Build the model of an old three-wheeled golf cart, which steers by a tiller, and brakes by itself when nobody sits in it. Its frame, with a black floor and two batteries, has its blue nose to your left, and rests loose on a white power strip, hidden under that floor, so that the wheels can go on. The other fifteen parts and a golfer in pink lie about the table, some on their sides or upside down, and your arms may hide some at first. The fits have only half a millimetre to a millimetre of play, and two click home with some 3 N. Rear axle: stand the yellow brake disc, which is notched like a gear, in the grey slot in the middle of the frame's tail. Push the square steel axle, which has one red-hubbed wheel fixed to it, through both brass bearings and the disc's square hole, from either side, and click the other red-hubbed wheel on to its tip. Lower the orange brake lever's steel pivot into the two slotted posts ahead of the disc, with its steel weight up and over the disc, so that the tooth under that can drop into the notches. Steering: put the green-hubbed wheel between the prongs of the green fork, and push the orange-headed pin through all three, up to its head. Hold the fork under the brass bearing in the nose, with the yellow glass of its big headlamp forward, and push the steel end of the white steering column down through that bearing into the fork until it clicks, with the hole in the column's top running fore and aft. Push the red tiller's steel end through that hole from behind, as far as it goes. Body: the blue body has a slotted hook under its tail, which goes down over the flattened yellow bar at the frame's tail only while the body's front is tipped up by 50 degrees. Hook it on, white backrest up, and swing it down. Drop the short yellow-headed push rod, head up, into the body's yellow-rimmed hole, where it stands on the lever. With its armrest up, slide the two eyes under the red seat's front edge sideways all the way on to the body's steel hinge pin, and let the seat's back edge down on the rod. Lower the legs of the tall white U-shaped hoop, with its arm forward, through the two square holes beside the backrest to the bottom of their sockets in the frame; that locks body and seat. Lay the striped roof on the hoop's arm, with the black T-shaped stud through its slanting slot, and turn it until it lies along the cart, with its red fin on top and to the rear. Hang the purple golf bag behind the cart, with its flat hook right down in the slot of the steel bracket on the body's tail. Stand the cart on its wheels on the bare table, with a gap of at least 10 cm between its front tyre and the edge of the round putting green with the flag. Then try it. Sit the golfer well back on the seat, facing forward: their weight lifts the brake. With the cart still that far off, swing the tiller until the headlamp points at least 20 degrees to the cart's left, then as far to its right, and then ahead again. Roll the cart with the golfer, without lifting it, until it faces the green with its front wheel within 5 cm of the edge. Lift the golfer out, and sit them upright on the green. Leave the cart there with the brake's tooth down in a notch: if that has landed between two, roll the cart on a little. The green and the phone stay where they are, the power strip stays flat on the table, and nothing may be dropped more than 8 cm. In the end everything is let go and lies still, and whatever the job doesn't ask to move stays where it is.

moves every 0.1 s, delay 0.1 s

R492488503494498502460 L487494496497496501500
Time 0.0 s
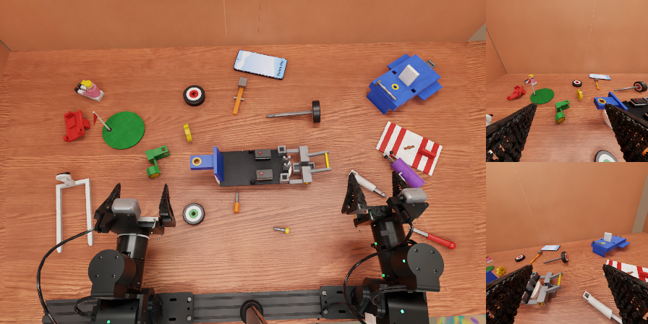C568 R565649300492503600598518508092 L445653298502510599600499498094

R485476507488495505460 L474489493494492502500
R484468508488495505460 L473478492496492502500
R483463512490496505480 L477464489499494502500
R479466516488496505490 L479467487498495501500
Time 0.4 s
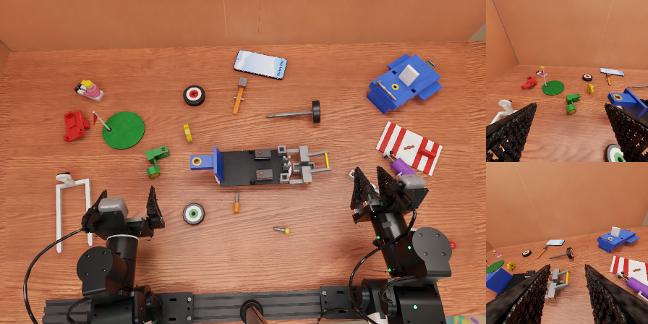C568 R561644302485516598597522511039 L436655296490520597599498510094

R480469517488497504500 L481470487499496501500
R480471521489498503500 L485469487500496501500
R478473523489498503500 L488470485499497500500
R475475526488497502500 L487469484499496500500
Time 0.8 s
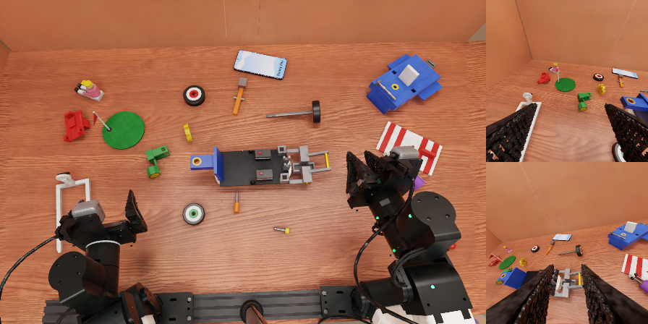C568 R553636308478531592595526513035 L427651291480527594597497522094

R472479527489498501500 L493473490
R469481527490498501500 L502478497503503503500
R468483527491498500500 L507484501503505503500
R480486519494500501500 L505485500502503502500
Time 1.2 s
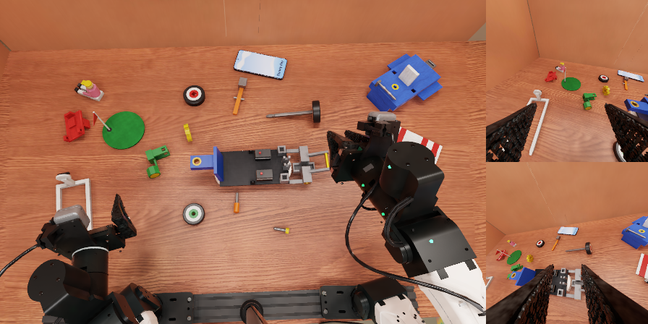C568 R543632317474547584595528514035 L424647287476529593596495527094

R478488518495500500500 L503485500502502502500
R473491519495499499500 L502485500502502503500
R464494524493498499500 L501487500502501503500
R476496517495500499500 L501493500
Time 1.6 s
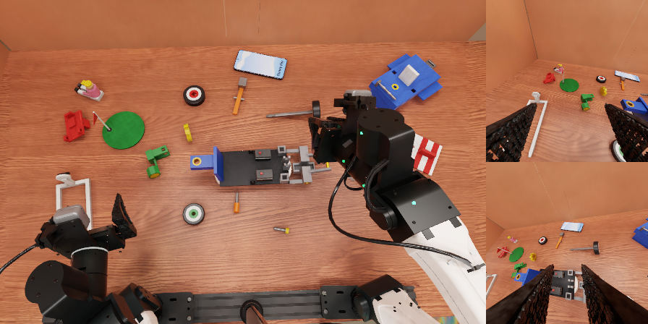C568 R534631324472555578595528515035 L425645287477527593597496525094

R475496516496500499500 L500496500
R471497516495500498500 L500498500
R463500520494498497500
R474501515496500498500
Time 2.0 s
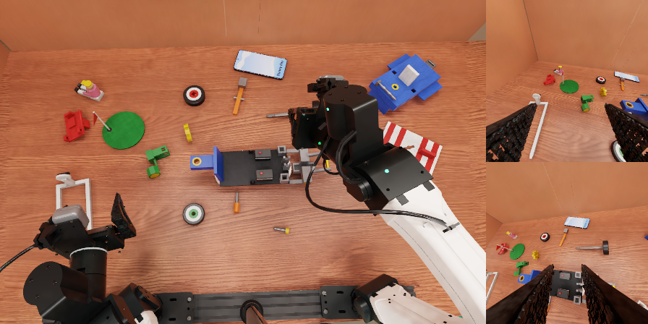C568 R525633329471562573595526515035 L425644287477527594597497524094

R474502513496500498500
R470503513496500498500
R461506516495499497500
R473506511496500498500
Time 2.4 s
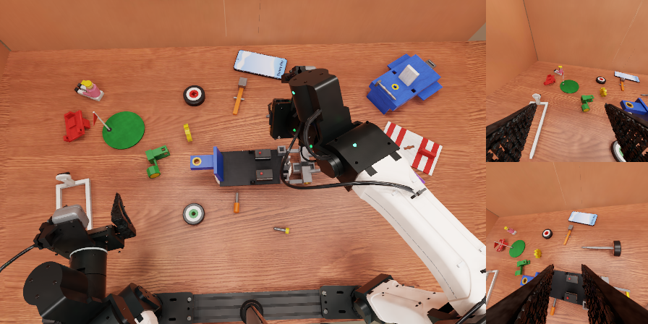C568 R515636334472568567596523516035 L425644287477527594597497525094

R473507510497500497500
R471508509497500497500
R461512511496499496500
R473511507497500497500
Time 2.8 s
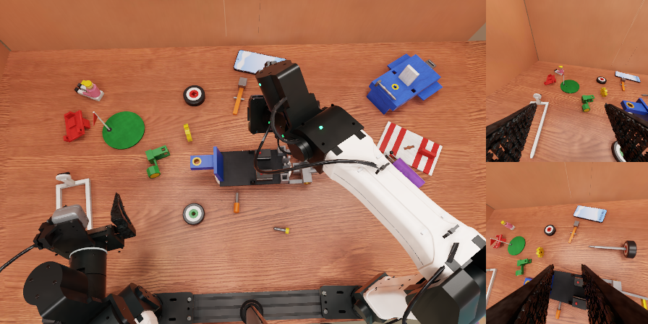C568 R505640337473573562596521517035 L425644287477527594597497525094

R473512506498500497500
R471512505498500496500
R462516506497499495500
R473514504497500496500
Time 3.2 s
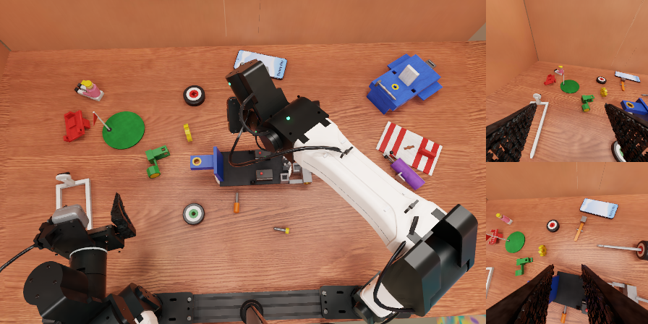C568 R496645339475578558597517519035 L425644287477527594597497525094

R474516503498500497500
R472515502498500496500
R465521501498499495500
R473517499498499496500
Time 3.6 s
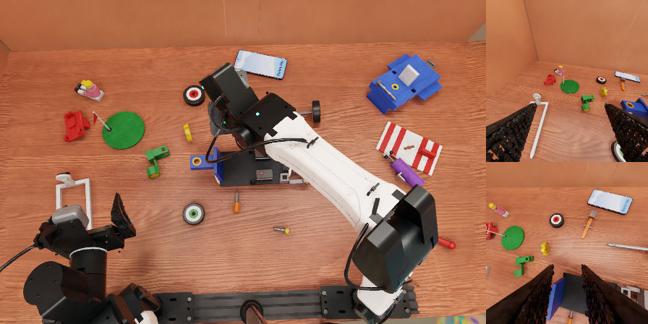C568 R487652339477581554597514521035 L425644287477527594597497525094

R476519498498500496500
R474519498499500496500
R467524497499499495500
R475521496499500495500
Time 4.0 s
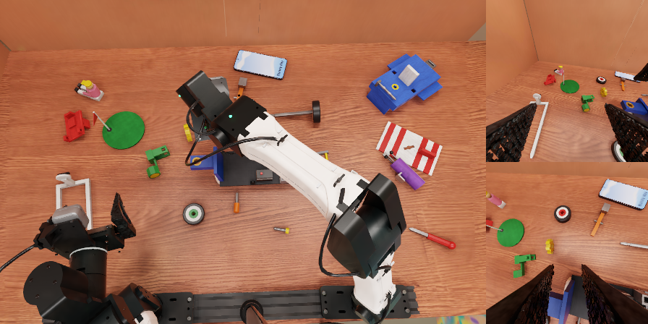C568 R478659338480584550597510523035 L425644287477527594597497525094

R477522495499500495500
R479518497499500496500
R477519497500500496500
R479521495499500496500
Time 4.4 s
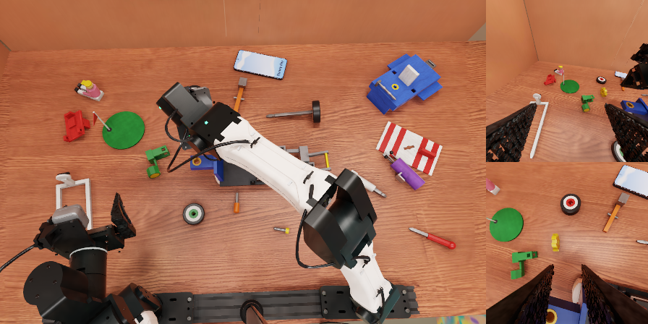C568 R471666336483586547597506525035 L425644287477527594597497525094

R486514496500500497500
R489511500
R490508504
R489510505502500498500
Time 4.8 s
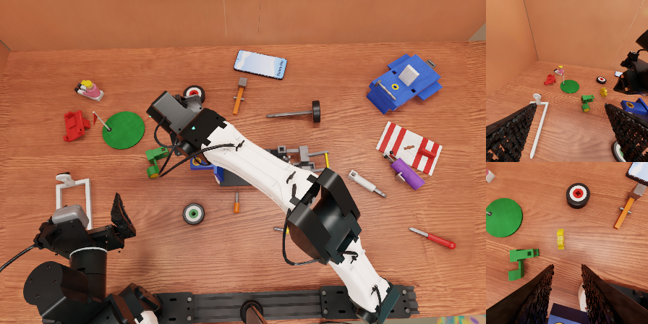C568 R467671335484588545596504526035 L425644287477527594597497525094

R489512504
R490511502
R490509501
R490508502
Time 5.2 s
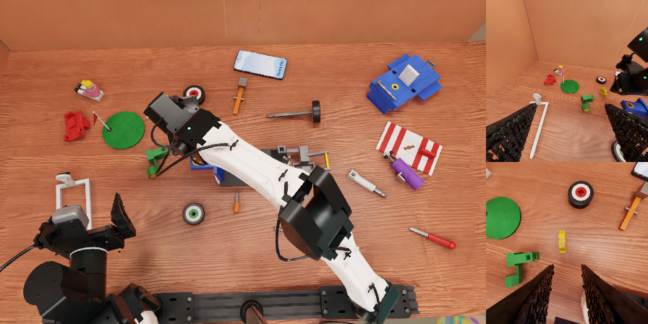C568 R465674336485588545596503526035 L425644287477527594597497525094

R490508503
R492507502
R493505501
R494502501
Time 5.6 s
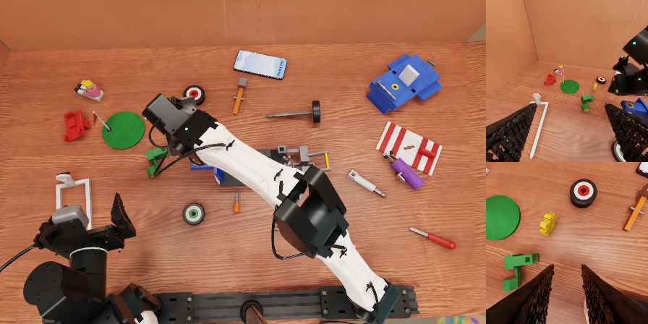C568 R464676337485588545596502527035 L425644287477527594597497525094

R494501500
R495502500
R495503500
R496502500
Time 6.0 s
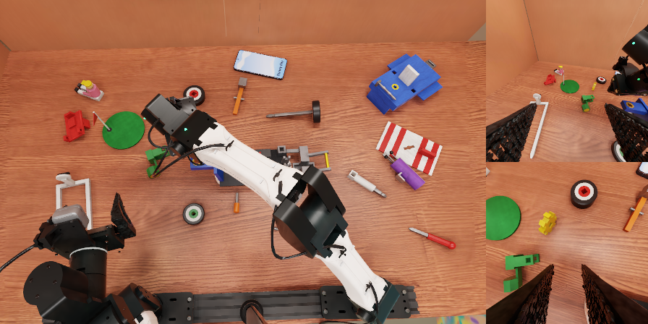C568 R463676337485588546596502527035 L425644287477527594597497525094

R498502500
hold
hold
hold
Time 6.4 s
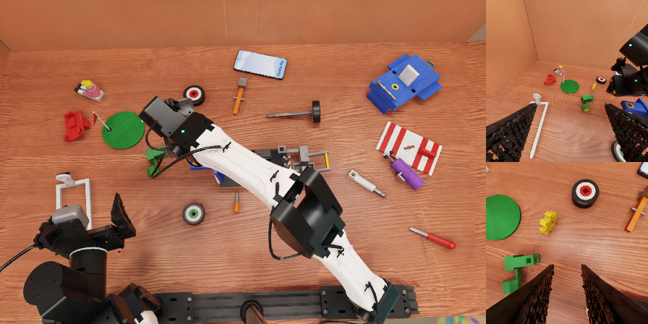C568 R462676336486587547596501527035 L425644287477527594597497525094

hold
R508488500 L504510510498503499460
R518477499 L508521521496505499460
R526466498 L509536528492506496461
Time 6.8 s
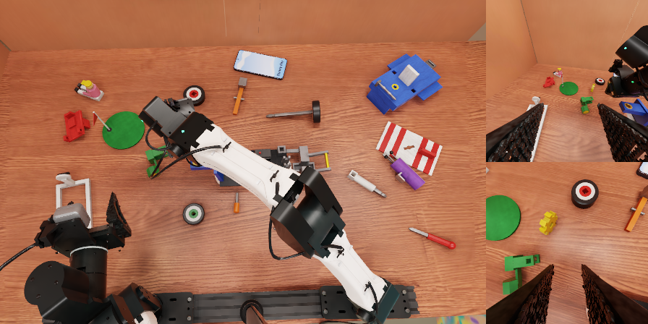C568 R463676336486587547596501526035 L427641289480523595598499521064

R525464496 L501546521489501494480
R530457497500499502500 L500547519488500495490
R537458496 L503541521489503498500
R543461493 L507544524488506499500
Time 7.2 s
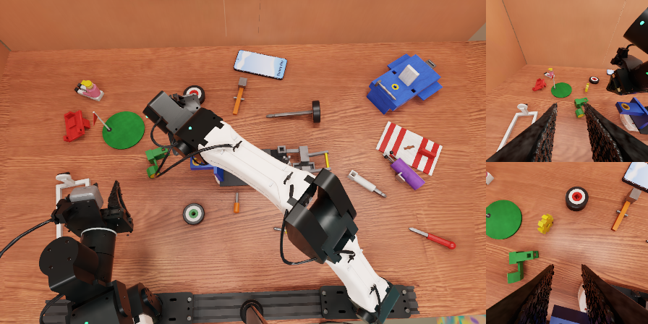C568 R468669335487587547597501525035 L430646298488526596599499513035

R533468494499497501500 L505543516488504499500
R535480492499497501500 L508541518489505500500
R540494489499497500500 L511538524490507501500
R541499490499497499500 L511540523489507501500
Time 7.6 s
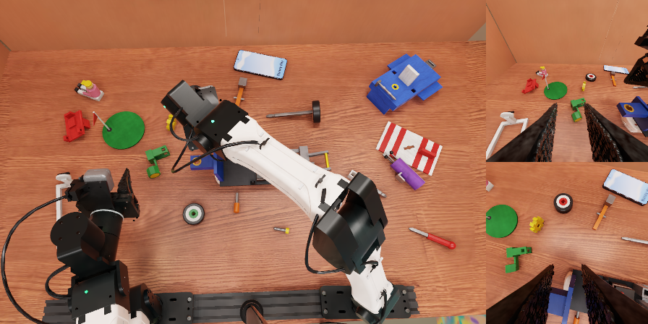C568 R478662334487587547597501525035 L432652307495530595600500505035

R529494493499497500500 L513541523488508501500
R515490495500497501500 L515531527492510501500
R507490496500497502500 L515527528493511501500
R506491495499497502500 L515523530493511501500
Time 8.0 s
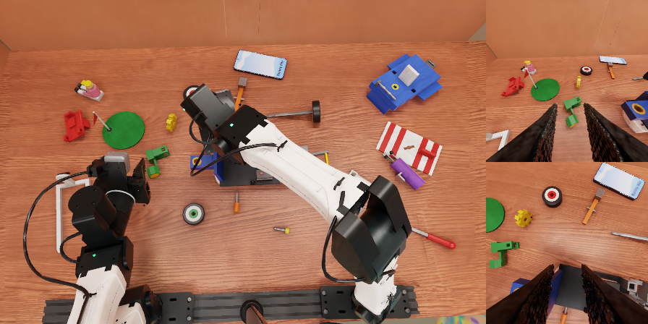C568 R485663333489587547597499525035 L437662317503539592600500496035

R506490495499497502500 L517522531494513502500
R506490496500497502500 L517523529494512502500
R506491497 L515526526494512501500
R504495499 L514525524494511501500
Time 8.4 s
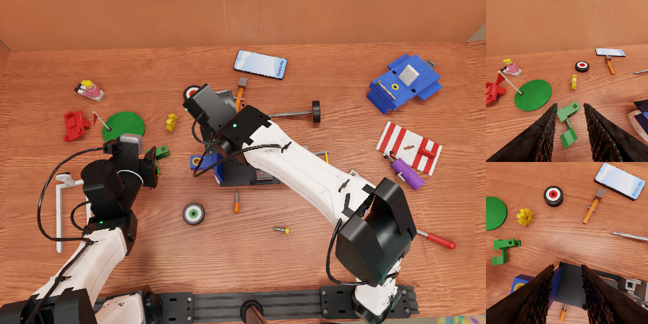C568 R486662332487587547596500526035 L440669328512544589599501486035

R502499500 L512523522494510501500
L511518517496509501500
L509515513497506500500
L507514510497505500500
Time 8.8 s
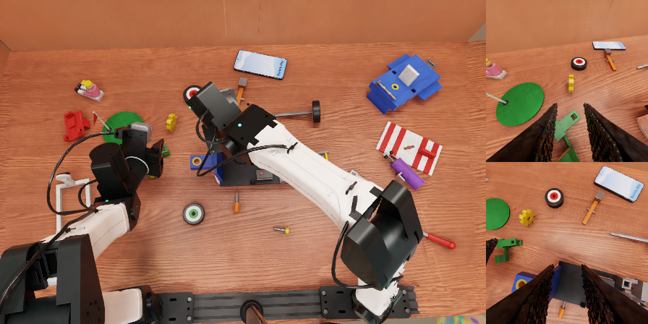C568 R487661332486587547596501528035 L443674336518549585598501479035

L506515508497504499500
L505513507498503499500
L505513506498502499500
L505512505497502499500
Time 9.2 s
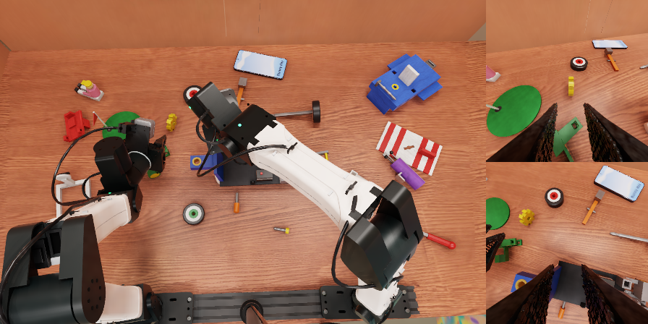C568 R487661332486587547596501528035 L443677340519549585597501477035

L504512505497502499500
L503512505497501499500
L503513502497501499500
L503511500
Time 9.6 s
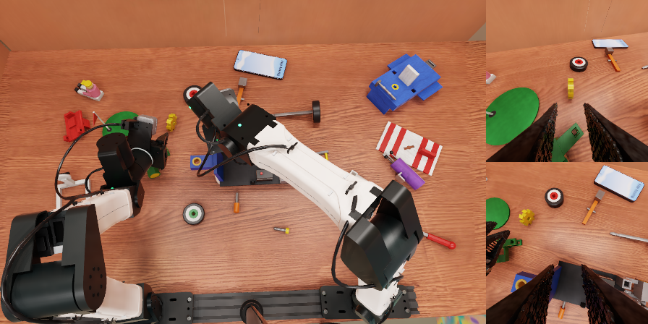C568 R487661332486587547596501528035 L444678342520550584597500476035

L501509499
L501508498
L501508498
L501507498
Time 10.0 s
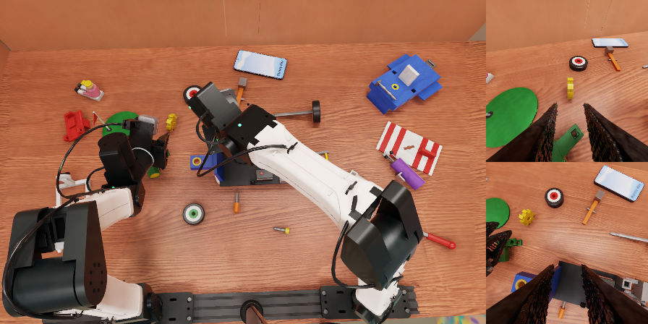C568 R487661332486587547596501528035 L444679342521550584597500476035

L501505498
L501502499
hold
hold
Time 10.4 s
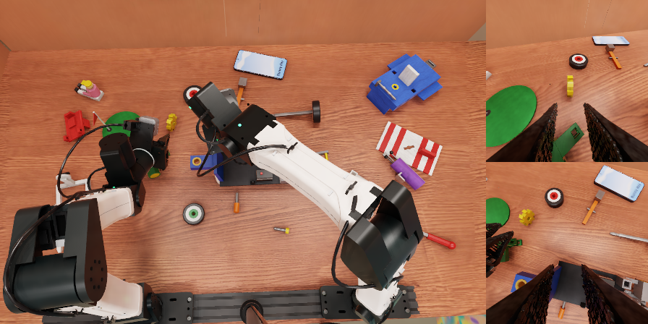C568 R487661332486587547596501528035 L444680342521551583597500476035

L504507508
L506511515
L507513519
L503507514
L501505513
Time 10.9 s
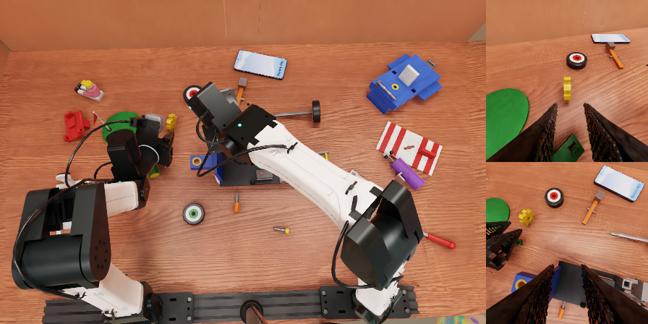C568 R487661332486587547596501528035 L447684346523552582597499474035

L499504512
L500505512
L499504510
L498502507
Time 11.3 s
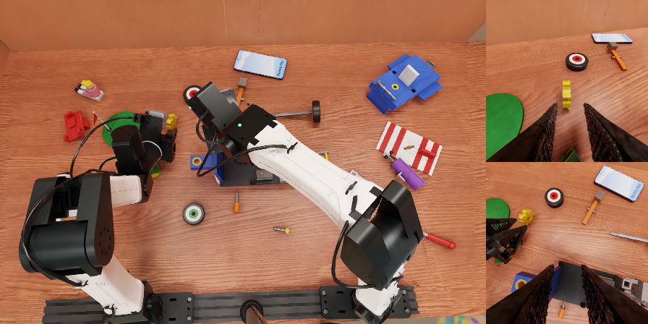C568 R487661332486587547596501528035 L448686349523551582596498474035

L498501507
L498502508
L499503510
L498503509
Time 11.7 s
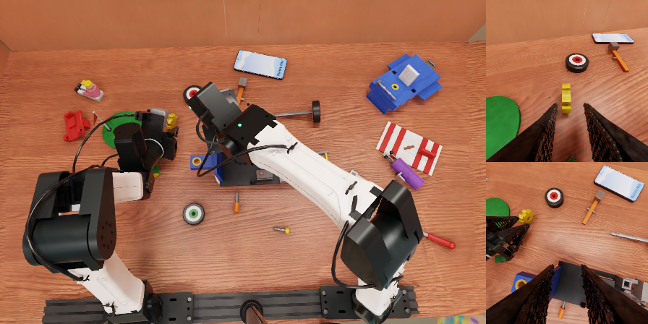C568 R487661332486587547596501528034 L448687351524551582596498473035

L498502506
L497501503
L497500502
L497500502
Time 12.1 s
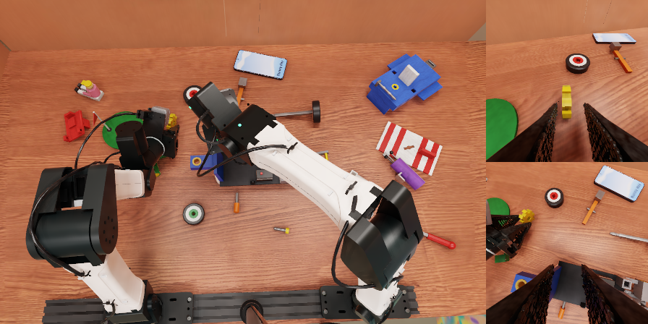C568 R487661332486587547596501528034 L449688353524551583596498473035

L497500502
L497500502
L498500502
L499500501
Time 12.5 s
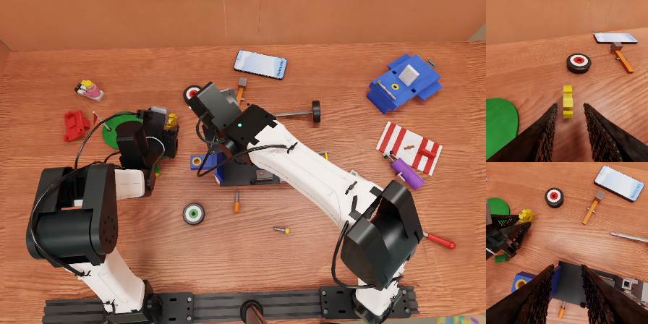C568 R487661332486587547596501528034 L448688353523551583597499474035

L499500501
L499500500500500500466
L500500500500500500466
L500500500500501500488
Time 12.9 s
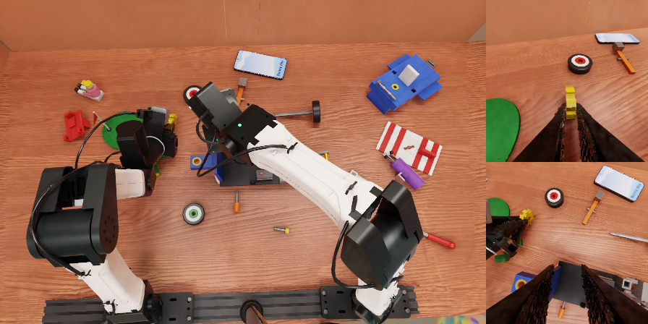C568 R487661332486587547596501528034 L448688353521551583597499475012

L500501499500500500489
L500500499500500500489
L500500499500500500489
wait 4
R514501502500508501540
R527502504501517501540
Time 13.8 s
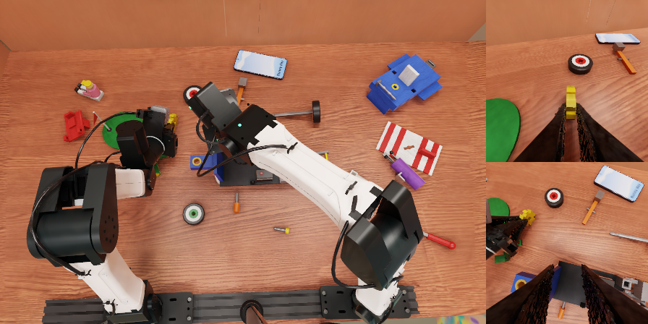C568 R487661332486587547596501527044 L448688353521551583597499476012

R539501506502524502532
R543492508505528504512
R543486509506529505506
R543486508506529505500
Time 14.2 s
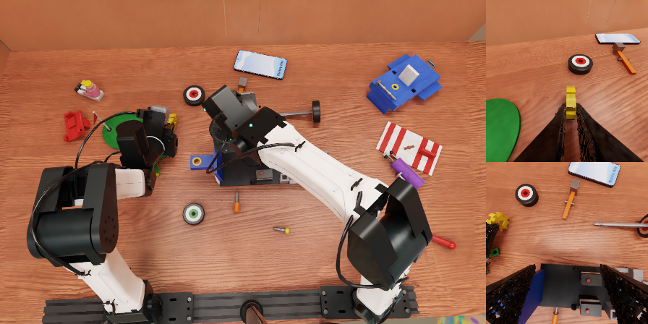C568 R499665334497588548600499506084 L448688353521551583597499476012

R543490506505529504500
R544493503504528503500
R544493503504528503500
R544492503504528504500
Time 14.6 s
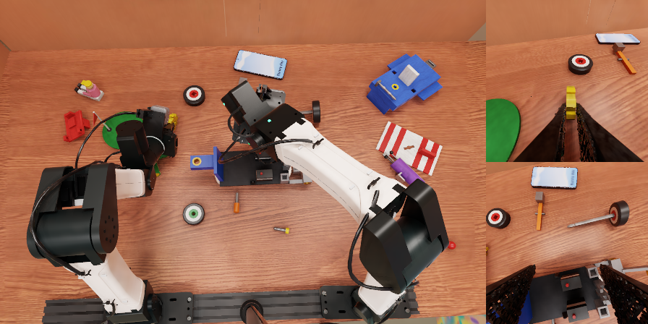C568 R512665337510586550598502478084 L448688353521551583597499476012

R543491503505528504500
R543492503505527504500
R542494502505527503500
R542497502504527503500
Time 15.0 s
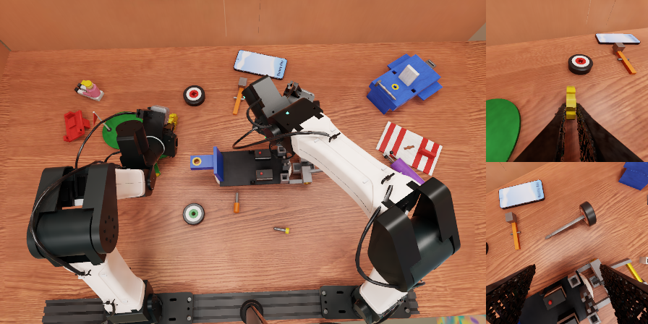C568 R525665340521585547588504453084 L448688353521551583597499476012

R540496505504527503500
R539496508505527503500
R534495509505525502500 L502486498500502501490
R530495509505523502500 L505471497501503503490
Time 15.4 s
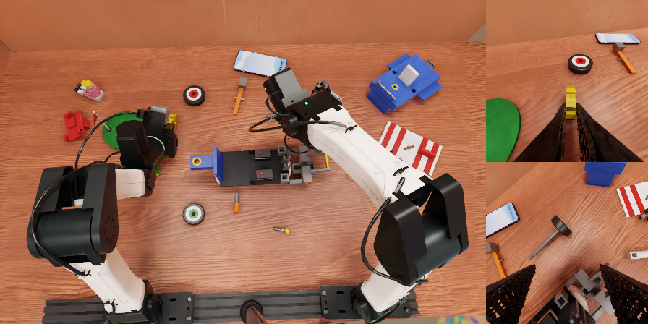C568 R539666341532585542572507431084 L448688353521551583597499476012

R525496509505520502500 L507459498502504504490
R524497508504518502500 L516453499503507505490
R525498507503518501500 L525455498501510506490
R525499507503518501500 L530454499501512507490
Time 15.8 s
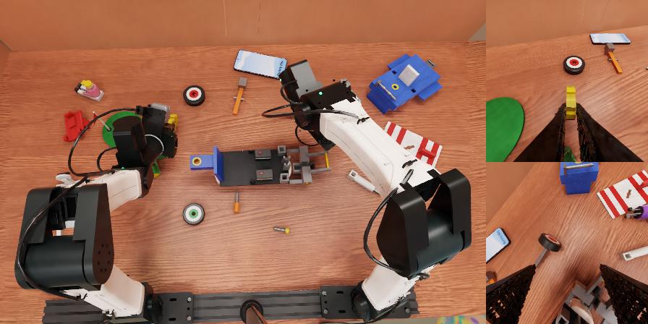C568 R548665344538584538557511418084 L451681349524557579596499472012

R525499507503518501500 L532449502503513508490
R525499507503518501500 L532448502504513508490
R525498507504518501500 L532449501503513508490
R517498506503513501500 L522458504504510506490
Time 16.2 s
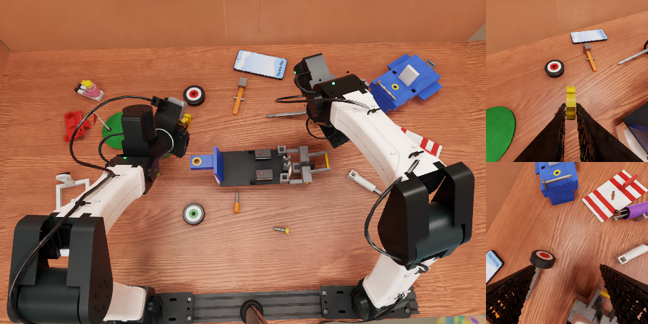C568 R557666345543585532541513410084 L462672345530564570591502459012

R517498505503513501500 L522458504504510506490
R519498506503514501500 L525458501502511506490
R524499506502516500500 L532453498502513506490
R518500505502513500500 L525456503506510505490
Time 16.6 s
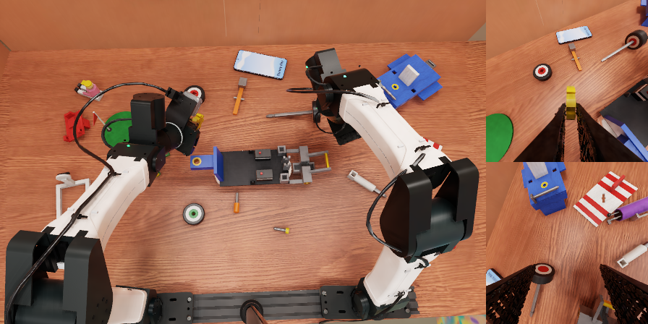C568 R563666346546585527528515405084 L470665342534570562586503449012

R519500506503513500500 L525457502505510505490
R521499506503515500500 L528461498500511506490
R525499506502517500500 L533460497499513507490
R527500506502518501500 L538461499500515507490
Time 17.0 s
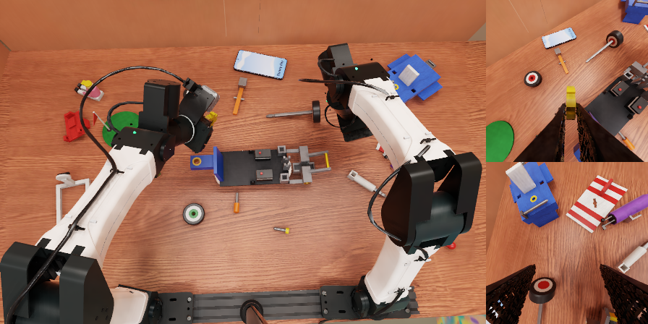C568 R570666347548585521514516402084 L479657339538575555579505439012

R527500507503519501500 L539471497498515508490
R525500507503517501500 L536481497497514507490
R525501506503518502500 L537487497498515508490
R525502505503519502500 L538490496498516508490
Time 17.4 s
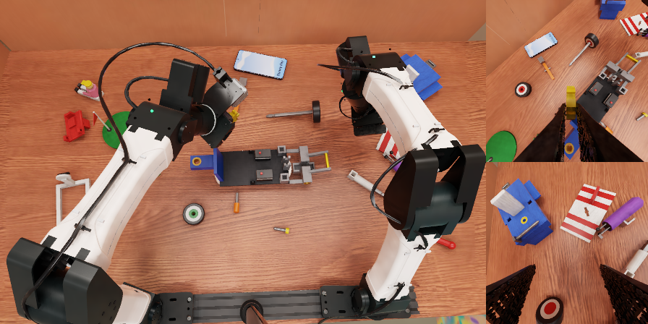C568 R580667349550585513496517402084 L492649336540581544568506427012

R522502505503517503500 L535493496499515507490
R521502505503517503500 L535500496499516507490
R522501505503517503500 L535506495499516507490
R520502505503516503500 L534508495499515507490
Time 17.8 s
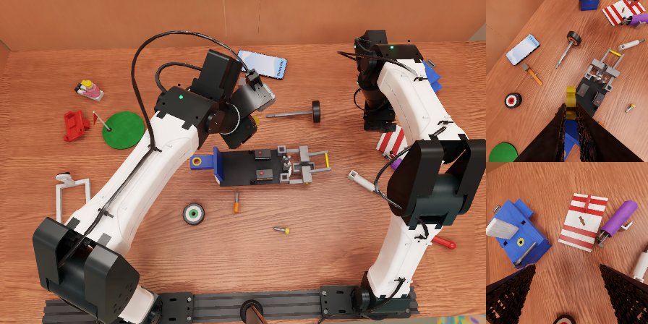C568 R589667350551586506479519404084 L503649333540586533555507417012

R521502505503517503500 L535511493498516507490
R522502504502517504500 L536511494498517507490
R520502505503516503500 L535510495499516506490
R512503504503511503500 L536512494499516506490
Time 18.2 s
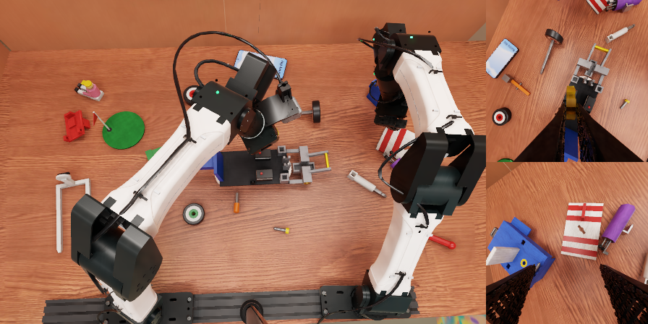C568 R598666351550587498462520410084 L515655329537590522540505408012

R503503503502506502500 L536513492498517507490
R497503502500503502500 L535513493499516506490
R496503502 L536514494499516506490
R496503502 L534513494498515506490
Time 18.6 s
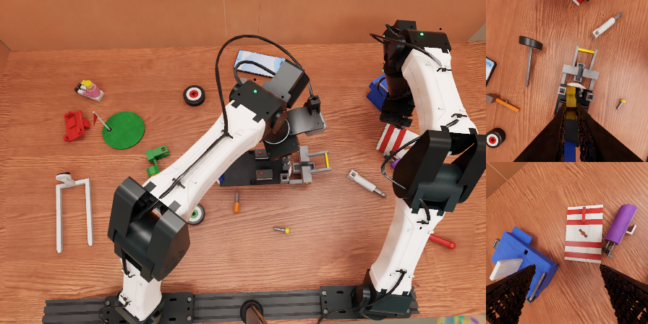C568 R601666351549587497456522413084 L526661325533594511524503403012

R495503502 L533511496499514505490
R496503501 L526508498500511503490
R498502501 L519509500501508502490
L513509501501506501490
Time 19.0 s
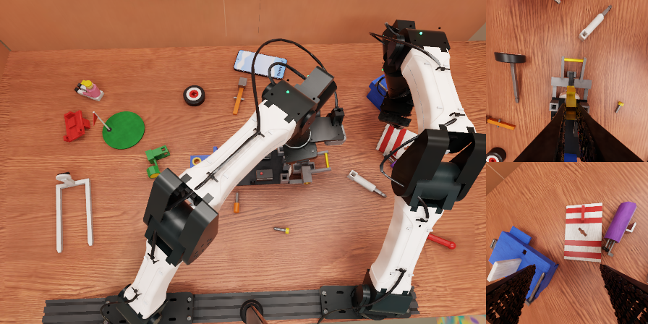C568 R601667352548588496455521413084 L535666323529596505512501401012

L510510501500505501490
L509510501500504501490
L510509501500504500490
L510507501501503500490
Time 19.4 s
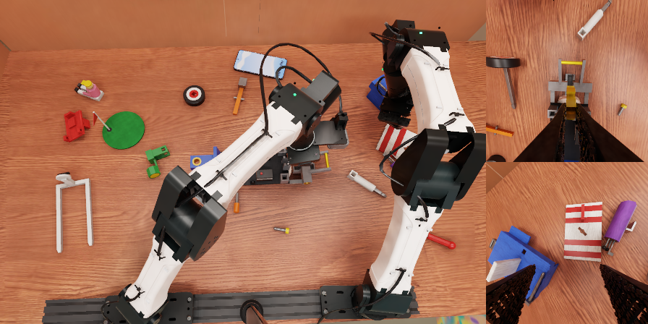C568 R600667352548588496454520413084 L537669323527596503509500400012

L510506501501503499490
L510507501501503500490
L508507501500503500490
L507507501
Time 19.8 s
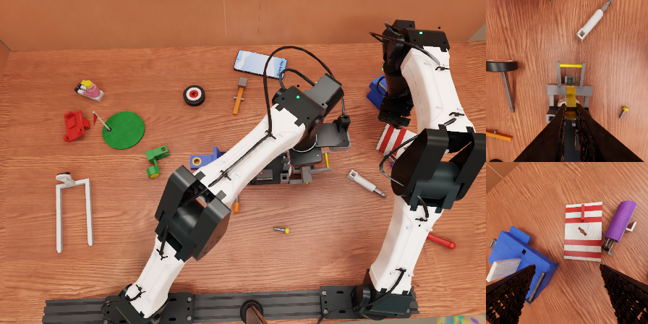C568 R600667352548588496454520413084 L539671322527596503507501400012

L506503502
L506499502
L507499502
L506499502
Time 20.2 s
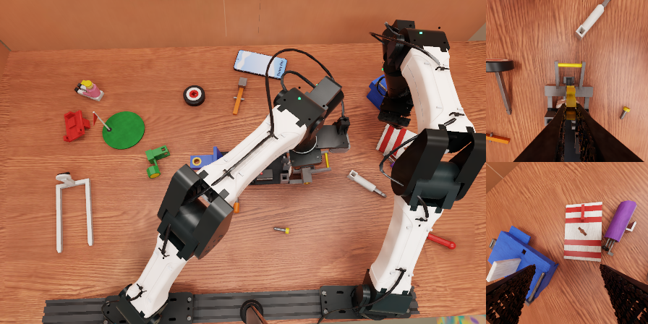C568 R600667352548588496454520413084 L539673322526596502507500400012

L505500501
L503500500
hold
hold
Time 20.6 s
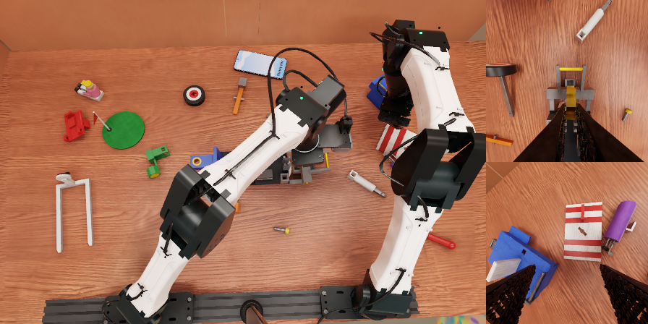C568 R600667352548588496454520413084 L540672323527596503505501400012

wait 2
L500502499
L500504499
L500505499499500501490
L499507498
L499508499498500501490
L499507499
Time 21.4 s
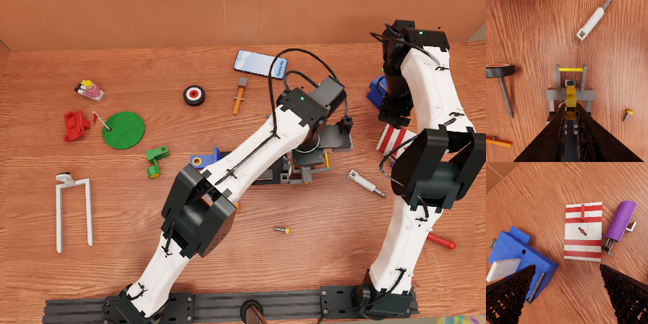C568 R600667352548588496454520413084 L540673323527596502505501400012

L499508499
L499507499498500501490
L499506499
L499507499
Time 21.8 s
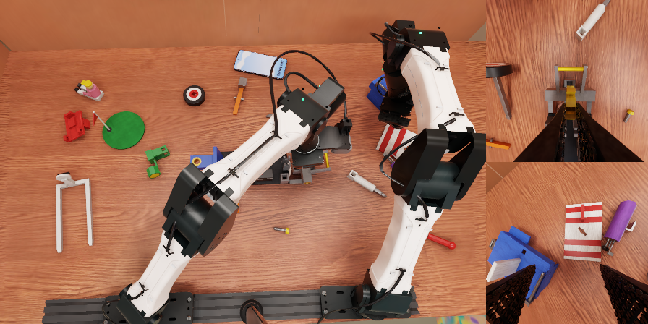C568 R600667352548588496454520413084 L540675323526597501505500400012

L499504499
L499503499
L499502499
L499502499
L499502499
L499502499
L499502499
L499502499
L499502499
L498503499
L498503499
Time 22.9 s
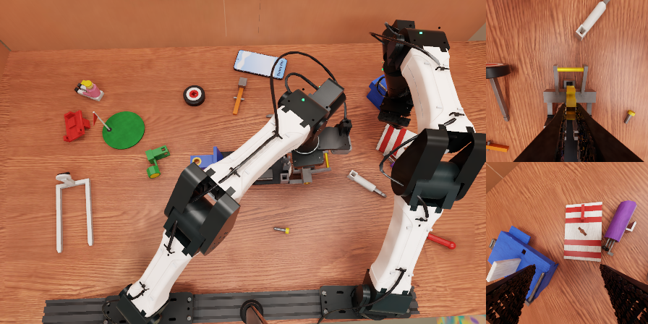C568 R600667352548588496454520413084 L541676323526597501505499400012

L498502499
L498501499
L498501499
L498500499
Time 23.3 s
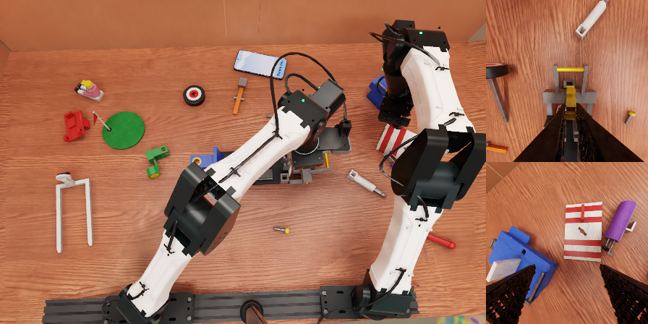C568 R600667352548588496454520413084 L541677323526597500505499400012

hold
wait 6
L497503498
L495507495501500501490
L496505495
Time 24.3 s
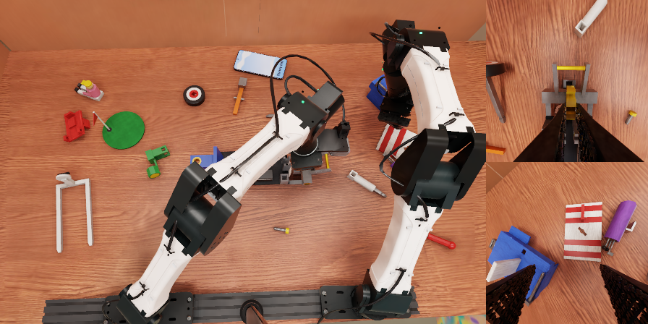C568 R600667352548588496454520413084 L540679322525597499505498400012

L499499498
L500498499
L500501499
L500502500502499499490
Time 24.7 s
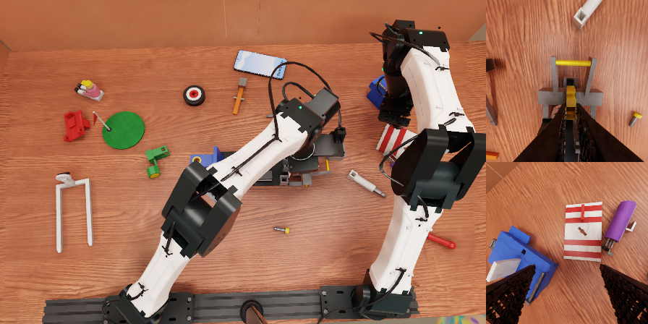C568 R600667352548588496454520413084 L539682321524597499504498400012

hold
L502500501
L504500503
L505500504
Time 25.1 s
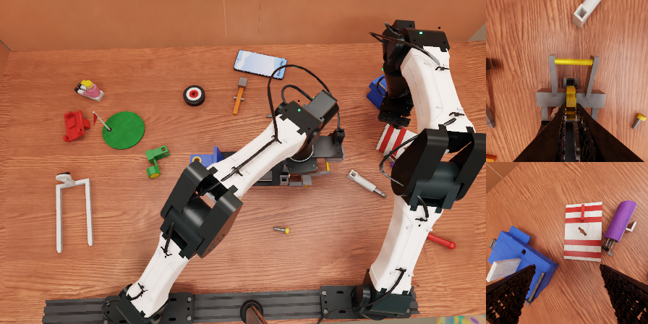C568 R600667352548588496454520413084 L539683321524597500504499400012

L505500504
L505500504
L505500504
L505500504
L505500504
L505500504
L504500503
L503500502
L501500502
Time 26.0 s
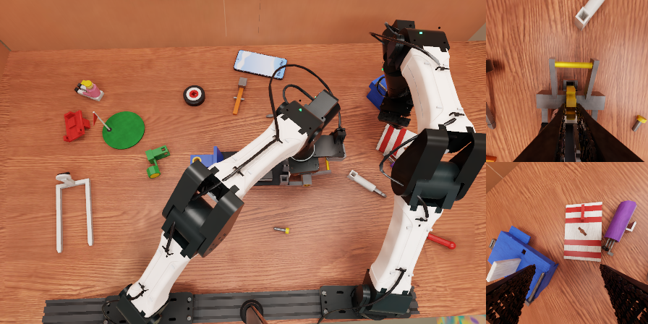C568 R600667352548588496454520413084 L540683321525597500505499400012

L501500502
hold
L500500502
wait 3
L500500501501500500514
L500500501501500500512
L499500500500500500510
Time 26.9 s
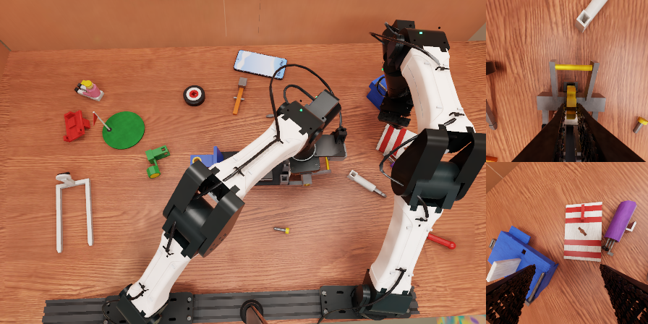C568 R600667352548588495454520413084 L540683322525597502505500400018

L498500497
L498500497
L499500497
L494486499499500499500
L489472501499500498500
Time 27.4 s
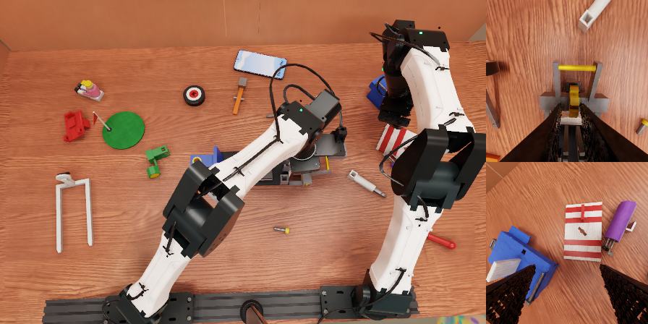C568 R600667352548588495454520413084 L540683323525597502505501400023

L488461505500500495500
L480457508500500489500
L470455510501500484500
L465459506500501484500
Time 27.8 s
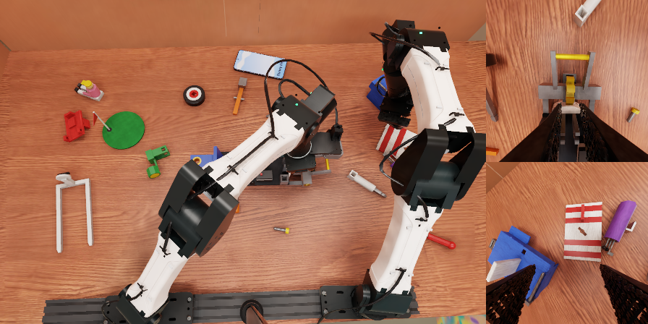C568 R600667352548588495454520413084 L535679322526597499506497400023

L462469502499503483500
L462478499498504481500
L463482497498505481500
R485502502500496500500 L466487498500505481521
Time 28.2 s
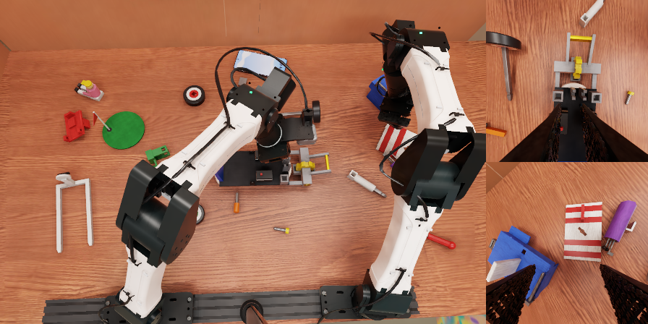C568 R600667352548588495454520413084 L522672326540591499508495400023

R471504505500493500500 L470491498502505481521
R458506506499490500500 L471497496503505481510
R462505505499491501500 L478496495502504485500
R463506505499491501500 L479499495503504485500
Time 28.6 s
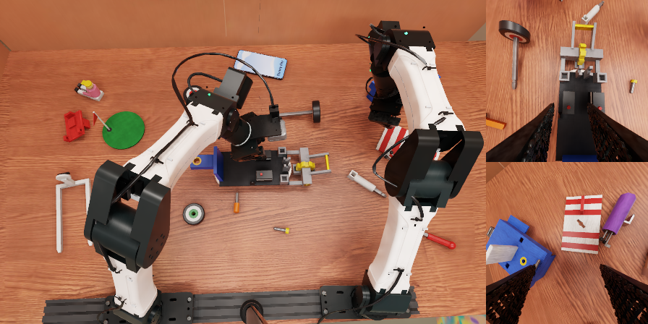C568 R592668353548588498461519410084 L511673328554584499506495400043

R463508504499491501500 L479502497505504484500
R456510505499490501500 L473506497504504484500
R462510504498491501500 L478502496503503487500
R462512504498491501500 L489496495503503490500
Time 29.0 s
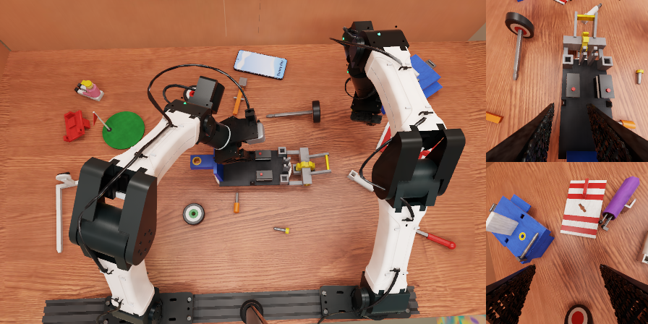C568 R581668355548588503470520407084 L503678329564577501505497400043

R462512505498491501500 L498492493502504493500
R455511507499490501500 L497493493501502496500
R462507507500492501500 L496493494501501496500
R462506507499491502500 L496494495501501497500
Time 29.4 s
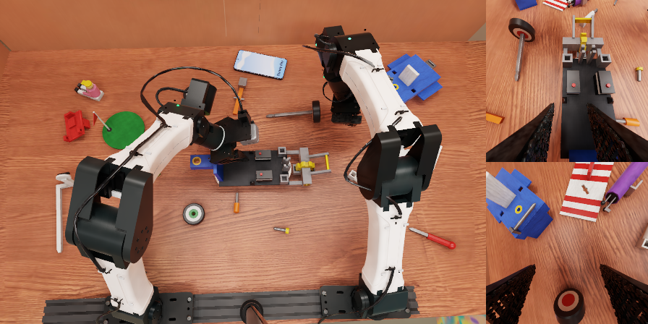C568 R569672357548587506480518404084 L502678329568574501503499400043

R462506506499491502500 L496494495501500497500
R459507506498490502500 L496494496
R461507503498490502500 L496496498
R467507503498492502500 L498498500
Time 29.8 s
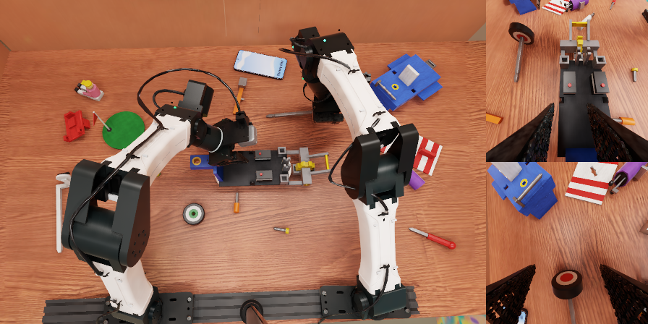C568 R558673359547587510488518402084 L502677327569572501502499400043

R473505503498493502500
R476505503499494502500
R478506502499495502500
R480505501498495502500
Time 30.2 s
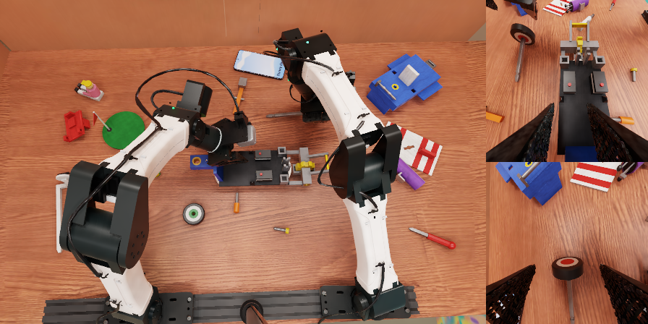C568 R551674361547587513494518402084 L501676327570572501503499400043

R482505501498496502500
R484505500498496502500
R484505500498496502500
R483504500498496502500
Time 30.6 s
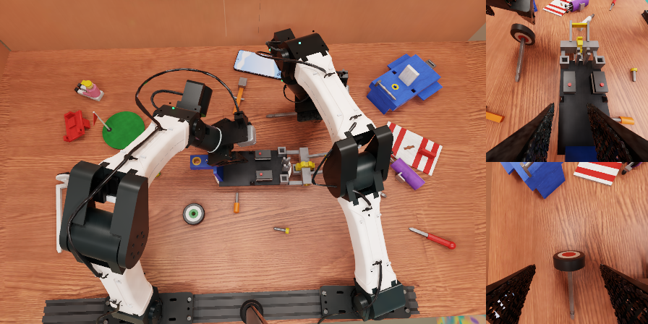C568 R547674362547587514496517402084 L501676327570572501503499400043

R484504500498496502500
R487505499499497502500
R490504498498497502500
R492504497498498502500
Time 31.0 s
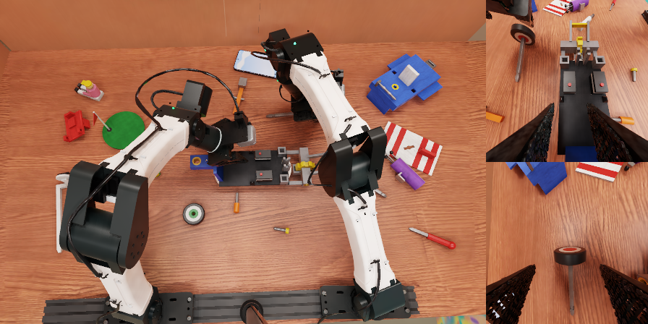C568 R545675362546587514498517402084 L501676327570572501503499400043

R492504498498498502500
R492504498498498502500
R493503498499498502500
R495502498
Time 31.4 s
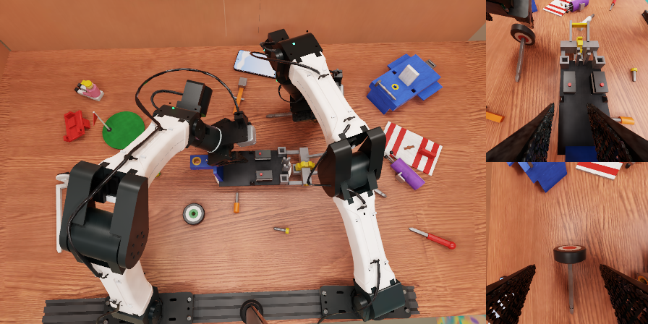C568 R544675362545588514498517401084 L501676327570572501503499400043

R498501498
hold
R500498500
R500497500
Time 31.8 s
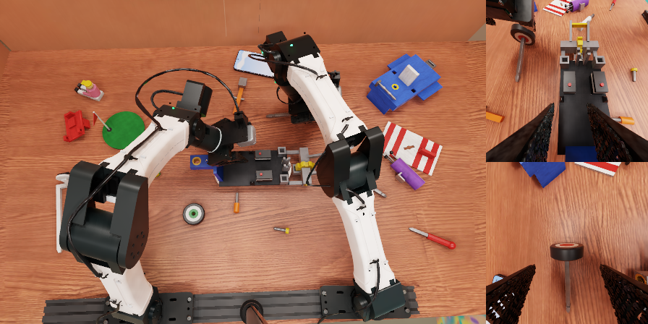C568 R543676361545588513499515401084 L501676327570572501503499400043

R500496500
R500495500
R500494501
R500493501
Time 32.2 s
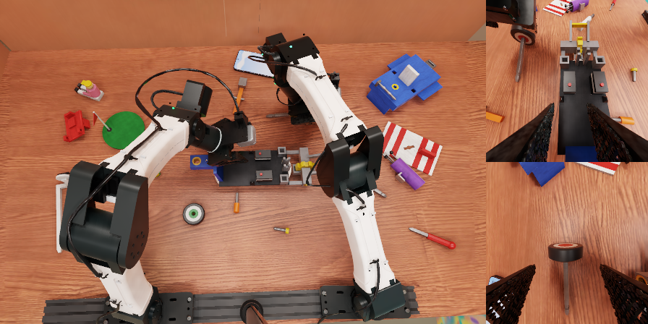C568 R543677361545588512499514401084 L501676327570572501503499400043

R500493501
R500494501
R500495501
R500498500
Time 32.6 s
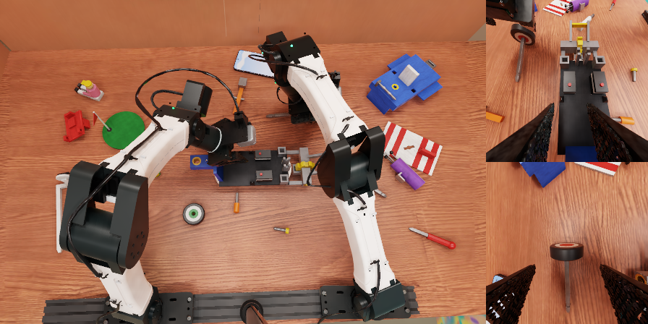C568 R543676361545589513499515401084 L501676327570572501503499400043

hold
hold
R511509503
R519515505501502500500
R525518504
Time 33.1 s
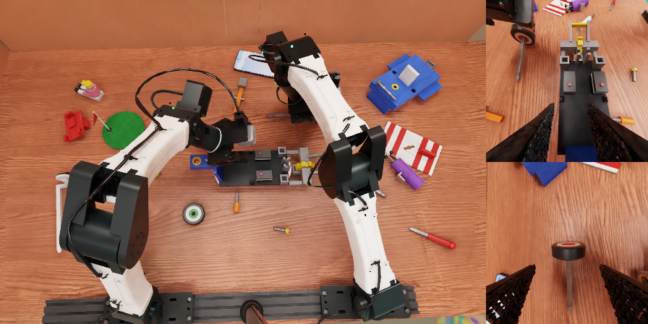C568 R543677362544589515500517401084 L501676327570572501503499400043

R524513502499502498500
R522511502
R517510502
R515509502
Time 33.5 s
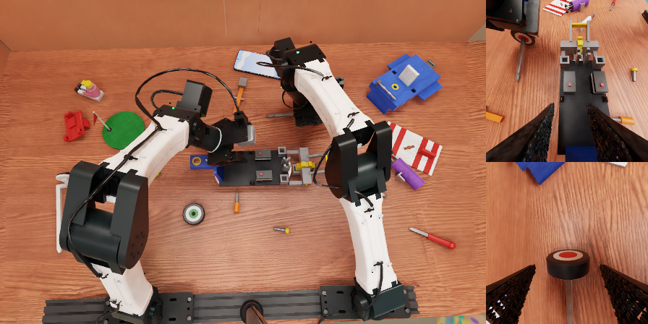C568 R547683363544589515499517401084 L501676327570572501503499400043

R516508502
R515506502
R511504502
R506503502499500498500
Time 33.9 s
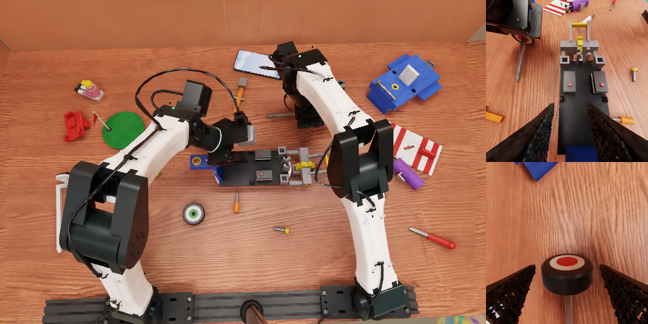C568 R549686363544589514499517401084 L501676327570572501503499400043

R503503502
R501504502
R503504504
R504504504
R504504504
R504505503
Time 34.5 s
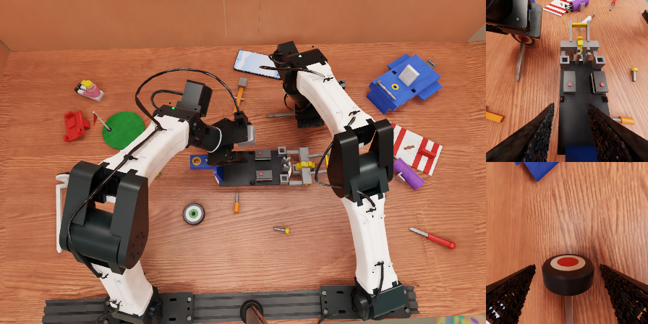C568 R549686363544589515499517401084 L501676327570572501503499400043

R504505503
R505506502
R505507501
R505509500497500498500
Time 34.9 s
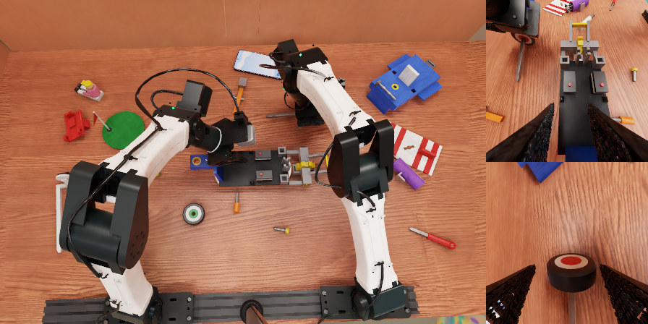C568 R549685364544588516499518402084 L501676327570572501503499400043

R504508499
R502507499
R501503499
hold
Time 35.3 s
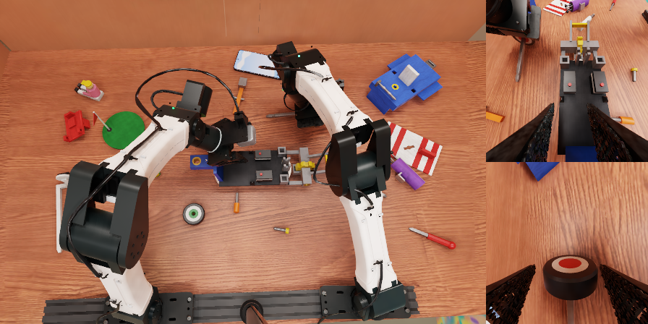C568 R549687364545588514499516401084 L501676327570572501503499400043

R500501500500500500465
R500501500500500500465
R500500500500500500482
R500501500500500500487
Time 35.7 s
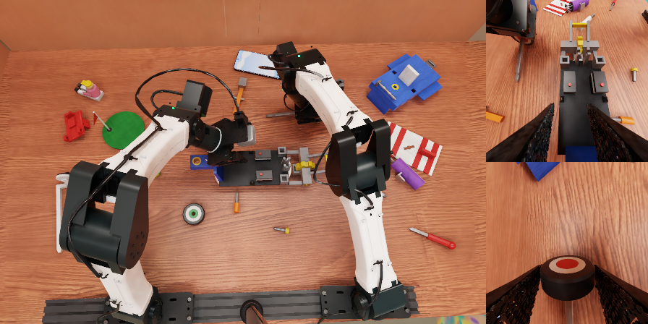C568 R549687364545588514500516401064 L501676327570572501503499400043

R500501500500500500487
R500501500500500500487
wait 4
R500486501501498503490 L510509498498500502500
R501471503502496505490 L520518496496500503500
R500464504502495506490 L522523495495500504500
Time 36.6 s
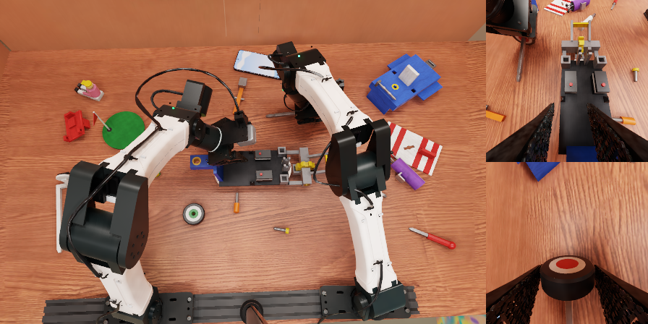C568 R549687364545588514500516401064 L501677328569572503504501400043

R498466504503490510490 L530525492493501503500
R495468507505485514490 L533525493493501501500
R492469506505480516490 L524510497496501498500
R491469504504478517490 L514495500499501495500
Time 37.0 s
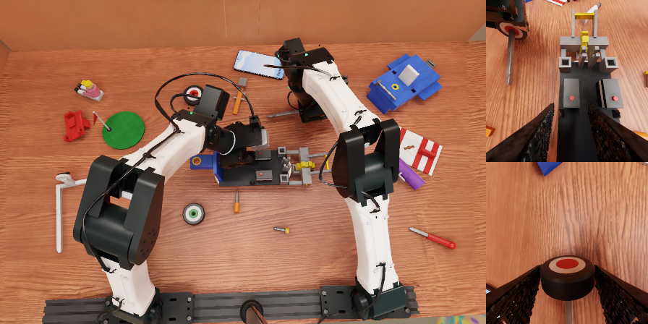C568 R550685365538591518509515402064 L508682328565576502503500400043

R489470505503476518490 L508491502500501495500
R488471504503475518490 L508492501500501495500
R487470505504475518490 L509492500499502495500
R485469505505474519490 L509492499499502496500
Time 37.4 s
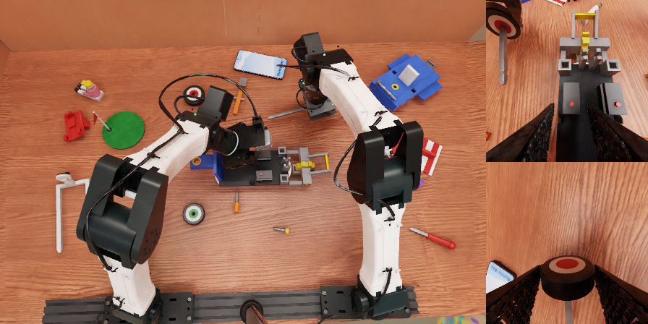C568 R549683366520595524527519405064 L509683328566575502504500400043

R484468506506474519490 L509492499499502496500
R483467506506474520490 L509492499499502496500
R483468506507474520490 L508492499499502496500
R482468507508474520490 L506494500499501496500
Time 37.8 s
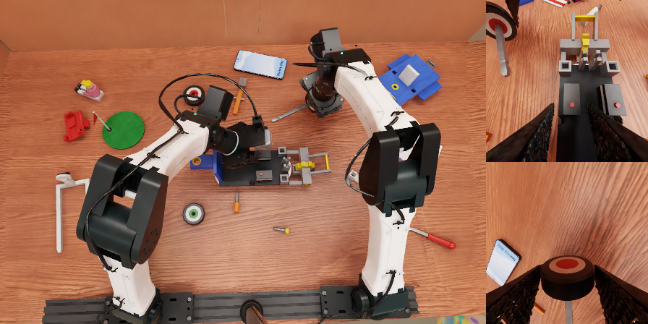C568 R548681368500596527544524413064 L510682328567575502504500400043

R481471506510473519490 L504497500
R480473506512473519490 L503499499
R480482504512473518490
R481487503512473518490
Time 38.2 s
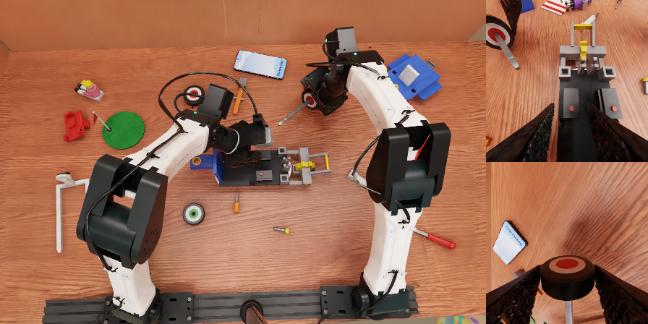C568 R546682370480594529558535427064 L511680328569573501503499400043

R481489503513473517490
R481491503513473517490
R481492504513473517490
R481493504513473518490
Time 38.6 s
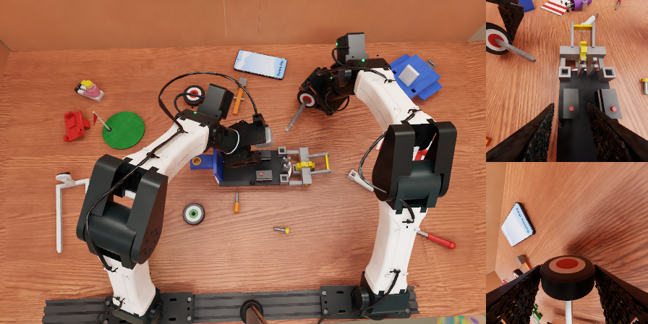C568 R545683372463587532568549446064 L511680328569572501503499400043

R481496505513473517490
R481494506514473517490
R479488508516473517490
R479487509517472517490
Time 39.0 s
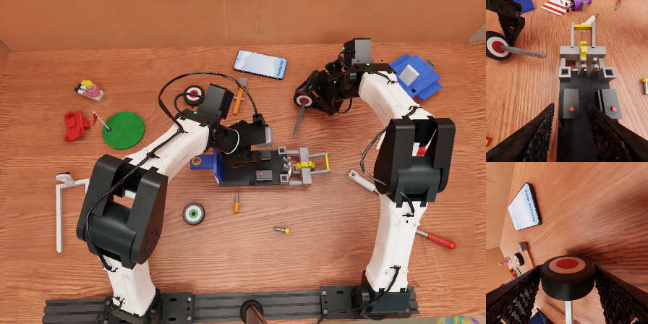C568 R543687374446579529572561467064 L511680328569572501503499400043

R481487502514477515490
R485488495510483513490
R487489490507488511490
R488490488505490510490
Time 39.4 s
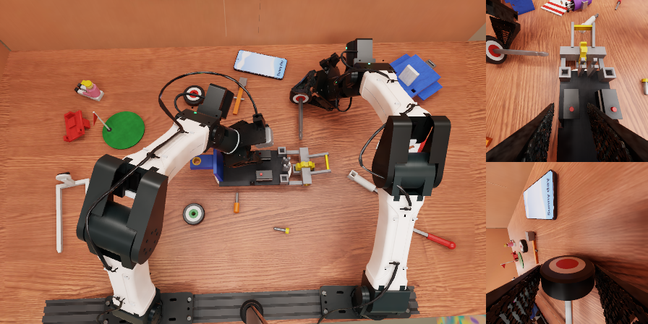C568 R540687375435571527571569489064 L511680328569572501503499400043

R490491487504491510490
R491491486502492508490
R492491488501494507490
R493491490500496506490
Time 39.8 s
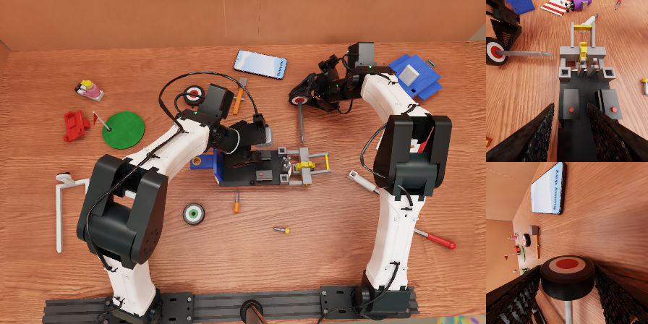C568 R540687374430567526569573497064 L511680328569572501503499400043

R493491490500497506490
R493491491499498505490
R494491491499498505490
R496491492499499504490
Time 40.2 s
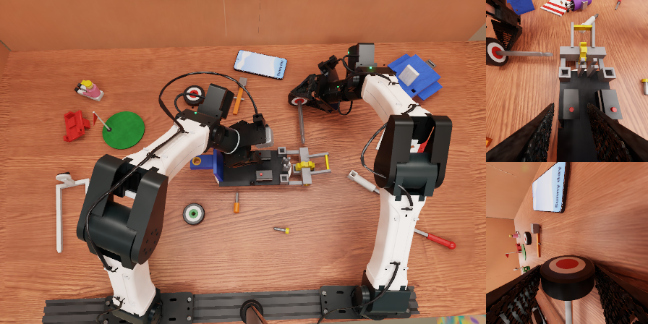C568 R539687373429566525568574498064 L511680328569572501503499400043

R496491494500499504490
R497491497
R498491500
R499492501
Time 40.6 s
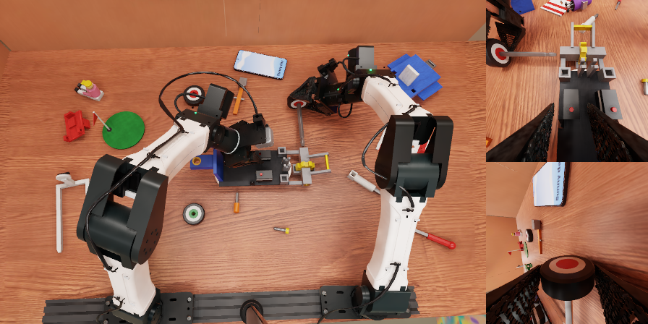C568 R539687371427565523566575497064 L511680328569572501503499400043

R499492502
R499492502
R499492503
R499492503
R499492503
R499493503
R499493503
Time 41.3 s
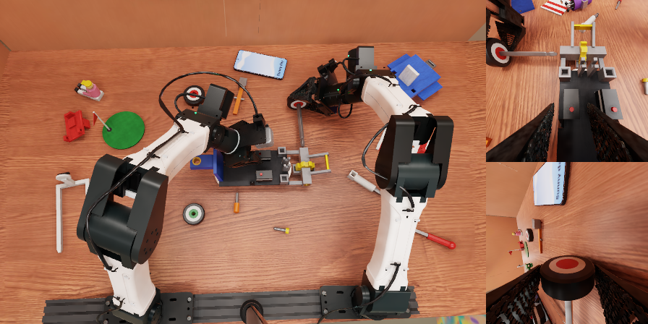C568 R539687371427564523565576497064 L511681328569573501503499400043

R499494502
R499496502
R500498502
hold
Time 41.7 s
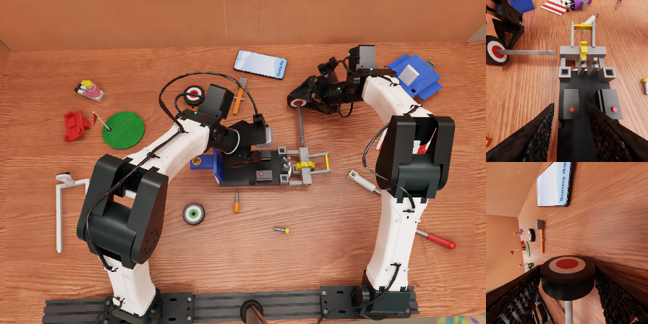C568 R538685371426564523565576498064 L511681328569573501503499400043

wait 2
L504504500
L506507501
L508509500
L507508499
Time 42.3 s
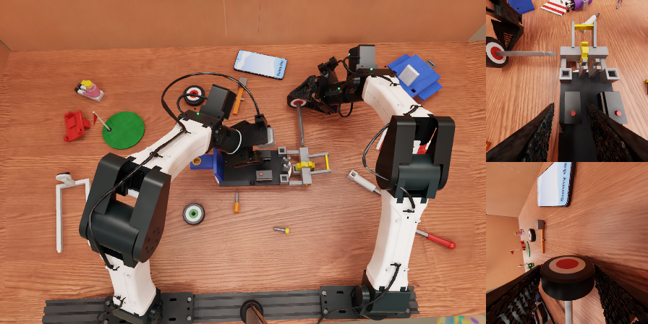C568 R538685371426563523565576498064 L512682328569572502502500400043

L504505499
L504505500
L504506500
L505508499
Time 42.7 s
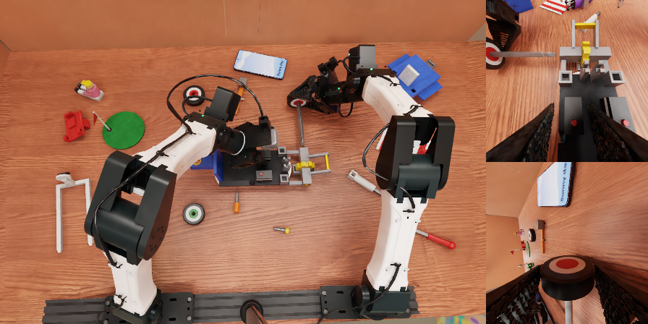C568 R538685371426563523565576498064 L514684329569572502502500400043

L504506499
L501504499
L500502499
hold
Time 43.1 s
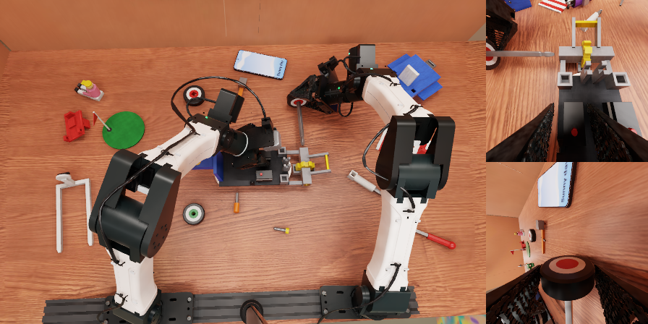C568 R538685371426563524565576499064 L516685329569572501502499400043

L499502499
L499502499
L499502499
L499502499
L499502499
L499501499
L499501499
L499501499
L499501499
L499501499
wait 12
L501503499
L502504499
L502504499
L502504499
L502504499
L502504499
L502504499
L502504499
L501504499
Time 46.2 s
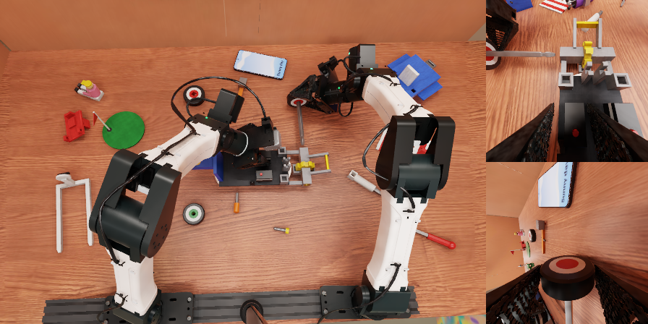C568 R538685371426563524565576499064 L516685329569572502503499400043

L501504499
L501504498500500501466
L501503499500500501466
L499504498500500501483
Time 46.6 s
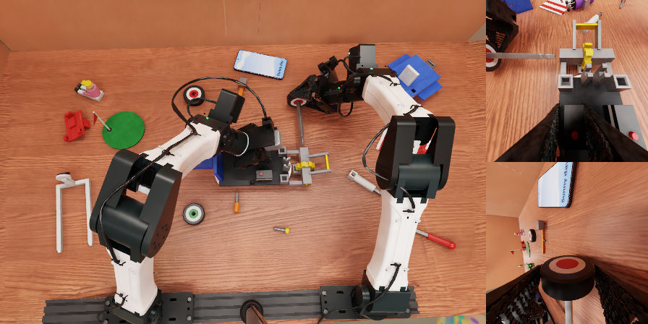C568 R538685371426563524565576499064 L517685329570571502503499400024

L498503500500499501488
L498503500500499502488
L498504500500499502488
L498504500
L498504500
L498504500
L498504500
L498504500
L498504500
L498504500
L498504500
R500501498 L498504500
R499501497499500501490 L498504500
R500502495 L498503500
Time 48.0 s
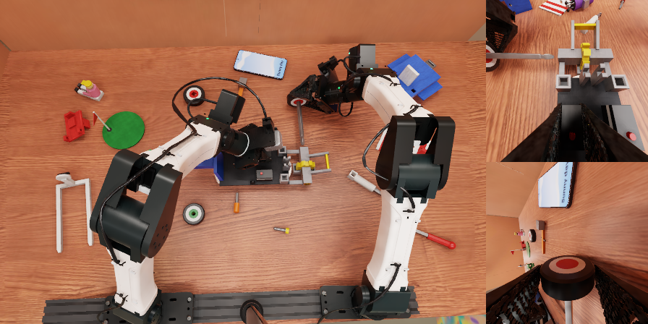C568 R538685371426563524565576499064 L517685328570571501503499400022

R499503493498499501490 L498503500
R499503493 L498504500
R499503493 L498504500
R499503493 L498504500
R498503493 L498504500
R498503493 L498504500
R499503493 L498504500
R499503494 L498504500
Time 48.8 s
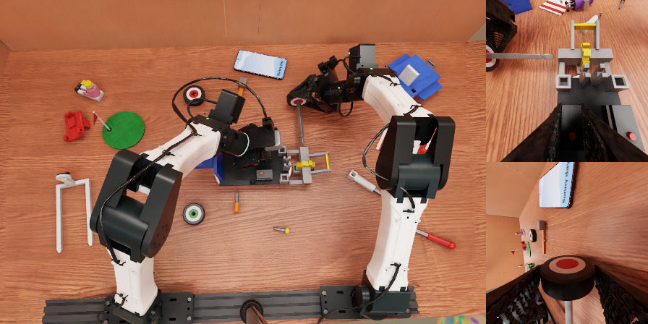C568 R538685371426563524564576499064 L517685328570571501503499400022

R499502496 L498504500
R500500498 L498504500
L498504500
L498504500
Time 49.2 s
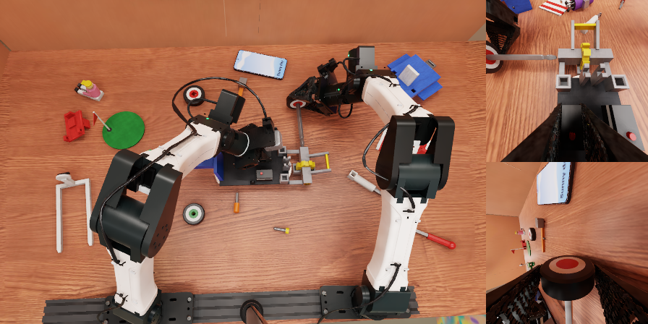C568 R538686370425563522564577498064 L517685328570571501503499400022

L498504500
L498504500
R500498499500500501490 L498503500
R501498497 L498504500
R501497497 L498504500
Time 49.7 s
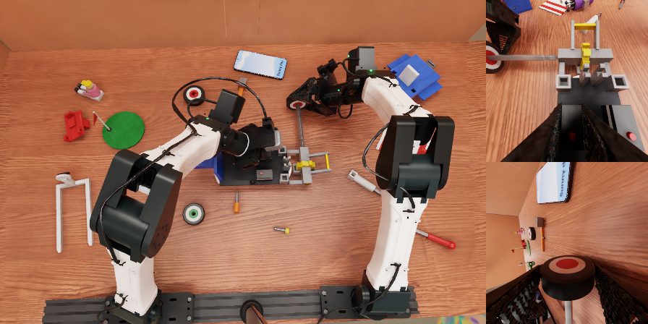C568 R538686369425563522564577498064 L517685328570571501503499400022

R501496499 L498504500
R501493502 L498504500
R501494502 L498503500
R501493502 L498504500
R501493502 L498504500
R501494503 L498504500
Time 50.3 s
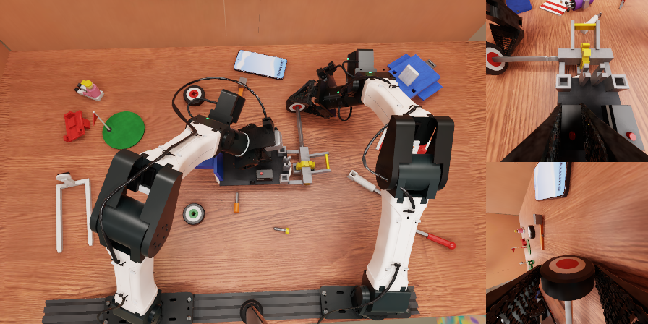C568 R538687368425562521563577497064 L517685328570571501503499400022

R501495503 L498503500
R501497502 L498504500
R501498502 L498504500
R501499502 L498504500
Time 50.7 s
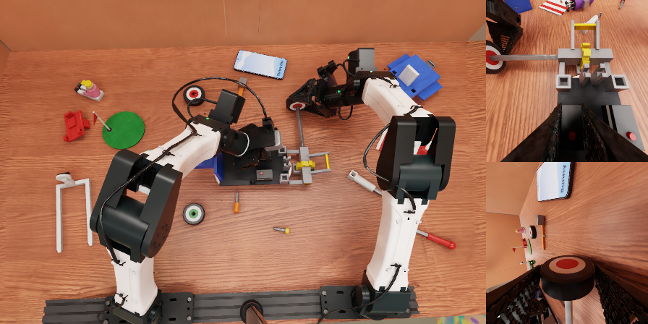C568 R538686368425562521563577498064 L517685328570571501503499400022

R501499502 L498504500
L498504500
L498504500
L498504500
L498504500
L498504500
L498504500
R501500500501500501490 L498504500
R501500498 L498504500
R501500495 L498504500
R500502492499500502490 L498504500
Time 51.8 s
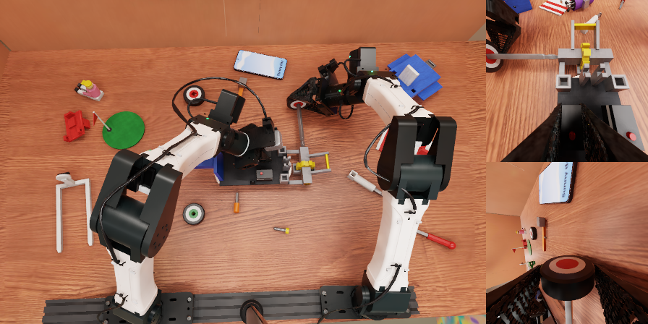C568 R538685369425562523563577499064 L517685328570571501503499400022

R499503492 L498504500
R499503493498500502490 L498504500
R498503493497499502490 L498504500
R498502494 L498504500
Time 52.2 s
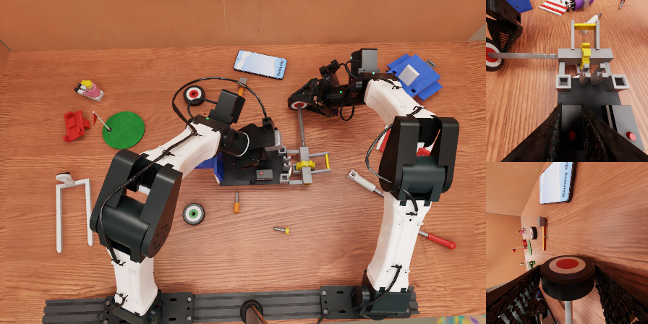C568 R539685369425561524563578500064 L517685328570571501503499400022

R498502495 L498504500
R498502495 L498504500
R499503496 L498504500
R500503497 L498504500
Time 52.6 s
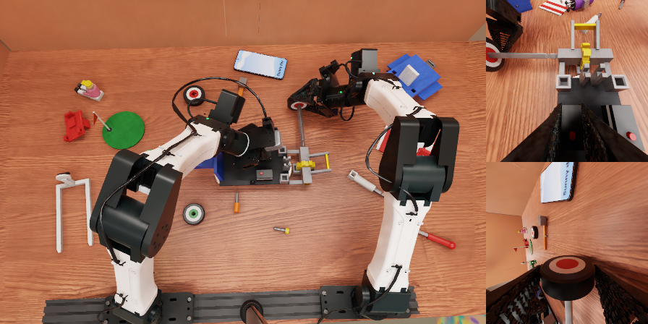C568 R539685368424561523562578499064 L517685328570571501503499400022

R499503497 L498504500
R499503497 L498504500
R499502498 L498503500
R499502498 L498504500
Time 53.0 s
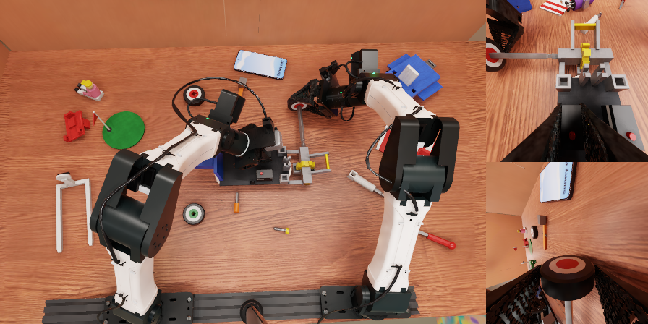C568 R539685368424561522562578499064 L517685328570571501503499400022

L498504500
L498504500
R500502493 L498504500
R500502487 L498504500
R501500484500500501490 L498504500
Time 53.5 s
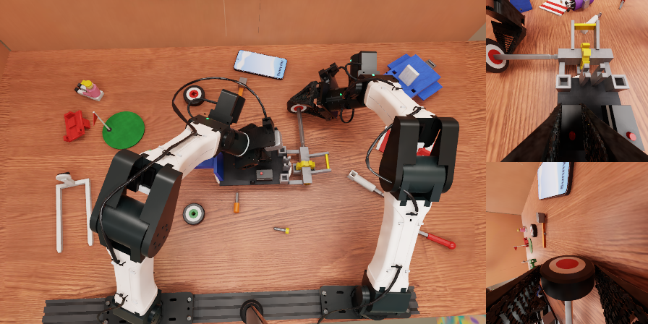C568 R538686365423560521561579497064 L517685328570571501503499400022

R503495486503500500490 L498504500
R503496488503500500490 L498504500
R502496490503500499490 L498504500
R502496495504500499490 L498504500
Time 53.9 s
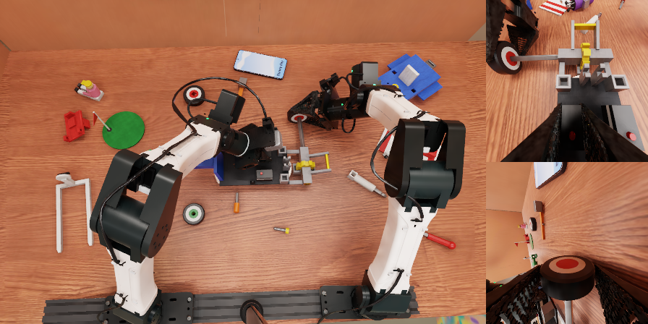C568 R538687359422559519560580495064 L517685328570571501503499400022

R502496497504500499490 L498504500
R502496498504500499490 L498504500
R502496498504500498490 L498504500
R502496498504500498490 L498504500
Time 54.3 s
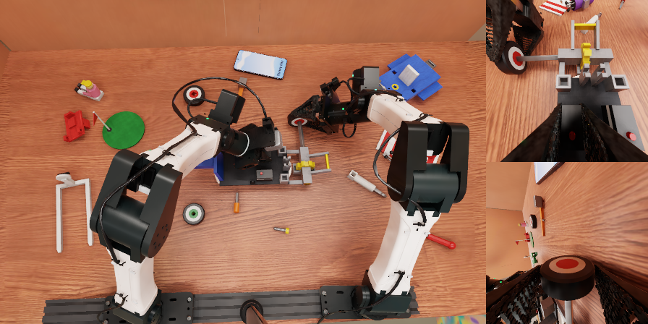C568 R539687356421559519559581495064 L517685328570571501503499400022

R502496498504500498490 L498504500
R502496496504500498490 L498504500
R502496494503500498490 L498504500
R502497493503500498490 L498504500
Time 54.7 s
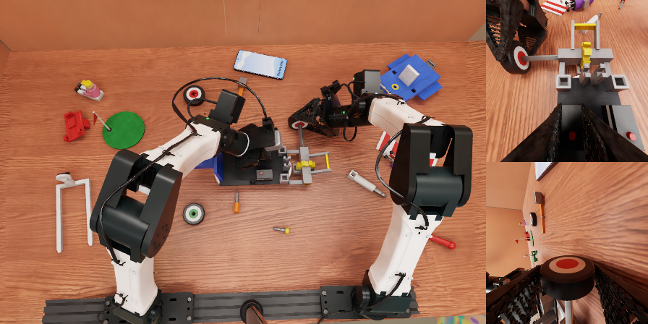C568 R539687354421559519559580496064 L517685328570571501503499400022

R502497493504500498490 L498504500
R502497493503500498490 L498504500
R502498497503500498490 L498504500
R502498498503500498490 L498504500
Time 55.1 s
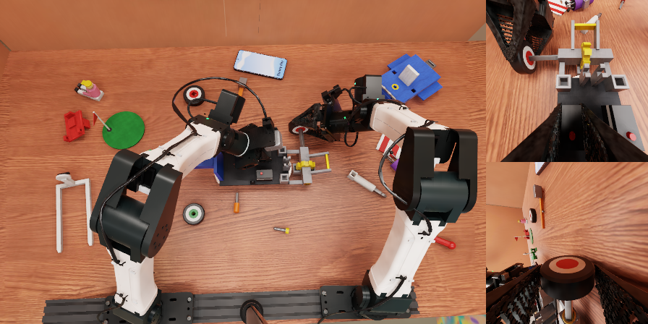C568 R539686350422559519559580496064 L517685328570571501503499400022

R502498497503500498490 L498504500
R502498496503500498490 L498504500
R502498496503500498490 L498504500
R502498499503500498490 L498504500
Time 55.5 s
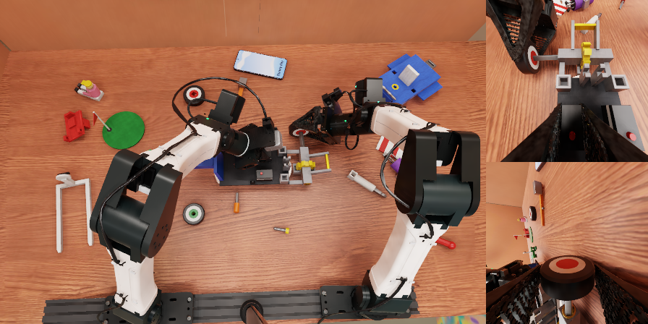C568 R539686348422559519559580497064 L517685328570571501503499400022

R502498501 L498504500
R501498503 L498504500
R501498503 L498504500
R502498503 L498504500
R501498503 L498504500
R501499503 L498504500
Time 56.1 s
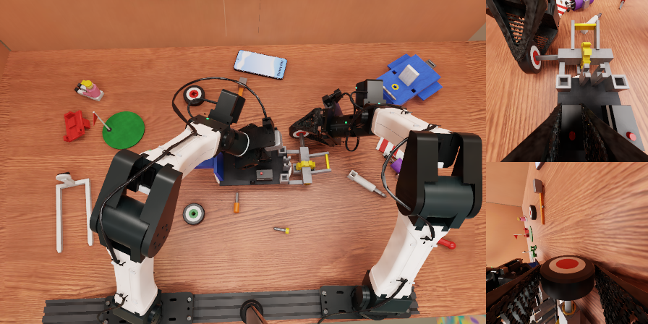C568 R539686347422559520560580497064 L517685328570571501503499400022

R501499503 L498504500
R501499503 L498504500
R501499503 L498504500
R501500502 L498504500
R501500502 L498504500
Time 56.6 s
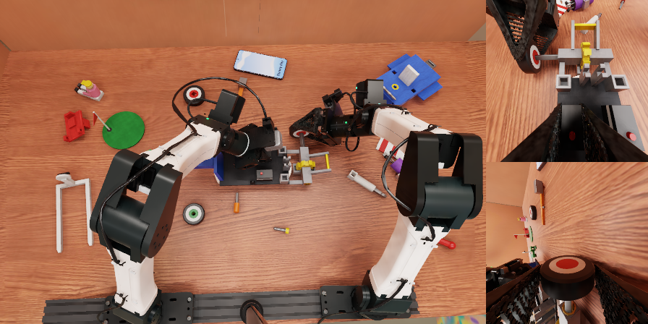C568 R539686347422559520560580498064 L517685328570571501503499400022

L498504500
L497504500
L498504500
R501500499 L497504500
R501500497500501500490 L497504500
R500500494 L498504500
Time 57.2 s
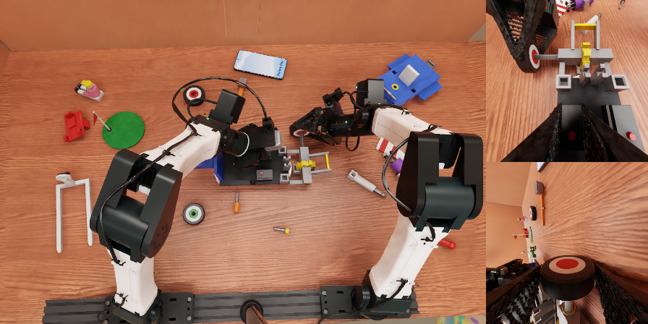C568 R539686347422559521560580499064 L517685328570571501503499400022

R500501492 L498504500
R500502490 L497504500
R499502490498501502490 L497504500
R499502489498500503490 L497504500
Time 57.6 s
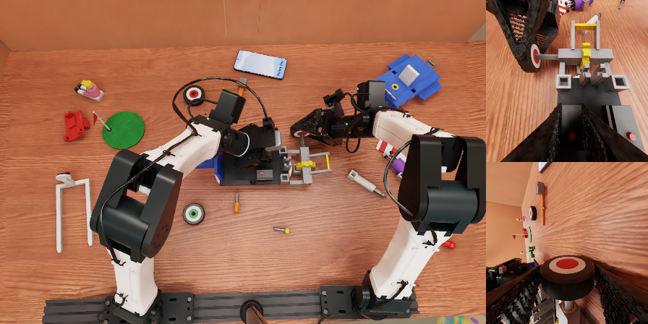C568 R540685347423560523562579500064 L517685328570571501503500400022

R498502487497500503490 L496504500
R498502483497499503490 L496504501
R498502482497500503490 L496504501
R498502486498500503490 L496504501
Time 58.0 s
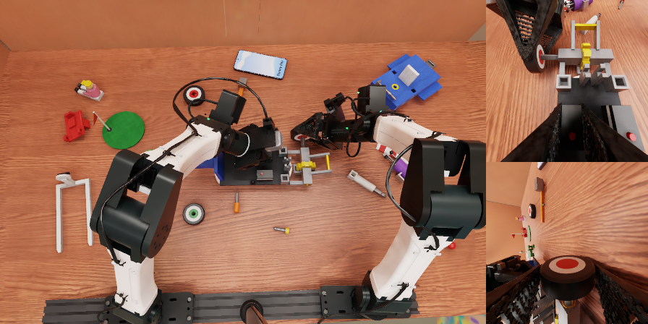C568 R540685344424560524562578500064 L517685328570571501502500400022

R498502484497499504490 L496504501
R496502483497498504490 L496503502
R496502482497497504490 L495504502
R495502483498497504490 L495503503499498502490
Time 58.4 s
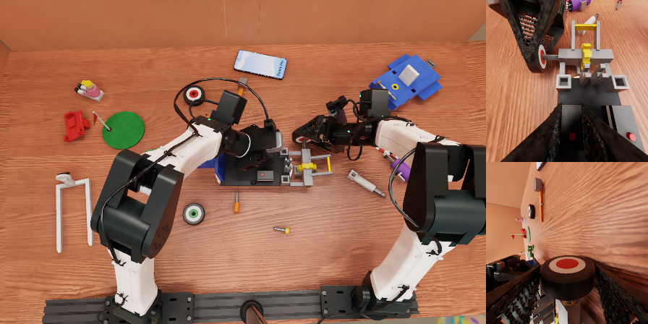C568 R541685342425561525562578498064 L518685327571571500501500400022

R495502483498497504490 L494503504499497502490
R494502481498497505490 L493503505500497502490
R494502481498496505490 L492503506499496502490
R494502483498496505490 L492503507499495503490
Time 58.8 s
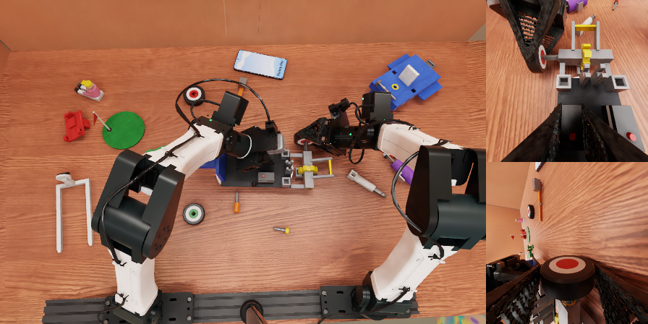C568 R542685340425561526563578497064 L519685326571570499498500400022

R493502485498496505490 L492503507499495503490
R492502486498495505490 L492503508499495503490
R492502486498495505490 L491503508499495503490
R492502486498495505490 L491503508499495503490
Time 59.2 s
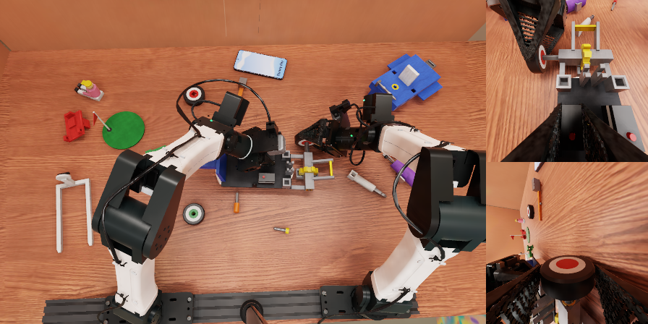C568 R542685340426561527563578497064 L519685326571570498498500400022

R492502486498495505490 L492503508499495503490
R492501488499495505490 L492503508499495503490
R492501488499495505490 L492503508499495503490
R493501485498496505490 L492503508499495503490
R494501482497498506490 L492503508499495503490
R494501480497498506490 L491503508499494503490
R494501479496498506490 L491503510499494503490
R493501480496498506490 L490503511499493503490
R493501480497498506490 L489503512499492503490
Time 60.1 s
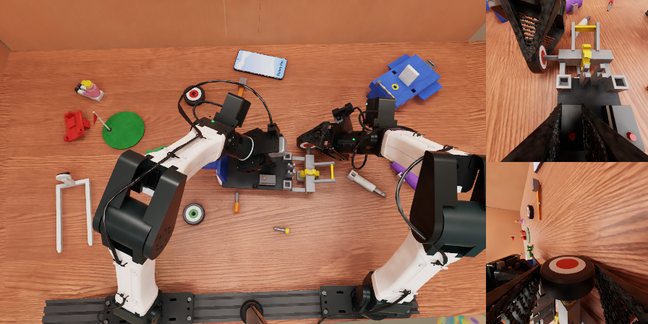C568 R544685338426561528562578495064 L520685325572570497495500400022

R493501479497497506490 L488503513499492503490
R493501478497497506490 L488503514499491504490
R492500481498496506490 L487503515499491504490
R490500483499495506490 L486503516499490504490
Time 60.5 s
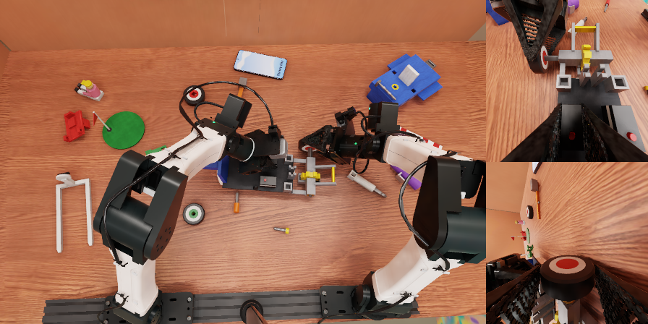C568 R544685335426561529562578493064 L521685324572569495493500400022

R491500490499495505490 L486503516500491504490
R491500491499496505490 L486503516500491504490
R491500491499496505490 L486503516500491504490
R491500491499496505490 L487503516500491504490
R492500492499496505490 L486503516500491504490
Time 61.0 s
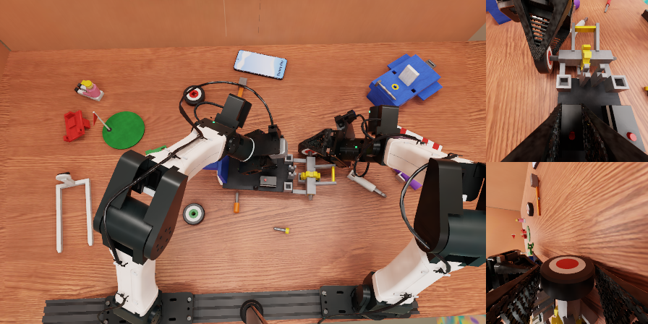C568 R544686333426560529562579494064 L521685324572569495494500400022

R492500492499496504490 L486503516500491504490
R492500493499496504490 L486503516500491504490
R492500493500496504490 L486503516500491504490
R493500491500497504490 L486503516500491504490
R494500489500497504490 L486503516500491504490
R495501487499498503490 L486503516500491504490
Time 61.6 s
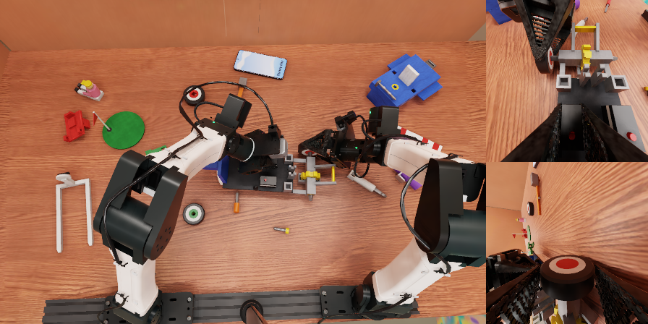C568 R544686333425560529561579494063 L521685324572569495494500400022

R496501485499499503490 L486503516499490504490
R497501484499499503490 L486503517499490505490
R497501483499499503490 L486503518499489505490
R496501486499498503490 L485503519499488505490
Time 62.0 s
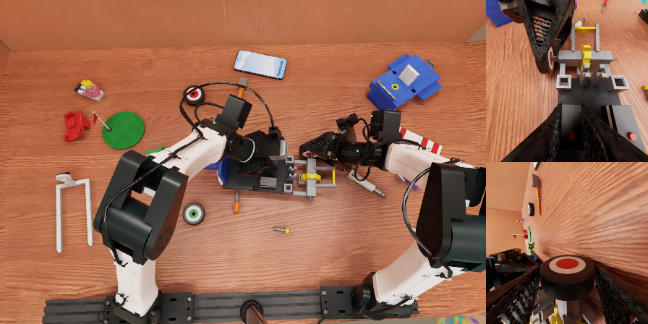C568 R545685331426560531561579493063 L521685323573569494491500400022

R495501488498497503490 L484503520499488505490
R494501490498497503490 L484504521498487505490
R494501490499497503490 L484504521498487505490
R494501490499497503490 L484503521498487505490
R494501490498497503490 L484503521498487505490
R494501490498497503490 L484503521498487505490
R494501490498497503490 L484503521498487505490
R495501487499498503490 L484503521499487505490
R496501484499498503490 L484503521499487505490
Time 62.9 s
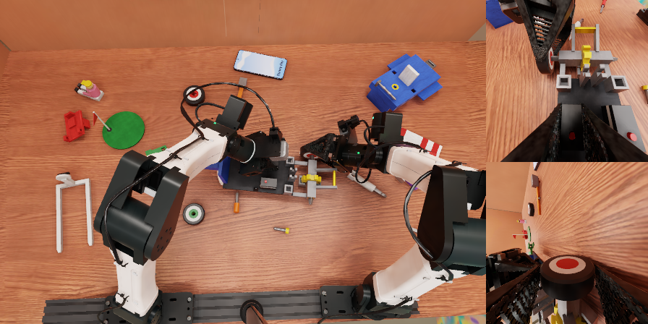C568 R545685330426560531561579493063 L521685322573568493490501400022

R496501485499498503490 L483503521498487506490
R495501485499498503490 L483504523498486506490
R496501484499499503490 L482503524498485506490
R495501485498499503490 L482503524498485506490
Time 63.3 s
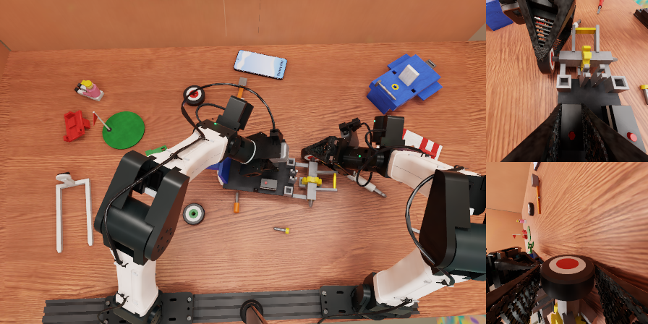C568 R546685328427560533561579493063 L522685321573568492488501401022

R495501487498498503490 L482504525498484506490
R494501490498498504490 L481504526498483507490
R494501490498498504490 L481504526497483507490
R494501490498498504490 L481504526497483507490
R494502489497498504490 L481504527498483507490
R494502489497498504490 L481504527498483507490
R494502489497498504490 L481504527497483507490
R492501492497497504490 L481504527497483507490
R490501495497495504490 L481503527498483507490
R489501498498494504490 L481503527498483507490
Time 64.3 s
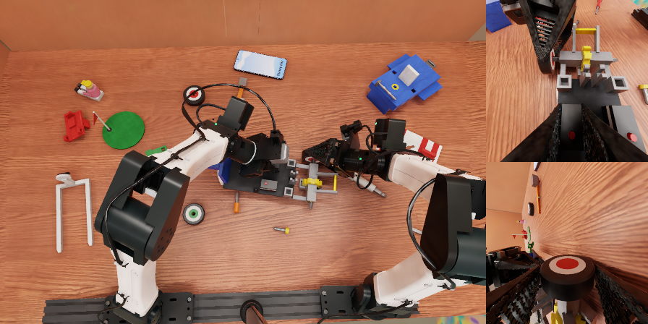C568 R546685327427560533561579493063 L522685321573567492487502401022

R488501501498494504490 L481504527498483507490
R487500504499493504490 L480503527498484507490
R486500506499493505490 L481503527499484507490
R485500508499492505490 L481503527499485507490
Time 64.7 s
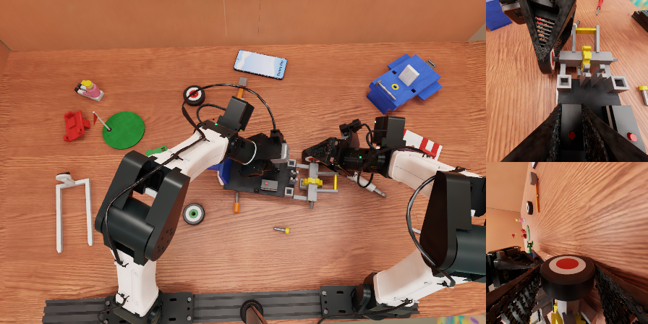C568 R546685328427561531562578493063 L522685321573567491489500401022

R485500508499492505490 L481503527500485507490
R484500509500492505490 L481503526500486507490
R484500510500493504490 L481503525501487507490
R484500511500493504490 L482503524501488506490
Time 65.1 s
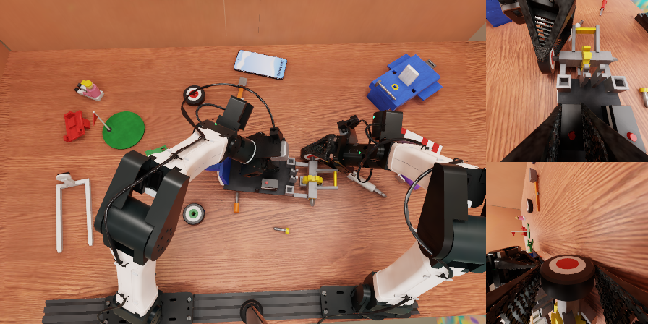C568 R546686330425560528561579494064 L522685322573568493492498400022

R483500511500493504490 L482503523501489506490
R484500512500493504490 L483503522501489506490
R484500512500493504490 L484503520501490506490
R484500513500493504490 L484503519501491506490
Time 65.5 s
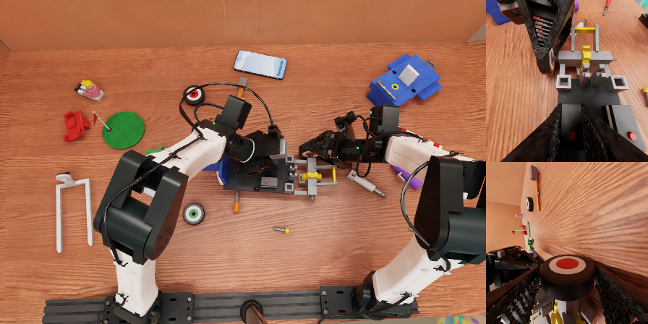C568 R544686332424560524561579496064 L521685323573568495495498400022

R484500513501493504490 L485503518502492506490
R485499511501494504490 L486503517502493506490
R487499509501495504490 L487503516503494506490
R487499508501496503490 L487503515503494506490
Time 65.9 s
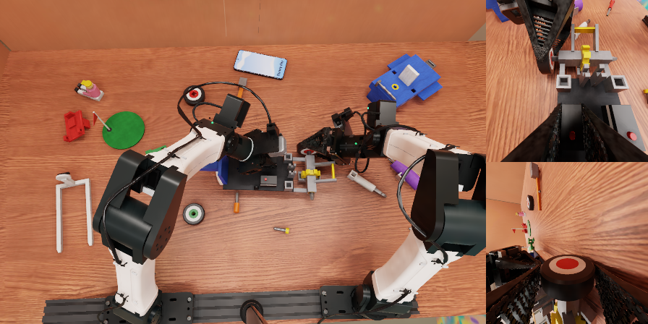C568 R543686334423560522561580497064 L520685324573568496497497400022

R488499507501496503490 L488503514503495505490
R488499507501496503490 L488503514503495505490
R488499507501496503490 L488503514503495505490
R489499505501497503490 L489503513503495505490
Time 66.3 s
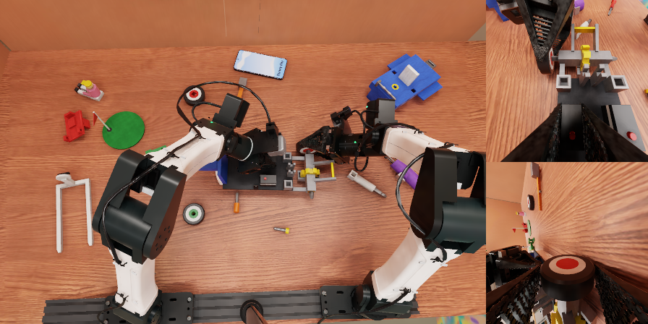C568 R543686334422559521560580497064 L520685325573568497498497400022

R491499504501497503490 L490503512502496505490
R492500503501498502490 L491503511502496505490
R492500502501498502490 L491503511503496505490
R492500502501498502490 L492503511503496505490
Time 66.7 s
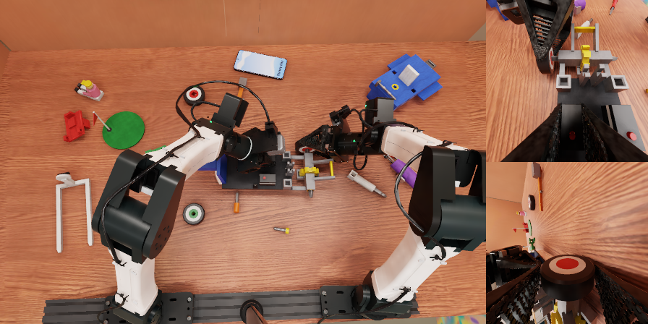C568 R542686335422559521560580498064 L519685325573569497499497400022

R492500502501498502490 L491503510502496505490
R492500503 L490502511502496504490
R492500504 L489502512502495504490
R493500505500498501490 L490502512502495503490
R494500505 L491502511502495502490
R495500506 L492501510501496502490
R496500505500498500490 L493501508501496501490
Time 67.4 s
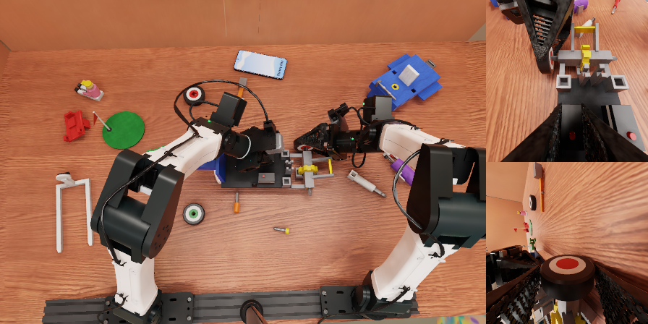C568 R541686337421558520559580499064 L519685326573569499500498400022

R496501505 L494501508501496500490
R497501505 L494501507500497500490
R498501503 L495501505
R498501502 L495501505
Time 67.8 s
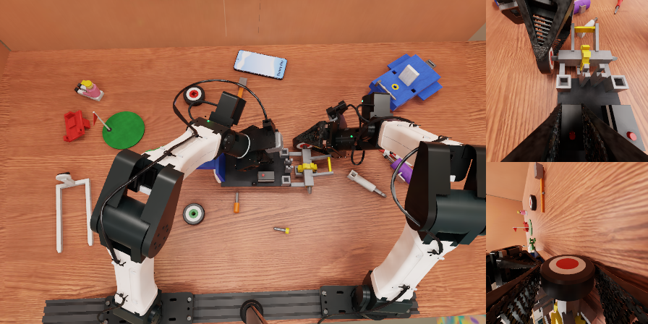C568 R541686338421558519560580501064 L518685327573569500501499400022

R498501502 L495500505
R498501502 L495500505
R498501502 L495500505
R499501501 L496500504
L496500504
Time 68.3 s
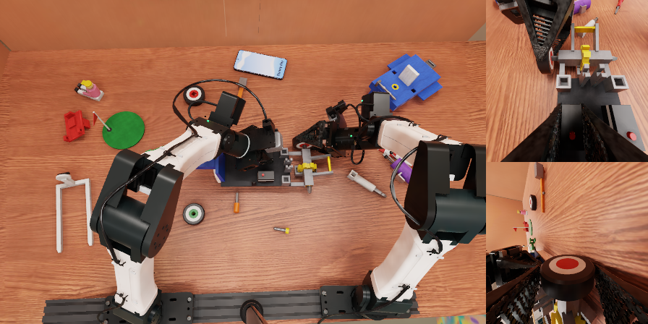C568 R541686338421558519560580501064 L518685327573569500502498400022

L496500504
L502495501501500499517
L508490498503503499517
L509486499504503499512
L509482502505503499500
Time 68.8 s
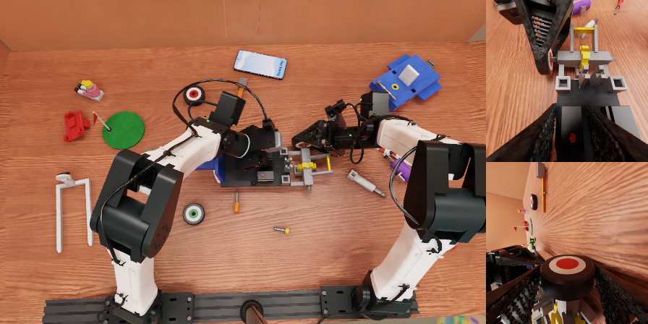C568 R540685338421558519560580502064 L518685327573569500502498400037

L504490501502501499500
L498497502500499500500
L497497501
L498497500
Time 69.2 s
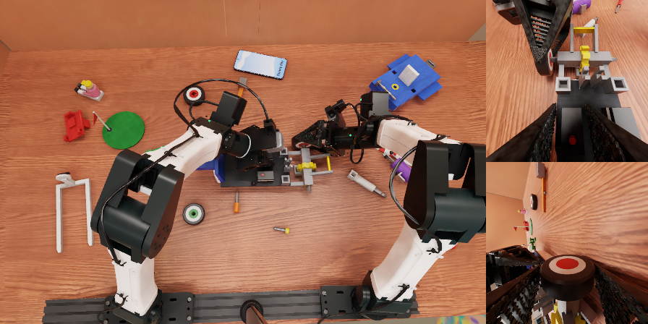C568 R540685338421558519559580502064 L519685327572569500501499400037

L490478504502500499500
L481459508504500498500
L471448517505495497500
L465439532509489494500
R503501500 L467435541512487491540
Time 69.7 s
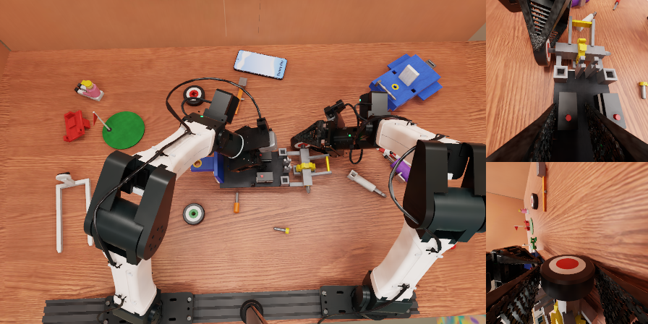C568 R539685338420557518559581502064 L511683327569572498505493400037

R504501501 L472435542513486490540
R504502501499502498490 L474437542513486489528
R504502501499502498490 L484445531511490490509
R503502501 L481451529510490491505
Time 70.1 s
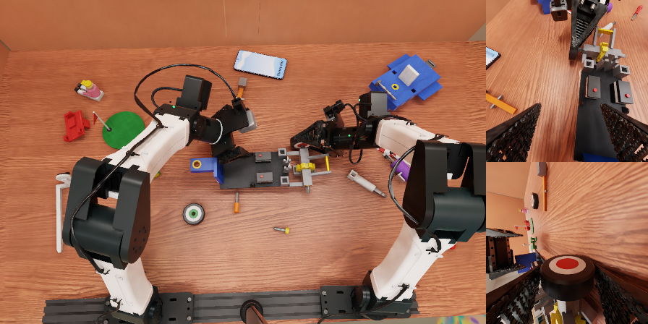C568 R539685338420557518558581502064 L501676337570570513521497402083

R503501501 L476455530509488491500
R503501500 L471456531509486491500
R503501500 L469465529507486491500
R503501500 L469476525506487491500
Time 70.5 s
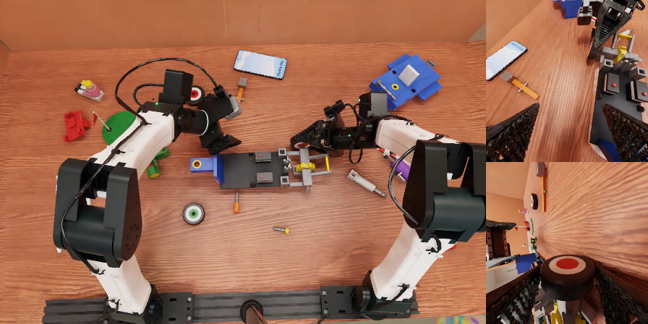C568 R539686338420557518559581501064 L492673345570567525534499406086

R503501500 L468487522504487492500
R502501500 L475490514501491493500
R502501500 L475495514501492493500
R502501500 L473500517503491493500
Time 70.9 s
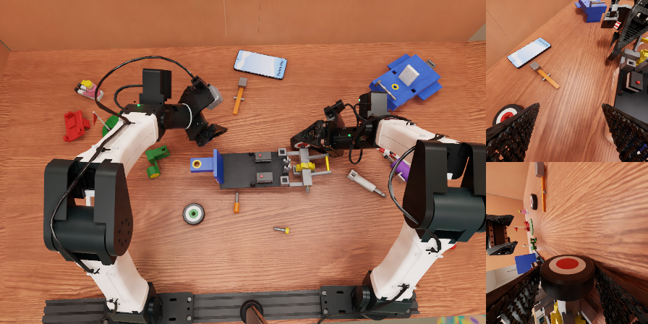C568 R539686338420558518559581500064 L482673352568564537547500412086

R502501500 L468504519503490492500
R502501500 L466507517502489492500
R502501500 L467507517502490492500
L468506517503490492500
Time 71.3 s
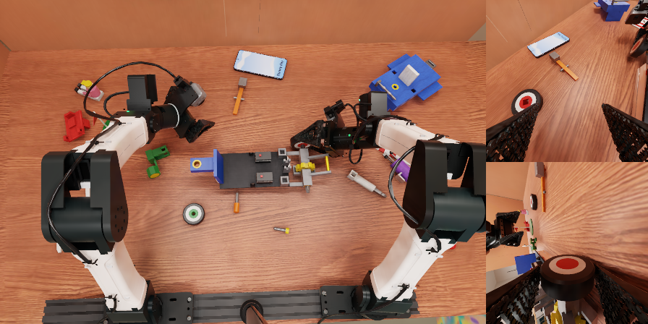C568 R539686338420558518559581500064 L471679359564561547559501419086

L468503519504490492500
L470500518504491493500
L474497516503493493500
L478494514504494494500
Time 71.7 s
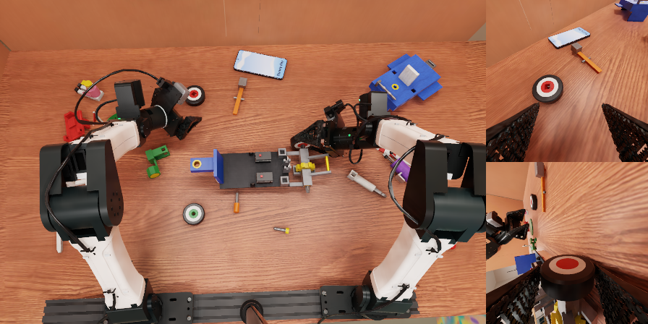C568 R539686338420558518559581500064 L461686365560557556568501427086

L484489513505496495500
L491487513505498496500
L496489513504499496500
L498489515505499497500
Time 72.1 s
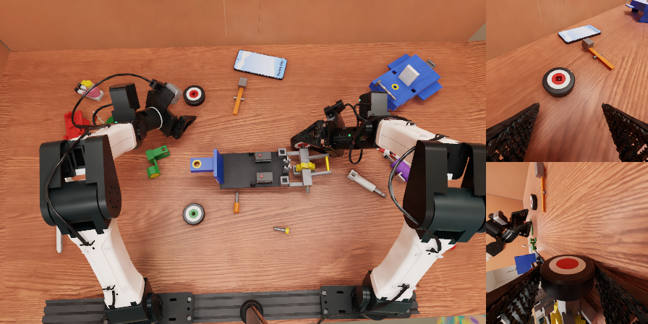C568 R539686338421558518559581500064 L457689367558556559572499431086

L498486516506499497500
L499482518507500497500
L500481518507500498500
L500481519507500498500
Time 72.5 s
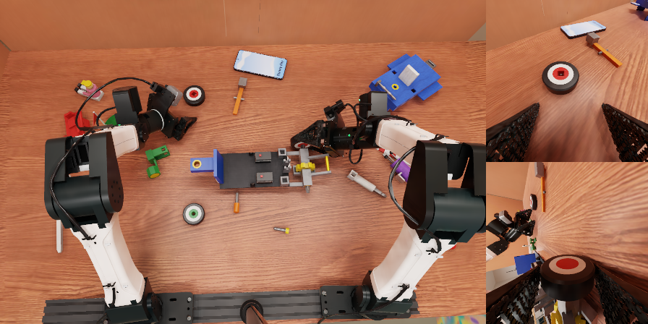C568 R539686338421558518559581500064 L456693368557556560574497433086

L499480518507500498500
L500478516507501498500
L500478513506502498500
L500478512506502498500
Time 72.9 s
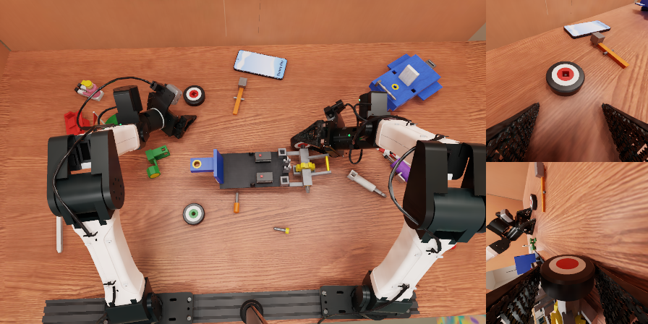C568 R539686338421558518559581500064 L456694370556555562575497434086

L501477512506502498500
L501477511506502498500
L501480509505502498500
L501485504504502498500
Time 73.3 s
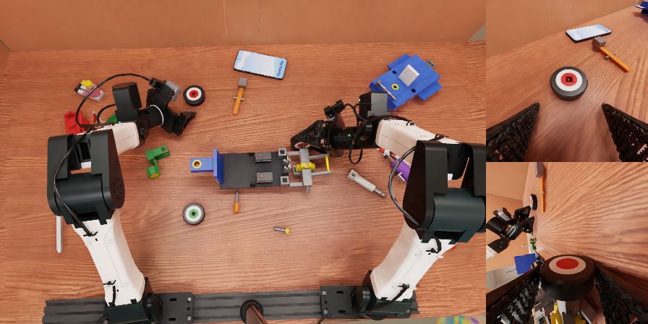C568 R539686338421558518559581500064 L456692372556554563575498434086

L502488502503502499500
L502491501
L500492502
L499492502
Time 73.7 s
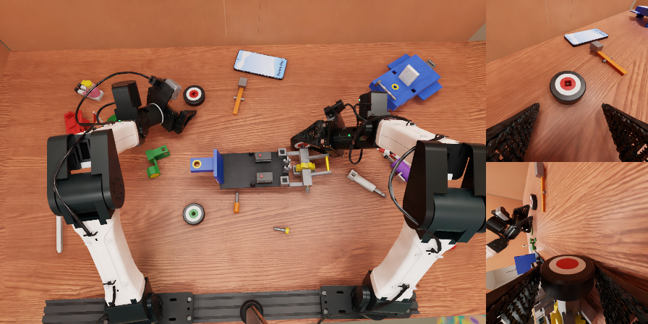C568 R539686338421558518559581500064 L456691372558552562574498433086

L500493502
L500494501
L499494501
L499495501
L500495501
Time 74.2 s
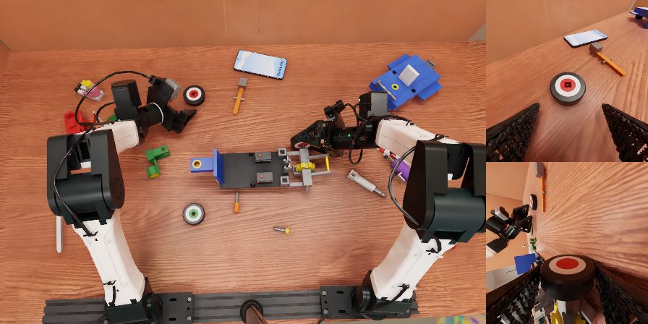C568 R539686338421558518559581500064 L457690372558552563574498433086

L500497501
hold
hold
hold
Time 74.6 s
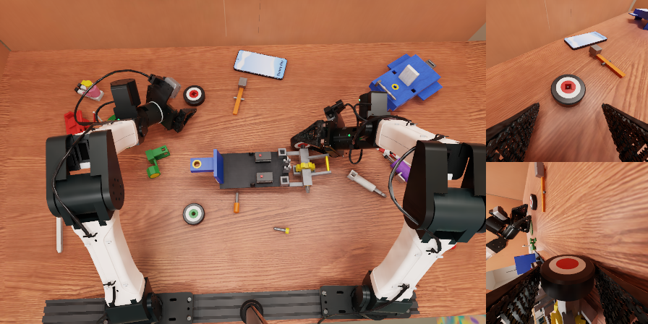C568 R539686338421558518559581501064 L456689373558551563574499433086

L505506507
L510510513500499500500
L511514514
L514526510496498500500
L514536506493498499500
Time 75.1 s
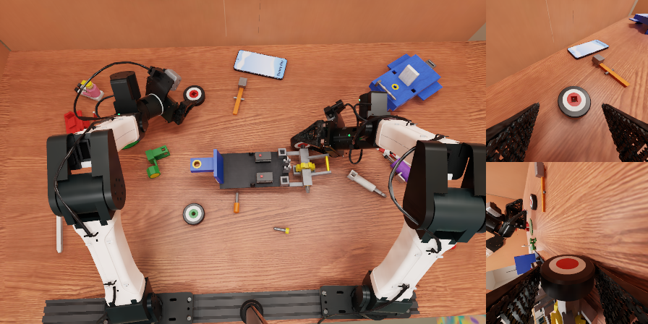C568 R539686338421558518559581501064 L458684377558547566574504433086

L512537504492498499500
L508532503493498499500
L507528503494498500500
L508529503494498500500
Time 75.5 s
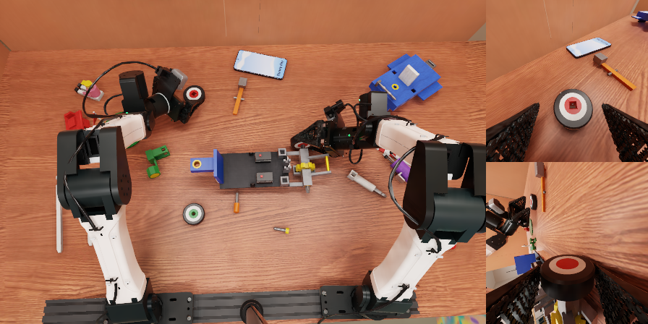C568 R539686338421558518559581501064 L460687380558548566574503433086

L509531503494498500500
L510532502494499499500
L508531501494499499500
L506529500494499499500
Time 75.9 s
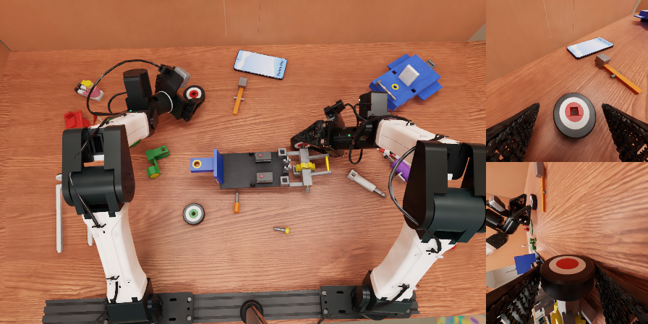C568 R539686338421558518559581501064 L462689382558548566574503433086

L505527498494498500500
L505527497494499500500
L505527497494499500500
L504526496494499499500
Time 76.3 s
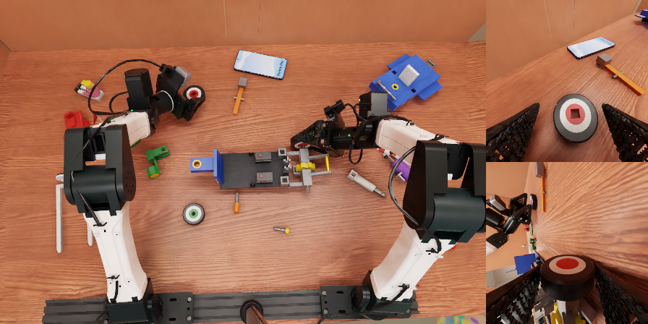C568 R539686338421558518559581501064 L462689382557548566574503433086

L504527496494499499500
L504524495494499500500
L502515497497499500500
L501505499
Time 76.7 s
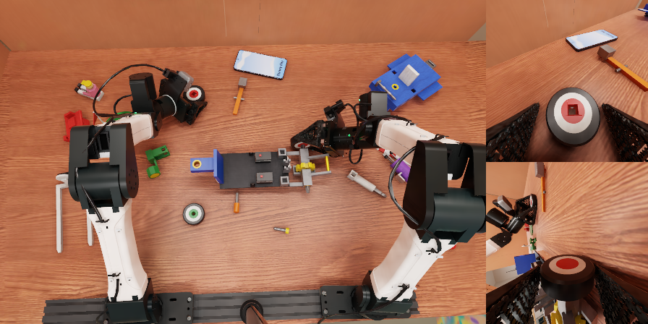C568 R539686338421558518559581501064 L463694382557551564575500433086

L500505499
L500505498
L500504498
L500504498
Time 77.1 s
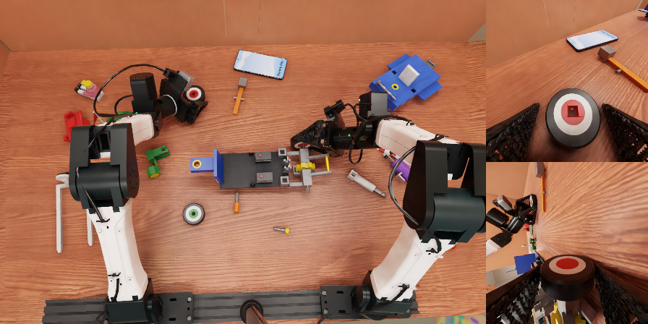C568 R539686338421558518559581501064 L463694382557550565575500434086

L500504498
L500504498
L500504498
L500504498
L500504498
L500504498
L500504498
L500504498
L500504498
L500504498
L500504498
L500503498
L500503498499500500464
L500503498499500500464
L499503498499500500482
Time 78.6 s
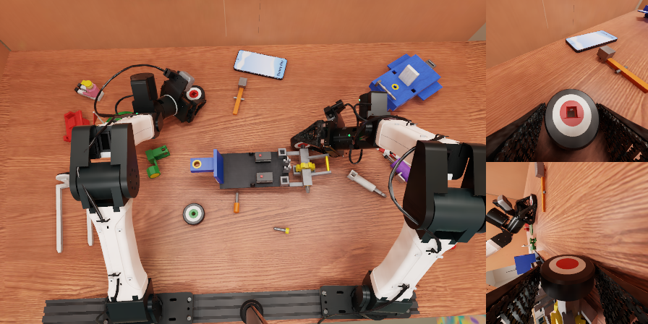C568 R539686338421558518559581501064 L464694382558550565575500434066

L498503498499500500487
L499503499499500500487
L499502499499500500487
L499502499
L499502499
L499502499
L499502499
L499502499
L499502499
L498502499
L499502499
L501487492500502503490
L503472484501504505490
L510465478506509510490
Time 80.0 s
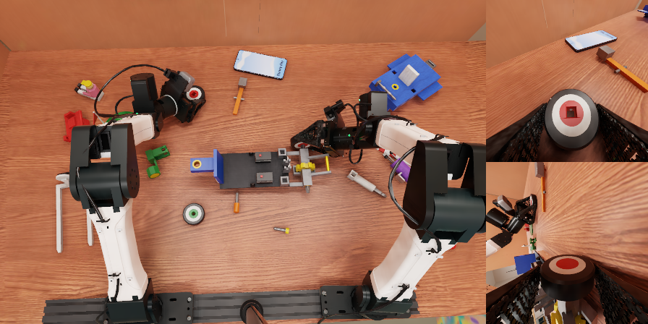C568 R539686338421558518559581501064 L464694381557552564574500433064

L516460478512512513490
L522456481517516515490
L524452483520518516490
L523447485523518516490
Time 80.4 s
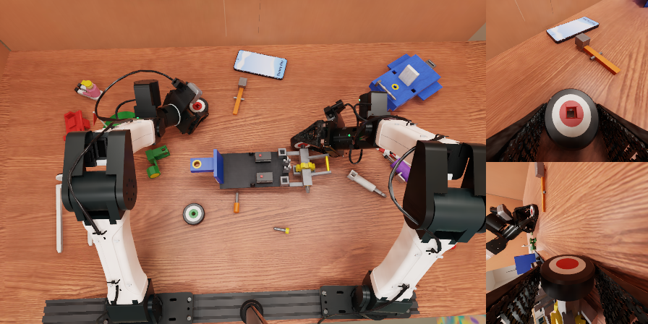C568 R539686338421558518559581501064 L468694370557559557566508425064

L521444486525518515490
L521440488525519515490
L522438489526519515490
L522438489526519514490
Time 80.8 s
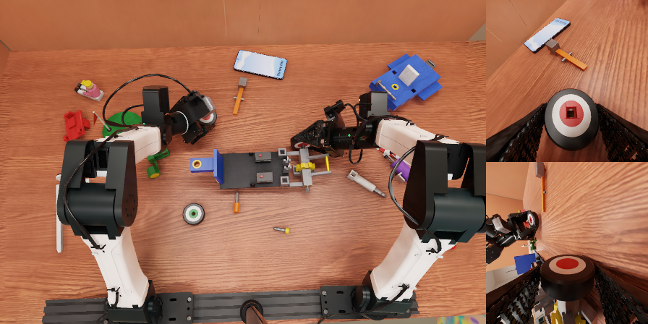C568 R539686338421558518559581501064 L475690361557562553549526417064

L523440487526519514490
L522442486525519514490
L522442486525519514490
L522442486525519514490
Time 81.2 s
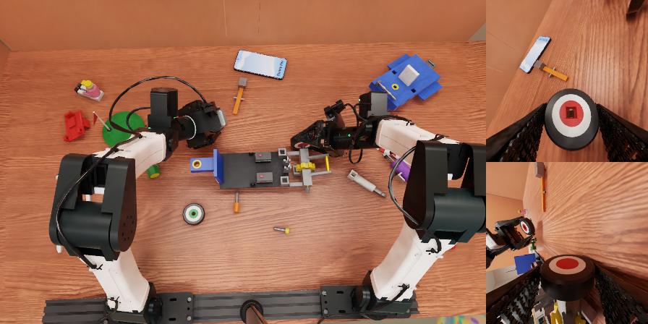C568 R539686338421558518559581501064 L481684353557564551527544414064

L522443486525518513490
L522444486525518513490
L522446484524518513490
L525447480522520512490
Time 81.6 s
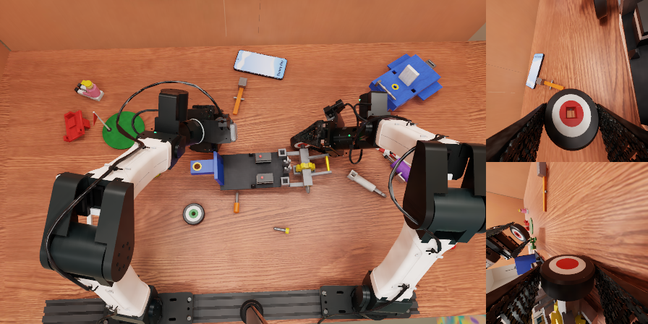C568 R539685338420557518559581504063 L486677347554566551504559420064

R501501500496502500490 L529448476521521511490
R501502500496503500490 L529453474521521511490
R501501501497502500490 L527459474521520512490
R500501500497502500490 L525460475523519511490
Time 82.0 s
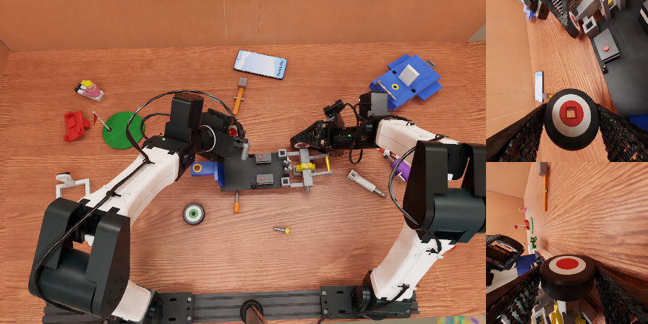C568 R539685338420558518559581504063 L494671337554569549478567430064

L527460472524518509490
R501501501498502500490 L533466464521519506490
R501501501496503500490 L538471457518520504490
R501502501494505500490 L538473460513519500490
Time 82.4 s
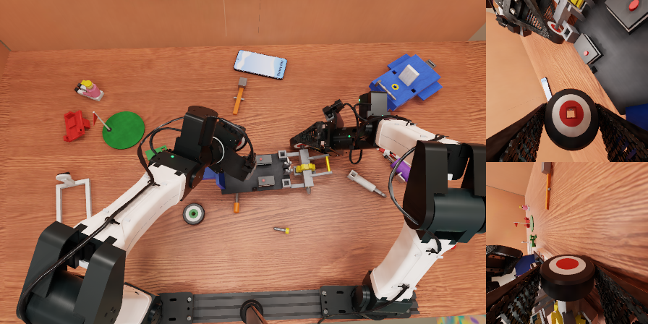C568 R539685338420557518559580509063 L497670331546569556454572448064

R502502502492506500490 L542478455509520498490
R503503502490508500490 L547483449508521496490
R503503503490509500490 L549485446506522495490
R503504503488510500490 L552490441503523494490
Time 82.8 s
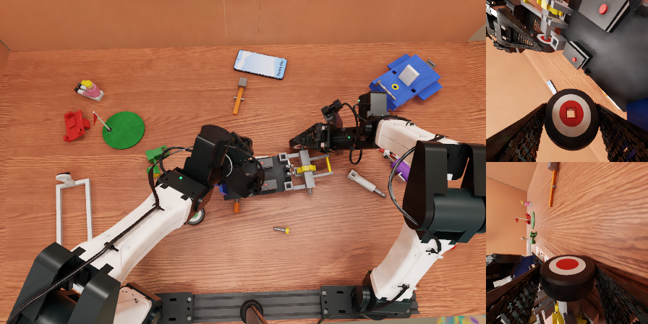C568 R538684337419556517558580516064 L500670324541567562439571464064

R504505503487510499490 L555493437502524494490
R504506503490509499490 L544491447503520495490
R502503503497504500490 L530478470511513496490
R501502503498503500490 L529483470510512498490
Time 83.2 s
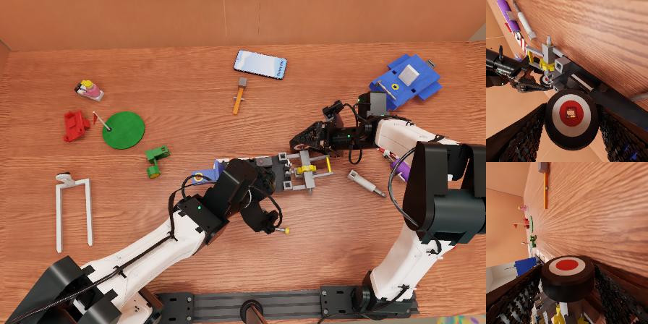C568 R539685337420558517559580503064 L513674306551568552430569479064

R501501503 L526485474510511499490
R500500503 L521477489511506497490
R500500503503499501490 L520474499510503495490
R500500502503498501490 L521475504509501494490
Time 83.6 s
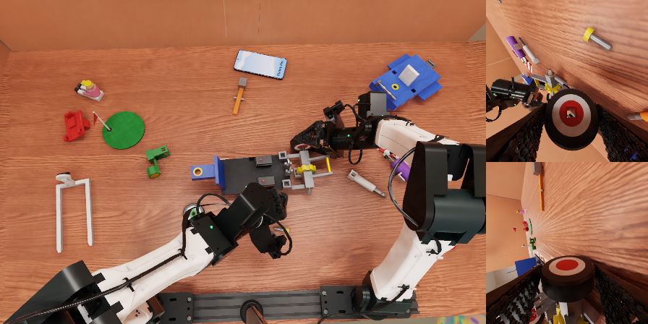C568 R539685337421559517560580498064 L519677295554569548425565491064

L522477505508500493490
L521476506507500492490
L521473507507500491490
L521472508506500491490
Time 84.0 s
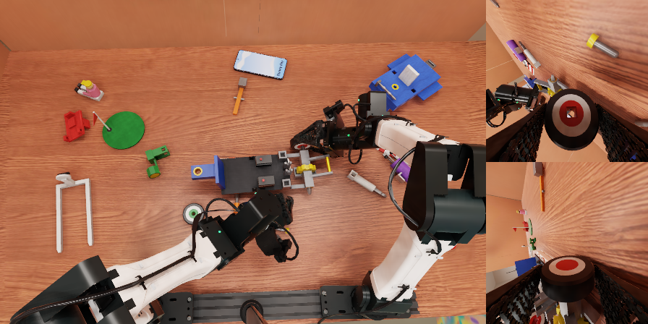C568 R539685338421559518560580499064 L522679294554568550424565494064

L522472507506500491490
L523470508506500491490
L523467509506500490490
L521465510506500489490
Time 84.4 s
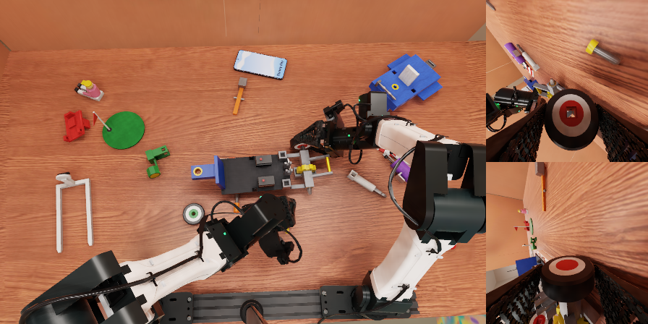C568 R539685338420558518559581501064 L523681293553568550422563496064

L521462511506499488490
L520462510505500488490
L519463510505500489490
L519463510505500489490
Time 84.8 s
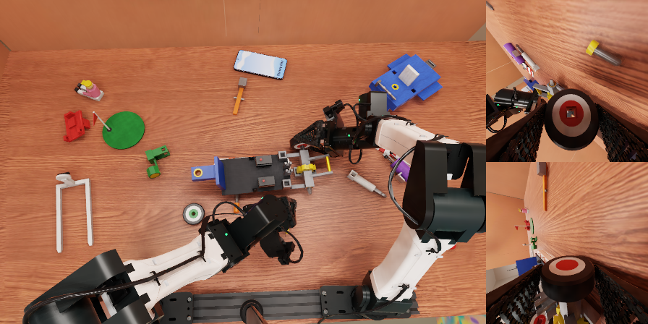C568 R539685338420557518558581502064 L524681294553568551423563496064

L516467508504500490490
L511475504503500492490
L506484502502500495490
L503492500
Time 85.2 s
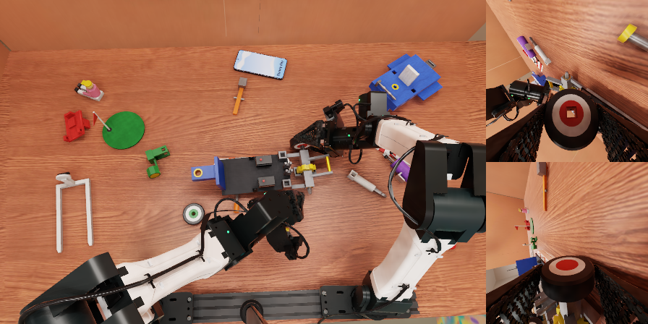C568 R539685338420557518558581502064 L528674296557562554428569498064

L501497500
L501498500
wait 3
R502501501498503499490
R504501502497505499490
R505502502496506499490
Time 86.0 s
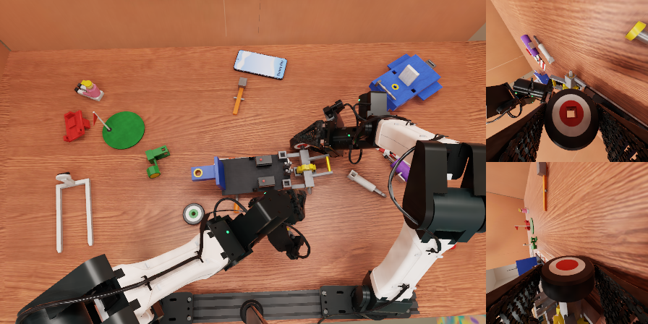C568 R539685338420557518558581502064 L528673296558560554429570499064

R506502502495508499490
R505502501495507499490
R505502500495506499490
R505502499496505499490
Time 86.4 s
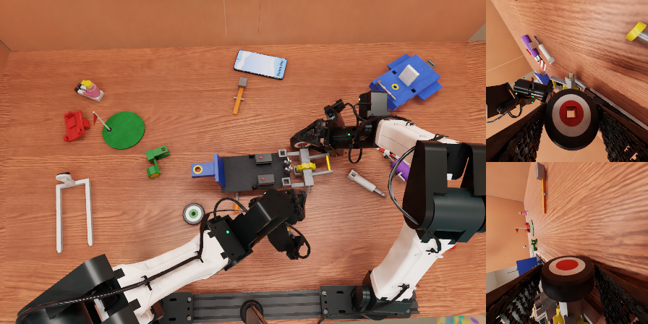C568 R539685339420557519558581500064 L528673296558560554429570499064

R504502499496505499490
R504502499496505499490
R504501499497504499490
R503501499498503499490
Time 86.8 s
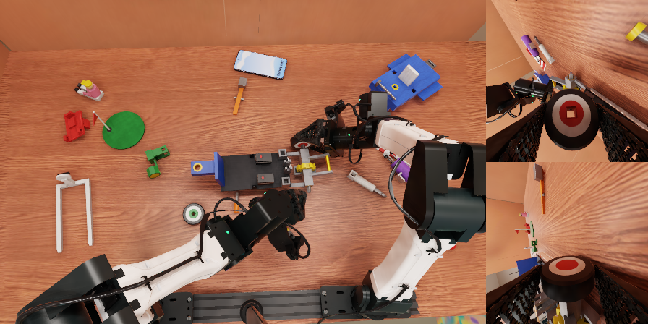C568 R539686339421558519558581497064 L528673296558560554429570499064

R503501499498503498490
R503500499
R503500499
R503500499
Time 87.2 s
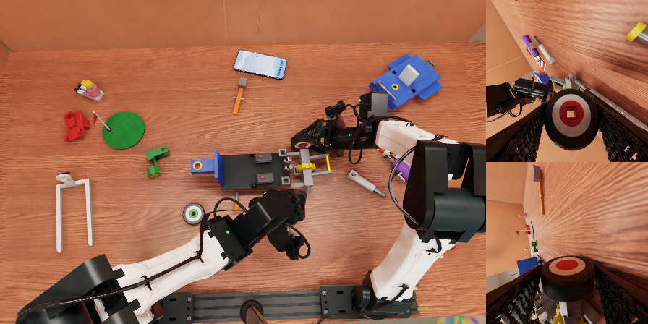C568 R540686339421558519558581495064 L528673296558560554429570499064

R503500499 L507507500500499499490
R502500499 L514514500
R502500499 L517525500499498499490
R502500499 L514535500498497502490
R503500500 L512536501498496502490
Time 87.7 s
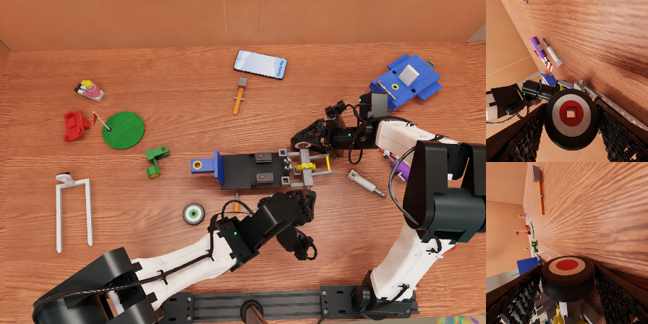C568 R540686339421558519558581494064 L535673296563555554433574502064

R502500500 L512533502498495502490
R502500499 L507526502498495502490
R502500499 L505524503498495502490
R502500499 L504522504499495502490
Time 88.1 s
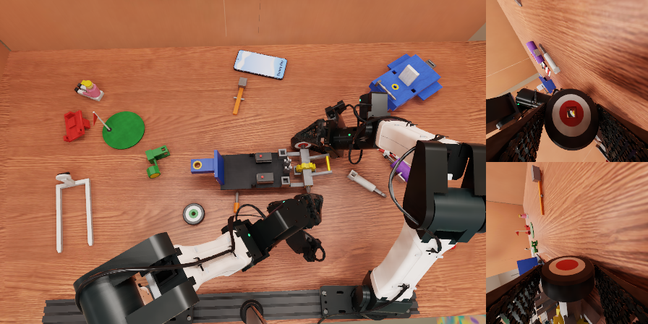C568 R540686339421558519558581494064 L540680296563555555434575501064

R502500499 L503522503499496502490
R502500499 L500523503498496503490
R502500499 L499522503498497504490
R502500499 L499520503498497503490
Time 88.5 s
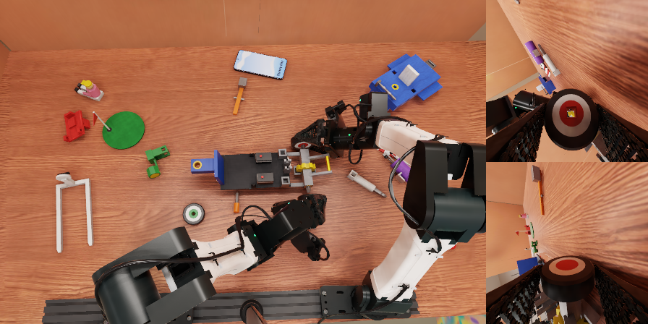C568 R540686339421558519558581494064 L543683297563554556435576500064

R502500499 L499518504499497503490
R502500499 L498519505499497503490
R502500499 L497519505499497504490
R502500499 L495518506498497504490
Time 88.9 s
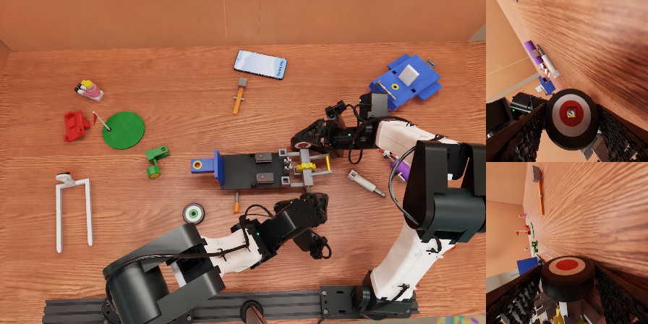C568 R540686339421558519558581494064 L544684298563553556435576500064

R502500499 L494517507498497504490
R502500499 L493516506498497504490
R503500499 L493517504498497504490
R502500500 L492518503498497504490
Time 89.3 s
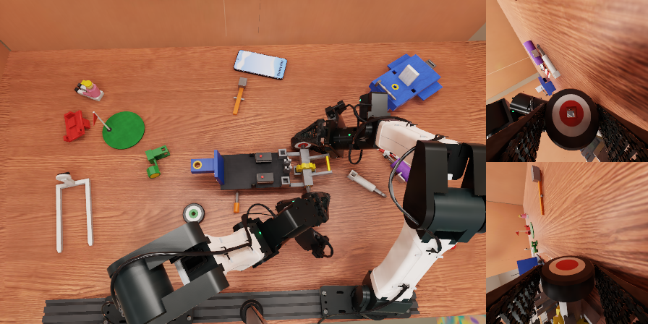C568 R540686339421558519558581494064 L545684298564553556436576501064

R502500499 L492518503498497504490
R502500499 L492517503498497504490
R502500499 L492516504498497504490
R502500499 L493513503499497503490
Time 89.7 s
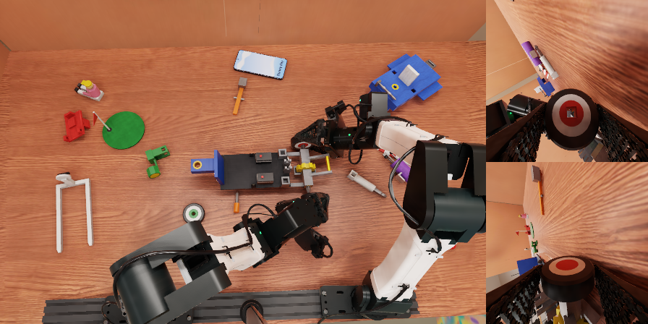C568 R540686339421558519558581494064 L545686298563554556435576500064

R502500499 L494508503499498502490
R502500499 L495504503
R502500499 L496502502
R502500499 L497502501
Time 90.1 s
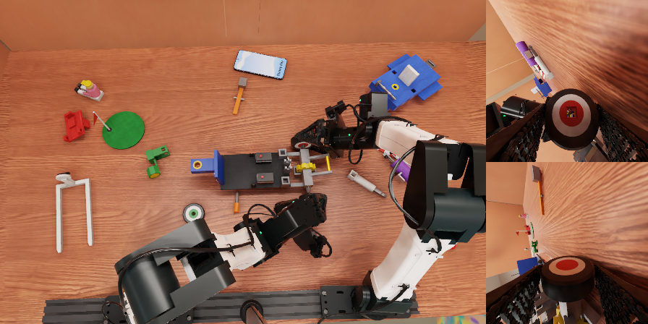C568 R540686339421558519558581494064 L544688299561556556433575499064

R502500499 L498502500
R502500499 L498502500
R502500499 L498502500
R502500499 L498502499
R502499500 L499502499
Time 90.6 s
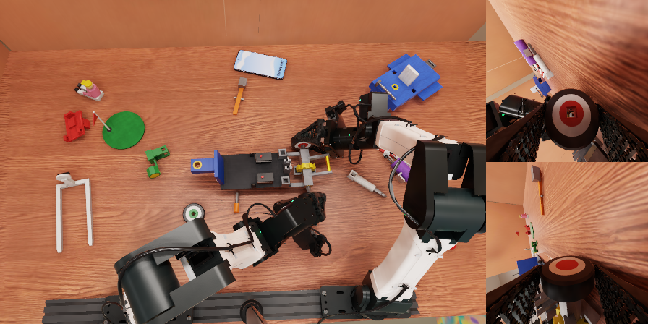C568 R540686339421558519558581494064 L544688299561556556433575498064

R502500499 L499502498
R502500499 L499502498
R502499500 L499502499
R502500499 L499502499
R502499500 L499502499
R502500499 L500502499
R502500499 L499502499
R502500499 L499502499
R502500499 L500501499
R502500499
R502500499 L498502501
R502500499 L498502502
R502499499 L497502502
R502499500 L498501501
R502500500
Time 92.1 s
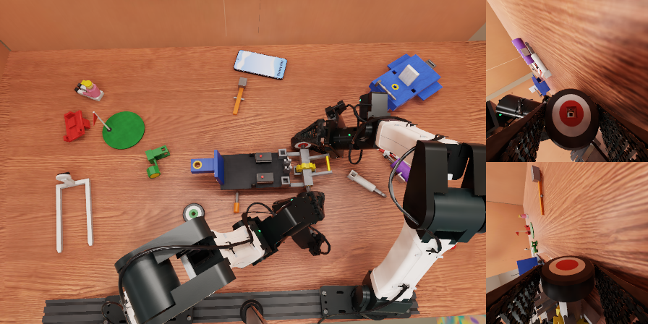C568 R540686339421558519558581494064 L543689300560556557433574497064

R502500500
R502499499
R502499499
R502500499
R502499500
R502500499
R502500499 L501499502
R502499499 L500500504
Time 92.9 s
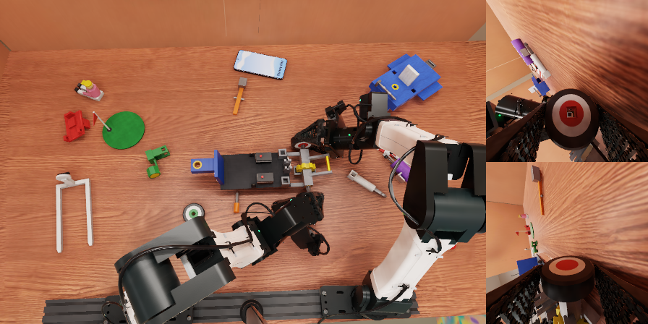C568 R540686339421558519558581494064 L543689300560557556433574498064

R502499500 L500500506
R502500500 L501500506
R502499500 L502499504
R502499499 L502499503
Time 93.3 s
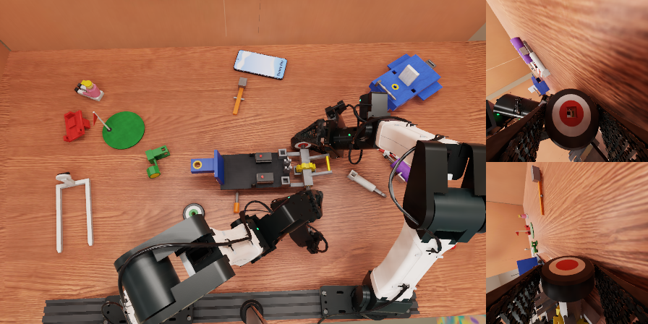C568 R540686339421558519558581494064 L542689301560557556433574498064

R502499500 L502499503
R502499500 L502499503
R502500500 L502499503
R502499500 L502499503
R502499499 L502499503
R502500499 L502499503
R502499500 L502499502
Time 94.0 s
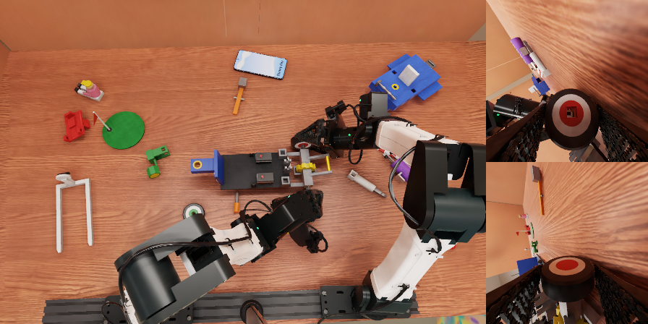C568 R540686339421558519558581494064 L543689301561556556433574498064

R502500499
R502499500
R502500499
R502500499
R502499499 L500499502
R502499499 L500499504
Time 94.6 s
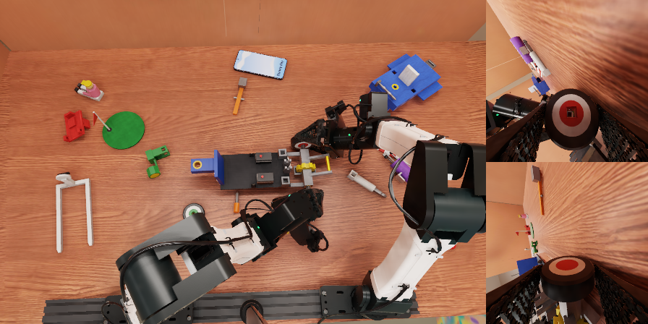C568 R540686339421558520558581494064 L543689302560556556433574498064

R502499500 L500499506
R502499500 L500499506
R502500499 L500499506501500499490
R502500498 L499499507501500497490
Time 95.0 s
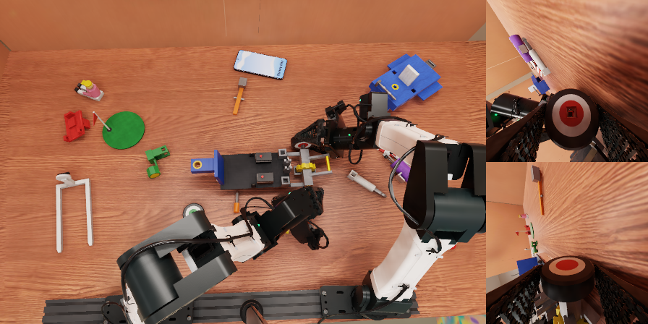C568 R540686339421558520558581494064 L543689303560556556433574498064

R501500497500500499490 L499499508501500496490
R501500495 L498500507500501496490
R500500493 L496497510501499501490
R500501491 L493494513501497505490
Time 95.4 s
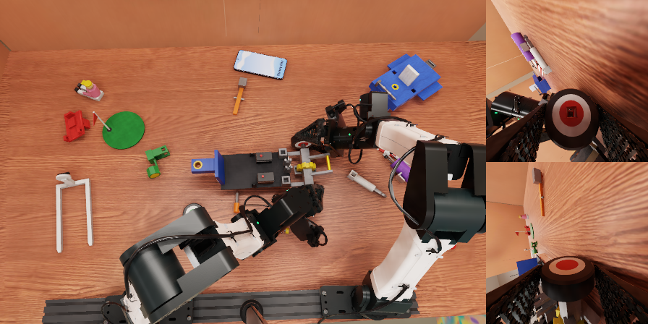C568 R540686339421558521558581495064 L543689304562554556435576498064

R499501490 L493491515502496508490
R499501488497500501490 L492489515503496509490
R499502488496500501490 L493494511503497506490
R498502488496499501490 L494499510503498503490
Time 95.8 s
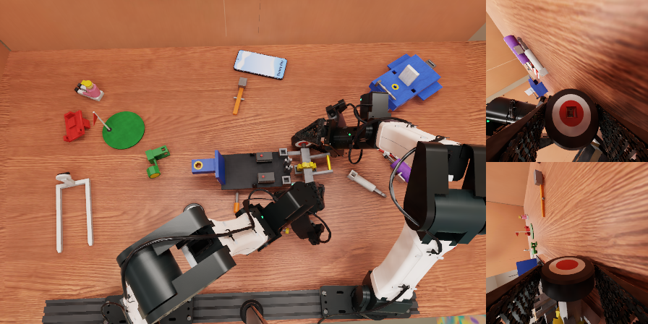C568 R540686340421558522558581497064 L544689305559561553429570497064

R498502488496499501490 L494498510503497502490
R498502489496499501490 L494498510503497501490
R499501489496500501490 L490503507501496498490
R499501490497500501490 L485509504500495495490
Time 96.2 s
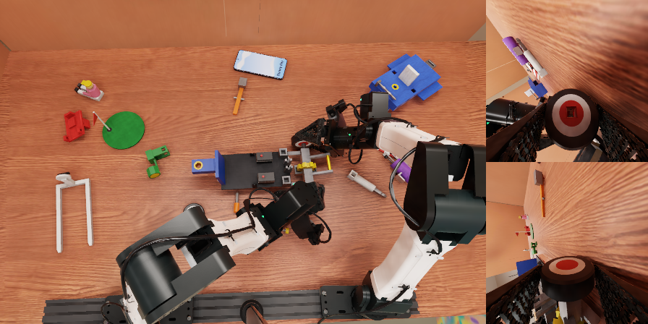C568 R540686340421558522558581497064 L544689305558561553428570498064

R498501489497499501490 L485509504500495492490
R498501490497499501490 L485509504498495491490
R497501490 L489504508499495494490
R497501490 L493501510500496496490
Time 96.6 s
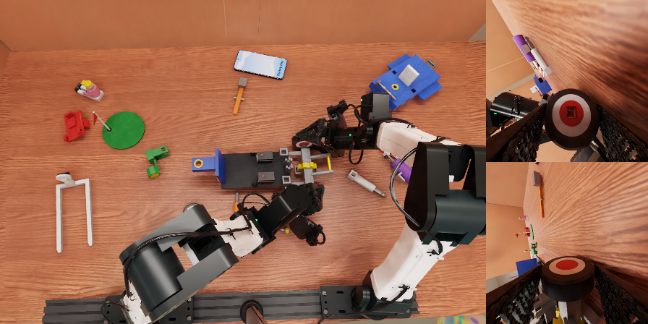C568 R540686339422558522558581494064 L544689305564554554436577500064

R497500490 L494500511501496498490
R496500490 L493500511501495498490
R495500490499497501490 L493500511501495499490
R495500490499497501490 L492496511501494502490
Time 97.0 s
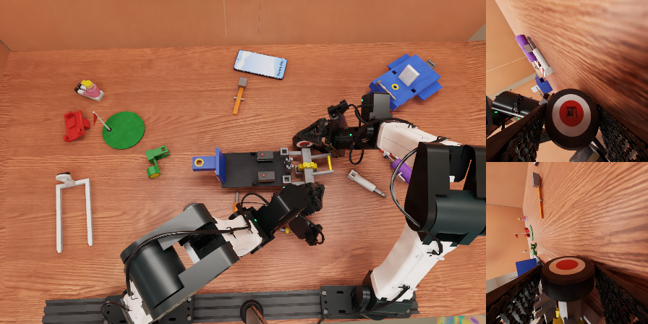C568 R541686339422559522559581494064 L544689305565553554437578500064

R495500490499497501490 L492492512502494504490
R495500490498497501490 L492489513503493506490
R495500490498497502490 L492492512503494504490
R495500490498498502490 L492494511504494502490
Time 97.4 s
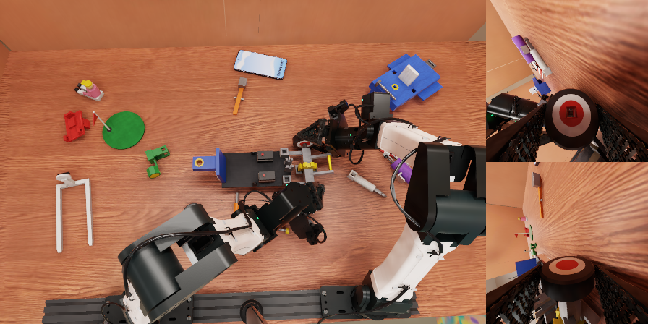C568 R541686340422559523559580495064 L544689305564557552434575499064

R495500490498498502490 L493497510504495502490
R495501490498498502490 L494500509503495502490
R495501490498498502490 L494499509503495502490
R495501489498498502490 L494499509503495502490
R495501489497498502490 L493499509503495502490
R495501489497498502490 L493499509503495502490
R495501489497498502490 L494499509503495502490
R495501490498498502490 L493499509503495502490
R495501490498498502490 L494499509503495502490
R495501489497498502490 L494499509503495502490
R496500491498498501490 L495499507502496501490
R497500495 L496499504502497501490
R498499498499499501490 L497499502501498501490
R499498500500500500490 L498499500500499501490
R499498502 L499498499
R499498502 L500498498500500500490
R500498502 L500498498
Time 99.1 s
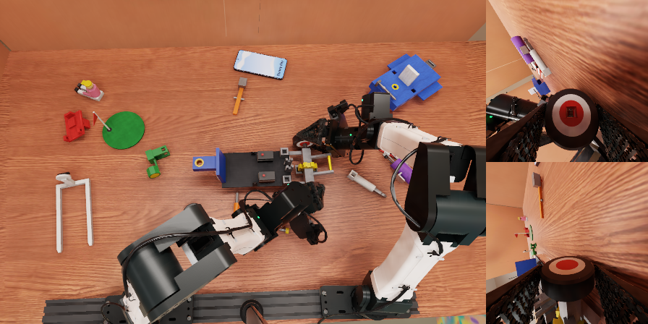C568 R541686340422559523559580495064 L544689305563557552434575498064

R500498502 L499499498
R499498502500500500514 L499498498
R499498502501500500512 L499499498
R499498501500500500509 L499498498
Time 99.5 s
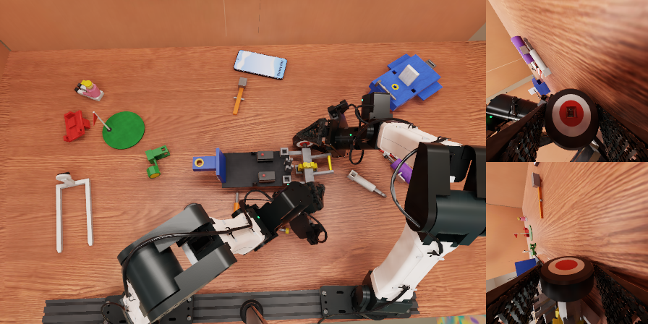C568 R541686340423559523560580494070 L544689305563557552434575498064

R498497501 L499499498
R498497501 L499499498
R498497501 L499499498
R497497500500497500500 L499499498
R496497500499495499500 L499499498
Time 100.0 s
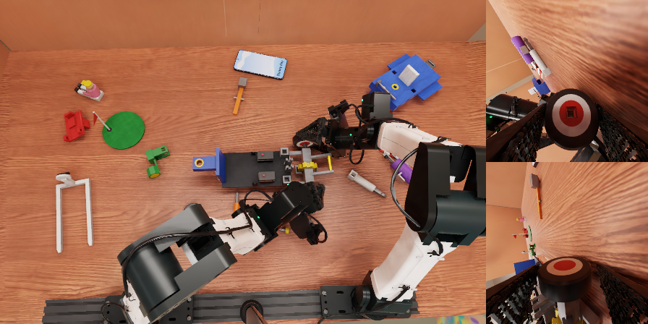C568 R542686340423560523560579493074 L544689305563557552434575498064

R495497500499492497500 L499499499
R494497501500489497500
R495498502501488496500
R495499502502487495500
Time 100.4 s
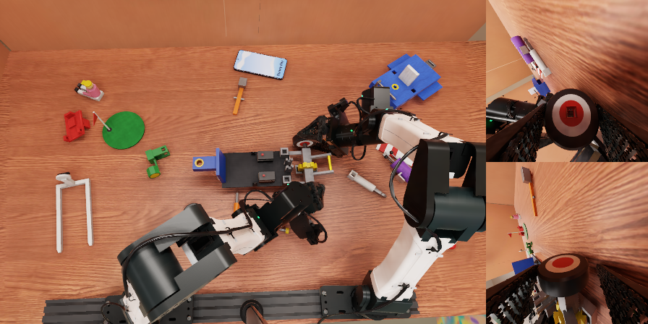C568 R543686339425565516564576490075 L544689305563557552434575498064

R494500501502487495500
R493500501502487496500
R492501500502488497500
R492501500502489497500
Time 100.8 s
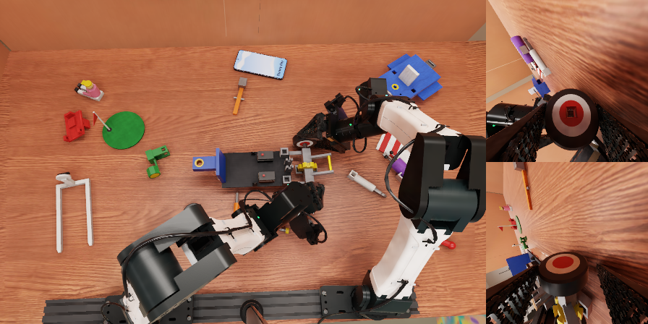C568 R543685340428570507569572494075 L544689305563557552433575498064

R492501500502491499500
R493501500502493500500
R492501499502495501500
R493501499502496502500
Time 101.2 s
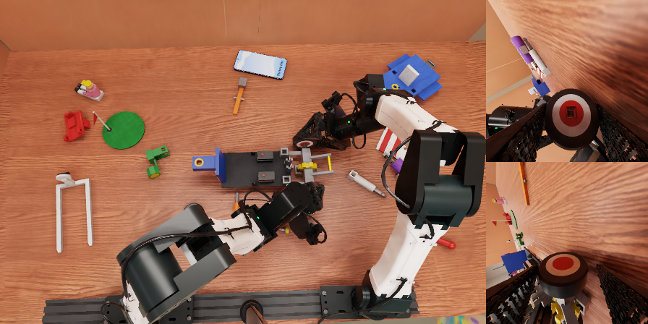C568 R543686340430572503572570498075 L544689305563557552433575498064

R493501499501496502500
R492501499501496502500
R493500499501497502500
R494499499
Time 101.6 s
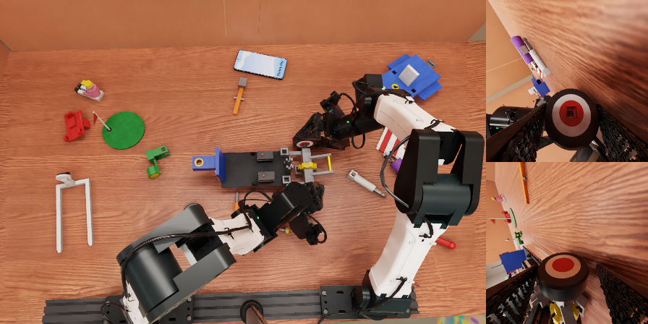C568 R542686340430572502572570500075 L544689305563557552433575498064

R496497500
R497497500
R497497500
R497497500
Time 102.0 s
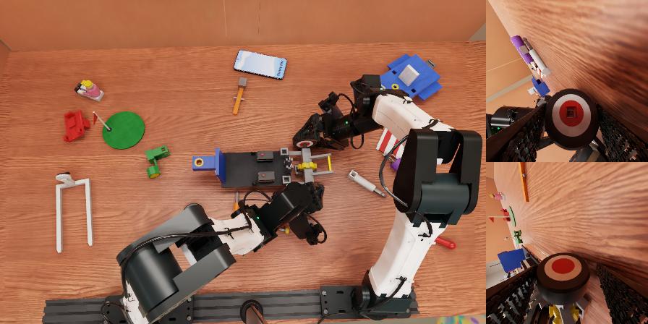C568 R541686340430572501572570502075 L544689305563557552433575498064

R497497500
R498497500
R498498500
R499498500
hold
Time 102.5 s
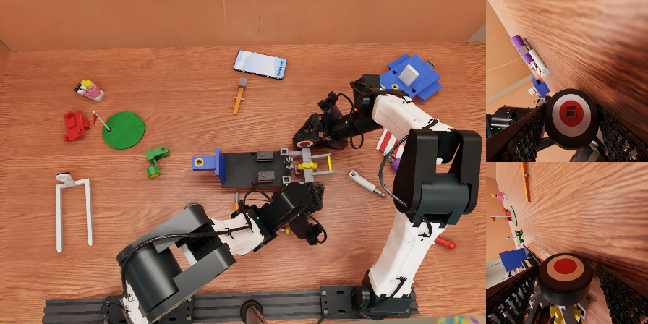C568 R541686340429571501571571502075 L544689305563557552433575498064

hold
hold
R499500499500500500495
R497500498500500500495
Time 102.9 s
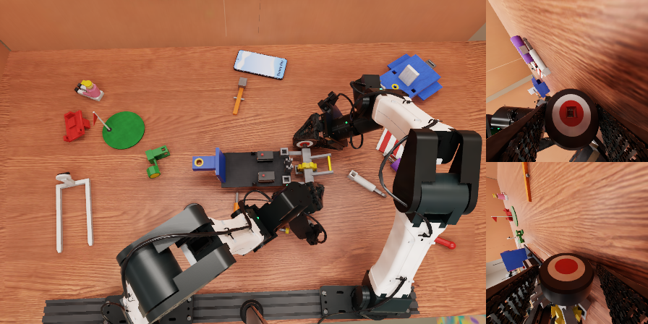C568 R541686340429570501570571502074 L544689305563557552433575498064

R497500498500500500476
R498500497499500500479
R500500497499501500486
R499500498499501500486
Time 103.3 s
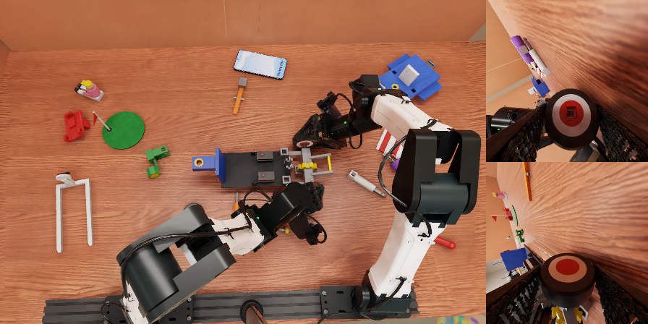C568 R540686340429570501570571502064 L543689305563557553433575498064

R499500497499501500487
R500500497
R500500497
R500500498
R500500497
R500501498
R500501498
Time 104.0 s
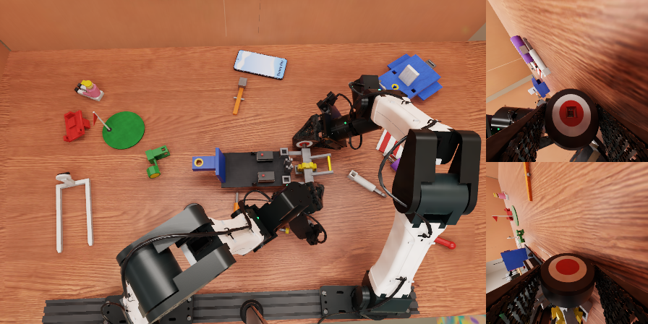C568 R540686339429570502570571502064 L543689305563557552433575498064

R500501498
hold
R500501498 L496498509503498500490
R500501497 L492496517505495500490
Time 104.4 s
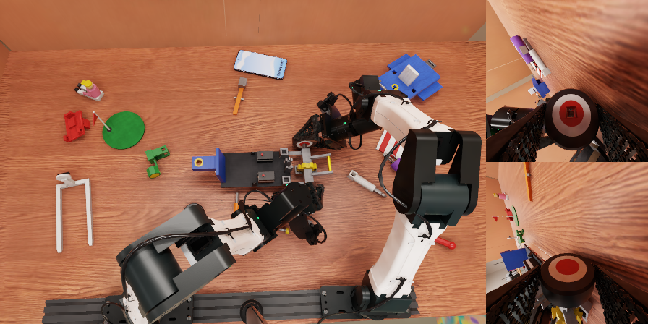C568 R540686339429570502570571502064 L543689305563558552433575498064

R500501496 L492498517505496503490
R500501495 L491501518504496506490
R500501494 L489500521503495508490
R500502493499499500490 L489500525503494508490
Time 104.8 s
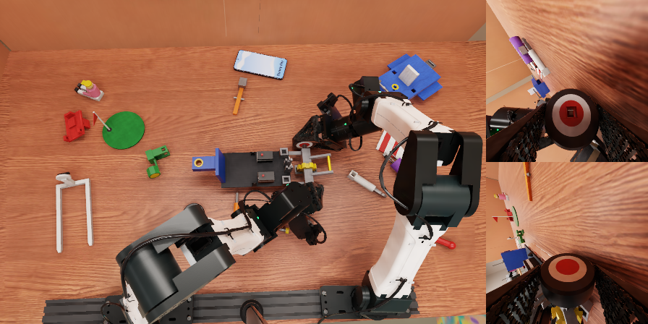C568 R540686339429570503570571502064 L543689305562559552432573499064

R500502493 L494499520503496505490
R500502494 L498499515502497502490
R500502494 L498499516503497501490
R500502494 L498499516503496501490
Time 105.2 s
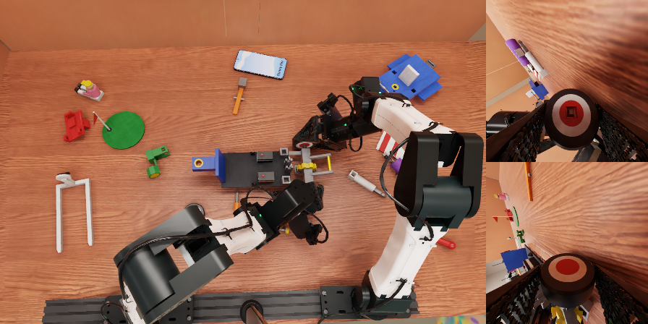C568 R540686339429570503570571502064 L543689305560561551429570499064

R500502494 L495506512500496498490
R500502494 L492513508498497494490
R500502494 L491514507498497495490
R500502495 L491514507497497494490
R500502495 L491514508498497493490
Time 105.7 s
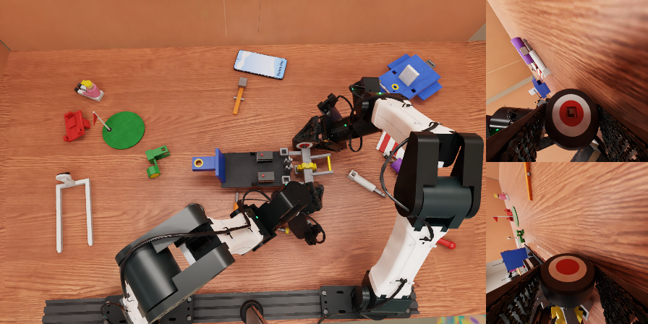C568 R540686338429570503570571502064 L543689305564557552434575499064

R500502495 L493509511499497495490
R500501496 L495505513500497498490
R500501496 L497502516501496499490
R500501496 L497500517501496499490
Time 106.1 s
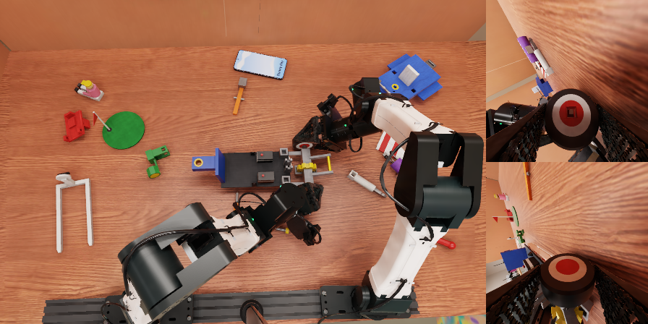C568 R540686338429570503570571501064 L543689305567553552438578500064

R500501496 L497500516501496499490
R500501496 L497500517501496499490
R500501496 L497504516501496503490
R500501496 L497507515501496507490
R500501496 L497507515501496508490
R500501496 L497504515502496506490
R500501496 L497500515503496504490
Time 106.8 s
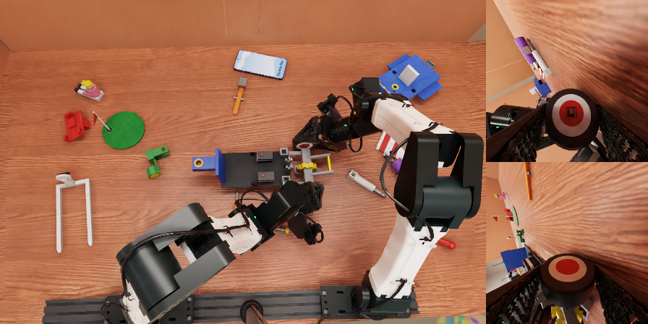C568 R540686338429570503570571502064 L543689305565556551436576499064

R500502496 L498499515503497503490
R500501496 L498499515503496502490
R500501496 L498499515504496502490
R500501497 L498499515503496502490
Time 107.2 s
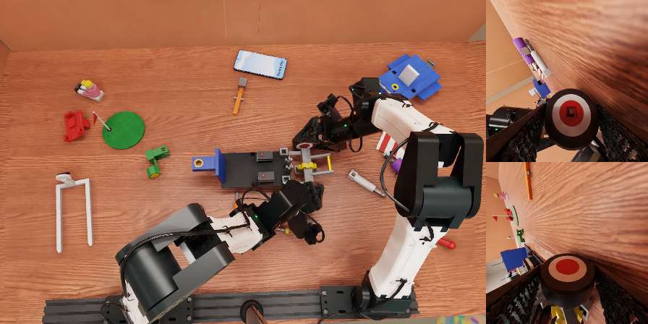C568 R540686338429570502570571502064 L543689305565557550434575499064

L497500515503496502490
L497499515503496501490
L497499515503496501490
L497500514503496501490
L497500514503496501490
R500501501 L497500513503497501490
R499500502 L498500512503497501490
R499500503 L498499511502498501490
R498500505 L498499510
R498500506 L498499508501498501490
R498499507 L498499507501499500490
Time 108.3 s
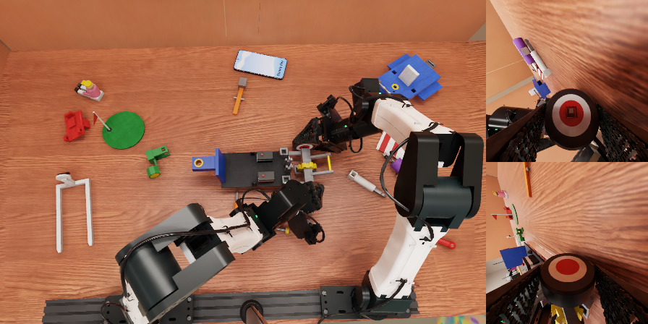C568 R540686337429570501570571502064 L544689305565557550434575499064

R497499508 L498499506
R497498510 L498499505500500500490
R497498510 L498499505
R497498510 L498499505
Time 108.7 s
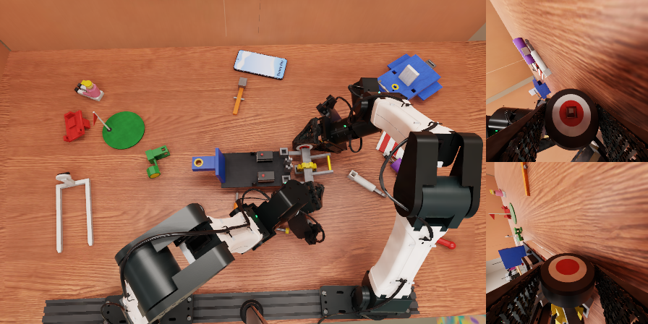C568 R540686337430571500571570502064 L543689305565557550434575499064

R497498510 L498499505
R497498510 L498500505
R497498510 L499500505
R498498509 L499500504
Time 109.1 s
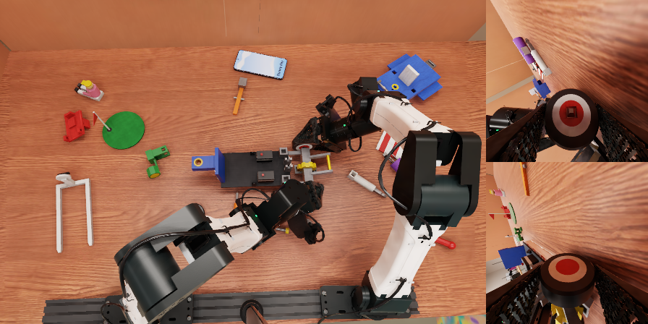C568 R539686337430571499571570501064 L543689305564557551434575498064

R499498507 L500500502
R500498505
R500498504
R501498503
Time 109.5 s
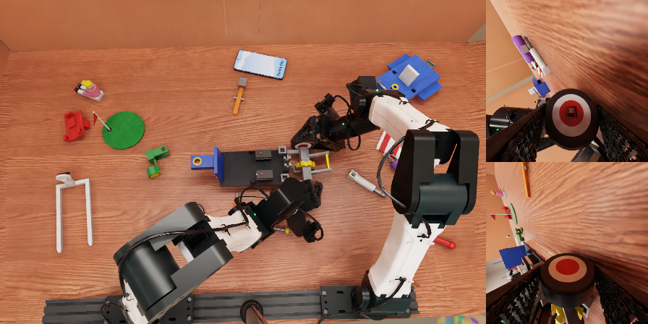C568 R539686338429571499571571501064 L543689306564557551434575498064

R501498503
R501498502 L502500500
R501498502 L502500500
R501499502 L502500500
R501499502 L502500500
R501499502 L502500499
L502500499
R501499501 L502500499
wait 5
R500497495 L498497509501498500490
R500496489 L495494518503496500490
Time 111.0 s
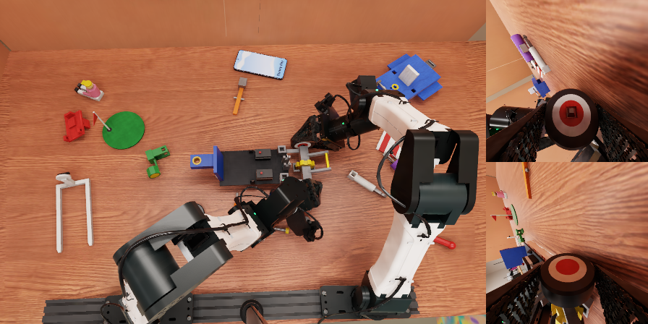C568 R539686339429570500570571501064 L542689307564557551434575498064

R499497486499500500490 L490494523504493503490
R500498481 L486494526505491506490
R501498479496499499490 L484493528506489507490
R501499478495499499490 L482492530507488508490
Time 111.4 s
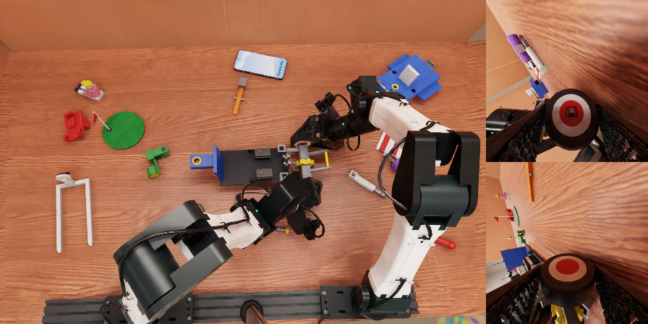C568 R539686339428570503570572503064 L543689307562560550431573498064

R501502482495499499490 L484494523506489506490
R501503485495499499490 L486497515505491505490
R501503484495499499490 L486497515505491504490
R501503484495499499490 L486496516505491503490
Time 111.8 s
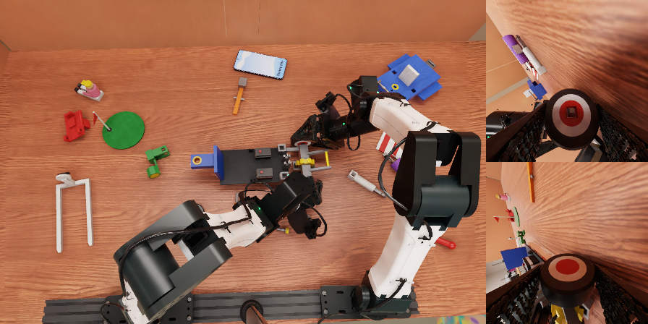C568 R539686340428569504570572503064 L543689308560562550429571497064

R501503484494499499490 L480504517504490500490
R501503484495499499490 L475513519503489497490
R501503484495499499490 L475513518503489494490
R501503485495499499490 L475513516501489493490
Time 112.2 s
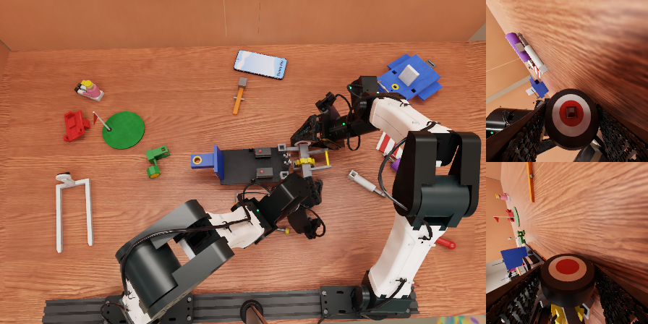C568 R539686340428570504570572503064 L543689308563558552433574499064

R500503485495499499490 L480506513500491496490
R500503485496498499490 L484501512501492499490
R500503485496498499490 L485499512501493501490
R500503485496498499490 L485499512501493501490
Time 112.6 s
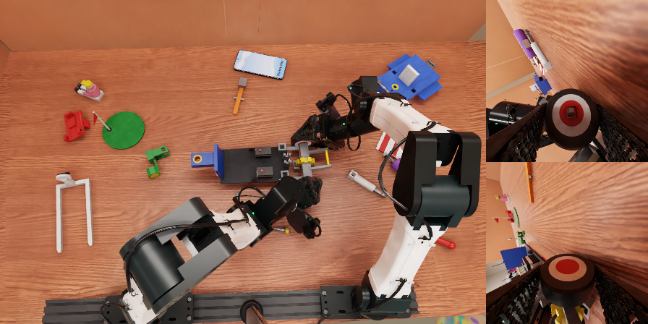C568 R539686340428570504570572502063 L543689308566553553438578499064

R500503485496498499490 L485499512502493501490
R500503485496498499490 L483497517503491504490
R500502485496498499490 L482495521503490507490
R500502485496498499490 L482493524504490509490
R500502485496498499490 L483494521505490507490
R500502485496498499490 L484495518505491504490
R500502486496498499490 L485496515505491503490
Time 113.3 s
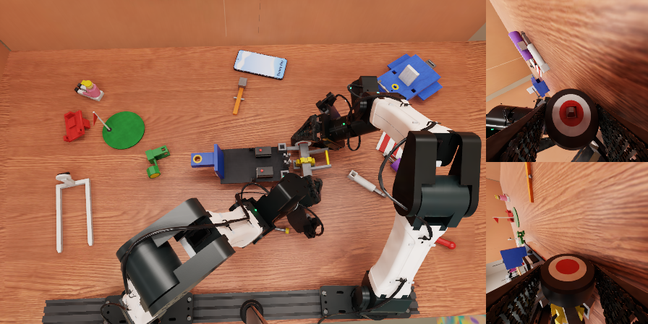C568 R539686339428570503570572502063 L543689308564558551434575498064

R500502486496498499490 L486497513504492503490
R500502486496499499490 L486498510503493503490
R500502487496499499490 L486498511503493503490
R500502487496499499490 L486498511503492503490
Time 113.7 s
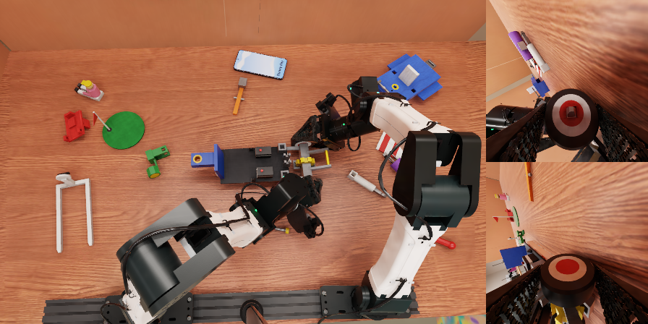C568 R539686339428570503570572502063 L543689308564558551434575498064

R500502488497499499490 L486498511503492503490
R500502488497499499490 L486498511503492503490
R500502488497499499490 L486498511503493503490
R500503488497499499490 L486498511503493502490
R500503488497499499490 L487498511503493502490
R500503488497499499490 L486498511503493503490
R500502490497499499490 L489498508503494502490
R500502492 L491498506502495502490
R500501494498499500490 L493499503502496501490
R499501496499500500490 L495499501501497501490
R499501497 L495499500501497501490
R499500498 L497499498500498501490
R499500500500500500490 L499499496500499500490
R499500501 L499499496
L498499497
L498499497
L498499497
L498500497
L498500497
L498499497
L498500497
L498500497
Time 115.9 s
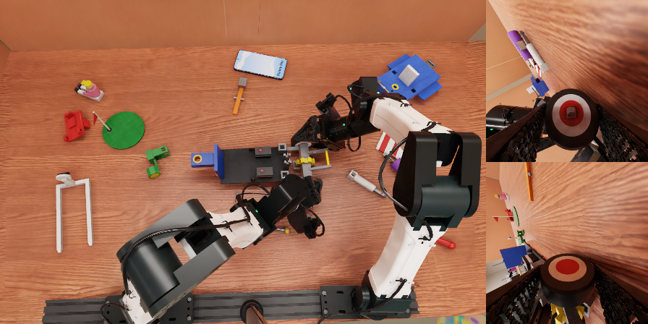C568 R539686339428570503570572502063 L543689308563558552434575497064

L498500497
L498500497
L498500497
L498500498
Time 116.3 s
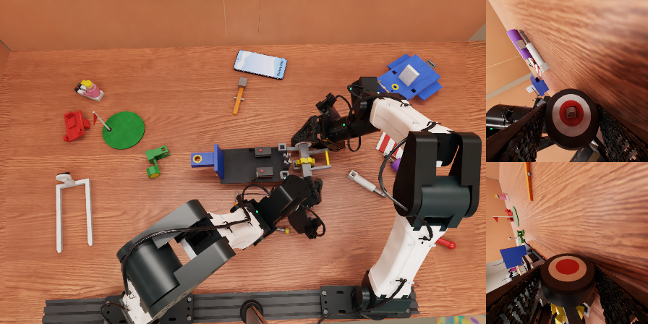C568 R539686339428570503570571502063 L543689308562558553434575497064

L499501498
L499501498
L499501499
R499499502
R500499502
R500499502
R500499502
R500499502
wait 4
R499498501501500500517 L500499500500501501515
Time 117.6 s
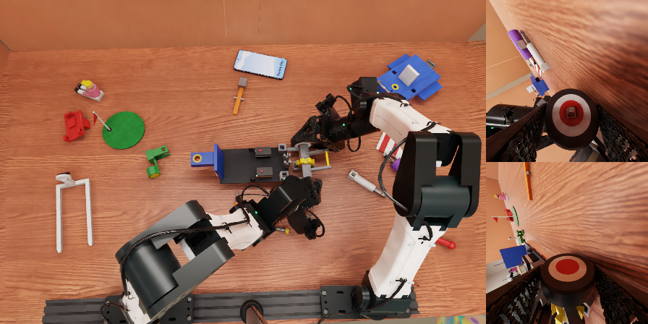C568 R539686338429570502570571501063 L542689308563557553434575497064

R498497501501500500517 L501499500500501501515
R499498500500500500512 L502498500500501500511
R501501498 L501503500
R506499501 L499500497
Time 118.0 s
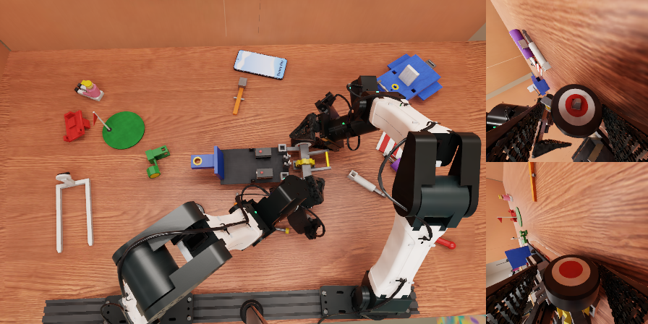C568 R538685339427568503568573501079 L542688308563557553434575497077

R510497503500500497500 L496498494
R510499503500500497500 L496498494
R512498504501500497500 L496497493
R514496506502500497500 L496497492
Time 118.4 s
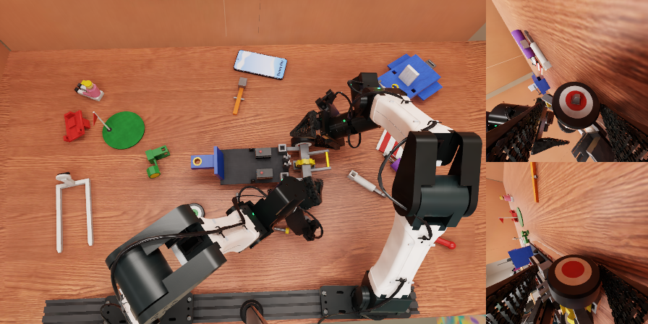C568 R538683340427568501568573500079 L541686307563557553434575497077

R515494508503499498500 L495495490
R516493509503499498500 L495494489
R513497506503499498500 L497498491
R509501503503499498500 L500501495
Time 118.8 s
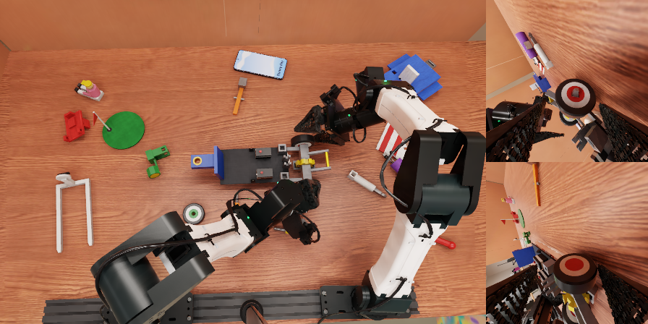C568 R541680342427569502569573500079 L539684304563557553434575498077

R508506498 L501504497
R508507498 L501505497
R509507497 L502505497
R509507497 L502505497
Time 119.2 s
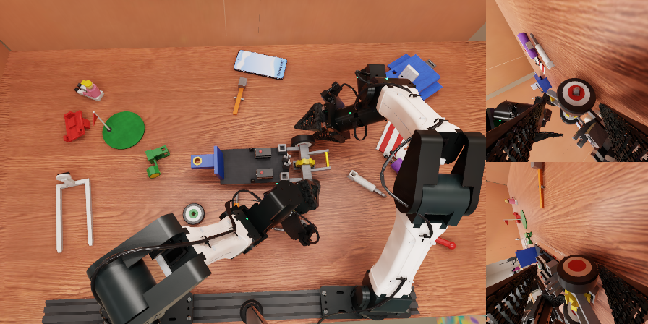C568 R541679343427568503568573501079 L538683304563557553434575498077

R508507497 L501504498
R506507497 L501504500
R504507496 L501503500
R503506496 L501503500
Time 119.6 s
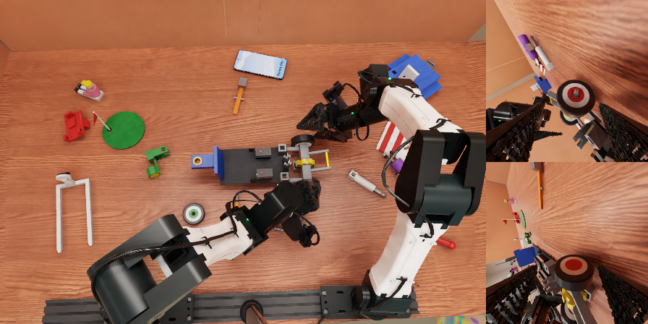C568 R542679343428569503569572502079 L539683303563557552434575498077

R502504497 L501503500
R501503498 L500503501
R500502499 L500503501
L500503501
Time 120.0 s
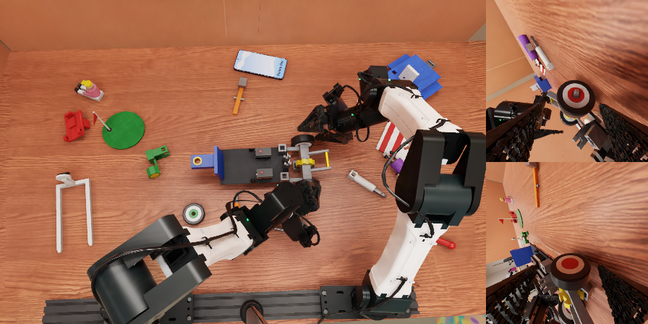C568 R543680342429570503570571502079 L539684303563557552434575498077

L500502501
hold
hold
hold
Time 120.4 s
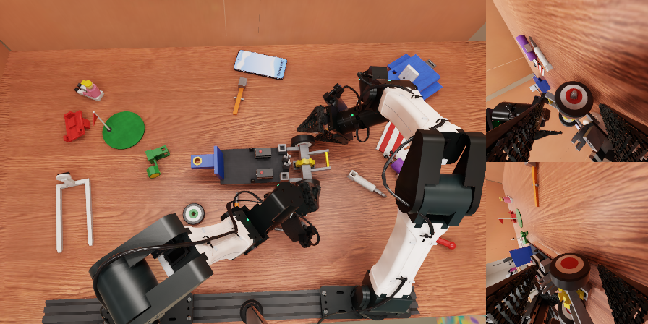C568 R543681342429570502570571502079 L539684303563558552434575497077

hold
hold
hold
L501498501
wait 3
R506491503 L493487496500499500500
R513483506 L484476492500498500500
R520479511 L483459498499493495500
R523480514505499499500 L484449505498489490500
R523484511505498499500 L484455510496487490500
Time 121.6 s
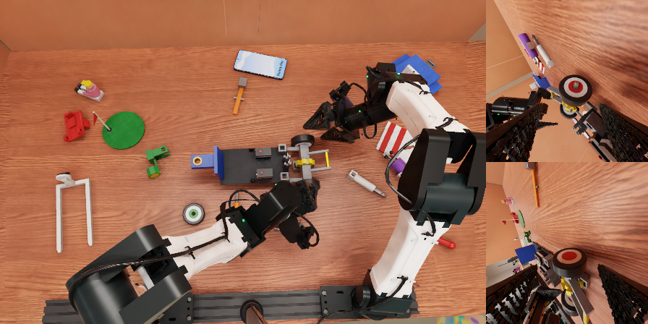C568 R547677342428570501570572497079 L535678301561559552433574494077

R525488509505497499500 L485455513494485489465
R528490508506497499500 L487448519494483487465
R527491508506497499500 L489445520495484485483
R530490508506497499500 L488444518495484484500
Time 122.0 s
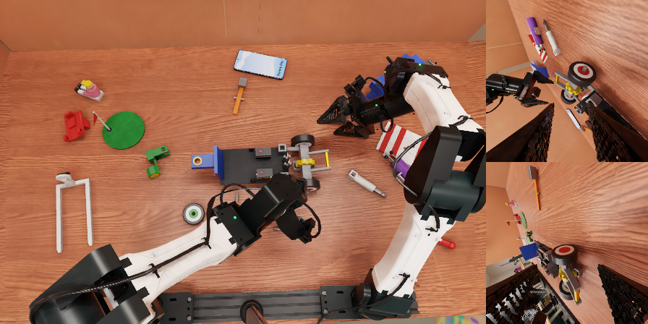C568 R555673343428569501569572496079 L531668303557561555439577479043

R532490508506497499500 L485447515493483485500
R527492507506497498500 L488455512494486487500
R516495506506497498500 L488454515494484486500
R506496504505497498500 L484455516492482485500
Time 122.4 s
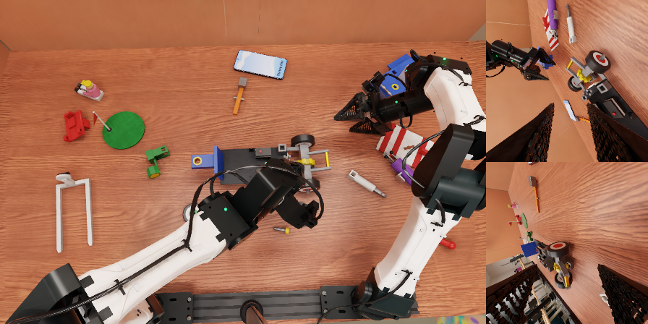C568 R565671345428569502569572497079 L528656307555560558451579464043

R502497503504497499500 L483462522491480484500
R500497503503498499500 L483469526491479483500
R500497503503498499500 L484483530491479482500
R500497503503498499500 L485494532491479482500
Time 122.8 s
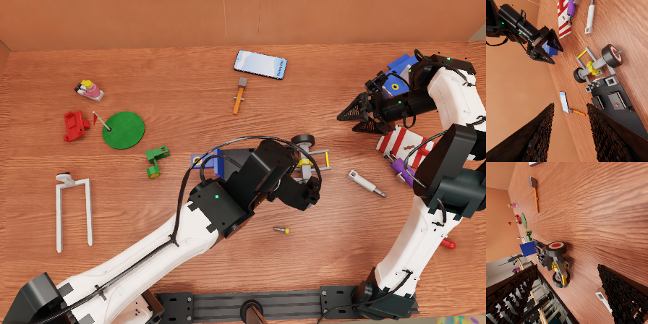C568 R566671345428569502569572499079 L523648313550560562469580448043

R500497503503498499500 L486504535491479482500
R500498502 L487510535491480482500
L486511535491480482500
L485513534490480482500
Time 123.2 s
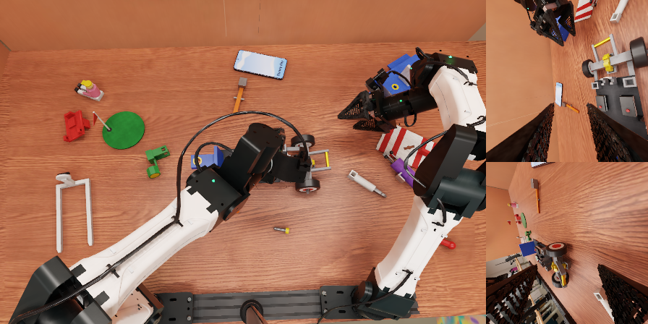C568 R566670345428570503570572502079 L519650324545557568495578438043

L484515533490480482500
L485513534491481482500
L486511534491481482500
L487510535492481481500
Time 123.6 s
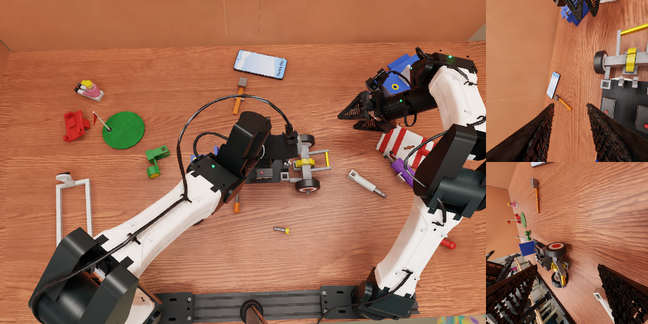C568 R566670345429570503570571502079 L514657335539558571520570432043

L487509535492481481500
L486510535492480481500
L486510535492480481500
L486510535493480481500
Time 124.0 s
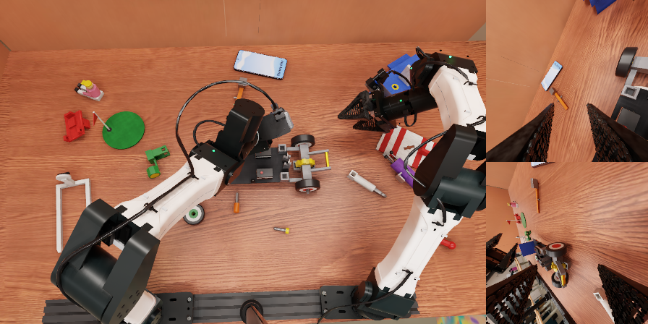C568 R566670345429570503570571502079 L510663346533559573544559432043

L485510536493480481500
L484510536493480481500
L483512535492480482500
L483513534492479482500
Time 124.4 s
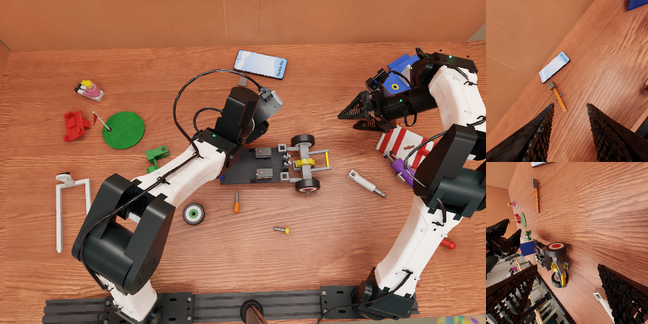C568 R566670345429570503570571502079 L506668356528561574566544439043

L483514534492479482500
L482515534492479482500
L482515534492479483500
L482513534492479483500
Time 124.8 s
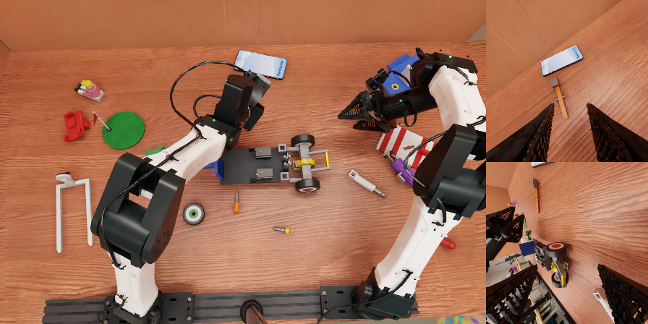C568 R566670345429570503570571502079 L502674366523564574583526451043

L486507524495484487500
L488506522496485487500
L489506521495486488500
L490507520496488489500
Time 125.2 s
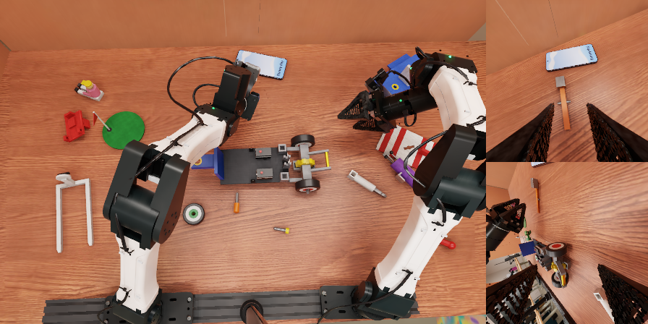C568 R566670345429570503570571502079 L499678374520566572593511464043

L491509516496490492500
L494509513497493495500
L496508512498496496500
L496507510498497497500
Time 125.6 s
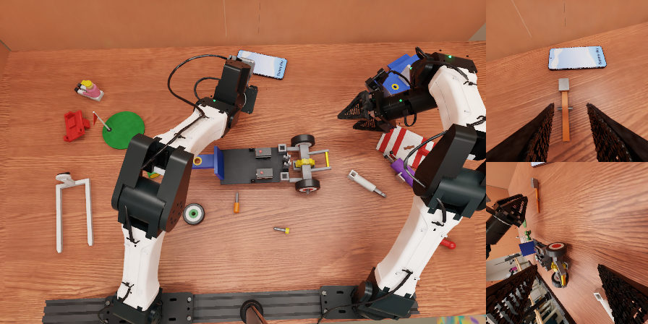C568 R566670345429570503570571502079 L498682378518568571596503472043

L495507509498497498500
L495507509499498498500
L496507510499498498500
L495506509
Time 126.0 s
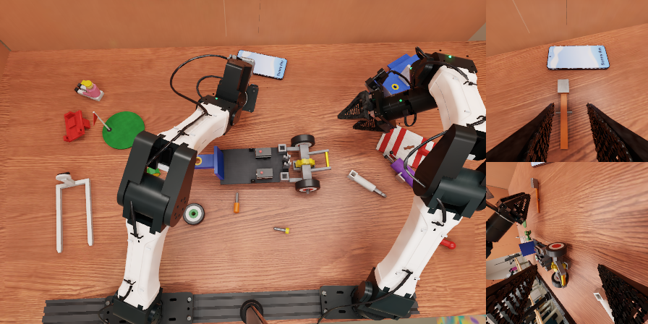C568 R566670345429570503570571502079 L499684380518569570597501474043

L495503507
L494501505
L494500505
L494500504
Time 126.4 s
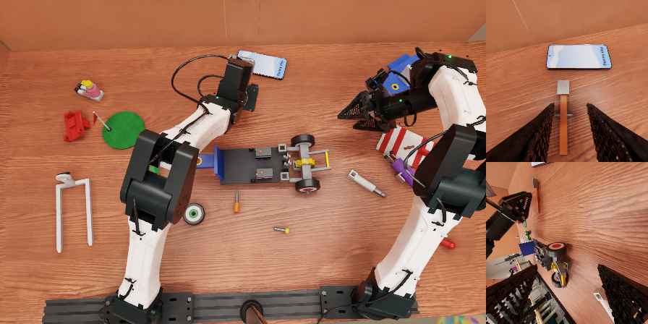C568 R566670345429570503570571502079 L499685381518569570597500475043

L495501503
L498501501
hold
hold
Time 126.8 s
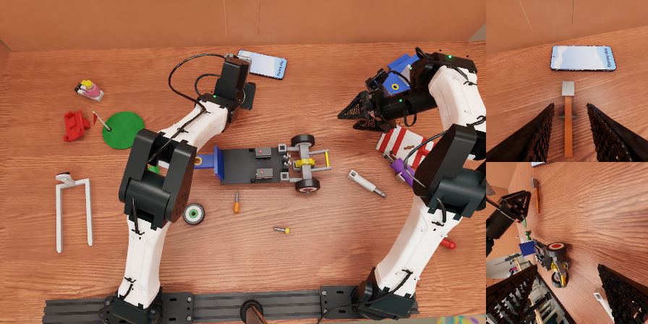C568 R566670345429570503570571502079 L497685382517569570597500476043

hold
hold
L502507508
L503513515
L502515514
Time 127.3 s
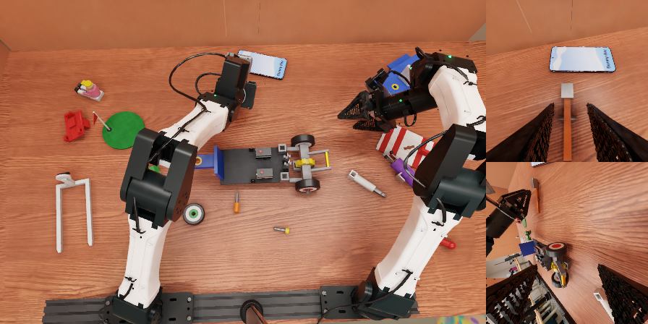C568 R566670345429570503570571502079 L498686384518569570597500476043

L500516511
L500511511
L501507512
L500504508
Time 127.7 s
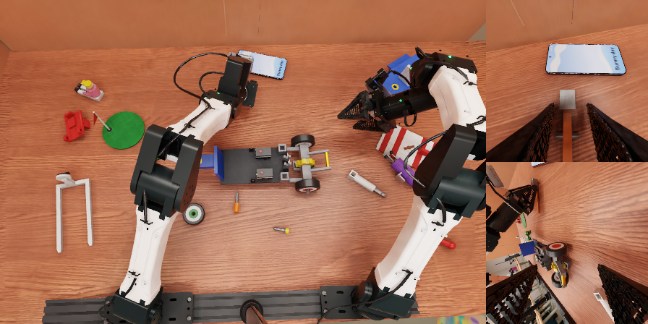C568 R566670345429570503570571502079 L499691388518569570597499476043

L500505506
L500505505
L500506506
L500507506
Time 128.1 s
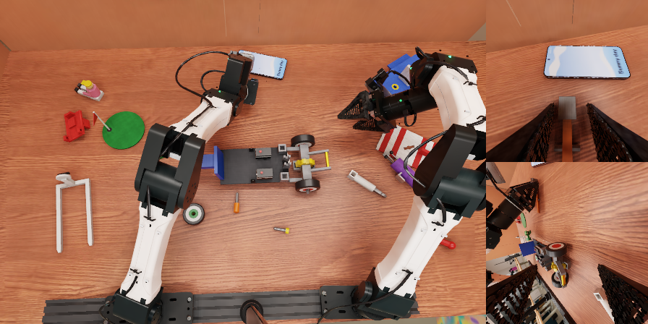C568 R566670345429570503570571502079 L499693390518569570597499476043

L500507507
L499505505
L498502502
L498501501
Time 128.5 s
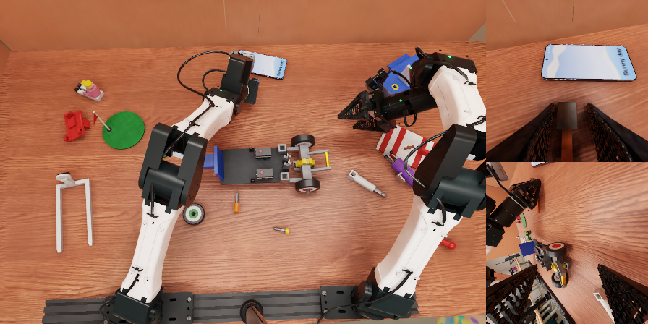C568 R566670345429570503570571502079 L500695392518569570597499476043

hold
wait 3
L499501500500500500465
L500500500500500500465
L500500500500500500484
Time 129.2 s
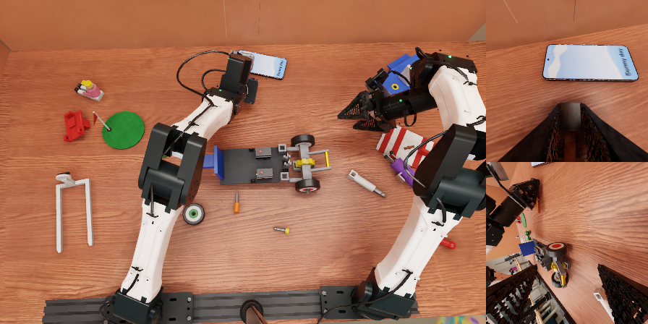C568 R566670345429570503570571502079 L499695392518569570597499476023

L500500500500500500487
L500500500500500500487
L500500500500500500487
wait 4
L510482491500504500490
L520464482500508500490
L527452469500515501490
L531441460502521500490
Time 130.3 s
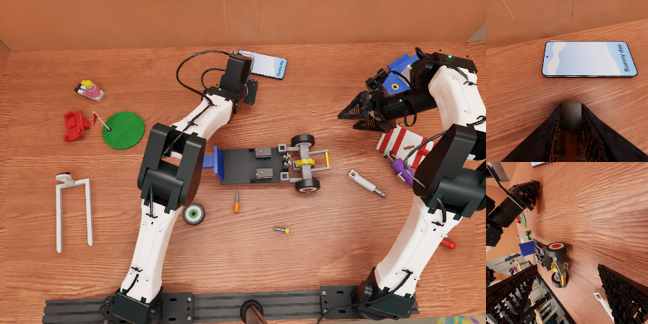C568 R566670345429570503570571502079 L499694389518572567597500474022

L530443469505518499490
L532441467506520499490
L531445460504523499490
L533447450502526500490
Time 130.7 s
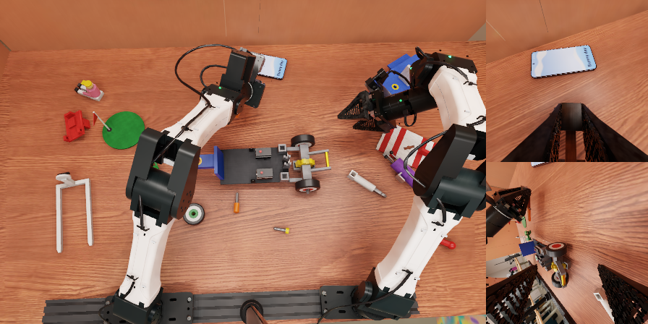C568 R566670345429570503570571502079 L506683381529572563591500458022

L537441448503528500490
L539439448505529499490
L539441447506530498490
L535452448505529497490
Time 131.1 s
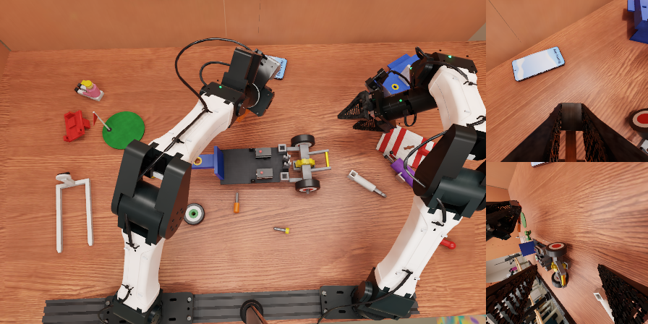C568 R566670345429570503570571502079 L514671367542574553578501437022

L533462448504528497490
L526472457504522498490
L527478456505522497490
L529480453506524496490
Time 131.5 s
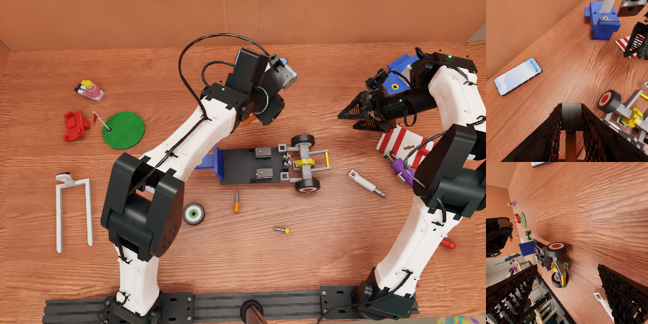C568 R566670345429570503570571502079 L521664356554573542561501421022

L525480460506520495490
L526481459506521494490
L526485455506522494490
L523486458505520495490
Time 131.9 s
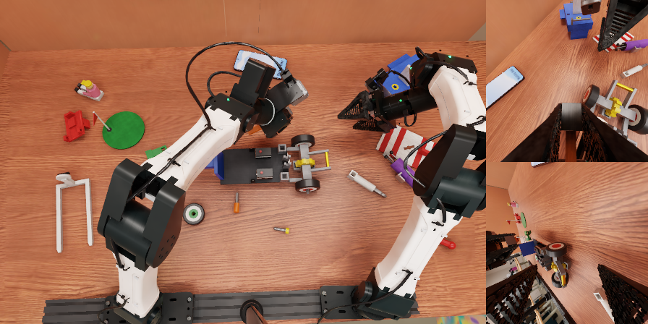C568 R566670345429570503570571502079 L527665347562571533545502411022

L525487455505521495490
L526488453506522494490
L522486458505520494490
L522488458505520494490
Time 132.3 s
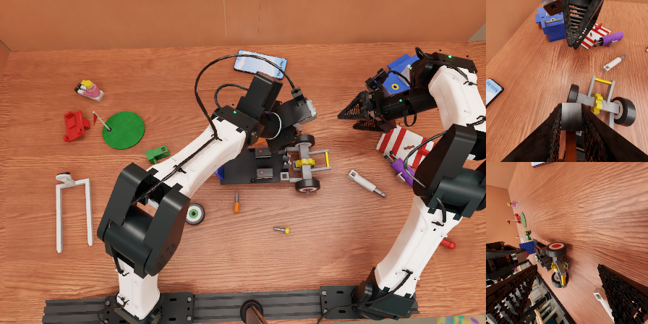C568 R566670345429570503570571502079 L534667337568569523529503404022

L521489461504519494490
L519491462504518495490
L516494469503515495490
L511498476502511496490
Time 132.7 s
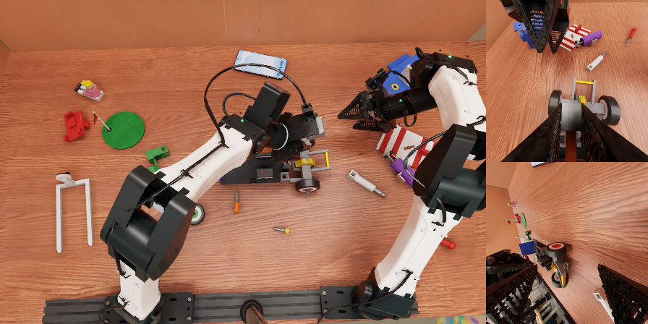C568 R566670345429570503570571502079 L539669329573567513514505401022

L507502482501508497490
L505505483500506498490
L505507483499505498490
L505510483498505499490
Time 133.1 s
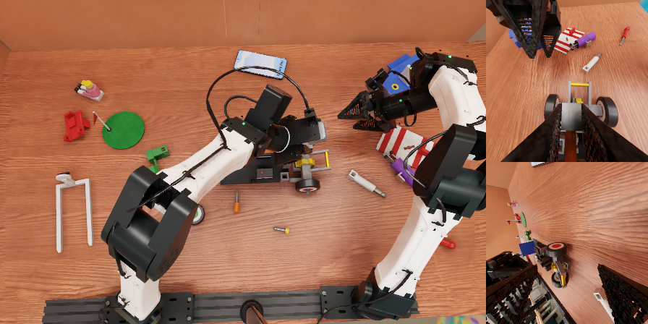C568 R566670345429570503570571502079 L540669328575566512509507401022

L505511483497505499490
L505512483497505500490
L505511483497505499490
L505508483498505499490
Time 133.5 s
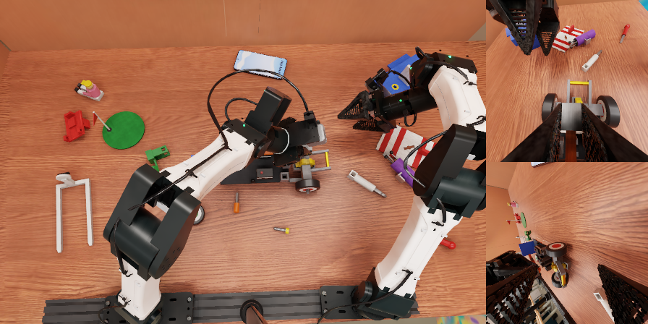C568 R566670345429570503570571502079 L540671328574566511508507401022

L505506483498504499490
L505504484498504499490
L505504484498504499490
L505503484498504499490
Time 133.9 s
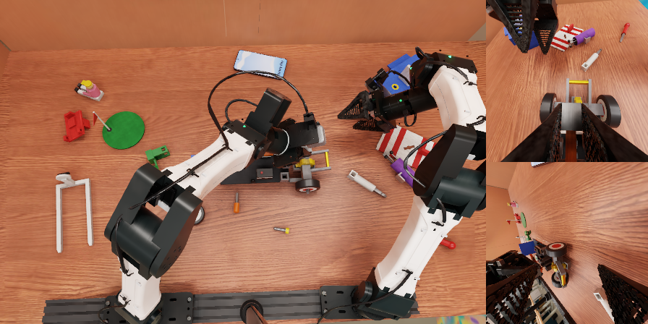C568 R566670345429570503570571502079 L540672327575566510508507401022

L505503484498504499490
L504501487498503499490
L502498493
L501496498
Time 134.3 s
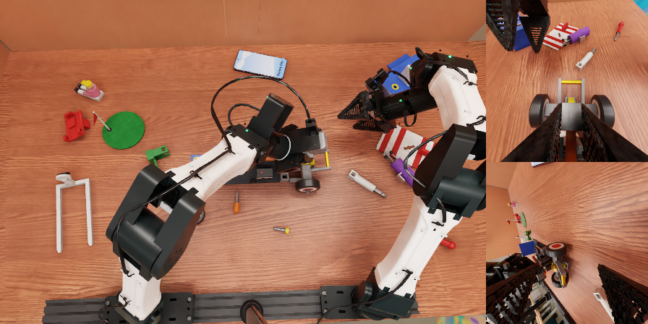C568 R566670345429570503570571502079 L541674324575566507505505400022

L500496500
L500496500
L499496500
L499496501
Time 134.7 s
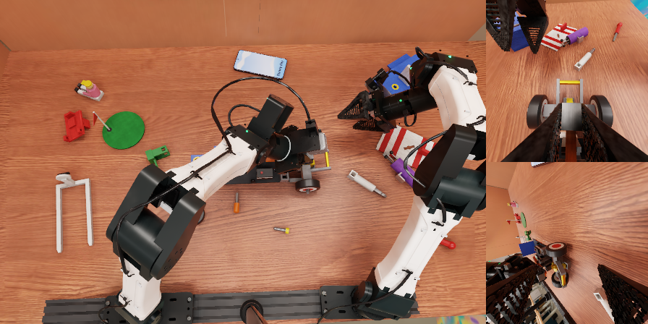C568 R566670345429570503570571502079 L541674323575566506504504400022

L500496501
L500495501
L500495501
L500495501
L500496501
L500496501
L500497501
L500498501
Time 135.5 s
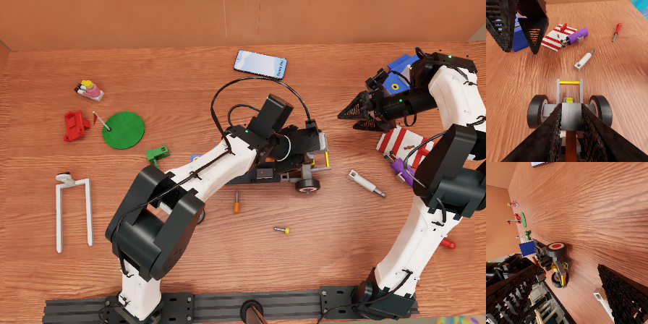C568 R566670345429570503570571502079 L541674323575566506504504400022

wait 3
L500501500
L501502500
L501503500
L501505499499499499490
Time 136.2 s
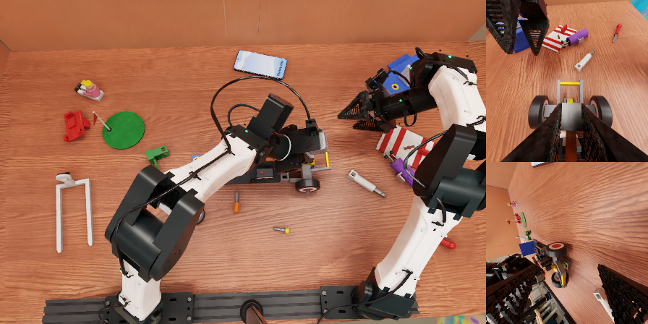C568 R566670345429570503570571502079 L541673323576565507504505400022

L501505499
L499506497
L499506497
L500505498
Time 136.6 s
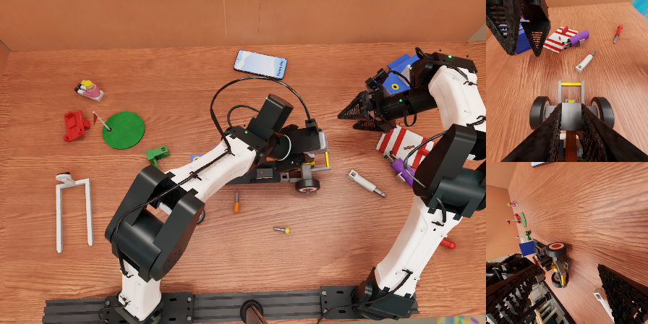C568 R566670345429570503570571502079 L541673324576564507505506400022

L500504498
L500504498
L500504498
L500503498
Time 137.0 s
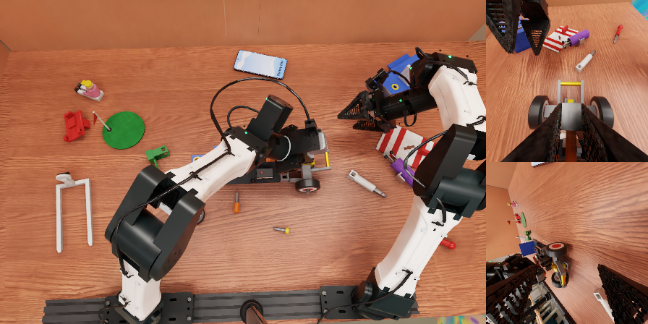C568 R566670345429570503570571502079 L541674324576565507505505400022

L500502499
L500502499
L501502499
L500502500
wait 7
L501503500
L500505500
L500507500500501501490
L500510499
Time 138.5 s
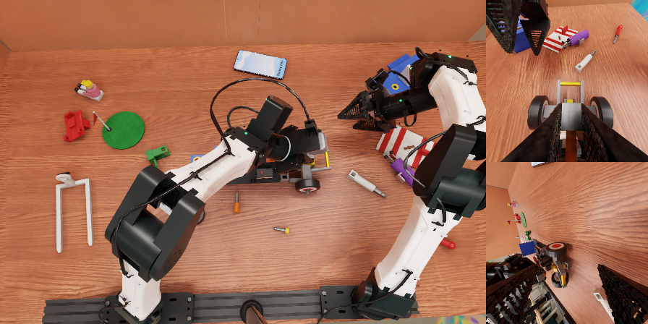C568 R566670345429570503570571502079 L541674323576564507505505400022

L500509499
L500509499
L500509499
L500509499
L500509499
L500508499
L500504500
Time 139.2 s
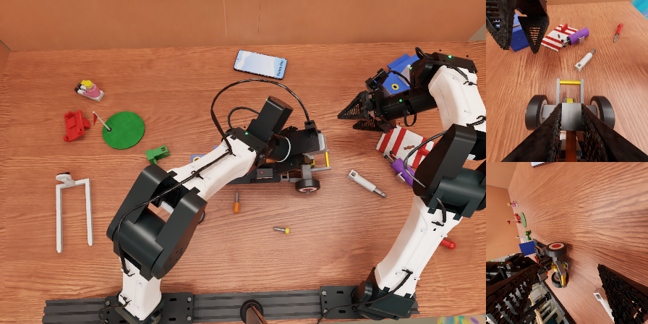C568 R566670345429570503570571502079 L541675323576565506505504400022

hold
hold
hold
hold
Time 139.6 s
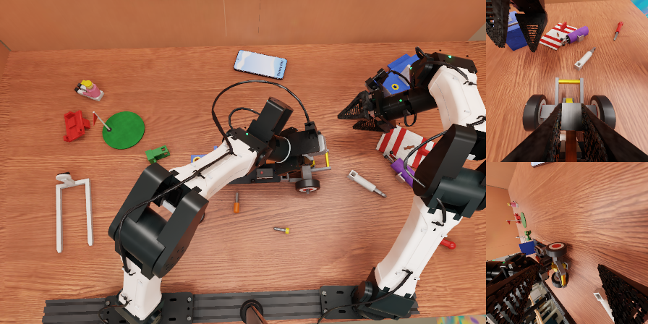C568 R566670345429570503570571502079 L541676323576565506504504400022

L498501502
L497502504500499499490
L497504503500499498490
L496505503
L496505502
L496504501
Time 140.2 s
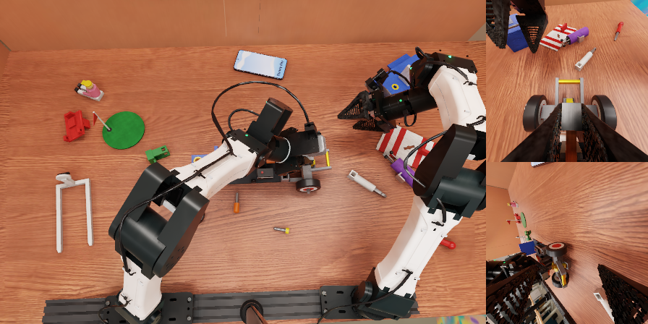C568 R566670345429570503570571502079 L542677323577564507504506400022

L497503501
L497502501
L497502501
L498501500
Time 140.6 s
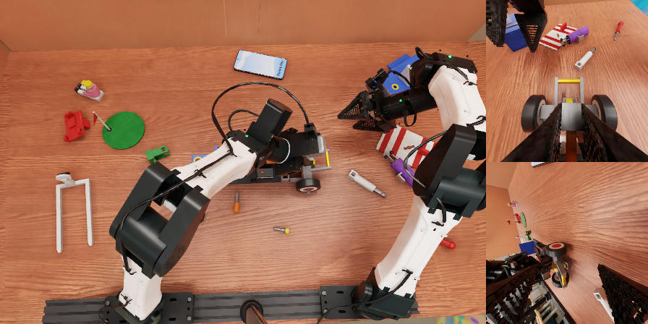C568 R566670345429570503570571502079 L542677323577564506504505400022

L498501500
L498501500
L498501500
L498501500
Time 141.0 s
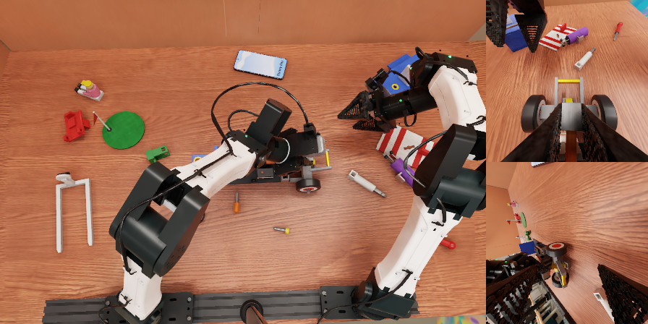C568 R566670345429570503570571502079 L542677323577563506504505400022

L498501501
L498501501
L499501501
L499501501
L499501501
L499501501
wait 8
L499501501501500500514
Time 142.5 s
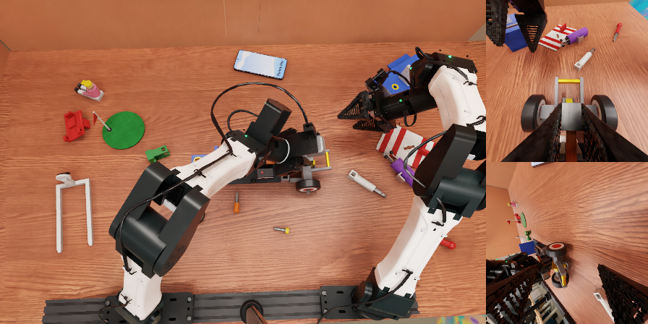C568 R566670345429570503570571502079 L542677323577563506504504400022

L499501501501500500512
L499501500500500500509
hold
L502499499
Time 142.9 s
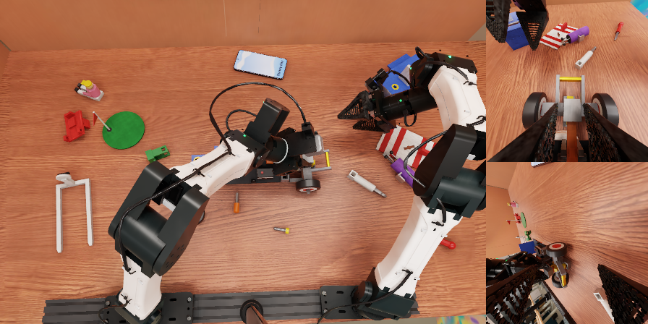C568 R566670345429570503570571502079 L541678324577563506505504400033

L502499499
L490486498502501500500
L478473496503501501500
L468469502506500507540
L465460512511499511540
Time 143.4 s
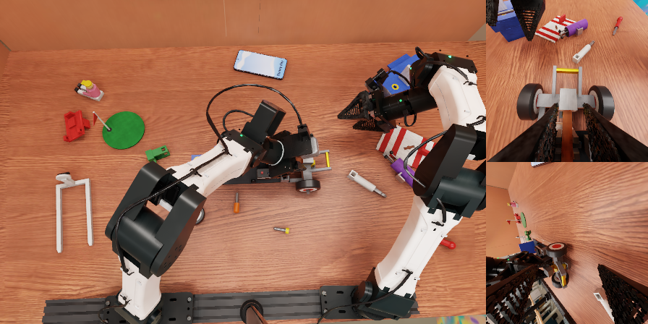C568 R566670345429570503570571502079 L536679322574568504505500400043

L465469513512500515539
L466477516512500517521
L478478516512501511510
L481481515511501509500
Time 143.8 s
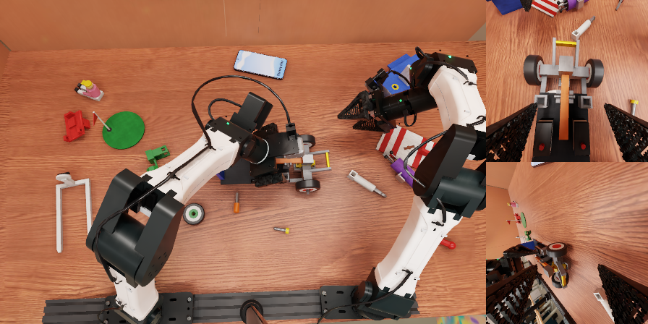C568 R566670345429570503570571502079 L523678320559581503506499400092

L482481512509501509500
L481483511508501509500
L485482513508500507500
L489487512507500504500
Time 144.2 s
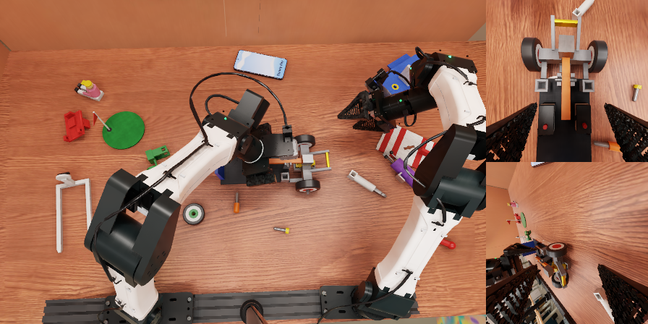C568 R566670345429570503570571502079 L517679321549587503504500400092

L495489511507500501500
L499490509506501499500
L500493507505501499500
L499496505504501500500
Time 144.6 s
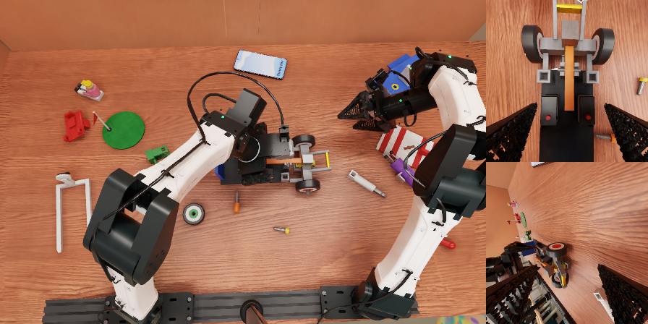C568 R566670345429570503570571502079 L515680322546589504505502400092

L498499504503500500500
L497502503
L497502502
L498500502
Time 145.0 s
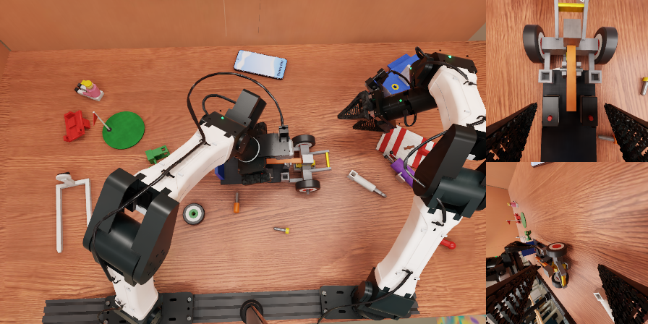C568 R566670345429570503570571502079 L515680322546588505505504400092

L499498502
L499497503
L499497502
L499497503
L499497502
L499497502
L500498501
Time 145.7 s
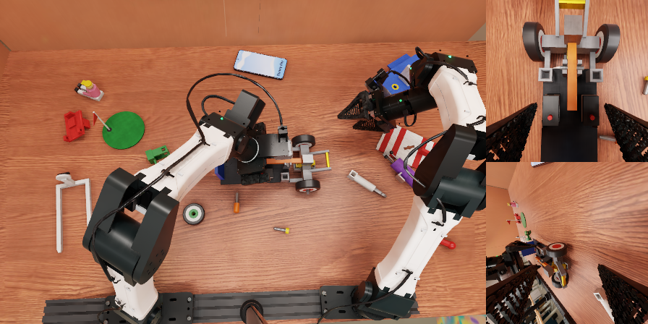C568 R566670345429570503570571502079 L514681322546589506505504400092

L500498501
L500498500
L500498500
L500498500
L500497500
L500497500
L500498500
L500497500
L500497500
L500497501
L501497501
L501498500
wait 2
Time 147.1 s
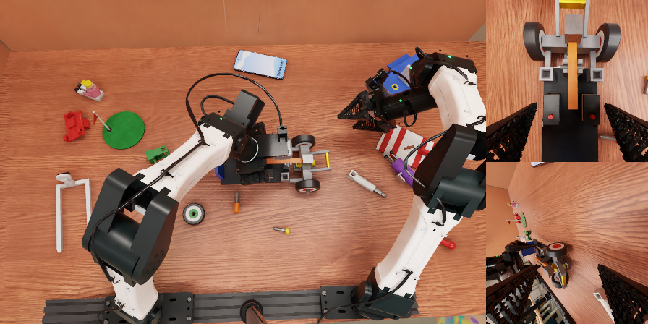C568 R566670345429570503570571502079 L514681323546588506505505400092

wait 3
L505504496499501501500
L510509492498502502500
L510510493
L510511494
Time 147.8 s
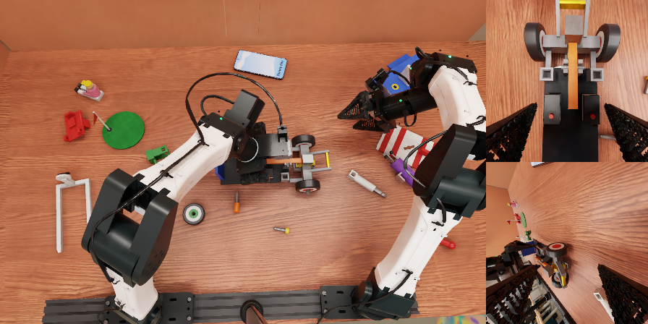C568 R566670345429570503570571502079 L514680322546589507504505400092

L509513495
L508516496498500502500
L508519495497499502500
L508523494496499503500
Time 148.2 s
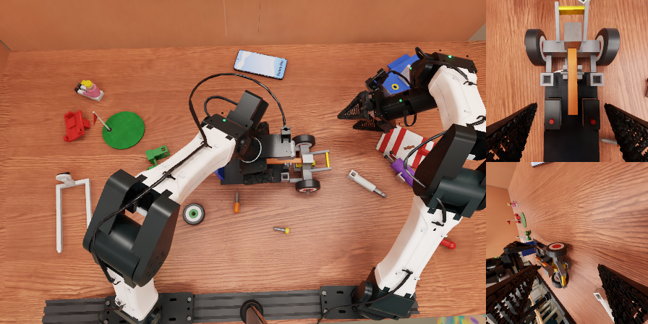C568 R566670345429570503570571502079 L516680323547588509504508400092

L507526492495500503500
L507528492495500503500
L505525492495500503500
L501519495496500503500
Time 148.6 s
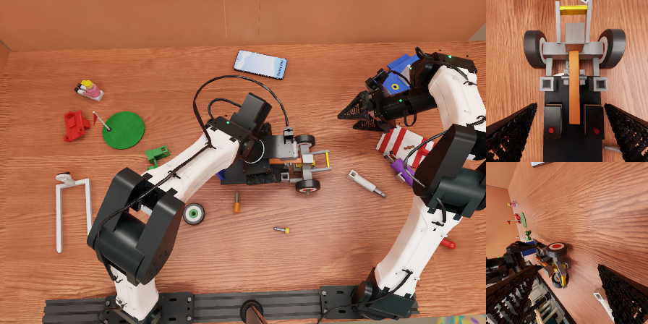C568 R566670345429570503570571502079 L518682323547588509504508400092

L498513499497500502500
L498513499497500502500
L499513498497500502500
L500513497497501502500
L500513497497501502500
L500513497497501502500
L500513497497501502500
L500512497497500502500
L500508498
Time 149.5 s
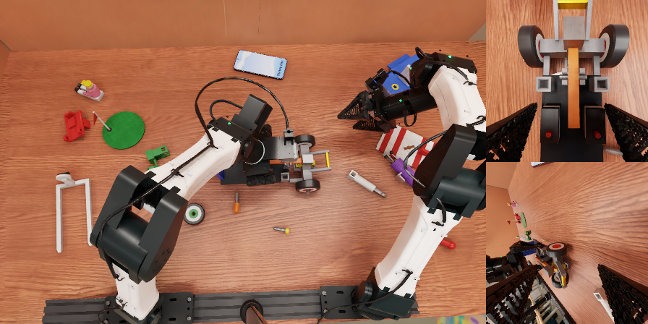C568 R566670345429570503570571502079 L518684323546588508504507400092

L500504499
hold
L501500500500500500473
L500500500500500500473
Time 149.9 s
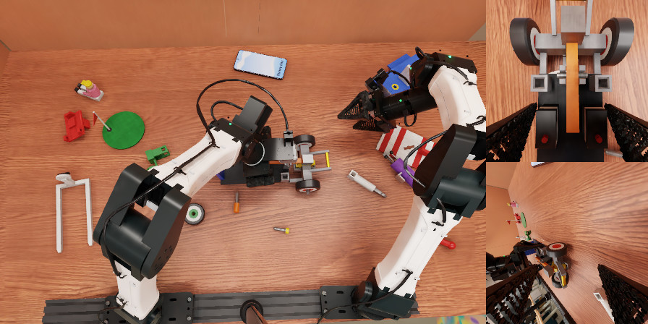C568 R566670345429570503570571502079 L518686323545589507504506400086

L500500500500500500487
L500500500500500500489
L500500500500500500489
L500500500500500500489
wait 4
L499498502
L498496503499499500490
L499494504
L500492506499500499490
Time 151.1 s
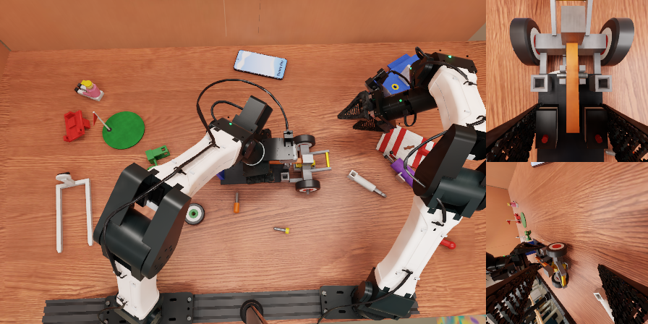C568 R566670345429570503570571502079 L518686323545589507504506400078

L500492508498500499490
L500492510497500499490
L501492512498499498490
L501492514498499497490
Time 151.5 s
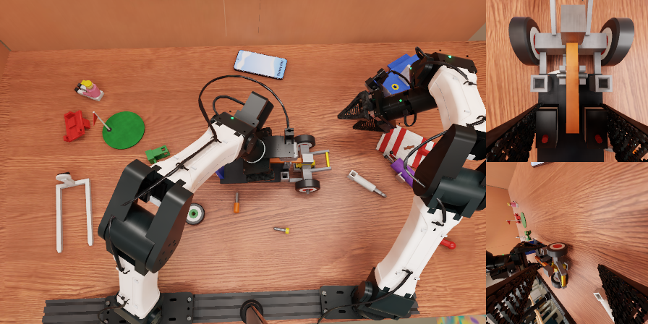C568 R566670345429570503570571502079 L518685323544590502503501400078

L500493513
L500493512
L500494512502499498490
L500494512502499498490
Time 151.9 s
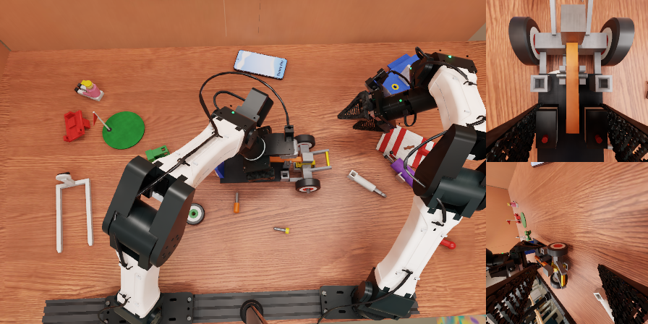C568 R566670345429570503570571502079 L518685323544590499503498400078

L500494512503499498490
L500494512503498498490
L500494511503498498490
L500494510503498498490
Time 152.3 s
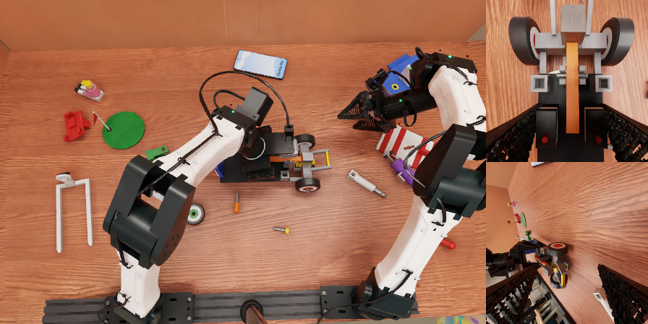C568 R566670345429570503570571502079 L518685324544590499503497400078

L500494508502499498490
L500495506
L501495504
L501495502
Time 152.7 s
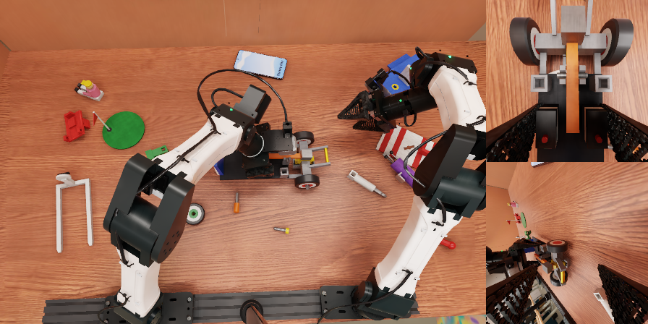C568 R566670345429570503570571502079 L517685326545589500504498400078

L502495501
L502495501
L505500493
L508505486500502500490
L507500483500501499490
L506495477
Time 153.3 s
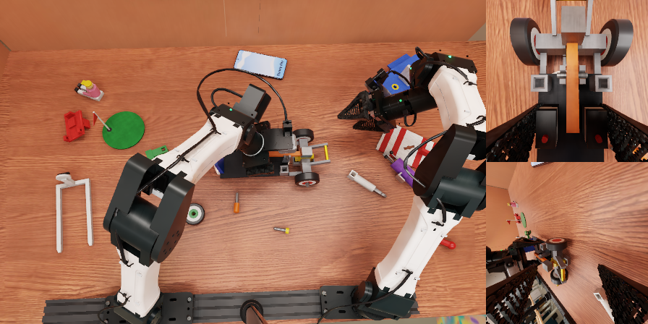C568 R566670345429570503570571502079 L517685327545589503505501400078

L505496475
L505496472
L505496469
L505496467498502499490
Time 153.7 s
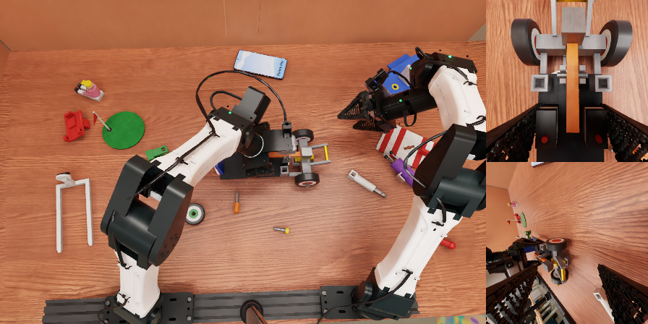C568 R566670345429570503570571502079 L517685327545589505506502400078

L505496465497503499490
L505496463496503500490
L506495465495504500490
L506497471495504500490
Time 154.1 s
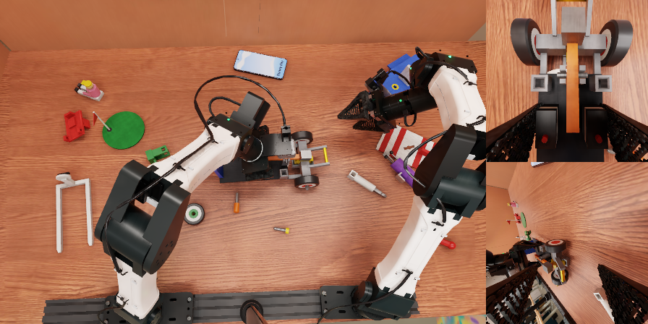C568 R566670345429570503570571502079 L517685325545589507507504400078

L505498476495504499490
L504499478495504500490
L504499479495504500490
L504499479496504500490
L505498480496504499490
L505498480496504500490
L504499479495504500490
L505499480495504500490
L505498481496504499490
L505498483497504499490
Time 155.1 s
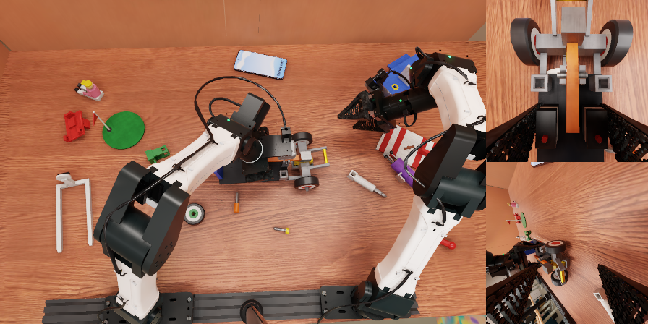C568 R566670345429570503570571502079 L517685323545589506507503400078

L505499486498503499490
L504499489498503498490
L504499493
L503499496
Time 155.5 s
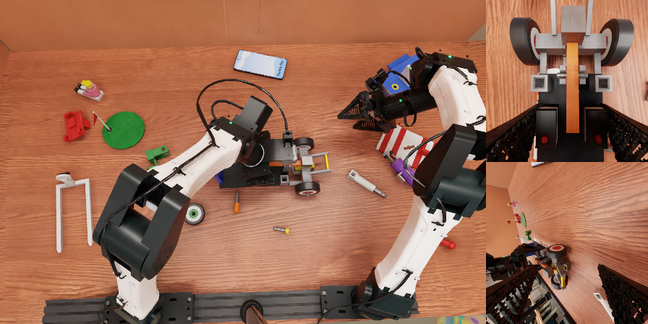C568 R566670345429570503570571502079 L517685320544590503505501400078

L502499498
L502499498
L501499499
hold
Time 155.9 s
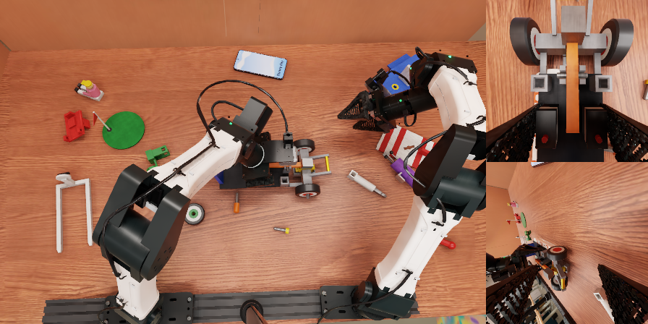C568 R566670345429570503570571502079 L517685320545589502504501400078

hold
L499498506
L497497513
L497497521
L497497530
L499498539504498500490
L497498544505497500490
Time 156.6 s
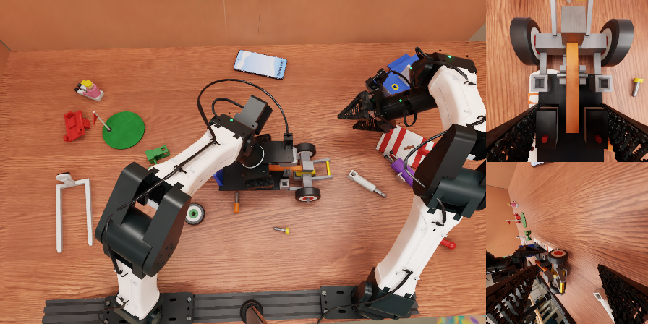C568 R566670345429570503570571502079 L517685318545589495501494400078

L497501544507496500490
L496503542509496500490
L492511532507496501490
L489518525505496502490
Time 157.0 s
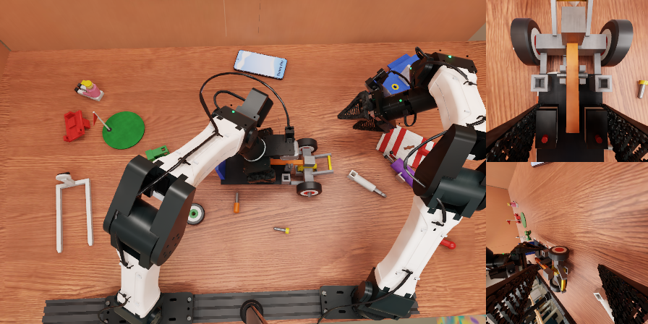C568 R566670345429570503570571502079 L519685321546589495500494400078

L493520519504498503490
L497521512503499503490
L497515510503499503490
L495508510504498502490
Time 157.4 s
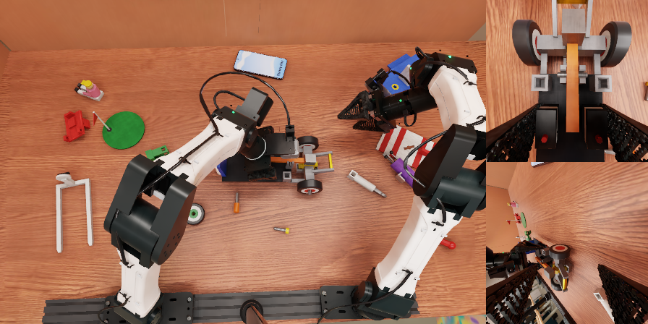C568 R566670345429570503570571502079 L519685323547588497500497400078

L494508507504498502490
L494509505504498503490
L494509503503498503490
L494509501502498504490
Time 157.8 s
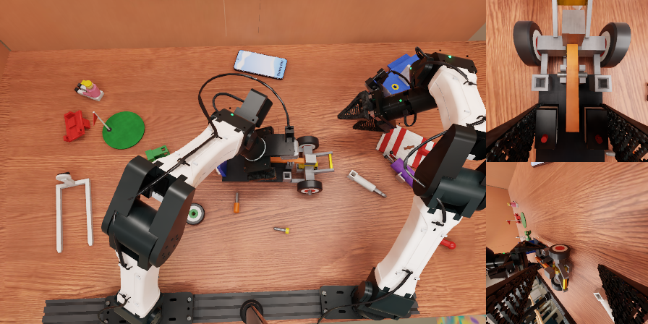C568 R566670345429570503570571502079 L519685323549587499500499400078

L493510504501497504490
L492511507500496504490
L492510506500496504490
L492510506500496504490
L492510506499496504490
L492510506500496504490
L493510506500496504490
L493510506500496504490
L493510506499496504490
L493510506499496504490
L493509506500496504490
L494509505500496504490
L495509504500497504490
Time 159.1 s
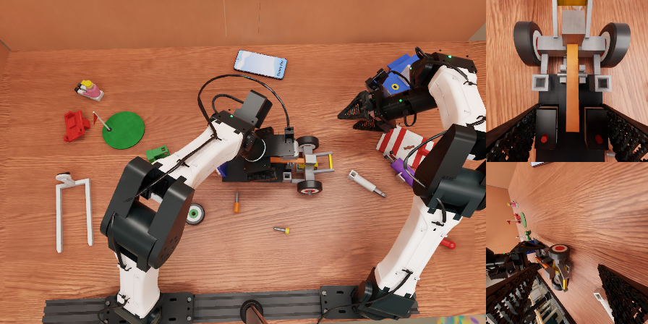C568 R566670345429570503570571502079 L519685323549587500500500400078

L495509504500497504490
L494509503500498504490
L495508503500498503490
L493504505500498502490
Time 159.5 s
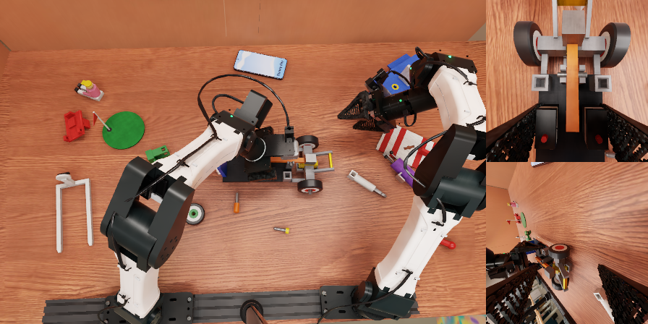C568 R566670345429570503570571502079 L519685323549587500501500400078

L492501507500497500490
L492497511501497499490
L492493516502497498490
L491494519502496498490
L490494522502496498490
L490494522502496499490
L491496520503497499490
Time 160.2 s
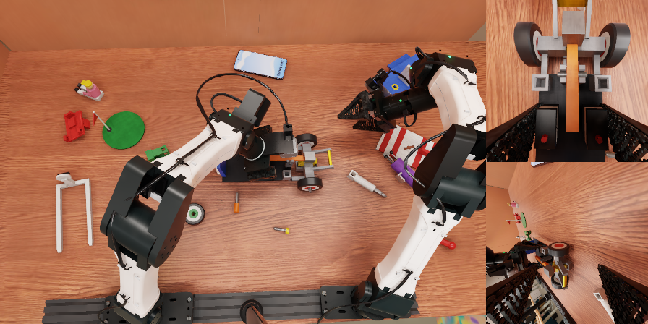C568 R566670345429570503570571502079 L519685324549587500504498400078

L491498519504498499490
L492500515503500500490
L493502512
L493503510
L493503510
L493503510
L493503510
L493503510
L493503510
L493503508
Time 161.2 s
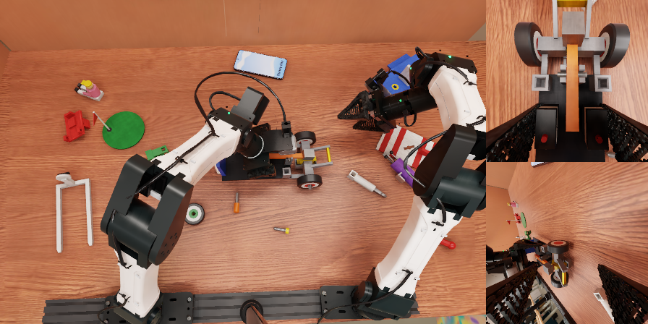C568 R566670345429570503570571502079 L519685326550587501506498400078

L494503506
L495503503
L496503502
L497502501
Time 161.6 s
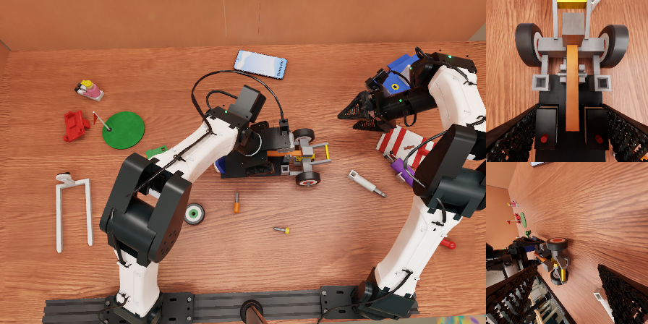C568 R566670345429570503570571502079 L518685327551586502505500400078

L497502500
L498502500
L498502500
L498502500
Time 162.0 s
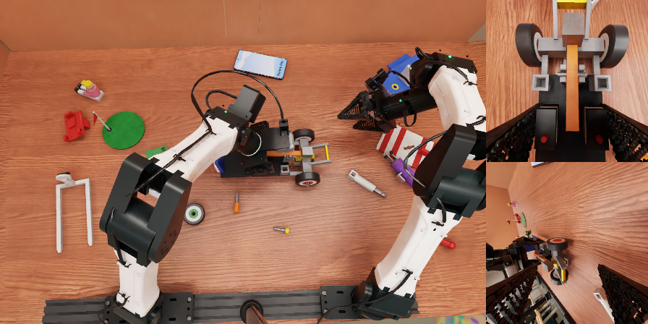C568 R566670345429570503570571502079 L518685327551586502504500400078

L501498494
L503494487
L503495485
L503495482
L503495480
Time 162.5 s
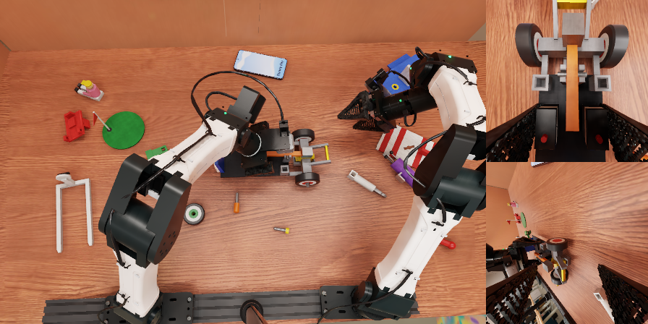C568 R566670345429570503570571502079 L518685327551586504504502400078

L504495477497499500490
L505495476496499500490
L505494473495499500490
L506495471495500500490
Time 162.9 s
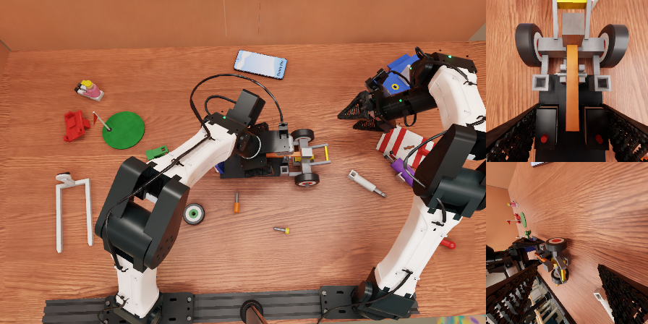C568 R566670345429570503570571502079 L517685327551586507505505400078

L506495470495500500490
L506495470495501500490
L507495468495501500490
L508495470495502500490
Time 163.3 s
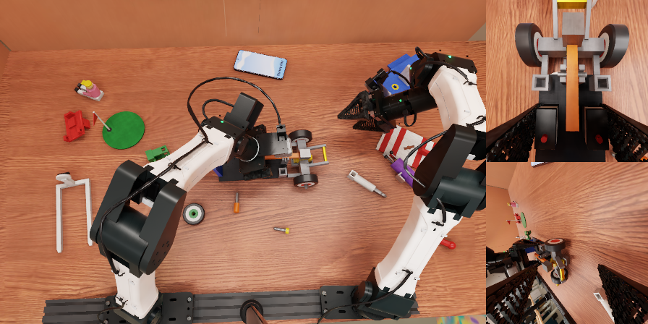C568 R566670345429570503570571502079 L516685325551586508508505400078

L509498473494503500490
L509500476494504500490
L509502478494504501490
L509502477494504501490
L509502478495504500490
L509502478495504500490
L509502477494504501490
L509502477494504501490
L509502478495504500490
L509502478495504500490
L508502479495504500490
L508502479495504500490
L504497487496503500490
L501493494498502500490
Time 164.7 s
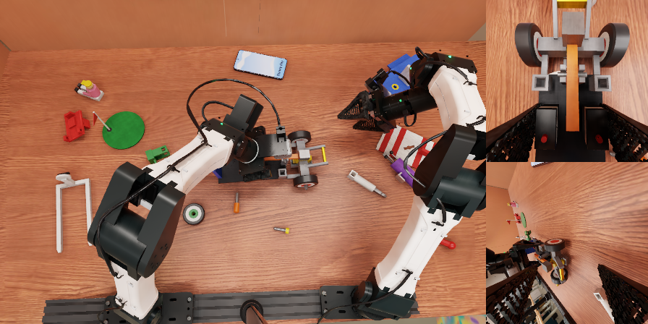C568 R566670345429570503570571502079 L516685325550586509509505401078

L502493495
L501491500500501499490
L499489504501500499490
L500489506499500498490
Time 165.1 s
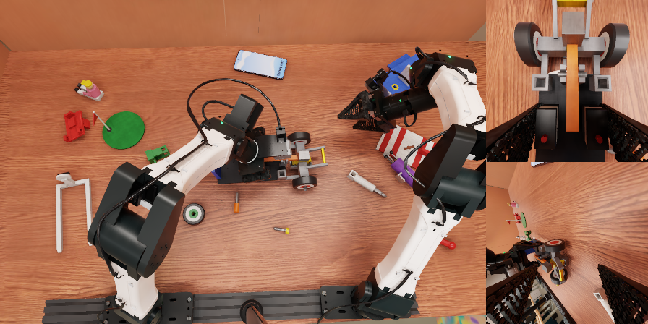C568 R566670345429570503570571502079 L515685324549587507508504400078

L502489506498501498490
L504486509497502497490
L505484512497502496490
L506484514499502495490
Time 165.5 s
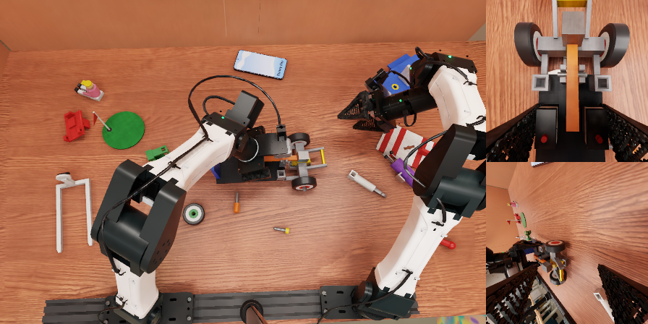C568 R566670345429570503570571502079 L515685324547588502507499400078

L507485515501502495490
L508485517502502495490
L509485519503502495490
L509485517505501495490
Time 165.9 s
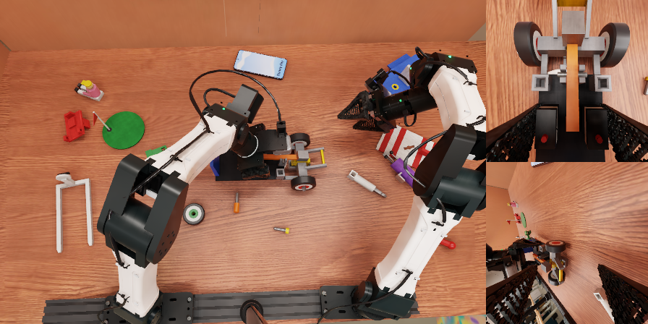C568 R566670345429570503570571502079 L515684325547588497504494400078

L510484514506500495490
L510484513506499495490
L509484513506499495490
L509484512505499495490
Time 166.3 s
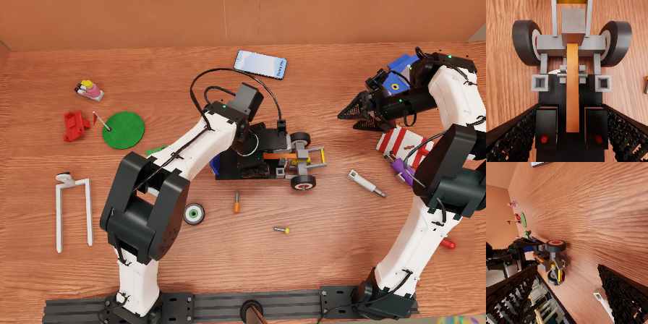C568 R566670345429570503570571502079 L515685325547588496503494400078

L509484512505499495490
L509484512505499495490
L509484511505499495490
L508484508504500495490
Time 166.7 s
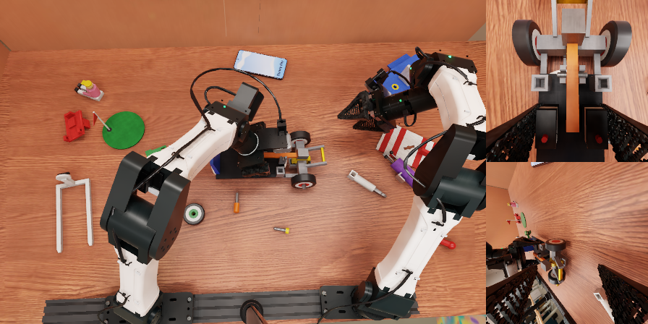C568 R566670345429570503570571502079 L515685326547588498504495400078

L508484508504500496490
L507484506503501496490
L507485506503501496490
L508485505503501496490
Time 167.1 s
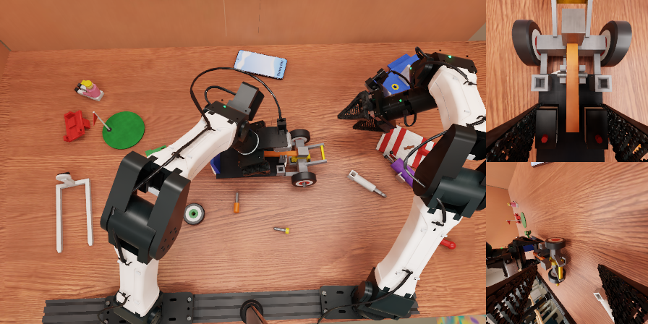C568 R566670345429570503570571502079 L515685327546589499505496400078

L508485503502502495490
L507486502502502495490
L507488501501502495490
L506490498501502496490
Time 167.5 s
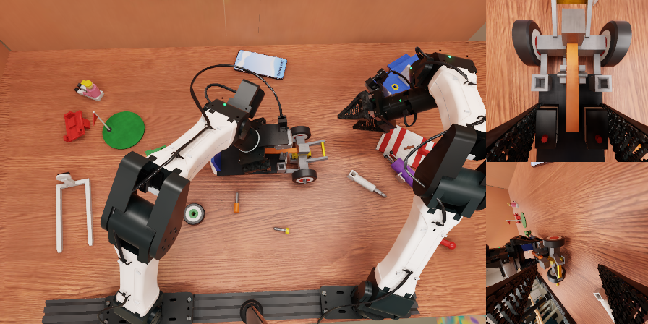C568 R566670345429570503570571502079 L515684328547588501506498400078

L504492498501502497490
L502493499
L501493500
L501494500
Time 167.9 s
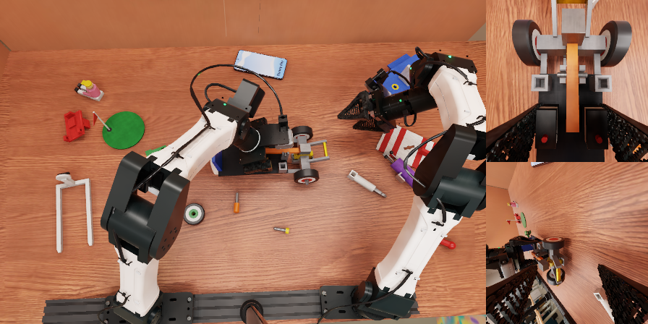C568 R566670345429570503570571502079 L516683328549587500505497400078

L501494501
L500495501
L500495501
L500495501
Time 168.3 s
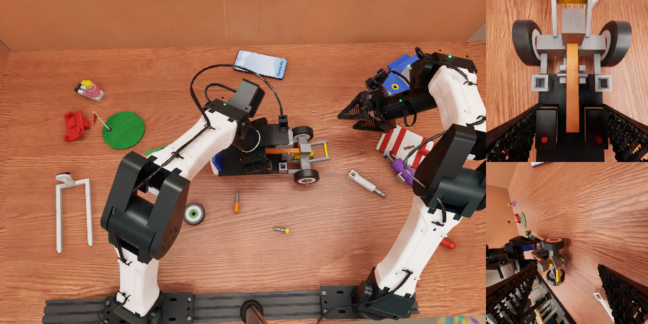C568 R566670345429570503570571502079 L516683328549587500504497400078

L500495501
L499499502501499501490
L498503504501498503490
L497508503500498504490
L496512502500498504490
L496514501500498503490
L496517501499498503490
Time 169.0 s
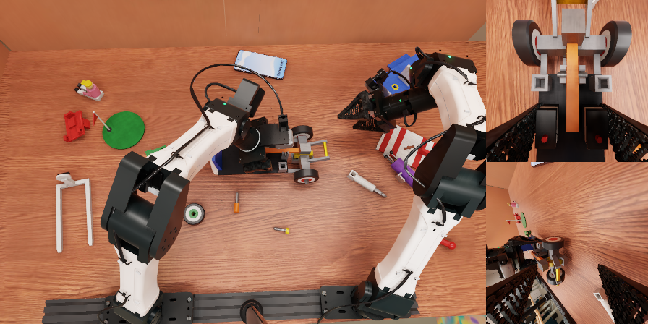C568 R566670345429570503570571502079 L516683329549587501504499400078

L495519498498498504490
L493523495496498504490
L493525495496498504490
L493527494496498505490
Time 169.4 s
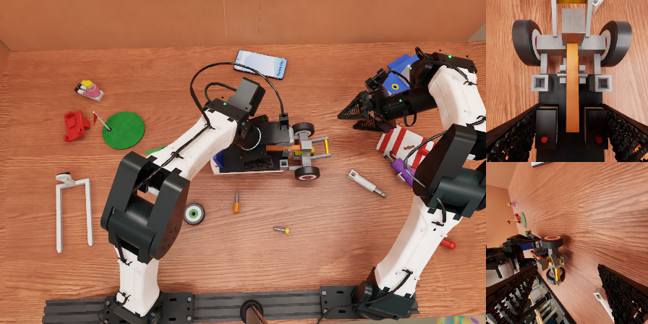C568 R566670345429570503570571502079 L517682330550587503504501400078

L494522494496498504490
L494517494496498503490
L494517494496498503490
L494517493496498503490
L494517493496498503490
L494517493496498503490
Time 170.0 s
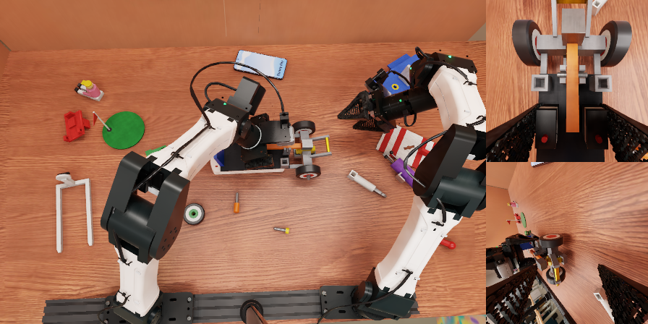C568 R566670345429570503570571502079 L518682331550586505504503400078

L494518493495498503490
L494518492495498503490
L494517492495499503490
L495516493496499503490
L496512496497499503490
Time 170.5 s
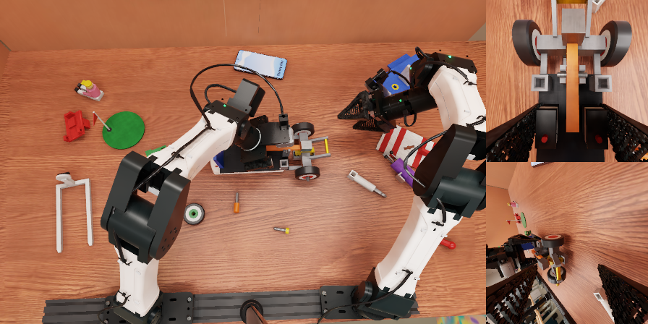C568 R566670345429570503570571502079 L517683330550587504505501400078

L497510498498499502490
L498508499
L499507498
L499507498
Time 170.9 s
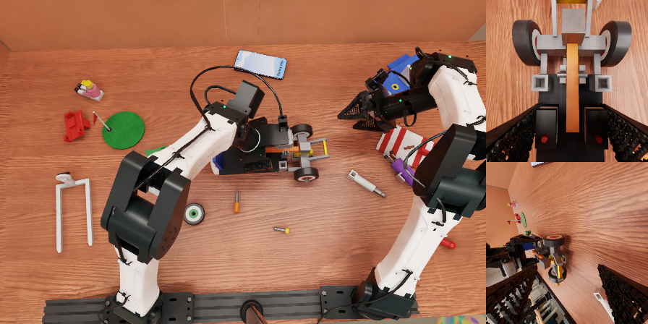C568 R566670345429570503570571502079 L516684330549587503506501400078

L499507499
L498507499
L498508499
L497508498
L497509498
L498508497499500501516
L498507497498501501516
L496508496498500503511
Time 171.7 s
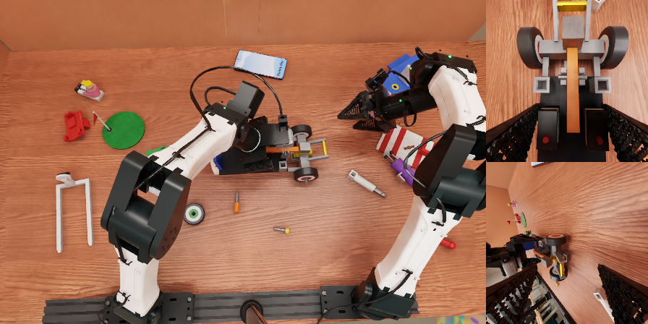C568 R566670345429570503570571502079 L518684330552586504506501400087

L492511497498500505500
L490512498499499507500
L491511498499499507500
L487492502502500505500
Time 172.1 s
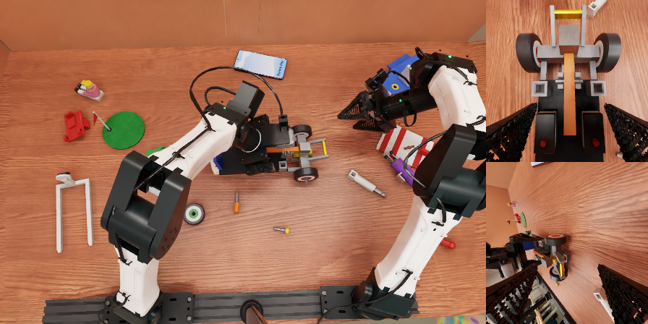C568 R566670345429570503570571502079 L518684329553585502505500400092

L484473506504501503500
L482461508506501501500
L481452509507501499500
L487467507506500499500
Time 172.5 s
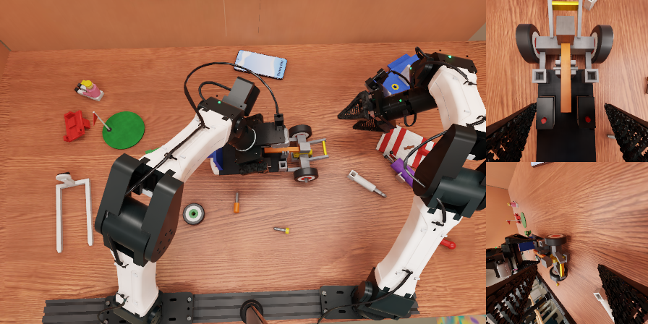C568 R566670345429570503570571502079 L513679328549587501505498400093

L493485506503500499500
L496500502
L497505501499499501500
L496508500
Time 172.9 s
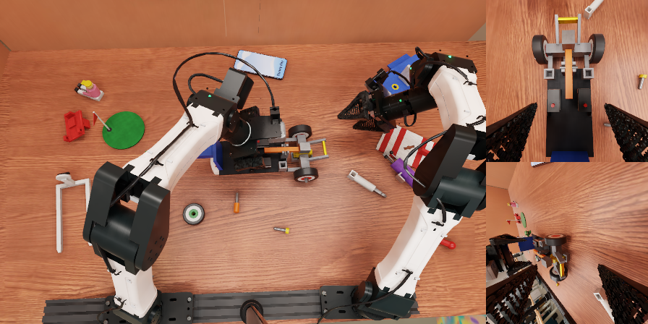C568 R566670345429570503570571502079 L511674329549587503505501400093

L496508500
L496508500
L496509499497499501500
L496508499497499501500
L496508499
L496508499
L496508499
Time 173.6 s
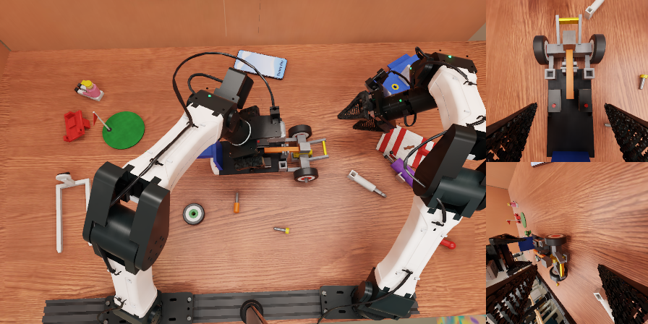C568 R566670345429570503570571502079 L511673329550587504505502400093

L497508498
L498508497
L499507497
L499505497
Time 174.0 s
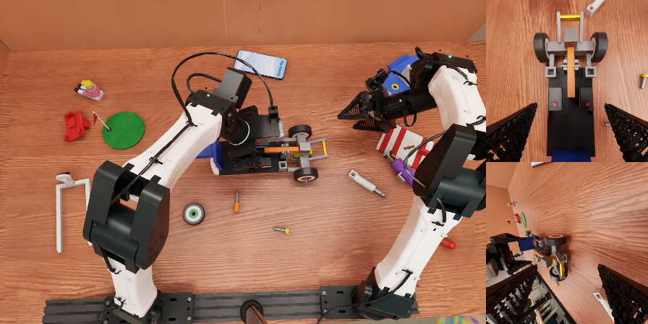C568 R566670345429570503570571502079 L510674330549587504505501400093

L500503498
L500502499
hold
hold
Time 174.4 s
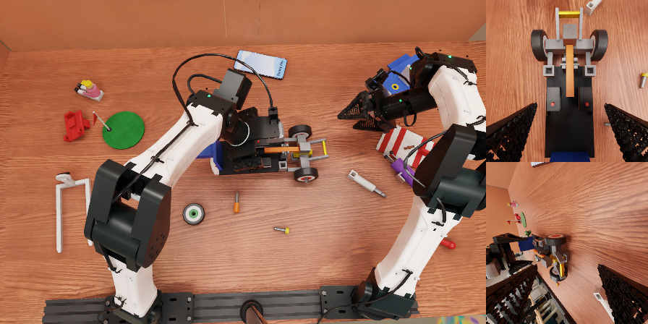C568 R566670345429570503570571502079 L510675329549587503505500400093

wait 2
L489492496501492502461
L478484493502483503461
L470473493504476504480
L468457499508472504500
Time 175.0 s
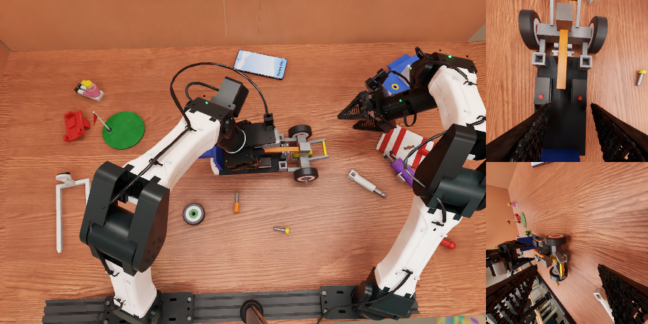C568 R566670345429570503570571502079 L506678325545589502513495401054

L468456499508471504500
L467463496506471505500
L466467496505471505500
L465468496505471505500
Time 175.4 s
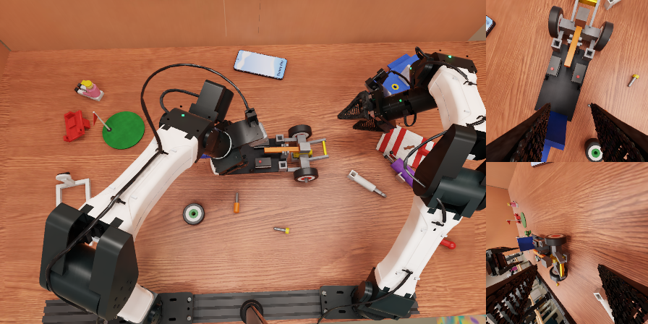C568 R566670345429570503570571502079 L497667322539590517538500408054

L465467496505471504500
L465466496505470504500
L464467496506470504500
L464469496506470505500
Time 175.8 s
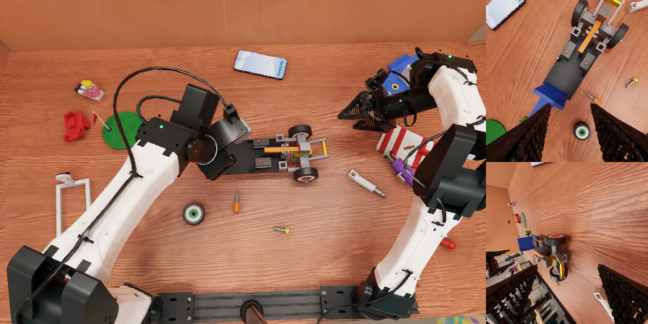C568 R566670345429570503570571502079 L487660319530592526561503421054

L464474497508470504500
L465479498509470503500
L464489497510470502500
L464496497511470501500
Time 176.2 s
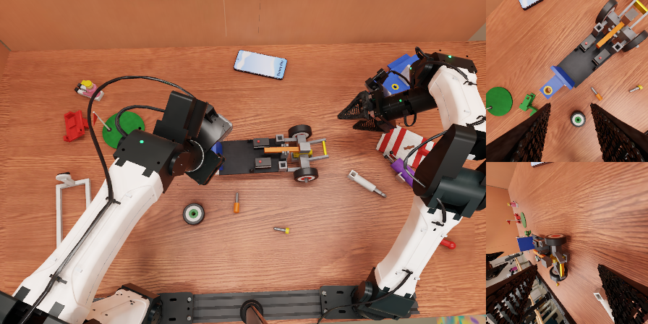C568 R566670345429570503570571502079 L478655316519592536580507440054

L463506496511470500500
L464512495511471499500
L464516494512471499500
L464517494512471499500
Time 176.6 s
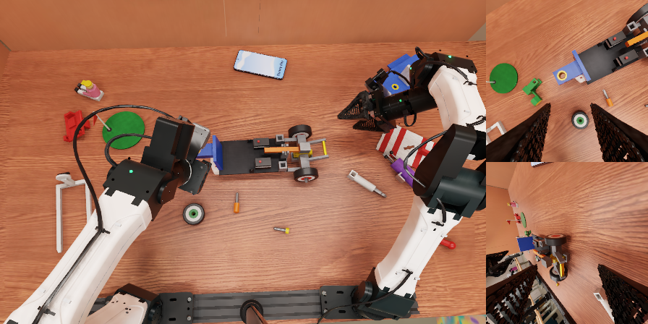C568 R566670345429570503570571502079 L469661313509588546593510464054

L464517494512471499500
L464517494512471499500
L464517494512471499500
L463516494512471499500
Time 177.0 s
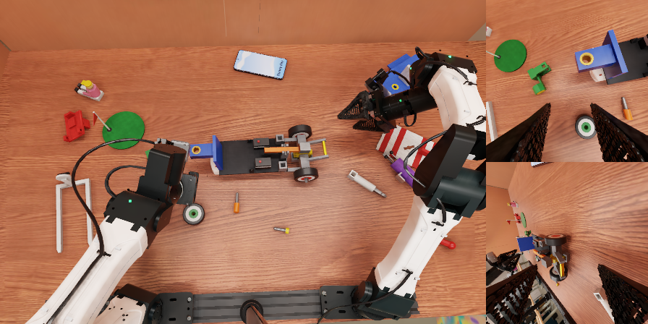C568 R566670345429570503570571502079 L460671309498584554599509489054

L463516494512471499500
L463517494512471499500
L466516494511473499500
L470514495509476500500
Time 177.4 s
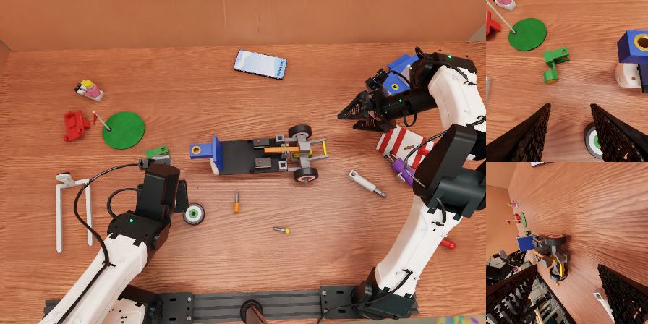C568 R566670345429570503570571502079 L450680306486580559599506515054

L475511497508479500500
L481505499506484501500
L485499506506489501500
L488493514507492501500
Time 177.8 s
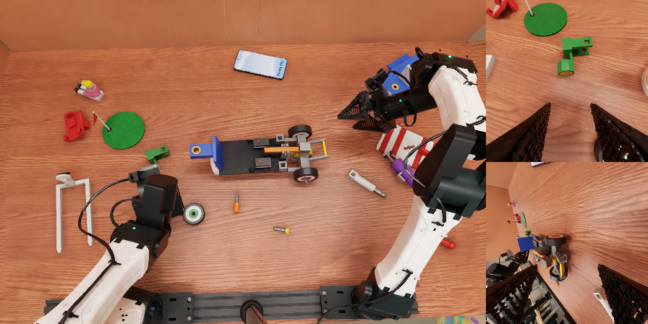C568 R566670345429570503570571502079 L445686304478578558595503531054

L489492516507494502500
L491492514506495502500
L493490515507495501500
L493489515507496501500
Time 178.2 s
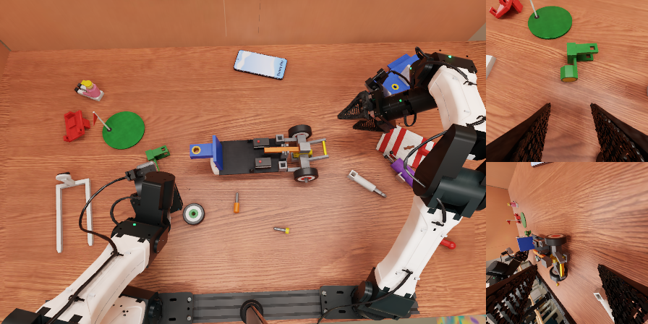C568 R566670345429570503570571502079 L443687307477577560594501535054

L494489516507496501500
L494488516507496501500
L496488514506497501500
L496486513506498501500
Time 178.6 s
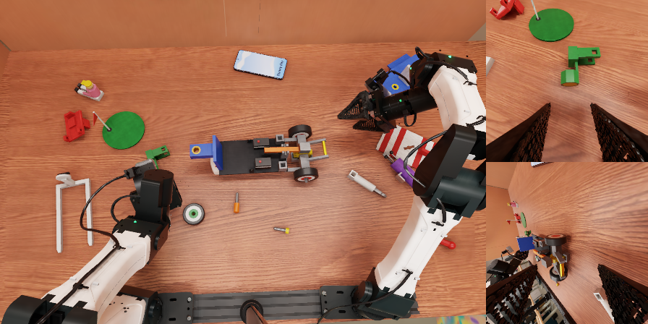C568 R566670345429570503570571502079 L442688308476576561593500537054

L497486512506498501500
L498485512506498501500
L498486511506498501500
L498486511506498502500
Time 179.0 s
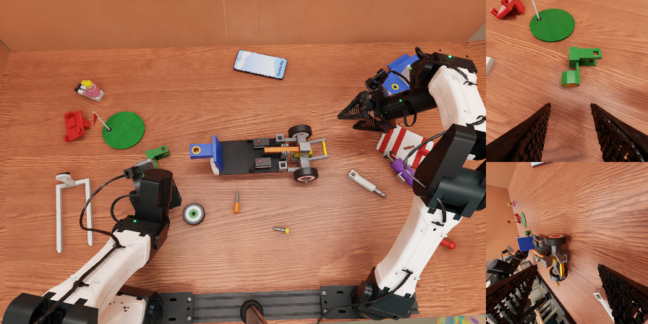C568 R566670345429570503570571502079 L442688309476575561593500538054

L498486510505498502500
L498488509504498502500
L499491506503499501500
L499496502
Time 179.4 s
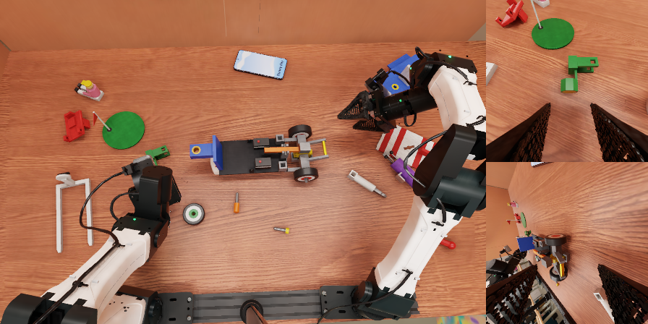C568 R566670345429570503570571502079 L442686311474573563592499539054

L500497501
L500498501
L500498501
hold
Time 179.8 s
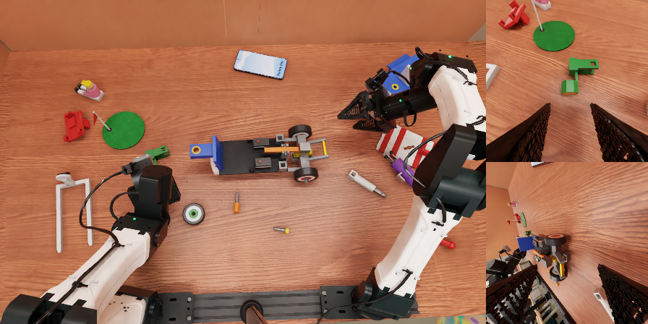C568 R566670345429570503570571502079 L441685311473572564592499539054

hold
hold
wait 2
L499505511501501500500
L497510520
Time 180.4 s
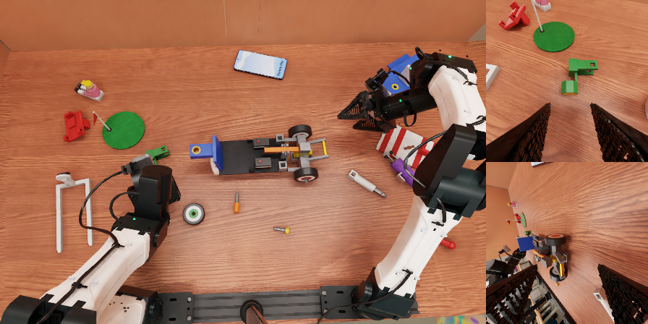C568 R566670345429570503570571502079 L441685312474571565592499539054

L496514516499502500500
L495520510496503500500
L496520508497503500500
L497519506496503500500
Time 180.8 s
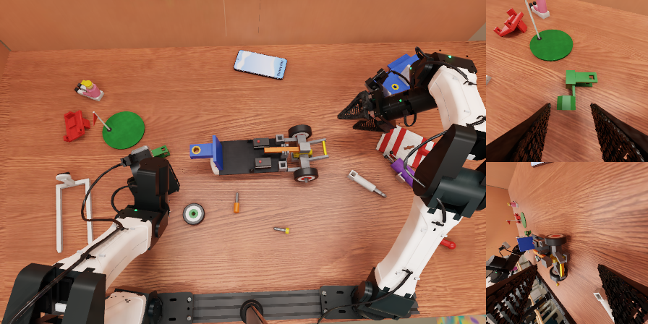C568 R566670345429570503570571502079 L440686319473569567592497540054

L498518504496503500500
L498515505497502500500
L499515505497502500500
L498515503496502500500
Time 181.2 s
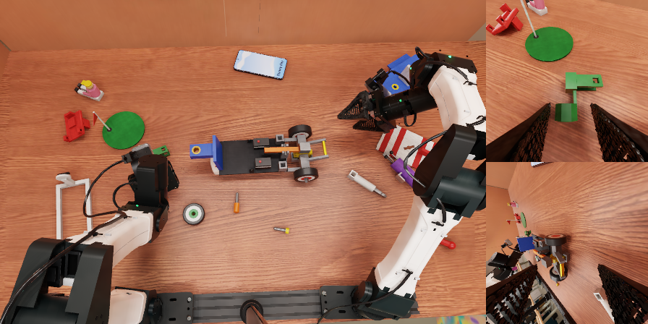C568 R566670345429570503570571502079 L439690321473569567592497539054

L499513501497502500500
L499511497496501500500
L498512493496500500500
L498512492496500500500
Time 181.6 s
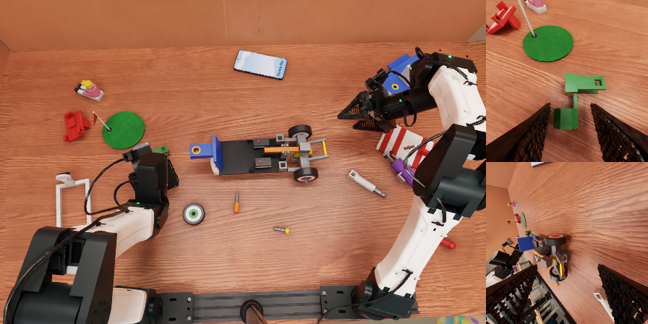C568 R566670345429570503570571502079 L438691323473569567592498539054

L498512492496500500500
L498512491496500500500
L498513491495500500500
L498513491495500500500
L498512492496500500500
L498512492496500500500
L498511492496500500500
L499508493497500500500
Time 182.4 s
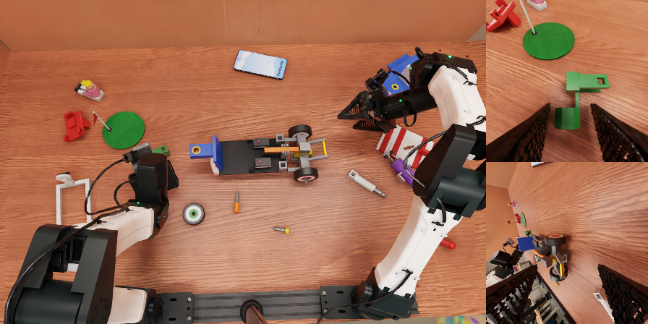C568 R566670345429570503570571502079 L438692322473570566592498539054

L500506494
L501505495
L501504496
L501503498
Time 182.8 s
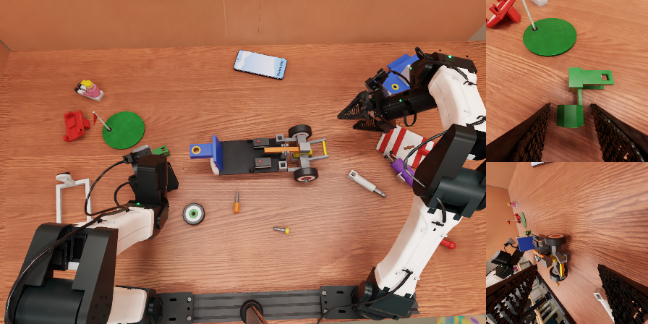C568 R566670345429570503570571502079 L438694321473571565592499540054

L501501499
hold
L501500500500500500464
L501500500500501500464
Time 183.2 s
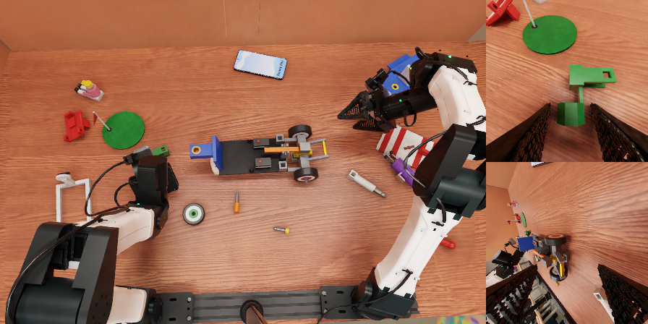C568 R566670345429570503570571502079 L438694321473572564592499539044

L500500500500500500482
L500500500500500500487
L501500500500500500487
L500500500500500500487
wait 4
L500479502500502502490
L499459504500504504490
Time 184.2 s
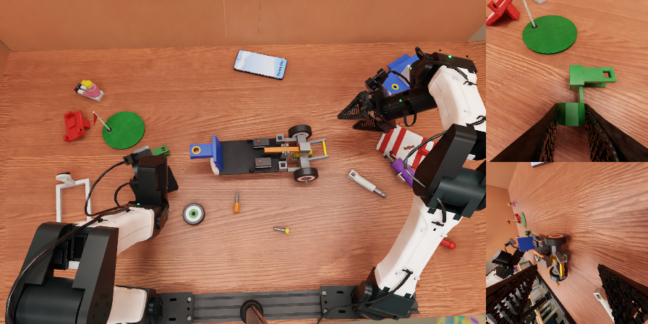C568 R566670345429570503570571502079 L438694320473572564592500539031

L498454506498509509490
L497454514499512513490
L498461515497515516490
L499466512495517517490
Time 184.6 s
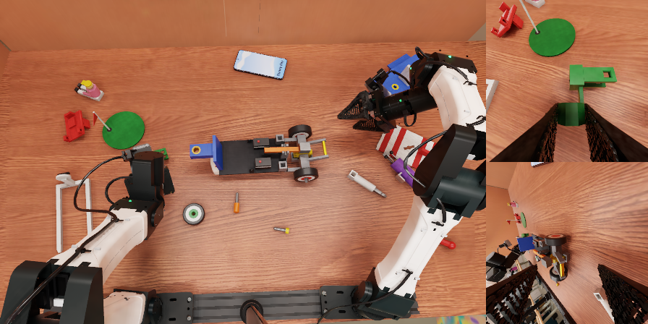C568 R566670345429570503570571502079 L437687317472577557595511531031

L500467511495518518490
L500465512495518519490
L498465512495517519490
L498464512495517519490
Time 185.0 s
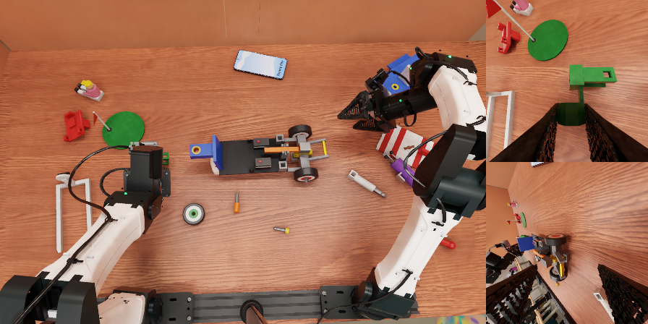C568 R566670345429570503570571502079 L437684315470581551595529511031

L497464511496517519490
L497464511496517519490
L497465510495517519490
L497465510495517519490
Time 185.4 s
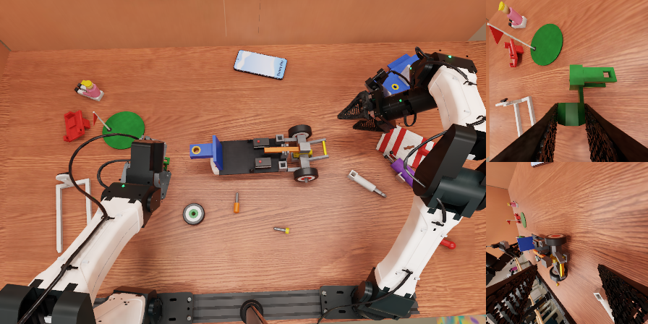C568 R566670345429570503570571502079 L436679314465582546589544489031

L496464510495517519490
L496464510495517519490
L496466509494517519490
L496468509493517519490
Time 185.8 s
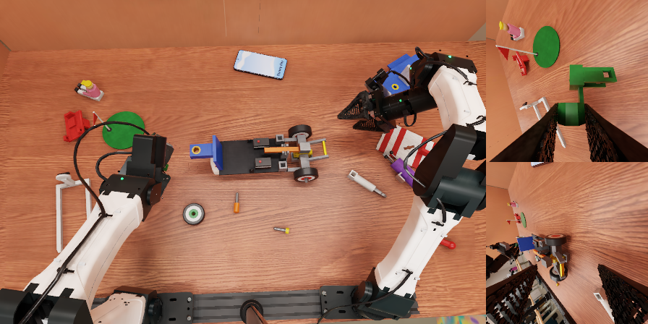C568 R566670345429570503570571502079 L435675313460582541577554467031

L496472508492517519490
L496476508491518518490
L496481507489518517490
L496484507488518516490
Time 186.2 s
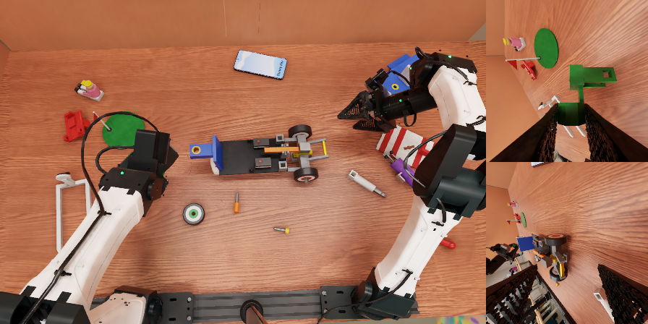C568 R566670345429570503570571502079 L434672312454581537561559447031

L497486508488518516490
L497486508488518515490
L497486507487518515490
L497485507487518514490
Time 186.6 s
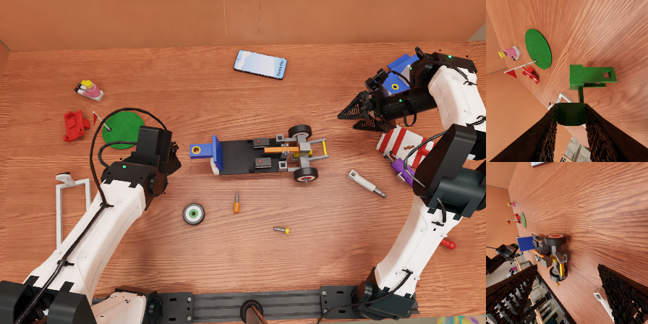C568 R566670345429570503570571502079 L433672311450581531542554428031

L498485508488518514490
L498485508488518514490
L498486508487518514490
L497487507487519514490
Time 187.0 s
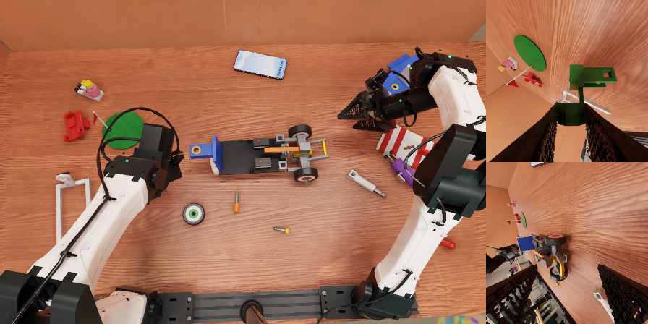C568 R566670345429570503570571502079 L432673309446580526523544413031

L497486508487519514490
L497486507487519515490
L497487507487518515490
L497487507487518515490
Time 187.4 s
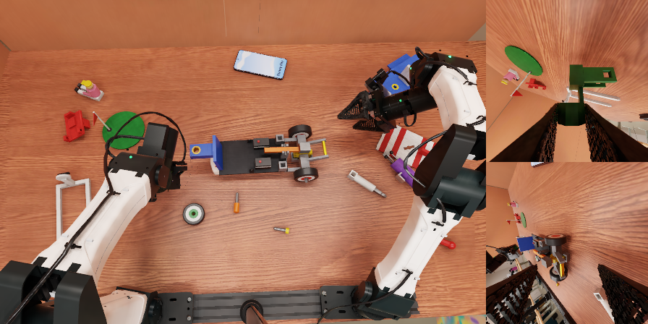C568 R566670345429570503570571502079 L431673308441578523502529404031

L497488505486518515490
L497489504485519515490
L496495504486518514490
L495501502486517514490
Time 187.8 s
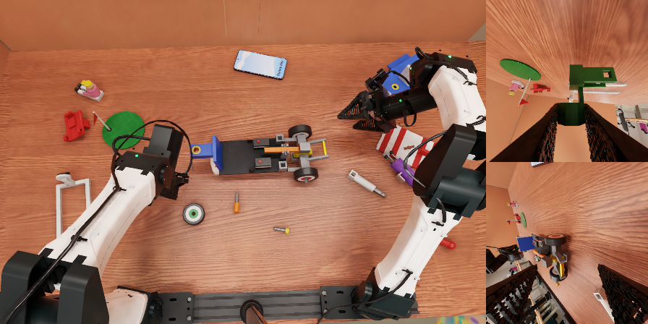C568 R566670345429570503570571502079 L431673307436574521482512402031

L495510501490512511490
L496515501494507507490
L497514501497504505490
L497511501498502504490
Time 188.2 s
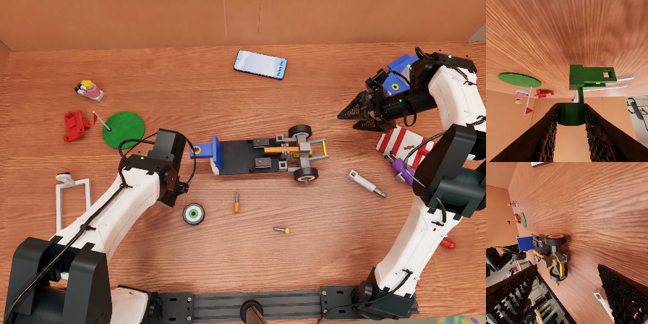C568 R566670345429570503570571502079 L430678307433572521471501404031

L497509501499501504490
L497505501500501503490
L497503501
L497503502
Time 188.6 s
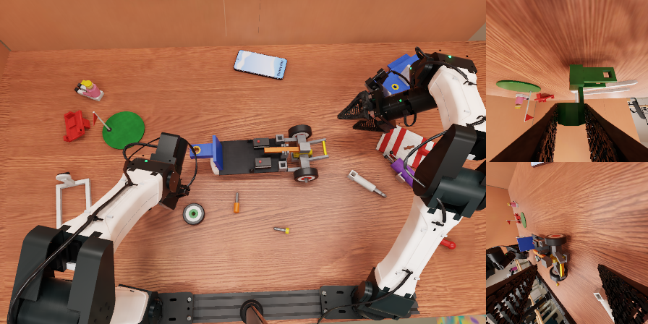C568 R566670345429570503570571502079 L430682307433572521470500405031

L497505502501500503490
L496506501
L496505500
L496501501
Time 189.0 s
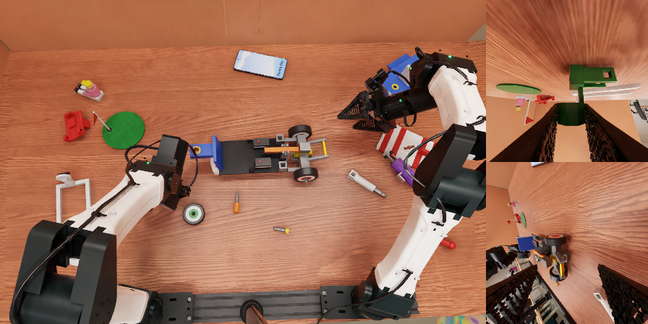C568 R566670345429570503570571502079 L430684307433571522470501405031

L497500500
L498500500
hold
hold
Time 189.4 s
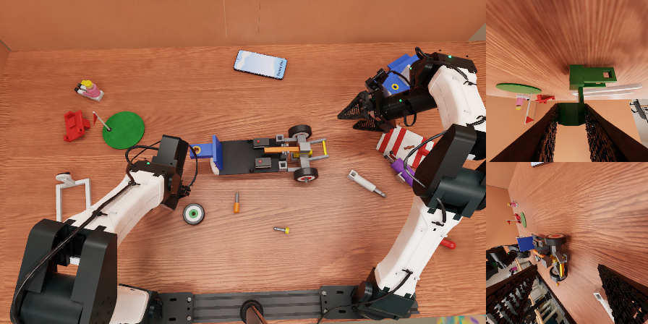C568 R566670345429570503570571502079 L430684308433571522469501405031

hold
L499500500500499501514
L499500500500499500512
L500500500500499500508
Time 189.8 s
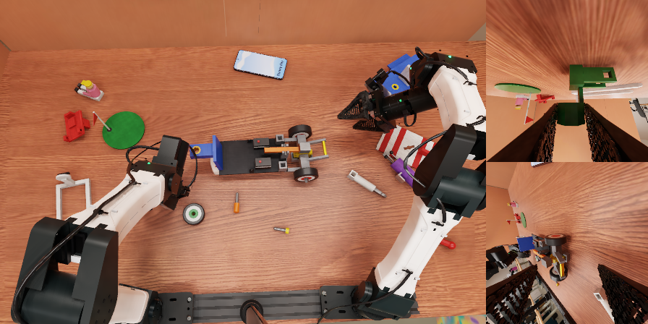C568 R566670345429570503570571502079 L429684308432570522469500405038

hold
hold
hold
L512481502504498498500
L524463503508498497500
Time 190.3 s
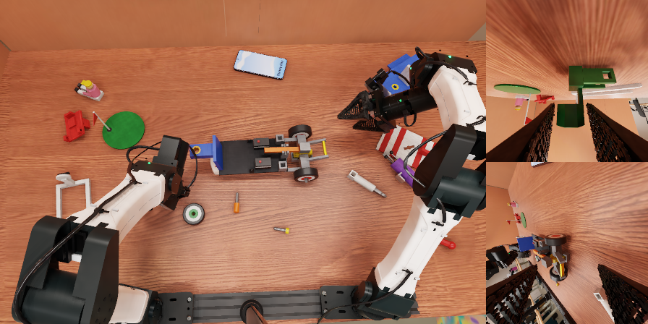C568 R566670345429570503570571502079 L429685307431570520470498405042

L523463511511490493511
L517469517514482488511
L508484514511477486506
L506497510507475484500
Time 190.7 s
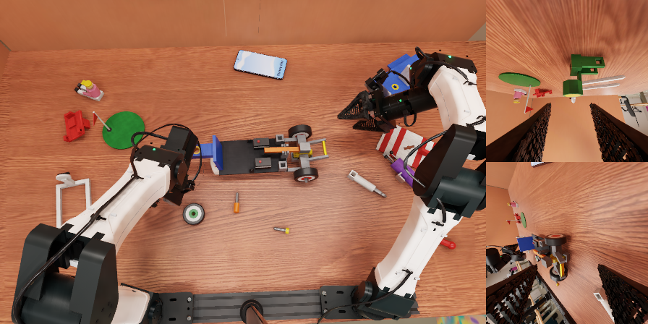C568 R566670345429570503570571502079 L434675307432572515479501402052

L504501508505473485500
L505500508505473485500
L507499509506473487500
L507498509506474488500
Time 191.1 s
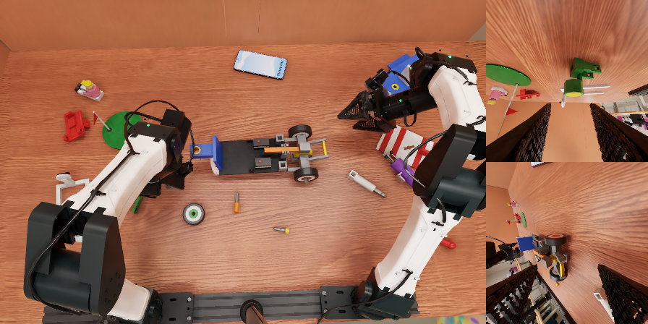C568 R566670345429570503570571502079 L433675308438579499504502400052

L507498508505474489500
L506498508504475490500
L506498508504475491500
L507499508503475492500
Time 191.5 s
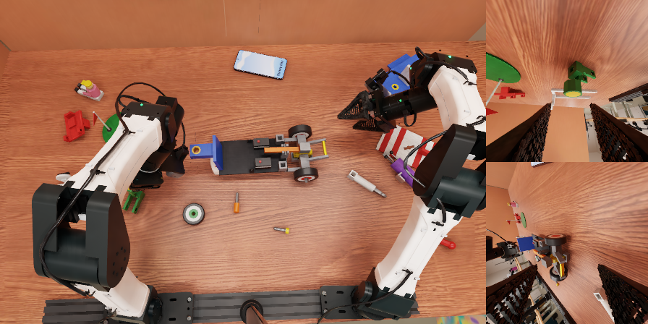C568 R566670345429570503570571502079 L434674309446583485528501404052

L506499506504481494500
L506500506504488495500
L505499504503493496500
L504498505503496497500
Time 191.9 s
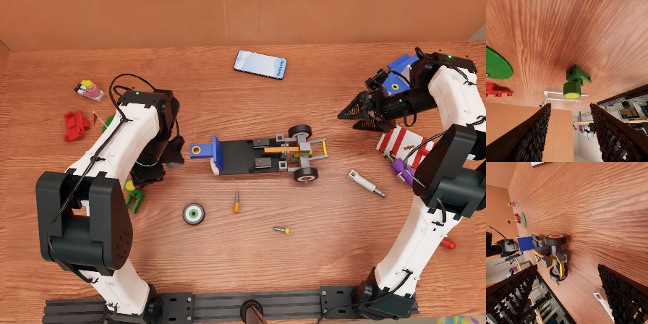C568 R566670345429570503570571502079 L434674310451584477543500410052

L503498505502497497500
L502498505502497497500
L502498503501498498500
L501499501
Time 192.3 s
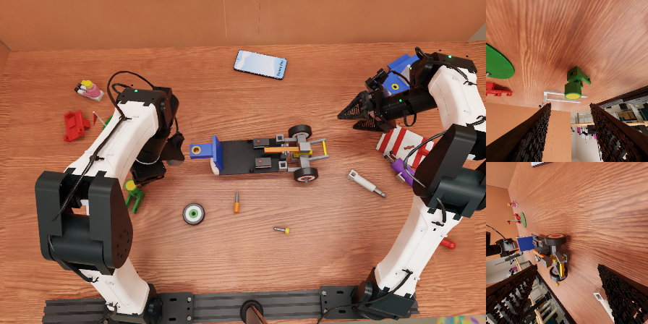C568 R566670345429570503570571502079 L435674311454586477546501411052

L501500501
hold
hold
hold
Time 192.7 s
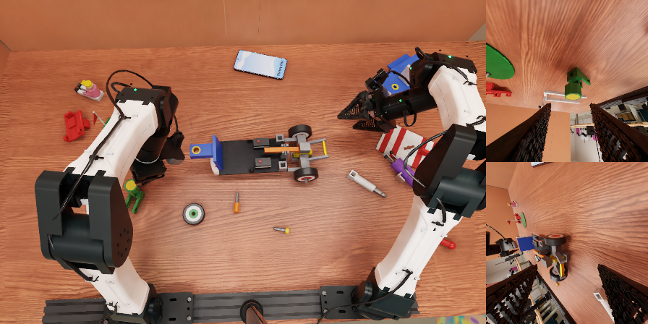C568 R566670345429570503570571502079 L435674311454586477546501411052

hold
L494511493499501501500
L490520488497502501500
L489523483495503501500
L487520482495503502500
L487518486497504502500
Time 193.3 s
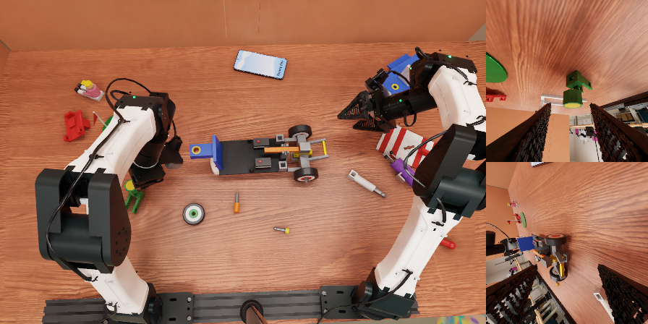C568 R566670345429570503570571502079 L433679309455586476547500412052

L488513488497503503500
L489510489497503503500
L491509491498503502500
L491510490498503502500
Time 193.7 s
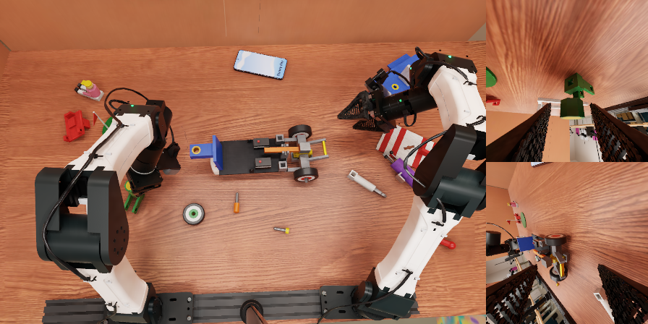C568 R566670345429570503570571502079 L431684308455586476547500412052

L491510490497503502500
L492507491497503502500
L496502495499502501500
L500499498500500500500
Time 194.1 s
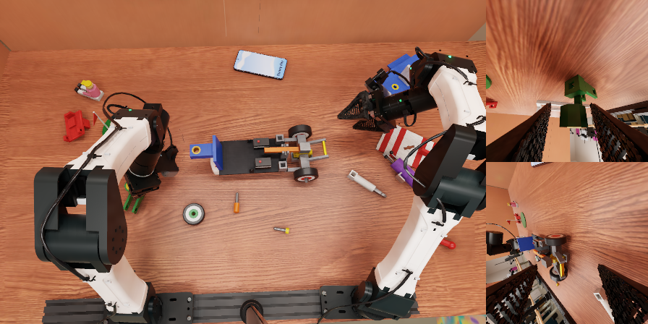C568 R566670345429570503570571502079 L429686307455586476547500412052

hold
hold
hold
hold
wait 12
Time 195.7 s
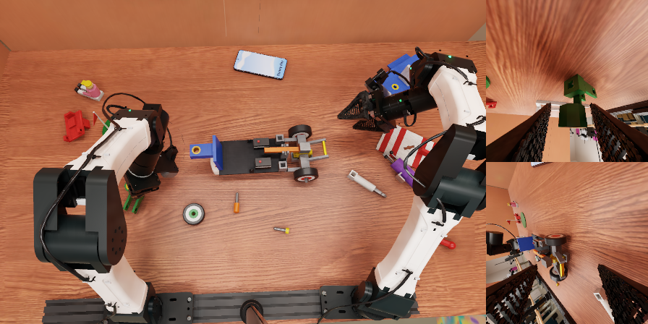C568 R566670345429570503570571502079 L429686307455586476547500412052

L500500500500500500465
L500500500500500500465
L500500500500500500482
L500500500500500500488
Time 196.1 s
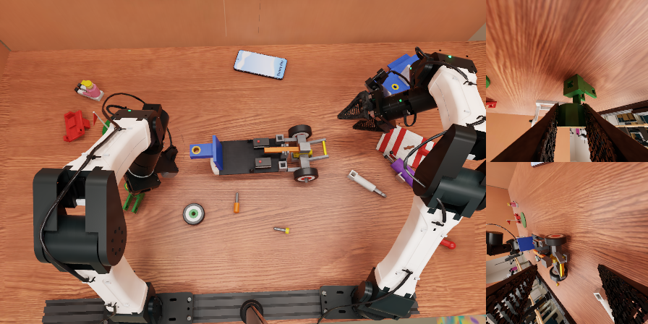C568 R566670345429570503570571502079 L429685307455586476547500412030

L500500500500500500488
L500500500500500500487
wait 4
R489494492503497498500 L501489502502499498490
R478488484506493496500 L502477504505498497490
R468480478509489494500 L503467507507496495490
R474476484509491494500 L502471512508496496490
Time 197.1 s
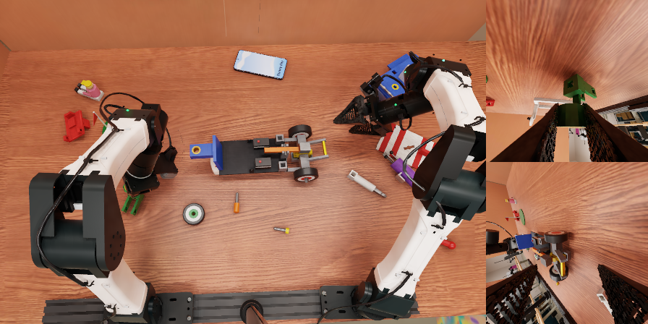C568 R562671342429570501570571504079 L430682305456586475547498412031

R476476483511490494500 L502479515509494493490
R477480480510490494500 L503487513509492491490
R472480475511488493500 L503488511509490488490
R480483483509491494500 L503489511507493491490
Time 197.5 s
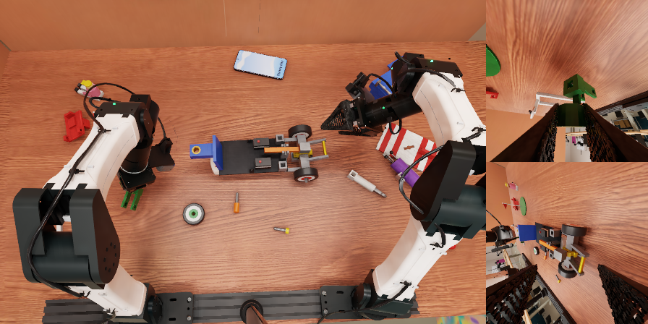C568 R552664336432574500572567518079 L430676306463590478552501415031

R481482482509491494500 L504489512508493490490
R480484480510491493500 L506489513508492488490
R476483477510490492500 L505488513509491487490
R473479476511490492500 L505487515511490487490
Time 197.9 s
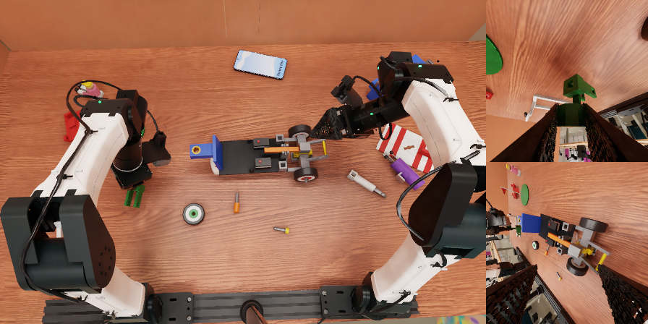C568 R544659330436577500573561531079 L431675307473594480558499419031

R474478477511490492500 L506487515511490486490
R476481478510491492500 L506488516511490486490
R475484477510491492500 L507487518511490486490
R474487476511492492500 L507486518512490485490
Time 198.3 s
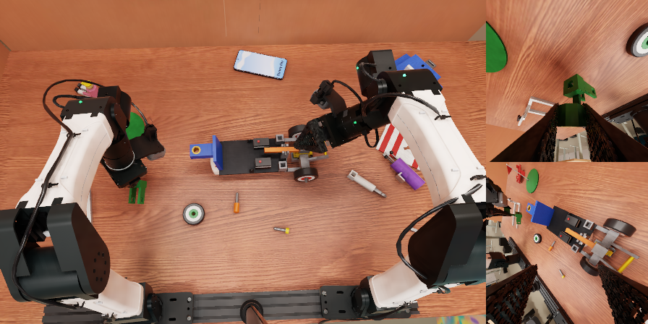C568 R534652322441581501571551548079 L431673308487598484566497425031

R476489477510493493500 L507486518512490486490
R475494477510493494500 L507487516511490486490
R474501477511493495500 L508488515510490485490
R475505476510493496500 L507489514510491486490
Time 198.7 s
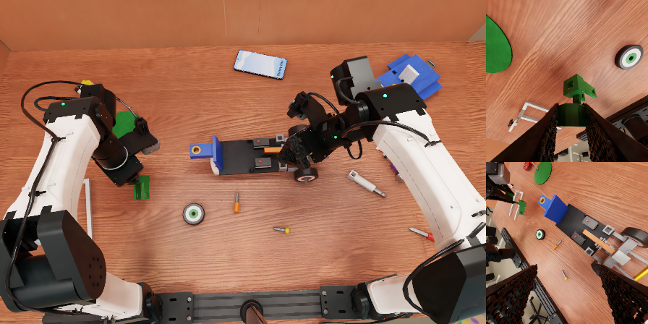C568 R523649315444583504566541563079 L433670309501599490573493432031

R476511476509494497500 L507490513510490485490
R476515478510495498500 L508490510509490485490
R477519477509495498500 L509493507507490484490
R478522477508496499500 L509494507507491484490
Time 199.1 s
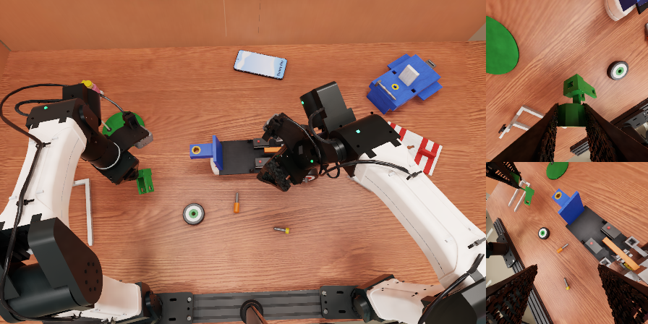C568 R512652307444582508558532575079 L434668311514599499578488439031

R479524479509497500500 L509493508507490484490
R480524480508497500500 L509492508508491484490
R480524479508497500500 L509491509508490484490
R479525480509497500500 L509490509508490484490
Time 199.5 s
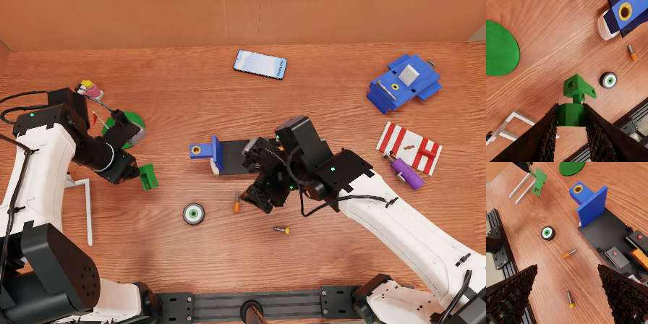C568 R503661299441580512550525583079 L435667312526596506582481446031

R480524481509497500500 L509490509508490484490
R482527482507498499500 L509490508508491484490
R483529483507498498500 L509490508508491484490
R483533483506498497500 L509490509508491485490
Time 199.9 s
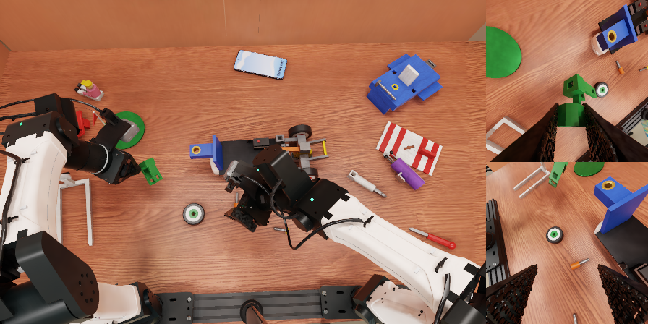C568 R494668292437576515542517589079 L436665313537592516584474453031

R490531488504500496500 L508491508506493487490
R487530489505500497500 L508490508507493486490
R481527490509499499500 L507489508508491484490
R480526488509498499500 L506489507508491485490
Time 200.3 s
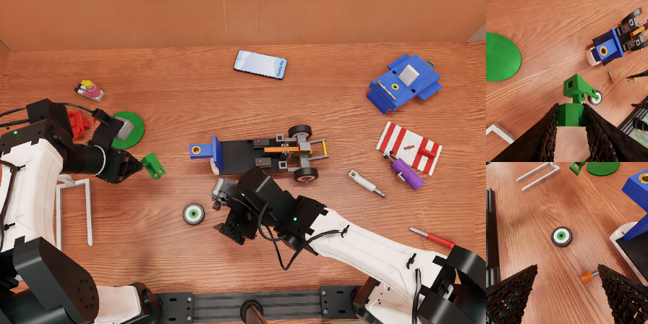C568 R486676287434574517536510593079 L437663315545586524585468458031

R483528495506501497500 L508487508508491484490
R484524504505503497500 L508487509508491484490
R484521509504504498500 L508488508507492484490
R487511509504505499500 L506490506505494486490
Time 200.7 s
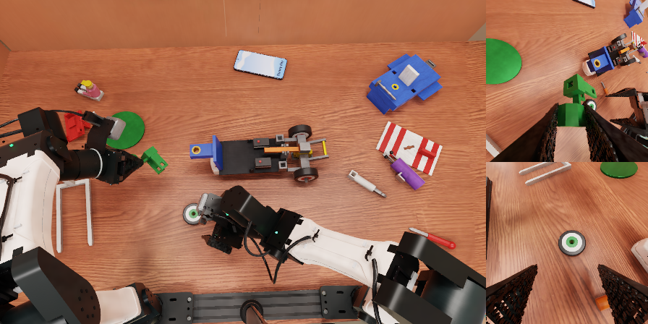C568 R479684284434573518531505595079 L438661316551578535585461464031

R490501509503504500500 L507488507507492484490
R493495509503504501500 L507486508509490482490
R494494509503504502500 L508484508510488479490
R495496507502504501500 L509483508509487477490
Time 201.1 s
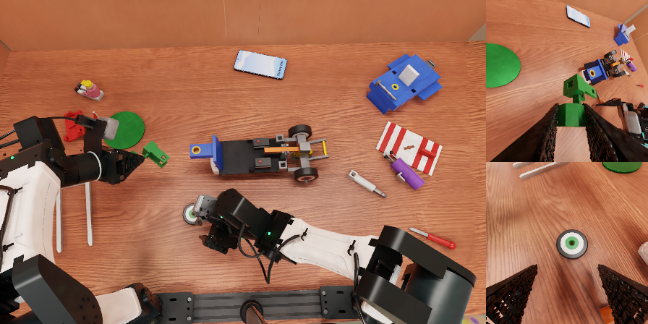C568 R478686284435573520532503595079 L439660318556569546583454468031

R496497506502503501500 L509484508507488476490
R496498505 L509485506506488475490
R498498504 L507488504504491479490
R498498502 L508488502502492479490
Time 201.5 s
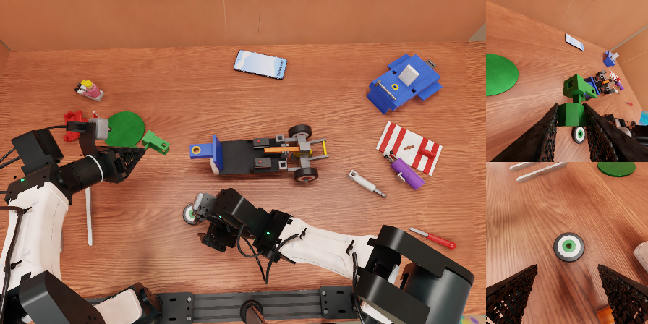C568 R477686285435572522534502594079 L440657320559553561578444473031

L508488504503493481490
L508489503503493481490
L507492500500496485490
L507496498497499488490
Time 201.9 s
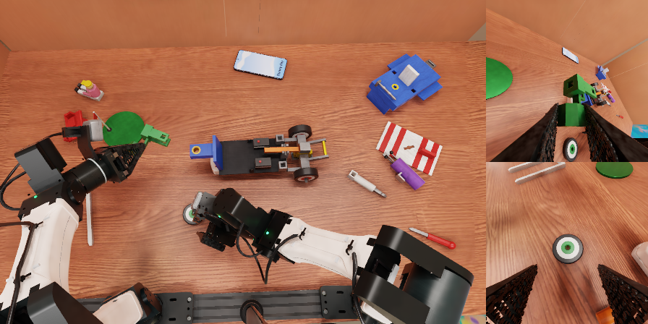C568 R477685286435572523535501594079 L441655322559541569573435476031

L505496499499501493490
L504496500501502495490
L503496501502502497490
L503496501502502498490
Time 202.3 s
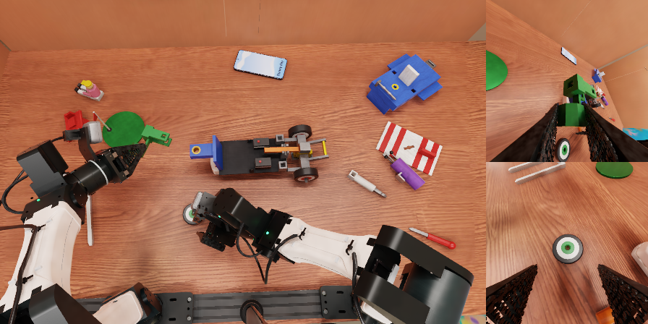C568 R476685286435572523535501594079 L442655322560539569569430480031

L502497500
L501498500
hold
hold
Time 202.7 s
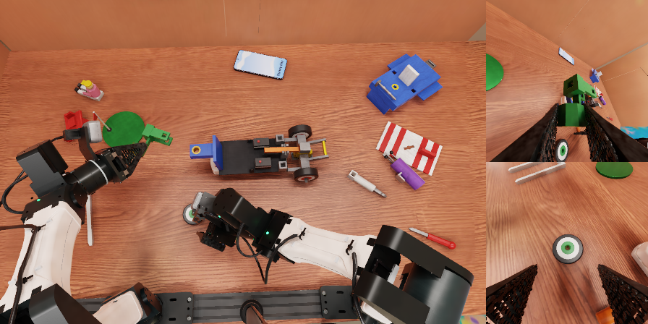C568 R476685286435572523535501594079 L442654321562537569567429478031

hold
hold
R496505505500492501500
R492510510500484501500
R487516509500482501500
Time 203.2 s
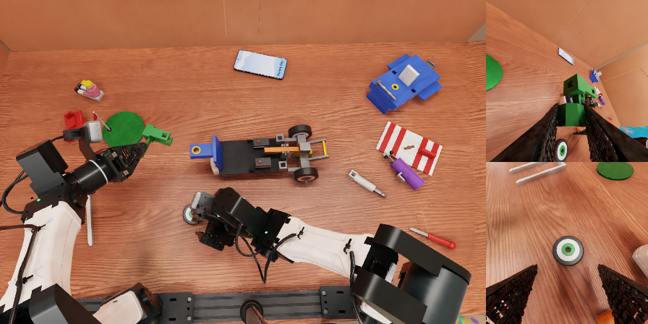C568 R475686287434572522532501595079 L442654321562537569567429478031

R487517506500484501500
R488513500500487501500
R490510498500491501500
R491507497500494501500
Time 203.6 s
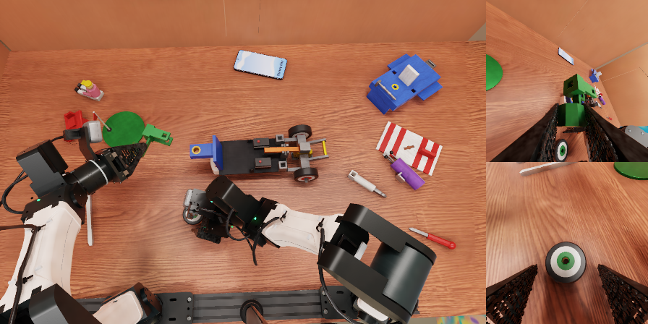C568 R471691289432572513520501598079 L442654321562537569567429478031

R493507496500495501500
R494507496499496500500
R494507495499496500500
R493507493499496500500
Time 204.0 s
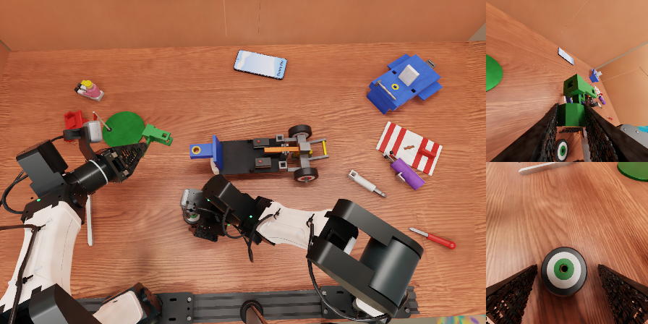C568 R468693290431571513519500598079 L442654321562537569567429477031

R496506493499496500500
R499504497499499500500
R502504500499501499500
R502505499
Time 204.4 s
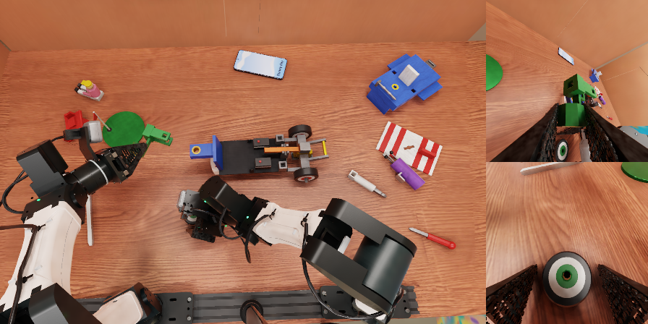C568 R467694290430571512517500598079 L442654321562537569567429478031

R503505499
R502505499
R502505499
R502505499
R502505499
R503504499
R503504499
R503504499
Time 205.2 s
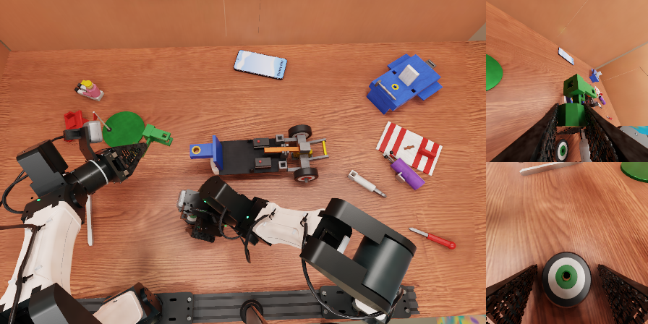C568 R467694290430571512518501598079 L442654322562537569567429478031

R503504499
R502504499
R502504499
R502504499
R502504499
R502504499
R502503499
R502503499500500499463
R502503499500500499462
R503503500500500499480
R503503501500500499487
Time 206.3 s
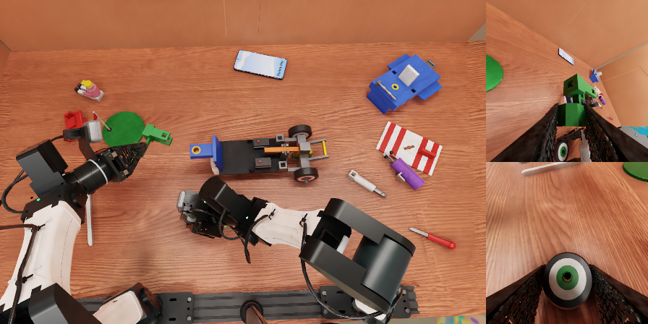C568 R466694289430570511517501598055 L442654322562537569567429478031

R503503500500500499487
R503503500500500499487
R503503501
R503503500
R503503500
R503503500
R503503500
R503503500
R503503500
R503503500
R507489504500503499490
R512475508500505499490
R514462512501507501490
R521457512502510502490
R528454512502512504490
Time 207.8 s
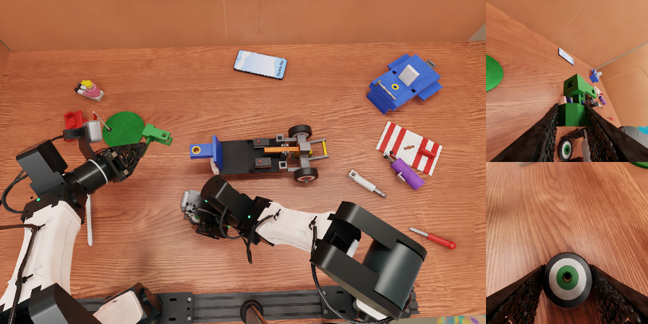C568 R471693289435575512521502598055 L442654322562537569567429478031

R533454508502513504490
R532454510502514505490 L511500500500504500490
R531453511502514506490 L523500499500508500490
R531452513503515507490 L531500499500510500490
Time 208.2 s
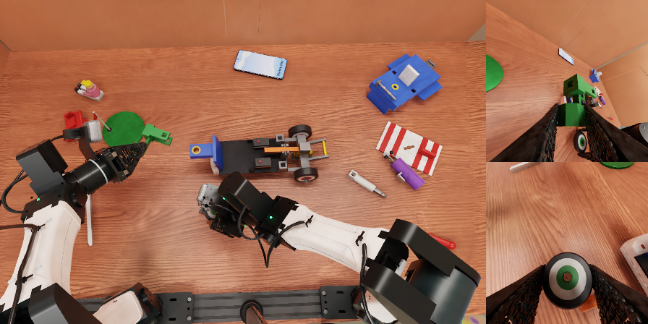C568 R482684290439577520532501595055 L443654322563537568567429477031

R520461510503511507490 L526501499500509499490
R519462510503511506490 L525501497500508499490
R524462508502512505490 L527501496500509499490
R531456511502514506490 L534500495500511500490
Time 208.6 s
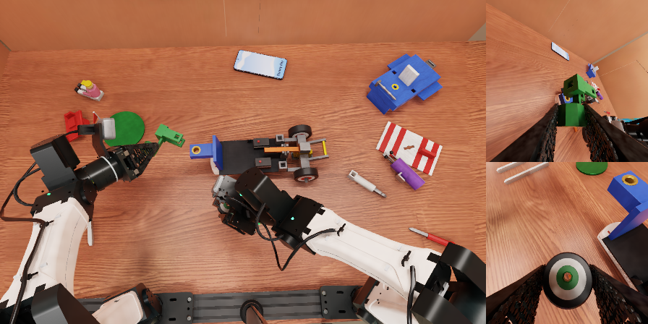C568 R491676292442577526542501591055 L450654322568537563565429471031

R520460510504511507490 L525501496499508499490
R517459510504510508490 L524501495499508499490
R516460509503509507490 L524501494499508499490
R516454511504510508490 L526500494499509499490
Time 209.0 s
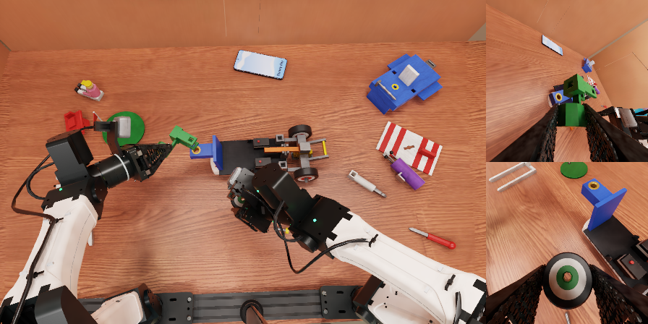C568 R499669293445577532552501586055 L457654321573537557562430466031

R510451512506508509490 L523501494499508500490
R504454512507506509490 L517500495500506500490
R500459514506506508490 L517500495500506500490
R497464514505506508490 L517500495500506500490
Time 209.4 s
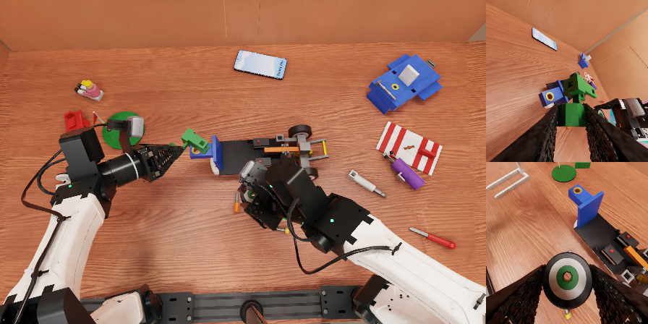C568 R503663295447577536557501582055 L463654320577537552560429462031

R496466514505506507490 L518500495500506500490
R496469513504505507490 L516500495500506500490
R497471513504505506490 L515500495500505500490
R497473512504505506490 L514500495500505500490
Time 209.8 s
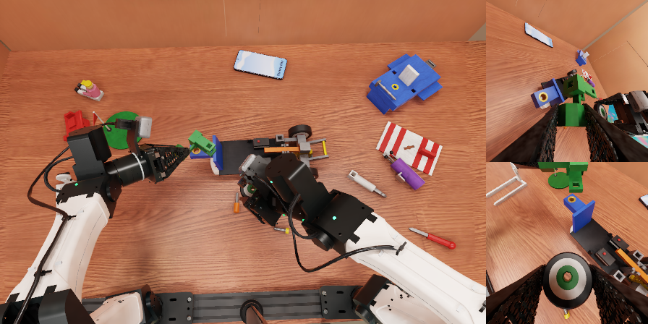C568 R503660297447575539560500580055 L467654319579537548558429460031

R497474512504505506490 L515500495500505500490
R497474512503504506490 L514500495500505500490
R497475510503504505490 L511500496500504500490
R497476508503503506490 L507500497
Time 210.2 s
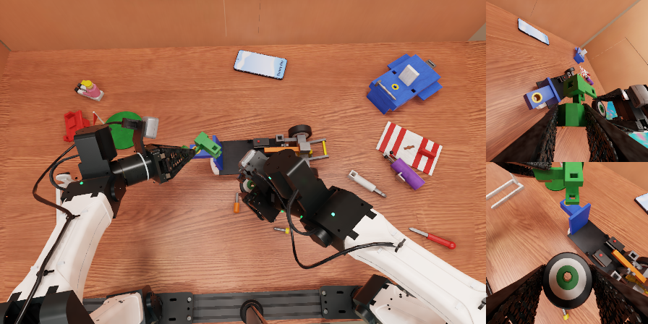C568 R503658299449576540562500578055 L470654318581537545556429458031

R497477507504502506490 L506500498
R497477506504502506490 L506500498
R497478506504502506490 L506501498
R497477506504502506490 L506501497
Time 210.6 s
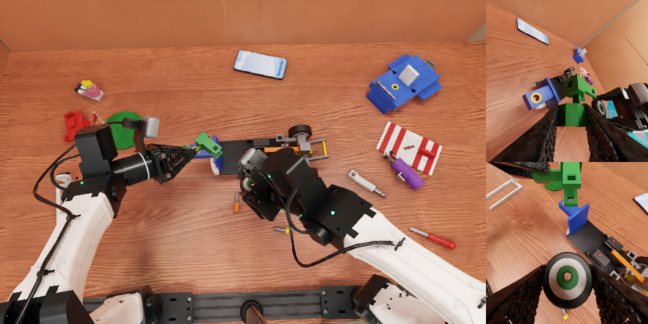C568 R503658299449576541563500578055 L470654318581537545556429457031

R498480505503501506490 L504500498
R499483503503501505490 L503500499
R499488501502500503490 L502500499
R498493500
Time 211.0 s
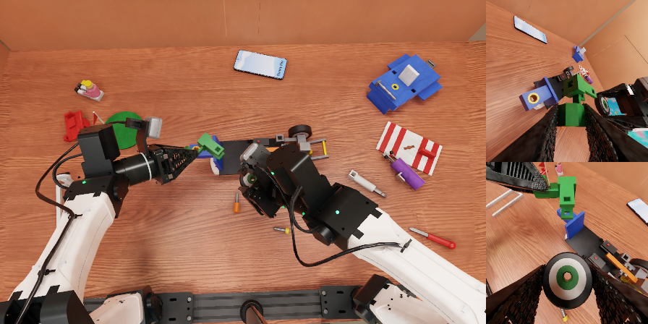C568 R503654301447573544564501577055 L471654318582537544556429456031

R498497500
hold
hold
R493500503
R488500507
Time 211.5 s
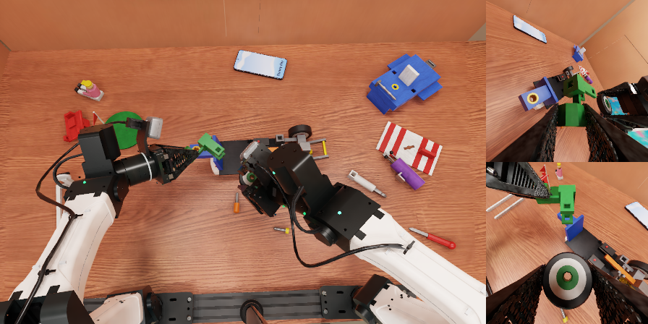C568 R502652301447572544564500577055 L471654318582537544556429456031

R486502510
R491507507
R492509505
R491507505
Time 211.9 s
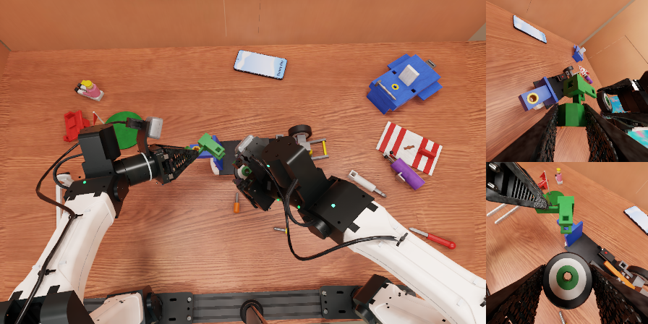C568 R500651304446571545565501576055 L471654318582537544556429456031

R490506506
R490507505
R490507505
R489507504
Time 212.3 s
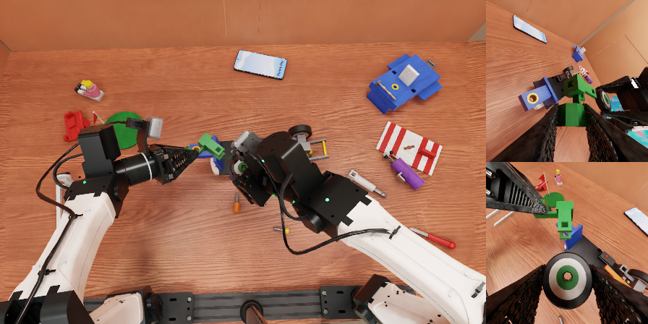C568 R498651306446571545565501576055 L471654318582537544556429456031

R491507502
R493507500
R495507499
R496508499
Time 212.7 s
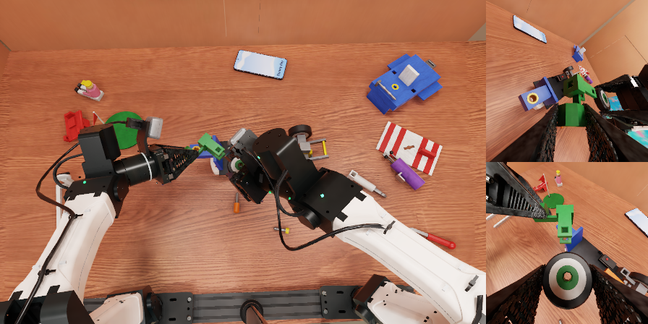C568 R496651307446571545565501576055 L471654318582537544556429456031

R496508499
R497507499
R499504500
hold
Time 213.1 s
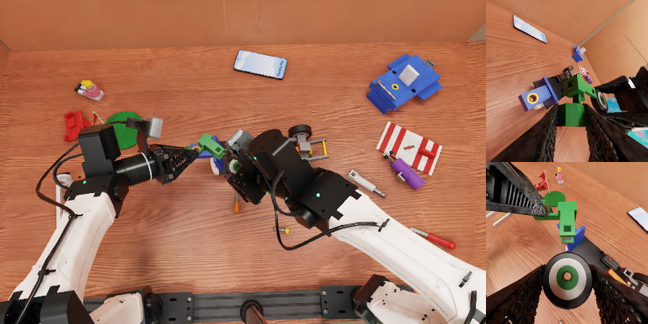C568 R495652307446572544564501577055 L471654318582537544556429456031

hold
hold
R496500503501501501490
R493500506
R494501504
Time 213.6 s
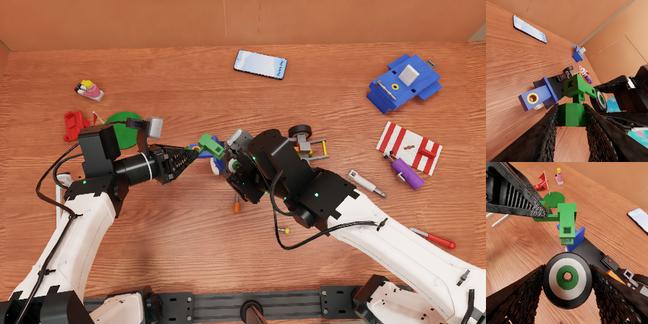C568 R494652307446571545564501577055 L471654318582537544556429456031

R495500504
R494498505500501501490
R495498504
R497499503
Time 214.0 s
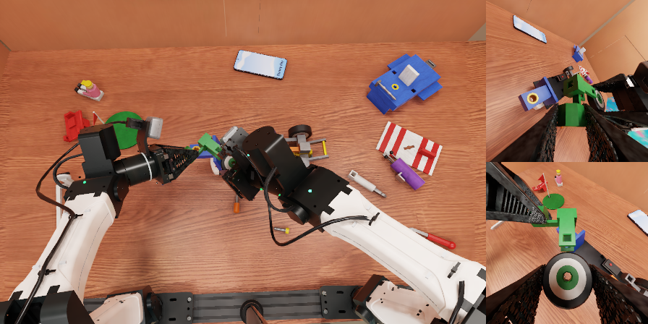C568 R492653309446571545565501576055 L471654318582537544556429456031

R498500501
R498499502
R497500502
R496499503
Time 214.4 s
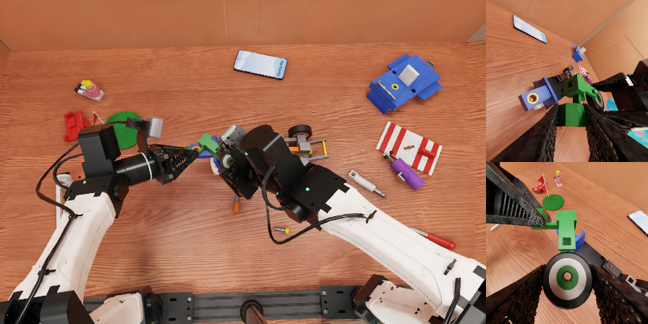C568 R492653310446571545565501576055 L471654318582537544556429456031

R495499504
R494499505
R496499503
R498500501
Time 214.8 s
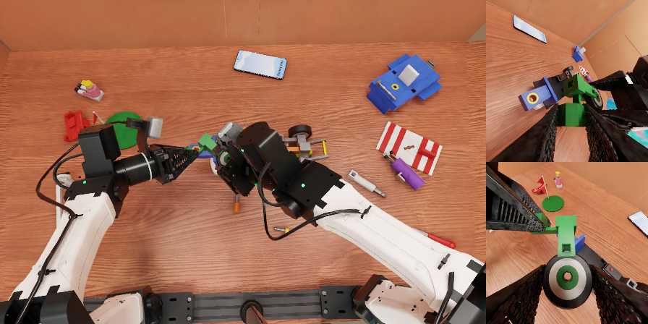C568 R490652311446571545565501576055 L471654318582537544556429456031

hold
hold
R496500502
R494499504
R492500506
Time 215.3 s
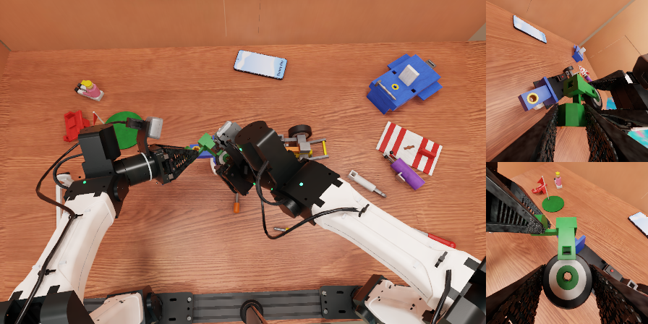C568 R489652312446571545565501576055 L471654318582537544556429456031

R493500506
R493500506
R493499505
R495499504
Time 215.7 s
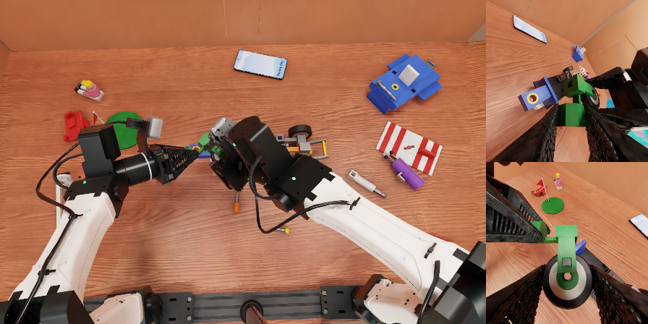C568 R487652314446571545565501576055 L471654318582537544556429456031

R495500503
R495500503
R496500503
R497500502
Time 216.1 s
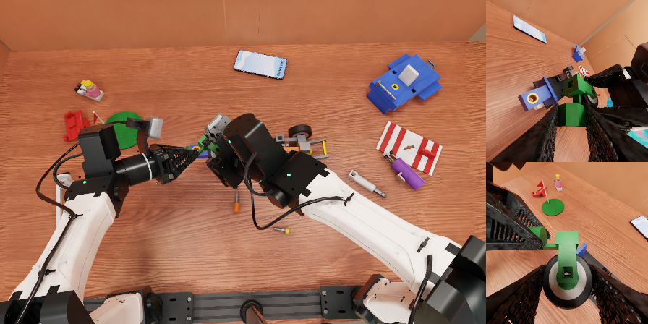C568 R485652315446571545565501576055 L471654318582537544556429456031

R498500502
R498500502
hold
hold
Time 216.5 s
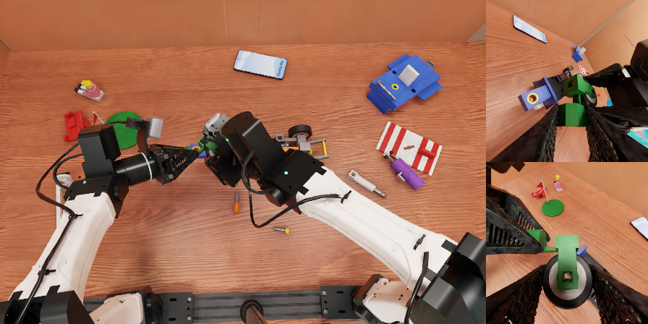C568 R484652316446571545565501576055 L471654318582537544556429456031

hold
hold
R500500500500500500518
R500500500500500500518
R501500500500500500513
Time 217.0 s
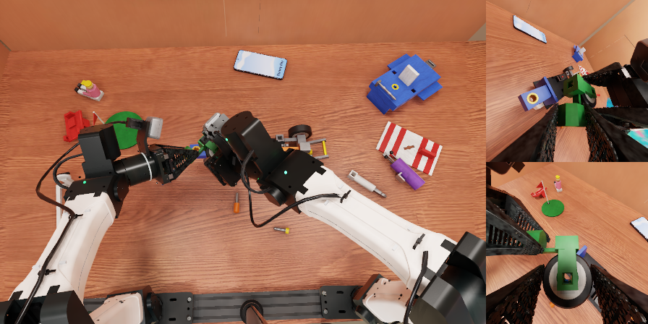C568 R484652316446571545565501576065 L471654318582537544556429456031

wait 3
R509488493501500501500
R517474487
R523467481
R524463481503500503500
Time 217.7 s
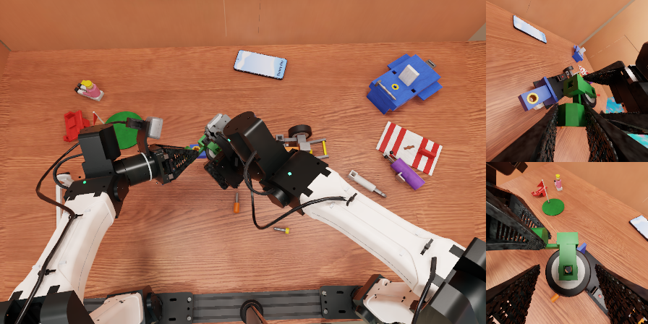C568 R486649314446571545565501576072 L471654318582537544556429456031

R516477489502500502500
R510495495
R506509499498500497500
R505512499497500497500
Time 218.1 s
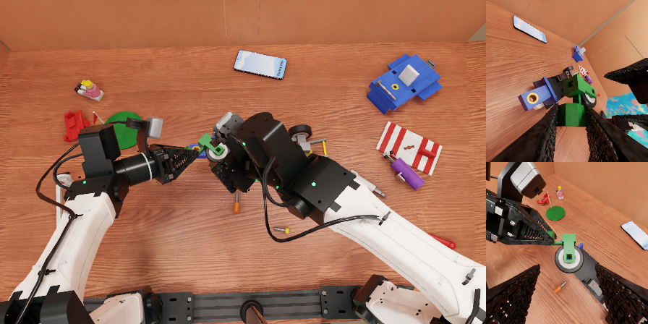C568 R490641310444568547565501576072 L471654318582537544556429456031

R504512499497500497500
R504511499497500497500
R505510499498500497500
R505508500
R505508500
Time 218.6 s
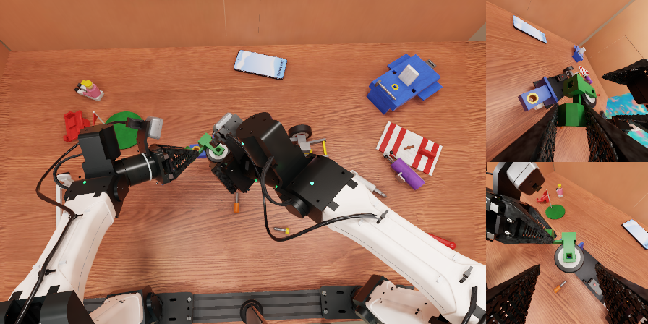C568 R490642310445569547565501576072 L471654318582537544556429456031

R505508500
R504507499
R503507499
R502506499
R502505499
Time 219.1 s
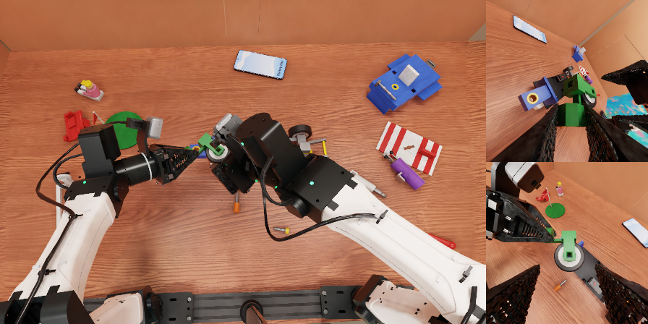C568 R490643310445570546565501576072 L471654318582537544556429456031

R502505499
R501503499
R501502500
hold
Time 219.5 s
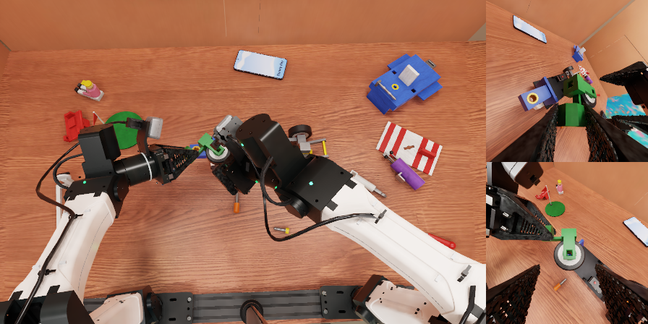C568 R490644310446571546565501576072 L471654318582537544556429456031

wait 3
L485500504500495500490
L470500508500489500490
L465500509500488500490
L460500508500486500490
L458500508500485500490
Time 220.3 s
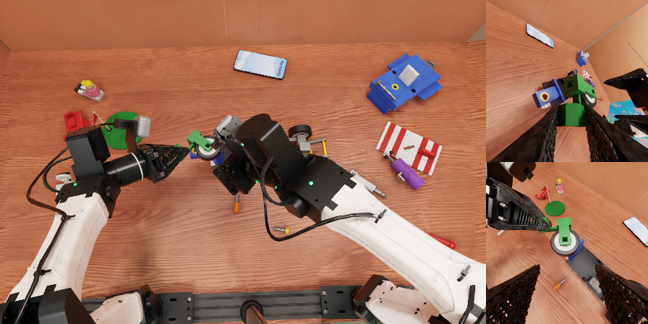C568 R490644310446571546565501576072 L464654320578538550559429461031

R502512491496507499464 L472500504500490500490
R504524482492514497464 L488499501500496500490
R504521485493514497481 L498499500
R502519485493518498500 L498499500
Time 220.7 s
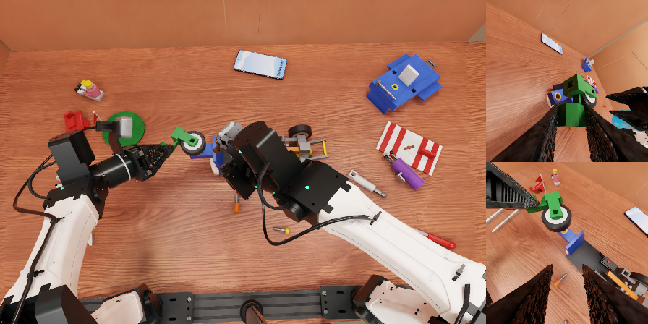C568 R492649307451575545569502572037 L457654321573538557562429467031

R503521486493522498500 L497499500
R504527482491525497500 L497499500
R505527482492527498500 L497499500
R504521484493528499500 L498499500
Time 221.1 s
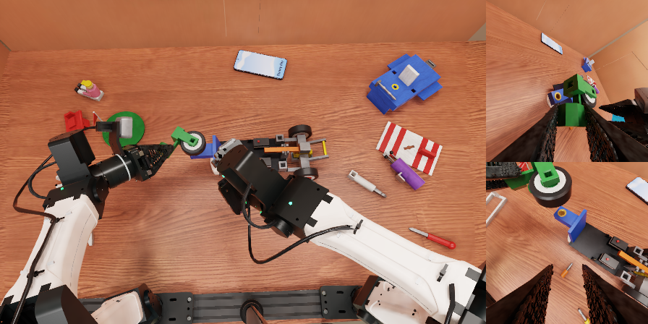C568 R492658301464582545581503559037 L457654321573538557562429467031

R504518484494528500500 L498499500
R500513486495529502500 L498499500
R496509488496529504500 L498499500
R495509487496529504500
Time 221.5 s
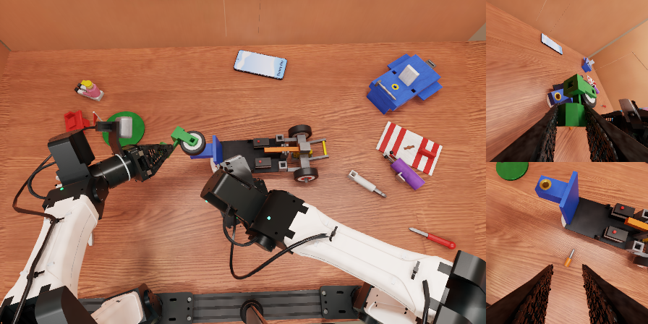C568 R494666295479588544593503538037 L457654321573538557562429467031

R494509487496529504500
R494509487496528504500
R494508489497526504500
R493503492498521505500
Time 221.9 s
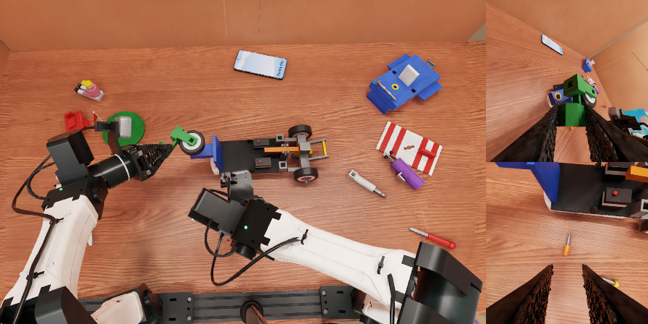C568 R495674289494592539599501513037 L457654321573538557562429467031

R491502498500515506500
R490501502502511506500
R491503502502507504500
R492503503502506504500
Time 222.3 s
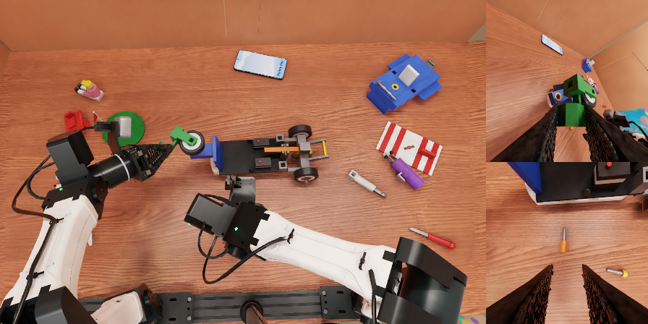C568 R495678288499593537600502499037 L457654321573538557562429467031

R493504503502504503500
R495504502501504502500
R497506502501504501500
R497507502501504501500
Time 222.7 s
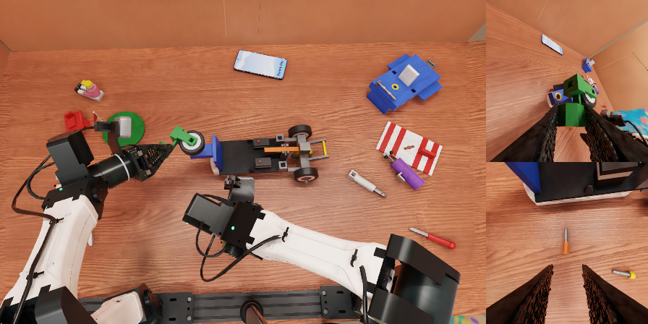C568 R494680288499593537600503496037 L457654321573538557562429467031

R497504501501503502500
R497502501501503502500
R497500500501502502500
R496499500501502502500
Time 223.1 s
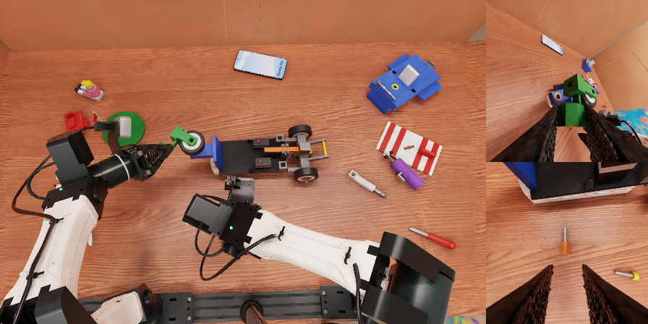C568 R494681288500593536600503495037 L457654321573538557562429467031

R496499500
R496499500
R497499501
R498499501
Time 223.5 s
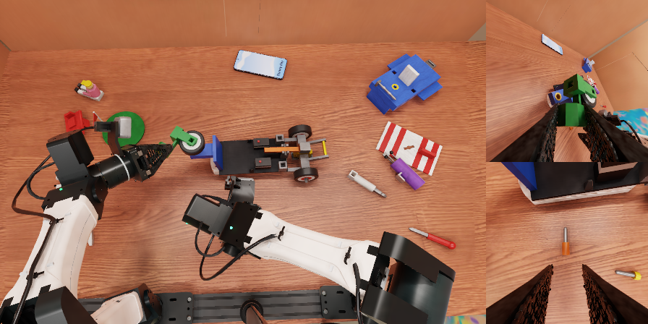C568 R494681289499593536600504493037 L457654321573538557562429467031

hold
hold
hold
hold
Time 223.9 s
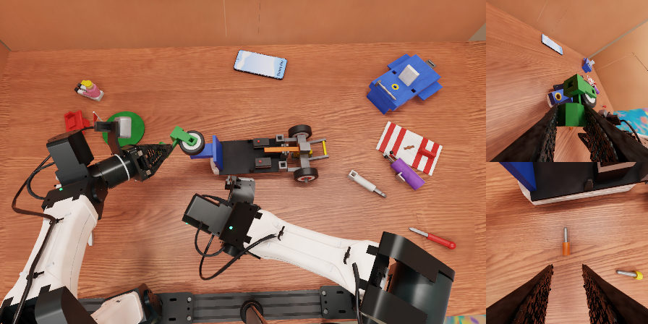C568 R494681289499593537600504492037 L457654321573538557562429467031

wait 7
R498510504500498503495
R497518507500498505495
R504523503498497502500
R511526500496497498500
R509523500496497498500
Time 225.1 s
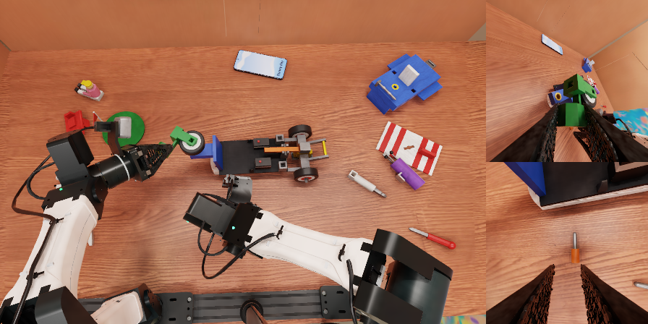C568 R491684292492591540599512493032 L457654321573538557562429467031

R507521500496497498500
R507516498496498497500
R507514497496498497500
R506514498496498498500
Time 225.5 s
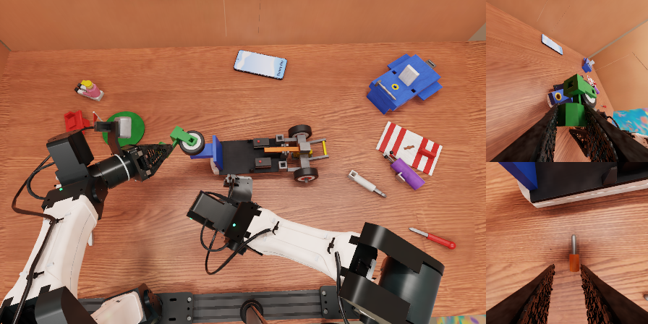C568 R491689293492591540599511494032 L457654321573538557562429467031

R505514499496498499500
R506515499496498498500
R507515497496498498500
R508512497497499498500
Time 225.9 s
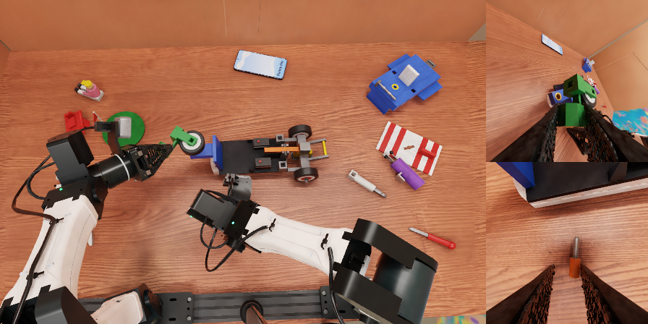C568 R491691294492591540599512494032 L457654321573538557562429467031

R509508497497501498500
R508507497497501498500
R508506497
R507506498
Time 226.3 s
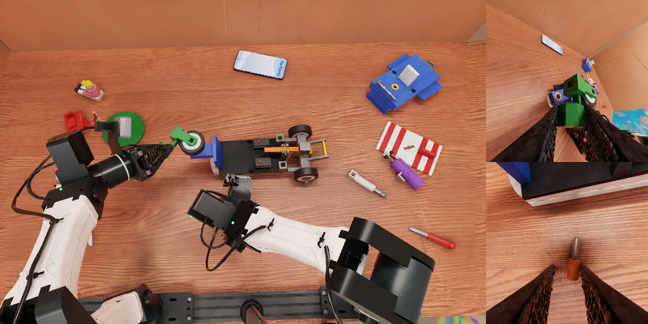C568 R491692294492592539599511494032 L457654321573538557562429467031

R507505498
R507505498
R506505497
R505505496
R504504496
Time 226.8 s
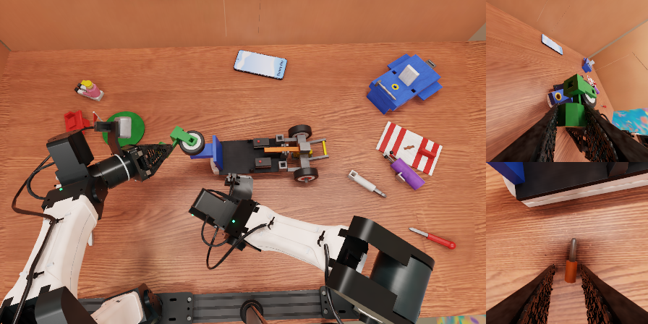C568 R492693294493592539599510493032 L457654321573538557562429467031

R502502497
hold
hold
R500500499500500500467
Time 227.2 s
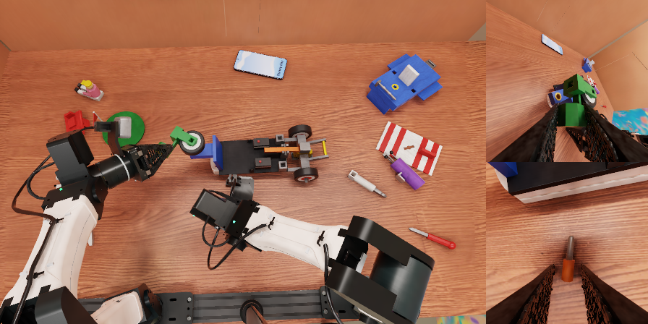C568 R492693294494592538599510493032 L457654321573538557562429467031

R500500499500499500467
R500500500500500501487
R500500500500500501487
R500500500500500501487
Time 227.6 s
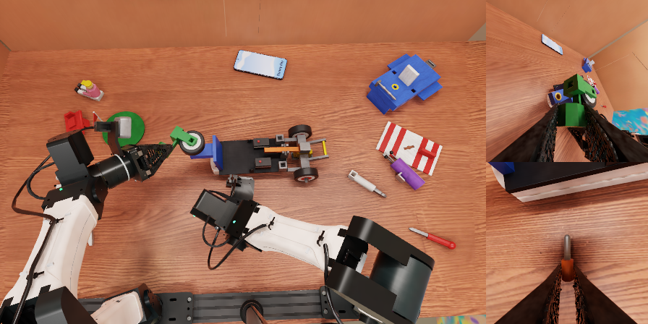C568 R493694294494593537599509493013 L457654321573538557562429467031

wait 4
R498485501499501502490
R495470502498502504490
R491458505498502507490
R481445512496505515490
R476438516493509520490
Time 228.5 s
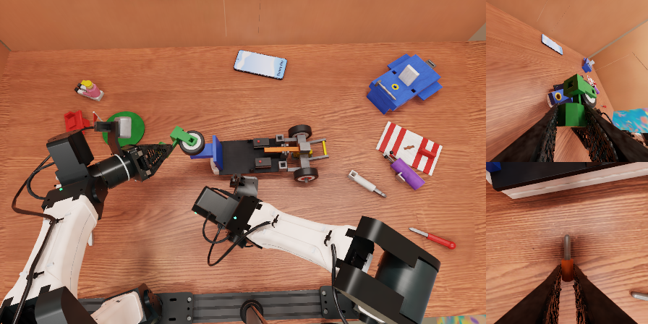C568 R495690293497595532599506491013 L457654321573538557562429467031

R479449513494508518490
R481458510491508516490
R485462507487509515490
R485461511485511516490
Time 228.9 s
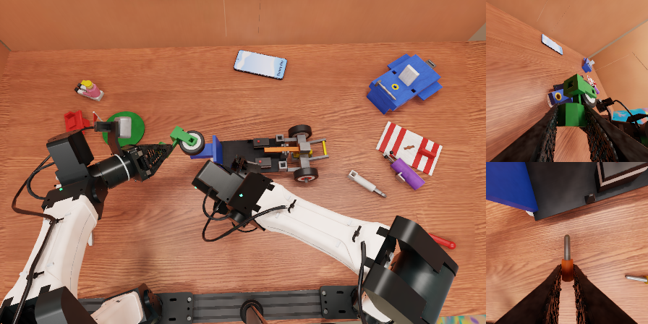C568 R493678296489597522597516480013 L457654321573538557562429467031

R483462512484512517490
R483462510483511517490
R483464508482511517490
R483462508482511517490
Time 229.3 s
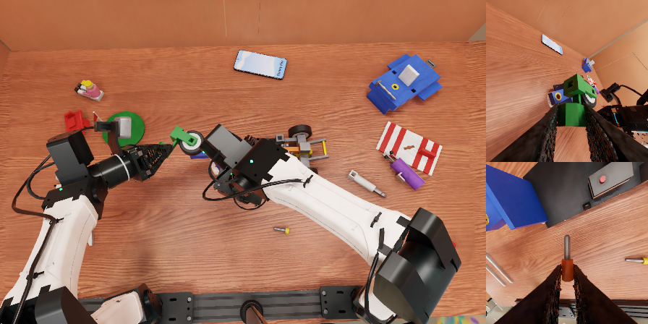C568 R492668301479597508590523463013 L457654321573538557562429467031

R482460508482511517490
R482459509482511517490
R483459509482512518490
R484459509482512518490
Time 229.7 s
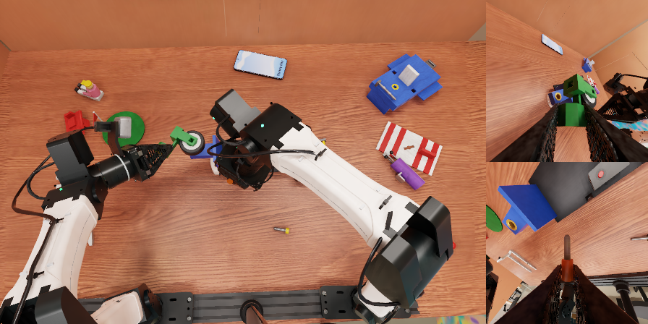C568 R491657305467594493581525447013 L457654321573538557562429467031

R484459508482512518490
R484459508482511517490
R484458508482511517490
R485458508482511518490
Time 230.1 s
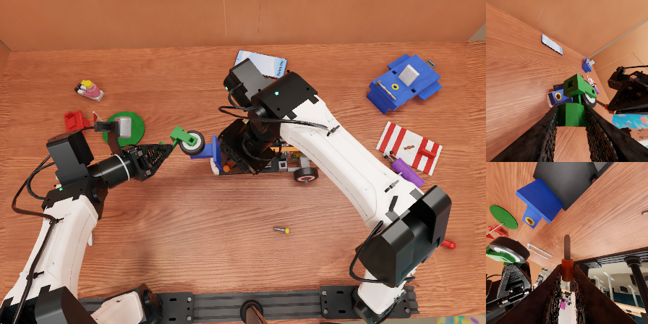C568 R490647308453586481570523432013 L457654321573538557562429467031

R485457508482512518490
R486457508481512517490
R486457508481512517490
R487459508481512517490
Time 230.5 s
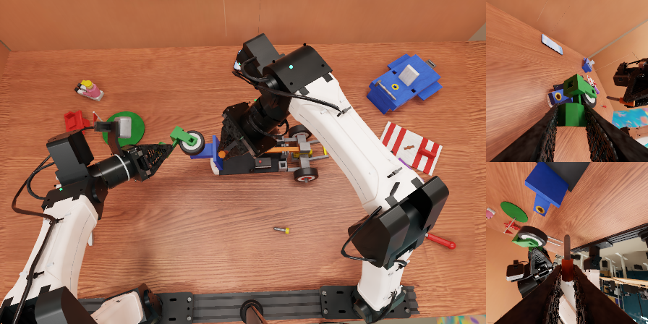C568 R489637312439574473557518420013 L457654321573538557562429467031

R488460508481512517490
R489460508480511516490
R489460508480511516490
R490476507482510514490
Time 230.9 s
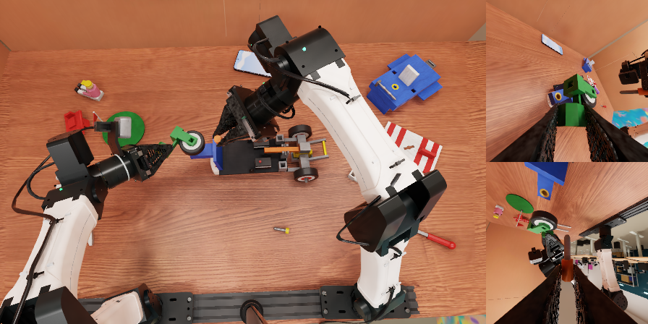C568 R487629316426560469544508411013 L457654321573538557562429467031

R491491505484508512490
R494496500488505509490 L514500497500505500490
R497489495493503506490 L524500495500508500490
R499481494498501506490 L530500494501510500490
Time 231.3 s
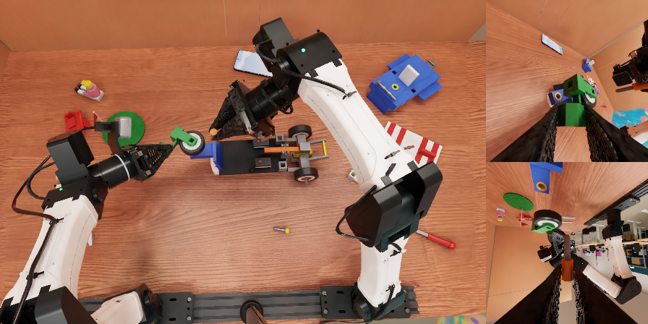C568 R485631319419549468536497407013 L458654321574538556562429467031

R499478494501500506490 L526500495501509500490
R500478495502500506490 L522500495500508500490
R500478495502500505490 L520500495500507500490
R500481495502500504490 L520500495501507500490
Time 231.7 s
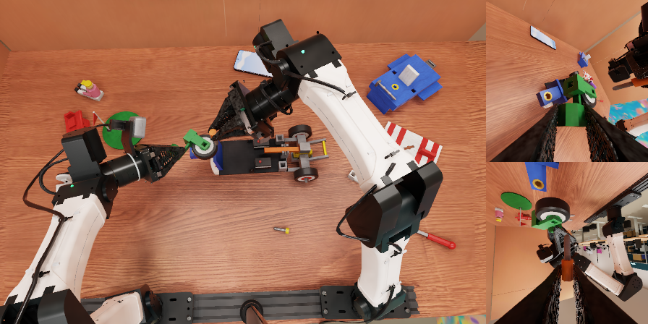C568 R485630318418547467535496406013 L464654319578538550559429462031

R500488498502500503490 L518500495501506500490
R499495500 L516500496500506500490
L515500496500505500490
L515500496500505500490
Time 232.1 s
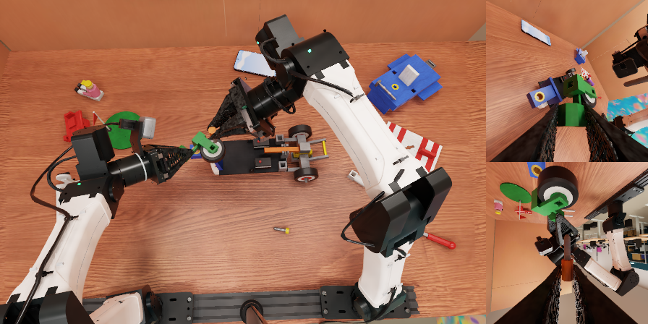C568 R485626317417545468535498406013 L469654318580538546557429459031

L513500497500504500490
L508500498
L504500500
L503500500
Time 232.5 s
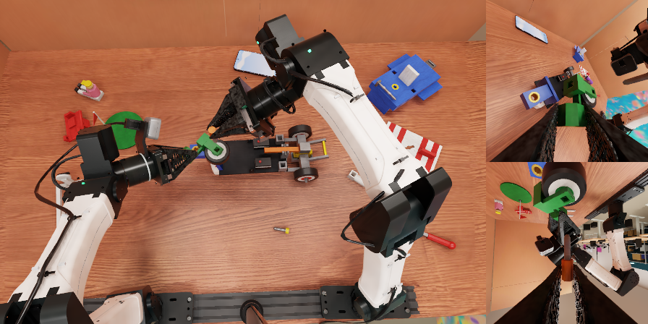C568 R485626318416545468535498406013 L471654318581538544556429457031

L503500500
L503500501
L503499501
L503499501
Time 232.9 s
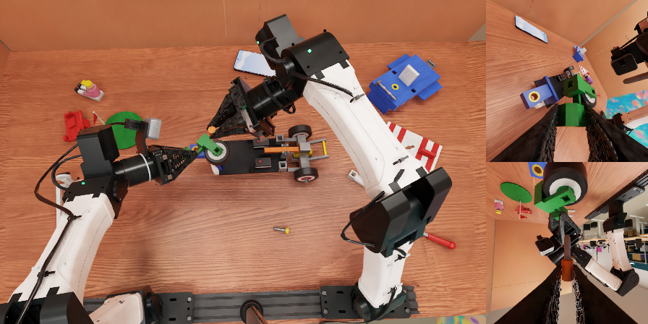C568 R485626318416545468535499406013 L471654318581538544556429457031

L503499501
L503499501
L503499501
L502499501
hold
L500498501
hold
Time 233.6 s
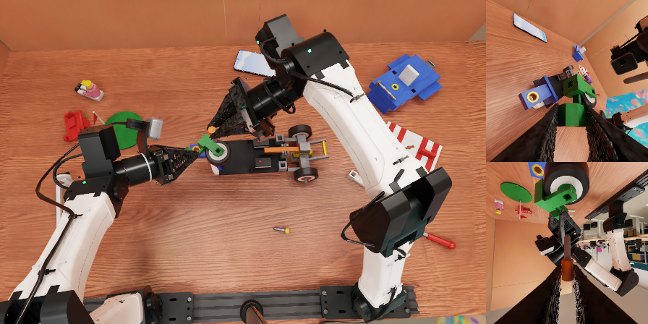C568 R485626318416545468535499406013 L471654318582538543556429457031

hold
hold
R500507500
R500512500
R501515498
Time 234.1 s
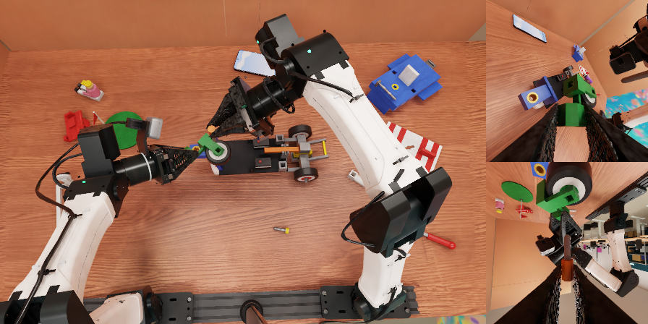C568 R485627318416545469535500406013 L471654318582538543555429456031

R502510497
R502507497
R501505497
R501507497
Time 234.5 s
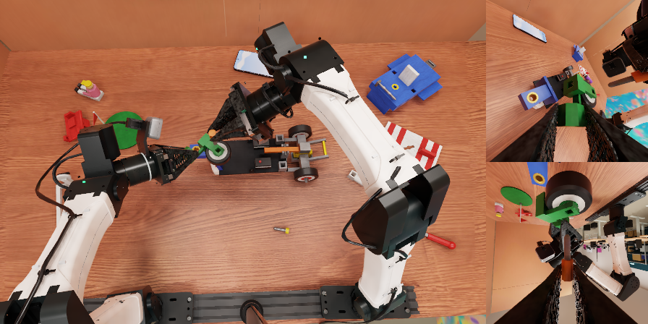C568 R485631318416545468535499406013 L471654318582538543555429456031

R501509497
R501510497
R501507497
R502503497
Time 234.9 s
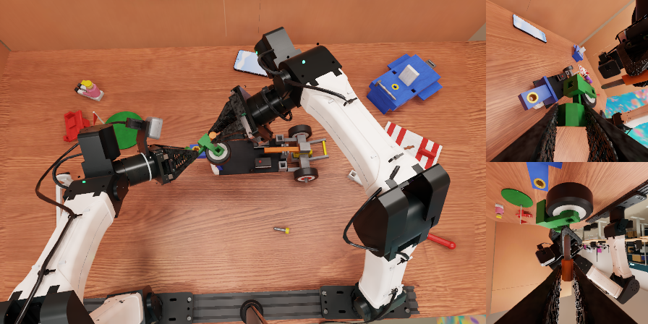C568 R485633318416545468535499406013 L471654318582538543555429456031

R502500497
R501500497
R501500498
R501501498
R501501498
hold
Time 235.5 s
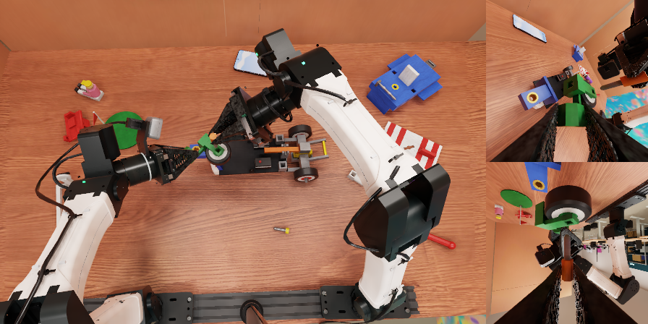C568 R485634318416545468535499406013 L471654318582538543555429456031

hold
hold
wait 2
R501504501498500502490
R503508502497501504490
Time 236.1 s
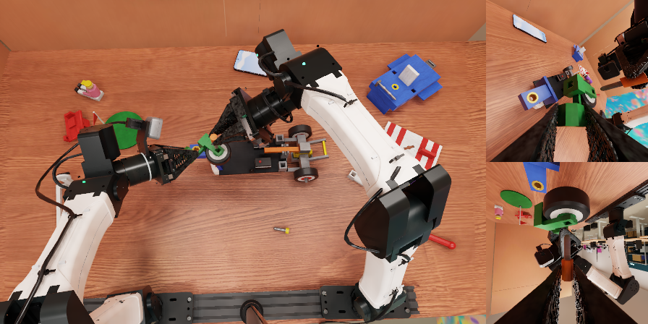C568 R485634318416545468535498406013 L471654318582538543555429456031

R502508503497501505490
R502504502496501505490
R501499501497500504490
R500497500498500504490
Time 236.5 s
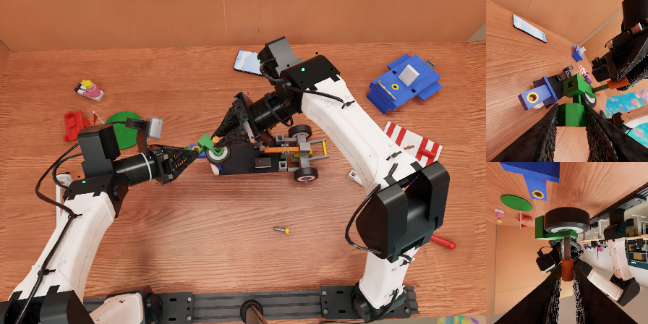C568 R486638318416543468534497406013 L471654318582538543555429456031

R500497501499500504490
R500498501499500503490
R500497501499500503490
R500498501499500503490
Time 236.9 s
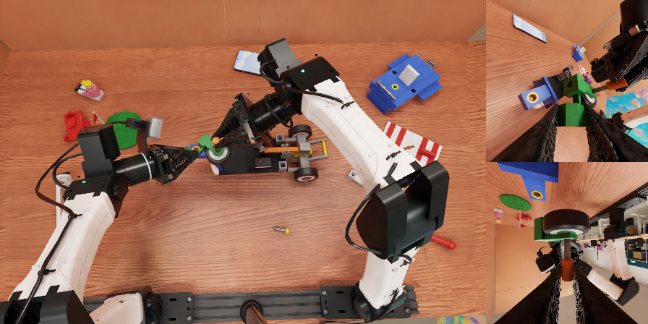C568 R486639318415542468534497406013 L471654318582538543555429456031

R500498501499500503490
R500498500499500503490
R500498501499500503490
R500498501499500503490
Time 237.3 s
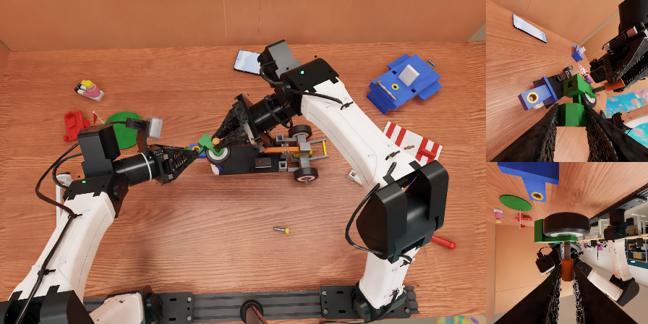C568 R486640318415542468534497406013 L471654318582538543555429456031

R500498501499500503490
R500499501498500503490
R500500500499500503490
R500502501
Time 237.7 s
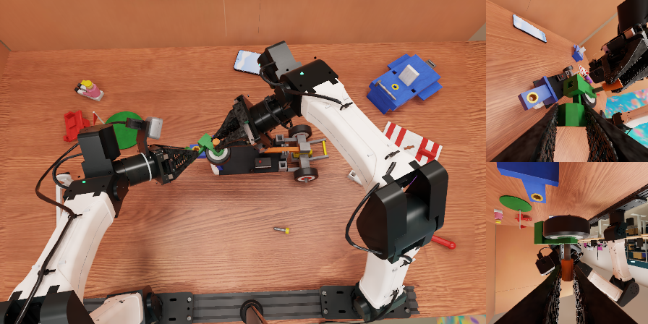C568 R486640318415542468534498406013 L471654318582538543555429457031

R500503500
R500504500
hold
hold
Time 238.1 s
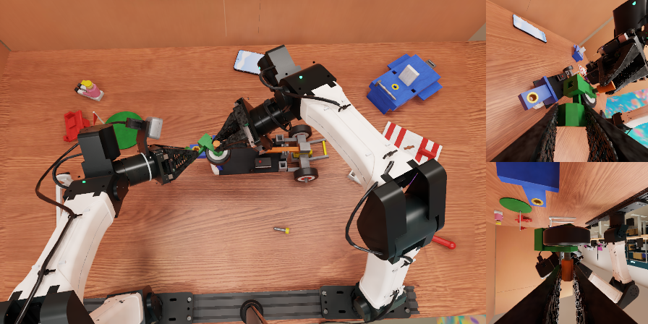C568 R486643318415542468534498406013 L471654318582538543555429457031

R500496500
R500496501
R500496500
R500497500
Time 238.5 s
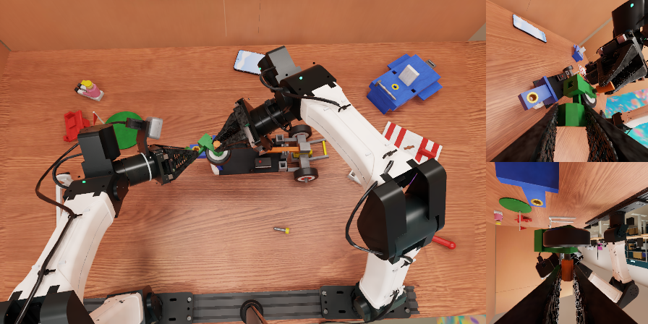C568 R486643318415541468534498406013 L471654318582538543555429457031

R500498500
hold
hold
hold
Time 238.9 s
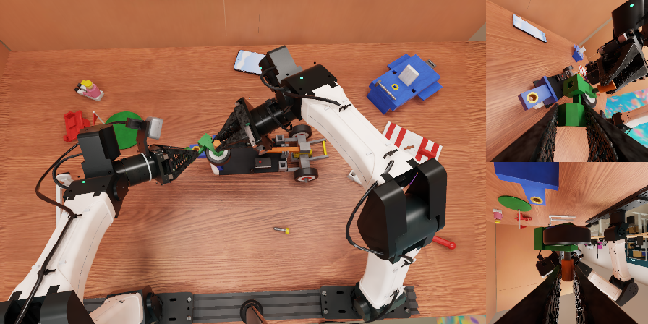C568 R486642318414540468534497406013 L471654318582538543555429456031

R499503500
R499506500
R500506500
R500507500
R499508500
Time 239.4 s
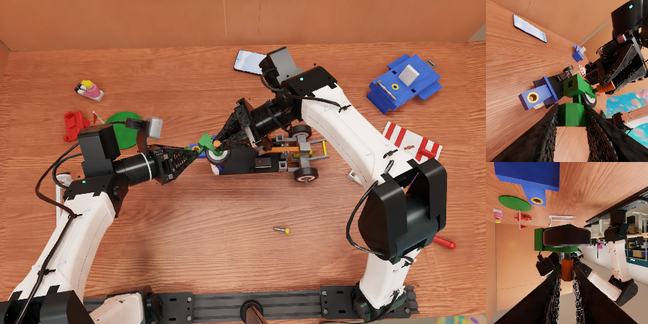C568 R486643318414539468534498406013 L471654318582538543556429457031

R499509500
R500510500
R500508500
R500506500
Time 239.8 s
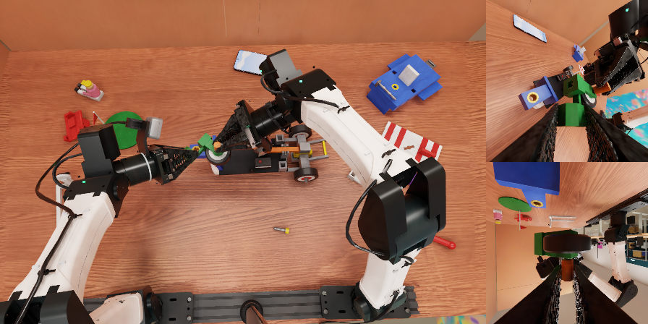C568 R486644318414539468534498406013 L471654318582538543556429457031

R499505500
R499505500
R499505500
R500505500
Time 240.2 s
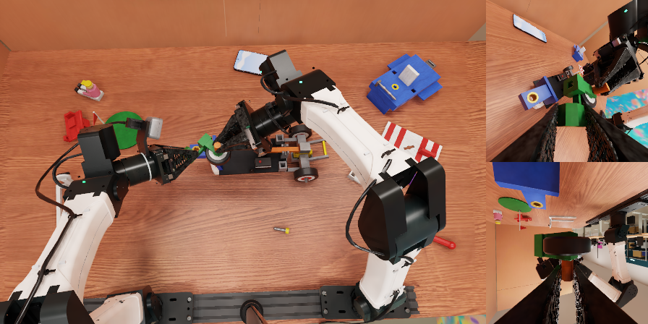C568 R486645318414539468534498406013 L471654318582538543556429457031

R500504500
R500504500
R500504500
R500504501
R500504501
R500504501
R500504501
R500504501
R500504501
R500503501
R500503501
R500503501
R500503501
R500503501
R500503501
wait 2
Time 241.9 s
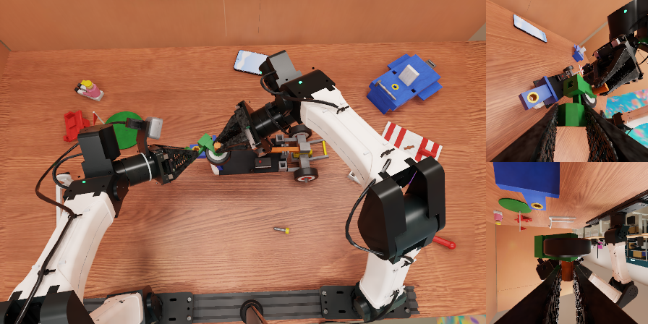C568 R486645318414539468534498406013 L471654318582538543556429457031

hold
R500501501 L500500498507501505490
R501500501 L499501495513502510490
R501499501500500500514 L499499492518504513490
R501498500500500500512 L499497489521506515490
R513495508500501499510 L501498487524508516490
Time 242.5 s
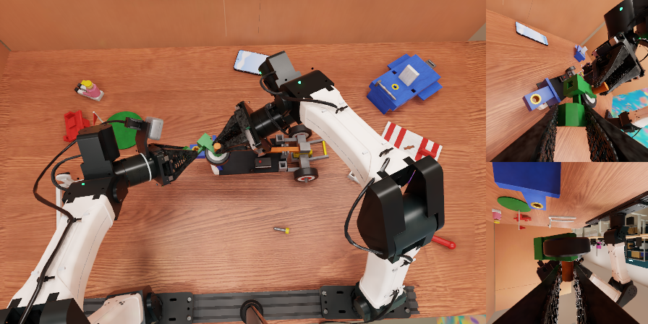C568 R486646318414539467535499406019 L471653318579539546560438450031

R525489514 L502501486522508516490
R534491515512498499515 L503501484521509515490
R537492510525495500515 L502503485520508515490
R531495503532491500508 L501506486519507515490
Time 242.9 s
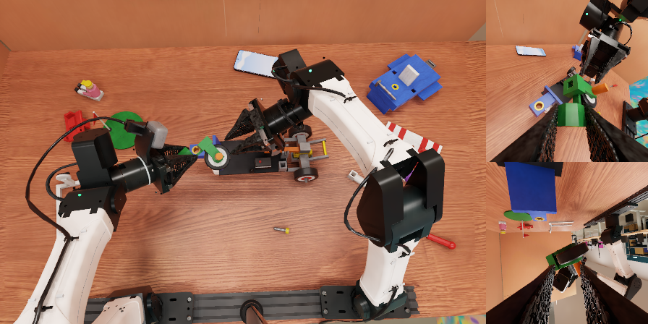C568 R494647320416543467533493406035 L471648315578539549562462432031

R528495499534489500500 L500508486518506516490
R528492496533489500500 L499508487518505516490
R528491497533488500500 L498509488518505516490
R529491497532488499500 L492510485518504516490
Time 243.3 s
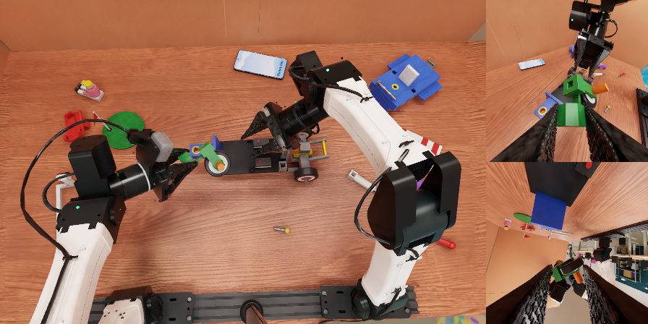C568 R503651321420554472541516410038 L472645311577537551559486421031

R528493497532487498500 L487511481518504515490
R526493497529487497500 L478514475516503514490
R524492497527488497500 L471517471514503512490
R521491498524489498500 L472517472513503510490
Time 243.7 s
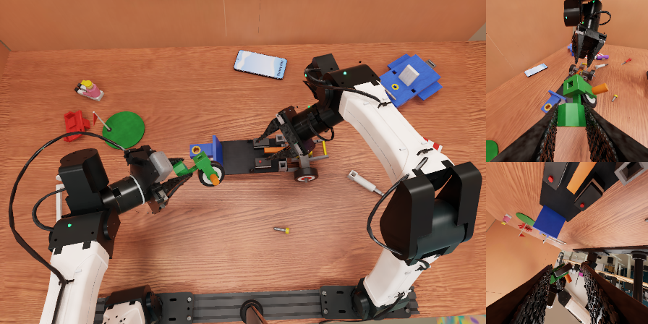C568 R511653320426563478552534422038 L468646305575538554556506417031

R521491498523489498500 L473524482515506511490
R521492499523488498500 L473531490516507512490
R519491498521489498500 L477533494514507511490
R520491499522488497500 L481535504516507513490
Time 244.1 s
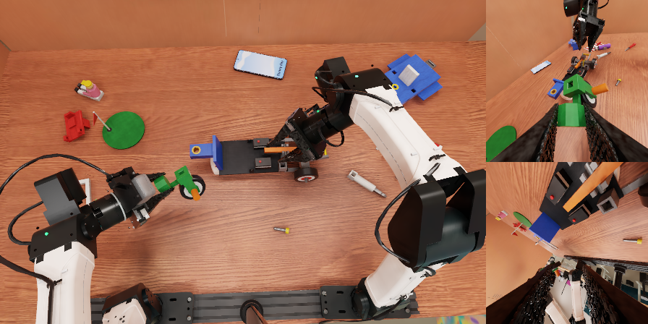C568 R518656319431570481561543433038 L459651300573539556553519417031

R522492499523487497500 L484536512518507514490
R519491499521488497500 L488533510513505511490
R520492499521487496500 L493538510509505510490
R521492499521486496500 L495539514510506512490
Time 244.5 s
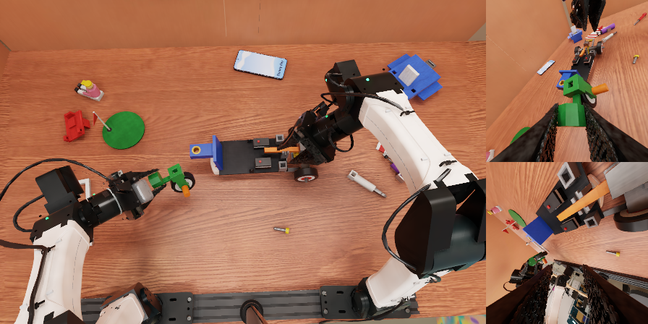C568 R524658318437576484570548447038 L453659306572538558542543420031

R519491500519488497500 L498538511506505509490
R521492500520487496500 L497538512506504509490
R522494499521485495500 L494537517510504510490
R519492499518487495500 L495532512506502508490
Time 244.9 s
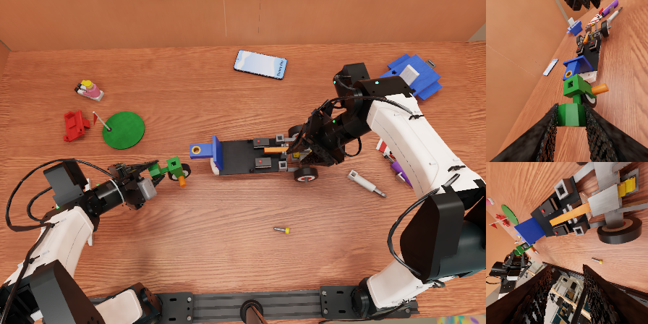C568 R530660318442581487578550463038 L450667314571536561532561427031

R521493500518485494500 L500531512504504506490
R524494500519483493500 L503527518507506507490
R528496499520480492500 L503523514504505505490
R530497498521479491500 L501513507501502503490
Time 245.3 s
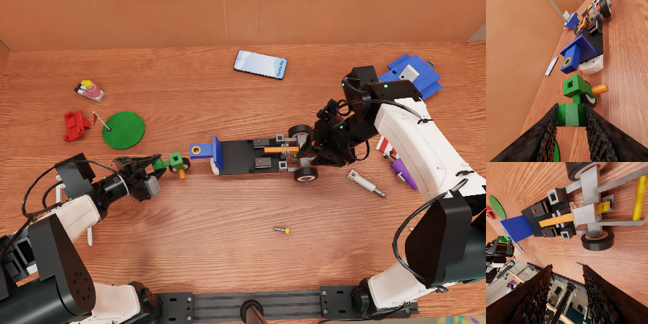C568 R536662317450586490586547480038 L450675320572535561523570433031

R530497499521477490500 L500505502
R530497499520477490500 L499504501
R531497500518476489500 L500505500
R531498499517476489500 L500505500
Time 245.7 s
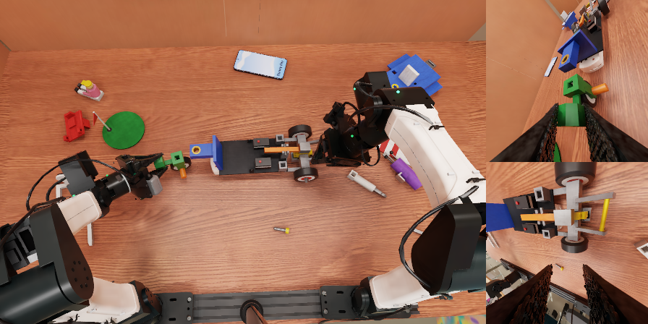C568 R545665316461592494592539504038 L450676321572534560521572434031

R531498500516475489500 L500505500
R531498499515475488500 L499505500
R531498500514474488500 L499504500
R531498499513474488500 L499503500
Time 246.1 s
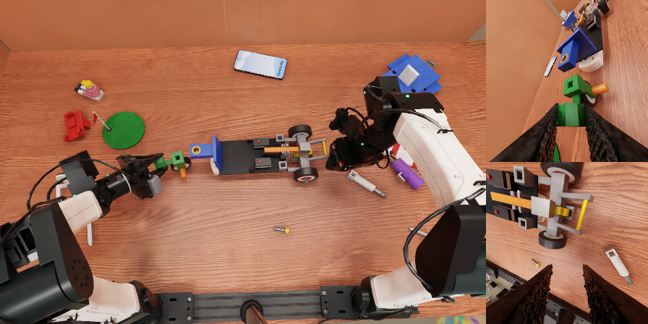C568 R554669315473596495592527529038 L450677321572535560521571433031

R532498500512474488500
R532497499511473487500
R531498499509473488500
R531500499507473488500
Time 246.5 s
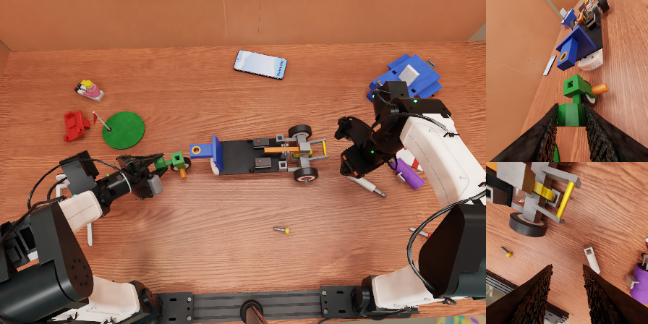C568 R564673314486599496584514552038 L450677321571536560521571433031

R529501500506474489500
R527501499504476490500
R521499499503481492500
R514502500503487495500
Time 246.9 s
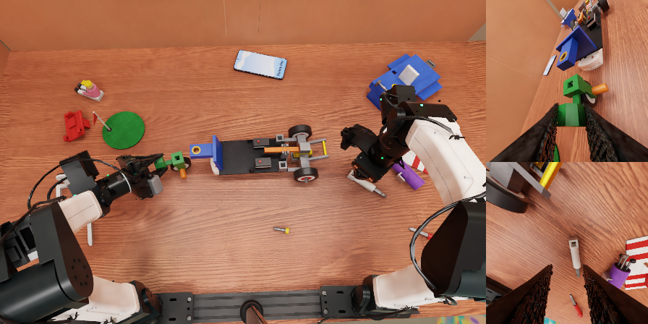C568 R572675313497600497571504570038 L450677321571536560521571433031

R508504501503491497500
R505505500502494498500
R504505500501496499500
R503505500501497500500
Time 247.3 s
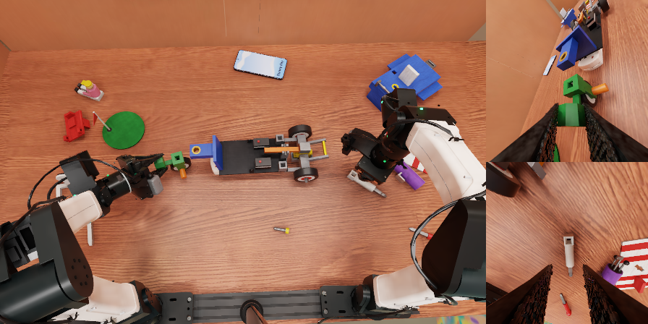C568 R574678313501600498564501576038 L450677321571536560521571433031

R503506499
R503505500501497500500
R502503500
hold
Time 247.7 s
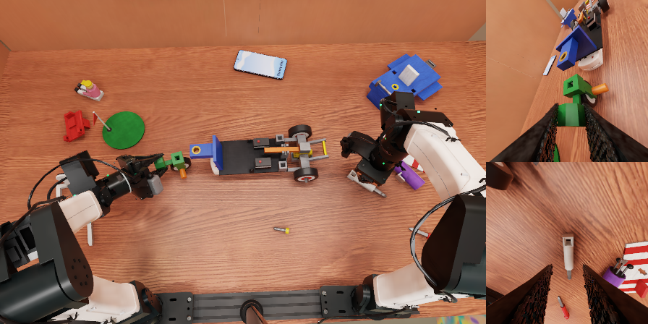C568 R575681313502600498563501578038 L450677321571536560521571433031

R501498500
R501497501
R501497501
R500497501
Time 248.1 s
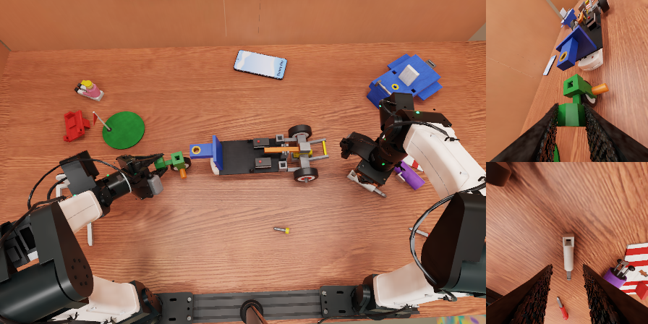C568 R575681313502600497562501579038 L450677321571536560521571433031

R500497501
R499497501
R499497501
R499497501
R499497501
R499496501
R499497501
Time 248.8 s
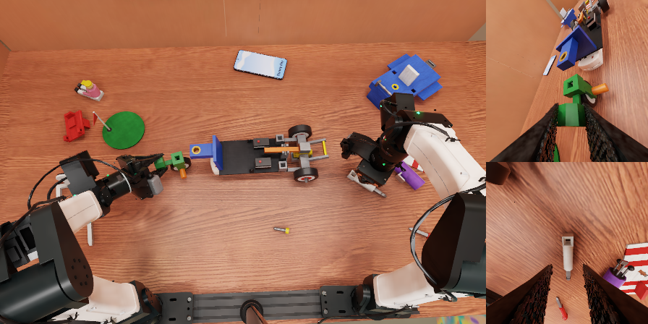C568 R576681313502600498562501579038 L450677321571536560521571433031

hold
hold
hold
R499511500
R499519501
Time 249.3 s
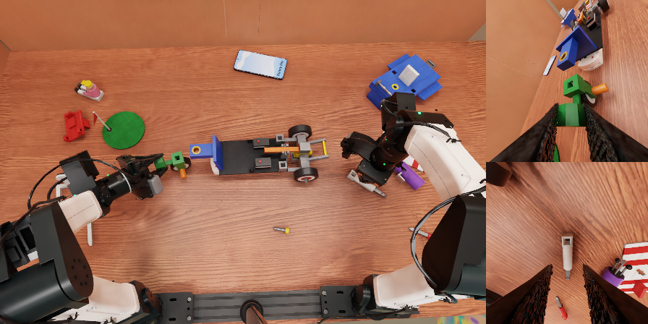C568 R576681313502600499562499579038 L450677321571536560521571433031

R499523498
R499523496
R499524495496500500500
R499523495496500500500
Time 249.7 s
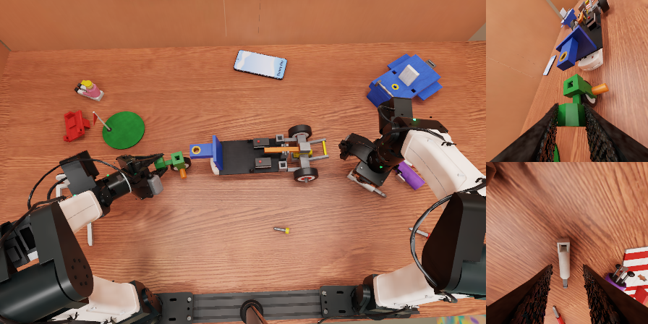C568 R576685314502600503562497579038 L450677321571536560521571433031

R499519495496500501500
R499517495496500501500
R499517496496500500500
R499518496496500500500
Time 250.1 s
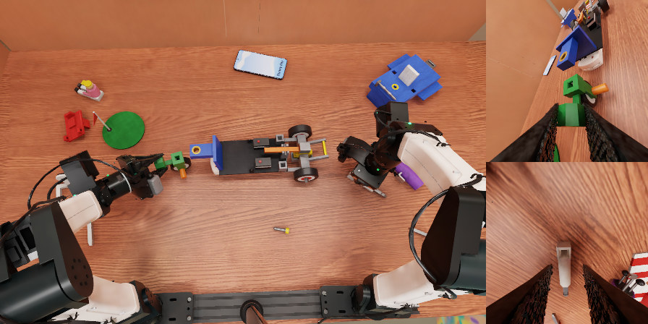C568 R576689314502600503562497579038 L450677321571536560521571433031

R499519495496501500500
R499517495496500500500
R499514494495500500500
R499511495496500500500
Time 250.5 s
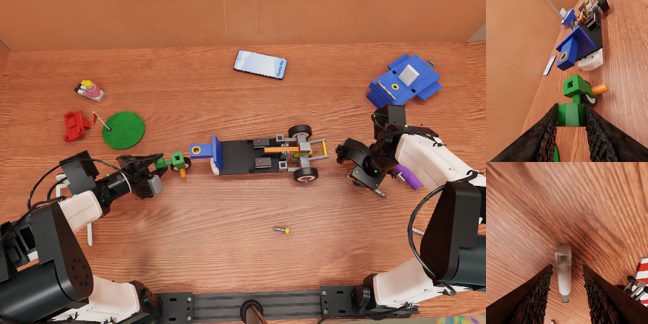C568 R576692314502600503562497579038 L450677321571536560521571433031

R499510496496501500500
R499510496496500500500
R499510496496500500500
R500507497
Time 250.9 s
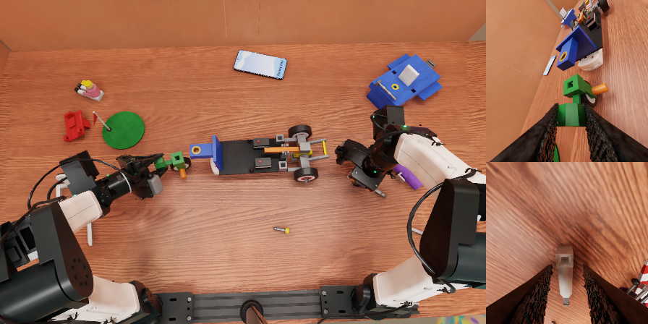C568 R576693314502600501562498579038 L450677321571536560521571433031

R500503499
hold
hold
R501500500500501500468
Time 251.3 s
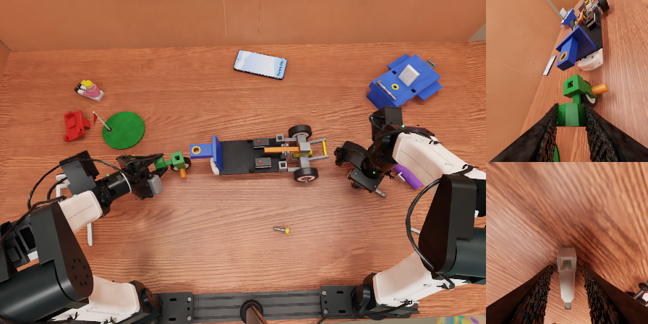C568 R575694313502600499562500579038 L450677321571536560521571433031

R501500500500501500468
R500500500500500500485
R500500500500500500490
R500500500500500500490
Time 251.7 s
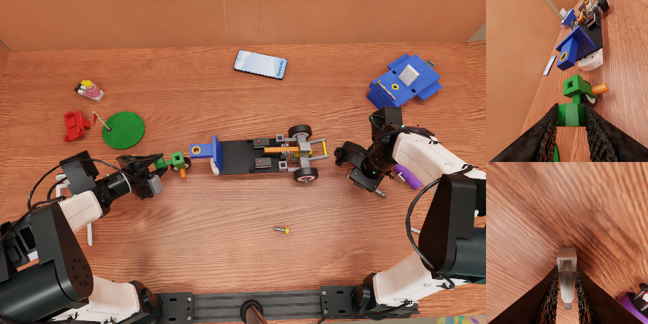C568 R575694313502600499562500579018 L450677321571536560521571433031

R500500500500500500490
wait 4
R493477506504500502490
R486454511507500505490
R476437515513500510490
R466428522520500514490
R457430517520499518490
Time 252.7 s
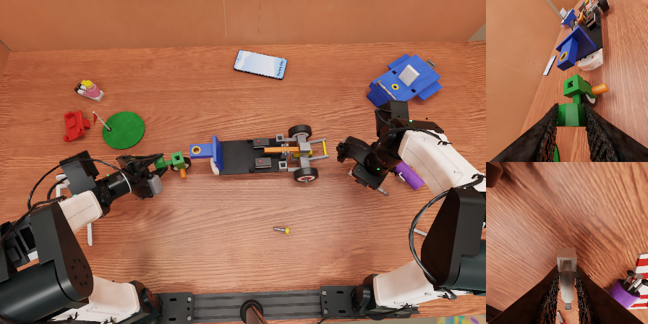C568 R573684313497600502562500578018 L450677321571536560521571433031

R453433511518499521490
R451434509518499522490
R450431508518498523490
R449429509519498524490
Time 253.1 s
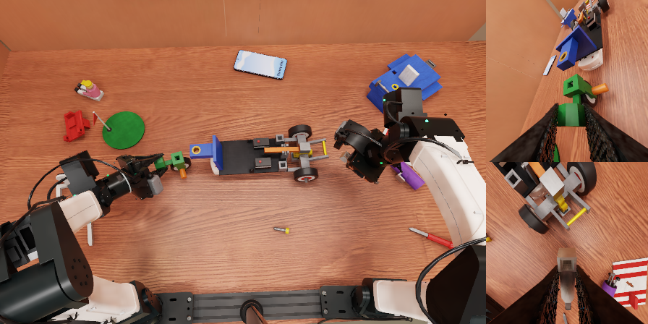C568 R561666316480596519561497579018 L450677321571536560521571433031

R449428509519498524490
R449427506518498525490
R449426505518498525490
R448428503517496525490
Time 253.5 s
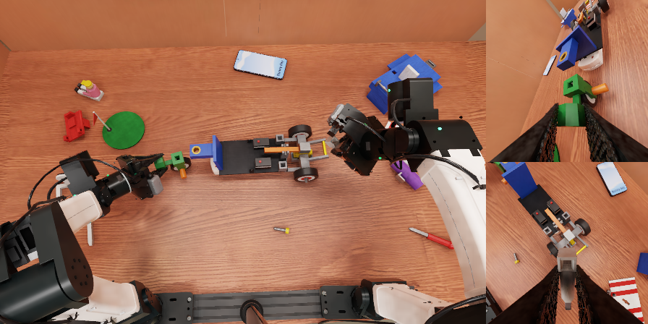C568 R548649318461585534561496579018 L450677321571536560521571433031

R447430500516495525490
R447446497512493525490
R447460493508491524490
R462475490503492518490
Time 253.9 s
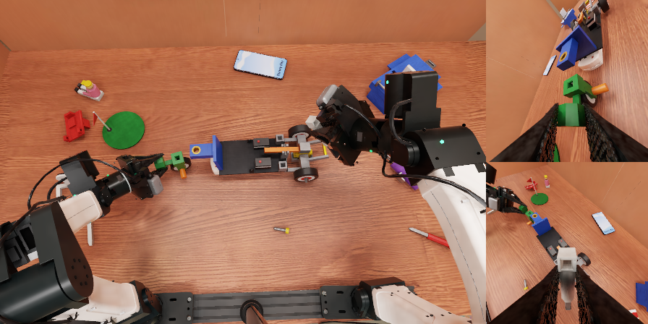C568 R534633320442567545557495582018 L450677321571536560521571433031

R463492489498490516490
R460499494498488516490
R462501494498488514490
R460506492496486514490
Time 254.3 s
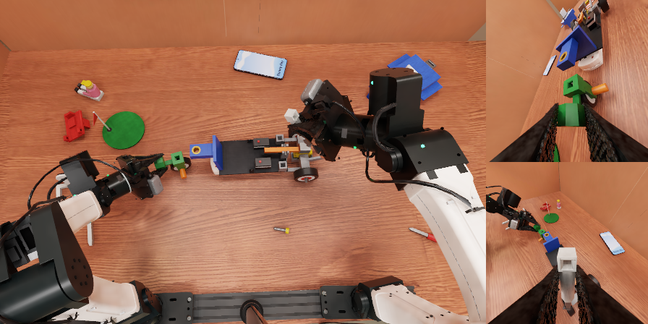C568 R523631321428556542550500587018 L450677321571536560521571433031

R457504492498484515490
R464501491498486512490
R464504489497485513490
R460502491500484514490
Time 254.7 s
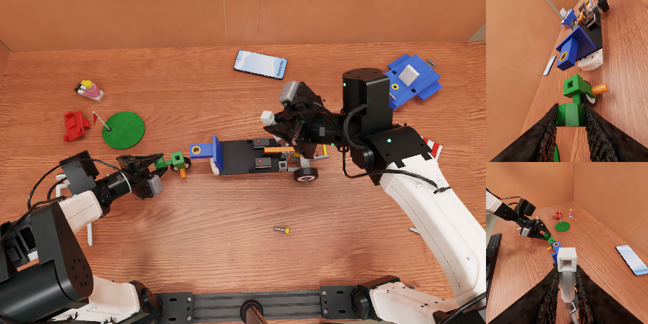C568 R512633322417546532538504592018 L450677321571536560521571433031

R466502490498486512490
R465506487496485511490
R461503490498483513490
R467503489498485511490
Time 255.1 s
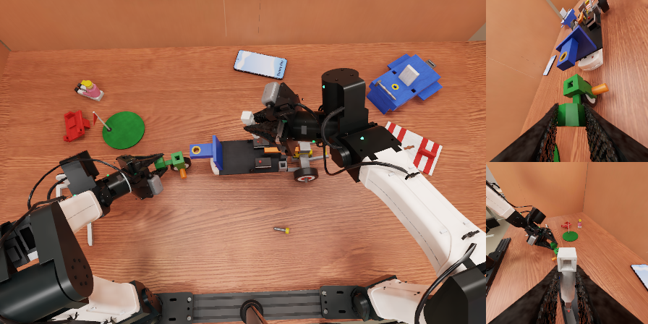C568 R501635324409534522525504597018 L450677321571536560521571433031

R466503489497484511490
R463496491500483513490
R467496491499485511490
R465496491498484511490
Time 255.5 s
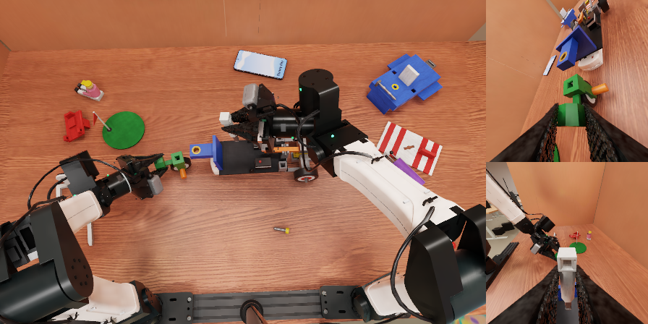C568 R490638324403523510511503599018 L450677321571536560521571433031

R461489495502483514490
R467488495501486511490
R469498494497486509490
R471499497499487509490
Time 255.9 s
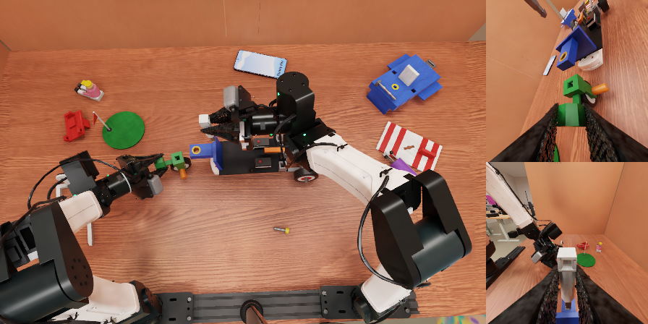C568 R480639325401510497497500600018 L450677321571536560521571433031

R471500498499488508490
R480508496496491504490
R488507496496494502490
R493504498498496502490
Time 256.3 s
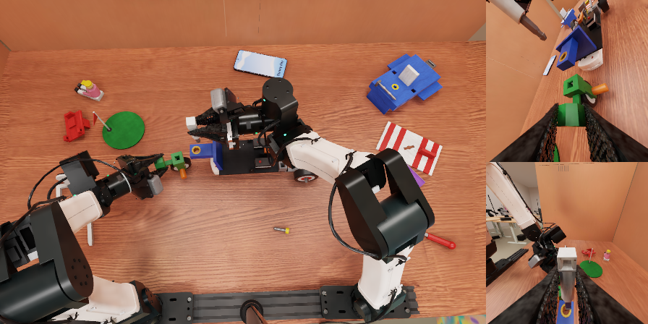C568 R473644325401503488488499599018 L450677321571536560521571433031

R494502498499497502490
R494501498499497501490
R495502498
R495501498
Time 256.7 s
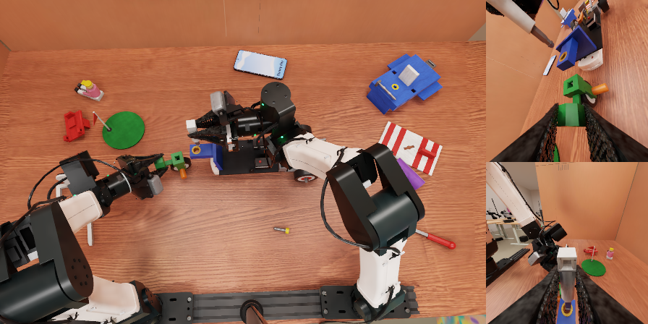C568 R472647326401502486486502599018 L450677321571536560521571433031

R494501498
R494501498
R495499498
R495496497
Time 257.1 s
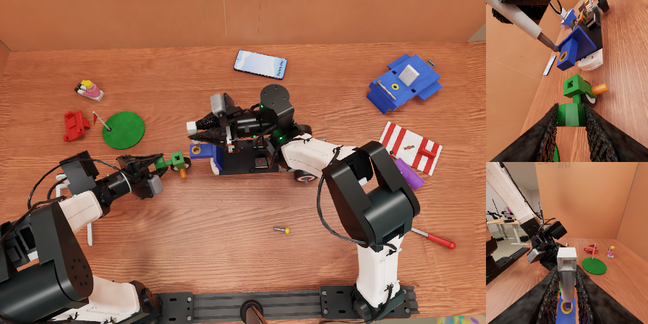C568 R472650326401502486486502599018 L450677321571536560521571433031

R495494497
R495494497
R495494497
R495494497
R496494497
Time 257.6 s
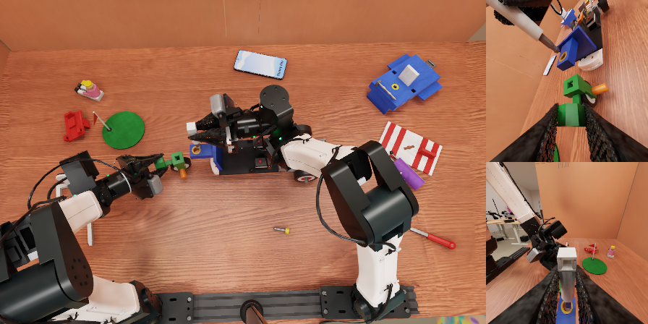C568 R472650326401502485485502599018 L450677321571536560521571433031

R497495499
R499496500
R499498501
hold
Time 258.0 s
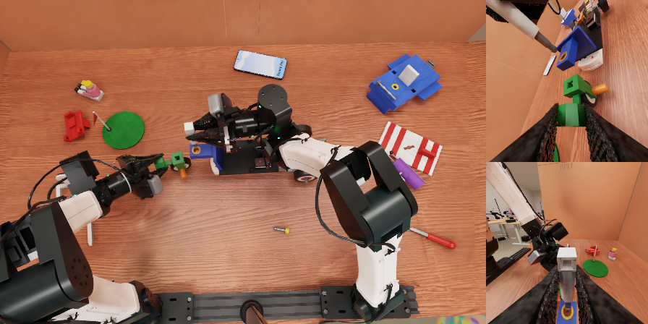C568 R471649325401501484484501599018 L450677321571536560521571433031

hold
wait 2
R500502500 L505502501499501499490
R500503499 L509504503498502498490
R500505499 L514504504498504498490
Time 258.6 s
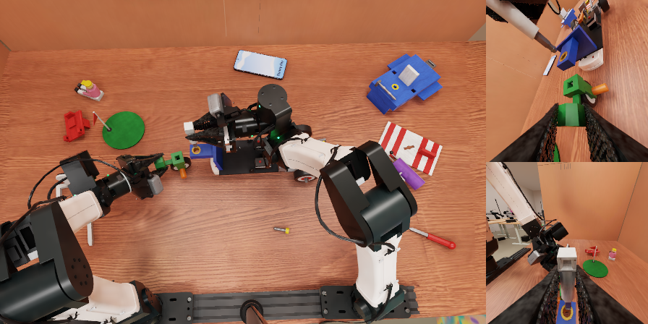C568 R471649325401501484484501599018 L450677322572536560521571433031

R500507499500500499490 L516502505498505498490
R501508499 L516499506499506499490
R501508499500500498490 L515499508499506500490
R501507499 L512498510499505501490
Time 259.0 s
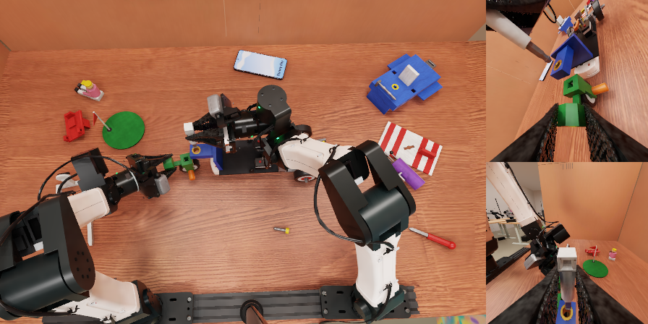C568 R471649325401501484484501599018 L456679322576535555519569430031

R501506499 L510498510500504501490
R501504499 L508498510501503501490
R501504499 L507498511501502502490
R501503499 L506497512502502502490
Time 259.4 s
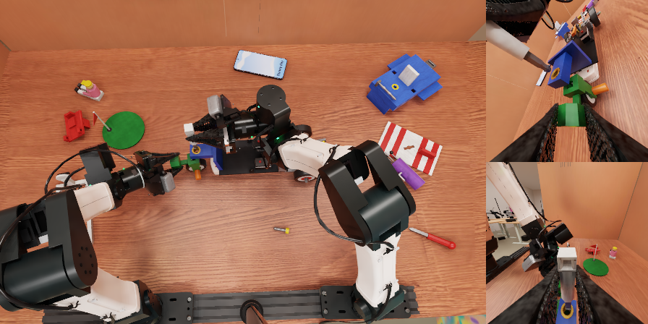C568 R471650325401502484484501599018 L460679322579535550516568428031

R501503499 L503497512502501503490
R501502499 L502496512503500503490
R501502499 L502496511503499503490
R501502499 L501497510503499503490
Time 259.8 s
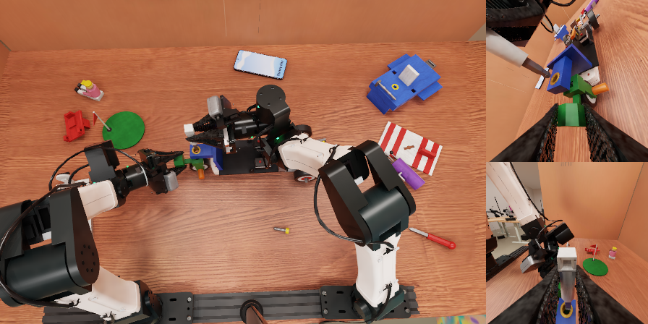C568 R471651325401502484484500599018 L462678323580534549514569429031

R501502499 L501499507502500503490
R501502499 L501499506502500503490
R501502499 L501499506502500502490
L501499505
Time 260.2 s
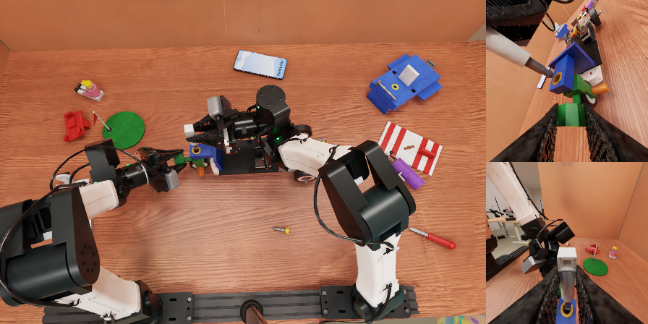C568 R471651325401503484484501599018 L462678324579534550514570430031

L501499505
L501499504
L501498504
L501498503
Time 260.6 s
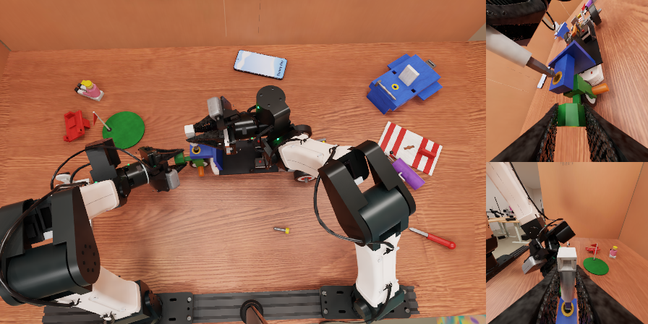C568 R471651325401503484484501599018 L462678325579535550513570430031

L500498503
L500498503
L500498502
L500498501
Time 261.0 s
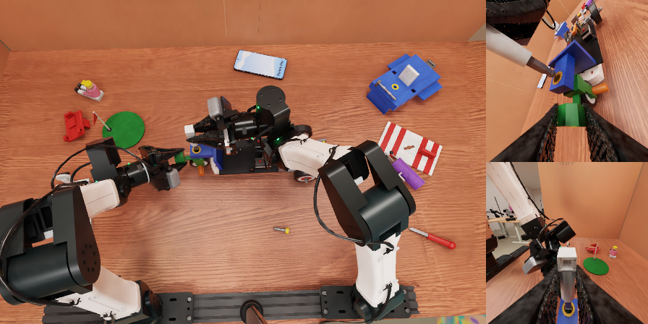C568 R471651325401503484484501599018 L462678325579535550513571431031

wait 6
R500501500501500501490 L500498500
R500502500502500501490 L501498501
R500505501 L501497501
R500508501 L501497501
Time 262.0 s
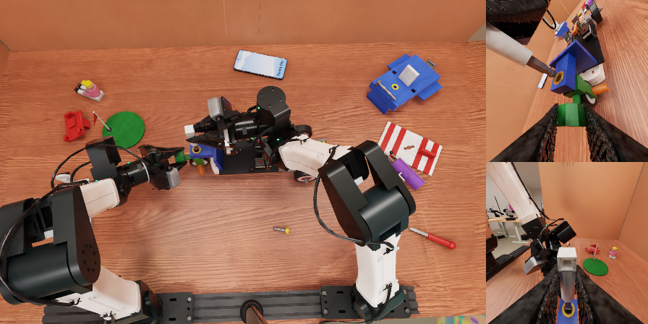C568 R471651325401502484484500599017 L462678326579535550512571431031

R500510502501501500490 L501497501
R501513502 L501498500
R501513502 L501498500
R500512503 L501498500
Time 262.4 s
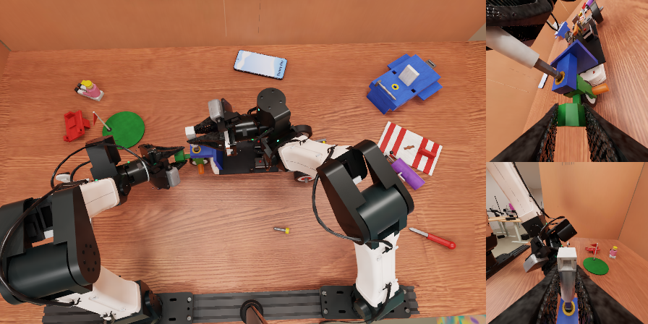C568 R471653325401502484484500599017 L462678326579535551513571431031

R500511503
R500510503499501499490
R500510503
R500509503
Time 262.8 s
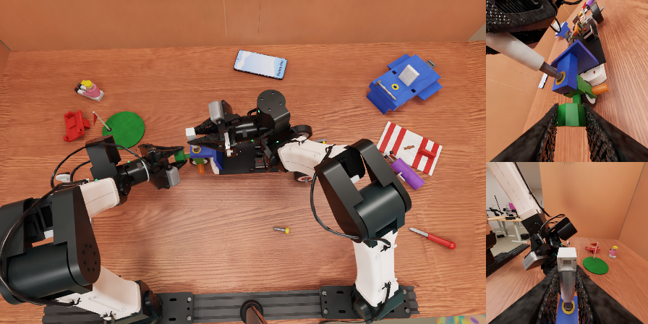C568 R471654325401502484484499599017 L462678326579535551513571431031

R500509503
R500509503
R500509503
R500507503
R501504502
R501500502
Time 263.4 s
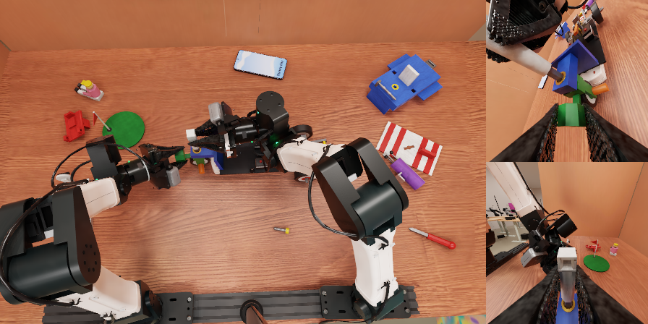C568 R471656325401503484484500599017 L462677326579535550513571431031

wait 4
R500501501 L500500499
R500503501501500501490 L500499499
R500506500
R500509500
R501509500 L501499498
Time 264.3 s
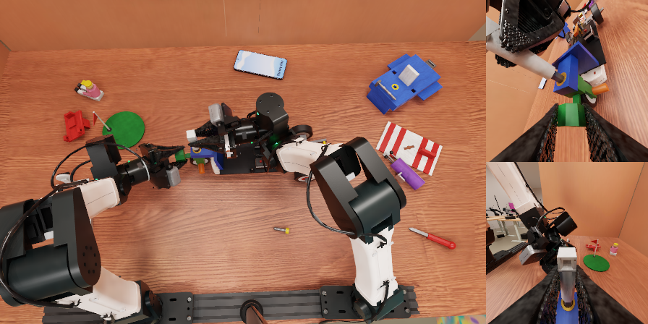C568 R471658325401503484484500599017 L462677326579535550512571431031

R501508500 L501498498
R501508500 L501498498501501499490
R500508500 L502497497
R500510500 L502496497
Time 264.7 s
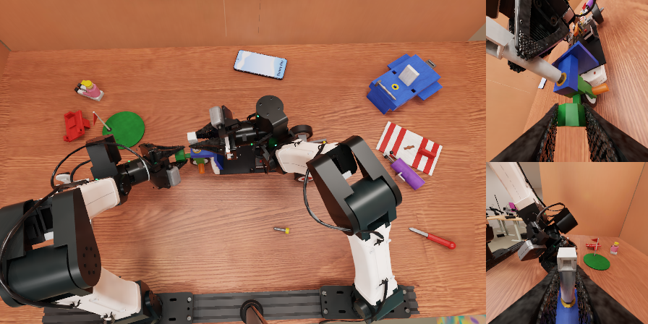C568 R471660325401502483483499599018 L462677326579535550512571431031

R500513500 L503495496501502498490
R500511501498498498490 L503495497501502498490
R499509503497495498490 L503495497501502498490
R499503502499500499490 L502495497502502498490
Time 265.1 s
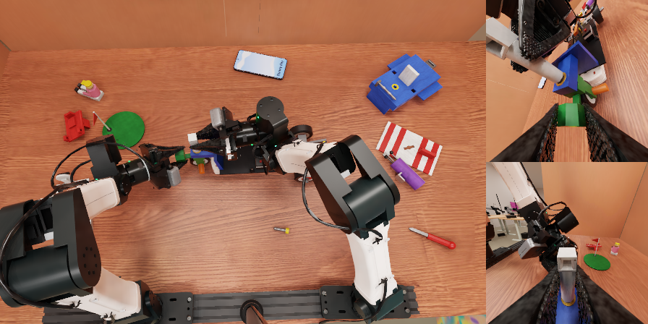C568 R471661325402502482482499598017 L462677326579536550512571430031

R501496500501505501490 L502495497501502498490
R501497500501506501490 L502495497502502498490
R501497502500508500490 L502495497502502498490
R501497502499510500490 L502496497502502498490
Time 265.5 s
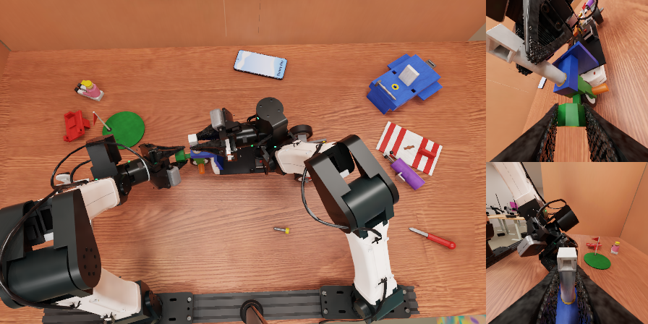C568 R471661325401502483483498599018 L462677326579536550512571430031

R500500503499505500490 L502496497502502498490
R500503504498499499490 L502496497502502498490
R499503504498496499490 L502496498501502498490
R499505501498496499490 L502496498501502498490
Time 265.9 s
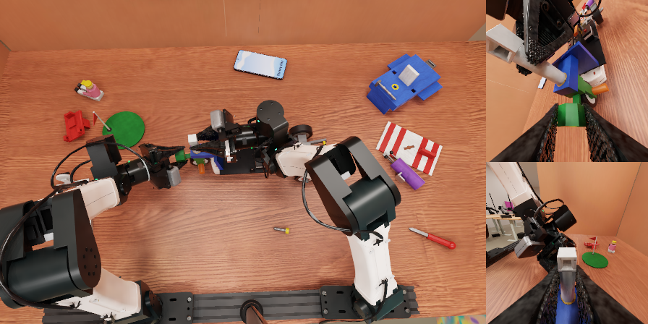C568 R471661325401502486486498599018 L463677326579536550512571430031

R500507500 L502496498501502498490
R500507500 L502496498
R500507501 L502496498
R500507501 L502497498
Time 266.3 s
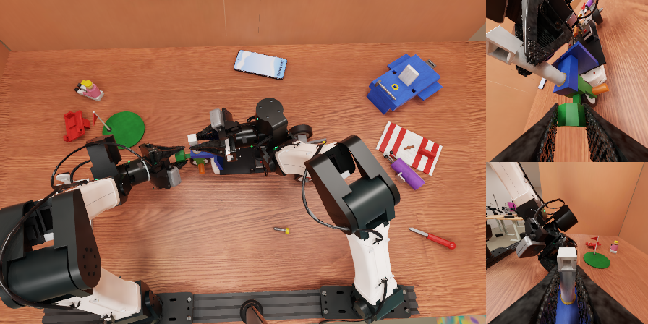C568 R471661325401503484484499599018 L463677326579536550512571431031

R500507501 L502497498
R500507501 L502497499
R500507502 L502497499
R500507502 L501497499
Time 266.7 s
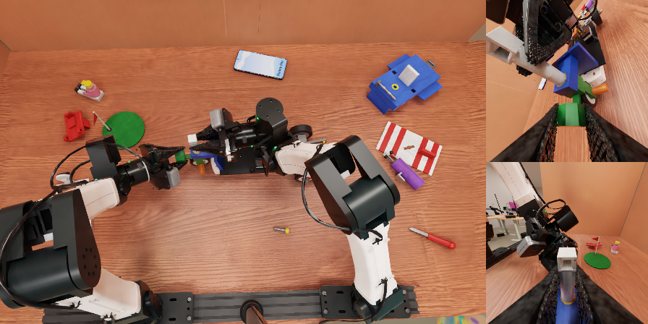C568 R471661324401502483483498599018 L463677326579535550512571431031

R500507502 L501498499
R499507502 L501498500
R499507502 L501498500
R500508502 L501498500
R500502501499501500490 L495497504502499501490
R500497501501501500490 L489495508504498502490
R501496500501500500490 L494498504502499501516
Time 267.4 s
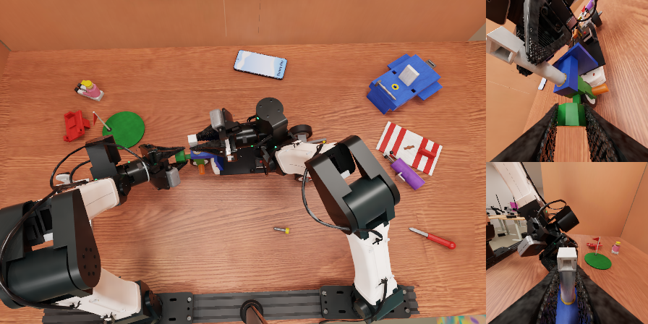C568 R471661324402502482482498598018 L463676325580535549512571431031

R501495500502501501490 L500501500499500500516
R500497501501501501514 L498504503498498502512
R500499501500500500512 L490519508495492508500
R500500501500500500509 L475520512495489512500
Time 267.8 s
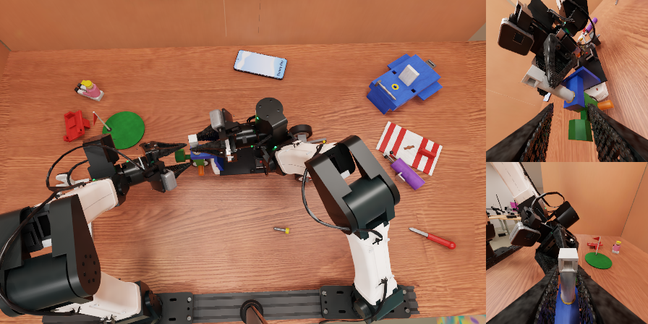C568 R471661324402503482482499598024 L466669322587523544514574434045

L461516514497486514500
R515497503501501501500 L456514513500487516500
R530494506502502501500 L456516511501488517500
R532494506502502501500 L466522508499490517500
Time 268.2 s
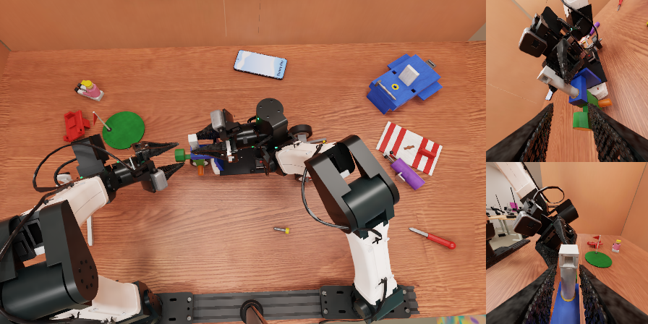C568 R473663325401503483483500599029 L461665321587521545517573433046

R536489502504508500507 L478530505496491516500
R537484496507514499507 L487536502492492515500
R529479495508513499500 L489538502489492514500
R531477500510517498500 L488540503488491513500
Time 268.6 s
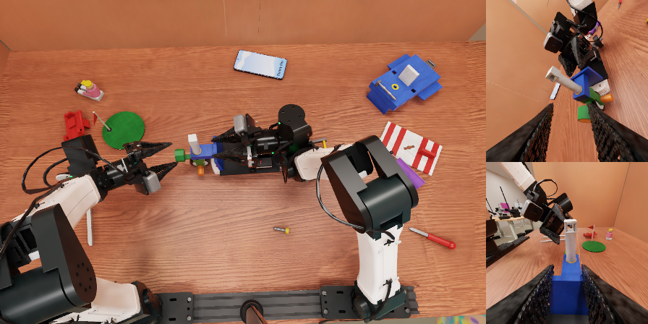C568 R485667324401506492492504600035 L458663321587519546516576437046

R535481499510520496500 L487540503488491514500
R527484500509516497500 L487540503488491513500
R529483501511517496500 L487540503488491514500
R534486499510519494500 L486540503488491514500
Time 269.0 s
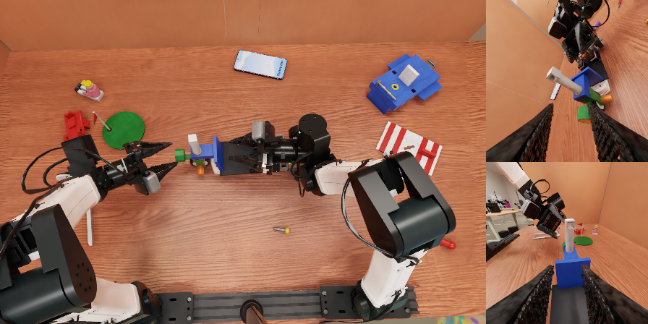C568 R494665322401512509509501600035 L458663320587519546516576438046

R528486499509516495500 L487540504488491514500
R530484501510516494500 L488537504490492513500
R535488498509518491500 L489532504491492513500
R529488499508515493500 L489524505493493512500
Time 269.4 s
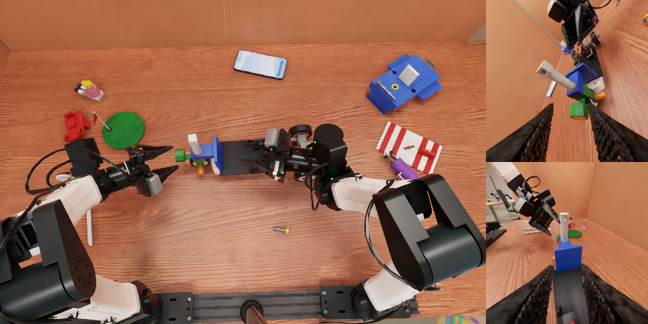C568 R504665319405520525525498597035 L458668320586524546516573434046

R531484500511515492500 L490518506495494510500
R536489498508517490500 L491514505496495508500
R530490498508514492500 L493511504497496507500
R531487500510514490500 L494507503498497505500
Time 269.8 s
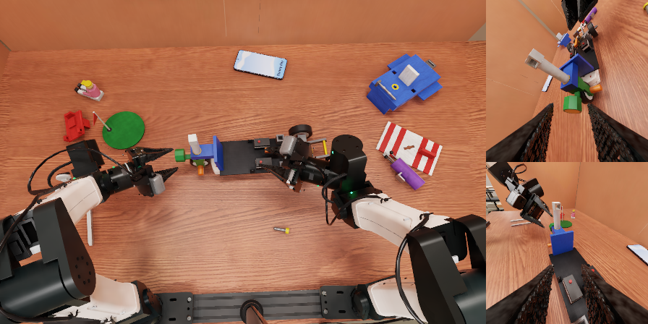C568 R514664316413528539539492592035 L457672320582531548513572432046

R537492497507516487500 L496504503499498503500
R530490498507513490500 L498501502
R532486500509513489500
R537493497505514486500
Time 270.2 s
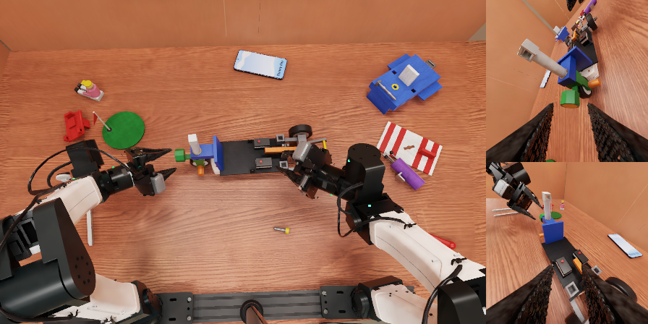C568 R523664314422537551549486586035 L456673321580535549512571431046

R531491498506511489500 L500498501
R531482502510511488500
R536481502507512485500
R530478504508510488500
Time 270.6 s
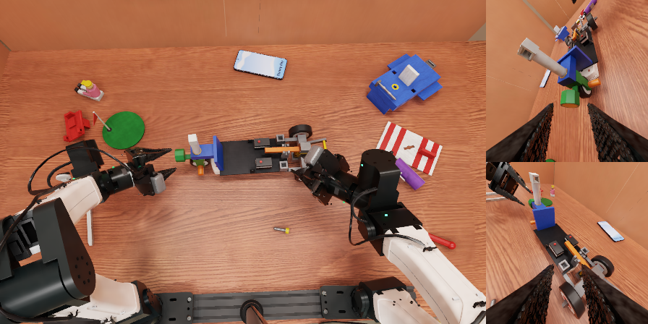C568 R533665311435549558557481580035 L456673321580535549512571430046

R532473507510510486500
R537477502507511484500
R531479502507509487500
R533477504507508485500
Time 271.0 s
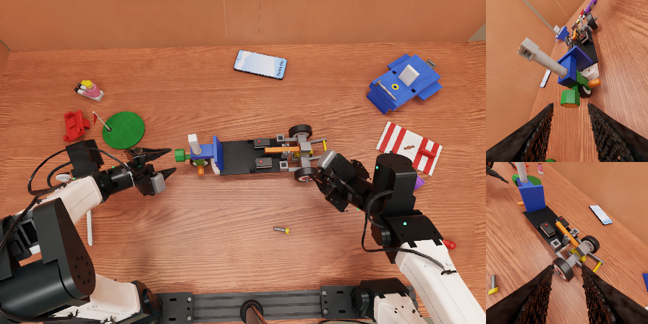C568 R543664309449559563562474574035 L456673321580535549512571430046

R538479501504509483500
R532479502505507486500
R534477502505506484500
R538480499501506483500
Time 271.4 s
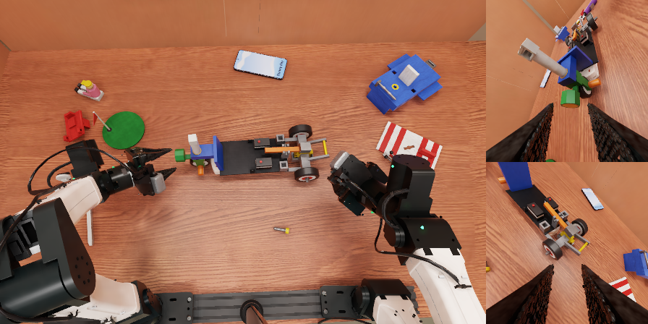C568 R552663306464568564563468570035 L456673321580534549512571431046

R531480501503505485500
R534481502502504484500
R538486497497505483500
R533487500498504485500
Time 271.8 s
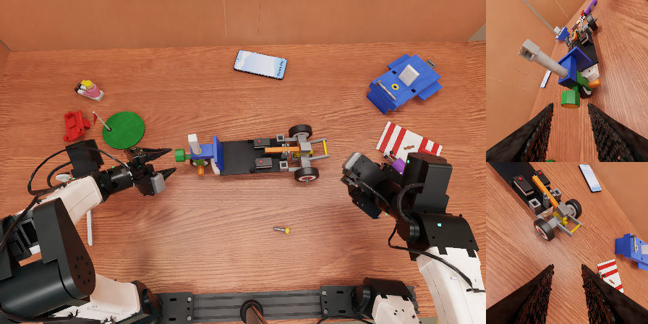C568 R562662304478577559562464570035 L456673321580534549512571431046

R535487500497503484500
R539489496493503483500
R533488499496502486500
R536486499496501485500
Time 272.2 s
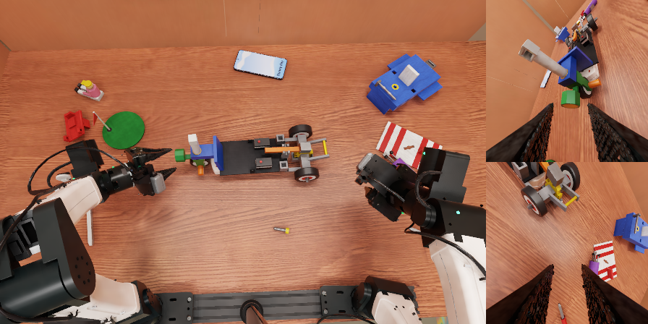C568 R573663301492586550561465571035 L456673321580534549512571431046

R540486495493501484500
R533486498495500486500
R535486498494499486500
R540486494490499485500
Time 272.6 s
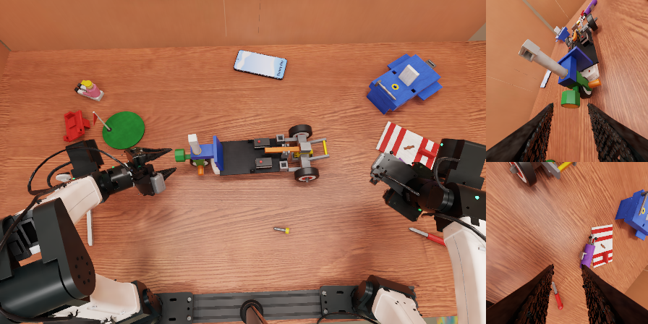C568 R582662299503592539558466575035 L456673321580534549512571431046

R534486497493500487500
R536487496492498487500
R540487492489498487500
R534488495491498489500
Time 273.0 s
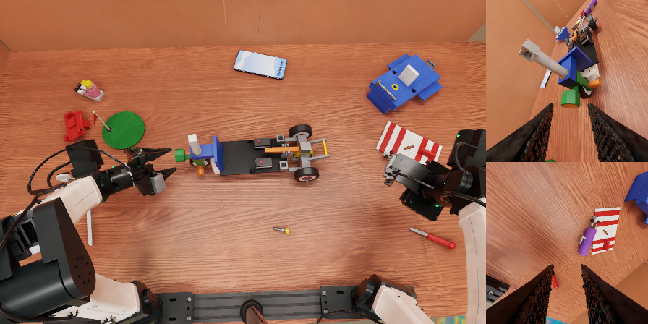C568 R592662296512596526555472579035 L456673321580534549512571431046

R535491492489497488500
R537494488486497488500
R531494490490498490500
R526502485490497491500
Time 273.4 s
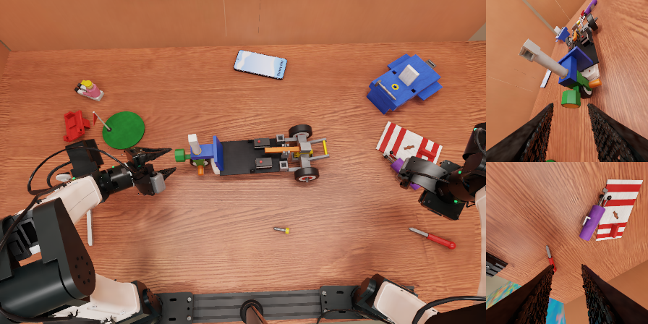C568 R602662293519598510551481584035 L456673321580534549512571431046

R522508480489496492500
R521516475486497493500
R515524469485497495500
R511523471488497495500
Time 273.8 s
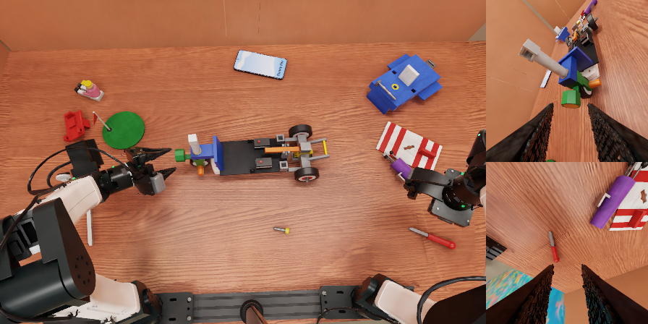C568 R608667287524597497549491587035 L456673321580534549512571431046

R508519475491497495500
R507515479494497496500
R507512485496498496500
R507510491498498497500
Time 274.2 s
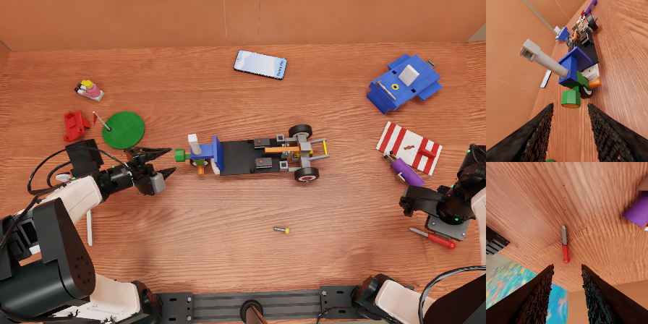C568 R609675280525596487546499589035 L456673321580534549512571431046

R506508494500499497500
R505507495
R505507495
R505506496
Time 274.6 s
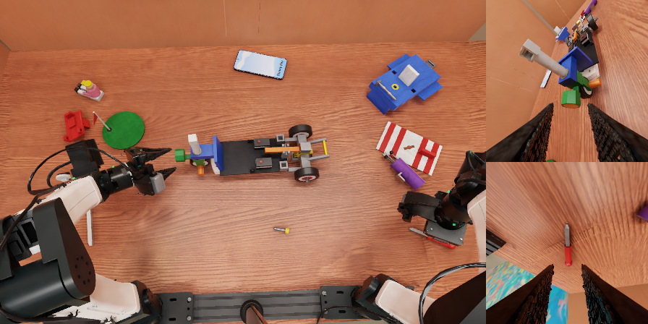C568 R610678278526596487546500589035 L456673321580534549512571431046

R504507496499499498500
R504507496
R504504497
R504501497
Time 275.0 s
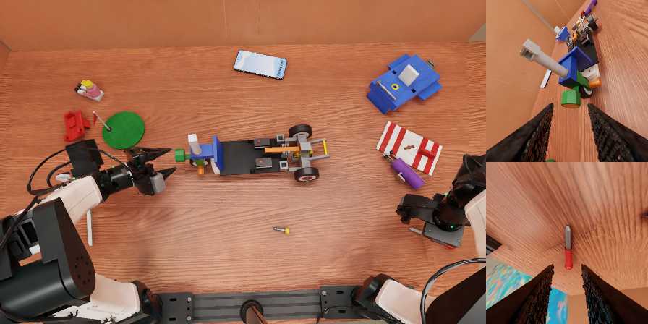C568 R611681277526595486545500589035 L456673321580534549512571431046

R504499498
R503498498
R503498498
R503498499
R503498499
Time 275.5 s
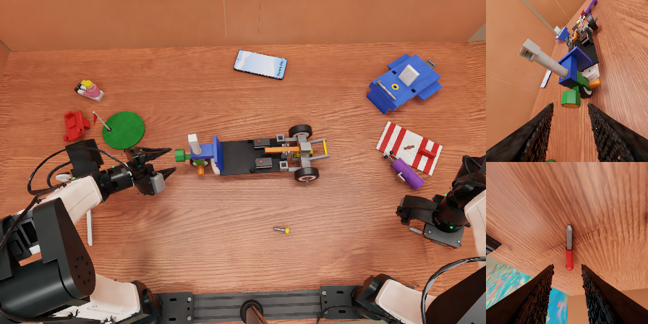C568 R611681277527595486545501589035 L456673321580534549512571431046

R502498500
R501498500
R501497501
R501498501
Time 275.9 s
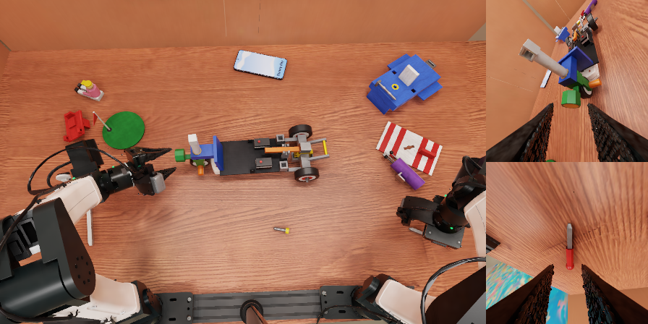C568 R611681276528595486545501589035 L456673321580534549512571431046

hold
hold
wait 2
R504510499
R508517498
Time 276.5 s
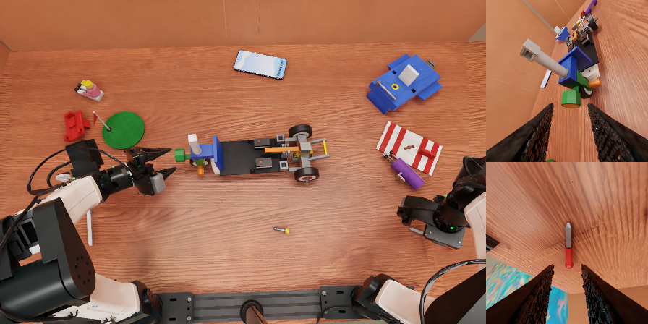C568 R612681277529595487545499589035 L456673321580534549512571431046

R507521495498498501500
R504522494496498502500
R502520495496498503500
R501518495497499503500
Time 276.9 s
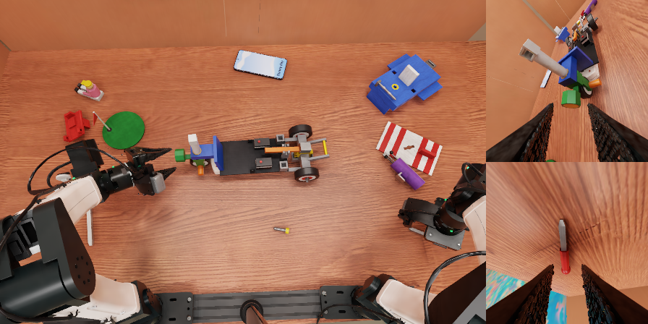C568 R615686277531595489545496589035 L456673321580534549512571431046

R500514495497499502500
R499513496498499502500
R499513497498499502500
R499514496497499503500
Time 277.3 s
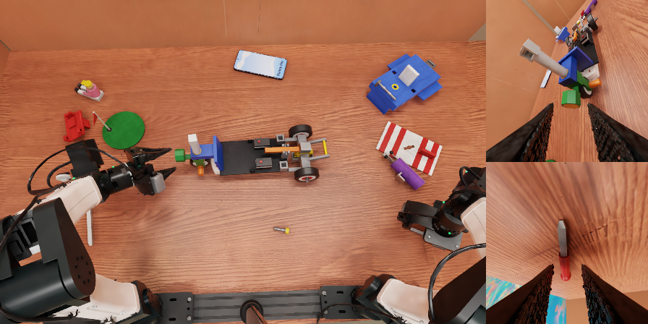C568 R616690276531594489544496590035 L456673321580534549512571431046

R499514496497499503500
R499512496498500503500
R498509497498500502500
R497507498498500502500
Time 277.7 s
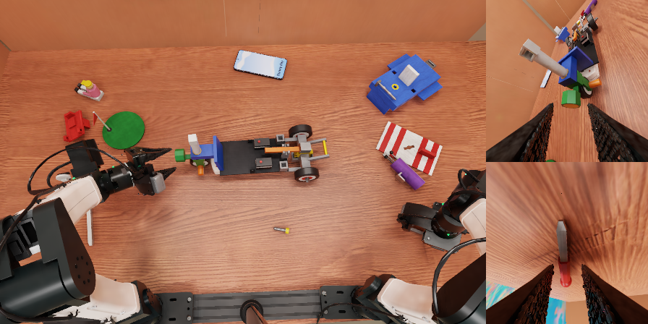C568 R617692275531594488544497590035 L456673321580534549512571431046

R497507498498499502500
R497506498498499502500
R497506498498500503500
R497504499
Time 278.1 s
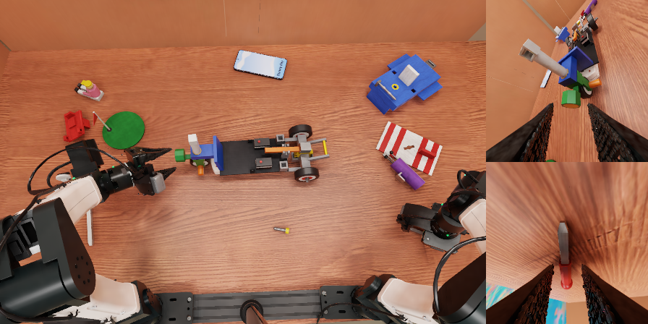C568 R617693275530595487544498590035 L456673321580534549512571431046

R498502500
hold
R500500501500500500465
R500500502501500500465
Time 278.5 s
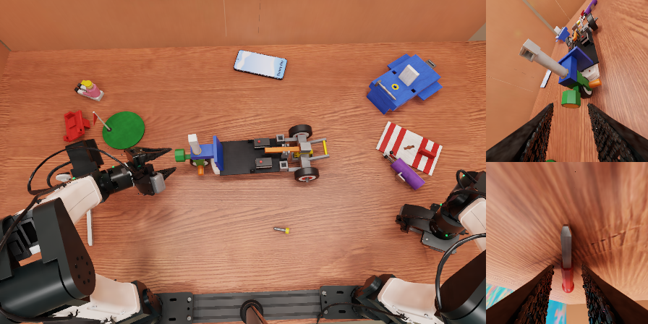C568 R617694275529595486544499590024 L456673321580534549512571431046

R500500501501500500486
R499500501500500500487
R499500501500500500487
R500500501500500500487
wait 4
R498486507504500499490 L497499496498495498500
R495473513507499499490 L493499492497490496500
R494460521511499497490 L492500485493486493500
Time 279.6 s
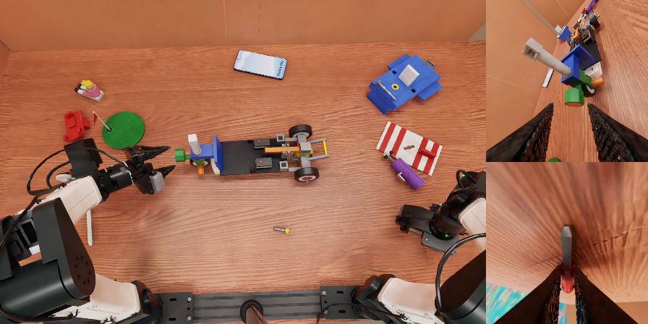C568 R616693274528595485544501590013 L455672322579533552513574434046

R485464528516497495490 L494500480489484491500
R472476525517497496490 L494500480488483490500
R463487517515497499490 L494501482487483490500
R459492515514497500490 L492503482487482489500
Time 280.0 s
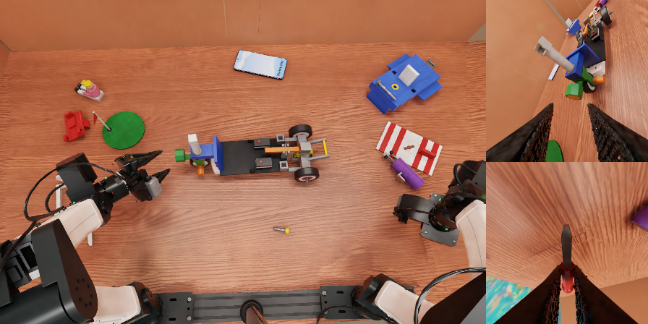C568 R611683281533594500539487591013 L451671318572530563527571435046

R460490519516497499490 L491503482487481489500
R464489520517498499490 L491504483488482489500
R464488519517499499490 L491504483488482489500
R464487520518499498490 L490504483489481489500
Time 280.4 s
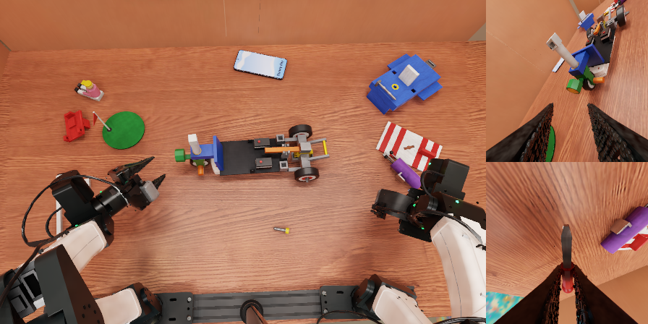C568 R598680286534593516531473591013 L448669314563528572543564437046

R468487519517500497490 L491504484490482490500
R470487518517501497490 L491504485490482490500
R470487517517502497490 L490504485490481490500
R471487517517502497490 L490504486492482491500
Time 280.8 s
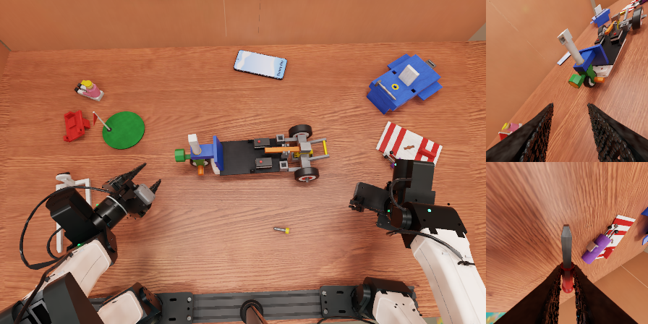C568 R585677293533588534524458587013 L445668310553528580558556442046

R471488518516502497490 L490505485491481491500
R471490518516502496490 L489507484490481489500
R474492516514502496490 L490507484491481490500
R475490516514502496490 L489508485491482490500
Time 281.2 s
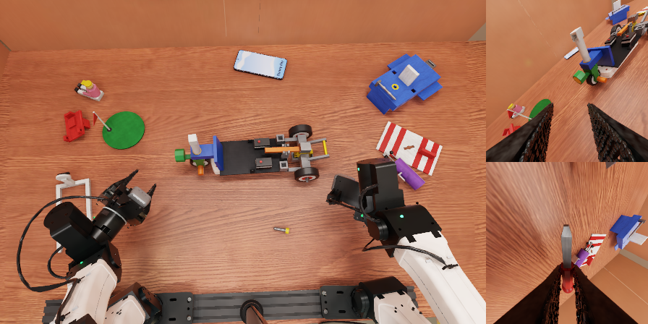C568 R573674300533581549518444581013 L442666306542528586571549450046

R475486517516502497490 L489509486491482491500
R472482520518501497490 L488508486492481491500
R472479522519501497490 L488508486493481492500
R471477523520501497490 L487508486493481492500
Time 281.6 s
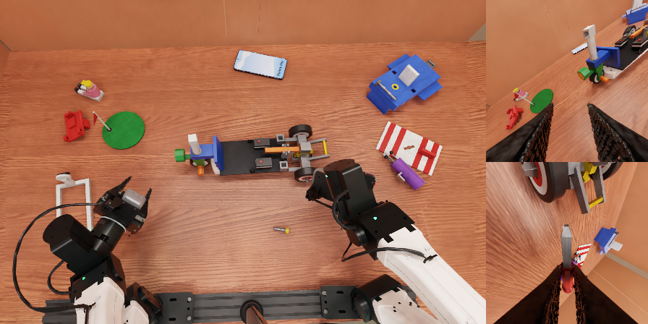C568 R562672305532573561513433573013 L440665303530531590582540459046

R471473525521501498490 L486508487493481492500
R481474519516502499490 L488510490494485494500
R480473519516501498490 L487505491496485494500
R474472522518500498490 L486501490496484494500
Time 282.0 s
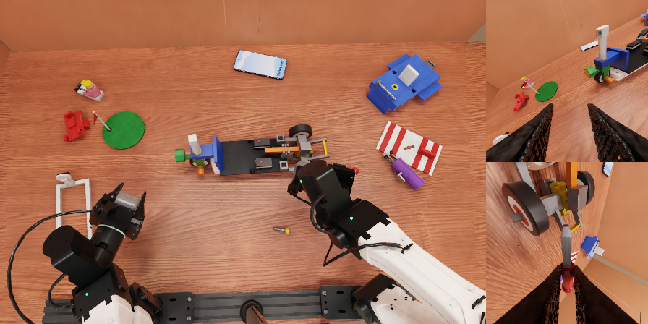C568 R553669311531563572509423563013 L437664299519533593589533470046

R466471524519498497490 L485494490497482495500
R466472523519498496490 L484493490497481495500
R467472523519498495490 L482490490498480495500
R470473521518498495490 L483489490498481495500
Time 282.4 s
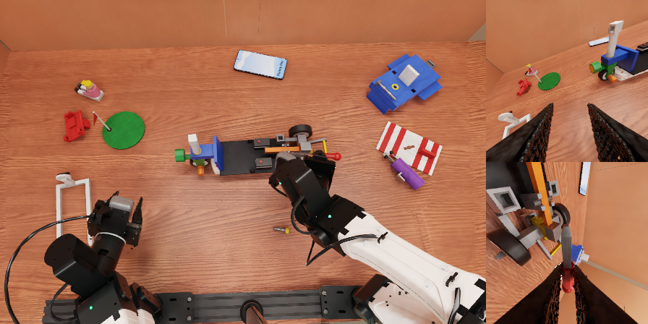C568 R541665319527549583506413549013 L435664295508537593595525482046

R470474520517498494490 L485490490498482495500
R468474519517498493490 L486490490498482495500
R469476518516498493490 L487490490498483496500
R468477516515498492490 L487490489498483496500
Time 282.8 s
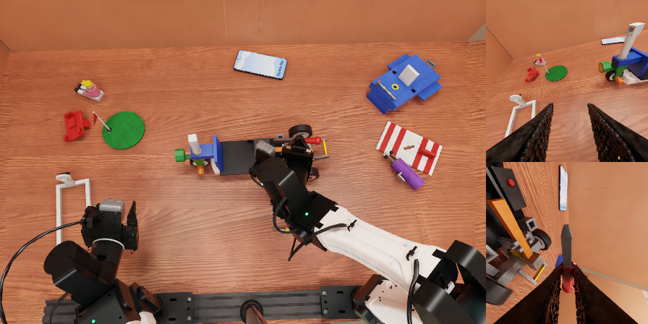C568 R529661326523532592503405532013 L432663292496541591598518496046

R467478515515498492490 L486490488498482495500
R466479514514498493490 L485490489498482496500
R464483509513498494490 L485491488498482496500
R461486505512498495490 L485492487498481495500
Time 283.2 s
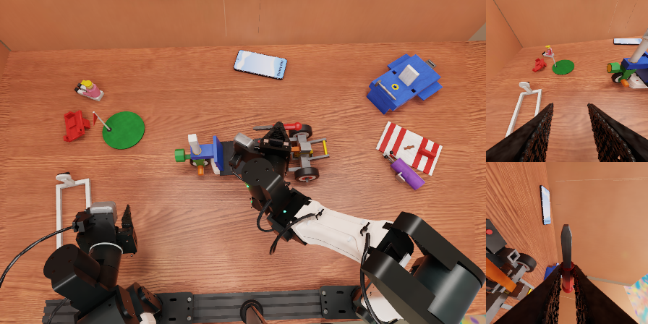C568 R517656332519515597500401515013 L429662288485546588599511510046

R459489501511498496490 L485493487498481495500
R462495494508498498490 L485493487498482495500
R467499490506499500490 L485494488497482496500
R472499488504499502490 L486495489497484496500
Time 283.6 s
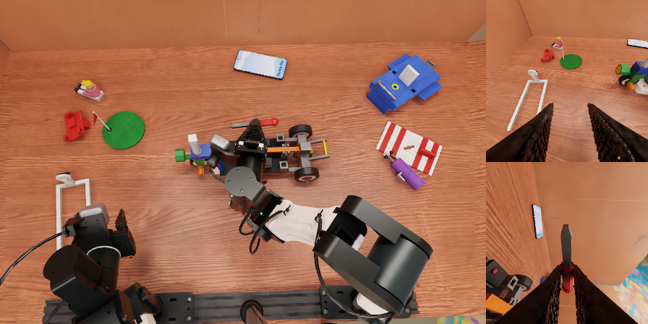C568 R504656332514503599499400503013 L426661284476551583597505525046

R477498489504500503490 L488497490497486497500
R486495493503501503490 L490499492498489498500
R488495495503502502490 L491498493498490499500
R488495496502502502490 L492497493498491499500
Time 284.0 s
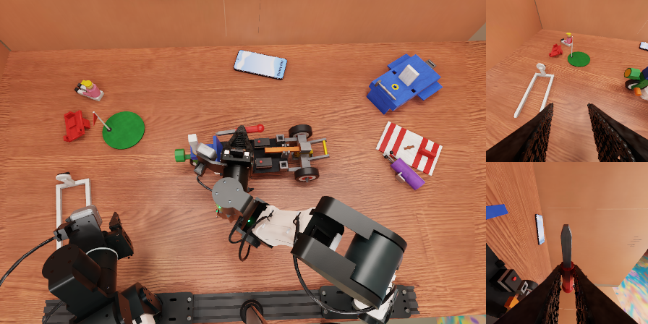C568 R497658330512501599499400501013 L424660282469554578593501535046

R487495495502502502490 L492497493498491498500
R488495495502501502490 L493497493498491499500
R489496495 L493497493498492499500
R489496495 L493497493499492499500
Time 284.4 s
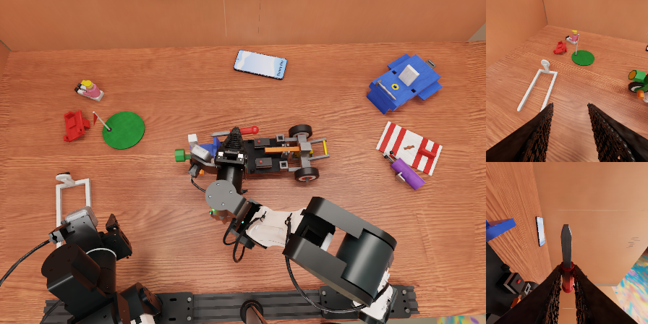C568 R494658329513500599500400500013 L423660281466557575591499541046

R489495495501501502490 L493497493499492499500
R490494496502501503490 L493497494498493500500
R493494497501502503490 L494497495499494501500
R495495497501502502490 L494498496499495501500
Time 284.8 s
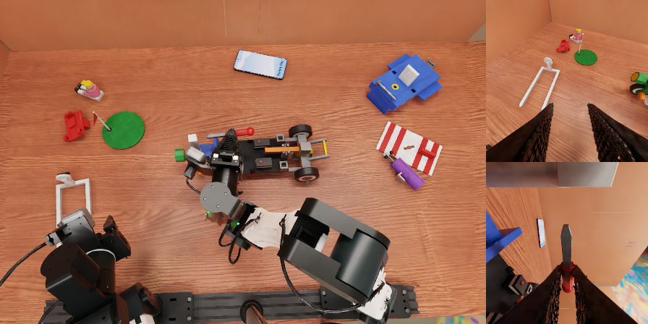C568 R492659328513500599500400500013 L422660279464558573589498545046

R496494497501501503490 L496499497499496501500
R496494497502501503490 L497498497499497501500
R496494498502501503490 L497498497499497502500
R496494498501501503490 L497498498
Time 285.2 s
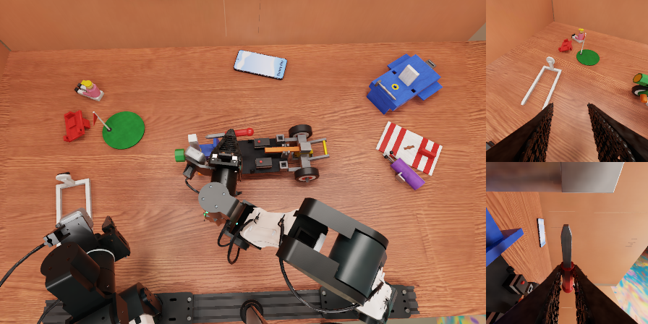C568 R491659328513500599499400500013 L422660279462559572588498548046

R497495498 L498499499
R499496499
R500497499
R500497500
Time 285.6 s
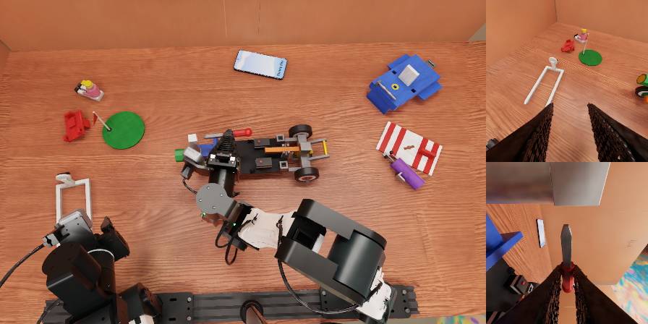C568 R491658328514500599500400500013 L421659278460558571587500549046

R500497500
R500498500
R500498500
R500498500
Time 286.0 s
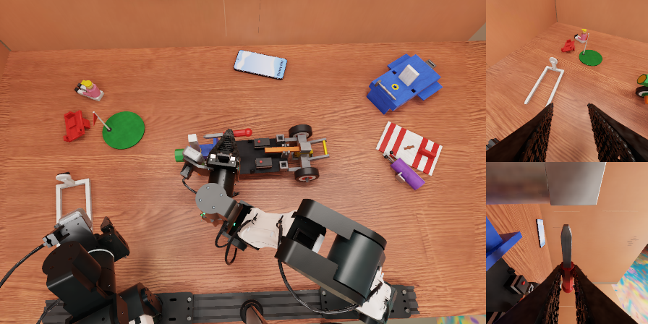C568 R491658328514500599501400499013 L421659278460558571587500549046

R500498500
R500498500
R500498500
R500498500
R500498500
R500498500
R500498500
R500498500
R500498500
R500498500
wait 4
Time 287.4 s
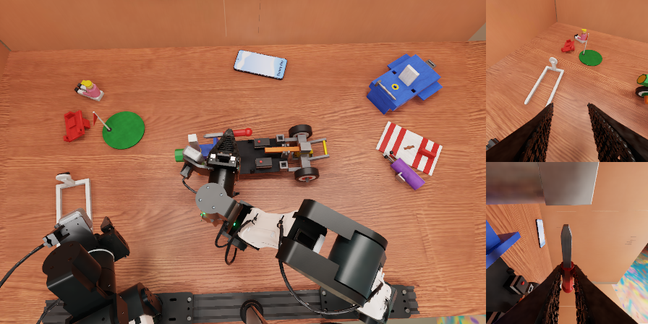C568 R491658328514500599502400499013 L421659279460558571587500549046

hold
R498499499
R495499498
R493498497
R492497496
R496499497
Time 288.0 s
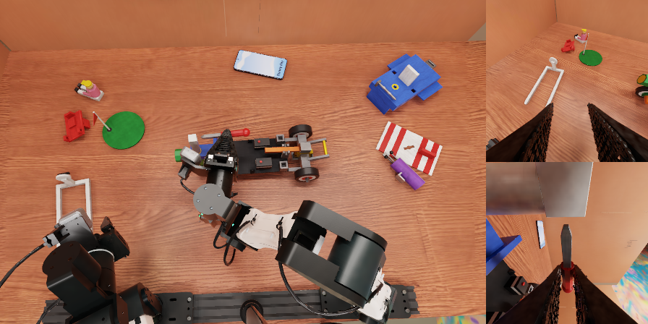C568 R489657327513500599502400499013 L421659279460558571587500549046

hold
hold
hold
R500501500
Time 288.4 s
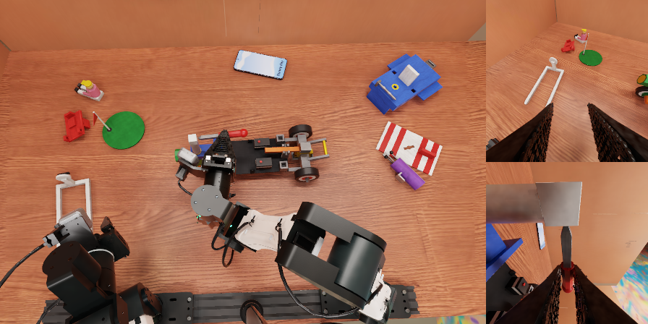C568 R488657327513499599502400499013 L421659279460558571587500549046

R498501499
R496501499499500500490
R495503498
R495502499
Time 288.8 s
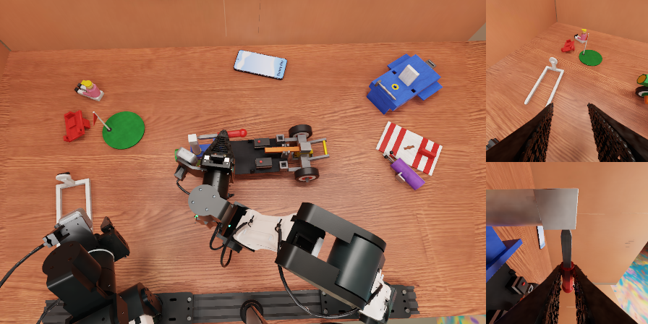C568 R487657326514500599501400500013 L421659279460558571587500549046

R493501499499499502490
R492502499
R491501498
R491500498
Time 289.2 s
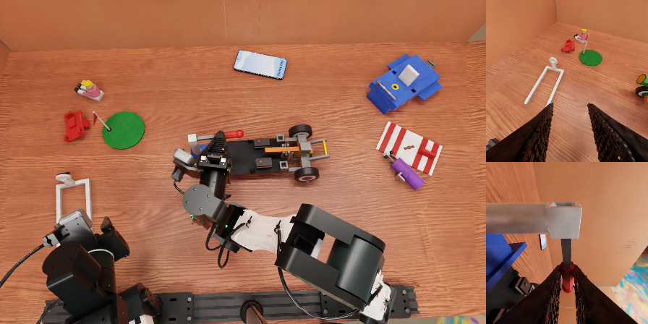C568 R485657326513501599501400501013 L421659279460558571587500549046

R491501499
R492501500501500501490
R492501500
R492501500
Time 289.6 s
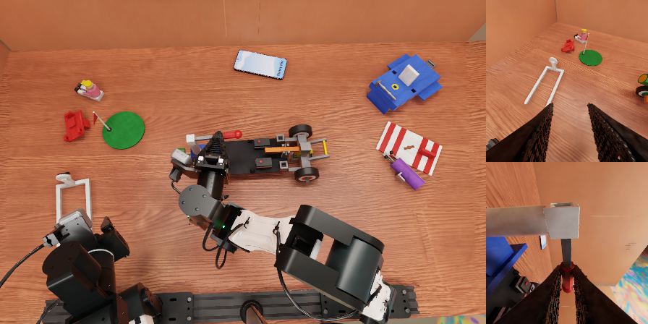C568 R485657326514502599500400502013 L421659279460558571587500549046

R492502500
R492502500
R493501500
R494501500
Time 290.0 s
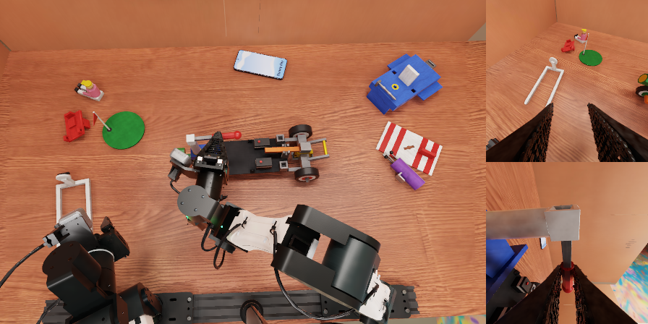C568 R484657326515501599501400501013 L421659279460558571587500549046

R496500500
R496500500
R496500500
R497500500
R497500500
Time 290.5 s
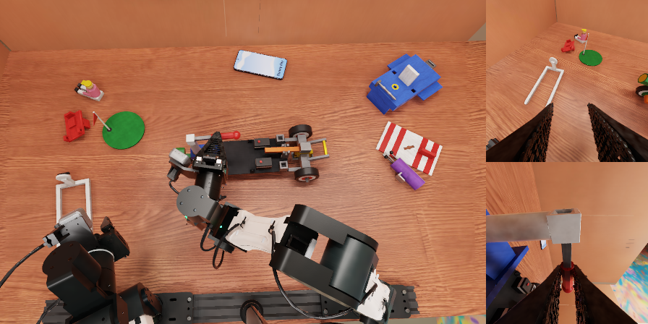C568 R484657325515501599501400501013 L421659279460558571587500549046

hold
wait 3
R501500500500502500490
R500500499500504500490
R498499498500505500490
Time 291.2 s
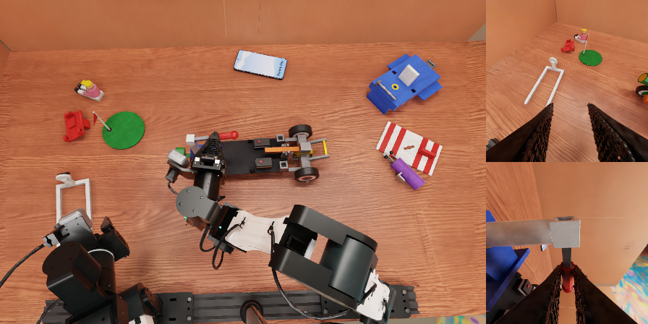C568 R483657325513501599501400501013 L421659279460558571587500549046

R497499497500505500490
R496499497500504500490
R495499498
R498499498
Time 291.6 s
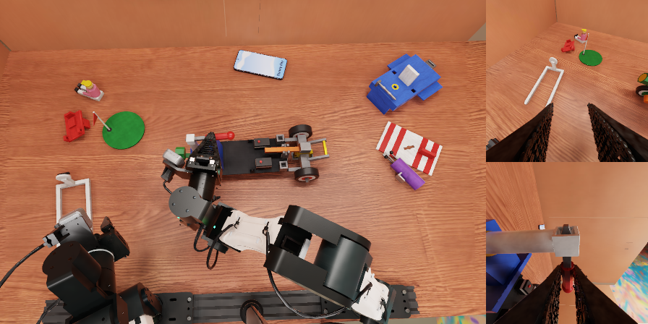C568 R480657325515501599500400501013 L421659279460558571587500549046

R501500498
R503500499
R503500499
R504500499
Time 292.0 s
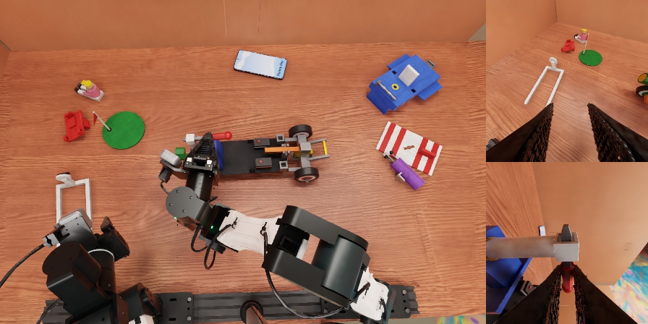C568 R479657325515501599500400501013 L421659279460558571587500549046

R504500499
R503500499
R503500499
R503500500
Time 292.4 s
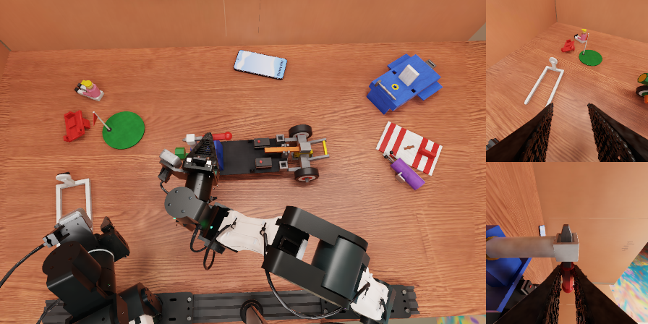C568 R479657325516501599500400501013 L421659279460558571587500549046

R502500500
hold
hold
hold
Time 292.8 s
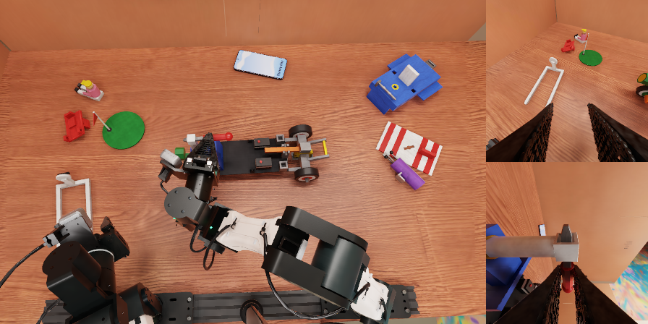C568 R480657325517501599501400501013 L421659279460558571587500549046

hold
R497500500
R494500500
R494501499
R492501499
R490501499
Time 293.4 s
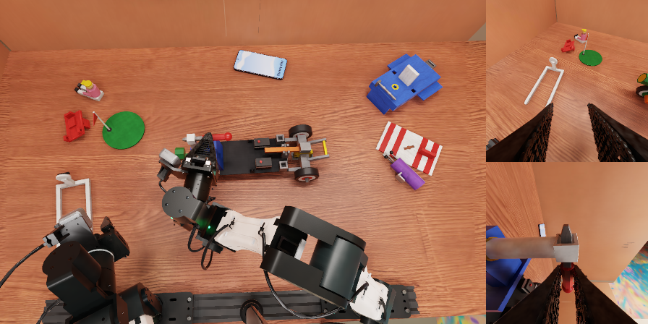C568 R479657325518501598500400501013 L421659279460558571587500549046

R491501499
R492501499
R492501499
R491501499
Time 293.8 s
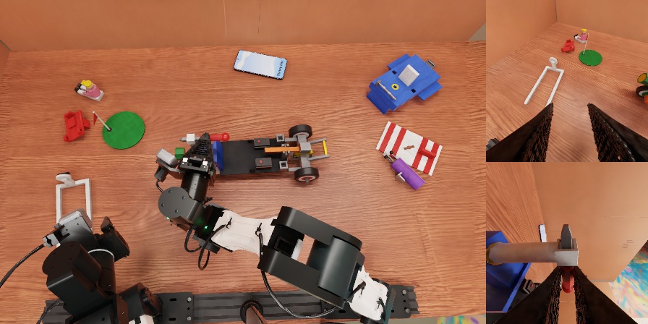C568 R477657325519501598501400501013 L421659279460558571587500549046

R491501499
R493501499
R494501499
R495501499
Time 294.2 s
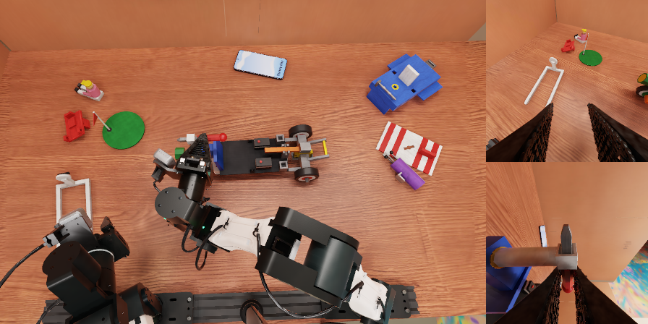C568 R476657325519501598501400500013 L421659279460558571587500549046

R495501499
R495501499
R495501499
R496501499
R497500500
R498500500
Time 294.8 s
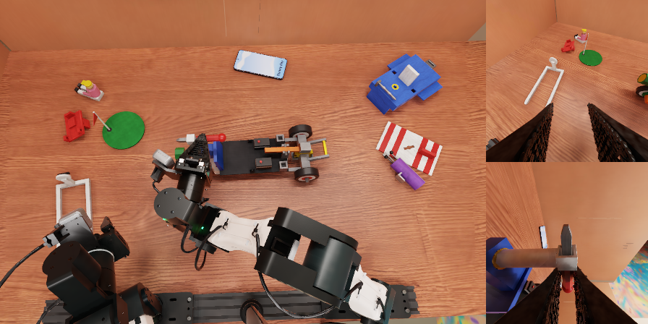C568 R476657324518501598501400500013 L421659279460558571587500549046

hold
R498501500
R497501500
R496501500
R496501500
R497501500
R497501500
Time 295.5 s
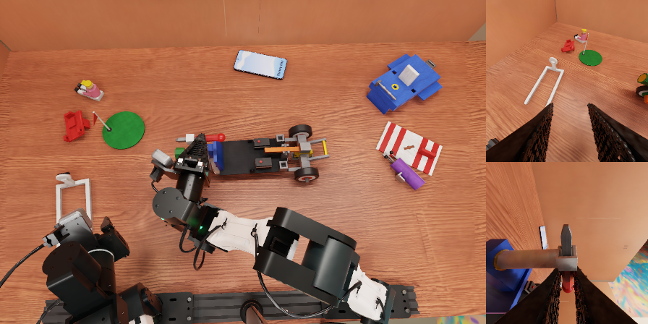C568 R475657324519501598501400500013 L421659279460558571587500549046

R497501500
R497501500
R497501499
R497501499
R497501500
R497501500
R497501499
R498501499
R498501499
R498501499
R498501500
R498501500
R498501500
R498501500
hold
R498501500
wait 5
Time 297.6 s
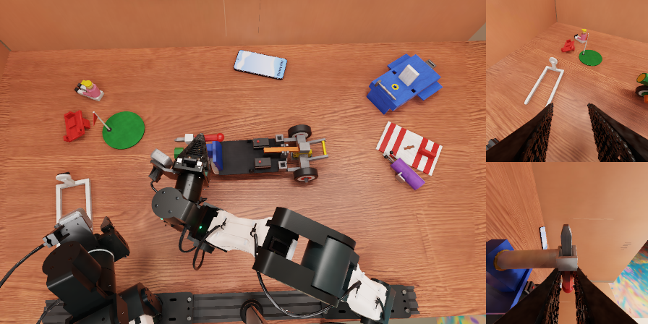C568 R475657324518501598501400500013 L421659279460558571587500549046

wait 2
R500500500
hold
R500500500500500500520
R500500500500500500520
R501500500500500500516
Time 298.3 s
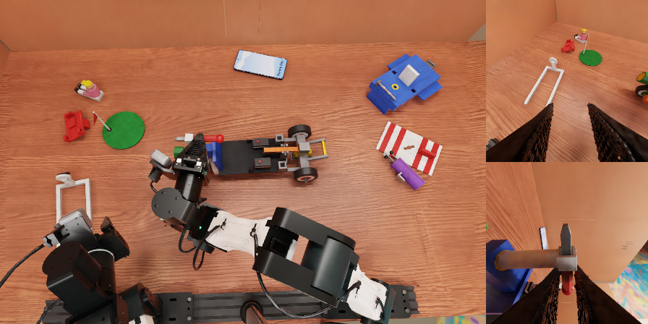C568 R474657324517501599501400500024 L421659279460558571587500549046

R507501503
R508501504500503500500
R508501503500503500500
R509498489500498500500
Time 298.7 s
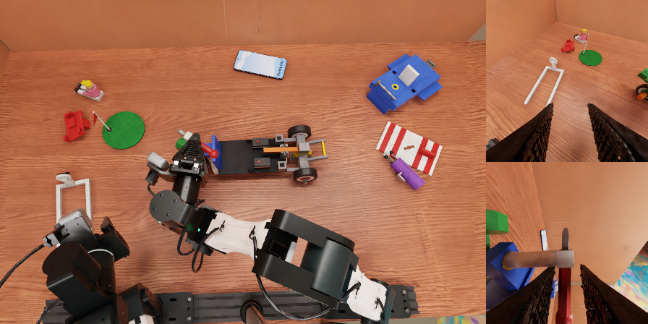C568 R472657323515501599502400500032 L421659279460558571587500549046

R511495474500493501500
R511494474500493500500
R517480471501493503500
R526474472501492503500
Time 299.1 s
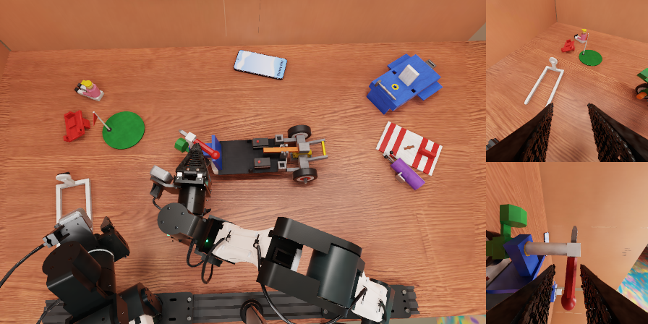C568 R473659317506502600500400502032 L421659279460558571587500549046

R529476475500494502500
R534478484498498502500
R542484493496502501500
R551486498495504504500
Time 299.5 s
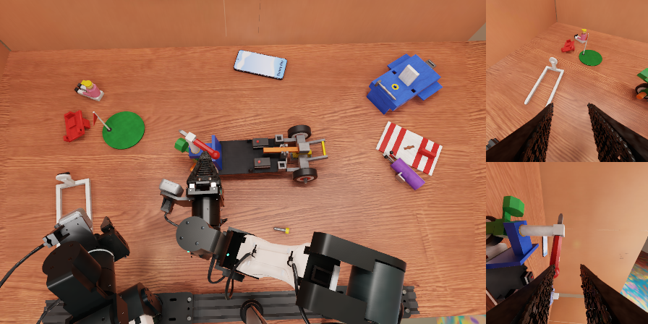C568 R480653310496504600498400504032 L421659279460558571587500549046

R543486500497505507500
R545490507496506509500
R549496511493505508500
R555498514492505509500
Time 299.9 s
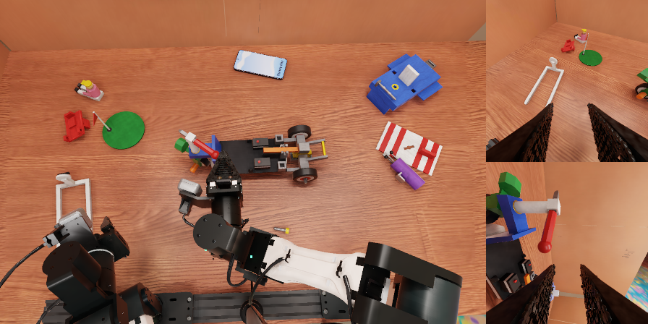C568 R491650310495511599498401511032 L421659279460558571587500549046

R541494510495505511500
R538496510495504510500
R542502512493503508500
R551503515492504508500
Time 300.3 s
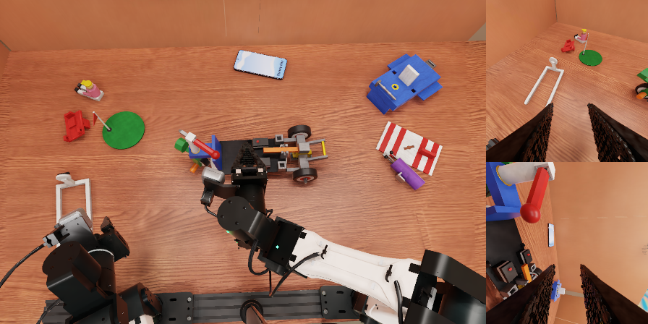C568 R502649314494519598504402520032 L421659279460558571587500549046

R538500510495504508500
R536501509495502507500
R540505510493502506500
R550505513491503506500
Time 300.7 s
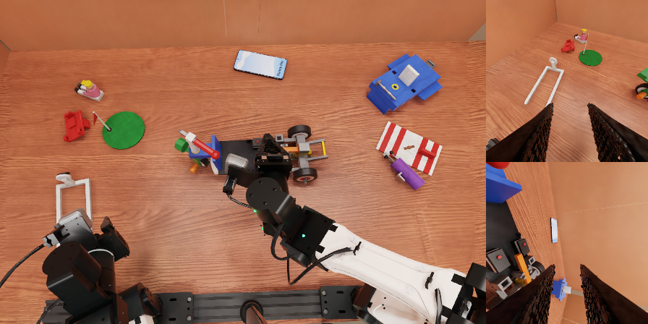C568 R513649319493527596511404527032 L421659279460558571587500549046

R548497515492502508500
R544493516493501508500
R540491517494499507500
R526491511497499505500
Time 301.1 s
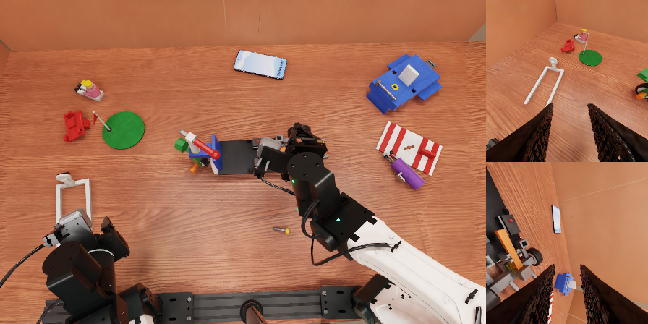C568 R528649325494536593517409537032 L421659279460558571587500549046

R526488511497498505500
R532489513496499505500
R542489517495500505500
R528488511498500504500
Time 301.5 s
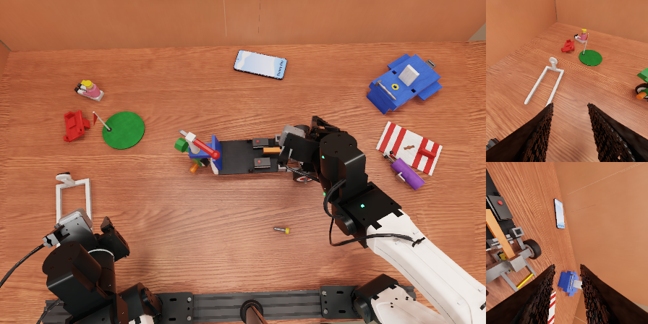C568 R539649330491544589522413545032 L421659279460558571587500549046

R525492511497498503500
R530498513494499503500
R540502518491500503500
R529503513493499502500
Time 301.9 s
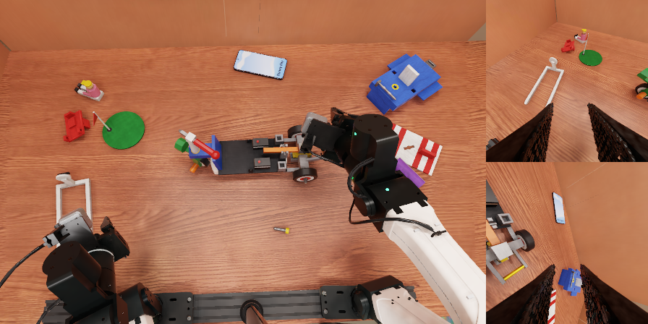C568 R549648334488550586526418551032 L421659279460558571587500549046

R528501512494498503500
R532498513494498504500
R541497517494500505500
R529497512496500503500
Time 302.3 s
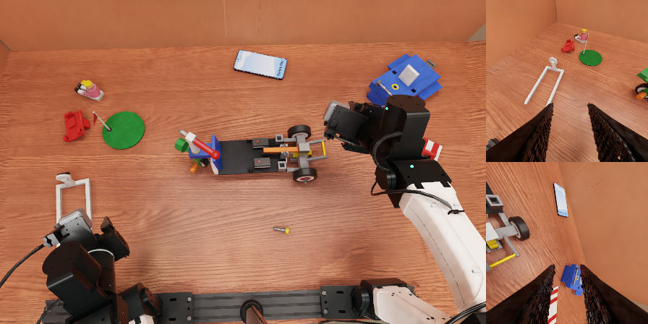C568 R559650339485557581531425559032 L421659279460558571587500549046

R528498512496499504500
R533500513495500506500
R542501517494502508500
R530501511496501506500
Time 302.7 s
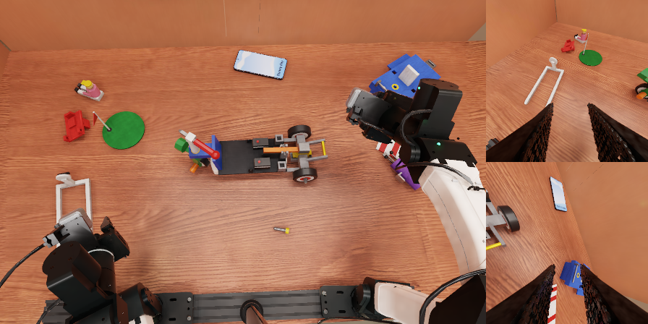C568 R569650344480561577537432564032 L421659279460558571587500549046

R528502512497502509500
R532503513496503512500
R535505514495505513500
R536508514494506516500
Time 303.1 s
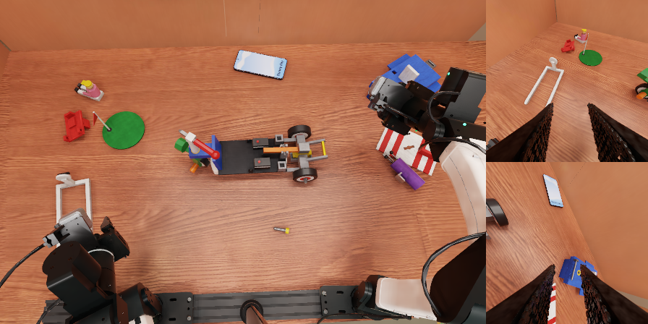C568 R579651349474562574545440566032 L421659279460558571587500549046

R536507515494506518500
R531506512496506516500
R531507511495507517500
R533507512494507519500
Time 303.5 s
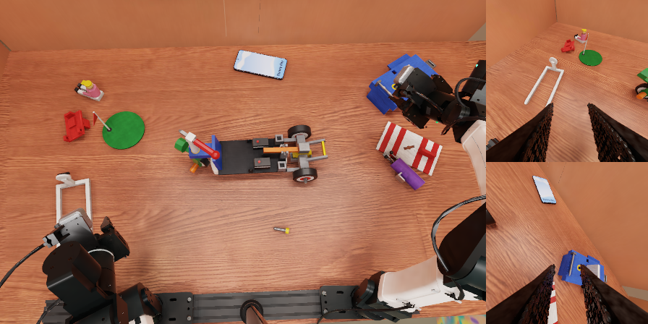C568 R590654354467561572557452567032 L421659279460558571587500549046

R530505512495507516500
R533508512495508517500
R534508513494508519500
R530507511495507516500
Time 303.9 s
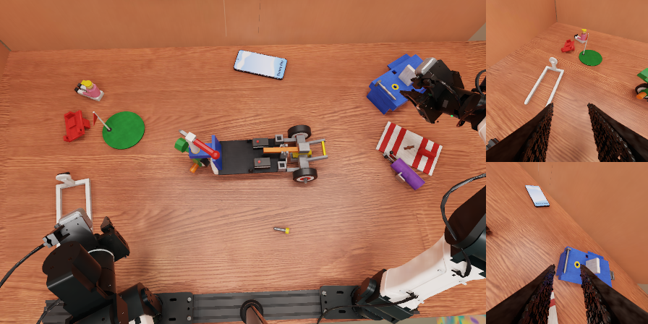C568 R599655359460558571568466565032 L421659279460558571587500549046

R533509510494507517500
R535508512493507519500
R531506512495506516500
R532510511494507516500
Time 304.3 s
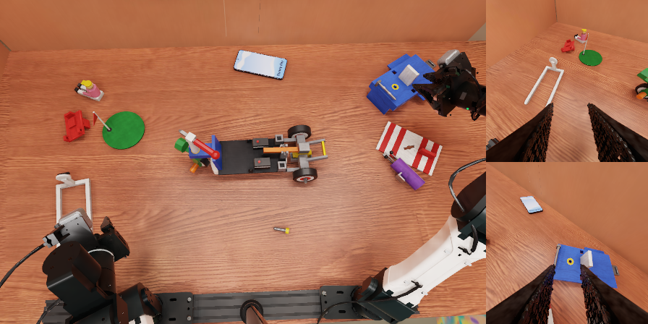C568 R610658364454554571576483563032 L421659279460558571587500549046

R529510512494506516500
R528509513494506515500
R520509506495505510500
R511511505495505506500
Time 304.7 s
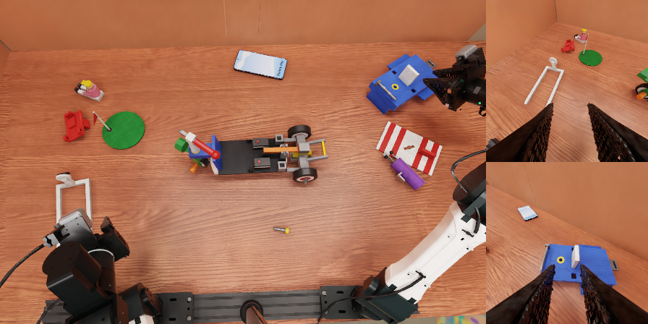C568 R618660369449549570580498560032 L421659279460558571587500549046

R505512506495504504500
R504514507495504503500
R505517506495503502500
R503516506495503502500
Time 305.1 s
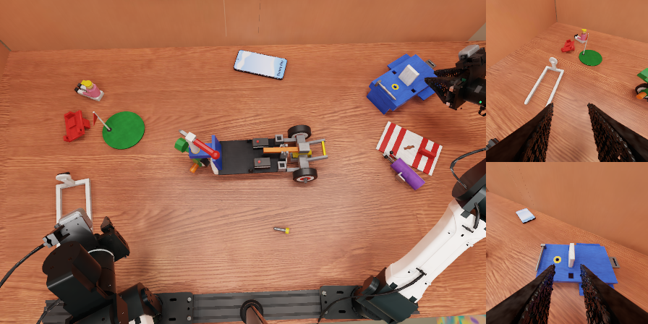C568 R619662371448549570581503558032 L421659279460558571587500549046

R501514506496503501500
R500513506496502501500
R499513506496502500500
R500515506495502500500
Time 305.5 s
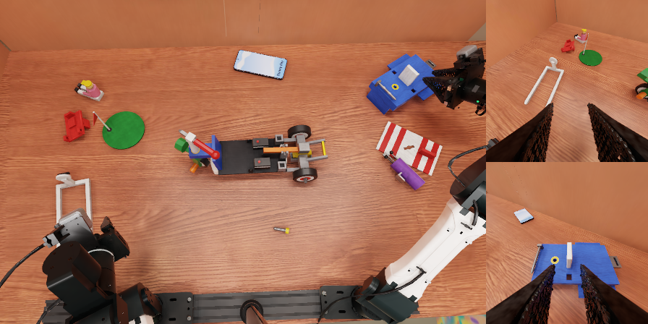C568 R620664373448548570582504557032 L421659279460558571587500549046

R500513504496502500500
R501510502496502500500
R502509501496502499500
R502508501497502499500
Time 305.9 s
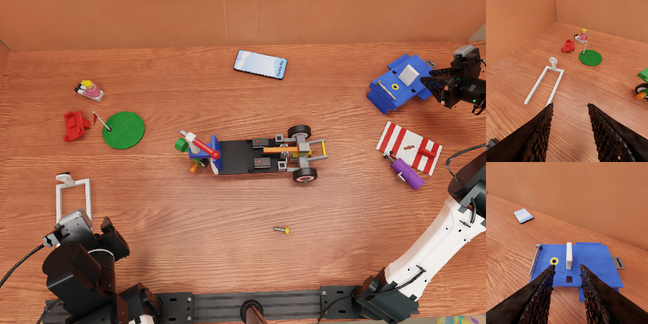C568 R619666374447548570582505557032 L421659279460558571587500549046

R502509500496502499500
R502509500496502499500
R502509500496502499500
R501507500497502499500
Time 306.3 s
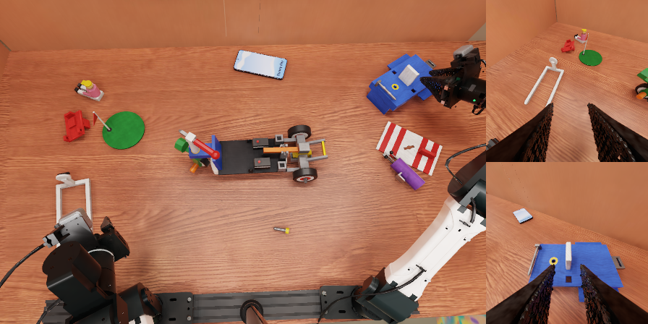C568 R619667374448549570582506557032 L421659279460558571587500549046

R501504500
hold
hold
hold
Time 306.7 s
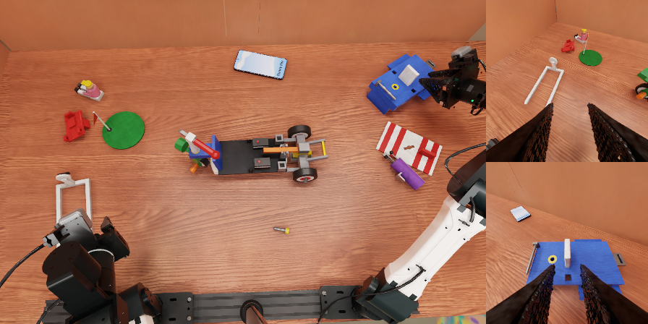C568 R620668374449551569583507556032 L421659279460558571587500549046

hold
hold
R495507506
R492513512500501500500
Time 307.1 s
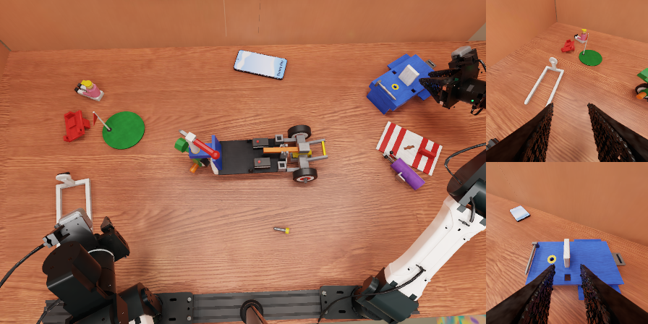C568 R620668375450551570583506555032 L421659279460558571587500549046

R491513510
R489518509496501502500
R491519509496501502500
R493518511497501502500
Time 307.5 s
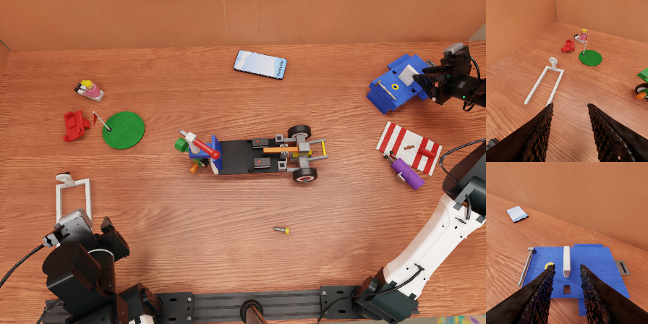C568 R617670379450551570583504556032 L421659279460558571587500549046

R495512508
R497507508
R499502508
R499501509
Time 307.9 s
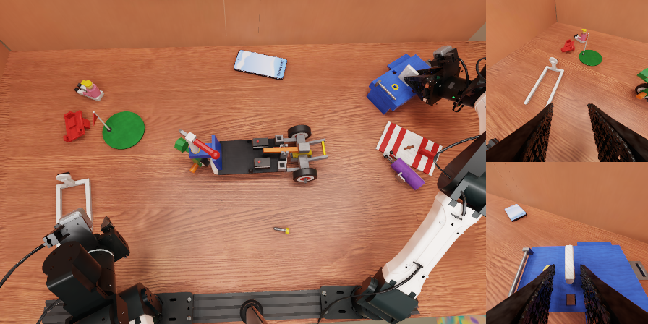C568 R614675380449552569583508555032 L421659279460558571587500549046

R498502510
R497503510
R499502509
R500499507
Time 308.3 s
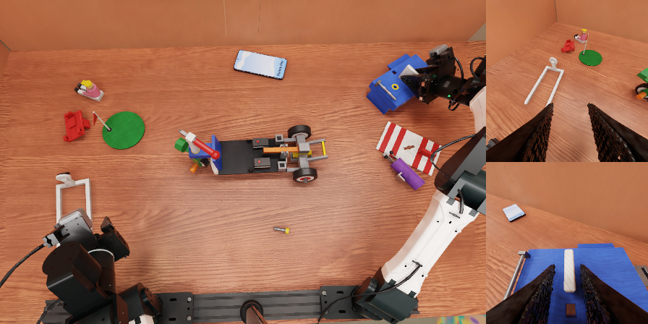C568 R612676382449552569583508555032 L421659279460558571587500549046

R501496505502500500500
R502495504
R501496504
R501496503
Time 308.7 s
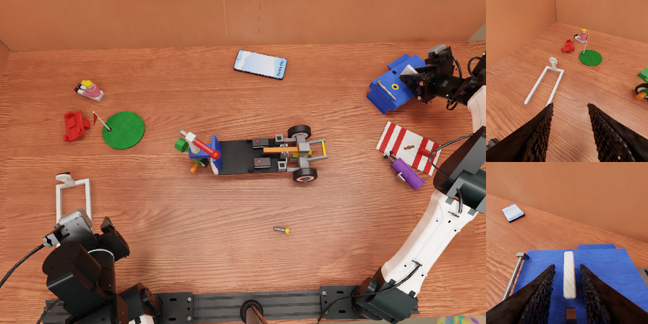C568 R612676383449552569583508555032 L421659279460558571587500549046

R501496503
R501496503
R501497503
R500497502
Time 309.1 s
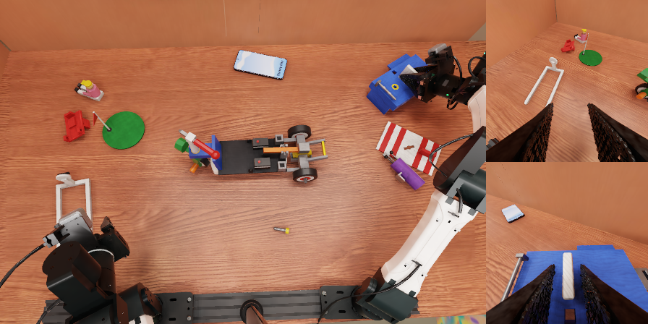C568 R612676383450551569583508555032 L421659279460558571587500549046

hold
hold
R499500501501499500468
R500500500501499500468
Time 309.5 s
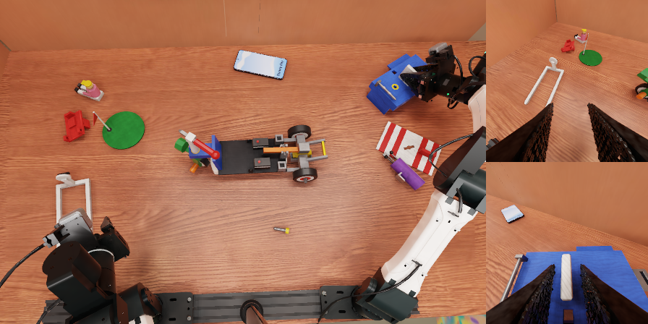C568 R613676384450551570583507555022 L421659279460558571587500549046

R499499500501499500488
R500499500500500500491
R500499500500500500490
R500499500500500500491
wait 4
R495484494499501501490
R491468488497502501490
R478456477496505504490
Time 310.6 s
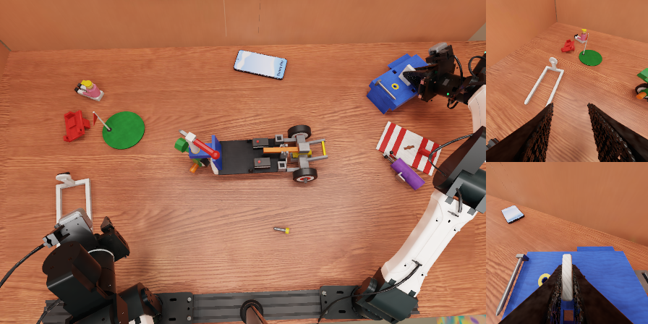C568 R612675384449551569583508555010 L421659279460558571587500549046

R467445470497508506490
R464443470498510507490
R466445472498510508490
R471453472497511508491
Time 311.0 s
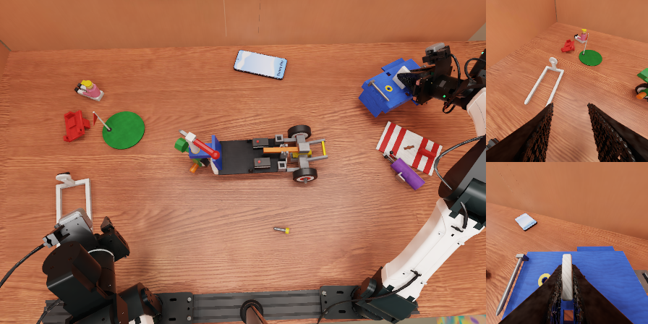C568 R602666376449551570585516550010 L421659279460558571587500549046

R473461471495512508490
R473464471495512508490
R473463471496511508490
R473462471497511508490
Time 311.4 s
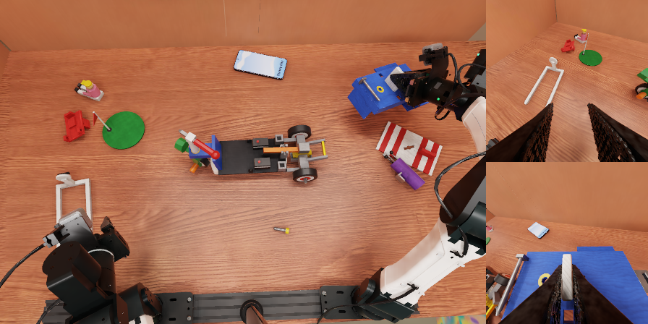C568 R592657367451551571587526542010 L421659279460558571587500549046

R473464470497512508490
R472466470497512509490
R471470470496512510490
R472473469496512511490
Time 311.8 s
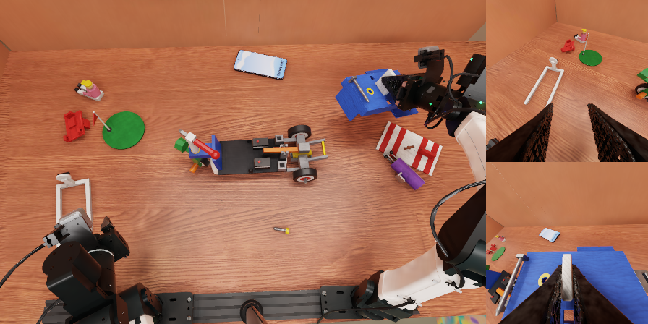C568 R581648359452549573587536533010 L421659279460558571587500549046

R472476469497512512490
R472479468497513513490
R471482468497513514490
R472485469497513515490
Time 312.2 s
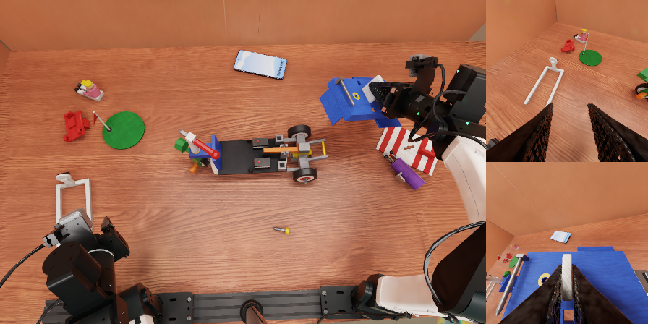C568 R570643350452545575585547526010 L421659279460558571587500549046

R473487469497514516490
R474489468497514517490
R476490469497514516490
R477489472497514516490
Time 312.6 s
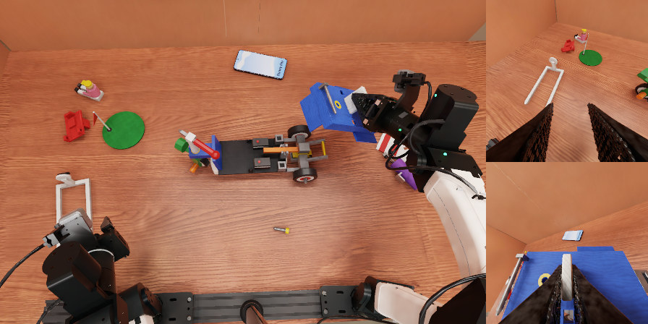C568 R558639341451540578578560518010 L421659279460558571587500549046

R481490476497514515490
R485491480497513514490
R490492484498513511491
R497494489499511508490
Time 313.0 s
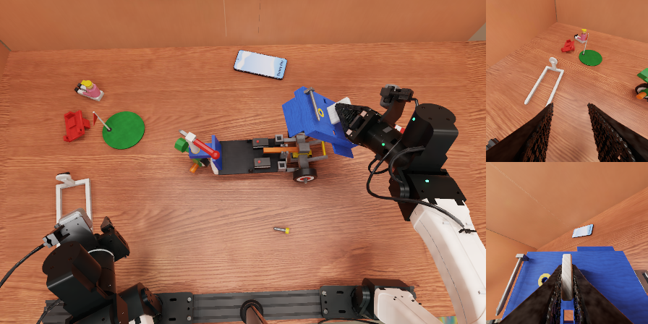C568 R548637334451535579569571511010 L421659279460558571587500549046

R502500493500510506491
R505505495500509504491
R503509495500508503490
R503507495500507502490
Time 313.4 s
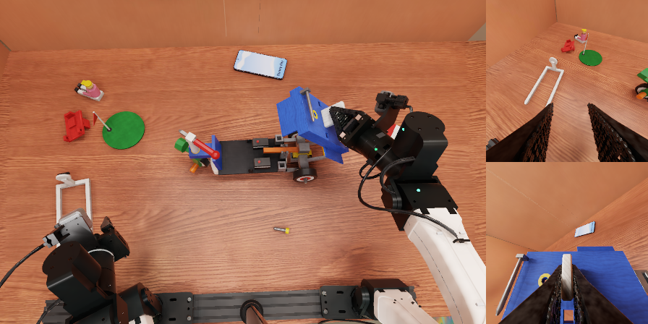C568 R546638332452534581565576506010 L421659279460558571587500549046

R503505495501506502490
R504504496501506501490
R503505495501506501490
R504504496501506501490
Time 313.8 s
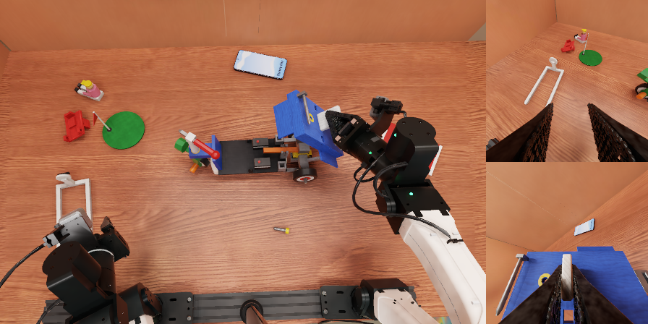C568 R544640331453534581563577505010 L421659279460558571587500549046

R506502496501505500490
R507499497502505500490
R507498497502505500490
R507499497502505500490
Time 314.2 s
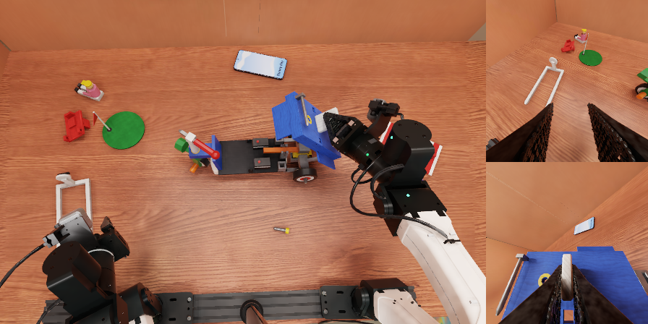C568 R544641331453534581563578504010 L421659279460558571587500549046

R507499497502505499490
R506497498502504499490
R504496499502503500490
R502498500
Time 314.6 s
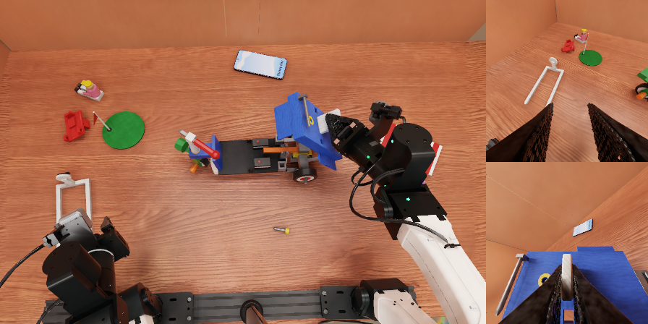C568 R545641330455533583563578503010 L421659279460558571587500549046

hold
hold
hold
hold
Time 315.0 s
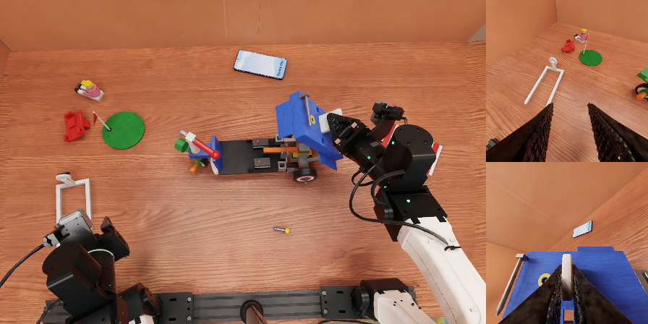C568 R545641330456533584563578502010 L421659279460558571587500549046

R499502500
R499503500
R500505501
R500506501
R500508501499500499490
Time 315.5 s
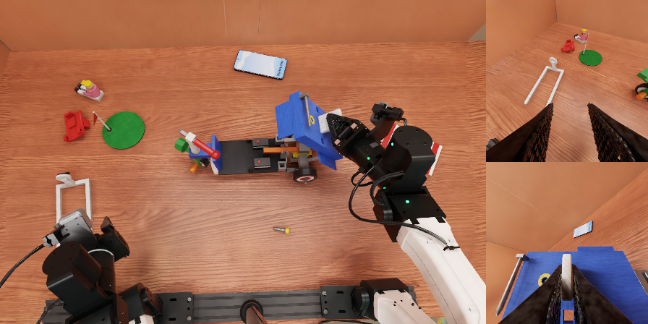C568 R545641330456532584563578503010 L421659279460558571587500549046

R500510502
R500509502
R500508502
R500507501
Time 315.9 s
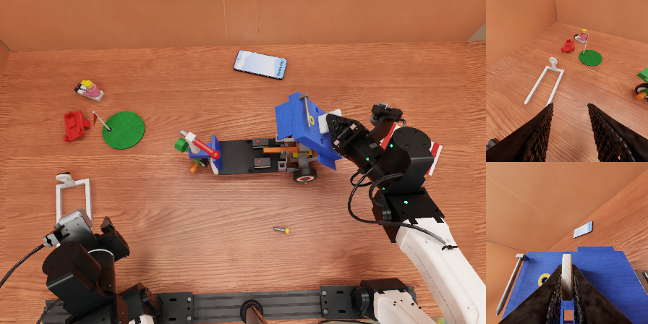C568 R545642330456531584563578504010 L421659279460558571587500549046

R500506502
R500505501
R500503501
hold
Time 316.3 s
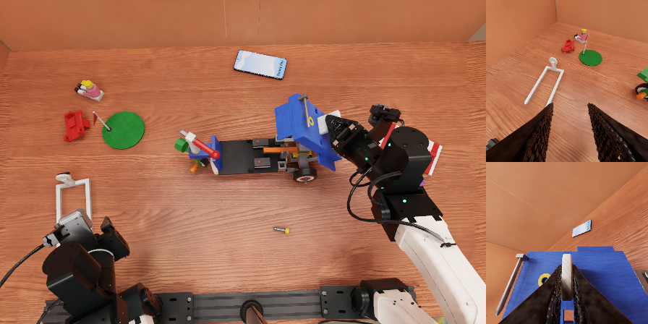C568 R545643331456533584563578502010 L421659279460558571587500549046

hold
hold
hold
R500501500
R500502500
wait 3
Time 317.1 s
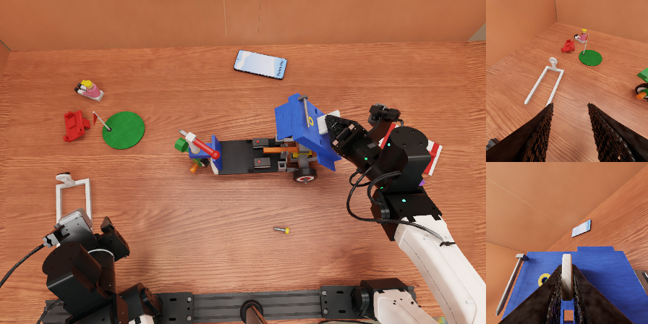C568 R545644331456533584563578502010 L421659279460558571587500549046

hold
R500503500
R500505500
R500504500
R500504500
R500504500
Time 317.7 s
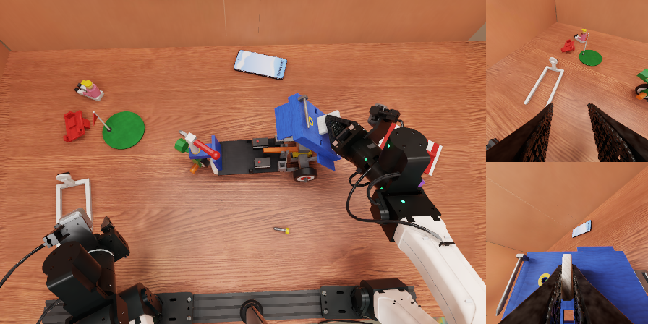C568 R545644331456532584563578503010 L421659279460558571587500549046

R500504500
R500504500
R500504499
R500504499
R501504499
R501504499
R501504499
R501504499
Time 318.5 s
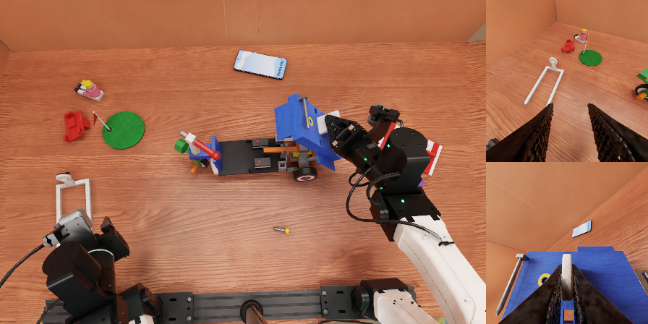C568 R545644331456532584563578503010 L421659279460558571587500549046

R501500500
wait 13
R500500501
R500502502
R500502501
R500502501
R500502501
R500502501
R500502501
R500502501
R500502501
hold
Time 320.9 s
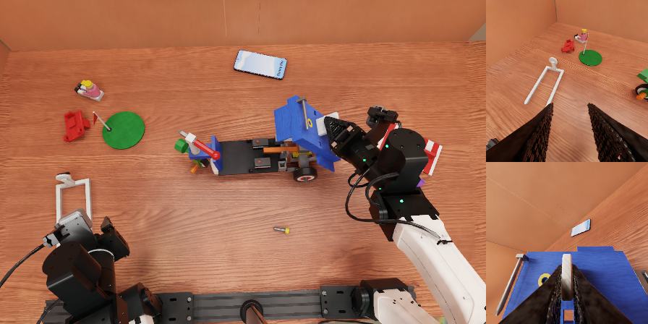C568 R545645331456533584563577503010 L421659279460558571587500549046

hold
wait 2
R500502501
R500504500
R500505500
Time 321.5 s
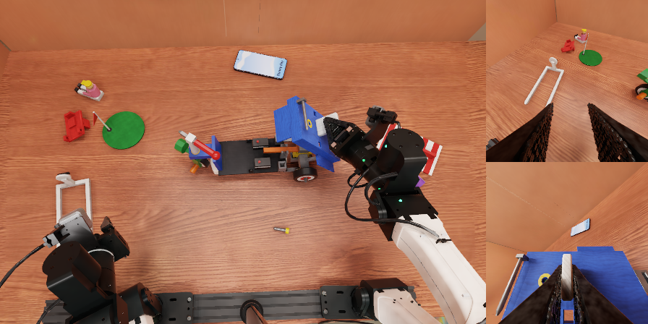C568 R545647331456533583563577502010 L421659279460558571587500549046

R500505500
R499505500
R499505500
R500503500
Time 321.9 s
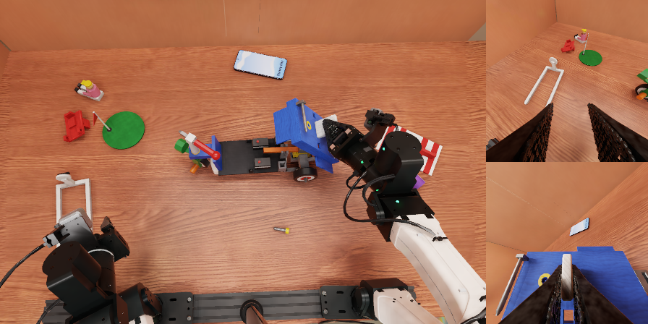C568 R545648331456533584563578503010 L421659279460558571587500549046

R500503500
R500503500
R500503500
R500503500
R500503500
R500503500
R500503500
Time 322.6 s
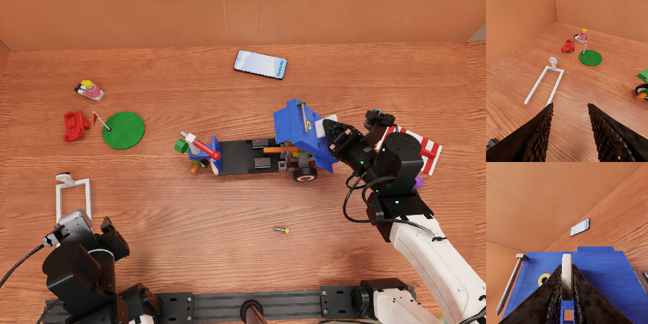C568 R545648331456532584563578503010 L421659279460558571587500549046

R500503500
R500503500
R500503500
R496500502500499496491
R492497503501499493491
R488497504502499490491
R486496504503499488490
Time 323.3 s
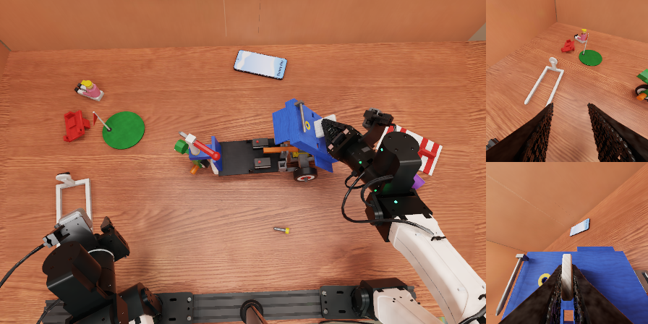C568 R544649331457533584565576504010 L421659279460558571587500549046

R485497504503499486490
R484498503502500485490
R482499502503500483490
R482500502503501481490
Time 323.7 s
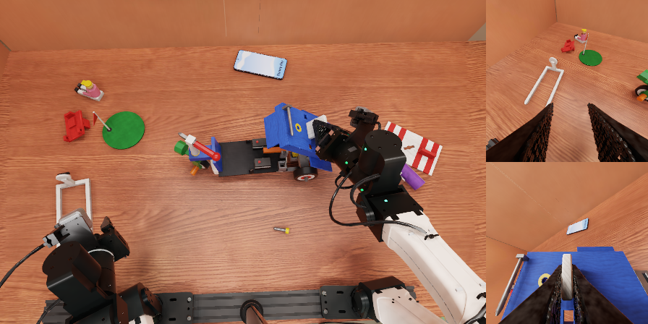C568 R539650331461538584575565506010 L421659279460558571587500549046

R481501502503501480490
R481501502503501480490
R482502502503501481491
R482502502503501481491
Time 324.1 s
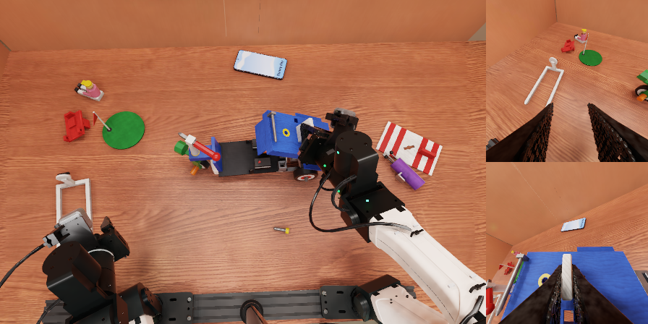C568 R533653331470544585588548506010 L421659279460558571587500549046

R483503502503501481490
R483503502504501481491
R484502503504501483491
R484501503504501484491
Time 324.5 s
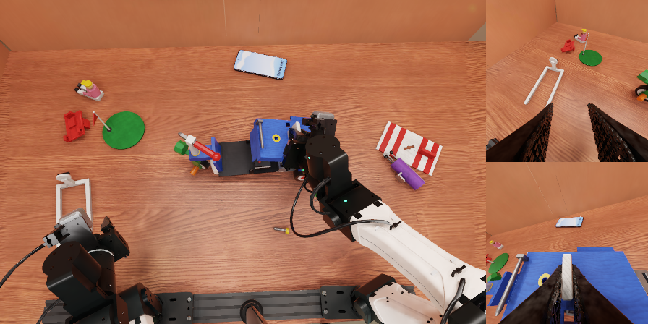C568 R527658330480548585596527507010 L421659279460558571587500549046

R486500503504501486491
R487499503504501487491
R488499504504501488490
R488498504504501489491
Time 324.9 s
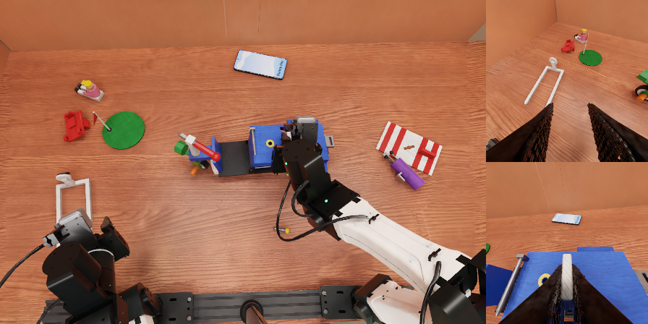C568 R523662330488550586599510508010 L421659279460558571587500549046

R490494504504500493491
R494493503503500497491
R497493503
R498496502501501500490
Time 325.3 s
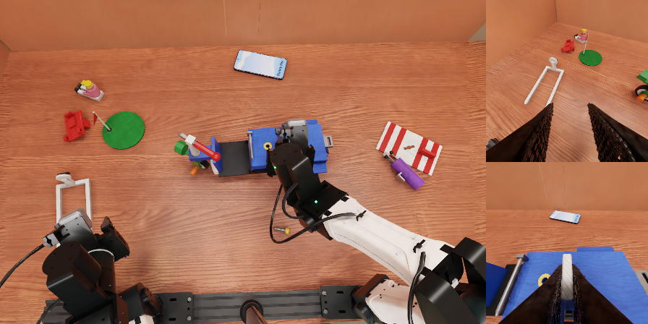C568 R521665330493550586600502508010 L421659279460558571587500549046

R499499500
R500501500500501500490
R501501499
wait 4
R501501500500501500516
R500501500500501500516
R500501500500500500513
R499497500
R498496500
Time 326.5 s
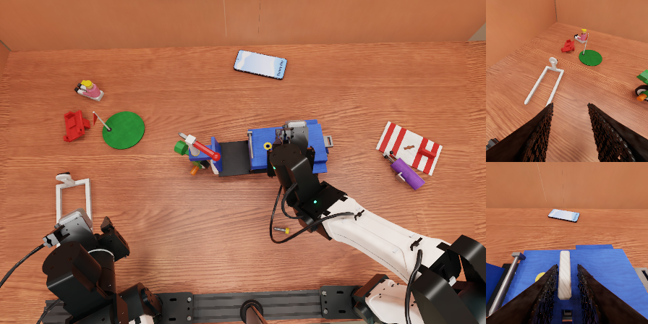C568 R522666329494551586600501507024 L421659279460558571587500549046

R498495500
R501489487
R503482474501500500500
R504480474
R503480475500496500511
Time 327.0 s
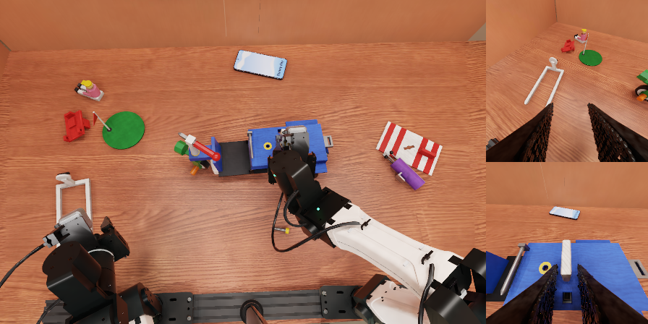C568 R522664324493552585600500508024 L421659279460558571587500549046

R504487472496491497511
R506488476494487495506
R504485485494483495500
R502488487492480493500
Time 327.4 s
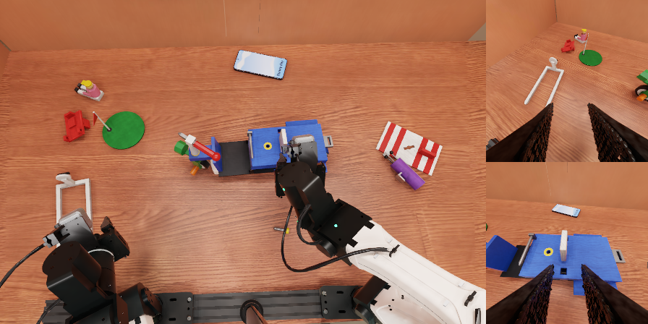C568 R525660316490556582599497515034 L421659279460558571587500549046

R500488487492478492500
R496485487493476493500
R495483487493475494500
R496485486493475494500
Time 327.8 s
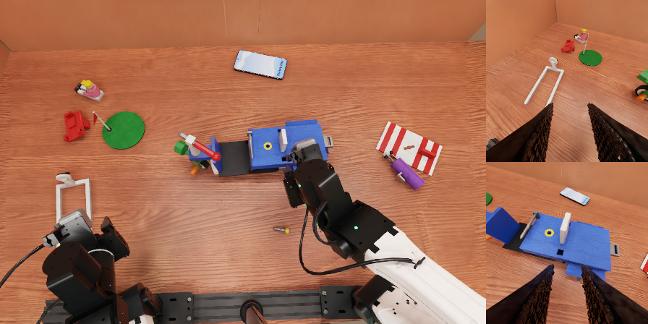C568 R528661310483568571594490532034 L421659279460558571587500549046

R496485485493475494500
R496485485493474494500
R496485485493474494500
R497487484494474496500
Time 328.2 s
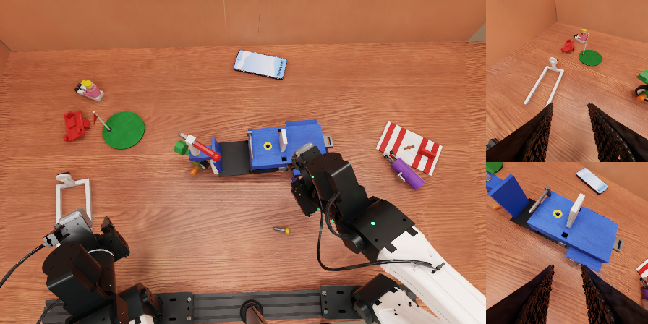C568 R531661304478579557584486552034 L421659279460558571587500549046

R497489482495473497500
R500499478496473501500
R500506475497473504500
R500510476498477505500
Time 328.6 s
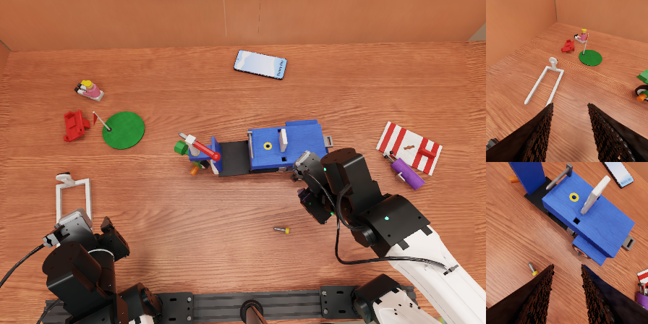C568 R534662298471584545571487569034 L421659279460558571587500549046

R499516473500476508500
R499516474503476512500
R499516473506475516500
R497516471506473518500
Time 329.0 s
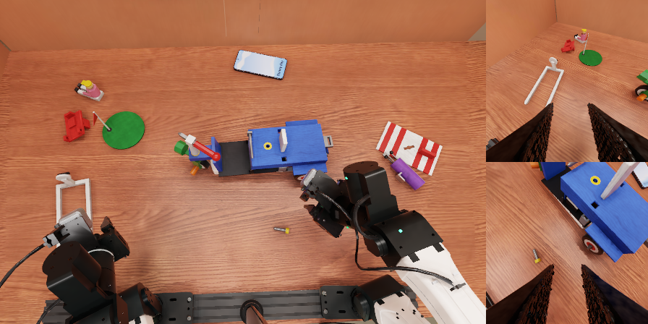C568 R538669291460583539559491580034 L421659279460558571587500549046

R495518468504472520500
R493517468504473521500
R489508475504477518500
R489504477507477519500
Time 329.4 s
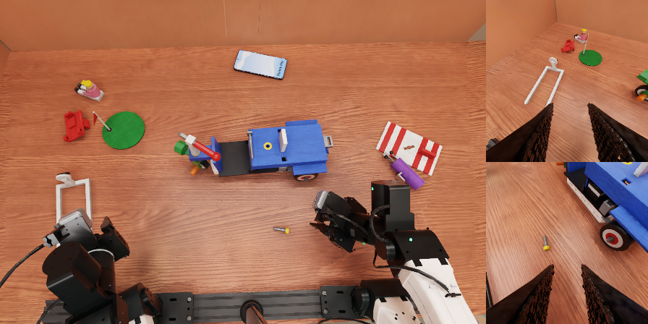C568 R542677283442575531545498589034 L421659279460558571587500549046

R492503479508479519500
R494502482509482517500
R489499489510485513500
R487499495509489510500
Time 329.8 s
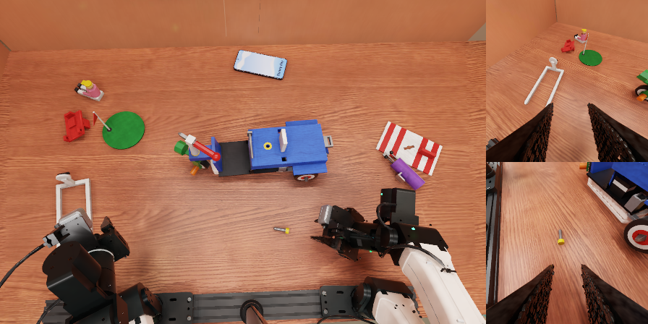C568 R543683277429568521531503595034 L421659279460558571587500549046

R487500497505493508500
R489501497501496507500
R488501496500496507500
R489501496499497506500
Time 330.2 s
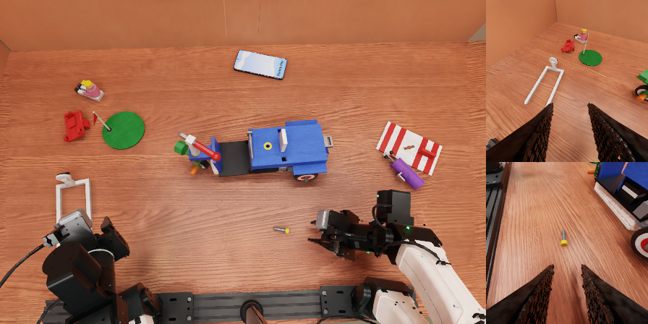C568 R541685277427565519524499597034 L421659279460558571587500549046

R489501496498498506500
R490501496497499506500
R492499496496499506500
R493497496497500506500
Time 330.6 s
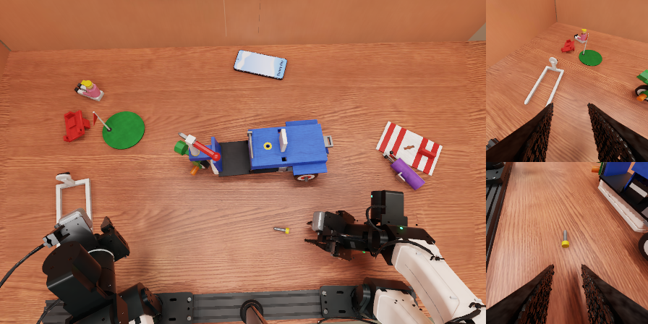C568 R540688277426565518522499597034 L421659279460558571587500549046

R494495497499500506500
R494494498499499506500
R494493498500499506500
R494493499500499506500
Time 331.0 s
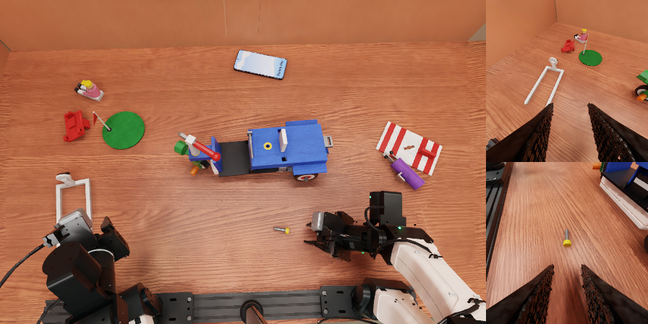C568 R539688276426565517523501597034 L421659279460558571587500549046

R495493499500499505500
R496495499500499503500
R498497500
R499498501
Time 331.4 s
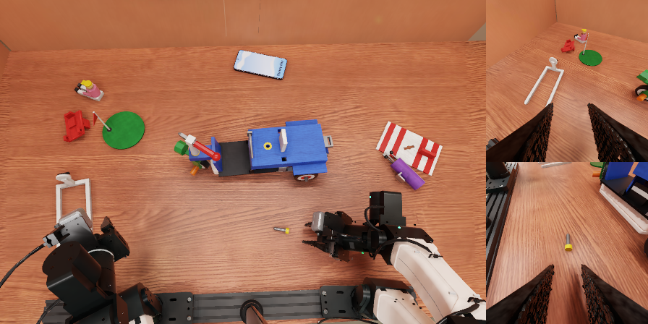C568 R538687276423562516522502598034 L421659279460558571587500549046

hold
hold
hold
R493508504501501499500
R486514507501502498500
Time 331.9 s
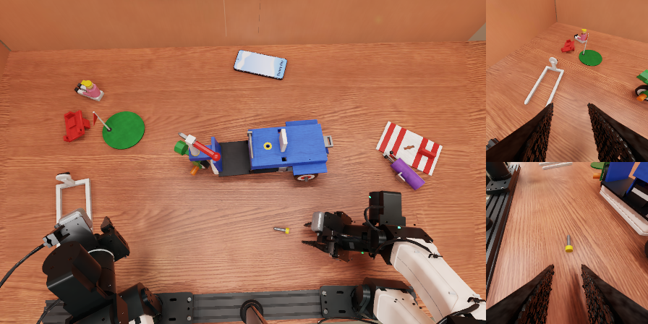C568 R537687277422561517521500598034 L421659279460558571587500549046

R487518501496504498500
R490522495490506497500
R492521497491507497500
R494519497492506497500
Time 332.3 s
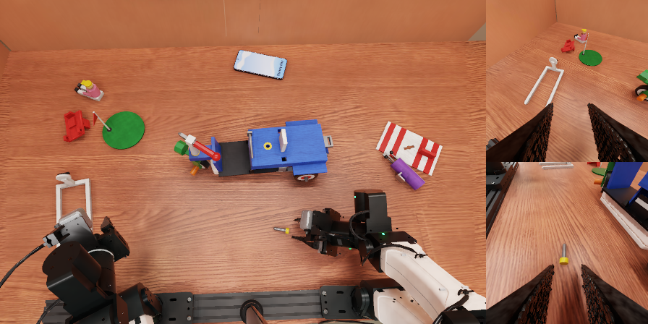C568 R532689279421559519519494598034 L421659279460558571587500549046

R497518496491506497500
R498516497493505497500
R498514498495505497500
R498514498496504497500
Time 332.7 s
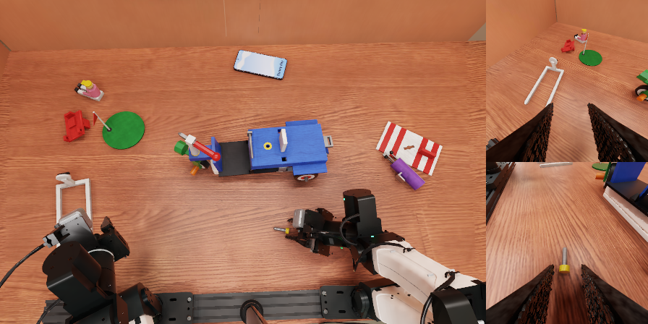C568 R528692280422559518520498598034 L421659279460558571587500549046

R500513498495504496500
R502510496495503497500
R502506496497503499500
R502505497498502499500
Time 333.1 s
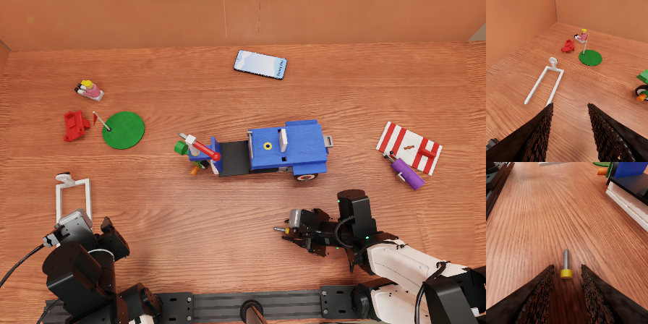C568 R527694279422560517521500598034 L421659279460558571587500549046

R503505497
R503505497
R503505497
R503505497
R503505497
R503505497
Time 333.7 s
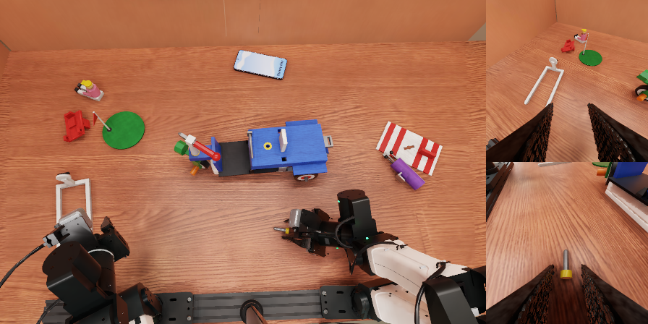C568 R527694279422560517522501598034 L421659279460558571587500549046

R502504498
R502503499
R502503499
R502503499
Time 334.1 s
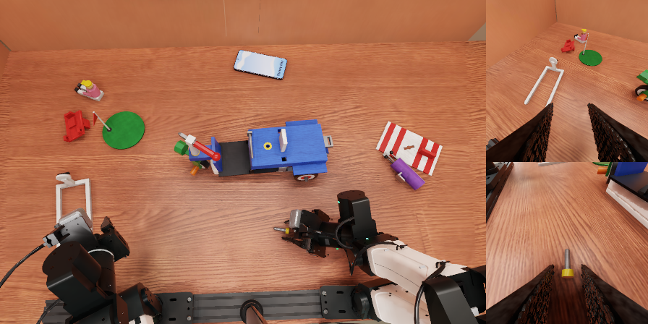C568 R527694279422560517522502598034 L421659279460558571587500549046

R502503499
R502503499500501499465
R502503499500501499465
R502503501500501498486
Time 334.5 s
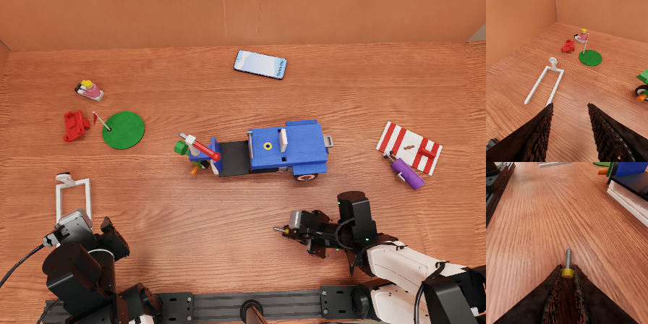C568 R527694278421559516522502598013 L421659279460558571587500549046

R502503501500501498487
R502503502500501498487
R502503501500501498487
R502502501
R502502501
R502502501
R502502501
R502502501
R502502501
R502502501
R502502501
R500481508503501497490
R498459514507501496490
R491438523515498493490
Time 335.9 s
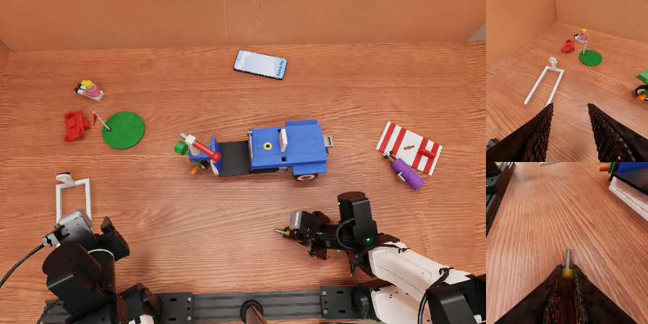C568 R528693277423563514523505597013 L421659279460558571587500549046

R481424531521495492490
R477420529523493490490
R478422526522493488490
R479426526521493486490
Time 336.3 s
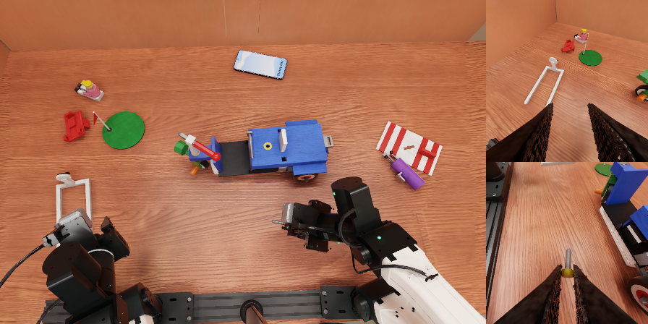C568 R523674281432571518515490598013 L421659279460558571587500549046

R479429526520492484490
R479430526520491484490
R480428525521491484490
R480425525523491485490
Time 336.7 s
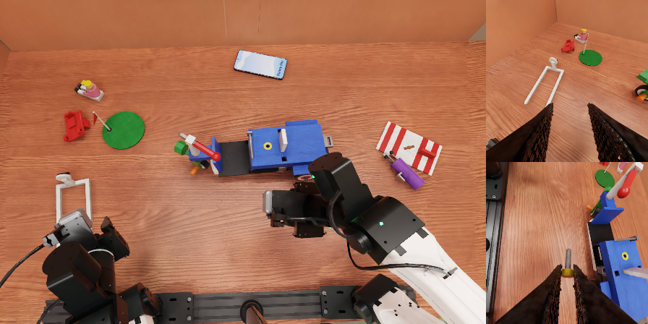C568 R517655286445581522503476597013 L421659279460558571587500549046

R479423524523490486490
R480425524522490485490
R480426523522490485490
R483436524520490485490
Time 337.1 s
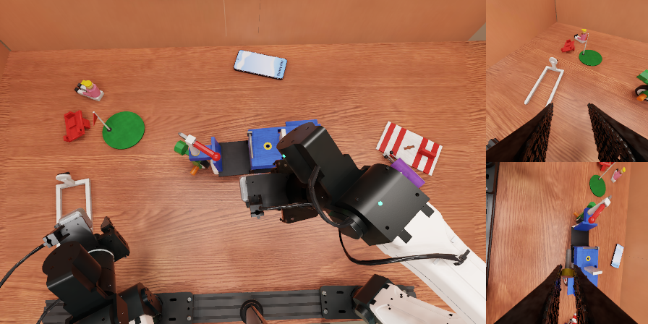C568 R511635292460586531487461591013 L421659279460558571587500549046

R486444524519489484490
R493463528515489483490
R498477530513489482490
R504497531509489480490
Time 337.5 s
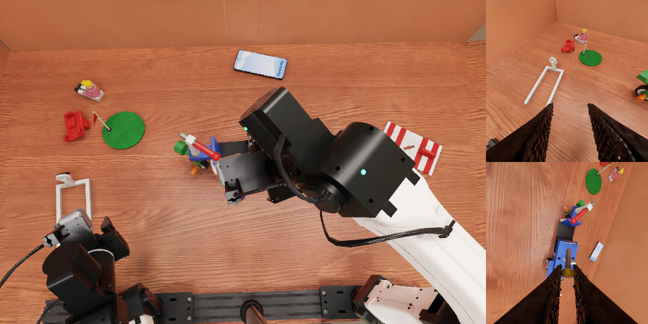C568 R507622299475589538470455584013 L421659279460558571587500549046

R507508531506489480490
R509516530504488480490
R510519531503488480490
R507509522503490487490
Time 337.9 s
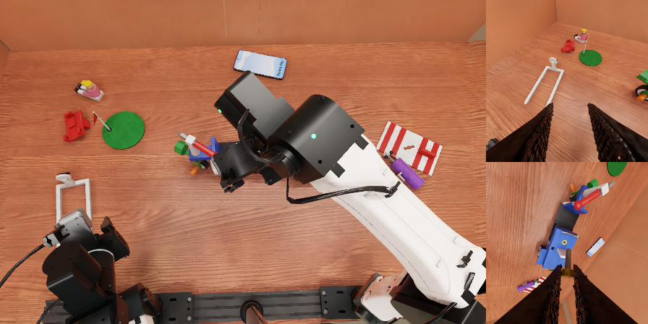C568 R508629308494592538452463580013 L421659279460558571587500549046

R506510522503490487490
R505512525503490486490
R504510522503492489490
R504515525502492487490
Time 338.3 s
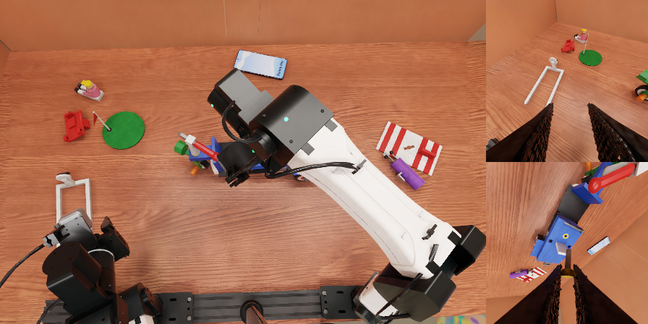C568 R511637314507592538440474575013 L421659279460558571587500549046

R506516526502491485490
R505513522502492488490
R504516522501492487490
R505516519501492487490
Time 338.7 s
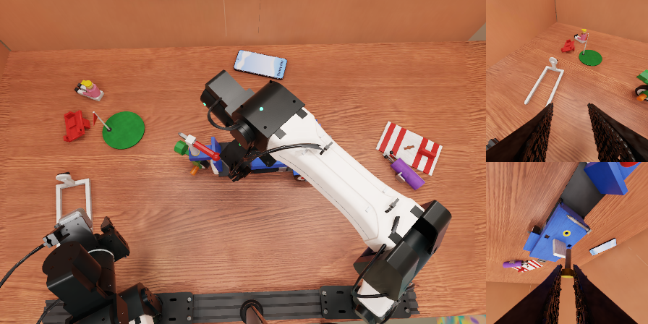C568 R512645320519591538432484571013 L421659279460558571587500549046

R505519519500493486490
R504519515500494490490
R503516510500495494490
R502512507500496496490
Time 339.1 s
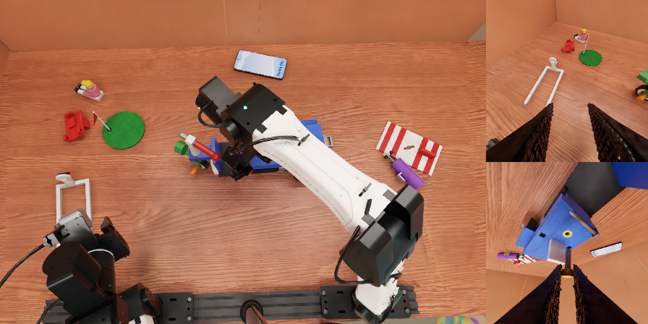C568 R513652324528588539426494567013 L421659279460558571587500549046

R501510505500497497490
R500508505500498498490
R500507504
R499507504500498499490
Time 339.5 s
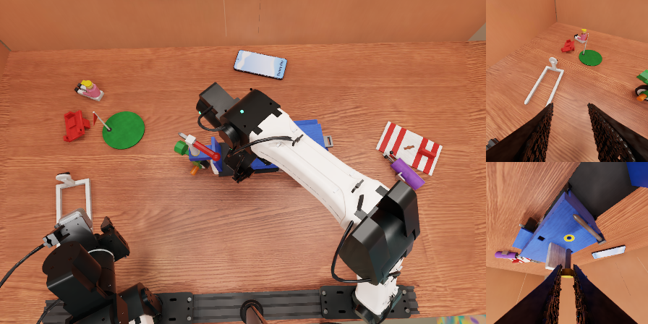C568 R514656325531587539425497566013 L421659279460558571587500549046

R499507504
R499508504499497499490
R498505504
R498502503
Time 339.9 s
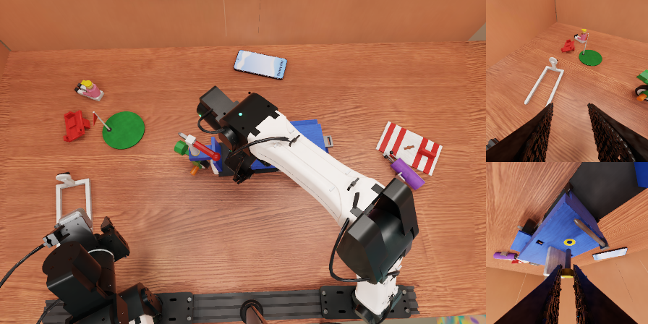C568 R514659325532587538425498566013 L421659279460558571587500549046

R498499503
R498499503
R498498504
R498498504
R498498503
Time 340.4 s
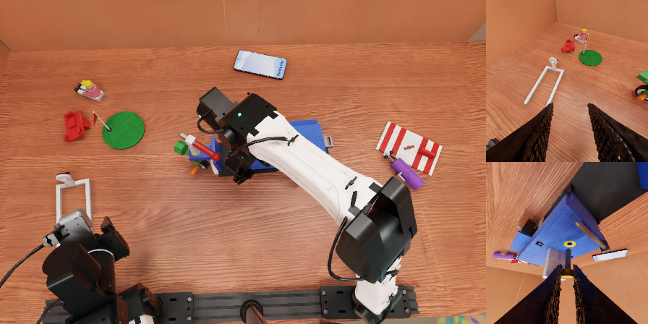C568 R514660325532587538424499565013 L421659279460558571587500549046

R499498503
R499498503
R499498502
R498498501
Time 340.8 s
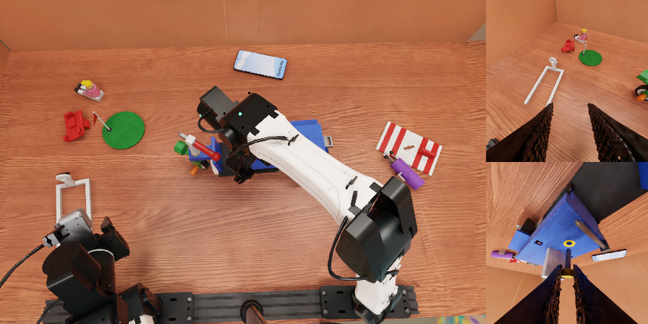C568 R514660326532587538423500564013 L421659279460558571587500549046

R498498501
R498498501
R498498501
R498499500
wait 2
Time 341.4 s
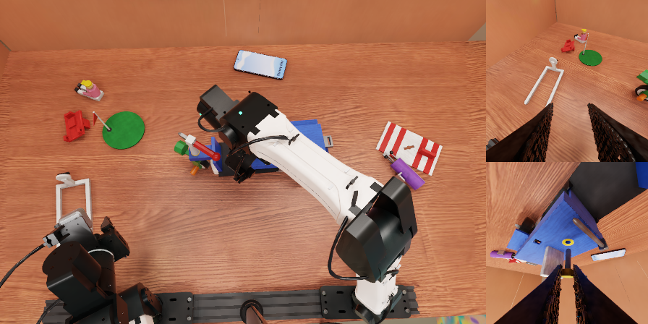C568 R514659326531587539423499564013 L421659279460558571587500549046

hold
R499503500499501500490
R500506501498501499490
R500508501497501499490
R502509501496502498490
R502505500497502499490
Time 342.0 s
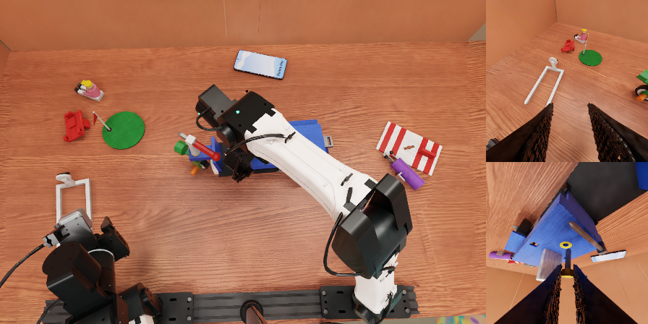C568 R513661327532587538424500564013 L421659279460558571587500549046

R502503499
R502501498
R502500498
R503500497
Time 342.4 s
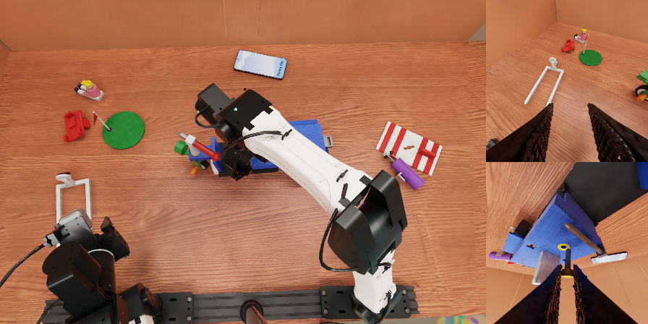C568 R512662328532587537424501565013 L421659279460558571587500549046

R503501497
R502501498
R502500499
hold
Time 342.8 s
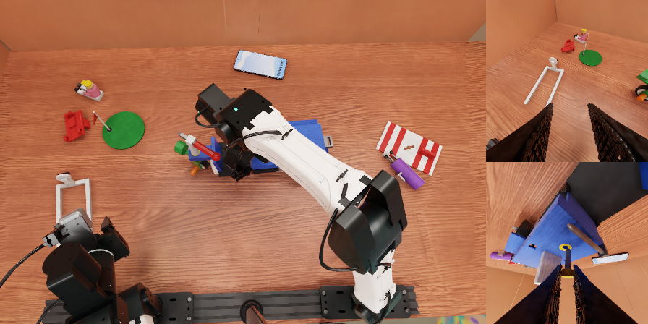C568 R513662327533587536424502565013 L421659279460558571587500549046

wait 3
R501501499
R502502498
R502502498
R502502498
R502502498
R502502498
R502502498
R502501498
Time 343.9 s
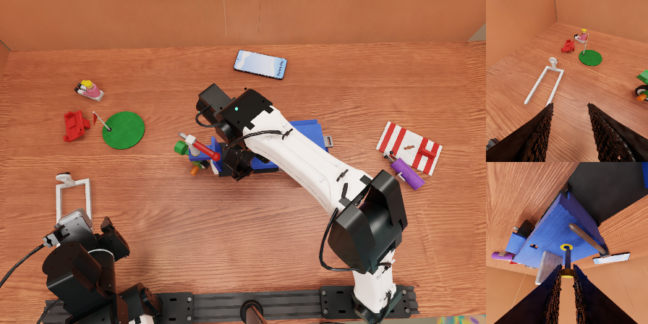C568 R513662327533588535425502566013 L421659279460558571587500549046

R501500499
hold
hold
R500497500
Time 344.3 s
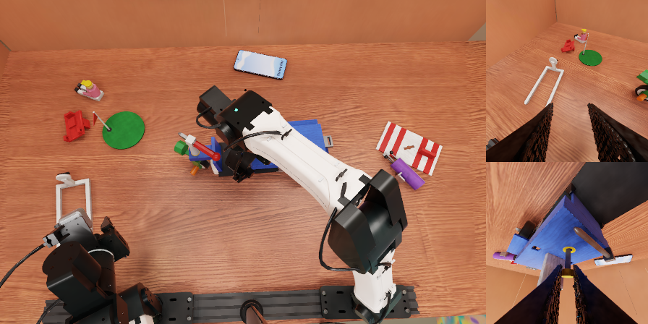C568 R514663327534588534425504566013 L421659279460558571587500549046

R500497500
R500497500
R500498500
R500497500
R500497500
R500497500
R500497500
R500498500
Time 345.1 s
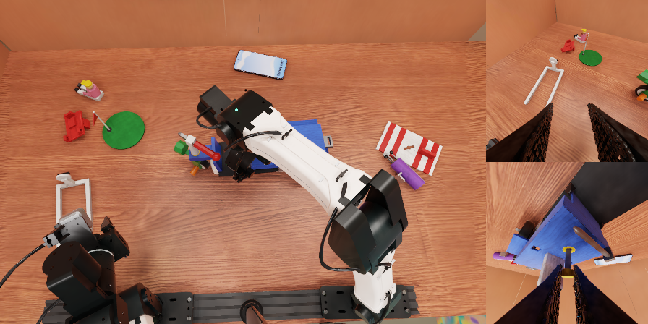C568 R514663327534588535425503566013 L421659279460558571587500549046

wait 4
R500501500
R499502501
R499503501
R499504501
R499506501
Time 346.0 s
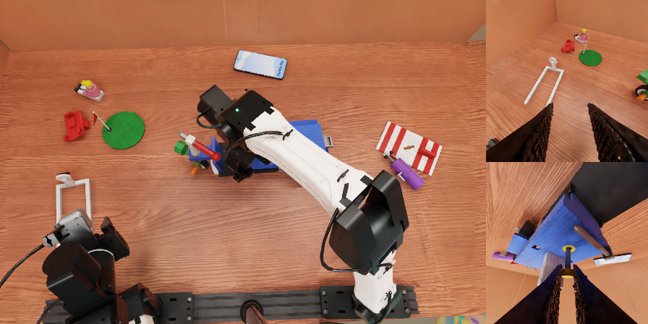C568 R514662327533588535425503566013 L421659279460558571587500549046

R499508501
R499507501
R499505500
R499504500
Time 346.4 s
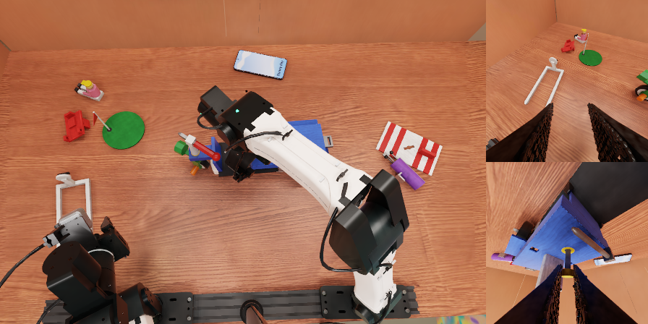C568 R514663327533587535425502566013 L421659279460558571587500549046

R499504500
R499504500
R499504500
R499504500
R499504500
R499504500
R499503499
R499503499
R499503500
R500503500
R500502500
R500502500
R499502500
R499502500
R500502500
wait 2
R499503500 L491499512499502498491
R499504500 L483497524498504496491
R499505500 L478500532495507494495
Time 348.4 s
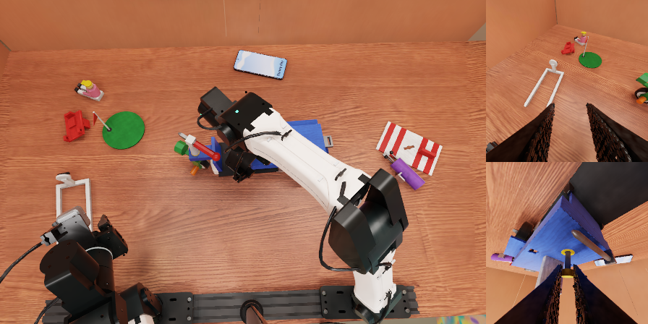C568 R514664327534587535425503566013 L419659281460558571587499550040

R500504500 L489498524496508495500
R500504500 L488492526498509496500
R500505499 L484488531499508496500
R499506499500499501490 L478489536498508495500
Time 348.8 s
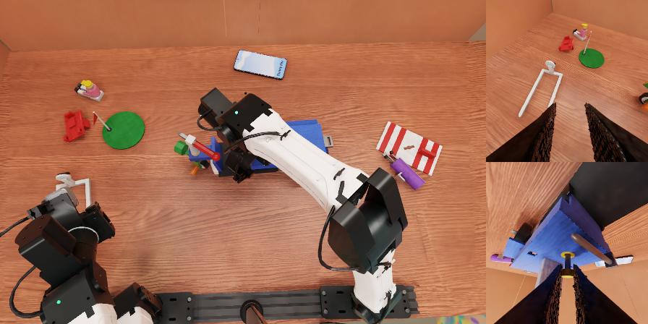C568 R514666327534587535425503566013 L413661289468566568589495546038

R500504500500499501514 L478492537497508494500
R500501500500500500512 L476491537498508494500
R500498500500500500510 L475490537499507494500
R501497500 L475494537499507493500
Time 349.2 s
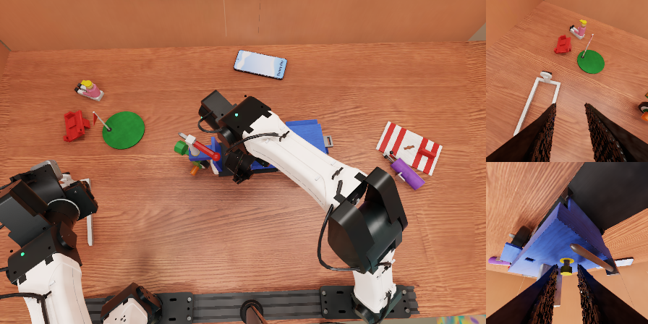C568 R514667327533588535425502566024 L405661301479573565591490541038

R501497500 L475495538499507493500
R501498500 L476497535499507493500
R495490498501500501500 L477500534500506493500
R490481495502499502500 L476502534500506492500
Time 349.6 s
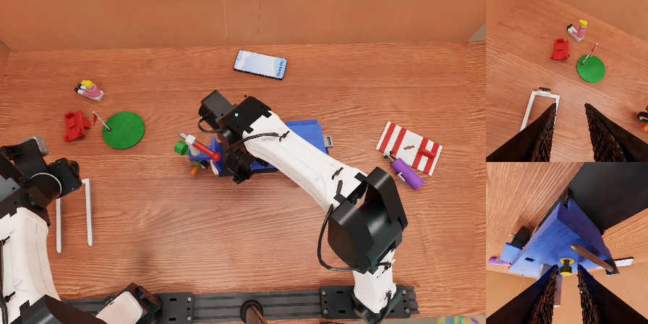C568 R514667327533588535425502566024 L397663313489577563592483537038

R486475494503500503500 L476504534500505492500
R484474494504500503500 L475506535500505492500
R486475493503500503500 L475508534501505492500
R489477494503501502500 L475509533501505492500
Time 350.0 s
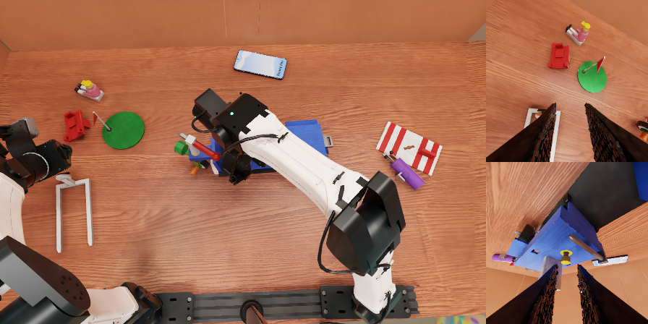C568 R511662325532588535424502565024 L390666324499580560591476533038

R495486497 L476511532501505491500
R499495500501501501500 L475511533501504491500
R504501502 L476511533502504491500
R503501501 L476513533502504492500
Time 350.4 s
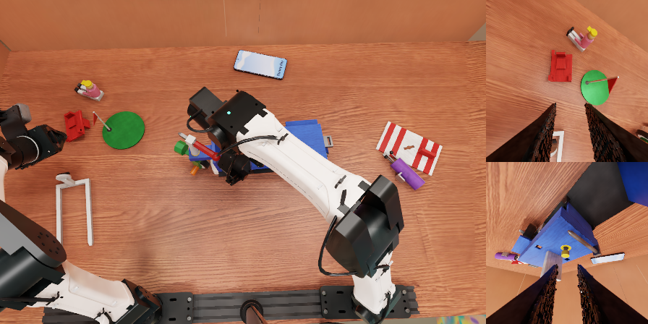C568 R510659324532588535424501565024 L383671335509581558589467531038

R503501499 L478513532501504492500
L480512529501503492500
L484509523502503494500
L488506520502502497500
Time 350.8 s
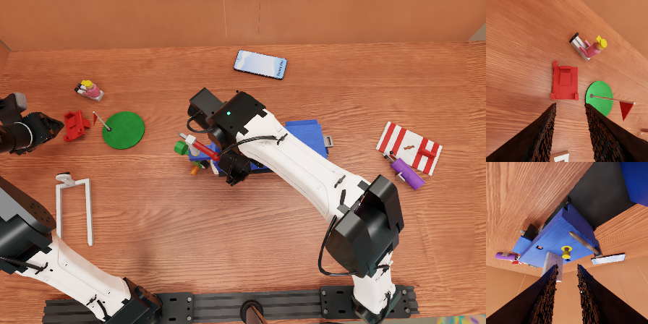C568 R510659324532588535424502565024 L376677345518581556587460529038

L492504518502502499500
R501498500 L494505517
R501497500 L496506514
R501497500 L498507512
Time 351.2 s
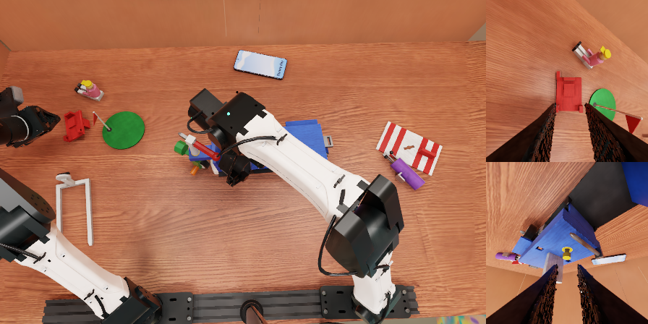C568 R510660324533588535424502565024 L373678350518580557587460528038

R501497500 L500507512
R500497500 L501506512
R500496500 L502507512501501499500
R500496501 L502507511
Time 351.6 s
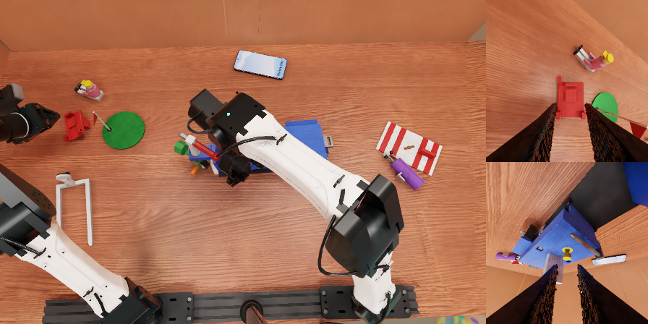C568 R510660324533588535424503565024 L372679352518580558587460528038

R500496501 L501506509
R500496500 L500504508
R500496500 L500503507
R500497501 L500502506
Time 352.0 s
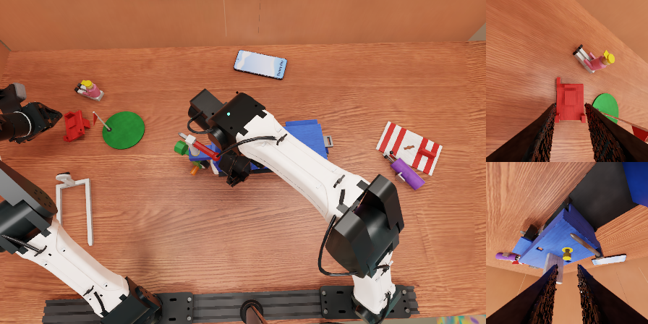C568 R510660324533588535424502565024 L372680353519580557587460528038

R500498501 L500503506
L501503506
L501503504
L502502503
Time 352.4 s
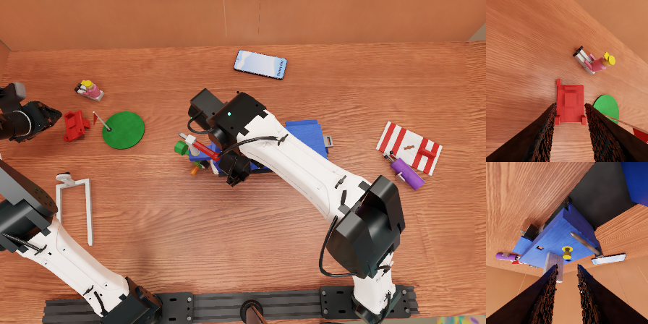C568 R511660324532588535424502565024 L372680354519580558587460527038

L501500502
hold
hold
hold
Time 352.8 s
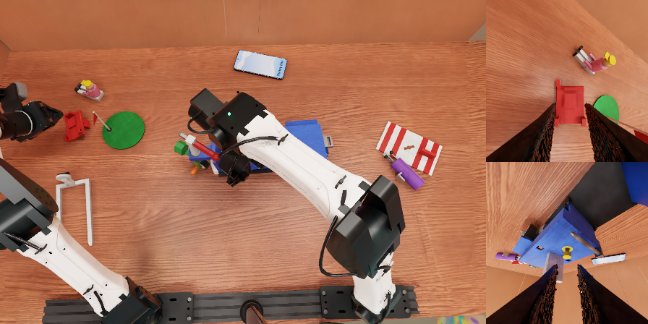C568 R511660324532588535424502565024 L372681354519579558587459527038

hold
hold
L501508508500500501500
L502515515501500502500
L504518515
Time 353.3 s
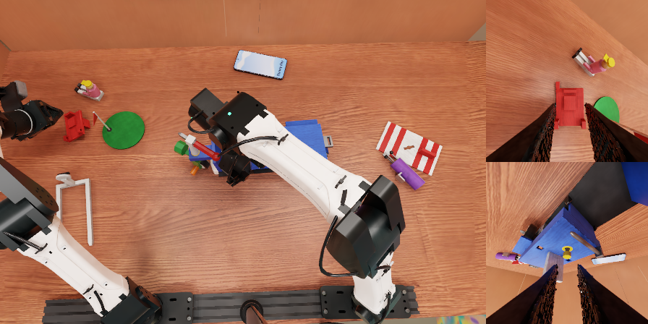C568 R511660324532588535424502565024 L372681356518578559588460526038

L505519510
L502516507
L497509504
L497508503
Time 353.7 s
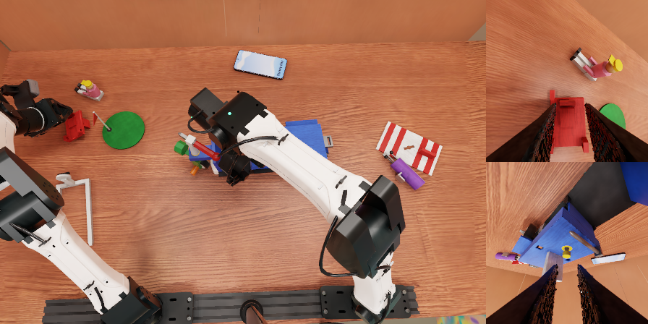C568 R510659324532588535424502565024 L374687361520578559588459525038

L497508503
L498508503
L499509503
L499509503
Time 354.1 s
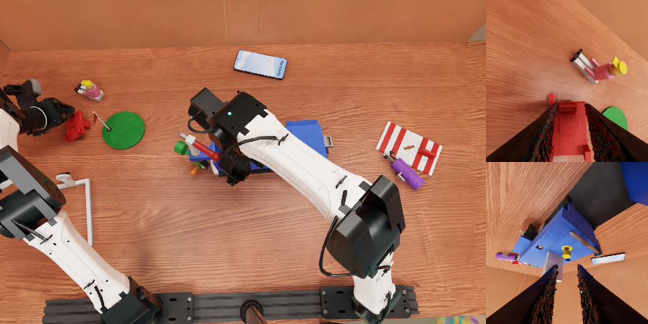C568 R510659324532588535424502565024 L375688362520578560588459525038

L498509503
L498508499497498501500
L498507496497498501500
L498505496497498501500
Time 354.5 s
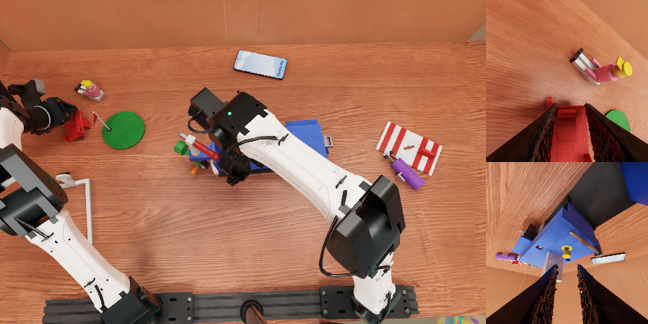C568 R510659324532588535424501565024 L375690364520578559587458525038

L498505496497499501500
L498505496497499501500
L498505496497499501500
L498505496497499501500
L498504496
L498504496
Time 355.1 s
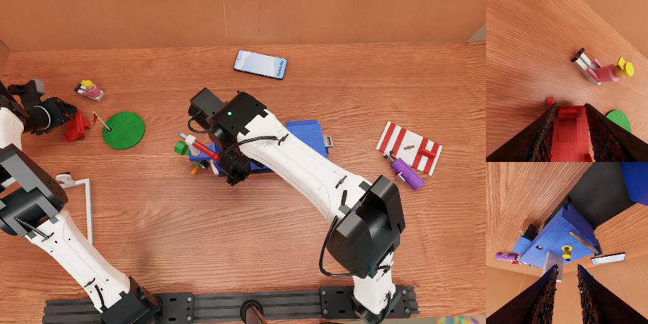C568 R510659324532588535424501565024 L375690364519578559587459526038

L499503497
L500503498
L500503498
L500503498
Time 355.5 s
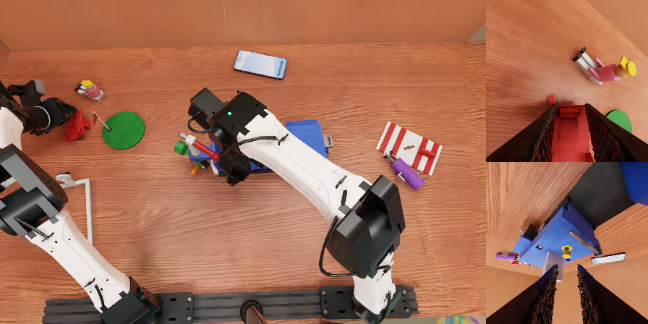C568 R510659324532588535424501565024 L375690363519579558588460527038

L500503499
L500502499
L500502499
L500502499
L500502499
L500502499
L500502499
L500502499
L500502499
L501502499
hold
L500502499
L500502499
hold
L501502500500500499473
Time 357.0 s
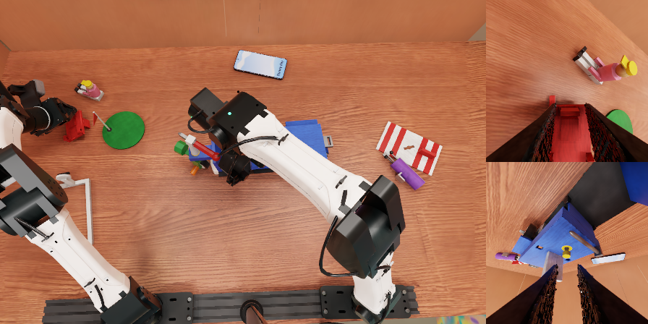C568 R510659324532588535424501565024 L375690363518579558588460527038

L500502499500500499473
L500501499500500500486
L501502499500500500487
L501502499500500500487
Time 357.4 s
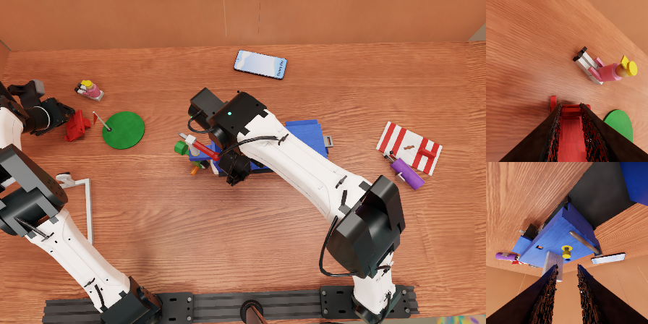C568 R510659324532588535424501565024 L375690363519579558588460527024

L501502499500499499487
L501502499
L501502499
L501502499
L501502499
L501502499
L501502499
L501502499
L501502498
L501502498
R499485501503501503500 L501502498
R498470502506503507500 L501502498
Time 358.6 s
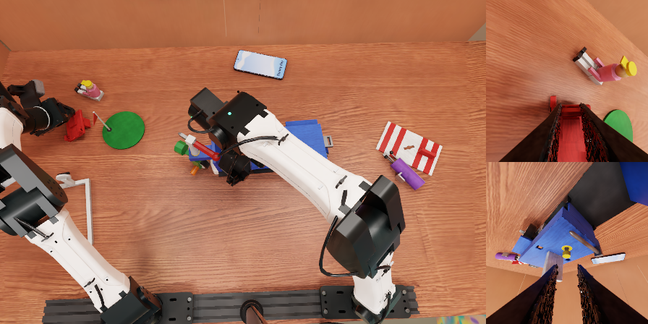C568 R510659324532588536424501565024 L375690363519579558588460526024

R498458504509504510500 L501502499
R499461502508504509500 L501502499
R501460500508505510500 L501502499
R502460497507506511500 L501502499
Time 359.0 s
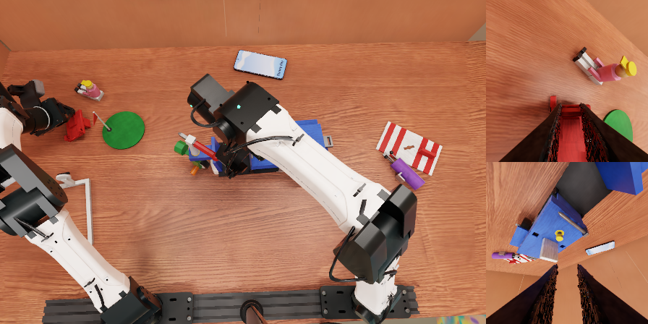C568 R509648326525587542426490566024 L375690363519579559588459526024

R503456497508506513500 L501502499
R502464497507505511500 L501502498
R503464494506507513500 L501502498
R504465491504509516500 L501502499
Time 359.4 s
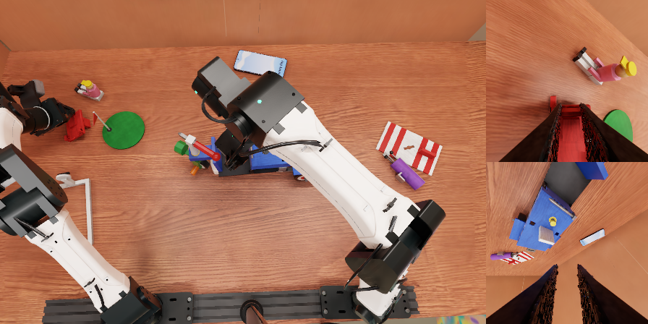C568 R510636326518585549430476567024 L375690363519579559588459526024

R504468492503509516500 L501502498
R504475491500511519500 L501502499
R503484490497513520500 L501502498
R502504487490515519500 L501502499
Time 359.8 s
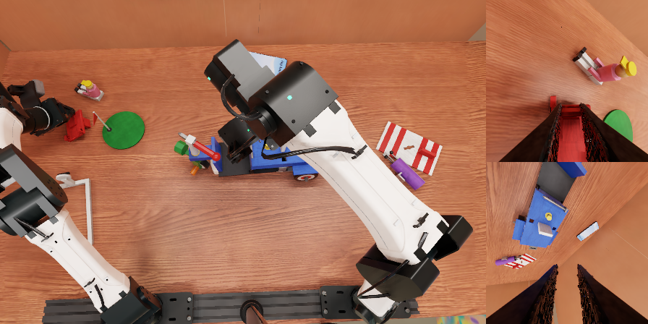C568 R513626324510585551441464572024 L375690363519579559588459526024

R501517486486516518500 L501502499
R499521485484517518500 L501502499
R498522484483518517500 L501502498
R497519484483518518500 L501502498
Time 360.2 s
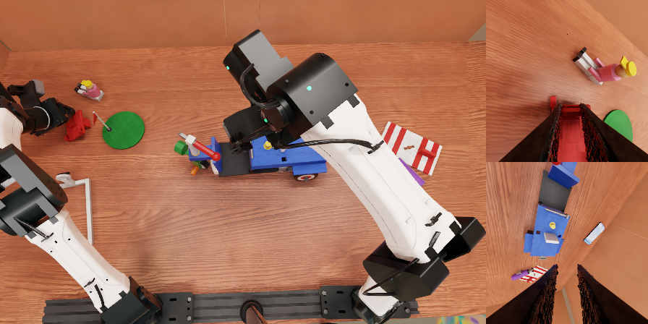C568 R514628322503591541459463583024 L375690363519579559588459526024

R496519484483518518500 L501502498
R496517483482518517500 L501502499
R495514483483518517500 L501502499
R494512482483519517500 L501502499
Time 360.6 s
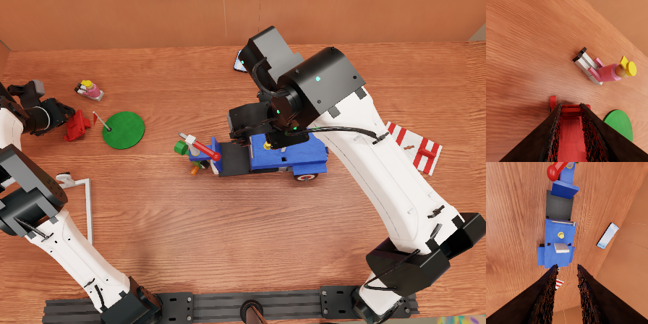C568 R514632320494596529480471593024 L375690363519579559588459526024

R494512482482519517500 L501502498
R494510483482519517500 L501502499
R494508483481519516500 L501502498
R494506484482518515500 L500487497500500501490
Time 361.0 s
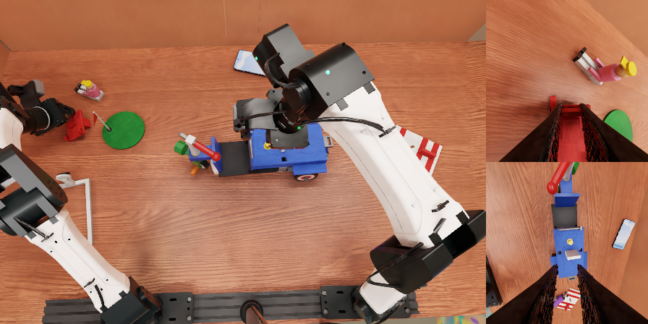C568 R514635318484597517501483599024 L375690363519579559588459526024

R493506484483516513500 L499472495502501501490
R493506484484514512500 L498460494504501502490
R494505485484514511500 L503447490509504505490
R495504485484514511500 L507435489514506507490
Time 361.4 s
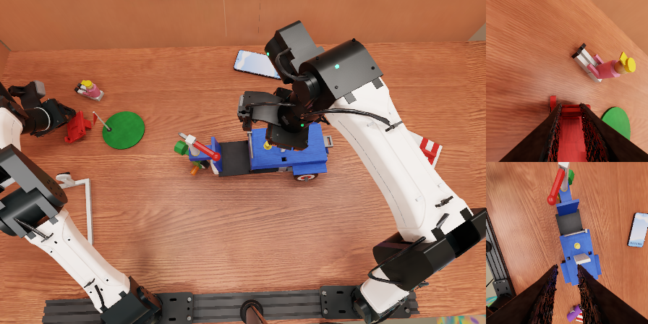C568 R514635317474596509517495598024 L376690361520580557587459527024

R495503486485513511500 L506426490518508509490
R495503485485513511500 L505417494522509511490
R495502486488509508500 L502429498518507509490
R495500487487510508500 L506431497518508509490
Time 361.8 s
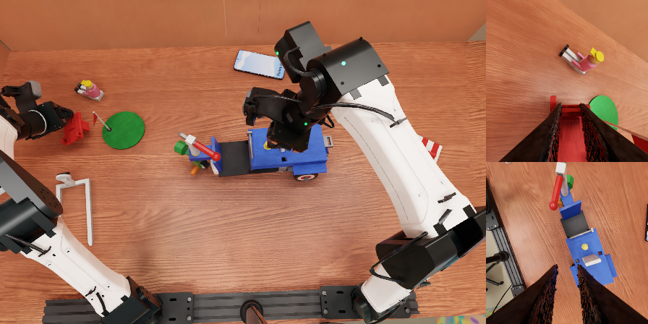C568 R514636316467594502528508596024 L379680357520575563590461518023

R495500487487510508500 L508434497518509509490
R495500488485512510500 L514429493520510510490
R495500488484513511500 L516422492523511511490
R495500488484512510500 L516425492522511511490
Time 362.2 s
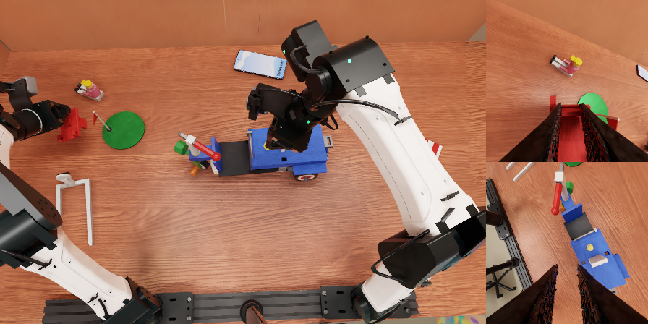C568 R513636315461592498536518591024 L383671355521569569593464508023

R494498487484513510500 L522430491521512511490
R494497487483513510500 L528436490520514512490
R494498487484512510500 L530442490519513511490
R495496488483512510500 L535443490520514512490
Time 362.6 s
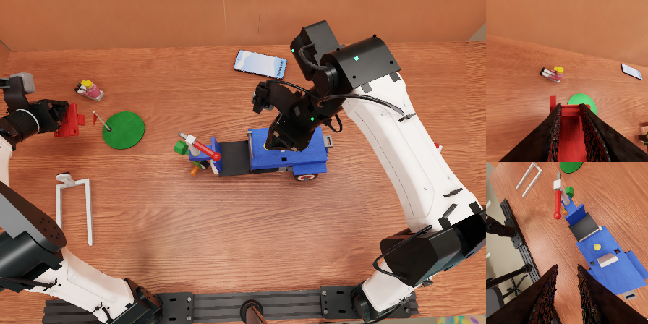C568 R513635314453588493545531584024 L389659352523560577596471494023

R494496488483512511500 L540446489520515512490
R494495489484512511500 L544449490519516511490
R494495489482513511500 L547450489519517512490
R494493490482513511500 L547451486520516513490
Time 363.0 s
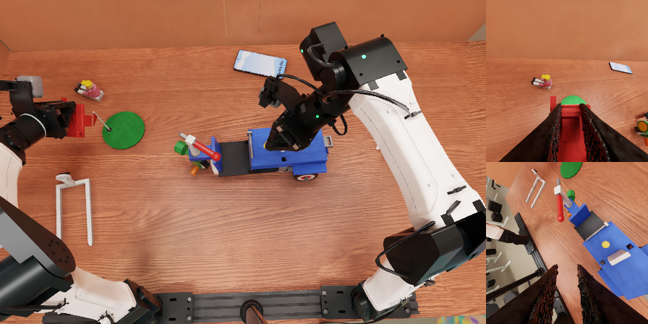C568 R513634314445583488551545573024 L398652348527551582596481480023

R494493490483512510500 L541454486518514512490
R495492490483511510500 L541454485518515512490
R495492490482512511500 L542456484519515513490
R495492491483511511500 L540459484518514512490
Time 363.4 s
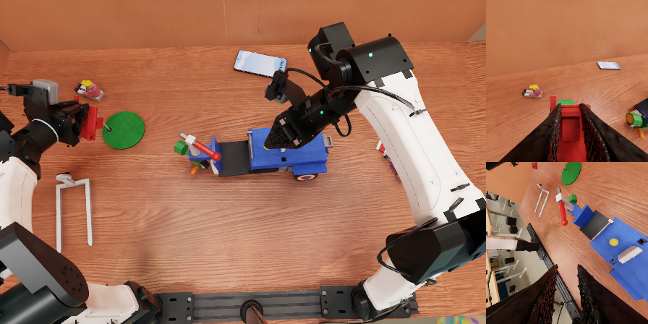C568 R513632314438577485555557561024 L410646343532544584594493468023

R495491492482511511500 L542458483519515512490
R495489492482511511500 L543457482519515512490
R496490493483510511500 L540460483518514511490
R496491492482511511500 L541460483518514512490
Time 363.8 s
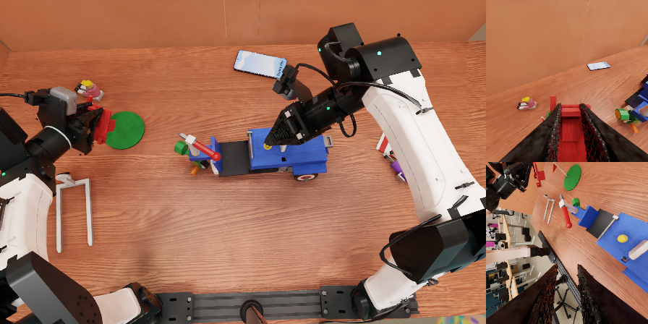C568 R513630314430570483556568547024 L421641339538536585590506457023

R496490492481511511500 L543461481519515512490
R496489493482510511500 L539463482518514511490
R497487494482510511500 L541463480519514511490
R497486495481511512500 L543464479519514511490
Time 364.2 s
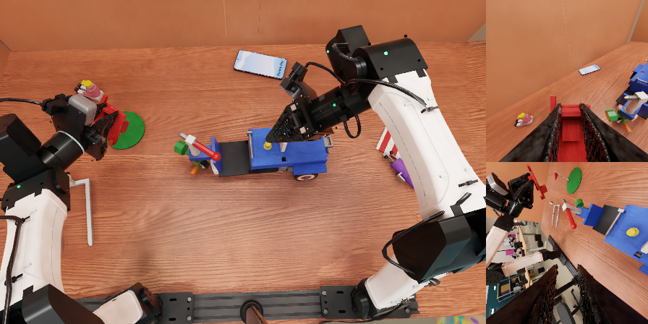C568 R514628314423562482555577532024 L431636334545529584583520449023

R497488495482509511500 L540467480517513510490
R498487495481509511500 L540468479519513509490
R498487496480510512500 L542470478520513509490
R498489497482509511500 L540474478518512507490
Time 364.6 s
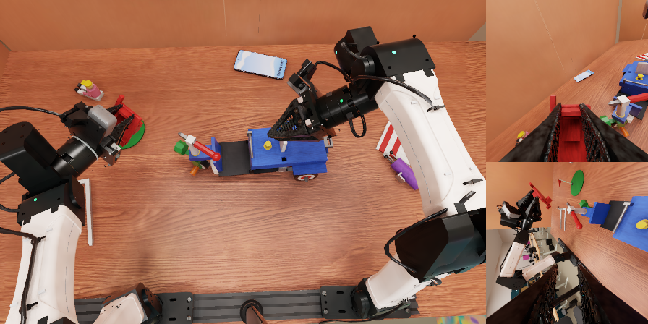C568 R514626315417553482551585516024 L442631330552521583575535444024

R498492498479509510500 L540475477518511506490
R497493499477509509500 L542477477520510505490
R497496500480507508500 L534480480515508503490
R496500499478507506500 L533481480514507502490
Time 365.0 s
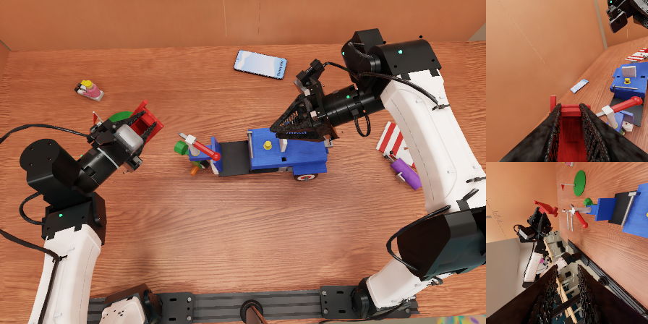C568 R515623316412545483546589499024 L455628324561510579565550443024

R496503500476507504500 L534480480517507502490
R497505500477506503500 L533481480516507502490
R488509499479505502500 L533482480516507502490
R479511498482504502500 L534481480519507503490
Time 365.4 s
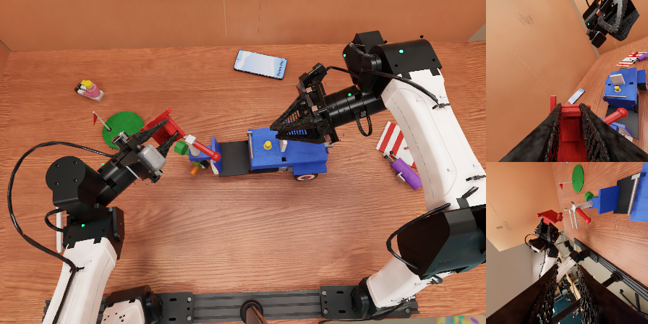C568 R515622315411541481544588483024 L466627319568501573558559444024

R478511495483503501500 L530481481518506503490
R483506489485501501500 L531486483517506503490
R490501490489501502500 L534488484518506503490
R493499493493500503500 L530490487515505503490
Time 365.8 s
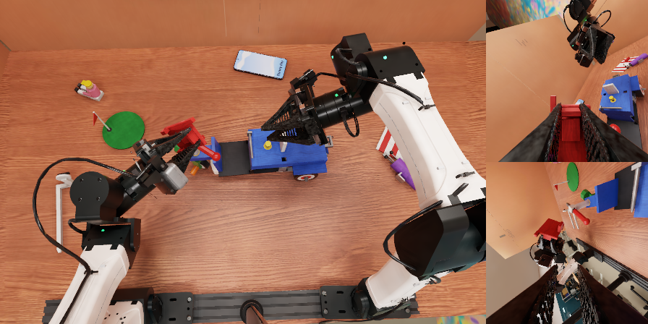C568 R511626317411541481545585472024 L478625313576492565551569449024

R494498492494500503500 L529489487515505503490
R494497492495499503500 L528483486518504502490
R494497492496499504500 L528481485518505502490
R495497494497499503500 L517484491513502501490
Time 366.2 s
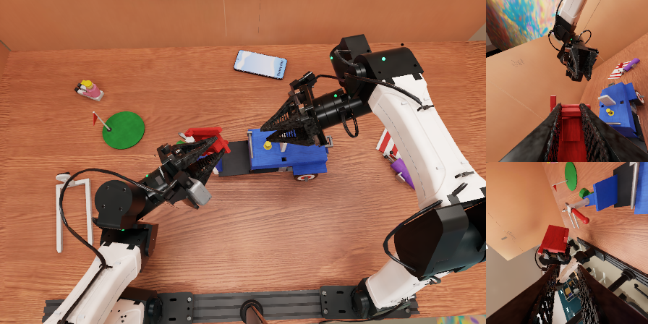C568 R511626316410540480544584469024 L489625308582486556544577454024

R496498496498499502500 L513483493512501500490
R498498498 L513481492512501500490
L514482492512502500490
L512481493512501499490
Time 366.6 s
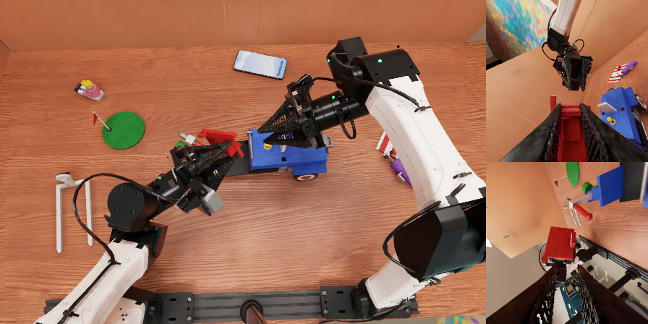C568 R510626315410537478542584467024 L495625306585483551541581458024

L510481494511501499490
L508480494510500499490
L507479494510500499490
L507478495510500498490
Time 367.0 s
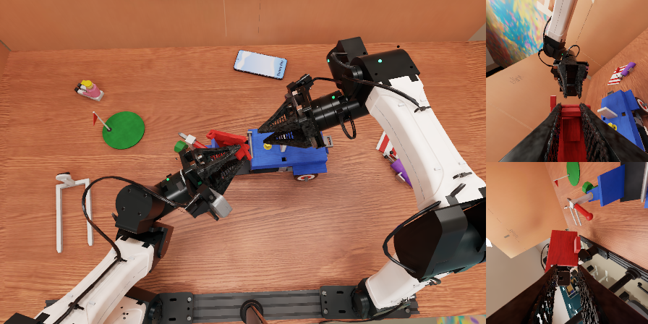C568 R510625315410537478542585467024 L498625305586482548539583461024

L507477495510501498490
L505478496509500498490
L503477497509499498490
L501476498509499497490
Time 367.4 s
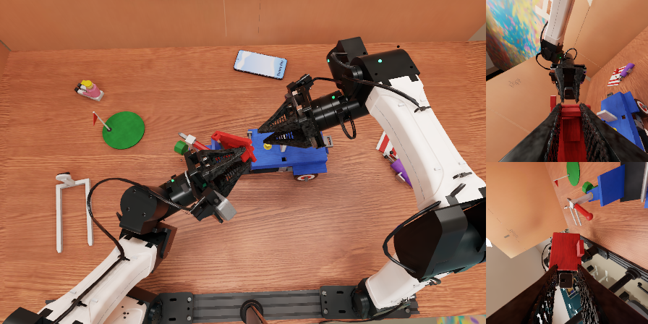C568 R510625315410537478542585467024 L501625304587482546538584462024

L500476498508499497490
L500477498507499497490
L500477498507499498490
L500478498507499498490
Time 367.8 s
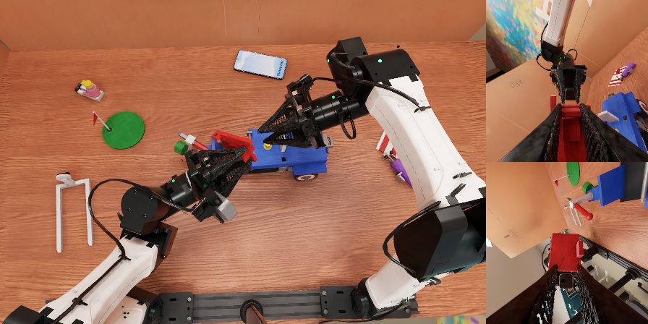C568 R510625315410537478542585467024 L501624303587480546538585464024

L500481499506500498490
L500489499503500499490
L500495499
L500497499
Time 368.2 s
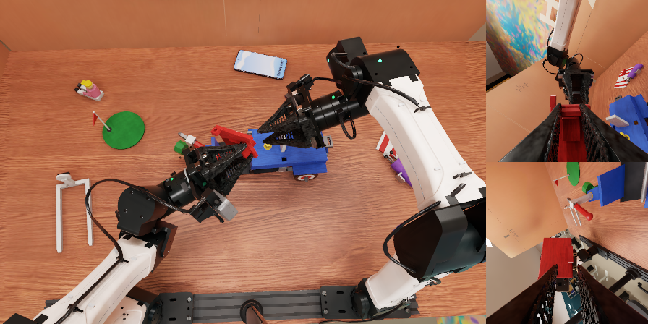C568 R510625315410537478542585467024 L501620303586477545540586468024

hold
hold
hold
hold
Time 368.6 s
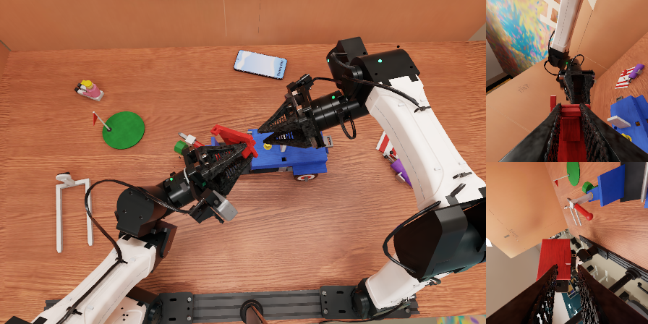C568 R510625315410537478542585467024 L501619303586476545540586469024

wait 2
R493505498501500498505
R488509496501500497505
R487511493498501496500
R490511493494502496500
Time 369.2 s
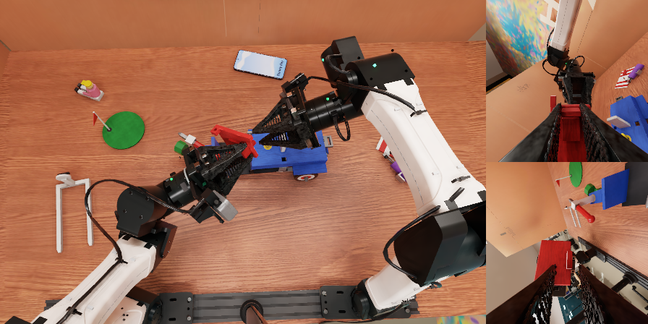C568 R507626314410538479543586473028 L501619303586477545540586468024

R491510496493503497500
R492509497494503497500
R495507497494503498500
R496505497495502498500
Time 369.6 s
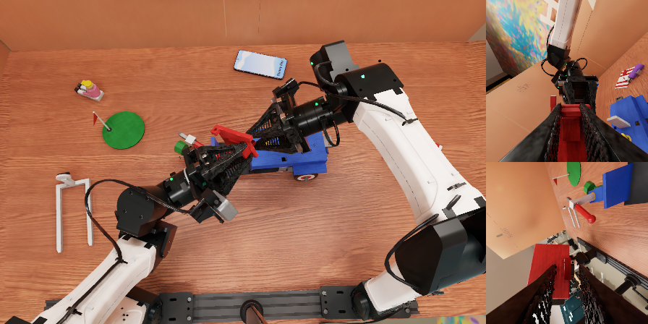C568 R503629313411540479544585472028 L501619303586477545540586468024

R495505498495502498500
R495506498496502499500
R496504497496501500500
R498500497495501501500
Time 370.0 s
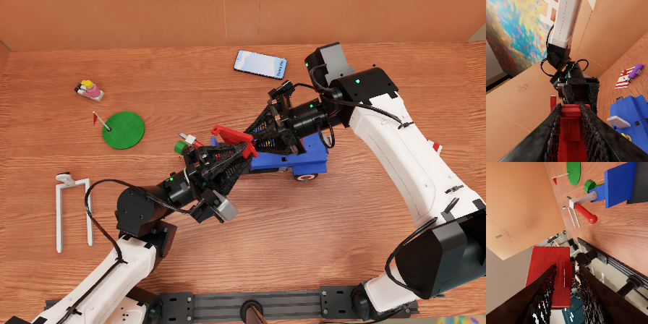C568 R501629313411540479544585471028 L501619303586477545540586468024

R499499498496501501500
R500499498496501501500
R500499498496501501500
R500499498497501501500
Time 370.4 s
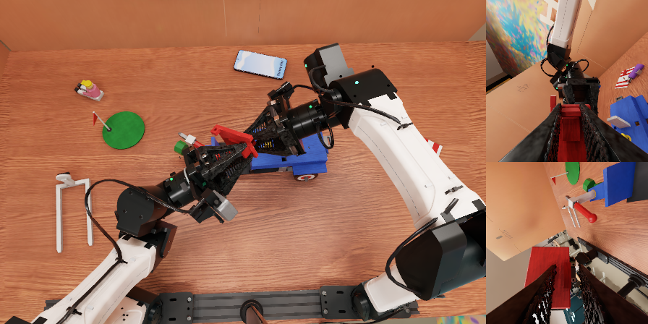C568 R501629313411539479544584470028 L501619303586477545540586468024

R500499498497501501500
R500500498497501501500
R499500499497500501500
R499500499498500501471
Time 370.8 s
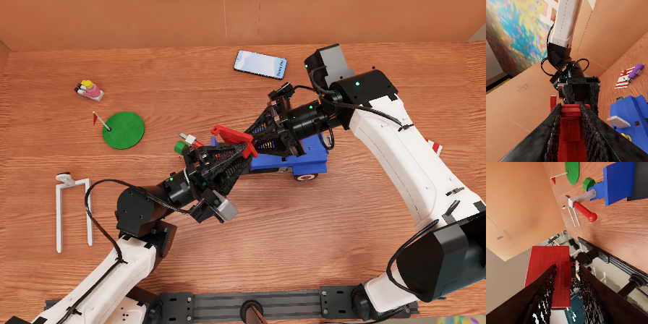C568 R501629312410539479544584469028 L501619303586477545540586468024

R499500500499500501471
R500501500499500500490
R500501500499500500493
R500501500500500500493
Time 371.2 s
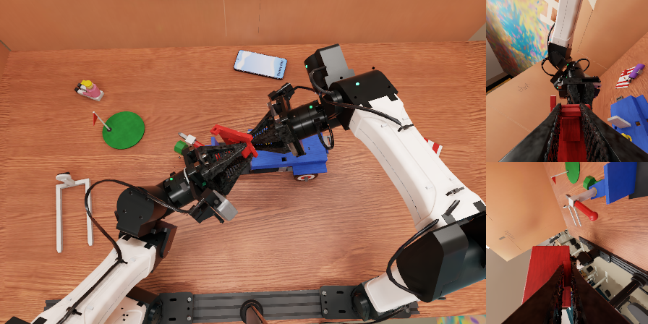C568 R501629312410538479543584467007 L501619303586476545540586469024

R500501500500500500493
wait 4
L500500500500500500515
L500500500500500500515
L500500500500500500512
hold
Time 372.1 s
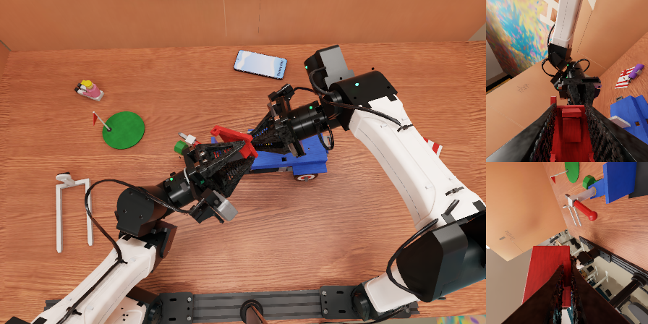C568 R501629312410538478543584467007 L501619303586477545540586468037

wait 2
L486501494
L473502487501499499500
L470504484
L467517487493497500500
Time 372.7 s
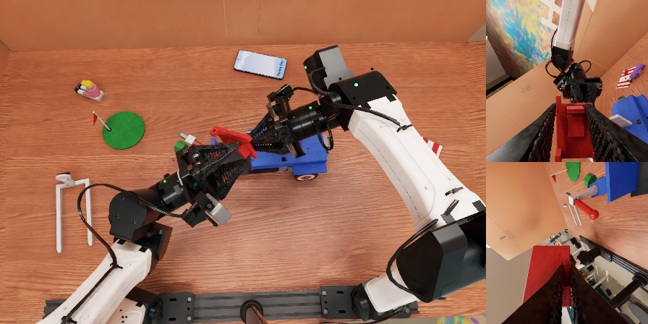C568 R501629312410537478543584467007 L497618301586475544540587471038

R502501503 L463524492487493500500
R502500502 L469530493485493500500
R503506504507495498493 L469531494483491499500
R503511507513489497493 L467534496480488498500
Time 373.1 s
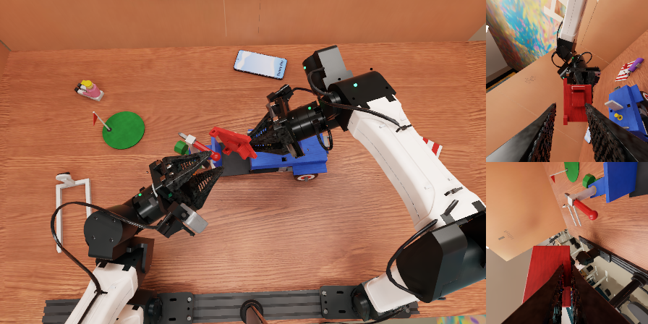C568 R501630311411539477544583467008 L486621299582479553543585468038

R503515509520485498493 L462534496480485497500
R502519510524482499493 L461533497481485497500
R503518506524481499493 L461534498481484496500
R503516506525481499493 L461536498481484495500
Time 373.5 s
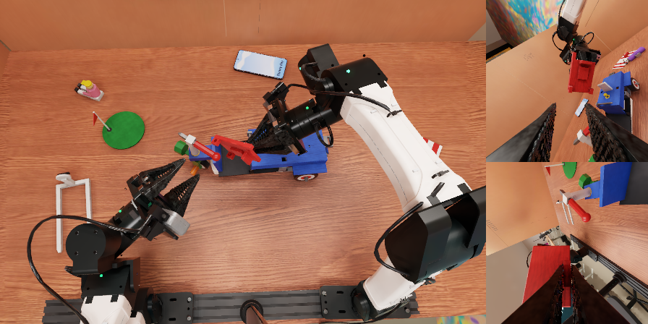C568 R502633311416545471551585484008 L474628298570489570551577461038

R504517506525481499493 L462528498484484496500
R505518505524481499493 L462522499486484497500
R504519505523481498493 L463521498487485497500
R504519504522481498493 L463517498489485497500
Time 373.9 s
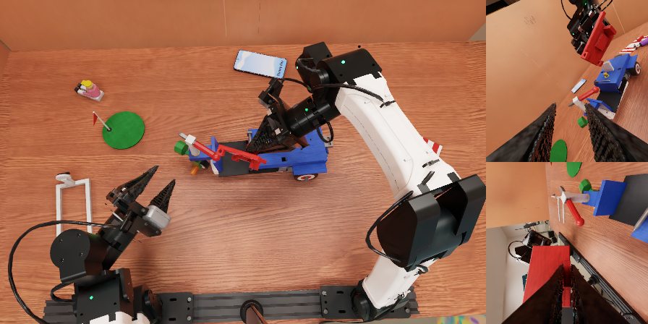C568 R504636312422554468553584513008 L460637298553503584563565458038

R503519503521481498493 L463516499489486497500
R502518502520481497493 L464516499488486496500
R500515502514486498493 L476511499492491498500
R501516501514486498493 L475513500492491497500
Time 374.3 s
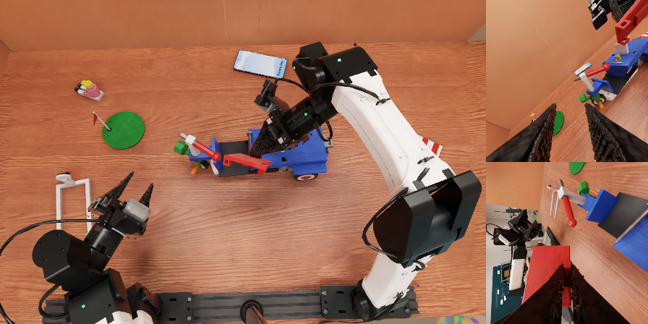C568 R505640312429563468550577539008 L448643298537515592574555461038

R502518500515485498493 L470516500490488496500
R501516499511488498493 L475513500492491496500
R502515497513487497493 L473513500492490496500
R503513496515485497493 L467516500490487495500
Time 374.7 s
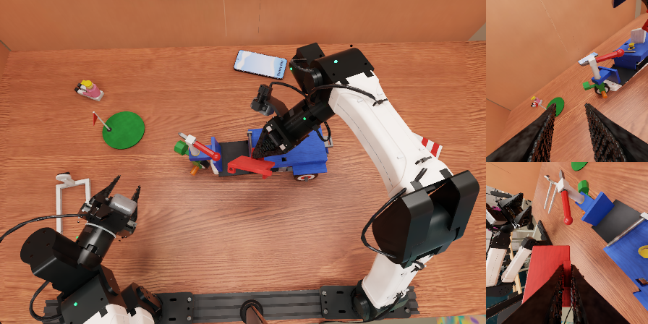C568 R506643312434569469546569556008 L440648299527523593581547465038

R503509495512488498493 L473514500492489496500
R503508496514487498493 L471515500491488496500
R503508497516486498493 L466517500490486495500
R502506496513488498493 L470515500491488495500
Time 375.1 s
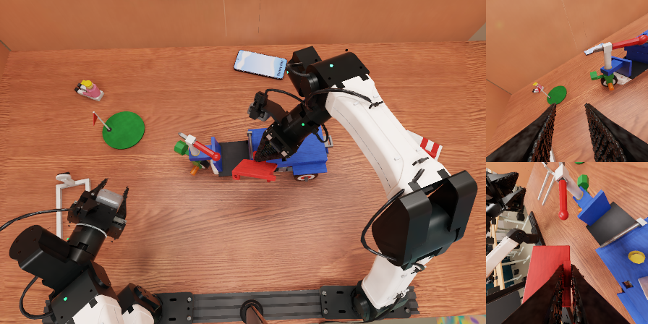C568 R508647312440574471540560569008 L431653299517532593587539471038

R503507496513487498493 L468517499490487494500
R503509497515486498493 L465517498490485494500
R502507497513488498493 L471514498492488495500
R503508496513487497493 L469517498491487494500
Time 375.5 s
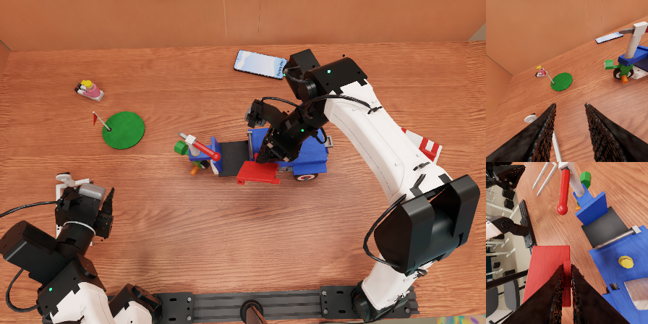C568 R508650311444579475532548581008 L421658299507542591593530479038

R503509497515486497493 L464517498490485492500
R503508497512489498493 L469514498492486493500
R504508496513488497493 L467515497492485492500
R504509497515486497493 L464517497491484491500
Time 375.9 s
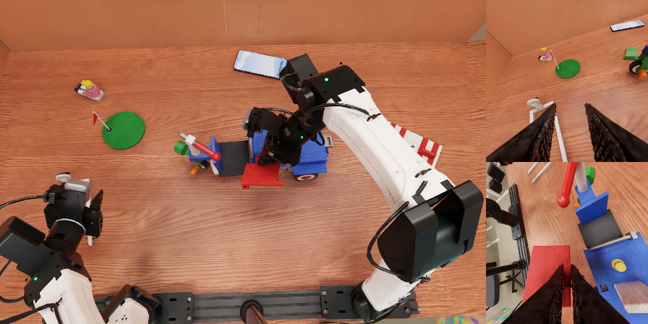C568 R509653311449584480523536590008 L413664299500551586597521488038

R502507497512488497493 L469512498493486493500
R503507497512487497493 L468516497492485492500
R503509498514487497493 L463516497492483491500
R503508497511489498493 L468513497494486492500
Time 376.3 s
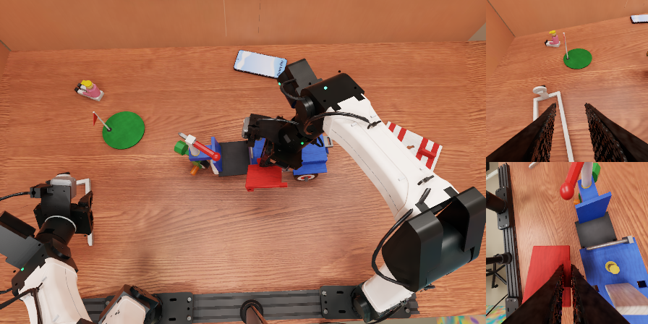C568 R510656311453587486513522597008 L404669299494560580599512499038

R503507496511489497493 L469515495494485491500
R502507497512489498493 L469514496494486491500
R502508496512489497493 L468515496494485491500
R502505500508491498493 L476514500495489494500
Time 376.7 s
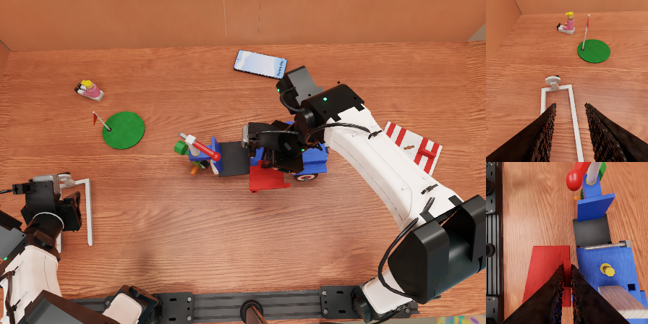C568 R511658311455589493503510599008 L394674299489567573599504511038

R501503504506494498493 L484514503497492496500
R500503508504496499493 L488513505498494498500
R499503508503497499493 L491511504498495498500
R499503509502498499493 L494509505498497498500
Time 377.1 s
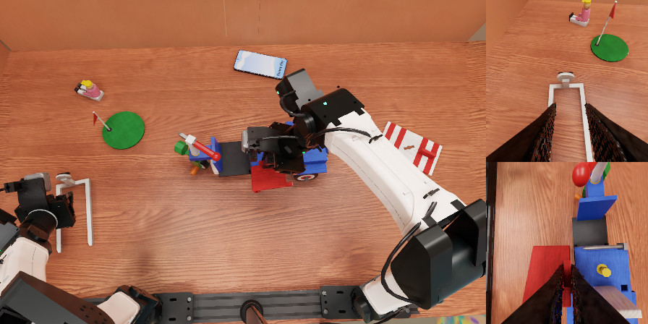C568 R512659311457590496497503600008 L389678300485570569598502519038

R499503511502498499493 L495508506499498498500
R498503512 L495508506
R498504512502499499493 L496508506499498498500
R498504511 L497507505
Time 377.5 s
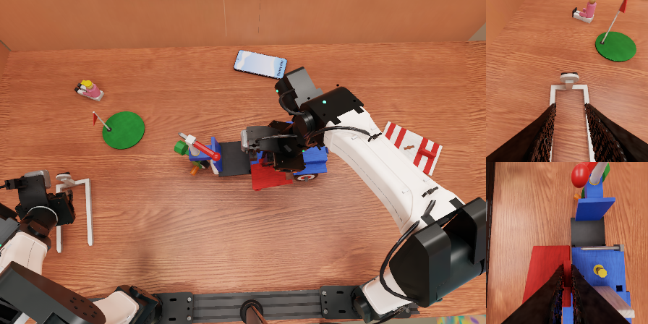C568 R512659313457590497494501600008 L387680301485572568598501521038

R498504509 L498505504
R498504508 L499503502
R498503507 L500502501
R498503507 L500502501
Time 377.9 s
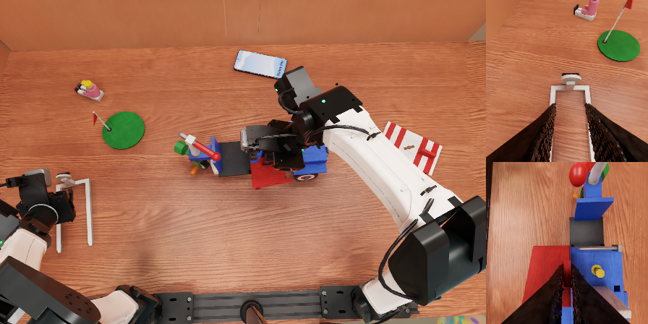C568 R512659313458591497494500600008 L386681302484573567598501522038

R498503507 L500502501
R498503505 L500502501
R499502503
hold
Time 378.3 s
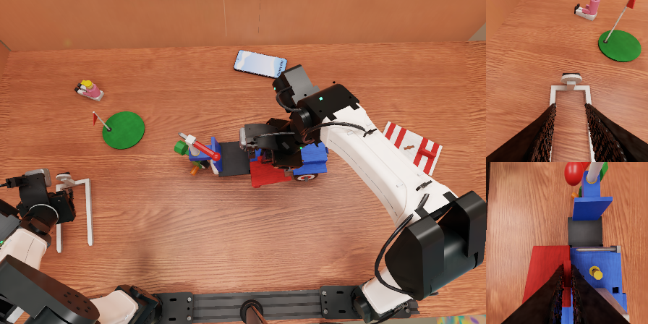C568 R511660315458591497494500600008 L386682302484573567598501522038

hold
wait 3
R499500502500499501493
R498500503
R498500504
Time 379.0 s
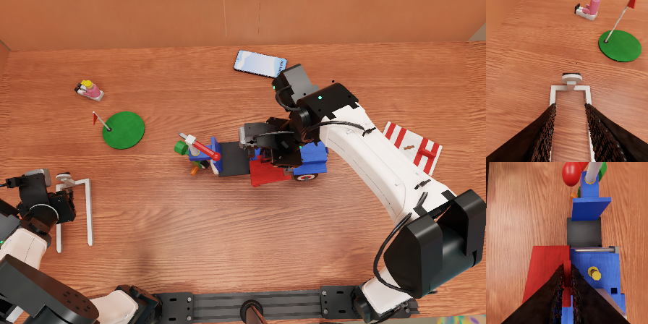C568 R511660315458591497493500600008 L386682302484573567597500522038

R498500504
R499499503
hold
hold
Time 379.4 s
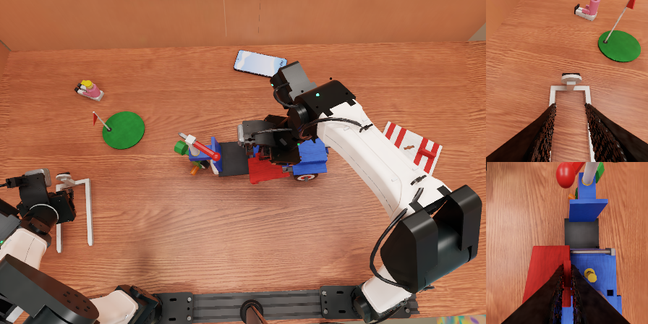C568 R510660317458591498493499600008 L386682303485573567598500522038

hold
hold
R500500500
R500500501
R499500501
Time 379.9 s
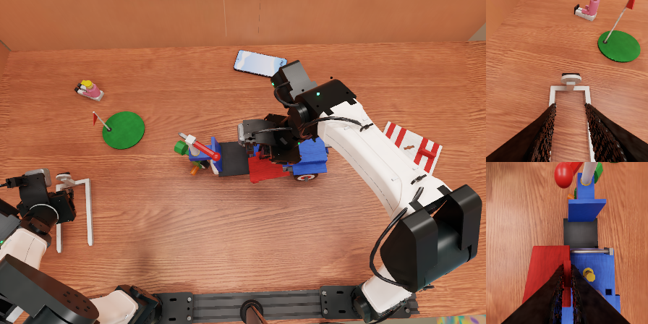C568 R510660318458591498493499600008 L386682303485572567598500522038

R499500502
R499499503
R499499505
R499500502
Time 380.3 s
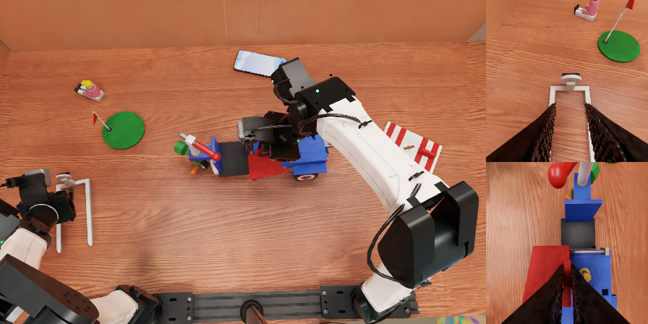C568 R510660319458591498493498600008 L386682303485572567598500522038

hold
R499500498
R499499498
R499499498
hold
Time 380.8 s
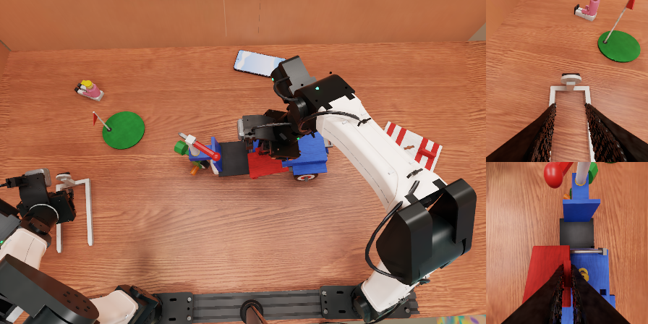C568 R510660320458591498493499600008 L386682303485572567598500522038

hold
hold
R499500506
R499500513
R498500519
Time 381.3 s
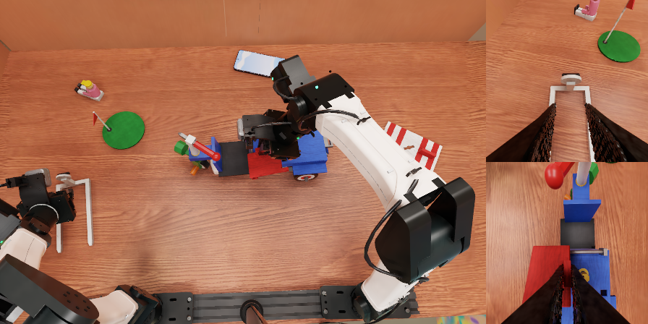C568 R510660321457590497493500600008 L386682303485572567598500522038

R499500519
R499500513
R499500511
R499500509
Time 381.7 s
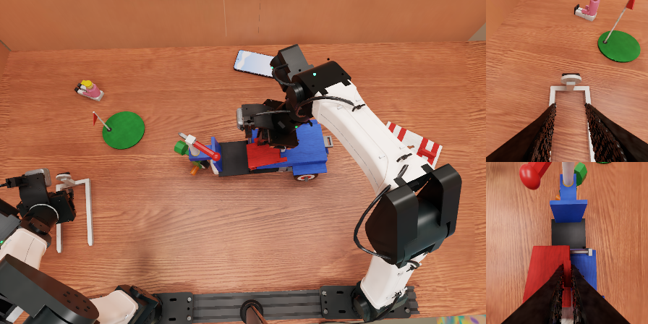C568 R509660326457590497493500600008 L386682303485572567598500522038

R500500510
R500500506
R500500506
R500500506
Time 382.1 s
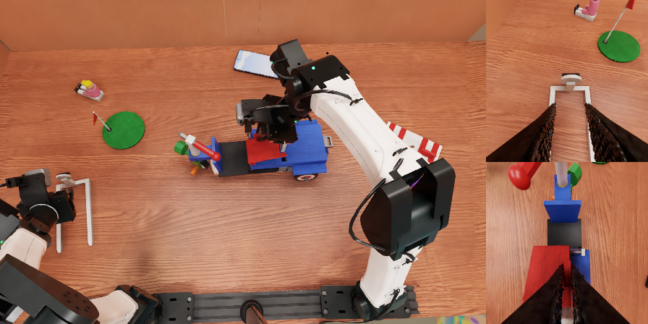C568 R509660329457590497493500600008 L386682303485572567598500522038

R500500507
R500500508
R500500505
R500500503
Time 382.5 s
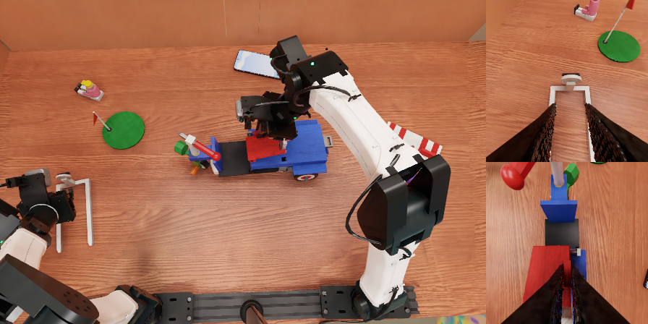C568 R509660331457590497493500600008 L386682303485572567598500522038

hold
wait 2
R500500503500500499493
R500500505
R500500507500500498493
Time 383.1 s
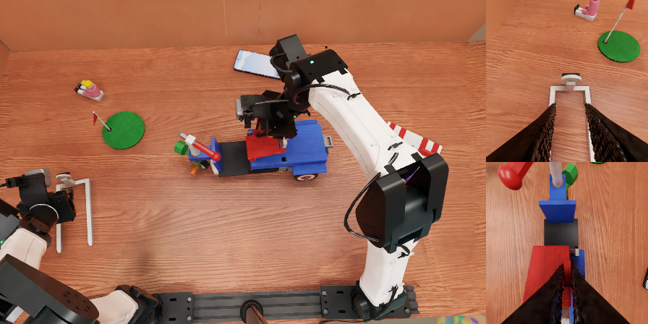C568 R509660332457590497493500600008 L386682303485572567598500522038

R500500508
R500500507
R501500504
R501500502
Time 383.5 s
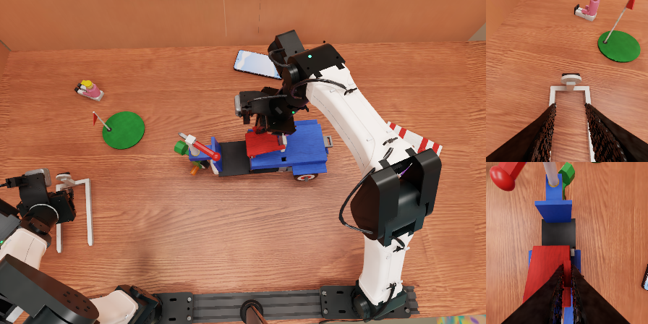C568 R508660333458591496493501600008 L386682303485572567598500522038

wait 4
R501498498501500504493
R500496495500499510493
R501497493499499513493
R501496493498499515493
R501499496499499509518
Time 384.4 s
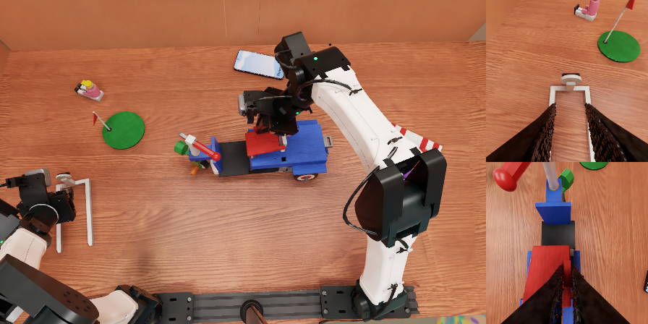C568 R509661334451587495493501600008 L386682303485572567598500522038

R501501498499499504518
R500500498500499501514
R500500497
R504483496500500503500
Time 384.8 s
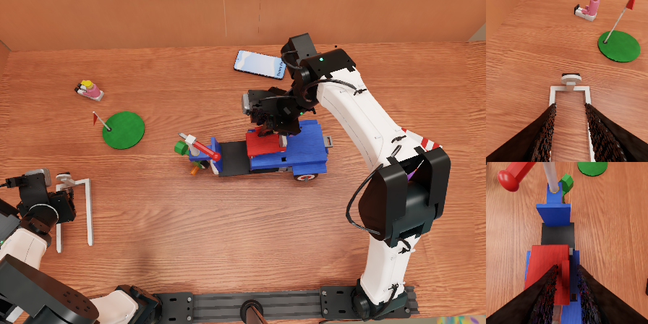C568 R510661334448585495492501600024 L386682303485572567598500522038

R509467496501500505500
R513459498503500505500
R515456500504499505500
R509469499504499503500
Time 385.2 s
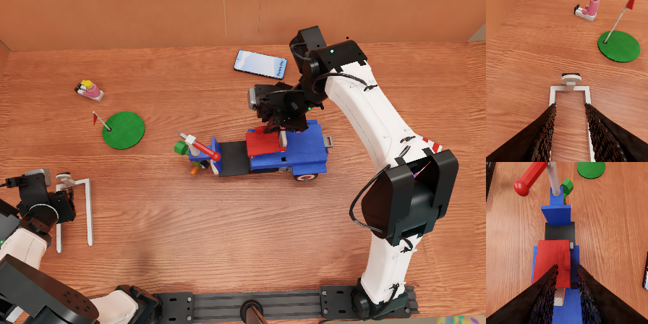C568 R514655334447585494493503600024 L386682303485572567598500522038

R503482501504499503500
R500494498502499501500
R500498498500499500500
R501501498
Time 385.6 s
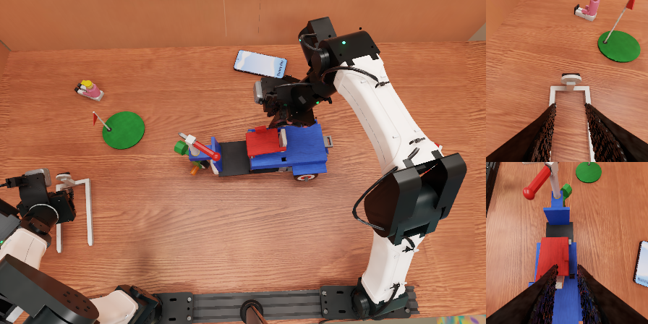C568 R515651335446584495493501600024 L386682303485572567598500522038

hold
R501502499
R501502498
R501502498
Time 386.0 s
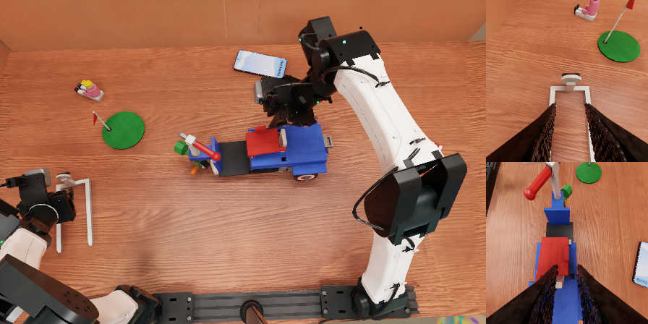C568 R516651335446584495492501600024 L386682303485572567598500522038

R501502498
R501502498
R501502498
R501502498
R501502498
R501502498
R500501498
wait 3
L499507508
L498513515
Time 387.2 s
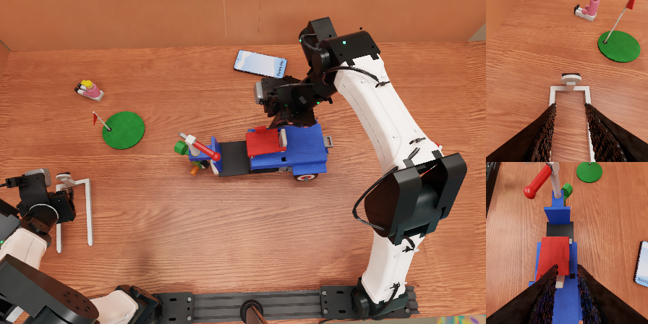C568 R516651335446584495492501600024 L386682303484572568598501522038

L499518517500500499500
L499513510
L498510508
L497508508
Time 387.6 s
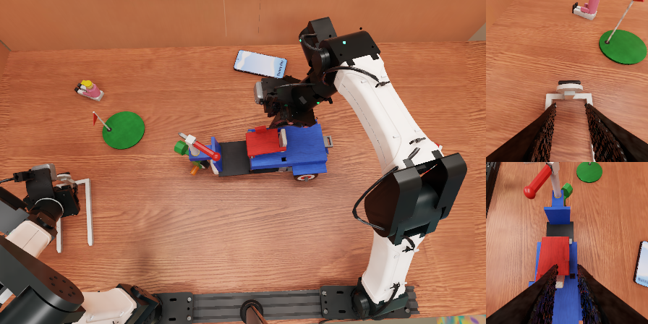C568 R516651335446584495492501600024 L386686308486571569598500520038

L498508508
L499509505
L498508505
L498507505
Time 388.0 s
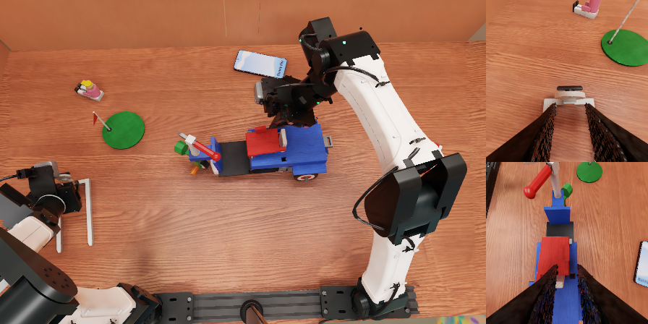C568 R516651335446584495492501600024 L385689310486571569598500521038

L498507505
L498507506
L498506505
L499505502
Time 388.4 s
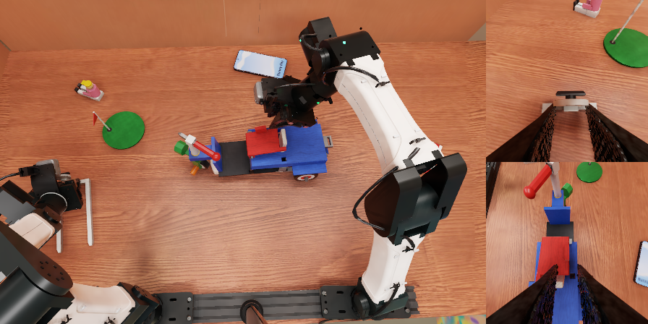C568 R516651335446584495492501600024 L385690312486571569598500521038

L499502501
L499502500
L499502500
L499502500
hold
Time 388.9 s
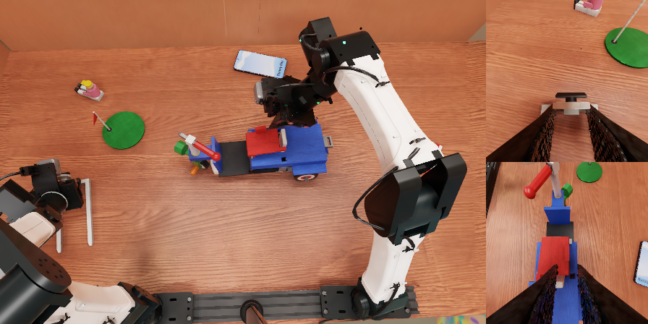C568 R516651335446584495492501600024 L385691312485572568598500521038

hold
L499500500500499500462
L500500500500500500462
L500500500500500500485
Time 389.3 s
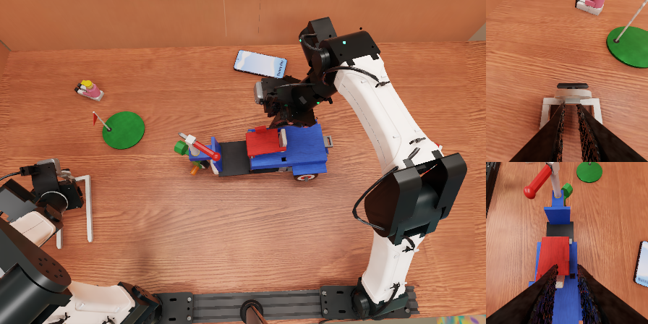C568 R516651335446584495492501600024 L384691312484572568598500522014

L501500500500500500488
L501500500500500500488
L501500500500500500488
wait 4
L500500500500500500518
L500500500500500500518
L500500500500500500514
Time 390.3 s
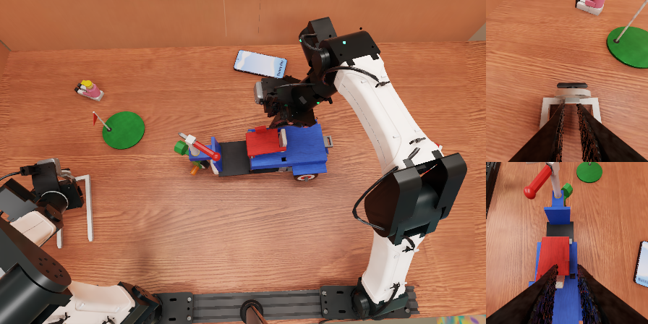C568 R516651335446584495492501600024 L384691312484572568598500522023

hold
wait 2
L500486488
L499472476501501501500
L490473474495501501500
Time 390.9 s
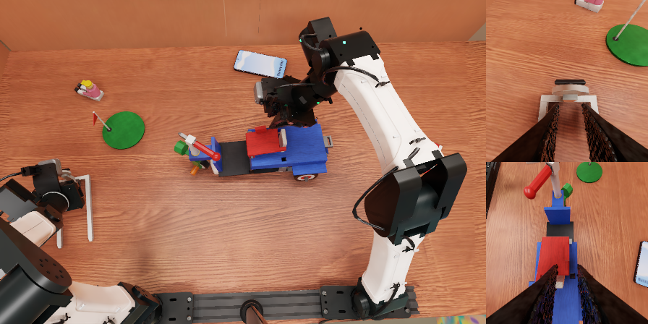C568 R516651335446584495492501600024 L386691311486574566597498522030

L481481478492501501500
L481493486490501501500
L480497489490501502500
L482503488489500501500
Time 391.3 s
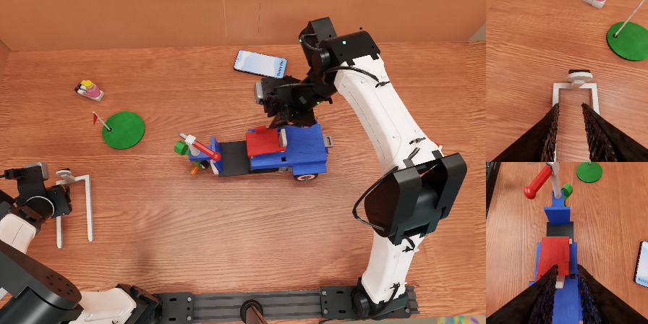C568 R516651335446584495492501600024 L383685305488580559597498522030

L482505487490500500500
L483504488491500500500
L484503489492500500500
L487502491494500501500
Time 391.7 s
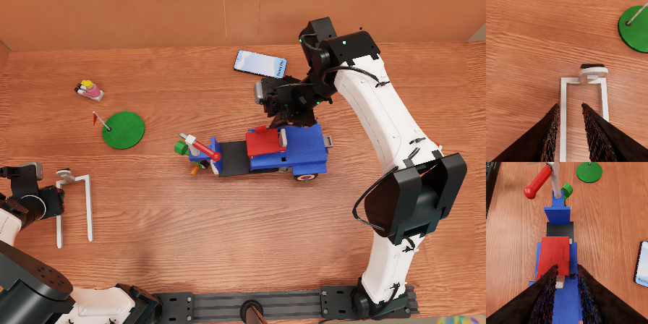C568 R516651335446584495492501600024 L379686303490586551597498522030

L491501495497500502500
L495500499
L496500500
L496499500
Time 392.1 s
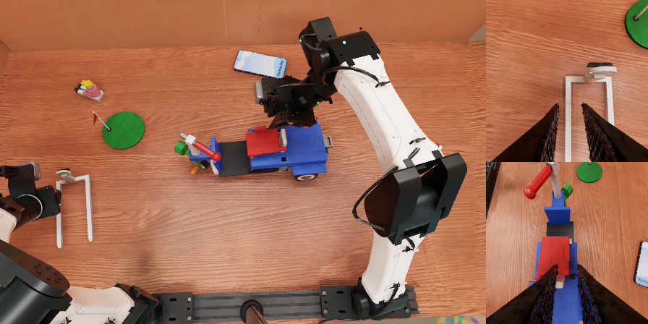C568 R516651335446584495492501600024 L378687302490587548597499522030

L496500499
L497500499
L497500499
L498500499
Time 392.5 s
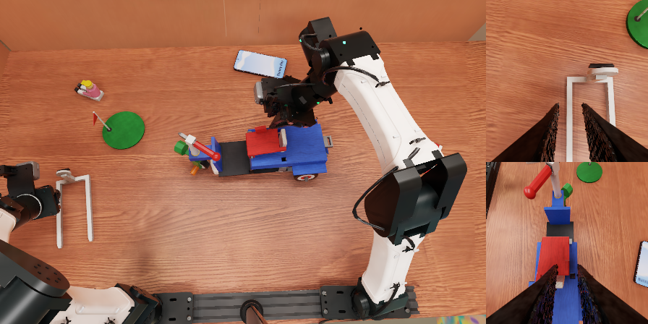C568 R516651335446584495492501600024 L377686302489587548597500523030

L498501498
L499501498
hold
hold
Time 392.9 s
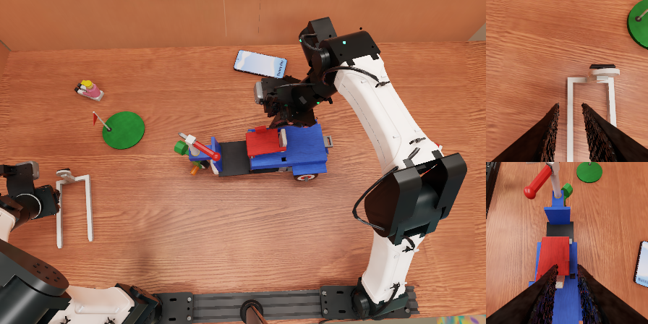C568 R516651335446584495492501600024 L377686303489587548597500523030

hold
L500507506
L501513511501501500500
L500516513
L503514512
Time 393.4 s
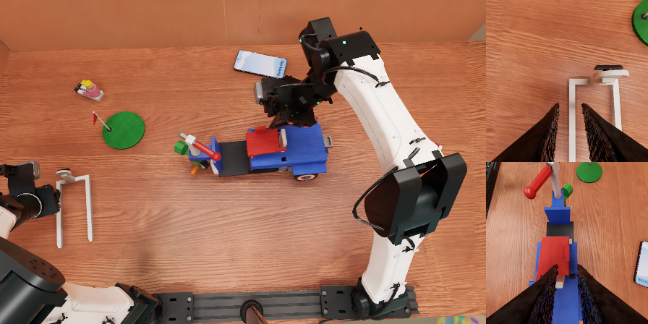C568 R516651335446584495492501600024 L376689304489587548597500522030

L504512510
L503510508
L503509507
L503509507
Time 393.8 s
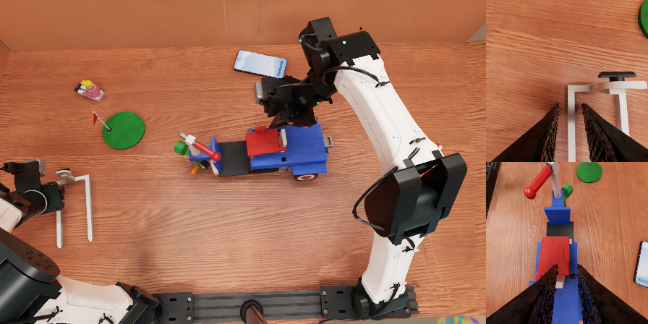C568 R516651335446584495492501600024 L376693307489587548598500521030

L502509507
L502507506
L502504502
L501503499
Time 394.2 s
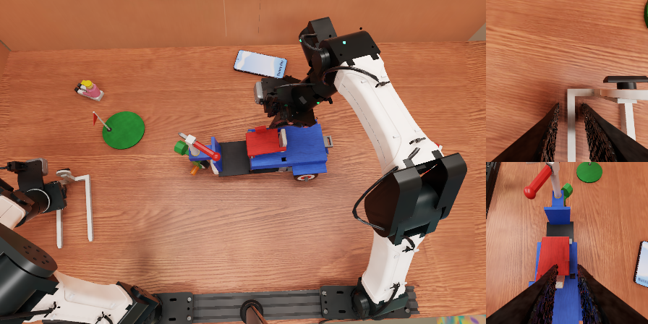C568 R516651335446584495492501600024 L376695308489587548598500522030

L502503499
L502503500
L502503500
L502503500
L502503499
L502503499
L503503499
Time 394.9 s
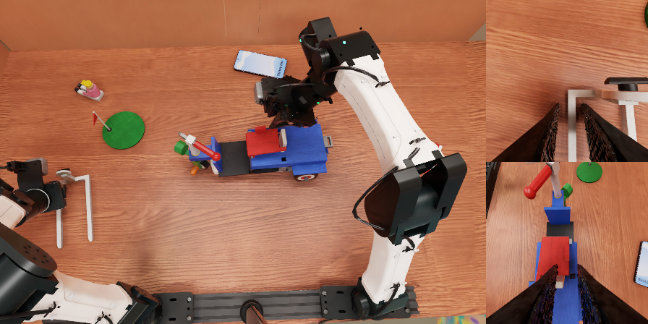C568 R516651335446584495492501600024 L375695308489587549598501522030

L503503498
L503503498
L503503498
L503503498
L503503498
L503503498
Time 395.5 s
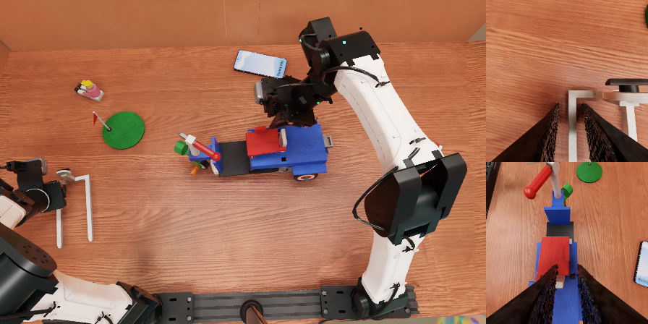C568 R516651335446584495492501600024 L375695308488586549598501522030

L503503498
L503503498
L503503498498500499470
L503502498498500499470
L502502498498500499490
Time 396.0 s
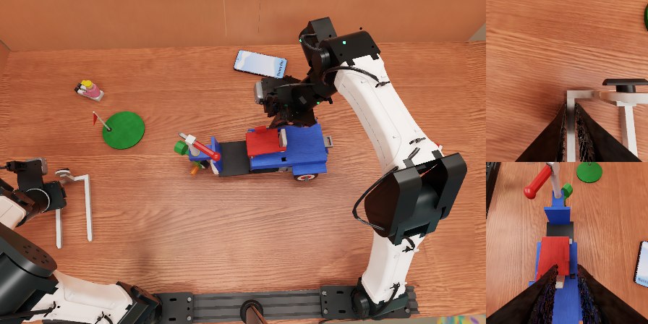C568 R516651335446584495492501600024 L375695308488586549598501522010

L502502498498500499491
L502502498498500499491
L502502498498500499491
L502502498
L502502498
L502502498
L502502498
L502502498
L502502498
L502502498
L502502498
R498499504498505502507 L506488502500501499491
R495497508496510504507 L510474506502502499491
R493496510493514505500 L511461511504502500491
R492495512492516506500 L514454523507504502491
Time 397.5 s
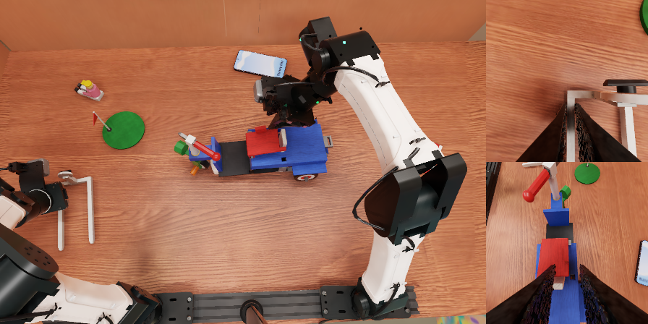C568 R515651335445583495496503600030 L378694307492588547598497522010

R492494514492517507500 L515448533511505504491
R492494516492518507500 L517446538513505504491
R495496513493514506500 L510454531512504503491
R495498511492514505500 L510454531512503503491
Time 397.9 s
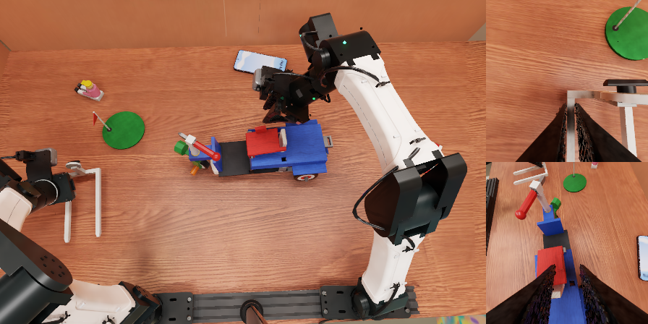C568 R512649338439580499510509599030 L386687312496586550598495517010

R495500511491514505500 L513453534512504503491
R494501512490516506500 L519447539514505503491
R496503509491513505500 L512450534513504503491
R495503506490513505500 L512450533513503503491
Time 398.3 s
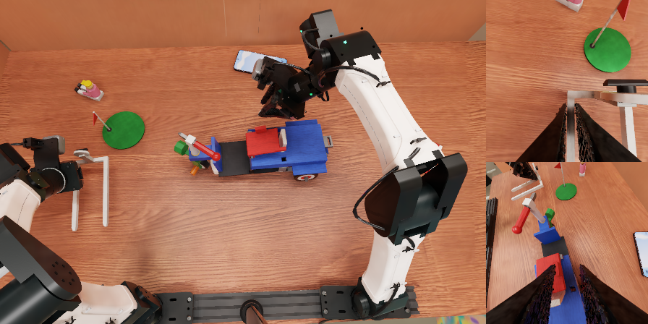C568 R510647341435576502521515597030 L393681319499584555599493512010

R493502505490513505500 L514449534513503503491
R491499505490514505500 L521446538514505503491
R492499503491511504500 L514449532513504503491
R493497504492512504500 L513448532514503503491
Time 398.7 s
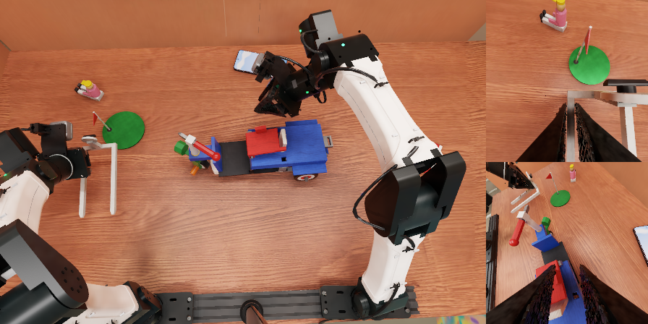C568 R509648343432573505532523592030 L399675326502581559599492508010

R491496506492512505500 L515446534514503503491
R490495506491514506500 L520442539515504503491
R491495503493511505500 L514445533515503504491
R491495502492512504500 L514447532514503504491
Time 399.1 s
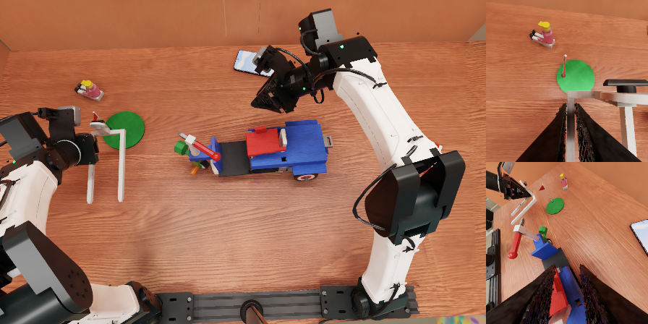C568 R507648346430571509541530586030 L406669334505577564600491503010

R490493505492513505500 L517448534513503503491
R490491506492514505500 L519447537513503503491
R492492507491516505500 L521448538513503503491
R492493508491517505500 L521452537512503502491
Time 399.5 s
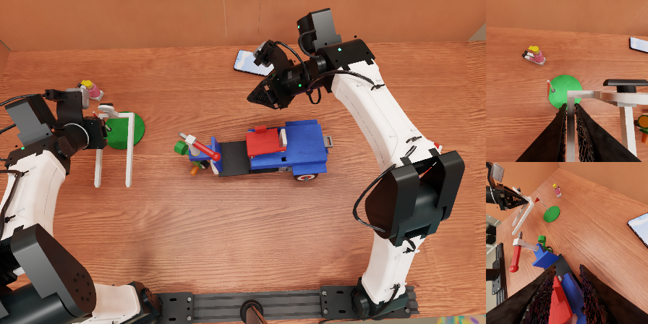C568 R505647349428568514550538578030 L413662342508572569600491498010

R493493510492517504500 L522453538512503502491
R494494510491517504500 L522454538512503501491
R495494511492517504500 L522454536512503501491
R495494511492517504500 L522452536512503501491
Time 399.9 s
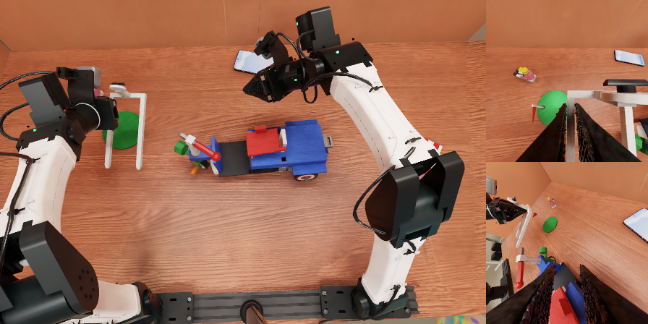C568 R503645353426564520558546567030 L422654351512567573599491492010

R496495507494514503500 L515458528511502501491
R492496510496512502500 L516458528511502501491
R488497514498511501500 L519456529511502501491
R484498518499511501500 L524452534512503501491
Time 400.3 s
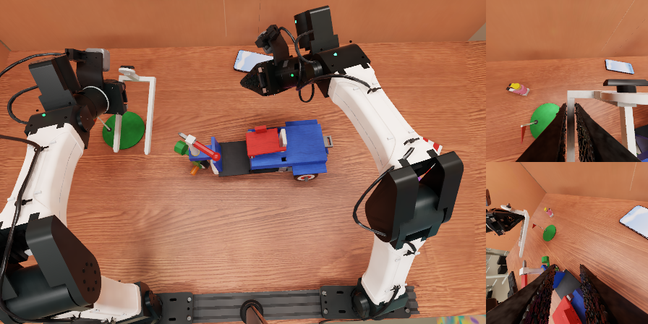C568 R501643356426562526564553556030 L428648359515563576599491488010

R487499517500509501500 L518456527511502501491
R492503514500507500500 L517456526511502501491
R497508511498505499500 L519456528512502501491
R497510510499504498500 L525452532513504500491
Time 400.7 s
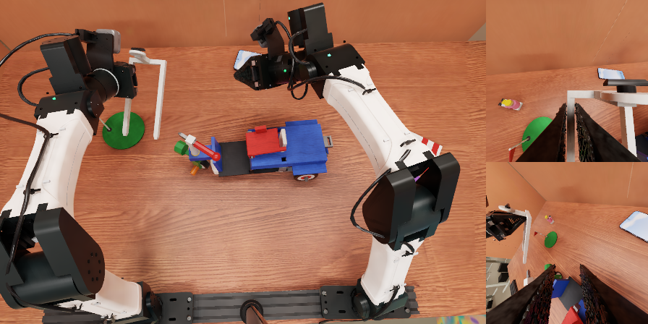C568 R498641358426560530565554553030 L435641366519558579598491483010

R497509509499503498500 L520458525511503500491
R497509509500503498500 L523461523513505499491
R497508507 L529463523514508498491
R498504504 L536463524515511497491
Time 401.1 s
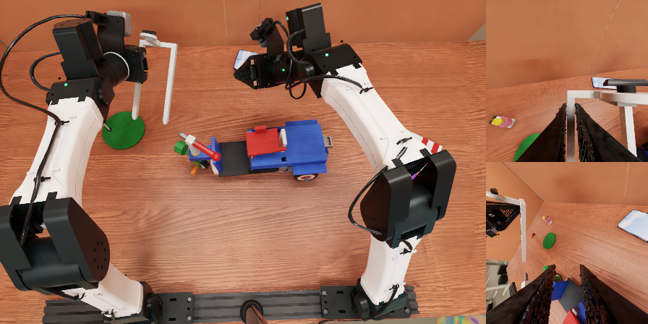C568 R498642359427561531567554551030 L442636374523552583597492478010

R499501502 L540478516514515495491
L539491508513517494491
L536503500509516494491
L537519493507518494491
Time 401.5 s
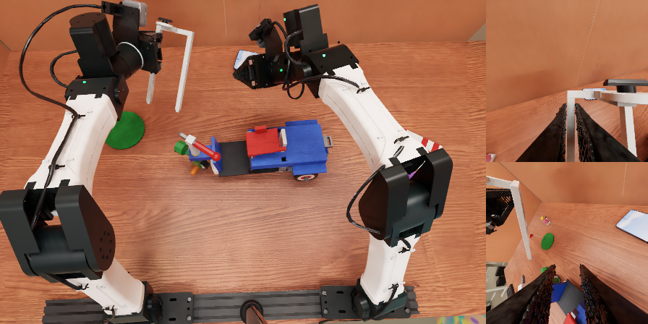C568 R498643360428561532568554550030 L452633379535538586593492465010

L540524491508520494491
L532516491506517495491
L533516490507518494491
L534512491510519494491
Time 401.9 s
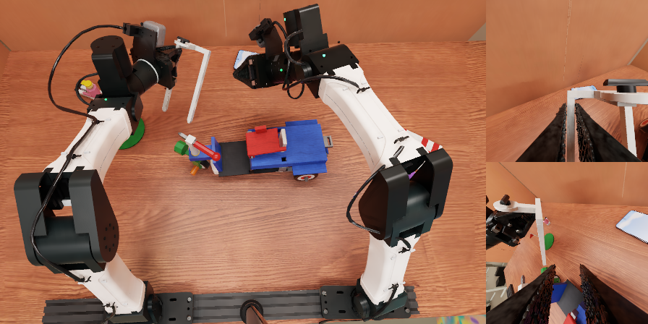C568 R498643360428561532568553550030 L461642378550529581586491450010

L530511491507516495491
L530515492506516495491
L527509494509515495491
L525507495508515496491
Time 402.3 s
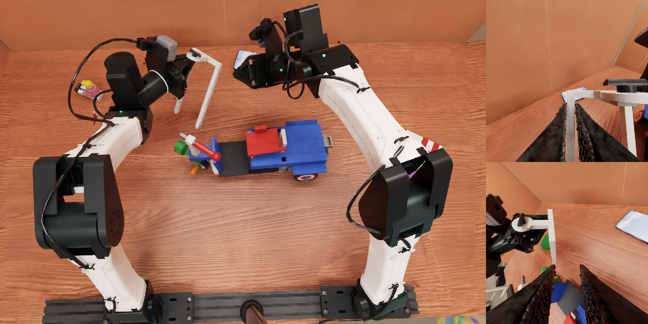C568 R498643360428561532568553550030 L469648377563517576577493437010

L519506495504511497491
L517502496505510497491
L516498497506509497491
L516500498505508498491
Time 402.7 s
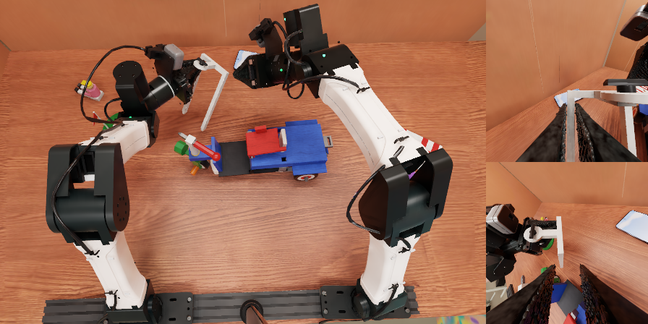C568 R498643360428561532568553550030 L473652376571510570570495429010

L515500498504508498491
L514497499505507498491
L513495500506507498491
L513495501506506498491
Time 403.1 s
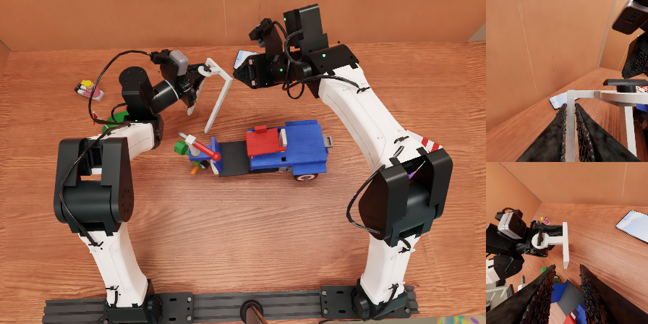C568 R498643360428561532568553550030 L476655375575507566566496425010

L511492502505505499491
L509488502504504499491
L506484503505503500491
L505483504505502500491
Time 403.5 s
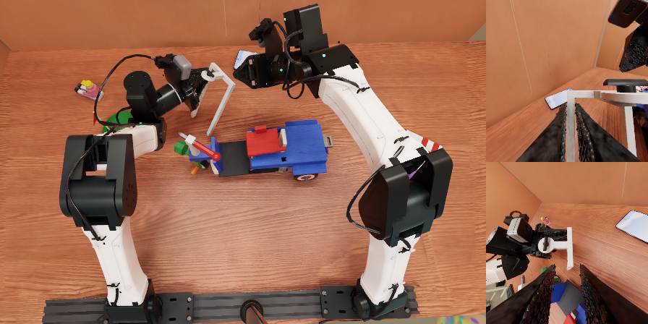C568 R498643360428561532568553550030 L478658374577506563563496423010

L505483505505502500491
L505483505505502500491
L504485504505501500491
L503490502503501500491
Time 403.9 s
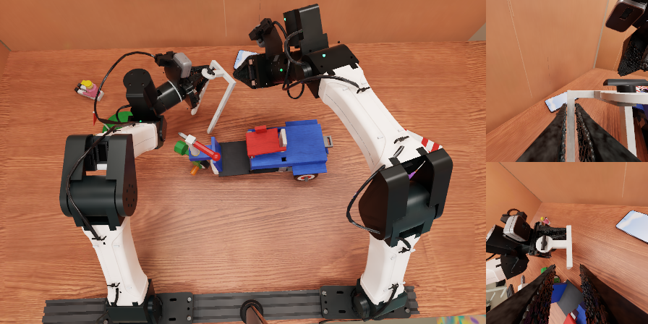C568 R498643360428561532568553550030 L479656375578504562562497422010

L501494501
L500495501
L500497501
hold
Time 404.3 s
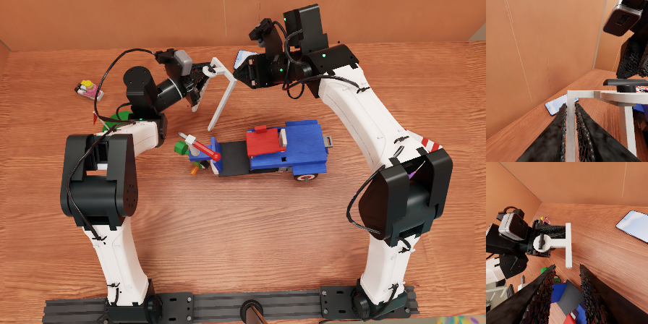C568 R498643360428561532568553550030 L479654375579503561562499421010

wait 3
R494506502
R489511505
R488515505
R489516505
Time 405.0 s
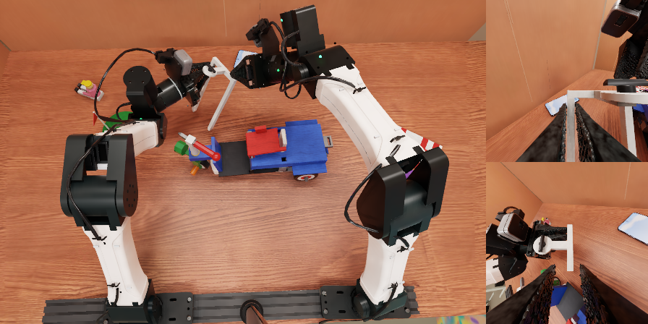C568 R495644361427560532567553552030 L479654376579503561562499421010

R492510506
R494506507
R495504507
R497503506
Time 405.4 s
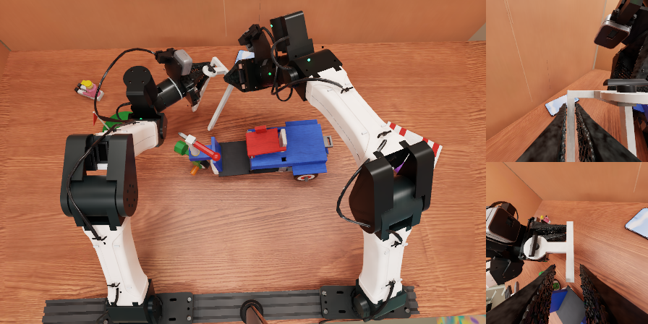C568 R492648362427561530566554552030 L479654376579503561562499421010

R497504506501503499500
R497504507501503499500
R497506507500503498500
R499507506499503498500
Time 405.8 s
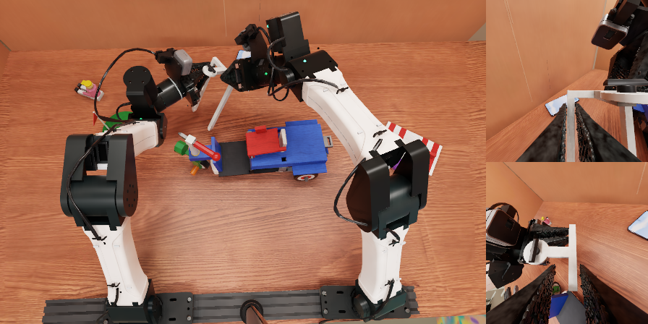C568 R490649362426560531566554552030 L479654376579503561562499421010

R501505505500503498500
R502502504500503498500
R502501504
R502501504
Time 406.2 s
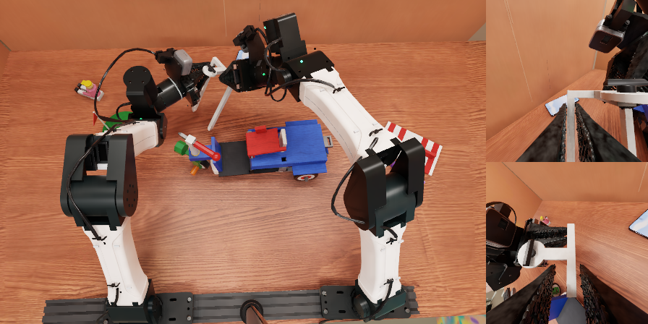C568 R489650363426560531566555551030 L479654376579503561562499421010

R502501504
R502502503
R502502502
R501502501
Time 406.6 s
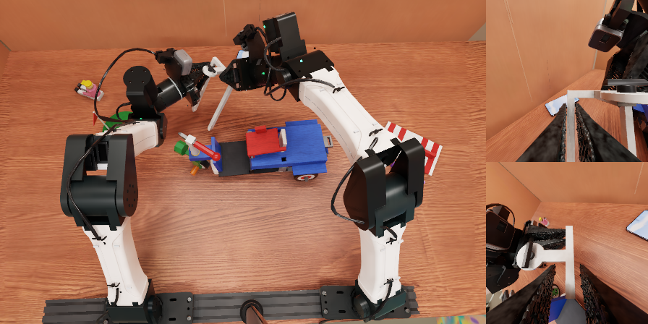C568 R489650364428561533568554551030 L479654376579503561562499421010

hold
hold
R500500499500499500469
R500500499500499500469
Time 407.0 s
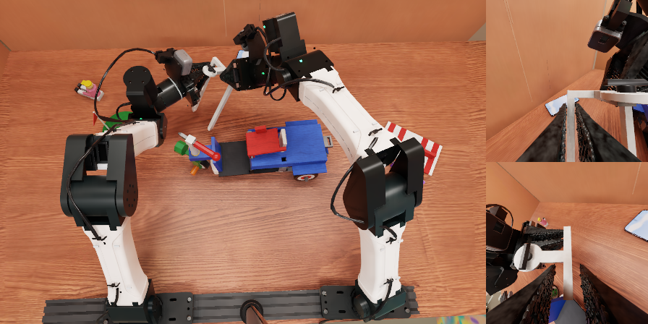C568 R490650364428561533568553550021 L479654376579503561562499421010

R500500499500499500489
R500500499500499501491
R500500499500499501491
R500500499500499500491
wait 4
L500500500500500500517
L500500500500500500517
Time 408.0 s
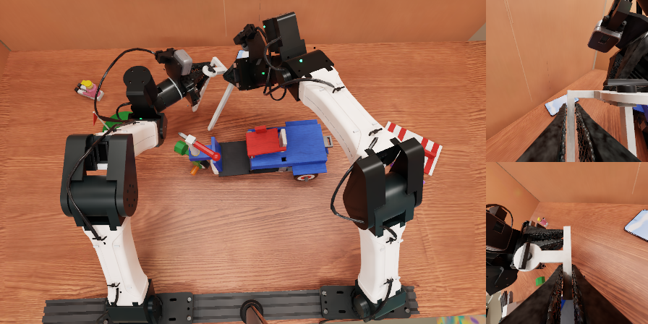C568 R490650364428561533568553550009 L479654376579503561561499421011

L500500500500500500513
R500498501
R500498501
R500498501
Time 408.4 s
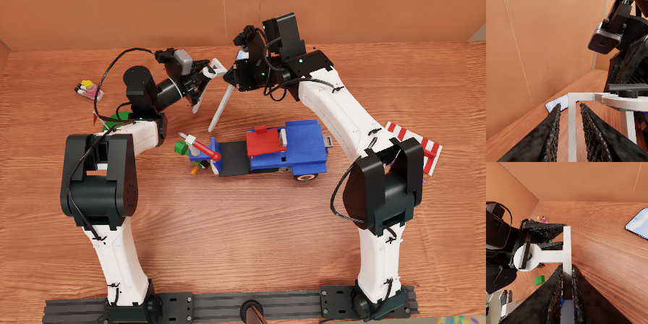C568 R490651364428562532568553550009 L479654376579503561561499421025

R500498501 L487497493501499500500
R500498501 L474493486501498500500
R500498501 L465491480501497500500
L461486472495497499500
L463483467489497498500
L474485469489498498500
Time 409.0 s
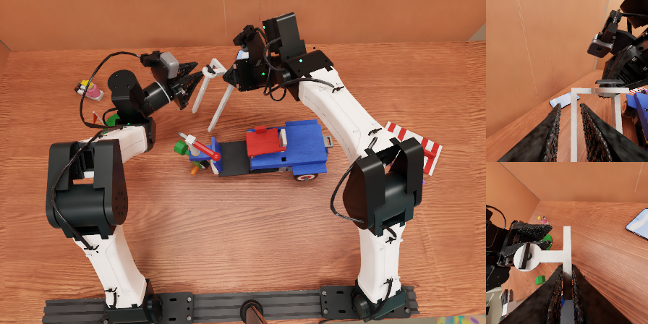C568 R490651363428562532568553551009 L471650371577504564564497423025

R505476495504503501491 L479478468486498497525
R510453488508505502491 L480476466481497496525
R515433481511507502491 L479466466481494495512
R518416477513508502491 L480456470484492496500
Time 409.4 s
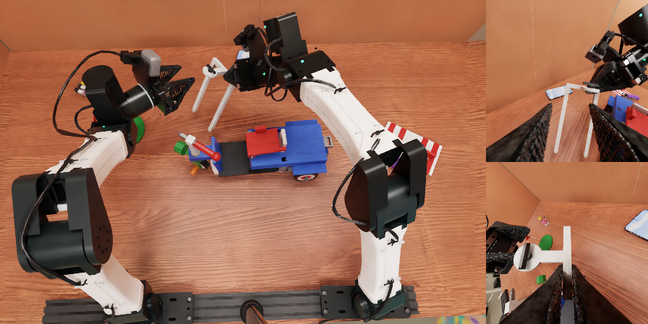C568 R490647362428561534568552551009 L465642362575515564566479428049

R516420480513509502491 L491468473486493497500
R514437482510508502491 L498479479488494498500
R511452486507508501491 L503485481489495499500
R509467489504507500491 L502489487492496499500
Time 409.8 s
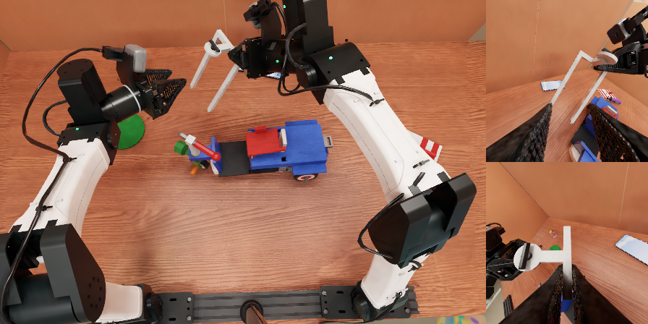C568 R494623357428552546569547555009 L464633352573525564568464437050

R510461488505508500491 L505488486492496500500
R512450485507509500491 L507490484490496500500
R514438482510509500491 L508491481489495500500
R512442484510508501491 L505489487494496501500
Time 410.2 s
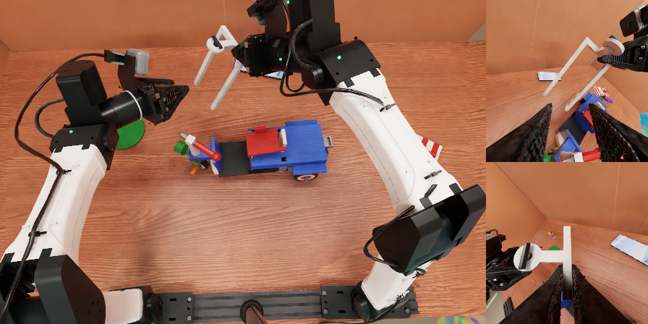C568 R496618355431553550572544553009 L466632345571534562570454445050

R517448480508510498491 L506491486492495501500
R521457475504513494491 L508494483489494502500
R524459474504514492491 L510494480488494502500
R528463472503516490491 L514493478487493503500
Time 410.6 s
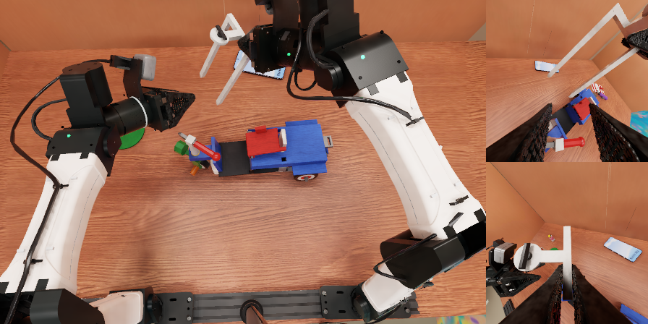C568 R500607349437555555578539550009 L470631339568543559572448454050

R533471469501519487491 L517496476484492504500
R535479469499520485491 L523503476481492505500
R536484471500520485491 L524508479481491506500
R531485480502517488491 L516508487486491505500
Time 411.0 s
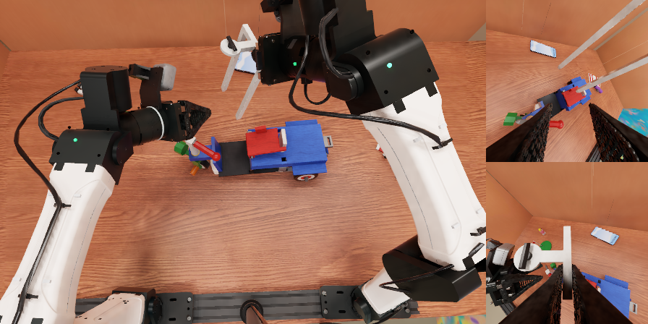C568 R506602338453567558588528538010 L479631329564558550576444468050

R532491480503518489491 L516511488487490506500
R533496476503518488491 L518513486487489507500
R533501473502517488491 L520512485487490507500
R533511475504517488491 L510509494492491505500
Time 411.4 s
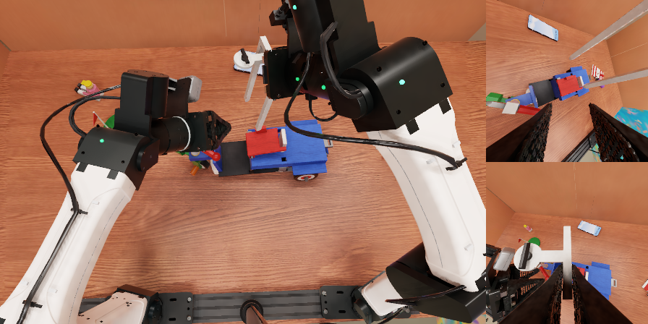C568 R511602332469572562595517527010 L488635322558570542581445480050

R531518480506517489491 L500506503496493503500
R529520483506516490491 L496506506497495501500
R527516485506515492491 L497506505498497501500
R523508490506512494491 L498507504498498501500
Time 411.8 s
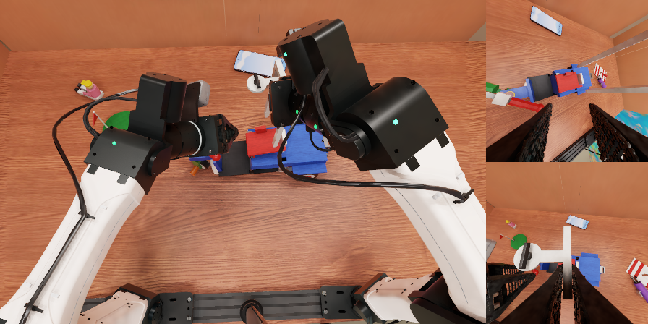C568 R516609325483573566598506518010 L490635320554573542583446486050

R518506494505510496491 L498507504498498501500
R515506496505508497491 L498507504498498501500
R513508495504507498491 L498507503
R512508494504506498491 L498506503
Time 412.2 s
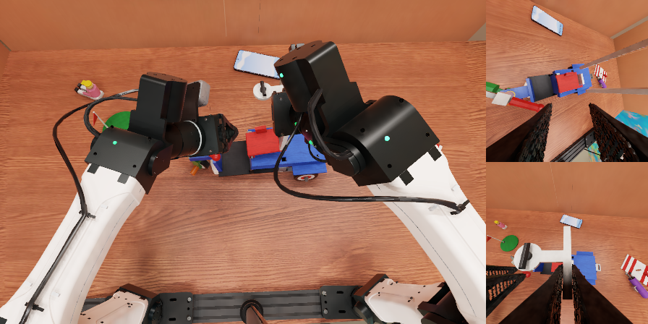C568 R519613324489572568599502513010 L489636320554573542583446487050

R512506495504506498491 L498503502
R512505495504506498491 L499502501
R512505495503506498491
R511504494503506499491
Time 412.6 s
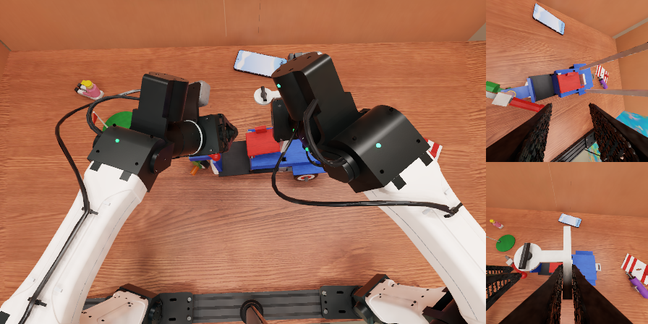C568 R519617324491572569599501512010 L489637321553574542584447489050

R511501495503505499491
R510498495504505499491
R510496495504505499491
R510497495503505499491
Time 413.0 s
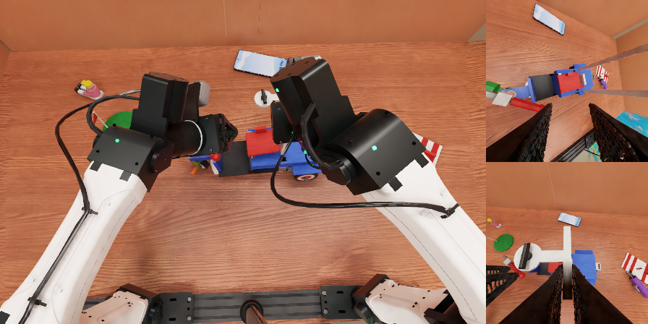C568 R519618324491572569599501512010 L489637321553574542584447489050

R511497496503505499491
R511497496503505499491
R509497497503504500491
R505498498502503500491
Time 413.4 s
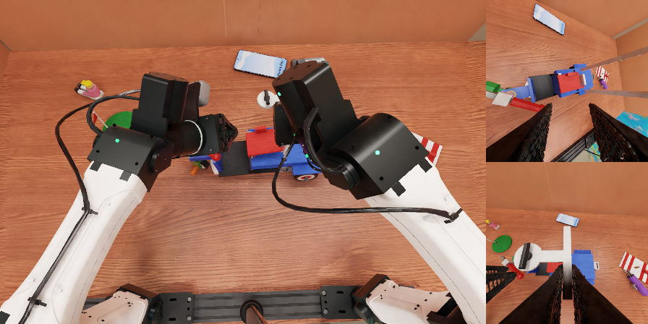C568 R521618323493571570600500509010 L489637321553574542584447489050

R502500499
hold
hold
hold
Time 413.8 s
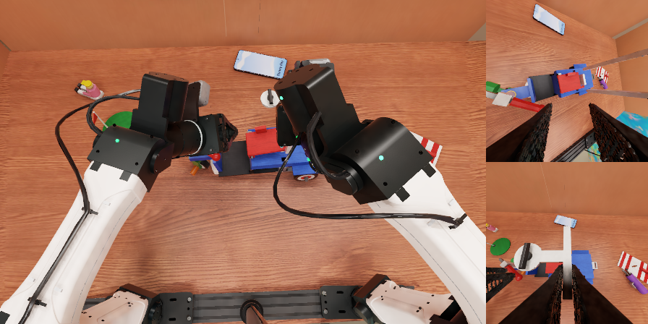C568 R522617323495570572600500507010 L489637321553574542584447489050

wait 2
R501508503499500501491
R503515505497500502491
R504519505497500501491
R502518504497499502491
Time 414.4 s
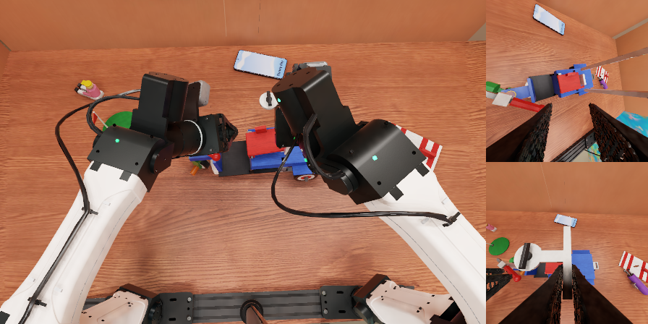C568 R521620323495570571600500507010 L489637321553574542584447489050

R502512502
R502510501
R501508502
R502508502
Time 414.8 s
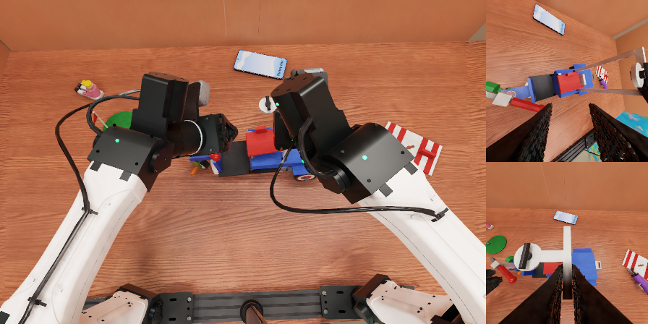C568 R521625324494571570600501507010 L489637321553574542584447489050

R502508501
R502508501
R502506501
R501503500499499500491
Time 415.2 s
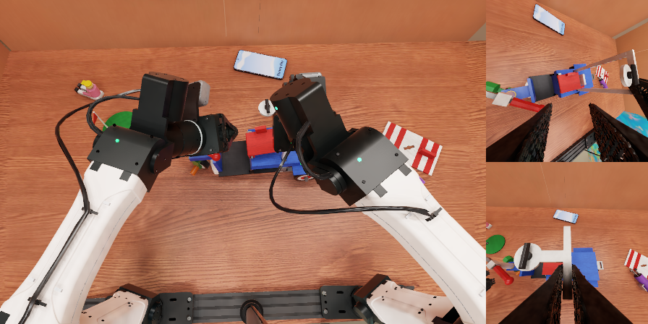C568 R521628324494571570600501507010 L489637321553574542584447489050

R500500499500499499491
R500498499
R501498500
R502498500
R502498500
R502498500
R502498500
R502498500
R502498501
R502498501
R502499501
R501499500
R501501500
R501504500
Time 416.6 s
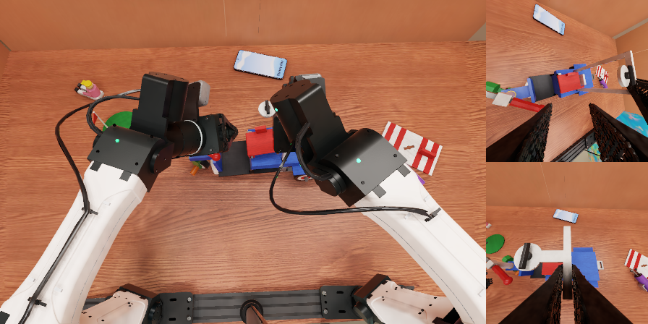C568 R521629324494571570600501507010 L489637321553574542584447489050

R501506500
R501509500
R500511501
R499512501
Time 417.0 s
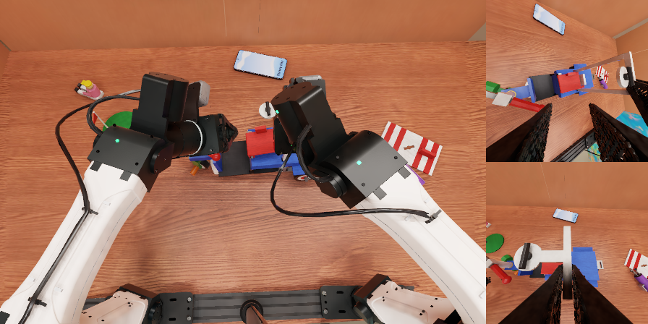C568 R522629324494571570600501508010 L489637321553574542584447489050

R499510501
R499510501
R500511500
R500511500
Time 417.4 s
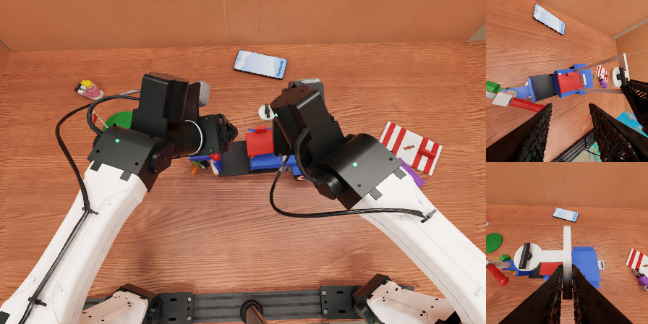C568 R522632324494571570600501508010 L489637321553574542584447489050

R500511500
R499511500
R499510500
R499511501
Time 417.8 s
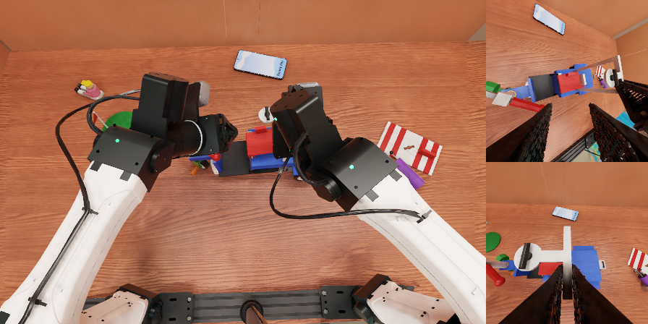C568 R522634324494571570600500507010 L489637321553574542584447489050

R500512500
R500511500
R500511500
R499511500
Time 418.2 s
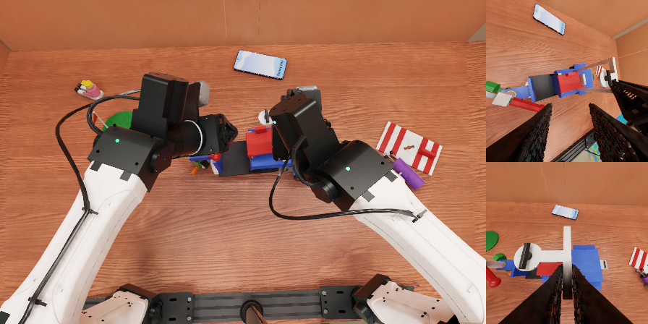C568 R522637324495571570600500507010 L489637321553574542584447489050

R499510500
R500511500
R500511501
R500511500
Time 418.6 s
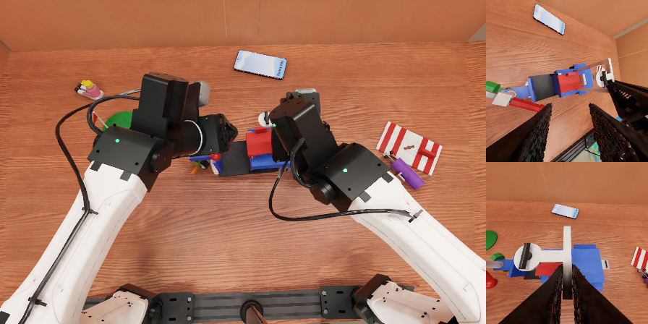C568 R522639324495571570600500507010 L489637321553574542584447489050

R499511500
R499511500
R500511500
R500508500
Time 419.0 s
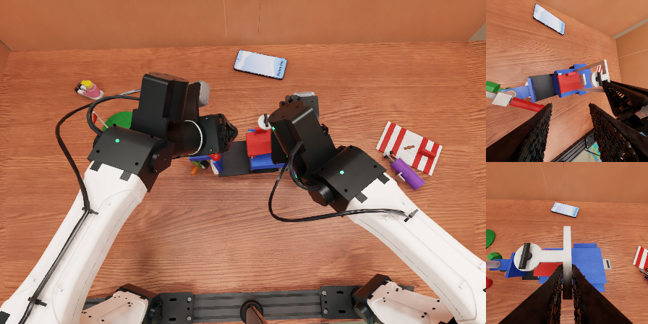C568 R522642324495571570600500507010 L489637321553574542584447489050

R500505500
R500504500
R500504500
R500504500
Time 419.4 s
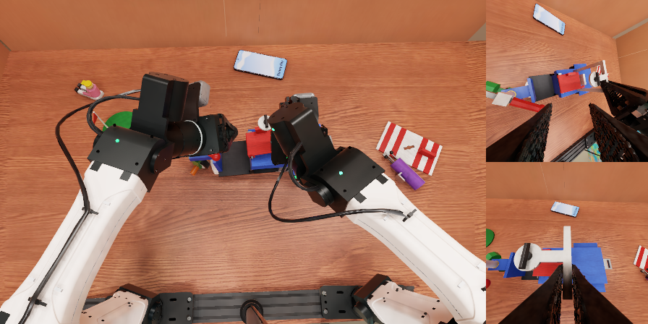C568 R522642324495571570600500507010 L489637321553574542584447489050

R500503500
R500502500
hold
hold
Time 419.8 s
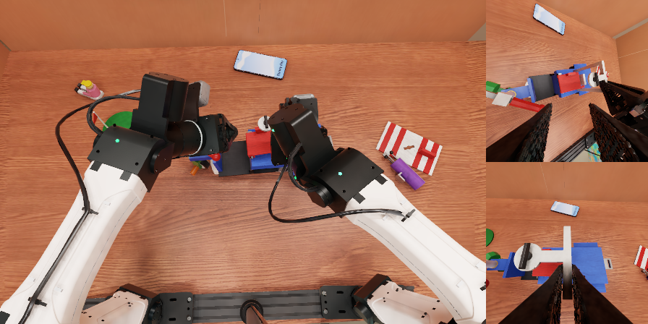C568 R522643324495571570600500507010 L489637321553574542584447489050

hold
R500501500499500501514 L490501495499496500500
R499501500499500501512 L480502490499493500500
R499489491500500501510 L479497487500492500500
R498476483501500501500 L481488488503491500500
R499469482502501502500 L486487490503493500500
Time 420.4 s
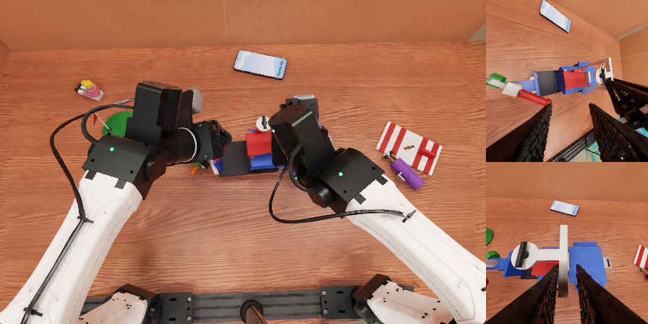C568 R523643322495572569600499507021 L486639318551575543584447493050

R503461481504502504532 L486491491502493500500
R511462478503503503532 L486493491501493501500
R515465475502503502516 L486493490500493501500
R522470484501505503500 L491490494501495500500
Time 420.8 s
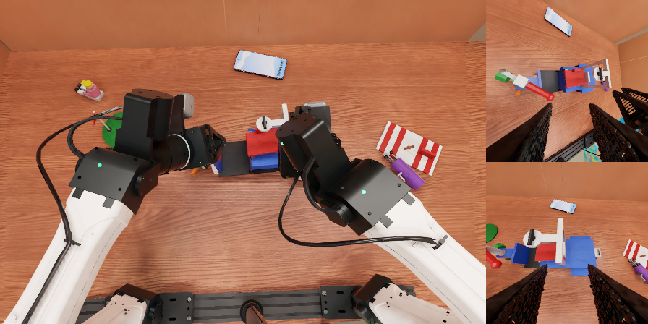C568 R526635314496573569600499507052 L483636315549574546584446496050

R531477492500506502500 L496489499502497500500
R537483497498507502500 L500489501502499500500
R527487499498504502500 L500489501
R525489501498503502500 L500489502
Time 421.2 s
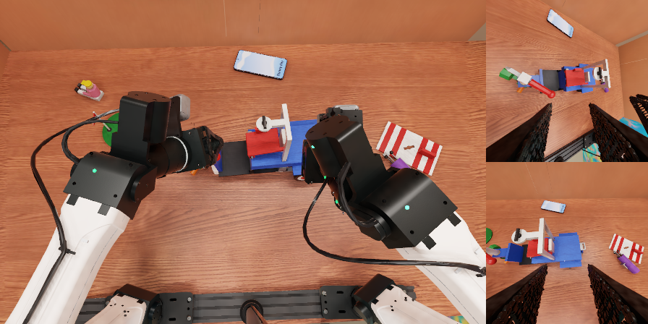C568 R537630310501573568600500499052 L482636314548574547584446498050

R529492503496503501500 L499489502503499500500
R537494504495504501500 L499489503503499500500
R522493503 L498489502503498500500
R521495504497500501500 L498489502503499500500
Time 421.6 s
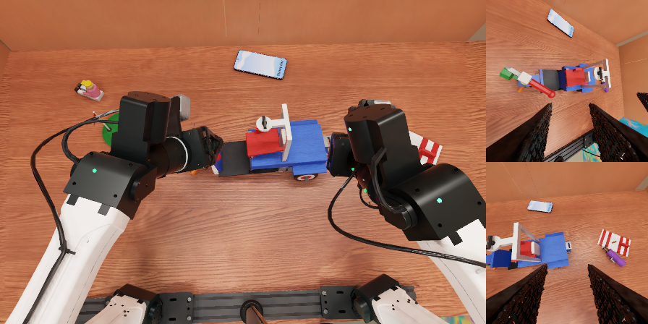C568 R549629311507576565599500490052 L482636314548574547585447498050

R525498506495501500500 L499489502
R535501508493503500500 L500490502
R521500507495500500500 L500493501
R521501507495500501500 L500496500
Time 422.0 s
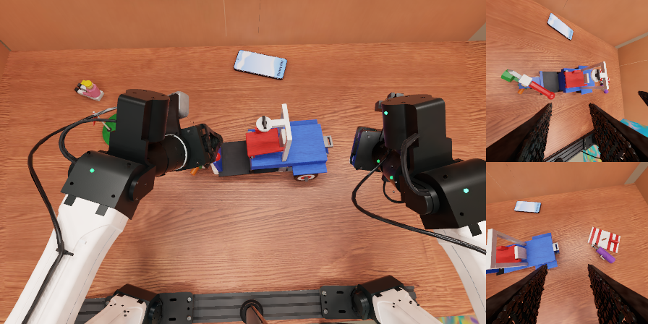C568 R560629313512578561598498483052 L482634315547573549585447498050

R526500507494501501500 L500497499
R536499508494503501500 L500498499
R522498507496500501500
R521501508496499501500
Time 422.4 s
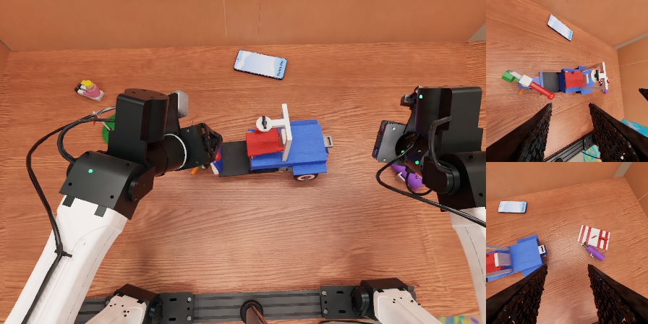C568 R571630315517581556597497476052 L482633315547573549585447497050

R526504510497500502500
R535506512496503502500
R522504511
R518510510498499502500
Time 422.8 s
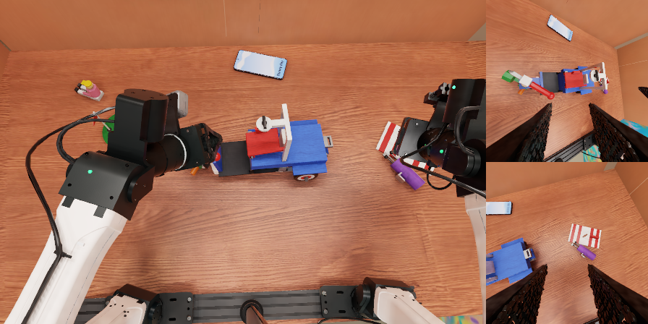C568 R582633316520583551595496470052 L482633315547573550585447497050

R520516509498500503500
R526527507495502503500
R519531504493501503500
R515535503494500504500
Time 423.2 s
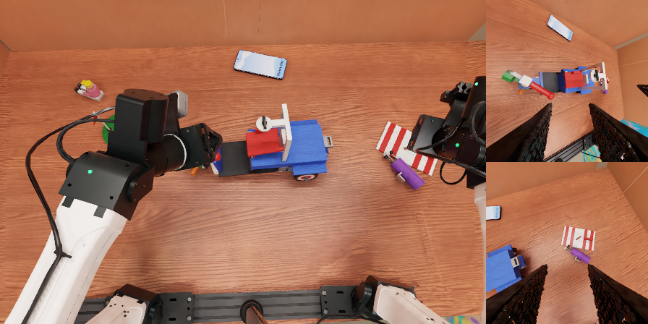C568 R591636318522584550594496465052 L482633315547573550585447497050

R515537503495501504500
R518543501494502505500
R512537501494501505500
R512537501495501505500
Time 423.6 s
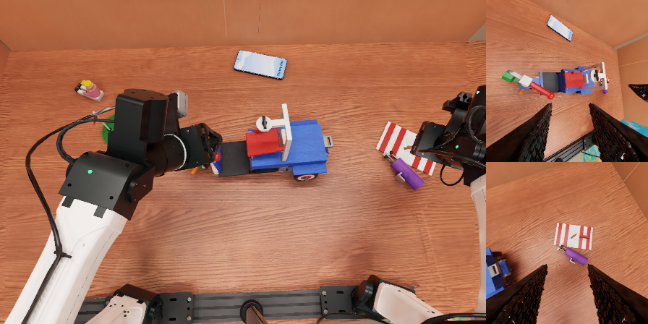C568 R597647319523586546592496461052 L482633315547573550585447497050

R514537503497501505500
R518544502496502505500
R510535501495500505500
R509535501495500505500
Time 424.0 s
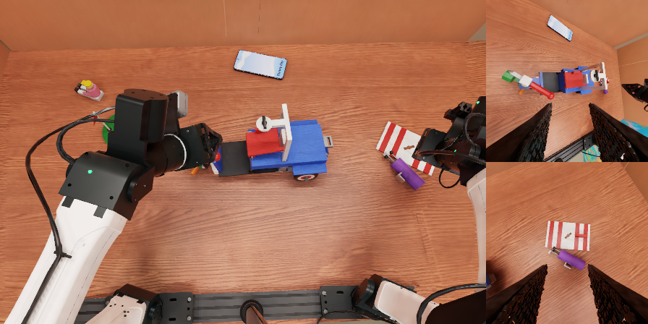C568 R604657320524587544590497457052 L482633315547573550585447497050

R513535503497501505500
R517544502496502505500
R510536499496501505500
R509534500496501505500
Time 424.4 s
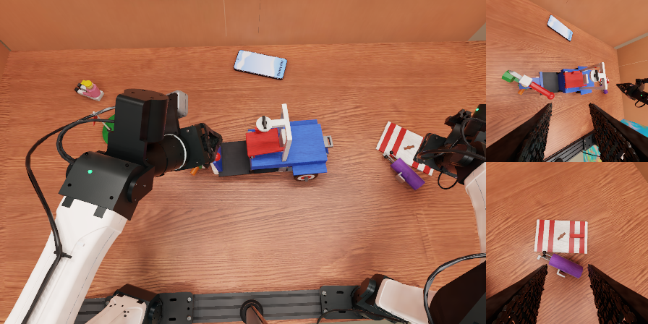C568 R610667321524588541588498453052 L482633315547573550585447497050

R512531503498501504500
R514534502498502505500
R509533499496501505500
R506524504498500504500
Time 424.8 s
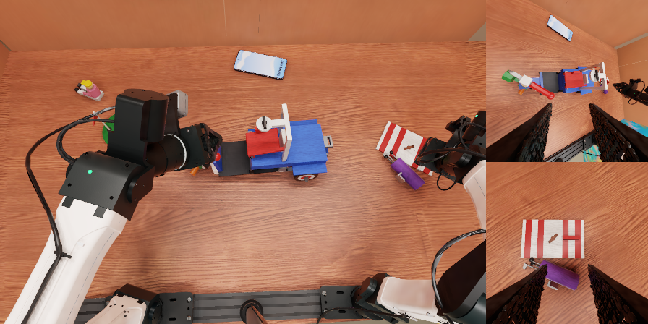C568 R615674322525588540586498449052 L482633315547573550585447497050

R505517508500499503500
R505514509500499502500
R504512508
R504510508500499502500
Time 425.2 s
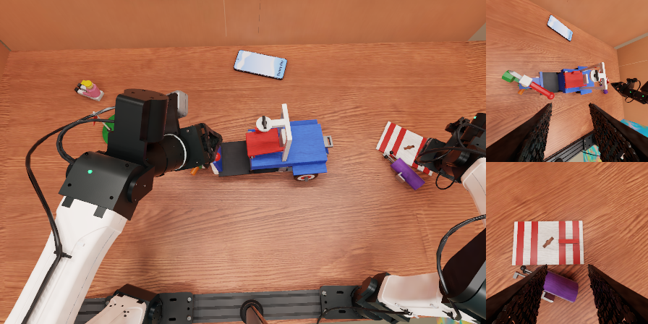C568 R617678323526588540586498448052 L482633315547573550585447497050

R506507510
R507506511502499501500
R508505512
R506503511
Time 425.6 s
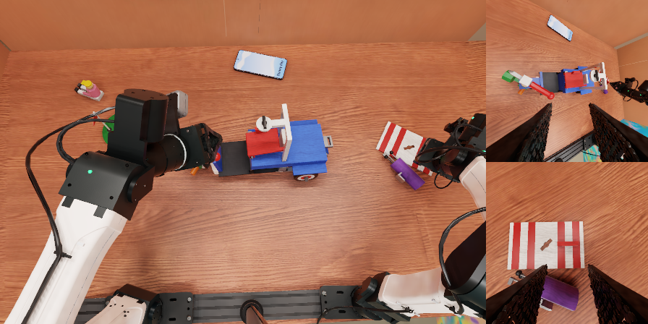C568 R618681325526588540585498448052 L482633315547573550585447497050

R504502509
R503500509
R503500509
R503500508
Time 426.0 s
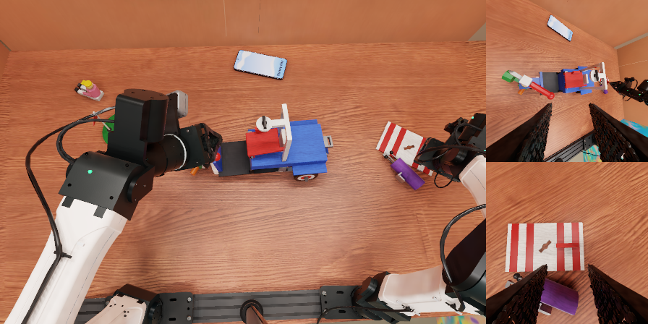C568 R619681325526588540585498448052 L482633315547573550585447497050

R502501506
R500500503
R500500502
hold
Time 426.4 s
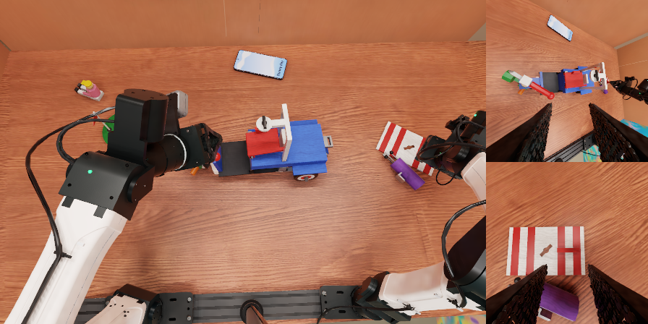C568 R620681327525588541586500449052 L482633315547573550585447497050

hold
hold
hold
R503510504
R506517508
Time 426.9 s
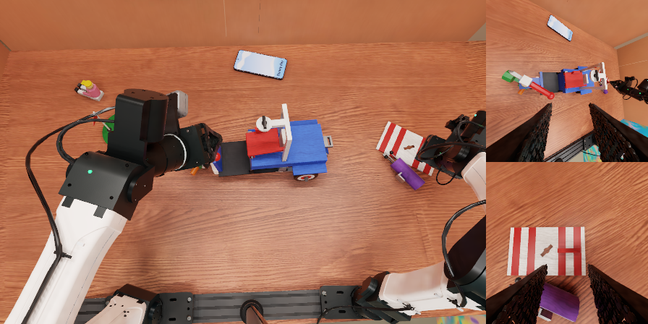C568 R620681327525587542586500449052 L482633315547573550585447497050

R506520507500501500500
R504518505
R503513505
R501511502
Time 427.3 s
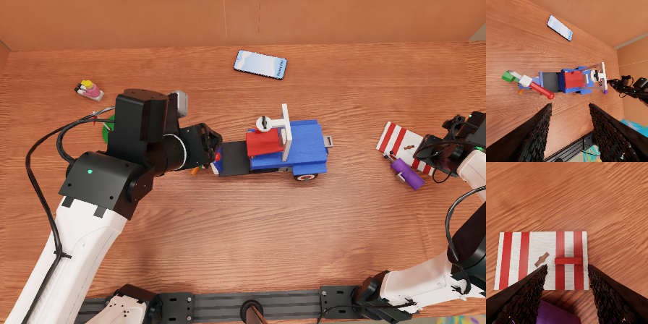C568 R622687330525587543586500449052 L482633315547573550585447497050

R501510502
R502507503
R502508504
R501506503
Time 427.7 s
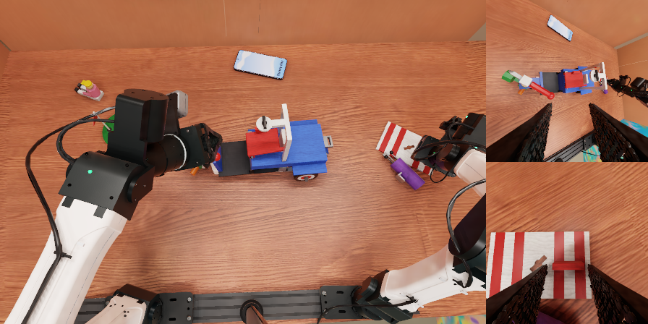C568 R623690331525587542586500449052 L482633315547573550585447497050

R501505503
R502505503
R502506504
R501505502
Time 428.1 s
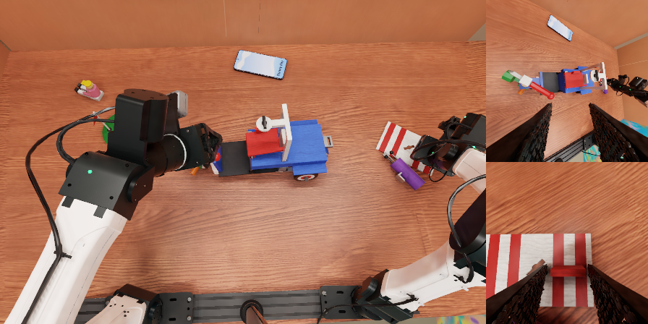C568 R623692332525587542586500449052 L482633315547573550585447497050

R500503501
hold
hold
R500501500500500500474
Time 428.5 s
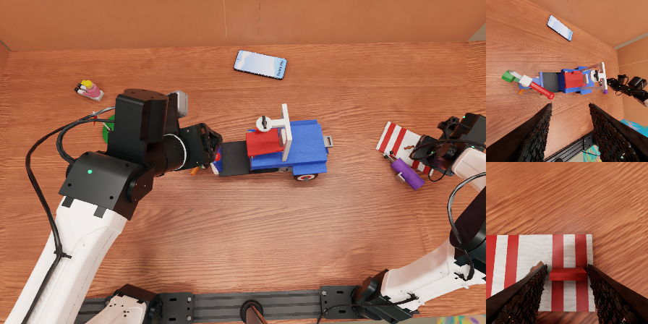C568 R623693333525587542586500449052 L482633315547573550585447497050

R500501500500500500474
R499501500500500500486
R499501500500500500487
R499501500500500500487
R499501499500500500487
hold
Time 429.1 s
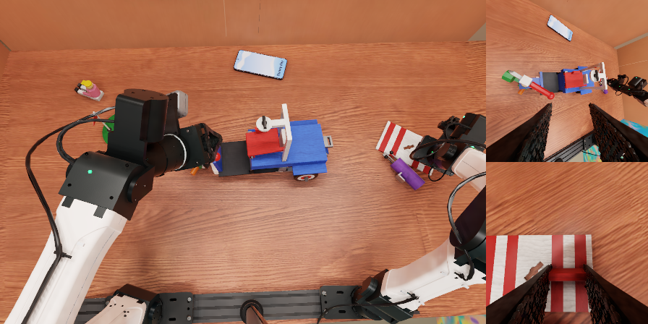C568 R624693333525587542586500449039 L482633315547573550585447497050

hold
R499501499
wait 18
R500500506499500501490
R501499513498499501490
R502475516500499500490
R501452518502498498490
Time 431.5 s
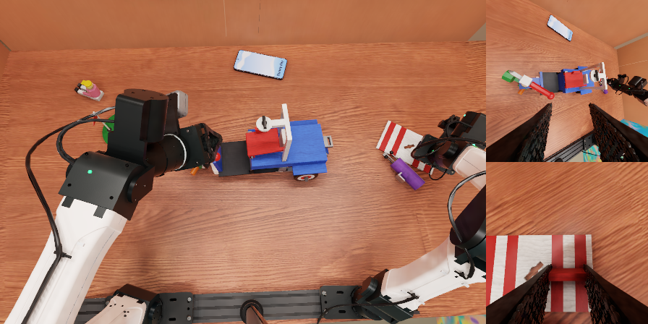C568 R624693333524588541586500449039 L482633315547573550585447497050

R492436516504494497490
R486421518508491495490
R491432518510492494490
R480435515509486495490
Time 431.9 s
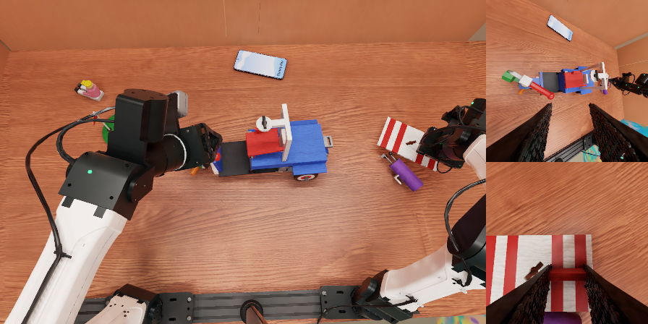C568 R621681334521590538588500452039 L482633315547573550585447497050

R465440507506480497490
R452433505506475498490
R450424509509472497490
R450423509510471497490
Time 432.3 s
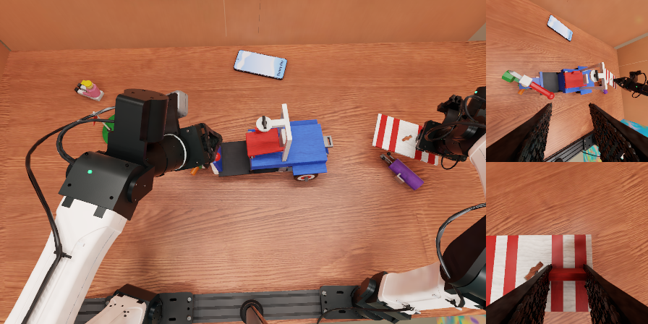C568 R610668331513591540595500468039 L482633315547573550585447497050

R449426507509471497490
R447429504508471498490
R446429503508471498490
R447431503508471499490
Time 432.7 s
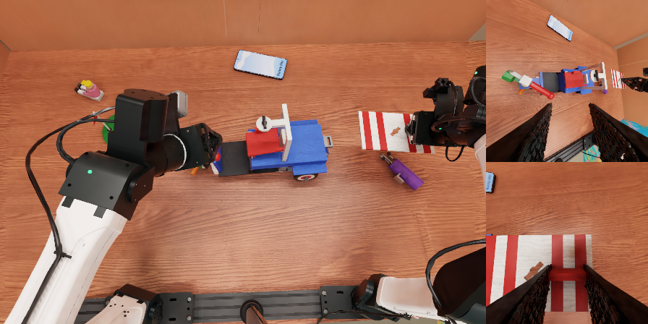C568 R594651330501591542600501495039 L482633315547573550585447497050

R447434503507471500490
R446437501507471500490
R445441501506471501490
R448454500505474501490
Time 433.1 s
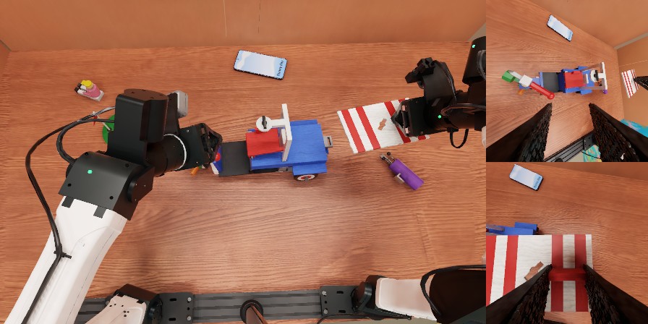C568 R578633328489591541597501523039 L482633315547573550585447497050

R452466499505476501490
R454472495504479501490
R467478496504485501490
R467484492504487502490
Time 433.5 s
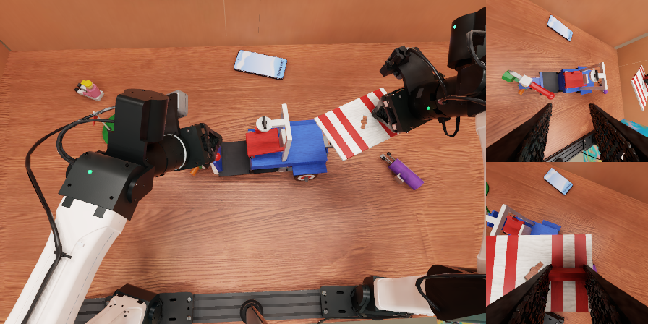C568 R564625326480590538589501545039 L482633315547573550585447497050

R464490487504487502490
R456492480504485502490
R465490482504488503490
R467493482505490502490
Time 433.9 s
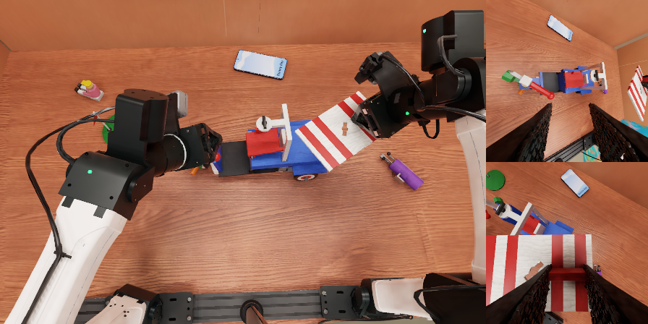C568 R554625323475590535583501556040 L482633315547573550585447497050

R466500482504491501490
R462505479503490500490
R463505480503491501490
R466504483503492501490
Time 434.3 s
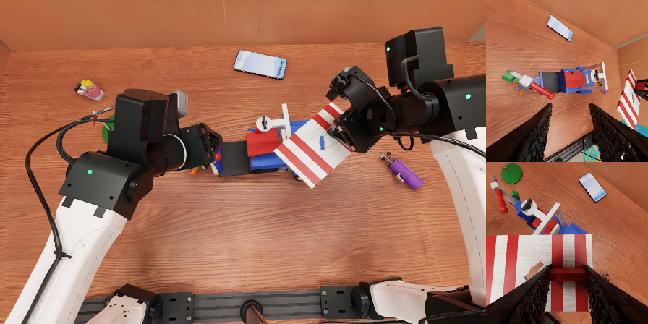C568 R542628318470590533575500566040 L482633315547573550585447497050

R469502485503493502490
R475500488503494502490
R480497494503496502490
R484494500503498502490
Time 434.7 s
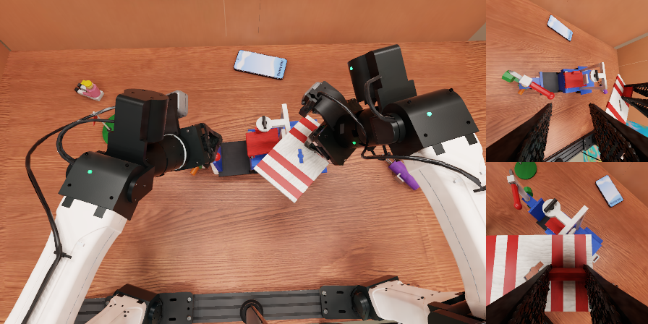C568 R533632315467589531568500573040 L482633315547573550585447497050

R486493503503499501490
R488495504502499501490
R488496506
R489495507
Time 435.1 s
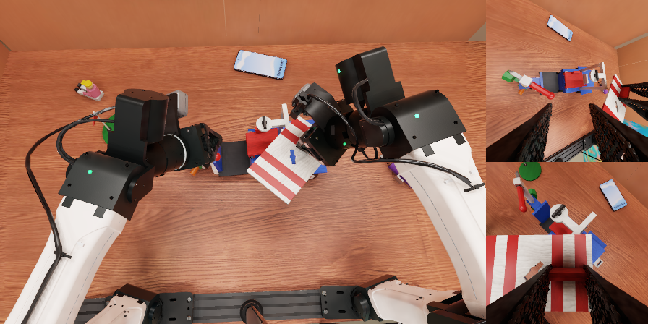C568 R529633315466589530566500575040 L482633315547573550585447497050

R488493507502499502490
R488491507503499502490
R489489507503499502490
R491487505504499502490
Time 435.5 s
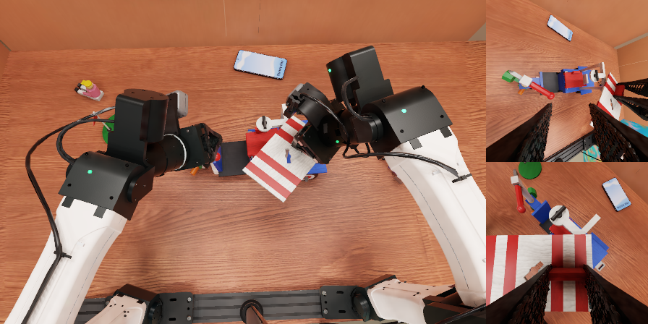C568 R527635316466590529566501575040 L482633315547573550585447497050

R493487504504500502490
R494487503504500502490
R494487503503500502490
R495487503503500502490
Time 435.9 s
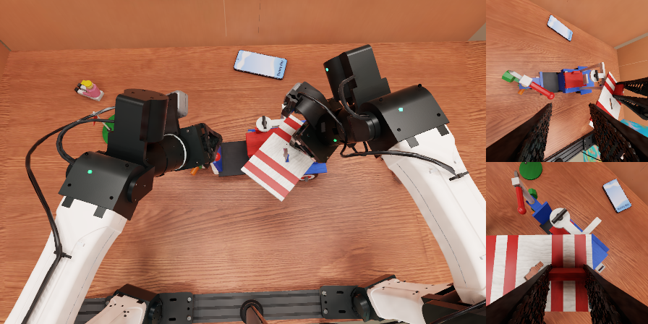C568 R526635317465589529565501576040 L482633315547573550585447497050

R496490503503500502490
R498495501
R498497500
R499497500
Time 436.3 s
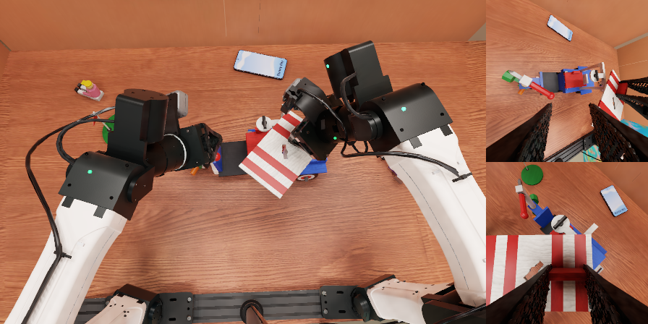C568 R525632317464588531565500576040 L482633315547573550585447497050

R499498500
hold
hold
hold
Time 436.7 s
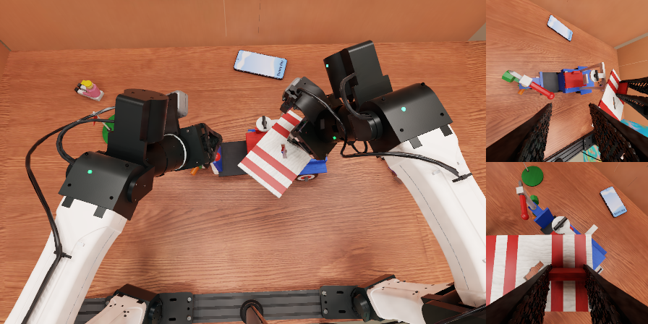C568 R525632318464588531565500576040 L482633315547573550585447497050

hold
R496500507499500499490
R492500515
R489502524
R489507525496500497490
R489508526496500497490
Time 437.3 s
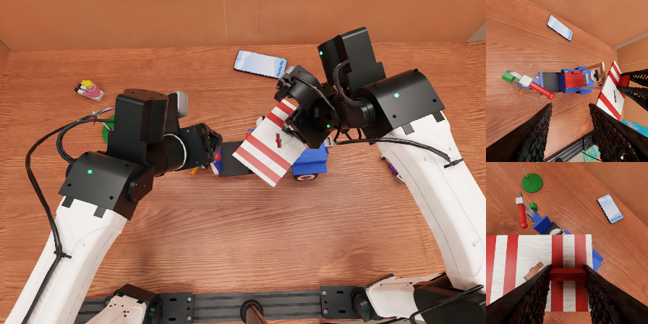C568 R522630323463587533565499576040 L482633315547573550585447497050

R488506526497500497490
R490507525498500497490
R491508522498500497490
R496509514498501497490
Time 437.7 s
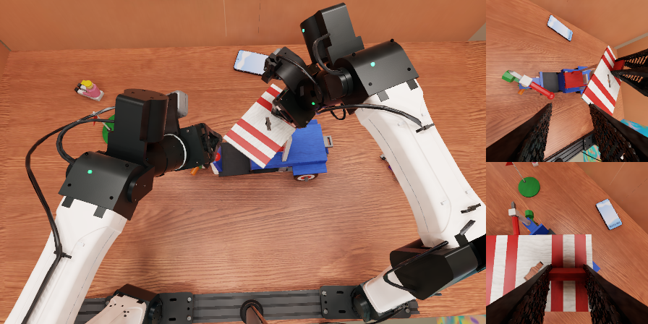C568 R517631333464588531565499576040 L482633315547573550585447497050

R499514506497501497490
R502517501497501497490
R502519500497501498490
R503522499496500497490
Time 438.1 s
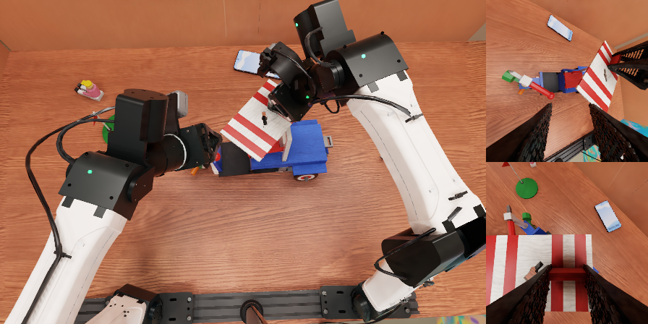C568 R516632336464588532565499576040 L482633315547573550585447497050

R503514499497500498490
R502503502500500499490
R502503502
R502503501
R502503501
R502503501
R502503501
R502503501
R502503501
R502503501
R502503501
R501503501
R501503501
R501503501
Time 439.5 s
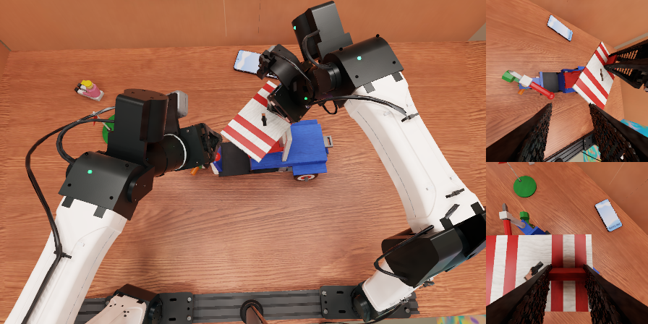C568 R516634336465588531565499576040 L482633315547573550585447497050

R501503500
R501503500
R500502500
R500503500
R500502500
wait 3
R501504498499500499490
R502508497498500499490
R502509497
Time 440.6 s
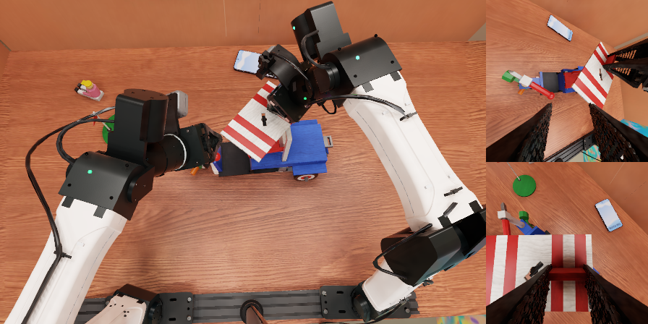C568 R516635336465589531565499576040 L482633315547573550585447497050

R502507498
R501504499
R501504498
R501504498
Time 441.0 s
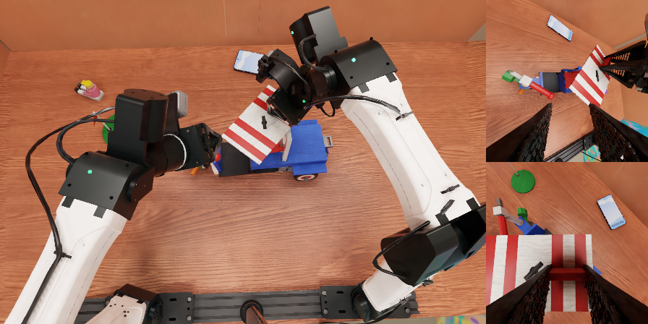C568 R516637336466589529565500576040 L482633315547573550585447497050

R501503498
R501503497
R501505495
R501502496500501500490
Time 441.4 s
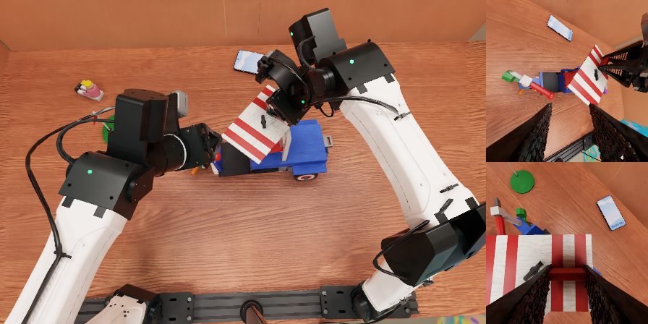C568 R516638336466589530564499576040 L482633315547573550585447497050

R501499498
hold
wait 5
R503502496500508500490
R505506493499515499490
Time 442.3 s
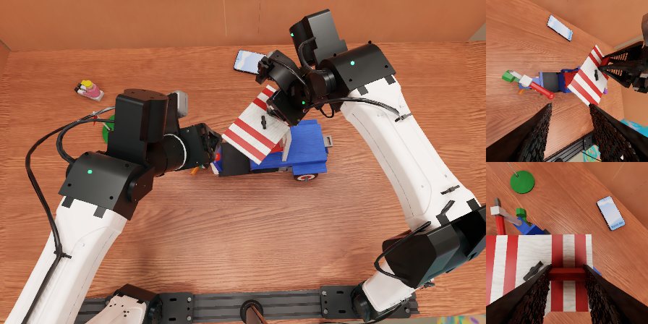C568 R516638336465589531565499576040 L482633315547573550585447497050

R508506491499522499490
R507506490498525499490
R508506489498527499490
R508506489499528499490
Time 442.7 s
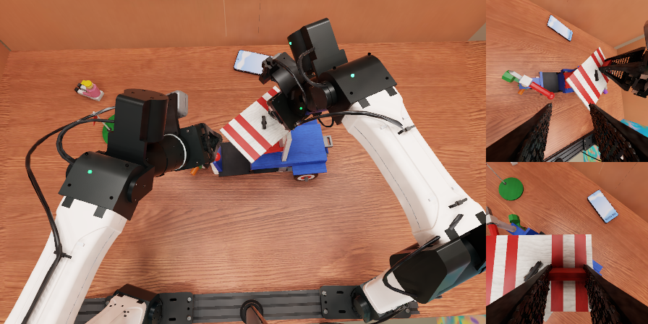C568 R517638335472588538578498563040 L482633315547573550585447497050

R509507488498529499490
R509507486498529499490
R509507486498529499490
R509508485498529499490
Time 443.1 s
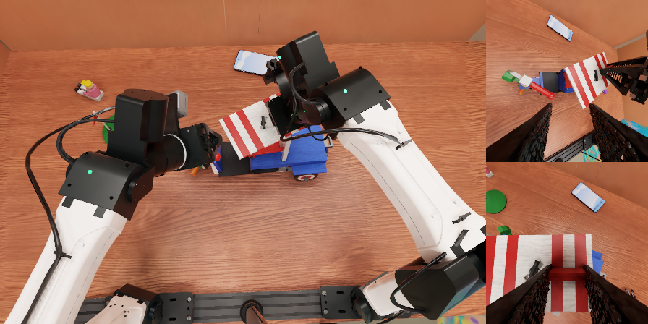C568 R518638332483588544591497541040 L482633315547573550585447497050

R508507485498529499490
R507507485499529500490
R506506489499522500490
R503503494500514501490
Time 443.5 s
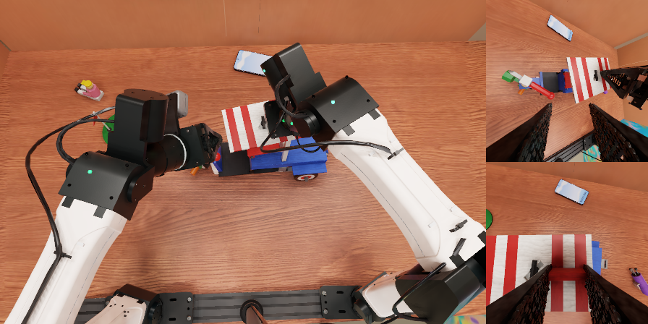C568 R519638330496588548599496516040 L482633315547573550585447497050

R500500499501508502490
R500500499501504501490
R500501498
R500501498
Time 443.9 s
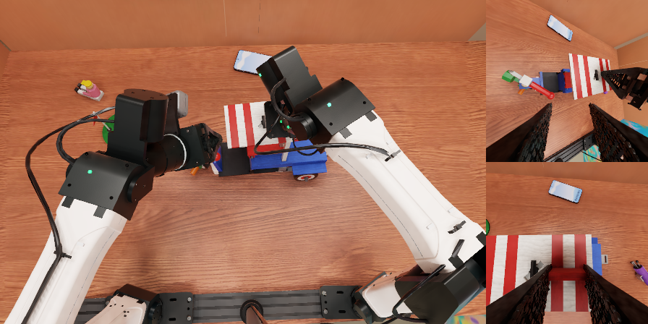C568 R519638329498588548600497509040 L482633315547573550585447497050

R500501498
R500501498
R500501498
hold
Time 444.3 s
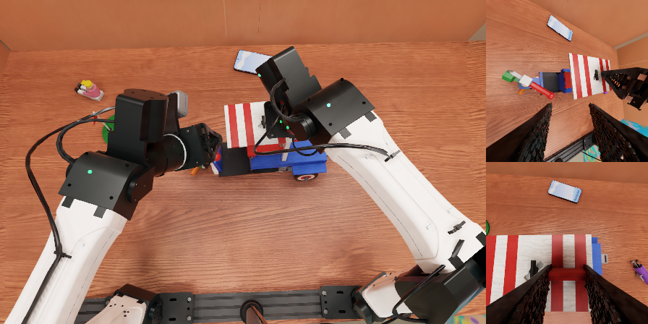C568 R519638329499588548600497508040 L482633315547573550585447497050

hold
hold
hold
hold
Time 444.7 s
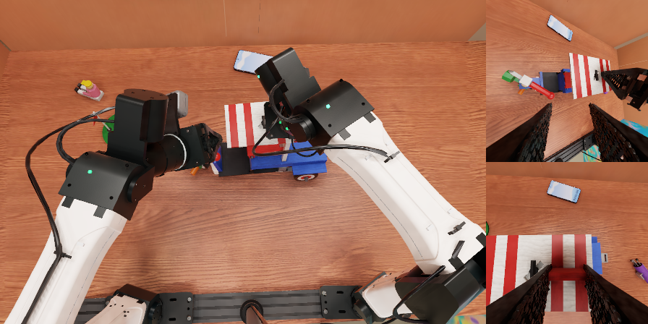C568 R520638329499587548600497506040 L482633315547573550585447497050

hold
R500500500 L500506492506499504472
L500512483512498509472
R500500500500500500514 L497520477514496513486
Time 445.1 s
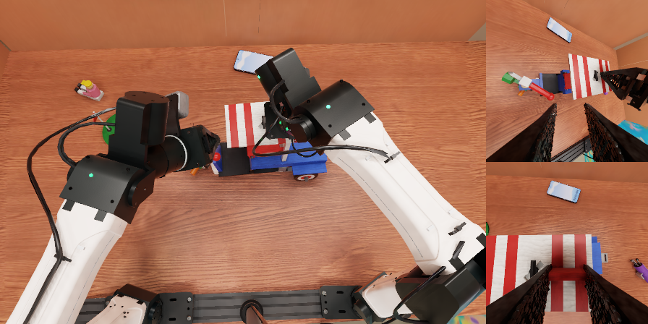C568 R520638329499587549600497506040 L483633314547571553585448495029

R500500500500500500512 L491524479515493515500
R500486494500500500509 L488530488514490514500
R500472488501500501500 L487533493513488513500
R498466488 L487528497510488511500
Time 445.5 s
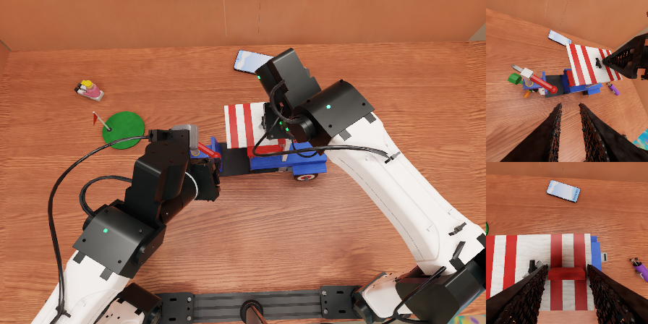C568 R520638327501588547600496506051 L484639306538564566591460486023

R503462495505495504500 L488532499511487511500
R511460497506490504500 L490536501514486510500
R517470499505484503500 L490546500513486511500
R520478502506479502500 L487550500512485512500
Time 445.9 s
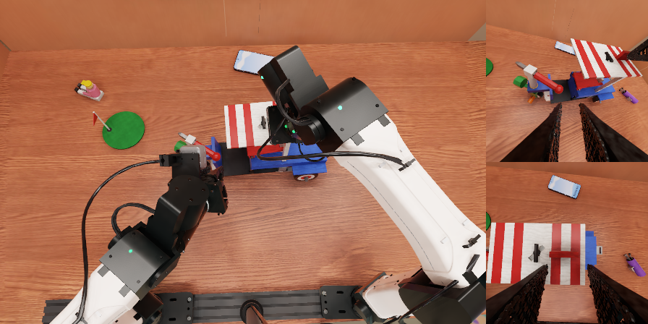C568 R522632324499589546599496511051 L484648305528555579594469488023

R515488503504480501500 L486541500508486511500
R515494501503477499500 L486540502510485510500
R515493503504474499500 L488537505514484508500
R519490503505471500500 L488542510515482508500
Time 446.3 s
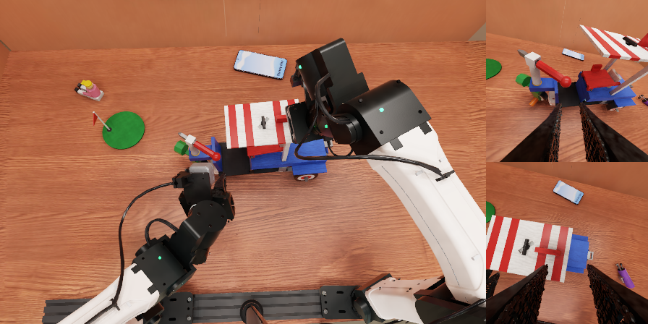C568 R529630324491588547596495526051 L485658306517542589597475493023

R519486503506469500500 L485546514514480508500
R518490501505467500500 L483535508507485510500
R516494499504466500500 L483526499500490512500
R513504501502466500500 L488509496500495507500
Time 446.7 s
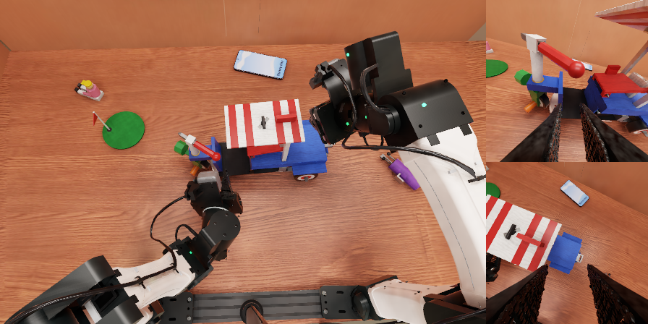C568 R539630326482587545587493548051 L484669311502528596597477504023

R511511503500465501500 L493505497500497504500
R509518504500465501500 L494507497499498504500
R508523505499466501500 L495508497498499503500
R507520506501466501500 L496507497498499503500
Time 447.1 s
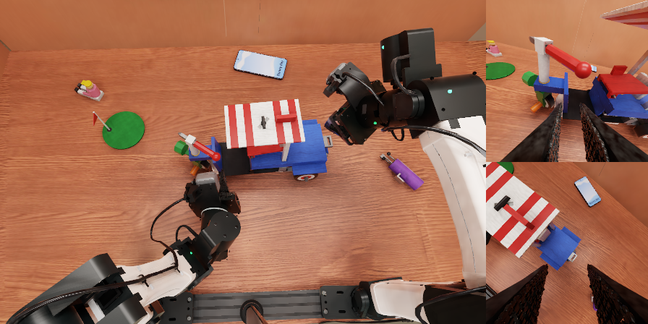C568 R546634327471589537571494571051 L482669311498527596598480507023

R508514508503467502500 L498504498
R510513509504467502500 L499503499
R510511511506468502500 L500502499
R510512513507468503500
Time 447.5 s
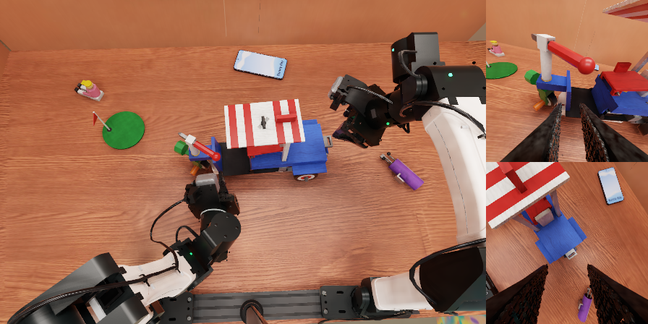C568 R552644327464590523548497588051 L482670310497528596598482508023

R510514513506468503500
R507519511504470502500
R504520510504473502500
R502515508504477502500
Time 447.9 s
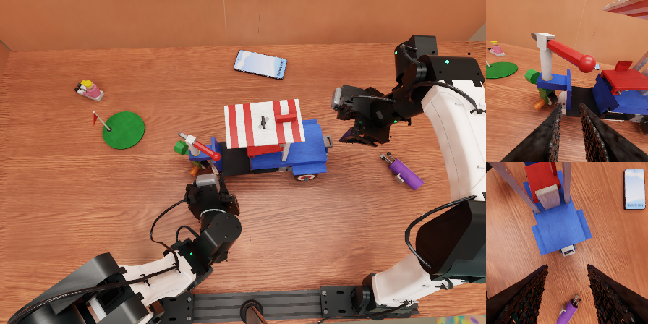C568 R556653329460591510522499598051 L482670310497528596598483508023

R502511508504482503500
R501508509504486503500
R501506509503489503500
R501505508503491502500
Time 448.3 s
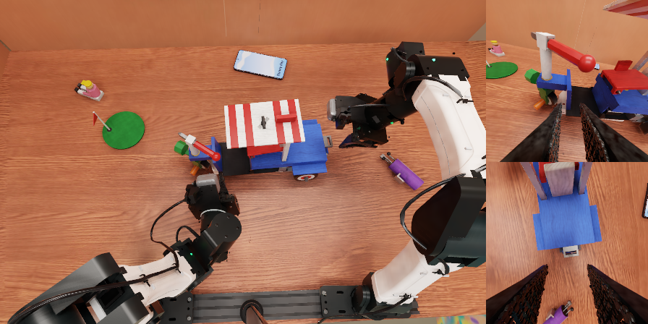C568 R557659329459591502505500600051 L482670310497528596598483508023

R501503508503492502500
R501503508502493502500
R501505508502493502500
R502505508502494501500
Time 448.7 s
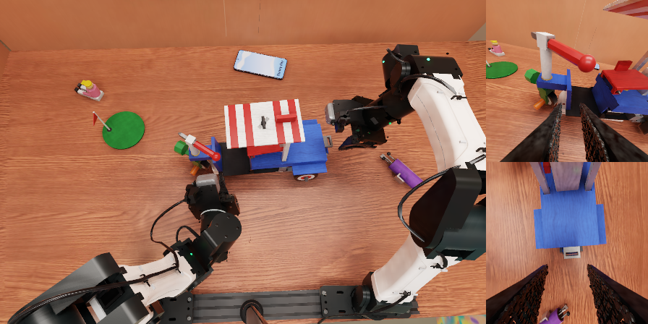C568 R557662329459591498498501600051 L482670310497528596598482508023

R502502508502495501500
R502500508502496501500
R502498508502497501500
R502497508503498501500
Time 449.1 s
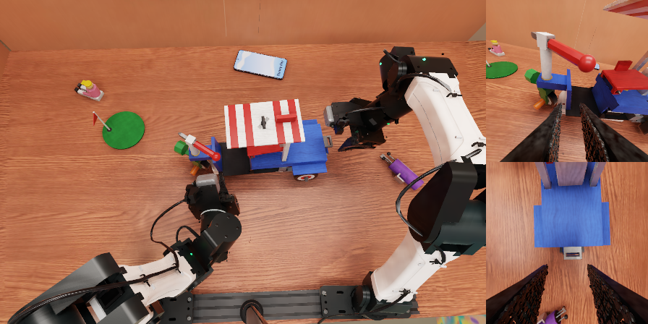C568 R557664329459591496494502600051 L482670310497528596598482508023

R502496508503499502500
R501496508503499502500
R500497507
R500498504
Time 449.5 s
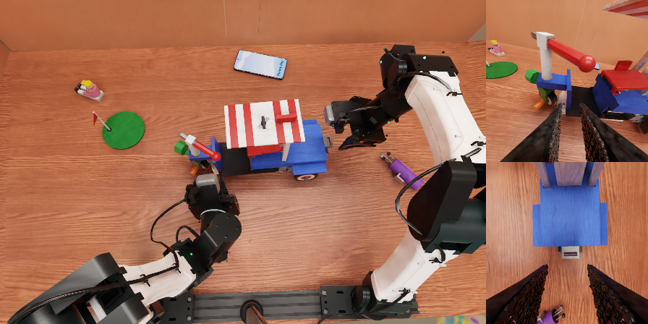C568 R557664330459591497493500600051 L482670310497528596598482508023

R500498502
R499498501
hold
hold
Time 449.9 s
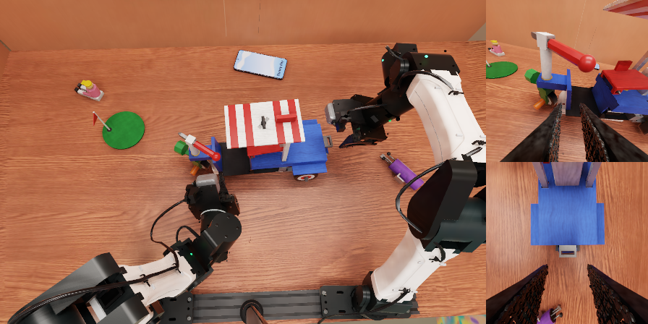C568 R557663331459591498493499600051 L482670310497528596598482508023

hold
hold
hold
hold
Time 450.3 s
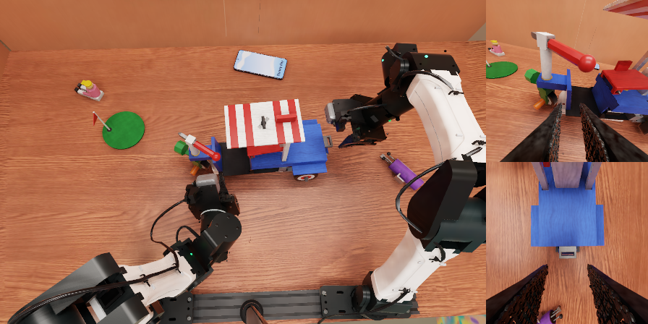C568 R557663331458591498493499600051 L482670310497528596598482508023

R492513497498500499500 L501498512501500498500
R485524495497499499500 L502497523502500496500
R485527492496500499500 L503497525502501496500
R484526490495500499500 L505497524
R487523492496501499500 L505498522
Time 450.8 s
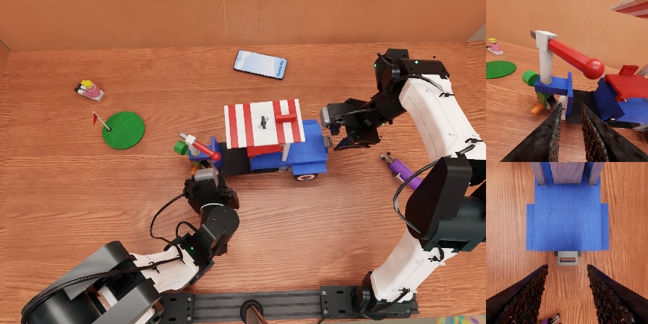C568 R555668331458591497492499600051 L481671314497527596597479509023

R488522493497501499500 L505499522
R489521492496501499500 L504499521
R494513495497501499500 L504498519
R499506498499501499500 L504497518
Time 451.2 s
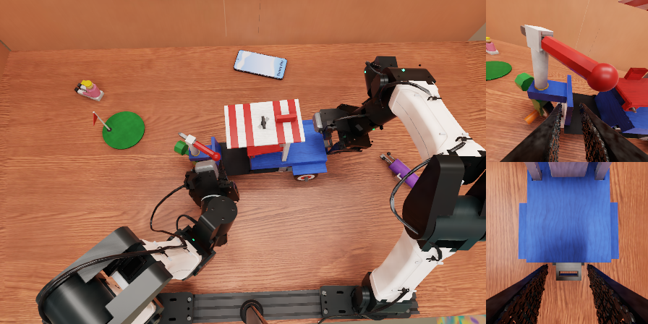C568 R552673330458591497492500600051 L481672319497528596597479509023

R502501501 L504497516
R501501500 L503498510501501501500
L501499506
R500501502 L500500504501501502500
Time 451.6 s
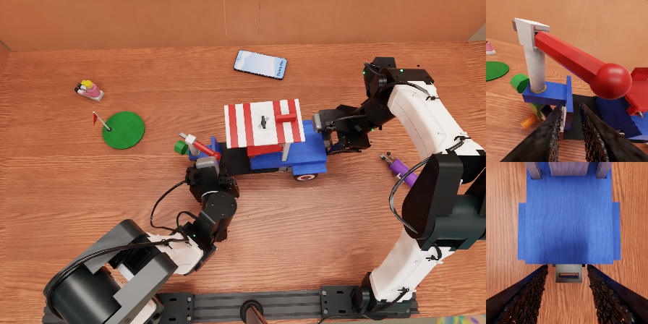C568 R552673330458591496492500600051 L482673320498528596597479509023

R500501502 L499501501
R500501502 L499502500500500502500
R500501502 L498503500
L497503501
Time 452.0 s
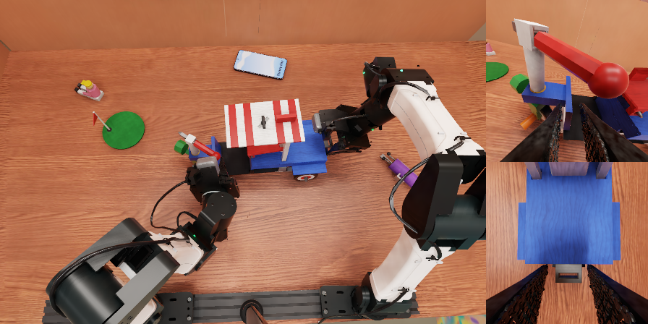C568 R552673330458591496492500600051 L482673321498527596598479508023

L496503501
L496503501
L496503501
L496503501
L497502501
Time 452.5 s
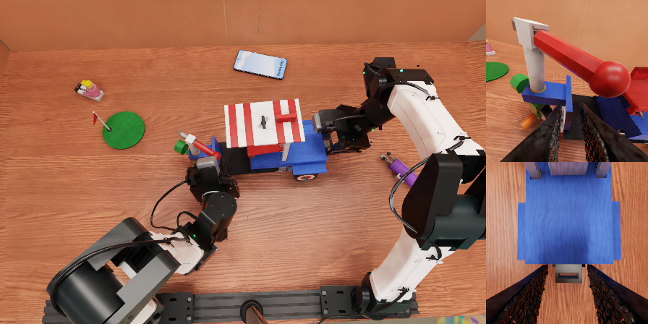C568 R552673330458591496493501600051 L482673321498528596598480508023

hold
hold
R500500500501500500463 L499500500500500501478
R500500500501500500463 L499500500500500501478
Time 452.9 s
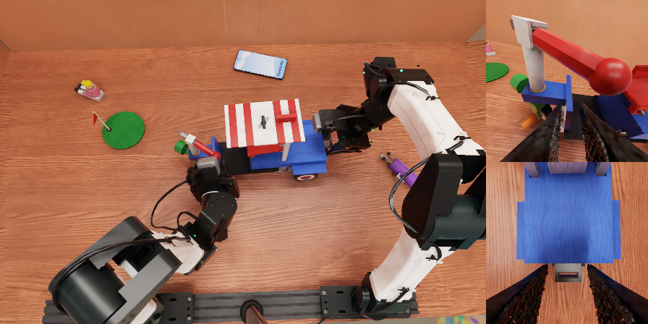C568 R552673331459591497493500600042 L481674321497528596598481508016

R500500498500500500481 L500499500500500500492
R500500498500500500485 L501500500500501499492
R500500498500500500484 L501500500500501499492
R500500498500500500484
R500500498
R500500498
R500500498
R500501498
R500501498
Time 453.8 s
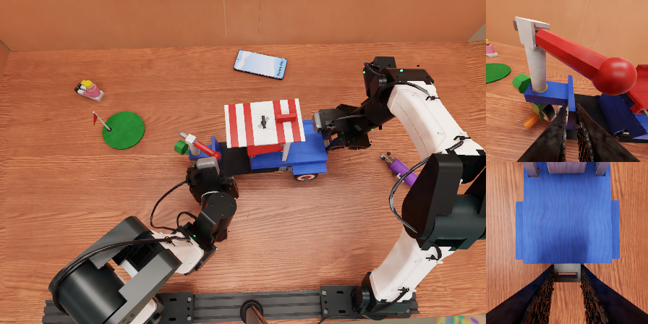C568 R552673331459591497493500600030 L481674321497528596598482509009

hold
hold
hold
R500490500501500500490 L502489502501500499492
R500479502503500500490 L503479503502500498492
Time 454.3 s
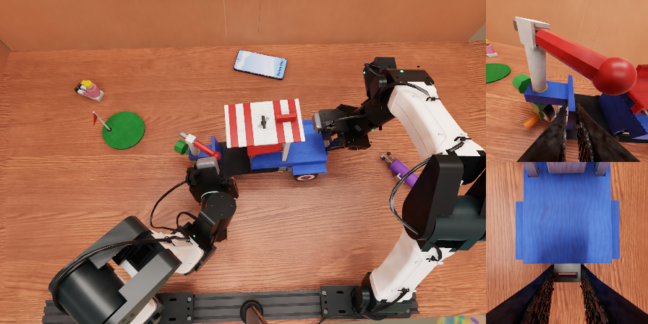C568 R552673331459591497493500600030 L481674321497528596598482508009

R500474504504500500490 L503474503503500497492
R500469505506500500490 L504470504504500497492
R499465508507499500490 L503467505506500497492
R499461511509499500490 L503463507507499497492
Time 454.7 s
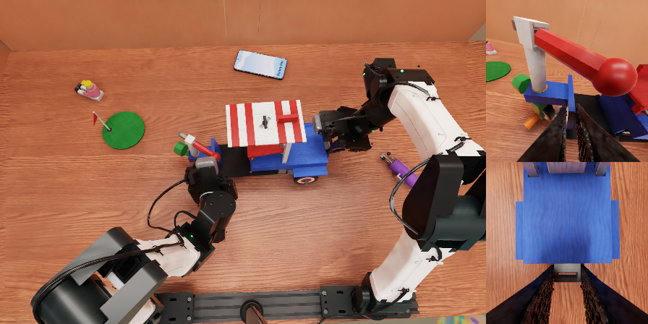C568 R553673329459591494494504600030 L481673319498532595598482508009

R499465513510498501490 L502467507507498498492
R498471515510498502490 L501469508508497499492
R497475515510498502490 L501472509508497500492
R497477515509498502490 L501475508508497501492
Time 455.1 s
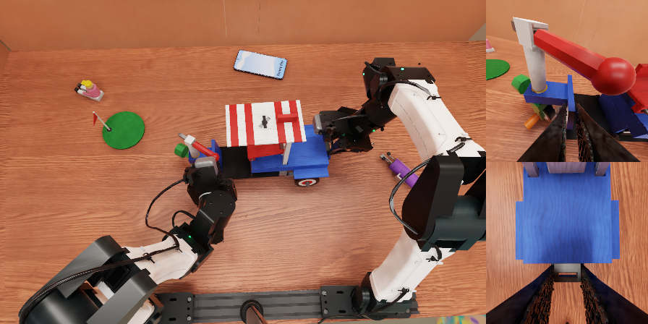C568 R553672327460591492495507600030 L481673319500534594598481507009

R497480514509498502490 L500477508507497501492
R497479515509498502490 L500477508507497501492
R498479514508498502490 L500477508507497501492
R498479514508498502490 L500477508507497501492
R498479515509498502490 L500477508507497501492
R497479514509498502490 L500477508507497501492
R497479514509498502490 L500477508507497501492
R497480514508498502490 L500477508507497501492
R497482513508498503490 L500478507507498501492
R497486509506498503490 L501482506505498501492
R497491504503499502490 L501487504504499500492
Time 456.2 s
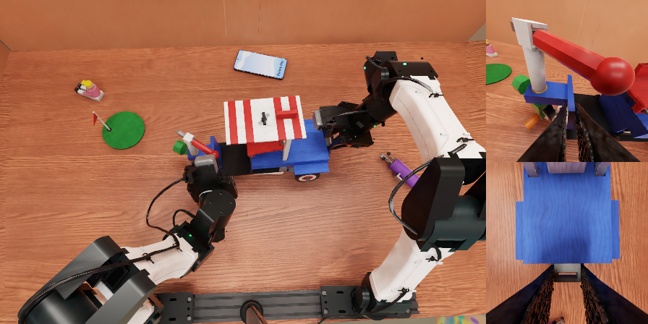C568 R552669330460592495493503600030 L481670320498531595598482508009

R498494501 L502492503
R499496500 L502495502
R499497499 L502496501
R499497499 L502496501
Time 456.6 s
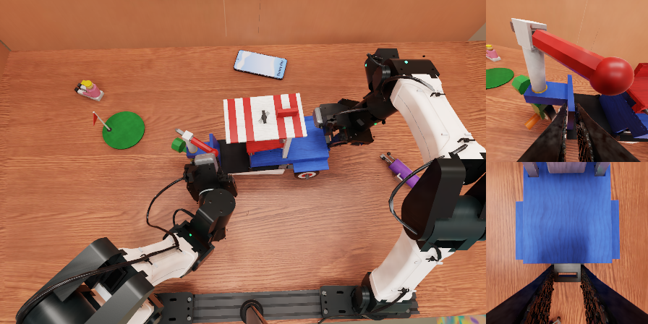C568 R552667331460591496492501600030 L480669320497529596598483509009

R504498510500502501490 L505496516501502498492
R508499522500505501490 L507495531501503497492
R508501522499505501490 L508497531501503498492
R508512523495505501490 L508506532498504498492
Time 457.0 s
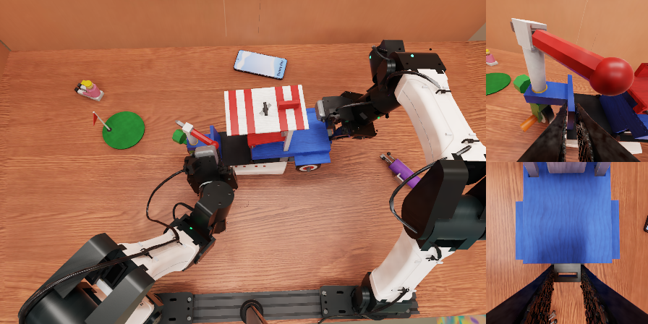C568 R553663335460591502493495600030 L481665326497526597598483507009

R508519523492505501490 L507513532496504498492
R508520528493505501490 L507513539496505498492
R508517529494506501490 L508512541497505497492
R508517528494506501490 L508512539497505498492
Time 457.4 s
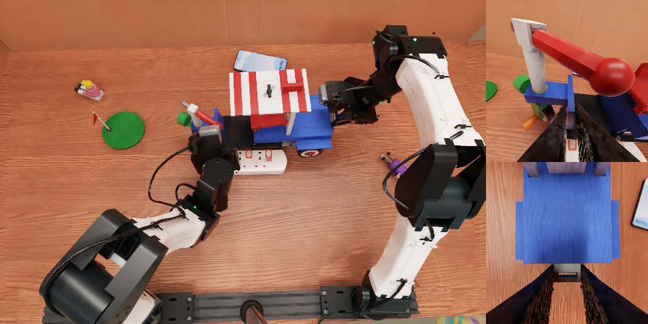C568 R555663344460592502496496600030 L483665337500526596598483504009

R506517524494505501490 L507513534497505498492
R504518515494504501490 L505513523497504498492
R502524508494503501490 L504519514497503498492
R502528503494503501490 L503522508497503498492
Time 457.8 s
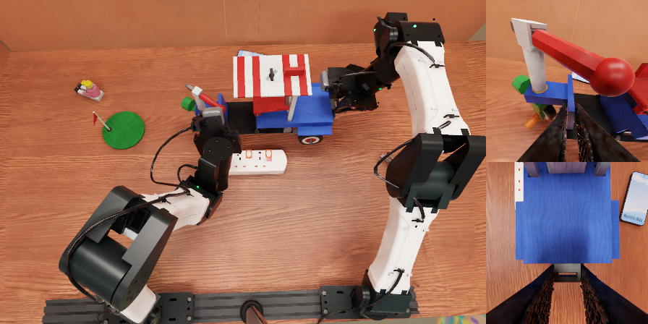C568 R557664352460592503499496600030 L484666347503527596598483502009

R501527501494502501490 L503521506497503498492
R499528499494502502490 L502521504497502498492
R499528498494501502490 L501522502497502498492
R498529496494501502490 L501522501496502498492
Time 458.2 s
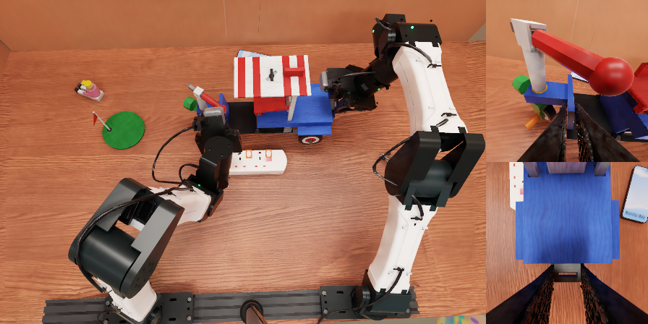C568 R557666353461592503500496600030 L485669348504526596598482501009

R497528496494501501490 L501522499496502498492
R497527495494501501490 L501523499496502498492
R497525496494501501490 L501523499497502498492
R497525495494501501490 L501524498496502497492
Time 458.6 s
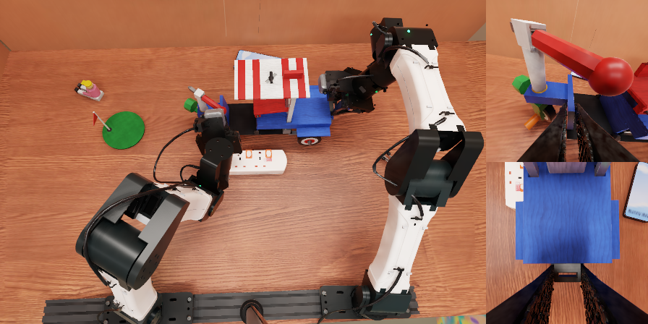C568 R557669354461592503500496600030 L485671349504527596598482501009

R497523495494501501490 L501521497496502498492
R497522494494501501490 L500519497496502498492
R497520494494501501490 L500518497496502498492
R498520494494501501490 L500517497496502498492
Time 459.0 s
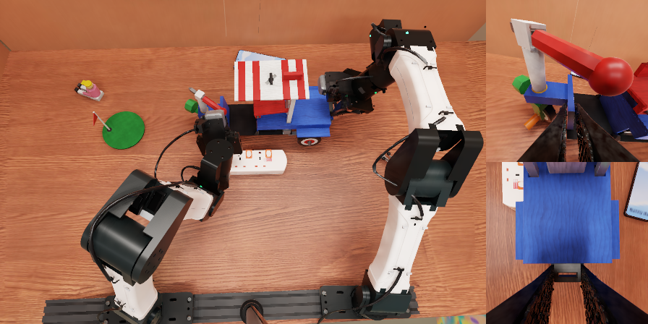C568 R557670354461592503500496600030 L485673349504526596598482501009

R498519494494501501490 L500516497496502498492
R498519494494501501490 L500516497496502498492
R498517495495501501490 L500515497496502498492
R498514496495501501490 L500511496497501498492
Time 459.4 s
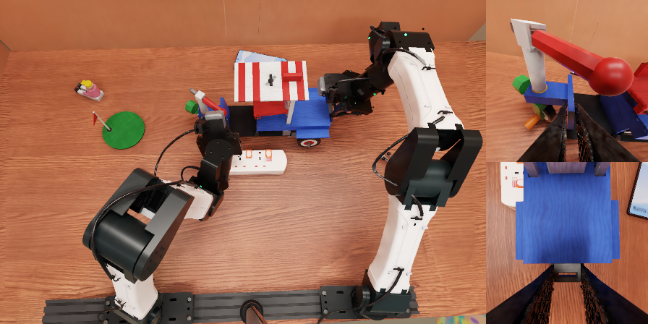C568 R557672353461592502501498600030 L485674349504527596598482501009

R498510497497500501490 L500509496498501497492
R500508497 L501508496498500497492
R500507497 L501508496498500497492
R500506497 L501507496497500497492
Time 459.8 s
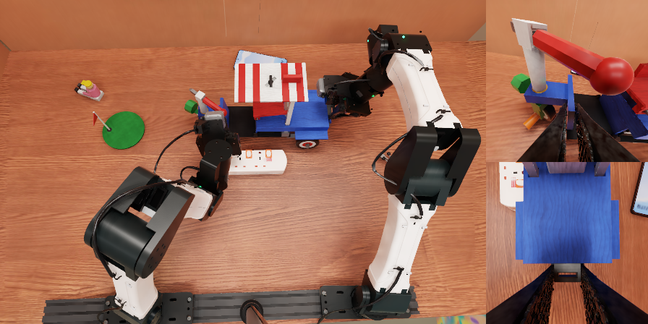C568 R557674353460591501501499600030 L485675349505527596599483500009

R500504498 L501507496497500498492
R500503498 L500507497498500498492
R500503499 L500506497
R500503499 L500506497
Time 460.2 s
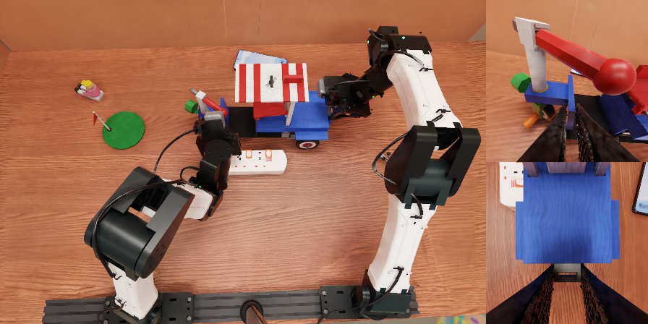C568 R557674353459591501502500600030 L485675349505527596598482500009

R500503499 L500506497
R500503499 L500506497
R500503499 L500506497
R500503499 L500506498
R500502499 L499506498
R500502499 L499505498
R500502499 L499505498
R500502499 L499505498
R500502499 L499505498
R500502499 L499505498
R500502499 L500505499
R501502499 L499504499
L499504499
L500504499
L500504499
L500504499
L500504499
L500504499
L499504499
L499504499
L500504499
L500503499
R501500500 L500502500
R501500500500500500515 L500502500499500500515
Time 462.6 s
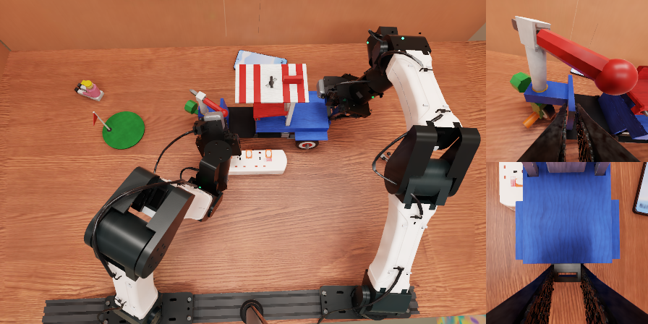C568 R557675353459591501501499600030 L485675349505527596598481500009

R501500500500500500515 L500502500500500500515
R501499500500500500512 L500501500500500502512
R501498501 L501495503502502507500
R501497502 L501493504503502510500
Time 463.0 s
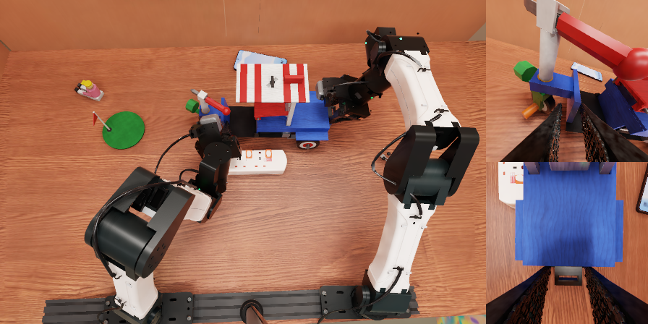C568 R557675353461592500500500600043 L484677348506530595596472503023

R501497502 L501494504503503511500
R504490503 L502488490503503511500
R508482505 L504482476502502510500
R509481508 L503480472502502509500
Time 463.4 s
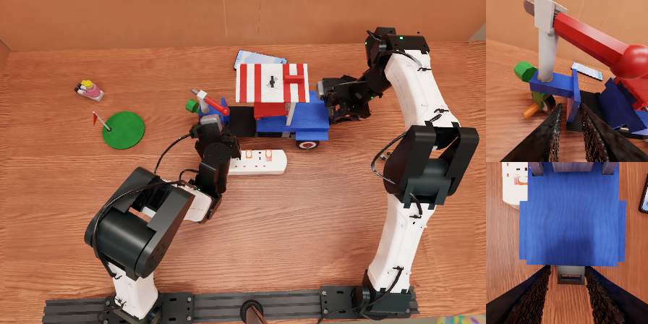C568 R557674352461592498500502600043 L484678346506530595597474502023

R511478508503501502500 L501478476503507509527
R515476506 L494485480501512511527
R512481505 L496494482499518514513
R507488506503502502500 L502496485499524514500
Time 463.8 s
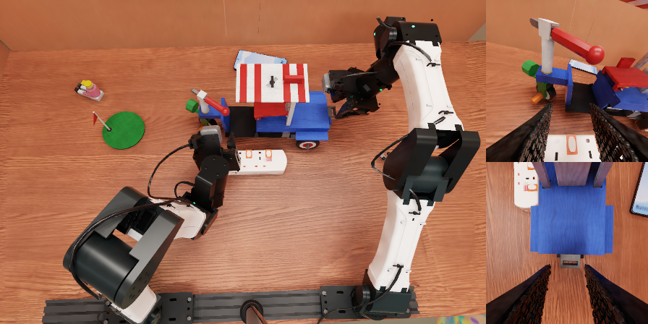C568 R560667352461592498500502600043 L484674338511532594597478496049

R503495503 L506496487499527515500
R502496503 L509498486499529515500
R501496503 L511495486501530515500
R502496503 L512494486502531514500
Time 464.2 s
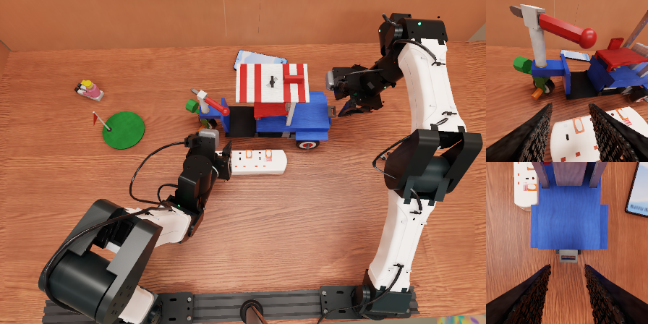C568 R560666353461592499500501600043 L484676334528540588596486476049

R502496503 L513490489504532514500
R502497503 L514484492506532513500
R501499502 L514483493507532513500
L515479495509533512500
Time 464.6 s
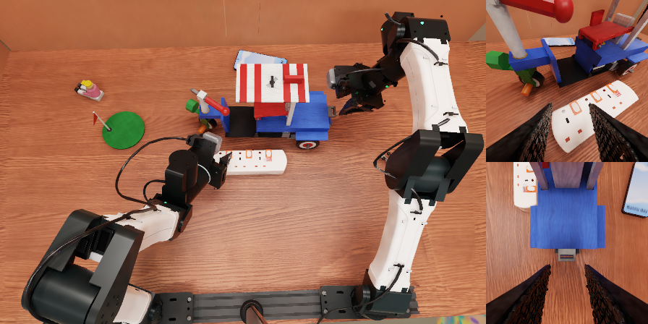C568 R561665353459591500501500600043 L485680330545550574588491453049

L514480496509533511500
L512484497509533511500
L511487500508533510530
L511491504508533510530
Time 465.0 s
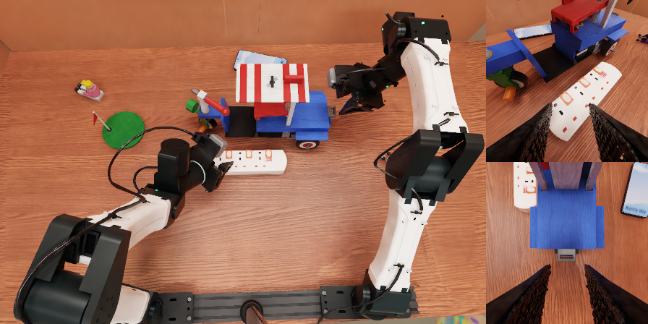C568 R561665353459591500501500600043 L487681326558559556573494432057

L510493506508533510515
L509495506509533509500
L508493507510533508500
L508493508510534507500
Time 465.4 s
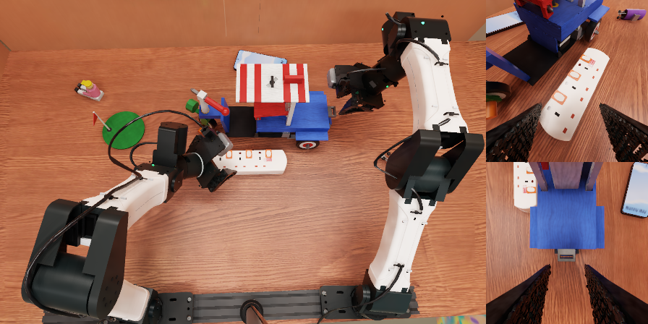C568 R561665353459591500501500600043 L489684325565568534552493415079

L507494508511533506500
L506494509512532505500
L505493509512526503500
L505494510512525503500
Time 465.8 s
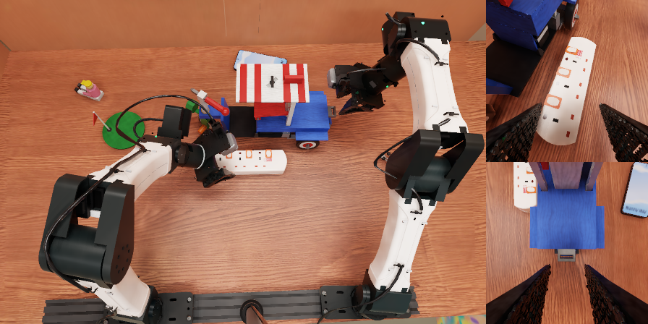C568 R561665353459591500501500600043 L490686325567573513528491404079

L505496508510525503500
L506496508509523502500
L505495508510518500500
L504493508511512499500
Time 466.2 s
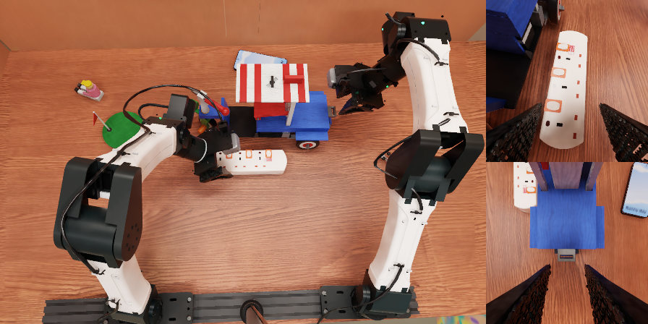C568 R561665353459591500501500600043 L491687325565576501511492401079

L504493507509509498500
L503493505507507498500
L503493506507507498500
L503494505506506498500
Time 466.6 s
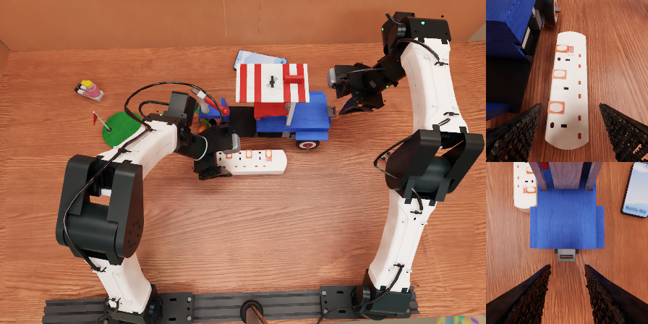C568 R561665353459591500501500600043 L491686326565576501506496400079

L503496502504504499500
L502498500
hold
hold
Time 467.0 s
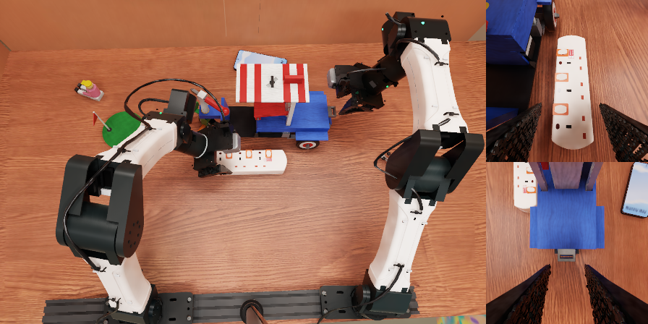C568 R561665353459591500501500600043 L491685327565576502502500400079

hold
L507510495498499500500
L513518492497499500500
L513521488495499501500
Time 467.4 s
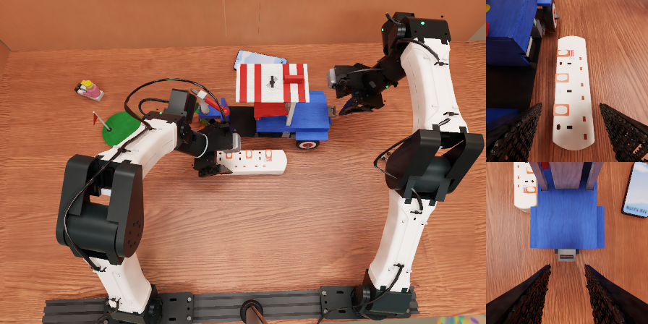C568 R561665353459591500501500600043 L492685328566575503502502400079

L513525483493499501500
L511524486494499501500
L508520488494498502500
L507518488494498502500
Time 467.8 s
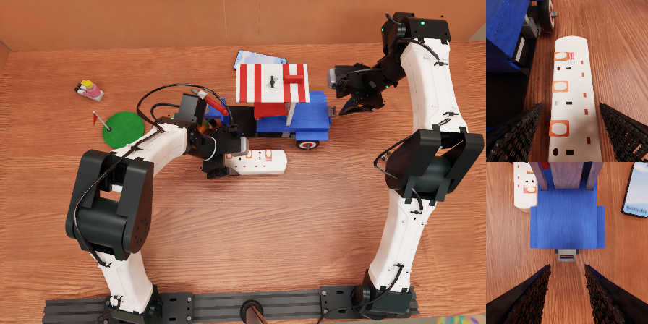C568 R561665353459591500501500600043 L497690327566575502501502400079

L506517489495498502500
L506518490496498502500
L502513493497499502500
L499506498498499502500
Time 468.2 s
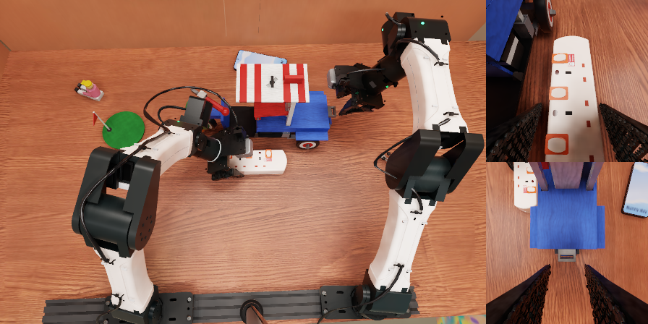C568 R561665353459591500501500600043 L499692327567574502501501400079

L498504499
L498504499
L498503500
L498503500
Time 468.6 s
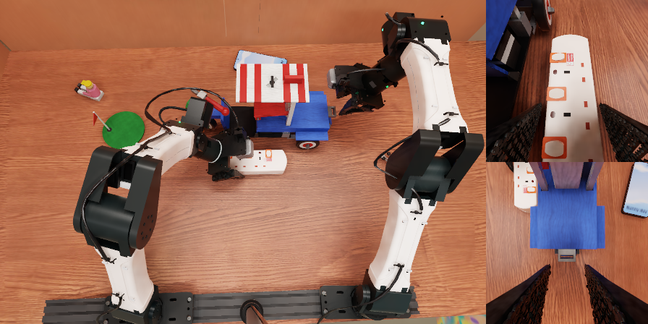C568 R561665353459591500501500600043 L499693327567575501501500400079

L498503500
L498503500
L498503500
L498503500
L499502500
hold
L500501499500499500476
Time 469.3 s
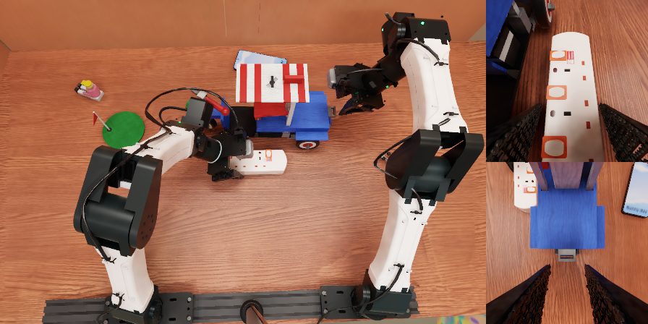C568 R561665353459591500501500600043 L499693327566575501501500400079

L500501499500500500476
L500501499500500500488
L500501499500500500495
L500500499500500500495
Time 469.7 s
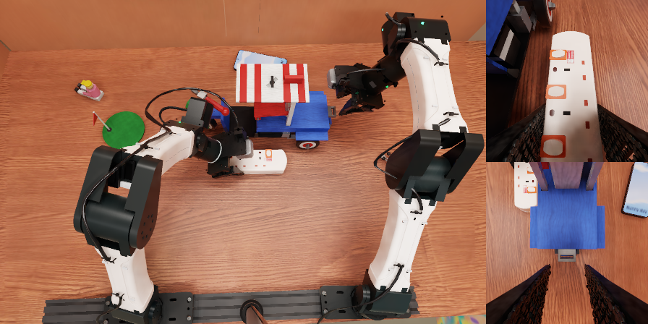C568 R561665353459591500501500600043 L499693327566576501502500400061

L500501499500500500495
L500501499500500500505
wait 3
L503497495501500500500
L506493491501501499500
L507493488
L508493486
L508493486
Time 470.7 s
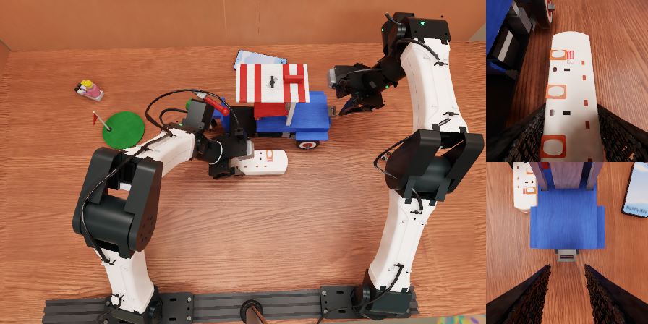C568 R561665353459591500501500600043 L500693326566575502503500400061

L507493487
L507493488
L507494488
L506493490
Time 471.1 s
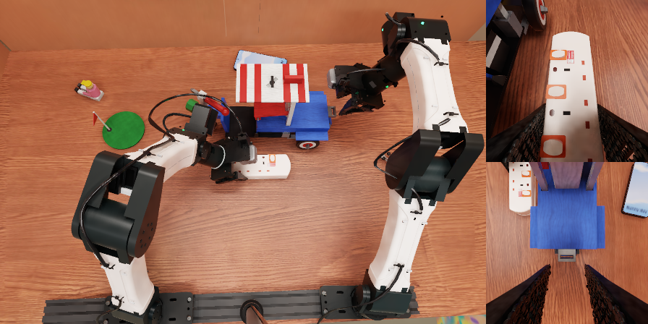C568 R561665353459591500501500600043 L501693323566575502502500400061

L503496493
L500499496500501501500
L499501498
L499501498
L500500498
L500500498
L499500498
L499500498
L500500498
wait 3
R511497493500507495510 L500500499500500500518
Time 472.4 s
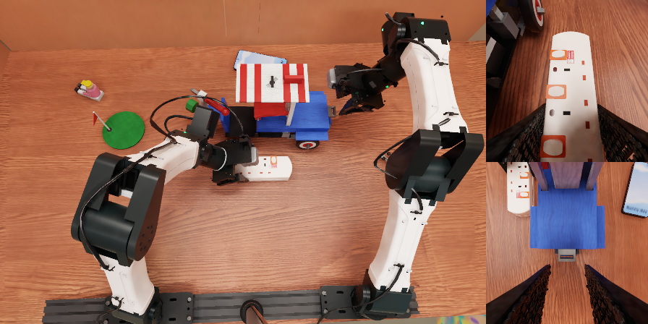C568 R561665353459591500501500600043 L502693322566575502502500400061

R522494487499513490510 L500500499500500500518
R529486482499518487506 L492487502501500499511
R533472484503520485500 L485473504502500497500
R527471489505517488500 L485468509505500495500
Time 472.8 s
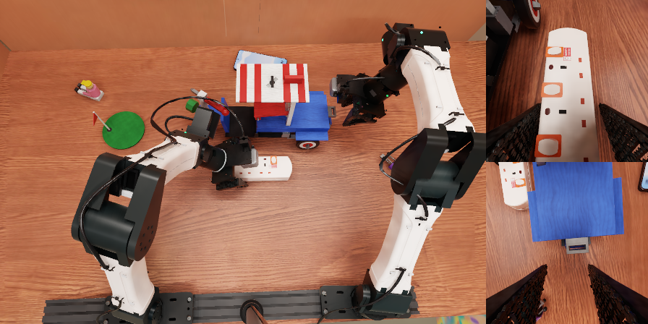C568 R565669349466594499512506599053 L501694320564577499501497400077

R528475487503518487500 L482460515508499494500
R531480484502520486500 L480457514507499494500
R535483481500522484500 L486470511505500496500
R537482480500523483500 L494483513505500498500
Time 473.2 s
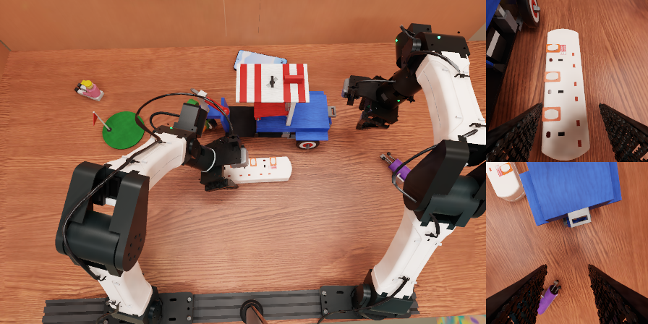C568 R573666344479598503531504595053 L495688318564577498502496400077

R537487481499523482500 L499489511504500498500
R536492481498523482500 L500489511504499497500
R536500481495522483500 L500489512504498497500
R536504481493522484500 L500490511503498497500
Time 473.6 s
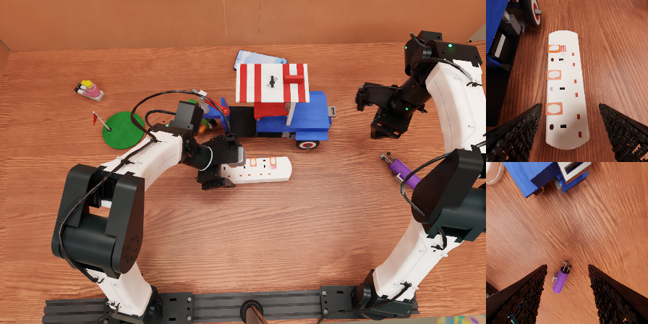C568 R582666337495600499551503586053 L494687319564577498500497400077

R535508480492521484500 L500490511503498497500
R533512479490520484500 L500490511503498497500
R524510484492515488500 L500490510503498498500
R523511486492514489500 L500490509503499498500
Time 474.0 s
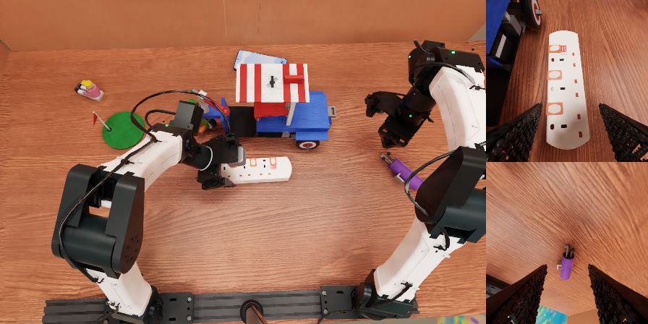C568 R590670332508599490567502574053 L494687319564577499501498400077

R522511486492514490500 L500492507502499498500
R521510486493513491500 L500494504
R518511488495509493500 L501496502
R514510491497506495500 L501497501
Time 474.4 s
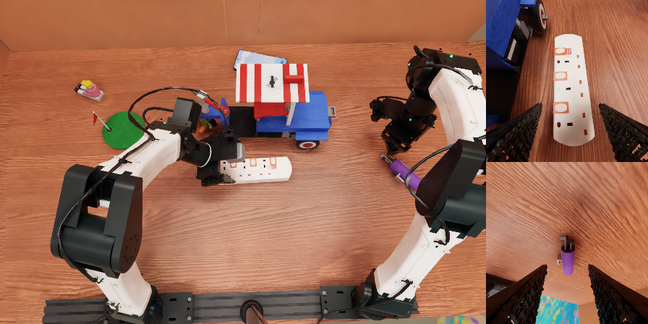C568 R595674329514597482577501564053 L493685321565576500501499400077

R512509494498504496500 L501498501
R510508496499503497500
R510508497499502497500
R509508497
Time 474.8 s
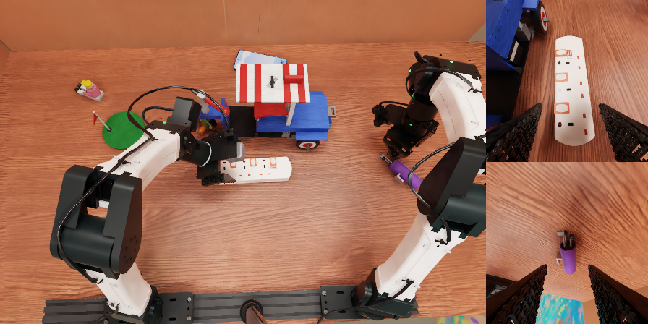C568 R597677327515597479579501561053 L494684321565576501502500400078

R509508497
R509506497500501498500
R507504498
R506501499
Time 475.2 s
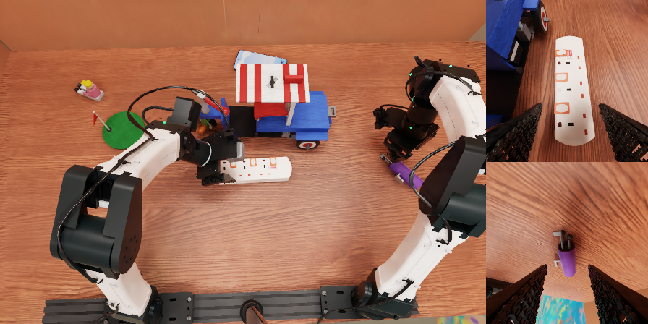C568 R599679326515596478580501560053 L494684321565576501502500400078

R505500499
R505500500
R504500500
R505499500
R504499500
R503499500
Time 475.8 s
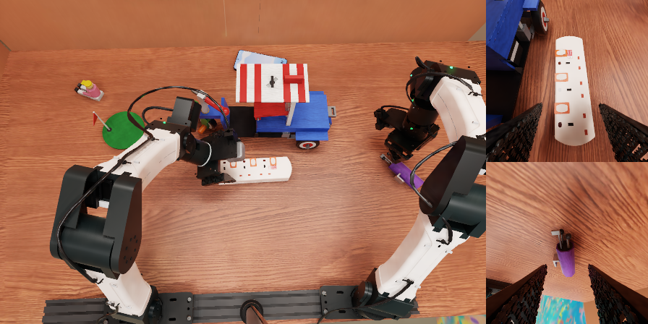C568 R600679326516596478581500559053 L494684321565576501502500400078

hold
hold
hold
R500507498502495500500
R500515495504489500500
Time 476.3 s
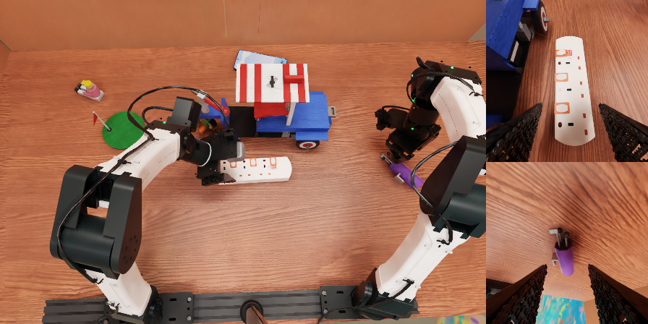C568 R600680326517596479580499559053 L494684321565576501502500400078

R500517490501490500500
R501507491500493500500
R502501497501496500500
R502500499
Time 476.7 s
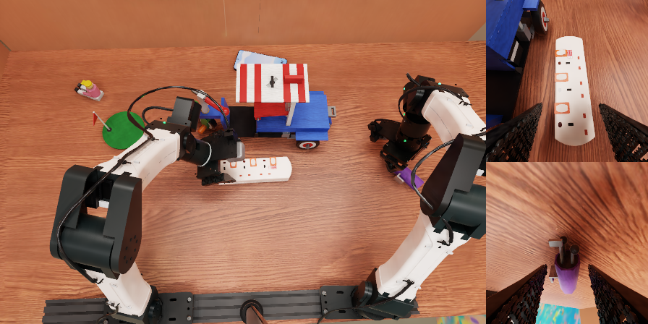C568 R600689323518596479576500565053 L494684321565576501502500400078

R502501499
hold
R501499499
R501500500
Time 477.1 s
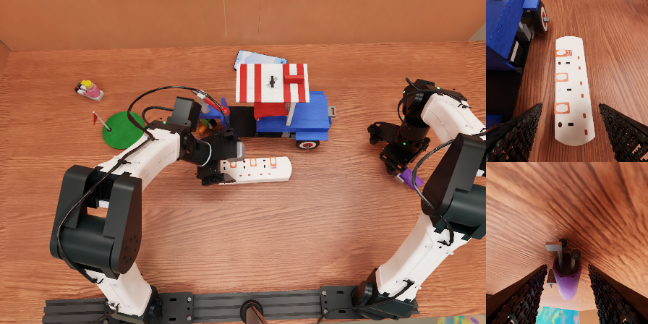C568 R601691323518596479576500565053 L494684321565576501502500400078

R502502499
R502503498
R501501498
R500499499500500500500
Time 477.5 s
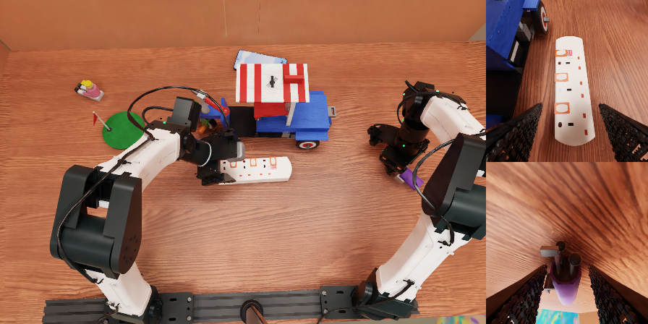C568 R601693322518596480576499565053 L494684321565576501502500400078

R500497500500501500500
R500497501
R500497502
R500497502
R501498502
R501498502
R500497502
R500498502
R501498502
R500498502
hold
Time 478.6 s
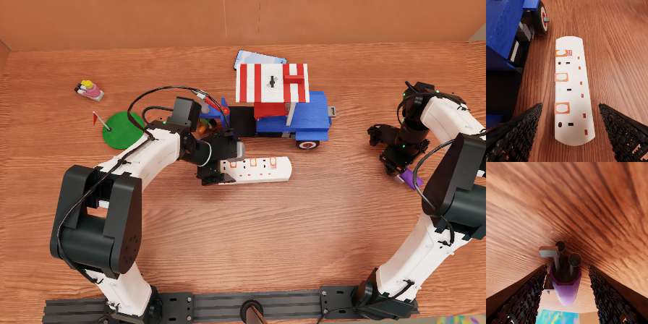C568 R601693323518596481576499565053 L494684321565576501502500400078

hold
hold
R500500499500500500464
R500500500500500500464
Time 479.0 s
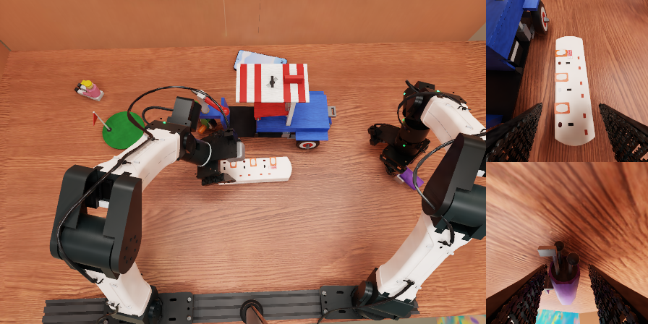C568 R601693323518596481576498565045 L494684321565576501502500400078

R500499500500500500482
R500500500500500500486
R500500500500500500486
R500500500500500500486
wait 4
R493479507505500501490
R486458514509501502490
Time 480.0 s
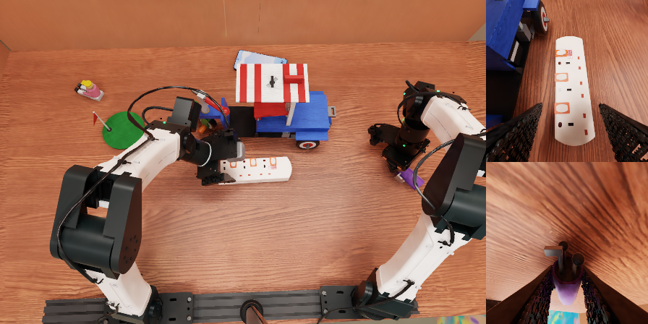C568 R601692322518596480576499565032 L494684321565576501502500400078

R482455517516504502490
R479459520523506502490
R474467518525507503490
R471475512522508505490
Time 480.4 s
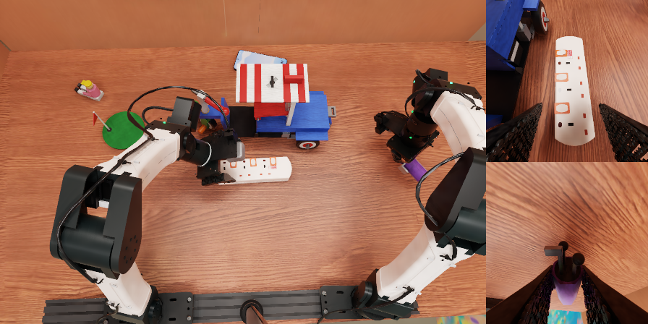C568 R599680326518598494579489560032 L494684321565576501502500400078

R471478511521508506490
R472476512522509506490
R472475512523509505490
R472474511523509505490
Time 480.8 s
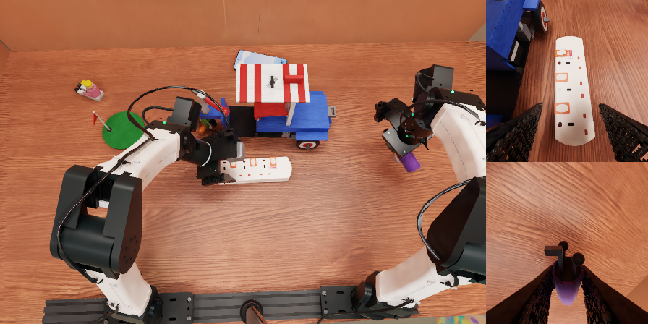C568 R593673331517597517584477548032 L494684321565576501502500400078

R472475511522509506490
R473476510521509506490
R473478511522508507490
R473480510522507508490
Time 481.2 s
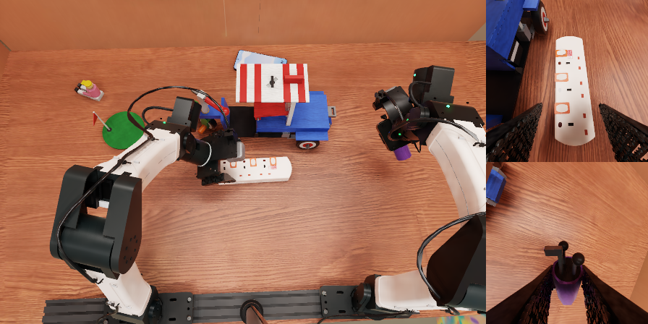C568 R587664336518590540589468533032 L494684321565576501502500400078

R473483510521506510490
R473486509521505512490
R473490509520503514490
R472492508519502515490
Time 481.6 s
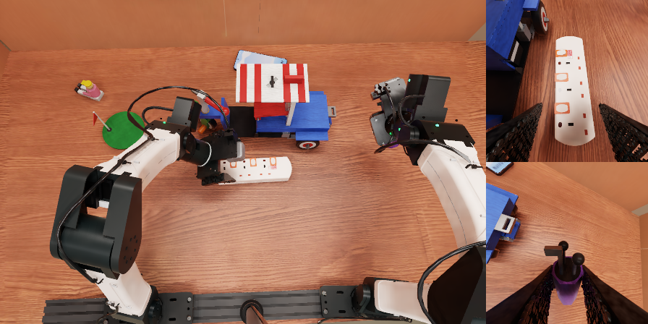C568 R582659341516578561593467518032 L494684321565576501502500400078

R472494509519501515490
R471494509519500516490
R471495507519499516490
R471494507519499516490
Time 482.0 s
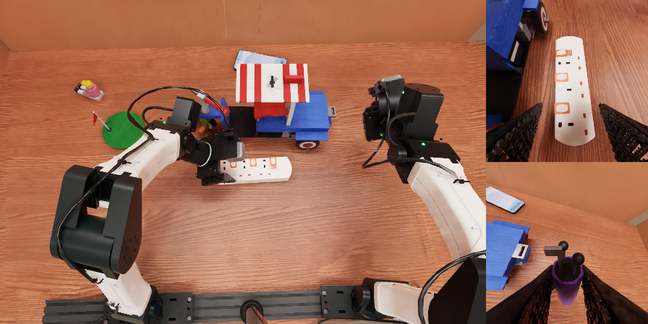C568 R576656346509563577597476508032 L494684321565576501502500400078

R472500507517499516490
R475505507515500515490
R478506507515501515490
R481508507514502514490
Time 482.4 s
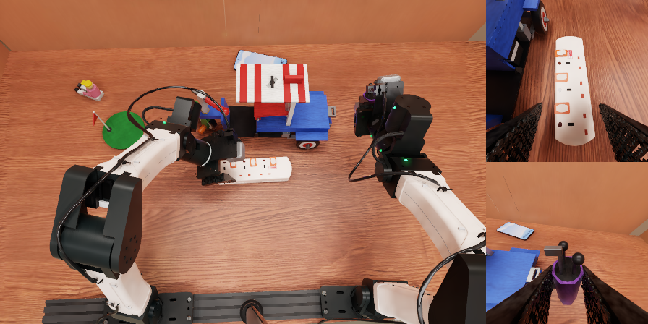C568 R571653350504542590599488502032 L494684321565576501502500400078

R485511502508501510490
R488515499503501507490
R490516499501501504490
R490516499501500503490
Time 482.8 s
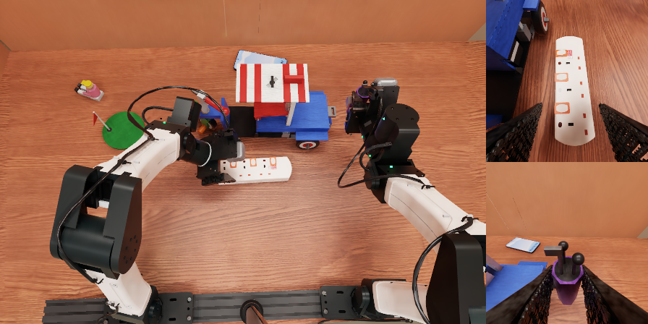C568 R567653352501531595600497500032 L494684321565576501502500400078

R491517499501500502490
R491516499
R491516499500500501490
R492514498
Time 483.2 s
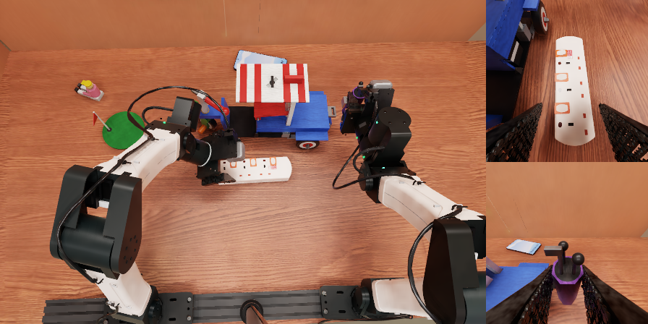C568 R566656354501529596600499499032 L494684321565576501502500400078

R494512497
R495509496
R495507496
R494507496
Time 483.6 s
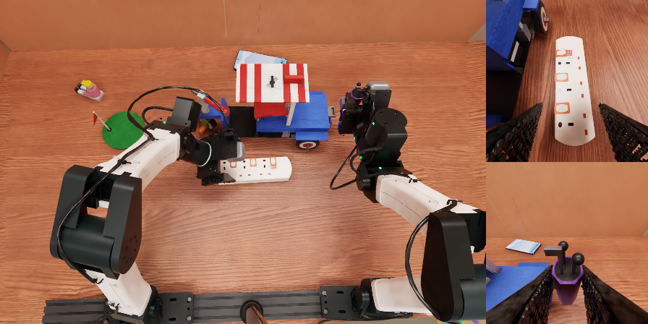C568 R565658354501529596600500499032 L494684321565576501502500400078

R494507496
R496506496
R498504498
hold
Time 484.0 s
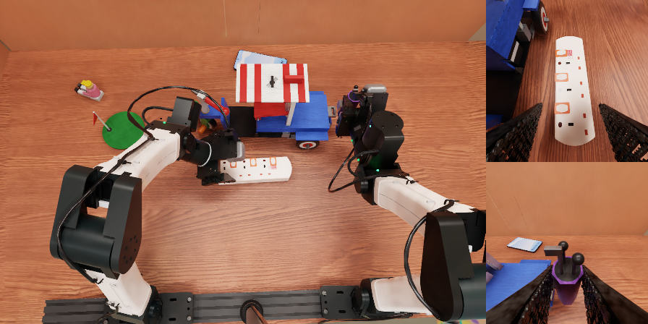C568 R564659353501530596600500499032 L494684321565576501502500400078

hold
hold
hold
R499503500
R497506500501500500490
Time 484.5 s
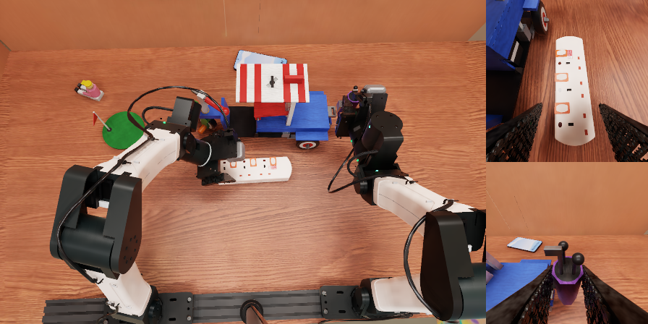C568 R564659353501529596600500499032 L494684321565576501502500400078

R497506500
R497508500
R498507500
R498506500500500499490
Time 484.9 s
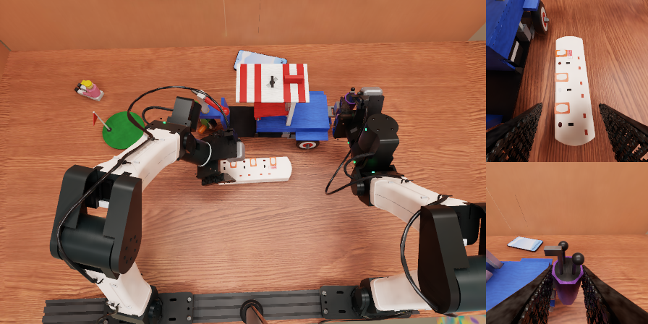C568 R563661353501528596600500500032 L494684321565576501502500400078

R499504500
hold
hold
hold
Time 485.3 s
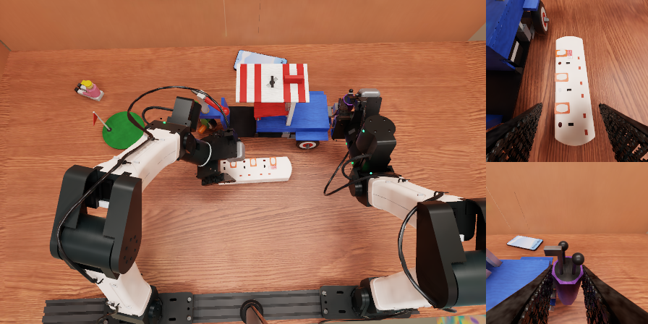C568 R562663353501529596600500499032 L494684321565576501502500400078

R501501500
R501502500
R501504500
R501506500
R501507500
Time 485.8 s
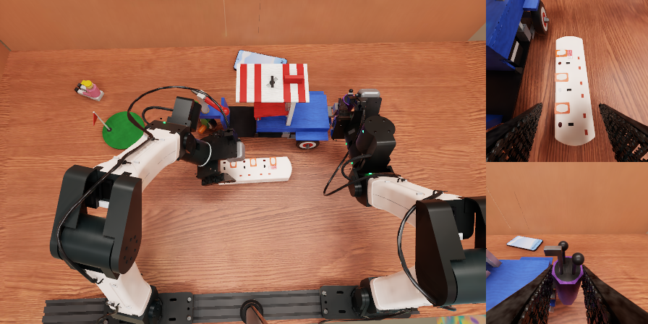C568 R562663353501528596600500499032 L494684321565576501502500400078

R502508500
R502509500
R502510500
R501511499
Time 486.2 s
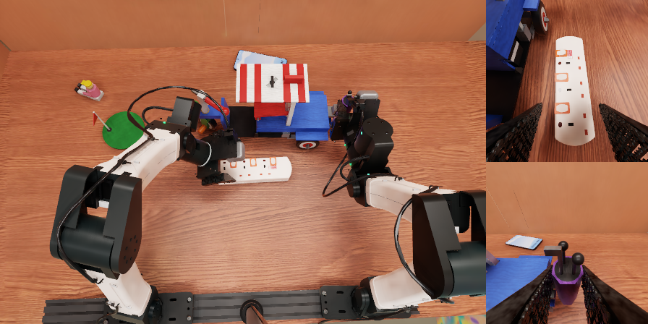C568 R562665354501528596600500499032 L494684321565576501502500400078

R501511499
R501507499
R502504499
R502502500
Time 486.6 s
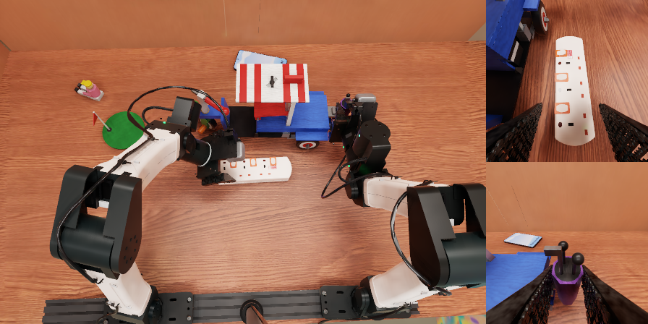C568 R562668353501528596600500499032 L494684321565576501502500400078

R501501500
R501501500
R501501500
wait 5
R501501500500500500515 L488493506500497498472
R501501500500500500515 L475486512501495496472
R500500500500500500512 L466480517501493494486
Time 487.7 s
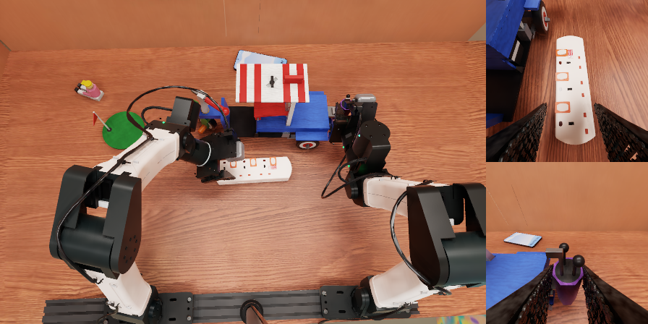C568 R562668353501528596600499499039 L492684322565576502503499400057

R500500499 L473480516503495494500
R500494491 L475479515503496493500
R500487483 L473479514502495492500
R499478478502500500500 L467478517503493491500
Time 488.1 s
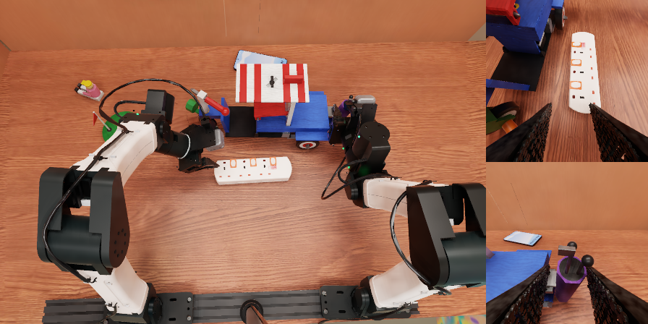C568 R562669352501530595600499499045 L481680327568573507512498401051

R500474485505500500500 L477483513503496493500
R499478485504500500500 L478483511502496493500
R499485481 L475482512502496493500
R499483477 L467481515502493492500
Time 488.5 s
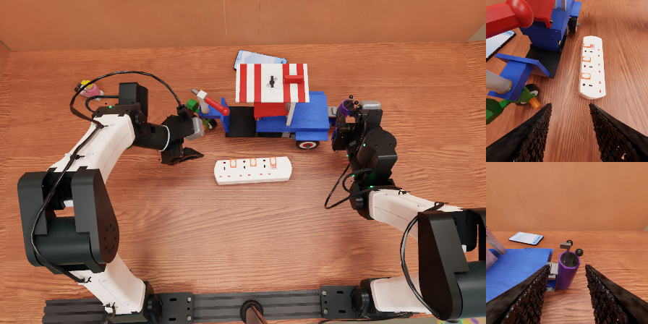C568 R563665346501529596600499499045 L471674332570570514520499402051

R498483484 L476488512502495493500
R498484484 L477490511501496493500
R497486481 L475490511500495492500
R498484477 L467488516501493492500
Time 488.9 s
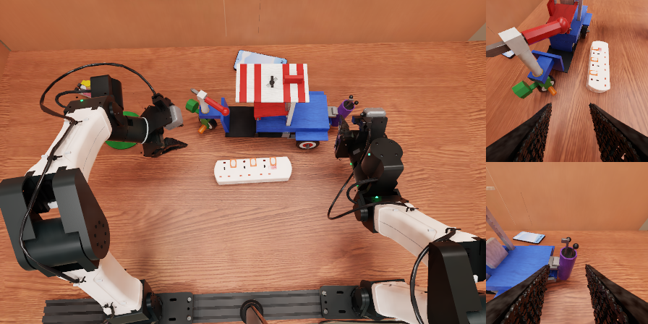C568 R563662340501529596600499500045 L461668336572566522528501404051

R498483484503500500500 L475492512501495493500
R498491492 L477493511501495493500
R498500497500500500500 L475491512501495492500
R498504499 L467488515501493492500
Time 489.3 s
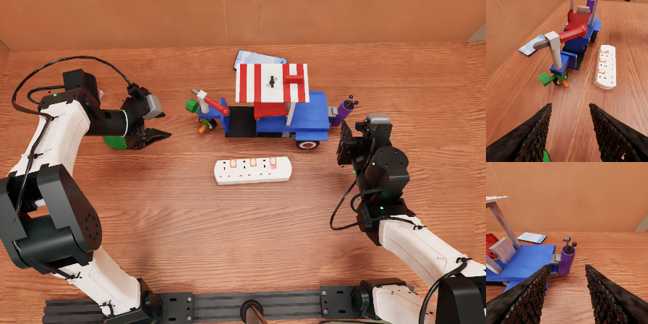C568 R563659335500527596600499500045 L452663341573562529535502406051

R498502500 L474493512501495493500
R498502500 L475494512501494492500
R498500499 L473495513501493491500
R498499499 L465493516500491491500
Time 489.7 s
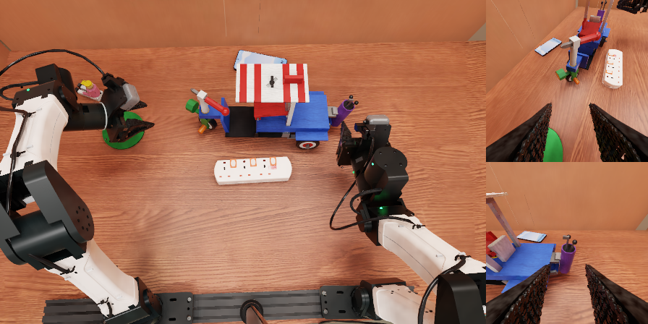C568 R563660336500528596600499500045 L442659345573559536542503410051

R498499499 L474496511499493492500
R498499499 L474498512500493491500
R498499499 L471500513500492490500
L463500516500491490500
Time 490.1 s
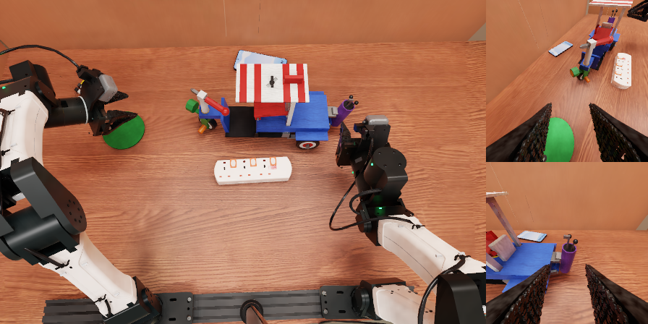C568 R562660335500528596600499500045 L431655350571554544550505413051

L472503510499493491500
L473504511500493491500
R500498500 L471506514501493491500
L463507517502492491500
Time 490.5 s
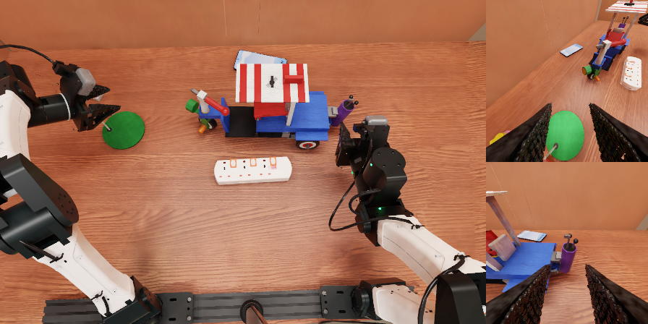C568 R562660335501528596600499500045 L421654353570550551557504418051

L469508513501493492500
L469509512501493491500
L467509514502493491500
R500498500 L461510516502493490500
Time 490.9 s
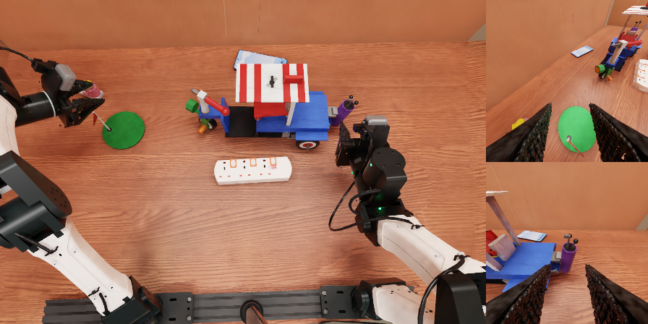C568 R562660335501528596600499500045 L410655358567546559564505423051

L471511510500494491500
L472515509500494490500
L470516512502494490500
L463519515502493490500
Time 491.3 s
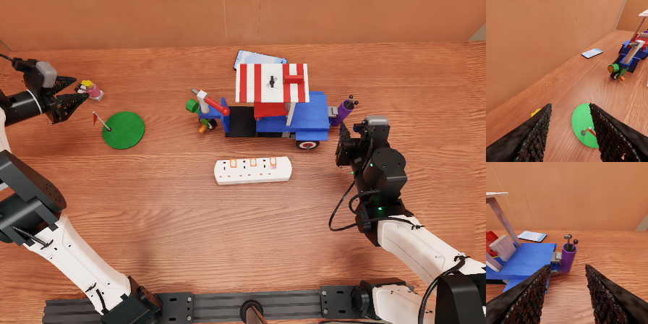C568 R562660335501528596600499500045 L399656363564541565569506428051

L473519508500494490500
L478527506499494489500
L482533507499495489500
L485544504496495486500
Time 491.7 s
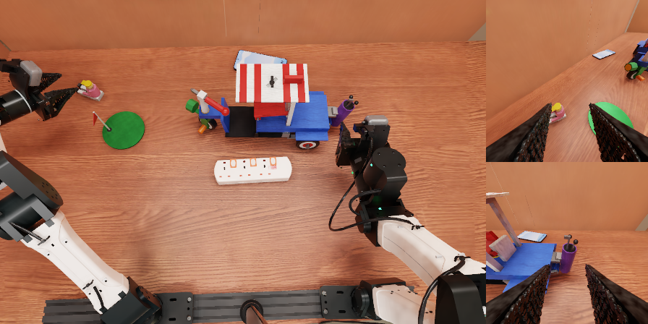C568 R562659335501528596600499500045 L389658368560535572574510434051

L487551500493495485500
L490549498493495486500
L494542499495496488500
L497538498495497489500
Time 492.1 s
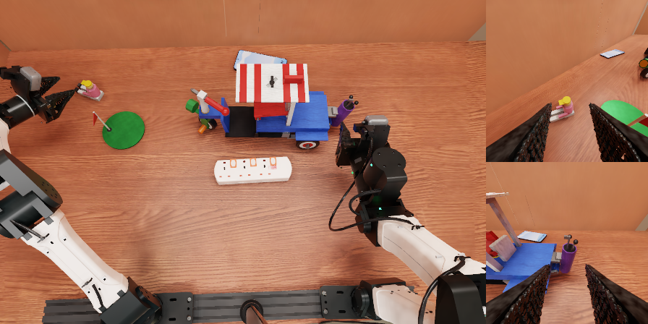C568 R562659335501528596600499500045 L383666371557531576578509438051

L499537497494498489500
L499536496494499490500
L499535496495499491500
L499533496496499492500
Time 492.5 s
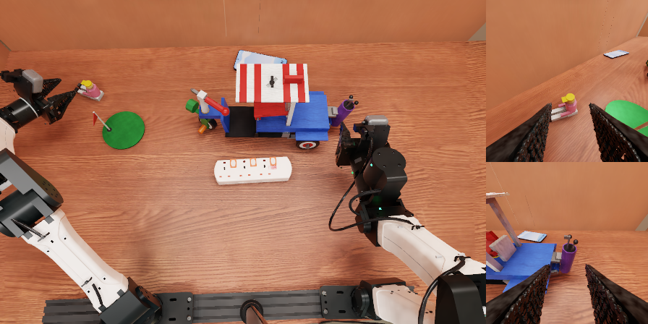C568 R562659335501528596600499500045 L382670372556529578580507440051

L499532495496499492500
L499533495495499491500
L500533494495499491500
L501531493495499491500
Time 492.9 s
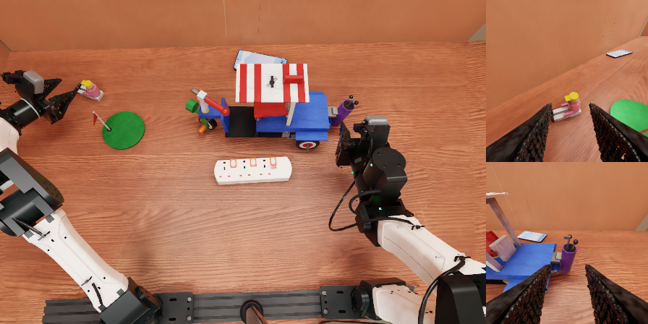C568 R562659335501528596600499500045 L381672373555527579580508441051

L502528492494500492500
L502527491494500492500
L502525492495500493500
L501524493496500494500
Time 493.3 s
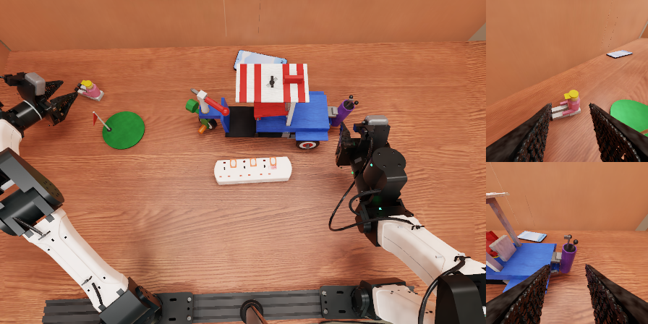C568 R562659335501528596600499500045 L381674373555527579581506441051

L501522493496500495500
L501515495497500496500
L501505498
hold
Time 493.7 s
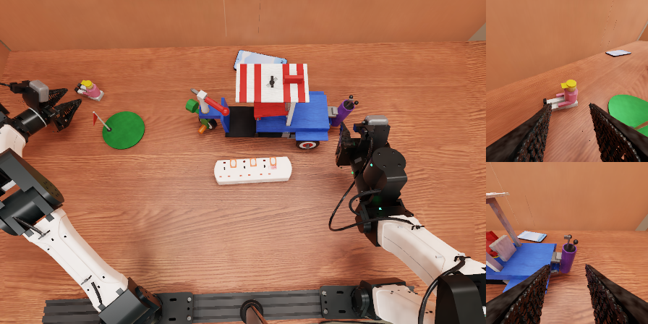C568 R562659335501528596600499500045 L381680371556527578581500442051

L501498500
hold
hold
L507505508
L513509515
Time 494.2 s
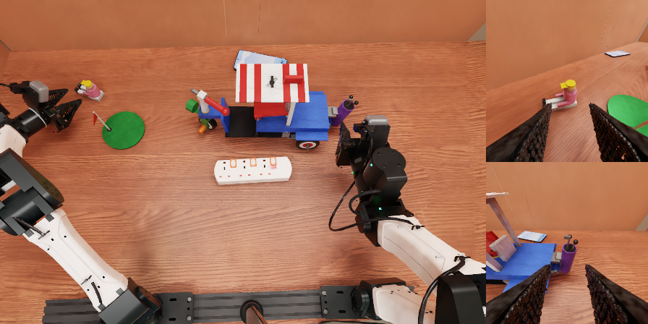C568 R562659335501528596600499500045 L381680371556527578581500441051

L514511515499501500500
L517516516497501499500
L518517517
L514512518
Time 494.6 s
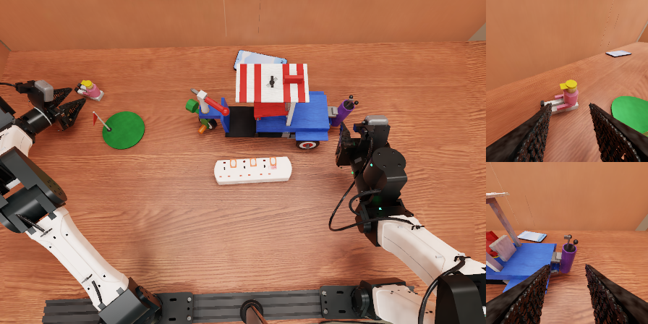C568 R562659335501528596600499500045 L383683374557525578581500441050

L511507516
L508506513
L507504514
L507502514
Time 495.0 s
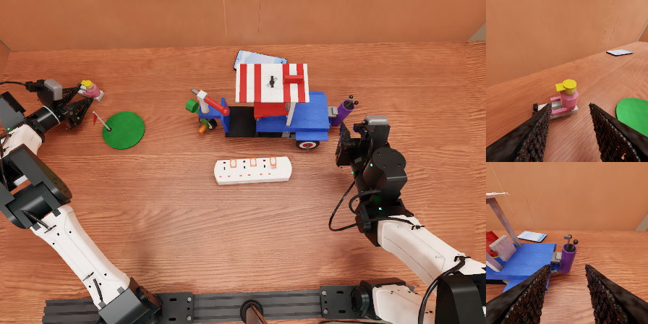C568 R562659335501528596600499500045 L386685376558526578581498441050

L508502516
L509500517
L507498515501499503500
L504496513501499503500
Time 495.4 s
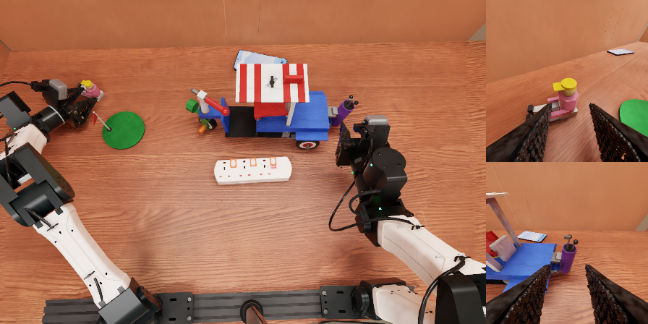C568 R562659335501528596600499500045 L388688378558526577581497441050

L502495511501499503500
L502495510501499503500
L502495510502500503500
L502495510502500504500
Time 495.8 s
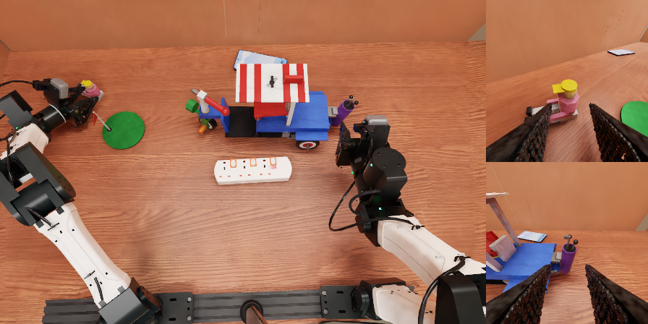C568 R562659335501528596600499500045 L388688379558526577581497441050

L502495509502500503500
L502497506
L501499503
hold
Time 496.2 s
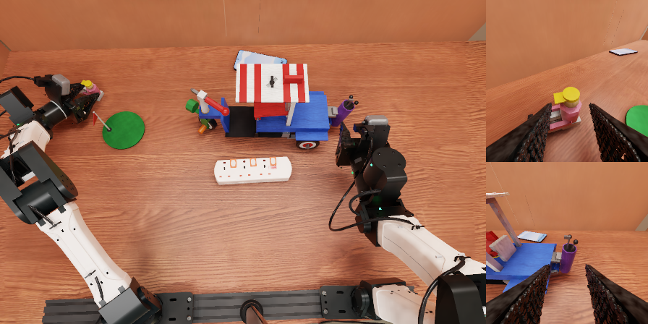C568 R562659335501528596600499500045 L389686381557527578581500441050

hold
L500500502
L502501503
L502501502
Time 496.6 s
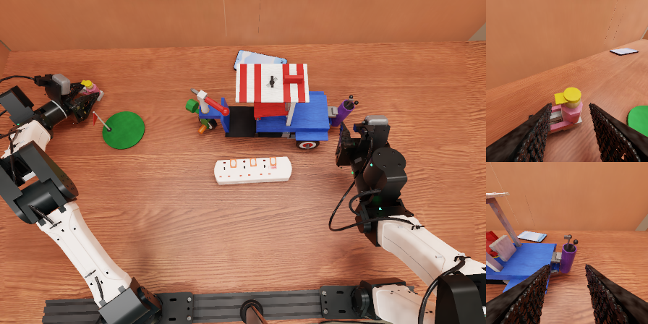C568 R562659335501528596600499500045 L389687381557527578581500441050

L502501501
hold
hold
L501500500500500500466
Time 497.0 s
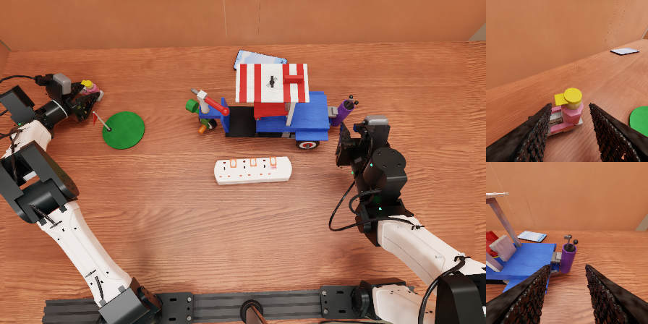C568 R562659335501528596600499500045 L389687382557527578581500441050

L501500500500500500466
L501500500499500500483
L501500500500500500487
L501500500500500500487
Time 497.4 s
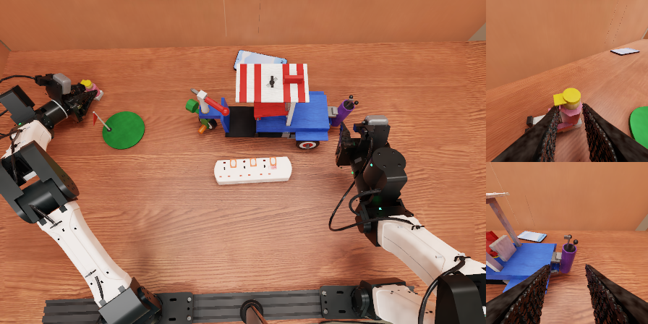C568 R562659335501528596600499500045 L389687382556527578581500441030

L501500500500500500487
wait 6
L504482495499501500490
L507463491499501501490
L511444484499501503490
L514426481501501505490
L509429489506502507490
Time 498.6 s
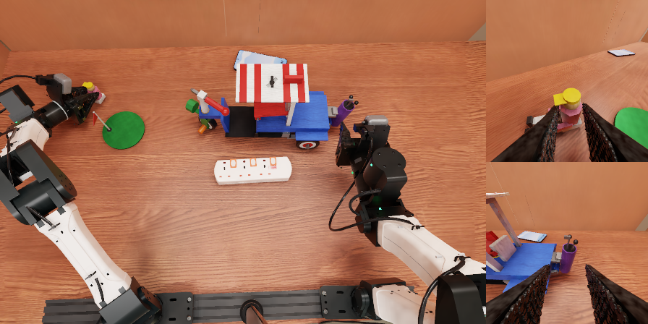C568 R562659335501528596600499500045 L392685378557532576581492442030

L513422486509502510490
L521424478507502510490
L529436471505502509490
L532442473507502510490
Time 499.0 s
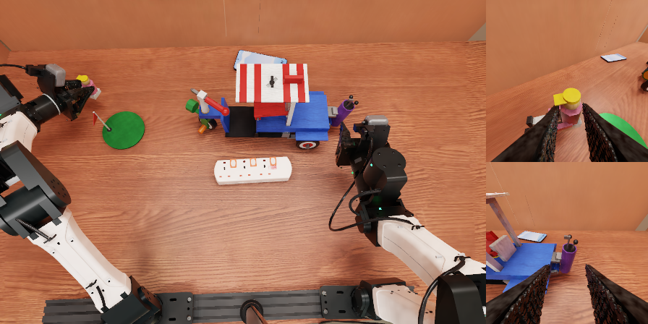C568 R562659335501528596600499500045 L397669373555535576582496443030

L533451473508502510490
L522464482507502508490
L523472481505501506490
L526477477505500506490
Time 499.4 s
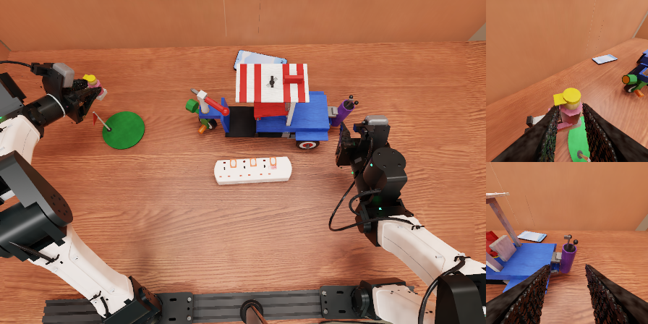C568 R562659335501528596600499500045 L406660366554537576581503441030

L534478472504499505490
L527474480504500504490
L526474480505499503490
L527477477505499504490
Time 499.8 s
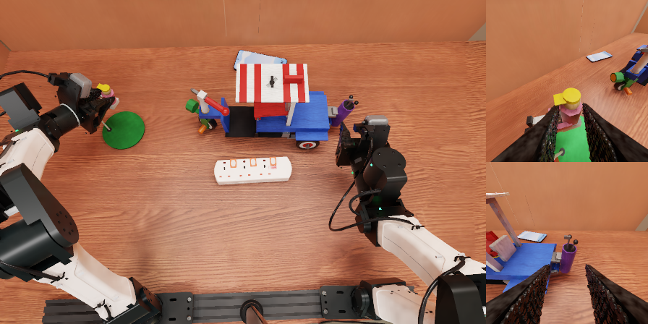C568 R562659335501528596600499500045 L416660359552539576581507442030

L533481472504498503490
L525480480504499502490
L525480480505499502490
L526483478505498502490
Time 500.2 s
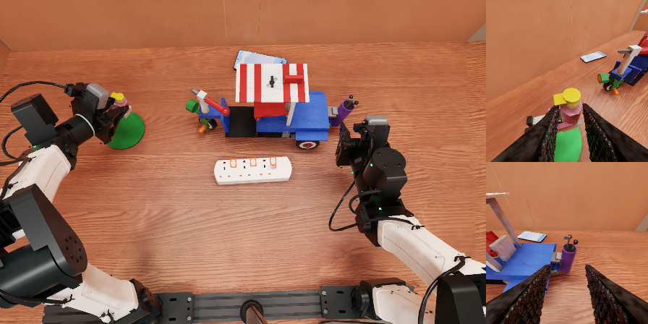C568 R562659335501528596600499500045 L426658352550539577581510442030

L532484473505498502490
L524483480504498502490
L523484480505498501490
L524485479506497502490
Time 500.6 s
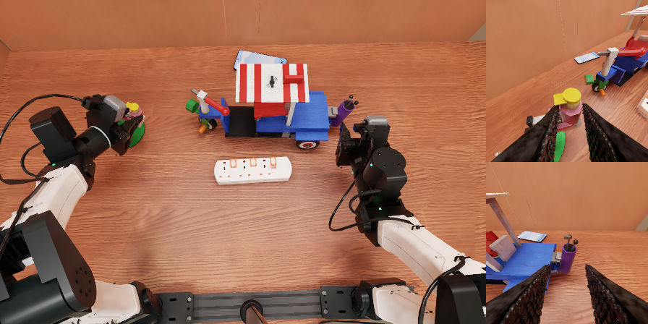C568 R562659335501528596600499500045 L435658345548539579581513443030

L532488474505497501490
L523487481504497500490
L521487482505496500490
L522488481505495500490
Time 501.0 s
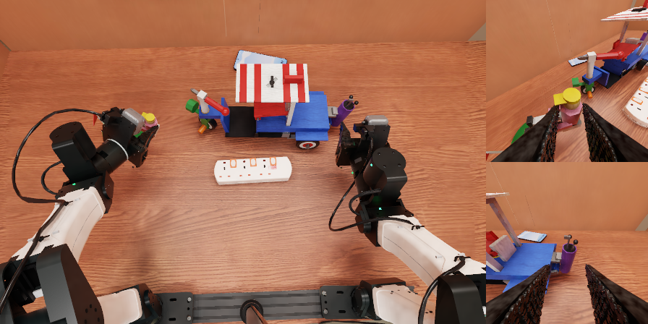C568 R562659335501528596600499500045 L445657338547536580582516444030

L530490476505496499490
L520489484505496499490
L520490487505495499490
L524491488505494499490
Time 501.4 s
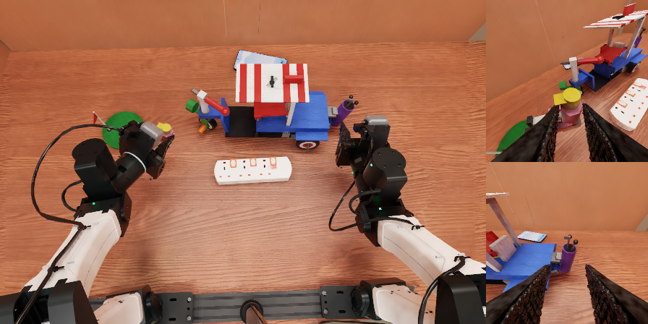C568 R562659335501528596600499500045 L455656331547533582582518446030

L532491484506494499490
L519490490505494499490
L516494495503492498490
L520497498503491498490
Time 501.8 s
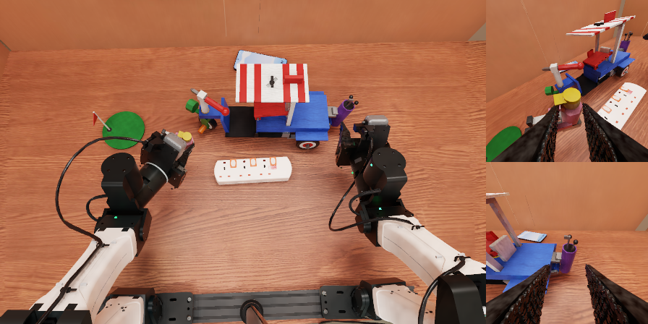C568 R562659335501528596600499500045 L467656326547531583582519446030

L530500496503492498490
L518500498502492498490
L515501501502491497490
L519498502504490495490
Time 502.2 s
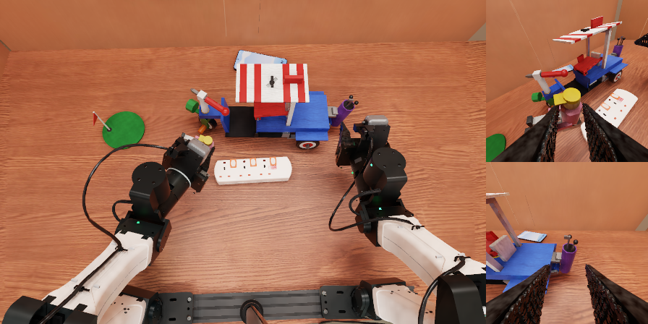C568 R562659335501528596600499500045 L479657324547528584583520448030

L530497500505492494490
L516499501502492496490
L513497506502491495490
L518490511505490493490
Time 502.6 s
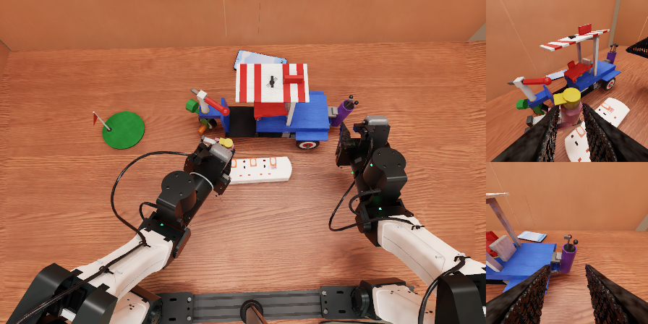C568 R562659335501528596600499500045 L490658323546523586584518450030

L530486512506492491490
L524483514506492491490
L523476521508491490490
L523475524508492490490
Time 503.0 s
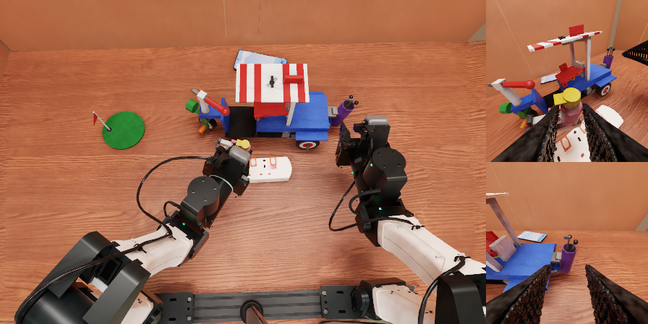C568 R562659335501528596600499500045 L500659324545518587587515452030

L525478524507493490490
L521479521506494491490
L513480517505494492490
L508480518505495493490
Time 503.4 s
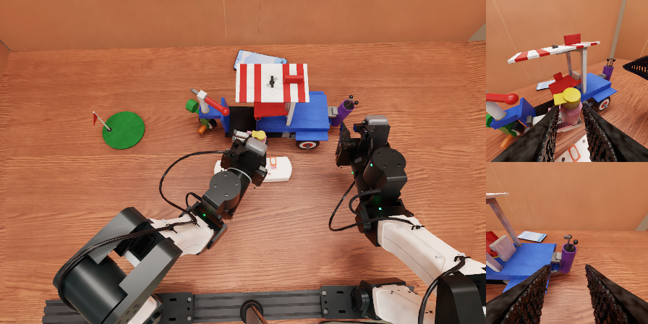C568 R562659335501528596600499500045 L509658329544513589589511455030

L506480519505495494490
L506481519504496495490
L505481517504497495490
L504481516504497496490
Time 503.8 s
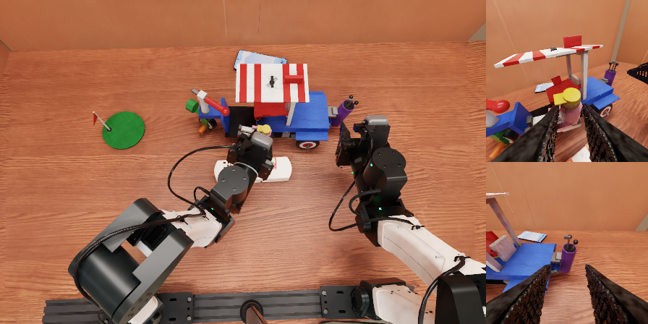C568 R562659335501528596600499500045 L512658332542511590590509457030

L503484516504497496490
L503484516504497496490
L502484516504497496490
L501482514504497496490
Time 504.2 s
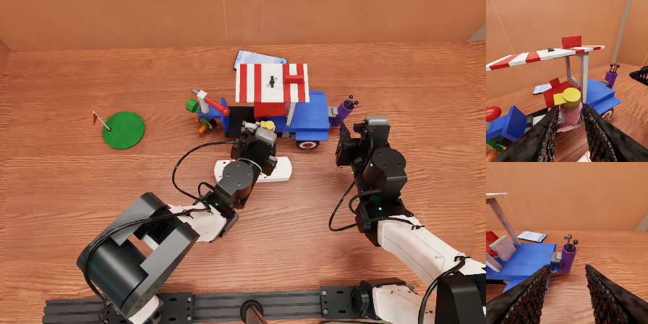C568 R562659335501528596600499500045 L514658335542510590590508457030

L499481512504497496490
L498481510504497497490
L497483509504497497490
L497483509504497497490
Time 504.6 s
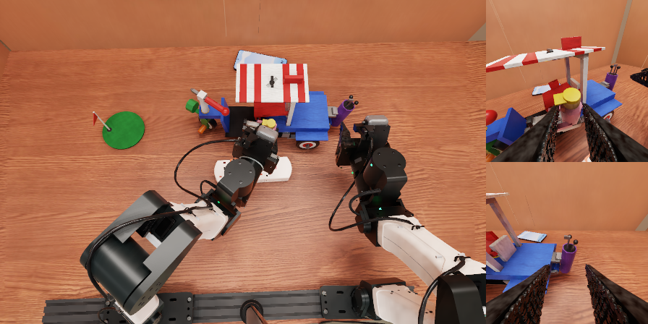C568 R562659335501528596600499500045 L514658336542509590590508457030

L497485508503498497490
L498489505502498498490
L497493503
L497495502
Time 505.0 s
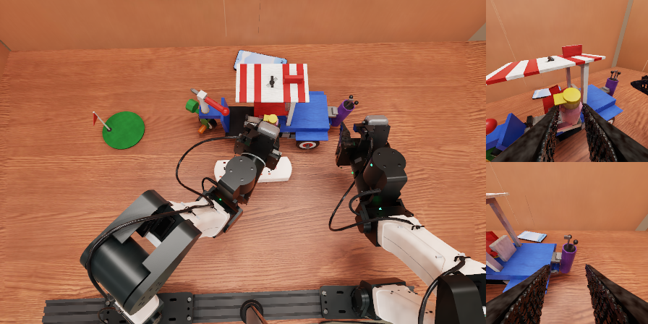C568 R562659335501528596600499500045 L515655337541507591590507458030

L497496501
L498496501
L498496501
L499496500
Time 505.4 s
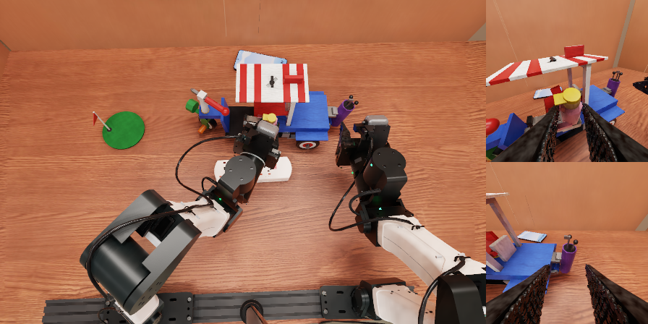C568 R562659335501528596600499500045 L514655338541507591591507459030

L500496500
L500496500
L500496499
L500496499
L500497499
hold
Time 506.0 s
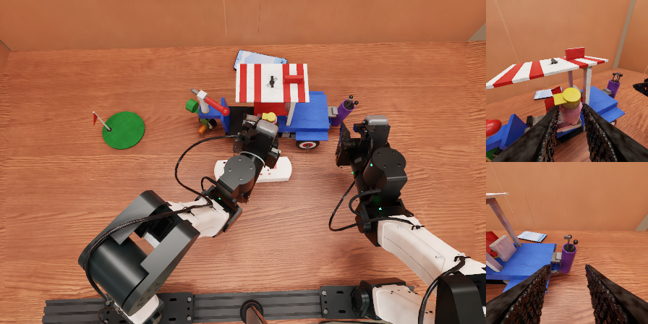C568 R562659335501528596600499500045 L514654338540506591591507459030

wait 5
L501501501
L501501502
L501501503
L501500504
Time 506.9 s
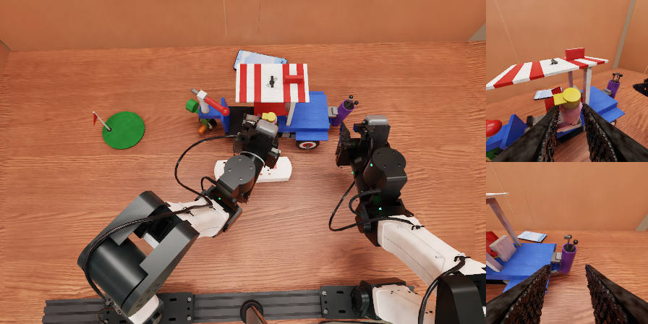C568 R562659335501528596600499500045 L514654338540506591591507459030

L501501504501500499490
L501502504
L501503504
L502505505
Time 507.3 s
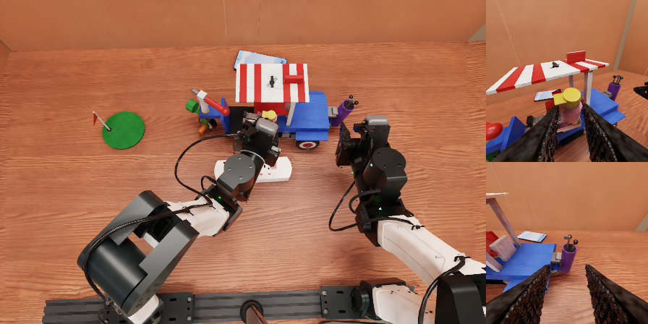C568 R562659335501528596600499500045 L514652338540505591591506460030

L504507507
L507511508498501501490
L509513510498502502490
L510516510497502502490
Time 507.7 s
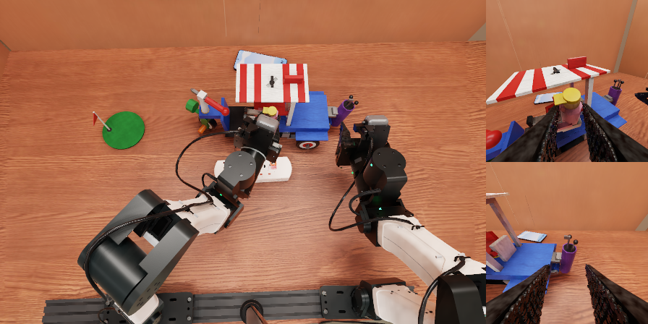C568 R562659335501528596600499500045 L515650340540502592592506460030

L509517511497502502490
L509517511497502502490
L509516512497502502490
L509516512497502502490
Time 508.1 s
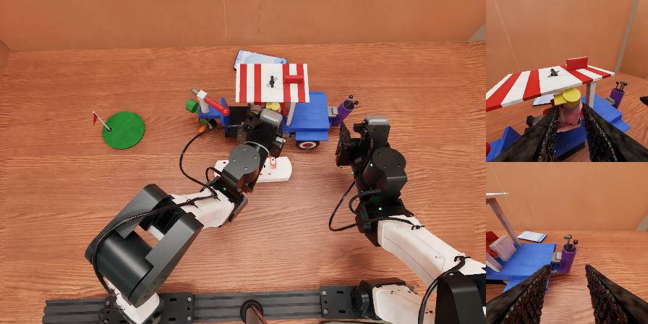C568 R562659335501528596600499500045 L517651343540503592592506460030

L510516512497503502490
L510516512498503502490
L509517511498502502490
L509518511497502502490
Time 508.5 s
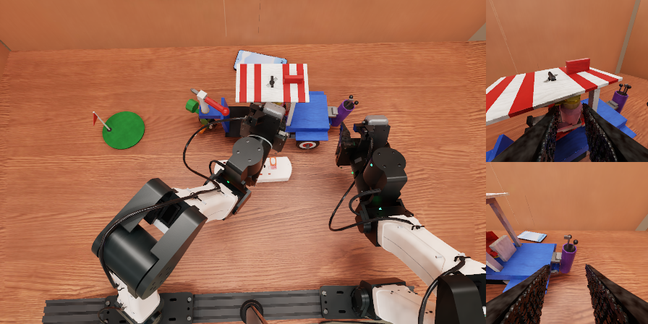C568 R562659335501528596600499500045 L518650347540503592591505460030

L508518509498502502490
L507517508
L506519506
L505520505
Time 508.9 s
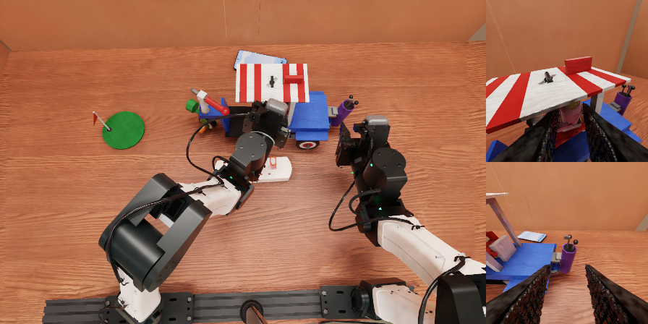C568 R562659335501528596600499500045 L520652349540503592591505460030

L505521504
L505521504
L503519503499501501490
L500516504499499501490
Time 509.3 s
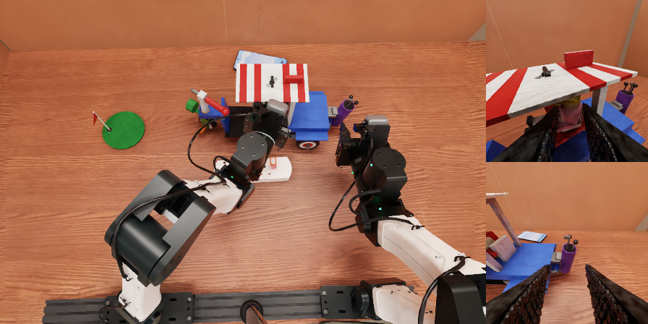C568 R562659335501528596600499500045 L520654350540503592591505460030

L500515503
L500515503
L501515503
L501515503
L501515503
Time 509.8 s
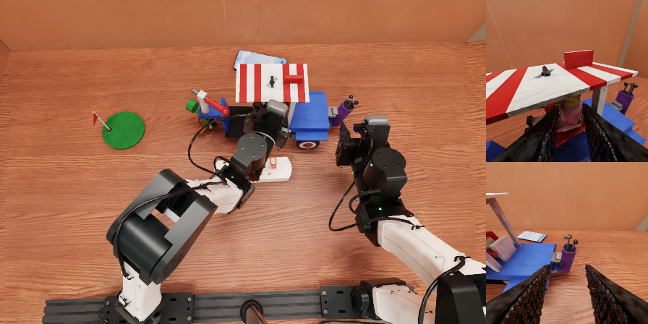C568 R562659335501528596600499500045 L520654350540503592591505460030

L500513502
L499508501
L499503501
L499502501
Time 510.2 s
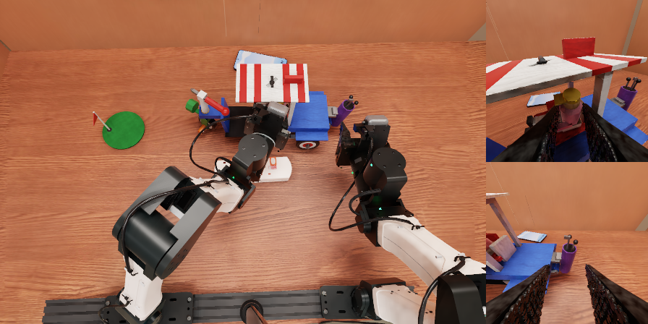C568 R562659335501528596600499500045 L520657351540504592591506460030

L499502501
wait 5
L500501500500500500514
L500501500500500500509
L500502500500500500506
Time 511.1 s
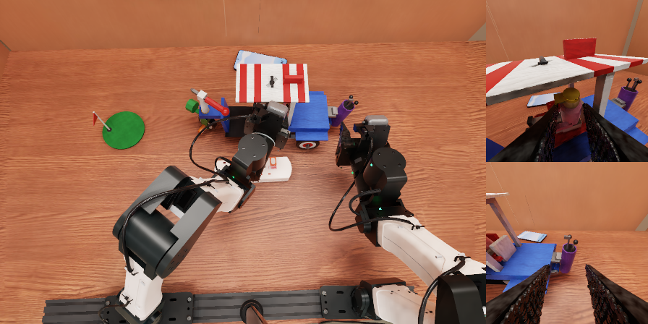C568 R562659335501528596600499500045 L520656351540503592592505460036

L500506498
L501506498
L501506498
L501505498
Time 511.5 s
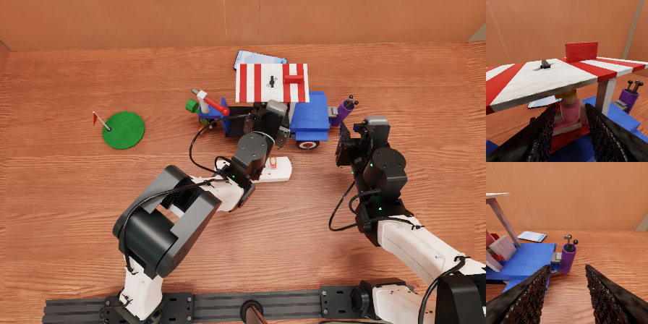C568 R562659335501528596600499500045 L520656351539503592592505461039

L500502483499502501500
L499499468499503501500
L497499470499503501500
L496488471
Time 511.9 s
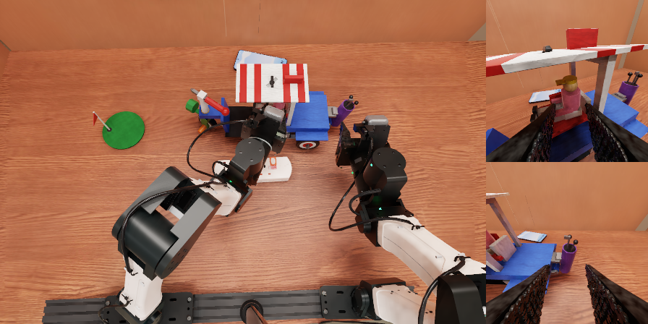C568 R562659335501528596600499500045 L518660348539506592592506460039

L493486471
L485488470498501498500
L480490471494499497500
L476487478488498492500
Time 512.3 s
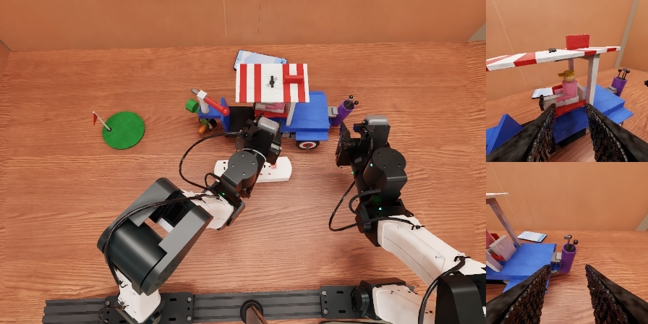C568 R562659335501528596600499500045 L514659341540508591591506460039

L474485485485498487500
L476478489484497483500
L477475492484496480500
L481473492484496479500
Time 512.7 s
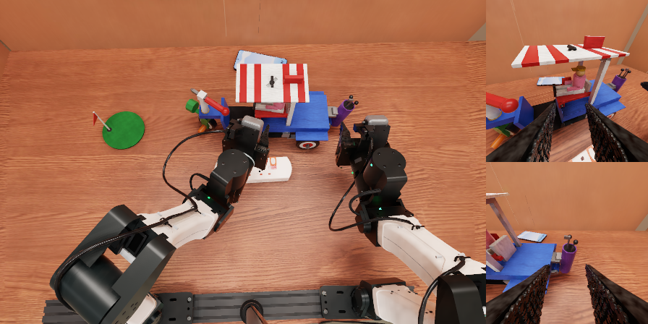C568 R562659335501528596600499500045 L506656337536522591593493464039

L483471493485496478500
L484469494486495478500
L485466495487494477500
L485467494487493478500
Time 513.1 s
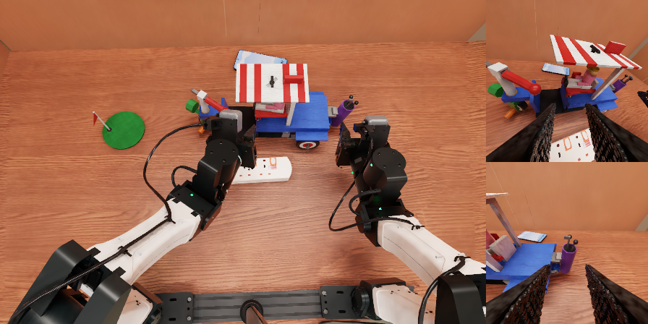C568 R562659335501528596600499500045 L499654334533536587593473476039

L485469494486492478500
L486470495486492478500
L487471496487491478500
L492477500487490479500
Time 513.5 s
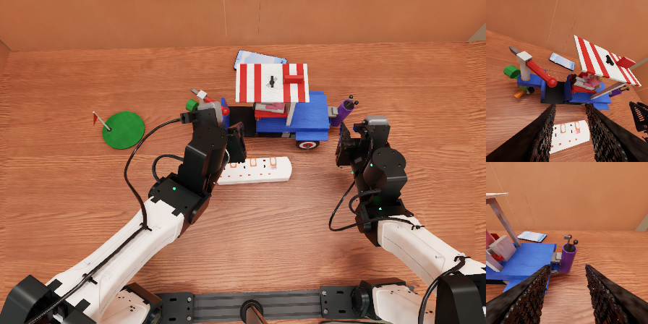C568 R562659335501528596600499500045 L492650332530549582589456494039

L496484503485489481500
L498489506485488482500
L498494508484487483500
L498498507484486483500
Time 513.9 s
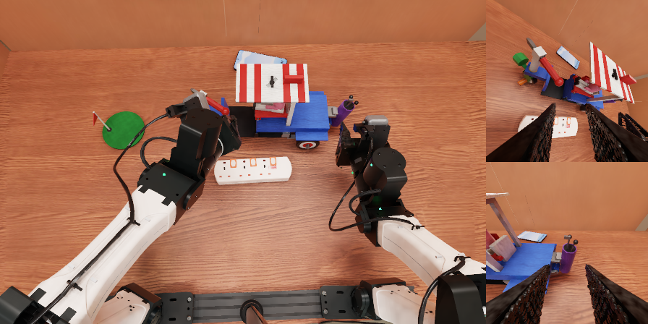C568 R562659335501528596600499500045 L489648333527559576581444515039

L498495507484486483500
L498492508485485483500
L498490508486484484500
L498491507486483484500
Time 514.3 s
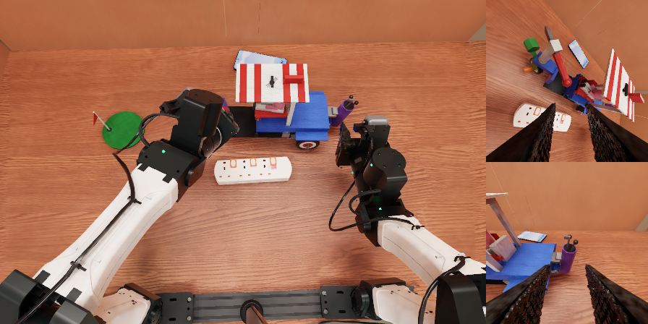C568 R562659335501528596600499500045 L487650335524570567570440538039

L498492507486483485500
L497493508487482485500
L498493508487482486500
L497494507487481486500
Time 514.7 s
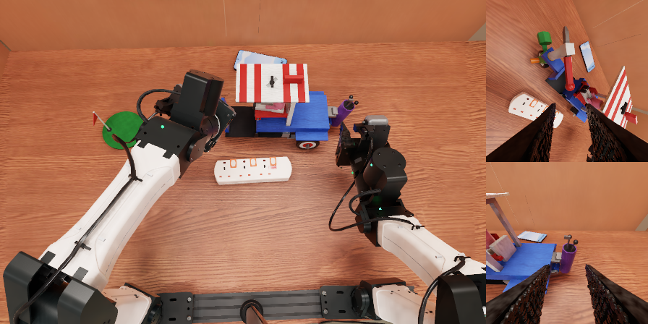C568 R562659335501528596600499500045 L485649337520578559554441560039

L498493507487481487500
L497494507487480487500
L497493508488480488500
L498497509488479489500
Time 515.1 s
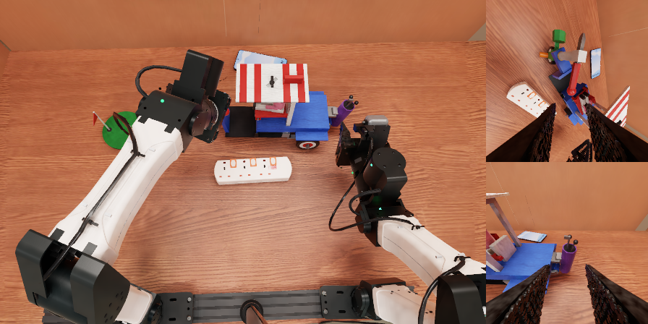C568 R562659335501528596600499500046 L483649339517585549535448578039

L500500510489479489500
L502501507492484491500
L502502505494488493500
L503501504495490494500
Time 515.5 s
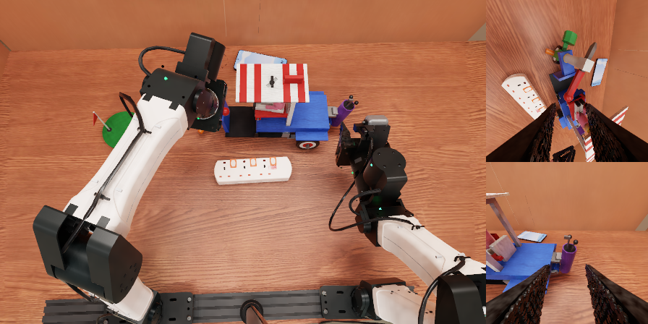C568 R562659335501528596600499500046 L483650342515589542516456588039

L503502504495491495500
L503504504495491495500
L502505503495492496500
L502503502496493496500
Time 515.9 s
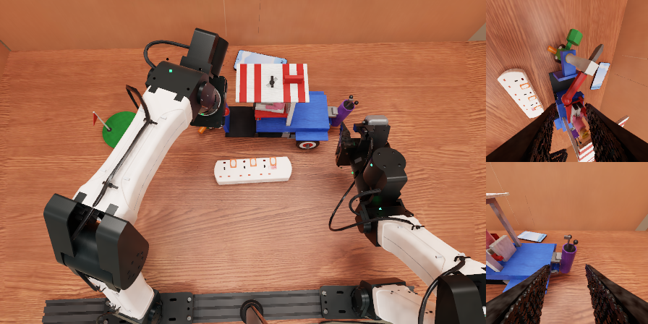C568 R562659335501528596600499500046 L484652344514591539507460591039

L501500501497495497500
L501497500498497497500
L501497499
L501497499
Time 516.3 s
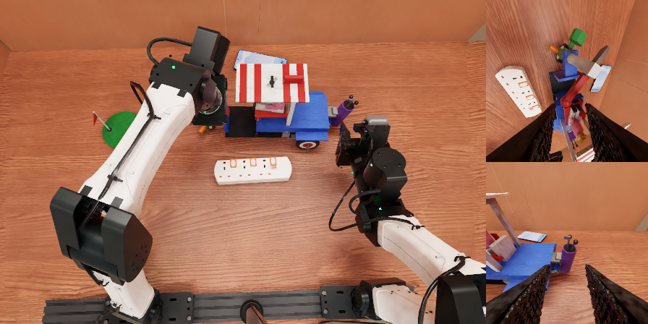C568 R562659335501528596600499500046 L484653344514592538502462592039

L501498498
L500498499
hold
hold
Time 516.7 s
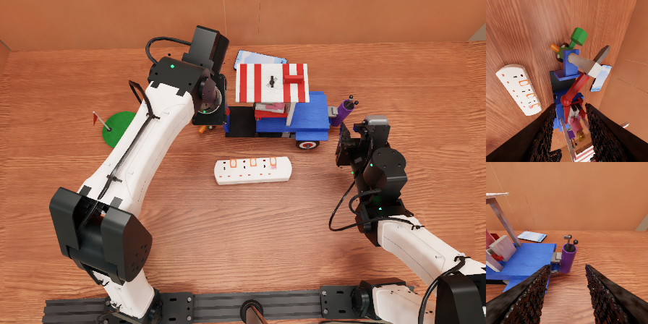C568 R562659335501528596600499500046 L484653344515592537501463593039

hold
hold
hold
L502511501
L503523502499500501500
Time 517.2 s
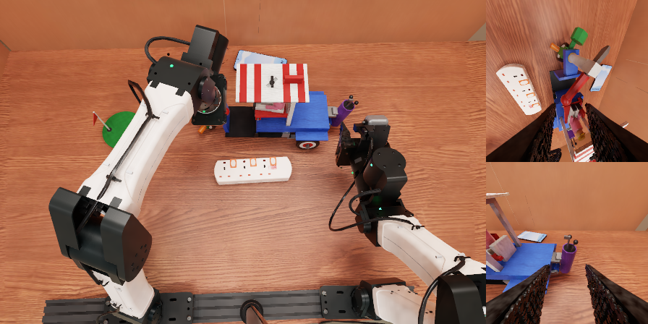C568 R562659335501528596600499500046 L484653344515592537501462593039

L504530502
L503538498496501503500
L501527504497501503500
L499514510498502503500
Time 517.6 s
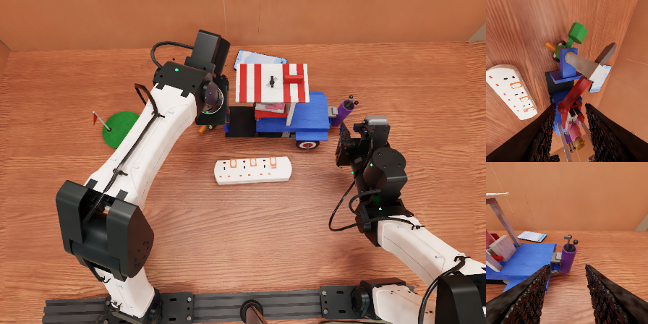C568 R562659335501528596600499500046 L485658347516591538500461592039

L499506514500502503500
L498499518501502502500
L497498517
L498500517
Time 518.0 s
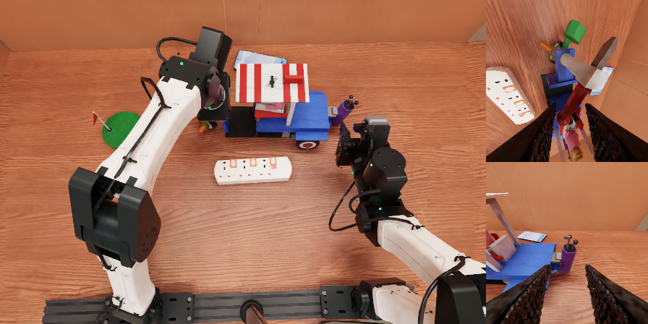C568 R562659335501528596600499500046 L485660351515592537501462593039

L499501517
L499501517
L499501512
L498501511
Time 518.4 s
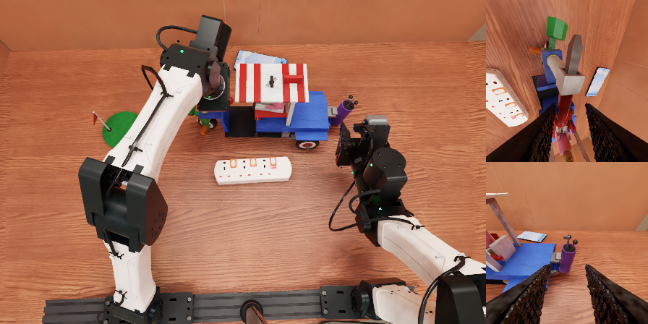C568 R562659335501528596600499500046 L485659357515592537501462593039

L499501510
L499501511
L499502508
L498501508
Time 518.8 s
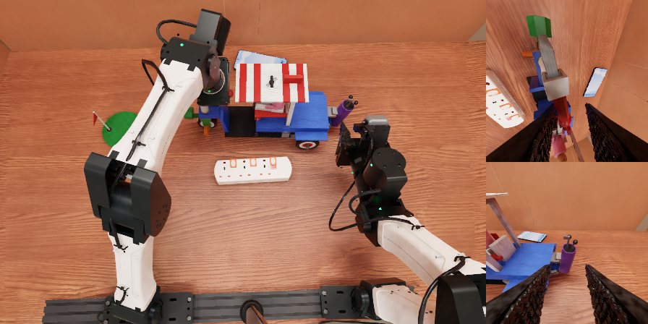C568 R562659335501528596600499500046 L485659360515592537501463593039

L498501508
L498501510
L498501510
L498501508501500501500
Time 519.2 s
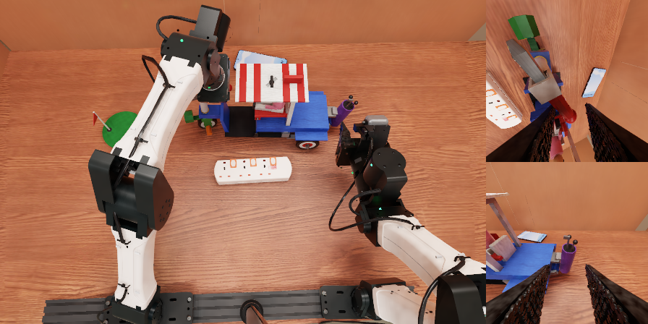C568 R562659335501528596600499500046 L485659362515592537501463593039

L498502505
L498502502
L498502502
L498502502
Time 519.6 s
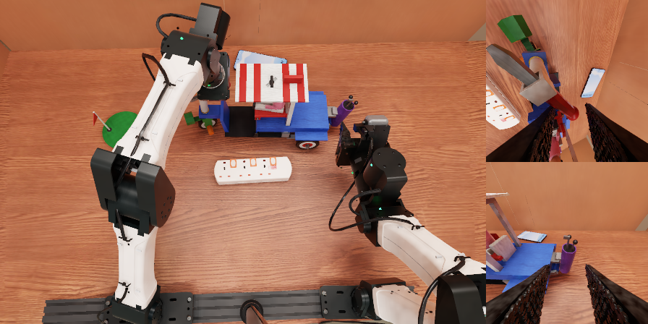C568 R562659335501528596600499500046 L485659363515592537501463593039

L498502502
L498502502
L498502502
L499502501
L499502501
L499502500
L499502500
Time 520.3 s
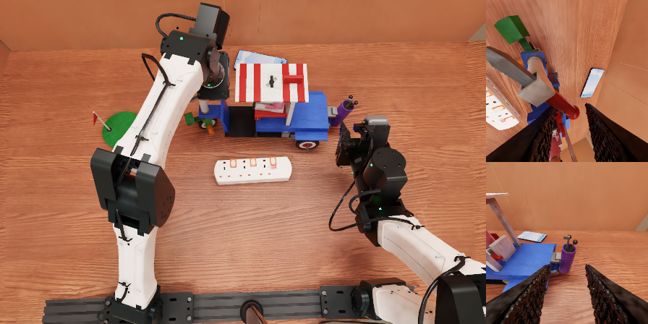C568 R562659335501528596600499500046 L485659363515592537501462593039

L499502500
L499502500
L499502500
L499502499
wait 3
L505499490500501499500
L510498480501502499500
L509495473
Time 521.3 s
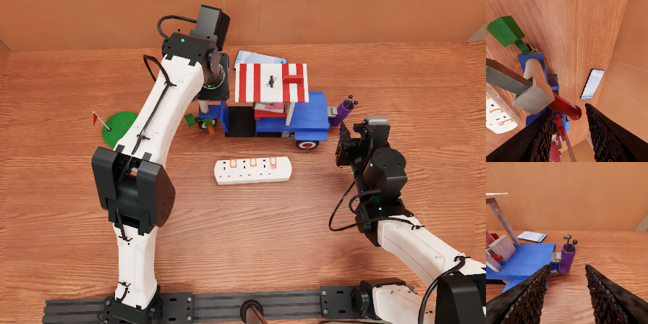C568 R562659335501528596600499500046 L484662363514592537502463593039

L507482473503502498500
L509475475505502497500
L509478475504502497500
L509484475502502497500
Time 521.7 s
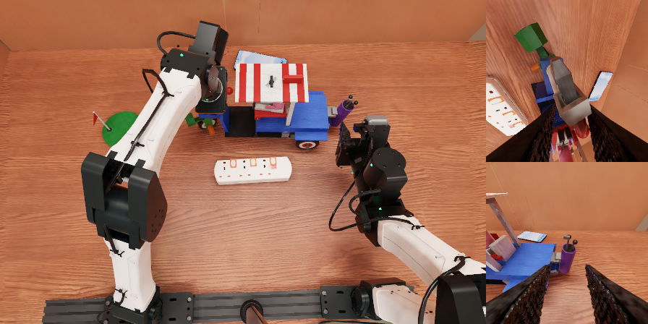C568 R562659335501528596600499500046 L483664357513592536502463593039

L509487475502501498500
L509487481502501498500
L509486482502501497500
L509487483502501497500
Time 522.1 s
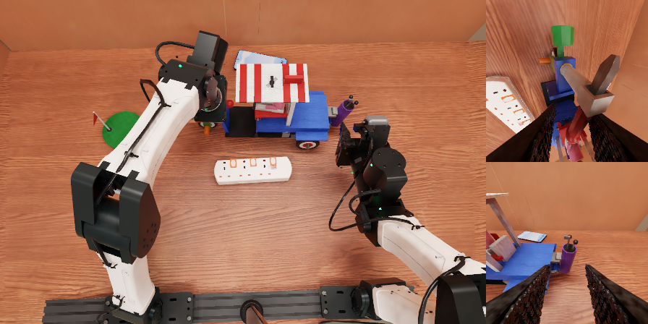C568 R562659335501528596600499500046 L483664352513592536503463593039

L508487482501501497500
L509487483501501497500
L507488489501500497500
L505490492
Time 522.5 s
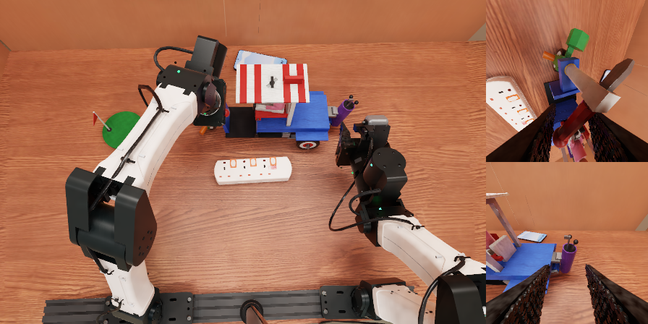C568 R562659335501528596600499500046 L482664349513592537504462593039

L504491494500499498500
L503491495
L503491495
L504491495
L505491494
L506491494
L506491494
L505491494
L504491496
L504491497
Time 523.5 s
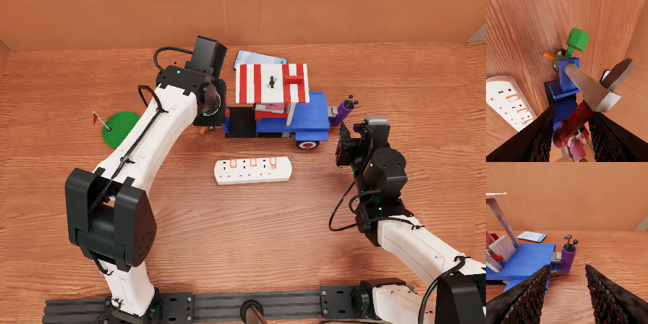C568 R562659335501528596600499500046 L482664349513592537503462593039

L504491497
L504492498
L504494499
L504498500
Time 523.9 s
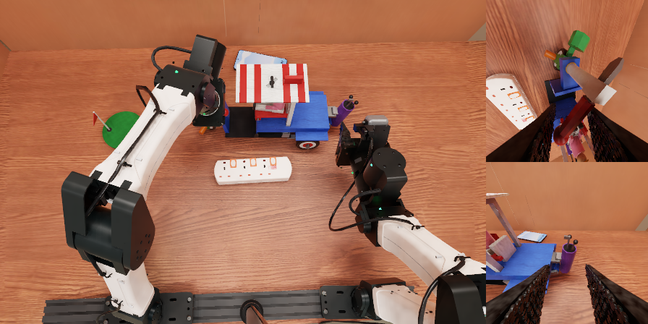C568 R562659335501528596600499500046 L482662348514592538501462592039

L503500500
L502500500
hold
hold
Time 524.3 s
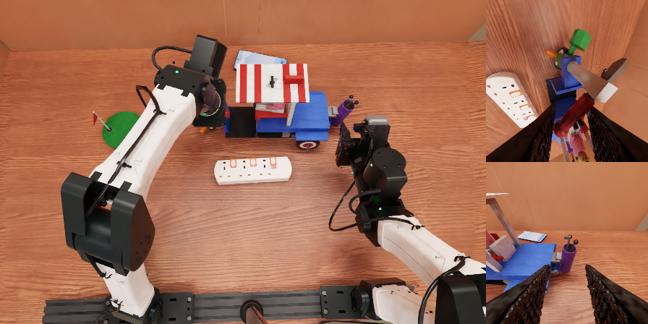C568 R562659335501528596600499500046 L483662348514592537501462593039

hold
hold
L500500507500499500500
L500500513
L500499518
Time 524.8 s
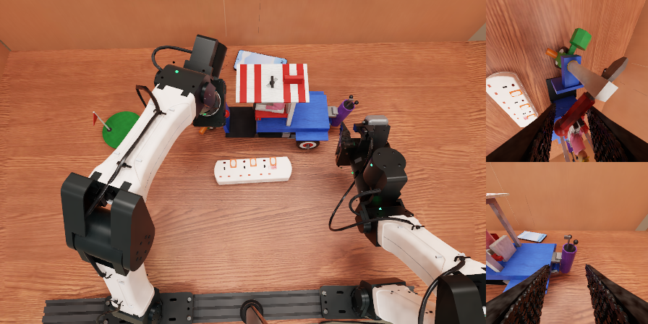C568 R562659335501528596600499500046 L483661348515592537501462593039

L500505520
L499512518496499501500
L498513519496498502500
L499511519498498501500
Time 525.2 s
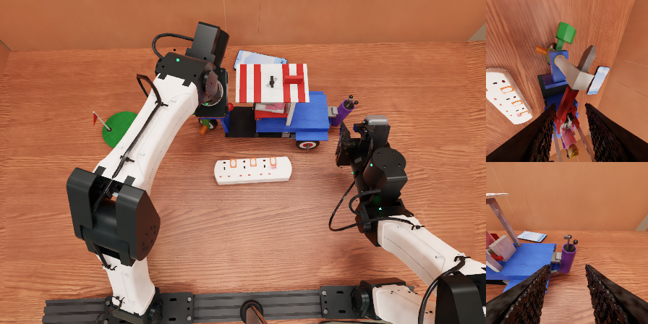C568 R562659335501528596600499500046 L485658353515591538501461592039

L498510518
L496510515
L496511514498498501500
L496512514497498501500
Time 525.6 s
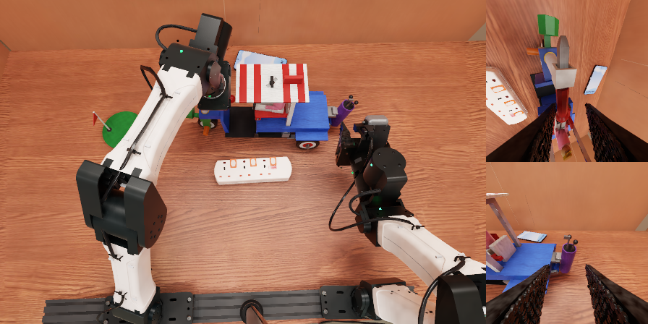C568 R562659335501528596600499500046 L486657356515591539501461592039

L496512514497499502500
L495513512
L494512509499498501500
L493511506
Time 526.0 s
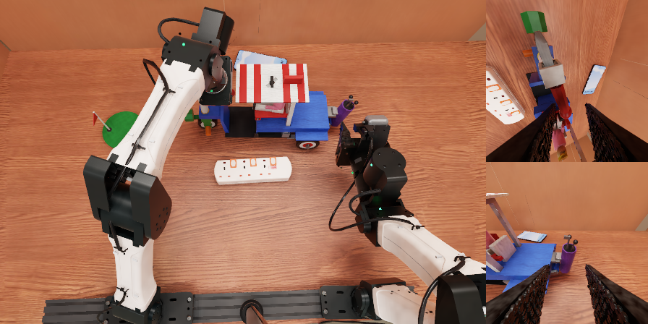C568 R562659335501528596600499500046 L487657359515591538501461592039

L493511505
L493511505
L493511505
L493511505
L493511505
L493511505
L494511505
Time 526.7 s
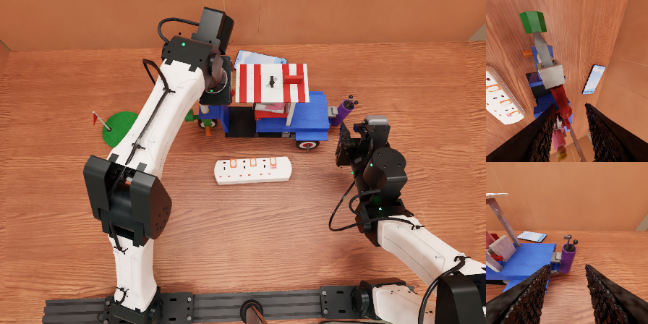C568 R562659335501528596600499500046 L487657359515591538501461592039

L495509503
L497504502
hold
hold
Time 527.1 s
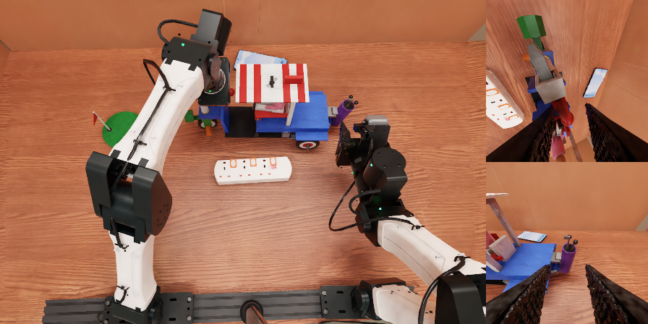C568 R562659335501528596600499500046 L485660360514592537500463593039

hold
L501499495501504500500
L502498489501507499500
L501499487500507500500
L501493483500509499500
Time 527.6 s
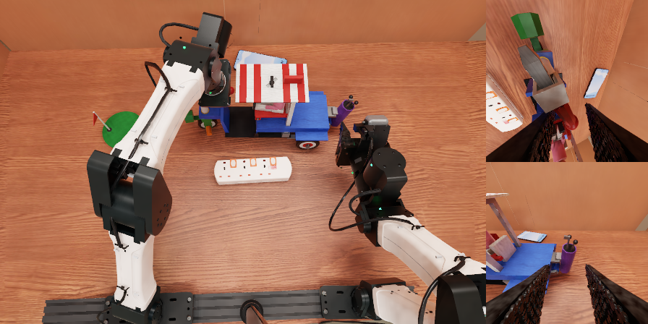C568 R562659335501528596600499500046 L485662359514592536502463593039

L502485485502509498500
L503484485502509498500
L503486486502508498485
L503488485502509498485
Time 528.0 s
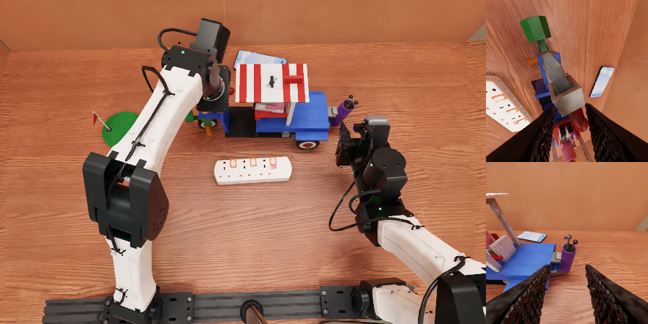C568 R562659335501528596600499500046 L485663357516592535508464593035

L503489484501509498493
L503488486501507498500
L502489491502505498487
L501490494501502499487
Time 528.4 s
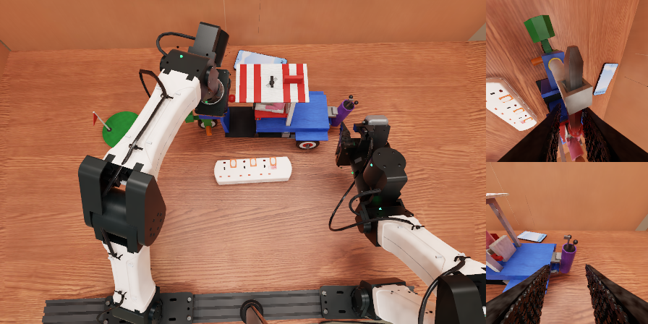C568 R562659335501528596600499500046 L485663355517592534512464592022

L501490494501502499493
L501490494
L501490494
L501490494
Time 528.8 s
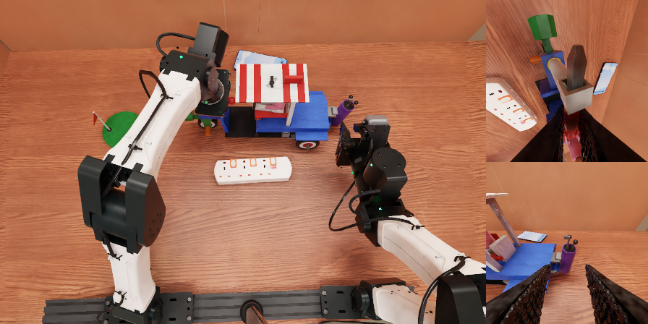C568 R562659335501528596600499500046 L485663355518592534513463592014

L501490494
L501490494
L501490494
L501491495
L501492497
L501493498
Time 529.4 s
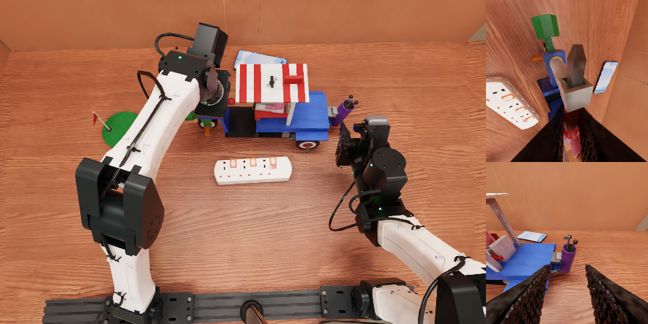C568 R562659335501528596600499500046 L485662354518592534513464592014

L500494499
L500496499
L500497500
L501497500
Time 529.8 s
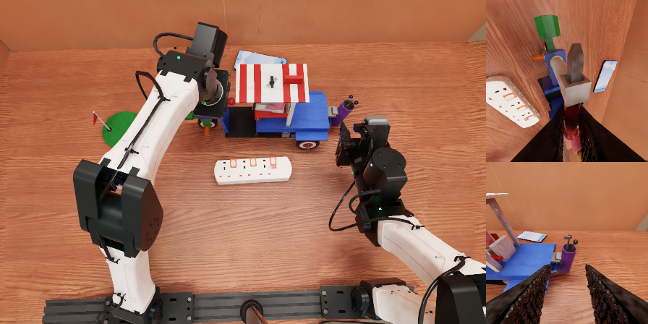C568 R562659335501528596600499500046 L485661353519592534514463592014

L501498501
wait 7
L498500501
L495500501
L494501501
L494501500
L495501500
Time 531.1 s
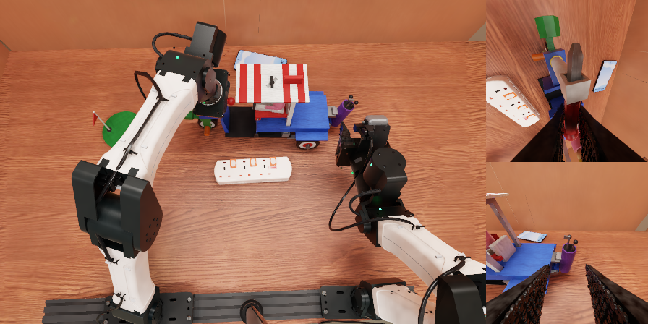C568 R562659335501528596600499500046 L485661353519592534514463592014

L495502500
L495502501
L495502501
L496502501
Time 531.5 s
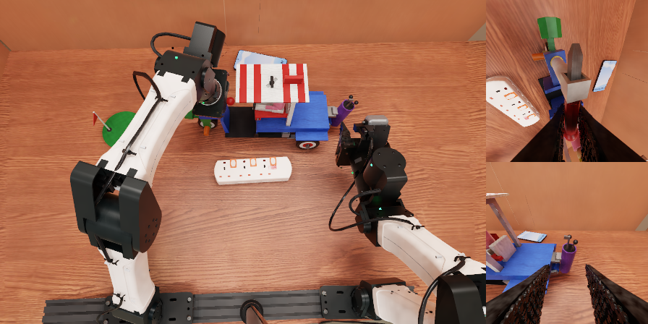C568 R562659335501528596600499500046 L485661353520592534514463592014

L497502500
L497502500
L498502500
L498502500
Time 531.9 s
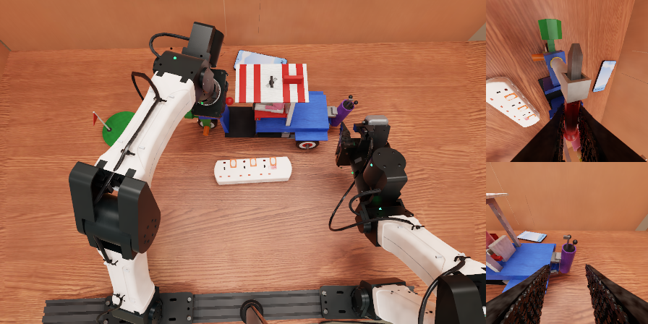C568 R562659335501528596600499500046 L484661353520592535514462592014

L499502500
L500502500
L500502500
L500502500
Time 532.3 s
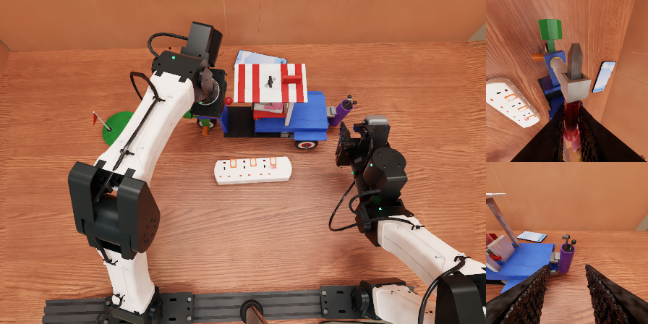C568 R562659335501528596600499500046 L484661353519592535514462592014

L500502500
L500502500
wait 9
R485503499500500501484
R470506498500499501484
R460509497500499501491
R462508499500501502500
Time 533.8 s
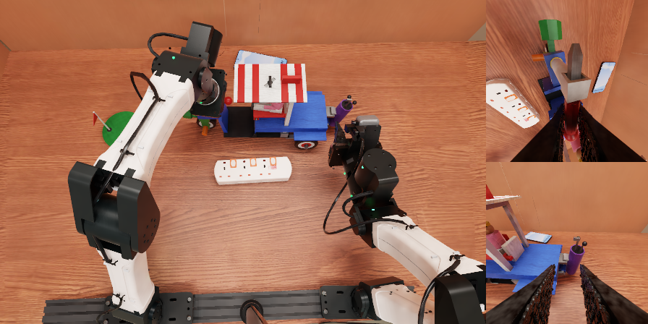C568 R555659335497526596600499504031 L483661353519592535514462592014

R464503501501503503500
R465496503503504503500
R476492506504504503500
R475495504503504503500
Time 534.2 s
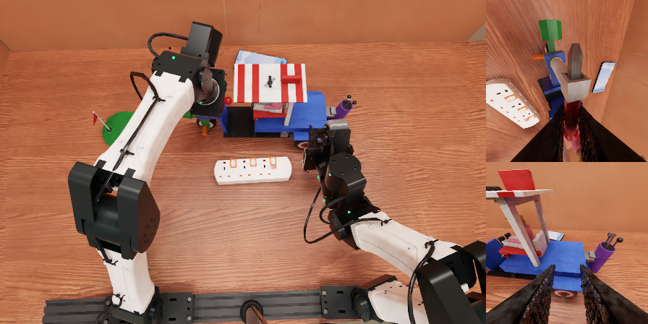C568 R541661334493526596600500507031 L483661353519592535514462592014

R470500501502504503500
R463502499502502503500
R476500500502503503500
R483502506501504502500
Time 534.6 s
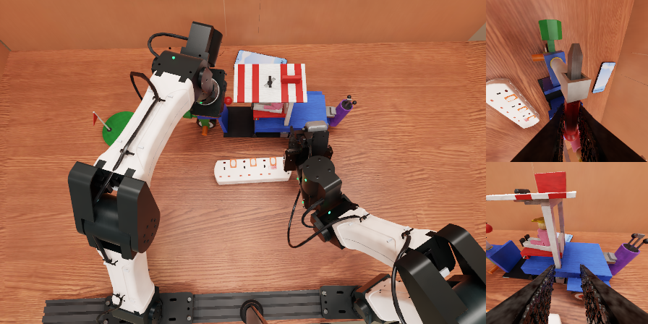C568 R530662333492524597600501508031 L483661353519592535514462592014

R484504511501504502500
R485504510501503502500
R493505512500502501500
R499503514
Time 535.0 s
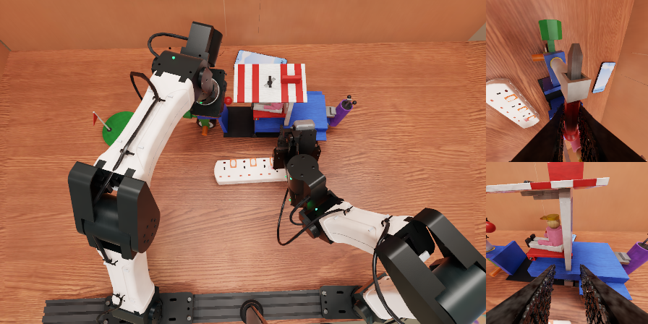C568 R525664336493524597600501507031 L483661353519592535514462592014

R500502515
R500503514
R500503513500501500500
R499503512
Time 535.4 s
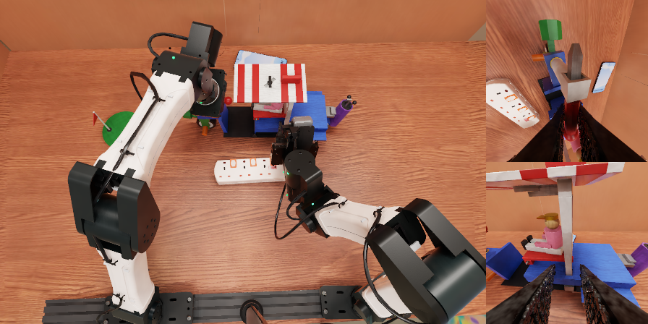C568 R525665339494524597600502505031 L483661353519592535514462592014

R498502512
R498503512
R498503512
R498502509
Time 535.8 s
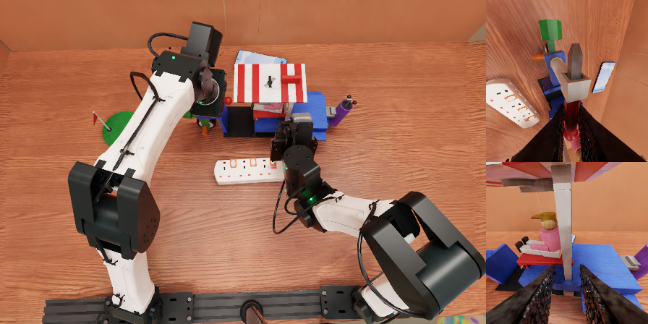C568 R525665341495524597600502504031 L483661353519592535514462592014

R499501507
R499501505
R499501505
R498501505
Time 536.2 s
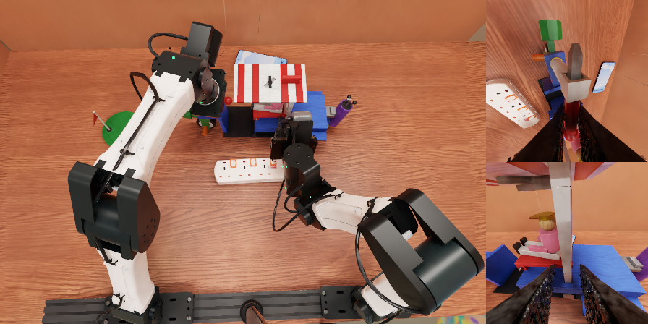C568 R525666342495524597600502504031 L483661353519592535514462592014

R498501505
R499500504
R499500502
hold
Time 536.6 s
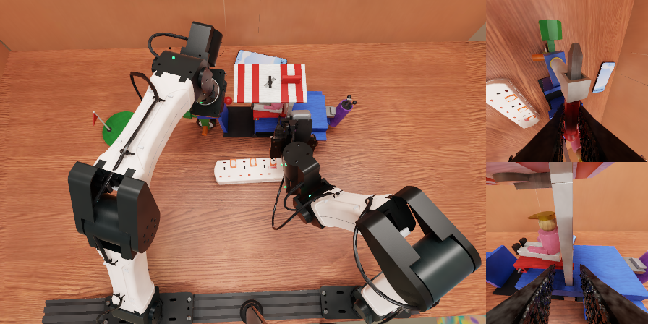C568 R524666343495524597600502505031 L483661353519592535514462592014

hold
hold
hold
R500499500499500500479
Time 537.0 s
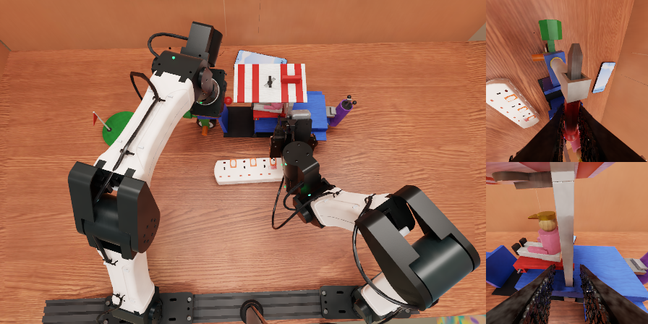C568 R524666343495524597600502505031 L483661353519592535514462592014

R500500500499500500479
R500500500500500500489
hold
hold
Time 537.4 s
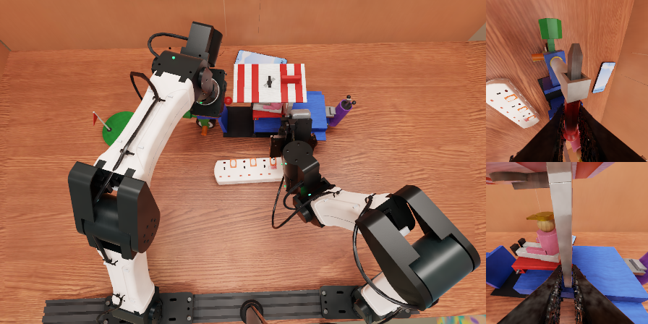C568 R524666343495524597600502505011 L483661353519592535514462592014

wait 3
L499501500
L498501500
L497501500
L495501500
L494502501
L493502501
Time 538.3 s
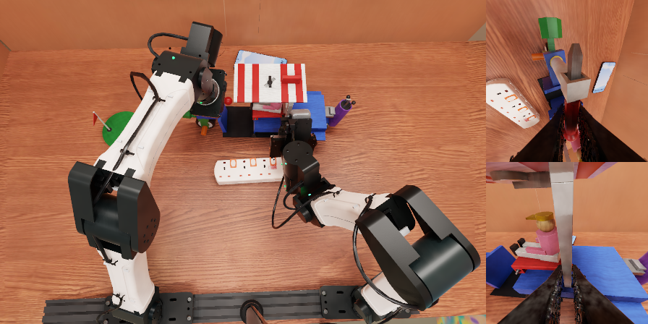C568 R524666343495524597600502505011 L483661353519592535514462592014

L494501501
L495501500
L496501500
L496501500
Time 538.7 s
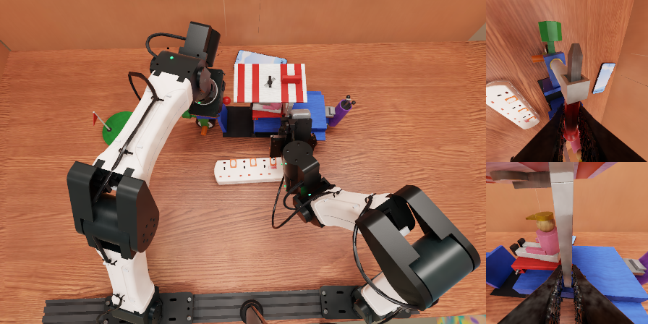C568 R524666343495524597600502505010 L482661354519592535514462592014

L496501500
L497500500
hold
hold
hold
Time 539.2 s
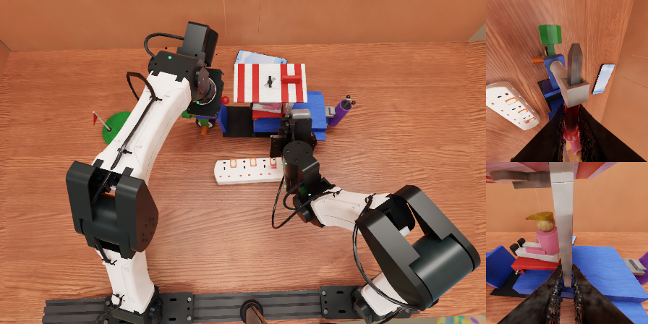C568 R524666343495524597600502505010 L482661354519592535514462591014

L499501495499506500500
L498502491498512501500
L498501490498517501500
L498500489499520500500
L499495492501522500500
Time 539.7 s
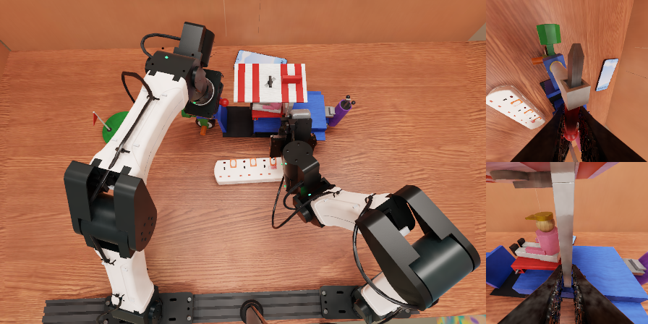C568 R524666343495524597600502505010 L481662353523592532524462590014

L499492493502522500500
L498489494503522501500
L498487496503522501500
L498490498503516501500
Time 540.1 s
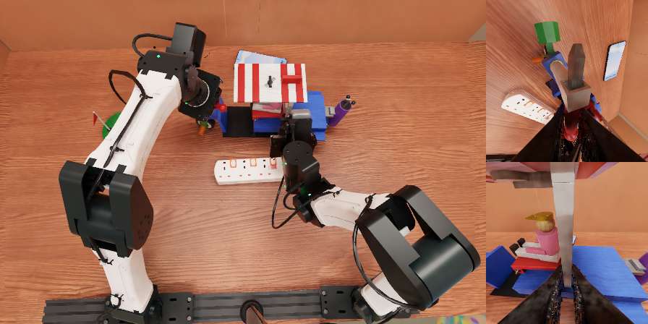C568 R524666343495524597600502505010 L481662351530592526542463583014

L499493502503509500500
L500497502502504500500
L500498502
L500498502
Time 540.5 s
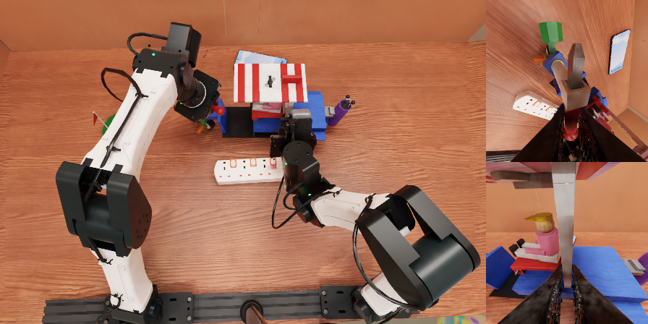C568 R524666343495524597600502505010 L480662349532592523551463578014

L500498502
L500498502
L500498502
L500498502
L500498502
L500498502
L500498502
L500498502
L500498501
L500498501
L500498501
L500498501
L500498501
L500498501
L500498501
L500498501
L500498501
L500498501
L500498501
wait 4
L505499503501493501500
L510499505501485501500
L510499507501479501500
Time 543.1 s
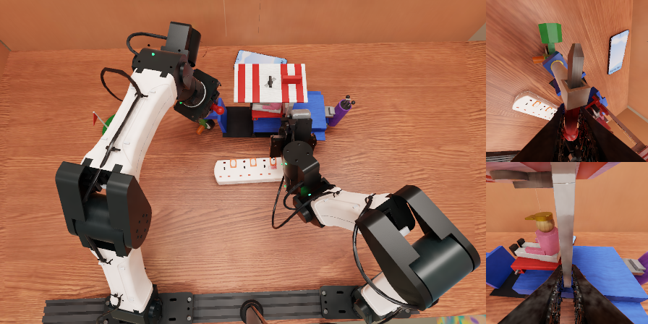C568 R524666343495524597600502505010 L480661350532592525549462579014

L508500506500476501500
L507501507500474501500
L507502509501474500500
L507502510501474500500
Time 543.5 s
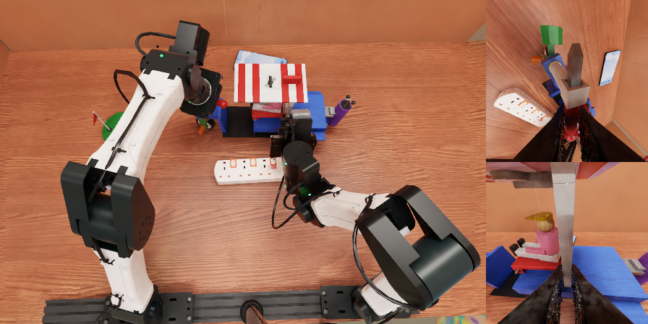C568 R525666343495524597600502505010 L481661353525592531529462588014

L506502509501474500500
R500500500500500500517 L504502509500473500500
R500500500500500500517 L504502509501473500500
R501498485499501501510 L500501504500481500500
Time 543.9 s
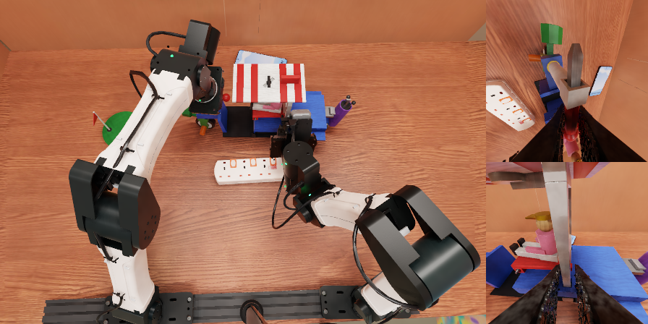C568 R525666343495524597600502505022 L482661356517591537506462592014

R502497472 L498501499499489500500
R502493474 L499501497499495501500
R501484478502502503500 L500501497
R502485479502503503500 L501501497
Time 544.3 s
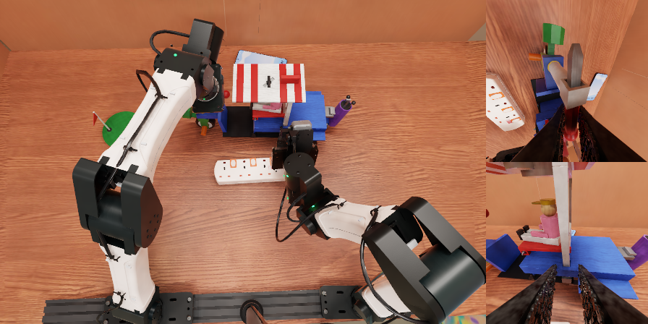C568 R525668336494528596600500506026 L482661357513591538496462592014

R502486483503502503500 L501501497
R502486485503503503500 L501501497
R503489486502503502500 L500501498
R502488486502502503500 L501501498
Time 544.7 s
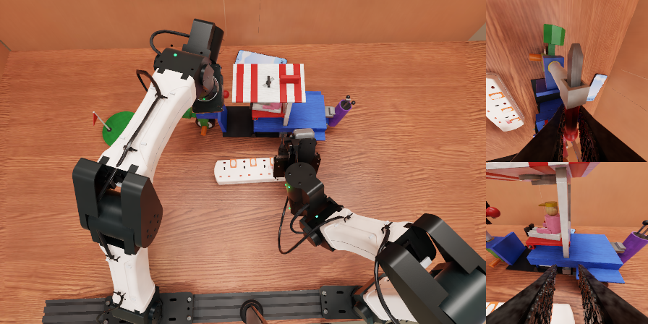C568 R526666330494528596600500506026 L481661357512591538495462592014

R503488488503503503500 L502501498
R503490491502503503500 L502501498
R501491497502502502500 L502501498
R499490503503502502500 L502501499
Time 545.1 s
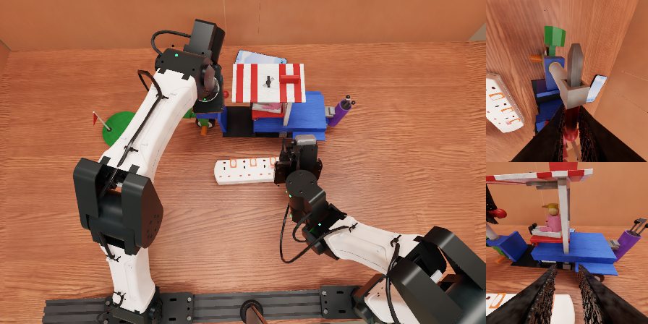C568 R526665327494527596600501506026 L481661356511592539495462592014

R498489506503501502500 L501501499
R497489508503501502500
R497489507503501502500
R496489507503500502500
R496489507503500502500
R495489507503500502500
R495489506503500502500
R495489506503500502500
R496491505503500501500
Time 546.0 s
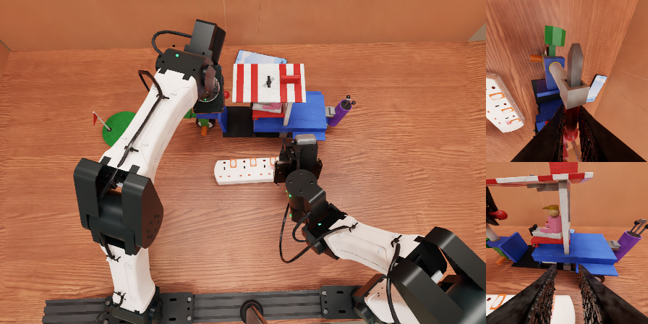C568 R526664327494527596600501506026 L481661356511592539495462592014

R498494503
R499498501
hold
hold
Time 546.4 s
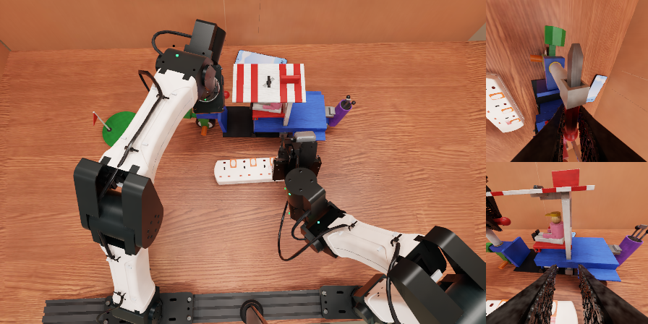C568 R525663328494525597600502506026 L481661356511592539495462592014

hold
L493500502500496500500
L485500505500491501500
L482500506500488501500
L482500506500487501500
L478498505501490501500
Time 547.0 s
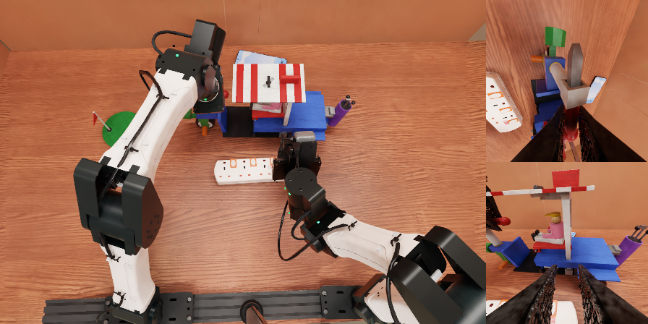C568 R525663328494525597600502506026 L481661356510592539491462592014

L475497504501493500500
L471498502501495500500
L470498501501496500500
L469497500
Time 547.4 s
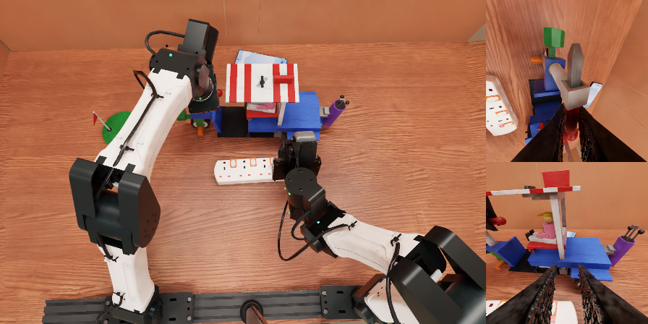C568 R525663328494524597600502506026 L476661357507592539485462591014

L470497499
L472496499
L474497499
L474497499
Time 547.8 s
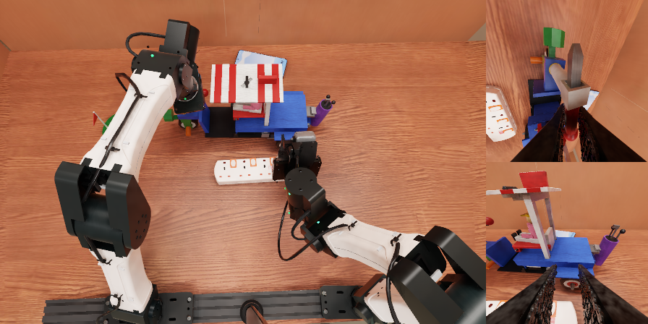C568 R525662328494524597600502505026 L468662357506592539483462591014

L474497498
L475497498
L476496498
L479496499
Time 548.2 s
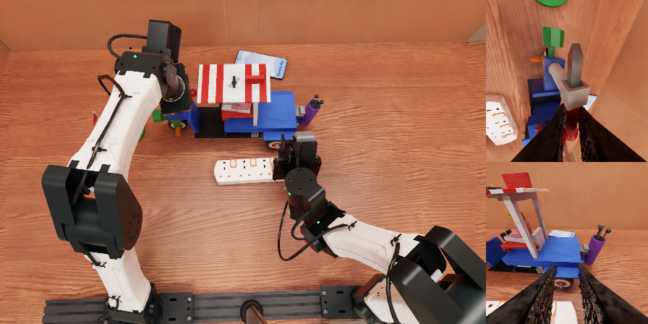C568 R525662328494524597600502505027 L461662357506592539483462591014

L481496499
L484496499
L486496498
L487496498
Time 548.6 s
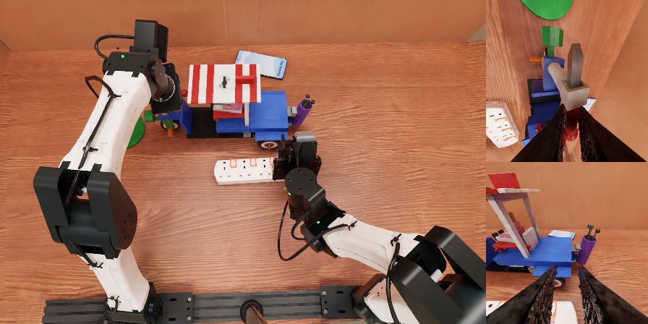C568 R525662328494524597600502505027 L456662357506592539483462591014

L488496499
L489496499
L489496499
L490496499
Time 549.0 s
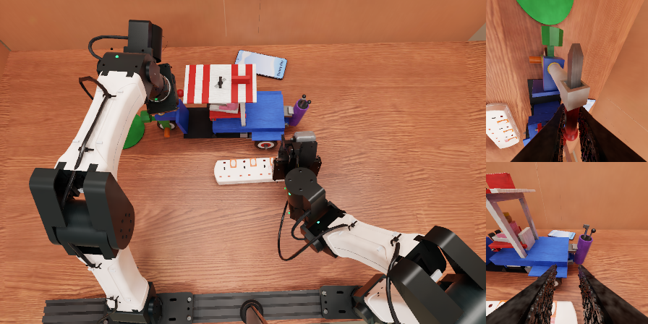C568 R525662328494524597600502505027 L454662357506592539483462591014

L490496499
L493498500501499500500
L495499500
L495499500
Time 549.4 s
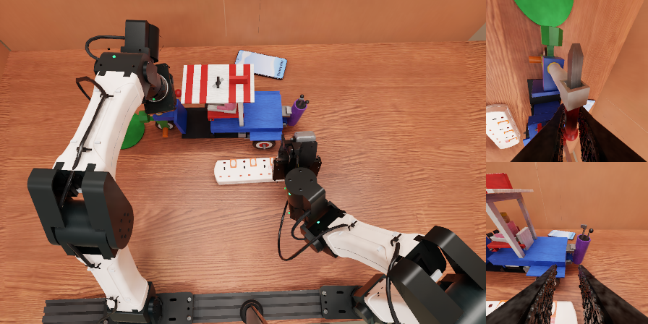C568 R525662328494524597600502505027 L453662357506592539483462591014

L495499500
L495499500
L495499500
L496499499
L496499499
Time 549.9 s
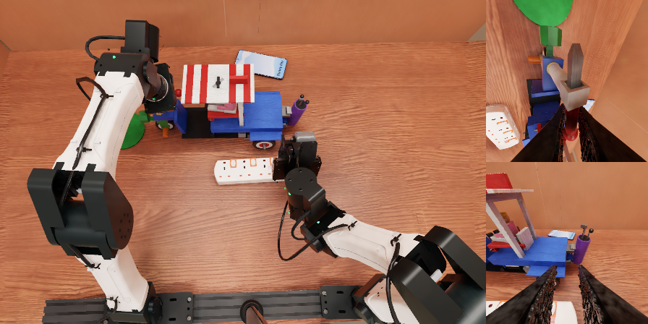C568 R525662328494524597600502505027 L453662357506591540483462591014

L496499499
L496499500
L498499500
hold
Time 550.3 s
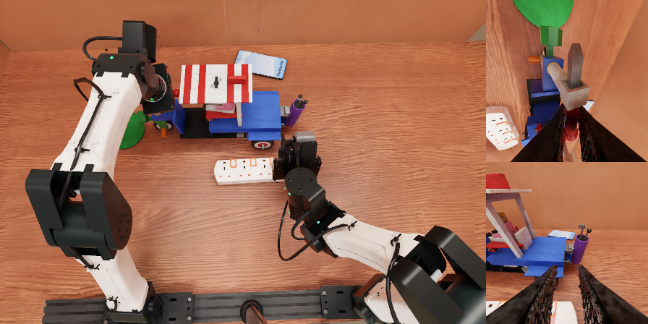C568 R525662328494524597600502505027 L451662357506591540482461591014

L502499500
L502499500
L502499500
L502499500
L502499500
L502499500
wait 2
L500499500499500500516
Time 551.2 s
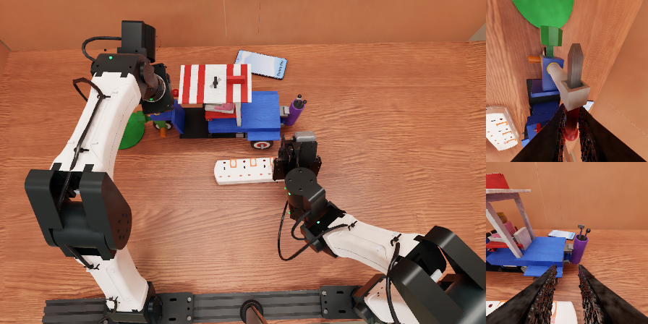C568 R525662328494524597600502505027 L451662357506591540482461591014

L500499500499500500516
L500499501500500500509
L500498503
L500498503
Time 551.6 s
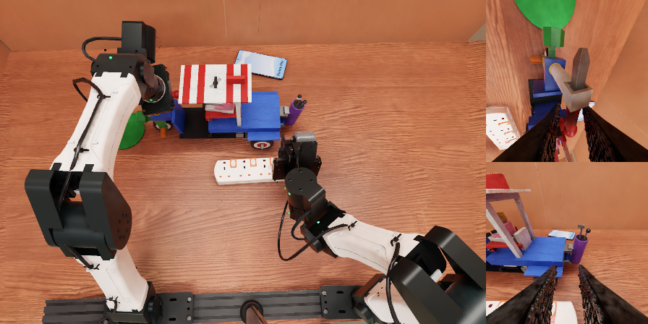C568 R525662328494524597600502505027 L451662356506592539482462591029

L501498502
L500478496502501500500
L499458489504502500500
L499459479508508502509
L499466473513515503509
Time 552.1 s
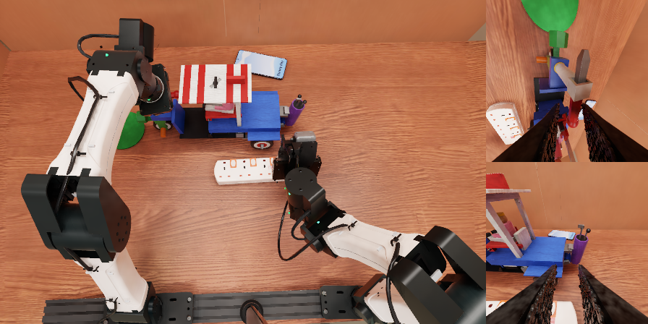C568 R525662328494524597600502505027 L451657354506592539483462591031

L499483466512519506505
L498499464508521508500
L501508471508522510500
L505510476509523510500
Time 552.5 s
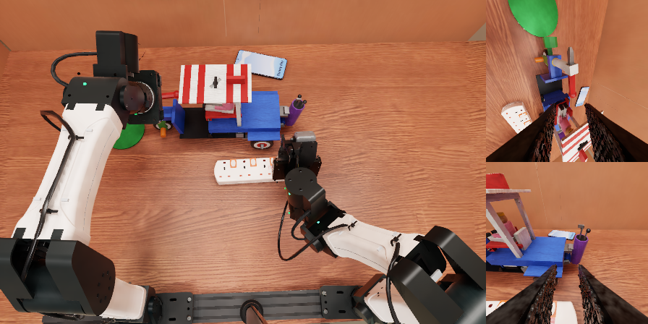C568 R525662328494524597600502505027 L451646345508584554501446584038

L509510480510523511500
L512511481510523511500
L512512482510523512500
L511513482510522512500
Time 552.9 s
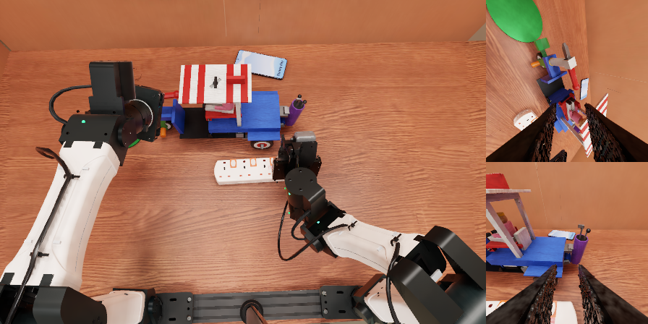C568 R525662328494524597600502505027 L452646340512575565523434572038

L511513483511521513500
L512513483511521514500
L513514482511521514500
L514514482511520515500
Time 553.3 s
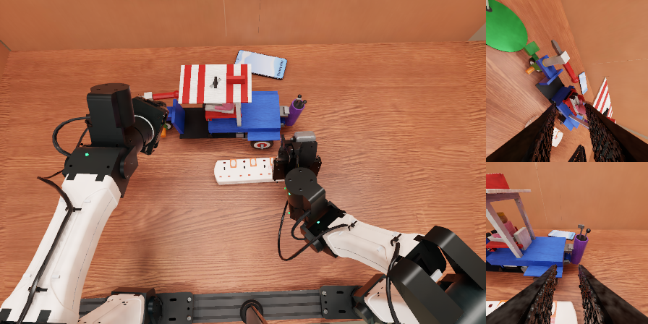C568 R525662328494524597600502505027 L453646337516565574543428554038

L514514482512520515500
L514514483512519516500
L514515483512519517500
L515516484512518517500
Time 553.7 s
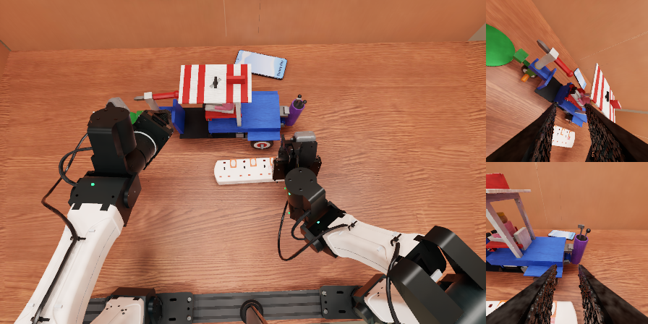C568 R525662328494524597600502505027 L455646333520553582561428532038

L516521490510516518500
L517526495509514519500
L519529499509513519500
L520532501509513520500
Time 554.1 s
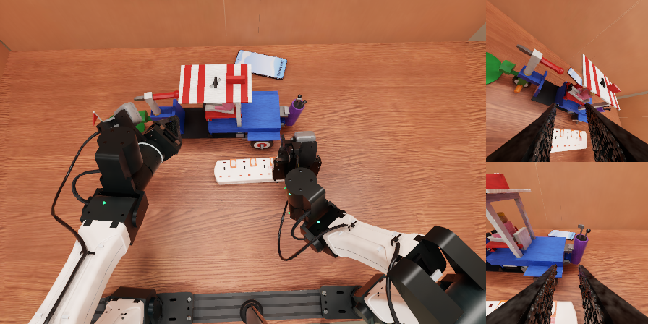C568 R525662328494524597600502505027 L460646332525541588575435509038

L520534501509512520500
L520533501509511520500
L520531501510510520500
L520530501511509520500
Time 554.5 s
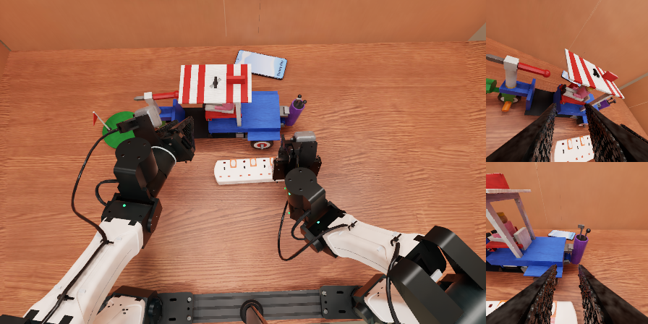C568 R525662328494524597600502505027 L466648334530528591585449488038

L520530500511508520500
L520531500511507520500
L520530501512506520500
L520530501512506520500
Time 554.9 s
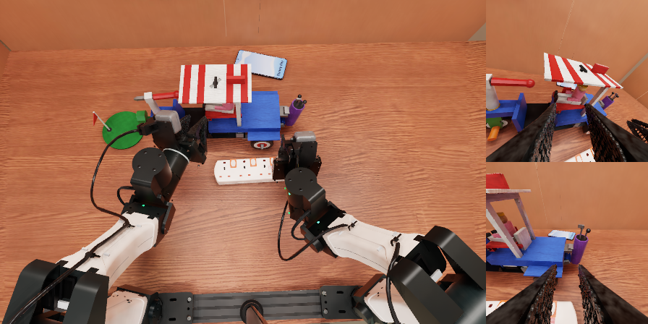C568 R525662328494524597600502505027 L473649337534513593590467471038

L520528502513505520500
L519525503513504519500
L514524501507503515500
L511521504502501511500
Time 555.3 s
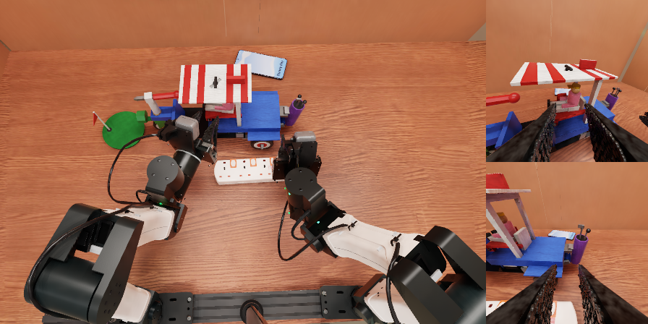C568 R525662328494524597600502505027 L479652339538500592592489462038

L510513506502500507500
L511509509502500505500
L510508509501500504500
L509507508501500503500
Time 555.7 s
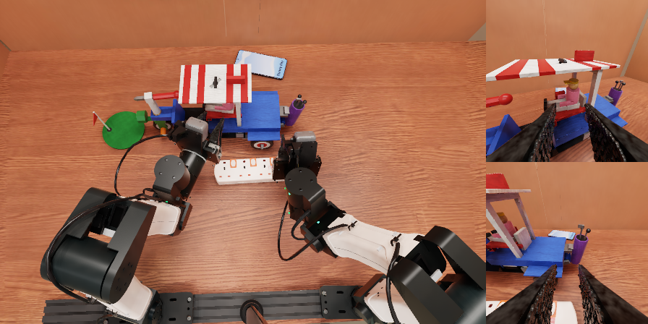C568 R525662328494524597600502505027 L482655341539500592592496461038

L509507508
L509508508501500502500
L508508507
L506508504
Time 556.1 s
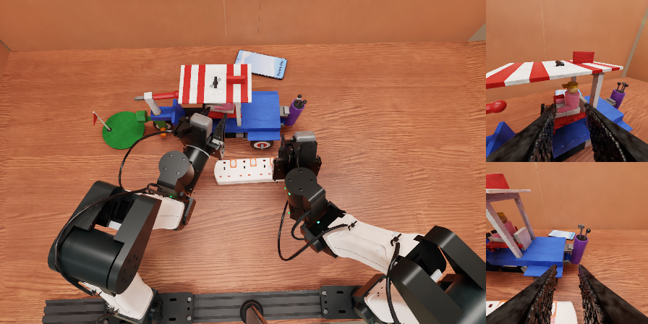C568 R525662328494524597600502505027 L484654343539498592592498461038

L505508502
L504508501
L504508501
L504508501
L504508500
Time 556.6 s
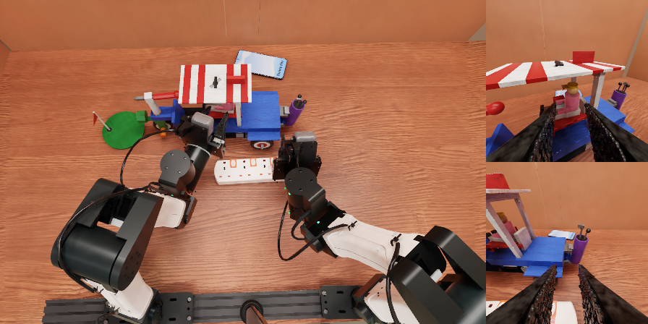C568 R525662328494524597600502505027 L484655344538498592592498462038

L504506500
L502503500
hold
hold
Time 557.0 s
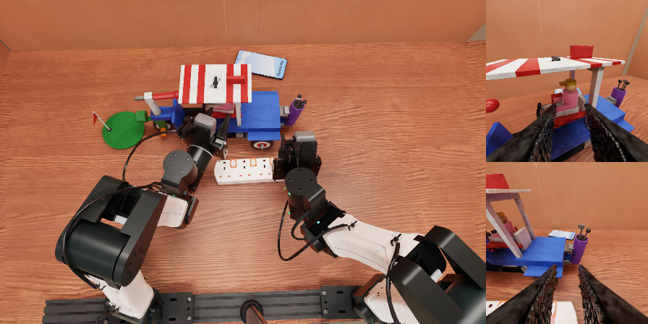C568 R525662328494524597600502505027 L485656344539499592592499461038

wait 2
L502501504
L505502508
L506504511
L506506511
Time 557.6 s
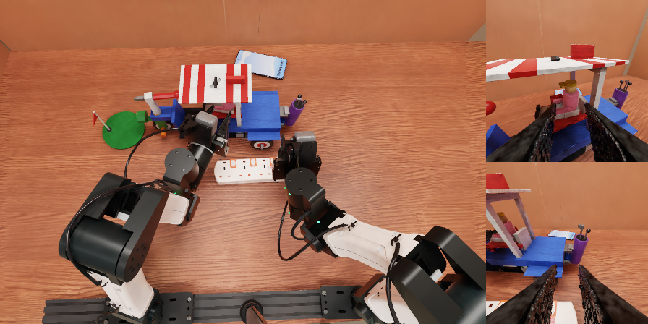C568 R525662328494524597600502505027 L486656346539499592592499461038

L505506509
L504504508
L504501507
L503501508
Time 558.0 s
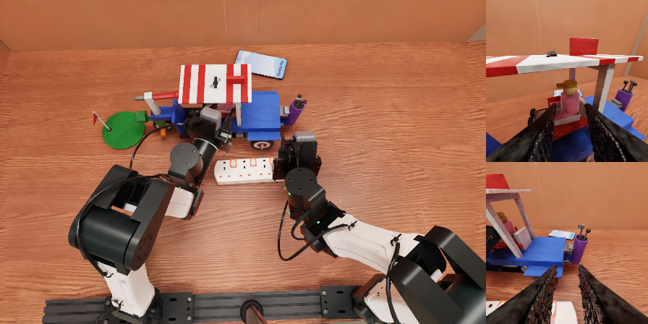C568 R525662328494524597600502505027 L488658349539498592592499461038

L503502507
L503504507
L504503507
L504504508
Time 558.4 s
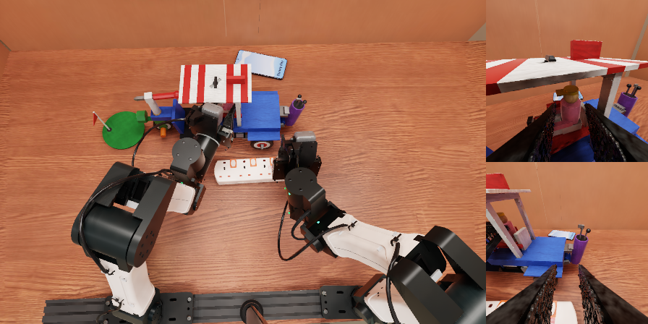C568 R525662328494524597600502505027 L489657352539497592592499461038

L503502505
L501501502499500501500
hold
L500502500
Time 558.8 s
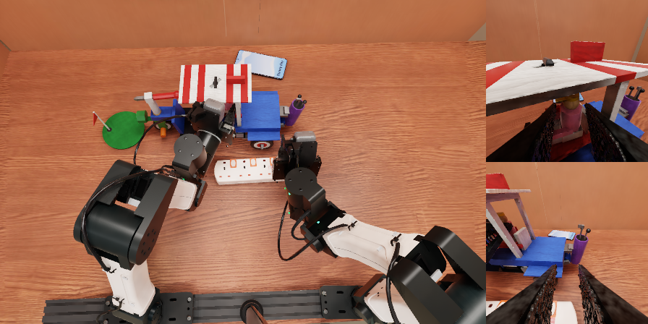C568 R525662328494524597600502505027 L489656354539497592592499461038

L500502500
L500502500
L500502500
L501502500
L500502499
L500502499
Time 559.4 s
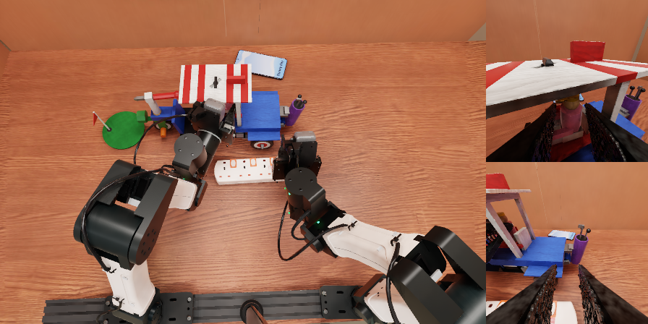C568 R525662328494524597600502505027 L489656354539497592592500461038

L499502499
L499502499
hold
hold
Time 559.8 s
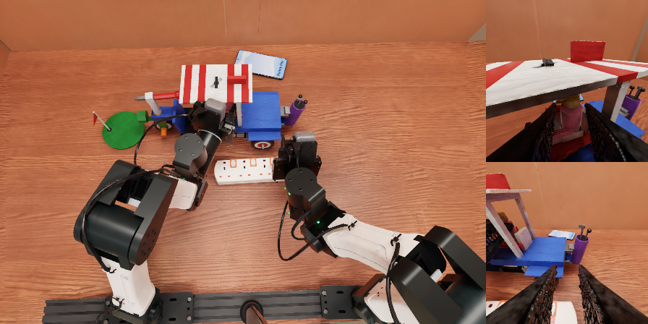C568 R525662328494524597600502505027 L490656354539498592592500461038

hold
hold
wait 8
L499501499500500500478
L499501499500500500478
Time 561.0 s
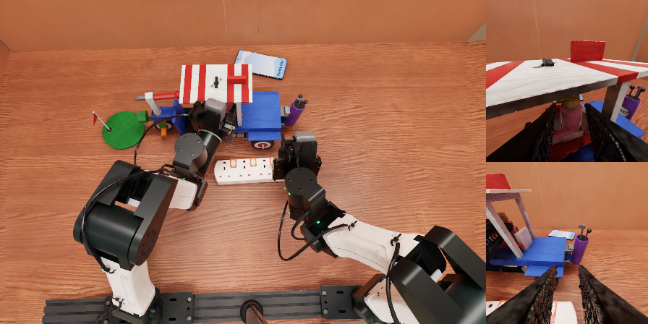C568 R525662328494524597600502505027 L490656354539498592592500461034

L499501499500500500487
L499501499500500500487
L500501499500500500487
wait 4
L495502501
L489502502499499500490
L495502501
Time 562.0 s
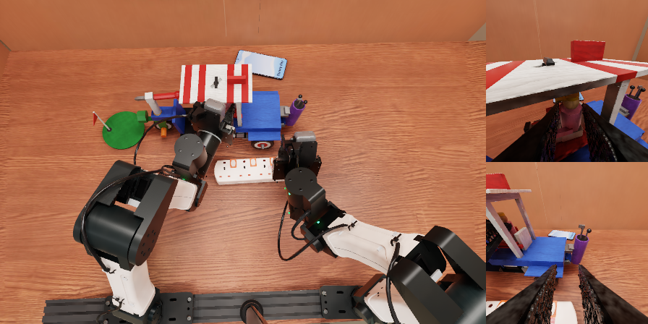C568 R525662328494524597600502505027 L489656353538498592592500462030

L499501501
L500500501
L499500501
L498498499
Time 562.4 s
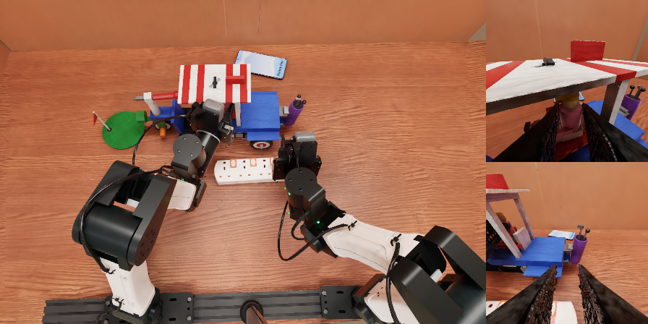C568 R525662328494524597600502505027 L489656353538498592592500462030

L497497496499500500490
L497495496
L498492497
L498489493
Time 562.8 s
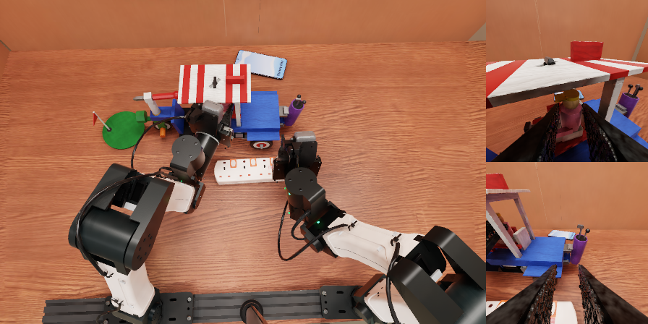C568 R525662328494524597600502505027 L488656352538499592592500462030

L496486489502501499490
L493486485
L492485484503501499490
L491485483504501499490
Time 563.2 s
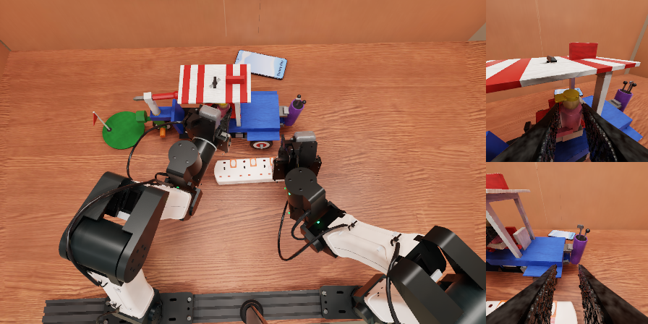C568 R525662328494524597600502505027 L487656348538502592592500462030

L491485485504500499490
L492485490504500499490
L493484493505500499490
L494481495506500498490
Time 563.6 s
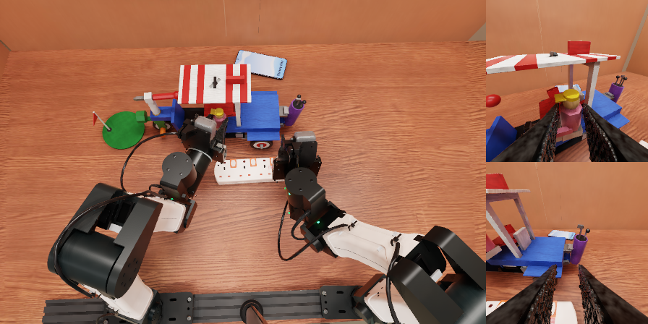C568 R525662328494524597600502505027 L484658341539504592592499461030

L495474497508500497490
L496470497509500497490
L496468498509500497490
L497469502509500497490
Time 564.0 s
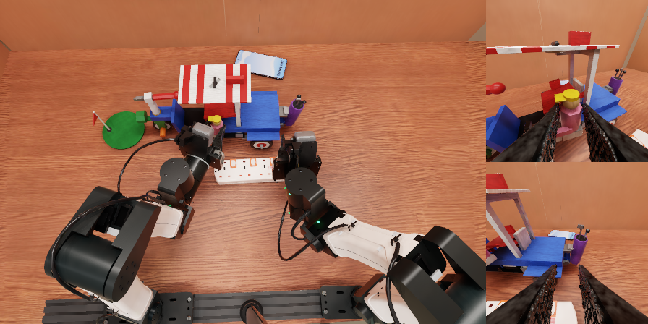C568 R525662328494524597600502505027 L483660338539507592592499461030

L498469507509499497490
L499472508508500497490
L499472508508500497490
L499471508509500497490
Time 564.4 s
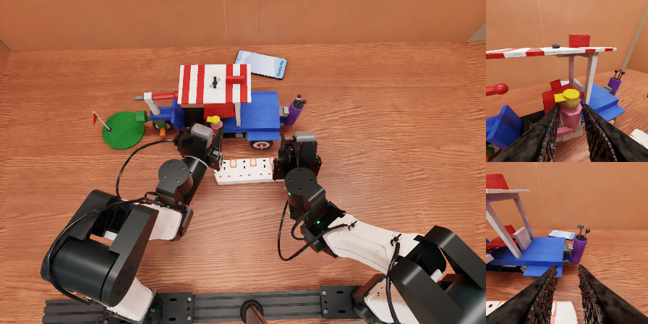C568 R525662328494524597600502505027 L483659338538507592592499462030

L500470507509500497490
L500471507509500497490
L500472507509500497490
L501477507507500498490
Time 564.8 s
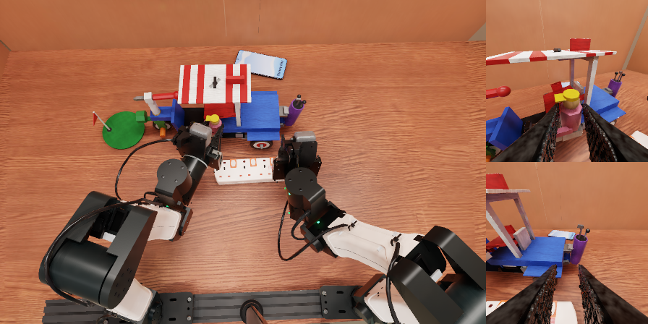C568 R525662328494524597600502505027 L482657338538504592592499462030

L501486504504500499490
L501494502
hold
hold
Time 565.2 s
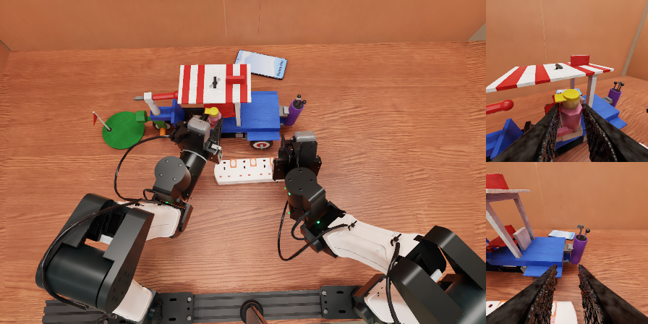C568 R525662328494524597600502505027 L482652340538499592592500462030

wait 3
L486504495498496500490
L472507490495492500490
L460510484493489500490
L466513483493490500490
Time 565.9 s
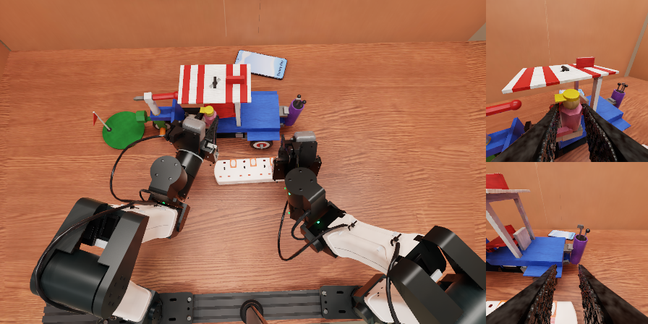C568 R525662328494524597600502505027 L478651339535499594594500465030

L465519487492490499490
L461524489491490499490
L455527489490489499490
L456528491490489499490
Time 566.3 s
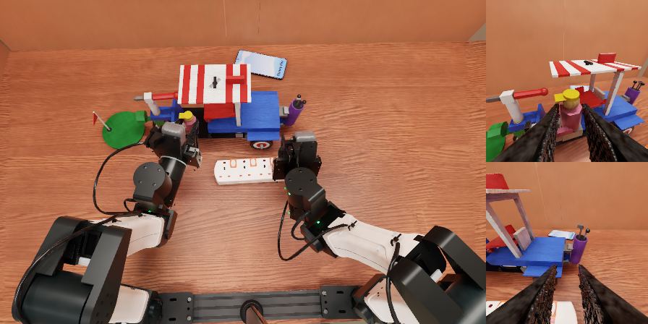C568 R525662328494524597600502505027 L466653337524504597597498476030

L460528493490490499490
L461530494490491499490
L472528493491494500490
L472528495491494499490
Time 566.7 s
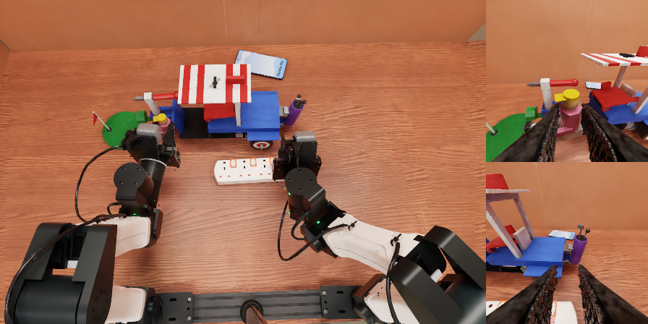C568 R525662328494524597600502505027 L451656337511508599599496489030

L470529498490494499490
L462529501490491498490
L473523502493494498490
L474520505494494498490
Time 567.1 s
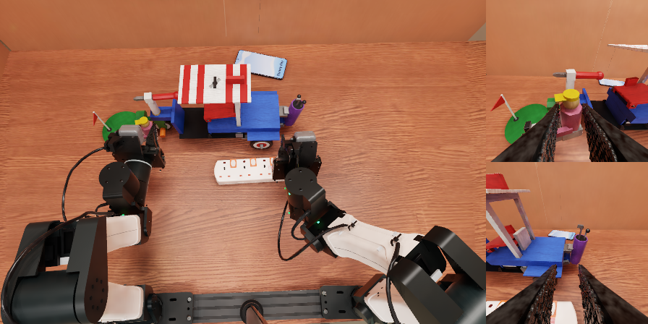C568 R525662328494524597600502505027 L439661338502514599600495499030

L471521507494494498490
L463523509494492498490
L473521506494494498490
L477522510494494498490
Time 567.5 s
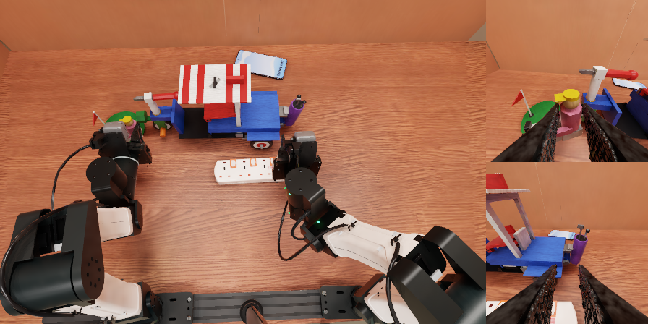C568 R525662328494524597600502505027 L429665340493517598600494508030

L477523516495494498490
L473525519495492498490
L475524514495492498490
L482524511496494499490
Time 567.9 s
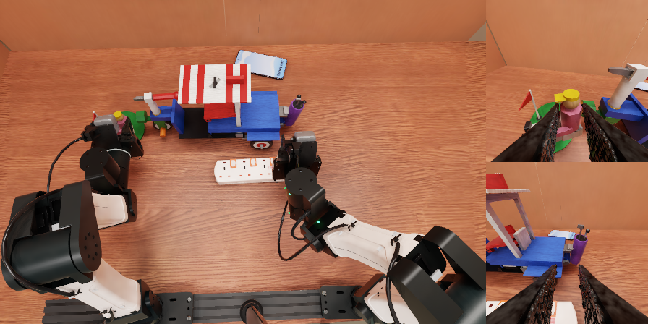C568 R525662328494524597600502505027 L421669346488519597599493514030

L486523510496496499490
L489524508496497500490
L491520507497497500490
L492518505498497500490
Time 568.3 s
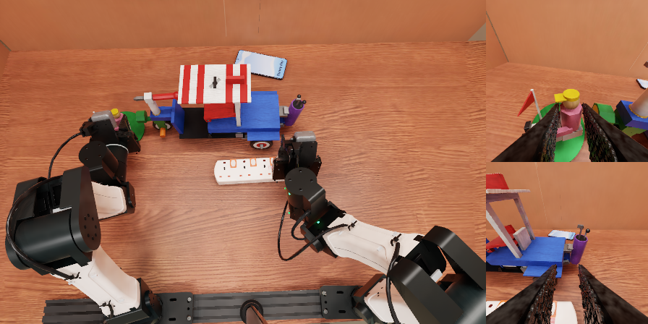C568 R525662328494524597600502505027 L417673350485521597598493516030

L493517504498497500490
L493517503498497500490
L493518503497497500490
L492518503497497500490
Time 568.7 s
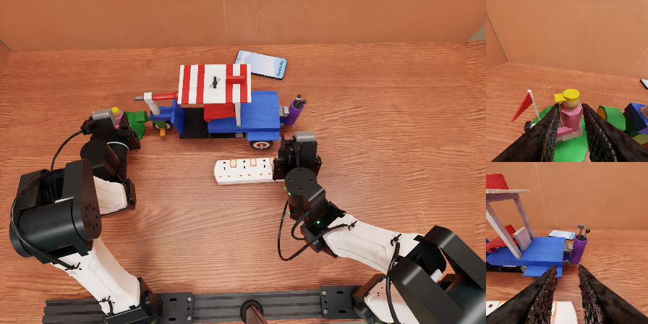C568 R525662328494524597600502505027 L416675352485520597598493517030

L493516502497497500490
L494514499497497500490
L496512498498498500490
L496512497498498500490
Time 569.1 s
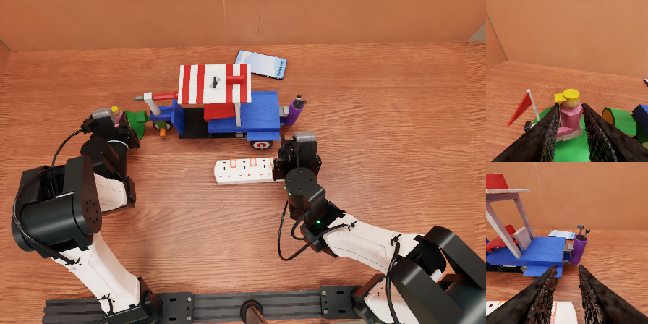C568 R525662328494524597600502505027 L415676354484520597598493517030

L497512497497498500490
L497513497497498500490
L498511498497498500490
L498508498
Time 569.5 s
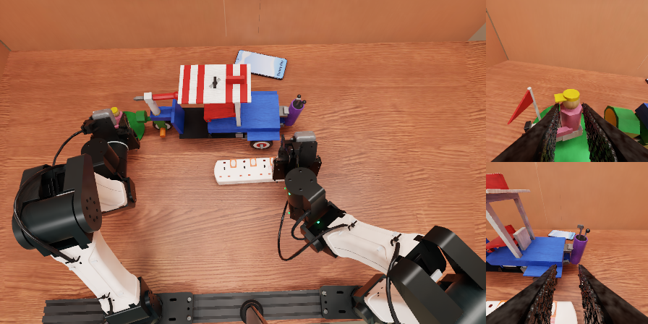C568 R525662328494524597600502505027 L415678353483521596598493518030

L499503499
hold
hold
hold
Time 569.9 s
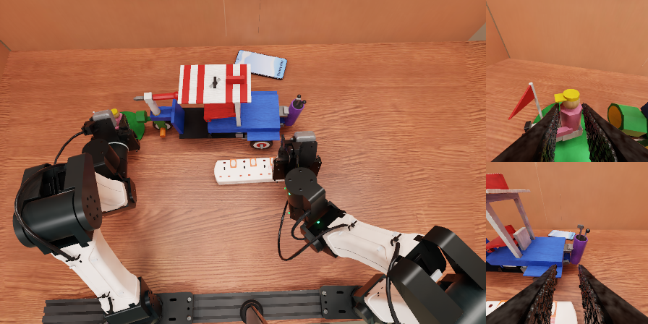C568 R525662328494524597600502505027 L414679353482522596598494520030

hold
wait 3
L501504500
L501507500
L501507500
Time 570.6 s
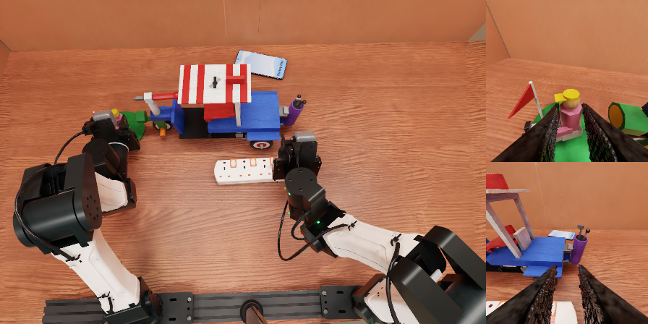C568 R525662328494524597600502505027 L414679353482523596598494520030

L501506500
L501505501
L501505501
L501507501
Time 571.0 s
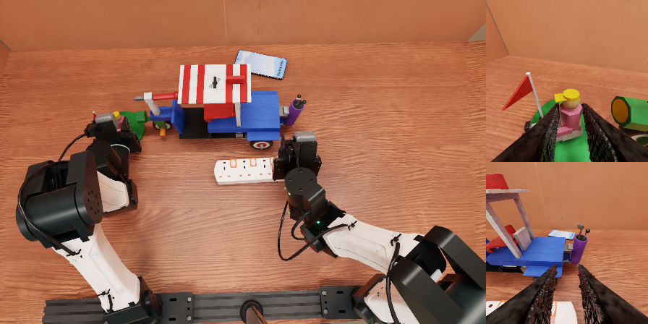C568 R525662328494524597600502505027 L414682353482524596598494520030

L501505502
L501504502
L501502502
L501502501
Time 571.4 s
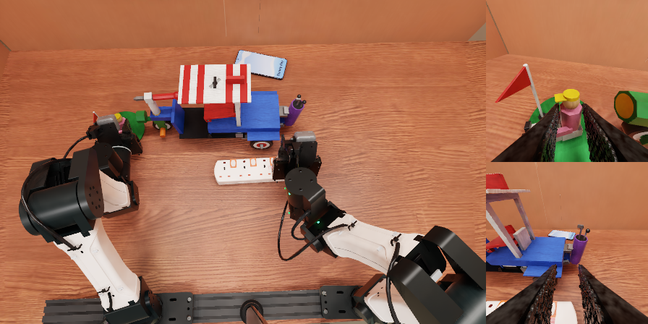C568 R525662328494524597600502505027 L414684353482523596598494520030

L501502501
L501502501
L501502501
L501502501
L501502501
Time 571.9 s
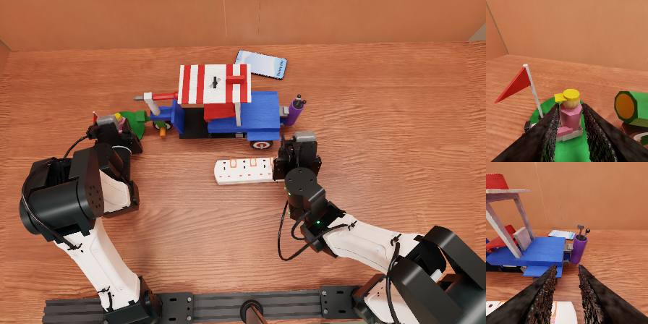C568 R525662328494524597600502505027 L414684353482522596598494520030

L501502500
hold
hold
hold
L501501500499500500515
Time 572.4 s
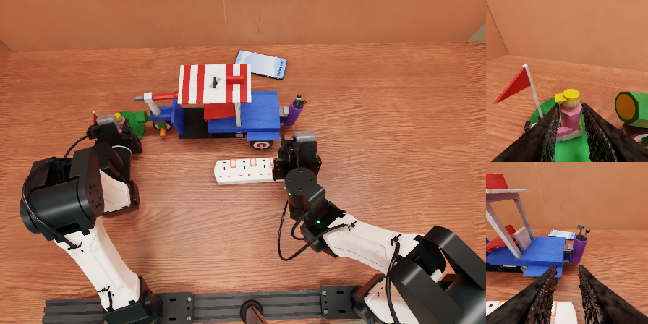C568 R525662328494524597600502505027 L414684353482522596598494520030

L501501500499500500515
L500501499500500500511
hold
hold
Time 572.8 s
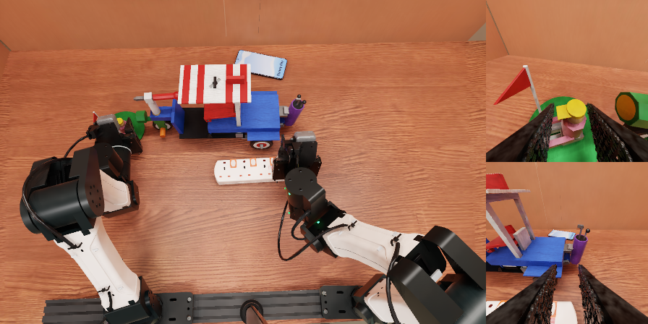C568 R525662328494524597600502505027 L414684353482522596598494520043

hold
L505496486
L509492472499502500500
L510492468
R501498494499500501540 L512481467500504501500
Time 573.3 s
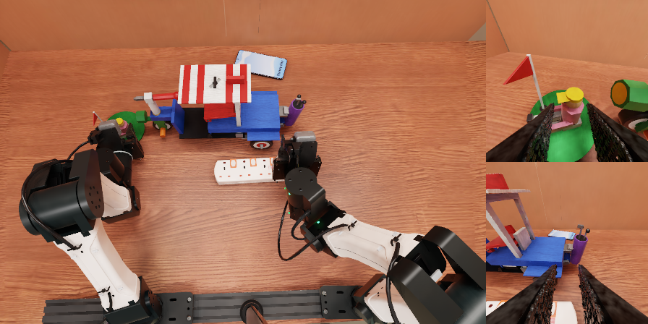C568 R525662328494524597600502505027 L416685348482525595598494520043

R502497488499501501540 L513476465500504502500
R504495487500501501540 L513479467499504502500
R503493486501501502527 L517478470499506502540
R503495487500501501516 L521477470497507502540
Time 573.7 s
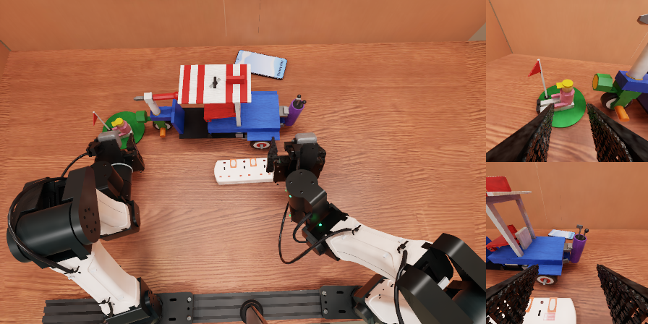C568 R525661327494525597600501505082 L419680339484526595598496518053

R503496487 L525475469498508502529
R503496489 L521475477501507502510
R503497490 L517480479500506501505
R503498490 L516486480498506501500
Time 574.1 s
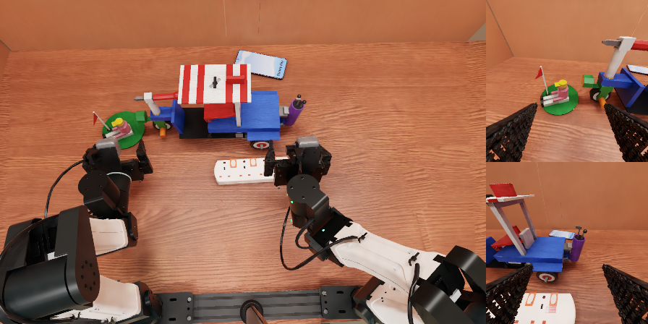C568 R526660324494525597600502506091 L423672330487528595599498514092

R503498490 L515484481500505501500
R502498491 L513484484501505501500
R502499492 L512491485499504500500
R503500492 L511493487499504500500
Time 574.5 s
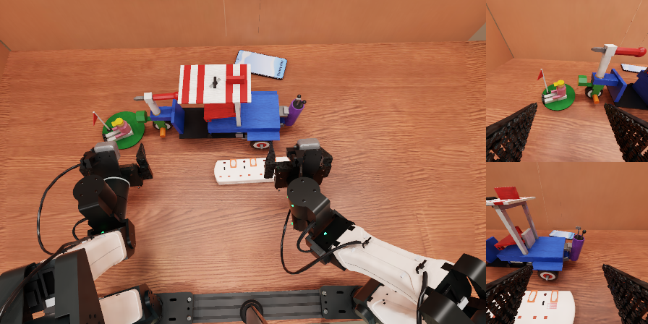C568 R526659322494525597600502506091 L425667326488530595599500512092

R503500492 L510494488500504500500
R503500493 L510496488500504500500
R502501494 L510499489499503500500
R501501496 L508501491
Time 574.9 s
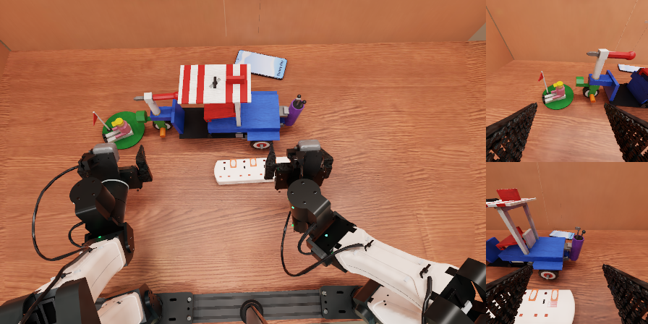C568 R526658322494524597600502505091 L426664324489530595599500511092

R500500499 L507503493
L507504494
L507505494
L507505494
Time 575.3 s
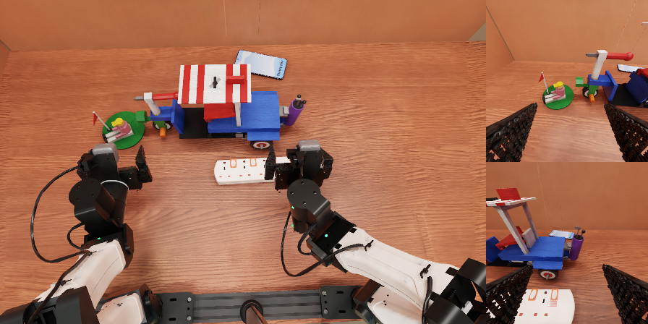C568 R526658322495525597600502505091 L426664323489529595599501511092

L507504496
R499498499 L505502498
R499497499 L503501499
R499497500 L502499499
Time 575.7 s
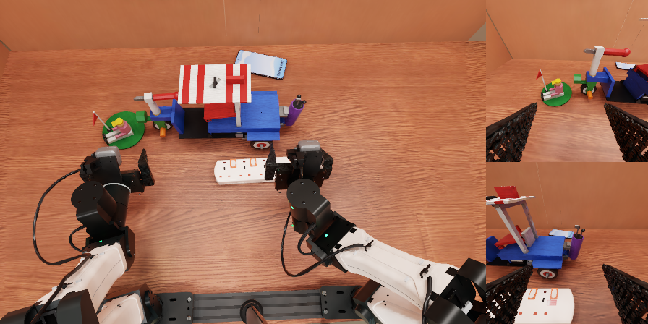C568 R526659321495526597600501505091 L428665322491531595600500510092

R499496500
R499497500
R499497500
R499497501
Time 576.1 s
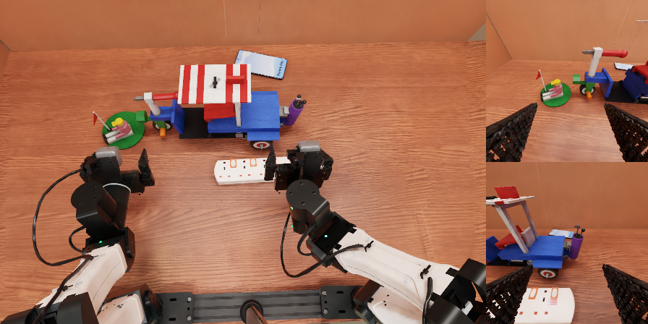C568 R526659321495525597600502505091 L428665322491530595600500509092

R499497501
R499498501
hold
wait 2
L514504504500501499460
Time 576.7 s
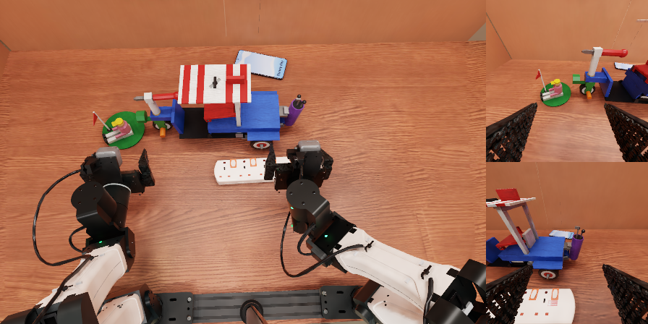C568 R526658321495525597600502505091 L428665322491530595600500509092

L528506507500502498460
L533509508499500497460
L530507509500498497460
L528502511501497498460
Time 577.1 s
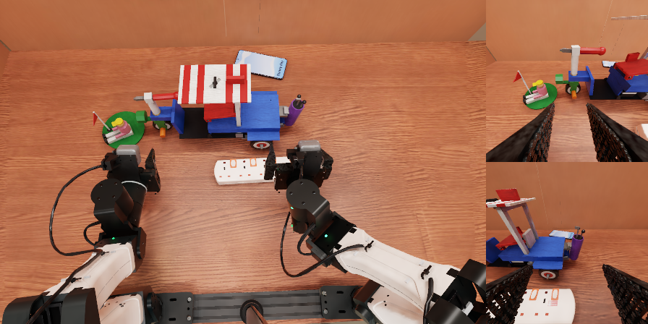C568 R526658321495525597600502505091 L440666324500530595600500500033

L528499513502497498477
L517495512503495499500
L518491515504495498500
L523487519505496498500
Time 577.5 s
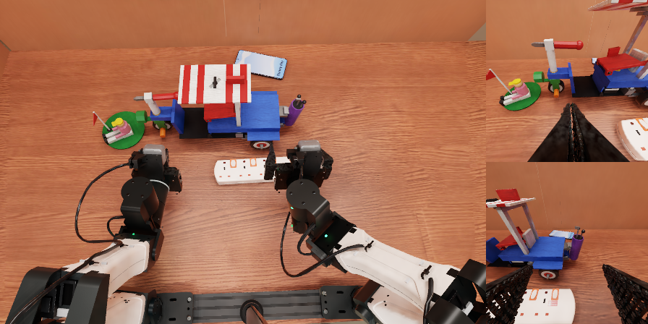C568 R526658321495525597600502505091 L452669325504531595600500496000

L531486521506498498500
L521487518506497498500
L522490516505497498500
L527492516504498497500
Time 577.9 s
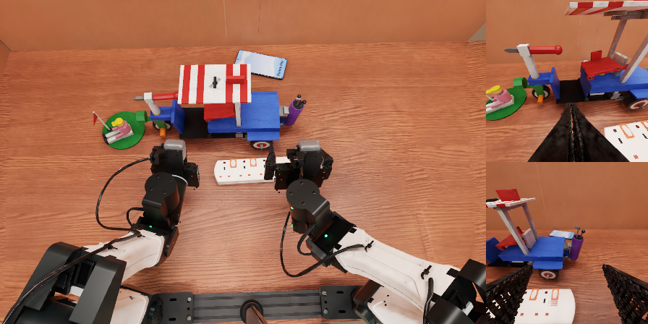C568 R526658321495525597600502505091 L463668328508529595600500492000

L533492517504499497500
L523492515504498497500
L517492518504497498500
L514493521503497498500
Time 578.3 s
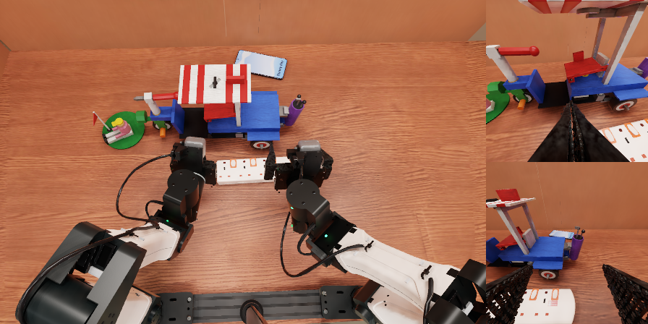C568 R526658321495525597600502505091 L474669330512528595599500488000

L515492522503499498500
L513492520503499498500
L507494519502498499500
L503495518
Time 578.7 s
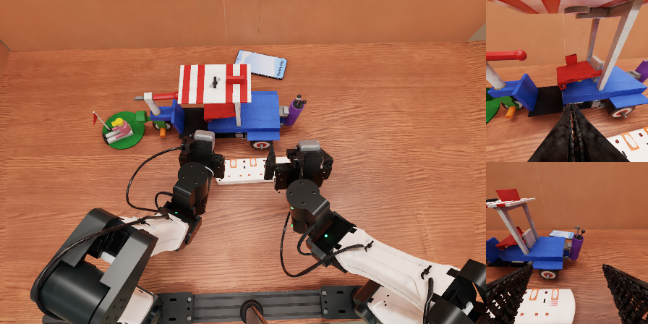C568 R526658321495525597600502505091 L478669334513527595599500486000

L500494518502498499500
L498494518502498499500
L497495518
L497495519
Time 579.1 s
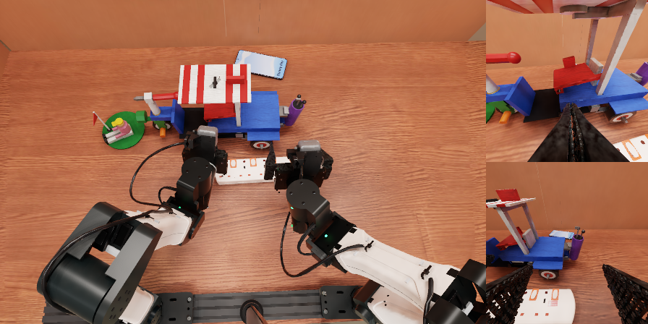C568 R526658321495525597600502505091 L480668337514527595599500486000

L496496518
L496496515
L496496512
L495495512
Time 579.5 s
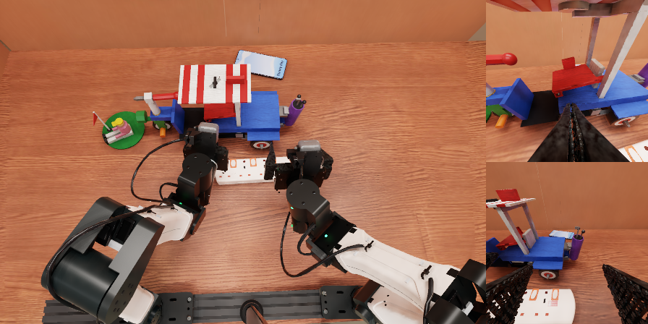C568 R526658321495525597600502505091 L480669339514527595599500486000

L495494512
L496496509
L498498504
L499500502
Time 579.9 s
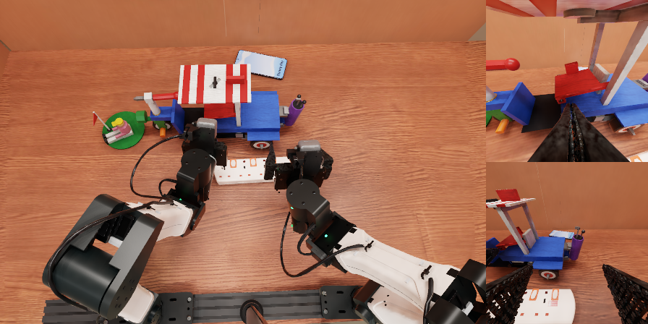C568 R526658321495525597600502505091 L479668341513526596599500487000

hold
hold
hold
hold
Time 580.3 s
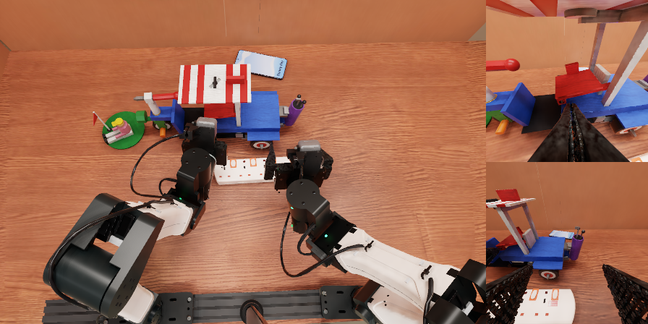C568 R526658321495525597600502505091 L479667342512526596599500487000

hold
L499500502
L499500504499500501500
L499500506
L500498506
L501498505
L501500503
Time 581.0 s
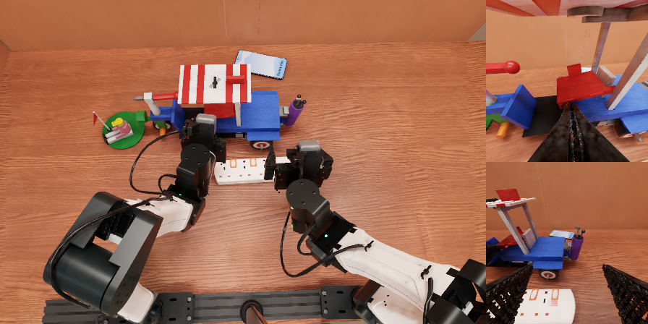C568 R526658321495525597600502505091 L478667344512527596599500488000

L501501502
L501501502
L501499503
L501500503
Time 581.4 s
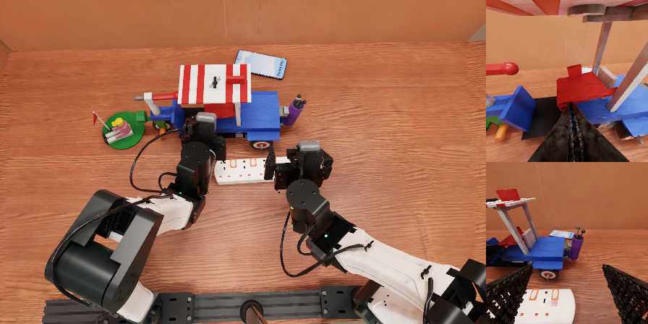C568 R526658321495525597600502505091 L479667345512527596599500488000

L501500502
L500500502
L500500502
L500500503
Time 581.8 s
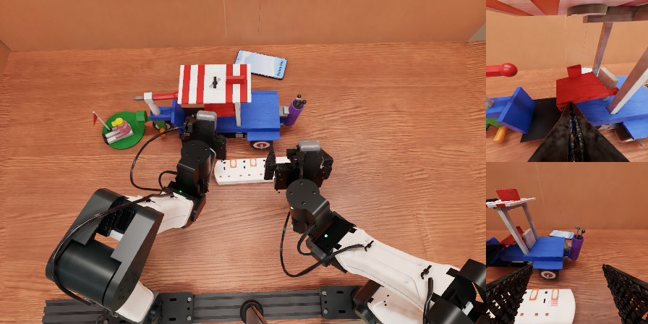C568 R526658321495525597600502505091 L479667345512527596599500488000

L500500502
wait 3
L501500486499500499500
L502499471
L502499463498500498500
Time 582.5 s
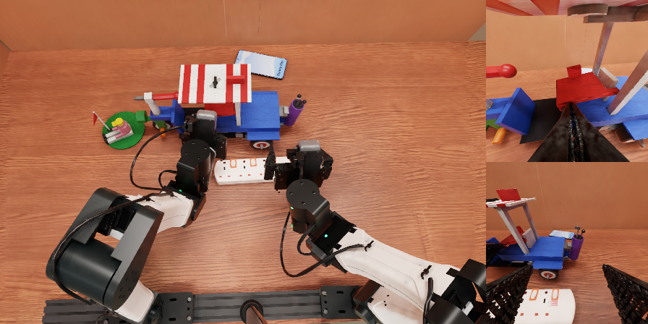C568 R526658321495525597600502505091 L478667345512527595599501487000

L493494458499497498540
L486490459500494498540
L481491461501493498540
L485494471501494498540
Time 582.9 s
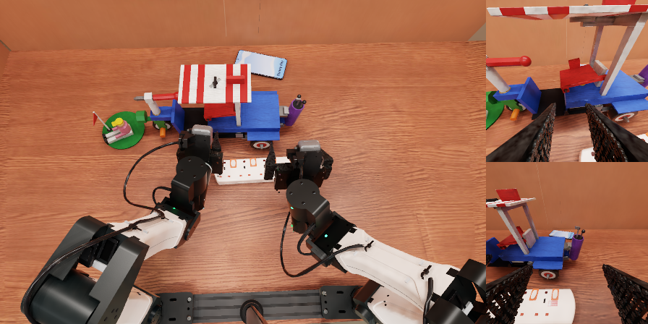C568 R526658321495525597600502505091 L476665334511528595599500489043

L487497476500494499540
L488498477499495499525
L488497477500495499510
L489497479500496499500
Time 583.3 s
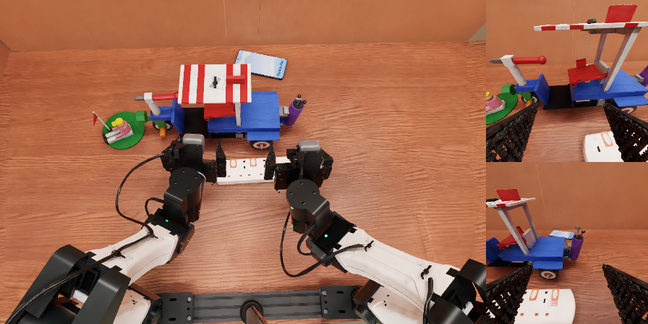C568 R526658321495525597600502505091 L472663329506528596600500494091

L491500481500497499500
L492501483500497499500
L493502484500497499500
L493502484499497499500
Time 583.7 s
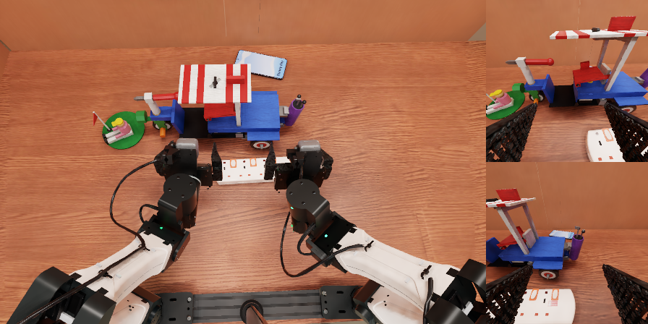C568 R526658321495525597600502505091 L469661326503527596600500497092

L493502483
L495502485
L497503487
L498507489
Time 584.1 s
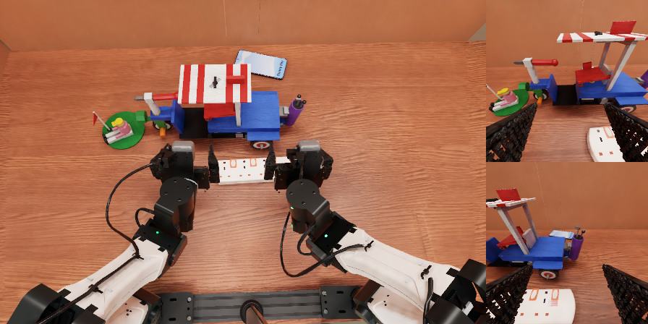C568 R526658321495525597600502505091 L468659324502527596600500498092

L498507490
L499507490
L499507490
L499504492
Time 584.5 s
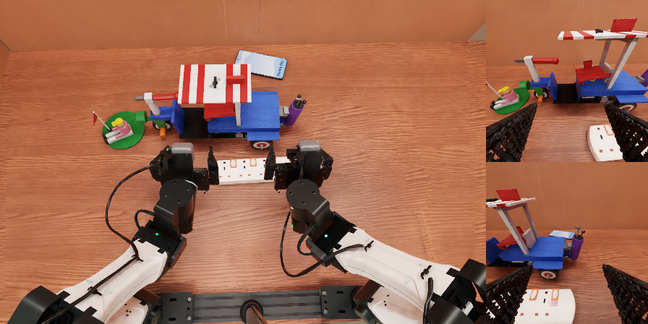C568 R526658321495525597600502505091 L467661323501528596600500498092

L499500496
hold
hold
hold
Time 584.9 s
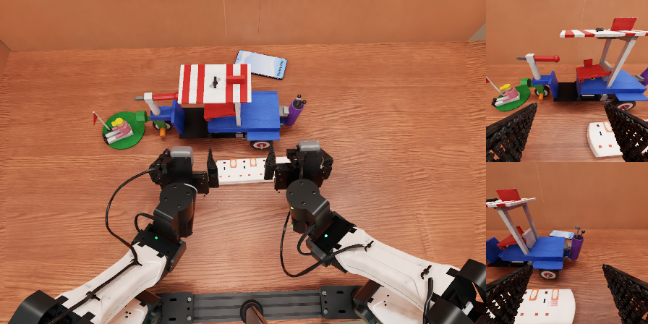C568 R526658321495525597600502505091 L467661321501528596600499499092

hold
hold
hold
hold
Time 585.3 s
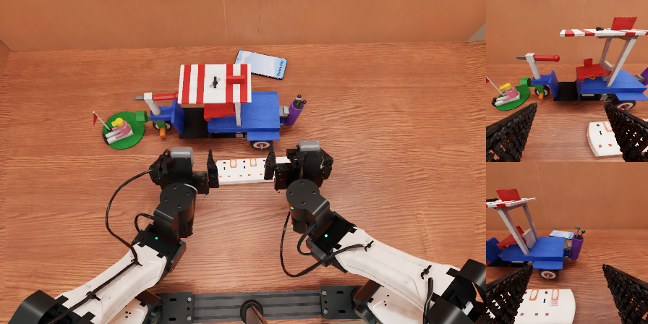C568 R526658321495525597600502505091 L467661321501528596600499499092

hold
hold
hold
hold
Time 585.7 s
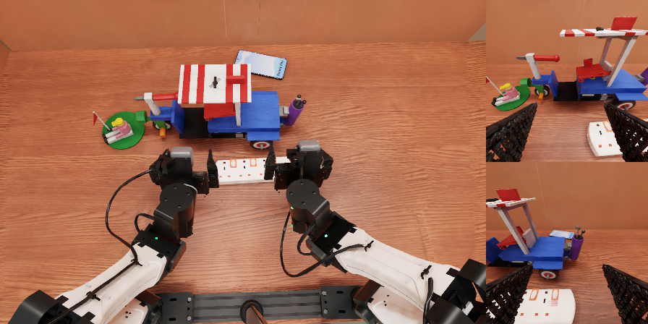C568 R526658321495525597600502505091 L467661321501528596600499499092

hold
hold
hold
hold
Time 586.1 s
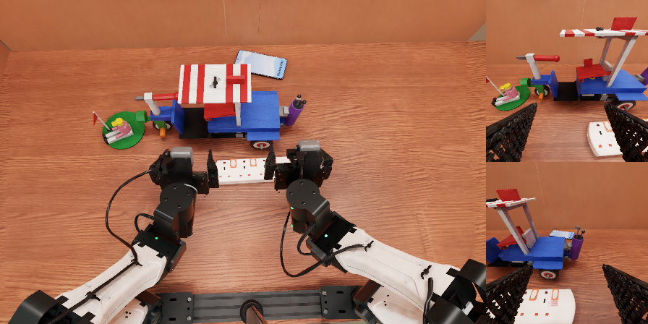C568 R526658321495525597600502505091 L467661321501528596600499499092

done
